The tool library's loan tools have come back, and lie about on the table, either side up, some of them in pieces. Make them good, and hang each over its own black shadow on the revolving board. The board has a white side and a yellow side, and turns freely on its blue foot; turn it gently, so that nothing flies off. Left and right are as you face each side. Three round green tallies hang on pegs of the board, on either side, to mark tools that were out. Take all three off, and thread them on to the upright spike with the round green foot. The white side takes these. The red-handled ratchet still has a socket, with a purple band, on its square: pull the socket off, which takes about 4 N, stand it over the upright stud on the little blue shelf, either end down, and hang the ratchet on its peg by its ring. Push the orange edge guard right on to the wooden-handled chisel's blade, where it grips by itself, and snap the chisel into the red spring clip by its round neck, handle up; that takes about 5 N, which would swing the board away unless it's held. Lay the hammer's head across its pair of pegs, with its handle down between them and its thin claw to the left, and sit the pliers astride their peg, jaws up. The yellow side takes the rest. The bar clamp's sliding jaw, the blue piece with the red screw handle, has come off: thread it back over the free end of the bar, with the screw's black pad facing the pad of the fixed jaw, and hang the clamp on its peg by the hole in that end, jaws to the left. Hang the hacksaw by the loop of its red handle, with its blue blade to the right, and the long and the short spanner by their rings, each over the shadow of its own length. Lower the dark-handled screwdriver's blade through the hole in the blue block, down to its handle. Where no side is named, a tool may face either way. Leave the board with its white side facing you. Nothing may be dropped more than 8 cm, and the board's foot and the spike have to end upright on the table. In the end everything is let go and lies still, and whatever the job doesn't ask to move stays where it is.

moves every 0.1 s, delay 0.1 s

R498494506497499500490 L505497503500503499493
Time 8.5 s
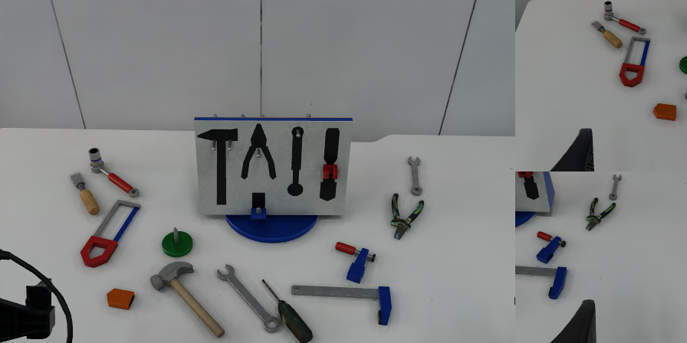C542 R588634349498554584600499504100 L428632351494552585600506503099

R497489512495497499490 L511494507501506498493
R494482523491495498475 L520488513502510497480
R491477532490493498480 L528482518503514495483
R491477532492493498490 L528479518504514494491
R489481535492493498479 L528477518504513493482
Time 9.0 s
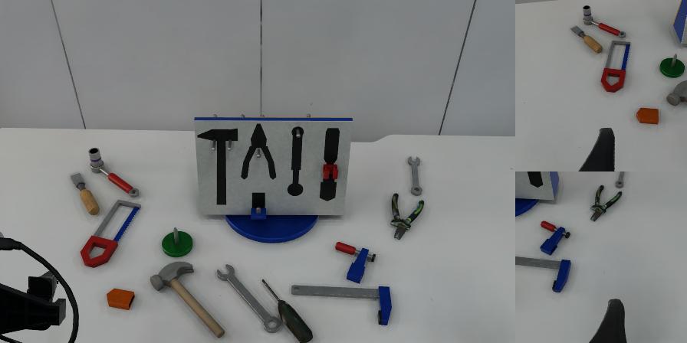C542 R586629356495564577600498508071 L434630355504552585600504493078

R488486539492494498480 L528476518504513492483
R486488542491493498490 L529476519504513492491
R485492543492494498479 L530474519505512492482
R487496544492495497480 L530474520505511491482
R487498544492495497490 L530473520505512490491
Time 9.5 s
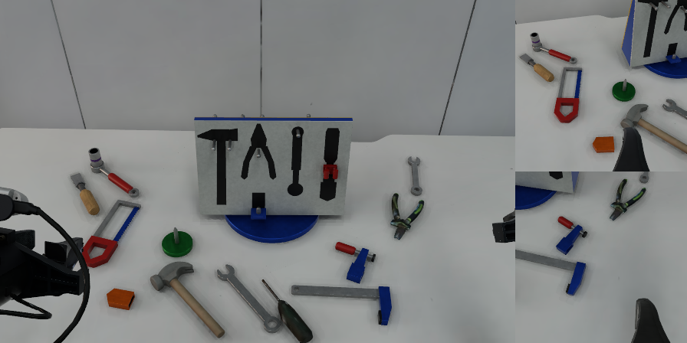C542 R581625371489575565598498518037 L445623361524549584597495475049

R491498532495497498500 L520478515504508492500
R489502531496496499480 L520478516504506492483
R486506534495495499480 L520477519504506491483
R483508540494494498490 L525474523505507490491
R486505530496496499500 L519478517504505491500
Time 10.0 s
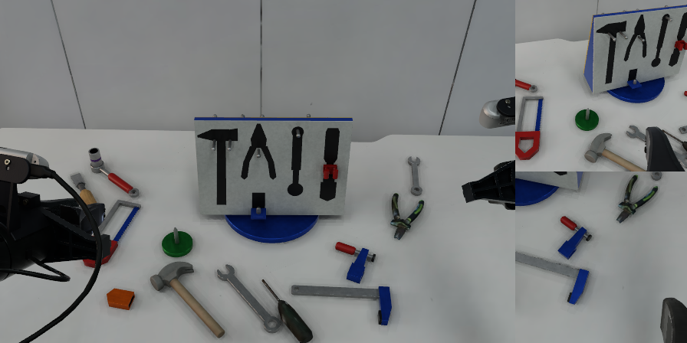C542 R577627384489582556597498523012 L454616368538543582592487464028

R486503531498496499488 L514481514503504493492
R485501535499497500488 L512484512503503494492
R483501541499497500500 L512484513503503494500
R482497543500497500500 L508487509502502495500
R482493543502497501500 L505490506502502496500
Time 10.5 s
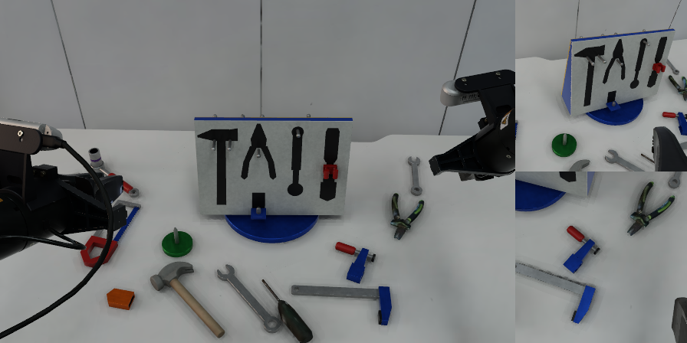C542 R571631398488586550596498528000 L460611373545538581589481459020

R482490544503498501500 L502492504502501497500
R487492531503498501500 L501495503
R486494531503498501500 L502497501
R484494534504498501500 L502499501
R481494541504498501500
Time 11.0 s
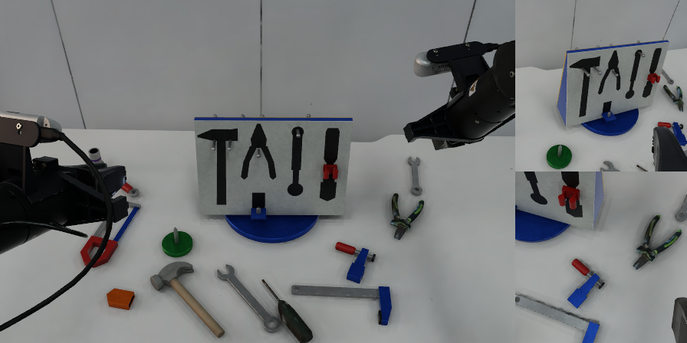C542 R565629413486585550595498530000 L461609374547535581588479458020

R486495531503499501500
R485497531503499501500 L500498500
R483498534504499502500
R479499540504499502500
R484499530503499502500
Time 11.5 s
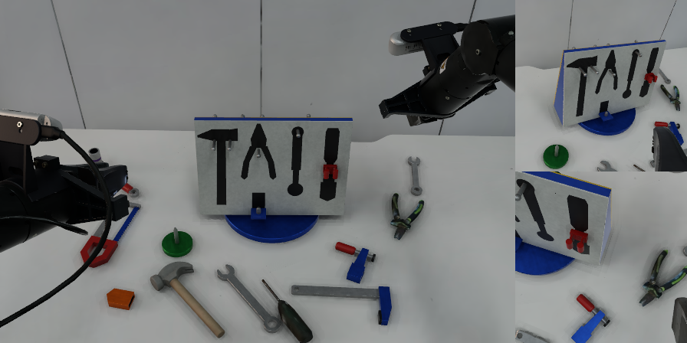C542 R559629426484583553595498532000 L461609374548535581588479457020

R483501530503499501500
R481502533504499502500
R478503538505499502500
R483502528504499501500
R483504528503499501500
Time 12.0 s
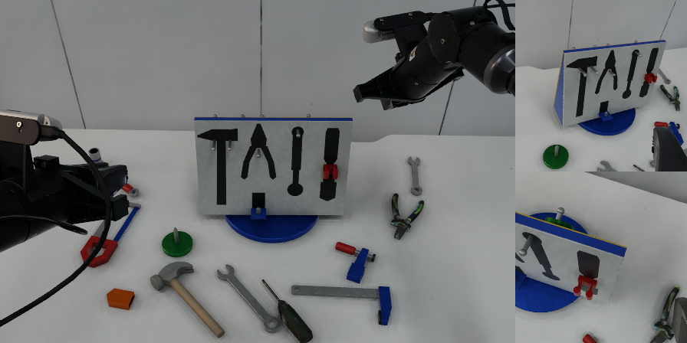C542 R551632439482582555594499533000 L461609374548535581588479457020

R480505531504499501500
R477508536504499502500
R483507526503499501500
R483509525504499501500
R481510527504499501500
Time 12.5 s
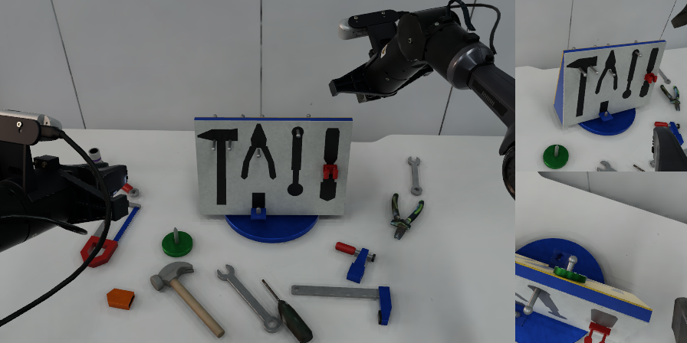C542 R544636450480580556594500534000 L461609374548535581588479457020

R479511529505499502500
R483516523504499501500
R488517517503499501500
R492513512503500500500
R496509508503500500500
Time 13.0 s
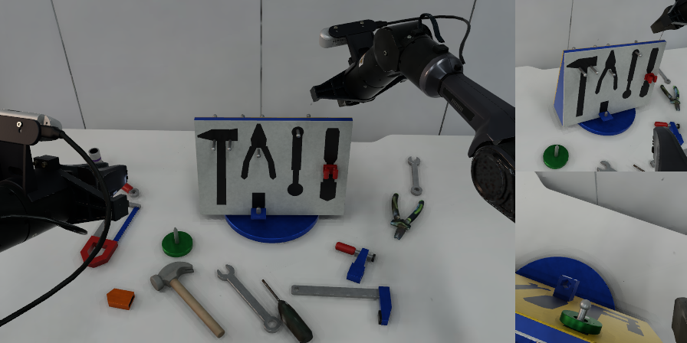C542 R538645458478579557594501535000 L461609374548535581588479457020

R497507505503500500500
R499507504
R499508503
R499507502
R500507502
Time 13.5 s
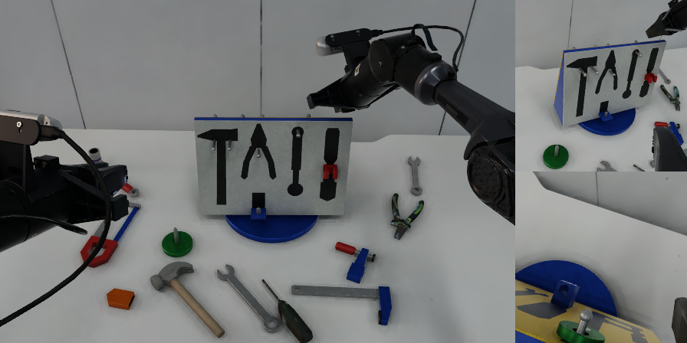C542 R537648460477578559594501535000 L461609374548535581588479457020

R500508502
R500507502
R500504502
R500502502
R500500502
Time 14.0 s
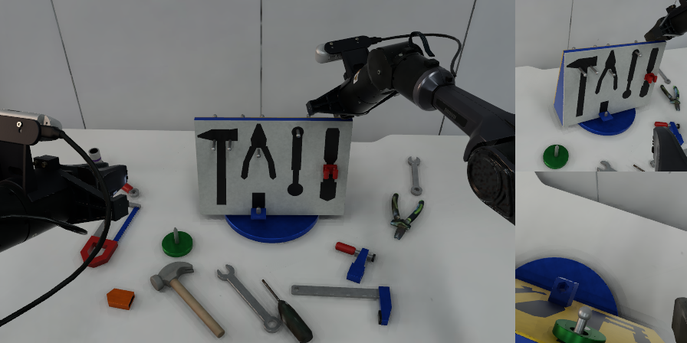C542 R537651459477578559594501535000 L461609374548535581588479457020

R500500502
hold
hold
hold
hold
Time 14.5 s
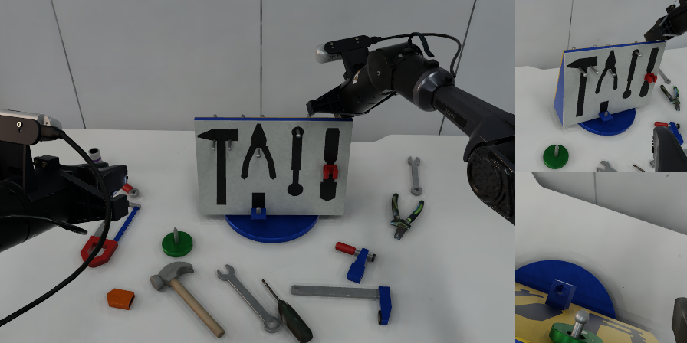C542 R537651460478577560594500535000 L461609374548535581588479457020

R499500498
R499500496
R500500490
R501500485499499500500
R501500479496498499500
R502500477495498498500
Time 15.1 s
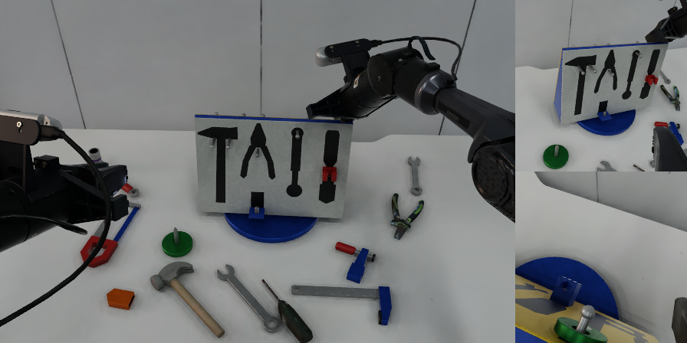C542 R537651458477577560594500535000 L461609374548535581588479457020

R501501473493497498500
R501501468492497497500
R498502464490496496500
R495502460490495496500
R490502459489494496500
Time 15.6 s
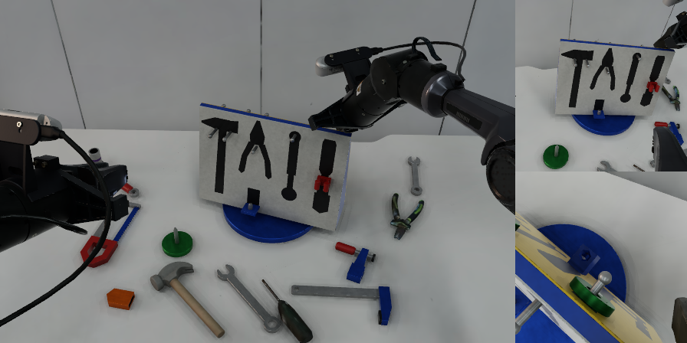C542 R537651448478582554592499539000 L461609374548535581588479457020

R488501459489493496500
R484501461491493497500
R482500462493493497500
R477499465495493499500
R475499467496493499500
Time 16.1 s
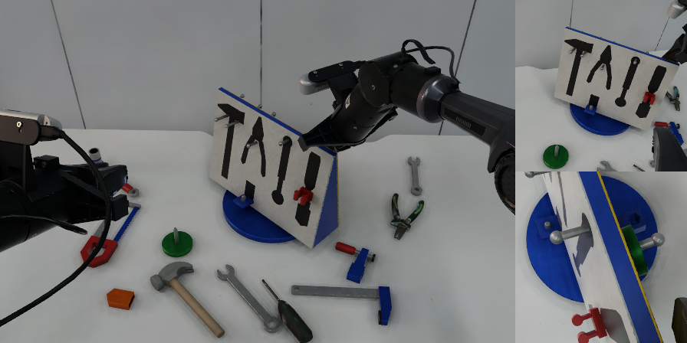C542 R531652434478587543588499547000 L461609374548535581588479457020

R473499471498492500500
R472498474498492500500
R470498479499492500500
R468496482500493500500
R465496486500493501500
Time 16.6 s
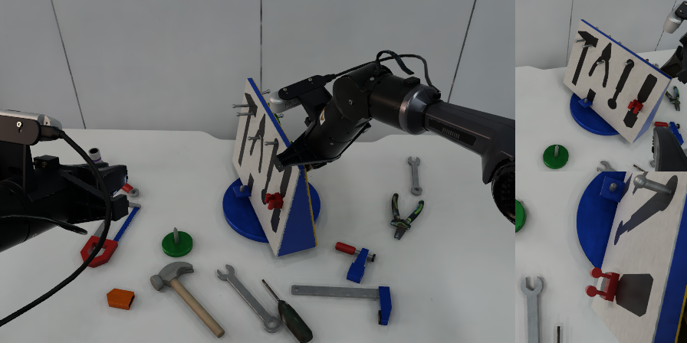C542 R519652424474588539582499557000 L461609374548535581588479457020

R463497490501493501500
R463497495502494502500
R463497499503495503500
R463497504505496505500
R462496508507496506500
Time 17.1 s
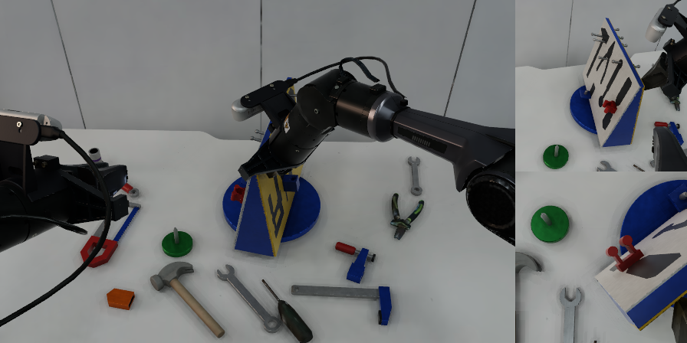C542 R505652421469587539577499564000 L461609374548535581588479457020

R463495513508497508500
R463494517509498509500
R466493521511499510500
R468493524512499511500
R471492528512500511500
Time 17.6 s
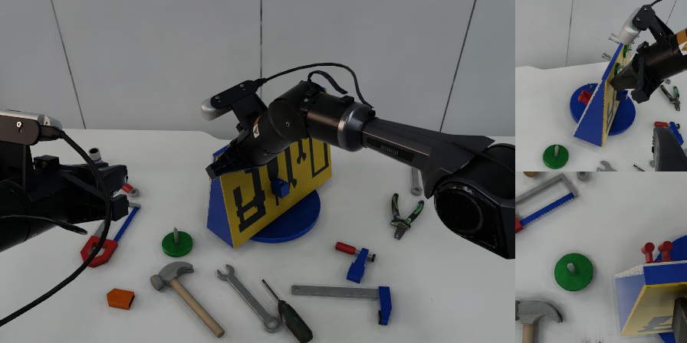C542 R491653427459579547575500566000 L461609374548535581588479457020

R473491530512501511500
R478491529510501509500
R483491528509501508500
R488491525507502506500
R493492524505502505500
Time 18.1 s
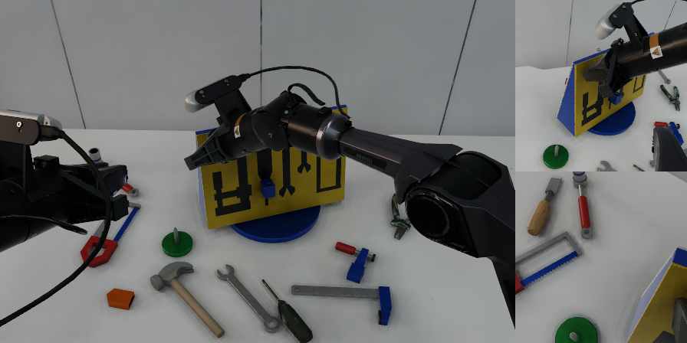C542 R481653437451567556575500566000 L461609374548535581588479457020

R497492524504503503500
R499492523503503503500
R501493519502503502500
R503494516
R504491506
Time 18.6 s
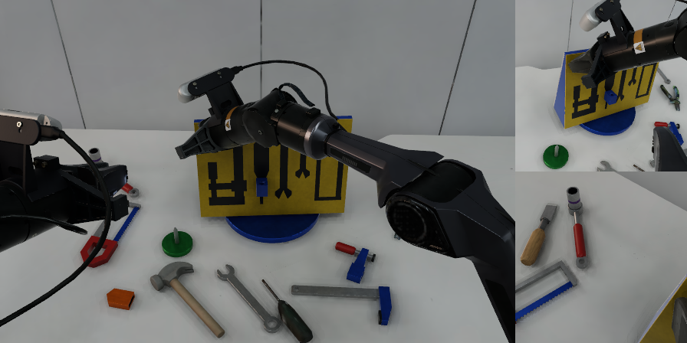C542 R477652444450562560576500564000 L461609374548535581588479457020

R505487498
R509468492
R511449487
R523437486501502502518
R534432488502503503518
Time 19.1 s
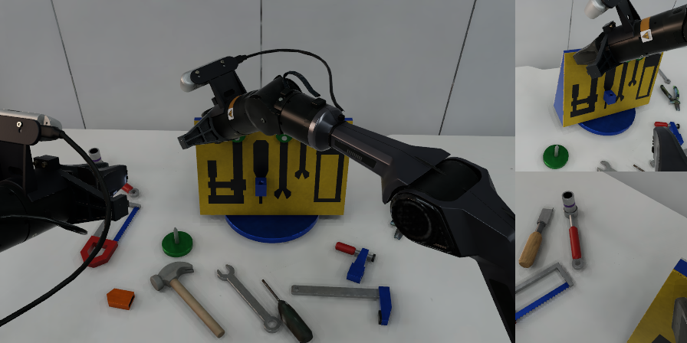C542 R480645443451563560578500563003 L461609374548535581588479457020

R546437489502504504513
R554445489501504504500
R560452487500505504500
R561455483500505504500
R553462481501504503500
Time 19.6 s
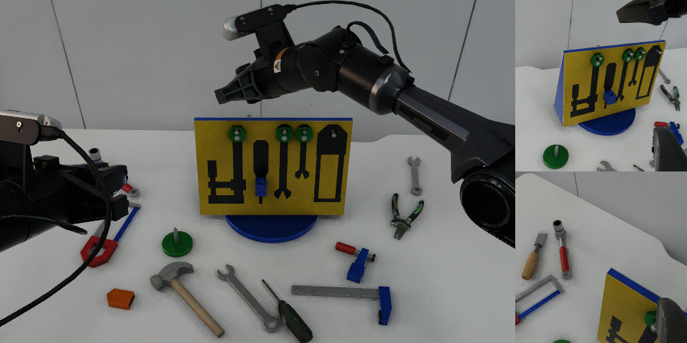C542 R498621438451559565581502559018 L461609374548535581588479457020

R545469480501503503500
R539474481501503503500
R528481487500502502500
R528481486501502503500
R532481482501502503500
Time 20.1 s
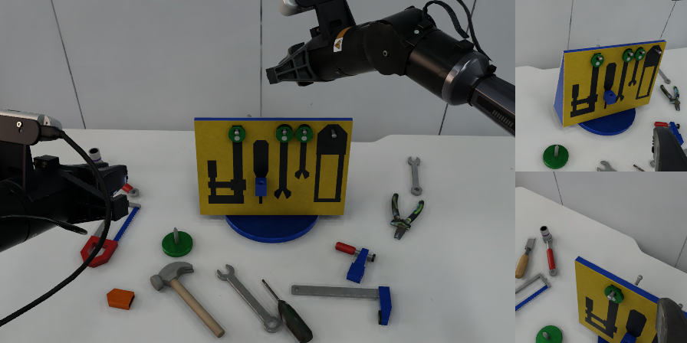C542 R514610431452556568583504555018 L461609374548535581588479457020

R536481477501503503500
R528482483502502503500
R528483482502502503500
R530485479502503503500
R534484475502503503500
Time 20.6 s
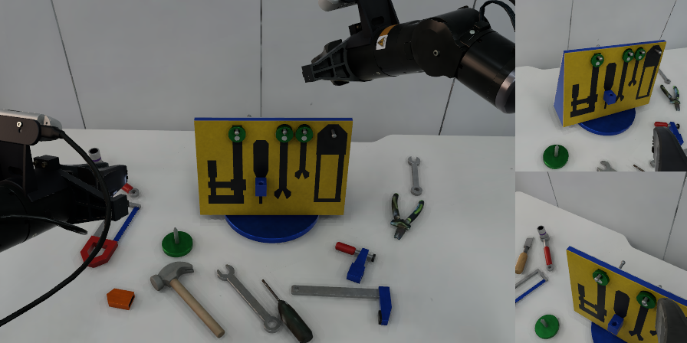C542 R525605423453554570585506553018 L461609374548535581588479457020

R527485480502502503500
R527487479503502503500
R528490475503503503500
R532491470503503503500
R525491477502503503500
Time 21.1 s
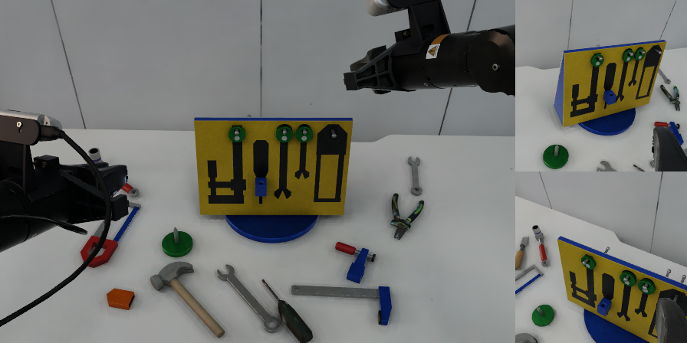C542 R537601414454551573586507550018 L461609374548535581588479457020

R524492476503503503500
R526496473503503503500
R529498468503503503500
R522496475503502503500
R521499474503502503500
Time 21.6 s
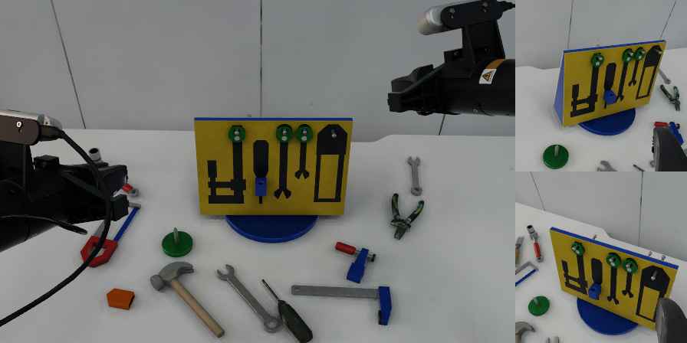C542 R548600403456548576588508546018 L461609374548535581588479457020

R522503471503503503500
R525505466503504503500
R519502474503503502500
R517505474503503502500
R516509474503503502500
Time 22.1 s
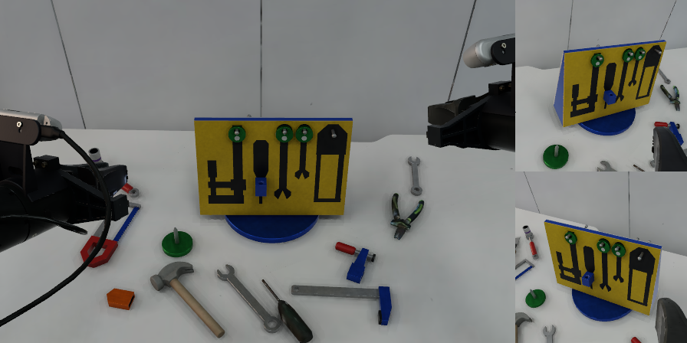C542 R556602391458544579590509543018 L461609374548535581588479457020

R516511473503503503500
R514508477503503503500
R510505482503502502500
R508504486502501502500
R506504489502501501500
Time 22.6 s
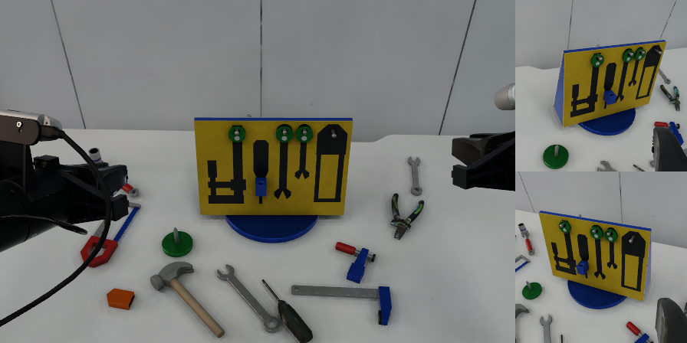C542 R562606382460541582591509540018 L461609374548535581588479457020

R504504490
R503504490501501501500
R503504491
R503504492
R504503492501501501500
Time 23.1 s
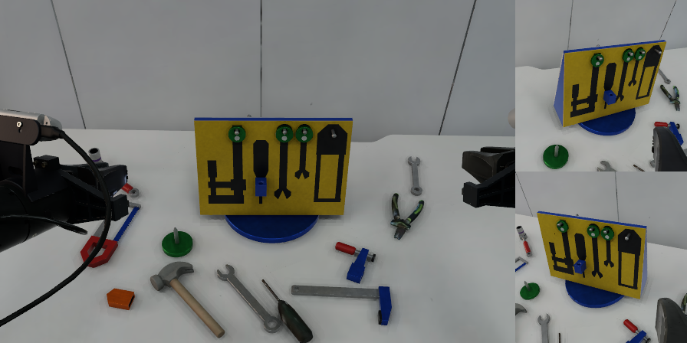C542 R564608378461538584592509539018 L461609374548535581588479457020

R503502494
R501501496
R500500497
R500499497
R500499498
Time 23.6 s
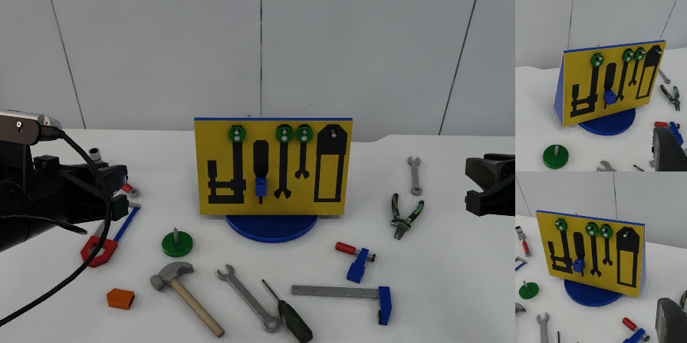C542 R565609377461537584592509538018 L461609374548535581588479457020

R500499498
R499500498
hold
hold
hold
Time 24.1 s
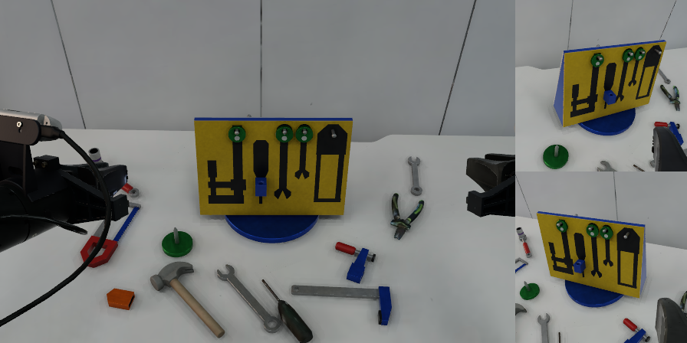C542 R565609376461537584592509538018 L461609374548535581588479457020

hold
L501497509499499497500
L502494517498497494500
L504492530498494490500
L505489540498492487500
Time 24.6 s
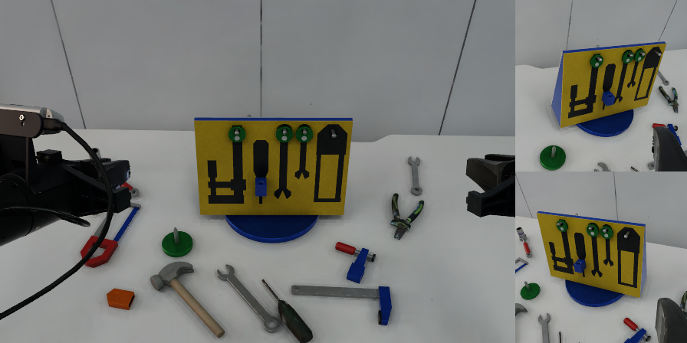C542 R565609376461537584592510538018 L462609377548535581587475459020

L504490541498492487500
L504492542498491488500
L507495542498491487500
L508496541498491487500
L508500541499490488500
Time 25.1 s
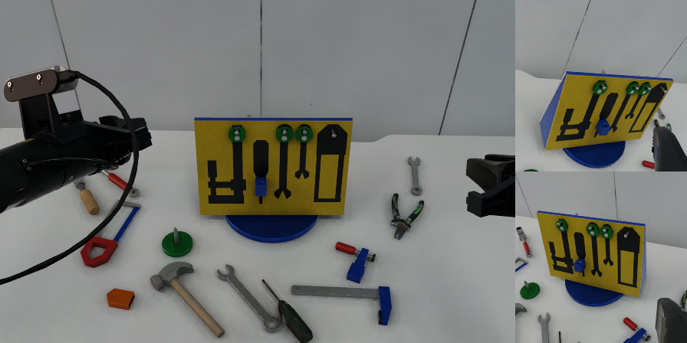C542 R565609376461537584592510538018 L464607393545531584586458470020

L510502542498490488500
L510504541498490488500
L511507540498489488500
L513512539498489489500
L513512537499489489500
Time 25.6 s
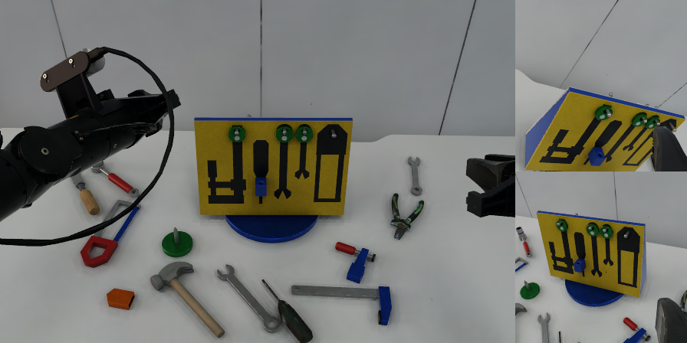C542 R565609376461537584592510538018 L469611409539531587582445483020

L514516535500488490500
L516518533500488491500
L516518531501489493500
L516521528501489493500
L517524526502489493500
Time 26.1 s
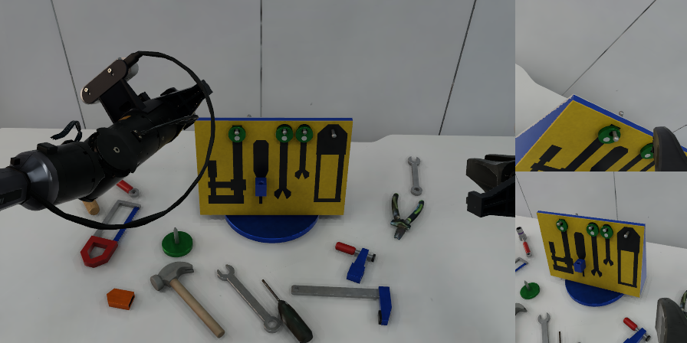C542 R565609376461537584592510538018 L476621424527530591575434499020

L518524523502489494500
L518526519503489494500
L519528516504488495500
L518529514505489496500
L518528509506490497500
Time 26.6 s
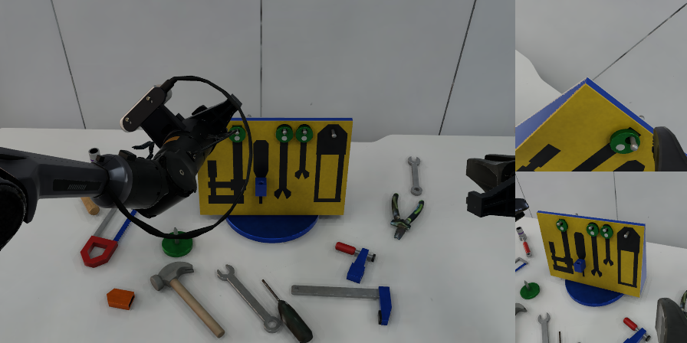C542 R565609376461537584592510538018 L482633432516529594570430509020

L515524505506491498500
L513519502506492498500
L511514500506494498500
L509510500505495498500
L506505500504497499500
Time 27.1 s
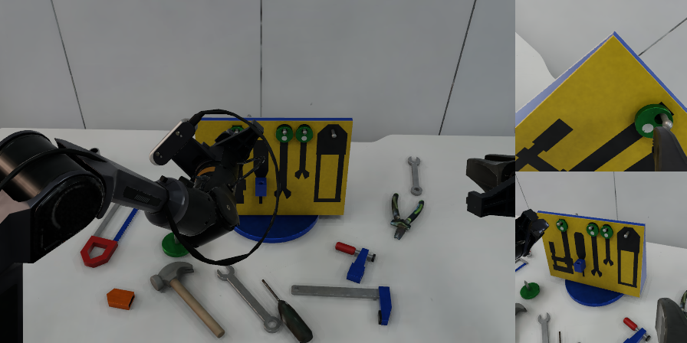C542 R565609376461537584592510538018 L489647435504524597567427515020

L505503499504498500500
L505502498504498500500
L506503497504498500500
L506503497504498500500
L506503498504499500500
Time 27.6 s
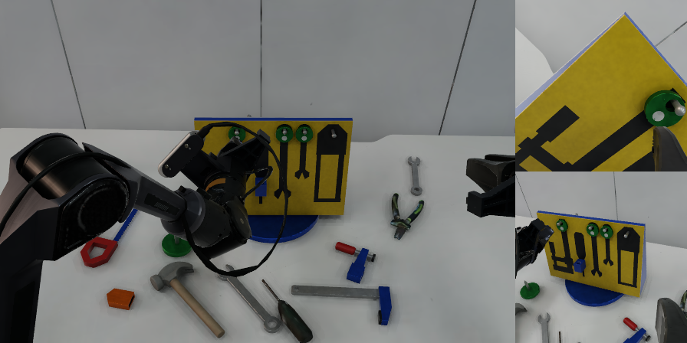C542 R565609376461537584592510538018 L490650435501521598567427515020

L506503498504499499500
L505501498504499499500
L504498498503500500500
L503496498
L502495498
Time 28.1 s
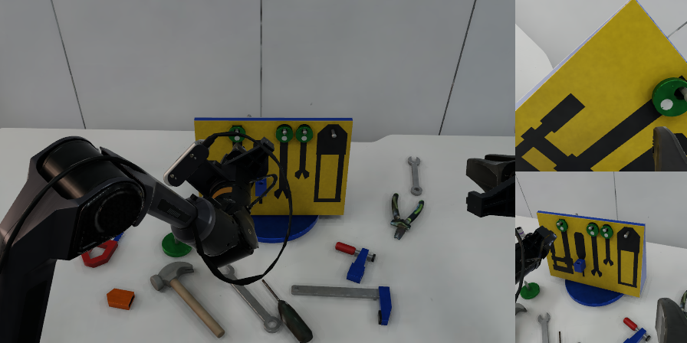C542 R565609376461537584592510538018 L491653434499519598566426515020

L502495498
L503495499
L502496499
L501497499
L501498500
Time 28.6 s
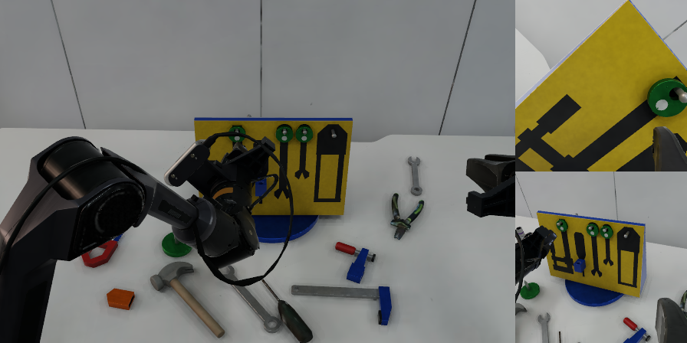C542 R565609376461537584592510538018 L492652434499518598566426514020

hold
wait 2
L501500505500500500507
L501500511501500499507
L501501519500500499518
L500503524500500499515
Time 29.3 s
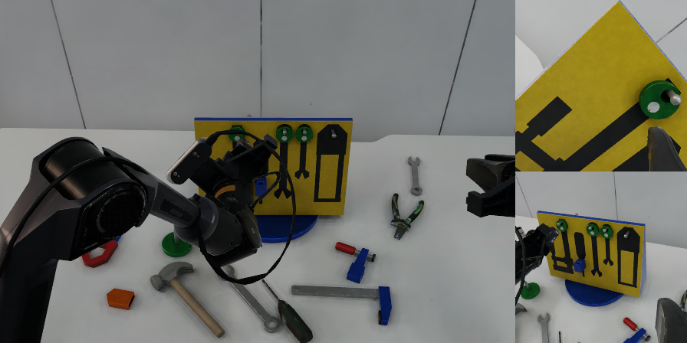C542 R565609376461537584592510538018 L493651435500516599566425512029

L499505523499500499508
L500507520
L500507517
L500507513
L499506512
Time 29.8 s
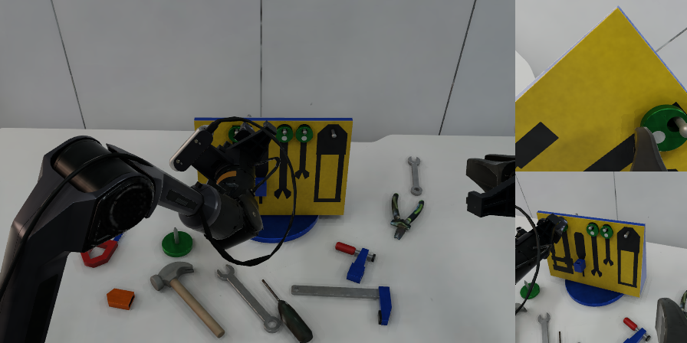C542 R565609376461537584592510538018 L493651443499515599564424512040

L499507511
L499506509
L499506508
L499506507
L499506506
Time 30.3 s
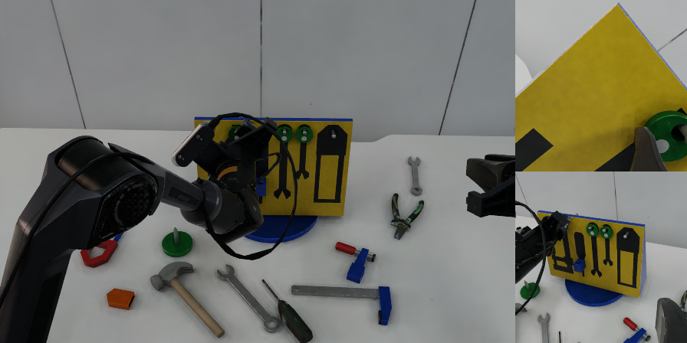C542 R565609376461537584592510538018 L493651446499515599564424512040

L499506504
L499506503
L499506503
L499505502
L499505501
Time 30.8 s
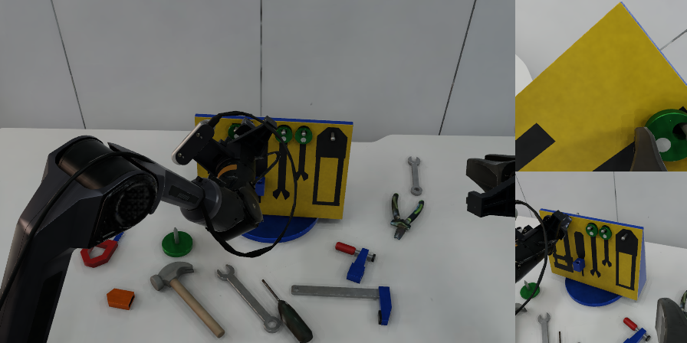C542 R565609376461537584592510538018 L493652447500516599564424512040

hold
hold
L500498500501500500460
L500498500500500500460
L500498500500500500472
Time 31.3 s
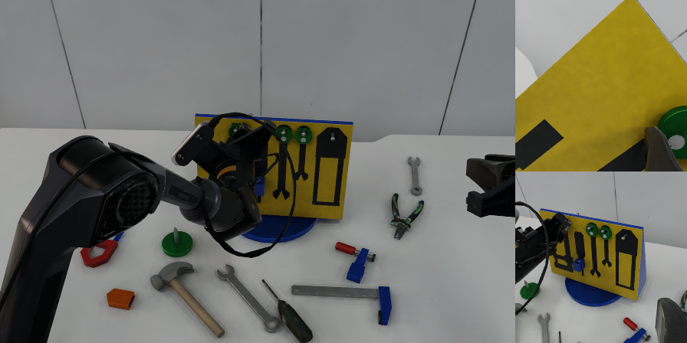C542 R565609376461537584592510538018 L493653447500517598565425513029

L500499500500500500472
L500498500501500499472
L500498499
L500497499
L499496498
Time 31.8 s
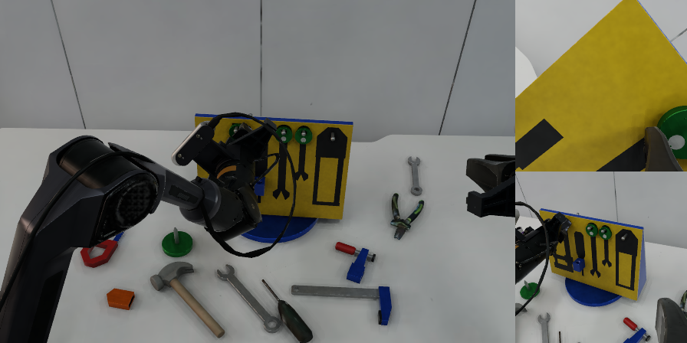C542 R565609376461537584592510538018 L493653447500517598565425513029

L499496497
L499496498
L498496498
L498496498
L498496498
L498497498
L499497498
L499498499
hold
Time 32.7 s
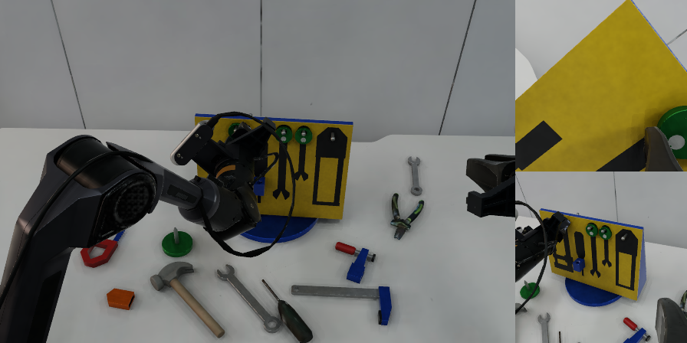C542 R565609376461537584592510538018 L493653447500517598565425513029

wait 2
L501500500
L502500499
L503500499
L504501499
L504501499
L503501500
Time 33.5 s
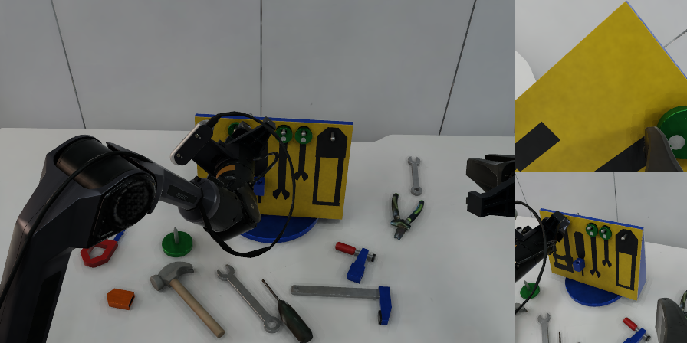C542 R565609376461537584592510538018 L493652447500517599564425512029

L502501499
L502501498
L501500496
L501500494
L501500492
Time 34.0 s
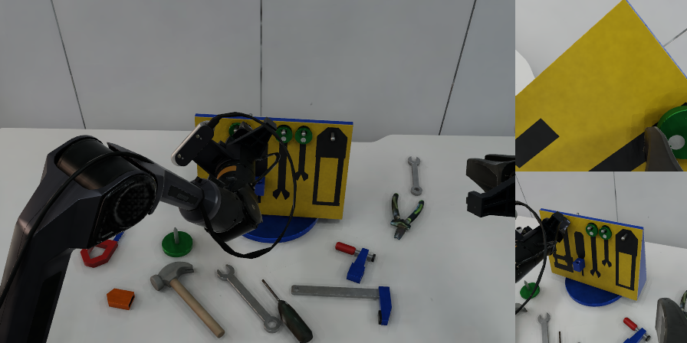C542 R565609376461537584592510538018 L493652446500517599564424513029

L500499491
L500498490
L501498489
L501498492
L501499493
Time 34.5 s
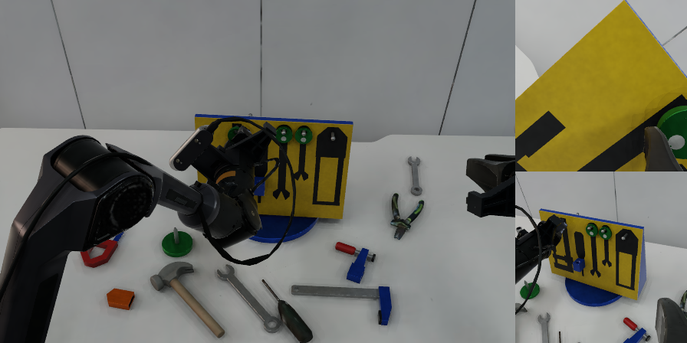C542 R565609376461537584592510538018 L493652443500517599565425513029

L501499494
L500500495
L499500497
L498500498
L498500499
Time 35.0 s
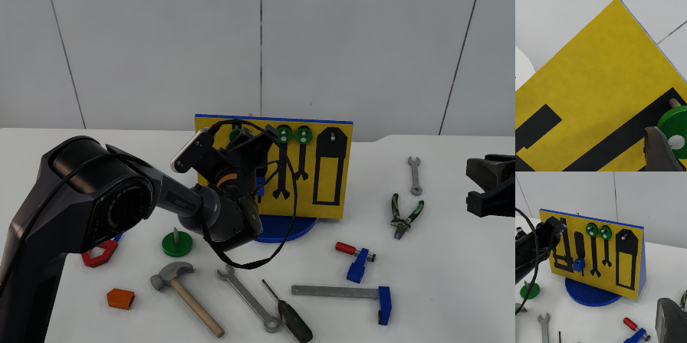C542 R565609376461537584592510538018 L493651442501516599565425512029

hold
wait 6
L505504499496503499490
L509509499494506499490
L516517496488510498490
L522524494484514497490
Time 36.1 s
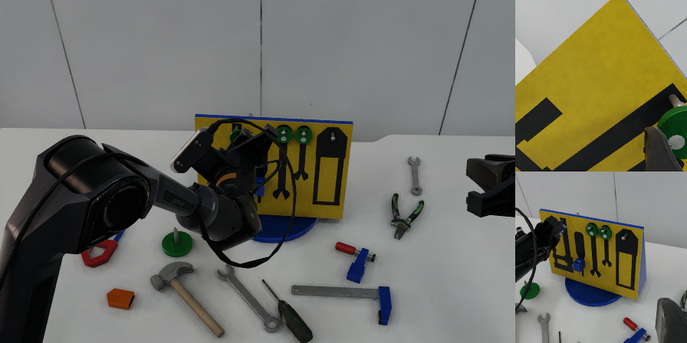C542 R565609376461537584592510538018 L494652441502518598564424513029

L525527490481516497490
L525527487480517497490
L523527483480517498490
L521526480479517498490
L518526476479516500490
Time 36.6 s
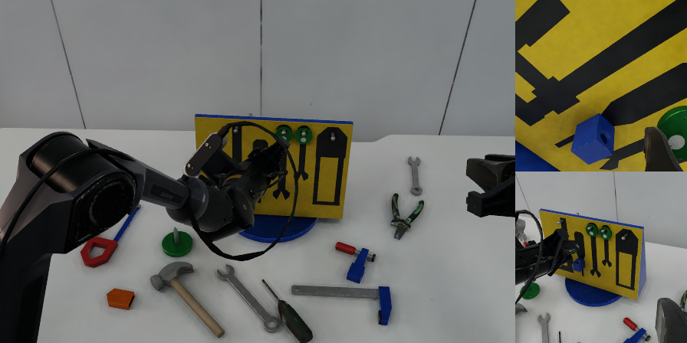C542 R565609376461537584592510538018 L504662435524543587563425520029

L516526472479516500490
L512525469478515501490
L510524466478515502490
L507521463478515503490
L504520461478515503490
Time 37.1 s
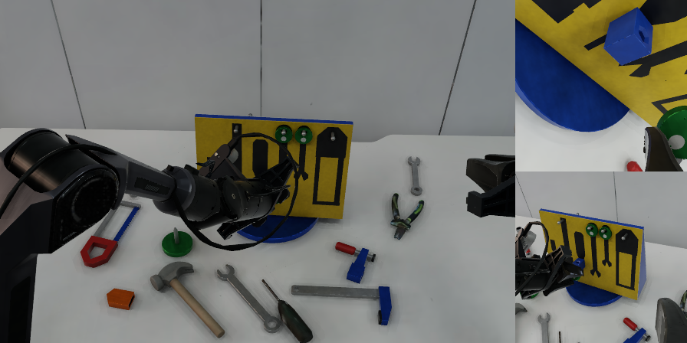C542 R565609376461537584592510538018 L509671423539565565566431529029

L501518458478515504490
L499516456478515504490
L496514454478514504490
L493512452477514504490
L486511464478512507490
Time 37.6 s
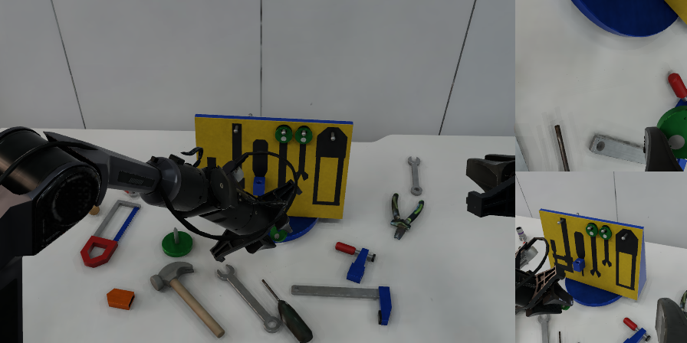C542 R565609376461537584592510538018 L510676409546580539574441534029

L480510476479511509490
L472508498483506512490
L467508515487502513490
L464510523489500514490
L461511523491498515490
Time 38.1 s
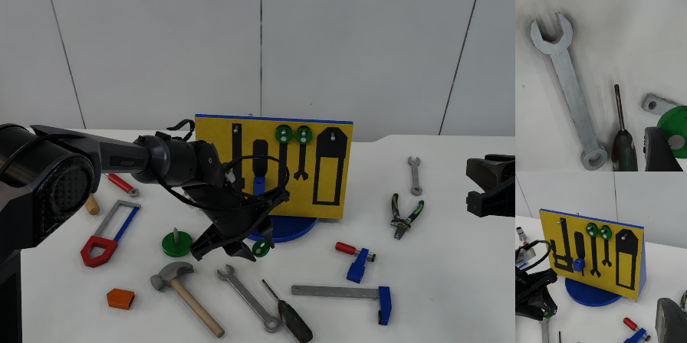C542 R565609376461537584592510538018 L501678403538592512583460538029

L459510522492497515490
L458509521492496516490
L468508515493497512490
L466507514494496512490
L462506514494495513490
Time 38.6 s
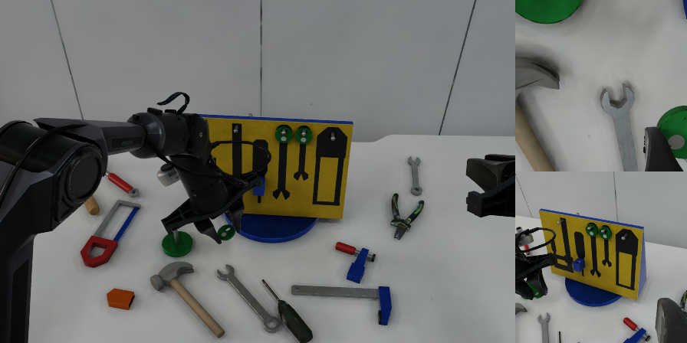C542 R565609376461537584592510538018 L488680412522597508587477544029

L459506516494494514490
L465505512495495512490
L468505509495495510490
L471505508495495509490
L473505507496495509490
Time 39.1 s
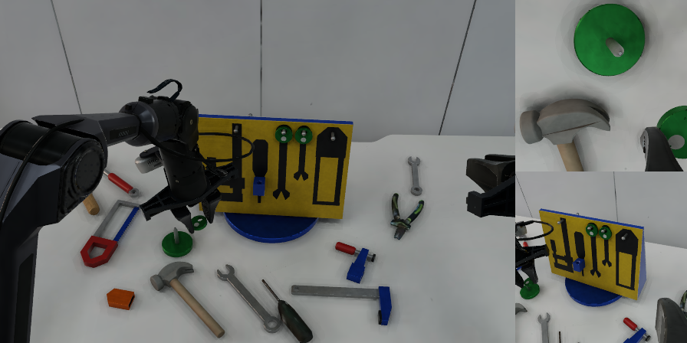C542 R565609376461537584592510538018 L476680419509599505586490551029

L476505505496496508490
L479504504496497507490
L482504503496497506490
L484504502497497506490
L487504501497498505490
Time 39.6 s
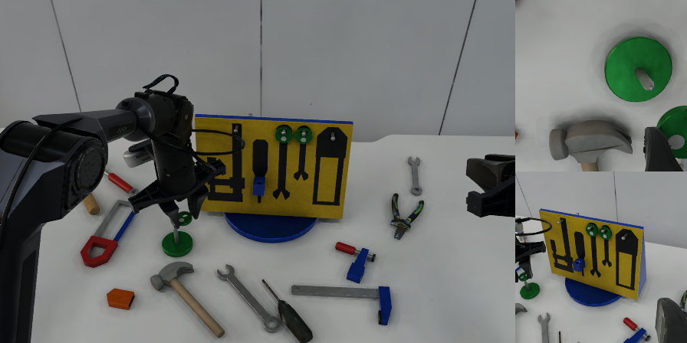C542 R565609376461537584592510538018 L469681421501600503584497555029

L490506500497499504490
L491509499497499503490
L491511499497499503490
L492510499497499502490
L493508498497499502490
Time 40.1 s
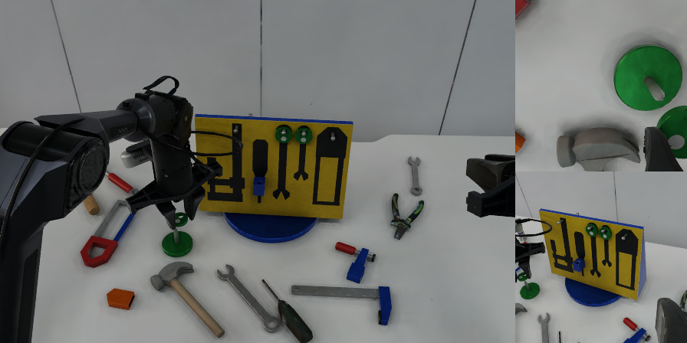C542 R565609376461537584592510538018 L467682422498600502583500556029

L493507498497499502490
L494506498498499502490
L494505498498499502490
L494505498
L495505498
L496503499
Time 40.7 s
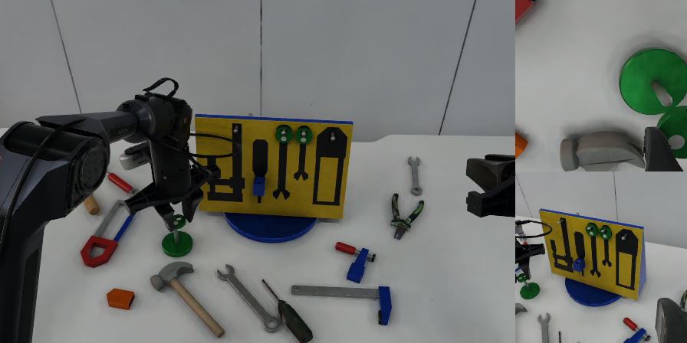C542 R565609376461537584592510538018 L466683422498600502583501556029

L498501499
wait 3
L500501499
L499503499
L498505499499501501490
L498508498
L498508498
L498507499
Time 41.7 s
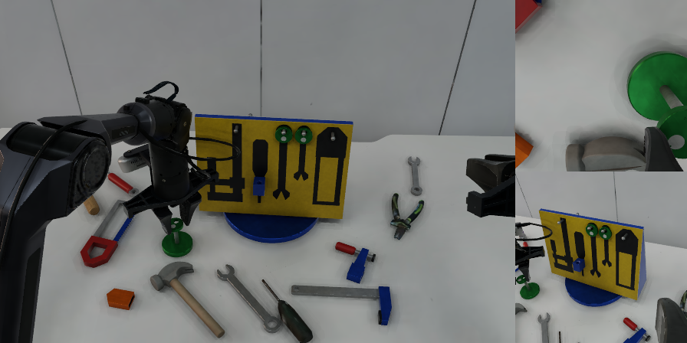C542 R565609376461537584592510538018 L465685421496600500582503556029

L499507499
L500506500
L500508501
L501509502
L501511502
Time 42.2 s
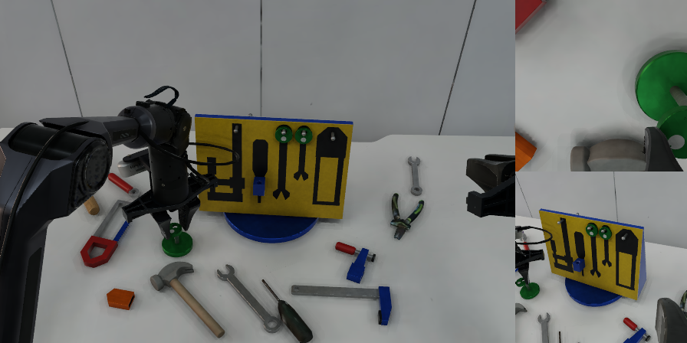C542 R565609376461537584592510538018 L464687421495600499582505556029

L500511501
L500511501
L500511500
L501509500
L501509500
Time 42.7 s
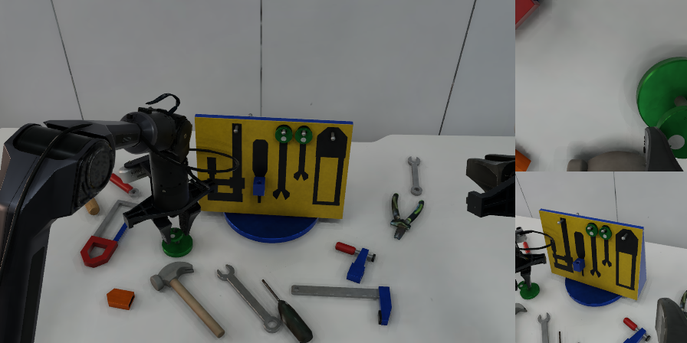C542 R565609376461537584592510538018 L464691421495600499582504556029

L501510500
L501510500
L501510500
L501511501
L501510501
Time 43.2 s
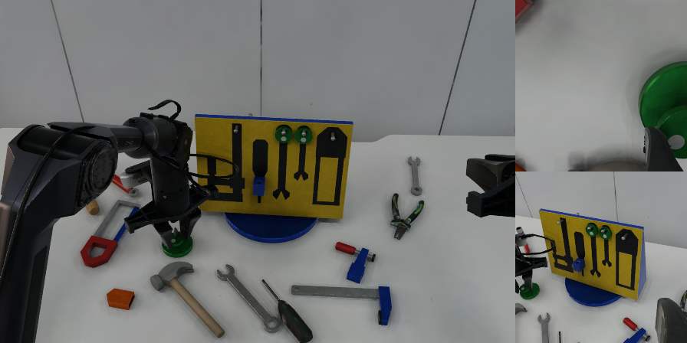C542 R565609376461537584592510538018 L464694421495600499583505556029

L501509501
L501508501
L501505500
L500503500
L500502501
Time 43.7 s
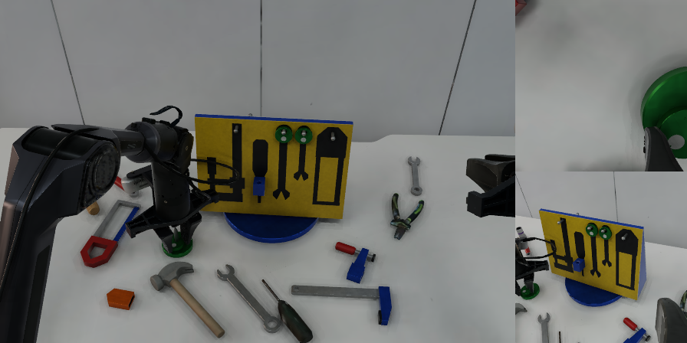C542 R565609376461537584592510538018 L464696421495600499583505556029

hold
hold
hold
hold
hold
hold
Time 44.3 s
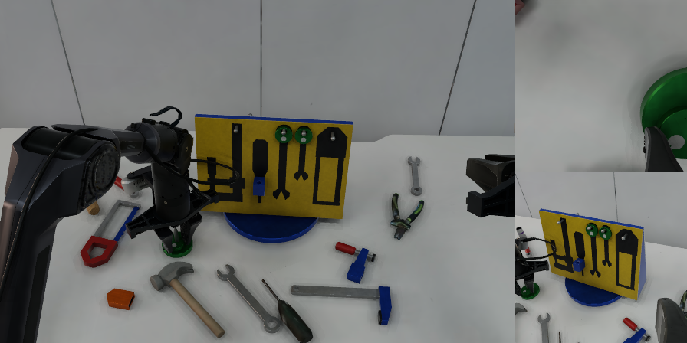C542 R565609376461537584592510538018 L464697421495600499583504556029

hold
L500500499500500500516
L500500499499500500516
L501500500500500500514
hold
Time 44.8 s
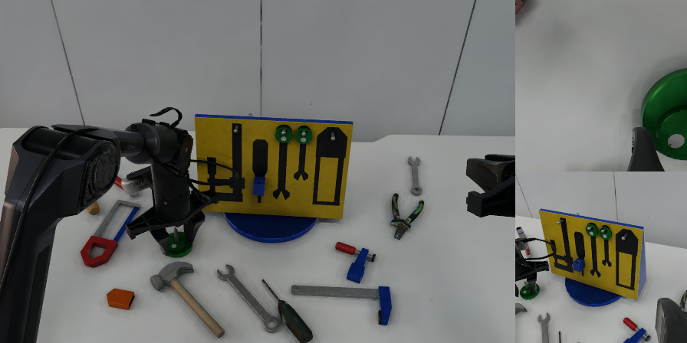C542 R565609376461537584592510538018 L464697421495600499583504556043

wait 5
L500496500
L500492500
L499477500
L500463501
L500457501
L500458500
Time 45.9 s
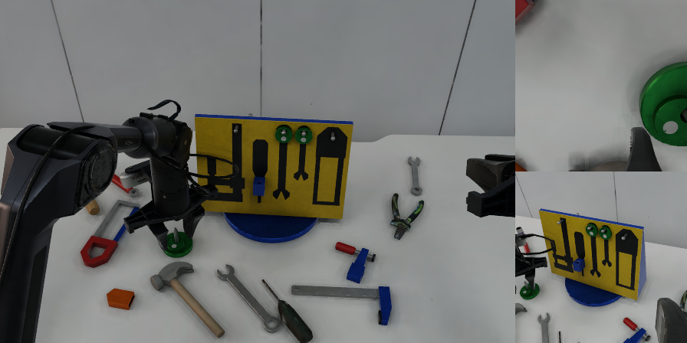C542 R565609376461537584592510538018 L464692421495600499583504556044

L500472499
L500484499
L501491499
L501493500
L501493500
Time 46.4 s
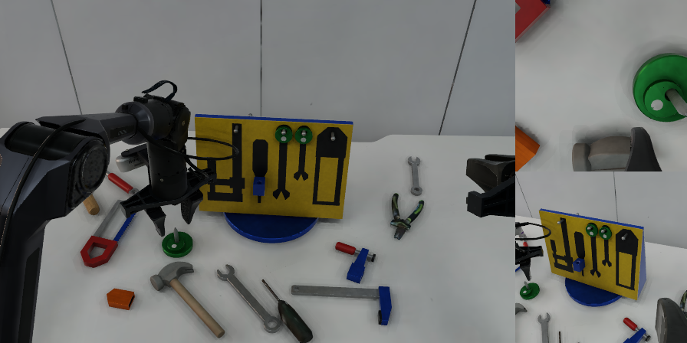C542 R565609376461537584592510538018 L464685421495600500582504557044

L501493500
L501494500
L501496500
L501498500
hold
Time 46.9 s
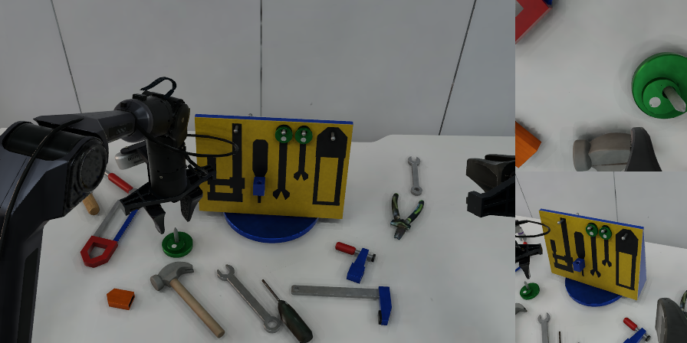C542 R565609376461537584592510538018 L464683421495600500582504557044

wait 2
L504496498502501497500
L508493495504502494500
L513487489509504489500
L517483485513504486500
L517480483517503484500
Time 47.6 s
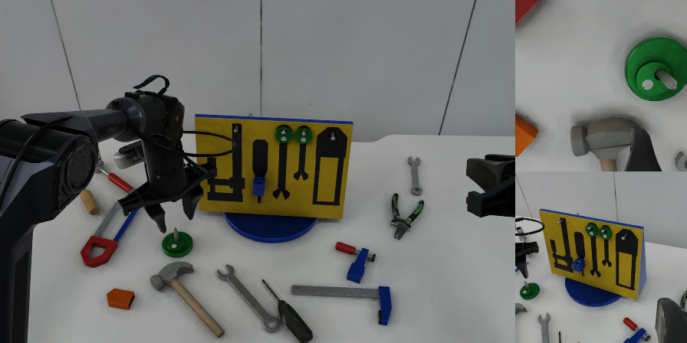C542 R565609376461537584592510538018 L466679418502600505584496554044

L516478483519502484500
L513479482521501485500
L510479482522500486500
L515482493522498487500
L521484505522496487500
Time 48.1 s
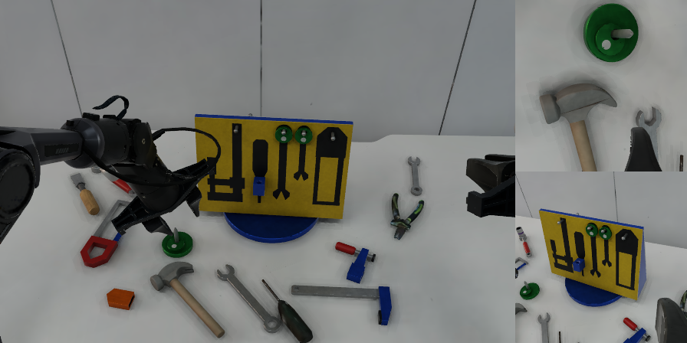C542 R565609376461537584592510538018 L470670411521594527581468548044

L529487518520494488500
L533489525518494488500
L530491525514494490500
L530494525513493490500
L532494526513492490500
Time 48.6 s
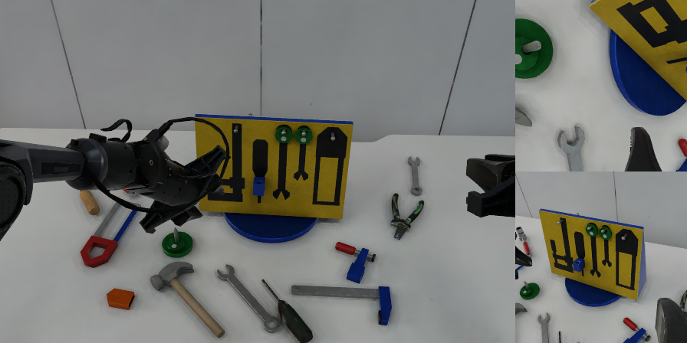C542 R565609376461537584592510538018 L481664416534579552571443541044

L528493523512493490500
L529490524513491489500
L532488525515490487500
L524491519512492490500
L523489517513491490500
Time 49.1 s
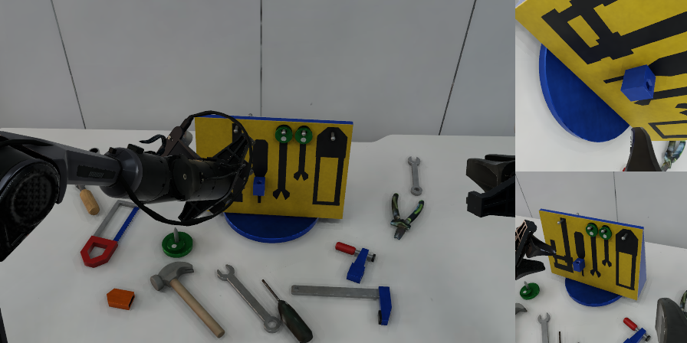C542 R565609376461537584592510538018 L495660426538563568558426536044

L523488516513491489500
L519490514511492491500
L518489513513491491500
L519488512515489490500
L520486510517486488500
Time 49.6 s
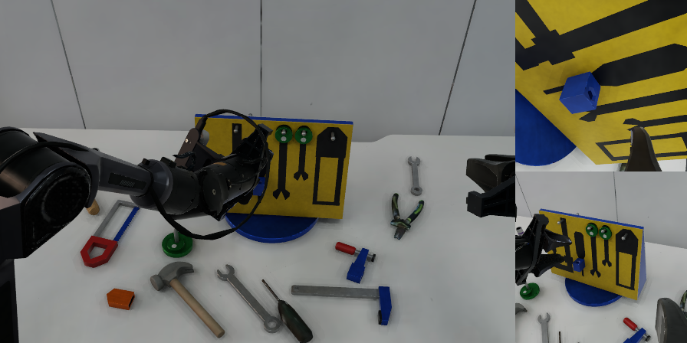C542 R565609376461537584592510538018 L503656431537546581544415528044

L518485507518485487500
L512486504515487490500
L506489501513489492500
L502494501508493496500
L500498501505496498500
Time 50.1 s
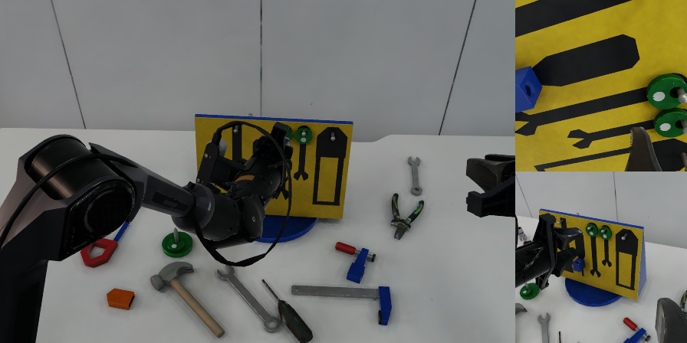C542 R565609376461537584592510538018 L510651433528525593528406517044

L500500500503498499500
hold
hold
L500502500
L500502500
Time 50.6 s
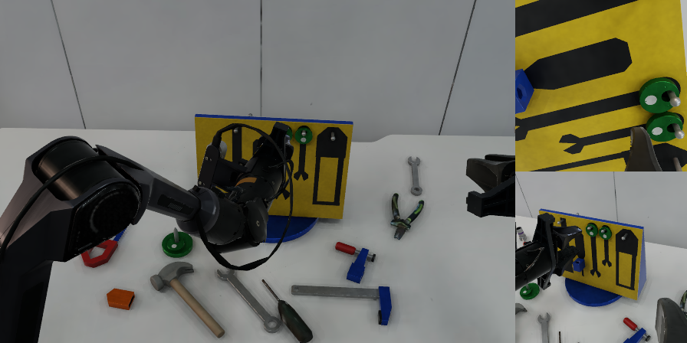C542 R565609376461537584592510538018 L510650433526522594526405515044

hold
hold
hold
hold
L502501505
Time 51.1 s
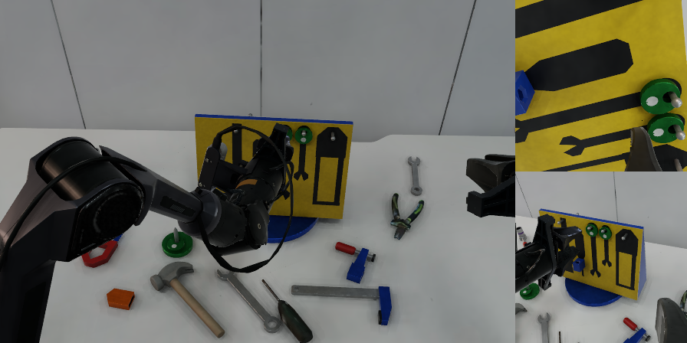C542 R565609376461537584592510538019 L510650434525521594526405514044

L503502510
L505503519
L505504524
L504505522
L504505519
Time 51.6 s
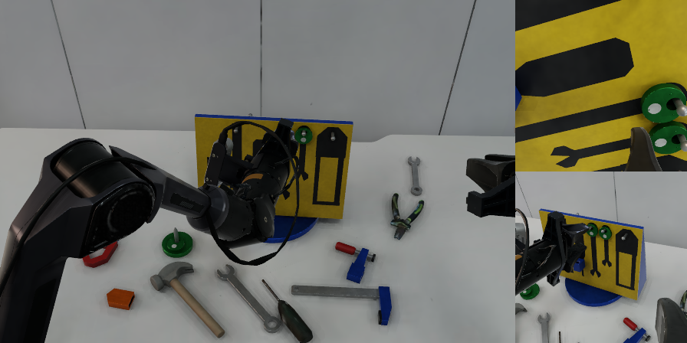C542 R565609376461537584592510538019 L512651439525520595525404513044

L503505516
L503504513
L502503511
L501503511
L501502509
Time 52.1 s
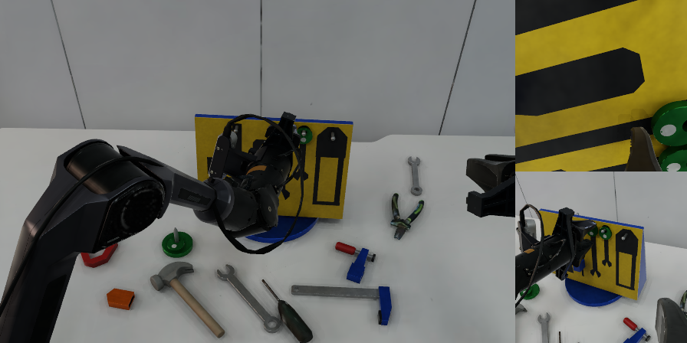C542 R565609376461537584592510538019 L513653444525520595525404514044

L501502507
L500502506
L500502505
L499502504
L499502503
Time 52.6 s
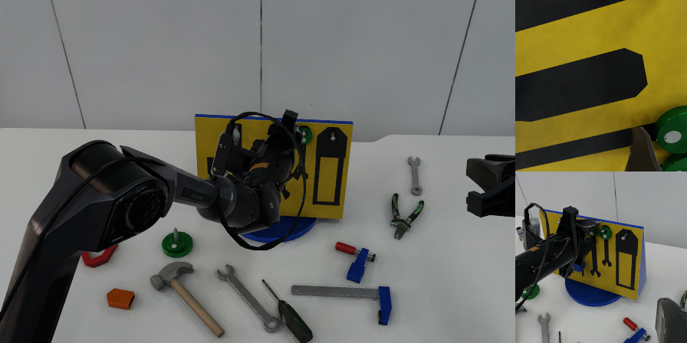C542 R565609376461537584592510538019 L514653446525520595525404514044

L499501503
L499501503
L499501503
L499501502
hold
L499500502499499501460
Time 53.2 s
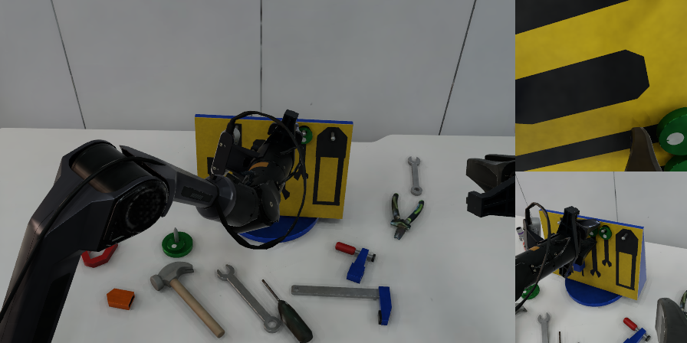C542 R565609376461537584592510538019 L514653446526521594526404514044

L499500502499499501460
L498498502500499500471
L497501501500499499472
L497500501500499499472
L497500501500499499472
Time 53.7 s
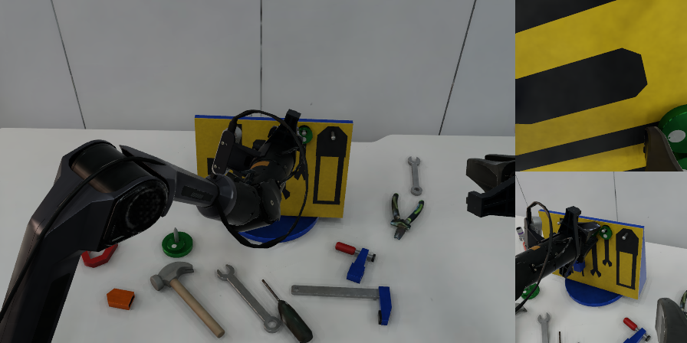C542 R565609376461537584592510538019 L515653446526522594528405514029

L497500500
L497499500
L497498499
L497497498
L497497498
L498498498
L498497498
L498497498
L498497498
L500497498
L501498499
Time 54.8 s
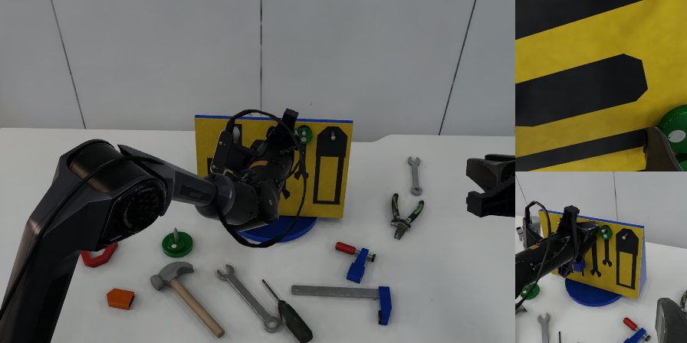C542 R565609376461537584592510538019 L514653446526522594527405515029

L501499499
hold
hold
L502499499
L502499500
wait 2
L502499499
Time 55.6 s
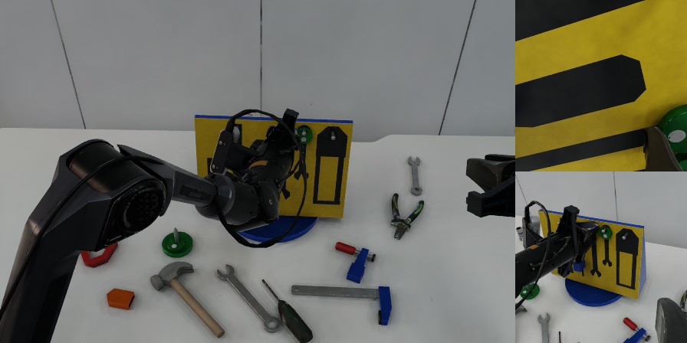C542 R565609376461537584592510538019 L514653446526522594528405514029

L502499497
L501499495
L501498493
L501498491
L501498491
L501498489
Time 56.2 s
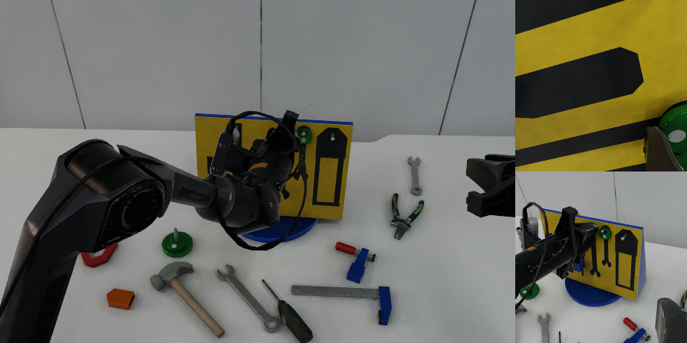C542 R565609376461537584592510538019 L514653444525522594527405515029

L501498489
L501499492
L501499493
L503499493
L504499494
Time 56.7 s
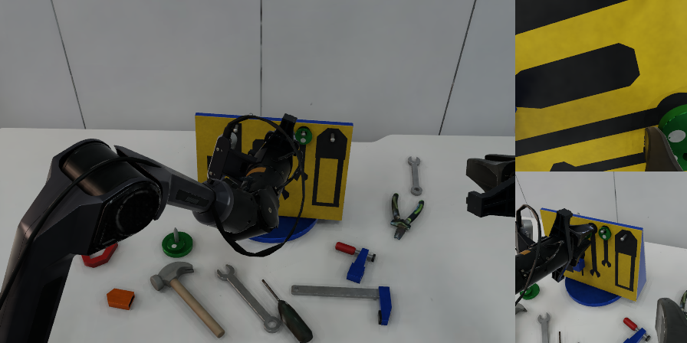C542 R565609376461537584592510538019 L513652441524521595527405515029

L504499495
L504499496
L505500497
L505500497
L505500497
L504500498
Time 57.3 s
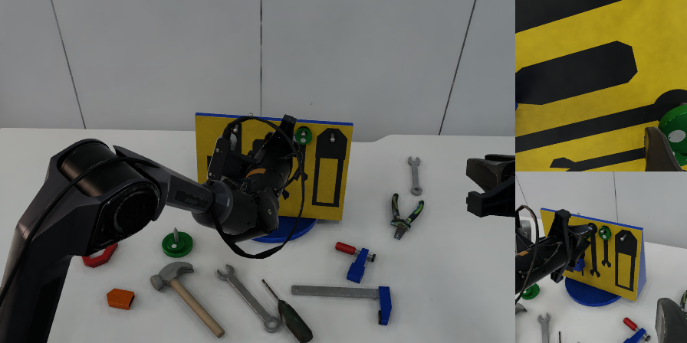C542 R565609376461537584592510538019 L513652440524521595527405515029

L503500499
hold
hold
L502503497496503499490
L502506495493505498490
L503513488486508497490
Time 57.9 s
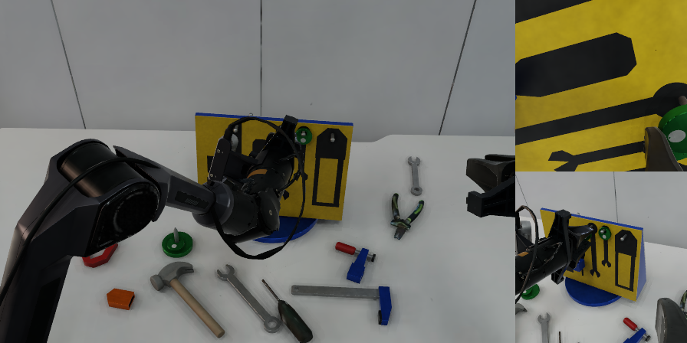C542 R565609376461537584592510538019 L514652439526522594526405516029

L501519484481510497490
L498523480478510497490
L496525476477510498490
L494525471476510498490
L492525468475509499490
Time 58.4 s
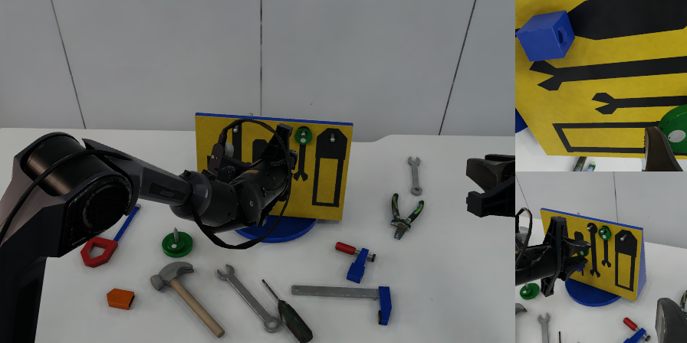C542 R565609376461537584592510538019 L514658431539543581524410536029

L489524465475508500490
L486523462475507501490
L482523461475506502490
L480522460475505502490
L483517470481503502490
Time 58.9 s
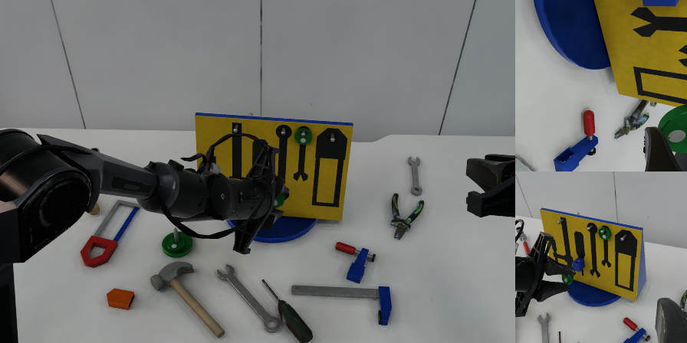C542 R565609376461537584592510538019 L510666416546566559528426561029

L482515469482502503490
L480515467482502503490
L480514469483501503490
L477514468481500504490
L474514466480500505490
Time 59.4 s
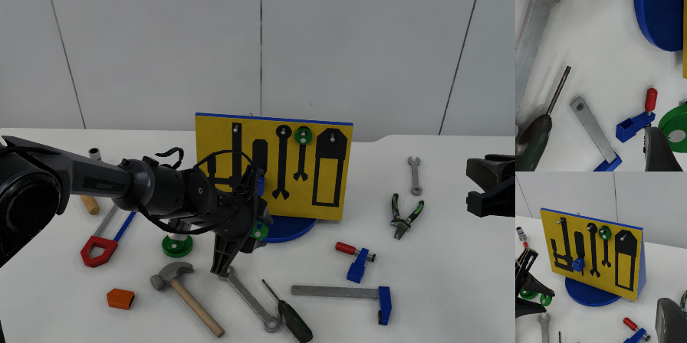C542 R565609376461537584592510538019 L503670403545580541532443576029

L477512472483499505490
L476512491482497506490
L473512510480494507490
L471512525481493507490
L470513531482492507490
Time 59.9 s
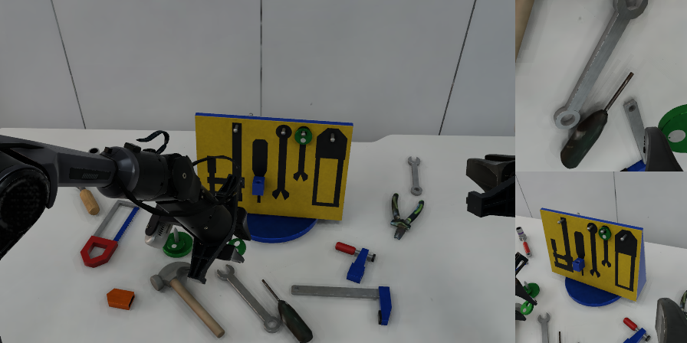C542 R565609376461537584592510538019 L494673399538590523532464588029

L471513531484492507490
L478511520488495506490
L475511518488494506490
L471511519488493506490
L467512522487492506490
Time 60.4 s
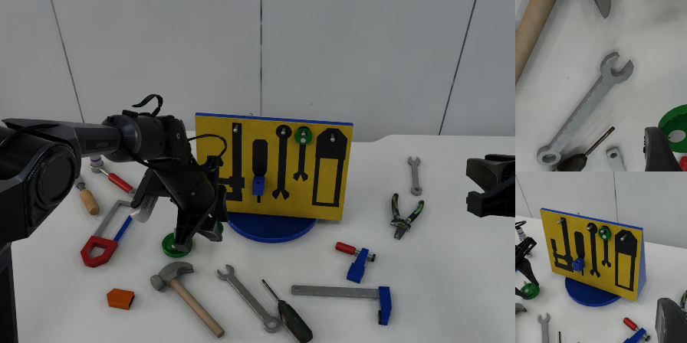C542 R565609376461537584592510538019 L486676410530594513526478594029

L471511515489494505490
L474510511490494504490
L476510508490495504490
L478510507491495504490
L479509505492496503490
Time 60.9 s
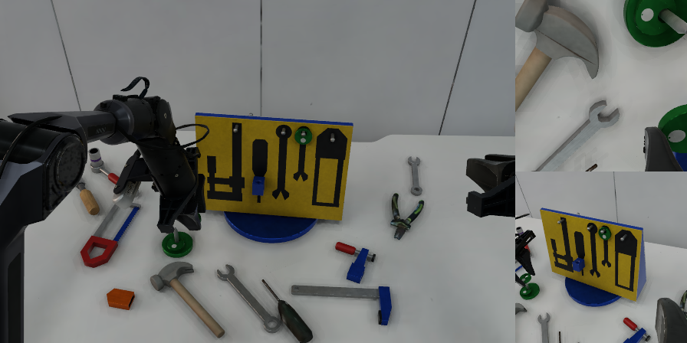C542 R565609376461537584592510538019 L475679419524597505518491598029

L481508504493496503490
L484507503493497502490
L487507501494497502490
L490506499495498502490
L492508498495498502490
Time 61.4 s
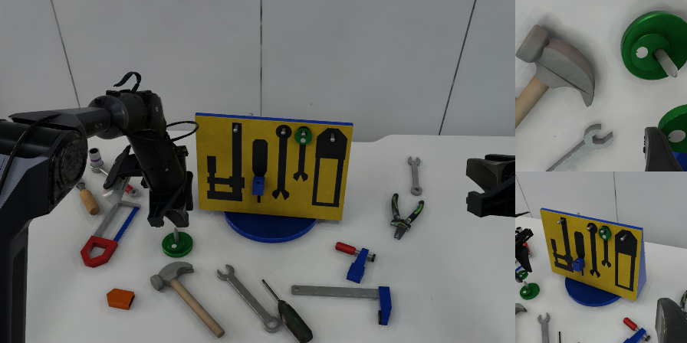C542 R565609376461537584592510538019 L470680422521598501514496599029

L493510498495499501490
L494512498496499501490
L494511497496499501490
L495508498497499501490
L496506498497499500490
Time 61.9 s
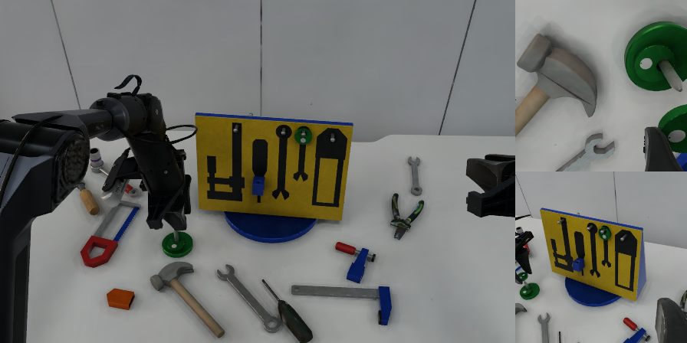C542 R565609376461537584592510538019 L469682422520598499513498599029

L495505497497499500490
L495505497497499500490
L495505497497499501490
L497504498
L498503498
hold
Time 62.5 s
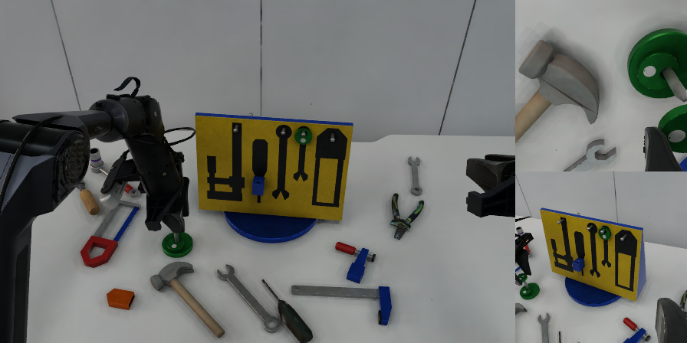C542 R565609376461537584592510538019 L468684422520598498512499599029

hold
hold
hold
hold
hold
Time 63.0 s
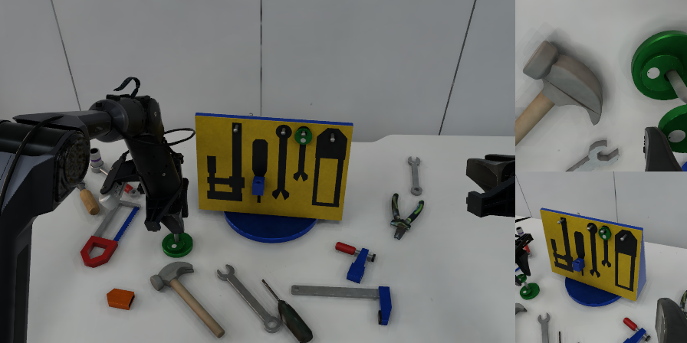C542 R565609376461537584592510538019 L468684421519598497512500599029

L500501500
L500503500
L500506500
L500508501
L500507501
L499506501
L499506501501500499490
L499507501
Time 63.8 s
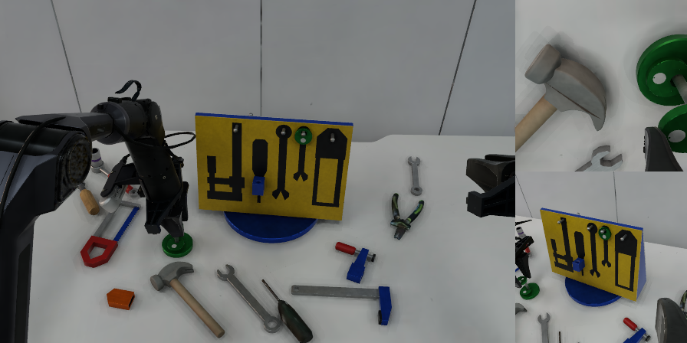C542 R565609376461537584592510538019 L467686421519598496512502599029

L500507501
L501509500
L501511500
L501509499
L501509499
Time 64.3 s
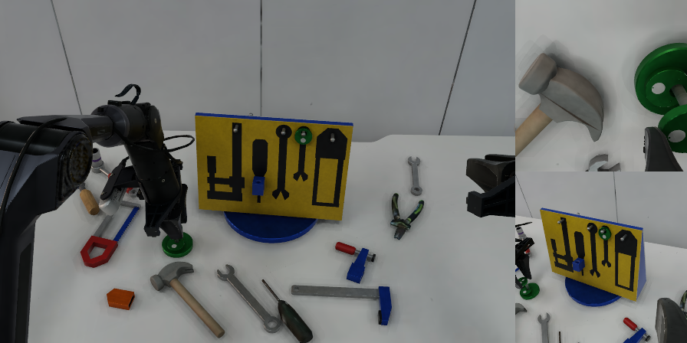C542 R565609376461537584592510538019 L467688421519598496512501599029

L502510499
L502508500
L502509500
L501511499
L502510499
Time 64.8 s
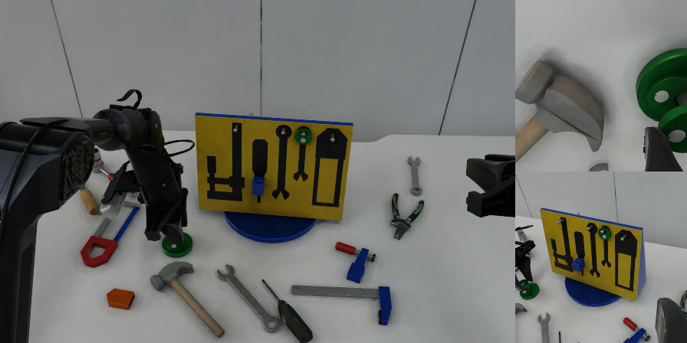C542 R565609376461537584592510538019 L467690421519598496512501599029

L502510499
L502511499
L502511499
L502510499
L502509499
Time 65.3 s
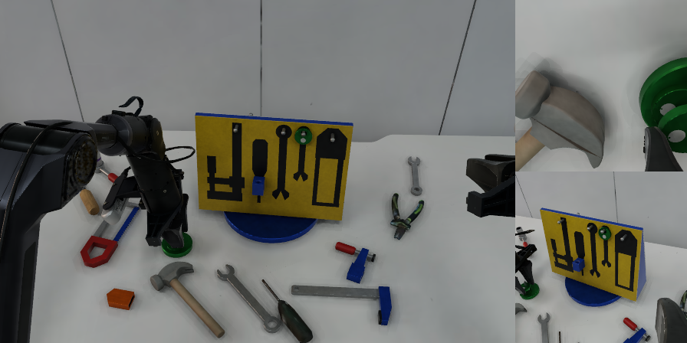C542 R565609376461537584592510538019 L467694421519598496512502599029

L502506500
L502505499
L502503499
L502503500
L502503499
L502503499
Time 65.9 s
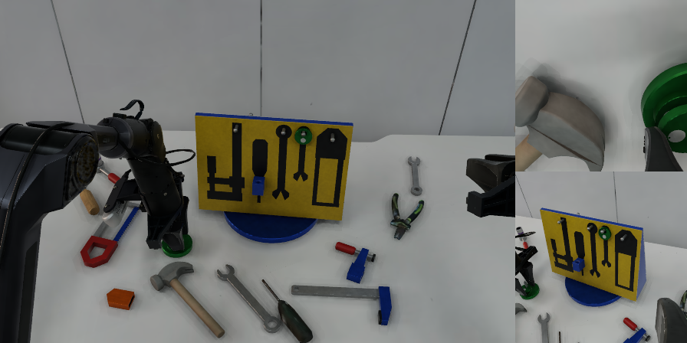C542 R565609376461537584592510538019 L467695421519598496512502599029

L501502499
hold
hold
hold
hold
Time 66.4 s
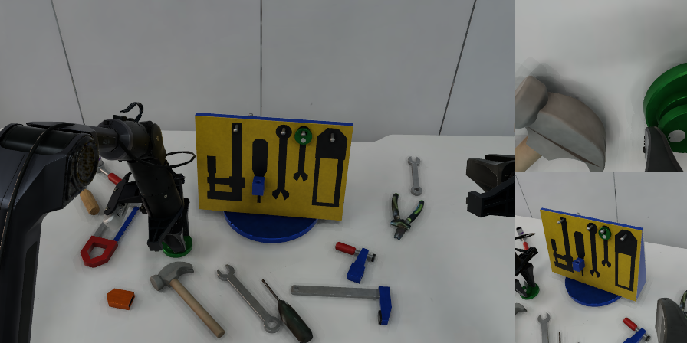C542 R565609376461537584592510538019 L467696421520598497512501599029

L500500500500500500516
L500500500500500500516
L500499500500500500513
hold
hold
hold
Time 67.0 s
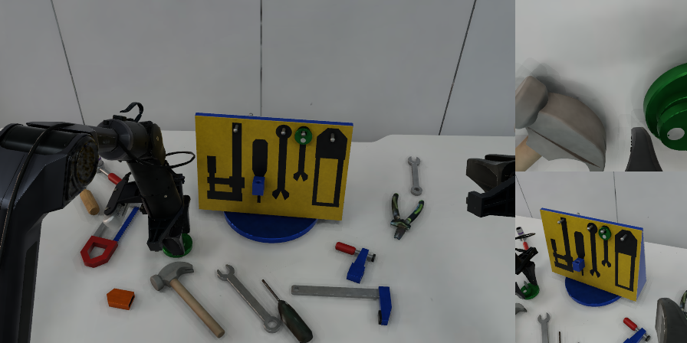C542 R565609376461537584592510538019 L467696421520598497512501599044

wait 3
L500496500
L500492500
L500477500
L500463501
L500458500
L499460500
L498474500
L498486500
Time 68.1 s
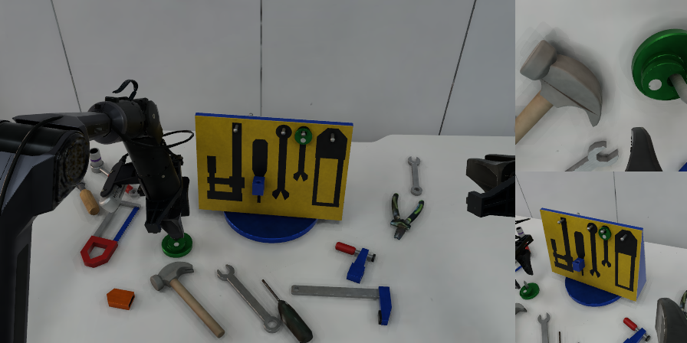C542 R565609376461537584592510538019 L468684421521598497512500599044

L498493500
L498495501
L498495501
L499496501
L500497501
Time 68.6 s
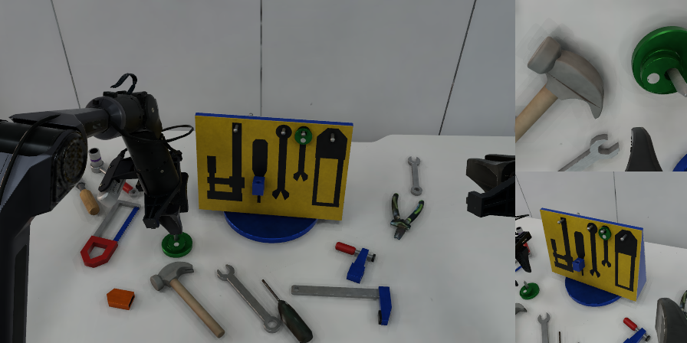C542 R565609376461537584592510538019 L467682421520598497512501599044

hold
hold
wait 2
L505494494503502498500
L510489489506503496500
L517481476512505494500
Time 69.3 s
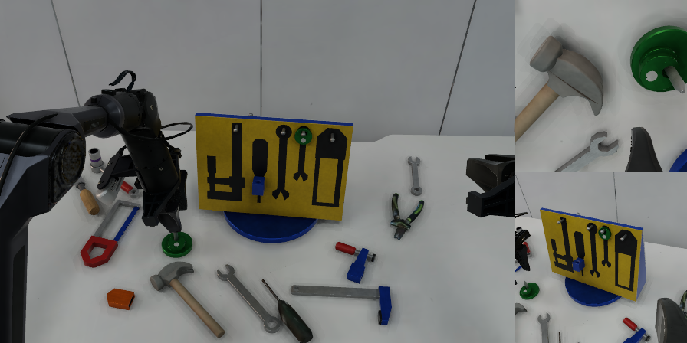C542 R565609376461537584592510538019 L467680420520598498512500599044

L525477467517506491500
L530479472520506490500
L532483482522505490500
L535490503522503492500
L537495519522502493500
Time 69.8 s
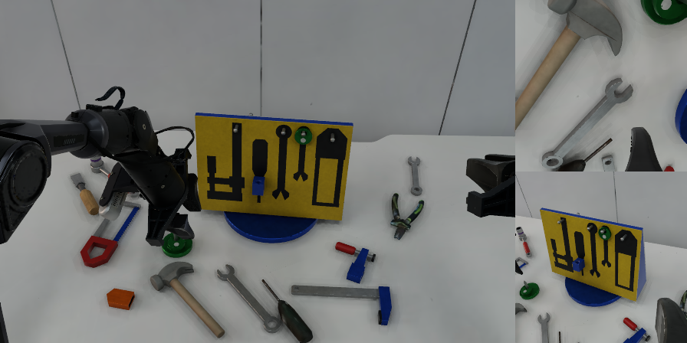C542 R565609376461537584592510538019 L476671410531593518518476595044

L529498521517501495500
L529499523516500496500
L531502523516499496500
L527504519514499497500
L528500521516499496500
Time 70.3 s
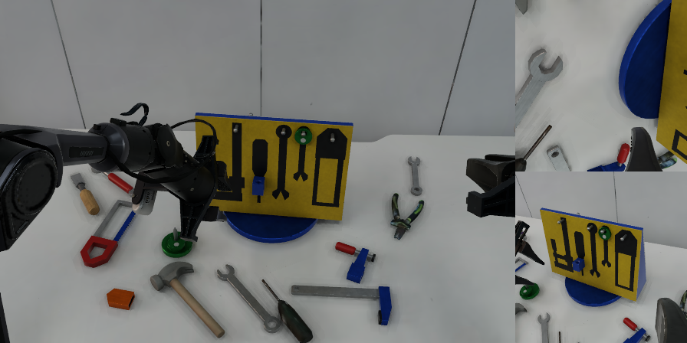C542 R565609376461537584592510538019 L489668419538583540517451586044

L531498523519499496500
L524500517514499498500
L524498517516498498500
L526494519518497498500
L530489520523496497500
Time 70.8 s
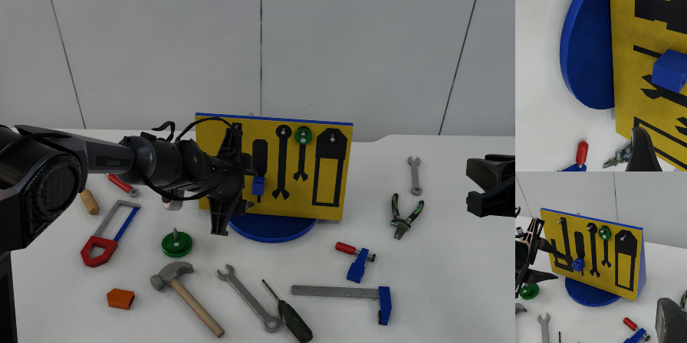C542 R565609376461537584592510538019 L499666426541571557513434574044

L531486519524495497500
L528483516525494497500
L525482513525493498500
L521481510524492499500
L518480506524492499500
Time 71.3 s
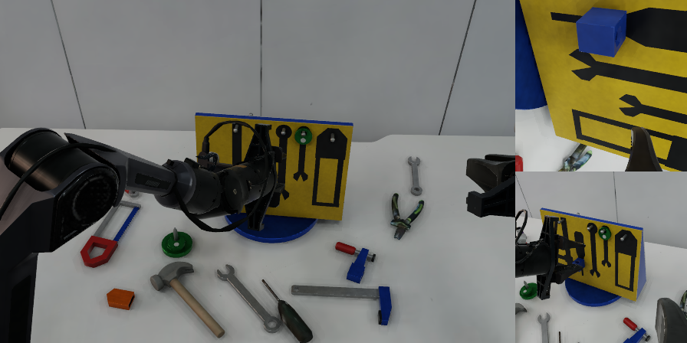C542 R565609376461537584592510538019 L512661432540548578506414550044

L514479501524491500500
L512479498524490500500
L508482496520491501500
L504486495516492501500
L500492497510495502500
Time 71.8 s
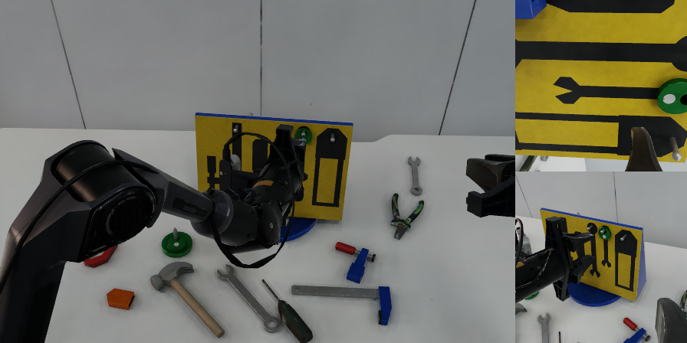C542 R565609376461537584592510538019 L518653433533524591501403525044

L499497499506497502500
L498500500504498502500
L498502500503498502500
L499502500502498502500
L499502500
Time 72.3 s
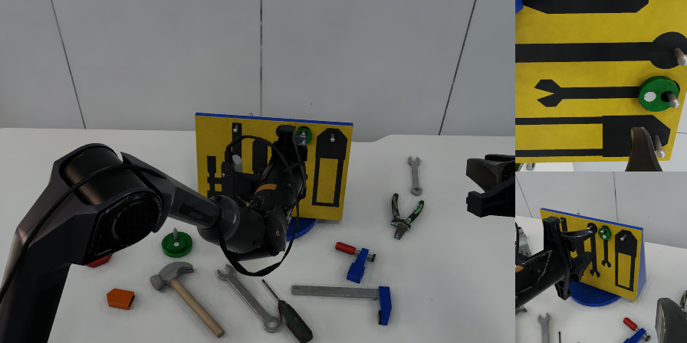C542 R565609376461537584592510538019 L518650432530517594500402518044

L500502500
hold
hold
hold
hold
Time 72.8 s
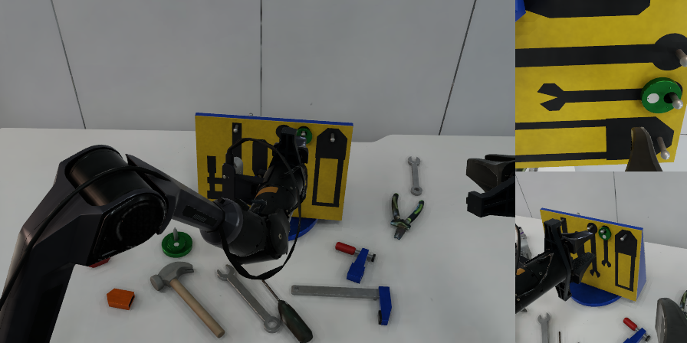C542 R565609376461537584592510538019 L518651432528516595502401517044

hold
L501501505
L503501510
L505502518
L505504523
L504506522
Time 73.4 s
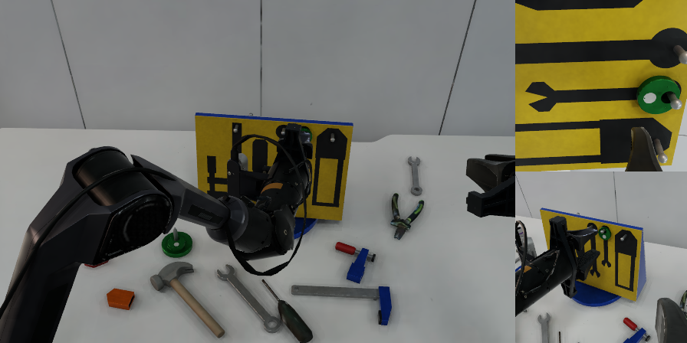C542 R565609376461537584592510538019 L520650434528515595501401515044

L503506519
L503506516
L503505513
L503504511
L503504510
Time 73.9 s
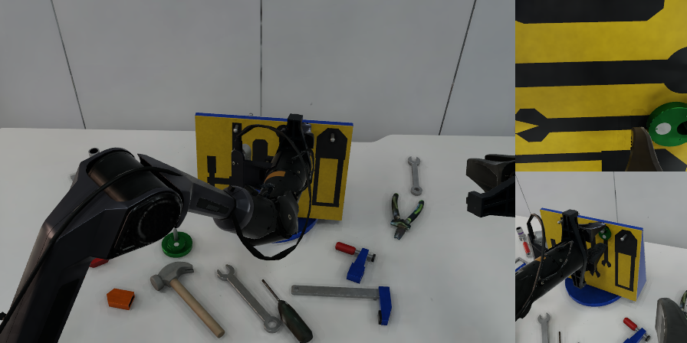C542 R565609376461537584592510538019 L521652443527515595500401516044

L502503508
L502503507
L501503506
L501503504
L500503503
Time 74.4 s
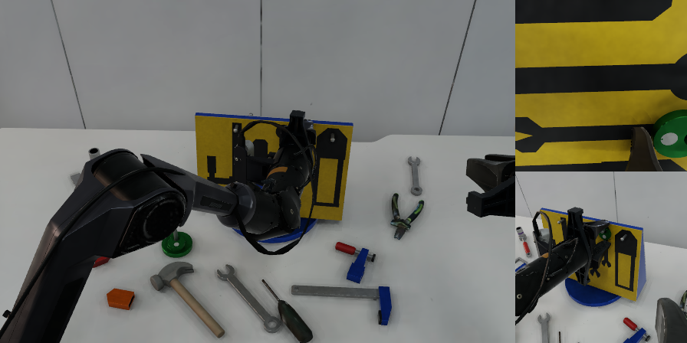C542 R565609376461537584592510538019 L522652445527515595500401516044

L500503502
L500503502
L500503502
L500502501
hold
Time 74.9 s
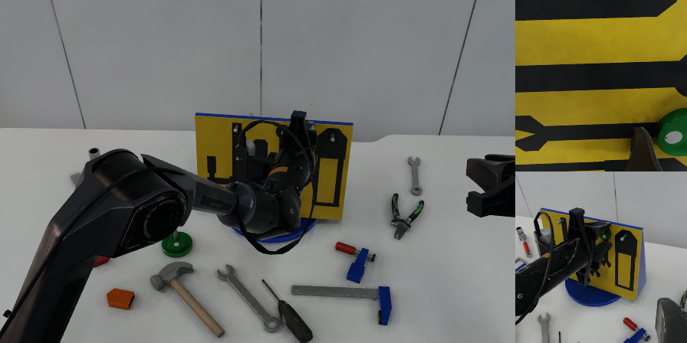C542 R565609376461537584592510538019 L523653445528516595501401516044

hold
L499500501499500499460
L499500501500499499460
L499498501500499499472
L499501500500499500472
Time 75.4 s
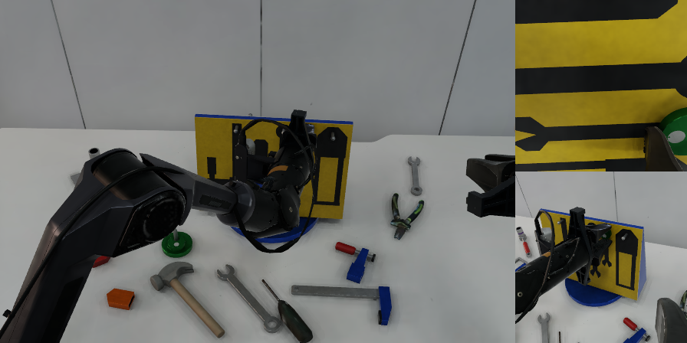C542 R565609376461537584592510538019 L523653445529517594502401517029

L499501500500499500472
L499499499
L499498498
L499498498
L498497498
L499497498
L499497498
L499497498
L499497498
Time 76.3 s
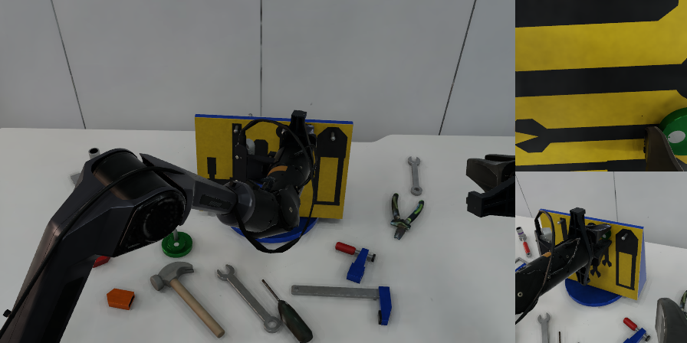C542 R565609376461537584592510538019 L522653445528517594502401517029

L499497498
L499498498
L499498499
hold
hold
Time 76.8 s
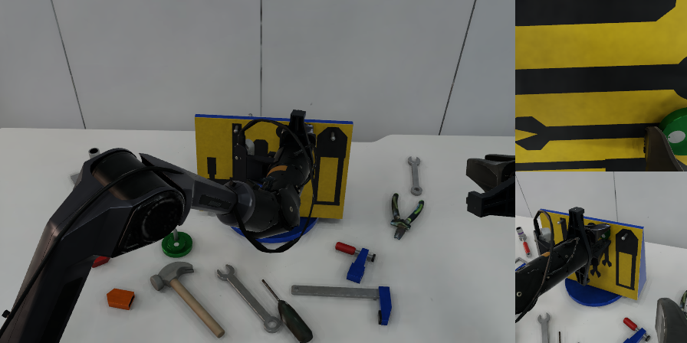C542 R565609376461537584592510538019 L522653445528517595502402517029

hold
L501498500
L502498500
L502498500
L502498500
L502498499
L501498498
L501498496
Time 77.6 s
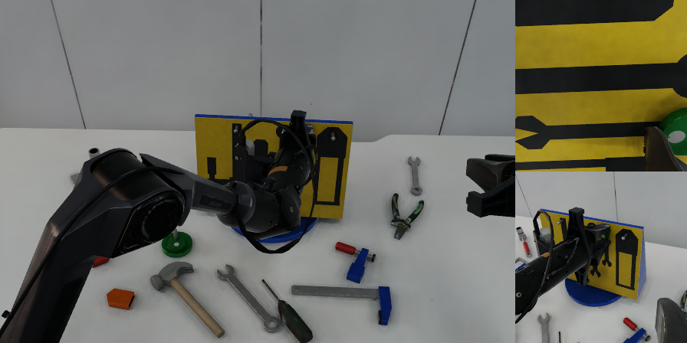C542 R565609376461537584592510538019 L522653445527517595502402517029

L501498493
L501498491
L501498491
L500498491
L500498491
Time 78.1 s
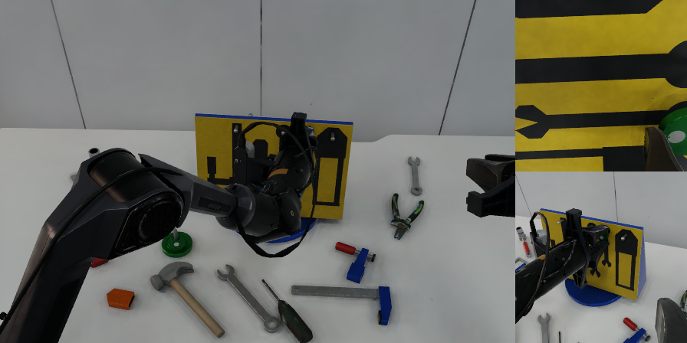C542 R565609376461537584592510538019 L522652443527517595502401517029

L500499492
L501499493
L501499494
L501499496
L501500497
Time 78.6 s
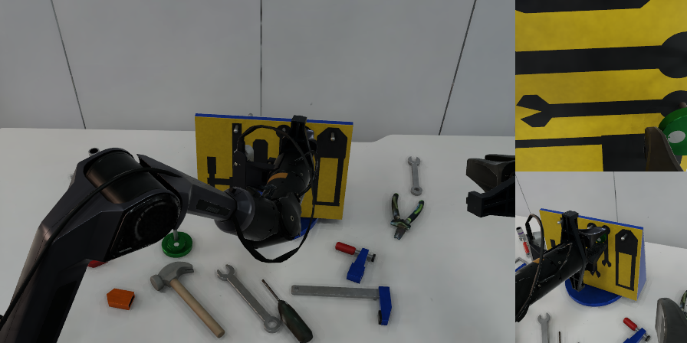C542 R565609376461537584592510538019 L522651440527517595502401517029

L501500498
hold
L501500499
L501500499
L501500499
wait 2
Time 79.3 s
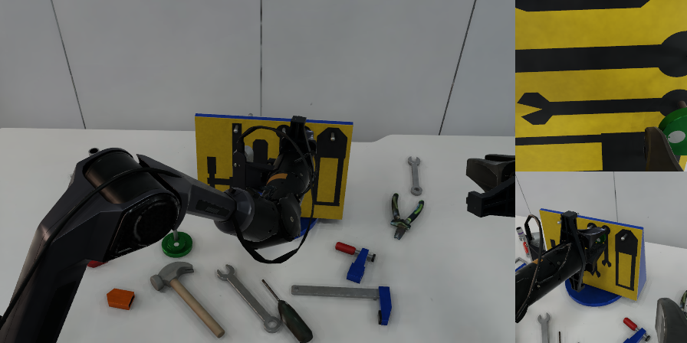C542 R565609376461537584592510538019 L522651439527517595502401517029

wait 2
L501498498496503499490
L501497497493505497490
L499495493487509496490
L496495490483512495490
L491497485480514495490
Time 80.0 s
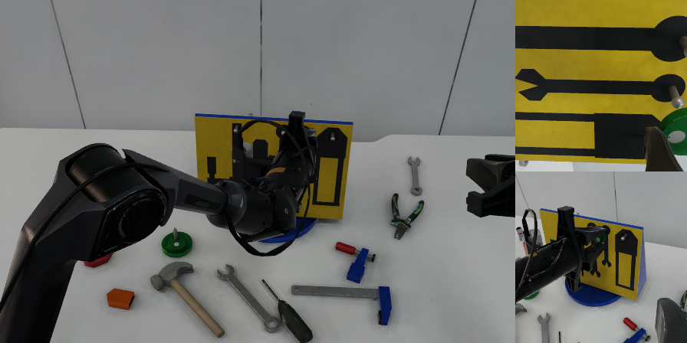C542 R565609376461537584592510538019 L522649437534523591498403525029

L489499480479514496490
L485501473477513498490
L480503469476511500490
L476506465477510501490
L474507464478508502490
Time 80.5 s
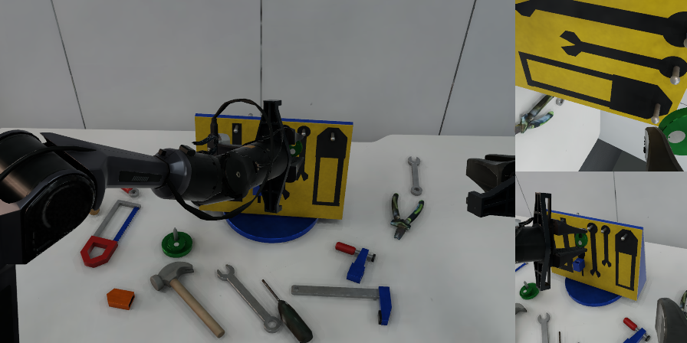C542 R565609376461537584592510538019 L516646427549545574499415552029

L478508471482506503490
L476509471483504504490
L473509469483503505490
L472510468483503505490
L469510467483502506490
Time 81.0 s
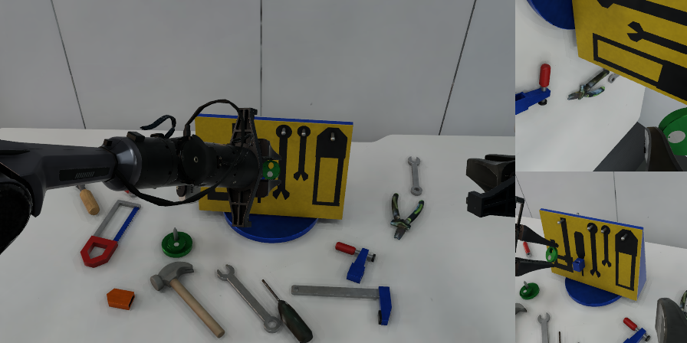C542 R565609376461537584592510538019 L507646414553562558505430571029

L468511467483501506490
L467511465482500506490
L476509475487500505490
L473513479485499507490
L467517481483498509490
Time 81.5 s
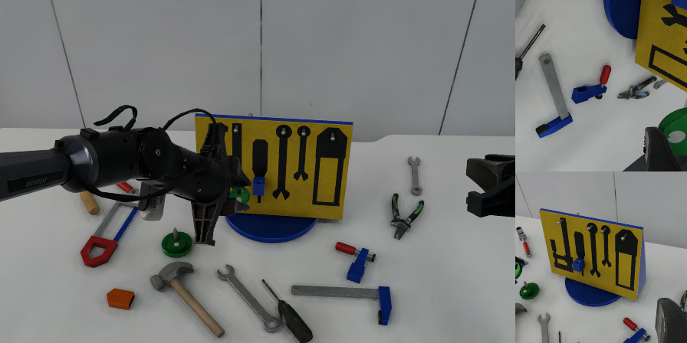C542 R565609376461537584592510538019 L496648401549575544510445583029

L472515485485498508490
L478518501486497508490
L481521518486496508490
L482523526486496508490
L480528528486496509490
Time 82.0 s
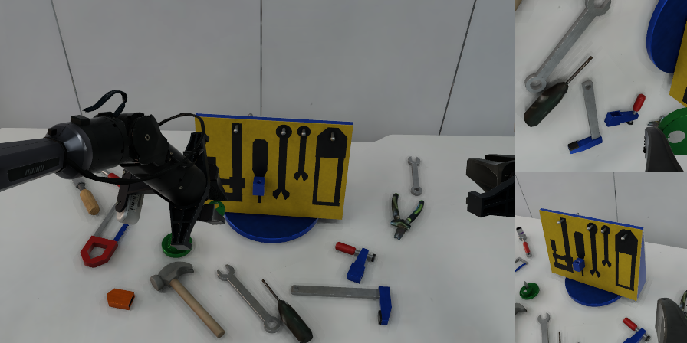C542 R565609376461537584592510538019 L487654401540586531511462592029

L480531527485496508490
L479533527485496508490
L483525519488497506490
L481525516489497505490
L478528517488496505490
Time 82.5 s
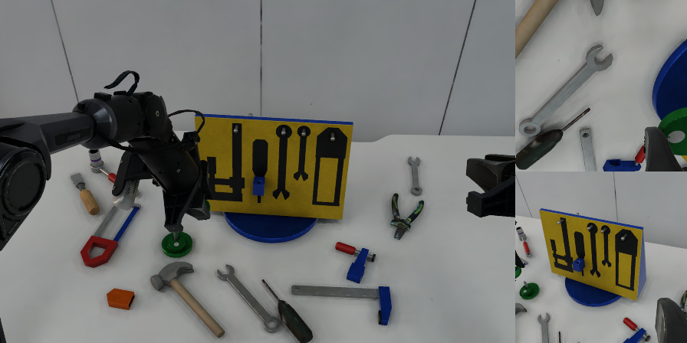C542 R565609376461537584592510538019 L480663411531593520509477597029

L475532519486496506490
L479526514488497505490
L481524509489498504490
L482522507490498503490
L483521507491498503490
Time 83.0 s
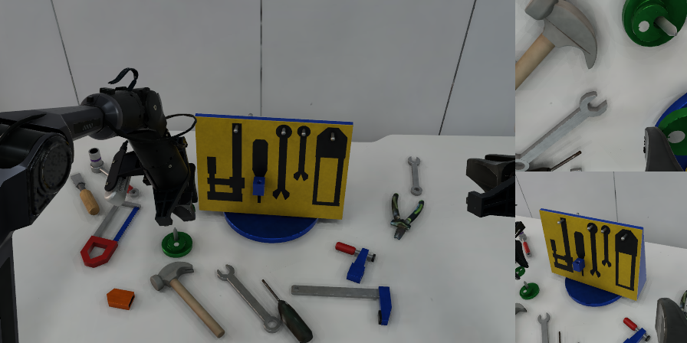C542 R565609376461537584592510538019 L473673419524597509505489599029

L484520505491498503490
L486517503492498503490
L488514502493499502490
L489512501494499502490
L491511500495499501490
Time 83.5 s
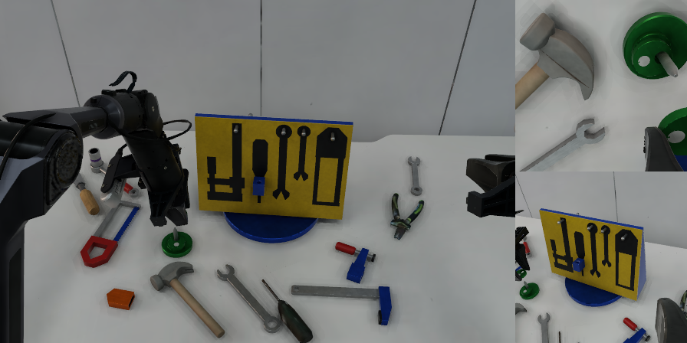C542 R565609376461537584592510538019 L469679422522598503503496600029

L493512498496499501490
L494513498496500501490
L495513498496500501490
L495511498496500501490
L495508499497500501490
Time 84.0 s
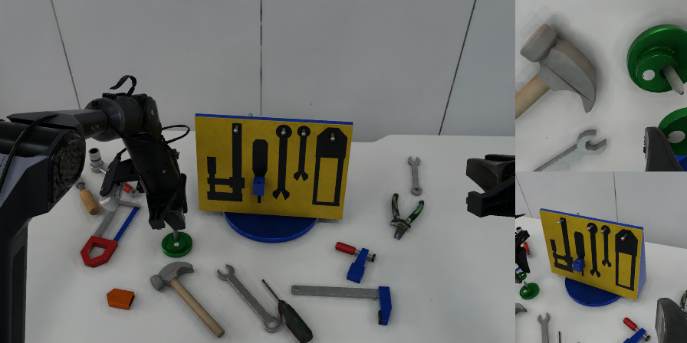C542 R565609376461537584592510538019 L468682422521598501502499600029

L495505499
L495504500
L495504500
L496504499
L497504499
L498503499
hold
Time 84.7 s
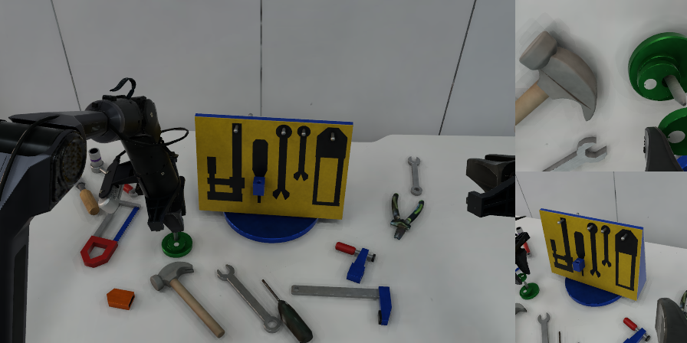C542 R565609376461537584592510538019 L467684422521598500502500600029

hold
hold
hold
hold
hold
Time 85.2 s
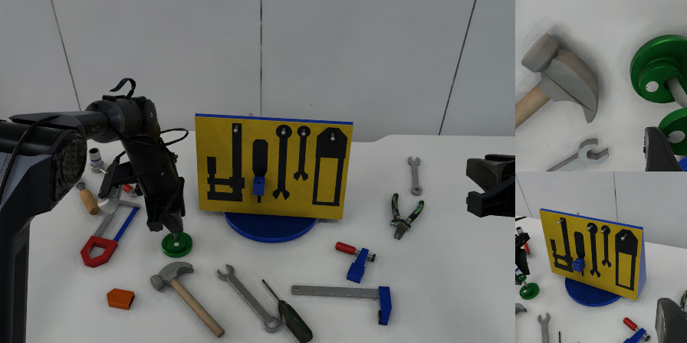C542 R565609376461537584592510538019 L467684422521598499502501600029

hold
L500501500
L500503500
L500505500
L499508500
L499508500
L499507500
L499507500
L500508500
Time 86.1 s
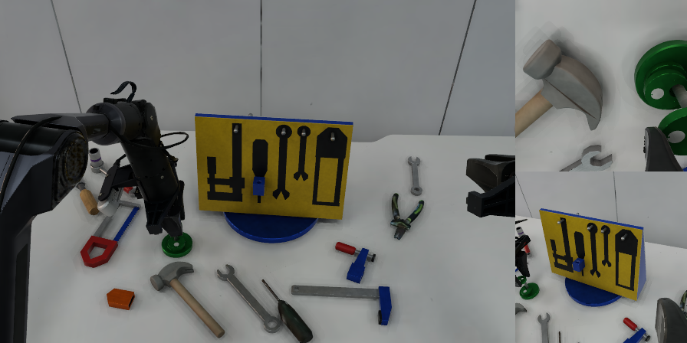C542 R565609376461537584592510538019 L466686421520598498503502600029

L500510500
L500511500
L500509500
L500509500
L501510500
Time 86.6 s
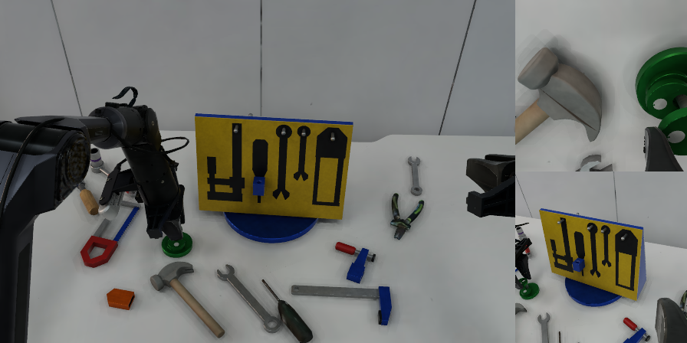C542 R565609376461537584592510538019 L466688421520598498503502600029

L501509499
L500510499
L501510499
L501510500
L501510500
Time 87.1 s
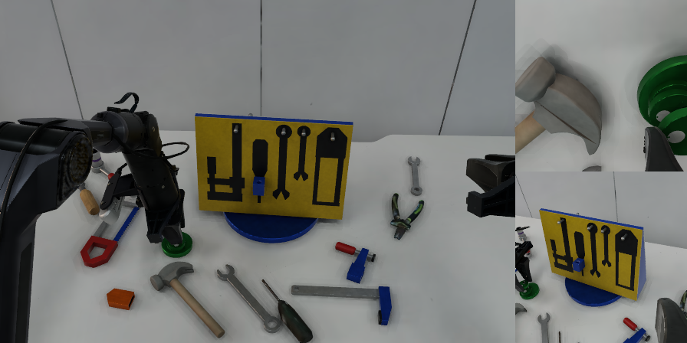C542 R565609376461537584592510538019 L466691421519598498504502600029

L501510499
L501507499
L502505499
L502503499
L501503499
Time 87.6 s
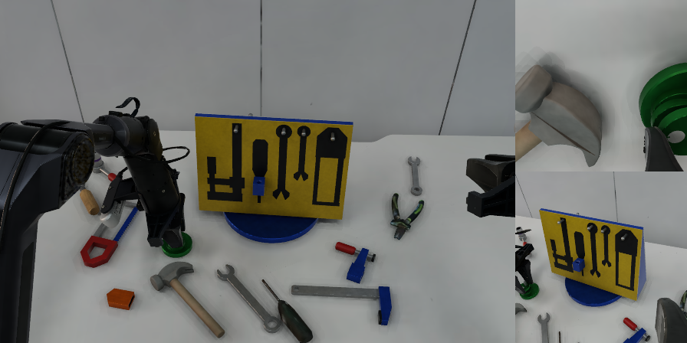C542 R565609376461537584592510538019 L466693421519598498504502600029

L501503499
L502503499
L501502500
hold
hold
hold
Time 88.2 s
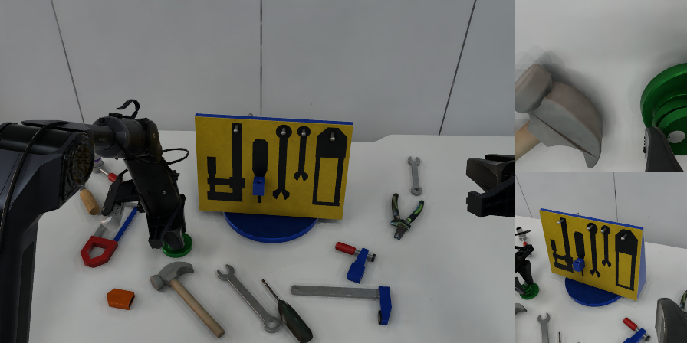C542 R565609376461537584592510538019 L466694421520598498503501600029

L500500500501500500516
L500500500501500500516
L500500500500500500514
hold
hold
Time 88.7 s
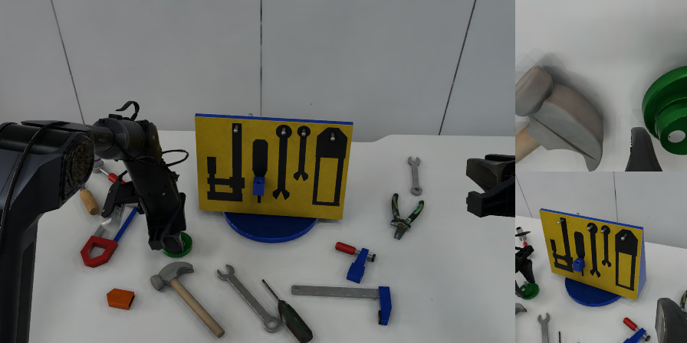C542 R565609376461537584592510538019 L466694421520598499502501600044

hold
L501498501
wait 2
L500495501
L500491501
L500477500
L500463499
L500459499
L499461498
L498476497
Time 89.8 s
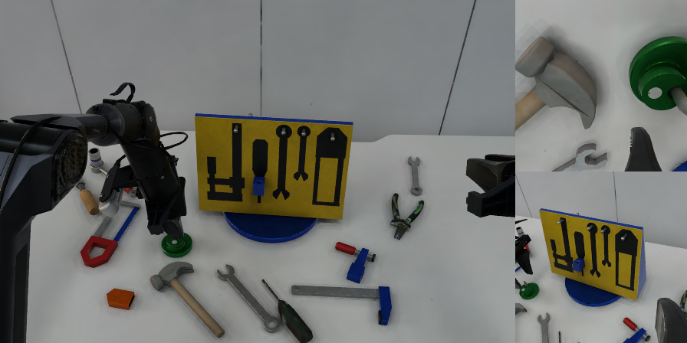C542 R565609376461537584592510538019 L467684422522598500502500600044

L497488496
L497495497
L497497498
L498497498
L498497498
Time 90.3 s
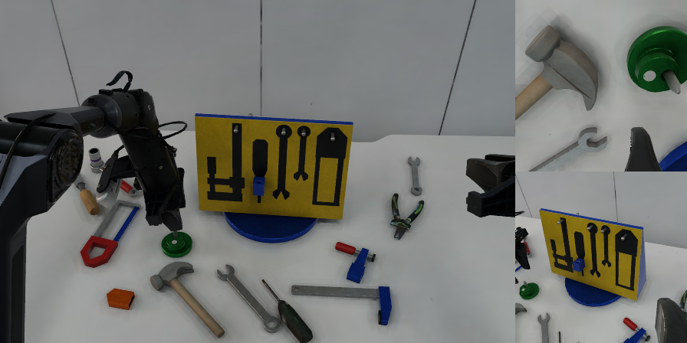C542 R565609376461537584592510538019 L467681422522598499502500600044

L498497499
L499498500
hold
hold
hold
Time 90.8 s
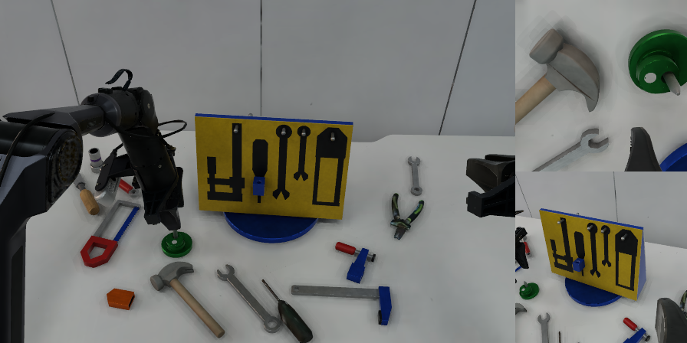C542 R565609376461537584592510538019 L466680422520598499502501600044

L497500501502503500494
L495501502503507500494
L491502503506514500488
L486504504508519501491
L484505504509522501495
L484505506510523502500
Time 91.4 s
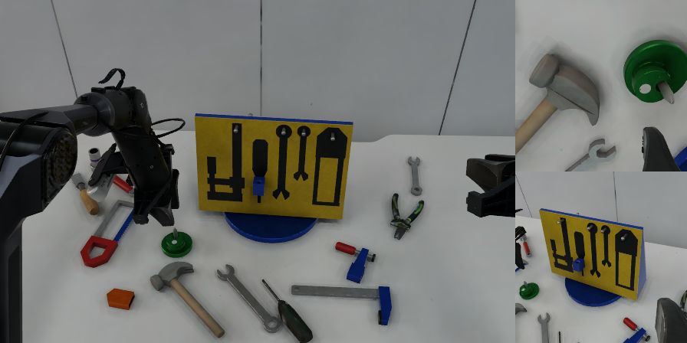C542 R565609376461537584592510538019 L463679422520598501517496598031

L484505506510523502500
L485504506510523502500
L484504505510523502500
L484504505510522502500
L484504505510522503500
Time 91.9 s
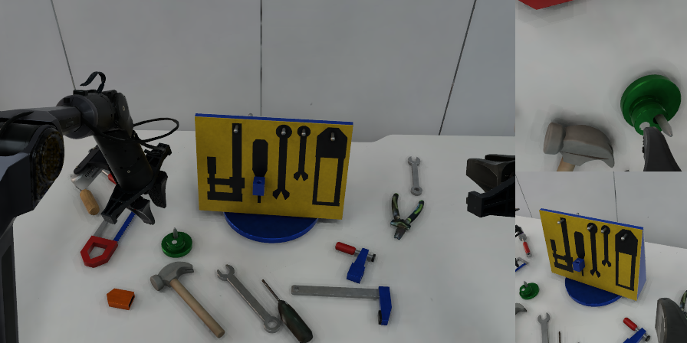C542 R565609376461537584592510538019 L456680424519598506548485587030

L485504505510522503500
L485504504510522503500
L485504504510523504500
L485503504510522504500
L485503504510522505500
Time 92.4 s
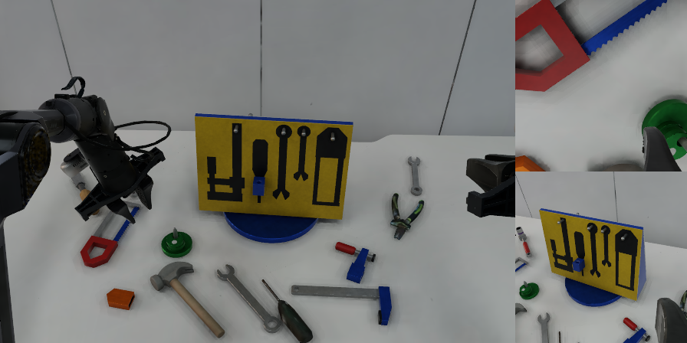C542 R565609376461537584592510538019 L449681426518598512573479565030

L484503504510522505500
L484503504510522505500
L484503503509522506500
L484503503509522506500
L484502503509521507500
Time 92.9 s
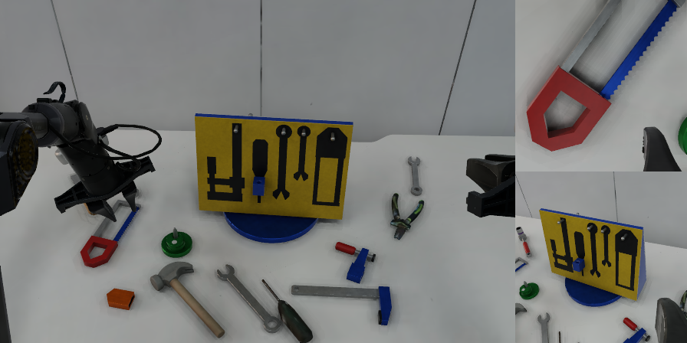C542 R565609376461537584592510538019 L442681427516597518591479536030

L483503502509521507500
L483502502509521507500
L482502502509522508500
L483502502509522508500
L484502501508520508500
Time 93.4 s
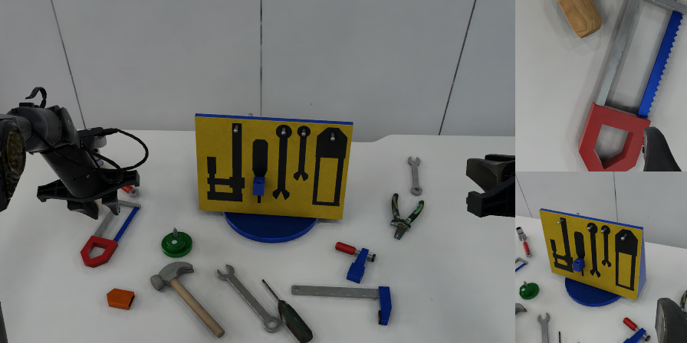C542 R565609376461537584592510538019 L434682427513596524599486504030

L489502501506514506500
L491502501505511505500
L492502501505510505500
L491502501505510505500
L491502501505510505500
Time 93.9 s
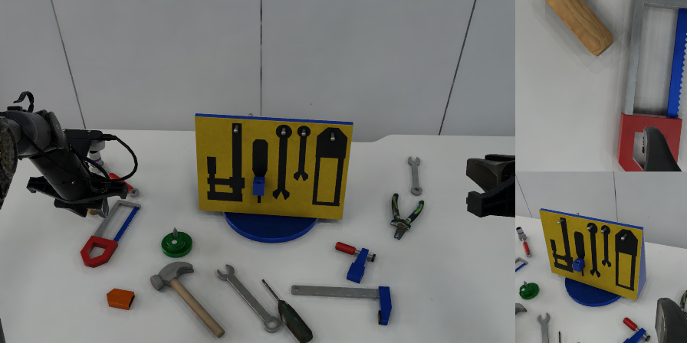C542 R565609376461537584592510538019 L430682427511595528598494483030

L491502500504510505500
L492502500504509505500
L494502500503506503500
L497503501502503502500
L498503501
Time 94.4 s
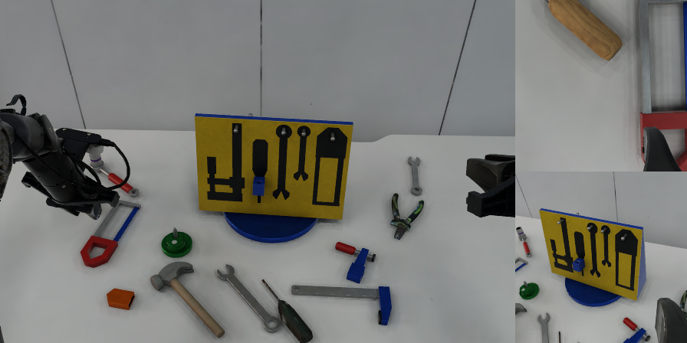C542 R565609376461537584592510538019 L427681427509595530596500471030

L499502501
L499502501
L499503501
L500502500
L500502500
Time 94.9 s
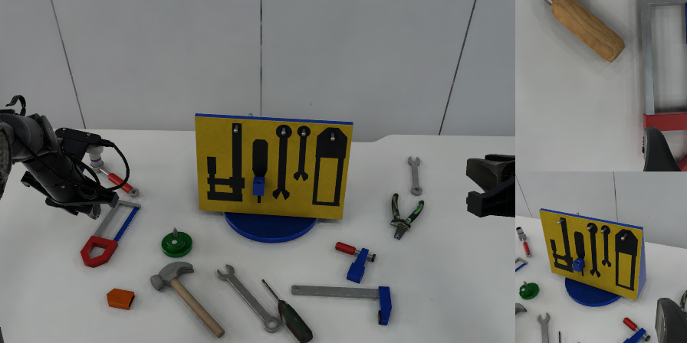C542 R565609376461537584592510538019 L426682428509595531596501471030

hold
hold
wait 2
L501508502
L501515505
L502527510
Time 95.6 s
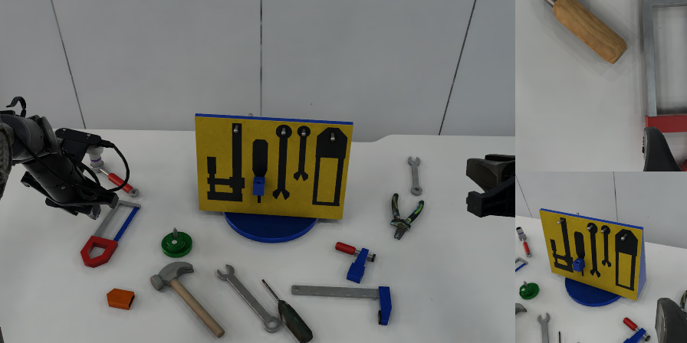C542 R565609376461537584592510538019 L426682428508594532596501471030

L503537514
L502528513
L503522513
L504519514
L505519514
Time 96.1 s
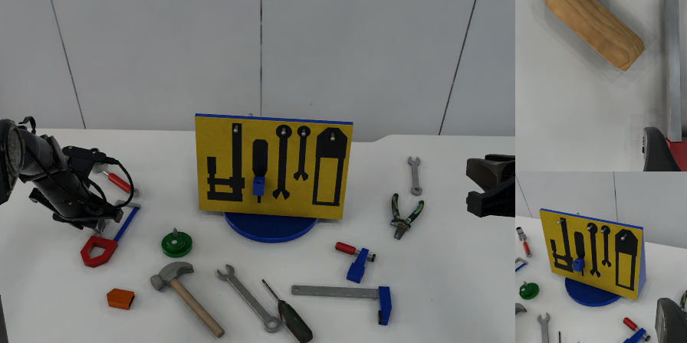C542 R565609376461537584592510538019 L426694431508595530596501472030

L505518512
L505512510
L505509508
L504504507
L504502506
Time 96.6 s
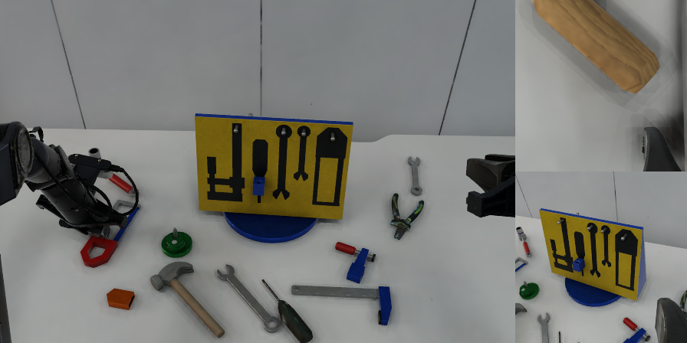C542 R565609376461537584592510538019 L426700433508595530596501472030

L504501505
L504500504
L504500504
L504501504
L503501503
L502501501
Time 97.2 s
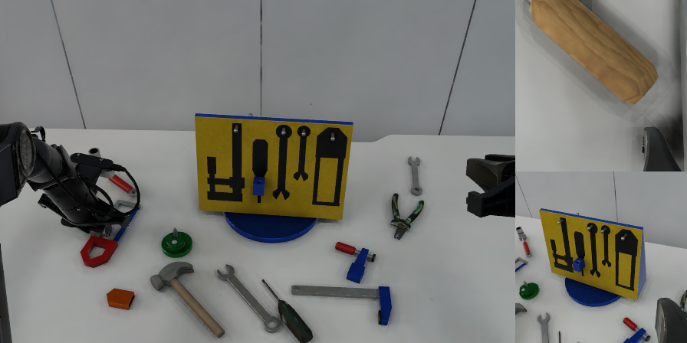C542 R565609376461537584592510538019 L427701434508595531596501471030

L501501500500500500470
L500500500500500500470
L500501499500500500484
L500501499499500500495
L500501499499500500495
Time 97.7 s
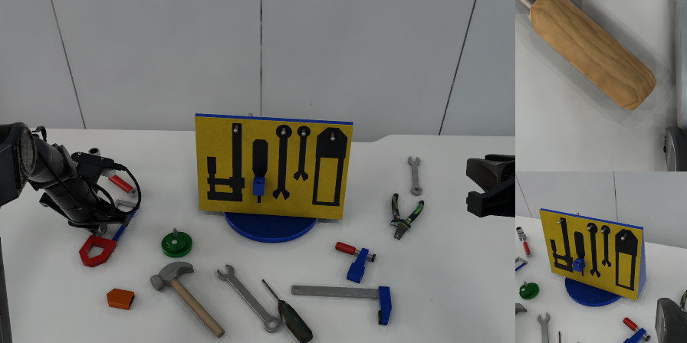C542 R565609376461537584592510538019 L427701435508595532596501471007

L500501499499500500495
L500498499
L500496498
L500486497
L500477497
L499465496
L498456495
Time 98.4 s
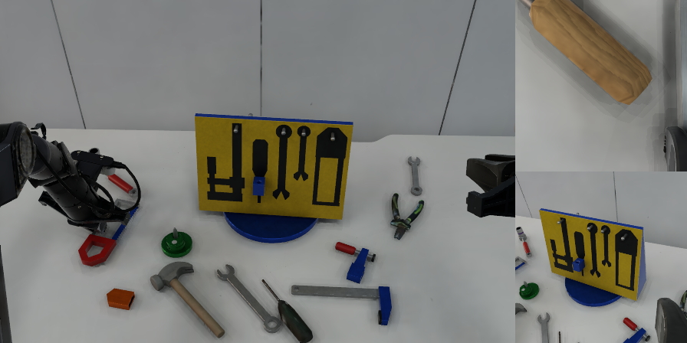C542 R565609376461537584592510538019 L427698434509595530596500471007

L498459497
L497466498
L497478499
L497486499
L496490500
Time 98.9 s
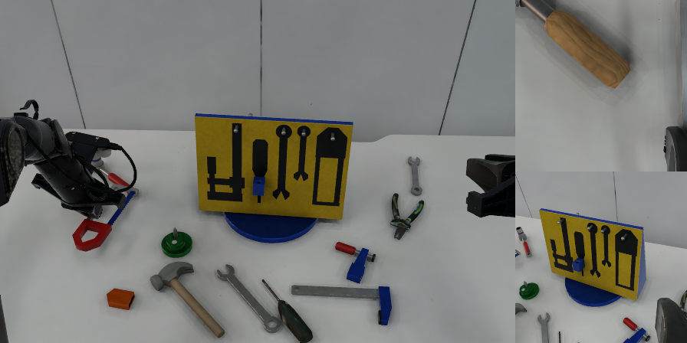C542 R565609376461537584592510538019 L428688433509595530595500470007

L497491501
L497491501
L496491501
L497493501
L498495501
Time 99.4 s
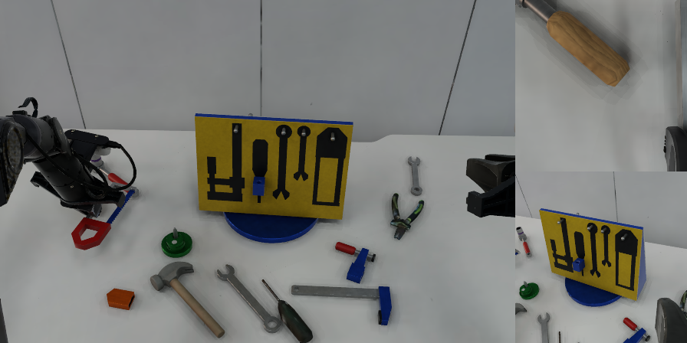C542 R565609376461537584592510538019 L428686433509595530595501470007

L499498500
hold
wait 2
R499499502501498497509 L508496497500498497495
R497498503502496494509 L517491495500496494495
R494496505504494490522 L529486490499494490495
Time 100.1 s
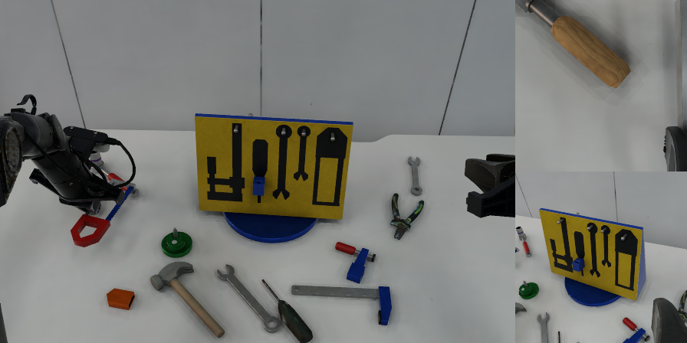C542 R565609376461537584592508539025 L428684433509595531596500471007

R492494506505492488518 L538485486498493486495
R491494507505492487509 L543485484497493485495
R492492509507492486518 L544484482496493485495
R491492509507492487518 L544483481496493484495
R491491509508492487509 L543483481496493484495
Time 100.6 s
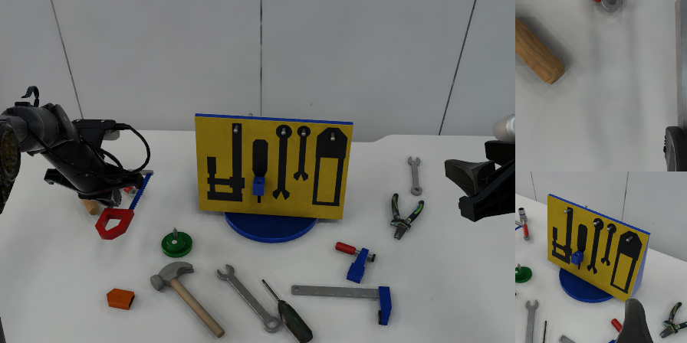C542 R562607378458539582587492548057 L440676429521592532597485481007

R489491508508492487513 L543483480495493484495
R489491508508492487512 L543483479495494484495
R489491509508492487506 L542483478494494484495
R488490509508492488500 L541482478494495484495
R486490508509492488500 L541481477494495484495
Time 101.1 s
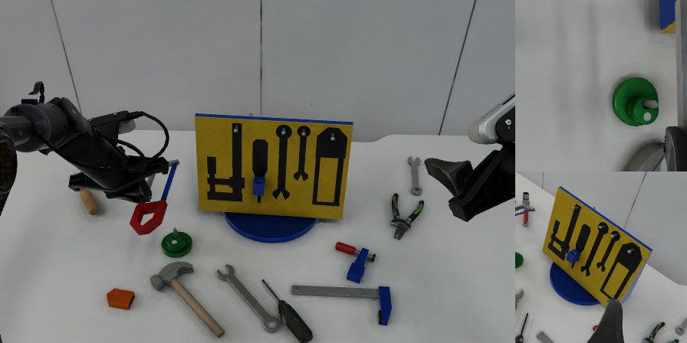C542 R558605380455538581578472557073 L456667422536588531593465491007

R486489507509492488500 L540481476494495484495
R485489507510492488500 L540480475493496484495
R485489507510492489500 L539480474493496484495
R484489506510492489500 L538480474493496484495
R483489506510492489500 L536479473493497484495
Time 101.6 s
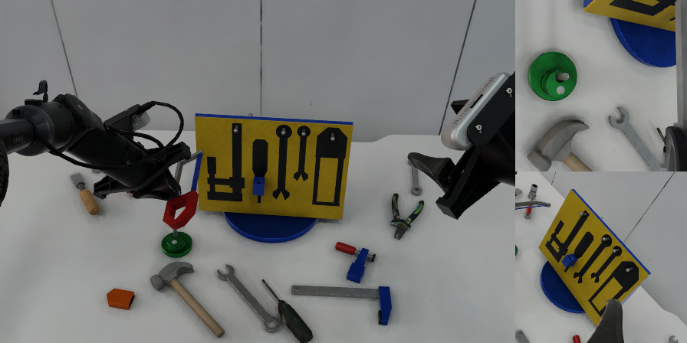C542 R552602382451537579564454561073 L470658415551581529585447500007

R482488505510491489500 L536479472492497484495
R482488505510491490500 L535478472492498484495
R480488504511491490500 L535477473491498484495
R479488503511491490500 L534476474491498484495
R480488503511492491500 L532477476491498485495
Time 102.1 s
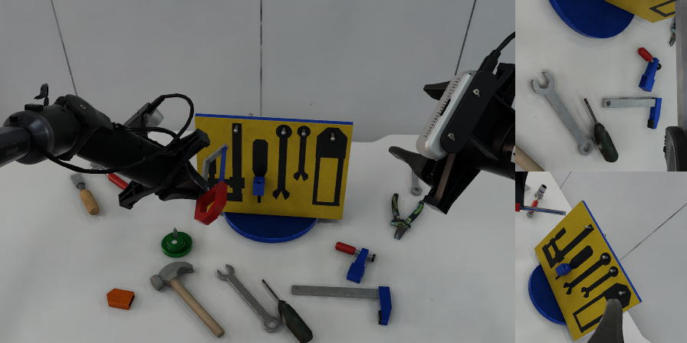C542 R546599383447535578550439561073 L482649406563573526574433509007

R480487502511492491500 L533475483491497485495
R478487501511491491500 L534472490490496485495
R478488500511491491500 L533471495490495486495
R482490500510493493500 L534467499491495487495
R485491500508494494500 L534466500490495487495
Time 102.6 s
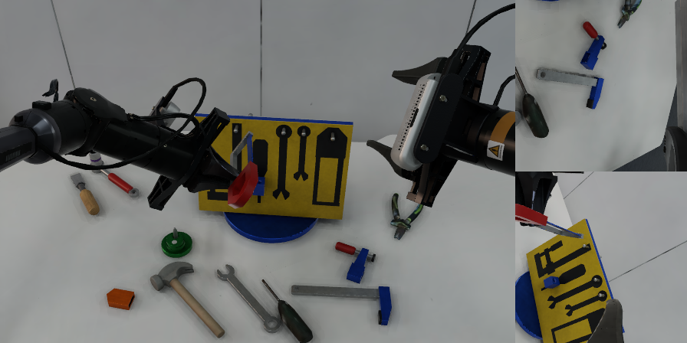C542 R537595383442531575532424556073 L495637401575562523558422522007

R487492500507495495500 L535466501490495487495
R491493500504497497500 L535467500489496487495
R494495500502498499500 L535468498488497487495
R497497501 L534470497487497487495
R498499501 L532472495487498488495
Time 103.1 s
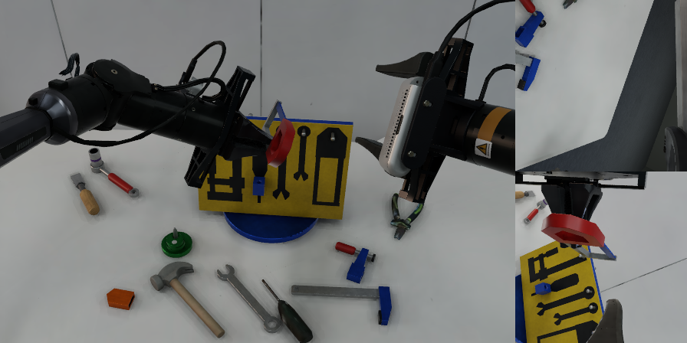C542 R533593383439529574525419553073 L508622402583552522542417535007

R498499501 L529476494488499489495
R497499501 L525480494490500491494
R498499501 L522484495491500492495
R499498501 L519487496493500494495
L514493496495500495495
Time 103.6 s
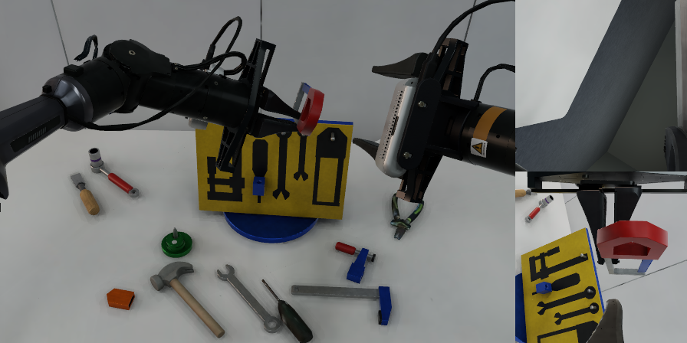C542 R533594383439530574524419553073 L517612400588544519531417547007

L512495497495500496495
L511495498496501496495
L511494497496501497494
L511494497496501497495
L512495497496501497494
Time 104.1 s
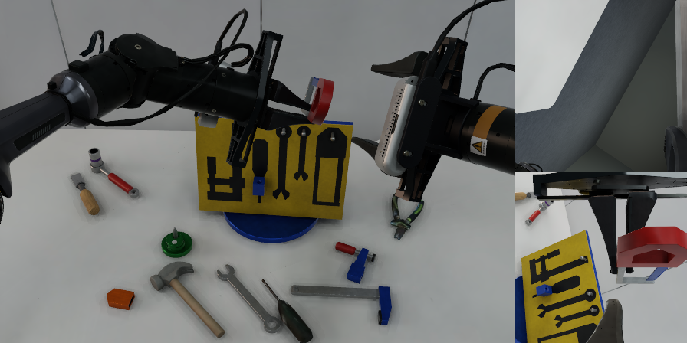C542 R532594383439530573524419553073 L520608399589541518527418550007

L511496497496501497495
L510499498496501497494
L508501498497501498495
L506501499
L506501499
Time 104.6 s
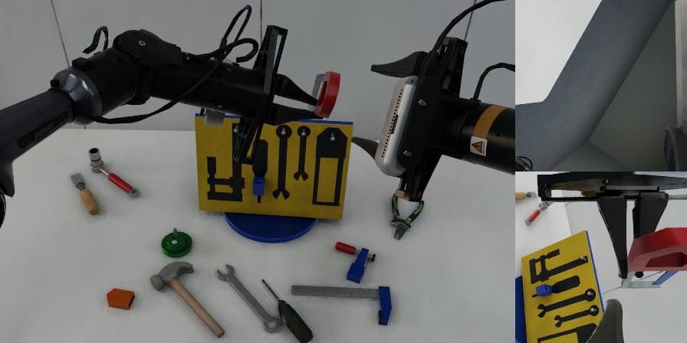C542 R532593383439530573524419553073 L521607399590539517525419553007

L506502499
L506502499
L505502499
L503501500
hold
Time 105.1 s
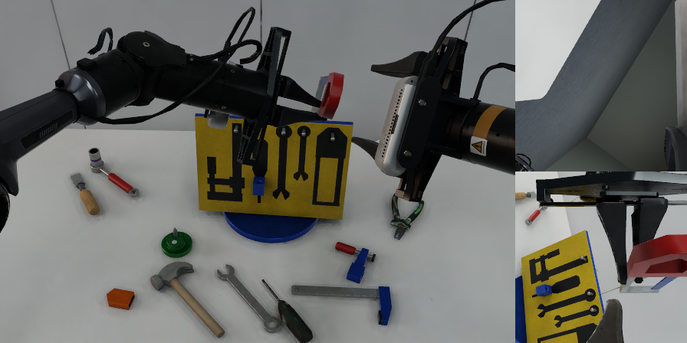C542 R532593383439530573524419553073 L523607398591539516525420554007

hold
hold
hold
R496502504
R493503508
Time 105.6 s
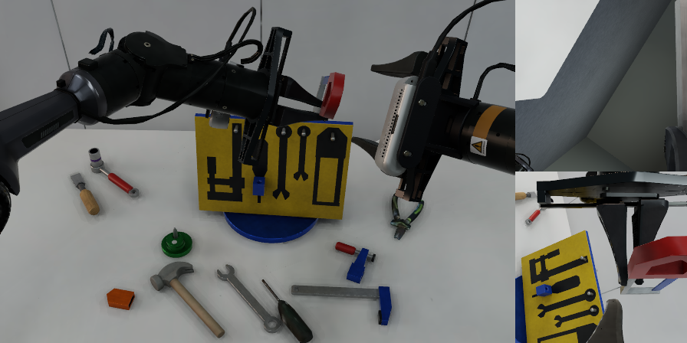C542 R532593383439530573524419553073 L523607398591539516525419554007

R488505515500499501500
R487506519
R487506517
R488506515500499501500
R491502512
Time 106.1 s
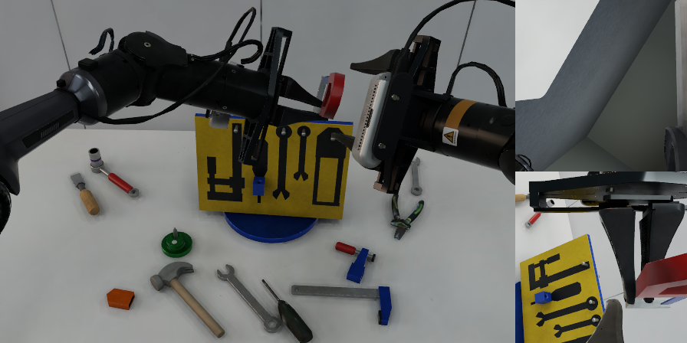C542 R527597389438530572524419554073 L523607398591539516525419554007

R493501510
R495501507
R495501506
R495501506
R495501507
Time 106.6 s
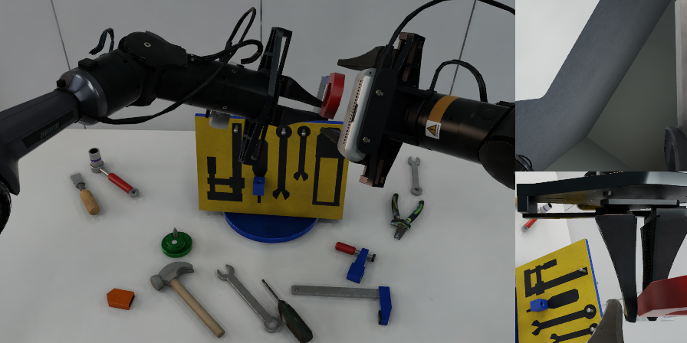C542 R525597393437529572524419554073 L523607398591539516525419554007

R496501506
R497501506
R499500504
R500500502
hold
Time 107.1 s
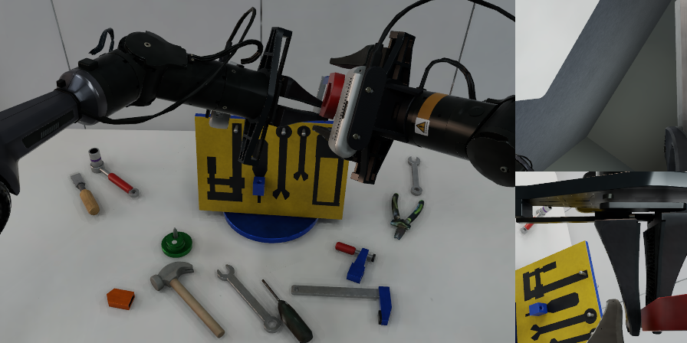C542 R523598395437529572524419554073 L523607398591539516525419554007

hold
hold
hold
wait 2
R501500500500500500460
R501500500500500501460
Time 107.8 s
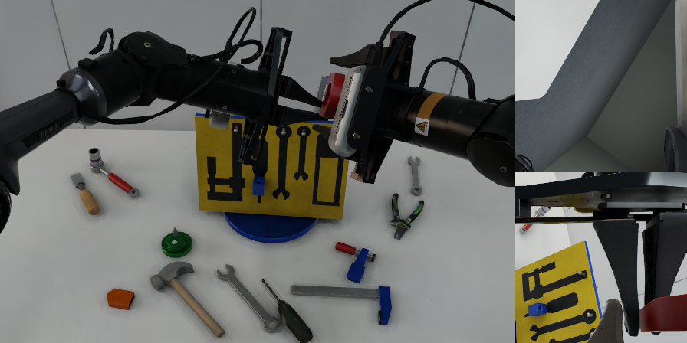C542 R523598395437529572525419554073 L523607398591539516525419554007

R501500500500500500460
R500500500500500500460
R500500500500500500460
R500500500500500500460
hold
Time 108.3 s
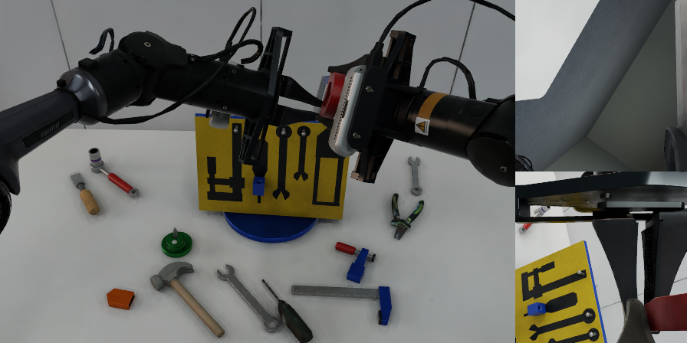C542 R523598395437529572525419554052 L523607398591539516525419554007

hold
hold
hold
L500500500500500500522
L500500500500500500522
L500500500500500500516
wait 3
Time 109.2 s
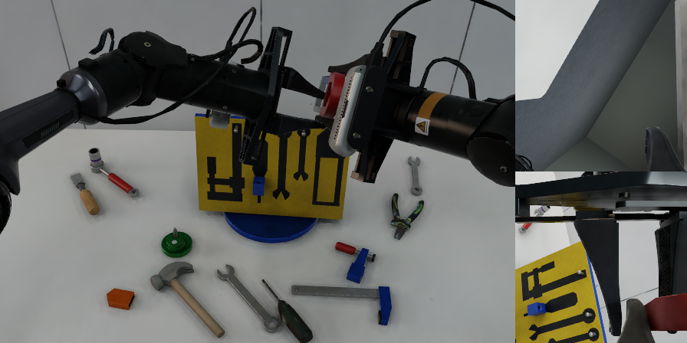C542 R523598395437529572525419554052 L523607398591539516525419554028

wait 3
L496499499
L493497499
L484494497
L475490494
R499503503497501501490 L471489494
R498507507493503502490 L473492494
R497514513487506504490 L478498494503499503500
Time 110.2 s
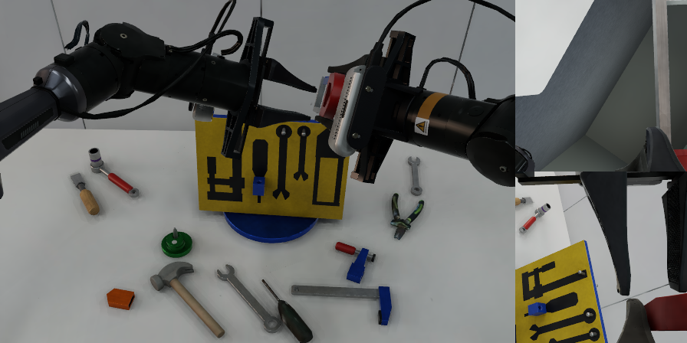C542 R522599396438530572525420554052 L517603397591537516524419553028

R497519518482509506490 L481502493506499504500
R498522521480512507490 L477503492513498507500
R499524522479513507490 L473504491518498510500
R500524521479514507490 L470504491521498512500
R501524521481514506490 L468504493522497512500
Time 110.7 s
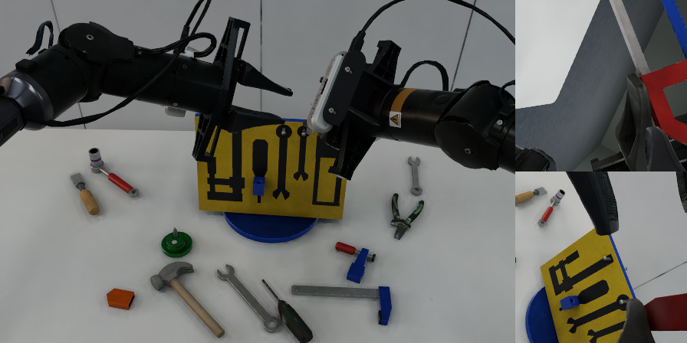C542 R521607403444543571539437568052 L509601393589540520529414541028

R501524520481515506490 L468505494523496512500
R502524520482516506490 L468506494523496512500
R504524520482517506490 L468506494523496513500
R505525520483517505490 L468507494522496514500
R506525519484518505490 L468507493522496514500
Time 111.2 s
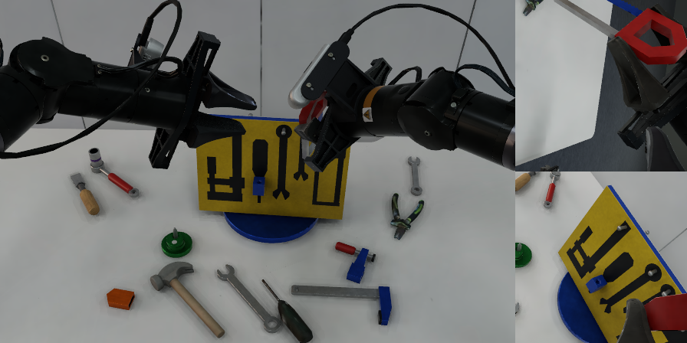C542 R520617410454555569556458571052 L498601389584544533541410516028

R507525519484518505490 L468508493522496514500
R508525518485519505490 L468509493522496515500
R508526517485519504490 L468509494522496515500
R509526516486520504490 L469509494521496516500
R510526516486521504490 L469509494521496516500
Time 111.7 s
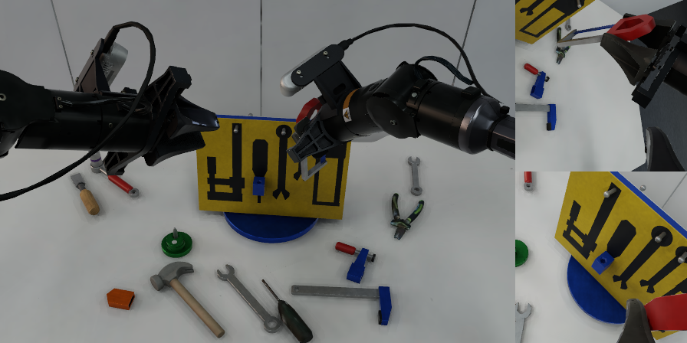C542 R521628417466568565575478562052 L487602384575545548556418490028

R511526516487521504490 L469510493521496516500
R512526515487522504490 L469510493521496516500
R512526514488522503490 L470510494520496517500
R513526513489522502490 L471510494520496517500
R514526512490522502490 L471511494520496518500
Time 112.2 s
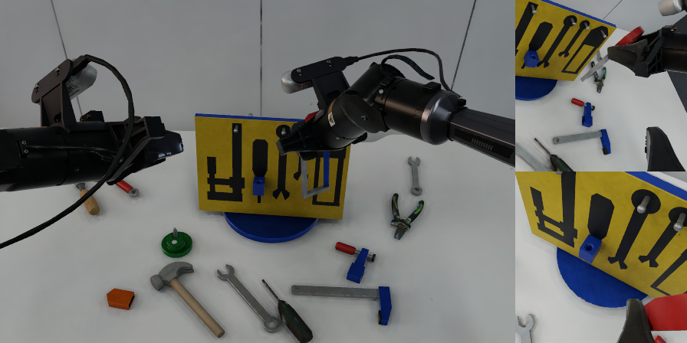C542 R524641424481579559592495538052 L475605379564543563572439468028

R515525512490523502490 L471511494519496518500
R516524511491523501490 L472511494519496518500
R515522510492522501490 L474510495517496517500
R513516506494517500490 L480508497513496513500
R512513506496514499490 L484507500509496509500
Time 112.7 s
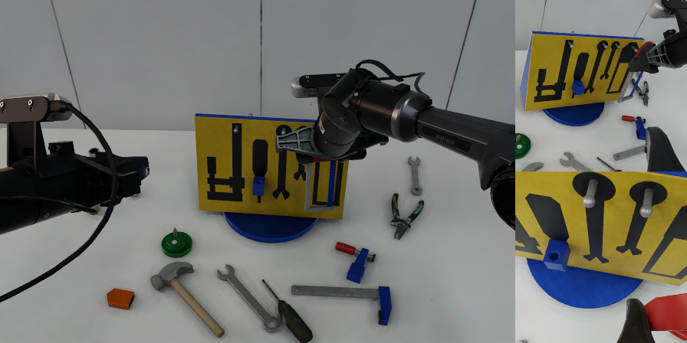C542 R528652429494586551600501509052 L466607374554538575584466457028

R511510506497511499490 L487506502507496507500
R510508506497510499490 L489505501506497506500
R510507505497509499490 L490504502505497505500
R510505504498508498490 L491504502504497504500
R508503505499505498490 L493503503502497502500
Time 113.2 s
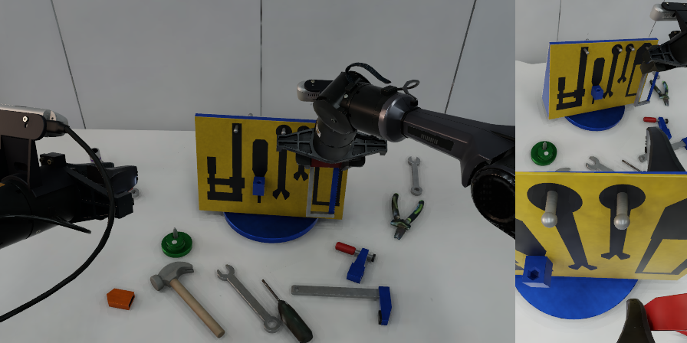C542 R530656431500588548600502495052 L463609373550536578586477455028

R508502506499504498490 L494503503501497501500
R507500508500502498490 L495502503
R507499506 L496502503
R506499503 L496502503
R505498501 L497501502
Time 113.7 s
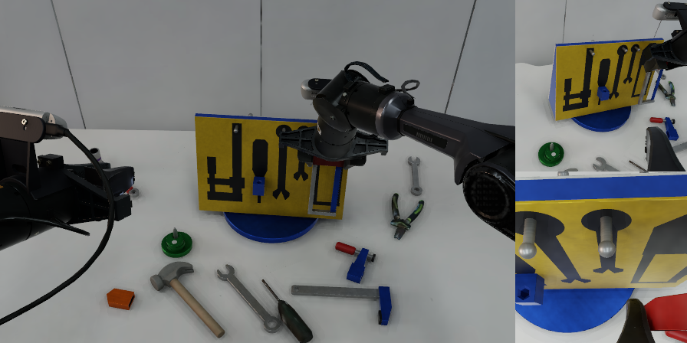C542 R531658434502588548600503491052 L462609374549536579587479456028

R505498500
R505498500
R505499499
R504499500
R502499500
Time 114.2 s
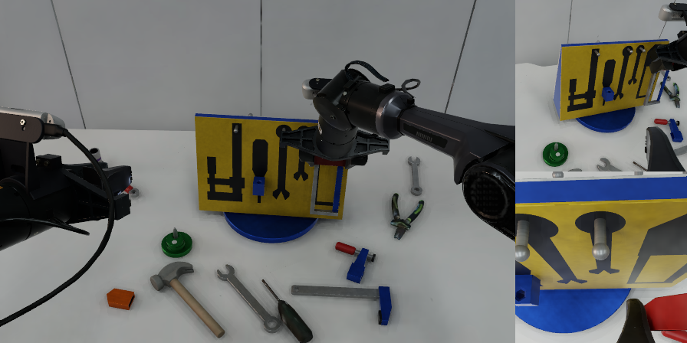C542 R532658434503588547600502491052 L461609374547536580588479458028

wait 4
R500500501
R500500502
R500501504
R500503506
R500505506499500499490
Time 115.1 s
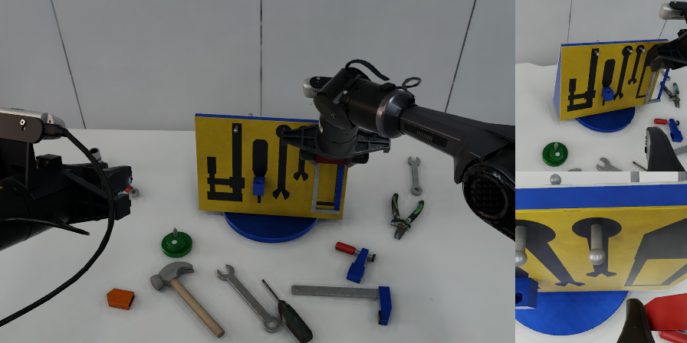C542 R532657434503588548600501491052 L461609374548536580588479457028

R501506505
R501505504
R501505503
R500504505
R500505506
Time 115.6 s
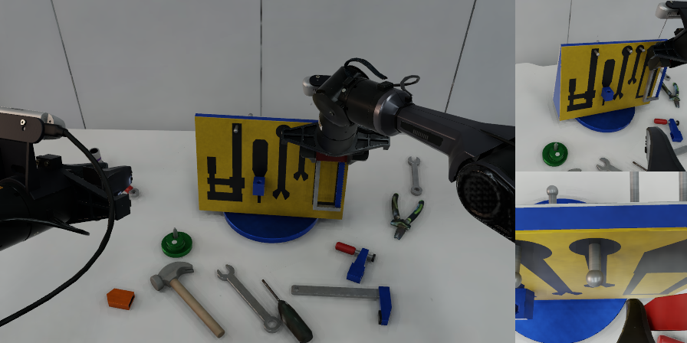C542 R533658437504588548600500491052 L461609374548536580588479457028

R500505507
R500505507
R500506507
R500507507
R499508504
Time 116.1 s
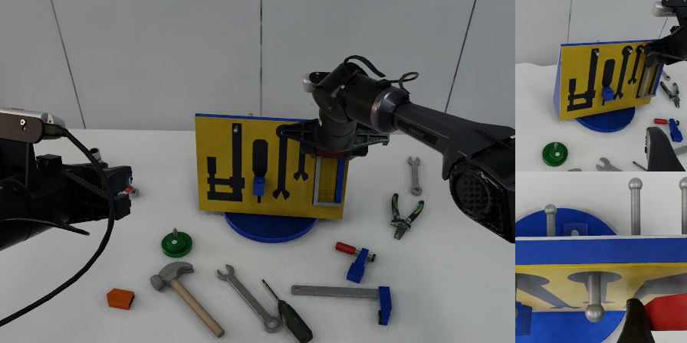C542 R533659440505587548600499491052 L461609374548536580588479457028

R499509502
R498509500
R498509500
R498508500
R498507500
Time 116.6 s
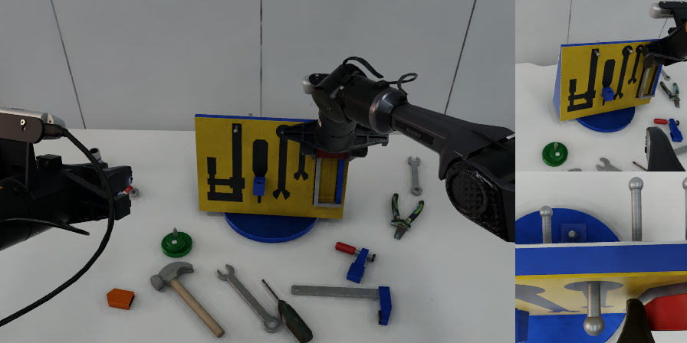C542 R533660441505588548600499491052 L461609374548536580588479457028

R498507500
R498507500
R498507500
R498506500
R498503500
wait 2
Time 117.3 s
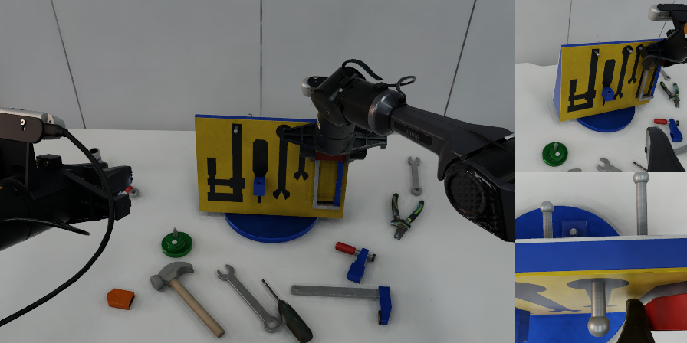C542 R533661441505588547600499492052 L461609374548536580588479457028

R499501500500500501514
R499501500500500501513
R499501500500500500511
hold
hold
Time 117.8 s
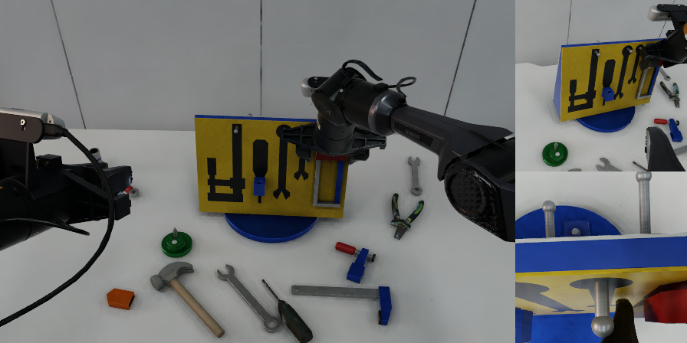C542 R532662441504588547600500492063 L461609374548536580588479457028

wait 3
R502497498
R501494496
R501485491
R501475486
R500470484
R498470483
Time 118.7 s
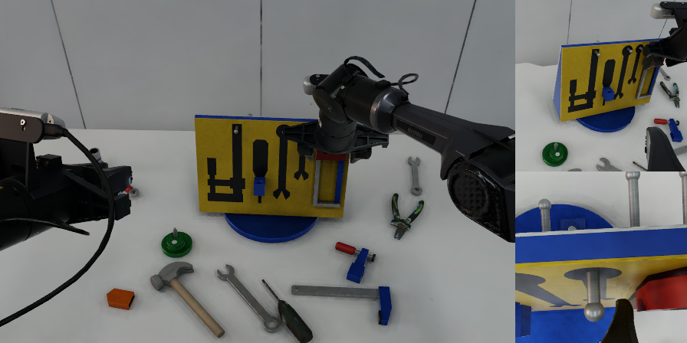C542 R533659439505588547600500490063 L461609374548536580588479457028

R497479488
R498487492
R498492495
R498493496
R498493496
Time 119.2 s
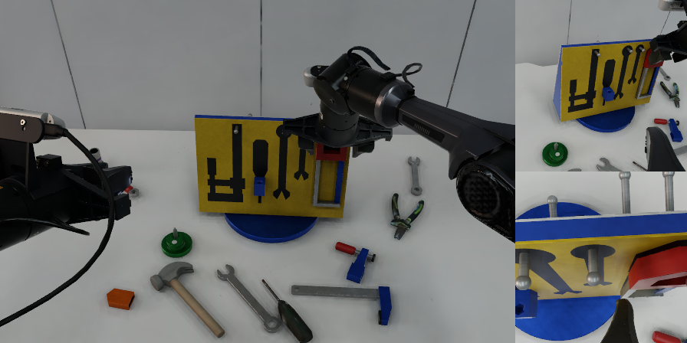C542 R533654437505588547600499490063 L461609374548536580588479457028

R498493497
R498494497
R498497498
R499498499
hold
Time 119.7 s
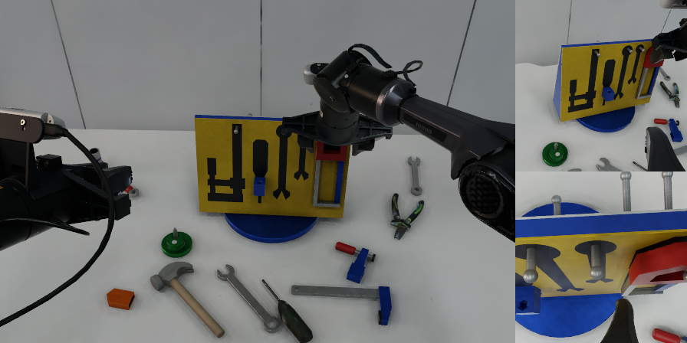C542 R533652436505588547600499491063 L461609374548536580588479457028

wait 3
R504491496500498502492 L503500503498500497509
R508482492501496503492 L507500506495500494509
R514473487503495505479 L511501510491500491523
R517469484504494505483 L514500513488500488520
R519468484505493506492 L515499514487500488510
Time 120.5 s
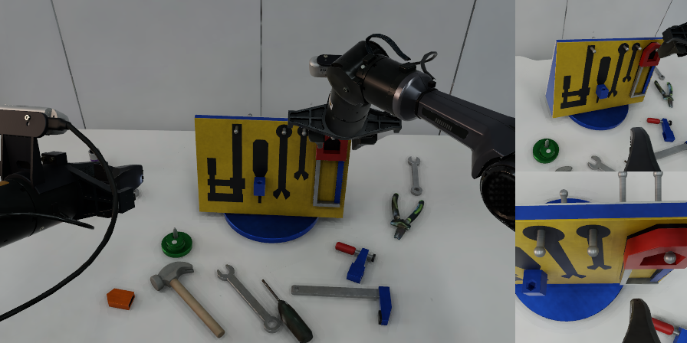C542 R534645432499588548600503496044 L463610376549538578587472459049

R518469482505493506482 L516500514486500487519
R518470480506492506482 L517501513486500488519
R518471479506493505491 L518503512486500488510
R517473477507493505500 L519504511485500488517
R517474476508493505500 L518504512485499488516
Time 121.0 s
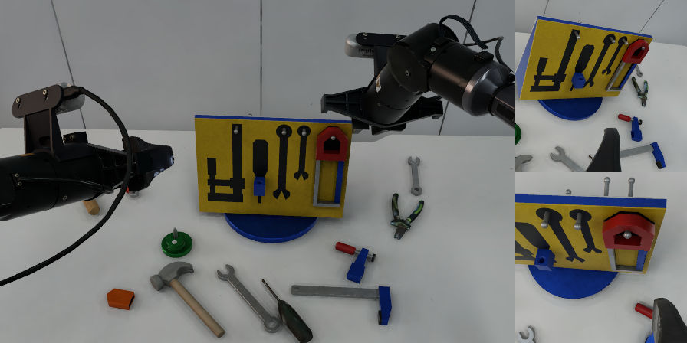C542 R542631423487583554599511506022 L469611381555543571581452467076

R518475475508493505500 L518503513485498488508
R518476474509493505500 L519504513485498489500
R518477473510493505500 L520505514485498489500
R517478472511494505500 L520506514486498490500
R516481470512494504500 L520507514486498490500
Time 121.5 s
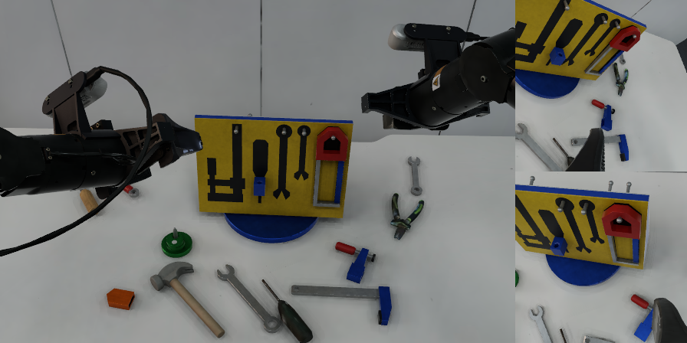C542 R550619410476575561597517518022 L476613386560549564574435481088

R516482469513494504500 L520507513485498490500
R516484468513495504500 L520507513485498490500
R516486467514495503500 L521508512484497490500
R515488466515496503500 L522510511484497491500
R515490468515496502500 L522510511485497491500
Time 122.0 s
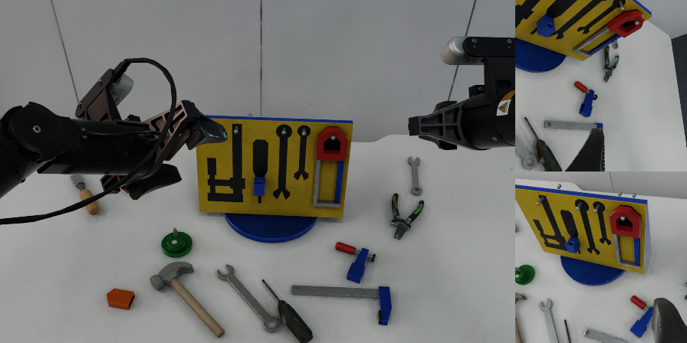C542 R557612397467564570594518528022 L483617391563554556567426496088

R514493467516497502500 L523512512484497491500
R514496466517497501500 L525513512483496491500
R512498471515498501500 L522511510485497492500
R509499477514499501500 L525515511483496492500
R507500481513500501500 L529518512480495491500
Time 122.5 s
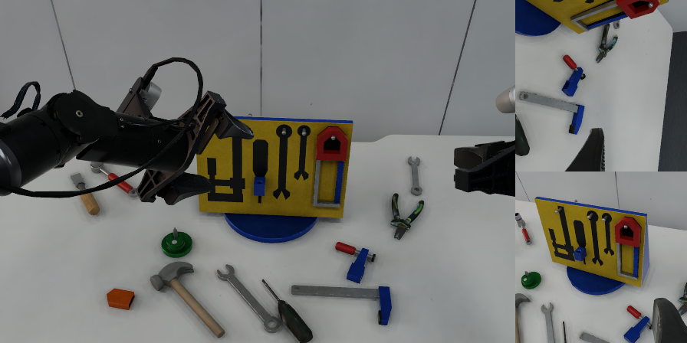C542 R563608379461545581592512537022 L493623395567559546558420519088

R505501490508501501500 L533523511477494491500
R503501498504501500500 L534525511476493491500
R501500503 L534527509476493492500
R501500504 L534528508477493492500
R501501504 L524519505484495494500
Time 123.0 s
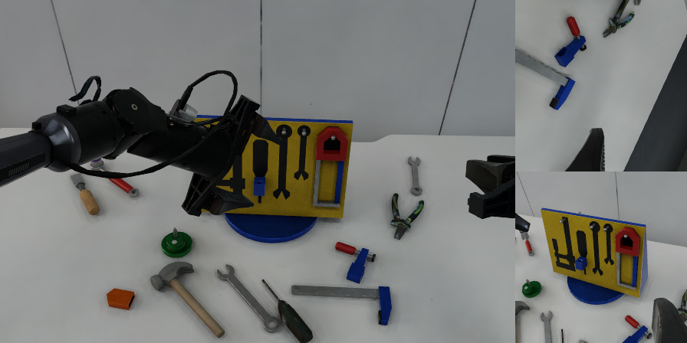C542 R565608375461538584592510539022 L505634399569564533547425547088

R501501504 L524520504484494495500
R501501503 L527523504482494495500
R500501502 L522519503485495496500
L523523501484494497500
L526526500483494497500
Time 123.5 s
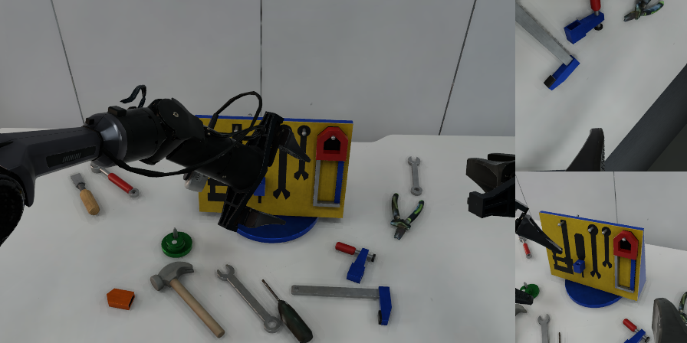C542 R565608375461536585592509538022 L515644400570567524538436567088

L523522500485495497500
L523526498484494497500
L525528498483493497500
L522524498485494498500
L522527496483494498500
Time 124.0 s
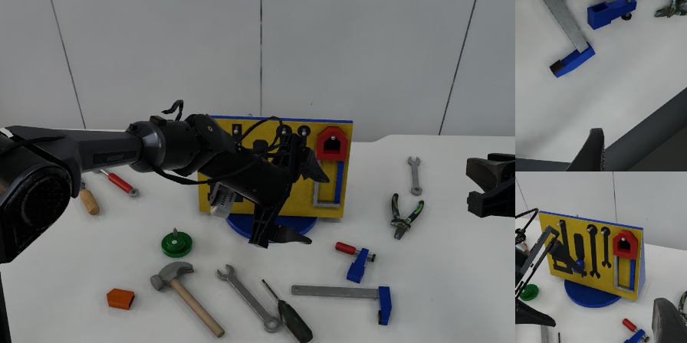C542 R565608376462537585592509538022 L524654399570570516531451582088

L524529495482493498500
L522526494484494499500
L522529491483494499500
L522532491483493500500
L520529491484493500500
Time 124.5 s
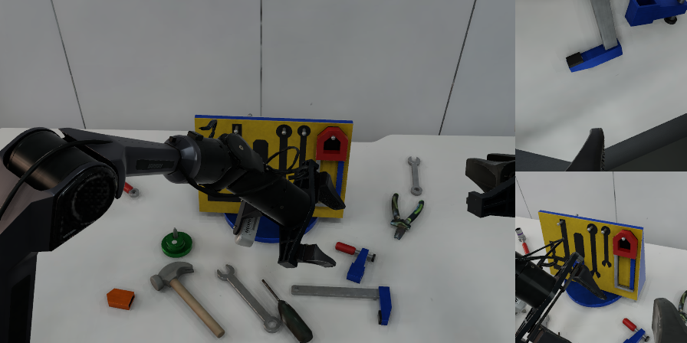C542 R565608376462537585592509538022 L532666397569572507522470593088

L519529490484493500500
L517525491486494500500
L515523492488495500500
L512520492489495500500
L510515494491496500500
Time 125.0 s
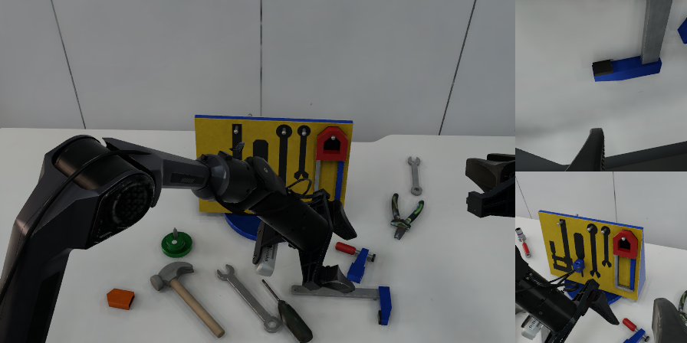C542 R565608376462537585592509538022 L538678394567574500514487598088

L509512495493497499500
L508510495494498499500
L507509495495498500500
L506508495495498500500
L506508495495498500500
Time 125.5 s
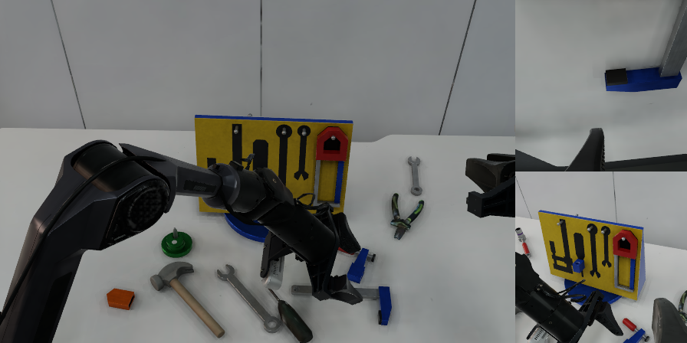C542 R565608376462537585592509538022 L541682392566575497510495599088

L505508495495498500500
L505507496496499500500
L504504497497499499500
L503502498
L502501498
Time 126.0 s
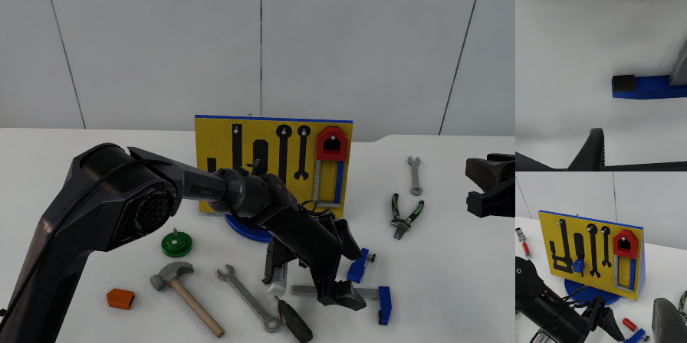C542 R565608376462537585592509538022 L542685391566575496508498600088

L502501498
L501501498
L501502498
L501501498
hold
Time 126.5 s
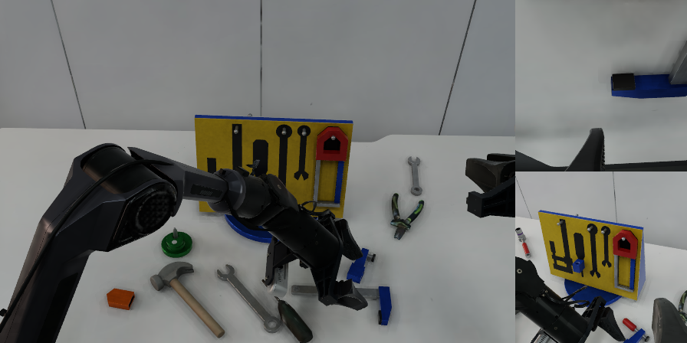C542 R565608376462537585592509538022 L542685391566575496507499600088

hold
hold
L506505499
L511511499
L520520498499501501500
L526526498
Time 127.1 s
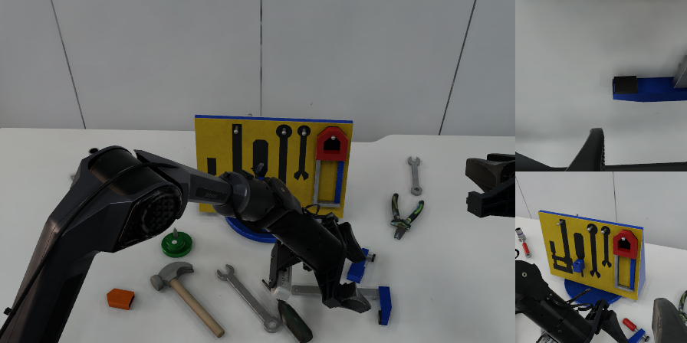C542 R565608376462537585592509538022 L543686391567574495507499600088

L520519499
L516518499
L515516500
L514515501
L512514500
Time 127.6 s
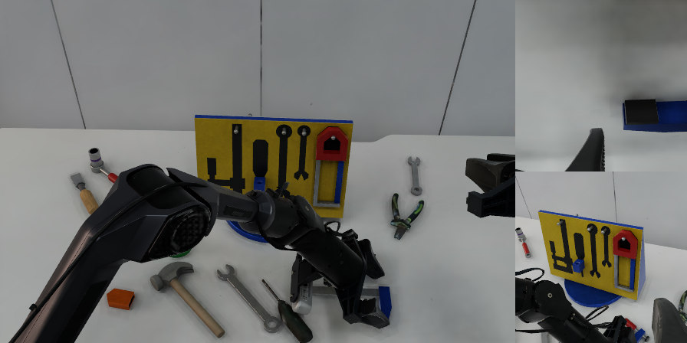C542 R565608376462537585592509538022 L553696390566575493509501600088

L509510500
L507507501
L504503501
L502501501
hold
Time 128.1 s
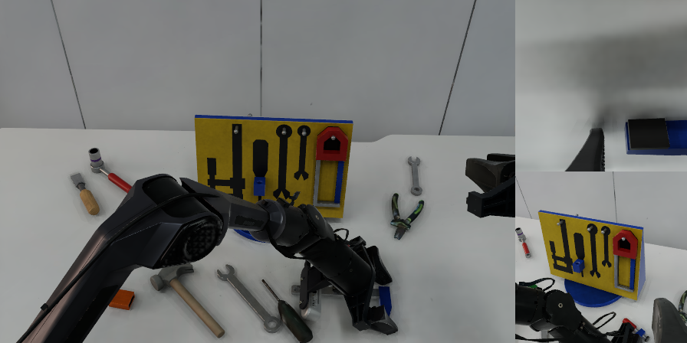C542 R565608376462537585592509538022 L556699390566575494509500600088

hold
hold
hold
hold
hold
L499501500500501500460
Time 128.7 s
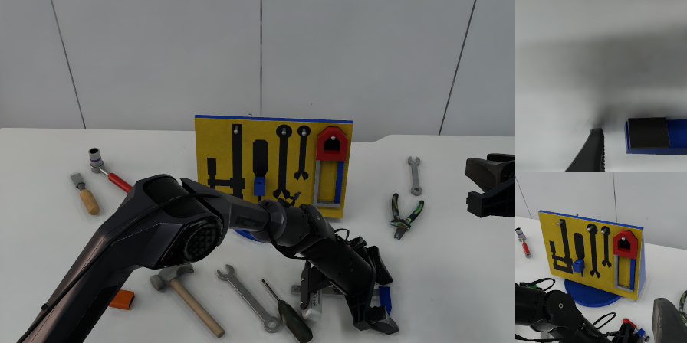C542 R565608376462537585592509538022 L556699390566575494509500600088

L499501500500501500460
L499501499500501500460
L499501500500500500460
L499501500500500500460
L499501500500500500460
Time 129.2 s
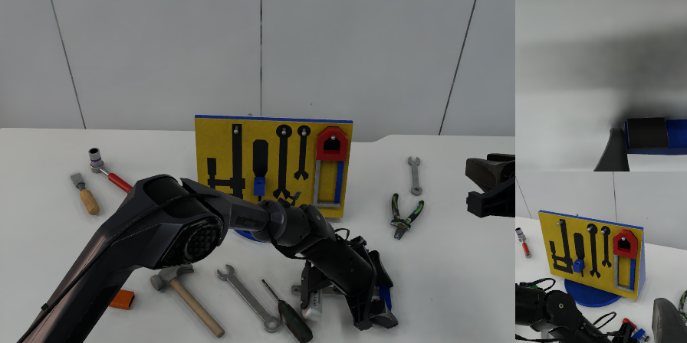C542 R565608376462537585592509538022 L556699390566575494508500600067

L499499500
L499496500
L497487500
L495479500
L492468500
L491457501
L491459501
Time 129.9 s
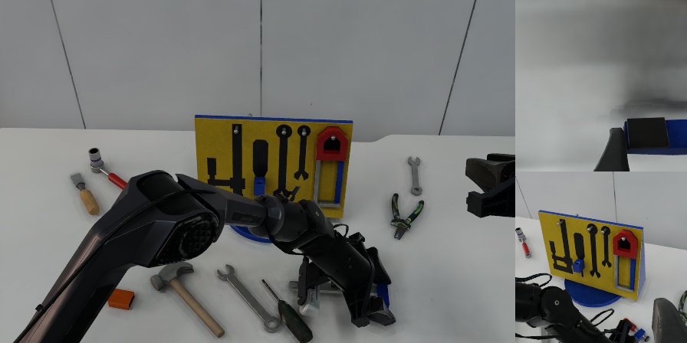C542 R565608376462537585592509538022 L555695390565576495509500600067

L492466500
L494478499
L496487499
L498491499
L498491499
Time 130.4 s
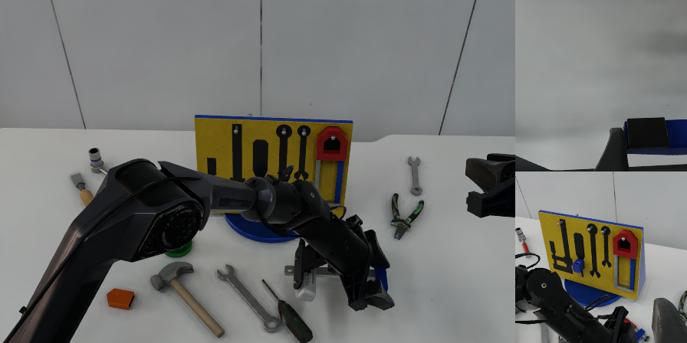C542 R565608376462537585592509538022 L553687391566575495509499600067

L499491499
L499491499
L499492500
L499495500
L499498500
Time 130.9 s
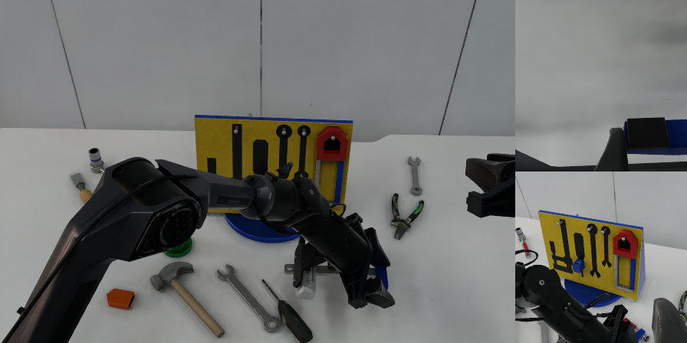C542 R565608376462537585592509538022 L553685390566575494509500600067

hold
hold
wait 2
R498503507498499497506 L495501493501504502490
R496507513496498494506 L489503485503507504490
R493511522494496490513 L481506476504511507490
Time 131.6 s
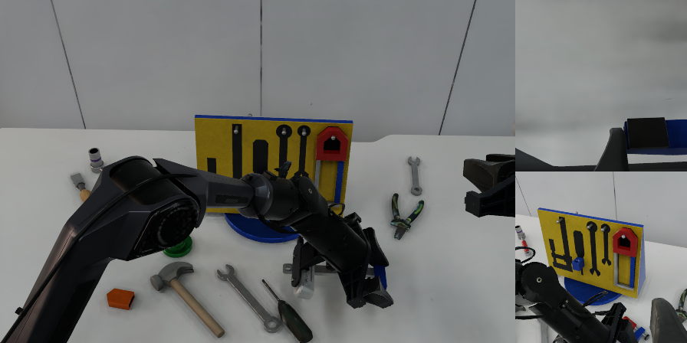C542 R565609376462538584592509538025 L552685390566575494509500600067

R491513527493494488510 L476507469506515508490
R492512525493495489505 L478507469506515508490
R491515524493494489500 L477506468506516507490
R490518525492494488500 L475506467506517507490
R491518523493494487500 L475506469505516507490
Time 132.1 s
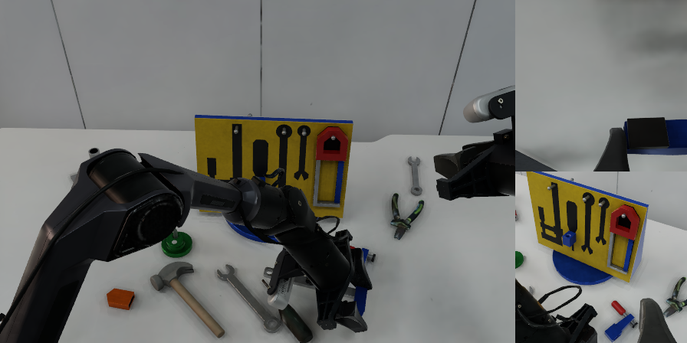C542 R561616387463553576590499544037 L541687379555582488527496596067

R490521523493493487500 L474507469505516507490
R490523523492492487500 L472507468505517507490
R490522522493492487500 L472506469505517507490
R489524521493492487500 L471506470505517507490
R489526520493492487500 L469506470505517506490
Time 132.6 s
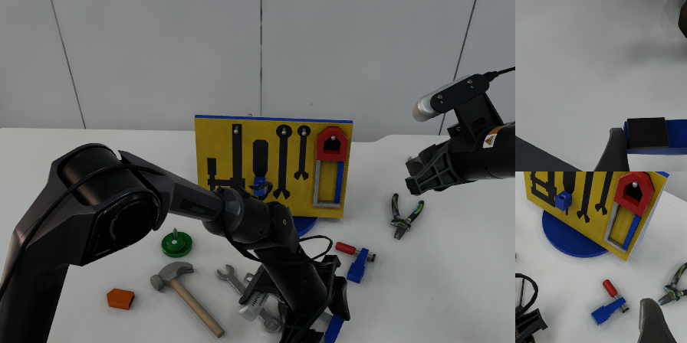C542 R556627398467568566584489553037 L529689367544588482547494588067

R489527519493492488500 L469506471504517506490
R490529518493491488500 L468506471504518506490
R490530518493491488500 L468505471504518506490
R490530517493491488500 L467505472503518506490
R489532515493491488500 L466505472503518506490
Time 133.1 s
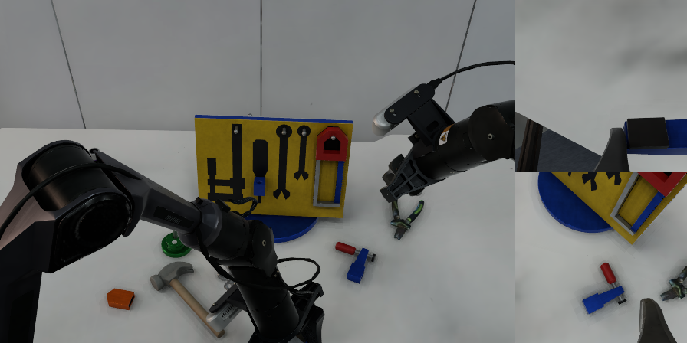C542 R552640407473579554575482564037 L515690356532592478566495575067

R490533514493491488500 L464506472502518506490
R490534513493491488500 L464506472502518506490
R491535512492490489500 L463505473502518506490
R491536511492490489500 L463505474502518506490
R491536509493490489500 L462505475502518505490
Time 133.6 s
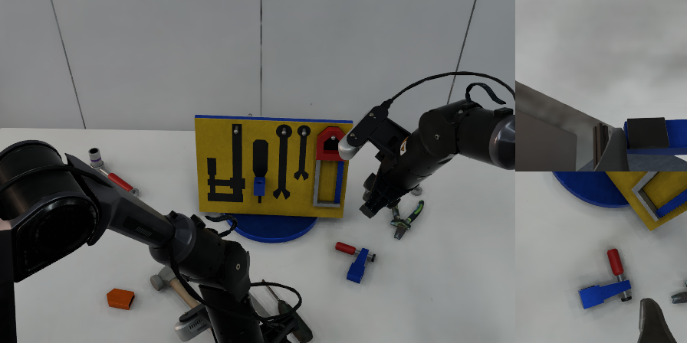C542 R547656413480588542563479575037 L500690346520595474581499559067

R491537507493490489500 L462505475501518505490
R492538506493490489500 L461505476501518505490
R493539506493490489500 L461504476501518505490
R496525503495493493500 L473503483501513504490
R497519502496494494500 L472504485501515504490
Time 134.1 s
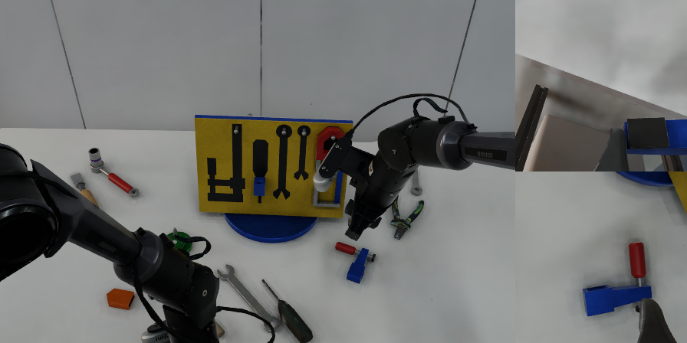C542 R543674415488594531549479584037 L485691336508596473592503540067

R498517502496494494500 L468504485501517504490
R498515501497495495500 L469504485501516503490
R500508499497496496500 L479505497505517500490
L490506509509518496490
R501496500 L503506522513519492490
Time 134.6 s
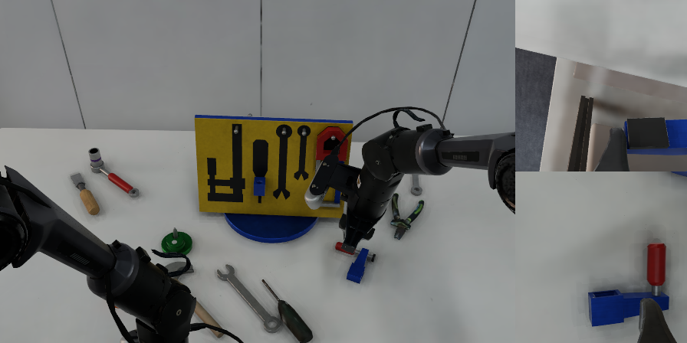C542 R542681416492596526542480588037 L474692332500596474598505521067

R501496500 L511505531516519490490
R501497499 L516503534517519489490
R501497499 L517502535518518489490
R500498500 L518499536518518489490
R500498500 L519498536518518490490
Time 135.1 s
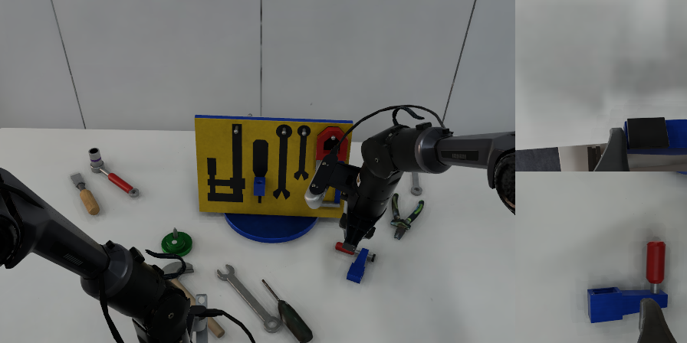C542 R543681416492597525541480589037 L477693343509599492600491496067

L519496535519519490490
L520494535519519490490
L522491534519519490490
L522490533519518491490
L523487532520518491490
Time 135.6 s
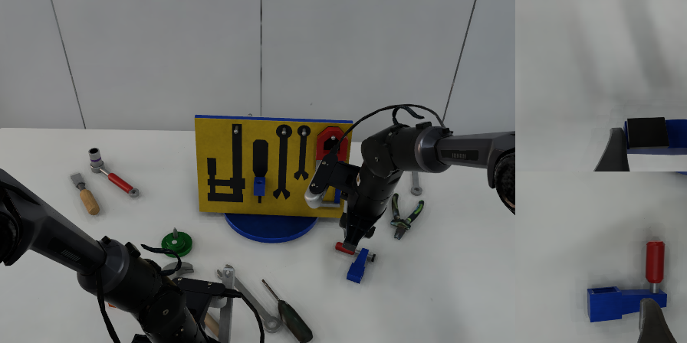C542 R543681416492597525541480589037 L483692354520598509594483471067

L525485531520518491490
L526483530520519491490
L527481529520519491490
L528479528521519490490
L529476526521518490490
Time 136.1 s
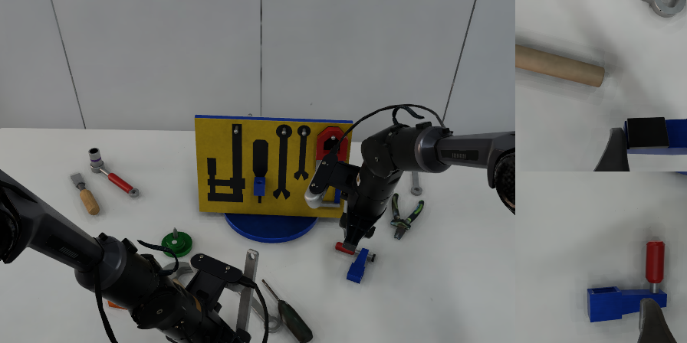C542 R543681416492597525541480589037 L490687366534591525581486443067

L530474524521518490490
L529473522521518490490
L529472521521518490490
L529470519522518490490
L529469516522518490490
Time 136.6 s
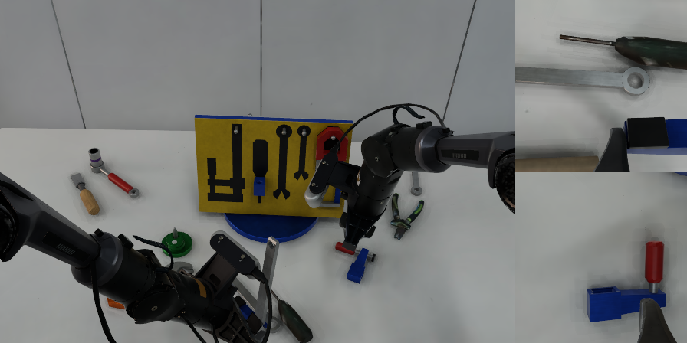C542 R543680416492597525541480589037 L499680373550579536564495423067

L529468515522518490490
L528467513522518491490
L528465511522518491490
L527464509523517490490
L526463508523517490490
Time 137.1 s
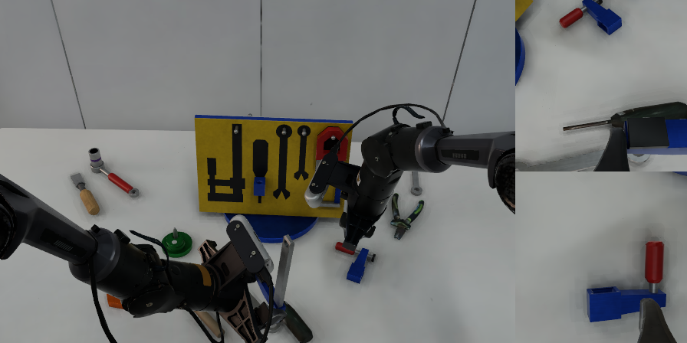C542 R543680416492597525541480589037 L507671377565565540543512411067

L525462506523516490490
L523462504523516490490
L523461502523516490490
L522460501523515489490
L521459498524515489490
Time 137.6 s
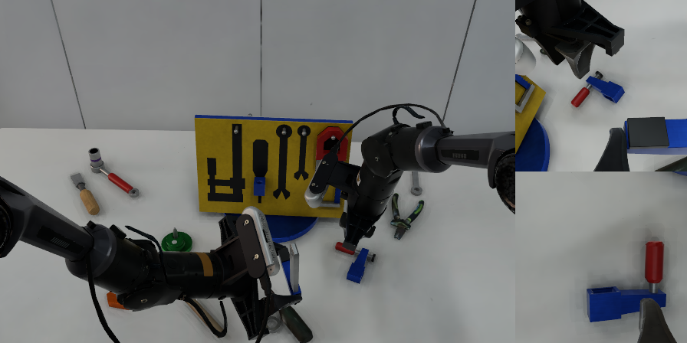C542 R543680416492597525541480589037 L514660378578547540525535410067

L519461497522514489490
L515468497517510491490
L513472497514509492490
L511474497513508492490
L510474497512507492490
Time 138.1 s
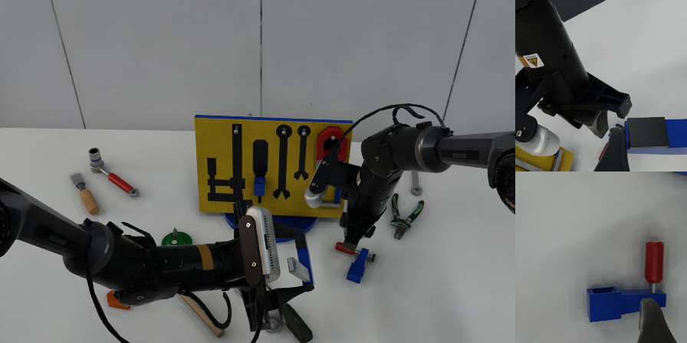C542 R543680416492597525541480589037 L518651377587534537515552416067

L510475497511506492490
L509478497509505493490
L508480497508505493490
L508480497508505493490
L508479497508505493490
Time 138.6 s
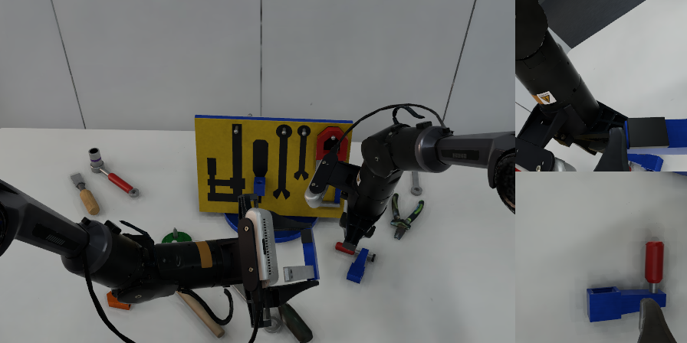C542 R543680416492597525541480589037 L520646376591526534511562422067

L507481498507505494490
L506484499505504494490
L506486500503503494490
L506487500502502495490
L506488500502501495490
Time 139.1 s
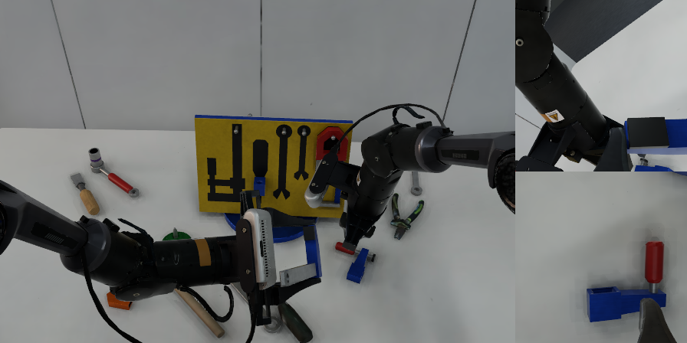C542 R543680416492597525541480589037 L520644375592522531510566425067

L505489500501501495490
L504491500501501496490
L503495501
L501498501
hold
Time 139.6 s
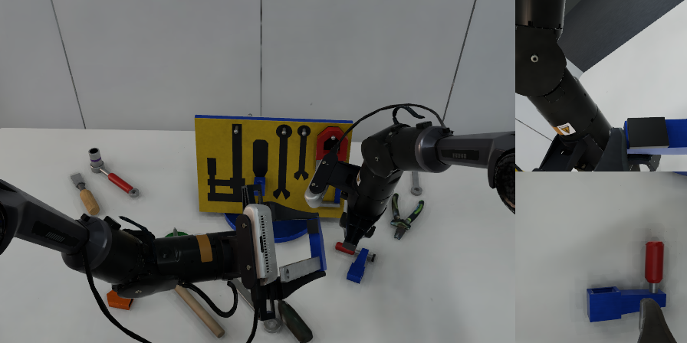C542 R543680416492597525541480589037 L522641375594517531512567427067

L500502500
L500502500
L500502500
L500502500
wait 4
R499507502
R499514504
R498528508500501501500
R497540512
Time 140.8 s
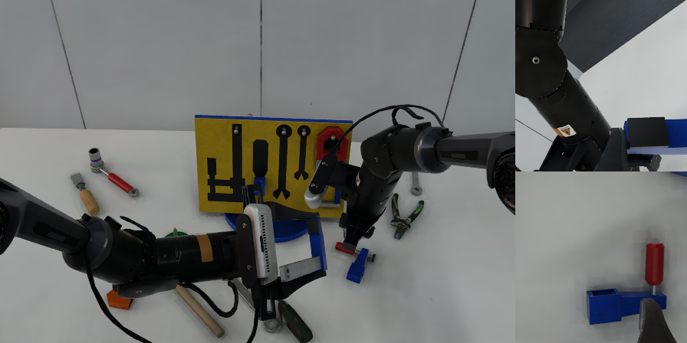C542 R542682416492596525541480589037 L522641375594517531512566426067

R499533510
R500529509
R500526510
R500524511
R500522510
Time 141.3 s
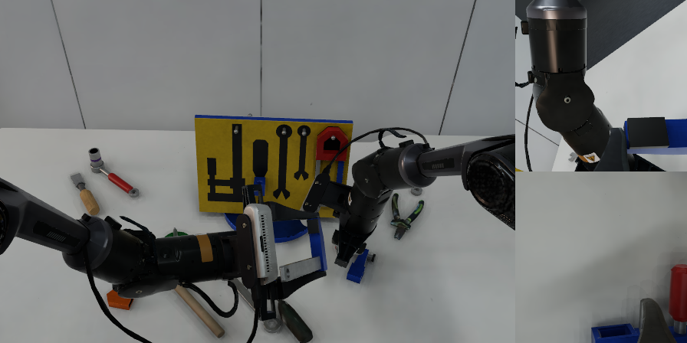C542 R541694418492597524540482590037 L522641375594517531512566426067

R500515510
R500511510
R500507509
R501504507
R501503506
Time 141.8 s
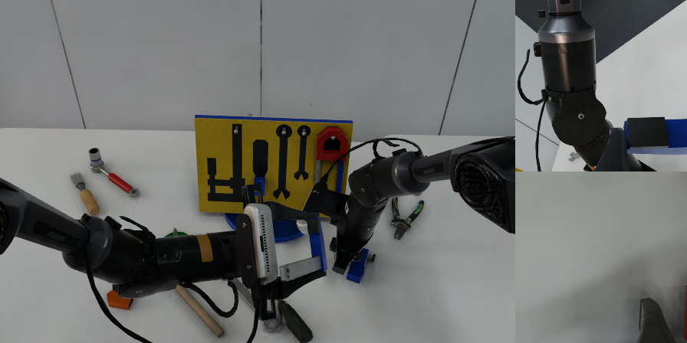C542 R540699419492597524540482590037 L522641375593517531512566426067

R501502506
R501502506
R502502506
R501502505
R501501503
R501502501500500500463
R500501500500500500463
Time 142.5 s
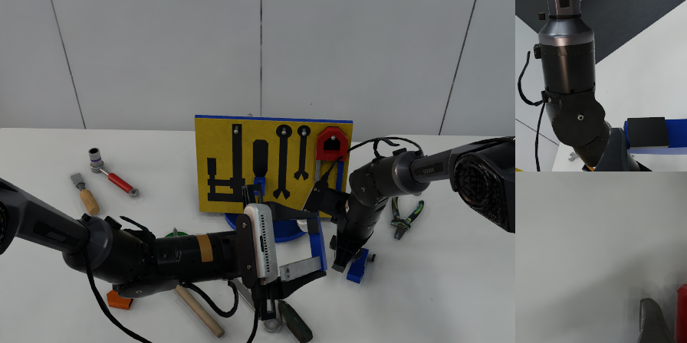C542 R541699421492597525541481589030 L522641375593517531512566426067

R500501500500500500478
R500500500500500500486
R500500500500500500486
R500500500500500500486
R500498500
R500495500
R500486499
R501476499
R502464497
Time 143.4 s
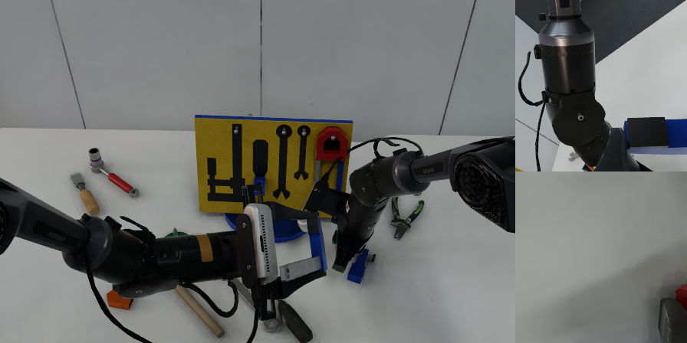C542 R541699420492597524542481589015 L522641375593517531512566426067

R501456496
R501460496
R501468495
R499480495
R499488496
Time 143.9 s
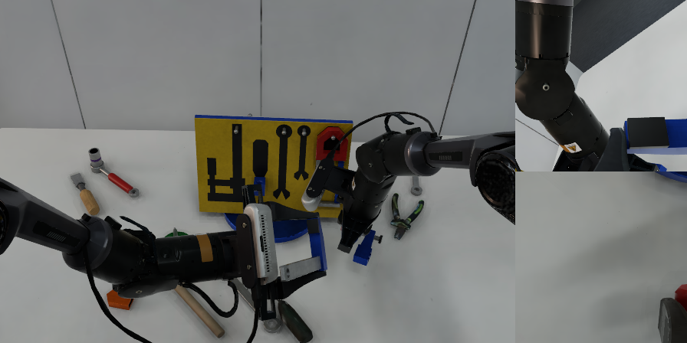C542 R542686421493596525542480588015 L522641375593517531512566426067

R498492497
R498493497
R497493498
R497493498
R498494498
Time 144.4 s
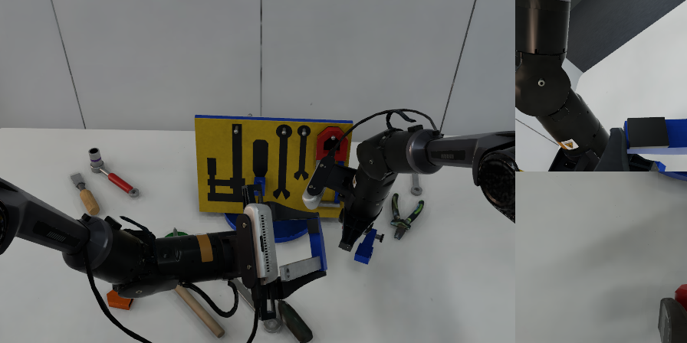C542 R542685420493597525542480589015 L522641375593517531512566426067

R498496498
R498498499
hold
hold
hold
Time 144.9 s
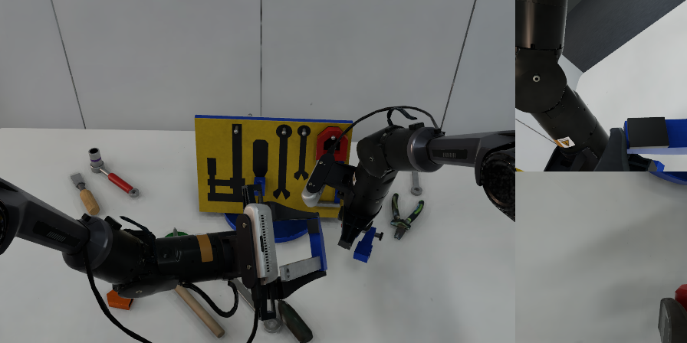C542 R542684420492597525542481589015 L522641375593517531512566426067

hold
R494492501503498502490 L500505495496501502490
R488483502506496503490 L500510490492502504490
R481473502510494505490 L500513487490502505490
R476467502512493506490 L499513486491503506490
R475467502513493506490 L498510487492503505490
R475466500513492506490 L498506491495502503490
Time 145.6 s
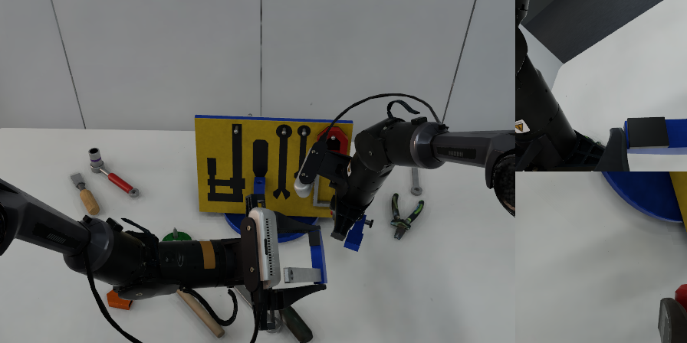C542 R535675420485593533538474589015 L522645372593525527508559420067

R476465498514492506490 L498503494498501502490
R477465498514492506490 L498500496
R478464497514492506490 L499499497
R478464496514492506490 L499499498
R478463494514492506490 L499499498
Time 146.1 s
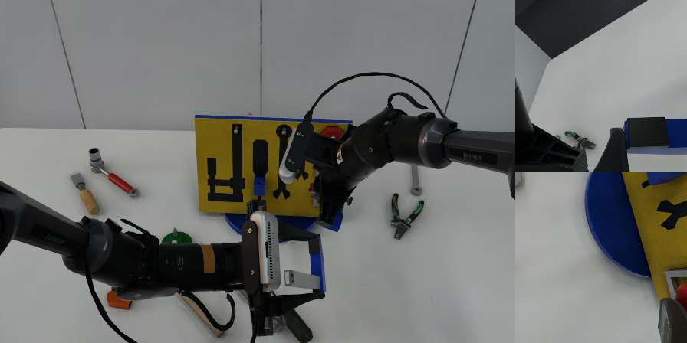C542 R525660419473584547532462587015 L522646371593528526506556418067

R478462492514492507490 L499499498
R479462491514492507490 L499499498
R480461490513492508490
R486474494509495505490
R487474493509495505490
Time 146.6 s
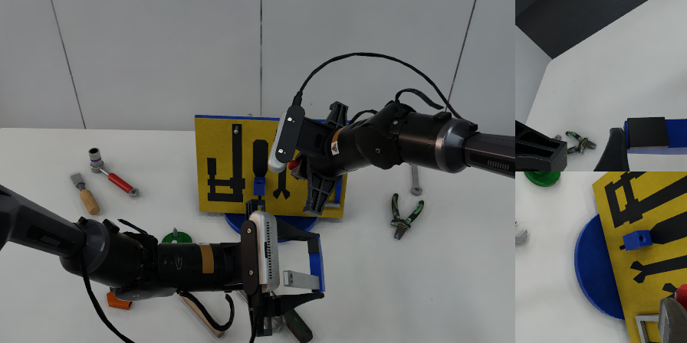C542 R517645415460572556527450583015 L521646370592528526506557418067

R486471490510494506490
R484463487512493508490
R487472491510495506490
R488472489510494506490
R488470486510494507490
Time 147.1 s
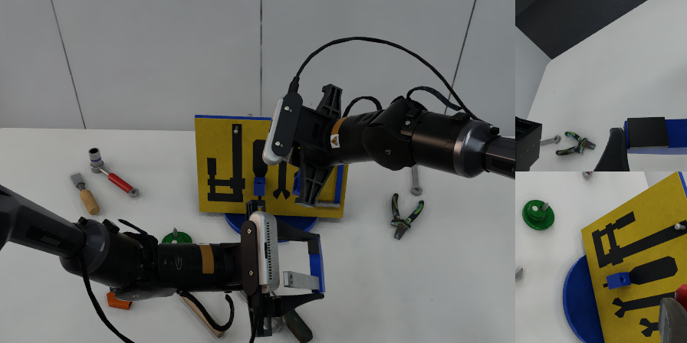C542 R511633411450562561525443578015 L522646370593528526506557418067

R486464483512493508490
R489472488509495507490
R490471487509495507490
R491470484509494508490
R489464479511492509490
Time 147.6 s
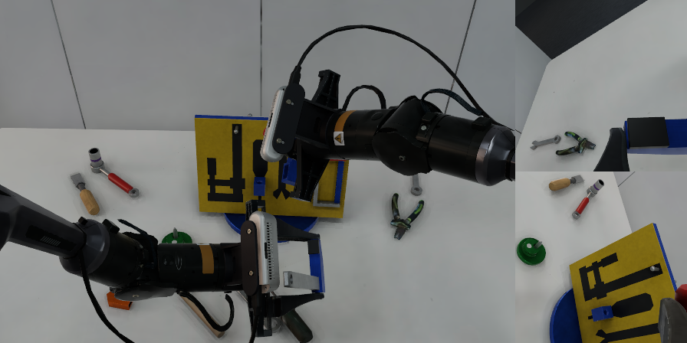C542 R507621405441550563524436573015 L522646370593528526506557418067

R491472485509494507490
R492472483509494507490
R492470480509494509490
R492465476510493510490
R494472483508495508490
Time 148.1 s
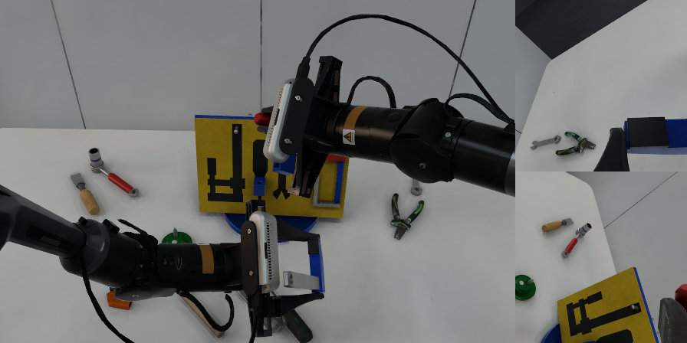C542 R504609397431536563524430567015 L521646370593528526506557418067

R495472482508494508490
R496471479509494508490
R496466473510492510490
R497473481508494508490
R499473480508494508490
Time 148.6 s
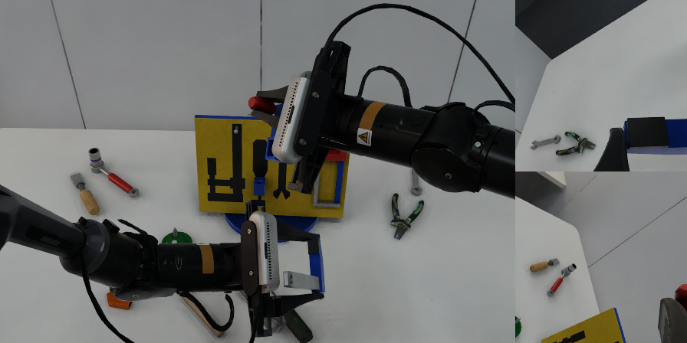C542 R502597389423521560527425561015 L521646370593528526506557418067

R500472477508494508490
R500467472509493510490
R500474479507494509490
R502474478507494509490
R504474475508494509490
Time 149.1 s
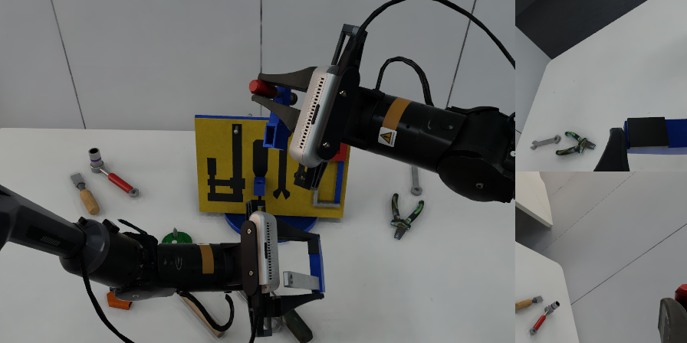C542 R503585380417507555530422555015 L521646370593528526506557418067

R505469470509493511490
R503476479507494508490
R502482474505493508490
R502487467502491509490
R502491472502492507490
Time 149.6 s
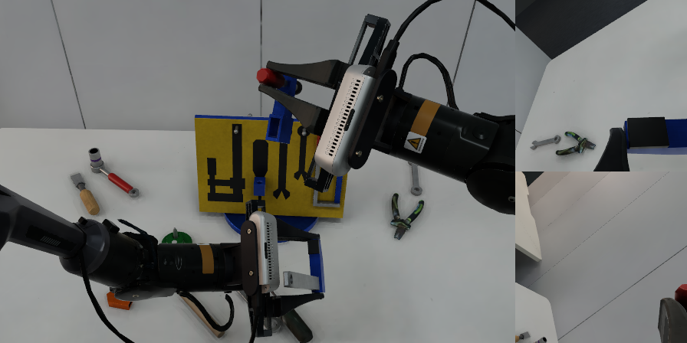C542 R504576370412494548533421552015 L521646370593528526506557418067

R498505474498492505490
R493519475493491503490
R491527474491490501490
R492531473489490500490
R493531472489490500490
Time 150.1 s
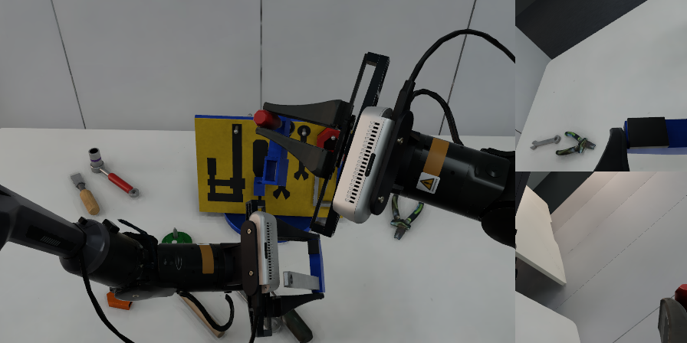C542 R503582358407494537529426560015 L521646370593528526506557418067

R494530472489490500490
R495521480492493501490
R497517484493494501490
R498515485495495501490
R499515486494495501490
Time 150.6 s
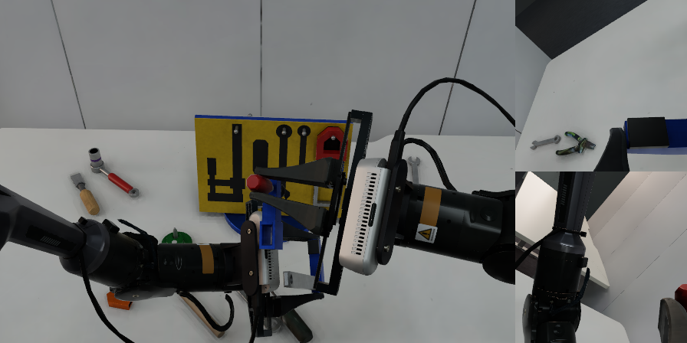C542 R501593349404501528521434572015 L521646370593528526506557418067

R499513487496496501490
R499510490496496501490
R499507491497497501490
R499506493497497502490
R499504494498498502490
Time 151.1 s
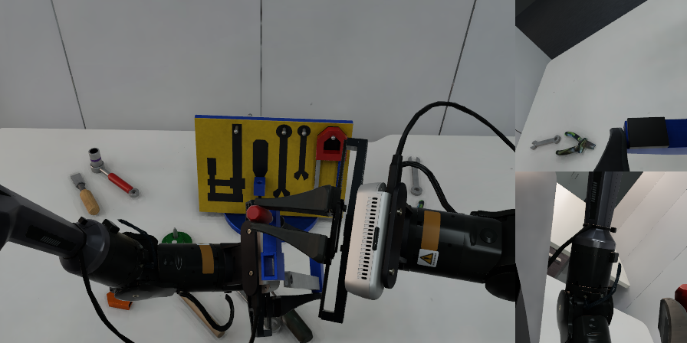C542 R501598345403504524516438577015 L521646370593528526506557418067

R501505497498498502490
R501505499
R502505500
R501503501
hold
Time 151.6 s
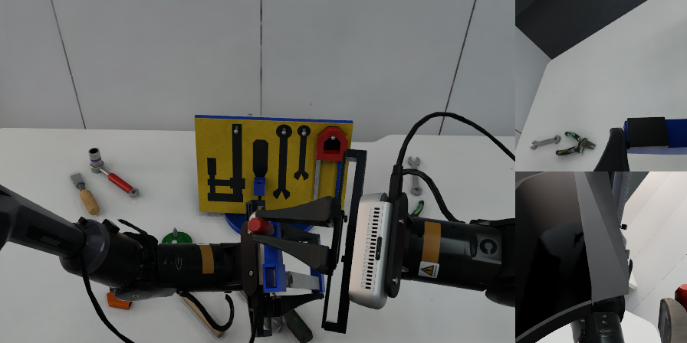C542 R502601344403504522515439578015 L521646370593528526506557418067

hold
hold
hold
hold
hold
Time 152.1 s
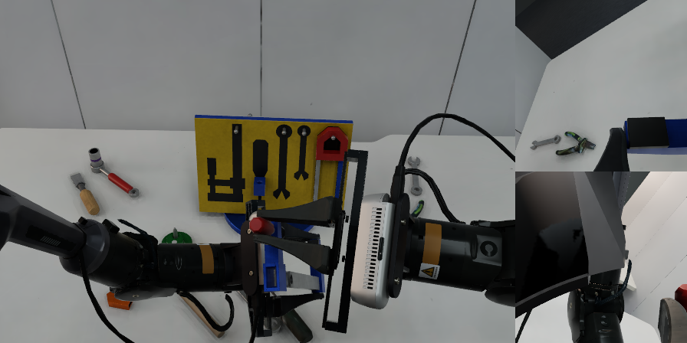C542 R502601344402503522515439578015 L521646370593528526506557418067

hold
hold
hold
R502502500
R504502500500499501490
R505502499500498501490
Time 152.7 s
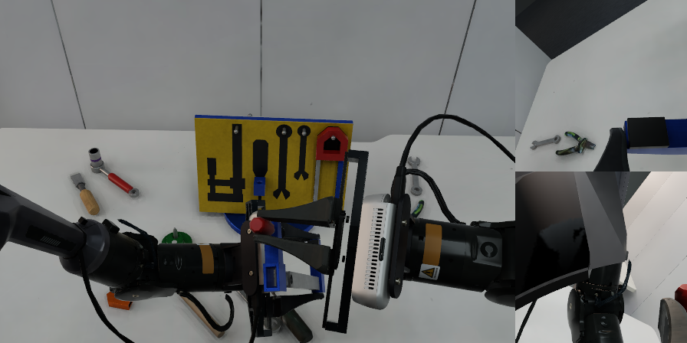C542 R502601344402503522515439578015 L522646370593528526506557418067

R506501497501497502490
R505500497
R503499498
R502498499
R501498500
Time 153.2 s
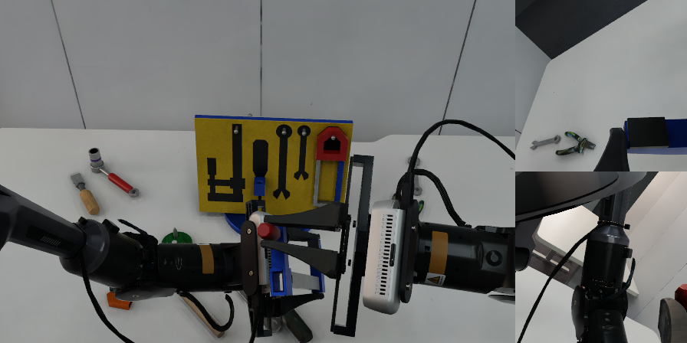C542 R504602344402501519514439578015 L522646370593528526506557418067

R501498500
R501498500
R501498500
hold
hold
hold
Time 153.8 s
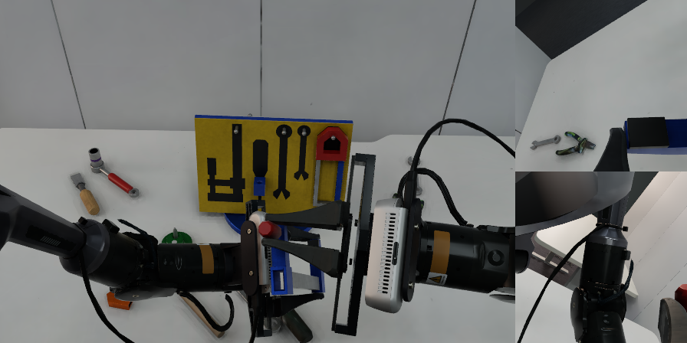C542 R504602344402501519514439578015 L522646370593528526506557418067

hold
R500501501
R501502501
R501505503
R502506504
R502506503
R501507503
R501508503
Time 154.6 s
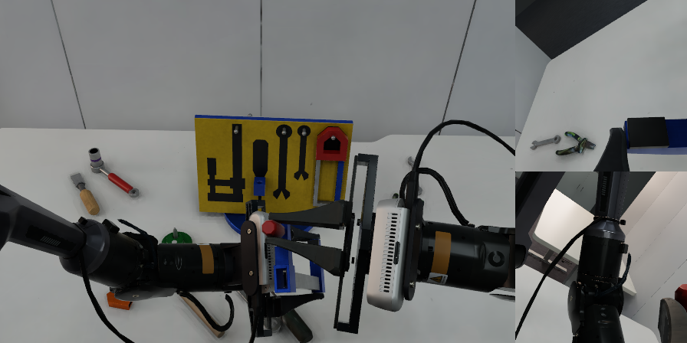C542 R505603345402501519515439578015 L521646370592528526506557418067

R501508503
R501509504
R501511505
R500510505
R500510505499501497490
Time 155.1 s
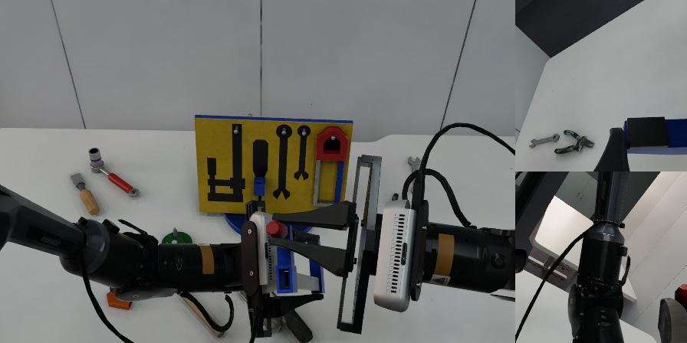C542 R506603345402498518515439578015 L521646370592529526505556418067

R499510505499502496490
R499510505499502496490
R499510505499502496490
R499510505499502497490
R499509505500502497490
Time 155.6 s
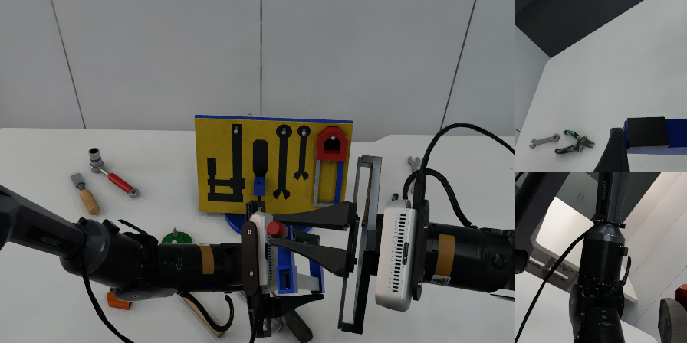C542 R506603345402498517515440578015 L521646370592529526505557418067

R499508504500502497490
R499504502
hold
R499497498
R499497498
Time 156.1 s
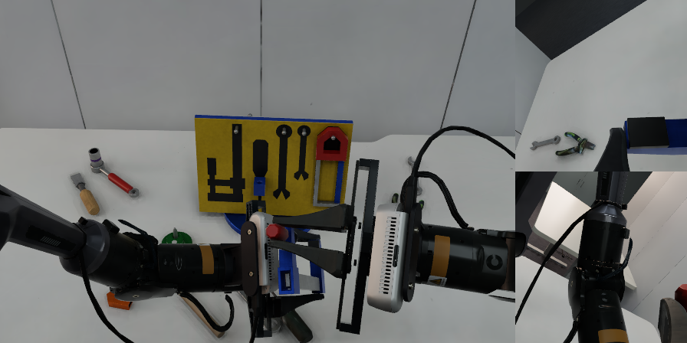C542 R506606347402502520515439578015 L522646370593528525505557418067

R499497498
R499497498
R500498498
R500498499
R500498499
hold
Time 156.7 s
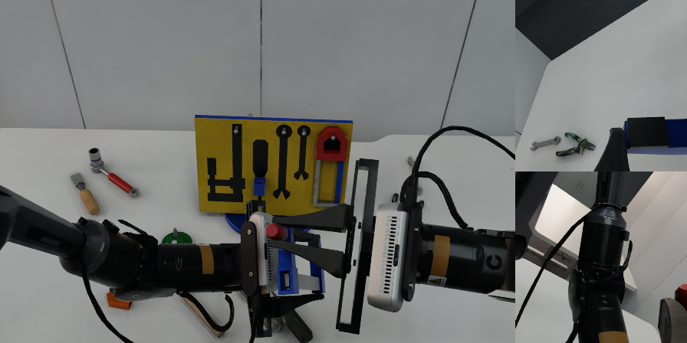C542 R506606347402501520515439578015 L522646370593528525505557418067

hold
R502504503
R503509506
R506517511
R508525516
R509529518
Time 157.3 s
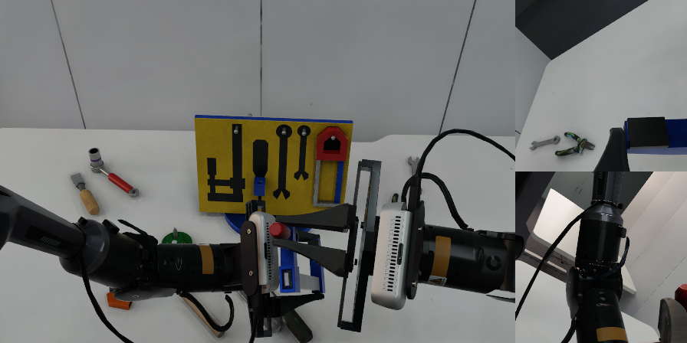C542 R507608349402500520516440578015 L522646370593528525506556418067

R509528516
R507519510
R506516508
R505515508
R505515508
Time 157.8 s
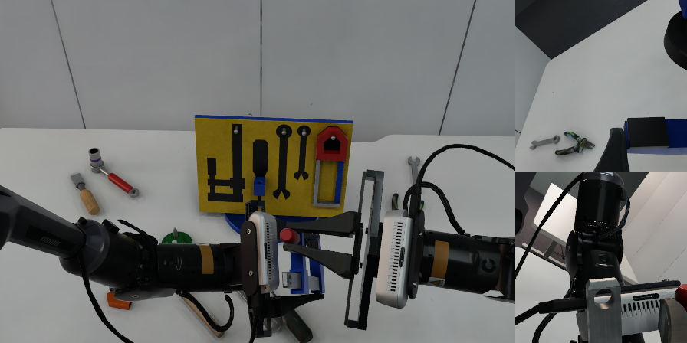C542 R510617355402500519516441579015 L521646370593528525506556418067

R505513506
R504511504
R503510504
R503509504
R503509504
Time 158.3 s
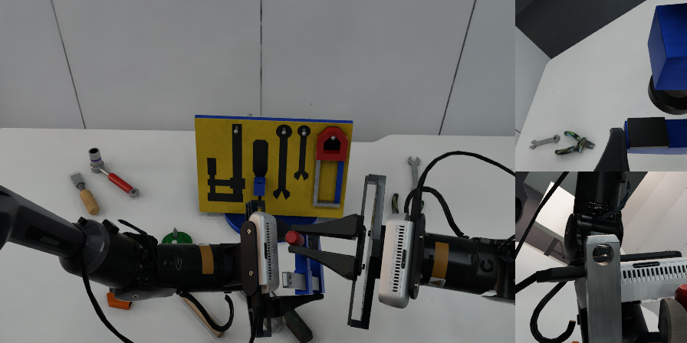C542 R511621358402500519516441579015 L521646370592528526505557418067

R504509504
R503507502
R502505500
R501504500
R501504500
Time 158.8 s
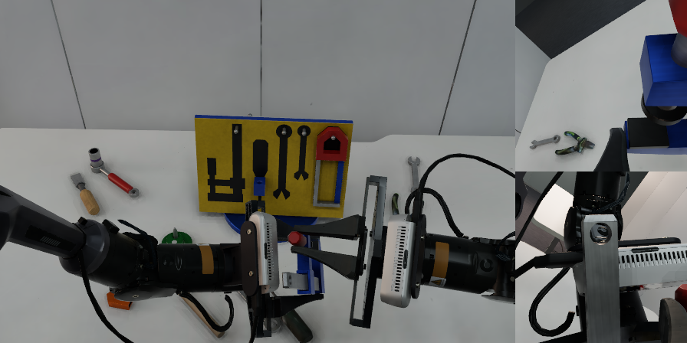C542 R512622359402499519515441579015 L521646370592528526505557418067

R501504500
R501504500
R501504500
R501503500
R500502500
hold
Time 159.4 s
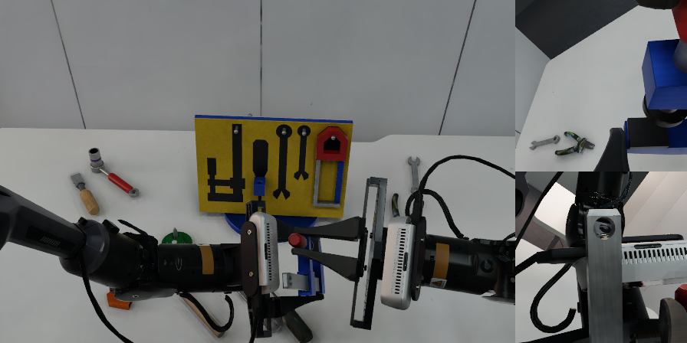C542 R512623359402500519515440579015 L521646370593528525505557418067

hold
R500501500500500499522
R500501500500500499522
R500501500500500500517
hold
hold
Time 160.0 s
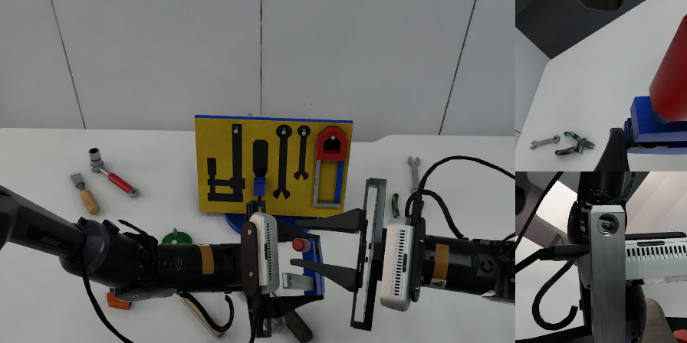C542 R512623359402501519514440578036 L521646370592528525505557418067

hold
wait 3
R504499500
R507499499
R518500496
R527499492
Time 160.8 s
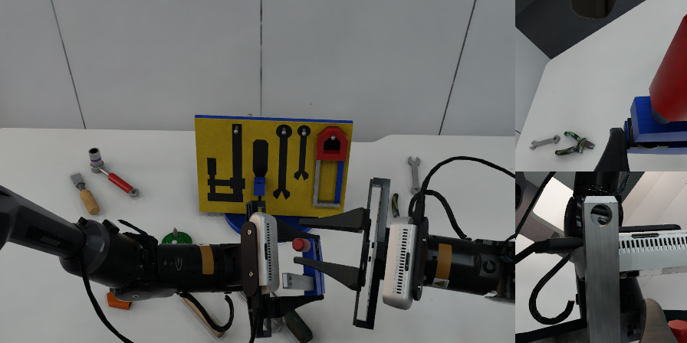C542 R514624360402501520516440578036 L521646370592528525505557418067

R527498489 L500504506497498501490
R522498488500497499500 L500508511494496502490
R514496497501501499500 L499515521488492505490
R509494507501505500500 L498522528484488508490
R510490521503512500500 L497526531482486509490
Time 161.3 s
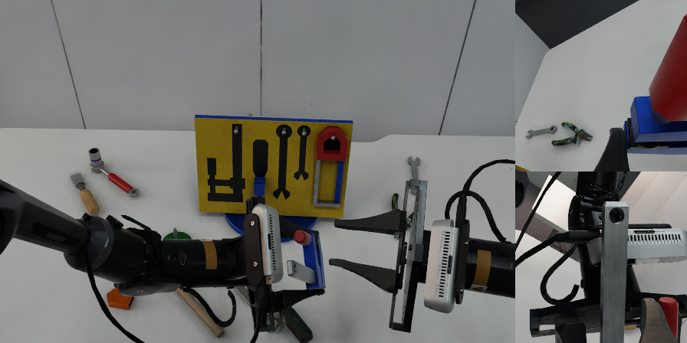C542 R523623359402501521517440578036 L522648374590532528509550414067

R513486533504518500500 L495527531482486508490
R512487530503516500500 L496520522488490506490
R515484532503517501500 L494519522488489506490
R518481534504519502500 L493520524488488506490
R515483528504516501500 L495517519490490505490
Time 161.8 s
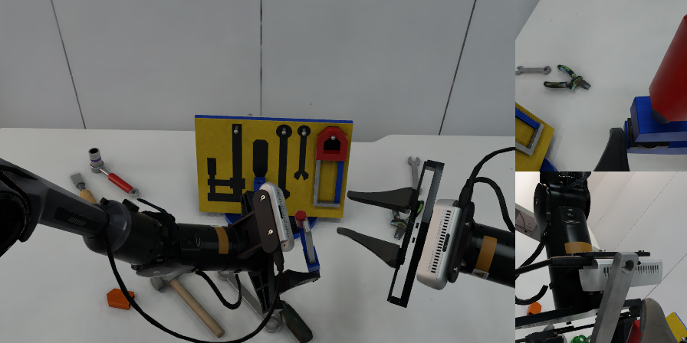C542 R527620369408500540531438572036 L520656385581546536521533408067

R518482529503517501500 L493518521489488505490
R522481531502519502500 L491519523488487505490
R519483525501516502500 L492516519490489504490
R523482525501517503500 L490516521490487505490
R527480526500519503500 L488517523489485505490
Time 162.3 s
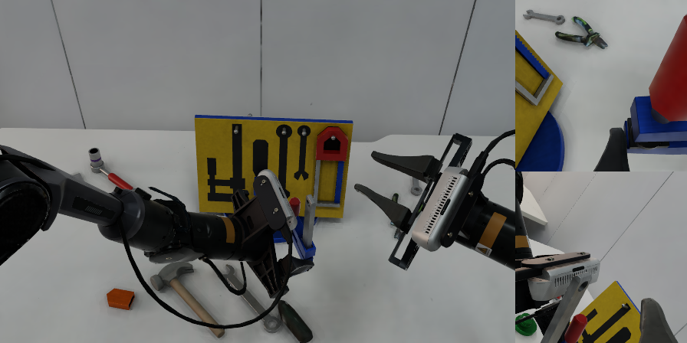C542 R535615381420497560548438561036 L517662393572556541536521409067

R522482520500515502500 L490515519491488504490
R526482520499516503500 L488516520491487504490
R530481520498518504500 L486517523490485505490
R524484516499515504500 L489514518492488504490
R528485515497516505500 L486514519491486504490
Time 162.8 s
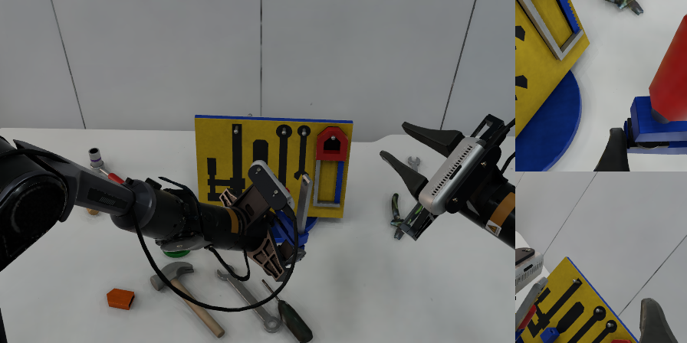C542 R545610390436497577564441550036 L513668401561564546553510416067

R533484514495517506500 L484516521491484505490
R537484512493519507500 L480517525489480505490
R539486510491520509500 L478518526489479505490
R538490506489519510500 L476518526490478504490
R536493502488517511500 L475517524490478504490
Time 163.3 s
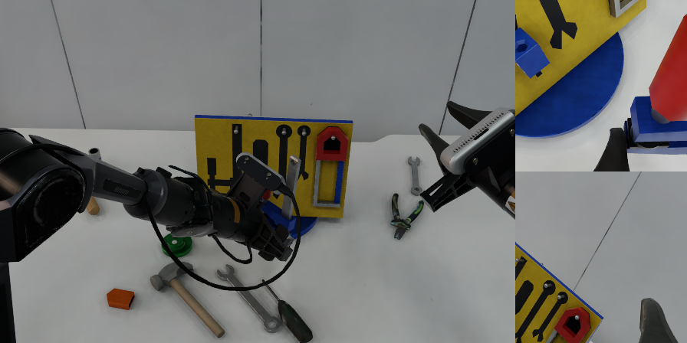C542 R559606395459501591580452537036 L506673410546573550572502431067

R530496495486514512500 L474516523491478504490
R526498491485512513500 L473515522491477504490
R519500485484509514500 L473514520491476504490
R514502482483507515500 L472514519491476504490
R506503477482503515500 L471513517492475503490
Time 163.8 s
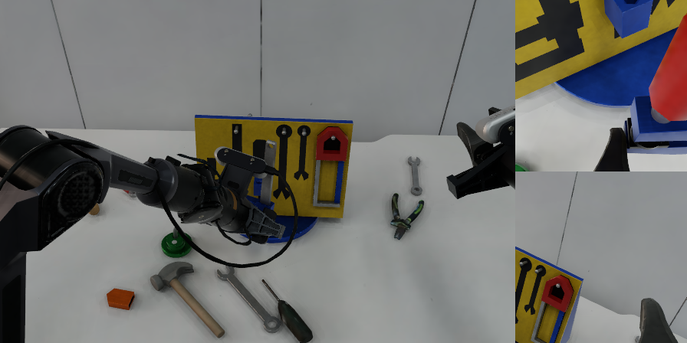C542 R569607393475516595592473529036 L497679419527580553590498457067

R499504473482500516500 L471513516493475503490
R492502471484496514500 L474511514494479503490
R490500474488495511500 L479509512496484504490
R489498478492494508500 L483507509497489504490
R491495481495495506500 L486505507498491503490
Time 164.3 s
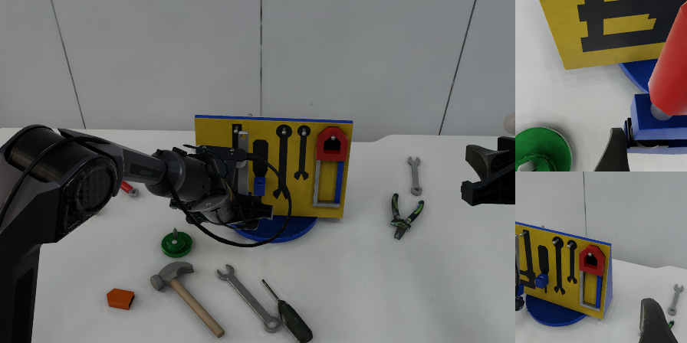C542 R569609383470532590595499532036 L488682425510585552599497485067

R493495486496496504500 L489504505498493503490
R495494489498497503500 L491504505499496502490
R496494490499497503500 L493504505499498503490
R496493490499497502500 L494504505499498503490
R495493489499497502500 L495503506
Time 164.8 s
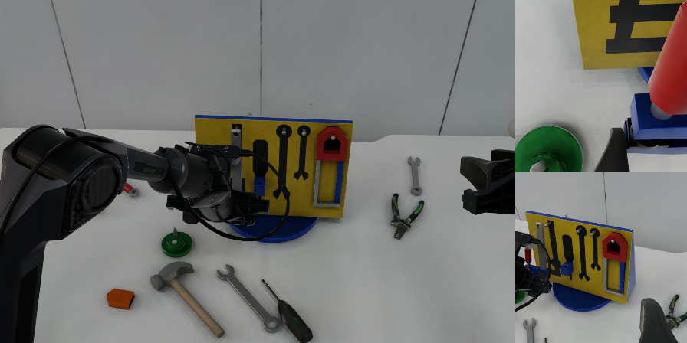C542 R566610379464536586593506536036 L486684427506585552600498492067

R495493489499497502500 L495503505
R497493492 L495503503
R498493495 L494503502
R500493496 L495503500499500503490
R500493497 L495502500
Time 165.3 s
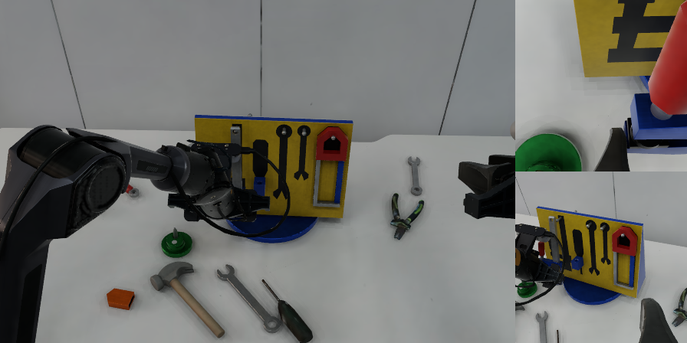C542 R565610377462538584592509538036 L486684429506586552600497494067

R500493497 L495502500
R500493497 L495502500499501503490
R500495498 L496502500
R501497499 L497501500
hold
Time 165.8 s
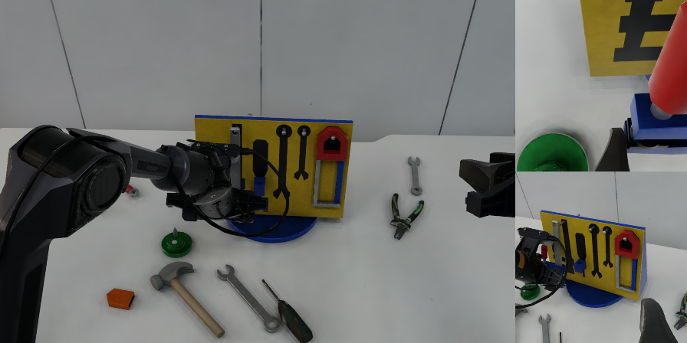C542 R565608376461537584592509539036 L485684429504586551600499493067

hold
hold
hold
L500501501
L500501502500499500490
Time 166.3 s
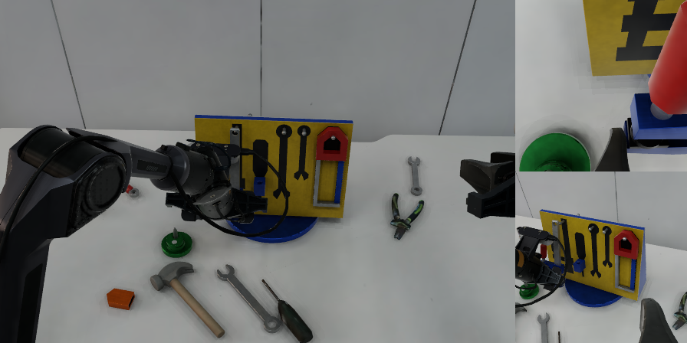C542 R565608376461537584592508539036 L485684429504586551600500493067

L500503503
L499504504500498501490
L499504504
L499503504
L499501505
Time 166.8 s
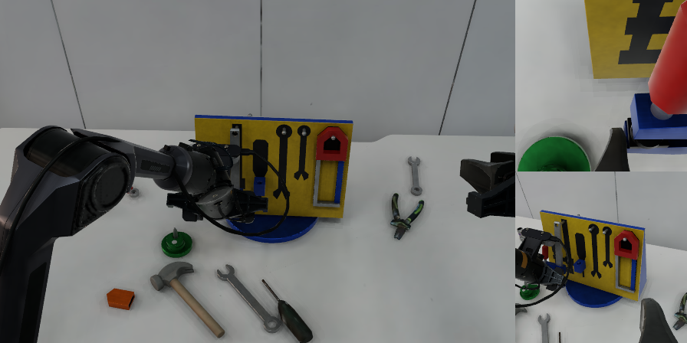C542 R565608376461536584592509539036 L485686430502586550600500495067

L499501505
L499500505
L499501503
L499501502
hold
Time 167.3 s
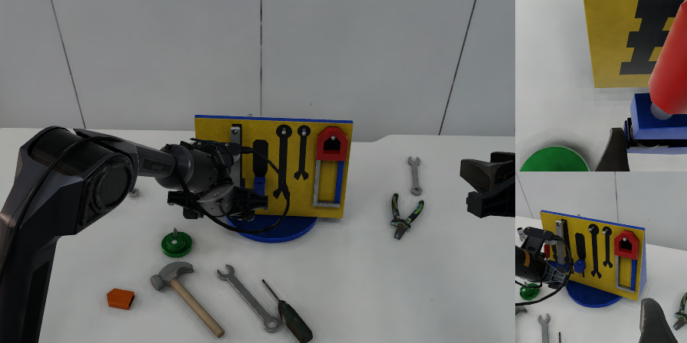C542 R565608376461536584592509539036 L485686432502586551600500495067

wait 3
L500500501
L500501503
L501501504
L501501506
L501501507
L501501506
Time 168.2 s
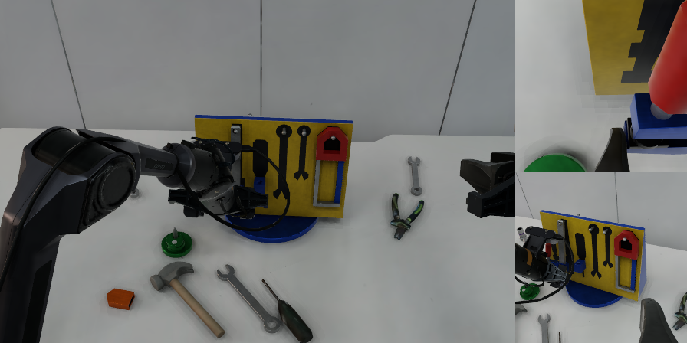C542 R565608376461536584592509539036 L485687434502586551600501495067

L501502503
L501501501
hold
hold
hold
L501500500500501500514
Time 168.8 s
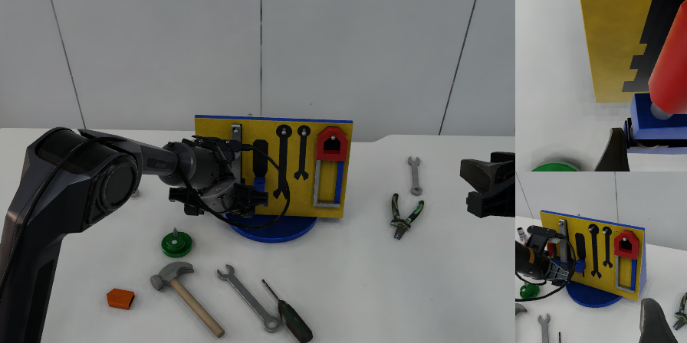C542 R565608376461536584592509539036 L485687435502586551600501495067

L501500500500500500513
L501500500500500500511
hold
L499502499
L499502499
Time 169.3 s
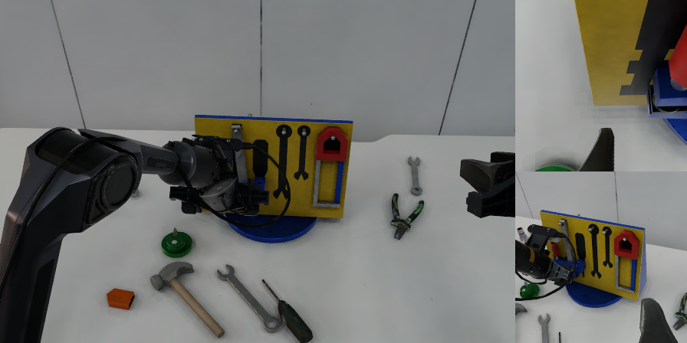C542 R565608376461536584592509539036 L485687435502586551600501495078

L499502499
L499502499
L499499497
L499496495
L499487490
L498479484
L499475482
L500475482
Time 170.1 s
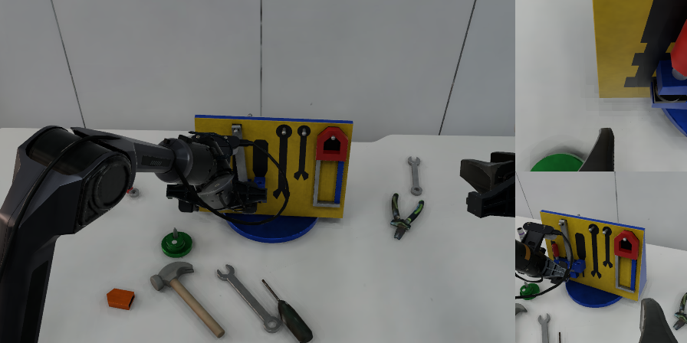C542 R565608376461536584592509539036 L484683433501586551600501496078

L501484487
L501493491
L501498494
L501499494
L501499495
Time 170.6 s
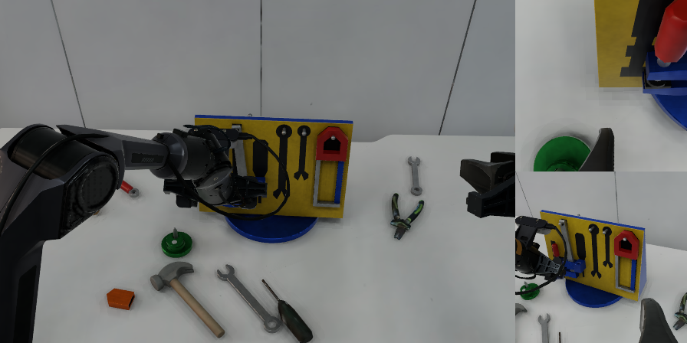C542 R565608376461536584592509539036 L484678431502586551600500496078

L501499495
L501499496
L501499498
hold
hold
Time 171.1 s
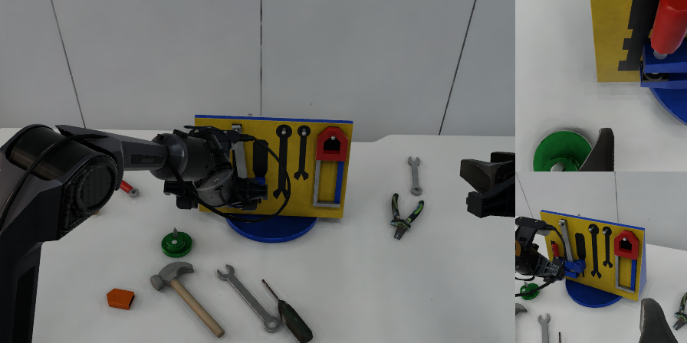C542 R565608376461536584592509539036 L485678429502586551600501495078

hold
R500498510497501500500 L496490498501500499500
R500496521494502499500 L492481496501500498500
R500497534490503499500 L488471493502501497500
R499501541488504498500 L484466492502500496500
R500503544487505498500 L481464491502500496500
R500504531491504499500 L485476494501500497500
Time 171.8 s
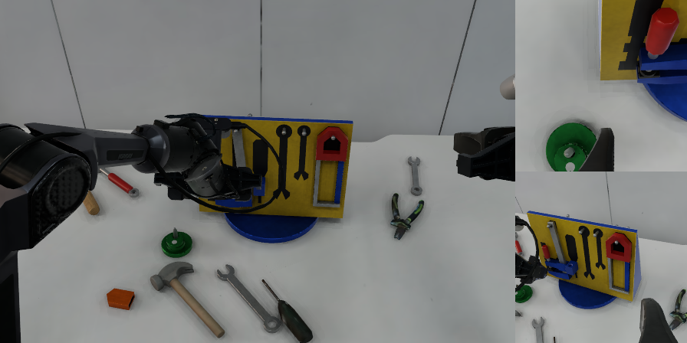C542 R565606386464545582593511534036 L482668426506585553600497494078

R502507530491504498500 L486477492501500497500
R502511535490504497500 L484474489502500496500
R502510541489504497500 L482468486502501495500
R502510531492504498500 L487476491502500496500
R503514530491504498500 L487477490502501497500
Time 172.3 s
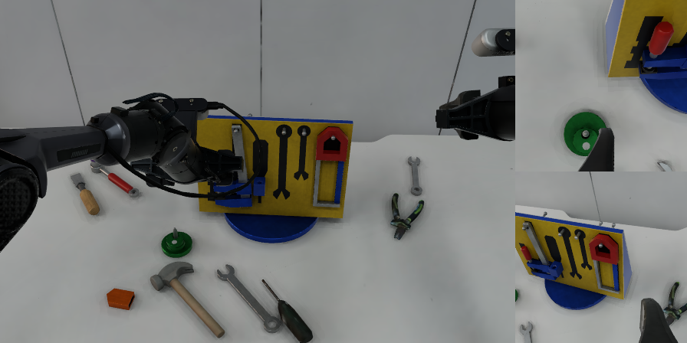C542 R564608401470556577595513528036 L477655422511583555599491492078

R504515533491504498500 L485476486503501496500
R505518540490505497500 L483470482504502495500
R504515528493504498500 L487478489503501496500
R504518527493504498500 L489478487504501496500
R505520531492505497500 L487477483504502496500
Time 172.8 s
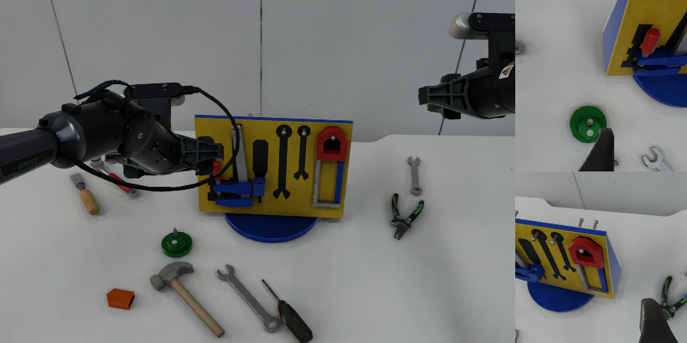C542 R565614414475565571597514521036 L472644416518579558598486489078

R506524537491505497500 L485472479505502495500
R506520526493504498500 L489479486504502496500
R506522525493504498500 L490480485505502496500
R506524527492504497500 L489478481506503496500
R507528533491505497500 L487474476507503495500
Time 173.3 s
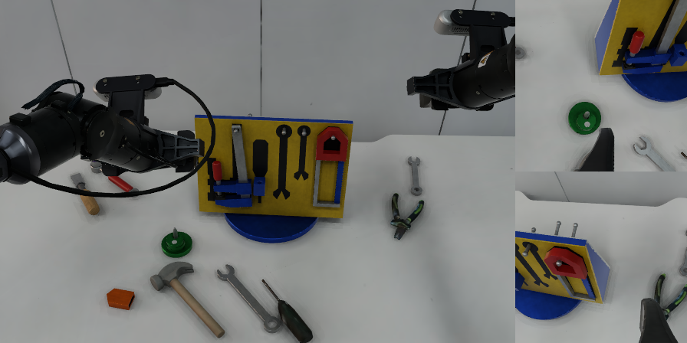C542 R566621426480572566598514515036 L468635408525574562597481484078

R506523523493504498500 L491480483505502496500
R507525522493504498500 L492482482506502496500
R507527524493505497500 L491480478508503496500
R509532529492506497500 L490476472510504496500
R507526520494504498500 L493482481507503497500
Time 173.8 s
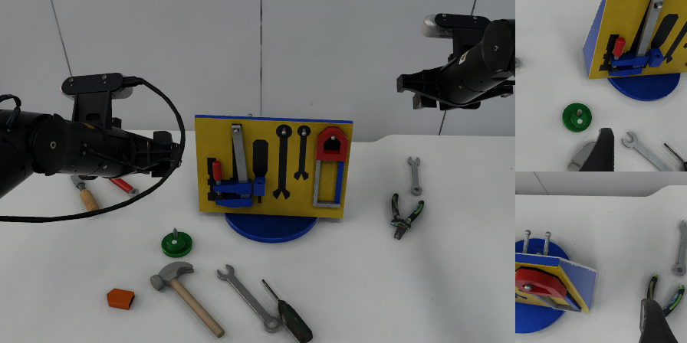C542 R568631437485579560599512509036 L464625398533566568595477477078

R508527518494504498500 L494484481508503497500
R508530520494504497500 L494484477509503496500
R509535524493505497500 L494481471512504496500
R508528517494504497500 L496485481509503497500
R509529515494504497500 L497487482509503497500
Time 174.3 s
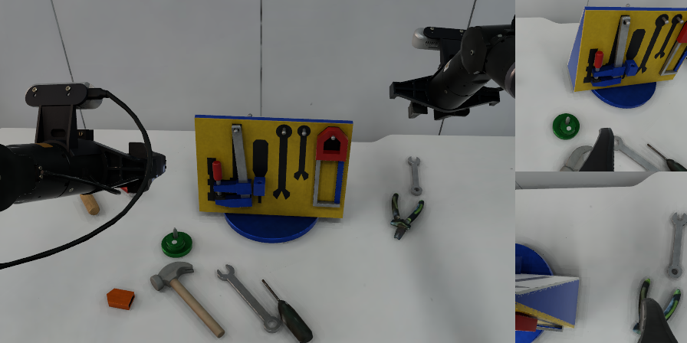C542 R570643446490584554599510502036 L462617387540554574591475468078

R510531516494504497500 L497487479510503497500
R511537520493505497500 L497486473512504497500
R509529513494504497500 L498489482509502498500
R509531511494504497500 L499492488507502499500
R510533512494505497500 L499494491506501498500
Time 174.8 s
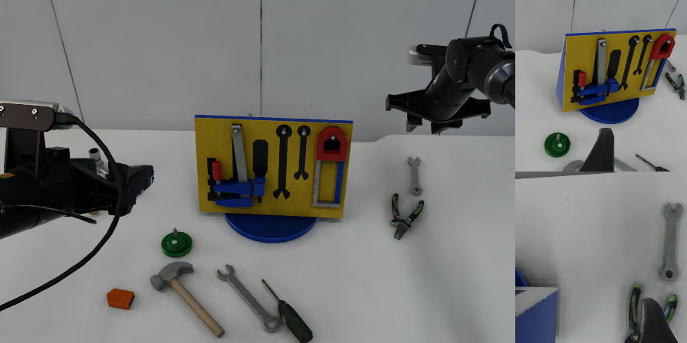C542 R573655452495588547600508497036 L461611377546541578589478460078

R511539515493505497500 L499494490506501499500
R509531510494504498500 L499495494504500499500
R510531507494504497500 L499497499
R509529507495504497500 L498499502
R509529507496504497500 L498500503
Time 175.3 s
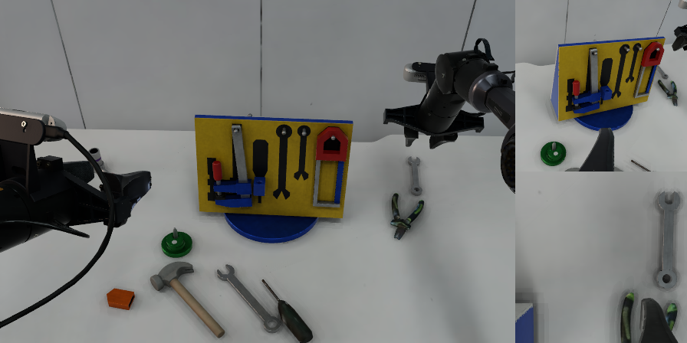C542 R576666457498591541600505492036 L462609374548536580587479456078

R509528506496503497500 L498499503
R509524504496503498500 L498499503
R507514503497502498500 L498499503
R506512501497502498500 L499499503
R505511501498502498500 L499499502
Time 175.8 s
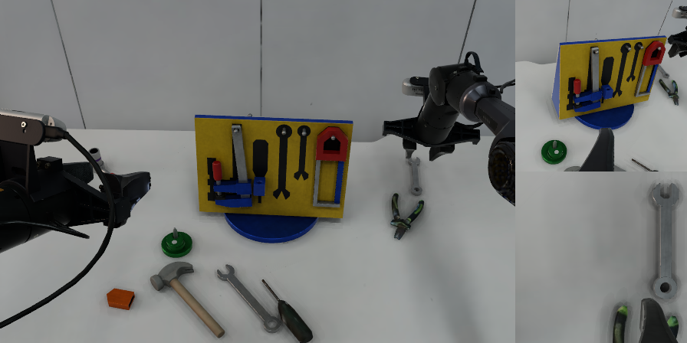C542 R578676459502593537599503488036 L461610374548537580588479457078

R505512501498502498500 L499499502
R505513500498502498500
R505512501498501498500
R505511501498501498500
R504510501
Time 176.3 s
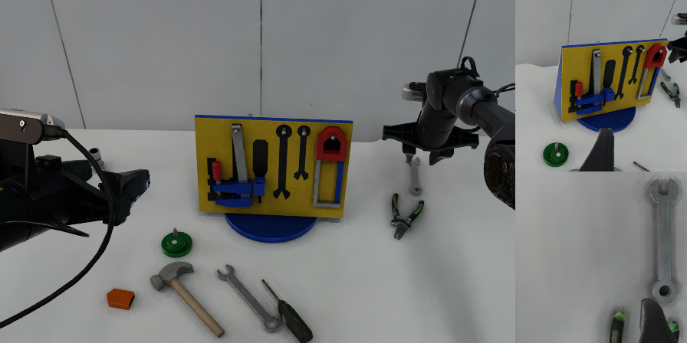C542 R579679460503594535599502486036 L461609374547536580588479457078

R504508499
R504505499
R504504499
R503504499
R503503499
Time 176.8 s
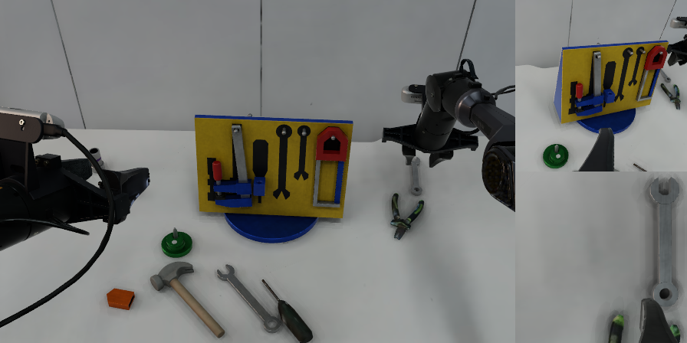C542 R579681460503594535599501486036 L461609374547535581588479458078

R503503499
R502503499
R501502499
hold
hold
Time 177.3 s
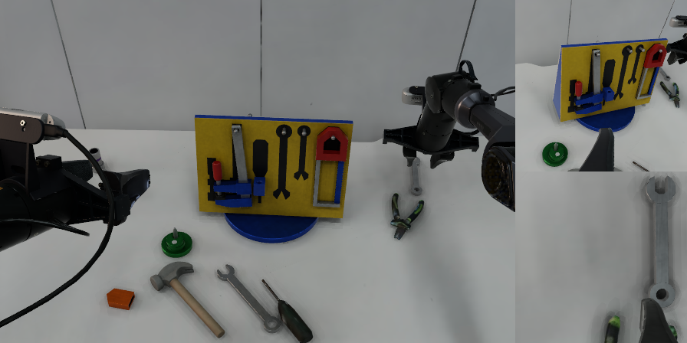C542 R580682460505594534599500486036 L461609374548536580588479457078

hold
R501507502
R502514505
R503526510
R504534515
R503524513
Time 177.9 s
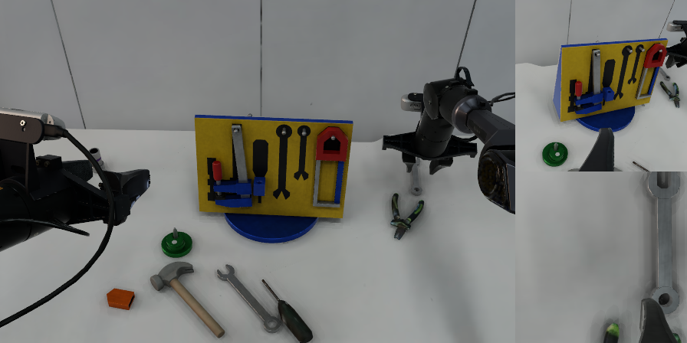C542 R580686461505594533599500485036 L461609374548536580588479457078

R502520512
R502517513
R501514514503500501500
R500514511
R499510509
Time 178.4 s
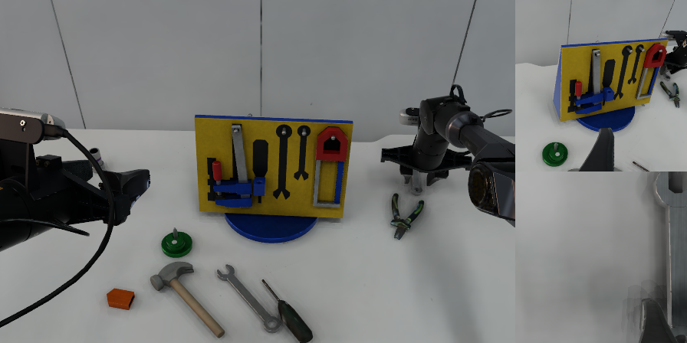C542 R582698465505595532599500484036 L461609374548536580588479457078

R499506508
R498502506
R498500505
R498500504
R498500503
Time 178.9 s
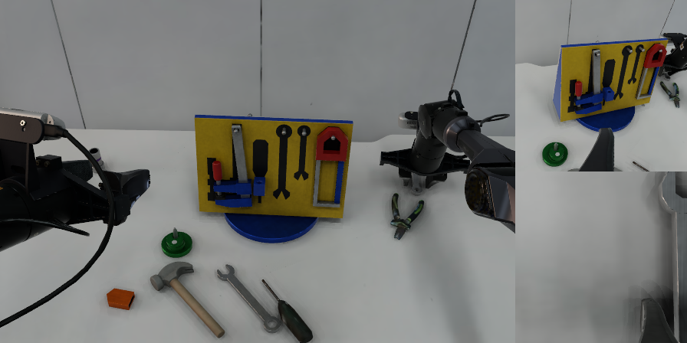C542 R582700466506594532599500484036 L461609374548536580588479457078

R498500503
R498500503
R499500502
hold
R499500500500500500464
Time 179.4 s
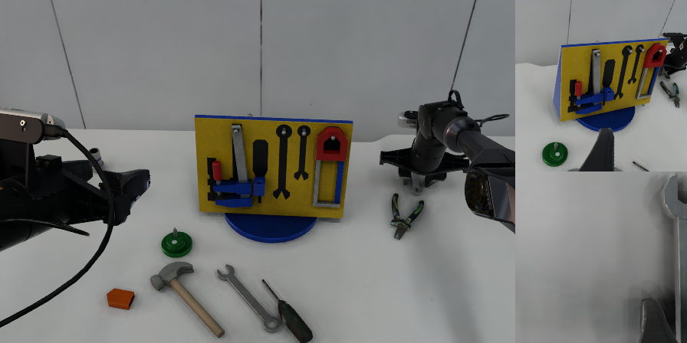C542 R582700467505594534599500485036 L461609374548536580588479457078

R499500500500500500464
R499500500500500500479
R500500500500500500491
R500500499500500500491
R500500499500500500491
R500498499
R500495499
R500486498
R500477497
R500465495
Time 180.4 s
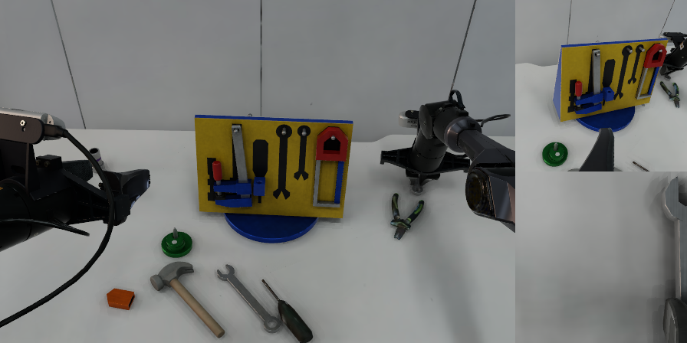C542 R582700467505594534599500485010 L461609374548536580588479457078

R500455494
R500459495
R499466495
R498479496
R498487498
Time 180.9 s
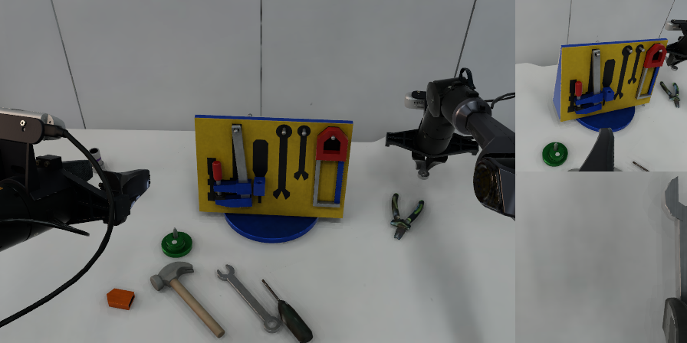C542 R583688465505594534599500484010 L461609374548536580588479457078

R498490500
R498490500
R498490500
R498490501
R498492501
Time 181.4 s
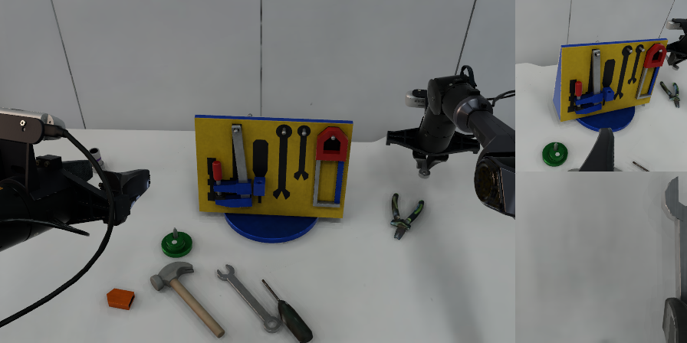C542 R583686465505594533599500484010 L461609374548536580588479457078

R498494500
R498497500
R498499500
hold
hold
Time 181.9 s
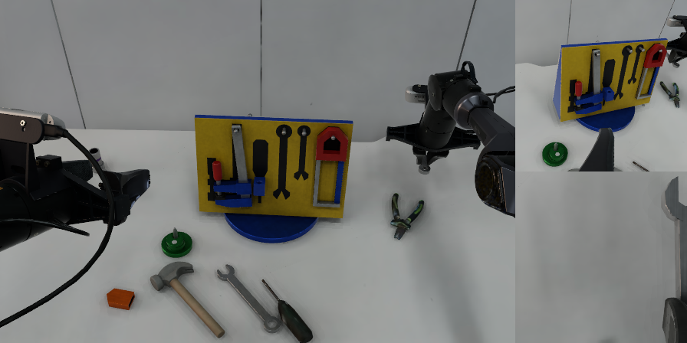C542 R583684465505594534599500484010 L461609374548536580588479457078

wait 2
R498495497499497498491
R495488494500493495491
R491476487500487491491
R488465483501483488491
R488461481501480486491
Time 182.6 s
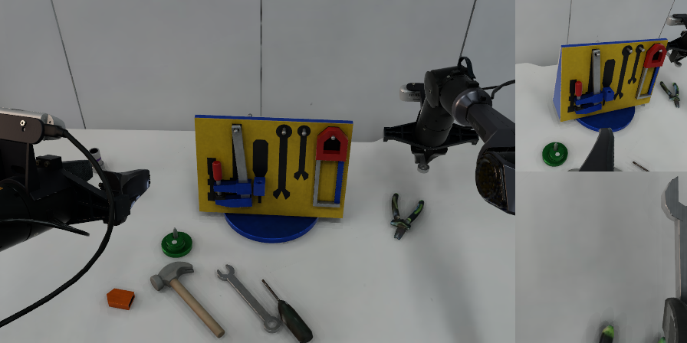C542 R580680462506594533600496493010 L461609374548536580588479457078

R490461479501479485491
R492463476501479484491
R494466474500479484491
R495467473500479484491
R495467473501479484491
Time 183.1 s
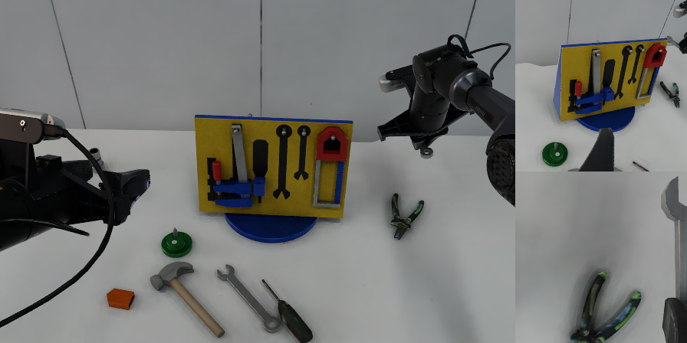C542 R575663453513592538595478523010 L461609374548536580588479457078

R497468471501479483491
R498468471501479483491
R499470471501480483491
R500471470501480484491
R501473469501480483491
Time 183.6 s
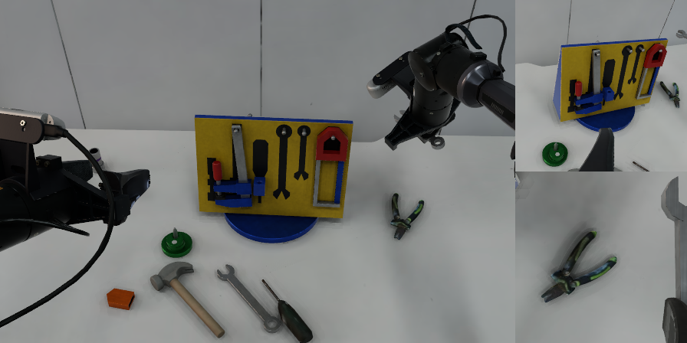C542 R572649441519588544577459548010 L461609374548536580588479457078

R502475468500480483491
R504476468500480483491
R505478468500480483491
R507479467501480482491
R508481467501481482491
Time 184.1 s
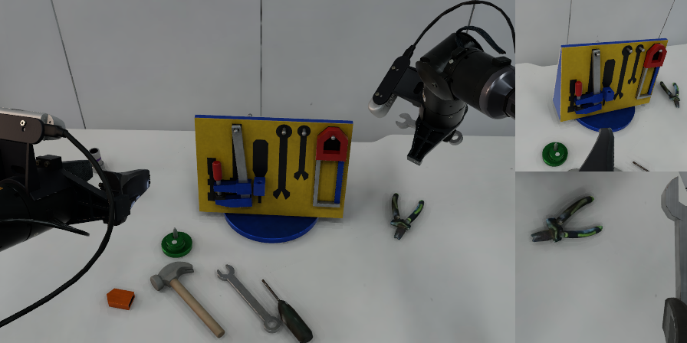C542 R572639428522584550553447566010 L461609374548536580588479457078

R509483468501481482491
R509484469501481482491
R506489477501481481491
R503493486501482481491
R496500501501482481491
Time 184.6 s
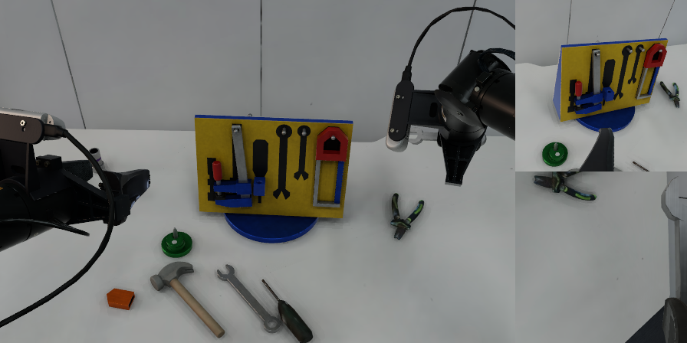C542 R574630414526577559516437576010 L461609374548536580588479457078

R489504513500482481491
R483507520501482481491
R478510524500481481491
R475511525500481481491
R474510525500481481491
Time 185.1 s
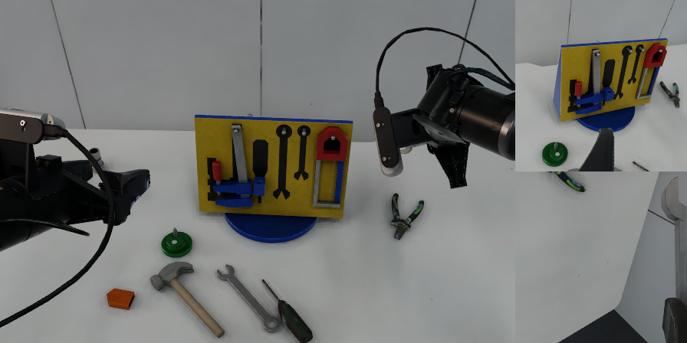C542 R570632417528571565485437576010 L461609374548536580588479457078

R473510524501480482491
R472510523501480482491
R470511521501480482491
R469512520501481482491
R467513519501481482491
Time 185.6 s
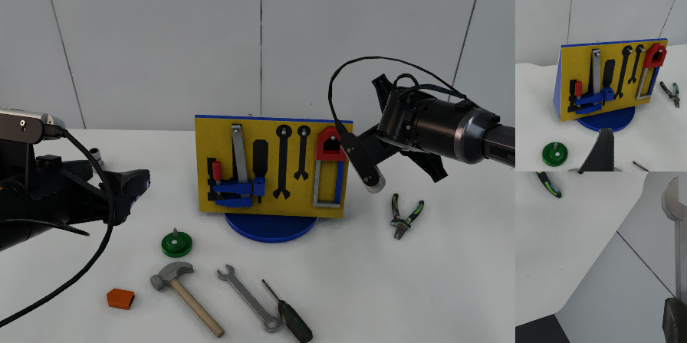C542 R559636426526564572448447567010 L461609374548536580588479457078

R467513518501480482491
R466514516501480482491
R465515514501480482491
R464516513501480482491
R464517512501480482491
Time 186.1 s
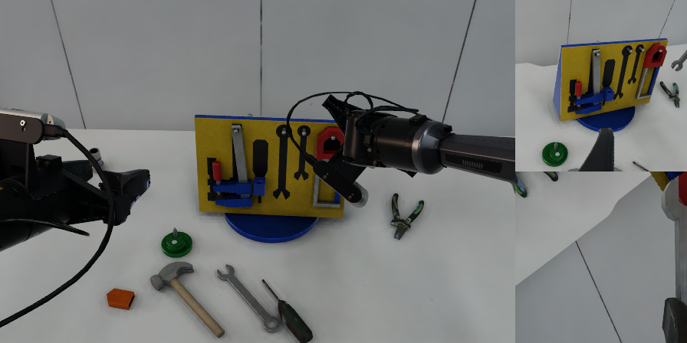C542 R546642431521559578422462549010 L461609374548536580588479457078

R463518510501480482491
R462518509501480482491
R463519506501480483491
R467518505501482484491
R474514504501486487491
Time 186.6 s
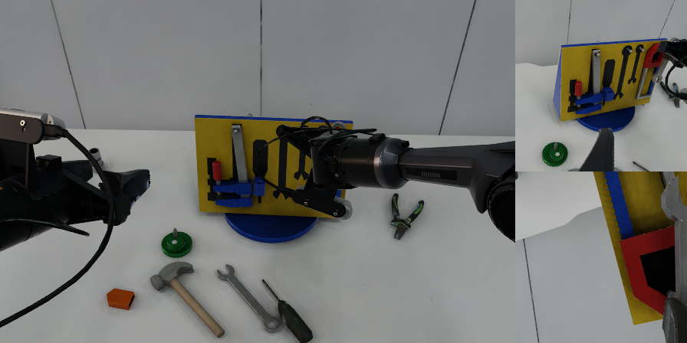C542 R532649434511555583405482525010 L461609374548536580588479457078

R478512504501488490491
R481511504501490491491
R483510504501491492491
R485510503501492493491
R488509503501493494491
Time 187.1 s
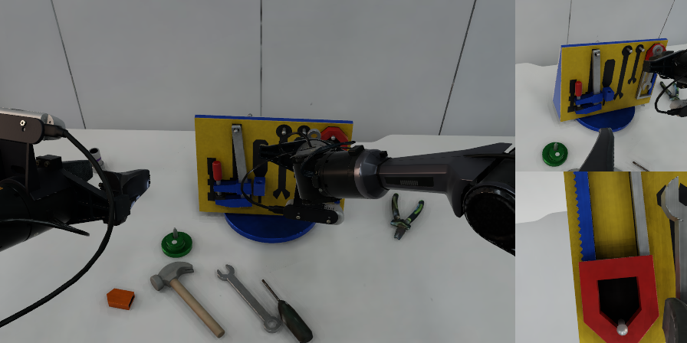C542 R524653434506554584401494511010 L461609374548536580588479457078

R491507503501495496491
R494506506500497497491
R495505508500498498491
R496505510500498498491
R499506508
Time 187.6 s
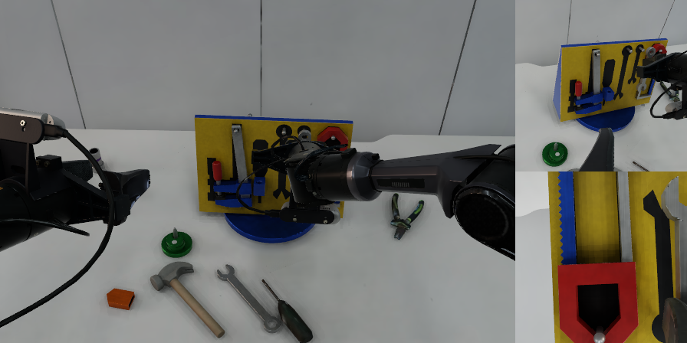C542 R521654435504553585400497506010 L461609374548536580588479457078

R501506506
R501506504
R501505503
R502505503
R501505503
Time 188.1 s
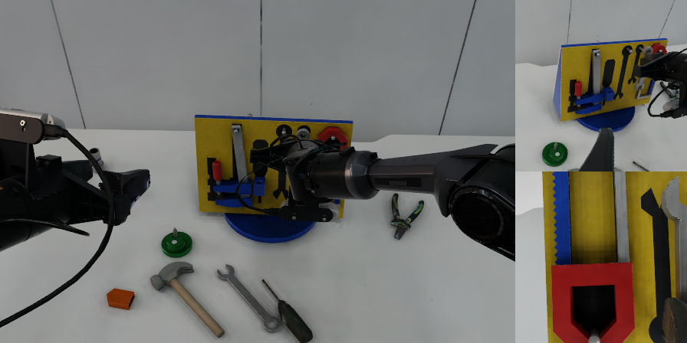C542 R521655437503553585400498505010 L461609374548536580588479457078

R501504502
R501502502
R501501501
hold
hold
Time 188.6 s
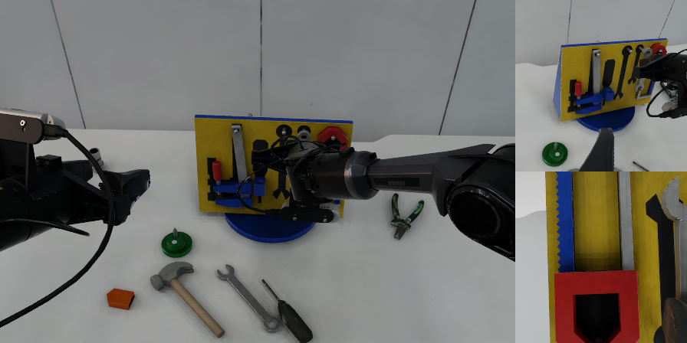C542 R521656437504553584400498506010 L461609374548536580588479457078

hold
R500500501
R500501502
R501501503500501499491
R502501504
R502501505500502499491
R503501505
R503501504
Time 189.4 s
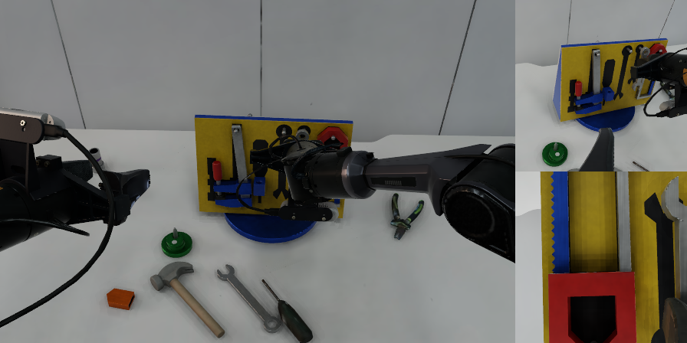C542 R521656439504553585400499505010 L461609374548536580588479457078

R504501503
R504501503
R504501504
R503501504
R502502503
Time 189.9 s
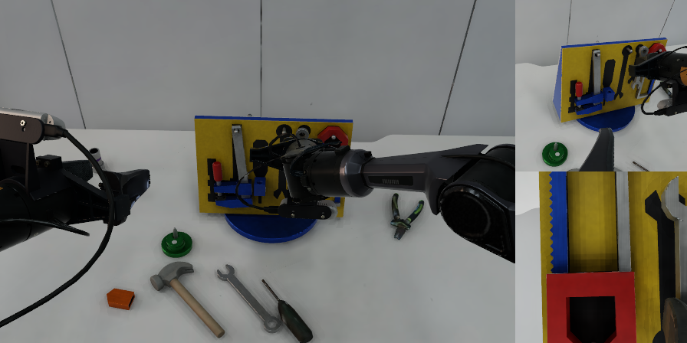C542 R521657440504553585400499506010 L461609374548536580588479457078

R501502502
R501502501
hold
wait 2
R501501499
R501501497
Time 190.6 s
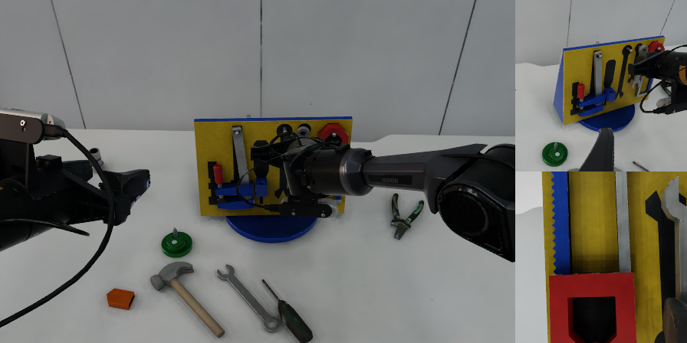C542 R521657441505553585400499506010 L461609374548536580588479457078

R502500496499499499491
R503500496499498499491
R504500496499495499491
R505499496500494500491
R503497499501494500491
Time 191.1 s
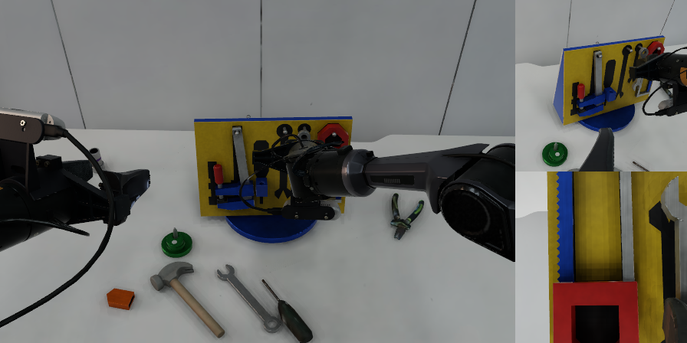C542 R522658440503554584400501504010 L461609374548536580588479457078

R503494502501496501491
R501494503
R501494503
R501494503
R501494504
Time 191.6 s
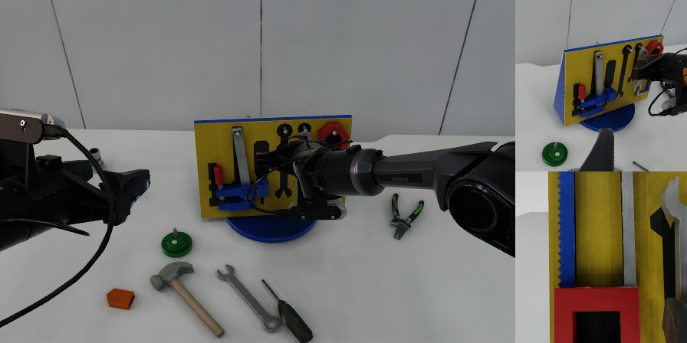C542 R522659441500555584400501499010 L461609374548536580588479457078

R501494504
R501494504
R501495503
R500496502
R500496502
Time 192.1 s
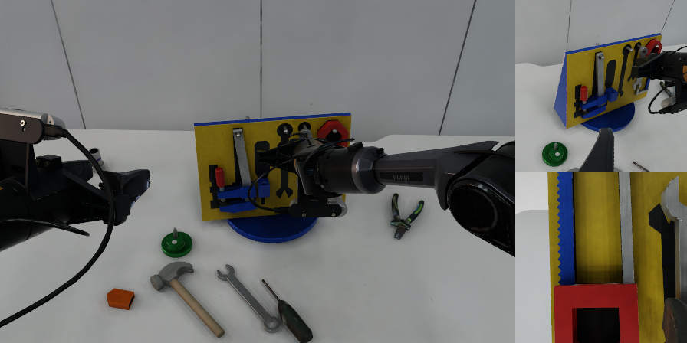C542 R522658441499555584400500499010 L461609374548536580588479457078

R500496502
R501497501
R501498501
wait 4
R501499499
R501499498
R501498497501499500491
R502498496501497500491
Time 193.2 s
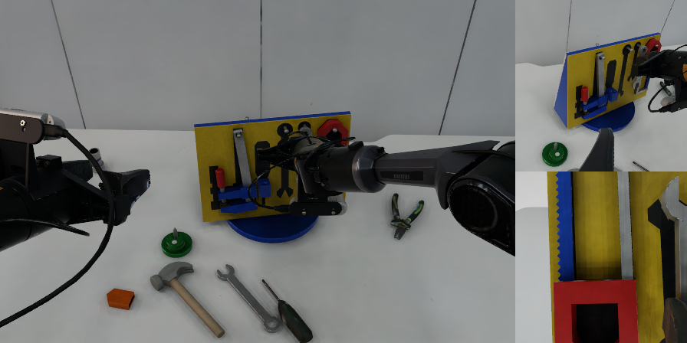C542 R523658442499554584400500499010 L461609374548536580588479457078

R502498496500494500491
R502497497500492500491
R501498498500492500491
R500498499500492500491
R499499500500495500491
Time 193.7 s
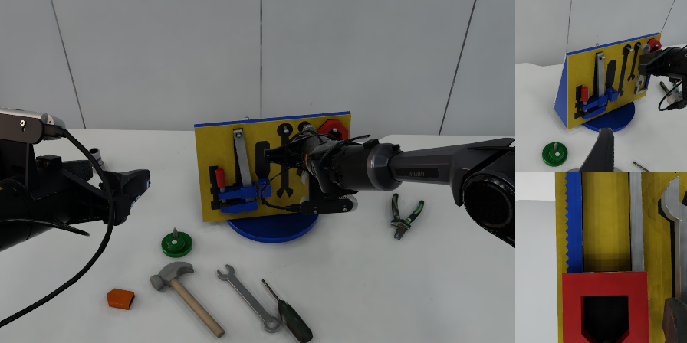C542 R524656442493553584400501491010 L461609374548536580588479457078

R498500500
R498500501
R497501502
R496501502
R496501503
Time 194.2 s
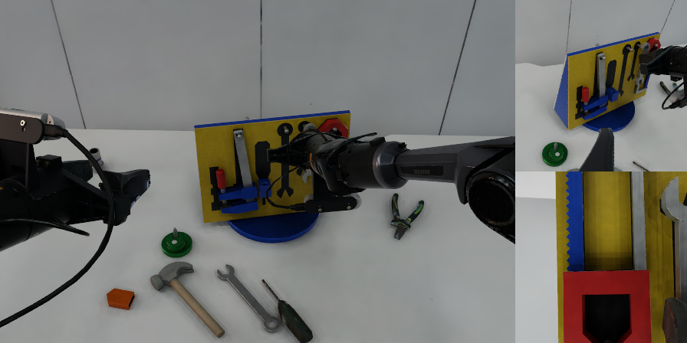C542 R524656443490553584401500488010 L461609374548536580588479457078

R497502503
R498502503
R499502502
hold
hold
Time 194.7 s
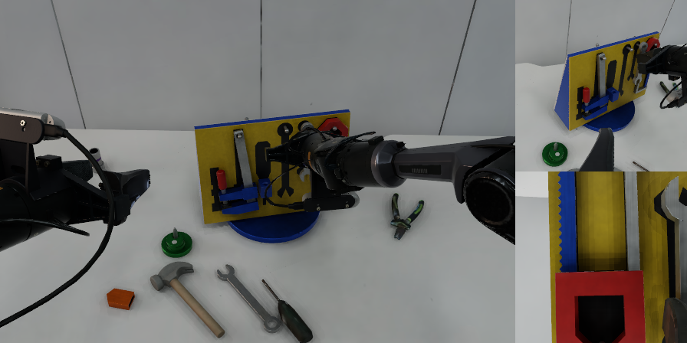C542 R524657444489553584401500487010 L461609374548536580588479457078

hold
hold
hold
hold
hold
R500501500
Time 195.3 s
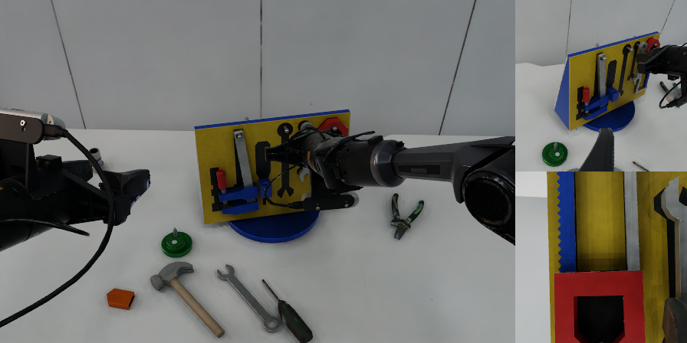C542 R523657444489553584401500487010 L461609374548536580588479457078

R500502502500499500491
R500502503500498500491
R499502504500497500491
R498502505500496500491
R498502506500496500491
R497502506500496500491
R498502504500497499491
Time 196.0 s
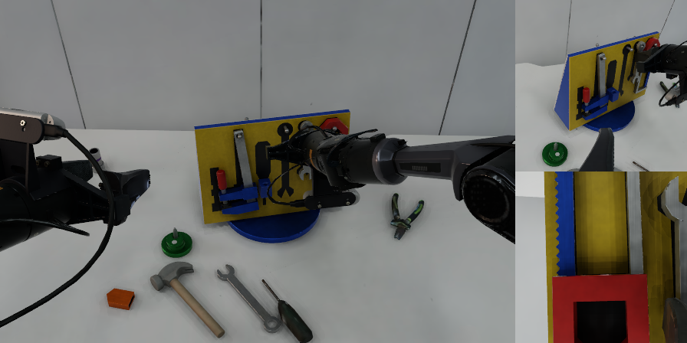C542 R523657446487553583401499485010 L461609374548536580588479457078

R498503502
R498502501
R497502500
R497502500
R498502499
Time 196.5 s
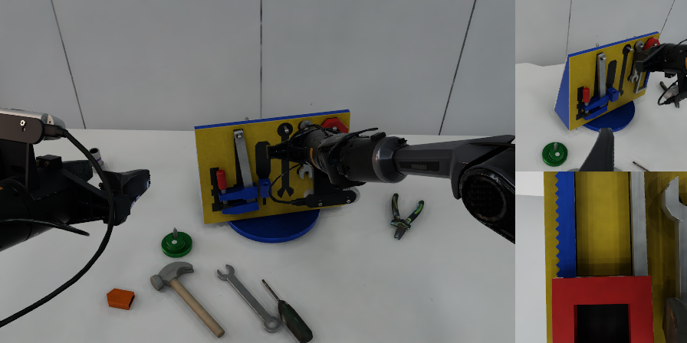C542 R524658447486554583401500484010 L461609374548536580588479457078

R498501499
R498501499
hold
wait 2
R500501500500500500514
R500501500500500500513
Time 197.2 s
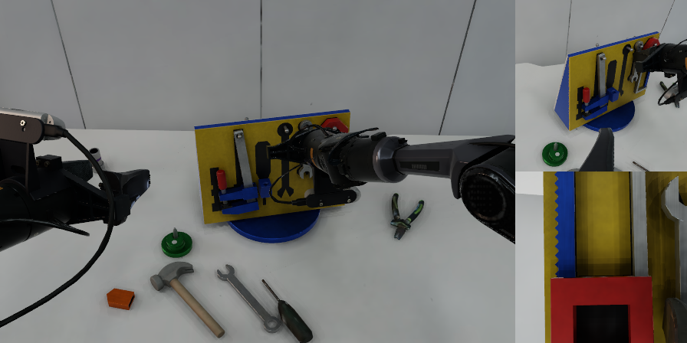C542 R523658447486553583401500483010 L461609374548536580588479457079

R500501499500500500510
hold
hold
hold
hold
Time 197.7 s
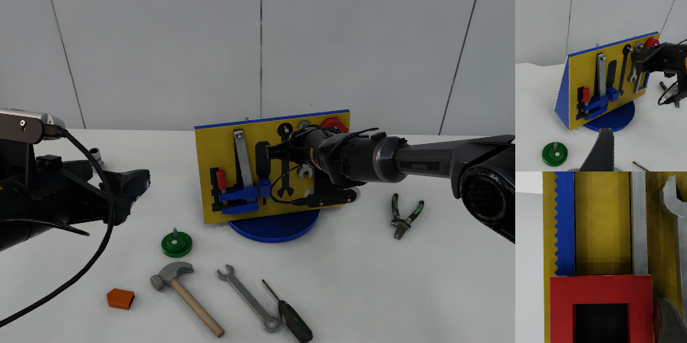C542 R523658447485553583402500483022 L461609374548536580588479457079

hold
R501499497
R501497494
R502492489
R502486486
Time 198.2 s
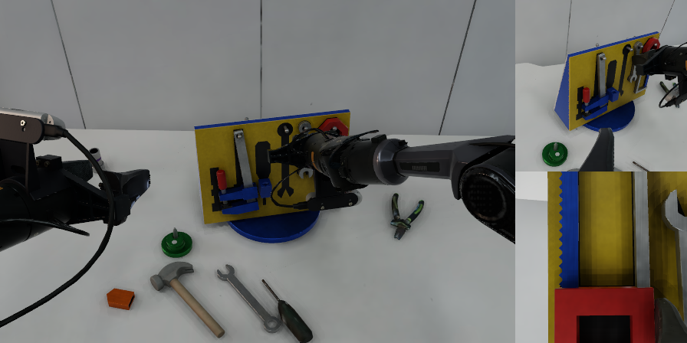C542 R524659446486555583402501483022 L461609374548536580588479457079

R501483485
R501484488
R502487490
R503489491
R504490491
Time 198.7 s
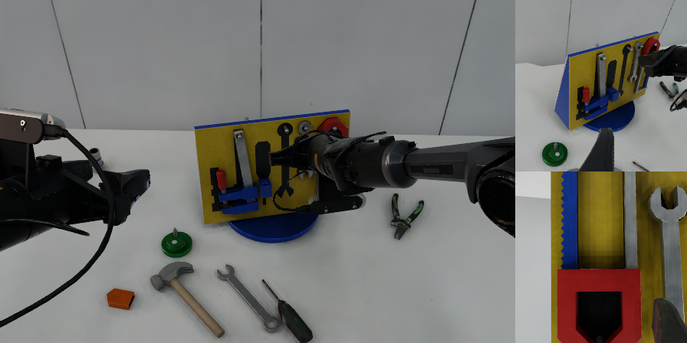C542 R524656441485554583402501481022 L461609374548536580588479457079

R503489491
R503489492
R502490494
R502492496
R502493498
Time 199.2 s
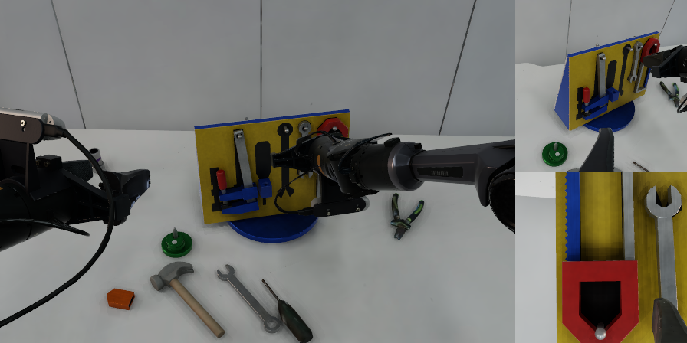C542 R525654438485554583402500482022 L461609374548536580588479457079

R502494499
R501494499
R502494499
R501495499
R501497500
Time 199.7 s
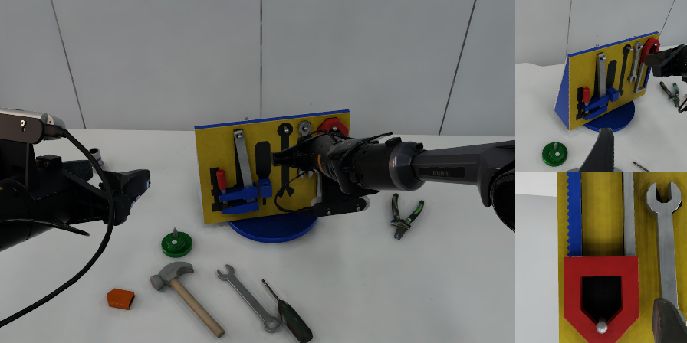C542 R525653438485554583402500482022 L461609374548536580588479457079

hold
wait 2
R504496499499503503500 L503504502499503503491
R509493498499505507500 L506507504498505506491
R516487497498510512500 L511514508496509512477
R523483496497514516500 L514517510495512516481
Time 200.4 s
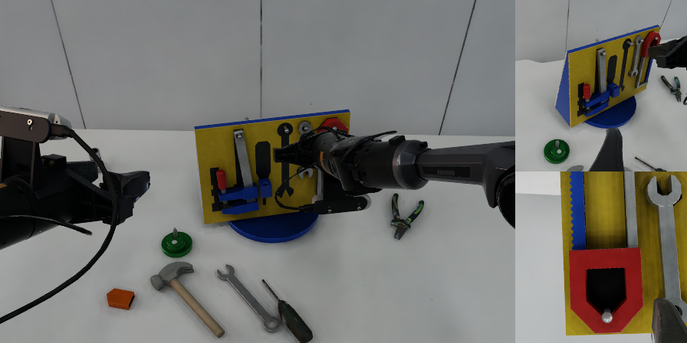C542 R526651437486553583401498484022 L462611375548538579588481456071

R527482495496516519500 L516521510496514520487
R529482495496517520500 L517523509496515521500
R528484494496517520500 L517523508497516521500
R527484493496517520500 L517523508497516521500
R526485491496516521500 L518523507498517521500
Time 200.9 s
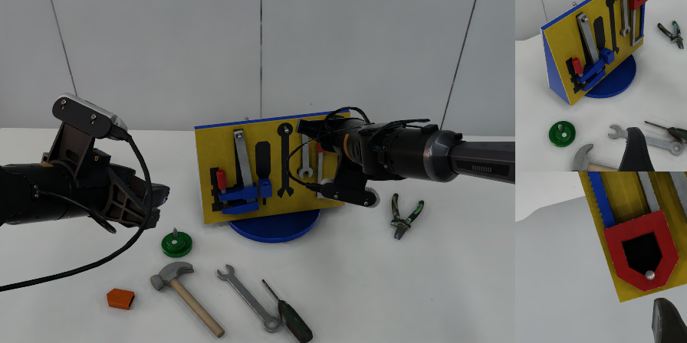C542 R535643434490554584404472507022 L469620380550557565580499440049

R526486490497516521500 L518523506499517521500
R525487489497516521500 L518523505500518521500
R524487489497516521500 L519523504500518520500
R523487488496516522500 L519524503500518520500
R522487488496515522500 L519524503500518520500
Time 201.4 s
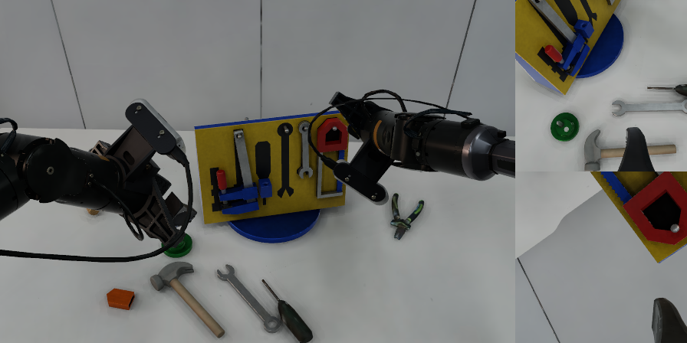C542 R545636429494555583419448528022 L477631383546573551561516423049

R521488487497515522500 L519524502501518520500
R520489486497515522500 L519523502502519519500
R519490486497515523500 L519523500503519519500
R518490485497515523500 L520523500503519519500
R517490485497514523500 L520523499503519518500
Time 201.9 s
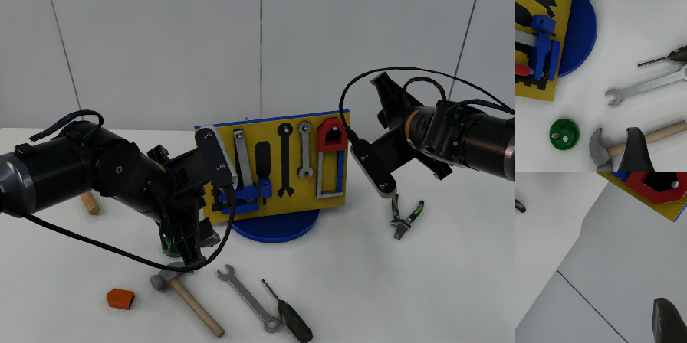C542 R554630423495557582445430545022 L486642383537584540534528410049

R516491484497514523500 L519523499503520518500
R515491484497514523500 L520523497503520518500
R514491484497514523500 L520523496504520518500
R513491483497514523500 L520523496505520517500
R512492483498513524500 L519523496505520517500
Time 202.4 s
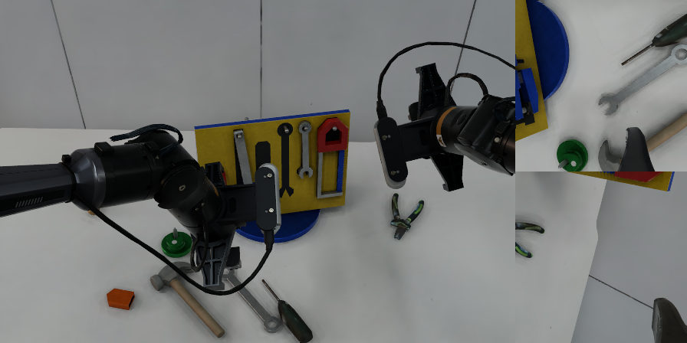C542 R560626416493559581477420556022 L495652382525590534501535406049

R511492483498513524500 L520523495505521517500
R510492483498513524500 L520523494505521517500
R508491483498512524500 L520522493505521516500
R508492482498512524500 L520522493506521516500
R507492482498512524500 L520522492506521516500
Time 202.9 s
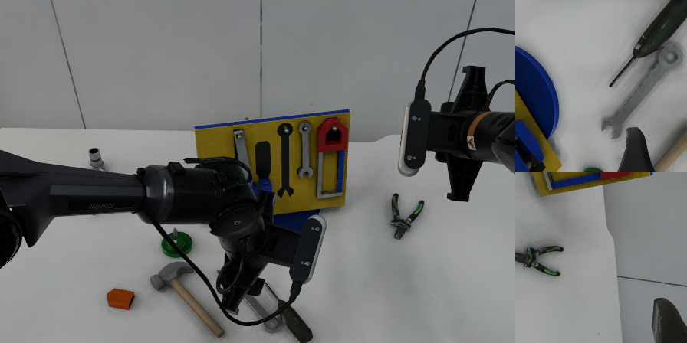C542 R564622408489559580513421559022 L503663380515593533467536413049

R506492482498512525500 L520523491507521516500
R505492482498512525500 L520522490507521515500
R504492482498511525500 L520522490507521515500
R503491482498511525500 L520522489507522515500
R503491482498510525500 L519522488507522515500
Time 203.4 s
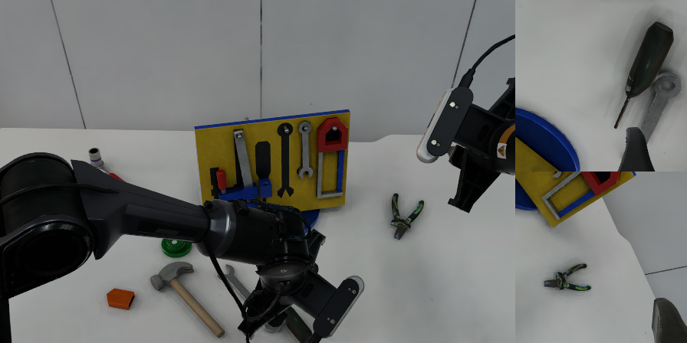C542 R567619399484557581546432557022 L513674375506593537437532429049

R502491482498510526500 L516517490507519512500
R501491482498510526500 L512513492506515510500
R499491482498509526500 L507505496504509506500
R499491483498509525500 L503501499503505503500
R499490483498508525500 L500498500502503502500
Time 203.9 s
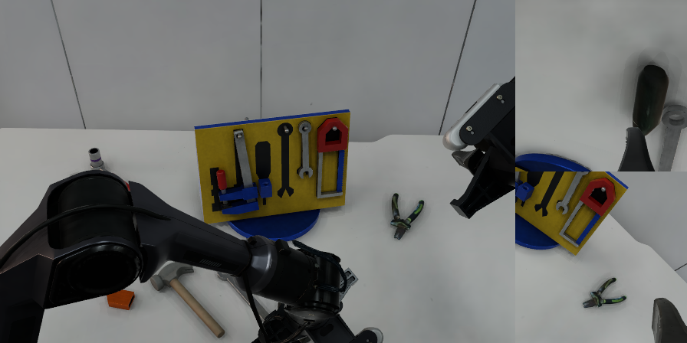C542 R567616390476553581573454551022 L518681372503591541420526446049

R498490482498508526500 L499497500502502501500
R497490482498508526500 L499497500
R497490483498507525500 L499497500
R498492489499506518500 L499498500
R498493492500504515500 L499498499
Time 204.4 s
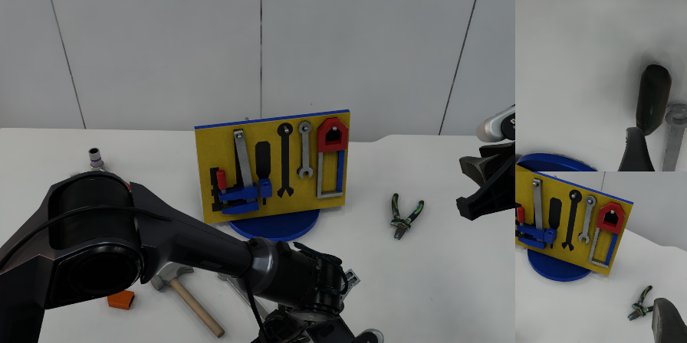C542 R566612382467546583588483544022 L519681372503591542419527448049

R499493493500504514500 L498498500
R498494494500503512500
R498493495500503512500
R499494497500503509500
R499495497500503509500
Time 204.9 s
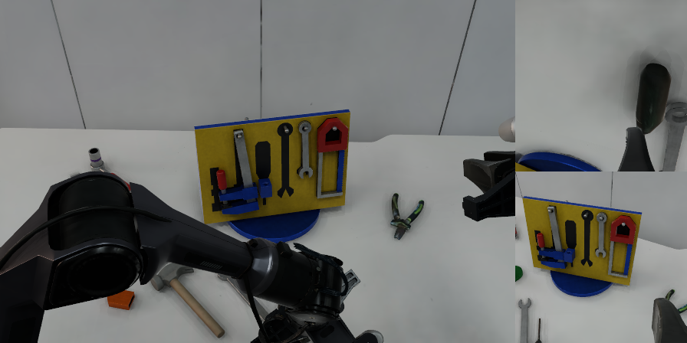C542 R565610377463541584591498541022 L518681372503591542419526448049

R499495496500503510500
R499495496500502509500
R499495499501502506500
R499496501501501503500
R500497502
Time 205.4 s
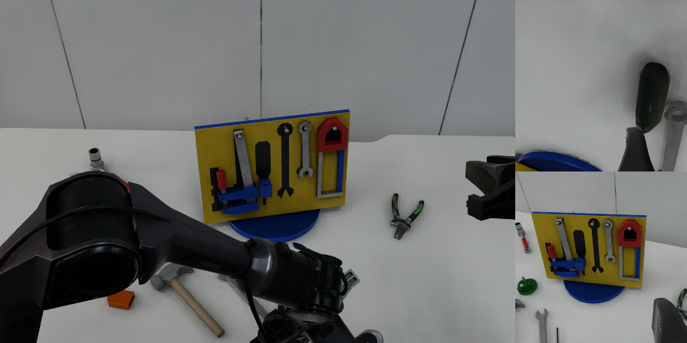C542 R565609375461538584592507539022 L518681372503591542419526448049

R501497503
R502497503
R501497503
R501497503
R501497503
R501497503
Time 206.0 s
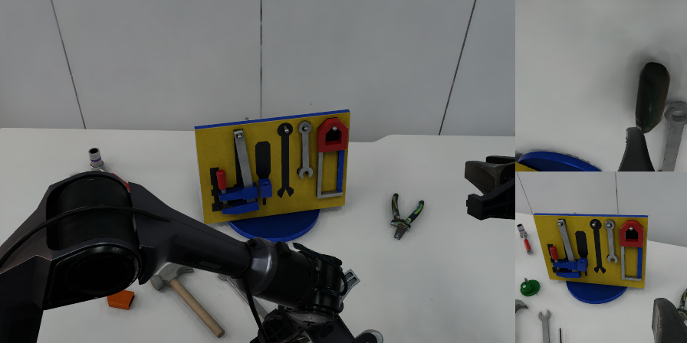C542 R565609375461538584592509539022 L518681372503591542419526448049

R500498502
hold
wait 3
L501507503
L501514506
L502526513501499501500
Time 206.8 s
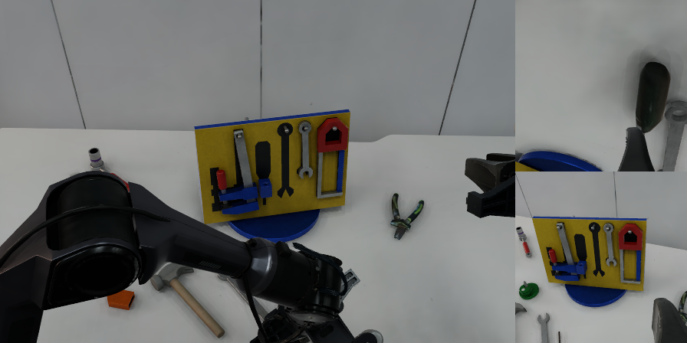C542 R565608376461537585592509538022 L518681372502590543419526448049

L503538517
L504530512
L506525510
L507523510
L508523509
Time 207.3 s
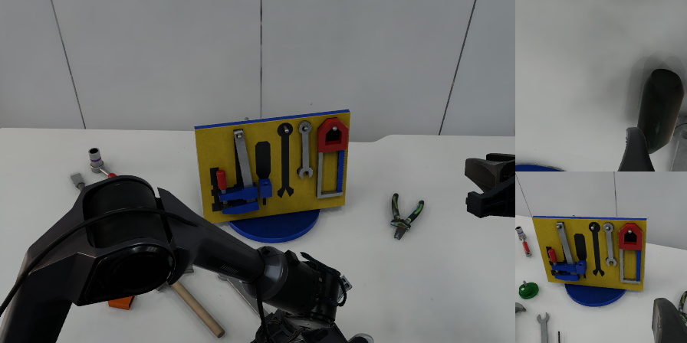C542 R565608376461537584592509538022 L517691377499590544419524447049

L507521509
L508515507
L508511506
L508507504
L508505502
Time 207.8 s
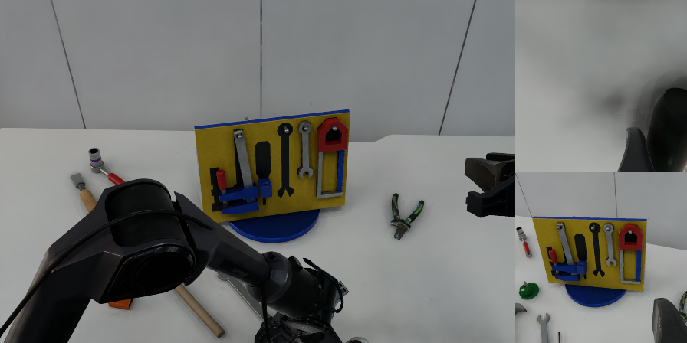C542 R565608376461537585592509538022 L516697380498590543418524447049

L507504501
L507503500
L507503500
L506502500
L504501500
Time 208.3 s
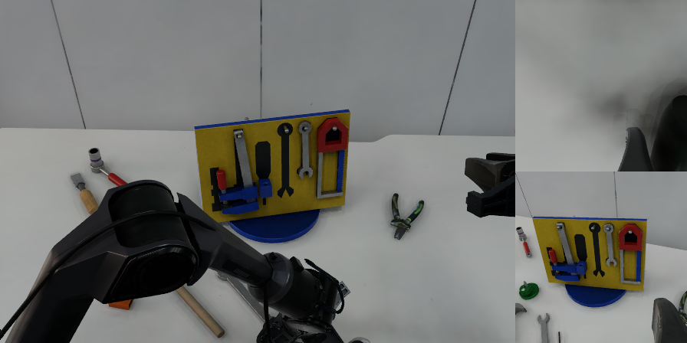C542 R565608376461537585592509538022 L518698380500590543419525448049

L502501500
L500501500500500500460
L500501500500500500460
L500500500500500500466
L499500500500500500476
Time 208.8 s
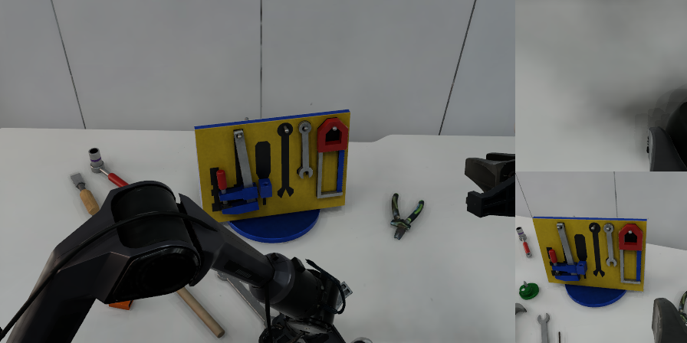C542 R565608376461537585592509538022 L518698380501590543419526448025

L499500500500500500476
L500500500500500500476
L500497500
L499495500
L499486499
L499476498
L499465495
L498458493
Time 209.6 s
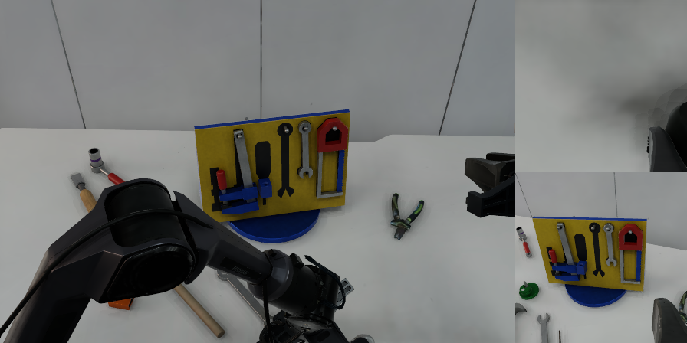C542 R565608376461537585592509538022 L519696380502590543419526448025

L498463493
L499469492
L499481494
L499489495
L499493496
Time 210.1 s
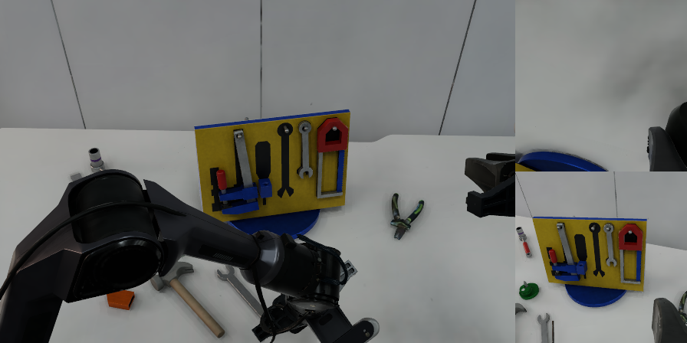C542 R565608376461537585592509538022 L519685379502590543419526448025

L500494497
L500494497
L500494497
L500495497
L500496498
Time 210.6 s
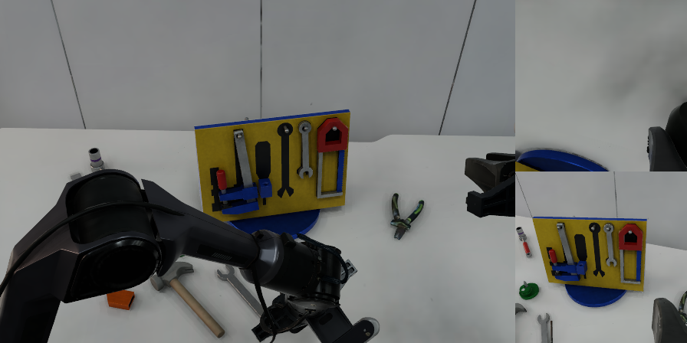C542 R565608376461537585592509538022 L518684379501590543419526448025

L500498499
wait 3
L501498504501497498490
L502497508502493496490
L502494514503487493490
L502491521504482491490
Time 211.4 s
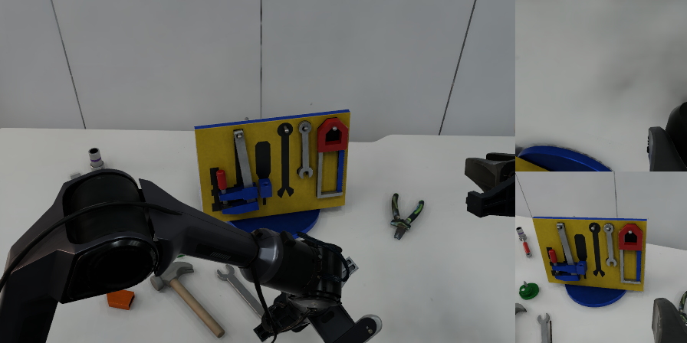C542 R565608376461537585592509538022 L519682379502590544421528445025

L501490526505479490490
L499490528506477489490
L498492528506477489490
L498493528506478489490
L498493527505478489490
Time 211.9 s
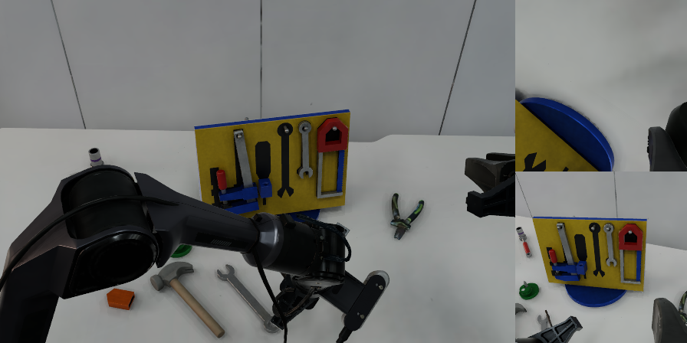C542 R565608376461537585592509538022 L521677387503586550446543428025

L497493527505479489490
L497493527506479488490
L496492528506479488490
L496492528506479488490
L496492527506479487490
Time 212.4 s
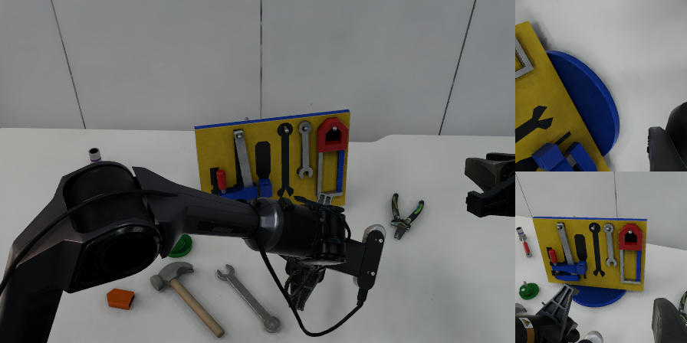C542 R565608376461537585592509538022 L521673396502583556473555421025

L495491527506479487490
L495491527506479487490
L494491527506479487490
L494491527506480487490
L493490527507480486490
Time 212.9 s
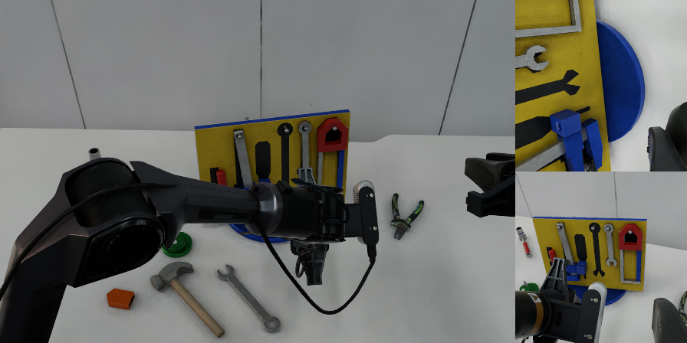C542 R565608376461537585592509538022 L520667405500578563508562422025

L493490527507480486490
L493489527507480486490
L493489527507480485490
L492489526507481485490
L491489526507481485490
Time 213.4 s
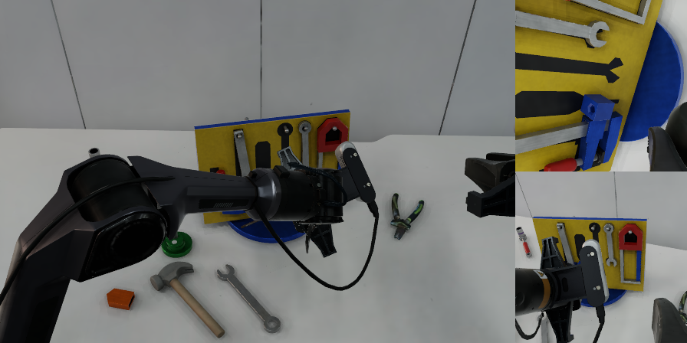C542 R565608376461537585592509538022 L518661415498572569544563436025

L490489526508481485490
L490488526508482485490
L490488526508482485490
L490487526508482484490
L489487525508482484490
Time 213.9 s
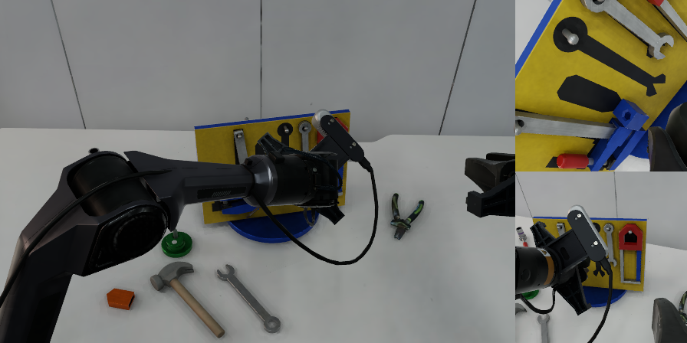C542 R565608376461537585592509538022 L515655424495566575571555456025

L488487525509482484490
L488487525509483484490
L487487524509483484490
L487486524509484484490
L487485524509484483490
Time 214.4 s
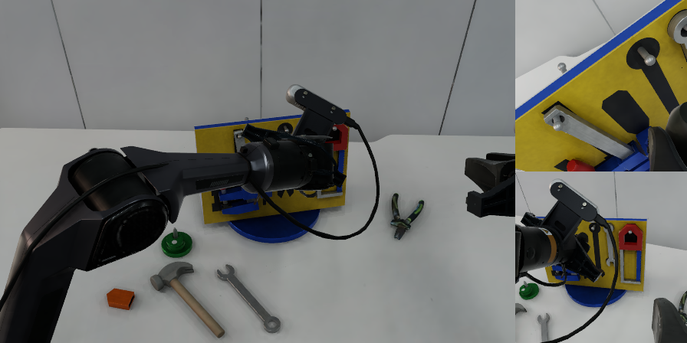C542 R565608376461537585592509538022 L512649431492560580588541478025

L486485524510484483490
L486486523510484483490
L485486522510484483490
L485486522510485483490
L486490519509487486490
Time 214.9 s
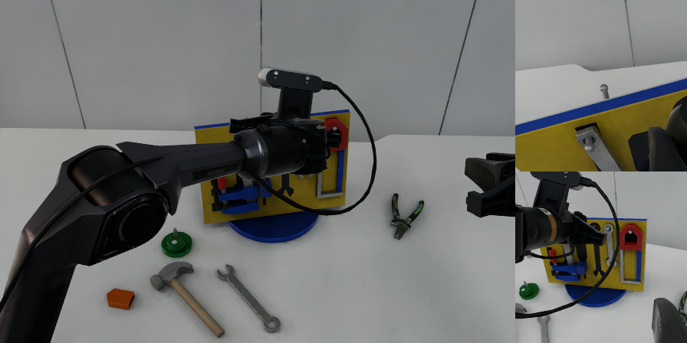C542 R565608376461537585592509538022 L508642439487552584599516505025

L488496516508489488490
L491500512506492493490
L494505508504495496490
L496508505502498499490
L497510504
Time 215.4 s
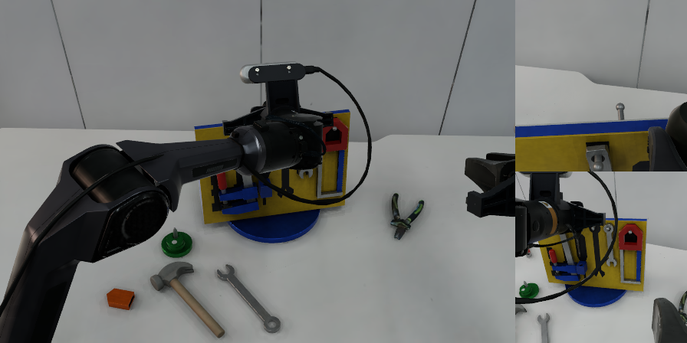C542 R565608376461537585592509538022 L505640443484547587598501518025

L497512503
L497511503
L498509503
L498507504
L498507504
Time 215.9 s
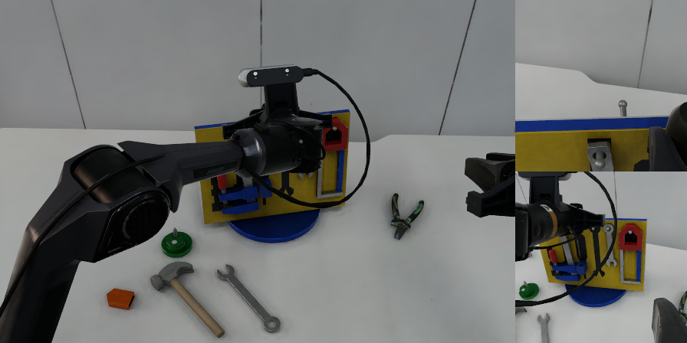C542 R565608376461537585592509538022 L505641443484547587598500519025

L499506503
L499504502
L500502501
hold
hold
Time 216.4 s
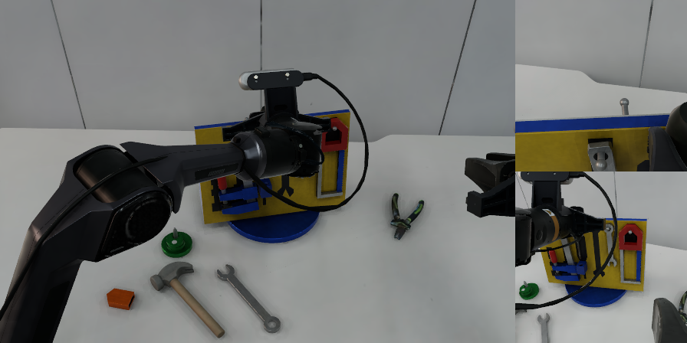C542 R565608376461537585592509538022 L504643443483547587598501518025

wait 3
L500501500
L500503500
L500506499499499499490
L500508498
L499509498
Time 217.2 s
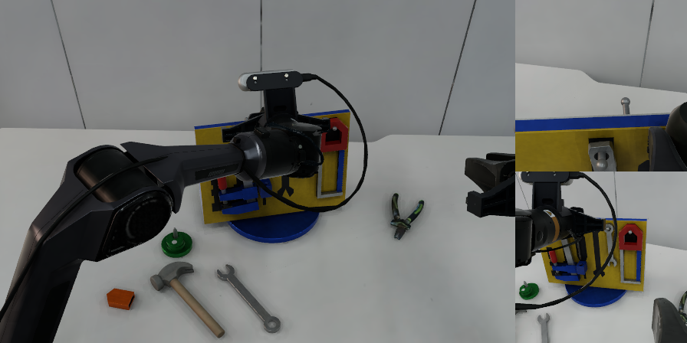C542 R565608376461537585592509538022 L504644444483547587598501518025

L499509498499500499490
L500509498
L501508499
L500507499
L500507499
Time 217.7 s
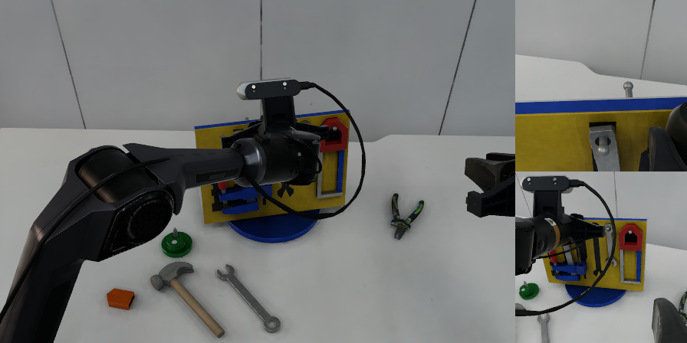C542 R565608376461537585592509538022 L504647443484548586598500519025

L501508499
L501508499
L501509499
L501509498
L501508499
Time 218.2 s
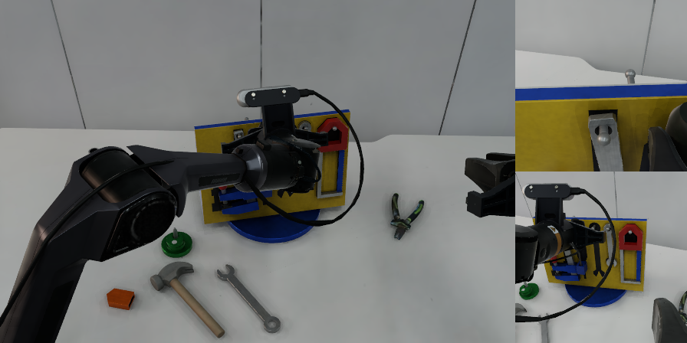C542 R565608376461537585592509538022 L504651443484548586598500519025

L501508498
L501509498
L501509498
L501510498
L501510498
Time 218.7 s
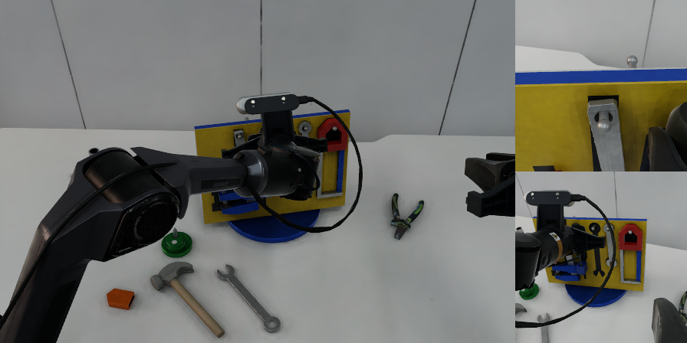C542 R565608376461537585592509538022 L504654442484548586598499519025

L501509498
L501509498
L501510498
L501509498
L501510498
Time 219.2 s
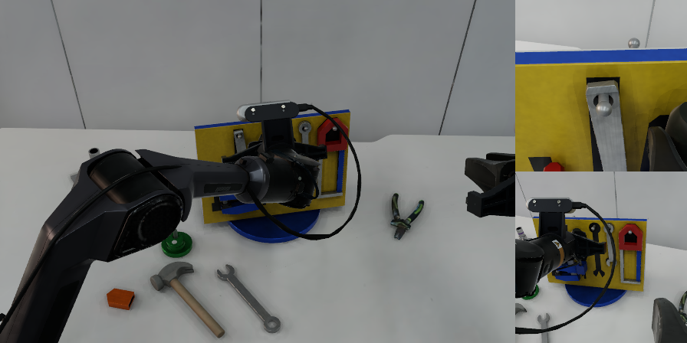C542 R565608376461537585592509538022 L504657442484548586598499519025

L501510498
L501509498
L500500500
L500500500
hold
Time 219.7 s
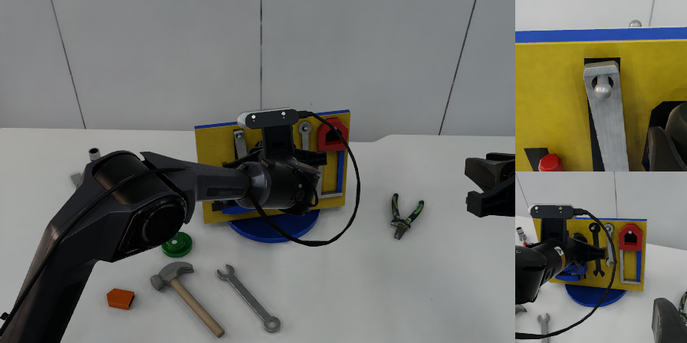C542 R565608376461537585592509538022 L504659442484548586598500519025

hold
L501502499
L501505498
L501506498
L501505498
L501504498
L501503498
L501502498
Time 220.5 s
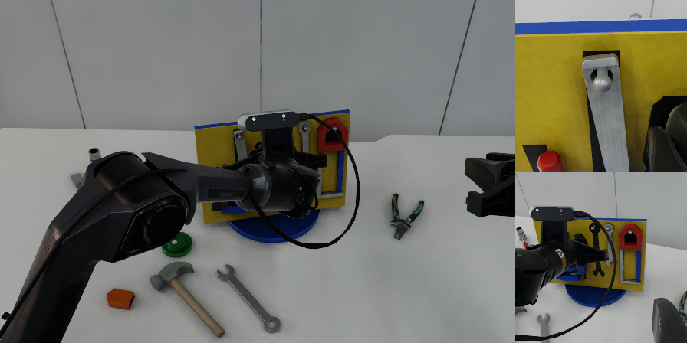C542 R565608376461537585592509538022 L504660442484548586598500519025

L501501498
hold
hold
L500500499500499500514
L500500499500499500513
L500500499500499500511
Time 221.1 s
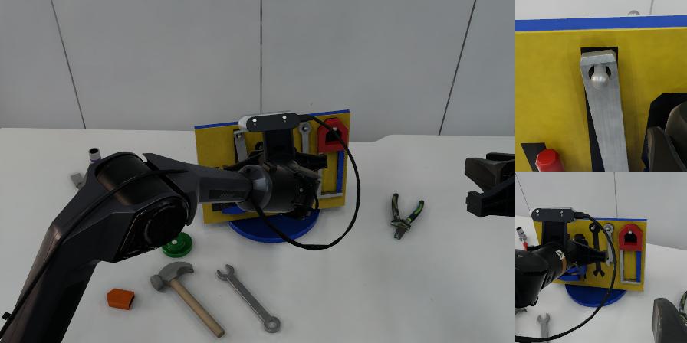C542 R565608376461537585592509538022 L505661441484548586598500518031

hold
L498499501
L498499501
hold
hold
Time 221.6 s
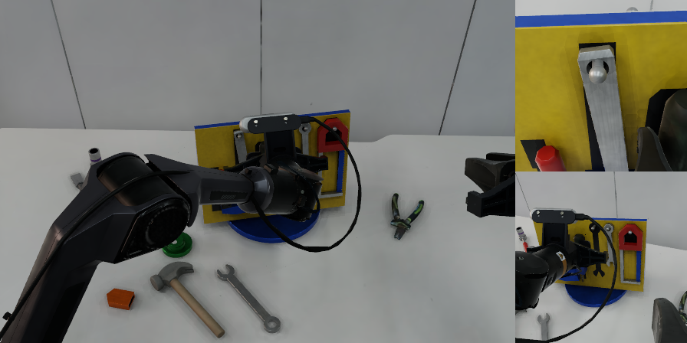C542 R565608376461537585592509538022 L505661441483548586598501519037

L500498498
L500497495
L502493489
L503491484
L503490483
L502490485
L501491488
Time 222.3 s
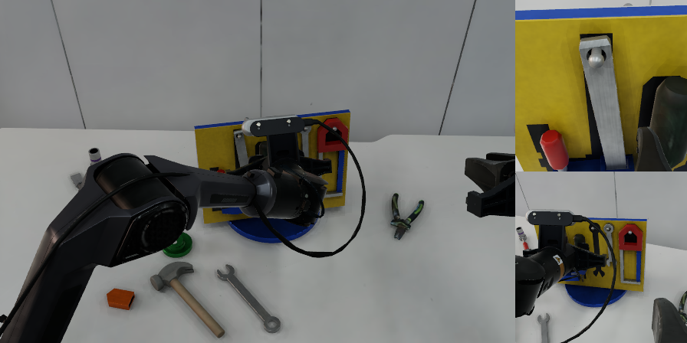C542 R565608376461537585592509538022 L506659437483548586598501519037

L500492489
L500493489
L500493489
L500493490
L500494492
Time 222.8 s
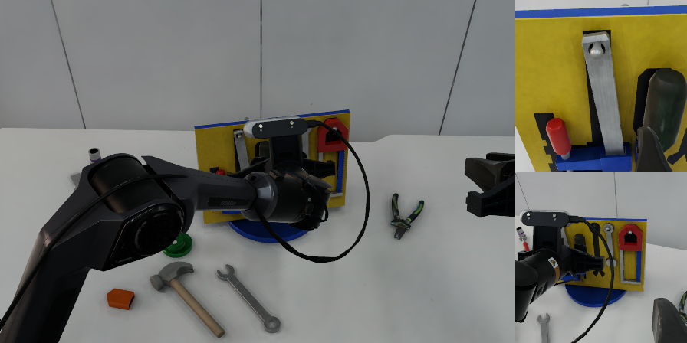C542 R565608376461537585592509538022 L506657433483548586598501519037

L499495495
L499497496
L499497497
L499497497
L499497497
L499498498
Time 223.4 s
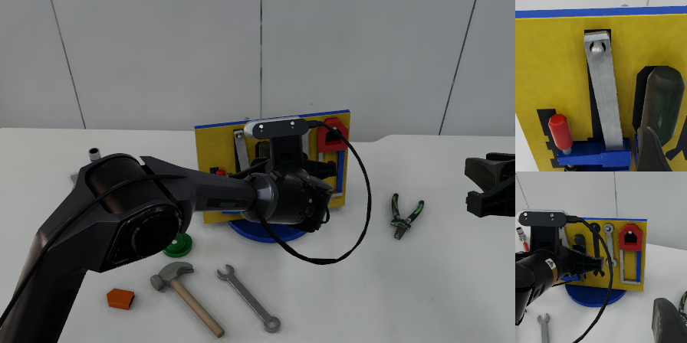C542 R565608376461537585592509538022 L506656432483548586598500519037

hold
hold
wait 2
L500501498498502503500
L500503497496503507500
L499507493493507513500
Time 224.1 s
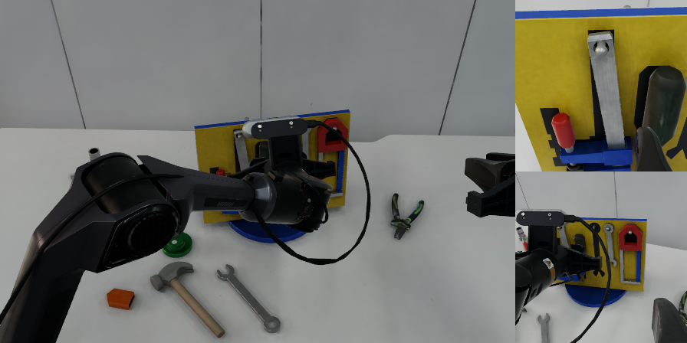C542 R565608376461537585592509538022 L506656431483548586598501519037

L499510491491509518500
L499511489490511520500
L499511489489511521500
L498511488488512521500
L498511488488512520500
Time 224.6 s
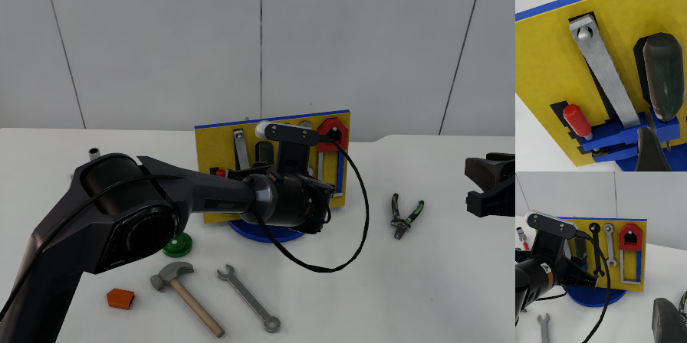C542 R565608376461537585592509538022 L505660427481555582596526505037

L499511488488513520500
L499511488489513520500
L499511487489514520500
L499511487488514519500
L499510487488514519500
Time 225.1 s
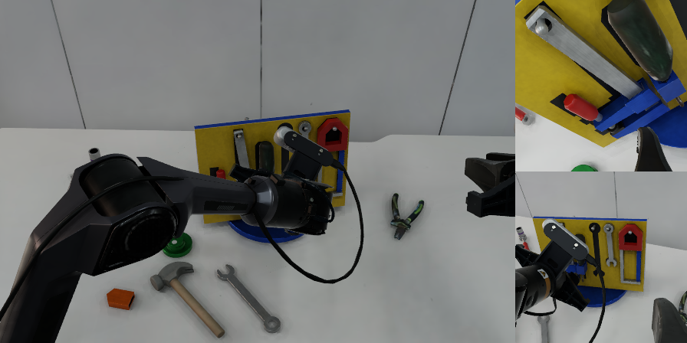C542 R565608376461537585592509538022 L505664422479562576584550482037

L499510486488514518500
L499510486488515518500
L500510486488516517500
L500510486488516517500
L500510486488516517500
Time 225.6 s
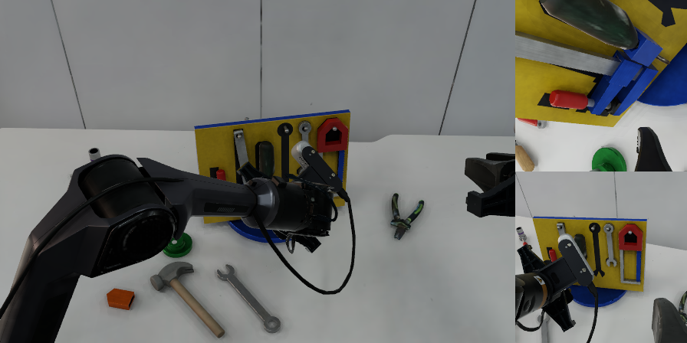C542 R565608376461537585592509538022 L504667417478569569564564457037

L500510486488517516500
L500510485487517516500
L500510485487518515500
L501509485487518515500
L502509485488518514500
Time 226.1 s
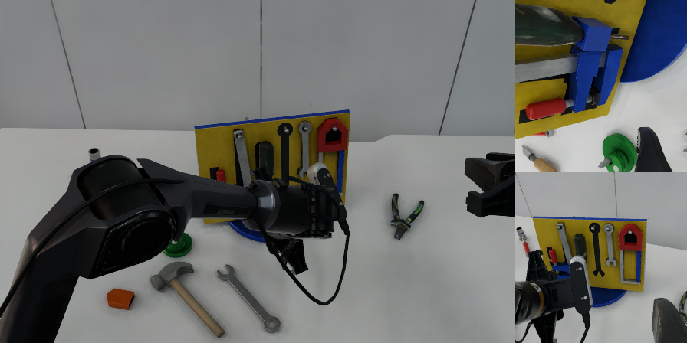C542 R565608376461537585592509538022 L504671412477574563540566436037

L502509484488519514500
L502508484488519514500
L501508484487519514500
L501509484487519513500
L502508484487520512500
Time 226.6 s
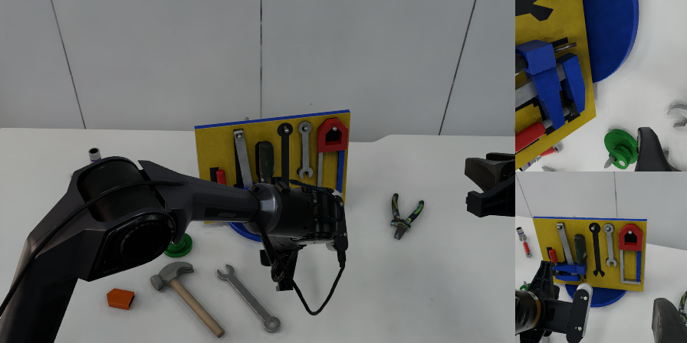C542 R565608376461537585592509538022 L504674405476581554506557418037

L502508484488520511500
L502508484488520511500
L502508484488521511500
L502508483487521511500
L502508483487521510500
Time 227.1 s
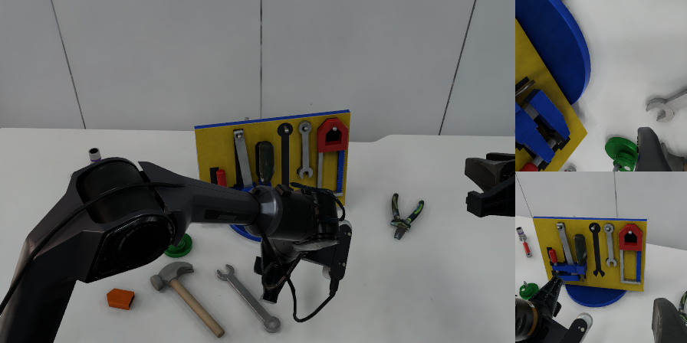C542 R565608376461537585592509538022 L505677399477586547474541412037

L502507483487521510500
L503507483488522509500
L503507482488522508500
L503507482488522508500
L503506483488521507500
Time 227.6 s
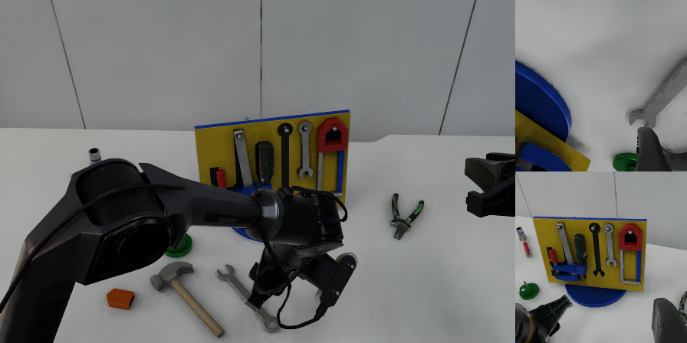C542 R565608376461537585592509538022 L506680392478590538446521419037

L502505488491516505500
L502504490492513504500
L501504490493512503500
L502504490493512503500
L502504491494512503500
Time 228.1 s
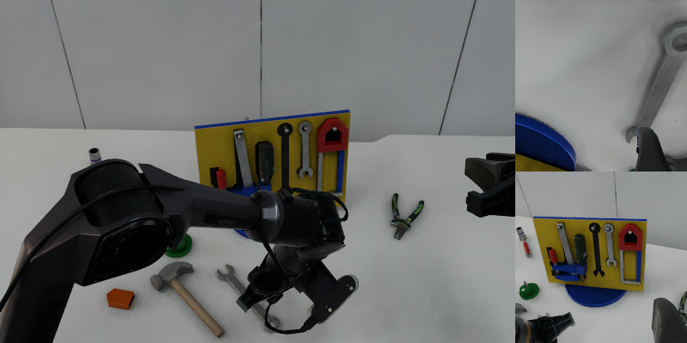C542 R565608376461537585592509538022 L506681387479592532429508430037

L502504491494512503500
L502503491494512503500
L502503493495508502500
L501502496497505501500
L501502498
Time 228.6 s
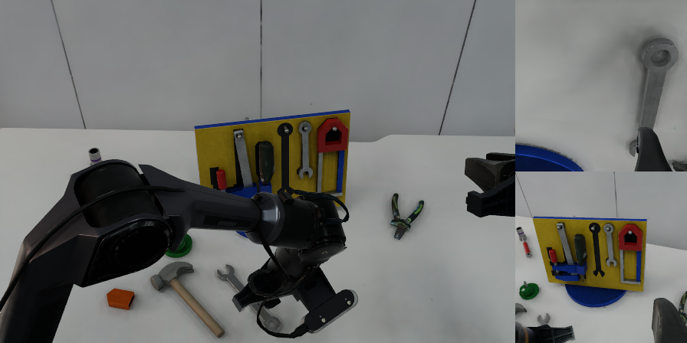C542 R565608376461537585592509538022 L507682384480594528420501440037

hold
hold
hold
hold
hold
hold
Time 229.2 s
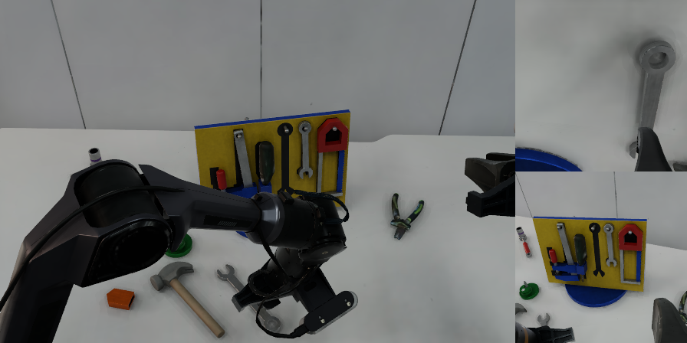C542 R565608376461537585592509538022 L507682384480594527419500441037

hold
L499508502
L498514504
L495527509
L493538514
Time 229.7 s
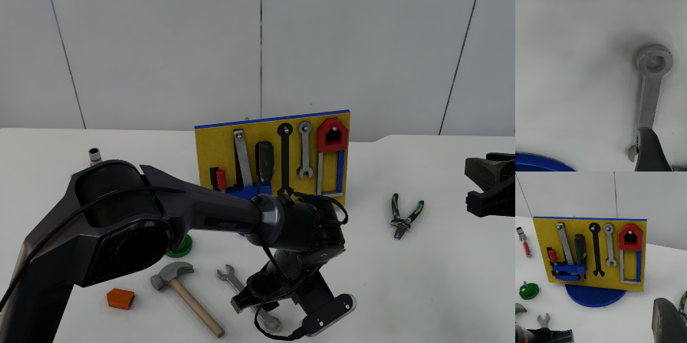C542 R565608376461537585592509538022 L507683383480594527419499441037

L494530513
L494526513502498500500
L494523512
L495523511
L494521510
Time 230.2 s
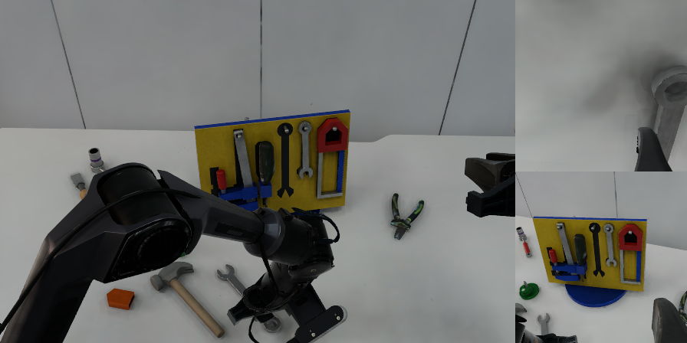C542 R565608376461537585592509538022 L505695386480594527419500441037

L495516509
L496512508
L497508507
L497506505
L498504505
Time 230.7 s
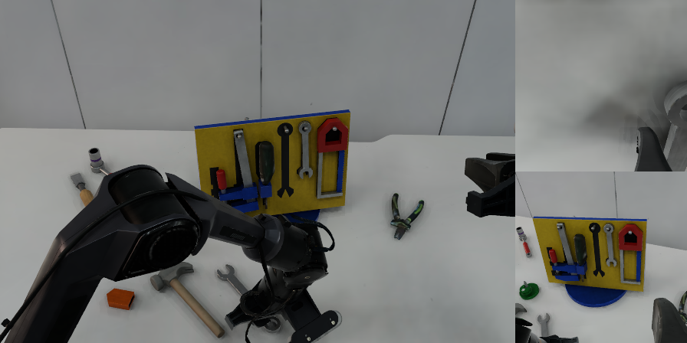C542 R565608376461537585592509538022 L504699388480594527420500441037

L497504505
L497503505
L498503504
L498503503
L498502502
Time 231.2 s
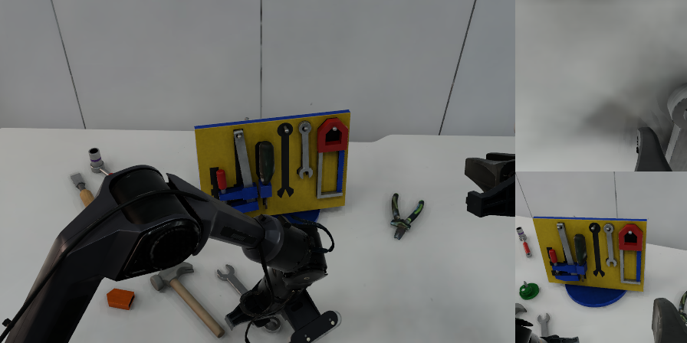C542 R565608376461537585592509538022 L504700388480594527419500441037

L499501501500500500464
L499501501500500500464
L499501500500500501478
L499501499500500501488
L499501499500500501488
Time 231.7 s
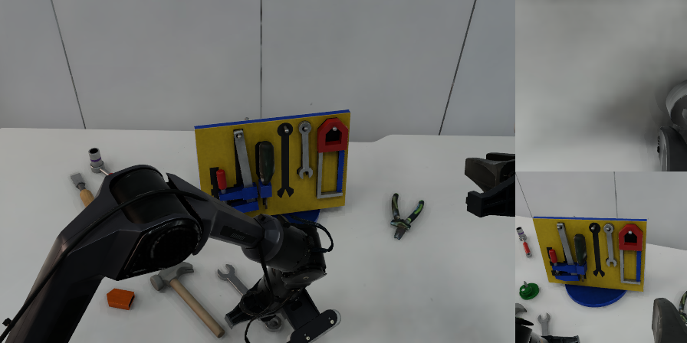C542 R565608376461537585592509538022 L504700389481594528420501441014

L499501500500500501488
L499498500
L499496500
L499486499
L499477498
L501465497
L504455496
L507457496
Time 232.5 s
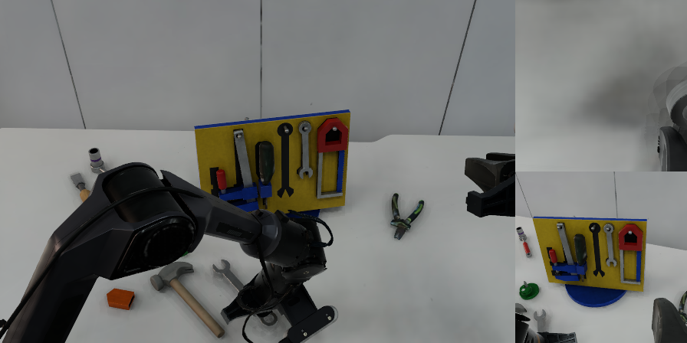C542 R565608376461537585592509538022 L502696389478593528420498440014

L508463496
L508475496
L507483497
L507488497
L507489498
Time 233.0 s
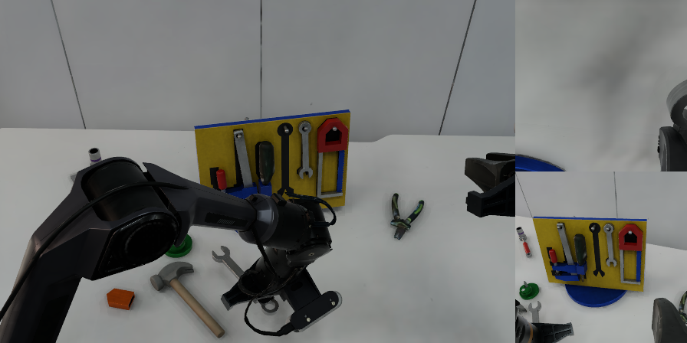C542 R565608376461537585592509538022 L502688388477593528420498440014

L507489498
L507489498
L506491498
L504494499
L502497499
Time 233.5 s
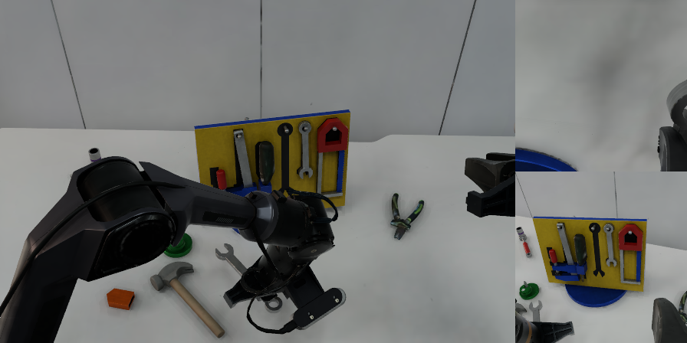C542 R565608376461537585592509538022 L504685388479594528420500440013

hold
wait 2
L500499503501497499490
L501498506503493497490
L502497511506487495490
L502496515509482494490
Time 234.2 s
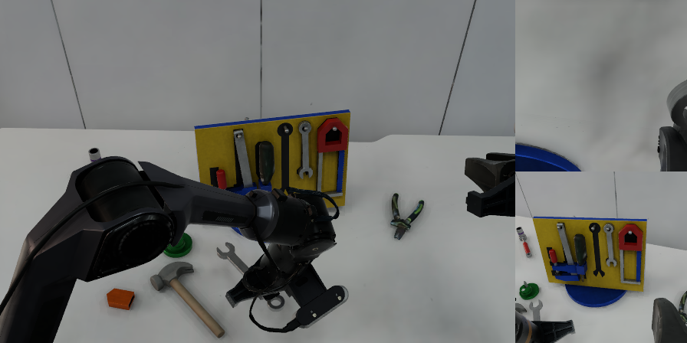C542 R565608376461537585592509538022 L505684388480594528422502438013

L503495519511479493490
L502495522512478493490
L500496522511478493490
L499498521511478493490
L499498521511478493490
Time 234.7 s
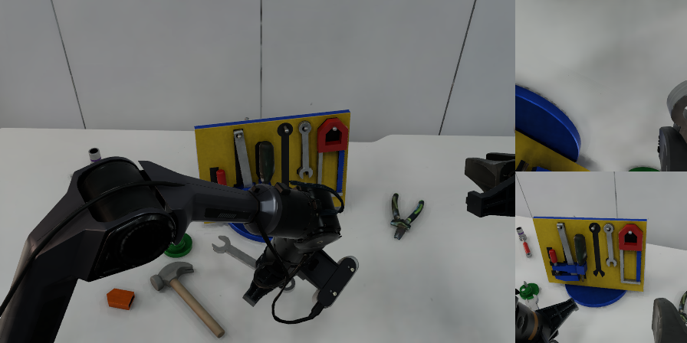C542 R565608376461537585592509538022 L507681394482591536443520421013

L499498521511478492490
L499498521511479492490
L499498521511479491490
L500497521511479491490
L500497521511479490490
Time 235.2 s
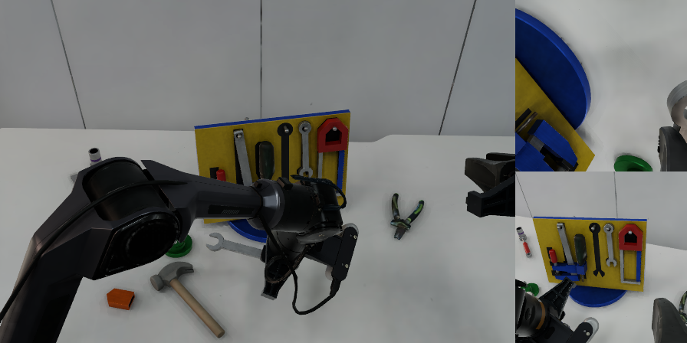C542 R565608376461537585592509538022 L508678401481588543471537412013

L500496521511480490490
L500496521512480490490
L500496521512480489490
L500496521512480488490
L500495521511480488490
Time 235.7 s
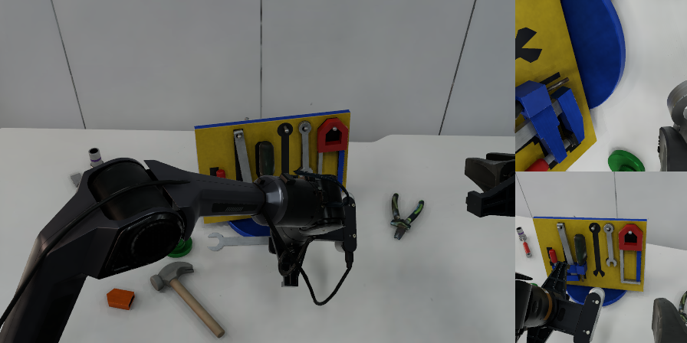C542 R565608376461537585592509538022 L509675407481584551502553415013

L502495521511481488490
L502495521511482487490
L501495521512481487490
L500495521512481487490
L501494521512482486490
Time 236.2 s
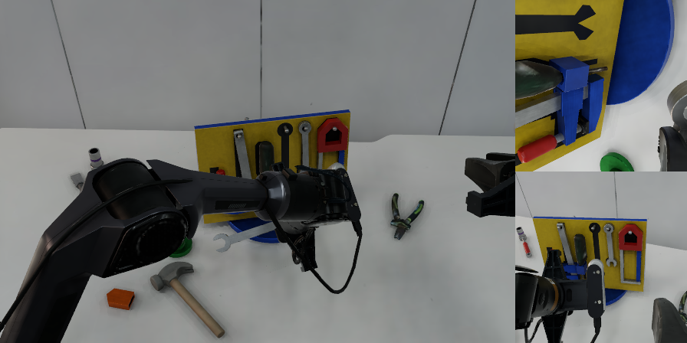C542 R565608376461537585592509538022 L510672413481580557530560426013

L501494520511483486490
L501493520511483485490
L502493520511483485490
L502493520512483484490
L502493520512483484490
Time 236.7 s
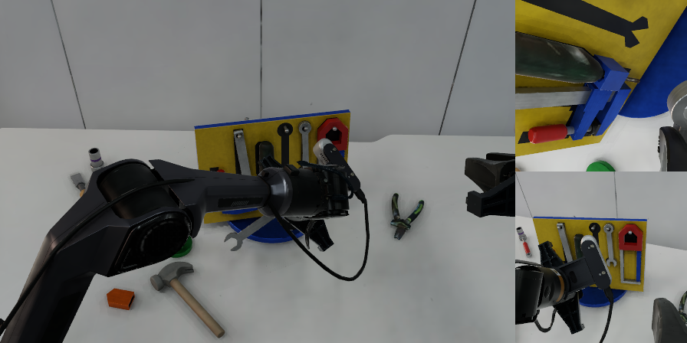C542 R565608376461537585592509538022 L511668419481574565561560448013

L502493520512484484490
L502492520512485484490
L502492520511485484490
L502492519511485483490
L502491519511485483490
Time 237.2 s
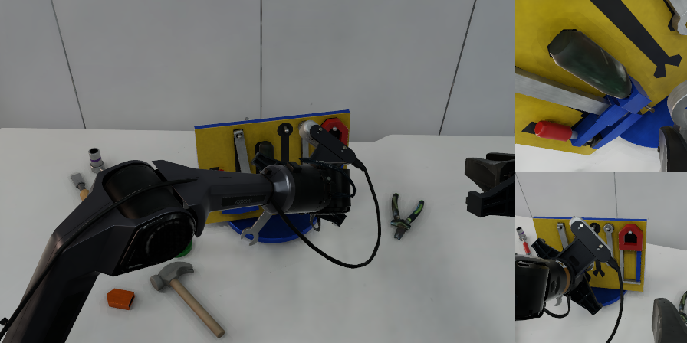C542 R565608376461537585592509538022 L513664425482568571582550473013

L502491519512486482490
L501491519512486482490
L501491518512486482490
L502491518512487482490
L503491518511487482490
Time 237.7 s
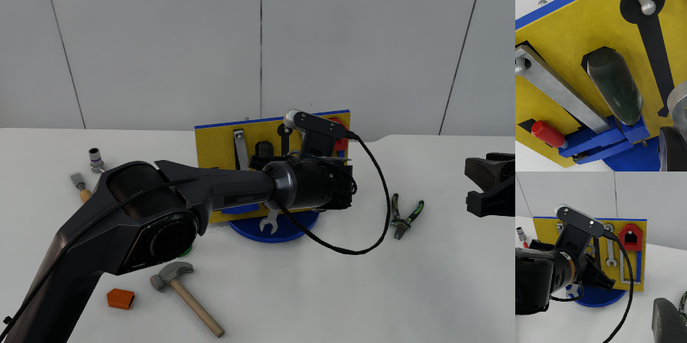C542 R565608376461537585592509538022 L514659430482561577595530498013

L502490518511488481490
L501491519511489482490
L500491520511489483490
L500496519508493489490
L499500517505497494490
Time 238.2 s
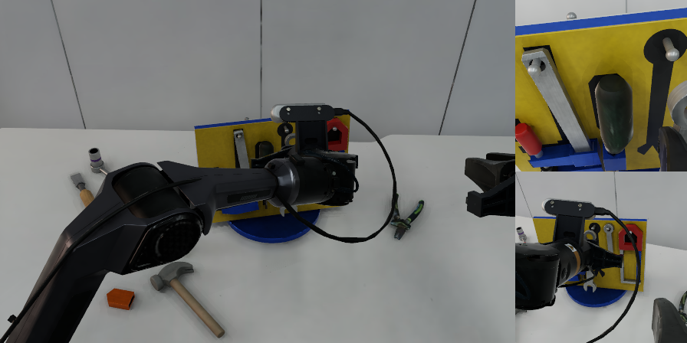C542 R565608376461537585592509538022 L515655435483555582598505517013

L498503515502499498490
L499503512
L501502509
L501503507
L502504505
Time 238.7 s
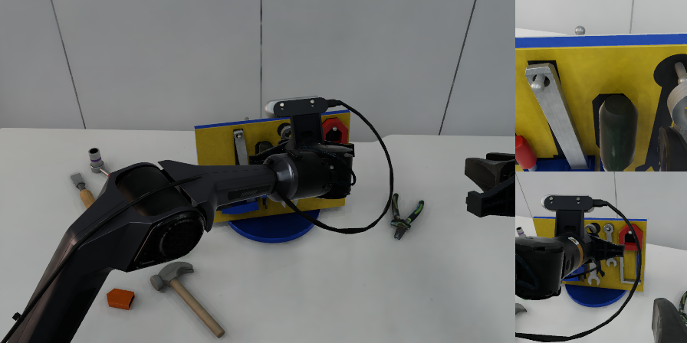C542 R565608376461537585592509538022 L514654439482553583598501521013

L501504504
L501504504
L501503504
L500502503
L500500503
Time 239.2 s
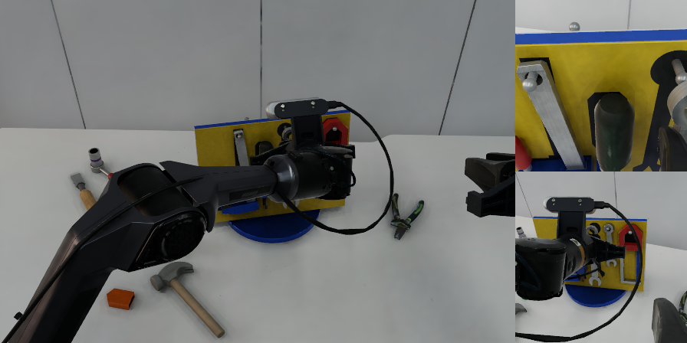C542 R565608376461537585592509538022 L514656439483554583598501520014

L500499502
hold
hold
hold
hold
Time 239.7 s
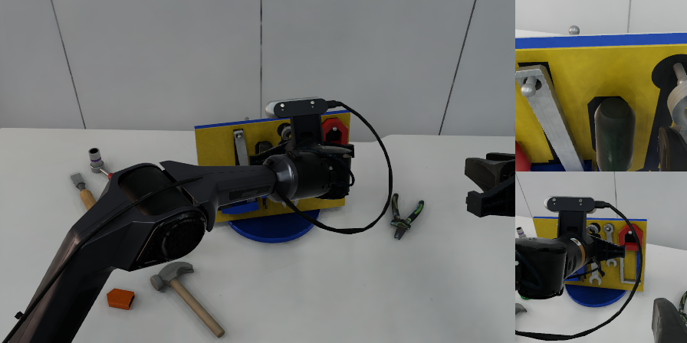C542 R565608376461537585592509538022 L514656440483553583598501519014

L500501501
L499502503
L499502505
L498503505
L499502505
L498502505
L498501506
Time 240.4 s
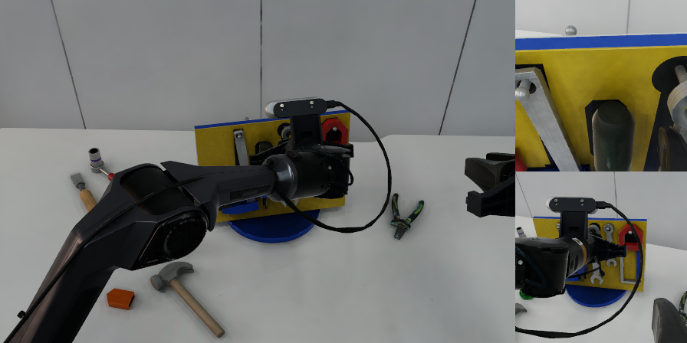C542 R565608376461537585592509538022 L514657441483553583598501519014

L498501507
L498501508
L499502508
L499502506
L499503504
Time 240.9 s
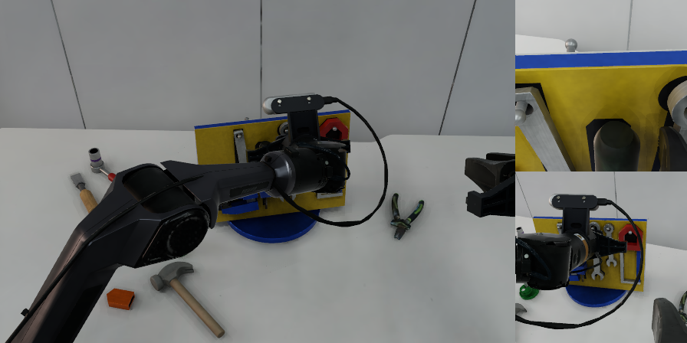C542 R565608376461537585592509538022 L513657444483553583598501519014

L499504503
L499505502
L500505501
L500504500
L500503500
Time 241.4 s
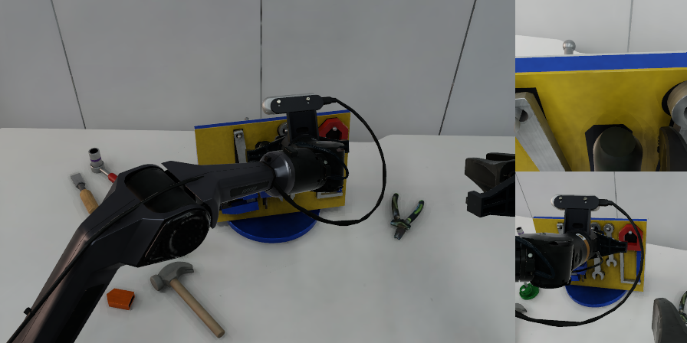C542 R565608376461537585592509538022 L513658446483553583598502519014

L500503500
L500503500
L500502500
L500503500
L500502500
L499502500
L499502500
hold
hold
L500502499
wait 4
L500501499500500500514
L500501500500500500513
L499500500500500500510
hold
hold
hold
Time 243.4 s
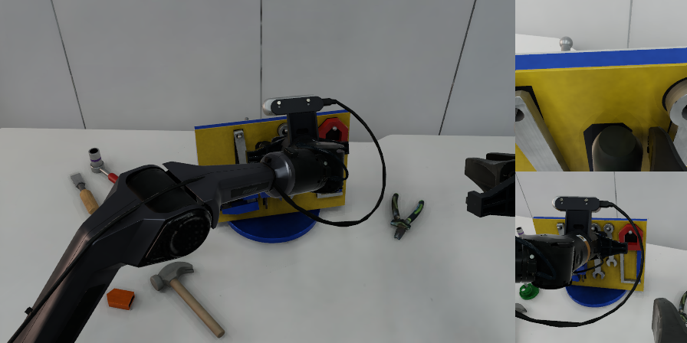C542 R565608376461537585592509538022 L513659446483553583598502519025

hold
L500498500
L501496497
L501494494
L503491488
L504488484
L505487483
L504488485
L502490487
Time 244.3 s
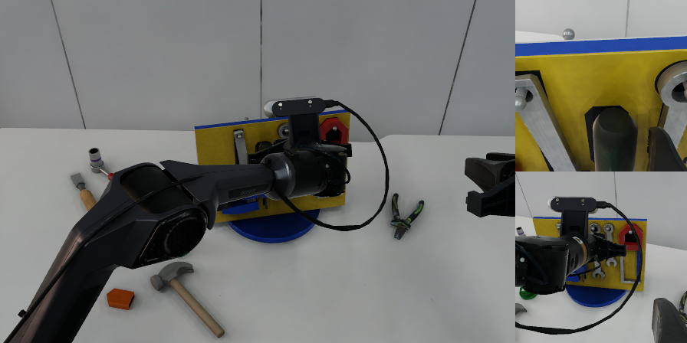C542 R565608376461537585592509538022 L514657442484553583598501518025

L501491488
L501492489
L501492489
L501492489
L500493490
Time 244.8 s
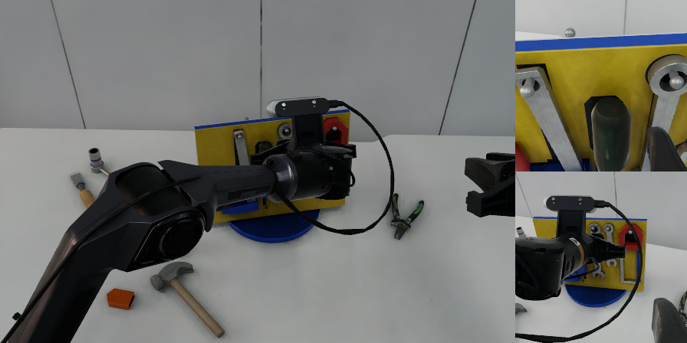C542 R565608376461537585592509538022 L515655439484553583598501518025

L500495493
L499496495
L499497496
L499497496
L499497496
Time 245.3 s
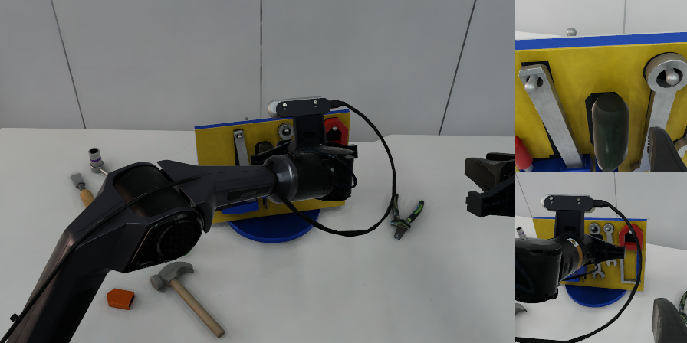C542 R565608376461537585592509538022 L515654437484553583598501518025

L499497497
L500499498
hold
hold
hold
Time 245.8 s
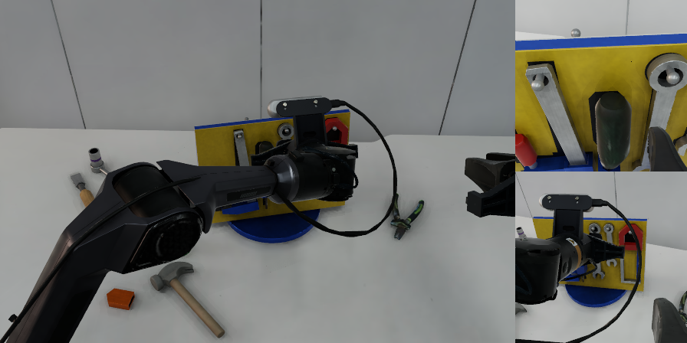C542 R565608376461537585592509538022 L515653437483553583598502519025

hold
R498494509499500500488 L491495499497500500500
R496488519498500499488 L481491498493501500500
R493484530496500498483 L471485495490502500500
R492484535496500498489 L465482495489503500500
R491486538495500497500 L463482494488504500500
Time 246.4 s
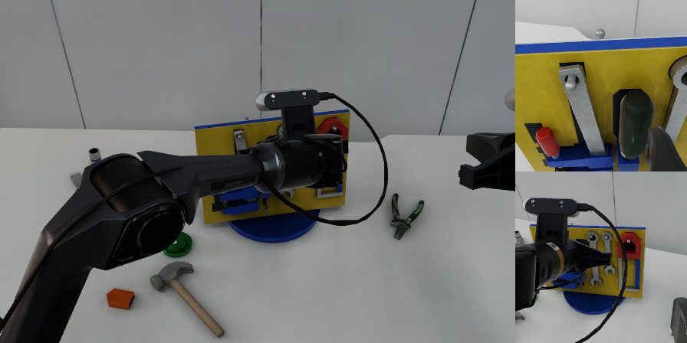C542 R563604383462539584592509538001 L509649434483559579598503519025

R494492526496500498500 L475488496492504499500
R493495527496500498500 L477489493492505499500
R492497531495500497500 L476488490492506497500
R490495538495500497500 L472484487491507497500
R493498527496500497500 L479487492494506497500
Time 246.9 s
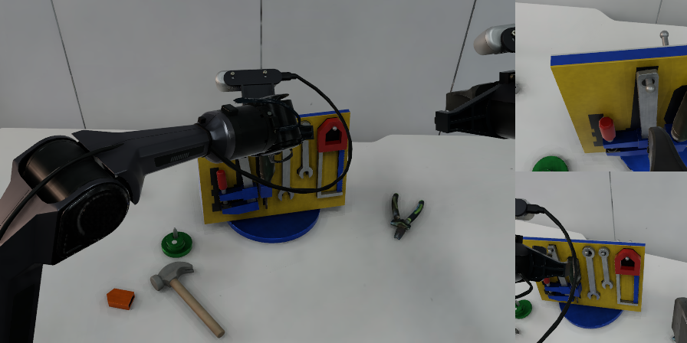C542 R559599397463544582592508537000 L496643430486569571599504516025

R492501528496500497500 L480487489494506497500
R491502531496500497500 L479486485494507496500
R489502538496500497500 L475484481494509495500
R491503527497500497500 L482487488496507495500
R490506526496500497500 L484486486498508495500
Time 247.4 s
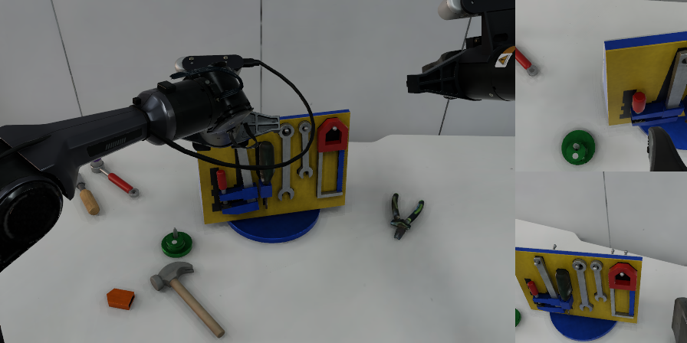C542 R556600412465550579593507536000 L485636423494577564600501509025

R489507529496499497500 L483485482498509494500
R487509536496500497500 L479482477498510493500
R490508525497500498500 L486486486499508494500
R490511525497500498500 L487486484501508494500
R489512528497500497500 L486485480502509493500
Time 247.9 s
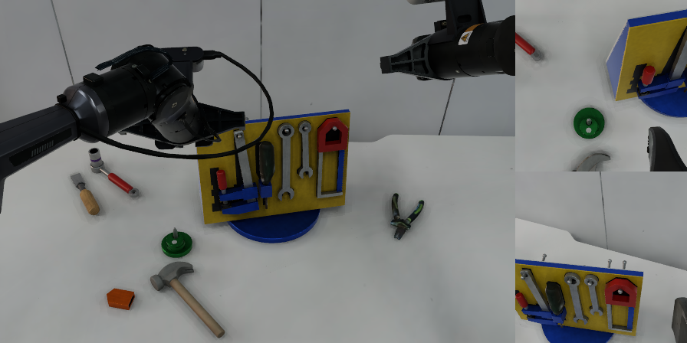C542 R552604425467555577593506536000 L477630414505580560600494499025

R486514534496499497500 L484482474503510492500
R490512523497499497500 L489485483503508493500
R490514522497500497500 L491485482506508493500
R488516525497500497500 L490484479507509492500
R486519531497500497500 L487481474509510491500
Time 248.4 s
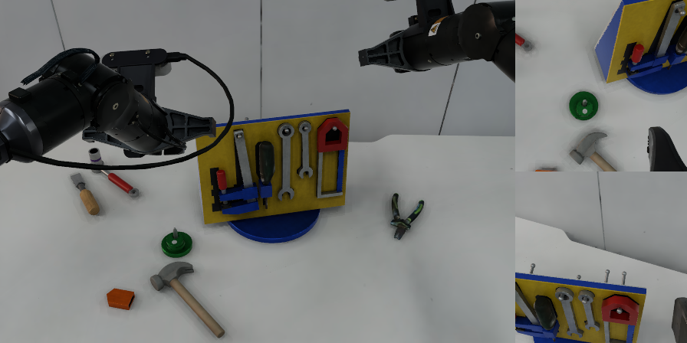C542 R547609437469559574593505536000 L471625403519578559598485489025

R490516521497500498500 L493484483507507493500
R490518520497500498500 L494484483509507494500
R488519522497500497500 L493484481511506493500
R486523527497500497500 L491482476513507492500
R490518518497500497500 L495485485511505494500
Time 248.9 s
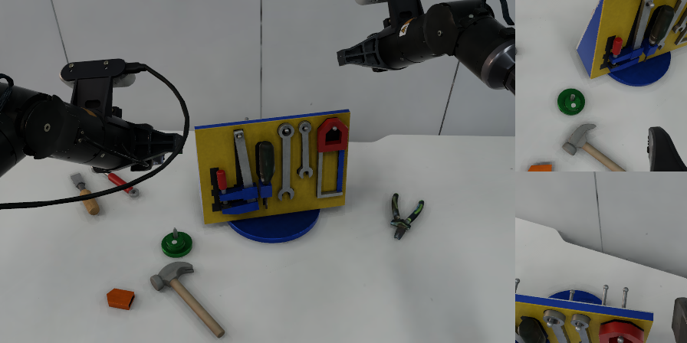C542 R543618449470563572594504535000 L466619392533570563594477477025

R490521517497500497500 L496486487512505495500
R489522519498500497500 L495486485514504495500
R487526523498500497500 L493485481516504494500
R490520516498500498500 L495487488512503495500
R490522515498500498500 L495487489513502496500
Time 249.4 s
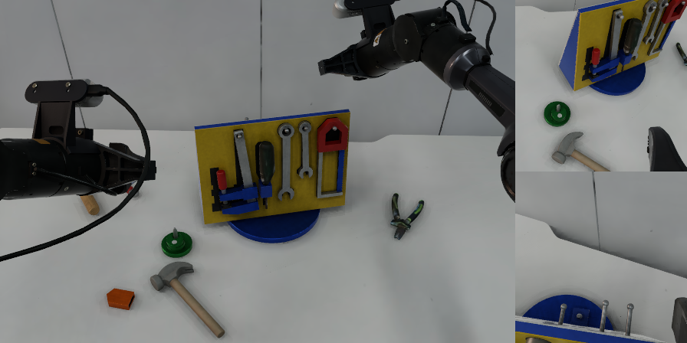C542 R538629458473566570594502535000 L464615382543558569590474466025

R490524516498500497500 L495487487515501496500
R489527518498500497500 L494489485516501496500
R491529513498500497500 L494488488516500497500
R493526507 L495488492514500498500
R495519504 L495491496511499498500
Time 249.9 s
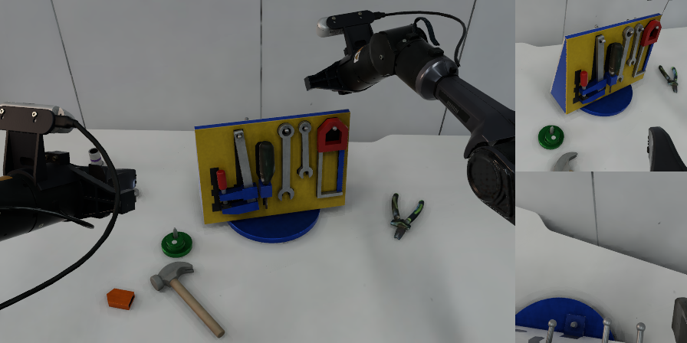C542 R535641465475570567594501534000 L462611375548543576587476458025

R496513502 L495493501507498498500
R497511500 L497494503505498499500
R497511499 L498496504503499499500
R498509499 L498497504
R498507499 L498498504
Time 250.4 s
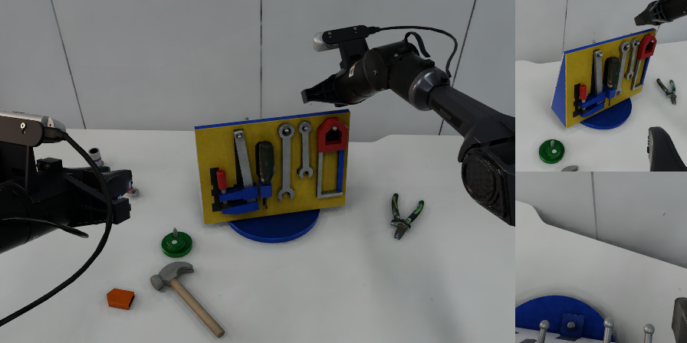C542 R534647466475570567594500534000 L462610373549537579587478456025

R498507499 L498498503
R498508499 L499499503
R498508499 L499500502
R498506499
R499502498
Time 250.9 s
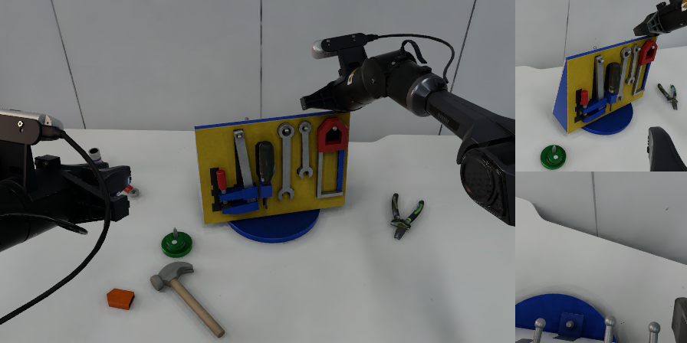C542 R534651466475569568594500534000 L461609374549535580587479456025

R499501498
R499502497
R499501497
R499501497
R499501497
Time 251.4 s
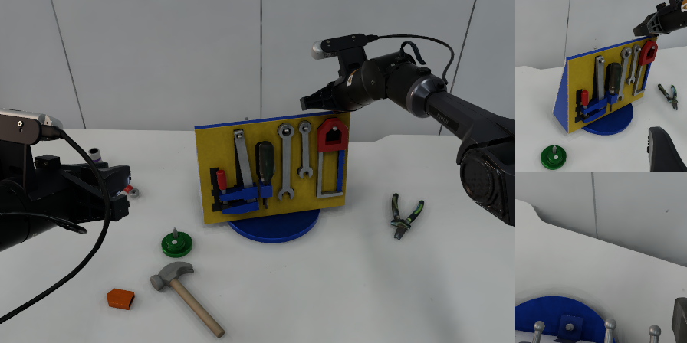C542 R534651466475569568594500534000 L461609374549535580587478456025

R499501497
R499502497
R499501498
R499501498
hold
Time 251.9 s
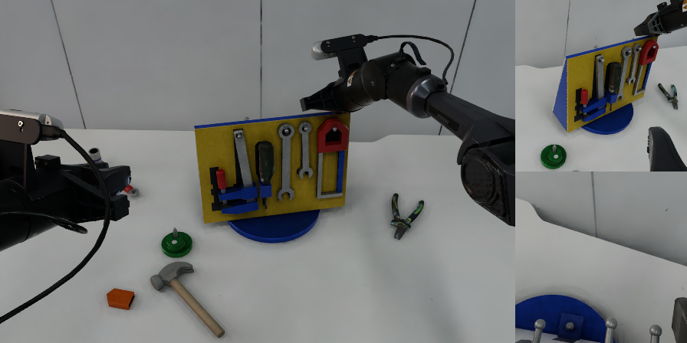C542 R534651466475569568594500534000 L461609374548535580587478457025

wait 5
R500501498
R501501495
R502501490498500500500
R504502487497499499500
R505502485496499499500
R507501483495499498500
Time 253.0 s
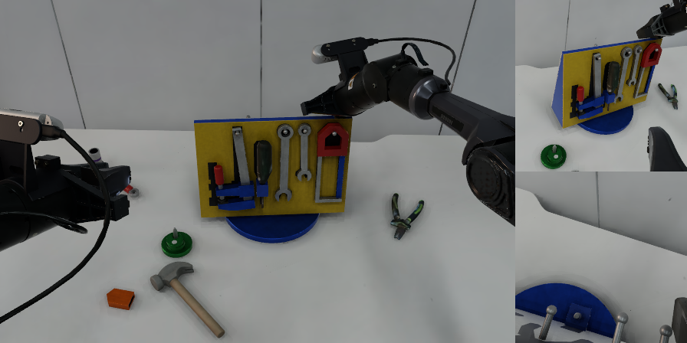C542 R534651463476570567594500535000 L461609374548535580587478457025

R508501478493499497500
R509502475492499497500
R506501470490498497500
R504501467488497496500
R500501464488496496500
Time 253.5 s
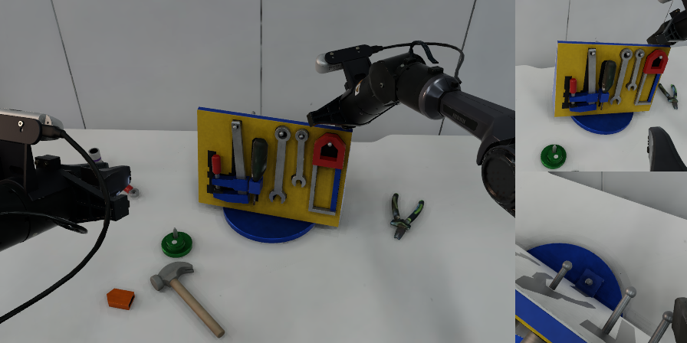C542 R537652452478579558593499537000 L461609374548535580587478457025

R496500463488495495500
R491499464490495496500
R488498465492494497500
R484498467495494499500
R482497470497494500500
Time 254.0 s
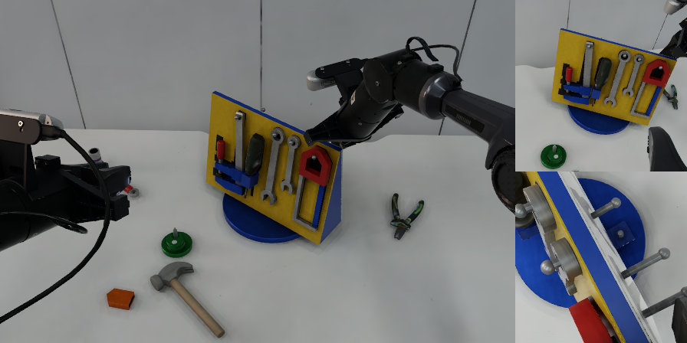C542 R535653438480587544590499543000 L461609374548535580587478457025

R477496473499493501500
R474495476500493501500
R471493479501493502500
R469492482502493502500
R467492486502493502500
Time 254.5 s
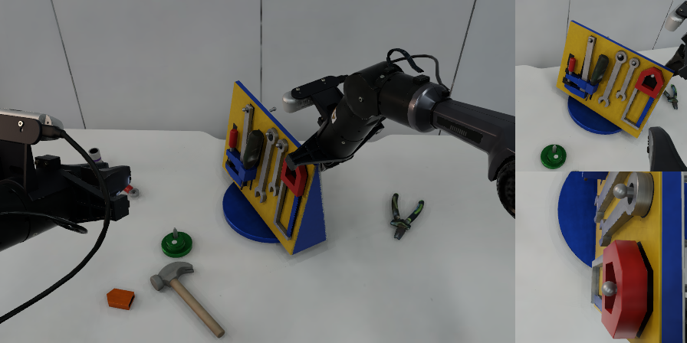C542 R525653425477590538585499553000 L461609374548535580587478457025

R465492489502493502500
R463492494503493503500
R462493498503494503500
R461494503504495504500
R460494506505496505500
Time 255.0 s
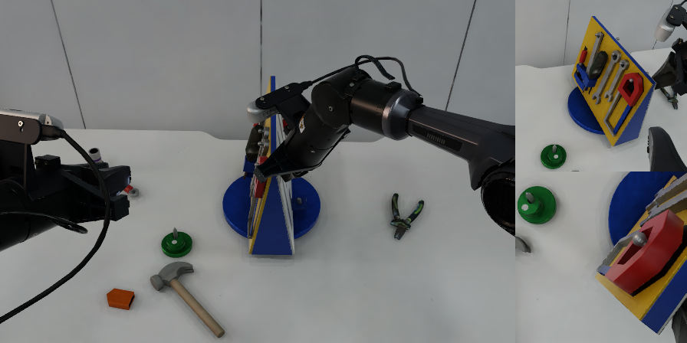C542 R512652419473589536579500561000 L461609374548535580587478457025

R461494510507496506500
R461493515509497508500
R461491521511498510500
R461490525512499511500
R463489528513500513500
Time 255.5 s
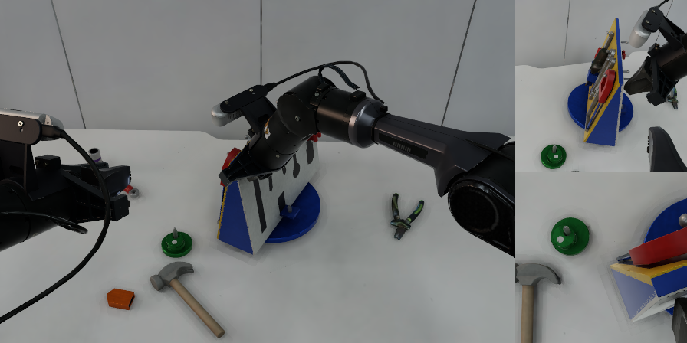C542 R497653421465585540575500566000 L461609374548535580587478457025

R465489531515500514500
R469488535515501514500
R471487537515501513500
R477487536513502511500
R481487534511502510500
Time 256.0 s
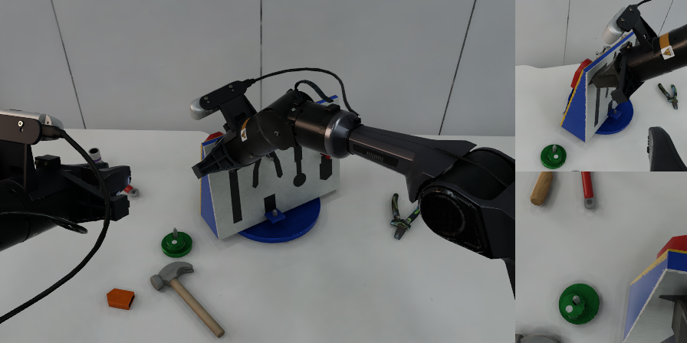C542 R485654431455573551575500566000 L461609374548535580587478457025

R487487531509503508500
R491487529508503507500
R495487529507503506500
R497487529506503506500
R498487526505503505500
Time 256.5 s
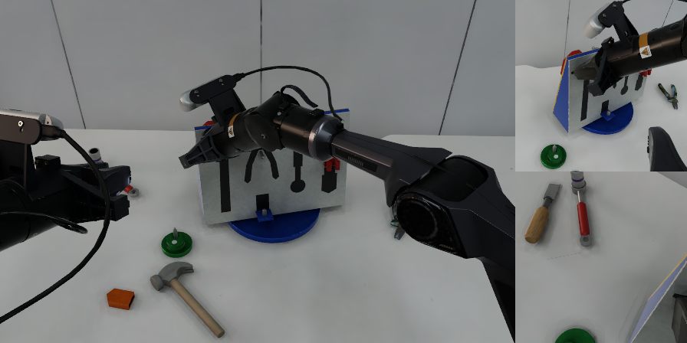C542 R479654439451566557576500565000 L461609374548535580587478457025

R500488523504503504500
R502484512503502503500
R503481504502502503500
R506463497502502503500
R508444492503502503500
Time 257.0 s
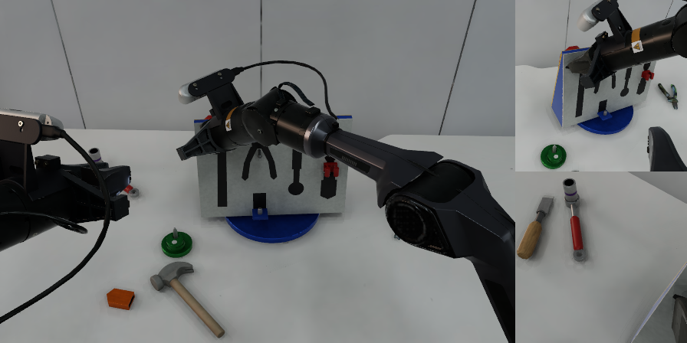C542 R479652442452565559577500564000 L461609374548535580587478457025

R521432491504502504517
R532427494504503505517
R545431495504504506514
R553440494503505506500
R558448492503505506500
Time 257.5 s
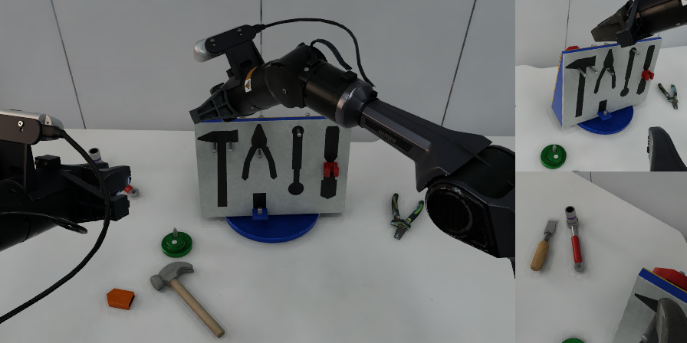C542 R488629437451562561579501562018 L461609374548535580587478457025

R559451489503505506500
R551457487504505505500
R544461487504504505500
R538466487504503505500
R528475492504503504500
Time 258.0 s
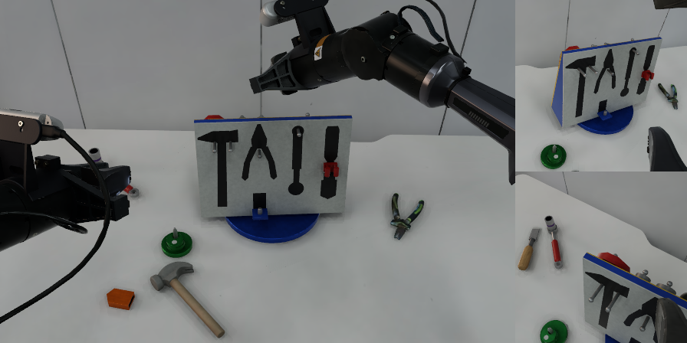C542 R509614431453559565582503557019 L461609374548535580587478457025

R528476491504503504500
R531476488504503504500
R535473485504504505500
R527475489505503505500
R528477488505503505500
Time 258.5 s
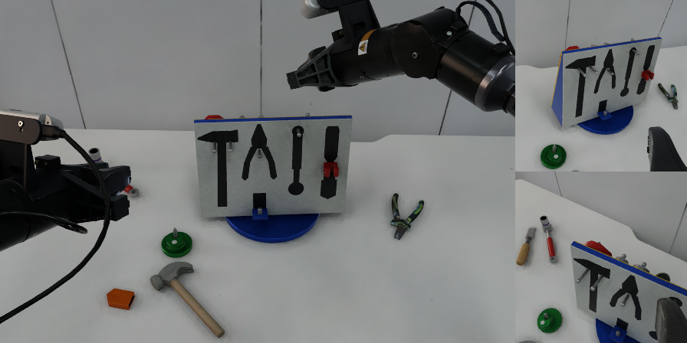C542 R521607424453557567584505554019 L461609374548535580587478457025

R530479484505503504500
R534478480505504505500
R527479487505503505500
R526481485505503505500
R528483481505504504500
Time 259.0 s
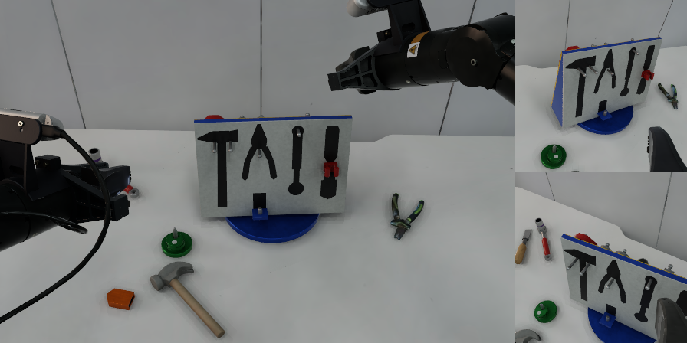C542 R532603416454555570585506552019 L461609374549535580587478457025

R532484476506504504500
R526484483506504504500
R525486482506504505500
R526489479506504505500
R529490474506504505500
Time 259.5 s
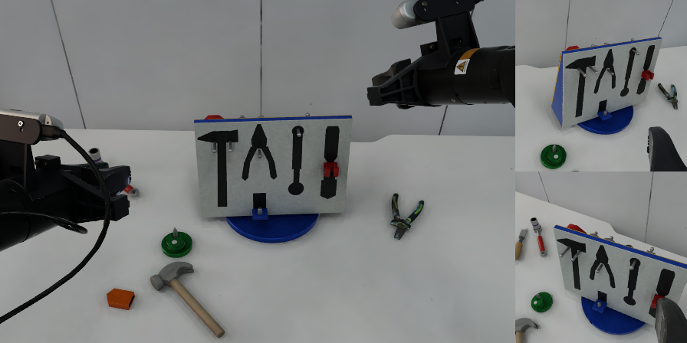C542 R543601406455552573587507548019 L461609374549535580587478457025

R523489481506503504500
R521491480506504504500
R523495476506504504500
R526498471506505504500
R521495480506504504500
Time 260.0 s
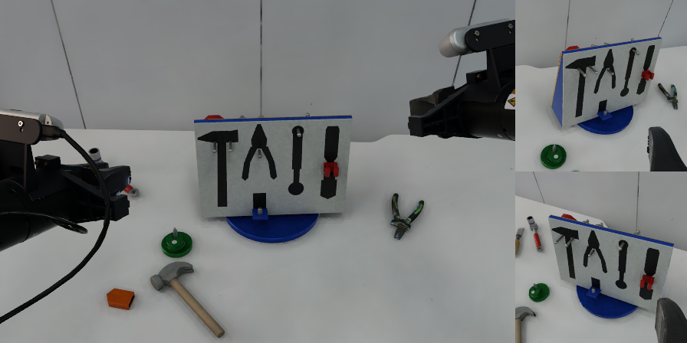C542 R552602394457548576589508545019 L461609374549535580587478457025

R518498480506504504500
R517501479506504504500
R517503478506504504500
R515500482506504504500
R512497487506504503500
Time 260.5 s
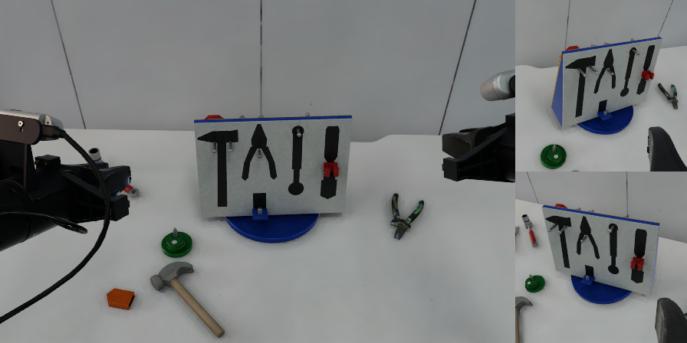C542 R560606383459545579590509542019 L461609374549535580587478457025

R509496491506503503500
R508496493505503503500
R507495495505503502500
R506494496505503502500
R505495497504502502500
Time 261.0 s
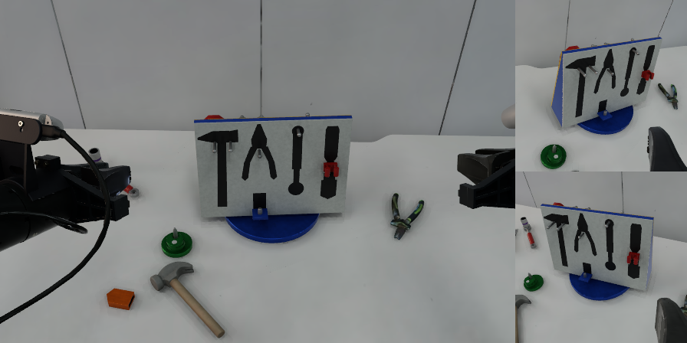C542 R563608377460541582591509540019 L461609374549535580587478457025

R506495497505503502500
R505494497505502502500
R504493499505502502500
R503491501504502502500
R503490503504502502500
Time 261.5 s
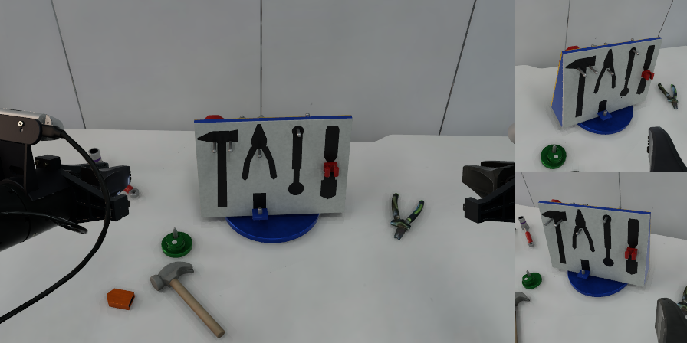C542 R564610375460540582591509540019 L461609374549535580587478457025

R503489503504502502500
R503489503504502501500
R502489503504501501500
R502491503504501501500
R501492502503501501500
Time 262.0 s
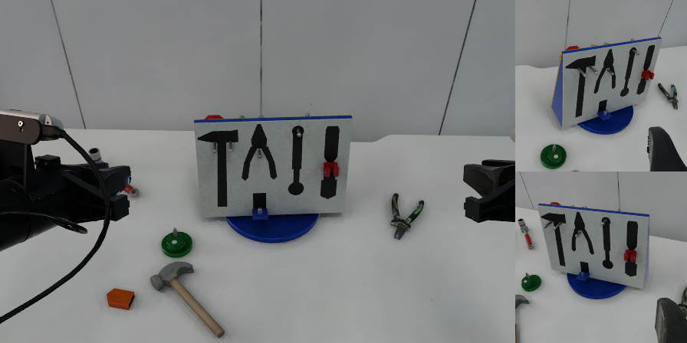C542 R564610375461539583592509539019 L461609374549535580587478457025

R501494502
R500496501
R500498500
hold
hold
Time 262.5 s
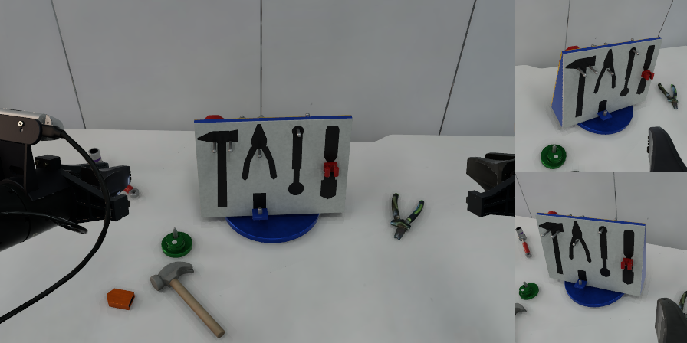C542 R565608376461537585592509538019 L461609374549535580587478457025

hold
hold
hold
L498502507496498501509
L495505514493496501509
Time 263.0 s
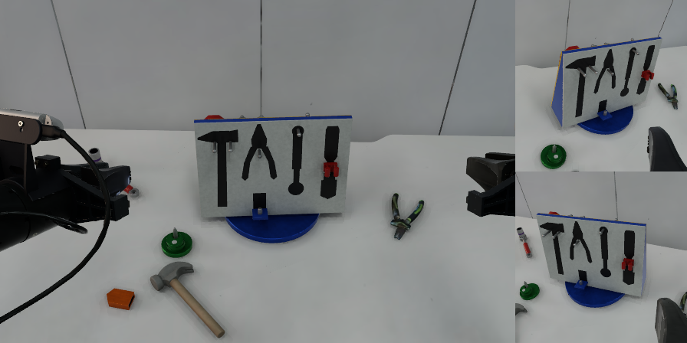C542 R565608376461537584592509538019 L461610374549536580587478457027

L490508526489492501515
L486508535488489501511
L487504531491490501506
L486505532492490502500
L486507535491489502500
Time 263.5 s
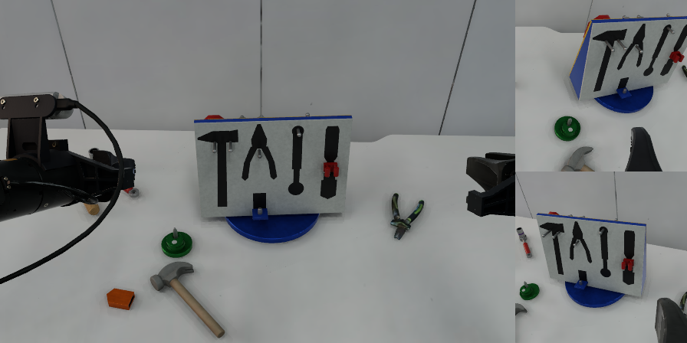C542 R565608376461537585592509538019 L457616384540551576592472471044

L487507533492490502500
L486509533492489502500
L485511535492489502500
L486511535493490502500
L485513535493489503500
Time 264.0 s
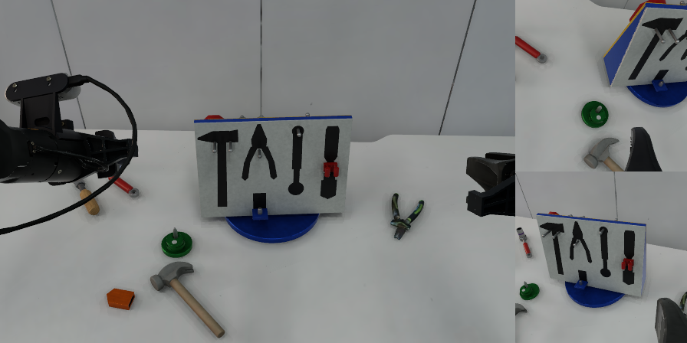C542 R565608376461537585592509538019 L452624397528566570595471489044

L483516536493489503500
L482515537494488504500
L482517537494489504500
L482518536494489504500
L482519535495489504500
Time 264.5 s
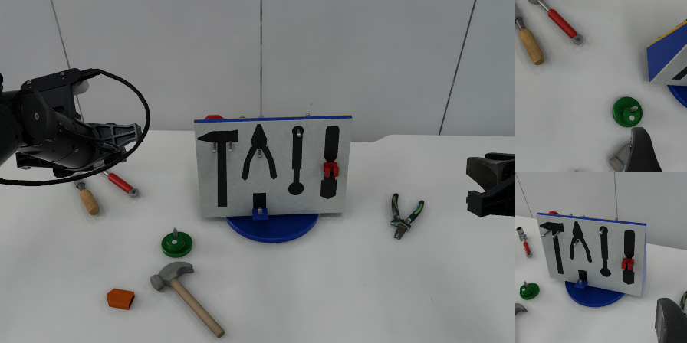C542 R565608376461537584592509538019 L446635409515578561597475507044

L487510526498492503500
L486511525499492503500
L485514528498492504500
L483520532497491504500
L487513524499493504500
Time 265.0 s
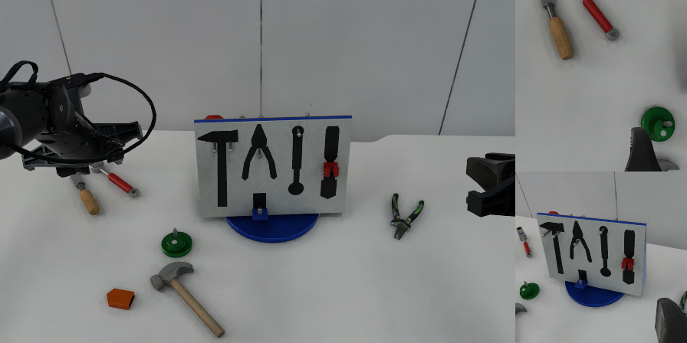C542 R565608376461537584592509538019 L441646419505584554596481522044

L487514523499493504500
L486517525499493504500
L484522530498492504500
L488514523500494503500
L488515522500494504500
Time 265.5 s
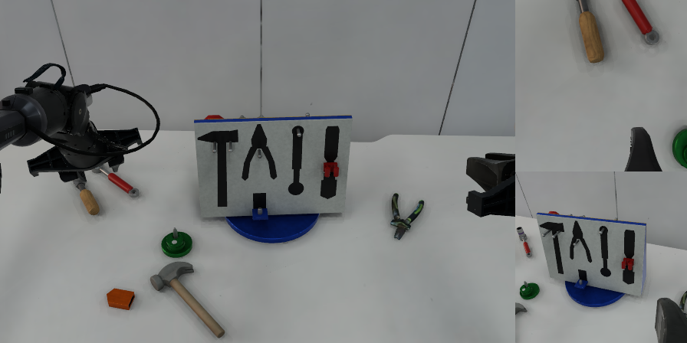C542 R565608376461537584592509538019 L436656425496588547594487532044

L487519523500494504500
L485525526500493505500
L488516521501495504500
L489515519501495504500
L489515519501496504500
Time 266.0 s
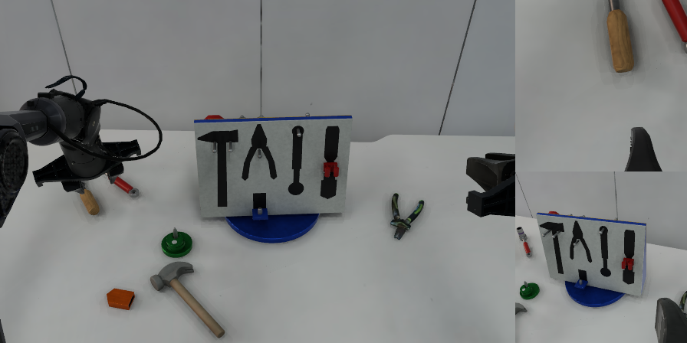C542 R565608376461537584592509538019 L431668431487591540591494542044

L489517519501496503500
L490515517501496503500
L491510516502497503500
L494502513503499502500
L495500512503499502500
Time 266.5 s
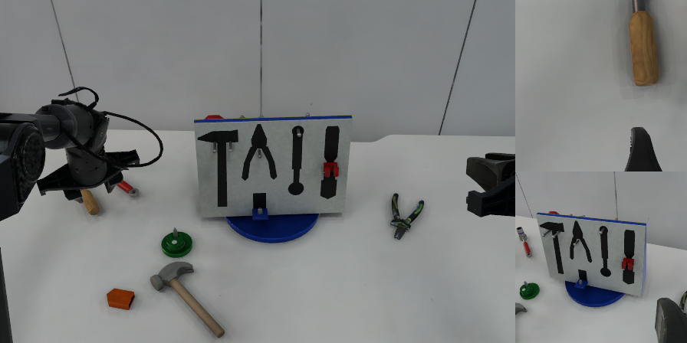C542 R565608376461537584592509538019 L428678435481592535588500548044

L496500512503499502500
L496500512503499502500
L496500511503500502500
L497500510503500502500
L497500511503500501500
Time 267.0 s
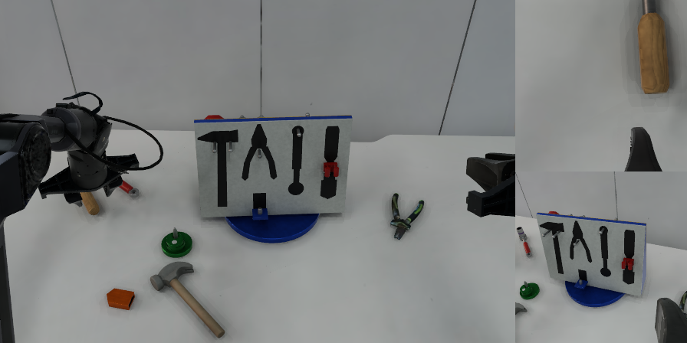C542 R565608376461537584592509538019 L426682437479592534587502549044

L497499511503499501500
L498496510504500501500
L498494509504500501500
L499493509504501501500
L499493508503501501500
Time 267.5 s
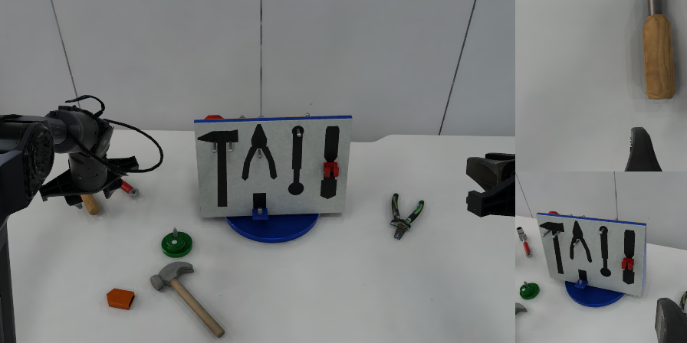C542 R565608376461537584592509538019 L425684437478592533586502551044

L499493508503501501500
L499492508503501501500
L499493506503501501500
L500495504
L500497502
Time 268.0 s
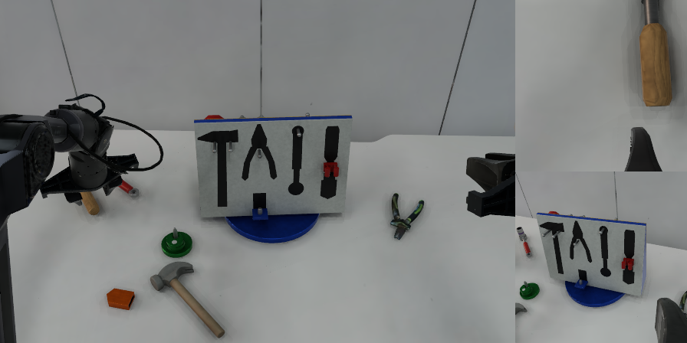C542 R565608376461537584592509538019 L425683439477591535587502550044

L500497501
L500498500
L500498500
hold
hold
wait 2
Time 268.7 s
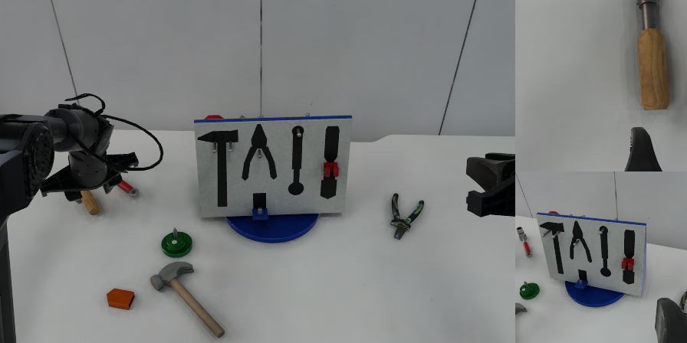C542 R565608376461537584592509538019 L425682439477591536587502550044

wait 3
L498507503
L497514506
L493526512
L491537516
L493530512
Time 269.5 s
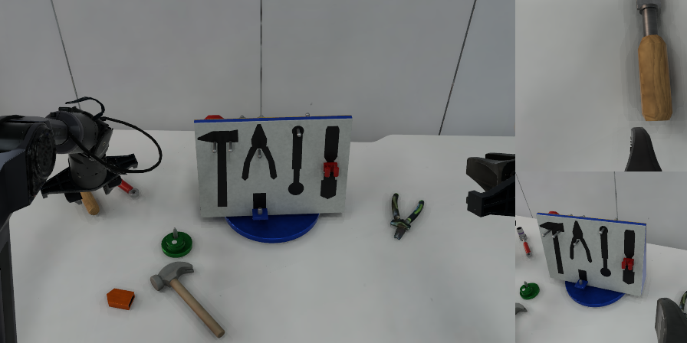C542 R565608376461537584592509538019 L424686442478590537587501550044

L494527510
L494524510
L495523511
L495521509
L497517506
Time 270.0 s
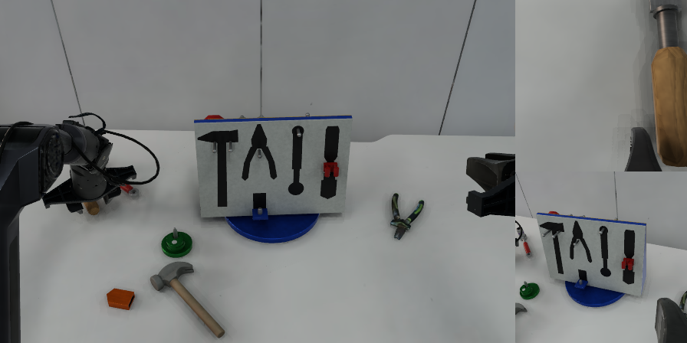C542 R565608376461537584592509538019 L421696446478590536587502550044

L497513504
L498509503
L499506502
L500505501
L500505500
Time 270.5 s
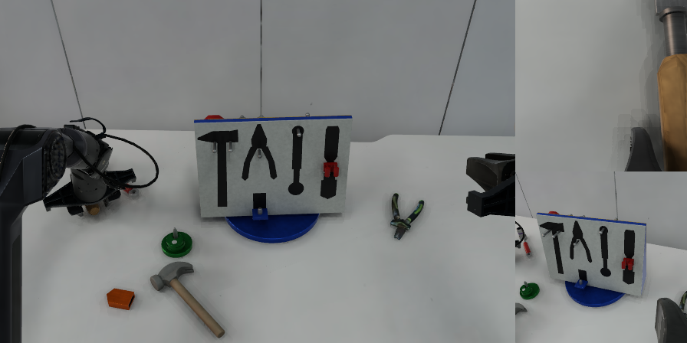C542 R565608376461537584592509538019 L421699447478590536587501550044

L500505500
L500504500
L500503500
hold
L500500500500500500460
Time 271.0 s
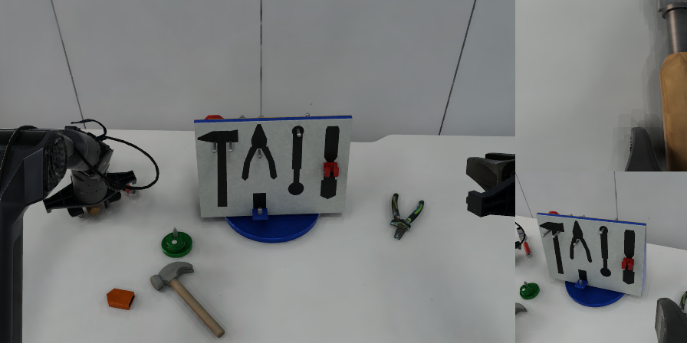C542 R565608376461537584592509538019 L421700447477591536587502550044

L500500500500500500460
L500500500500500500471
L500500500500500500479
L500500500500500500479
L500500500500500500479
L500497500
L500495500
L501486499
L501476498
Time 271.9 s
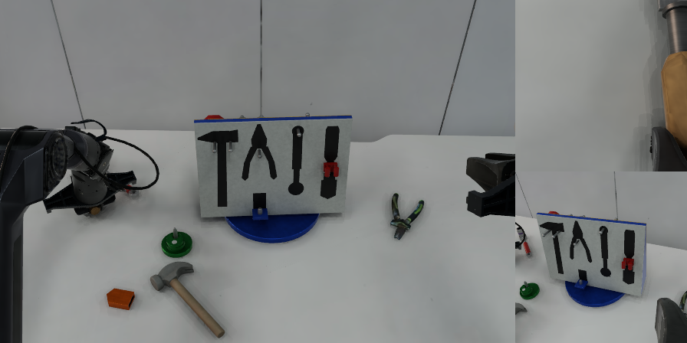C542 R565608376461537584592509538019 L421700447477591536587502550022

L502464495
L503457493
L503462493
L503471492
L504483493
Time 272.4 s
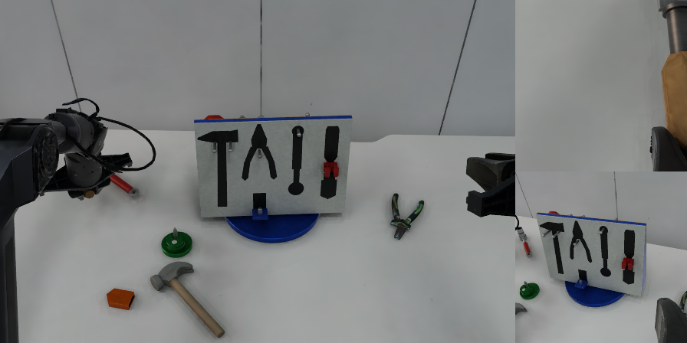C542 R565608376461537584592509538019 L420689447477590537586501550022

L504491495
L504495496
L504495497
L504495497
L504495497
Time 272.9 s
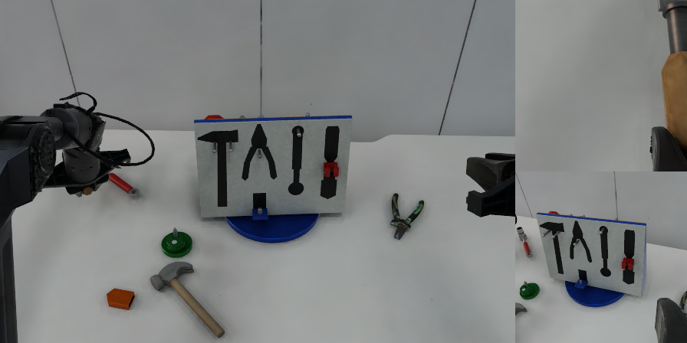C542 R565608376461537584592509538019 L420686446477590536586502551022

L503496498
L502498498
L501499499
hold
hold
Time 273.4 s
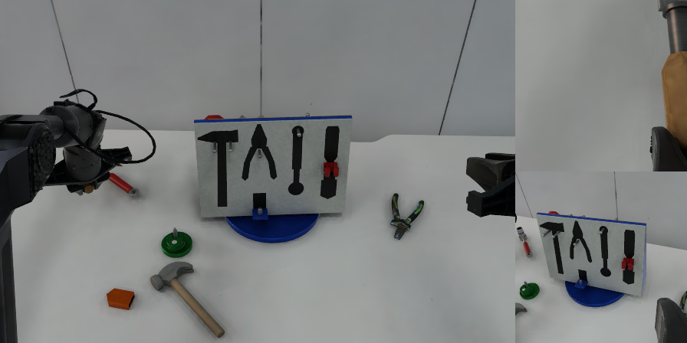C542 R565608376461537584592509538019 L421684445477590536586502550022

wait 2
R501502508503501497509 L510496496500499497490
R503503516506501494510 L519492493500499494490
R502505523509501491521 L530487488501498491490
R500507526510500488517 L535485485501498489490
R499507527511500487509 L538483484500497488490
R499505519508500490500 L526489489500498491490
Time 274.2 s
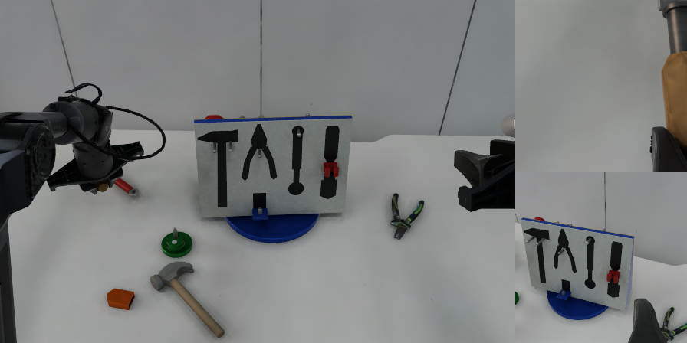C542 R565609382465532588593498538044 L431680442485592537585493552022

R494504515509497491500 L526489488500498491490
R490504514510496491500 L528488485500498490490
R486505516511494490500 L534485482500498489490
R489505512508495492500 L526490487499499491490
R486504509509494492500 L526489486499499491490
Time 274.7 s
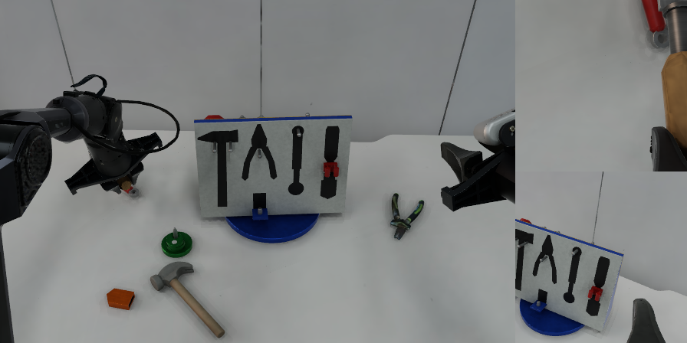C542 R563610389466525590590482539044 L443673436497593537582481554022

R483504508510493491500 L527488484499498490490
R480505508511491490500 L533485480499498488490
R485504506508494492500 L524489486499499491490
R482504503508493493500 L524489485499499491490
R479505501509491493500 L526488482499499490490
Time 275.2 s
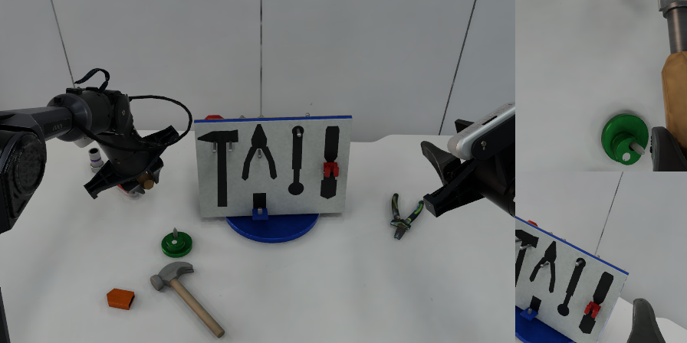C542 R558611392460518590584468543044 L454668430509593536577471556022

R475506500510489492500 L532485478499499488490
R481505500508492494500 L524489484499499491490
R480505497508491494500 L523488483499500491490
R476506495508489494500 L525487480498500490490
R472508494509487493500 L530484476498500488490
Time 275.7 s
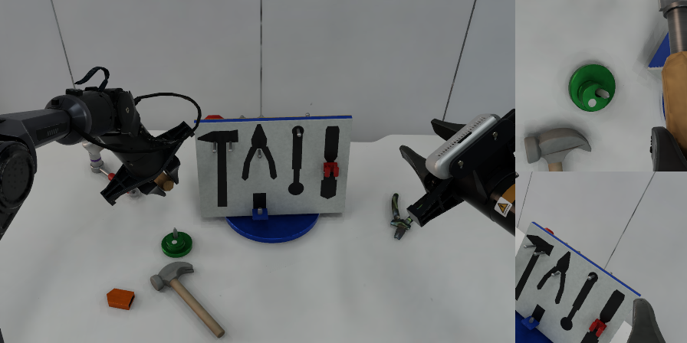C542 R551612392452512587576456548044 L465662423521591535572461557022

R478506495506490495500 L523489483498500491490
R478506491506490497500 L522488482498500491490
R475508489506488497500 L523486479498500490490
R471509486508486496500 L528483474497500488490
R478508489506489497500 L521488482498500491490
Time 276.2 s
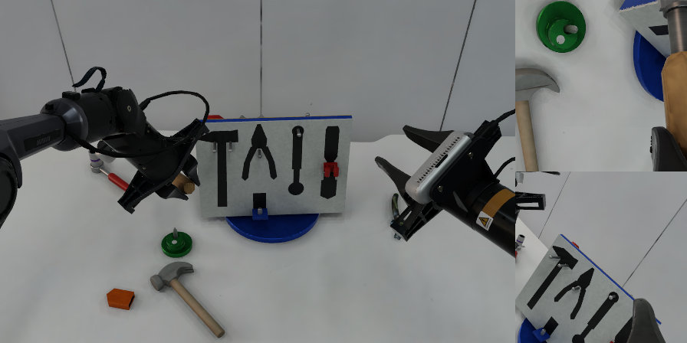C542 R542614389441506580566447553044 L475655414534588533566452558022

R478508486505489497500 L521488481497500491490
R476509483505487497500 L522486478497500489490
R471510479506484497500 L526482472497501487490
R478509483504488498500 L519487480497500491490
R478509480503487499500 L519487479497501491490
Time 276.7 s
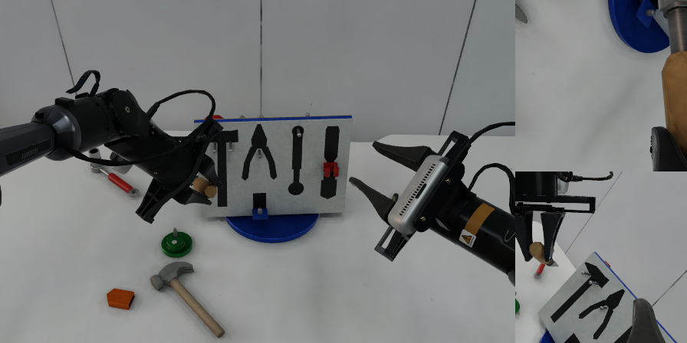C542 R534617384429504571555440558044 L485649405547583530558445560022

R478510477503486499500 L520485476497501489490
R474512473504483498500 L523482471496501487490
R480510478503487499500 L517487479497501490490
R481510476502487499500 L517486478497501490490
R481511473502486500500 L518484475496501489490
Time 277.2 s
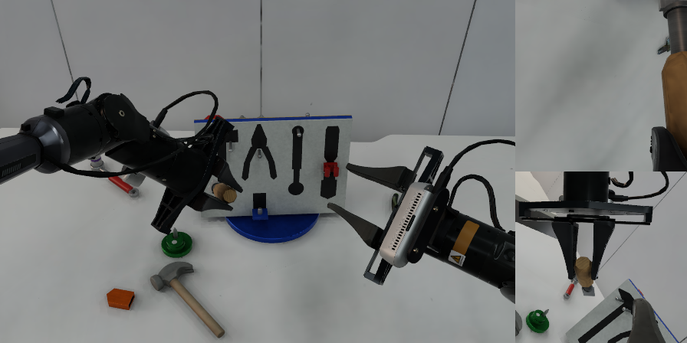C542 R526619377419501558544436563044 L493642395559576527551439561022

R478512468502483499500 L521480469495502487490
R483510475502487499500 L515486478496501491490
R487508479501489500500 L514485477496502490490
R490508481500490500500 L515483473495502489490
R490509480500490500500 L517479467495502487490
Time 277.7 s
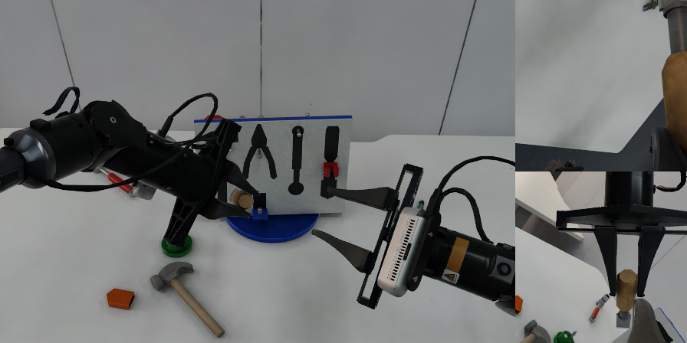C542 R521622369411500546534433566044 L499636386568569523544436563022

R492508484499492500500 L513485476496502490490
R495506489499495500500 L511486478495502490490
R497505493499497500500 L510486478495502491490
R497505494499497500500 L510485476495502491490
R498505494 L509486479496502491490
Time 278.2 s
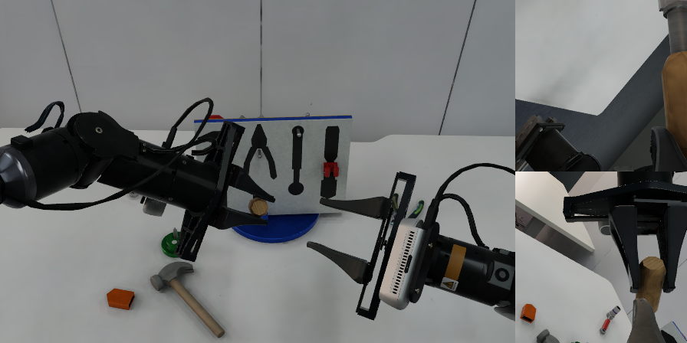C542 R519623366408499539530433568044 L505627375579558518535433565022

R498505495 L507489483496501493490
R499504496 L505494489497501495490
R499503497 L504495491498501496490
L503496492498501496490
L503495492498501497490
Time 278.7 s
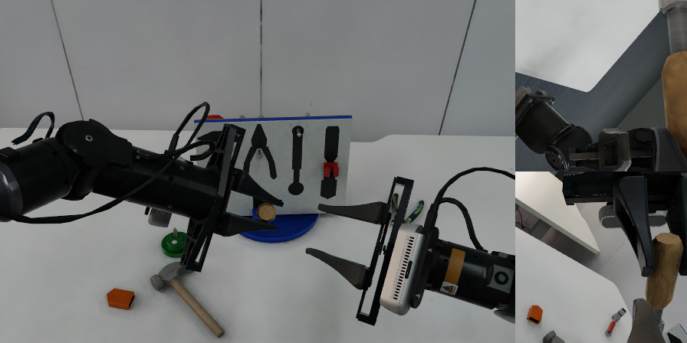C542 R518624364407500537528433569044 L507623369584552515530432567022

L503495492498501497490
L503495492497501497490
L503496492497501496490
L503497493497501497490
L502498495
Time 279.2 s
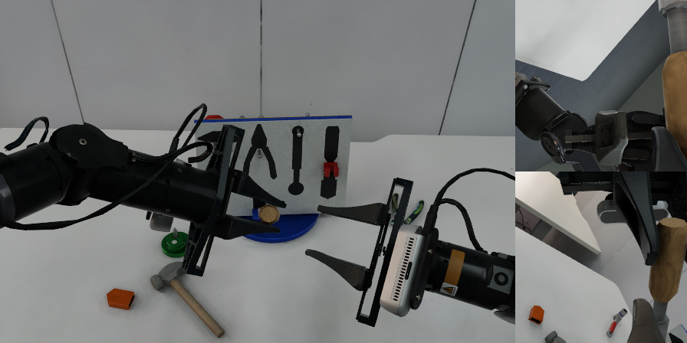C542 R518624364407500537528433569045 L508621366587548513528432568022

L502500498
hold
hold
hold
hold
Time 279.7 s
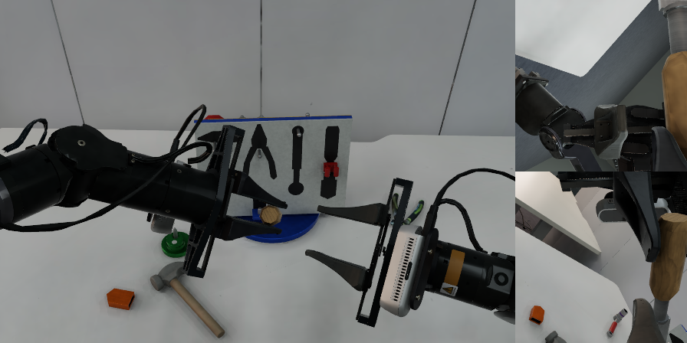C542 R518624364407500537528433569045 L508620365587547513527432568022

hold
hold
hold
R493499504
R485498508
R479497512
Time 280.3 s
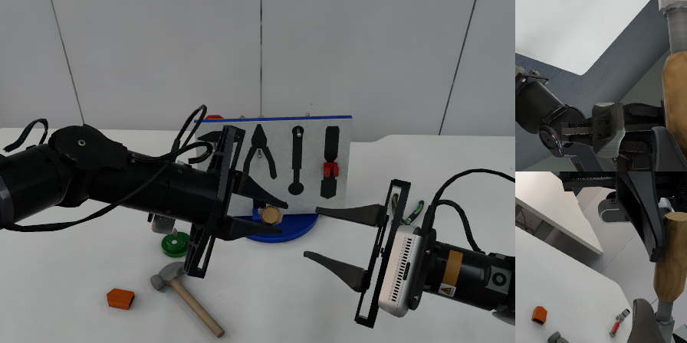C542 R517625364407500536527434570045 L508620365587547512527432568022

R479495514502502501500
R481497513
R485497511
R491496508
R492496506
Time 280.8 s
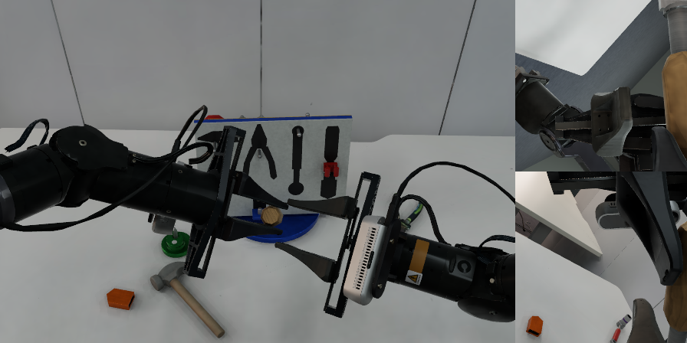C542 R509625368407500537528434570045 L508620365587547512527432568022

R492497506
R491497506
R491496506
R491496505
R492496506
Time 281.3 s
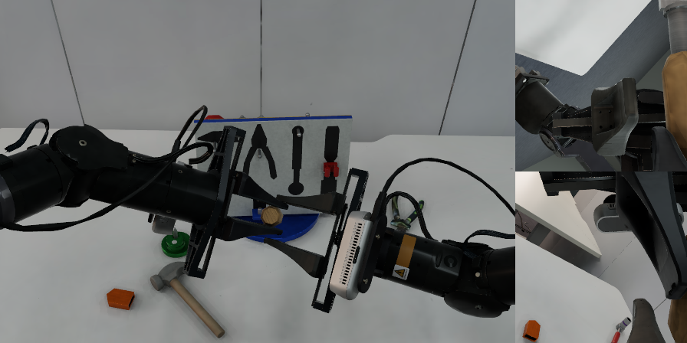C542 R506624369407499537528434570045 L508620365587547512527432568022

R494497505
R497498504
R498498502
R499498502
R499498502
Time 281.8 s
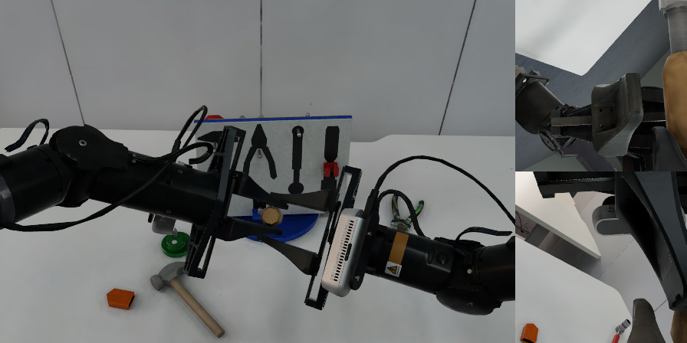C542 R504624370407499537529434570045 L508620365587547512527432568022

R499498502
R500498502
R500499501
R500499501500500500460
R500499501500500500460
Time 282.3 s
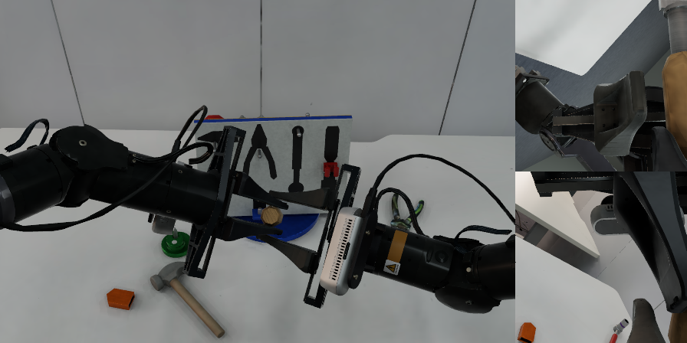C542 R504624370407499538528434569037 L508620365587547512527432568022

R500499500500500501471
R500499500500500501480
R500498500500500501480
R500499500500500501480
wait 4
L500499499500500500522
L500499499500500500522
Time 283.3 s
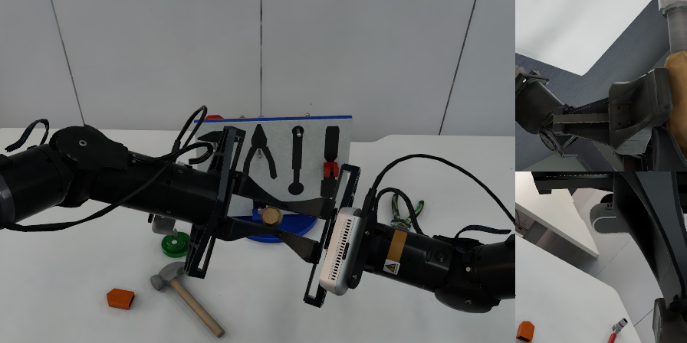C542 R504624371407499538528433569022 L508621365587547512527432569023

L500499500500500500518
hold
hold
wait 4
L496498500
L493496499
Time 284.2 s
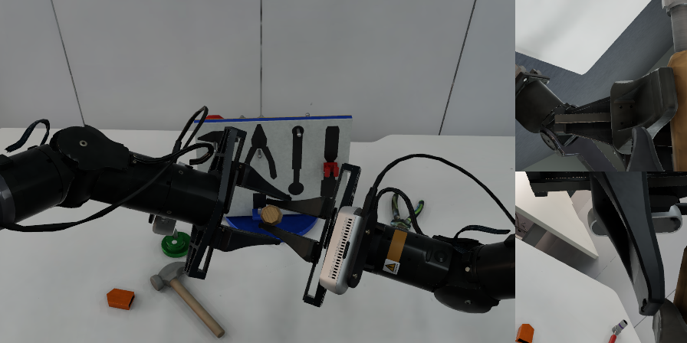C542 R504624371407499538529434569022 L508621365587547512527433569043

L485491498
L477487496
R501496493499497500490 L475486496
R501493486499494501490 L477487495
R504488474497489502490 L485495498503501502500
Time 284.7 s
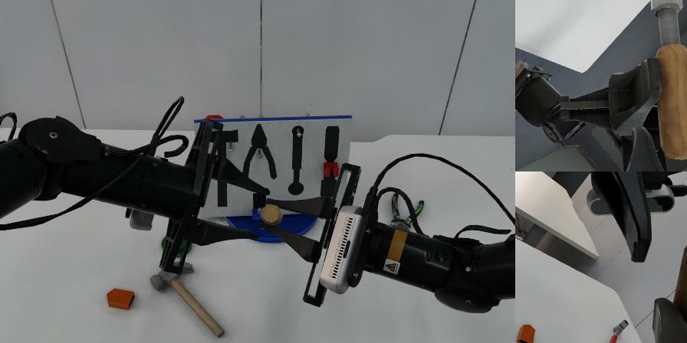C542 R504623370407498537529434570022 L501617364587547512527433569043

R506485464496486502490 L491503501505502504500
R507488467496487501490 L495506503506503504500
R509492465496487499490 L495512506509505507508
R511495463495487497490 L494518509512506510508
R511498467496489496490 L494519510511506510500
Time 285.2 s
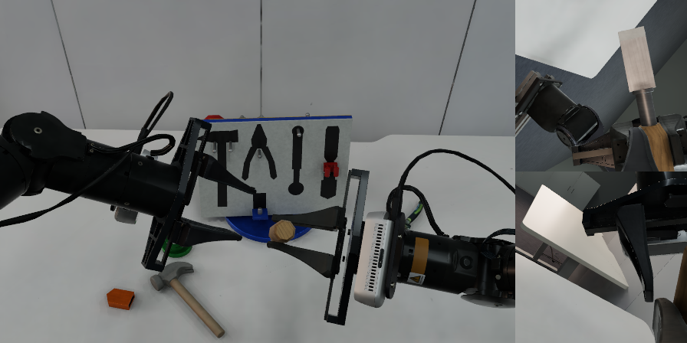C542 R506617356402497519517439577022 L498618364585551512533430563048

R510501473496491496490 L493522512512507512500
R510503479497493495490 L491524513514509513500
R507504487498496496490 L489527515515511515500
R504503494499499497490 L488528515516512515500
R502503500 L487528515516513515500
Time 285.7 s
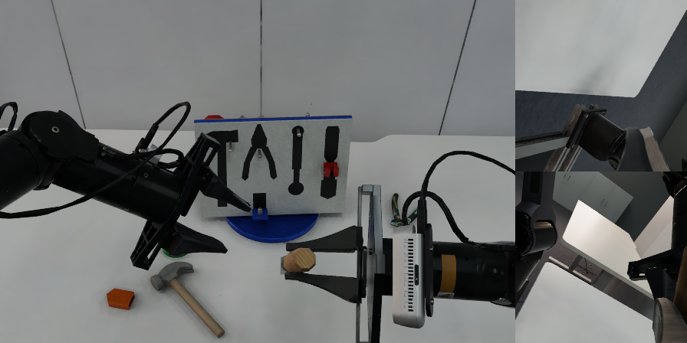C542 R509616346400501507505442581022 L494628368577563510553428545050

R502503502 L487528515515514515500
R501502502 L486527515515514515500
R501502501 L486527515515514515500
L485526515515515515500
L485525516515515515500
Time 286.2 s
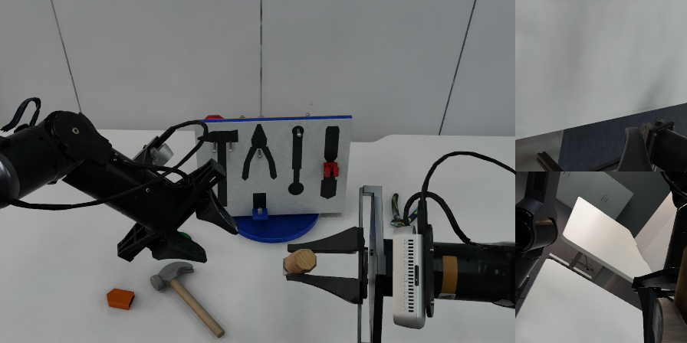C542 R510617346400502508505442581022 L489639372565576508574435518050

L484524516514516514500
L484524516513516514500
L483523516513517514500
L483523515512518514500
L483522515512518513500
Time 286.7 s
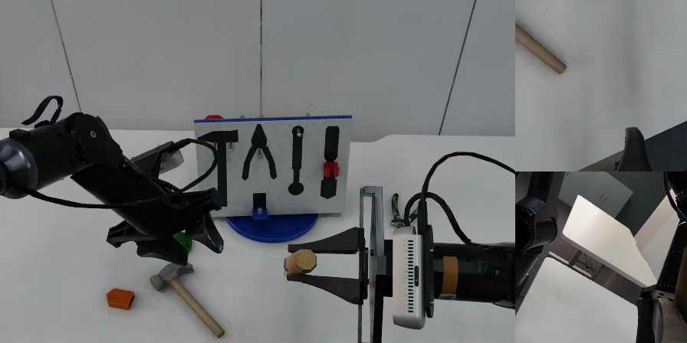C542 R510617346400502508505442581022 L482648376551586507586450489050

L483521514511518513500
L483520514511519513500
L483520514510519513500
L482520514510520513500
L482520514509520513500
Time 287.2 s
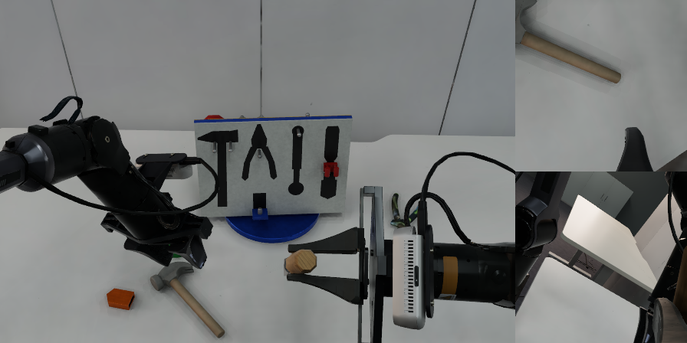C542 R510617346400502508505442581022 L476656379539592505586466463050

L482519514508520512500
L482518514508521512500
L482517513507521511500
L482517513507521511500
L482517512506522511500
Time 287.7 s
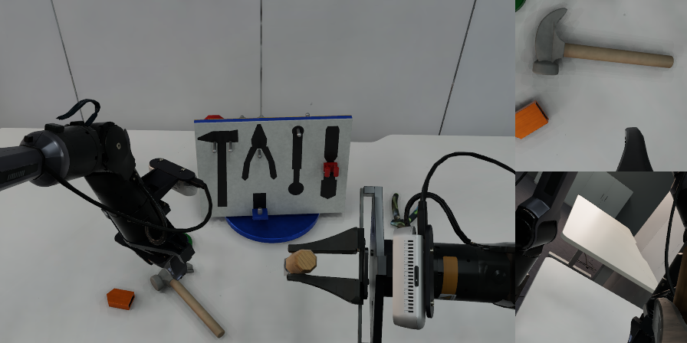C542 R510617346400502508505442581022 L468664383523597504574485434050

L483516512506522511500
L483516512505522511500
L483515513505522511500
L483515513504522511500
L483514512503523511500
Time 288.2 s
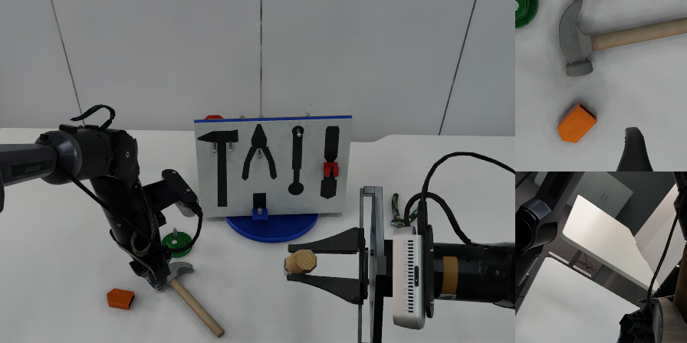C542 R510617346400502508505442581022 L462670386510599503551497414050

L483514512503523510500
L483514511502523510500
L483514511502523510500
L484513511501523510500
L484513512501523509500
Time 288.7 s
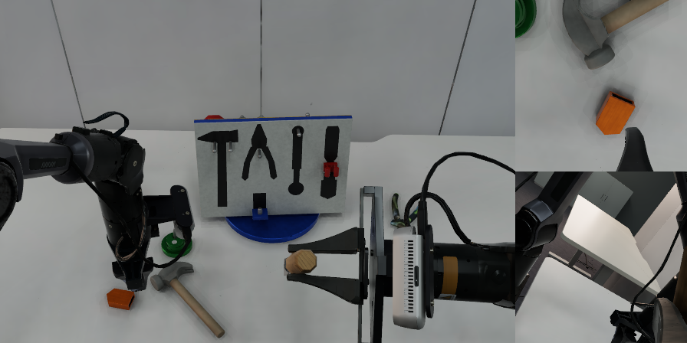C542 R510617346400502508505442581022 L455675389497600503521503402050

L486512511500522508500
L489509509500516506500
L491507508500514505500
L492507507500512504500
L492507507500512504500
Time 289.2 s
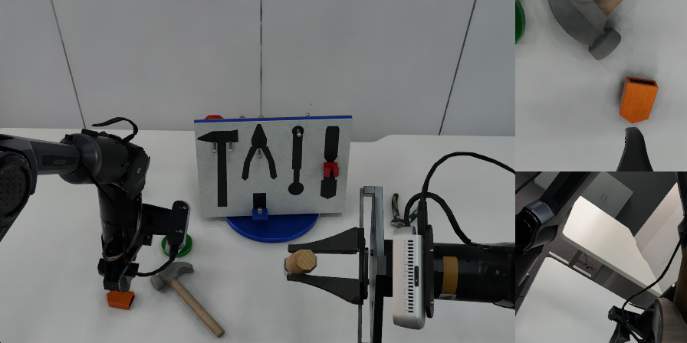C542 R510617346400502508505442581022 L450679392489599503496502400050

L493507507500512504500
L493507507500512504500
L493507507500512504500
L495505505500508503500
L497503504501505502500
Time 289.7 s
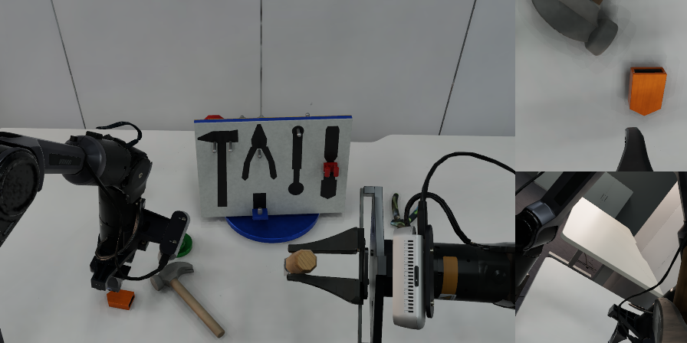C542 R510617346400502508505442581022 L448681393484599503481500402050

L499502503
L500502503
L500502503
L500502502
L500502502
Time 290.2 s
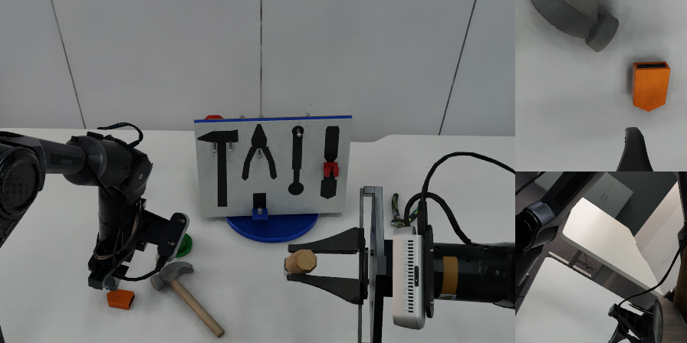C542 R510617346400502508505442581022 L447681394483598504479500402050

L500502501
hold
hold
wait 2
L498508499
L497515500
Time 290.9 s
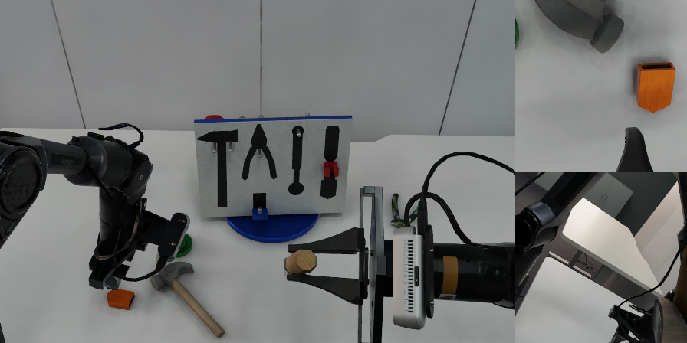C542 R510617346400502509505442581022 L447681394483598505478501402050

L495528500
L492537501
L494529500
L495525500
L495523500
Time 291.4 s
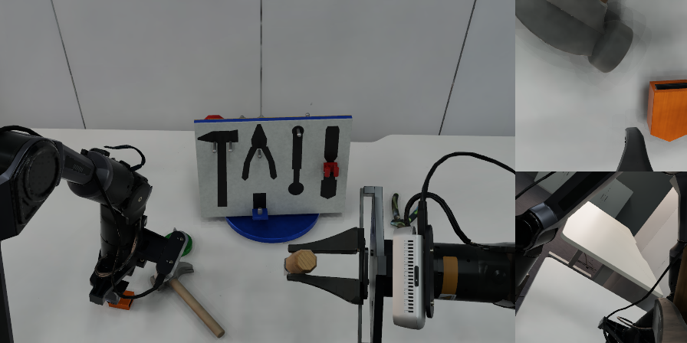C542 R510617346400502509505442581022 L445692395483598505476501403050

L495522500
L496520500
L497514499
L497511498
L498506498
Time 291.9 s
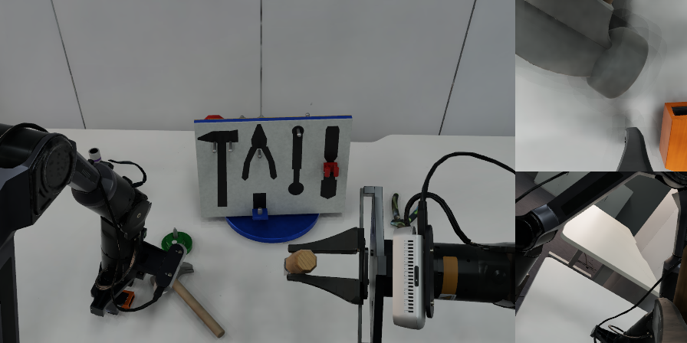C542 R510617346400502509505442581022 L444700396483598505476501403050

L498503498
L498502498
L499502498
L499502498
L498502497
L499502498
L499502498
L499502498500499500460
L499502498500499500460
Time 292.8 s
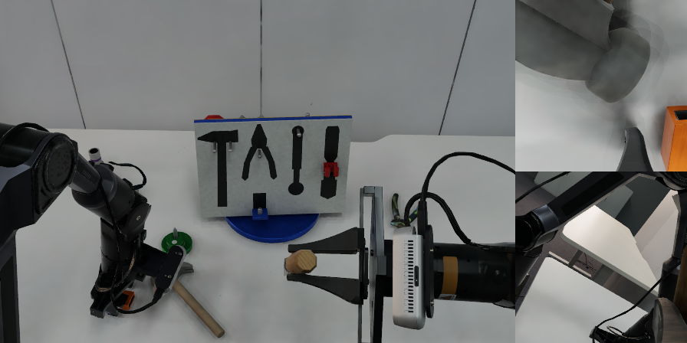C542 R510617346400502509505442581022 L444701396483598505476501403050

L499502497500499500464
L499502497500499500473
L499502497499499500473
L499502497499499500473
L499499497
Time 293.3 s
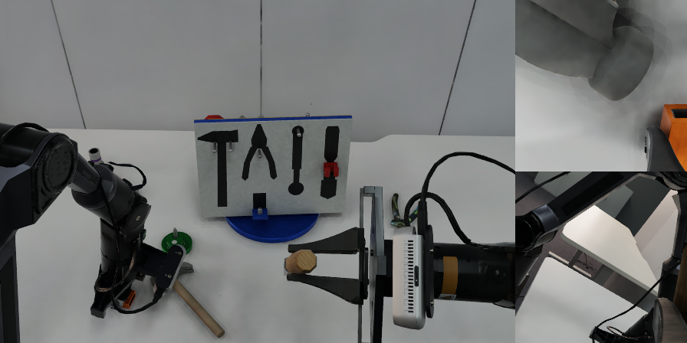C542 R510617346400502509505442581022 L444700396483598506477502403028

L499497497
L499487497
L499477497
L501465497
L502458497
L503462498
L503467500
L504478501
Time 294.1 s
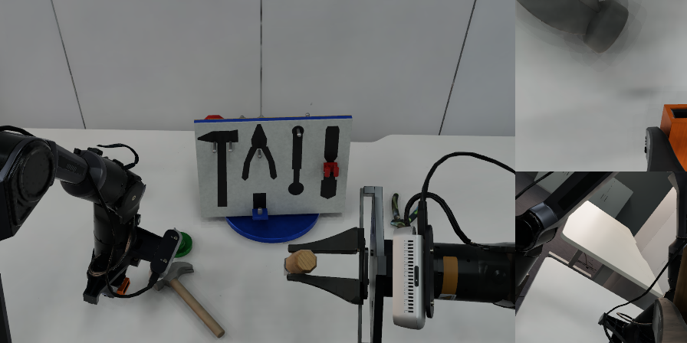C542 R510617346400502509505442581022 L443690395482598505478501402028

L504486501
L504490501
L504491502
L505492502
L504492502
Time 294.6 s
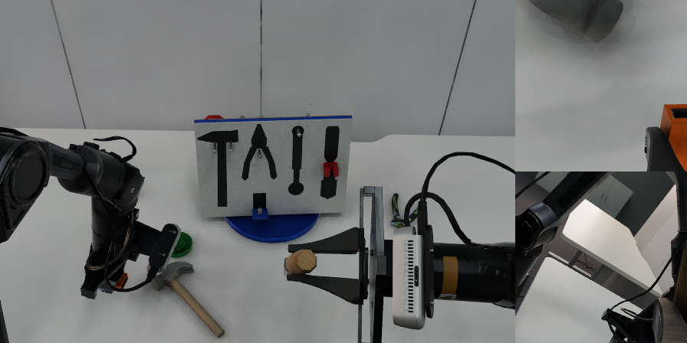C542 R510617346400502509505442581022 L443687394482598504478500402028

L504493502
L502496501
L501498500
hold
hold
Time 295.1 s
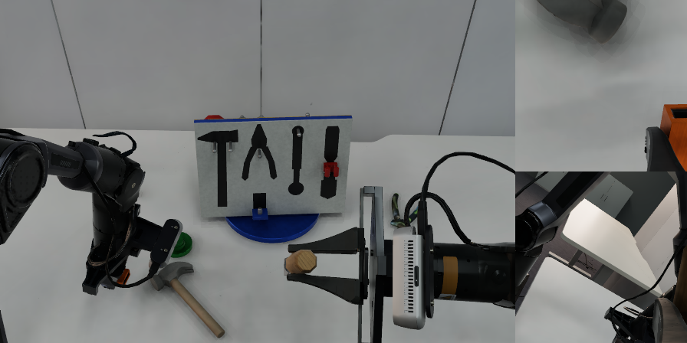C542 R510617346400502509505442581022 L444685395483598505478501402028

hold
R500507499494500502490 L502500505504500500490
R500514497488501504490 L504500510508500499490
R500512497490501504490 L510500519515499496490
R499506499494500503490 L514500525520499494490
L519499526522499491490
R498499499 L523496525522500489490
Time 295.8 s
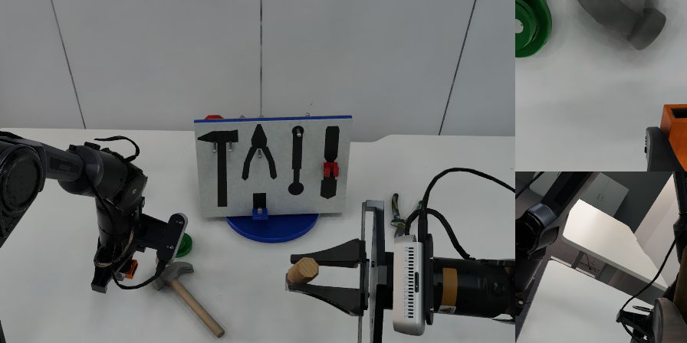C542 R511621346401501510509449586022 L447685400487597519480516403028

R498500499 L528494522521501486490
L532491520520502484490
L536489515518503482490
L539487511517504481490
L542486504514505479490
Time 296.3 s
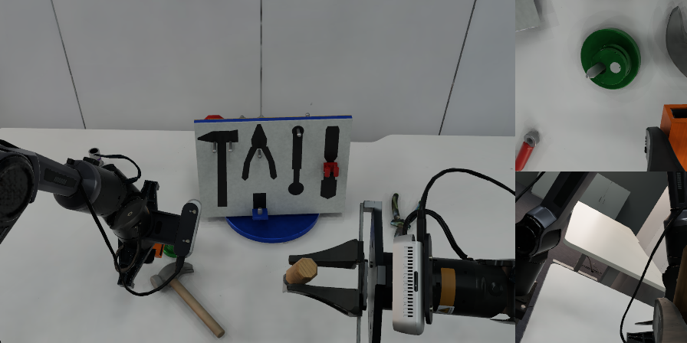C542 R510621346400500509508450586022 L459681408505589545485545412028

L545485500512506477490
L546484493509507476490
L546484489506507475490
L533488490503506482490
L533488485501507482490
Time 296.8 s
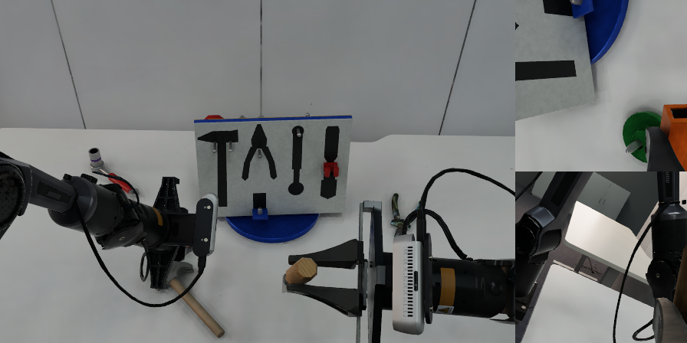C542 R510621346400500509508451587022 L475675408532577555494560420028

L535487480500507481490
L530489482500506484490
L531488479499508483490
L532486475498509481490
L527488477497507483490
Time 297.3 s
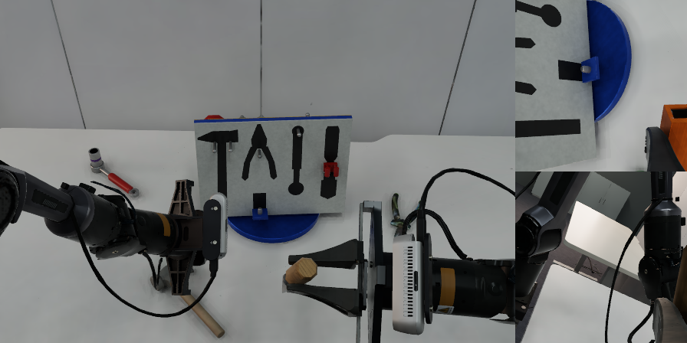C542 R510621346400500509508451587022 L485671403549569553500561421028

L528487472496508483490
L528485469494509482490
L524487472495508484490
L524486468494509484490
L525484464492510483490
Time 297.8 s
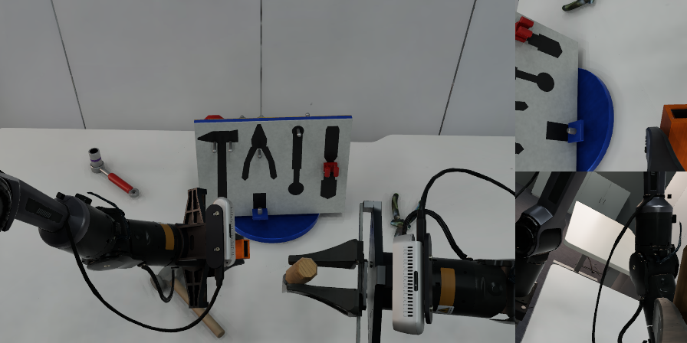C542 R510621346400500509508451587022 L496666393568558544505557418028

L521486468493509485490
L520485465491510485490
L519484461490511484490
L516486465491510486490
L515485462490511486490
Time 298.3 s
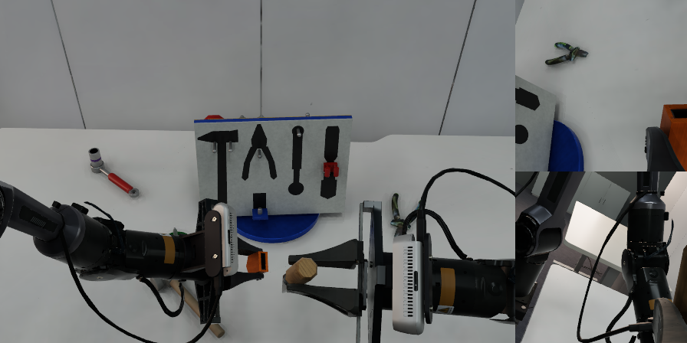C542 R510621346400500509508451587022 L503660382582548531505548412028

L514485461489511487490
L512486464489510488490
L510487466490509489490
L507488470491508491490
L506488472492507492490
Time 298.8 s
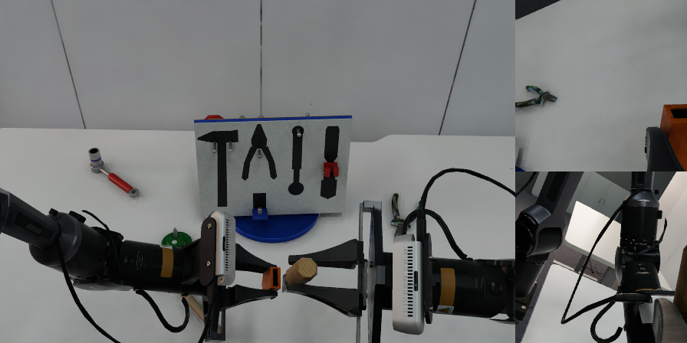C542 R510621346400500509508451587022 L508656371590539517502538407028

L504490475492506493490
L504492478493506493490
L503493481494505494490
L502494485495504495490
L502494486495504497490
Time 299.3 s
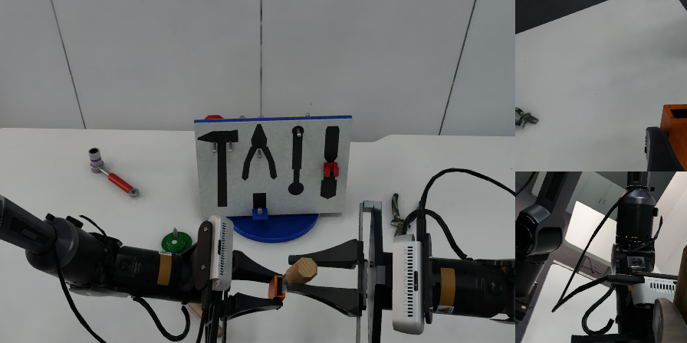C542 R510621346400500509508451587022 L509653365594534511499532405028

L501493486496503497490
L502491485496503497490
L501493487497503497490
L501496489496502498490
L500499491497502499490
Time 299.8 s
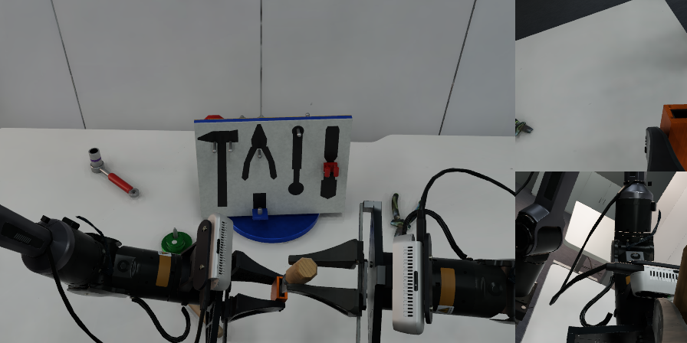C542 R510621346400500509508451587022 L510650362594532509498531405028

L500499492497502499490
L499500493497502499490
L499501493497502499490
L499500494
L500499496
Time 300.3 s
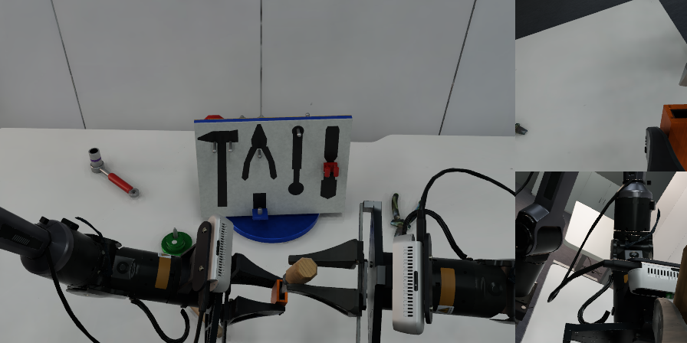C542 R510621346400500509508451587022 L510650361594532507497529404028

L500499498
hold
hold
hold
hold
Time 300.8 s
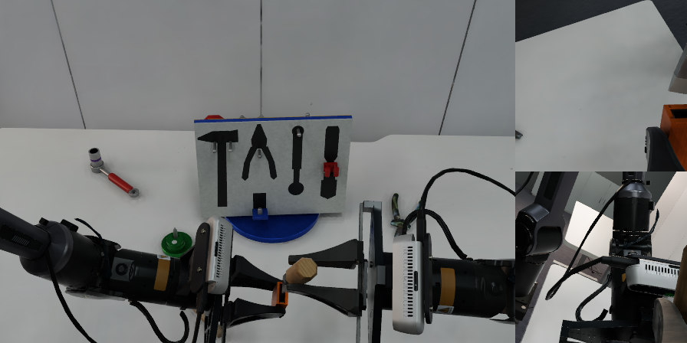C542 R510621346400500509508451587022 L510650360595531506496528404028

hold
L500498501500499501490
L500495502499498501490
L499496502
L499498503
L500499503
L500499503
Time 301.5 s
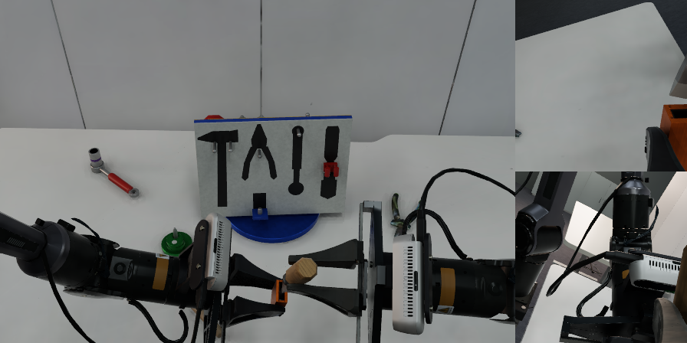C542 R510621346400500509508451587022 L510649360595531506498526403028

L500499503
L500499503
L500499503
L501499502
L501499501
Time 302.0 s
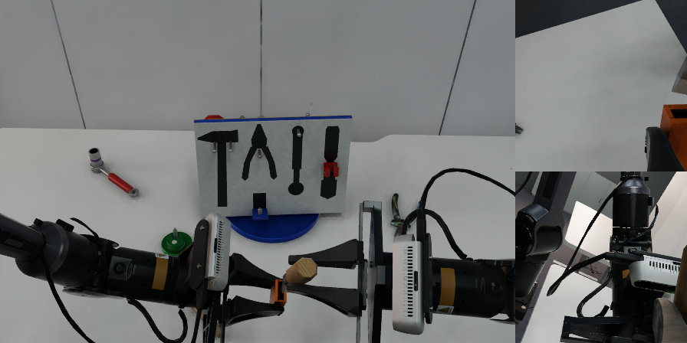C542 R510621346400500509508451587022 L509649360594532507498527404028

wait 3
L501498500
L501498500
L501497500
L501497500
L500496500
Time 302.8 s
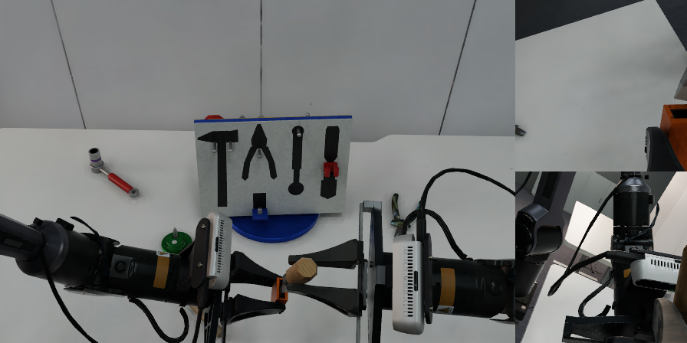C542 R510621346400500509508451587022 L510648360595532507498528404028

L500496500
L500497500
L500498501
L501498502
L500498502
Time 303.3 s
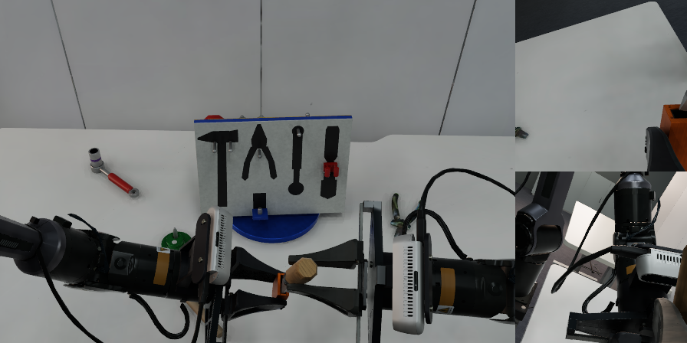C542 R510621346400500509508450586022 L510646361595532507498528404028

L500497502503500500490
L500495502505501500490
L501494501510501500490
L501493501513502500490
L501492499515502500490
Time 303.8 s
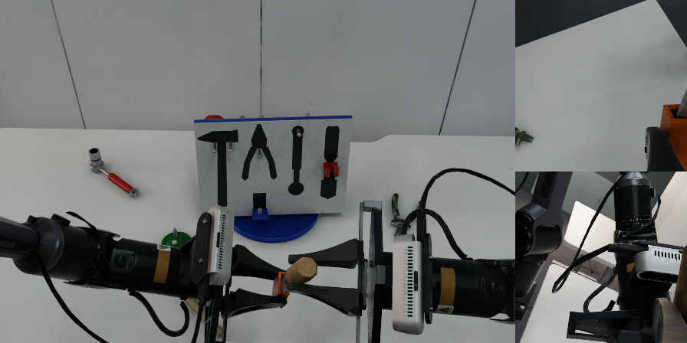C542 R510620346400500509508450586022 L510645361594532507497532405028

L501493498515501499490
L501493497512501499490
L502491495508501499490
L502492494504501498490
L502491493
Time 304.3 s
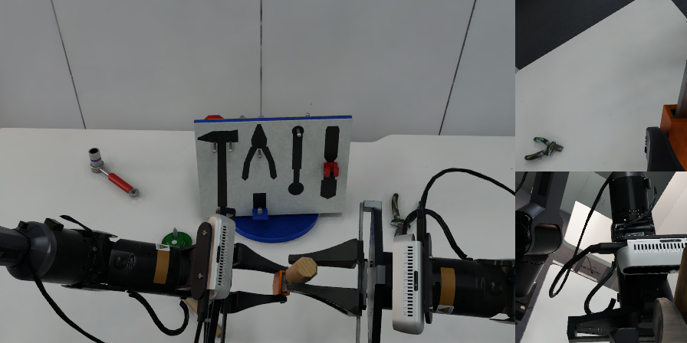C542 R510620346400500510508450586022 L510643360594531511494551414028

L502492493
L502492494
L502492494
L502492494
L502492494
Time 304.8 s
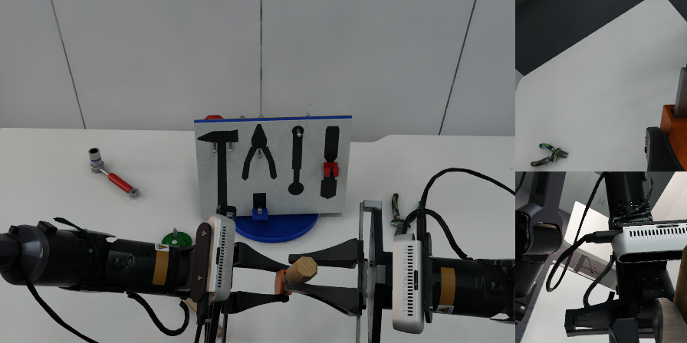C542 R510620346400500510509451587022 L511640359595530512494552415028

L502493495
L502494495
L502495496
L501496497
L501497497
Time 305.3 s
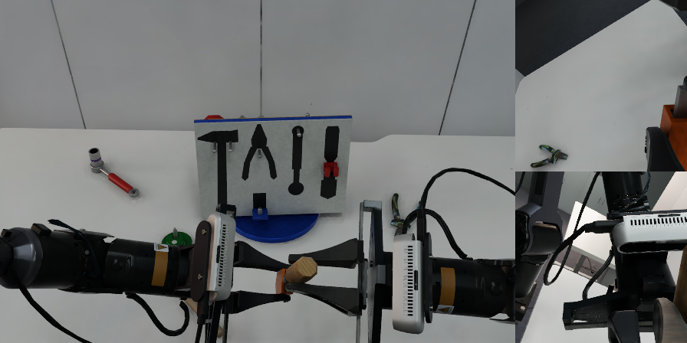C542 R510620346400500510508451587022 L511638358595530512495551414028

L501497497
L501497498
L502497498
L502497498
L501497498
L501497498
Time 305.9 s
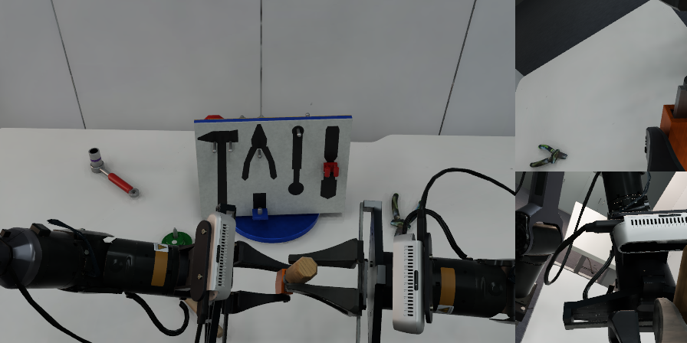C542 R510620346400499509508451587022 L511638358594530512495551414028

L501498498
L501498498
L501498498
L501498499
L501498499
L501498499
L501498499
L501498499
L501498499
L501498499
L501499499
L501499499
L501498499500500500522
L501499499499500500522
L500499499499500500518
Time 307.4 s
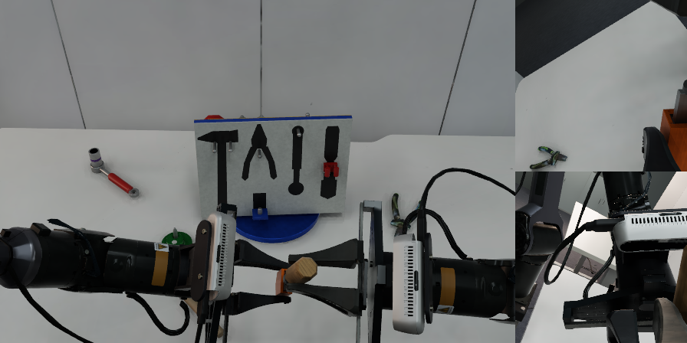C542 R510620346400500509508450586022 L512637357595529510494552415038

L496508505498497503500
L495511507498496504500
L495511507499496504500
L495510505499497504500
L496508504499498503500
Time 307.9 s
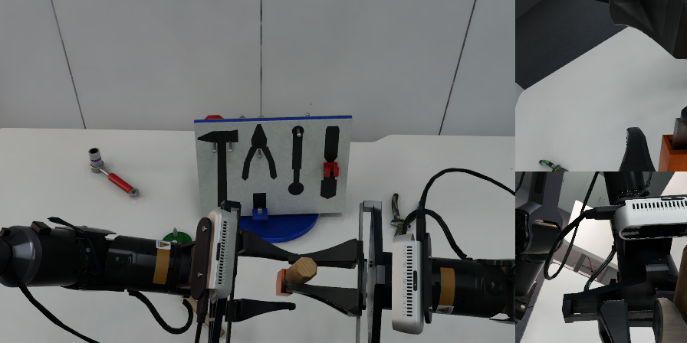C542 R510621346400500510508451586022 L512635356596527510494552415049

L497506502
L496502500
L493500499
L484496497
L476492495
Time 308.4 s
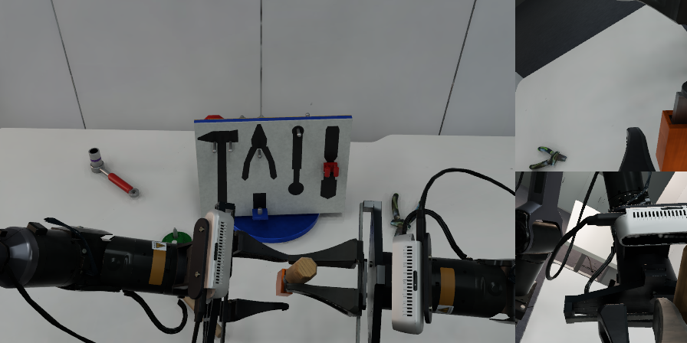C542 R510621346400500510508451586022 L510637357595530512494551414049

R498496510498504502490 L475490493
R496492520497507503490 L477490491
R495489533495511505490 L488490498498500498492
R494486543494514506490 L497490506497498496492
R495487545494515507490 L503490512497497495495
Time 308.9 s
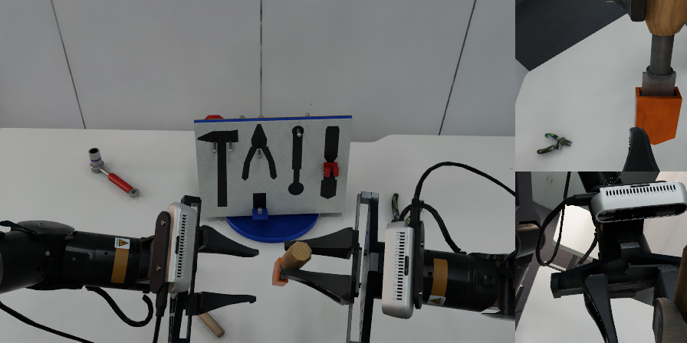C542 R509619351401498516515455588022 L501635358594530513496550414044

R497489547494516506490 L506486524496494492481
R499491549494517506490 L508483535494491490481
R500492547494516506490 L508482540494489489490
R502495548493517505490 L506483543494488489484
R503496548493517505490 L504484545494487489485
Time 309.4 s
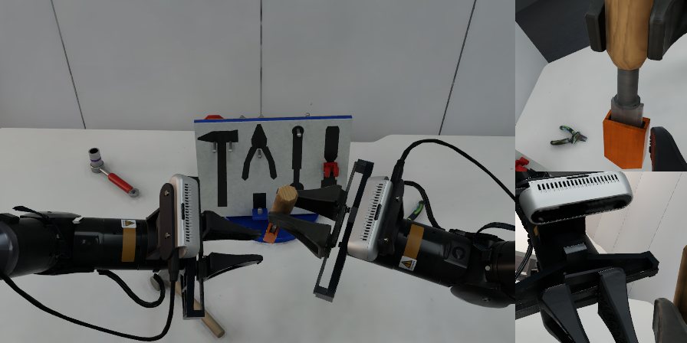C542 R506617369407493536536465586022 L503632368595524522510543410019

R504498546494517505490 L503486544495488490493
R506500546494517504490 L502489546495487490494
R507502546493517504490 L500491548495487490495
R508502544494516504490 L498492546495487491500
R509505543493516503490 L496494546495486491500
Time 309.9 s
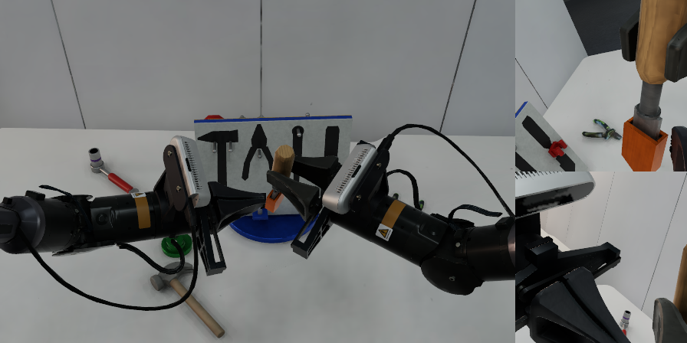C542 R507618386418493556556475579022 L503630386591516537531531410000

R511507542493516503490 L495496547496486491500
R511508540493516503490 L494498546496486492500
R513511539493516503490 L492500547496486492500
R514512539493516502490 L490502547496486492500
R514513537493516502490 L489503545496486493500
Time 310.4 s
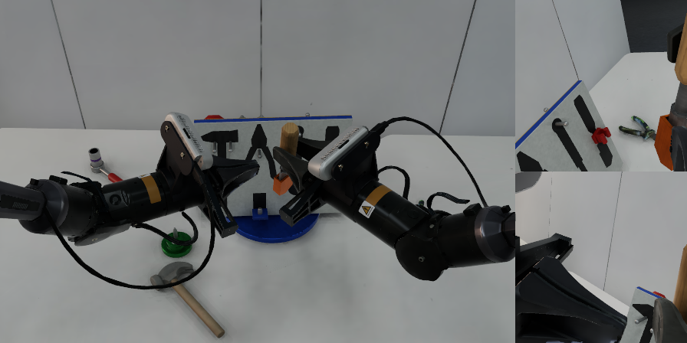C542 R510622401430497571571484569022 L501631401585512551548521415000

R515514535493516501490 L487504544496485493500
R516517534493516501490 L486505544496485493500
R516517532493515501490 L485508544496485494500
R517519530493515501490 L483510543496485494500
R518520529492515501490 L481512542496485494500
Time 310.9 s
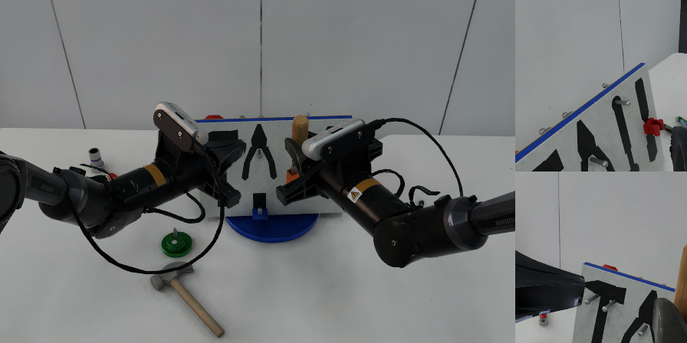C542 R516631416449505586585492552022 L495636420573511568567507427000

R518521527492515501490 L480513540496485495500
R519523525492515501490 L479514539496485495500
R519524523492515501490 L478516538496484495500
R519525522492515501490 L478517537496484495500
R521527521491516500490 L480515531497486496500
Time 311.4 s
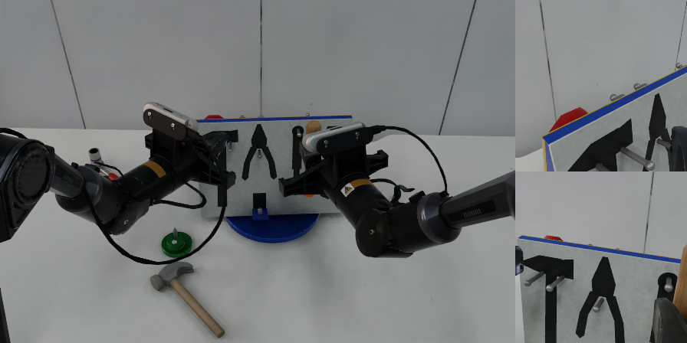C542 R522642425467516593594498534022 L487644434558513581581496442000

R521528519490516500490 L482512525498489497500
R519526516491514500490 L486508520499492498500
R517524513492512501490 L492503514501495499500
R514520511494510501490 L496499509502497500500
R511516509495508500490 L498496506
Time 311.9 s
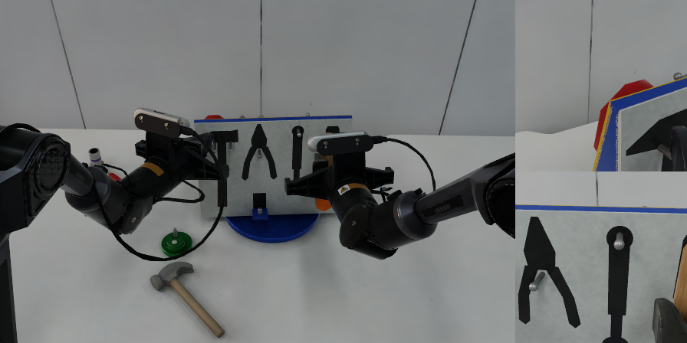C542 R529654431485527595599500516022 L481650441548516586588491453000

R508512508496506500490 L499495504
R507508507497505500490 L500495504
R506506506497504501490 L500495504
R504504504498503501490 L500496503
R502502506 L500496502
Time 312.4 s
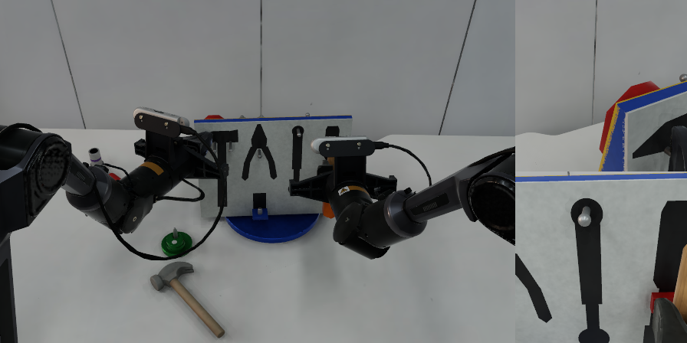C542 R534660434495533594600500505022 L481650442547515587588492454000

R501500508 L501497501
R501500510 L501497501
R500499509
R500498506
R499497504
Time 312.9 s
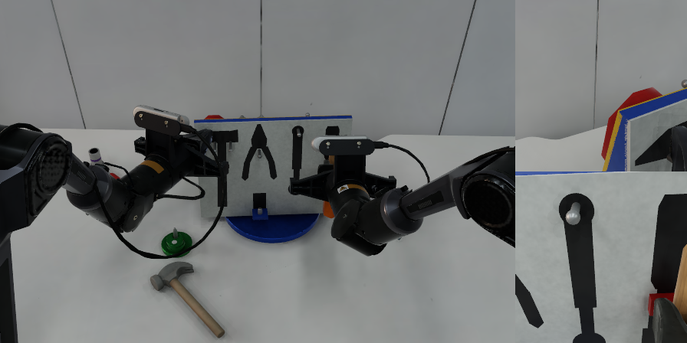C542 R534662437497534594600501503022 L481649443547514587589492454000

R498496502
R497496502
R497496502
R498496502
R499497501
R500498501
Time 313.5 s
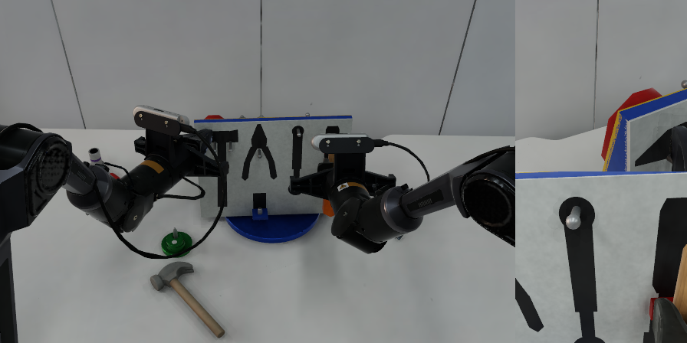C542 R534662437496534594600501504022 L481649443547514587589492454000

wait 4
R500499502 L500501502
R501499503 L499501503
R501499506 L499502506
R501500508 L499503508499499500500
R501501508 L499504507
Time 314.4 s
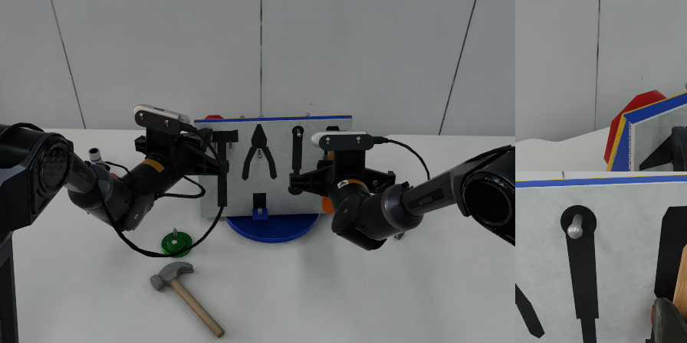C542 R534661439495533594600502504022 L481649444546513588589492454000

R501503506 L499504506
R501505503 L499505503
R500505501 L499504501
R500505502 L500504500
R499505503 L499504500
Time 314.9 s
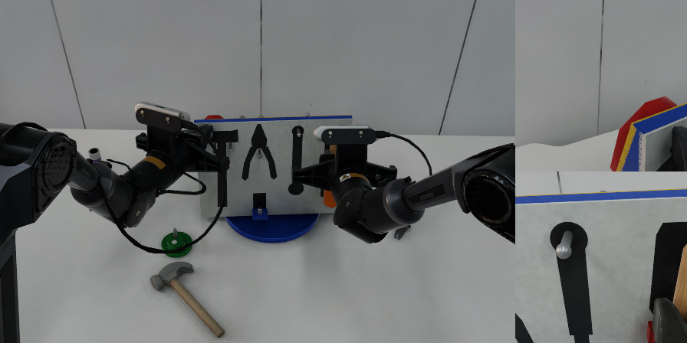C542 R535660441496533594600502504022 L481649446546513588589493455000

R499505506 L499504500
R499504507 L499504500
R500503505 L500503500
R499502507 L500502500
R500502509 L500502500
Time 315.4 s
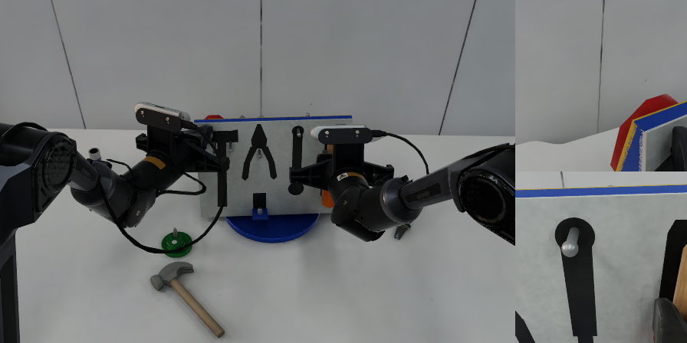C542 R534661442495534594600501505022 L480650446546513588589492455000

R501502508 L499502500
R501501507
R500501506
R500501505
R500501503
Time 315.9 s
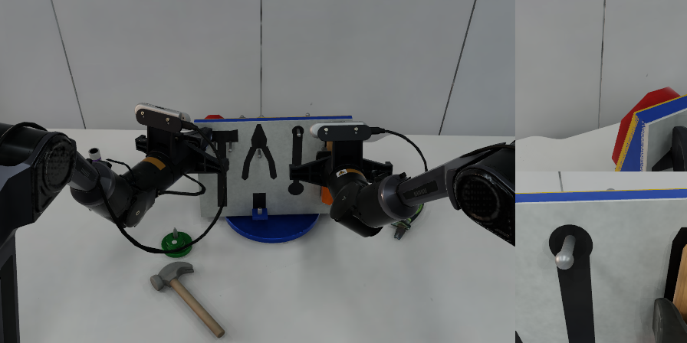C542 R534662445495534594600501505022 L480651446545515588589492455000

L501498500
L501498500
L501498500
L501498499
L501498499
L501498500
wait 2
R500501501500500499514
R500501501500500499513
R500501501500500500511
R501502499
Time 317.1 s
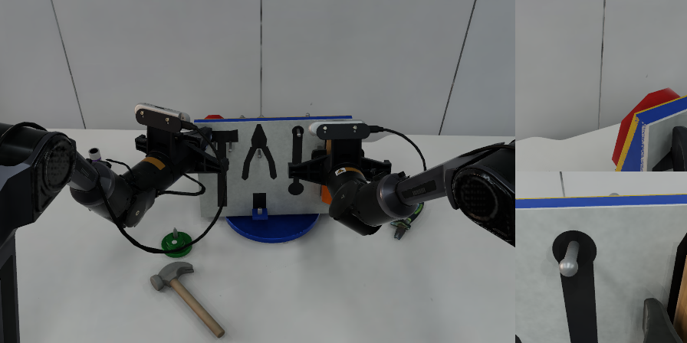C542 R533661445495534594600501505033 L480651446546515588589492455000

R502502499
R502502499
R502502499 L499499498
R502502499 L498499496
R502501496 L492498485
R501500494 L488498476
R501499493 L489498478
R501495488 L491498482
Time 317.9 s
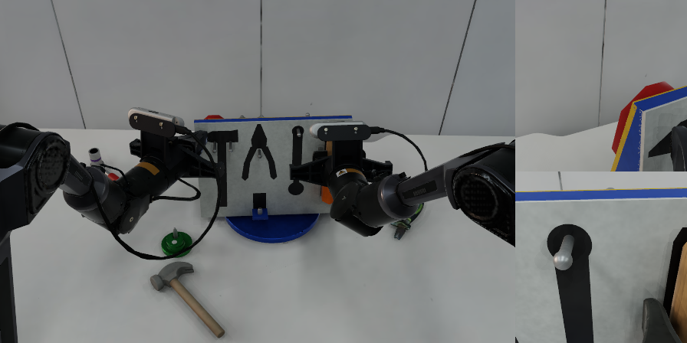C542 R534662445495534594600500505033 L478650442545514588589491456000

R501492483 L493498485
R499490481 L494499485
R498490483 L495500487
R498492485 L497500491
R499493486 L498500494
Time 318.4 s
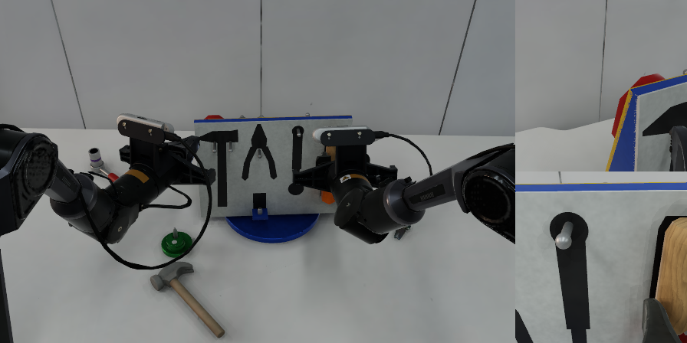C542 R535661440495534594600499505033 L475649438545514588589491456000

R499493487 L499501495
R499493487 L500501495
R498493487 L500501495
R498494489 L500501496
R498496492 L500501497
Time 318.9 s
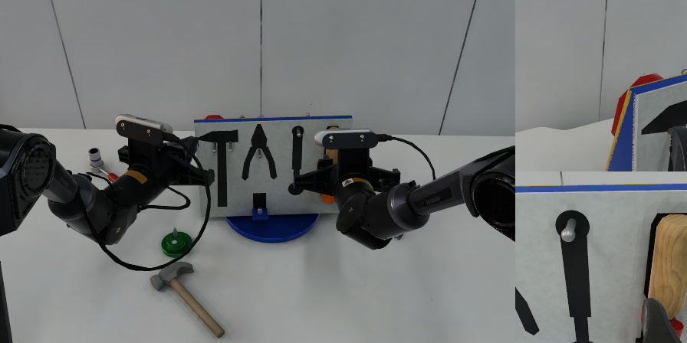C542 R535659437495534594600499505033 L475649437545514588589491456000

R499496494 L500502498
R499497495 L500502498
R499497495 L500502499
R499496496
R499497497
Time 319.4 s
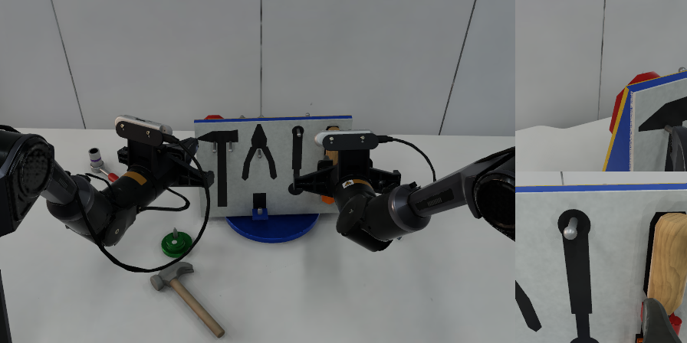C542 R535659436495534594600500505033 L475649436546514588589491455000

R499498498
hold
hold
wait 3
R500488499499498503493 L496502504499499504514
R500476498499495506493 L493505507499499509509
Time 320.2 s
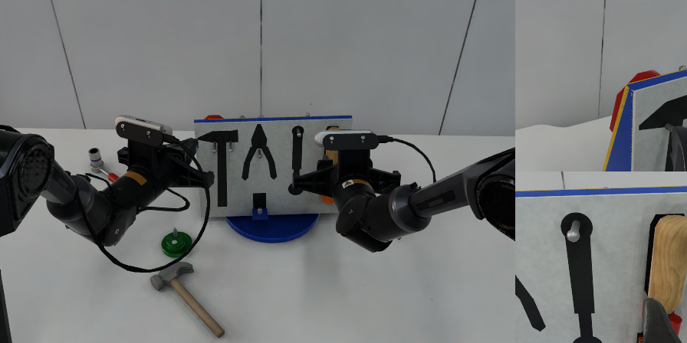C542 R535658435495533594600501505032 L475649436545515588589492455002

R501466495499493508489 L489507510499498513523
R502462493499491508492 L487505513500498514517
R502461491499490508500 L486504515501498515510
R501473493499492506500 L490502512501498511500
R502474490499491505500 L490502511501499511512
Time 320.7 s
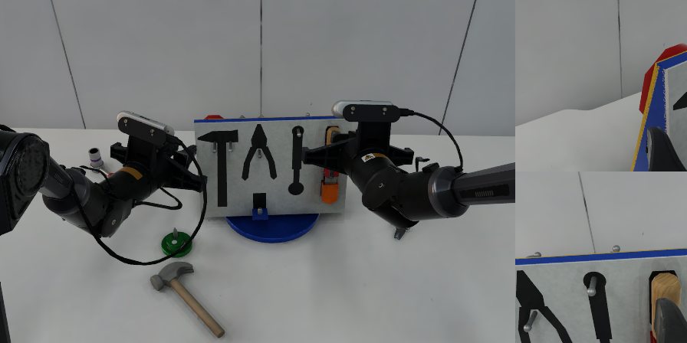C542 R535642432483532593598513513020 L470653439540524588590507457027

R504473486499491504500 L488504511500499512512
R505467483499490504500 L485505513500498514506
R503474487500492503500 L489503511500498511500
R504476484500492502500 L489504510499499511500
R506477480499491501500 L486505511498498512500
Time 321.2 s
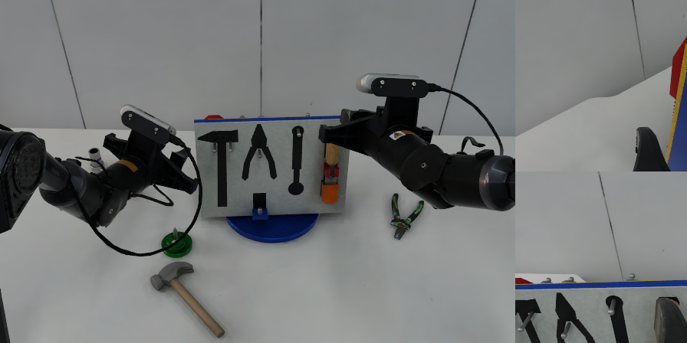C542 R537628427471529591595520524020 L466655442535532588587523457038

R508473476499490502500 L483505512498498513500
R506479481500492501500 L486504510499499510500
R507481478500493500500 L486503510499499510500
R510483474499493499500 L485504510498499512500
R513480469499492498500 L483506510497499514500
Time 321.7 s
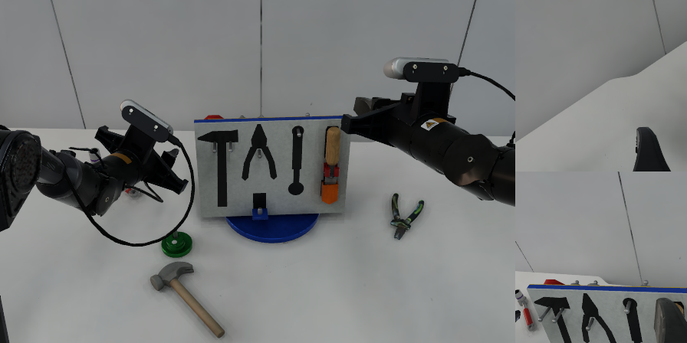C542 R540617418461526588591524533020 L460658445528539587583535457038

R510485477499494498500 L487505508498500511500
R512489475499495497500 L485505508498499511500
R515492471498495496500 L484505508497499512500
R518491465498495495500 L481506509496500514500
R513494474498496496500 L485505507497499510500
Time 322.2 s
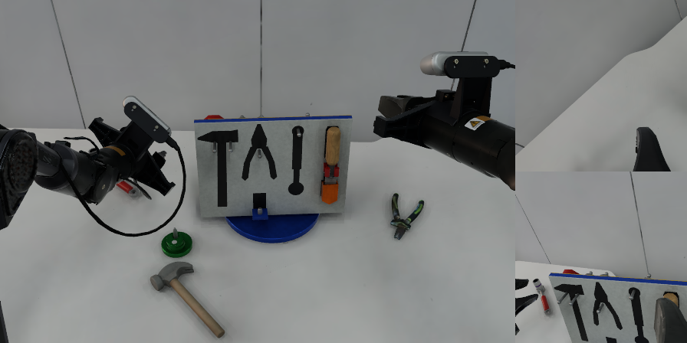C542 R546609406455526585589523540020 L455660447521547586574549454038

R514498473498498495500 L484505506497499509500
R518501470497499494500 L483506506496500511500
R522501465497500493500 L480507507495500513500
R518502474497500494500 L484506506496500510500
R518506473497501494500 L484506505495500509500
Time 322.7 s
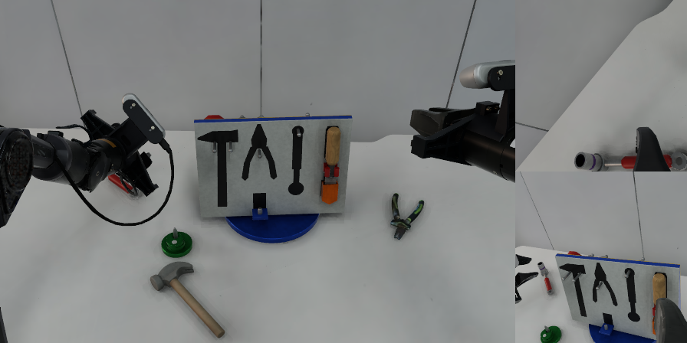C542 R553605394454529584589518542020 L448661449514554583564559450038

R520509470496501493500 L483507504495500510500
R523510465496502492500 L480507504494501512500
R519508474497502493500 L485506503495501510500
R517510476497502493500 L480506502493501512500
R518510476497503494500 L474507501491503516500
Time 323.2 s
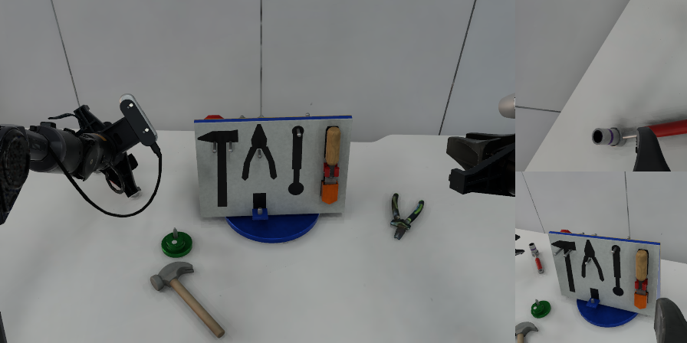C542 R561605381457532584590512541020 L441663449507562579553565445038

R513510483496502495500 L468508499488504519500
R508508492497502497500 L467508497487505520500
R504506498498501498500 L468507495486506520500
R503504500 L468507493485507518500
R502504501 L468506491484508517500
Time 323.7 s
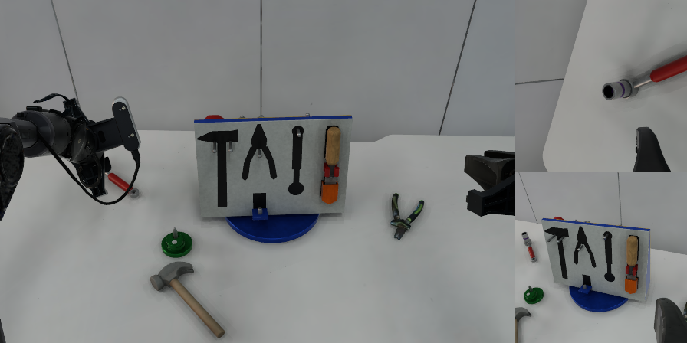C542 R564607375460535585591510540020 L430664448496572569533566433038

R502503501 L469505488483509517500
R501503501 L476505491483510515500
R501502501 L482506494484510514500
L494510505486513514500
L503513513487515513500
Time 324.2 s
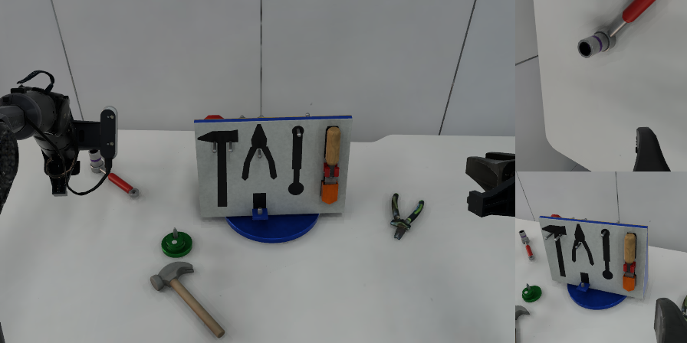C542 R565608375460536585592510539020 L418665444485584553505554416038

L509515519488517514500
L515516522489518514500
L518516522489518515500
L518516521489518515500
L518516519489517515500
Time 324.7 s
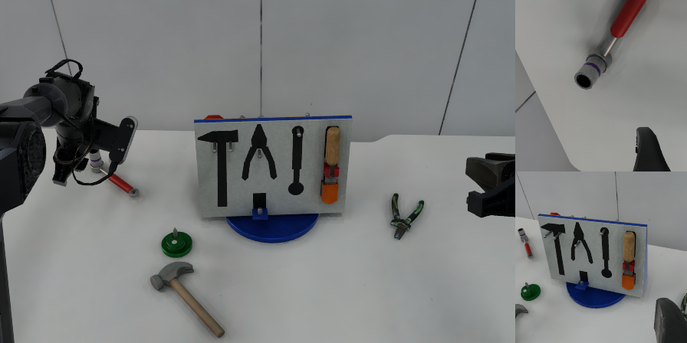C542 R565608376461536584592509539020 L422671452480588544475539411038

L518517518489517516500
L518518516490517516500
L517517514490516515500
L513513510492511511500
L511510507493509510500
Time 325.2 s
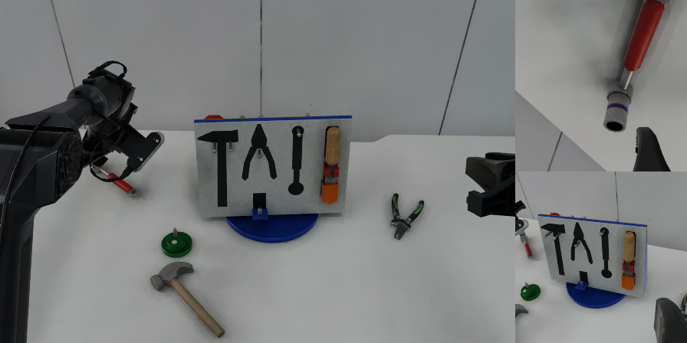C542 R565608376461536585592509539020 L429677459472588539448520417038

L510509505494508509500
L510509505495508508500
L510509505495507507500
L508508504496505506500
L508507503496505506500
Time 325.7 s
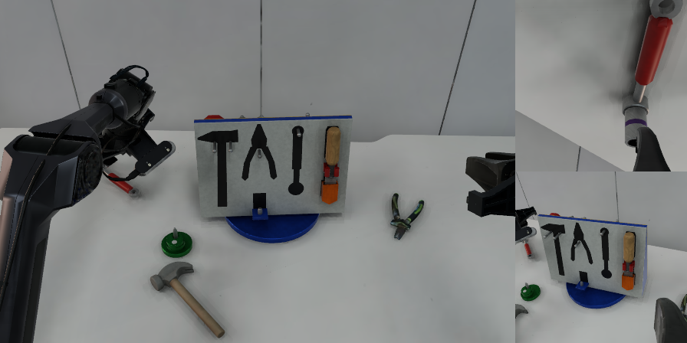C542 R565608376461536585592509539020 L432680462467587537438509422038

L508507503496505506500
L508507503496506506500
L506506501497504504500
L504505500498502503500
L503503500
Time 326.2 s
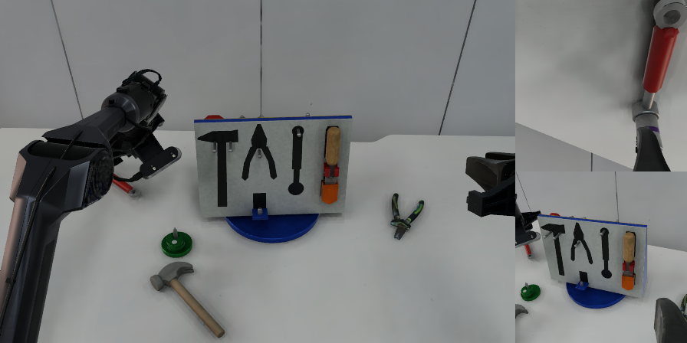C542 R565608376461536585592509539020 L434682463464586536433502426038

L503502500
L503503500
L503503499
L502503499
L501501500
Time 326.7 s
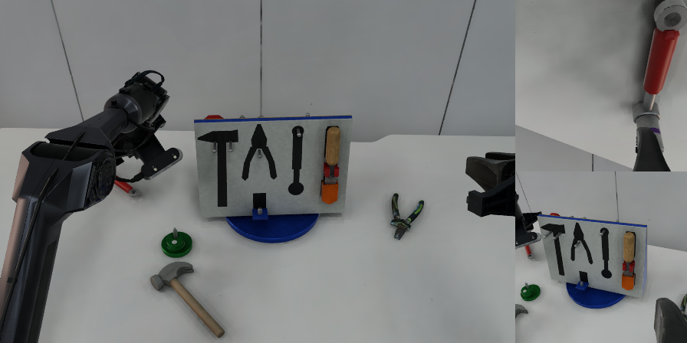C542 R565608376461536585592509539020 L434682463463586535432501426038

L500501500
hold
hold
hold
L497507503
L495513505
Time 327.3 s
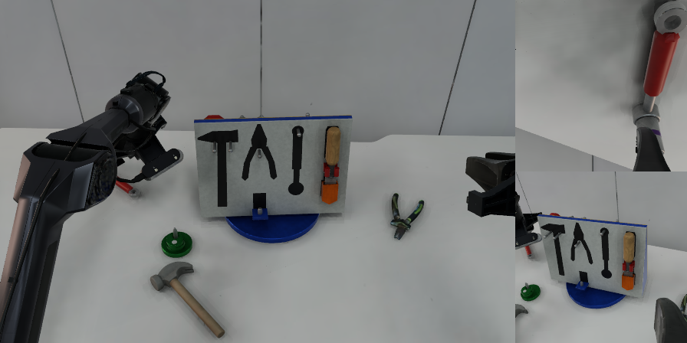C542 R565608376461536585592509539020 L435682463462586535432500426038

L489524510
L484532514500500499500
L486524512
L486521512
L488519512
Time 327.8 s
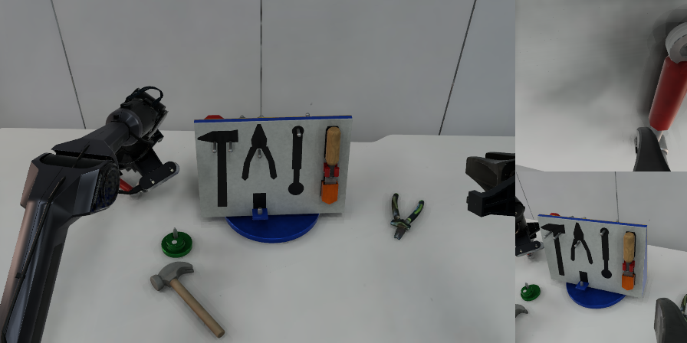C542 R565608376461536585592509539020 L431693465462586532433498426038

L490517513
L492516511
L493511509
L494507507
L497503506
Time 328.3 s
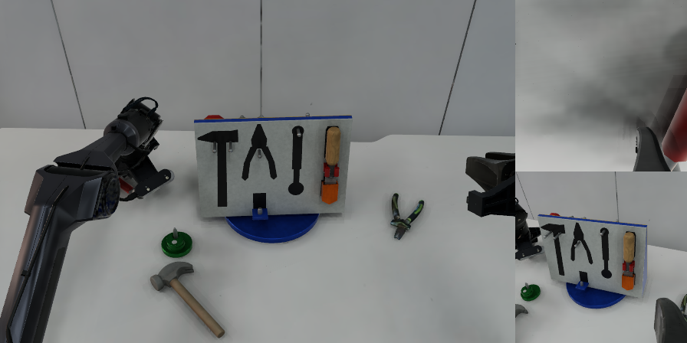C542 R565608376461536585592509539020 L428699468461586533432497426038

L498502504
L499501503
L499502503
L499502503
L499501503
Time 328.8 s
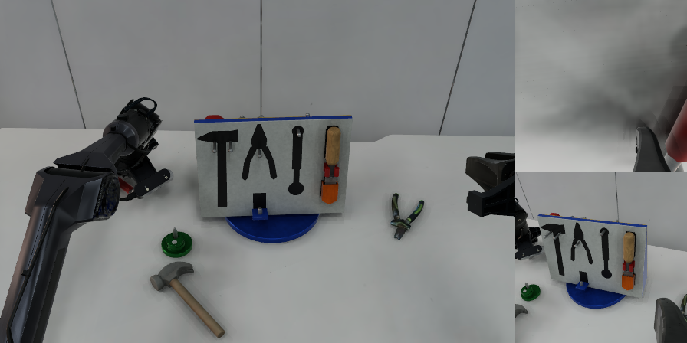C542 R565608376461536585592509539020 L428700469461586533432498426038

L499501502
hold
L499501500500500500462
L500501500499500500462
L500501499499500500477
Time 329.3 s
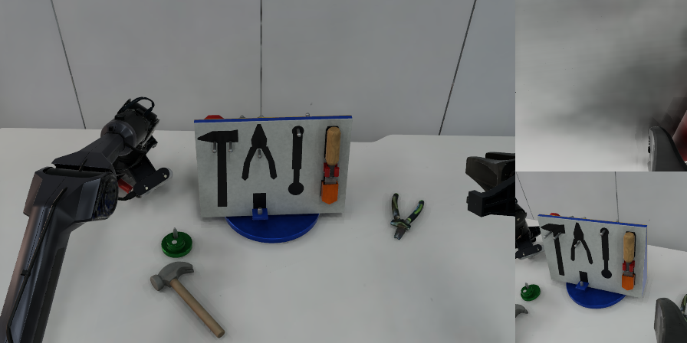C542 R565608376461536585592509539020 L427700470463586534432500426024

L500501498499499500486
L499500498499499500486
L500500498499499500486
L500498498
L499495498
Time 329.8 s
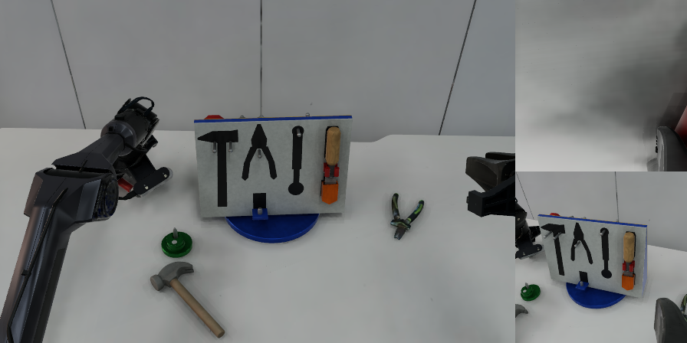C542 R565608376461536585592509539020 L428700470463586535432500427016

L501486497
L502477497
L503466495
L504455496
L504456498
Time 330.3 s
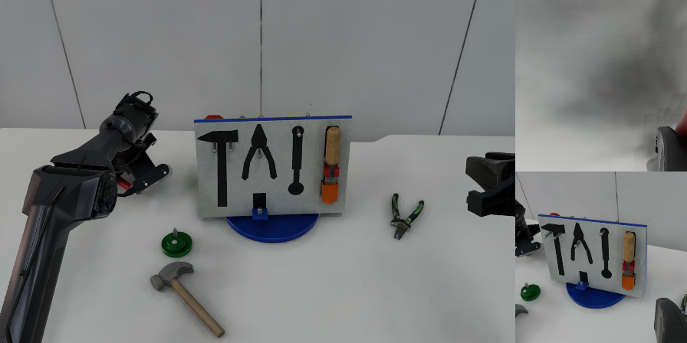C542 R565608376461536585592509539020 L428697468463587532433499426016

L506463498
L506476498
L506485499
L505489501
L504490501
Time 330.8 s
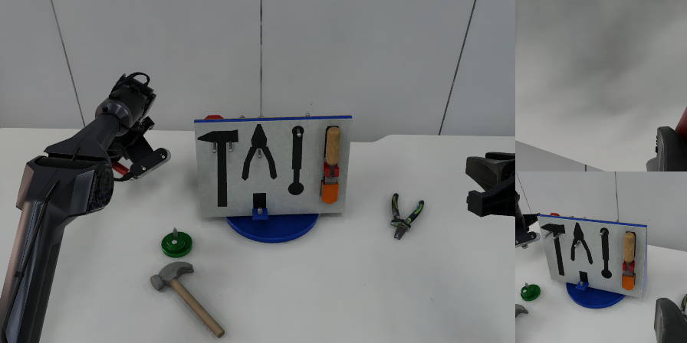C542 R565608376461536585592509539020 L428687468463587532434499425016

L504490501
L504490501
L503491501
L502494501
L500497500
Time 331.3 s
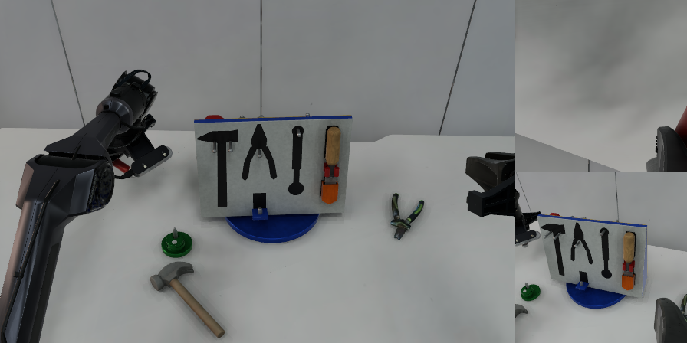C542 R565608376461536585592509539020 L429685468463587533433500426016

hold
hold
hold
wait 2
R494503505502497499508 L500499498501497498490
R488505511504495497508 L501498495501494496490
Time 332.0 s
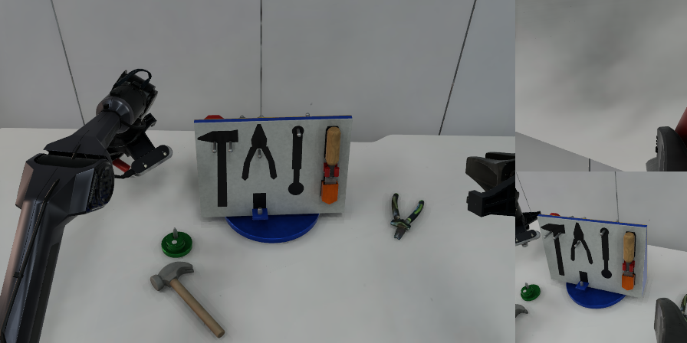C542 R565608376461536585592509539021 L429685467463587533433500426016

R478511519509491494521 L502496490501490492490
R470516523511489493517 L504496487502486489490
R474515519511491493509 L503497487501486489490
R474516517512492492500 L503498486501485488490
R472519516514491491500 L503498484501483487490
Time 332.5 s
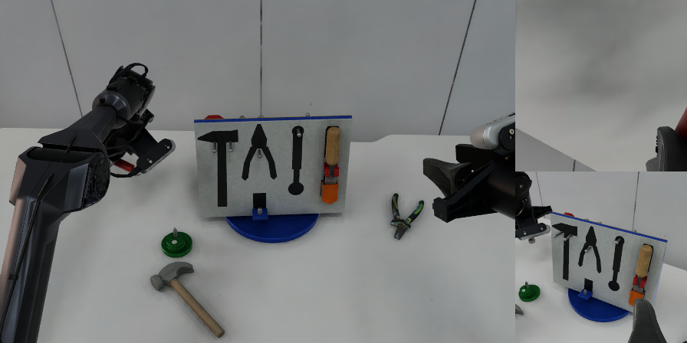C542 R556613383454531583587497549044 L431683464467589530442507419016

R477517512512493492500 L501498486500485489490
R478520509513494489500 L502497485500484488490
R477523508515494487500 L504496483500482487490
R477527505517495484500 L505496479500479486490
R480528502518497483500 L506495478499477485490
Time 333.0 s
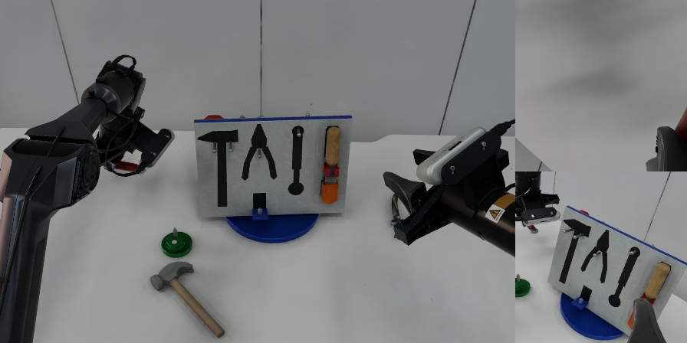C542 R546622388448524582578474557044 L432680458475593525462514409016

R485525499517499483500 L507494477499477485490
R486522497517499484500 L507494477498477485490
R477516493515496486500 L507495478498478486490
R469511489513494488500 L507495480498479487490
R469506489510495491500 L506497483498483489490
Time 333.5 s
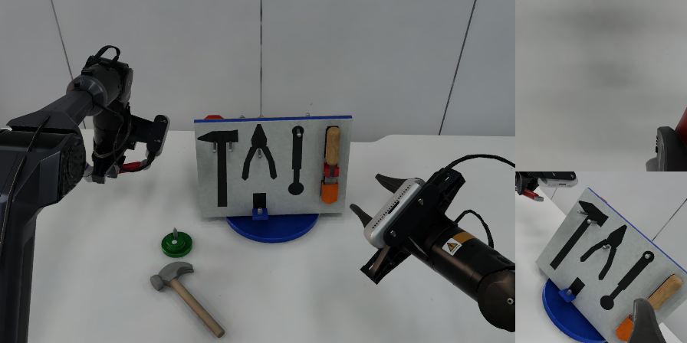C542 R536632387447518583564445553044 L435677449485597518492517402016

R469506487509495492500 L505497485498484490490
R468505484509495493500 L505497485498485490490
R464503482510495493500 L506496484498484490490
R475501487507497495500 L504498488498488492490
R480501487507498496500 L506496486498485491490
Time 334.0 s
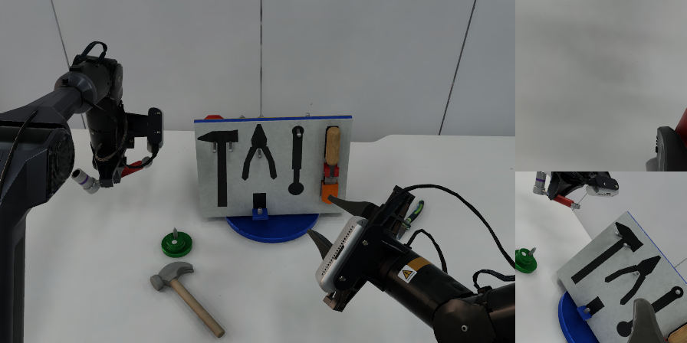C542 R521636381442515580551430551044 L437675443492599514512515402016

R481502485507498495500 L508495482497481489490
R486501489505498497500 L512492479496478487490
R494499495503499499500 L515491479496476486490
R499498498 L524488482498477487490
R500498499 L533485486499477487490
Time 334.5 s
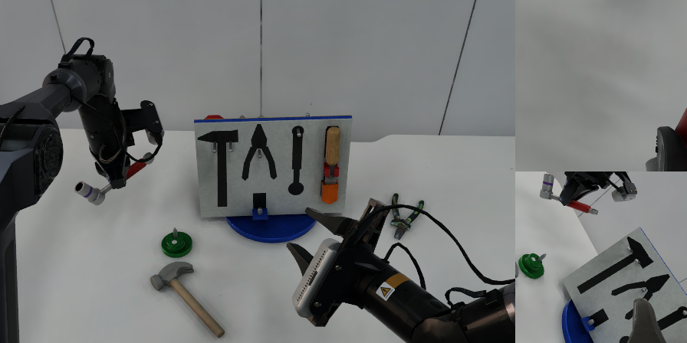C542 R516637377440514579545424547044 L441671436502599511537509408016

R500498499 L529488492500483490490
R500498499 L535487493500485490490
R500498498 L538487493500485490490
L539487493500484490490
L541485492500483490490
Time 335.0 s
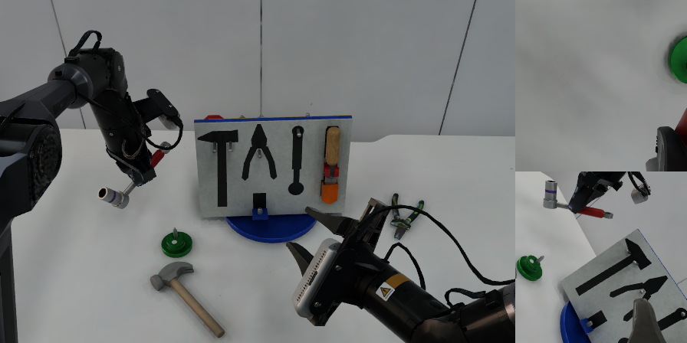C542 R515637377440513579546424547044 L453665431510599512557504418016

L542484491501483489490
L540484492501484489490
L541483491500484489490
L541483490500483488490
L538484490499484488490
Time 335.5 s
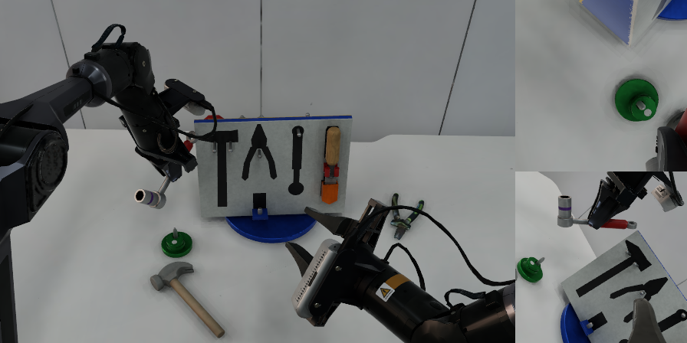C542 R515636376440512579546424547044 L468658427517597515573498431016

L538483488499484488490
L539482486498484487490
L537484487498485488490
L537483485497485487490
L537482484496484487490
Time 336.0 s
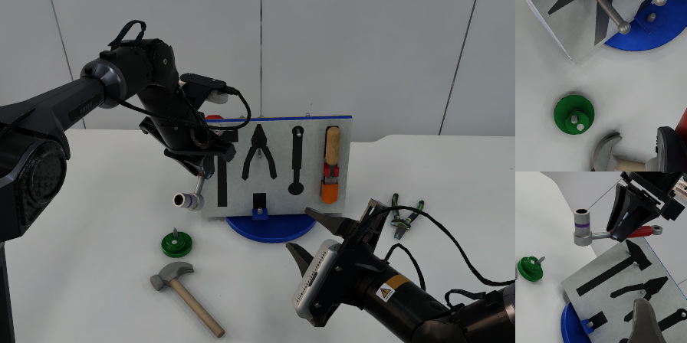C542 R515637376440513579546424547044 L481651420526595517584487447016

L534483485496485488490
L535482483496485487490
L535482480495485486490
L532483482495486487490
L530484483494487488490
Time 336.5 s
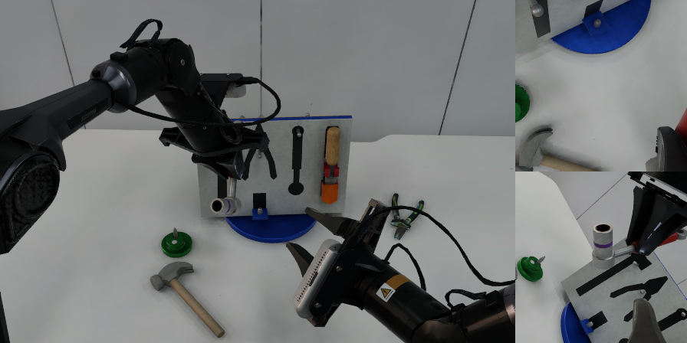C542 R515637376440512579546424547044 L494645412535592518589473464016

L526486485494488489490
L523487487495489490490
L520489489496491491490
L518490492497492492490
L513493496498495494490
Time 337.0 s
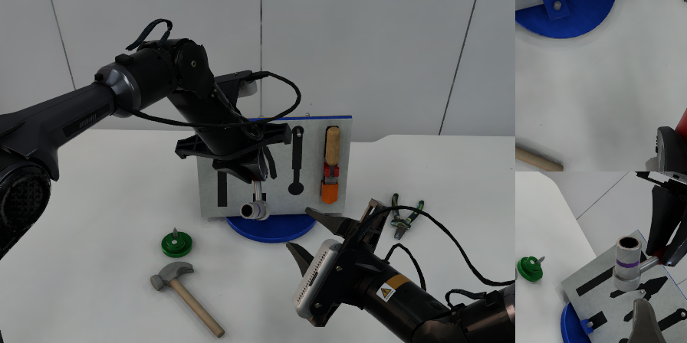C542 R515636376440512579546425547044 L501640405541590517590464477016

L512494497498495494490
L511495497498495494490
L511494496498495494490
L512494496498495494490
L512493496498495494490
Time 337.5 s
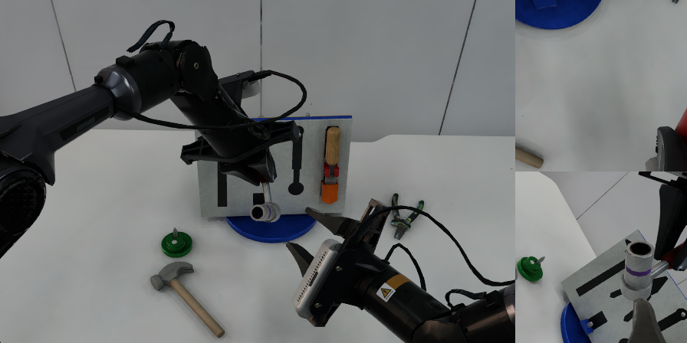C542 R515636376440512579546425547044 L504638403543589517590460482016

L511494497498496495490
L509495499498497495490
L508496501499497496490
L507497502499498496490
L506497502500498497490
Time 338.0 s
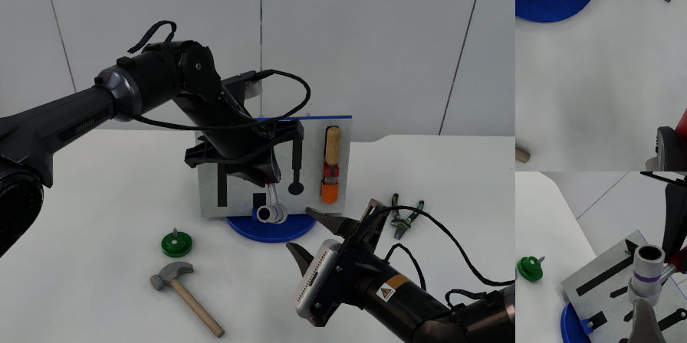C542 R515636376440512579546425547044 L506637401545588516589457486016

L506497502500498497490
L506497502500498497490
L505497502500498497490
L504498502
L502499502
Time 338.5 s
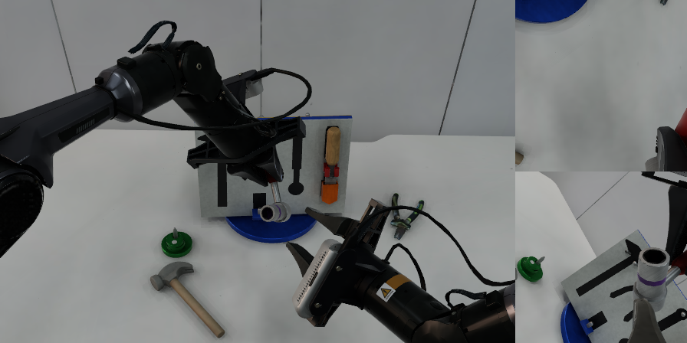C542 R515636376440512579546425547044 L507637401546587517589455487016

hold
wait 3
R494501507500501500500
R488503513501502499500
R483504518
R482503519501502499500
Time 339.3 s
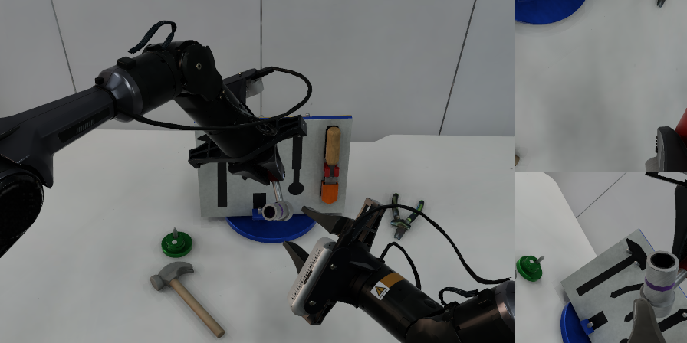C542 R514637378441513580546424546044 L507637401547587517588454488016

R483502517
R485502514501501500500
R490502509
R491502508
R492501509
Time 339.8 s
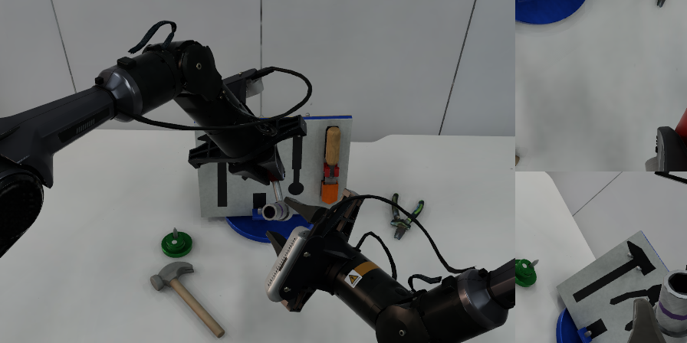C542 R509639383443513581546423545044 L507637401547587517588454488016

R492501510
R491501509
R491501509
R491502509
R493503506
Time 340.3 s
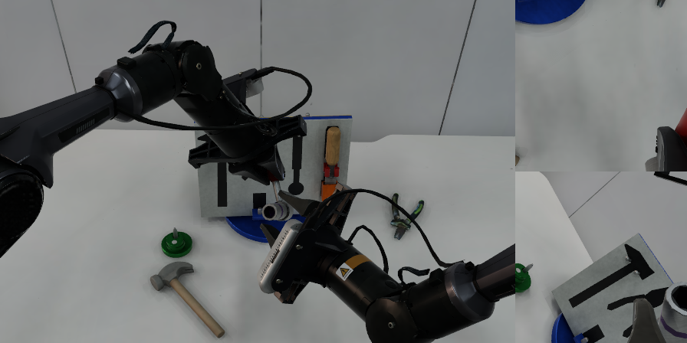C542 R507638387443512581547423544044 L507637401547587517588454488016

R494503503
R496503502
R496503502
R496503502
R496503501
R497503501
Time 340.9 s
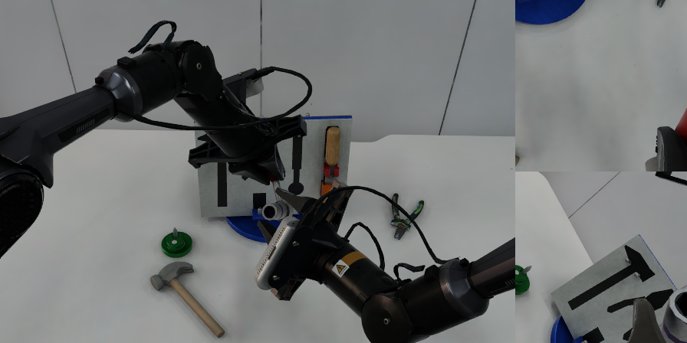C542 R506639388443512581547423544044 L507637401547587517588454488016

R498502501
R499501501500500500460
R499500500500500500460
R500500500500500500471
R500500500500500500479
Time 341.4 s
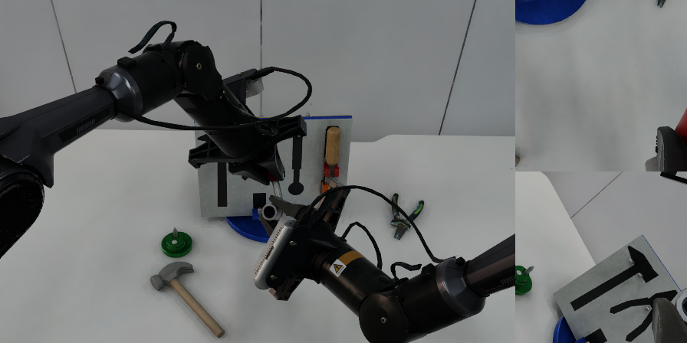C542 R506639388443512581546423545022 L507637401547587517588455488016

R500500500500500500479
R500500499500500500479
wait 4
R500499499
R499497498
R497495495
R495492493
R493488489
R490485485
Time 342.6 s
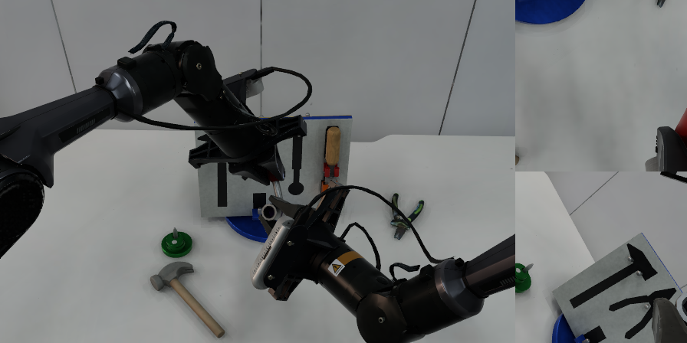C542 R505639388444513582546423544022 L507637401547587517588454488016

R488482483
R488480483502498501490 L500499502
R492486489
R498492496
R500495499
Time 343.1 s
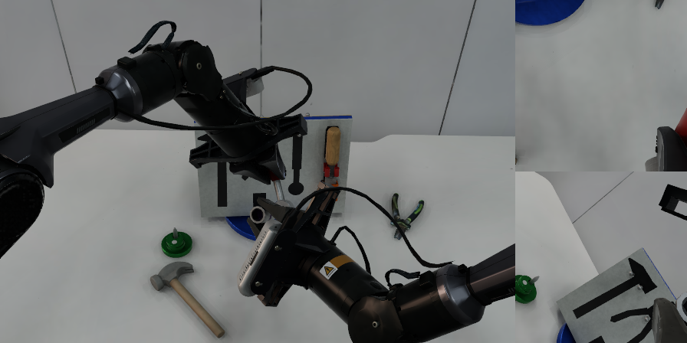C542 R502635383443513581545422544022 L508636401548586517588454488016

R500495499
R500495498
R500495498
R500495499
R500496499
R500498500
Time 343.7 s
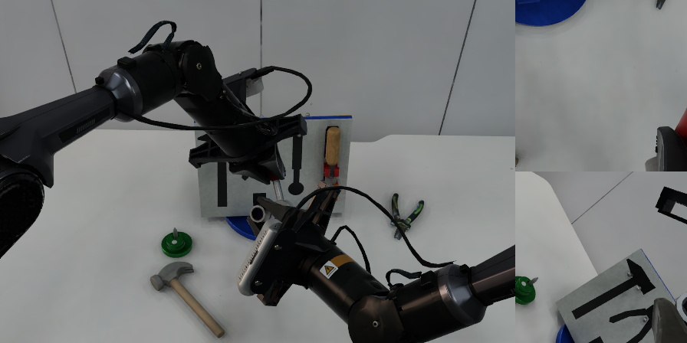C542 R502634382443513581546423544022 L507636402547586518588454488016

hold
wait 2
L490496502502499501490
L480491504504498501490
R499502504498501501490 L467487507507496501490
R498503508497503502490 L459486508508494502490
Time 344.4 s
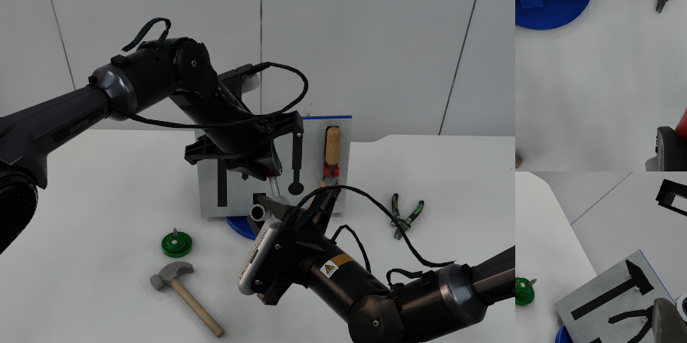C542 R502634382443512581546423544022 L505634402547586520588454488016

R497505512495504503490 L456487508509494502490
R498507510496504502490 L468491507508496501490
R498512516493506503490 L468491506508495502490
R497516521491508504490 L465490506509495502490
R496518526490510505490 L459488505510494503490
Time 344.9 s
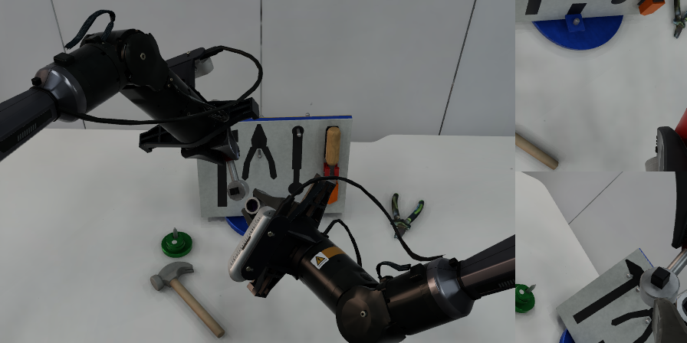C542 R500634386446514583552427545022 L490628404544584532590457490016

R497515519492507503490 L468491505509495502490
R498516520492508504490 L468492503509495502490
R498518522491508505490 L464492501510494503490
R497520526490510506490 L458490499511493504490
R499517520492508504490 L468492501509495503490
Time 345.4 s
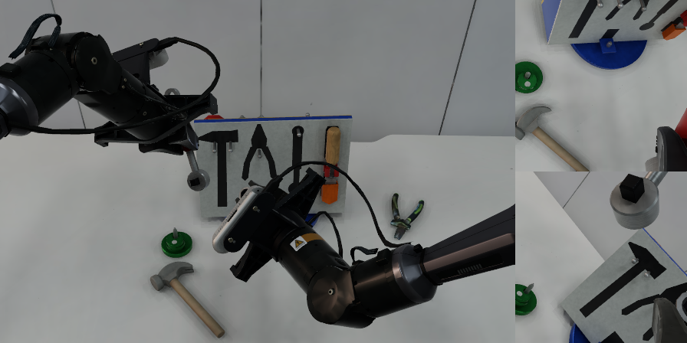C542 R498638393454519587561435546022 L477624404539581543591460491016

R500517519493508504490 L468493499509495504490
R500519521492508505490 L464493497509494504490
R499522525491509507490 L458492494510493505490
R500518519493507505490 L468494497508494504490
R501519519493508505490 L469495494509494505490
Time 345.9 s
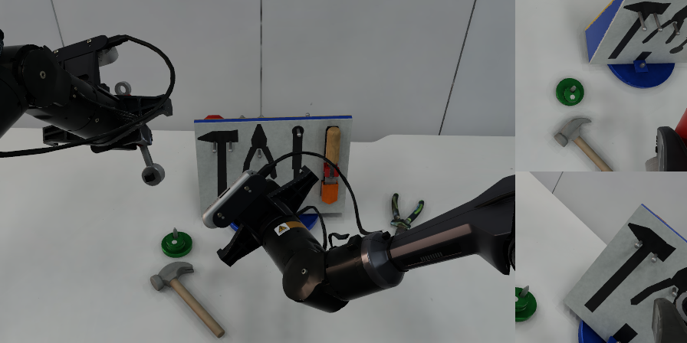C542 R497643403464525590572447544022 L461619401530577556594467495016

R501520521492509506490 L465496491510493506490
R500523524491510507490 L459495488511492507490
R501519518493507505490 L468496493509494506490
R503520519493507505490 L470497491509494507490
R503522521492509506490 L467498487509493508490
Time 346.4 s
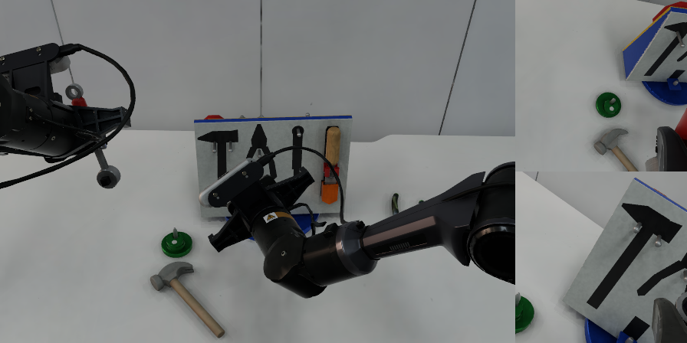C542 R497649410471530591580456540022 L449617396520572566596473500016

R502525525491510508490 L461497483511491509490
R502520517493507505490 L471498489508494507490
R503522518493507506490 L472499488508494508490
R504524521493509507490 L470501484509492509490
R504526523492510509490 L467501481509491510490
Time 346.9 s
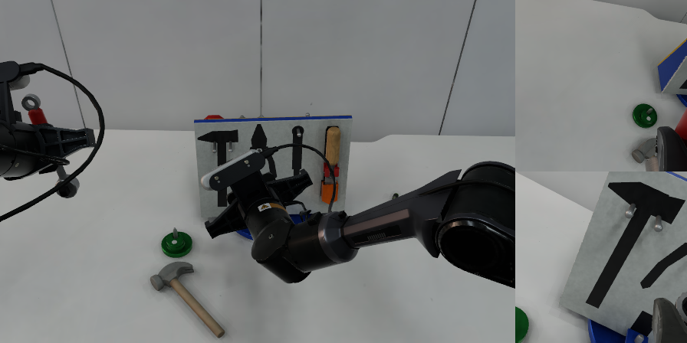C542 R497655419479536591589468533022 L436616389506565576598482507016

R505529525491511510490 L466502478510490512490
R507531527491512510490 L465503476510490513490
R507528523492510509490 L470504479509491512490
R508531524492511510490 L476504483507492511490
R508531524492511510490 L484503487506494508490
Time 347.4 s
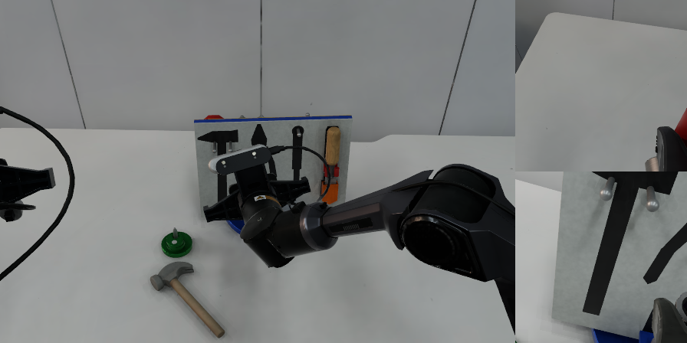C542 R499665429487542590596484521022 L423616378486554583598497519016

R506528521493510509490 L488503491504495505490
R506527517494508508490 L490501496503496504490
R506524514495507507490 L494500500502498502490
R505522512496506506490 L496500502
R505519510496505504490 L497500502
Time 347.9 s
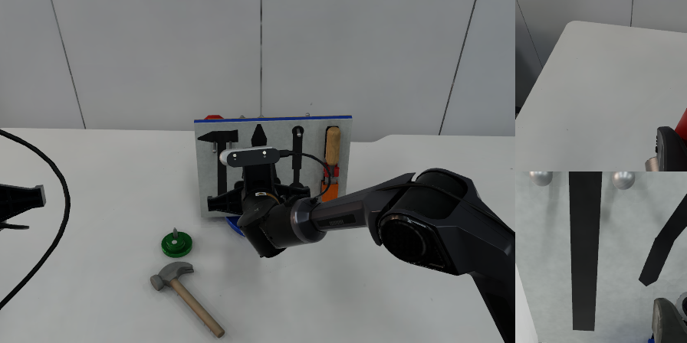C542 R501674436493548588600497509022 L419617375479551584597501523016

R505516508497504503490 L497500502
R504514507497503503490 L499500503
R503514504498502502490 L499500502
R503515502
R502515500
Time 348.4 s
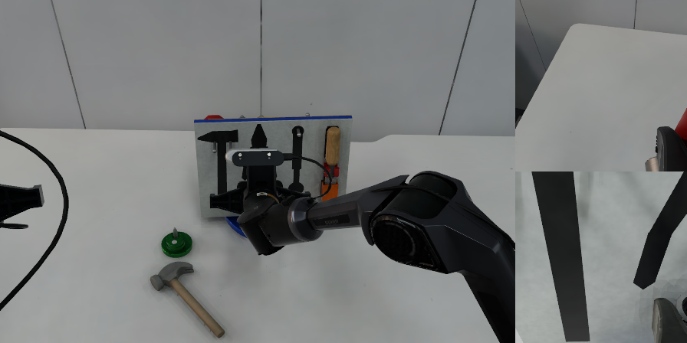C542 R502678439495550587600502504022 L419617375478550584597502524016

R502513501
R502510501
R502508501
R502506501
R502506501
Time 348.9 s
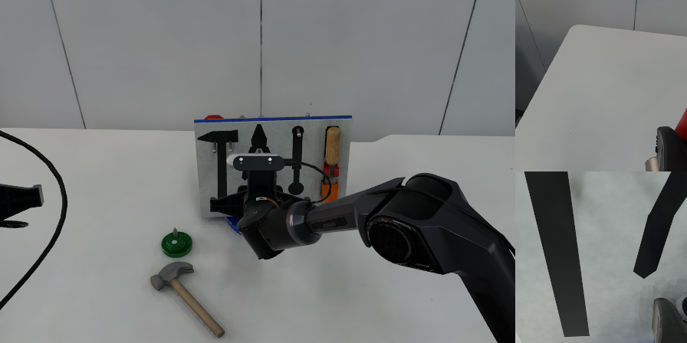C542 R502680439496550586600503503022 L419617375478549584597502524016

R502506501
R502506501
R502506501
R502504501
R501502500
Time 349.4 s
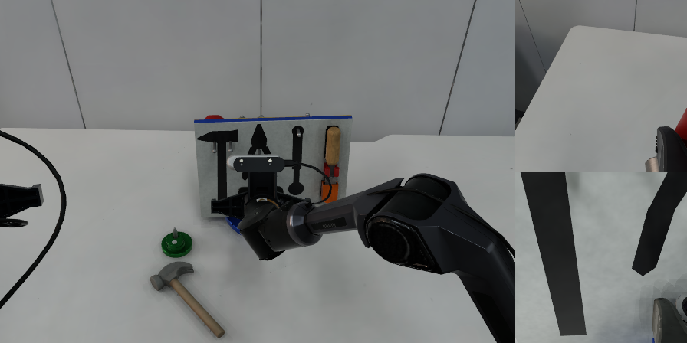C542 R502681439496550586600502504022 L419617375478549584597502524016

hold
hold
hold
hold
hold
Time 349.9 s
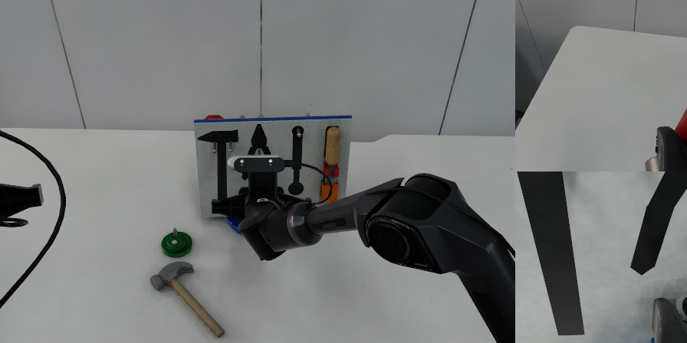C542 R502681439496550586600502504022 L419617375478549584597502524016

hold
hold
R500502500
R500503500
R500505501
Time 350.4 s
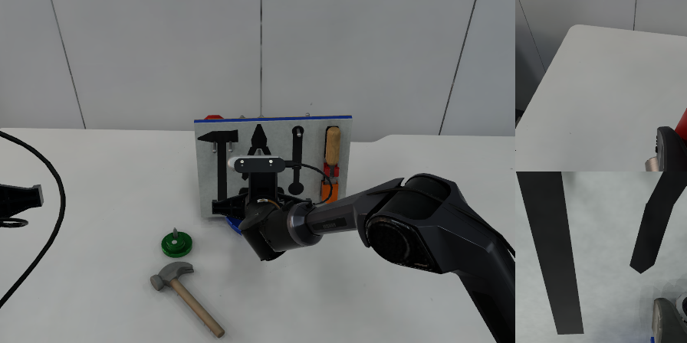C542 R502682439496550586600502504022 L419617375479549584597502524016

R500506501499500500490
R501505501
R501502501
R501501501
R501503501
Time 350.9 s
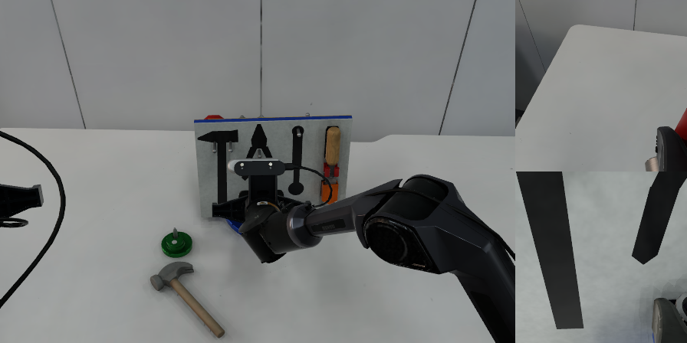C542 R502683439495551586600502504022 L419617375479549584597502524016

R501505500
R500507500
R500507500
R501507500
R500505500
R501504500
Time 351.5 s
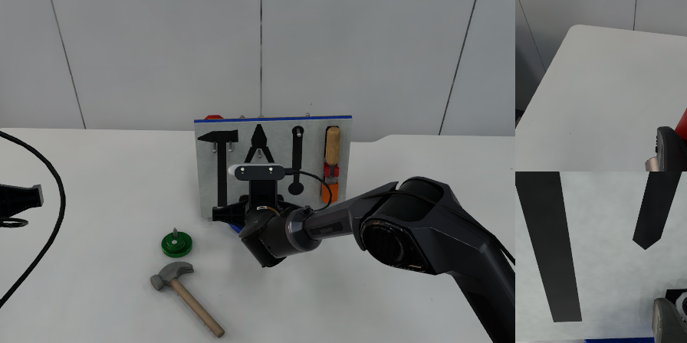C542 R502686439495551586600502504022 L419617375479549584597502524016

R501503500
hold
hold
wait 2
R501500500500500499514
R501500500500500499513
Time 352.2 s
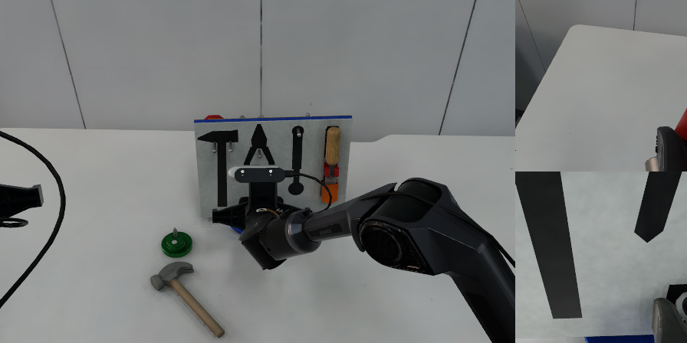C542 R502687438495551586600503504022 L419617375479549584597502524016

R501500500500500499511
hold
hold
hold
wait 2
R501498497
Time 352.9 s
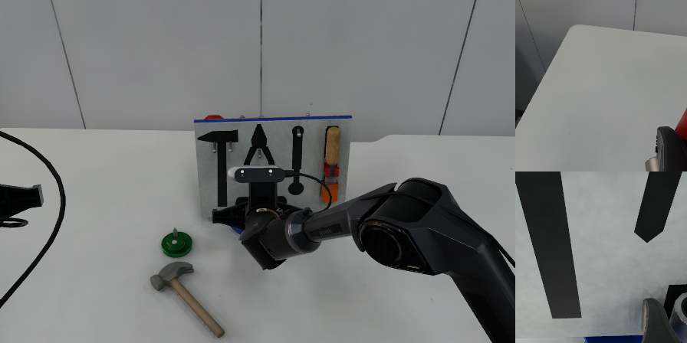C542 R502687438495551586600502504034 L419617375479549584597502524016

R501497494
R500493488
R498487485
R496484484
R496485486501501503500
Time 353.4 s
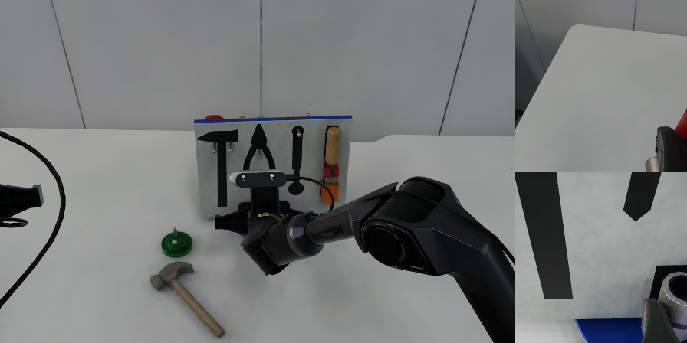C542 R503687435496552585600499505034 L419617375479549584597502524016

R498488488501501503500
R498489490
R498490491
R498489491
R498489491
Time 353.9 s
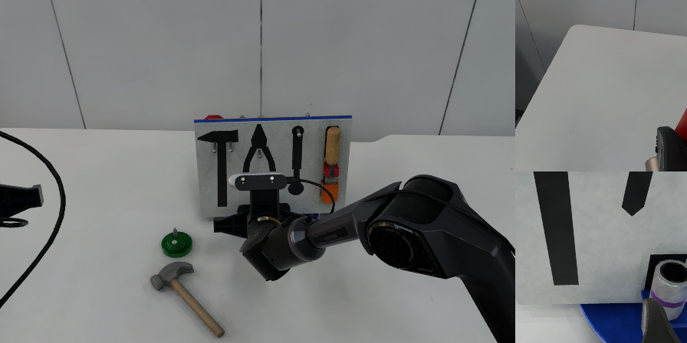C542 R503684431496551586600499504034 L419617375479549584597502524016

R498490492
R497492495
R497494497
R497494498
R498494498
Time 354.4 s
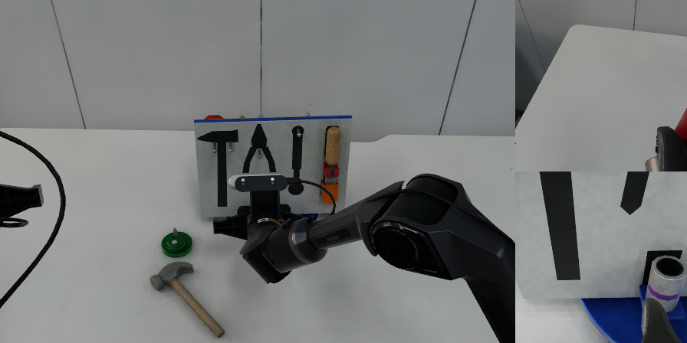C542 R503683429496551586600500505034 L419617375479549584597502524016

R498495498
R498495499
R498497499
hold
hold
hold
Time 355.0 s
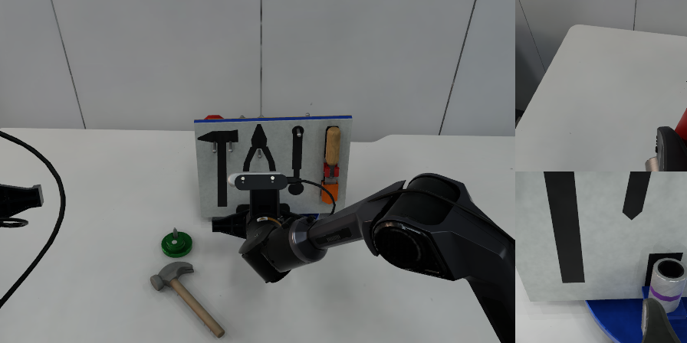C542 R503681429496551586600502504034 L419617375479549584597502524016

hold
R503488502500497502493 L504504509498501497490
R507478504499495505493 L507508518495502495490
R512468504499492507488 L514512527493503494490
R515463503499489507492 L516511532493503495490
R518463501498488507500 L518508535495503495490
R512475500498490504500 L513502527498502496490
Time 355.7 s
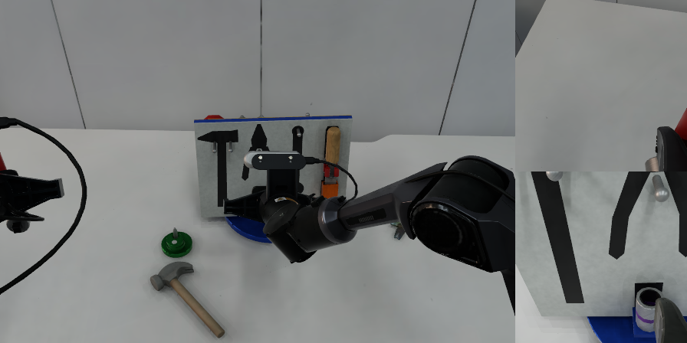C542 R507670429485551585599510511020 L424624382486561578598497520016

R513478494498490503500 L519503525499503497490
R516478488497489503500 L524505526498504498490
R521474484497488504500 L529507530498505498490
R515481488498491503500 L521503523499504499490
R517484485498491502500 L525503521500504499490
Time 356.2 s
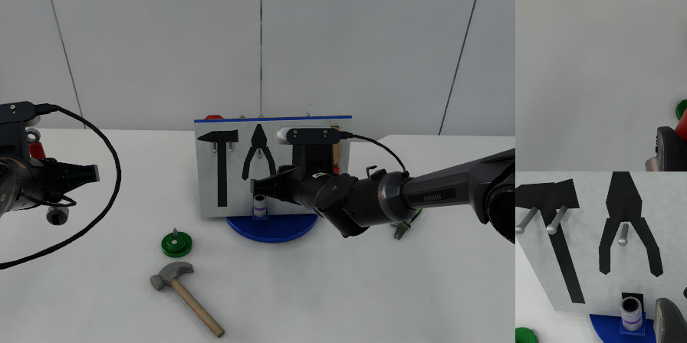C542 R515657426471551581596518523020 L432630392493568573599493516016

R519486480497490501500 L530505521500505499490
R523484473496488501500 L536507524500506498490
R516489481497491500500 L527503519501505499490
R516488482498492500500 L529505516500505499490
R517486480498492500500 L533505515500506499490
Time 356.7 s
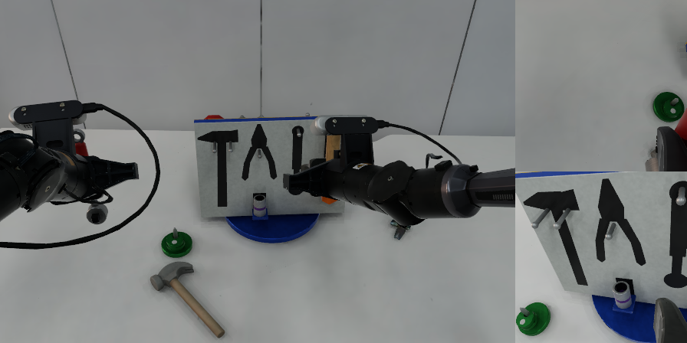C542 R523649419461552576592522532020 L443636398498572569599493510016

R519483475498491501500 L540508516500507499490
R514488482499494501500 L530504513501505500490
R513483485500495501500 L531504512502505500490
R514477486502495502500 L534504512502505500490
R515469484503495502500 L541507513501506499490
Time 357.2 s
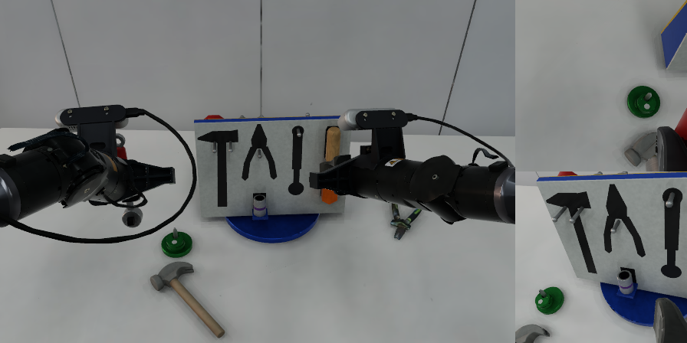C542 R529641411453550573588525539020 L455642402502575566600493504016

R511478488502496501500 L531503510502505499490
R513480486502497500500 L530500515502504500490
R516479483502497500500 L532497520502502501490
R520474480503497500500 L537497525
R515481485502498499500 L527497518
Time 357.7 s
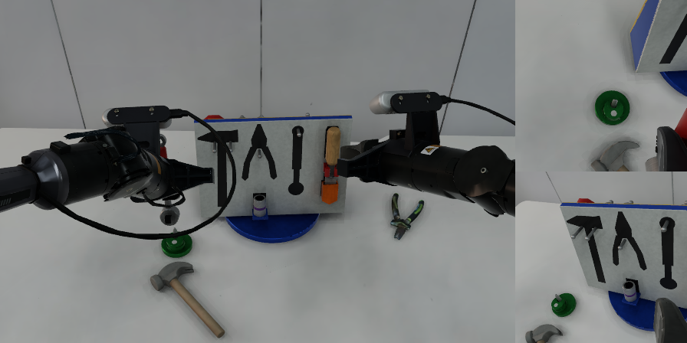C542 R535628405449544574586526544020 L469645407506575566600493500016

R516484483502498498500 L525499519502500502490
R520485480502499497500 L527500523502499503490
R525481476502499497500 L532500527502499503490
R519487483501499497500 L524499520502499503490
R520490481501501496500 L525500518502499503490
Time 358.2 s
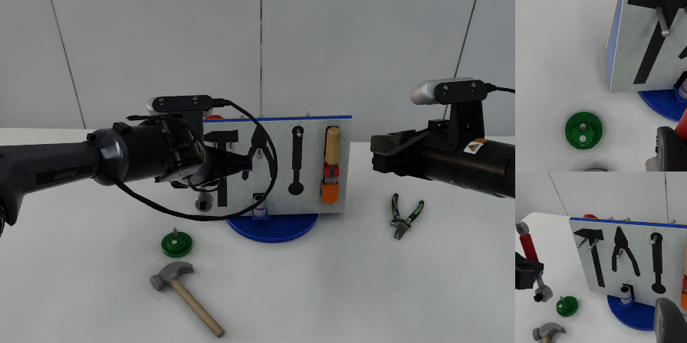C542 R543617397448540575585524547020 L480647416504575566600495500016

R523491478502501495500 L528503519502499503490
R528488474503503495500 L533504522503498503490
R522493481502502495500 L525502517503499502490
R522496479501503495500 L526504516503499502490
R525498476501504494500 L529506516504498503490
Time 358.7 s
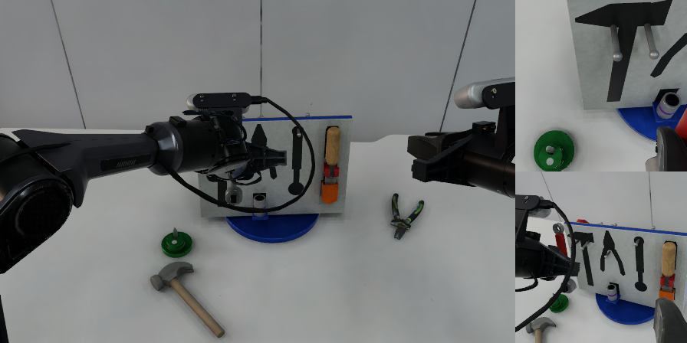C542 R552611389451537579587518546020 L492651423501575566600497502016

R530496471502505493500 L535509518504498503490
R523499479501504495500 L526506513504499503490
R518502484500504495500 L526507511504499502490
R515503486500504495500 L529509512504498502490
R516504486499504496500 L533511513505498502490
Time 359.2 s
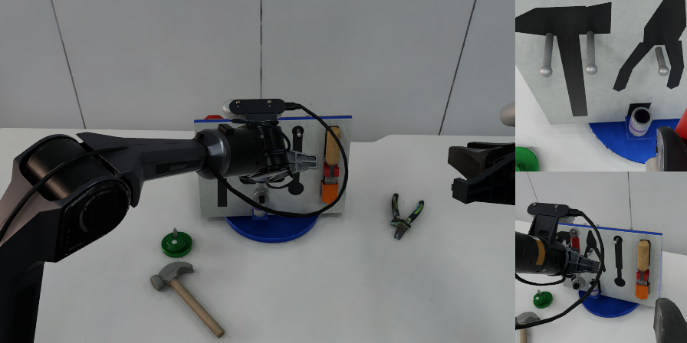C542 R561607379457535583590512542020 L503657429498573568600499503016

R513504490499503496500 L525508509504498502490
R506505495498501497500 L521506507504498502490
R503505499498500498500 L518504507505498502490
R501504500 L518504507505499501490
R500504500 L516503505504499501490
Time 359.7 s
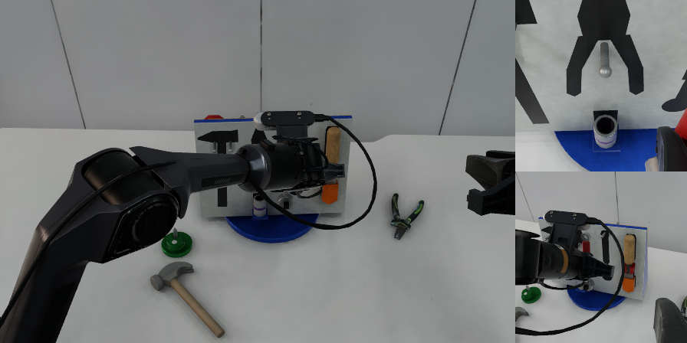C542 R565607376461535585592509539020 L513664432495572570600501506016

R500504500 L513500505504499501490
R500503500 L510498504504499501490
R500503501 L509497504504499501490
R500502501 L507496506503500501490
L505495507503500501490
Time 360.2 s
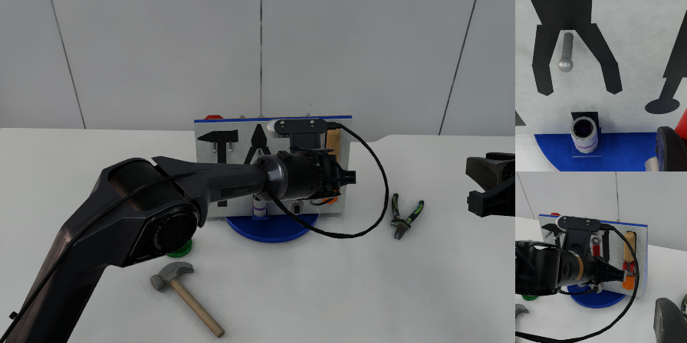C542 R565608375460536584592509539020 L518668433494571571600501507016

L503494509503500501490
L501493508
L499493506
L498493504
L498493504
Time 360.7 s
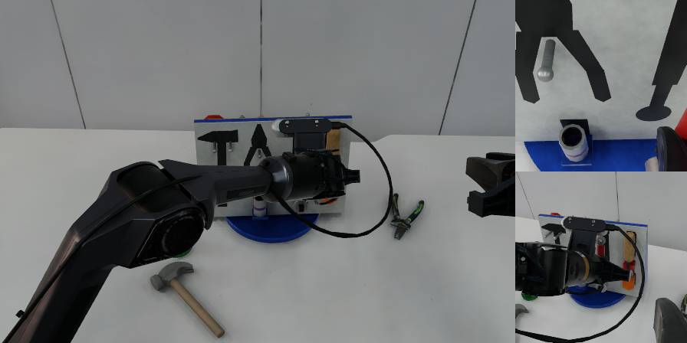C542 R565608376460536584592509539020 L519669435495570571600501506016

L498493504
L498493503
L498494503
L498495502
L499496502
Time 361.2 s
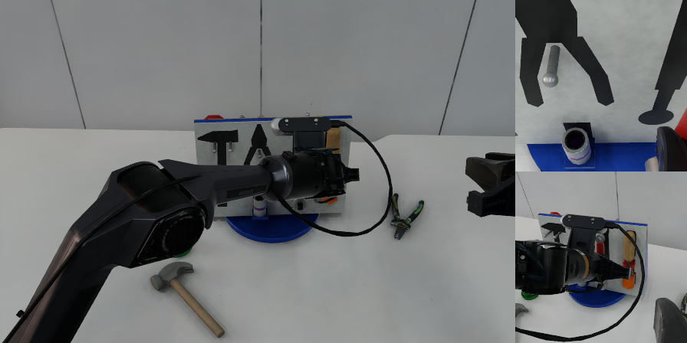C542 R565608376461537584592509539020 L519668435494569572600501507016

L500497501
L500498500
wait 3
L500499501
L500499502
L500499505501500499490
L500499507502500499490
L501501506
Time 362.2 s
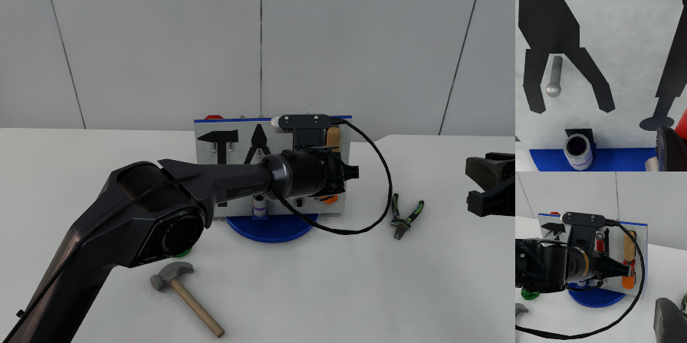C542 R565608376460537584592509539020 L519667437494568573600502507016

L502501506502500499490
L502503504
L502504502
L503504501
L503505500
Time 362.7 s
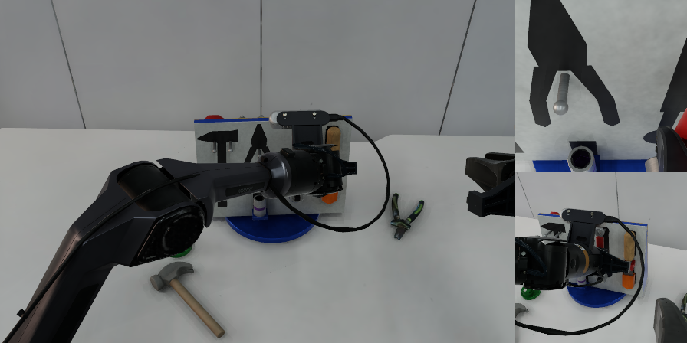C542 R565608376460537584592509539020 L518666438493567574600502508016

L503505500
L502504500
L502502500
hold
hold
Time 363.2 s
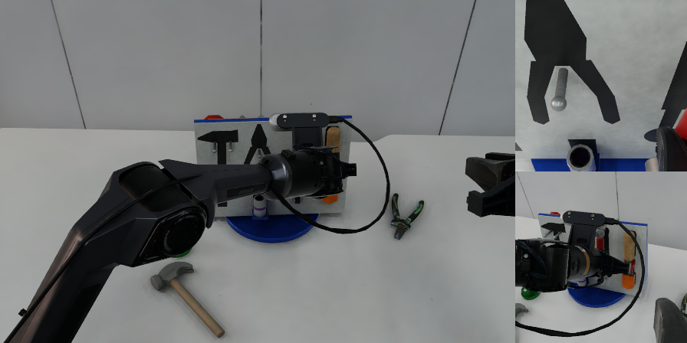C542 R565608376460537584592509539020 L518667438493567574600502508016

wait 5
L500501500
L501501501
L502502502
L502502502
L500501502
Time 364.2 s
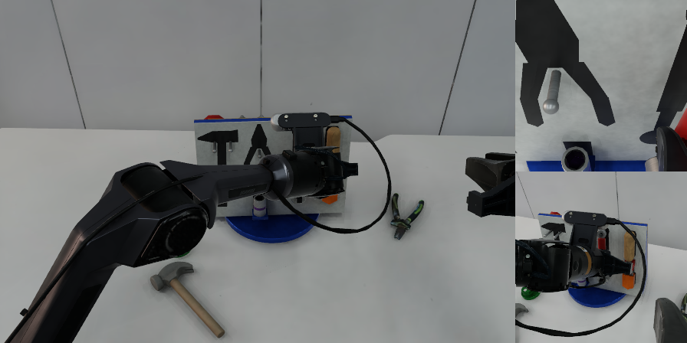C542 R565608376460537584592509539020 L519667439493567574600501508016

L499501503
L499501504
L499501503
L499502502
L498502501
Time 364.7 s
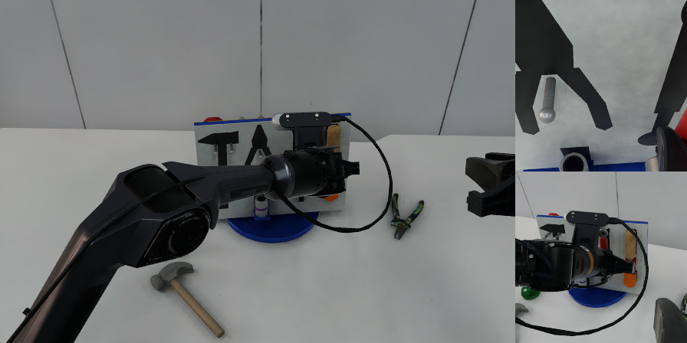C542 R565608376460537584592509539020 L519667440494566575600501508016

L498501501
L499501501
L499502501
L498501500
L498501500
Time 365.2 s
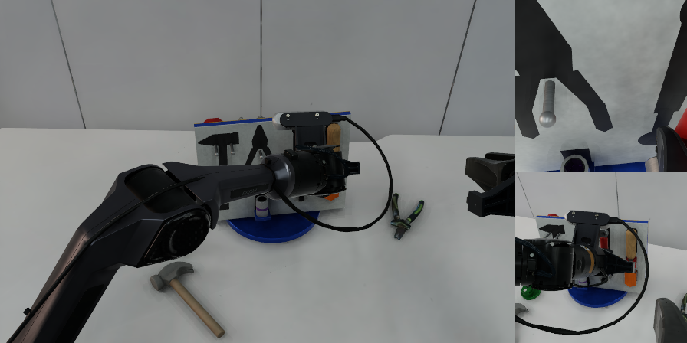C542 R565608376460537584592509539020 L520667440494566574600501507016

hold
hold
hold
hold
hold
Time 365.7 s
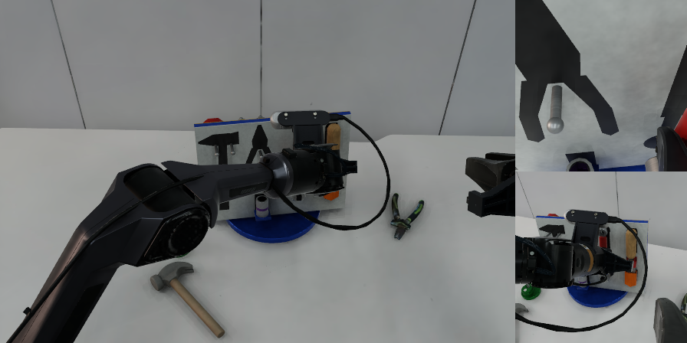C542 R565608376460537584592509539020 L519667441493567574600501508016

hold
L501501499
L502501499
L503501499
L503500500500499499490
L503500502500496499490
L502499503500494499490
L501499502500493500490
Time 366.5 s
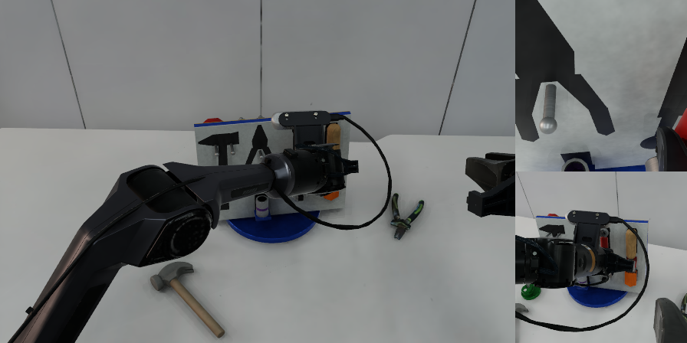C542 R565608376460537584592509539020 L519668441493567574600500510016

L500500500500494500490
L500499499500496501490
L501499499
L501498499
L501498498
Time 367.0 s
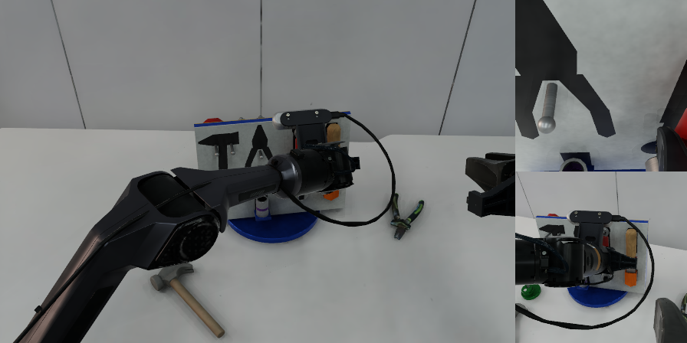C542 R565608376460537584592509539020 L519668442489567573599500515016

L501498498
L501498498
hold
hold
hold
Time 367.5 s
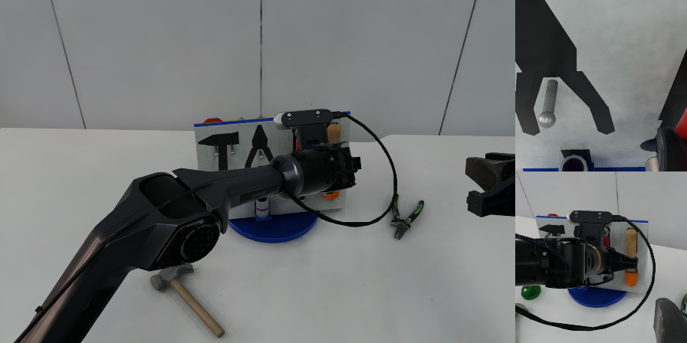C542 R565608376460537584592509539020 L519668442488567573599501516016

hold
L500500501
hold
L499500503
L499501504
L499501506
L498502508
L498502507
L498503505
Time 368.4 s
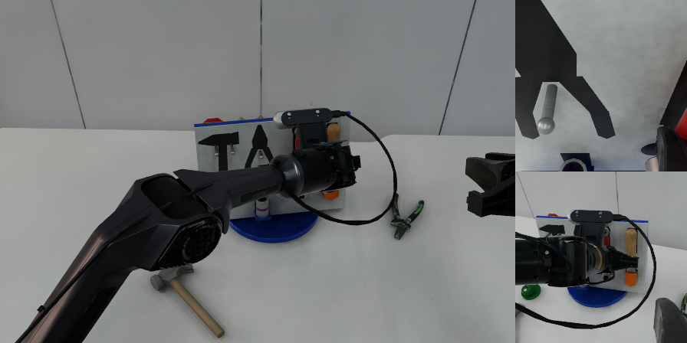C542 R565608376460537584592509539020 L519668443487567573599501516016

L498502503
L498502503
L498501503
L498501503
L498501503
L499500502
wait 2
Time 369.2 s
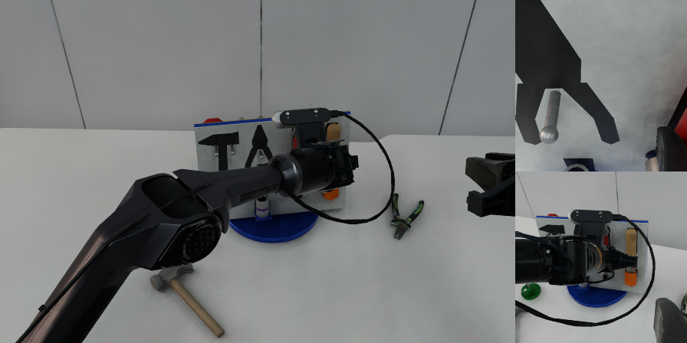C542 R565608376460537584592509539020 L518669443487567573599501517016

hold
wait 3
L500500500500499500514
L500500500500499500513
L500500500500499500510
hold
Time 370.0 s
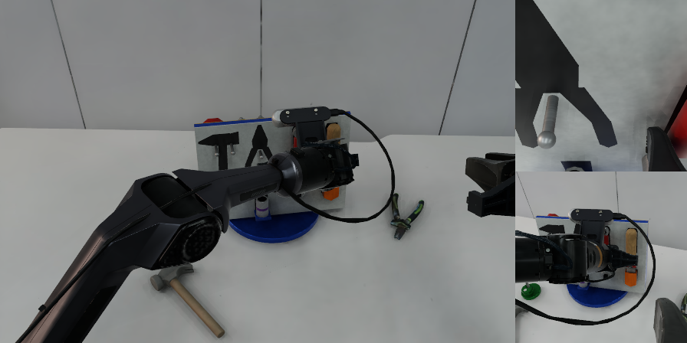C542 R565608376460537584592509539020 L519668444488567574599500516027

L499502499
L500502499
hold
hold
L500498497
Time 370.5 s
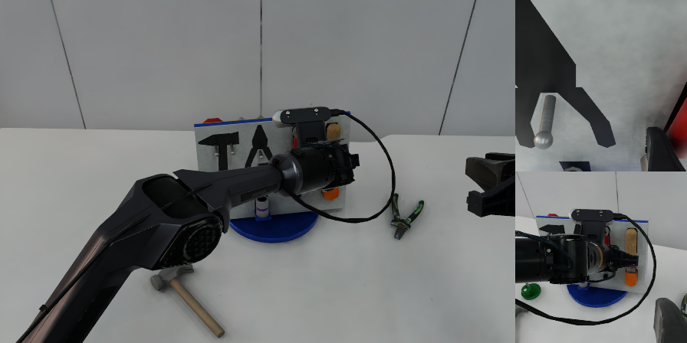C542 R565608376460537584592509539020 L519669444488567574599500516027

L501496494
L502489486
L503483478
L503479476
L503478477
L501485485
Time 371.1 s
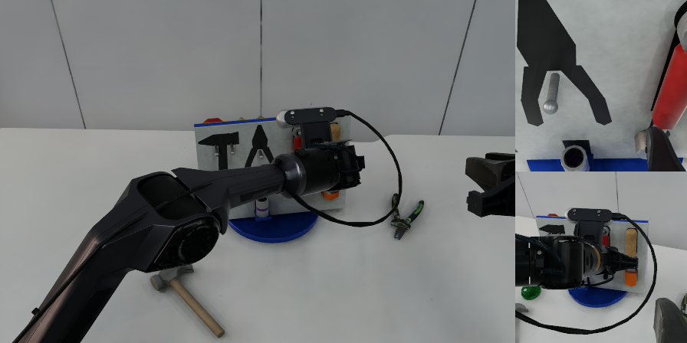C542 R565608376460537584592509539020 L520664438488567573599501516027

L499492492
L497497496
L497498497
L497498497
L498497498
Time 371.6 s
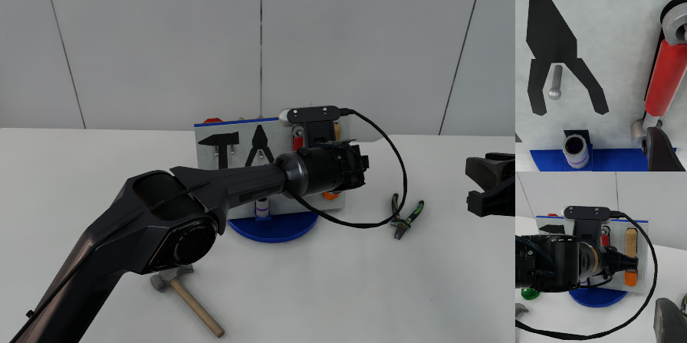C542 R565608376460537584592509539020 L521662436488567573599501516027

L498497498
L499498499
hold
hold
hold
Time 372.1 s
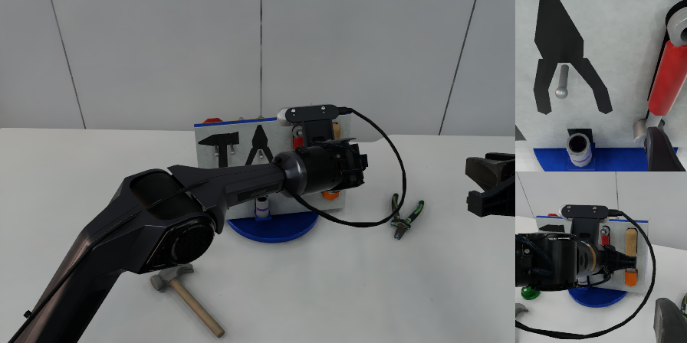C542 R565608376460537584592509539020 L520662436487567573599501517027

R500503507497502500507 L492492499497501500500
R500506514493503500507 L484485498495502500500
R501509522490505501522 L475477497493504499500
R501509527489506501518 L469473496492505498500
R501510529488507501509 L467472496492506498500
R501506520492505500500 L479481498494505498500
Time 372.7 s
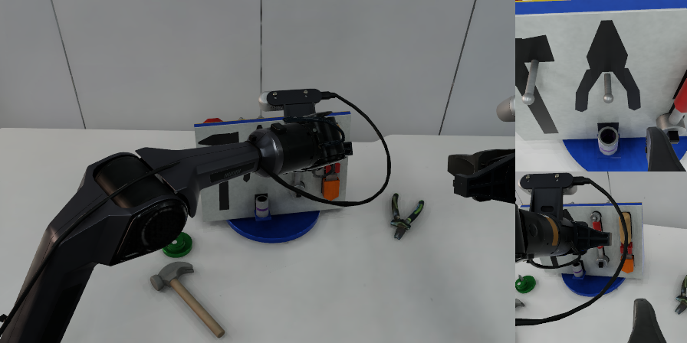C542 R564613383464547581593515532044 L512653433489572568599502514027

R501508520492505500513 L480482496495505497500
R500511523491505500513 L479481492495507496500
R500514528489507500507 L474477489495508495500
R501509520493505500500 L482481495497506496500
R501511521493506500500 L482481493498506495500
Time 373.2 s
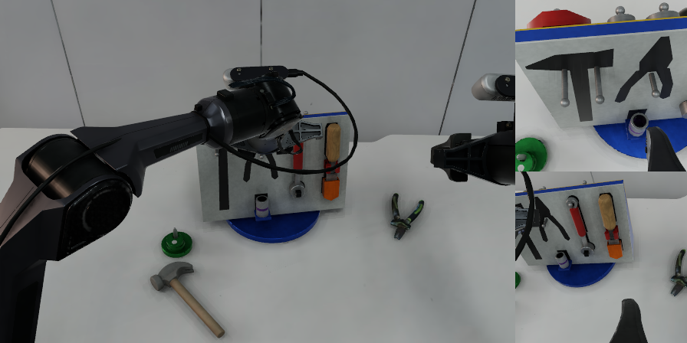C542 R565618392470559575595519523057 L502645429495578562600499508027

R500515524492506499500 L480480489497507495500
R501518529490508499500 L476477485497508494500
R500513521493505499500 L483481491499506495500
R500515520493505499500 L484482489500507495500
R500519523492506499500 L482481486501507494500
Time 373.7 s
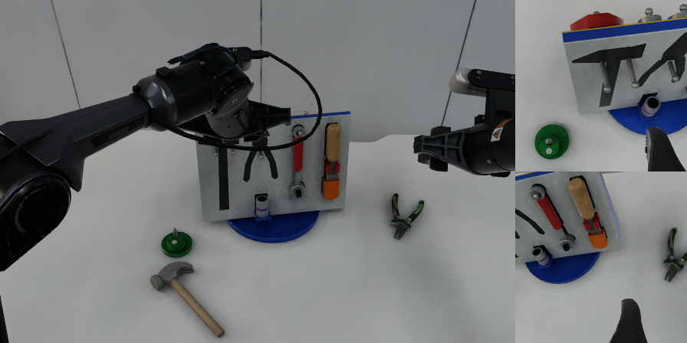C542 R565628402478570567597521510057 L492635423504581559600494501027

R500524528490508498500 L478478481501509493500
R501516520493506499500 L485482489501506494500
R501518519494506498500 L486482487502507494500
R501521521494506498500 L484481483503507494500
R501528525492508497500 L481478478504509493500
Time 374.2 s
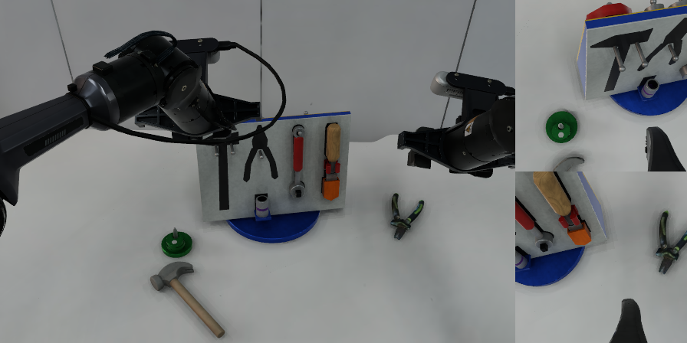C542 R565637410484578560598521499057 L484629416514581557599488494027

R500519518495506498500 L487482486504506494500
R500519517495506498500 L488483485506506494500
R500523518494506497500 L486483480507507493500
R500529522493507497500 L482480475508508492500
R500521515495505497500 L489483484507506493500
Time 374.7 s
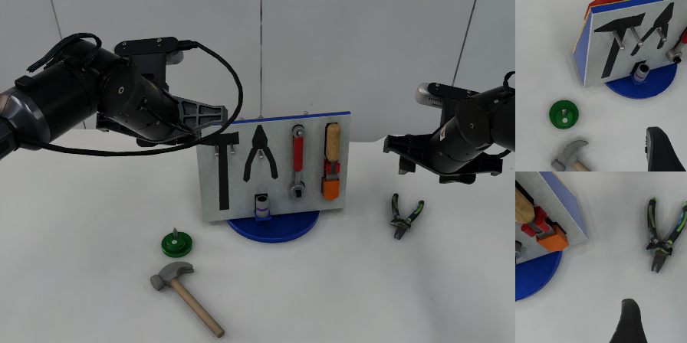C542 R565651419493586551598516486057 L476621405526577558597480483027

R500522514496506497500 L490484483509505493500
R501525515495506497500 L488484479511505493500
R501532518494507496500 L484481472513506493500
R501522513496505497500 L490484483510505495500
R501523511496505496500 L492486483512504495500
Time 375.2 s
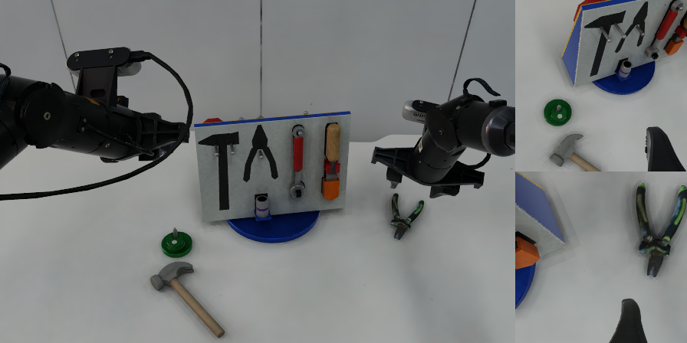C542 R566665424500591542596511476057 L469616393537568563593475473027

R501526512496506496500 L490488480513504494500
R501531513496506496500 L488487477515503494500
R501523509497505497500 L492487484512502495500
R501515507498503497500 L493489487513501496500
R500509507500502497500 L493491488513501497500
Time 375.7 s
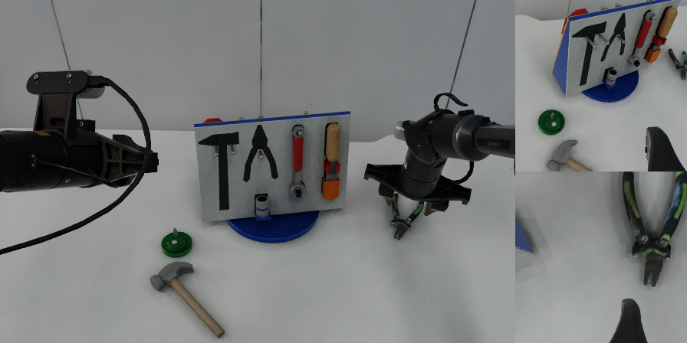C542 R567678427507594534594505467057 L465612383545556570589474464027

R500507507500502498500 L493492488513501497500
R500506505 L494491491511500497500
R499504505500501498500 L495492493510499497500
R500501505 L496491497508499497500
R499498505 L496494499507499498500
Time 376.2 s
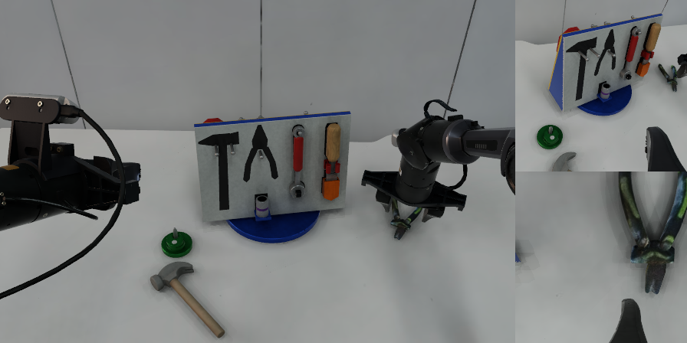C542 R567683428510594532594502465057 L463611376548545575588476458027

R499496503 L496494499507499498500
R499495503 L497495497507499498500
R499494503 L496496496507499499500
R499494503 L497495498506499499500
R499495502 L497495501505498499500
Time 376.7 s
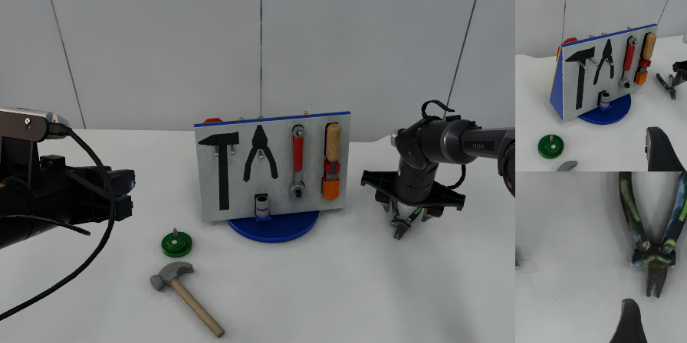C542 R567683429511594532594501465057 L462610373549539578587478456027

R500497501 L498495504503498498500
R500498500 L498495505502498498500
R500498501 L497495506502498499500
L497495505502498499500
L498496505
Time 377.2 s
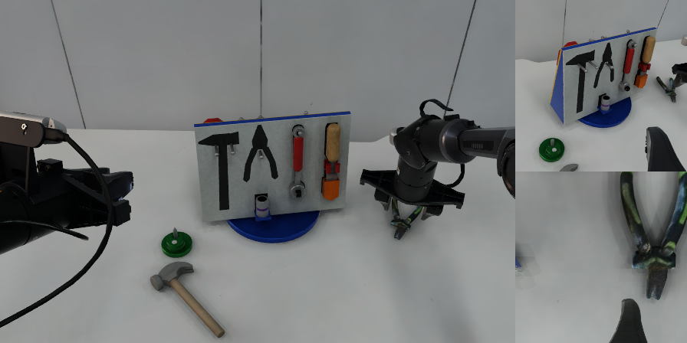C542 R567682429511594532594501465057 L462610373549537579587479456027

L499497503
L499498502
L500499502
hold
hold
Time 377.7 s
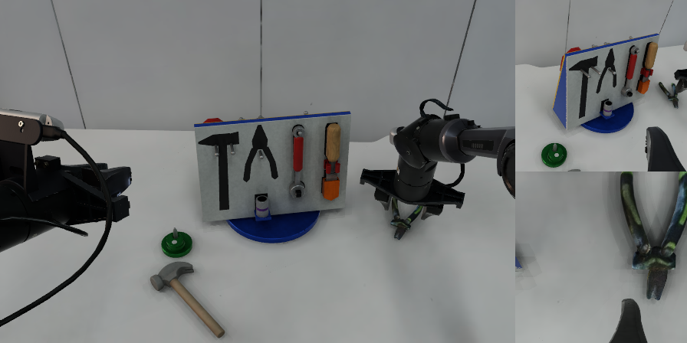C542 R567682429511594532594501465057 L461609374548536580588479457027

hold
hold
hold
hold
hold
hold
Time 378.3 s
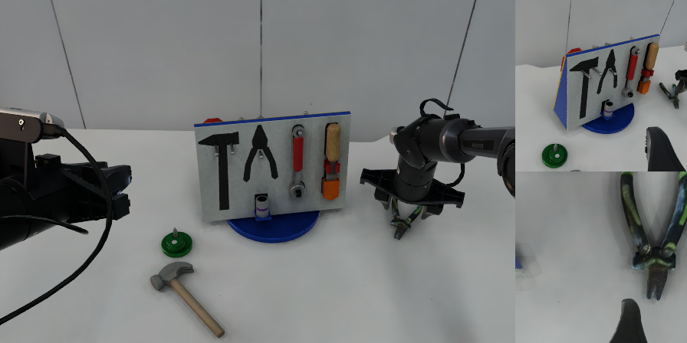C542 R567682429511594533594501465057 L461609374548535580588479457027

hold
R501507502
R501513506
R502526512
R504537517501501500500
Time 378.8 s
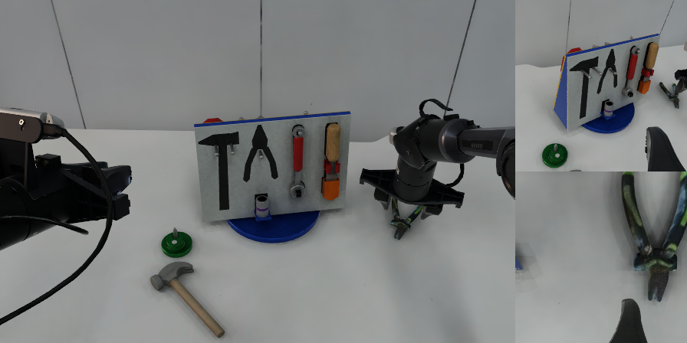C542 R567683430511594533594501465057 L461609374548536580588479457027

R504539516
R505535514
R504527511
R503522510
R503517507
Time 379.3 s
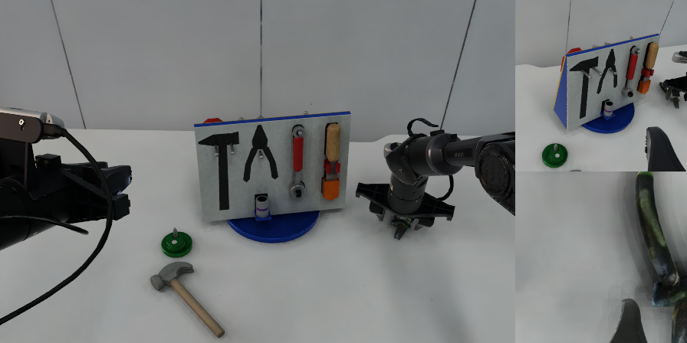C542 R567695435512594533594501465057 L461609374548536580588479457027

R503514506
R503510504
R502507503
R502506501
R502506501
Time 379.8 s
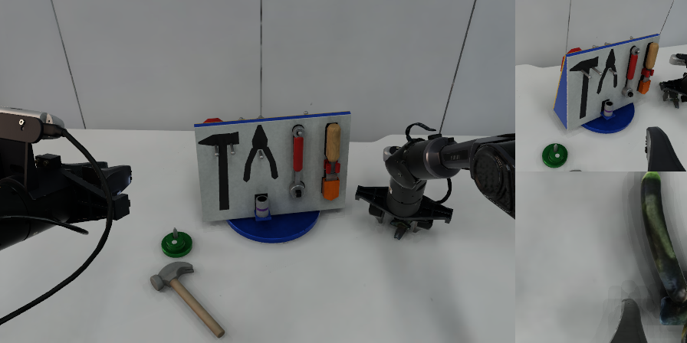C542 R568698436512594533594501465057 L461609374548536580588479457027

R502506501
R502506501
R502505500
R501503500
R500502500500500500460
R500501500500500500460
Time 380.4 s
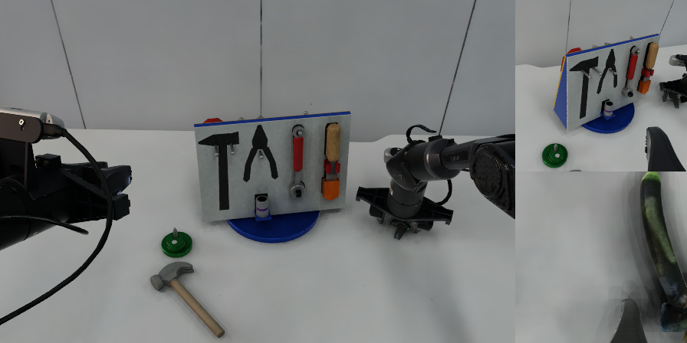C542 R568699437511594534594501465050 L461609374548536580588479457027

R500501499500500500460
R500501499500500500463
R500501499500500500463
R500501499500500500463
R500498499
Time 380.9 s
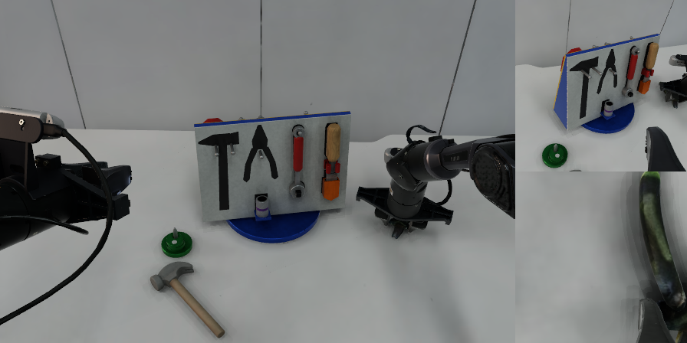C542 R568699437511593534593502464038 L461609374548536580588479457027

R500496499
R500486498
R500477497
R500465495
R500456494
R499460495
R497467495
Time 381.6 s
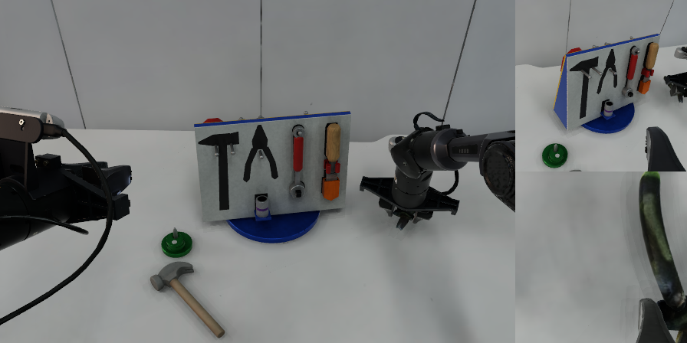C542 R569691436512593533593501464038 L461609374548536580588479457027

R496478497
R495486499
R496489500
R496490501
R496490501
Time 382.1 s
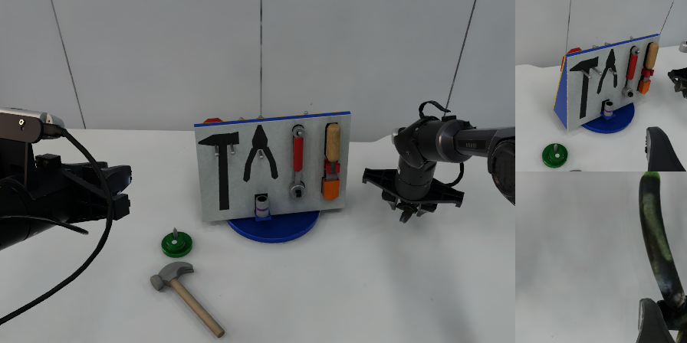C542 R569687435512594533593500464038 L461609374548536580588479457027

R496490501
R496492501
R497495501
R499498500
hold
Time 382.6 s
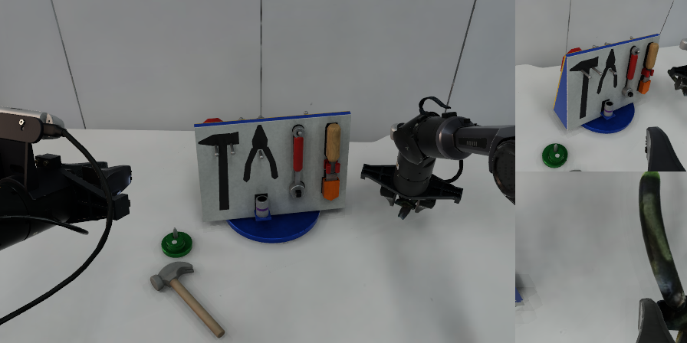C542 R568684435512593534593501464038 L461609374548536580588479457027

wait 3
R501498498500496498490
R502496496500493496490
R503493493499487491490
R505493490499483487490
R507491489499480485490
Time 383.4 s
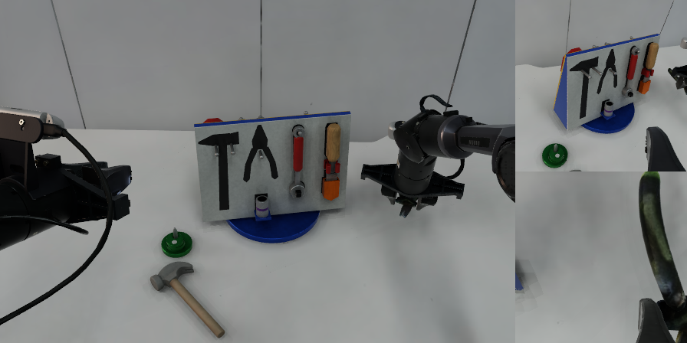C542 R568682434513593535596498472038 L461609374548536580588479457027

R508491489499480484490
R508490490499480484490
R508490490498480483490
R508489490498479483490
R508489490498479483490
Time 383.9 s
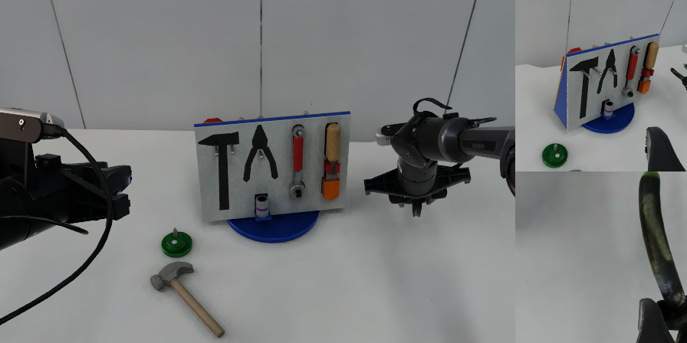C542 R570678430520590538598480496038 L461609374548536580588479457027

R509488490499480483490
R509488491499480483490
R508488491499480483490
R508488492498480483490
R507488492498480482490
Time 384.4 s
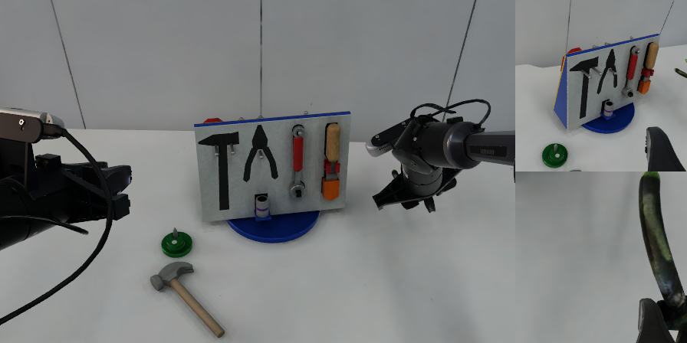C542 R572671427527585545587459526038 L461609374548536580588479457027

R508487492498481482490
R508487493499481482490
R507487493499481482490
R507487493499481481490
R507486493499481481490
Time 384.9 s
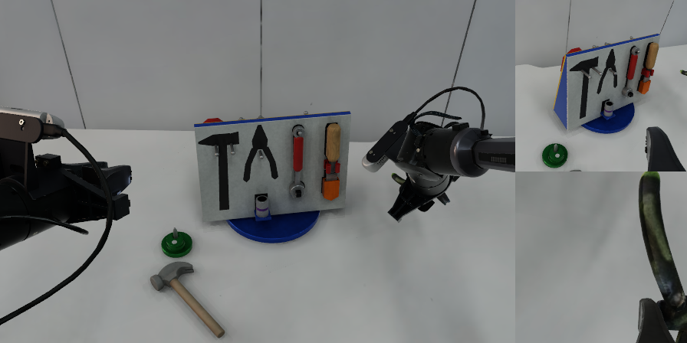C542 R574665424532579552566442548038 L461609374548536580588479457027

R506486494499482481490
R506486494499482481490
R506486495499482481490
R506485495499482481490
R505485495499483480490
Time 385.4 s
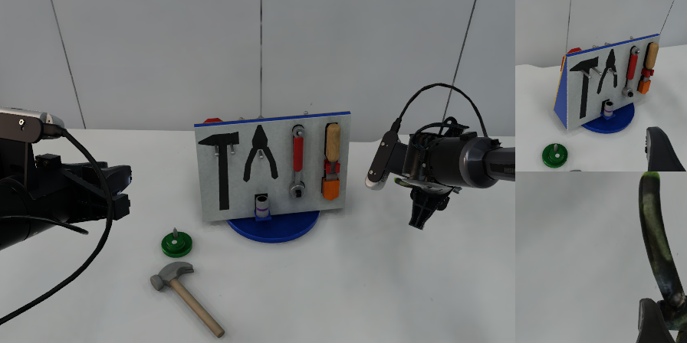C542 R576659421535572560536431563038 L461609374548536580588479457027

R504485494499483480490
R504485494499483480490
R504485495500484479490
R504485495500484479490
R503484495500484479490
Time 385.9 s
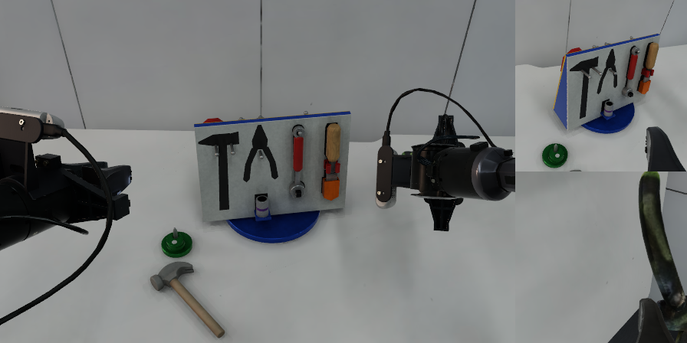C542 R577652419537563568501426568038 L461609374548536580588479457027

R499485498500484480490
R494487501499483480490
R483491507498482481490
R474495512497482482490
R466497517496481483490
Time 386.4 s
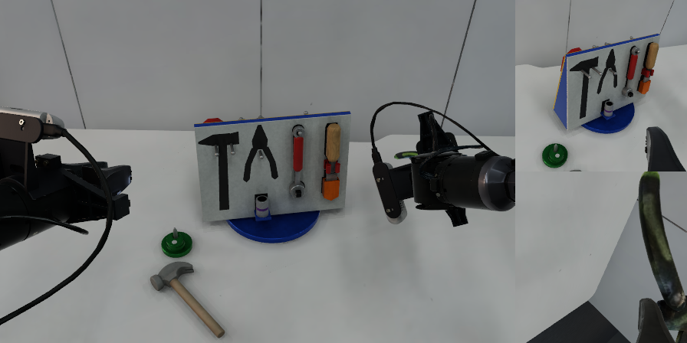C542 R573646420533555576467431564038 L461609374548536580588479457027

R462499520496481484490
R459501519496480484490
R457503518496480484490
R456504517496480483490
R455504516497480483490
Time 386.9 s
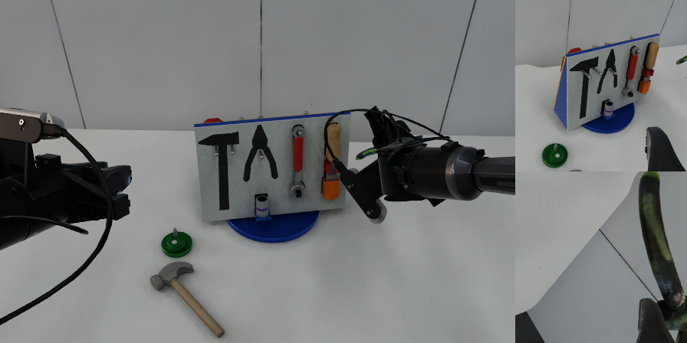C542 R558645426524553581438444555038 L461609374548536580588479457027

R455504514497480483490
R455505513498480484490
R454505511498480483490
R454506510498480483490
R453506508499479483490
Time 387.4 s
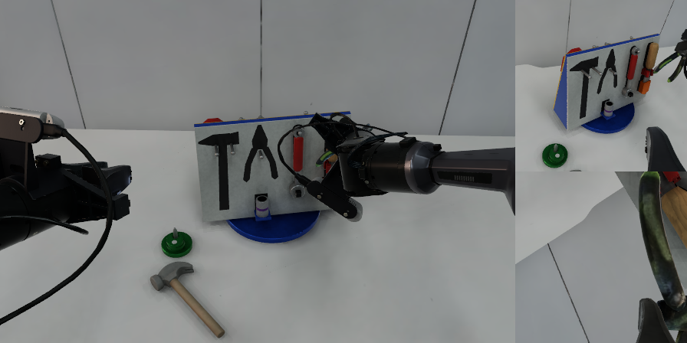C542 R540645431513552584415462536038 L461609374548536580588479457027

R453506507499480483490
R453508505500480483490
R453508504501480483490
R455509502501481484490
R459507502501483485490
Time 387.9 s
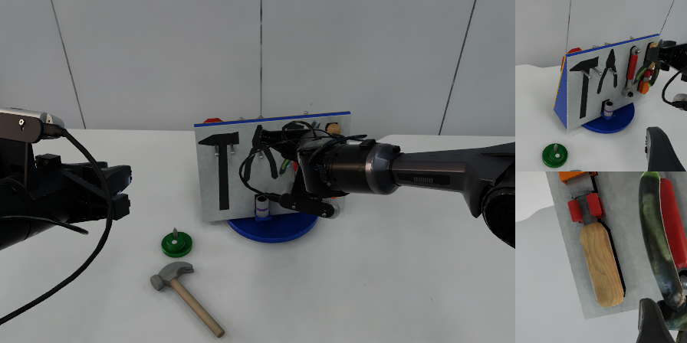C542 R522647433501551586402482511038 L461609374548536580588479457027

R467506501501486488490
R473506502501489490490
R478507502501491492490
R480508502501492493490
R483508501501493494490
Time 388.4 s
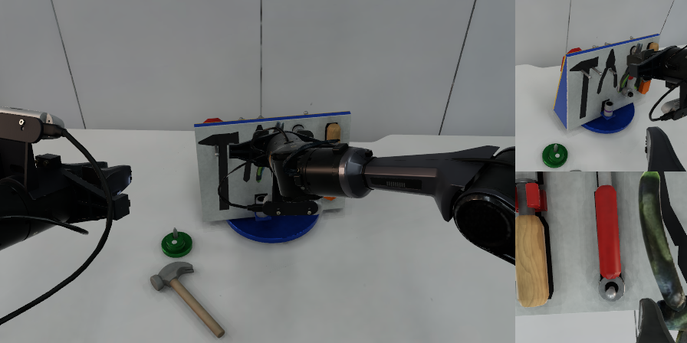C542 R511647434493550586400496495038 L461609374548536580588479457027

R485507501501494495490
R488505501500495496490
R491505504500496497490
R493505507500497497490
R495507509
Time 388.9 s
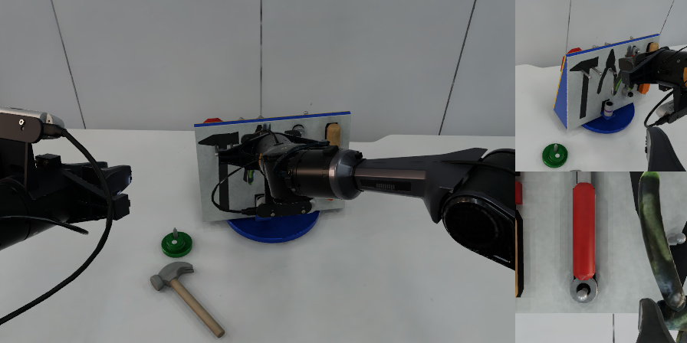C542 R506648434490550586401502488038 L461609374548536580588479457027

R497507508
R499507506
R500506504
R500506503
R500506502
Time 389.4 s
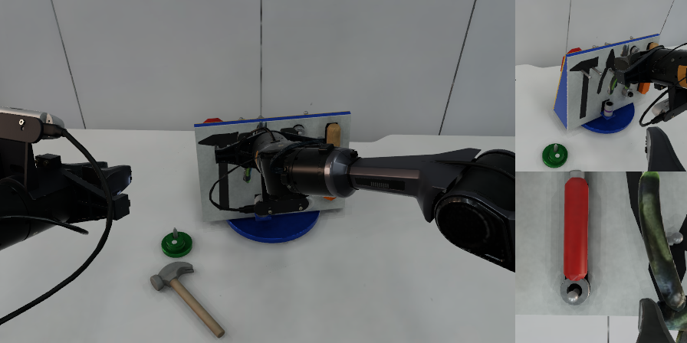C542 R505649436490550586401503487038 L461609374548536580588479457027

R500506503
R500505502
R500503502
hold
hold
hold
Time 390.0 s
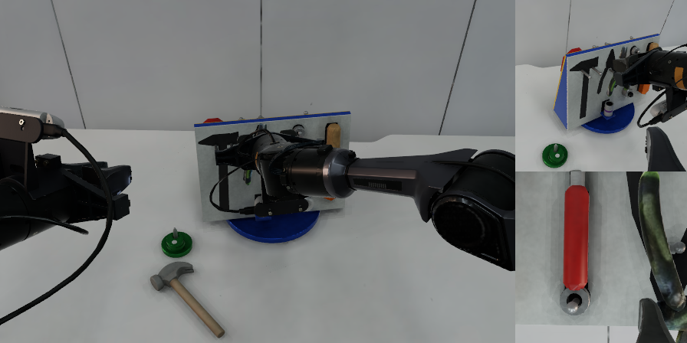C542 R505650437490550586401503486038 L461609374548536580588479457027

hold
R501501501
R501502503501500501490
R501503504
R501504504
R501504504
R500503504
R499502506
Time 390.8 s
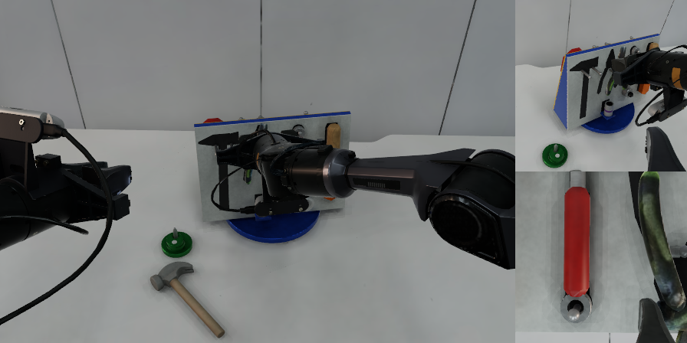C542 R505651438489550586401502486038 L461609374548536580588479457027

R499500508
R499500509501500500490
R499501509
R499503508
R499504507
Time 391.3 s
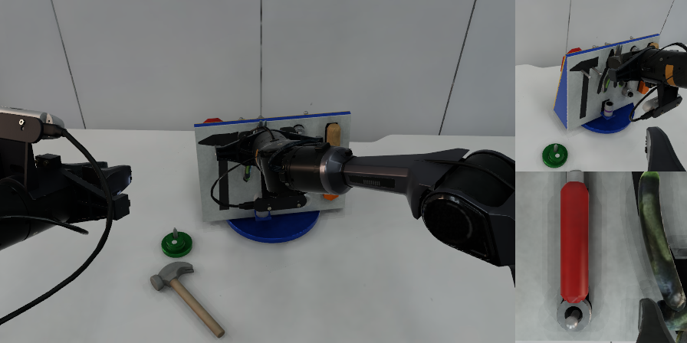C542 R505652441489549586401502487038 L461609374548536580588479457027

R499506504
R500507502
R500507500
R500507499
R500507499
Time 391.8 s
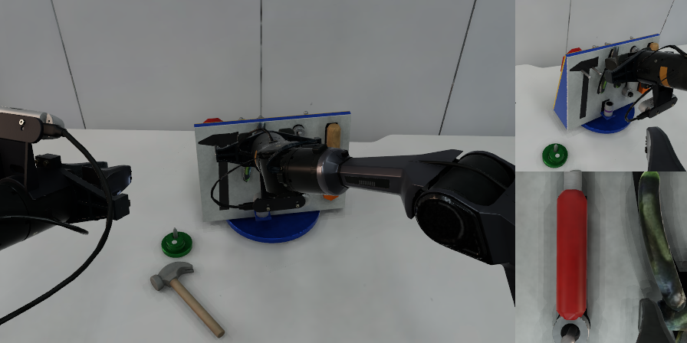C542 R504654443489549586401502487038 L461609374548536580588479457027

R501508498
R501507498
R501505498
R501503498
R501503498
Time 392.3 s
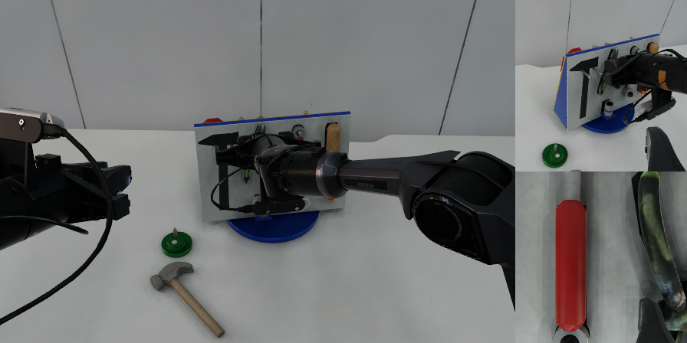C542 R504656443489549587401502487038 L461609374548536580588479457027

R501503498
R501503498
R500502499
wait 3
R500500500501499500514
R500500500501499500513
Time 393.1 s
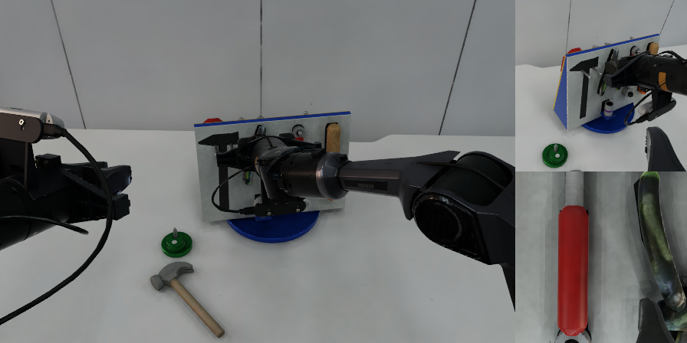C542 R504656443489549586401502487038 L461609374548536580588479457027

R500500500500500500511
hold
hold
hold
hold
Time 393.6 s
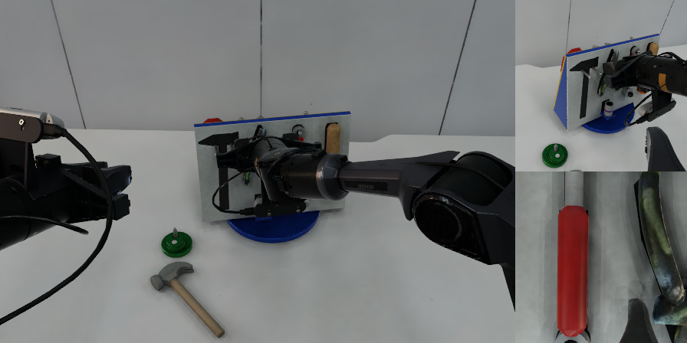C542 R504656443489549587401503486050 L461609374548536580588479457027

hold
R500498497
R500496494
R501493488
R502491484
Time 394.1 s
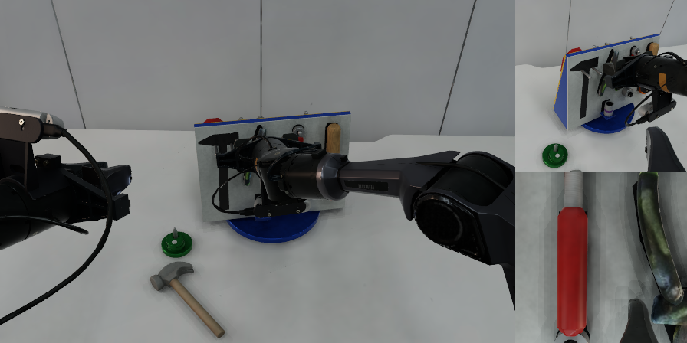C542 R504656442489549586401502486050 L461609374548536580588479457027

R504491483
R504492485
R504494488
R504496489
R504496490
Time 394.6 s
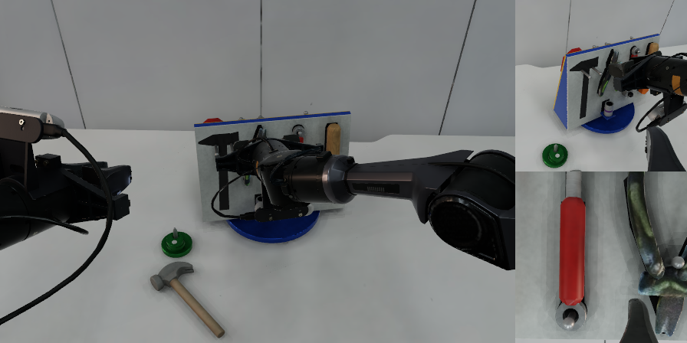C542 R504653436488549586401503485050 L461609374548536580588479457027

R504496490
R504496491
R504497492
R503499495
R503500497
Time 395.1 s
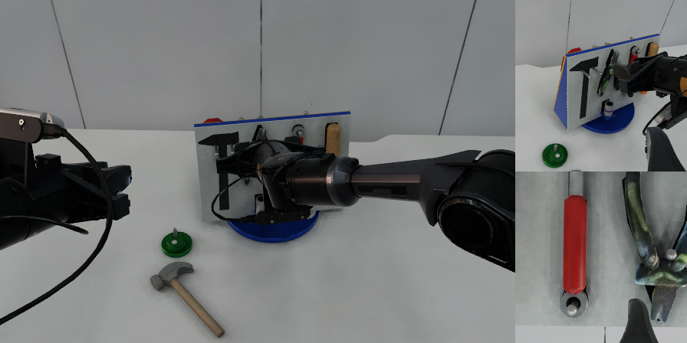C542 R505651433488549586401503485050 L461609374548536580588479457027

R503500498
R503500498
R503500498
R502500498
hold
hold
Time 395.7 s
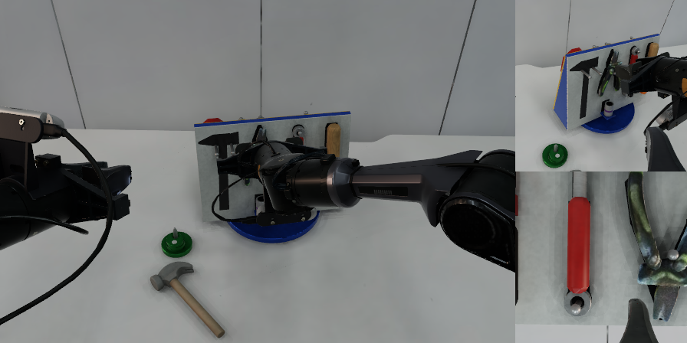C542 R505651433489549587401503486050 L461609374548536580588479457027

hold
hold
R506497500499502503491 L501504504497499499505
R511494500498505506491 L502507508493499498505
R521489500496509512479 L504513515486497497508
R529486500495512516483 L505517520481496496506
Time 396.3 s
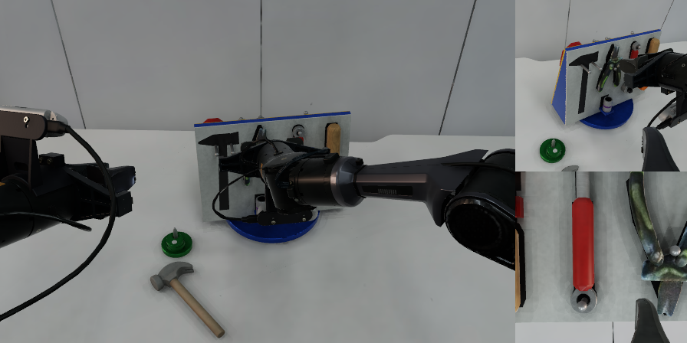C542 R507649432489550586401499489037 L462611376548539578588476458033

R533485499494514518486 L505522522478494496500
R534485499493515519494 L505524522478494496500
R532486497493515520500 L506527520477494496500
R531487496494515520500 L506529519477493497500
R529487494494514520500 L506530517477493497500
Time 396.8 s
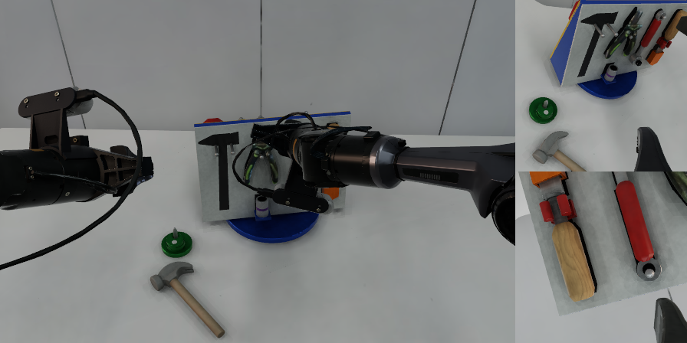C542 R519643431494554584403477508020 L464618385545556569589462474037

R529488493495514520500 L505531517476492498500
R528488492495514521500 L505533516476492498500
R527488491495514521500 L504534515477491499500
R526488491495514521500 L504537513477490500500
R525489490495514521500 L503536512478490501500
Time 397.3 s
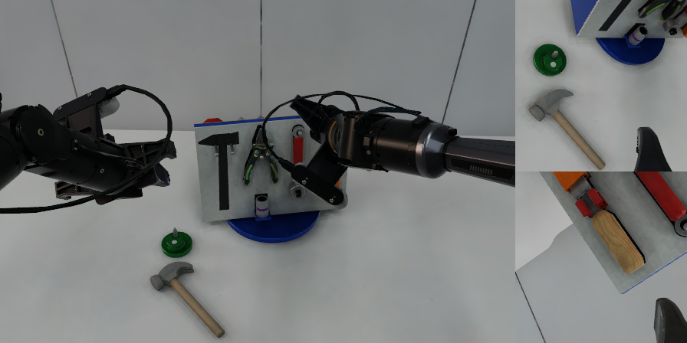C542 R532636427497559581419451532020 L466634394539577551589454501037

R524489489495513522500 L502538511478490502500
R523490488495513522500 L501539509478490502500
R521489487496513522500 L501540508478489503500
R519489487497513522500 L501540506478489503500
R518490487497513522500 L500542505478488504500
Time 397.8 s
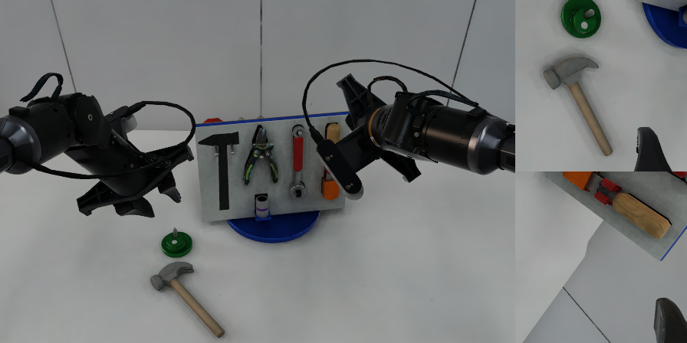C542 R543631421496563577444434551020 L467650399531590531588461528037

R517490487497513522500 L498542503479488505500
R516490486497512523500 L498543501479487506500
R515489486497512523500 L497544499480487507500
R509492491499508516500 L497529497486492505500
R507492491499508516500 L496529495486492506500
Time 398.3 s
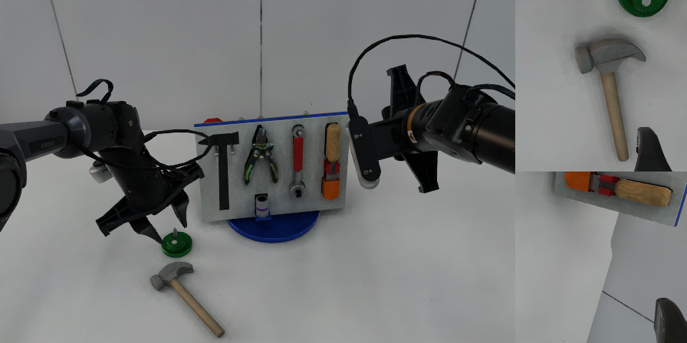C542 R551627414493565575476426562020 L467668402520597510582478552037

R509492490499509518500 L496532496485491507500
R507493493499507515500 L496526495487492505500
R507491492499508516500 L495522493489494505500
R508490489499509518500 L496518493491495505500
R510489486499511522500 L496512495493496504500
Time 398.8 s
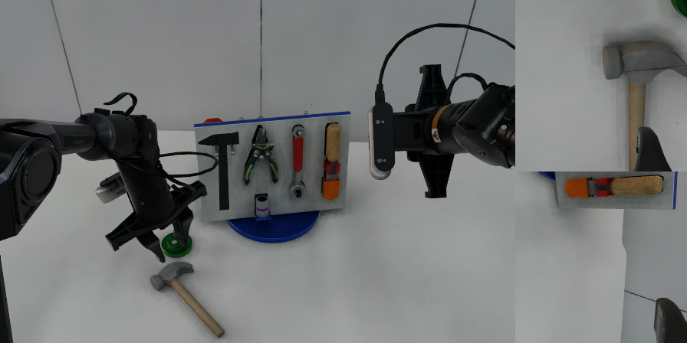C542 R555625409489566574498425566020 L466679402514599497577491563037

R510489484499512523500 L497506494495498503500
R509489484499512524500 L498501494497500502500
R508489484499512524500 L498499495
R507488485499511524500 L498499495
R506488485500511524500 L498499495
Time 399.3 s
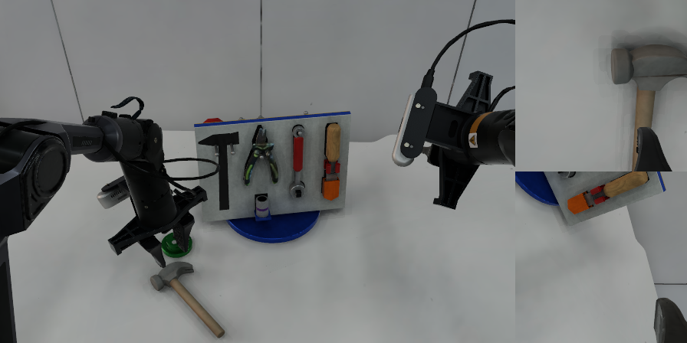C542 R560621401483565574532432566020 L466681402512599494576495565037

R506488485500511524500 L498499495
R505488484500511525500 L499499497
R505487485500511525500
R503487485500511525500
R503486485501510525500
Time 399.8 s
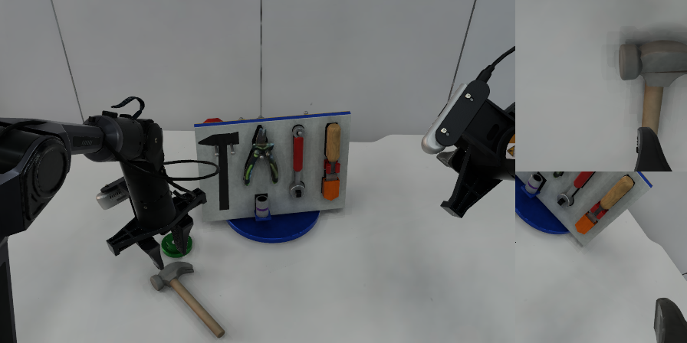C542 R563618392475560576561449560020 L466681400511599492576497565037

R503486485501510525500
R502486485501510525500
R502486485501510525500
R502486485501510525500
R502487487501509524500
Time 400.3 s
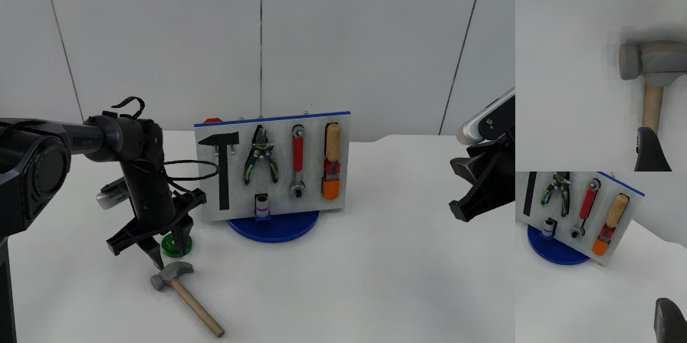C542 R564614384468552579582474551020 L466681400511599492576497565037

R501489492502506517500
R500490495502505515500
R500489496503505513500
R501490496502505513500
R501490496502505512500
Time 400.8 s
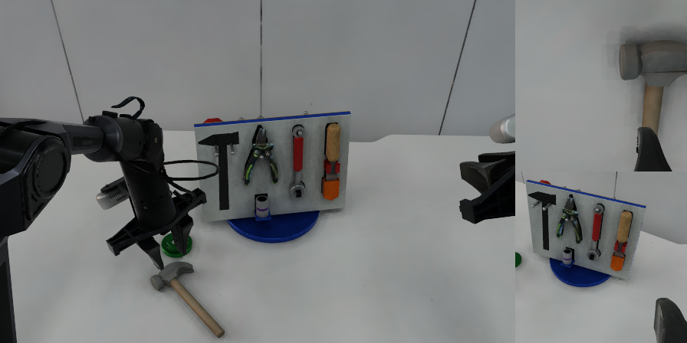C542 R565611378463544581590495544020 L466681400511599492576497565037

R501491499503503509500
R501492499503503509500
R501491498502504509500
R501491499503503508500
R502492501503503505500
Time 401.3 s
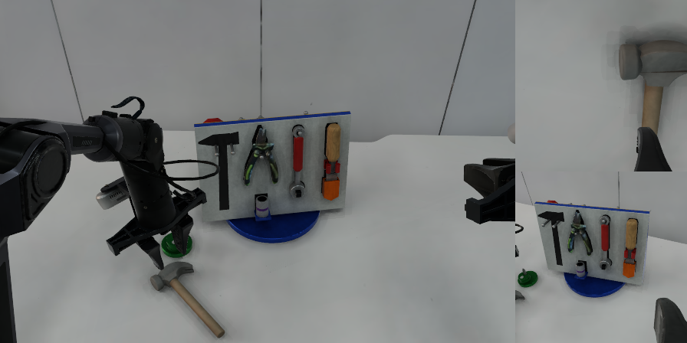C542 R564610375460540583591507540020 L466681400511599492576497565037

R502494503502502502500
R501494504502501501500
R501494505503501501500
R501494505503501500500
R501495504
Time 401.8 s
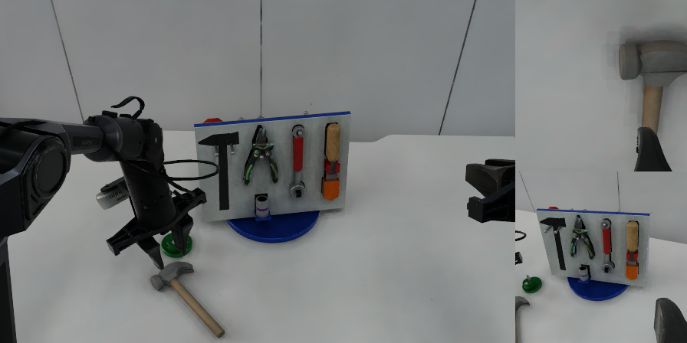C542 R565609375460538583592509539020 L466681400511599492576497565037

R501497503
R501498503
R501500502
hold
hold
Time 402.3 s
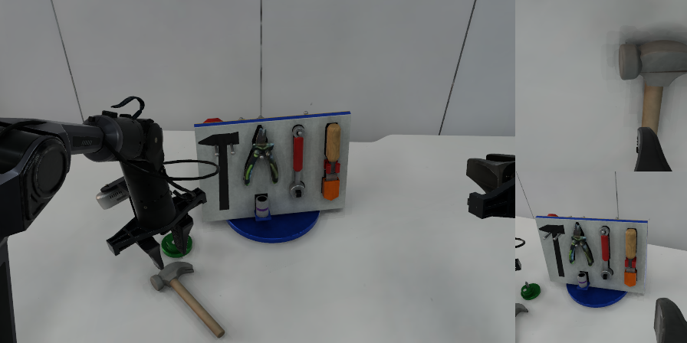C542 R565608375461536584592509539020 L466681400511599492576497565037

hold
L501508499
L502515499
L503528498
L504541497
L504543497
L504539497
L504530499
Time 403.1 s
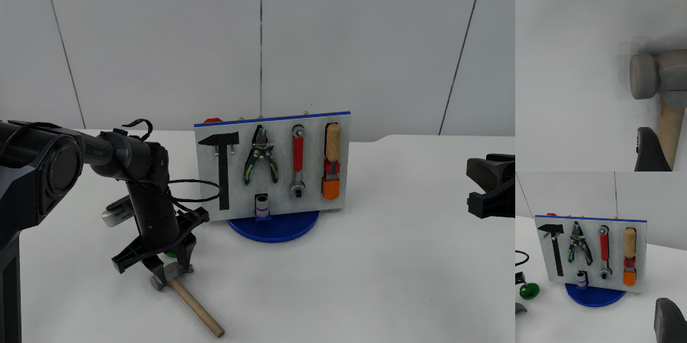C542 R565608375461537585592509539020 L466692399509599492576498565037

L504524499
L504518499
L503515498
L502511498
L501509498
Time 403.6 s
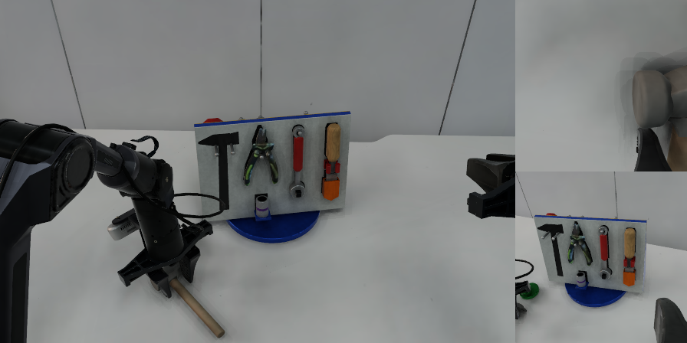C542 R565608375461537585592509539020 L467698399510599492576498565037

L501507498
L501507498
L501507498
L501506498
L501505498
L500503499
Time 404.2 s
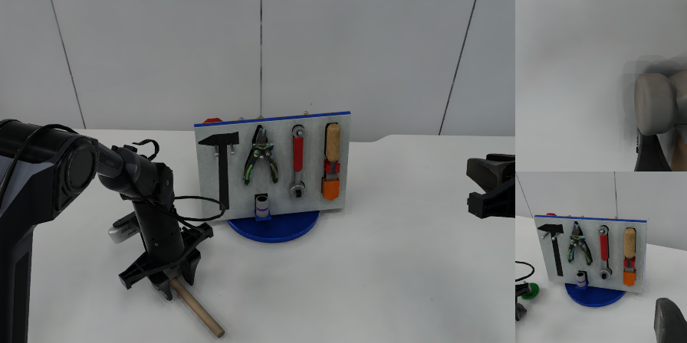C542 R565608375461537585592509539020 L467699399510599492576498565037

L500501500500500500463
L500500500500500500463
L500500500500500500478
L499500499500500500486
L499500499500500500486
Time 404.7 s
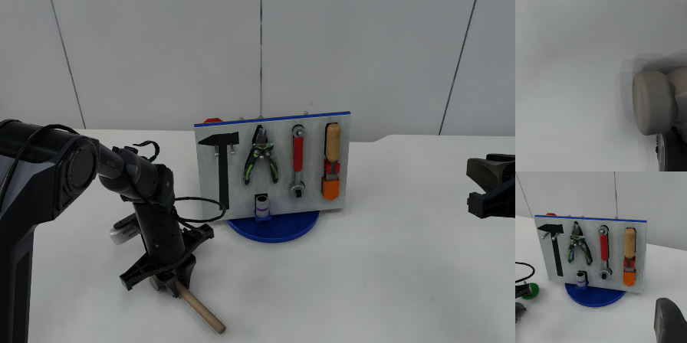C542 R565608375461537585592509539020 L468700399510599492576497565015

L499500499500500500486
L499498499
L499495499
L499486499
L499476499
L498464501
L498457501
L498461503
L497467505
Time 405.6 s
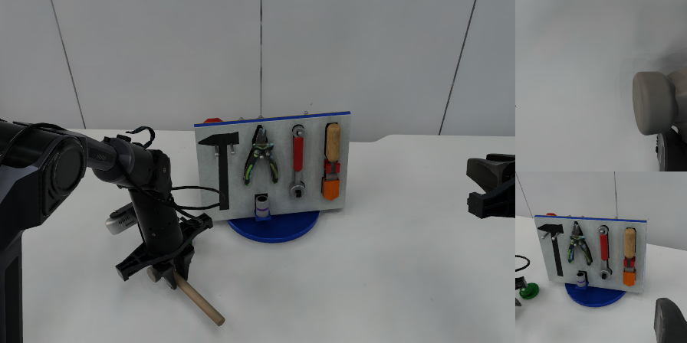C542 R565608375461537585592509539020 L468691397511599491576497565015

L497478505
L497486505
L498490505
L498491505
L499493504
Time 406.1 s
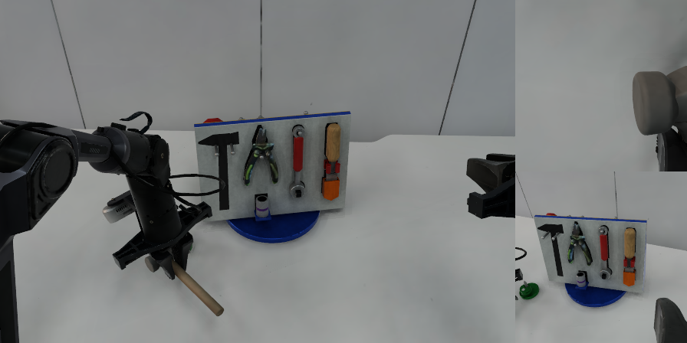C542 R565608375461537585592509539020 L468686398511599491577497564015

L499495503
L499498501
hold
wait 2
R495500500500497498508 L503494501502503499490
R490499501499494496508 L506488502504506497490
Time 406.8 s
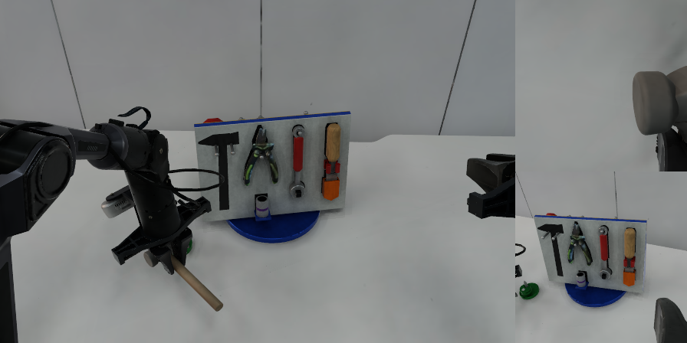C542 R565608375461537585592509539020 L467684399511599492576497564015

R482499501500488493514 L511478503508513496490
R475500499500483490510 L514471504511518494490
R470501497500479488505 L518467502512520494490
R467500496500477488500 L521465500513521493490
R467499495501477489500 L521465498513521493490
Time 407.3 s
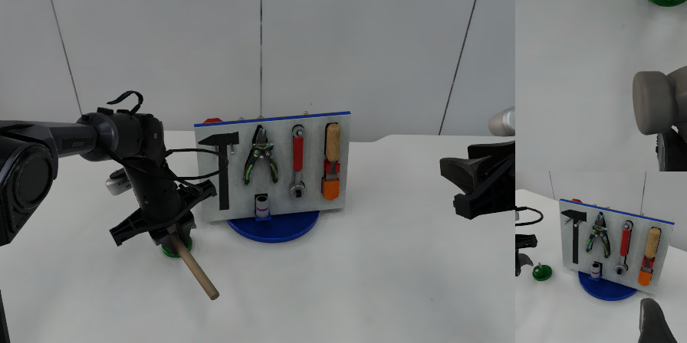C542 R557607376451541577584498555037 L470674401516599503586485549015

R467499494502477490500 L521465497514522494490
R467498492503476491500 L520466495514522495490
R466498491503476492500 L519466494514522495490
R466497490504476493500 L518466492514521495490
R467496489505476494500 L518466491514521496490
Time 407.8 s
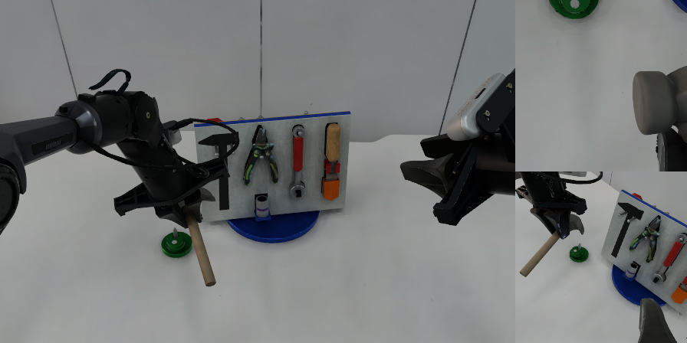C542 R545606375435546561562485577037 L477658402526595517594471518015

R467495489506476494500 L517466489515521496490
R467494487506476495500 L516467489515521496490
R467494486507476496500 L516466488516520497490
R468494486507475497500 L516466487516520497490
R469493485508475498500 L515466486517520497490
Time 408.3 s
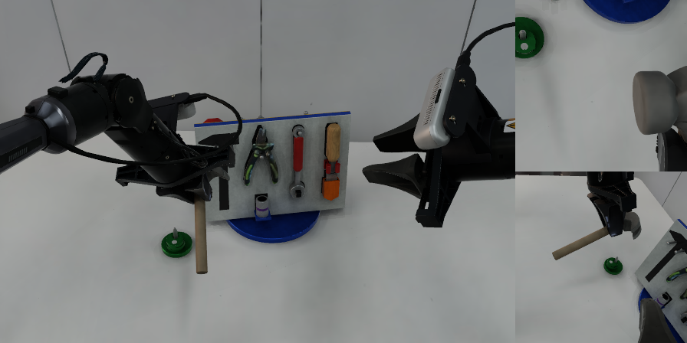C542 R532604373423547543533473590037 L482642399536589528593467484015

R469492484508475499500 L514466486517519497490
R469492483509476500500 L513466485518519497490
R470491482509476501500 L513466485518519498490
R475492484508480501500 L512466484519518498490
R480493485506484502500 L511465484519518498490
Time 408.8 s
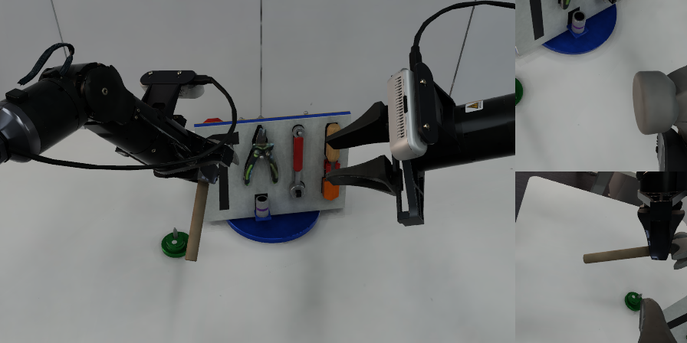C542 R521602369414545522504461592037 L485628393547580537584473453015

R488496488503490501500 L510465483520517498490
R494498491500494501500 L510465482520517498490
R497499493499496501500 L510467481520517498490
R498500493498497501500 L510469481520517498490
R498500494498497500500 L515476481518518497490
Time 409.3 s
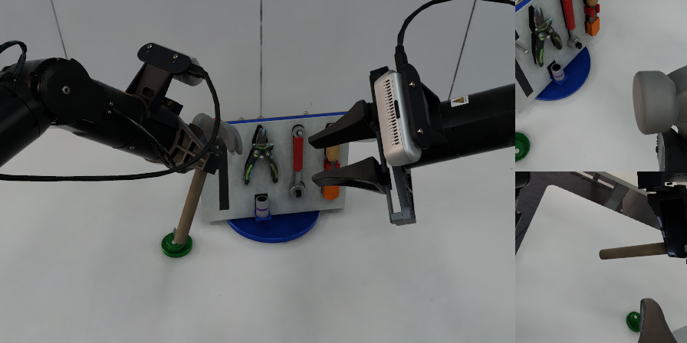C542 R517600367411543516495457590037 L487613386557569545570488429015

R498500494 L519483481516520497490
R499500495 L524488482515521497490
R499500497 L526491482515521497490
L526491483515521496490
L525490483516520495490
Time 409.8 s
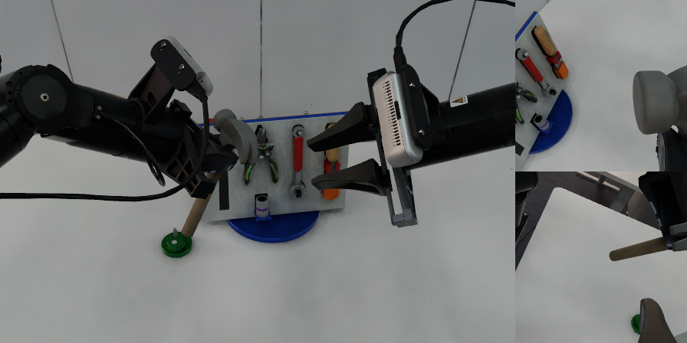C542 R517601366411544514493458590037 L494607378571559539546504411015

L524489483517520494490
L524488484517519494490
L522488485518517494490
L519488486517515494490
L514491490512510494490
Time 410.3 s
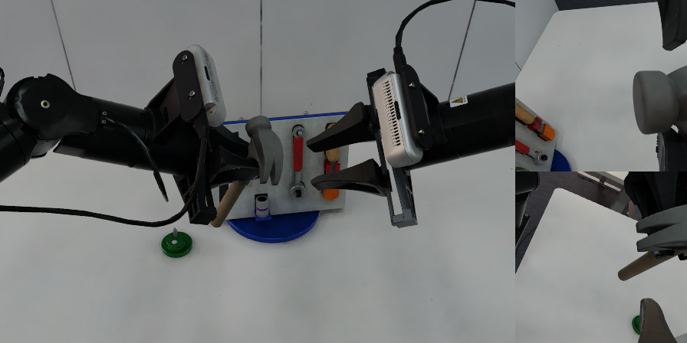C542 R517600366411544513493458590037 L503603370583547529520524405015

L512491493511508494490
L511492494509506495490
L510493495509506495490
L509494495508505495490
L507495496506504496490
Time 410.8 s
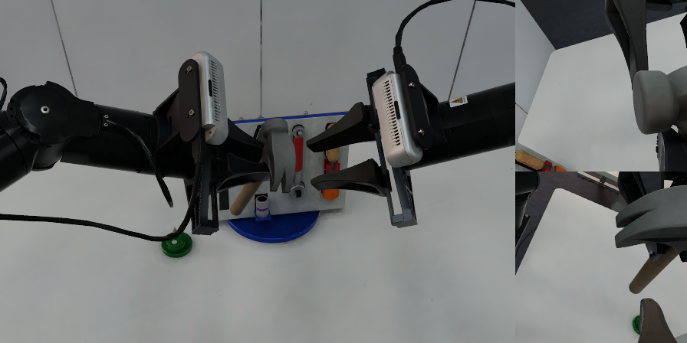C542 R517600366411544513493458590037 L506600367589539525510537408015

L507495497506503496490
L507494497506503496490
L506495497506503496490
L505497498503501497490
L504499500
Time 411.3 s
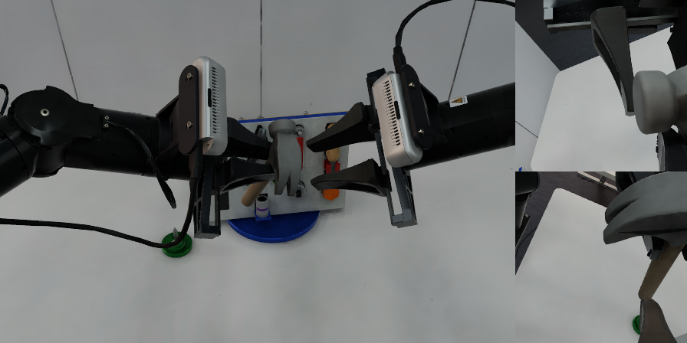C542 R517600366411544513493458590037 L508597365592533522505546412015

L503500501
L502500502
L502501502
L502501502
L502500501
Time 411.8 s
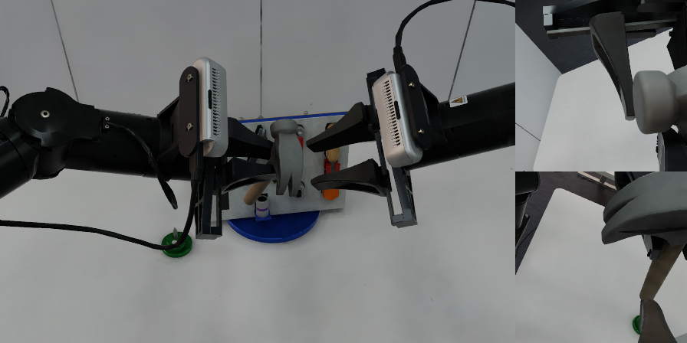C542 R517600366411544513493458590037 L509597365592532523505547412015

hold
hold
hold
hold
R493504501501500501500
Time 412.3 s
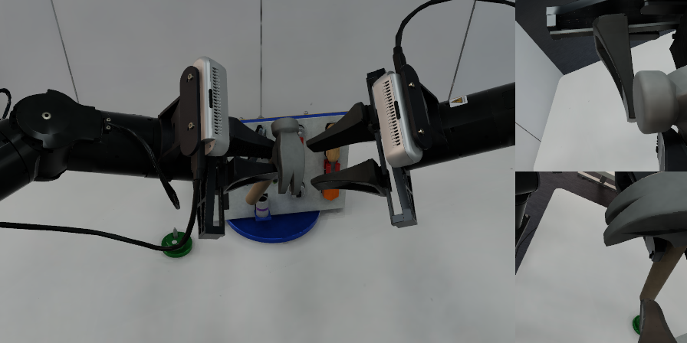C542 R517600366411544513493458590037 L509597365592531523506547412015

R486508502
R480512505502499502500
R480514507
R482513507
R485511505
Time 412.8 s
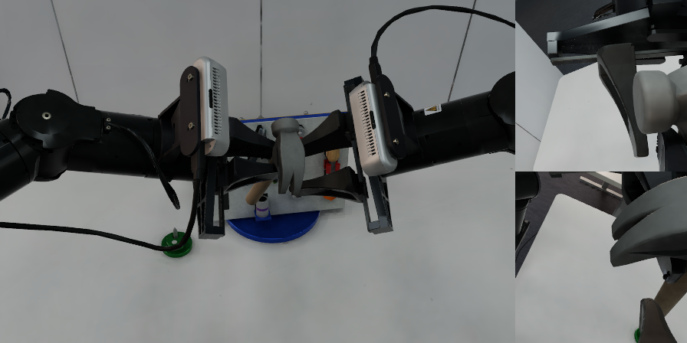C542 R510603366410542511491457590037 L509597365592531523506547412015

R491508504
R493507504
R494506504
R493507503
R493507503501500500500
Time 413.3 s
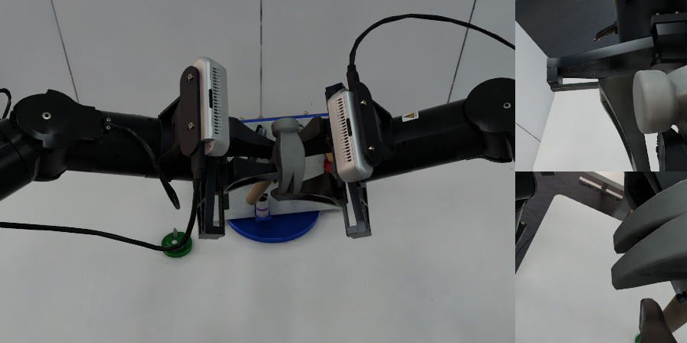C542 R506605367410542511492457590037 L509597365592531523506547412015

R493507503
R493507503
R495505503
R498504503
R500503503
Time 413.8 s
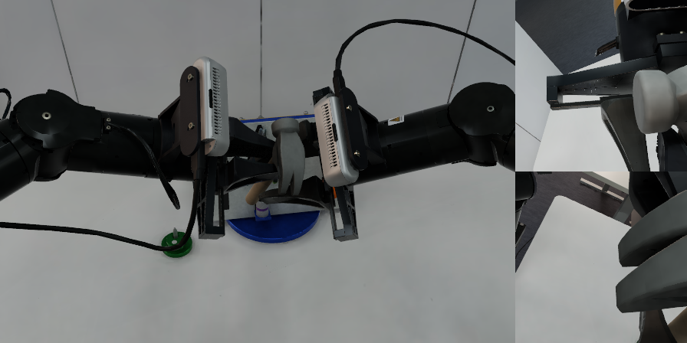C542 R503607367410541511491457590037 L509597365592531523506547412015

R501502502
R501502502
R501502502
R501502502
R501502501
R501501500500501500464
R500500500500501500464
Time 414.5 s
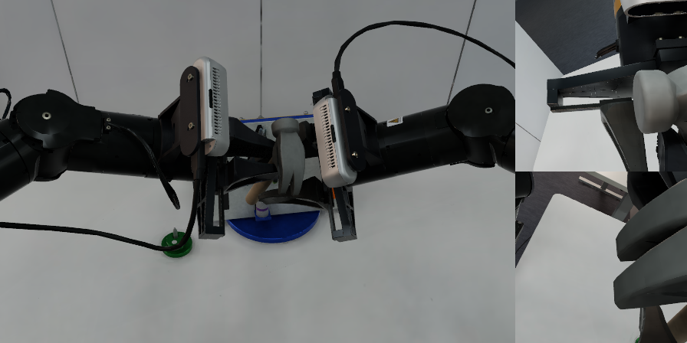C542 R503608368410542512491457590030 L509597365592531523506547412015

R500500500500500500478
R500499499500500500487
R500499499501500500487
R500499499500500500487
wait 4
L500500500500500500522
L500500500500500500522
L500500500500500500517
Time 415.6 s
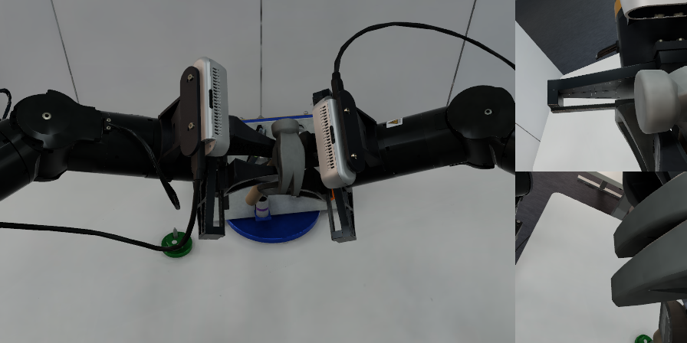C542 R503608368410542512492457590015 L509597365592531523506546412026

hold
R501500502
R501499502
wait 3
L497499500
L493498499
L484495496
L475492491
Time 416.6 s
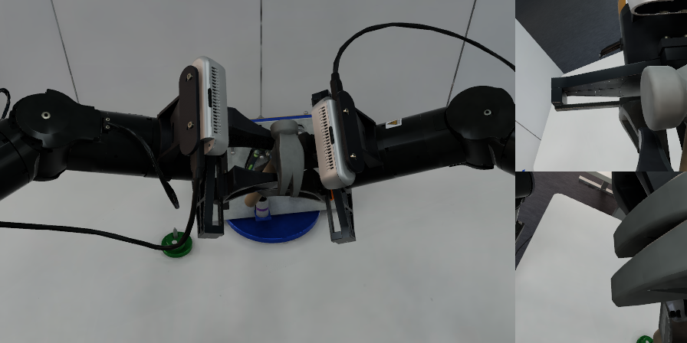C542 R503608367410542512492457590015 L508597366592531524507546412036

R499504503498501499490 L473490488
R497509505495502497490 L475491486
R494518510489505493490 L481497490498500500500
R492526515483508490490 L485502495496496500500
R492531518481511488490 L484508501491490500500
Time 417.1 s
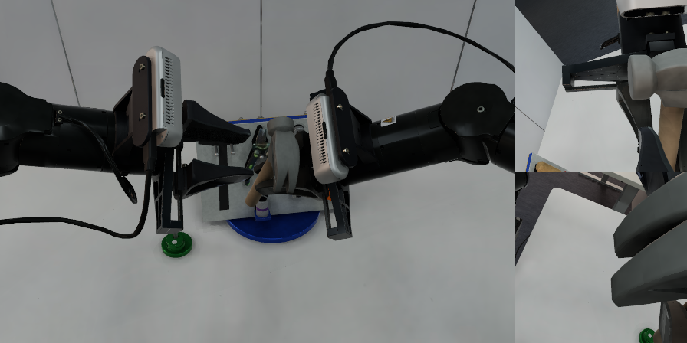C542 R502610370412546513494462592015 L499594364592531525509545411036

R491533517481512488490 L481513504487486500500
R492533517482512488490 L477515508486482500500
R492533518482513488490 L475515511487480500500
R493532519483515488490 L474514511487479498500
R494532519484516488490 L473514511488478497500
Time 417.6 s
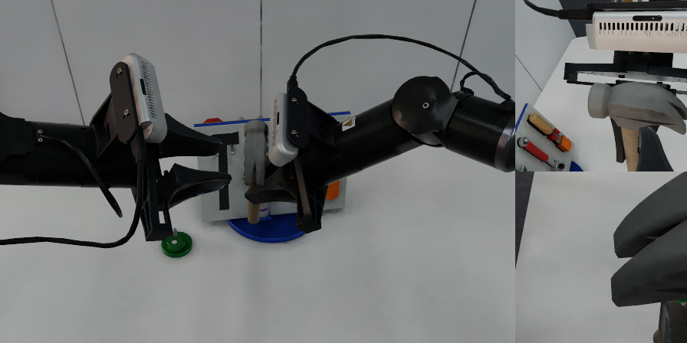C542 R499622378424563514506485599015 L492599366586536537528528408036

R495532520486517489490 L473513510488478496500
R495532521487518489490 L472512510489478496500
R495531521488519490490 L471511510489478495500
R495530522489520490490 L471511510490478494500
R495530523491521491490 L471510509491478493500
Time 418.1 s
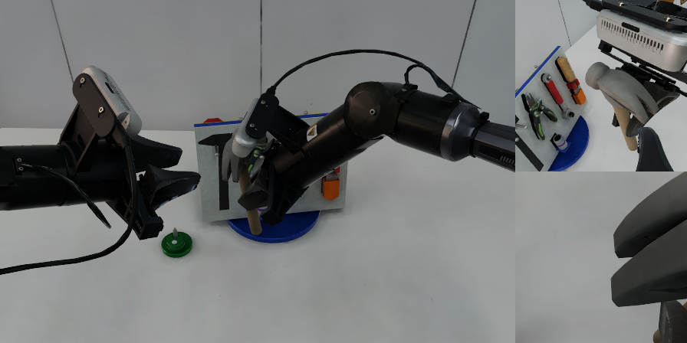C542 R498634388439577519530500595015 L481604370574539554556509417036

R496529523492521491490 L471510508492478492500
R496528524493522492490 L470509507493478491500
R496528525494522493490 L470508507493478491500
R496527525496523494490 L470507506494478490500
R495526525498523495490 L470506506495478490500
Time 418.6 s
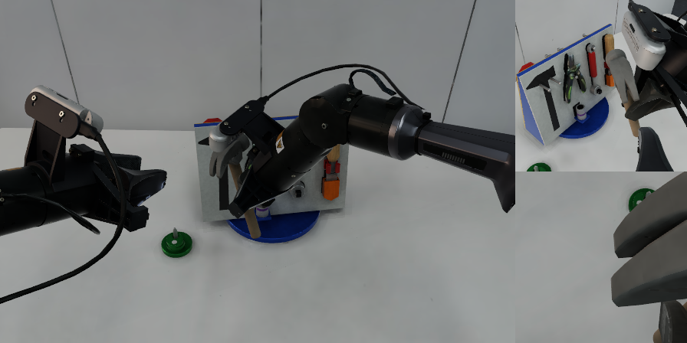C542 R496646398455585527558504581015 L470607373561538570577490438036

R495525525499524496490 L474505505497481491500
R495524526500524496490 L478504504498485493500
R494523526502524498490 L485501502500491496500
R494522526503524498490 L491500501501495499500
R493521526505523500490 L496499499
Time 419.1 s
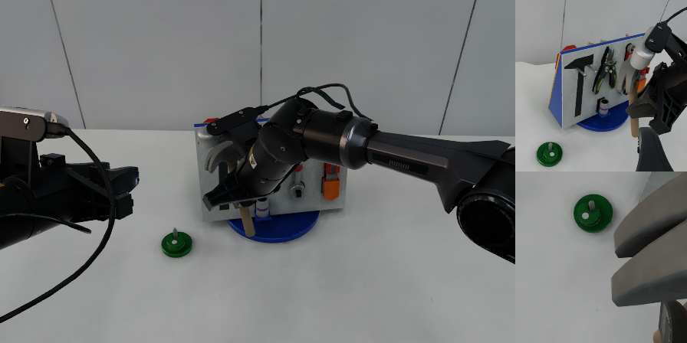C542 R495656409472587540582501557015 L462609375549536579587477456036

R492519526506523501490 L498500498
R492518525507522503490 L499500498
R492515522507520503490 L499500498
R493511515506515503490
R493508513505512503490
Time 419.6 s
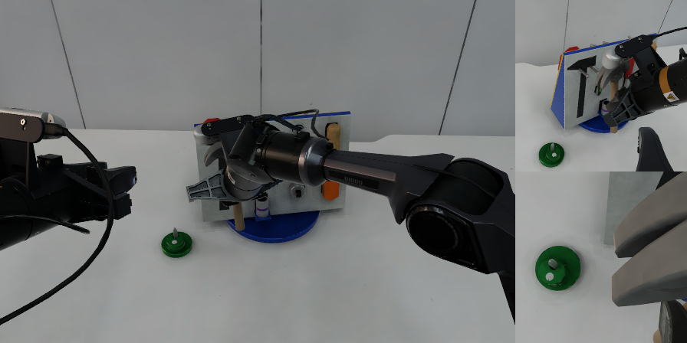C542 R492664420485583553596499529015 L462609374549536580587478457036

R494506511505509502490
R494506510505508502490
R495506508504507501490
R496505506503505501490
R497504506502503500490
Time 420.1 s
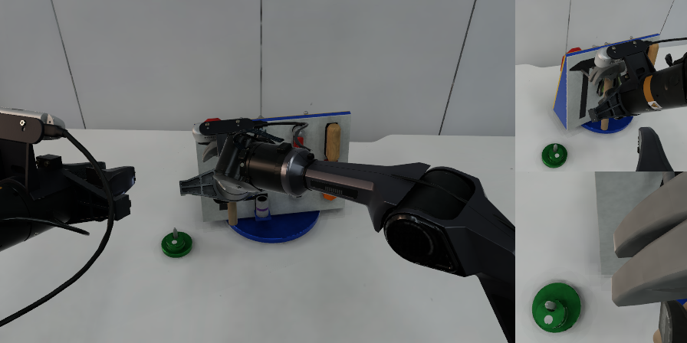C542 R490666425489579560599501516015 L461609374548536580588479457036

R497503506
R498502507
R499502506
R501502504
R501503502
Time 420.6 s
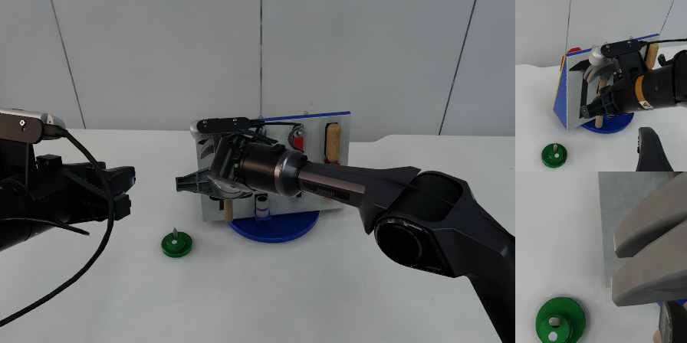C542 R489667427490578561599502514015 L461609374548536580588479457036

R501503500
R501503500
R501502500
R501502500
R501502500
hold
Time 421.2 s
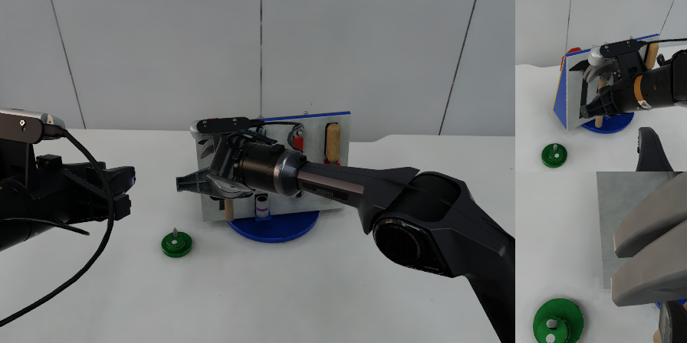C542 R489667428490578561599502514015 L461609374548536580588479457036

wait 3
R500501501
R500501502499501500490
R499502503
R500503503498501499490
R500503501
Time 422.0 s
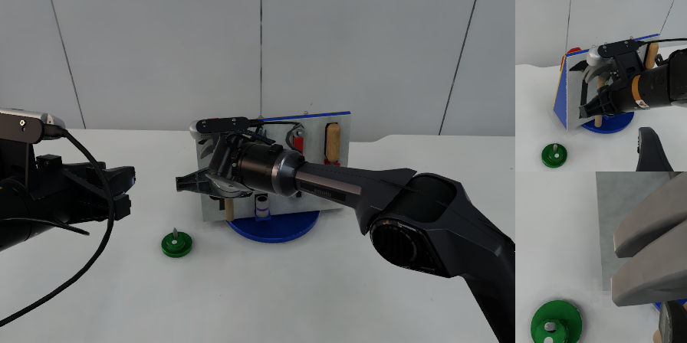C542 R489668429491579561599501514015 L461609374548536580588479457036

R500502500
hold
hold
hold
R500501500
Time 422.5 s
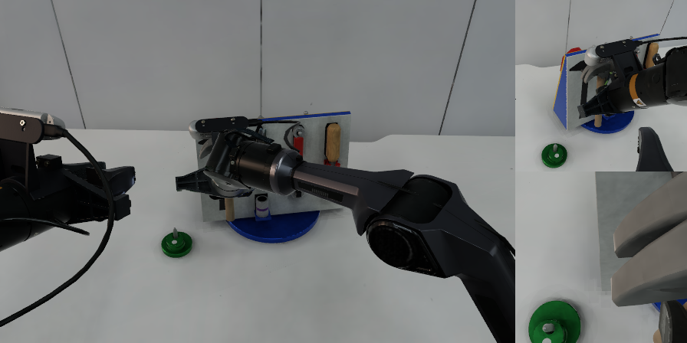C542 R489668429492579560599500513015 L461609374548536580588479457036

R500501501499501500490
R500501503
R499501504
R499502505
R499502507
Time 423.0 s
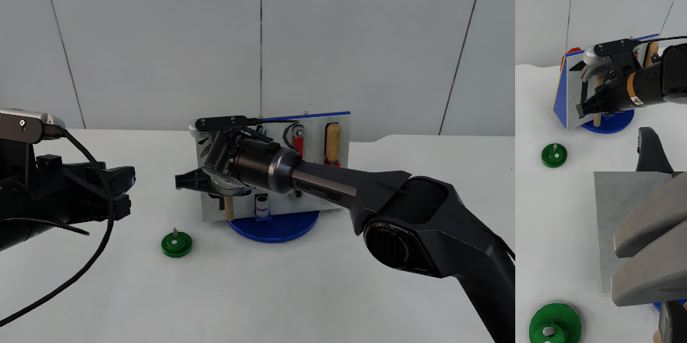C542 R489669430492580560599500512015 L461609374548536580588479457036

R499502508
R499501508
R499501508
R499501508
R499502509
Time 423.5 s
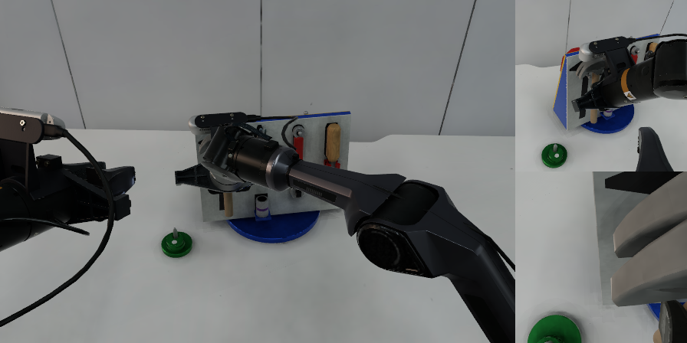C542 R488669433493580559599500512015 L461609374548536580588479457036

R500502509
R500501506
R500502504
R500503504
R500504502
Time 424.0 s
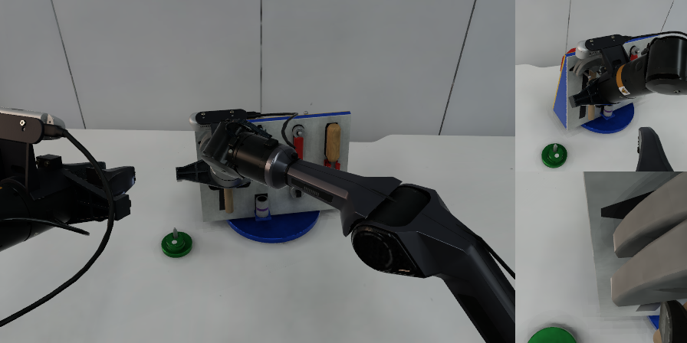C542 R488670436493580559599500512015 L461609374548536580588479457036

R500504501
R500502500
hold
R499502500
hold
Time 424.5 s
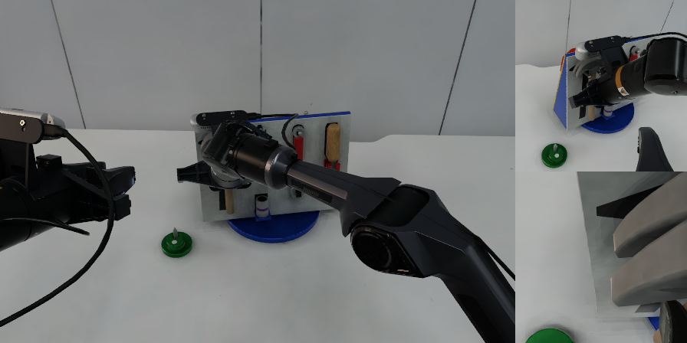C542 R489671436493580559599500512015 L461609374548536580588479457036

hold
R499501500501500501514
R499500501501500501513
R499498501501500501510
R500496501
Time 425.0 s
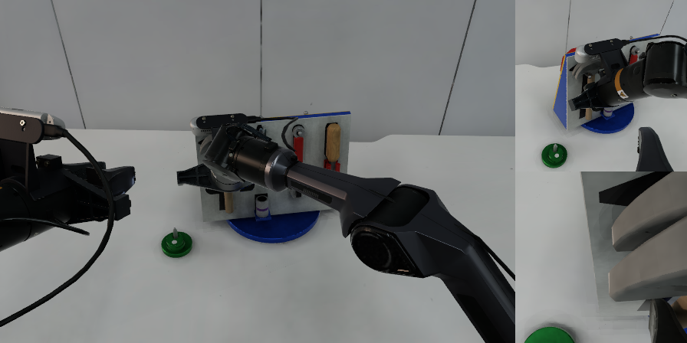C542 R488673436493581559599500512026 L461609374548536580588479457036

R500496501
R500497501
R500498500
hold
R500496498
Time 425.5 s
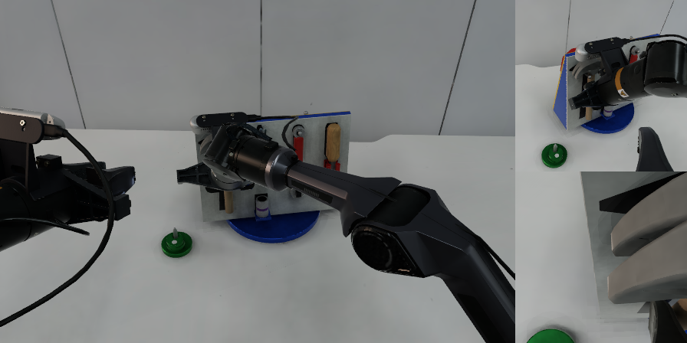C542 R488672436492580559599500512026 L461609374548536580588479457036

R501495496
R502488489
R501481483
R500478481
R499479481
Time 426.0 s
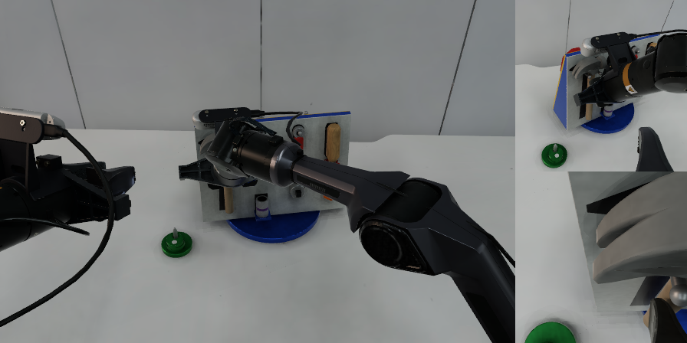C542 R489667434492580560599501512026 L461609374548536580588479457036

R501488486
R502497491
R502503495498500498500
R502505496498500498500
R502504496
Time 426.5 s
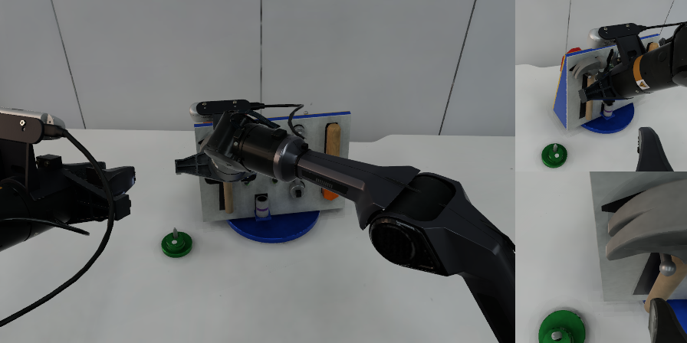C542 R489661431491579561599502513026 L461609374548536580588479457036

R501504496
R500503497
R499502498
R499501499
hold
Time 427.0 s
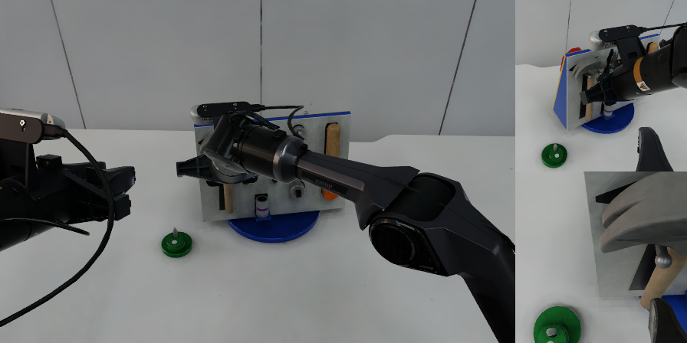C542 R490662430492580560599501512026 L461609374548536580588479457036

hold
hold
hold
R499497499503502500493
R498495498506504500493
R496490496512507500483
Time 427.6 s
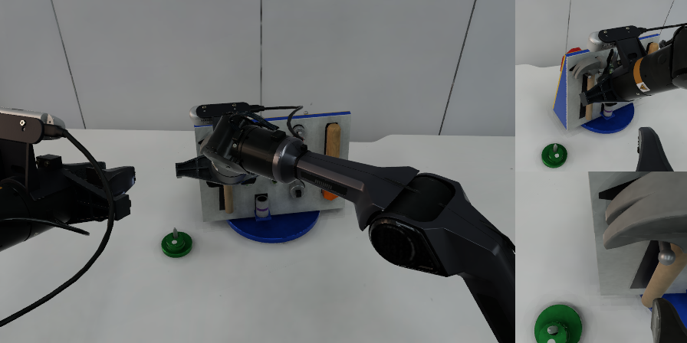C542 R489662430492580560599501512022 L461609374548536580588479457036

R494485496517509501486
R489490499522508502490
R484498503524505503500
R481508507522501503500
R479516508517498502500
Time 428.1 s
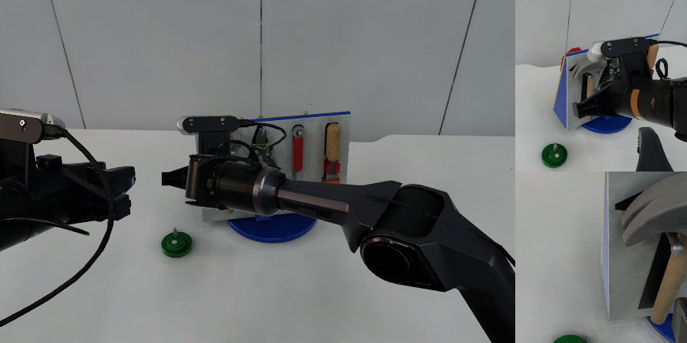C542 R485660428498562578600500503000 L461609374548536580588479457036

R482519507512497501500
R488516509508498500500
R492512511505498500500
R495508512503499500500
R496505513503499501500
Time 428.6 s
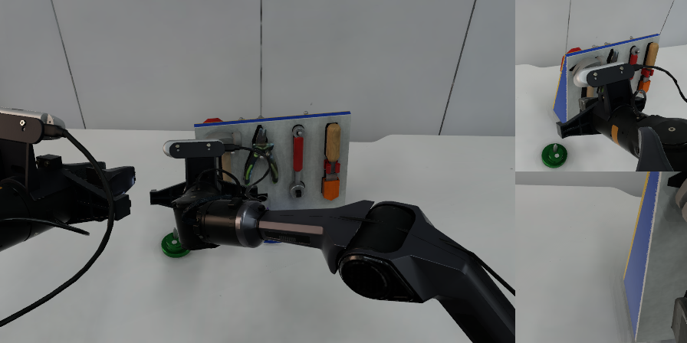C542 R479667430495552585600500506000 L461609374548536580588479457036

R498503513
R499503512
R499503512
R499503513
R500502511
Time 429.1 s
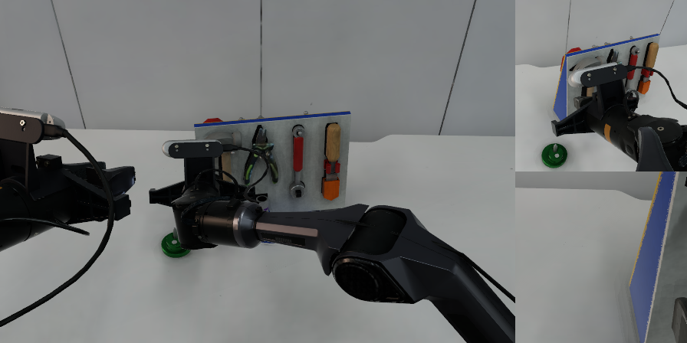C542 R479669433495550586600501506000 L461609374548536580588479457036

R500502508
R500501505
R500501504
R500501504
R500501504
R500501503
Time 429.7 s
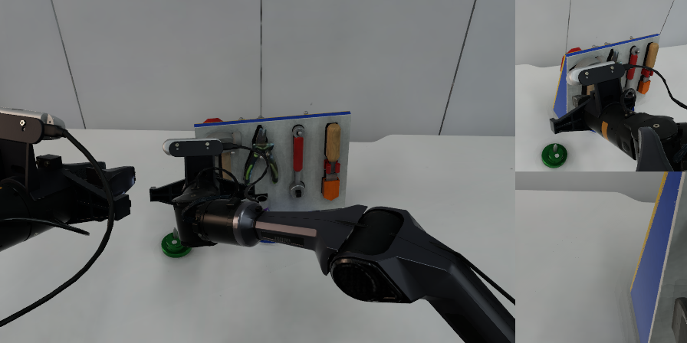C542 R478669435494550586600501506000 L461609374548536580588479457036

R500500503
hold
hold
hold
hold
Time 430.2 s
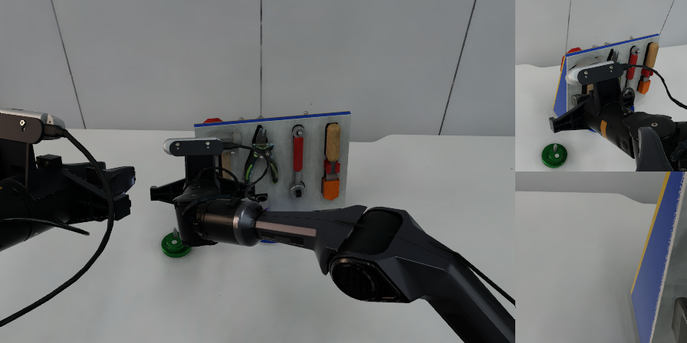C542 R478669436494550587600501506000 L461609374548536580588479457036

hold
R500501501
R500501503
R500503506
R500504509
R499504510
R498503510
R498503510
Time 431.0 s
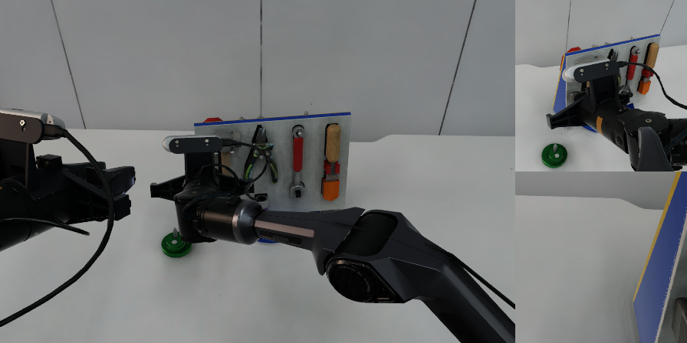C542 R478670439494549587600500507000 L461609374548536580588479457036

R498503511
R499503509
R500503506
R502503503
R502503501
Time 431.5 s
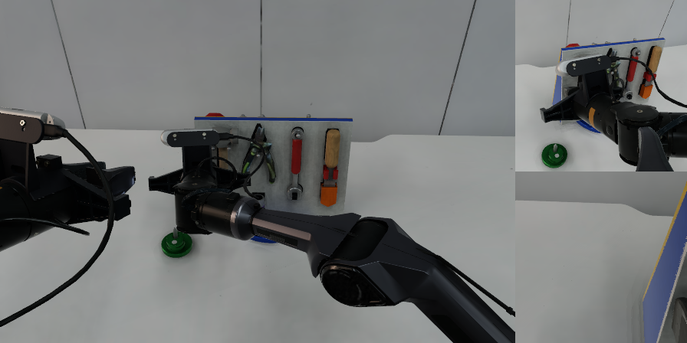C542 R476670443493549587600500507000 L461609374548536580588479457036

R502503500
R502503500
R503499493
R504495487
R506487477498501500500
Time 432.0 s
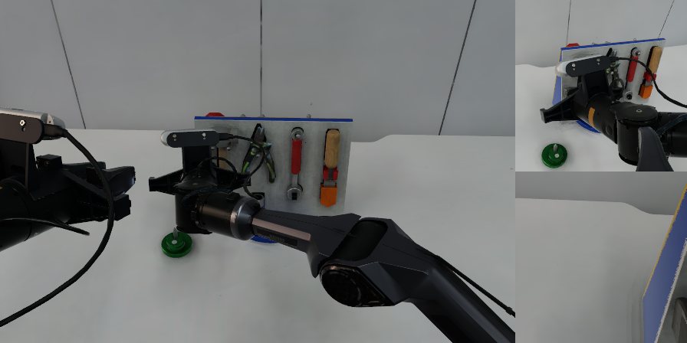C542 R477671442494550587600500507000 L461609374548536580588479457036

R507476469498500500500
R519465470495497498517
R531459475491494495517
R544457479488491494514
R549459478486489495500
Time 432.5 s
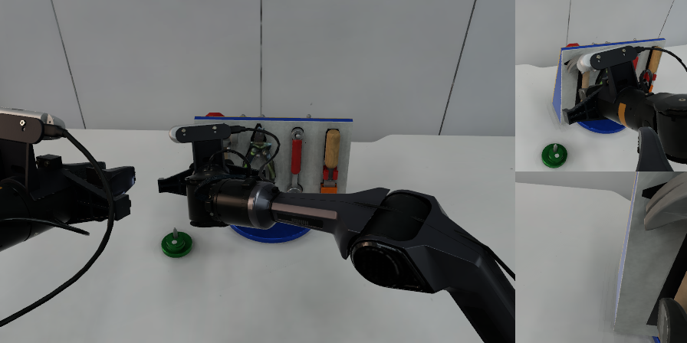C542 R484661432493556582599496511017 L461609374548536580588479457036

R547467479488489497500
R540474478490490498500
R534479477492490499500
R520487482494492499500
R520487481496492501500
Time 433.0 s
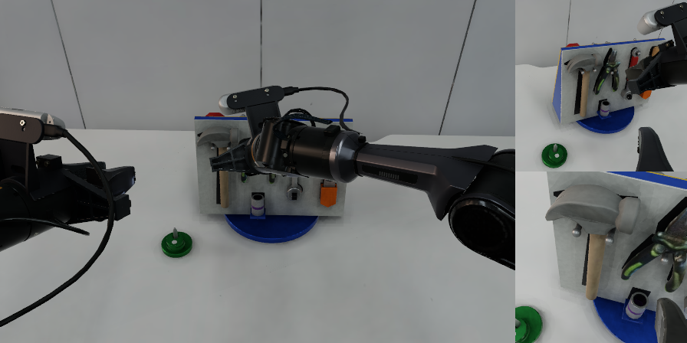C542 R503647425487568572597493524019 L461609374548536580588479457036

R523486478496492501500
R528484474496491502500
R520486480497493502500
R520487479498493502500
R523487476498493503500
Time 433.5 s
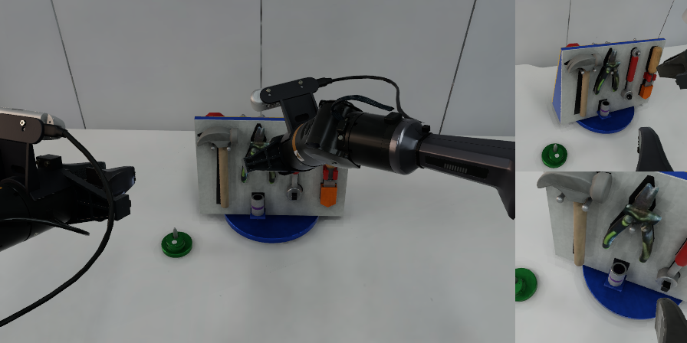C542 R513641418480572567594495534019 L461609374548536580588479457036

R528486472498492503500
R519488479498494503500
R521486483500496504500
R525484483501497505500
R531481481501498506500
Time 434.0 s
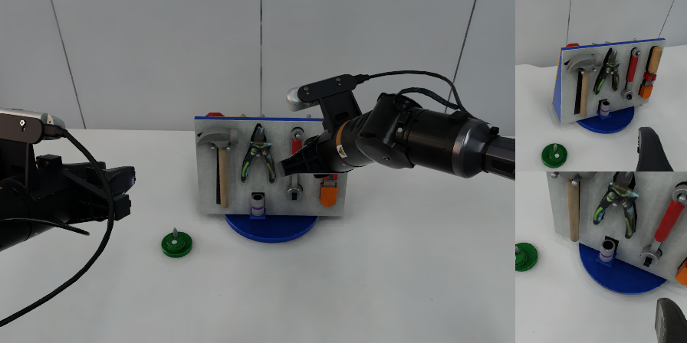C542 R523636409473572564591498541019 L461609374548536580588479457036

R521485487501499505500
R521484487501500505500
R524483486502500506500
R530479483503500507500
R522484488502501506500
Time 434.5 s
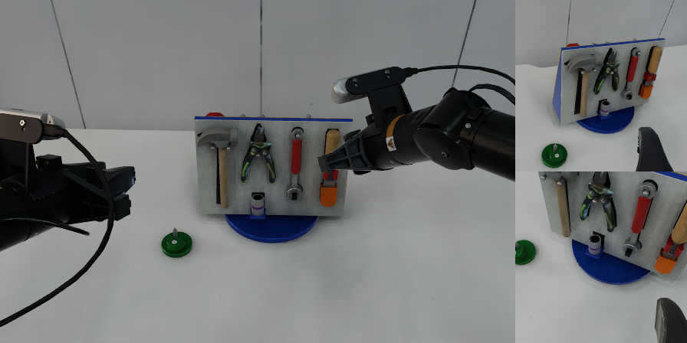C542 R535628404469569565591502541019 L461609374548536580588479457036

R521484485503501506500
R524484482503501506500
R529481478505501506500
R521485484504500505500
R520487481504500506500
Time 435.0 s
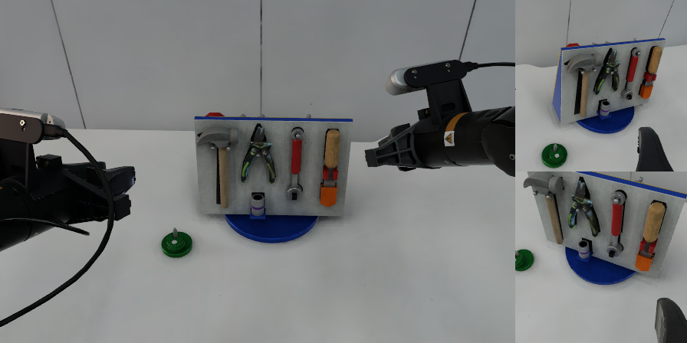C542 R546620398466563570592506539019 L461609374548536580588479457036

R522488477505501506500
R526485472507501507500
R517488479506501506500
R515489478507500505500
R514490477507500505500
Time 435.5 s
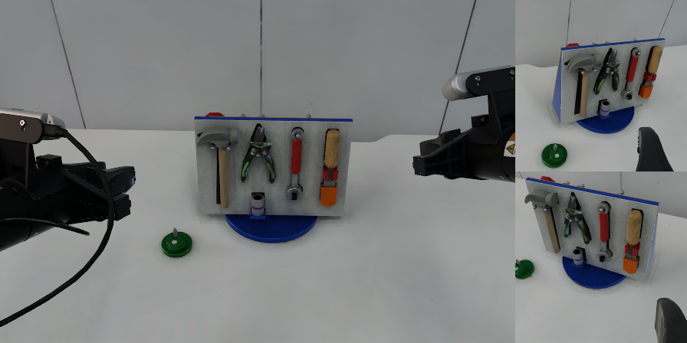C542 R556614390463555575592509538019 L461609374548536580588479457036

R515490476508500505500
R511491479507500505500
R508494482506500504500
R505496488504500503500
R503498490503500502500
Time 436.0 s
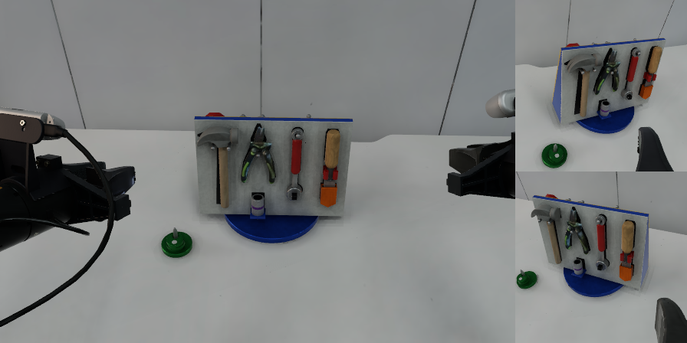C542 R562610382462545581592509538019 L461609374548536580588479457036

R502498490503500502500
R502499490503500502500
R502500491503500503500
R503500491503500502500
R503499491503500502500
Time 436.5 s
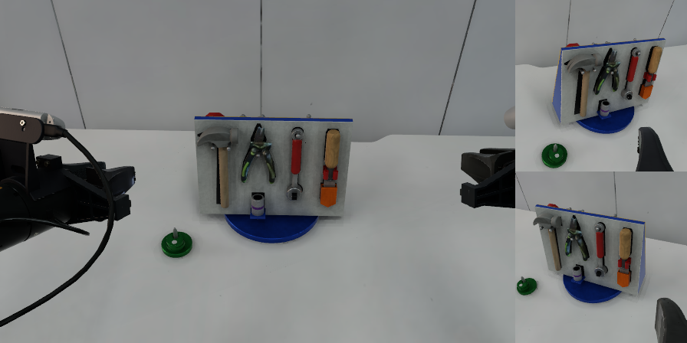C542 R564609378462540583592508538019 L461609374548536580588479457036

R501498492503500503500
R500500495
R499501497
R498501498
R498501498
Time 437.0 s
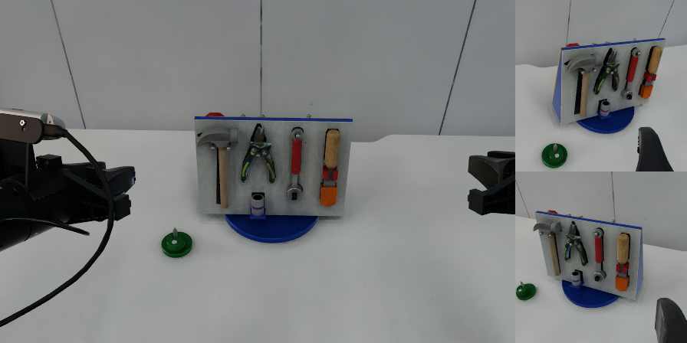C542 R565608376462537585592508538019 L461609374548536580588479457036

R498502498
R498502498
R498502499
hold
hold
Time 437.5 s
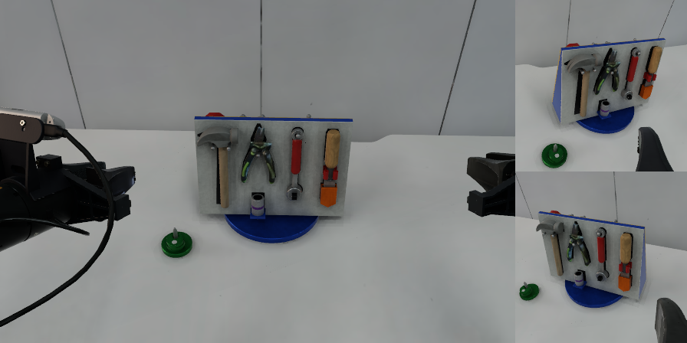C542 R565608376461537585592509538019 L461609374548536580588479457036

hold
hold
hold
hold
hold
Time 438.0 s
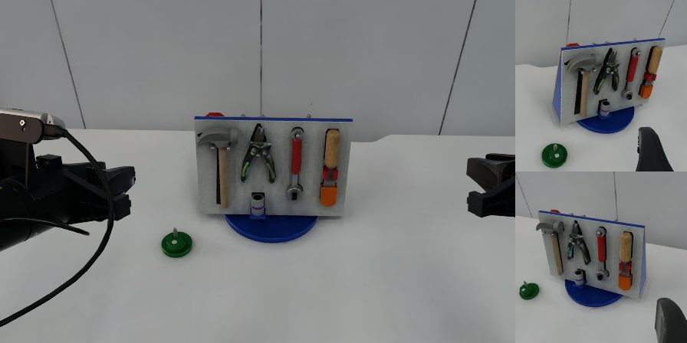C542 R565608376461537584592509538019 L461609374548536580588479457036

hold
hold
hold
hold
hold
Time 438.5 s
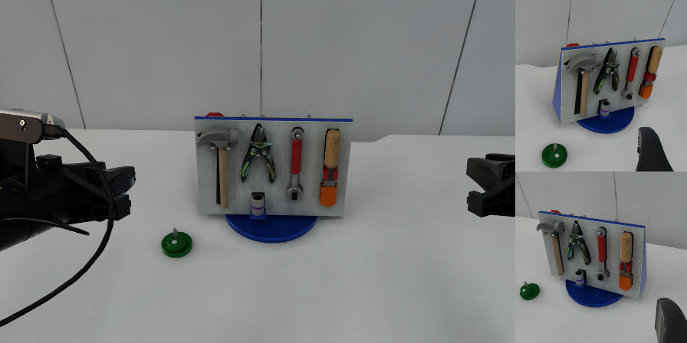C542 R565608376461537584592509538019 L461609374548536580588479457036

hold
hold
hold
hold
hold
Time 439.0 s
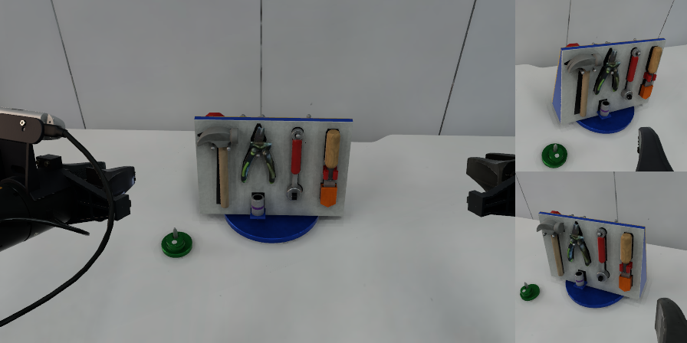C542 R565608376461536585592509538019 L461609374548536580588479457036

done
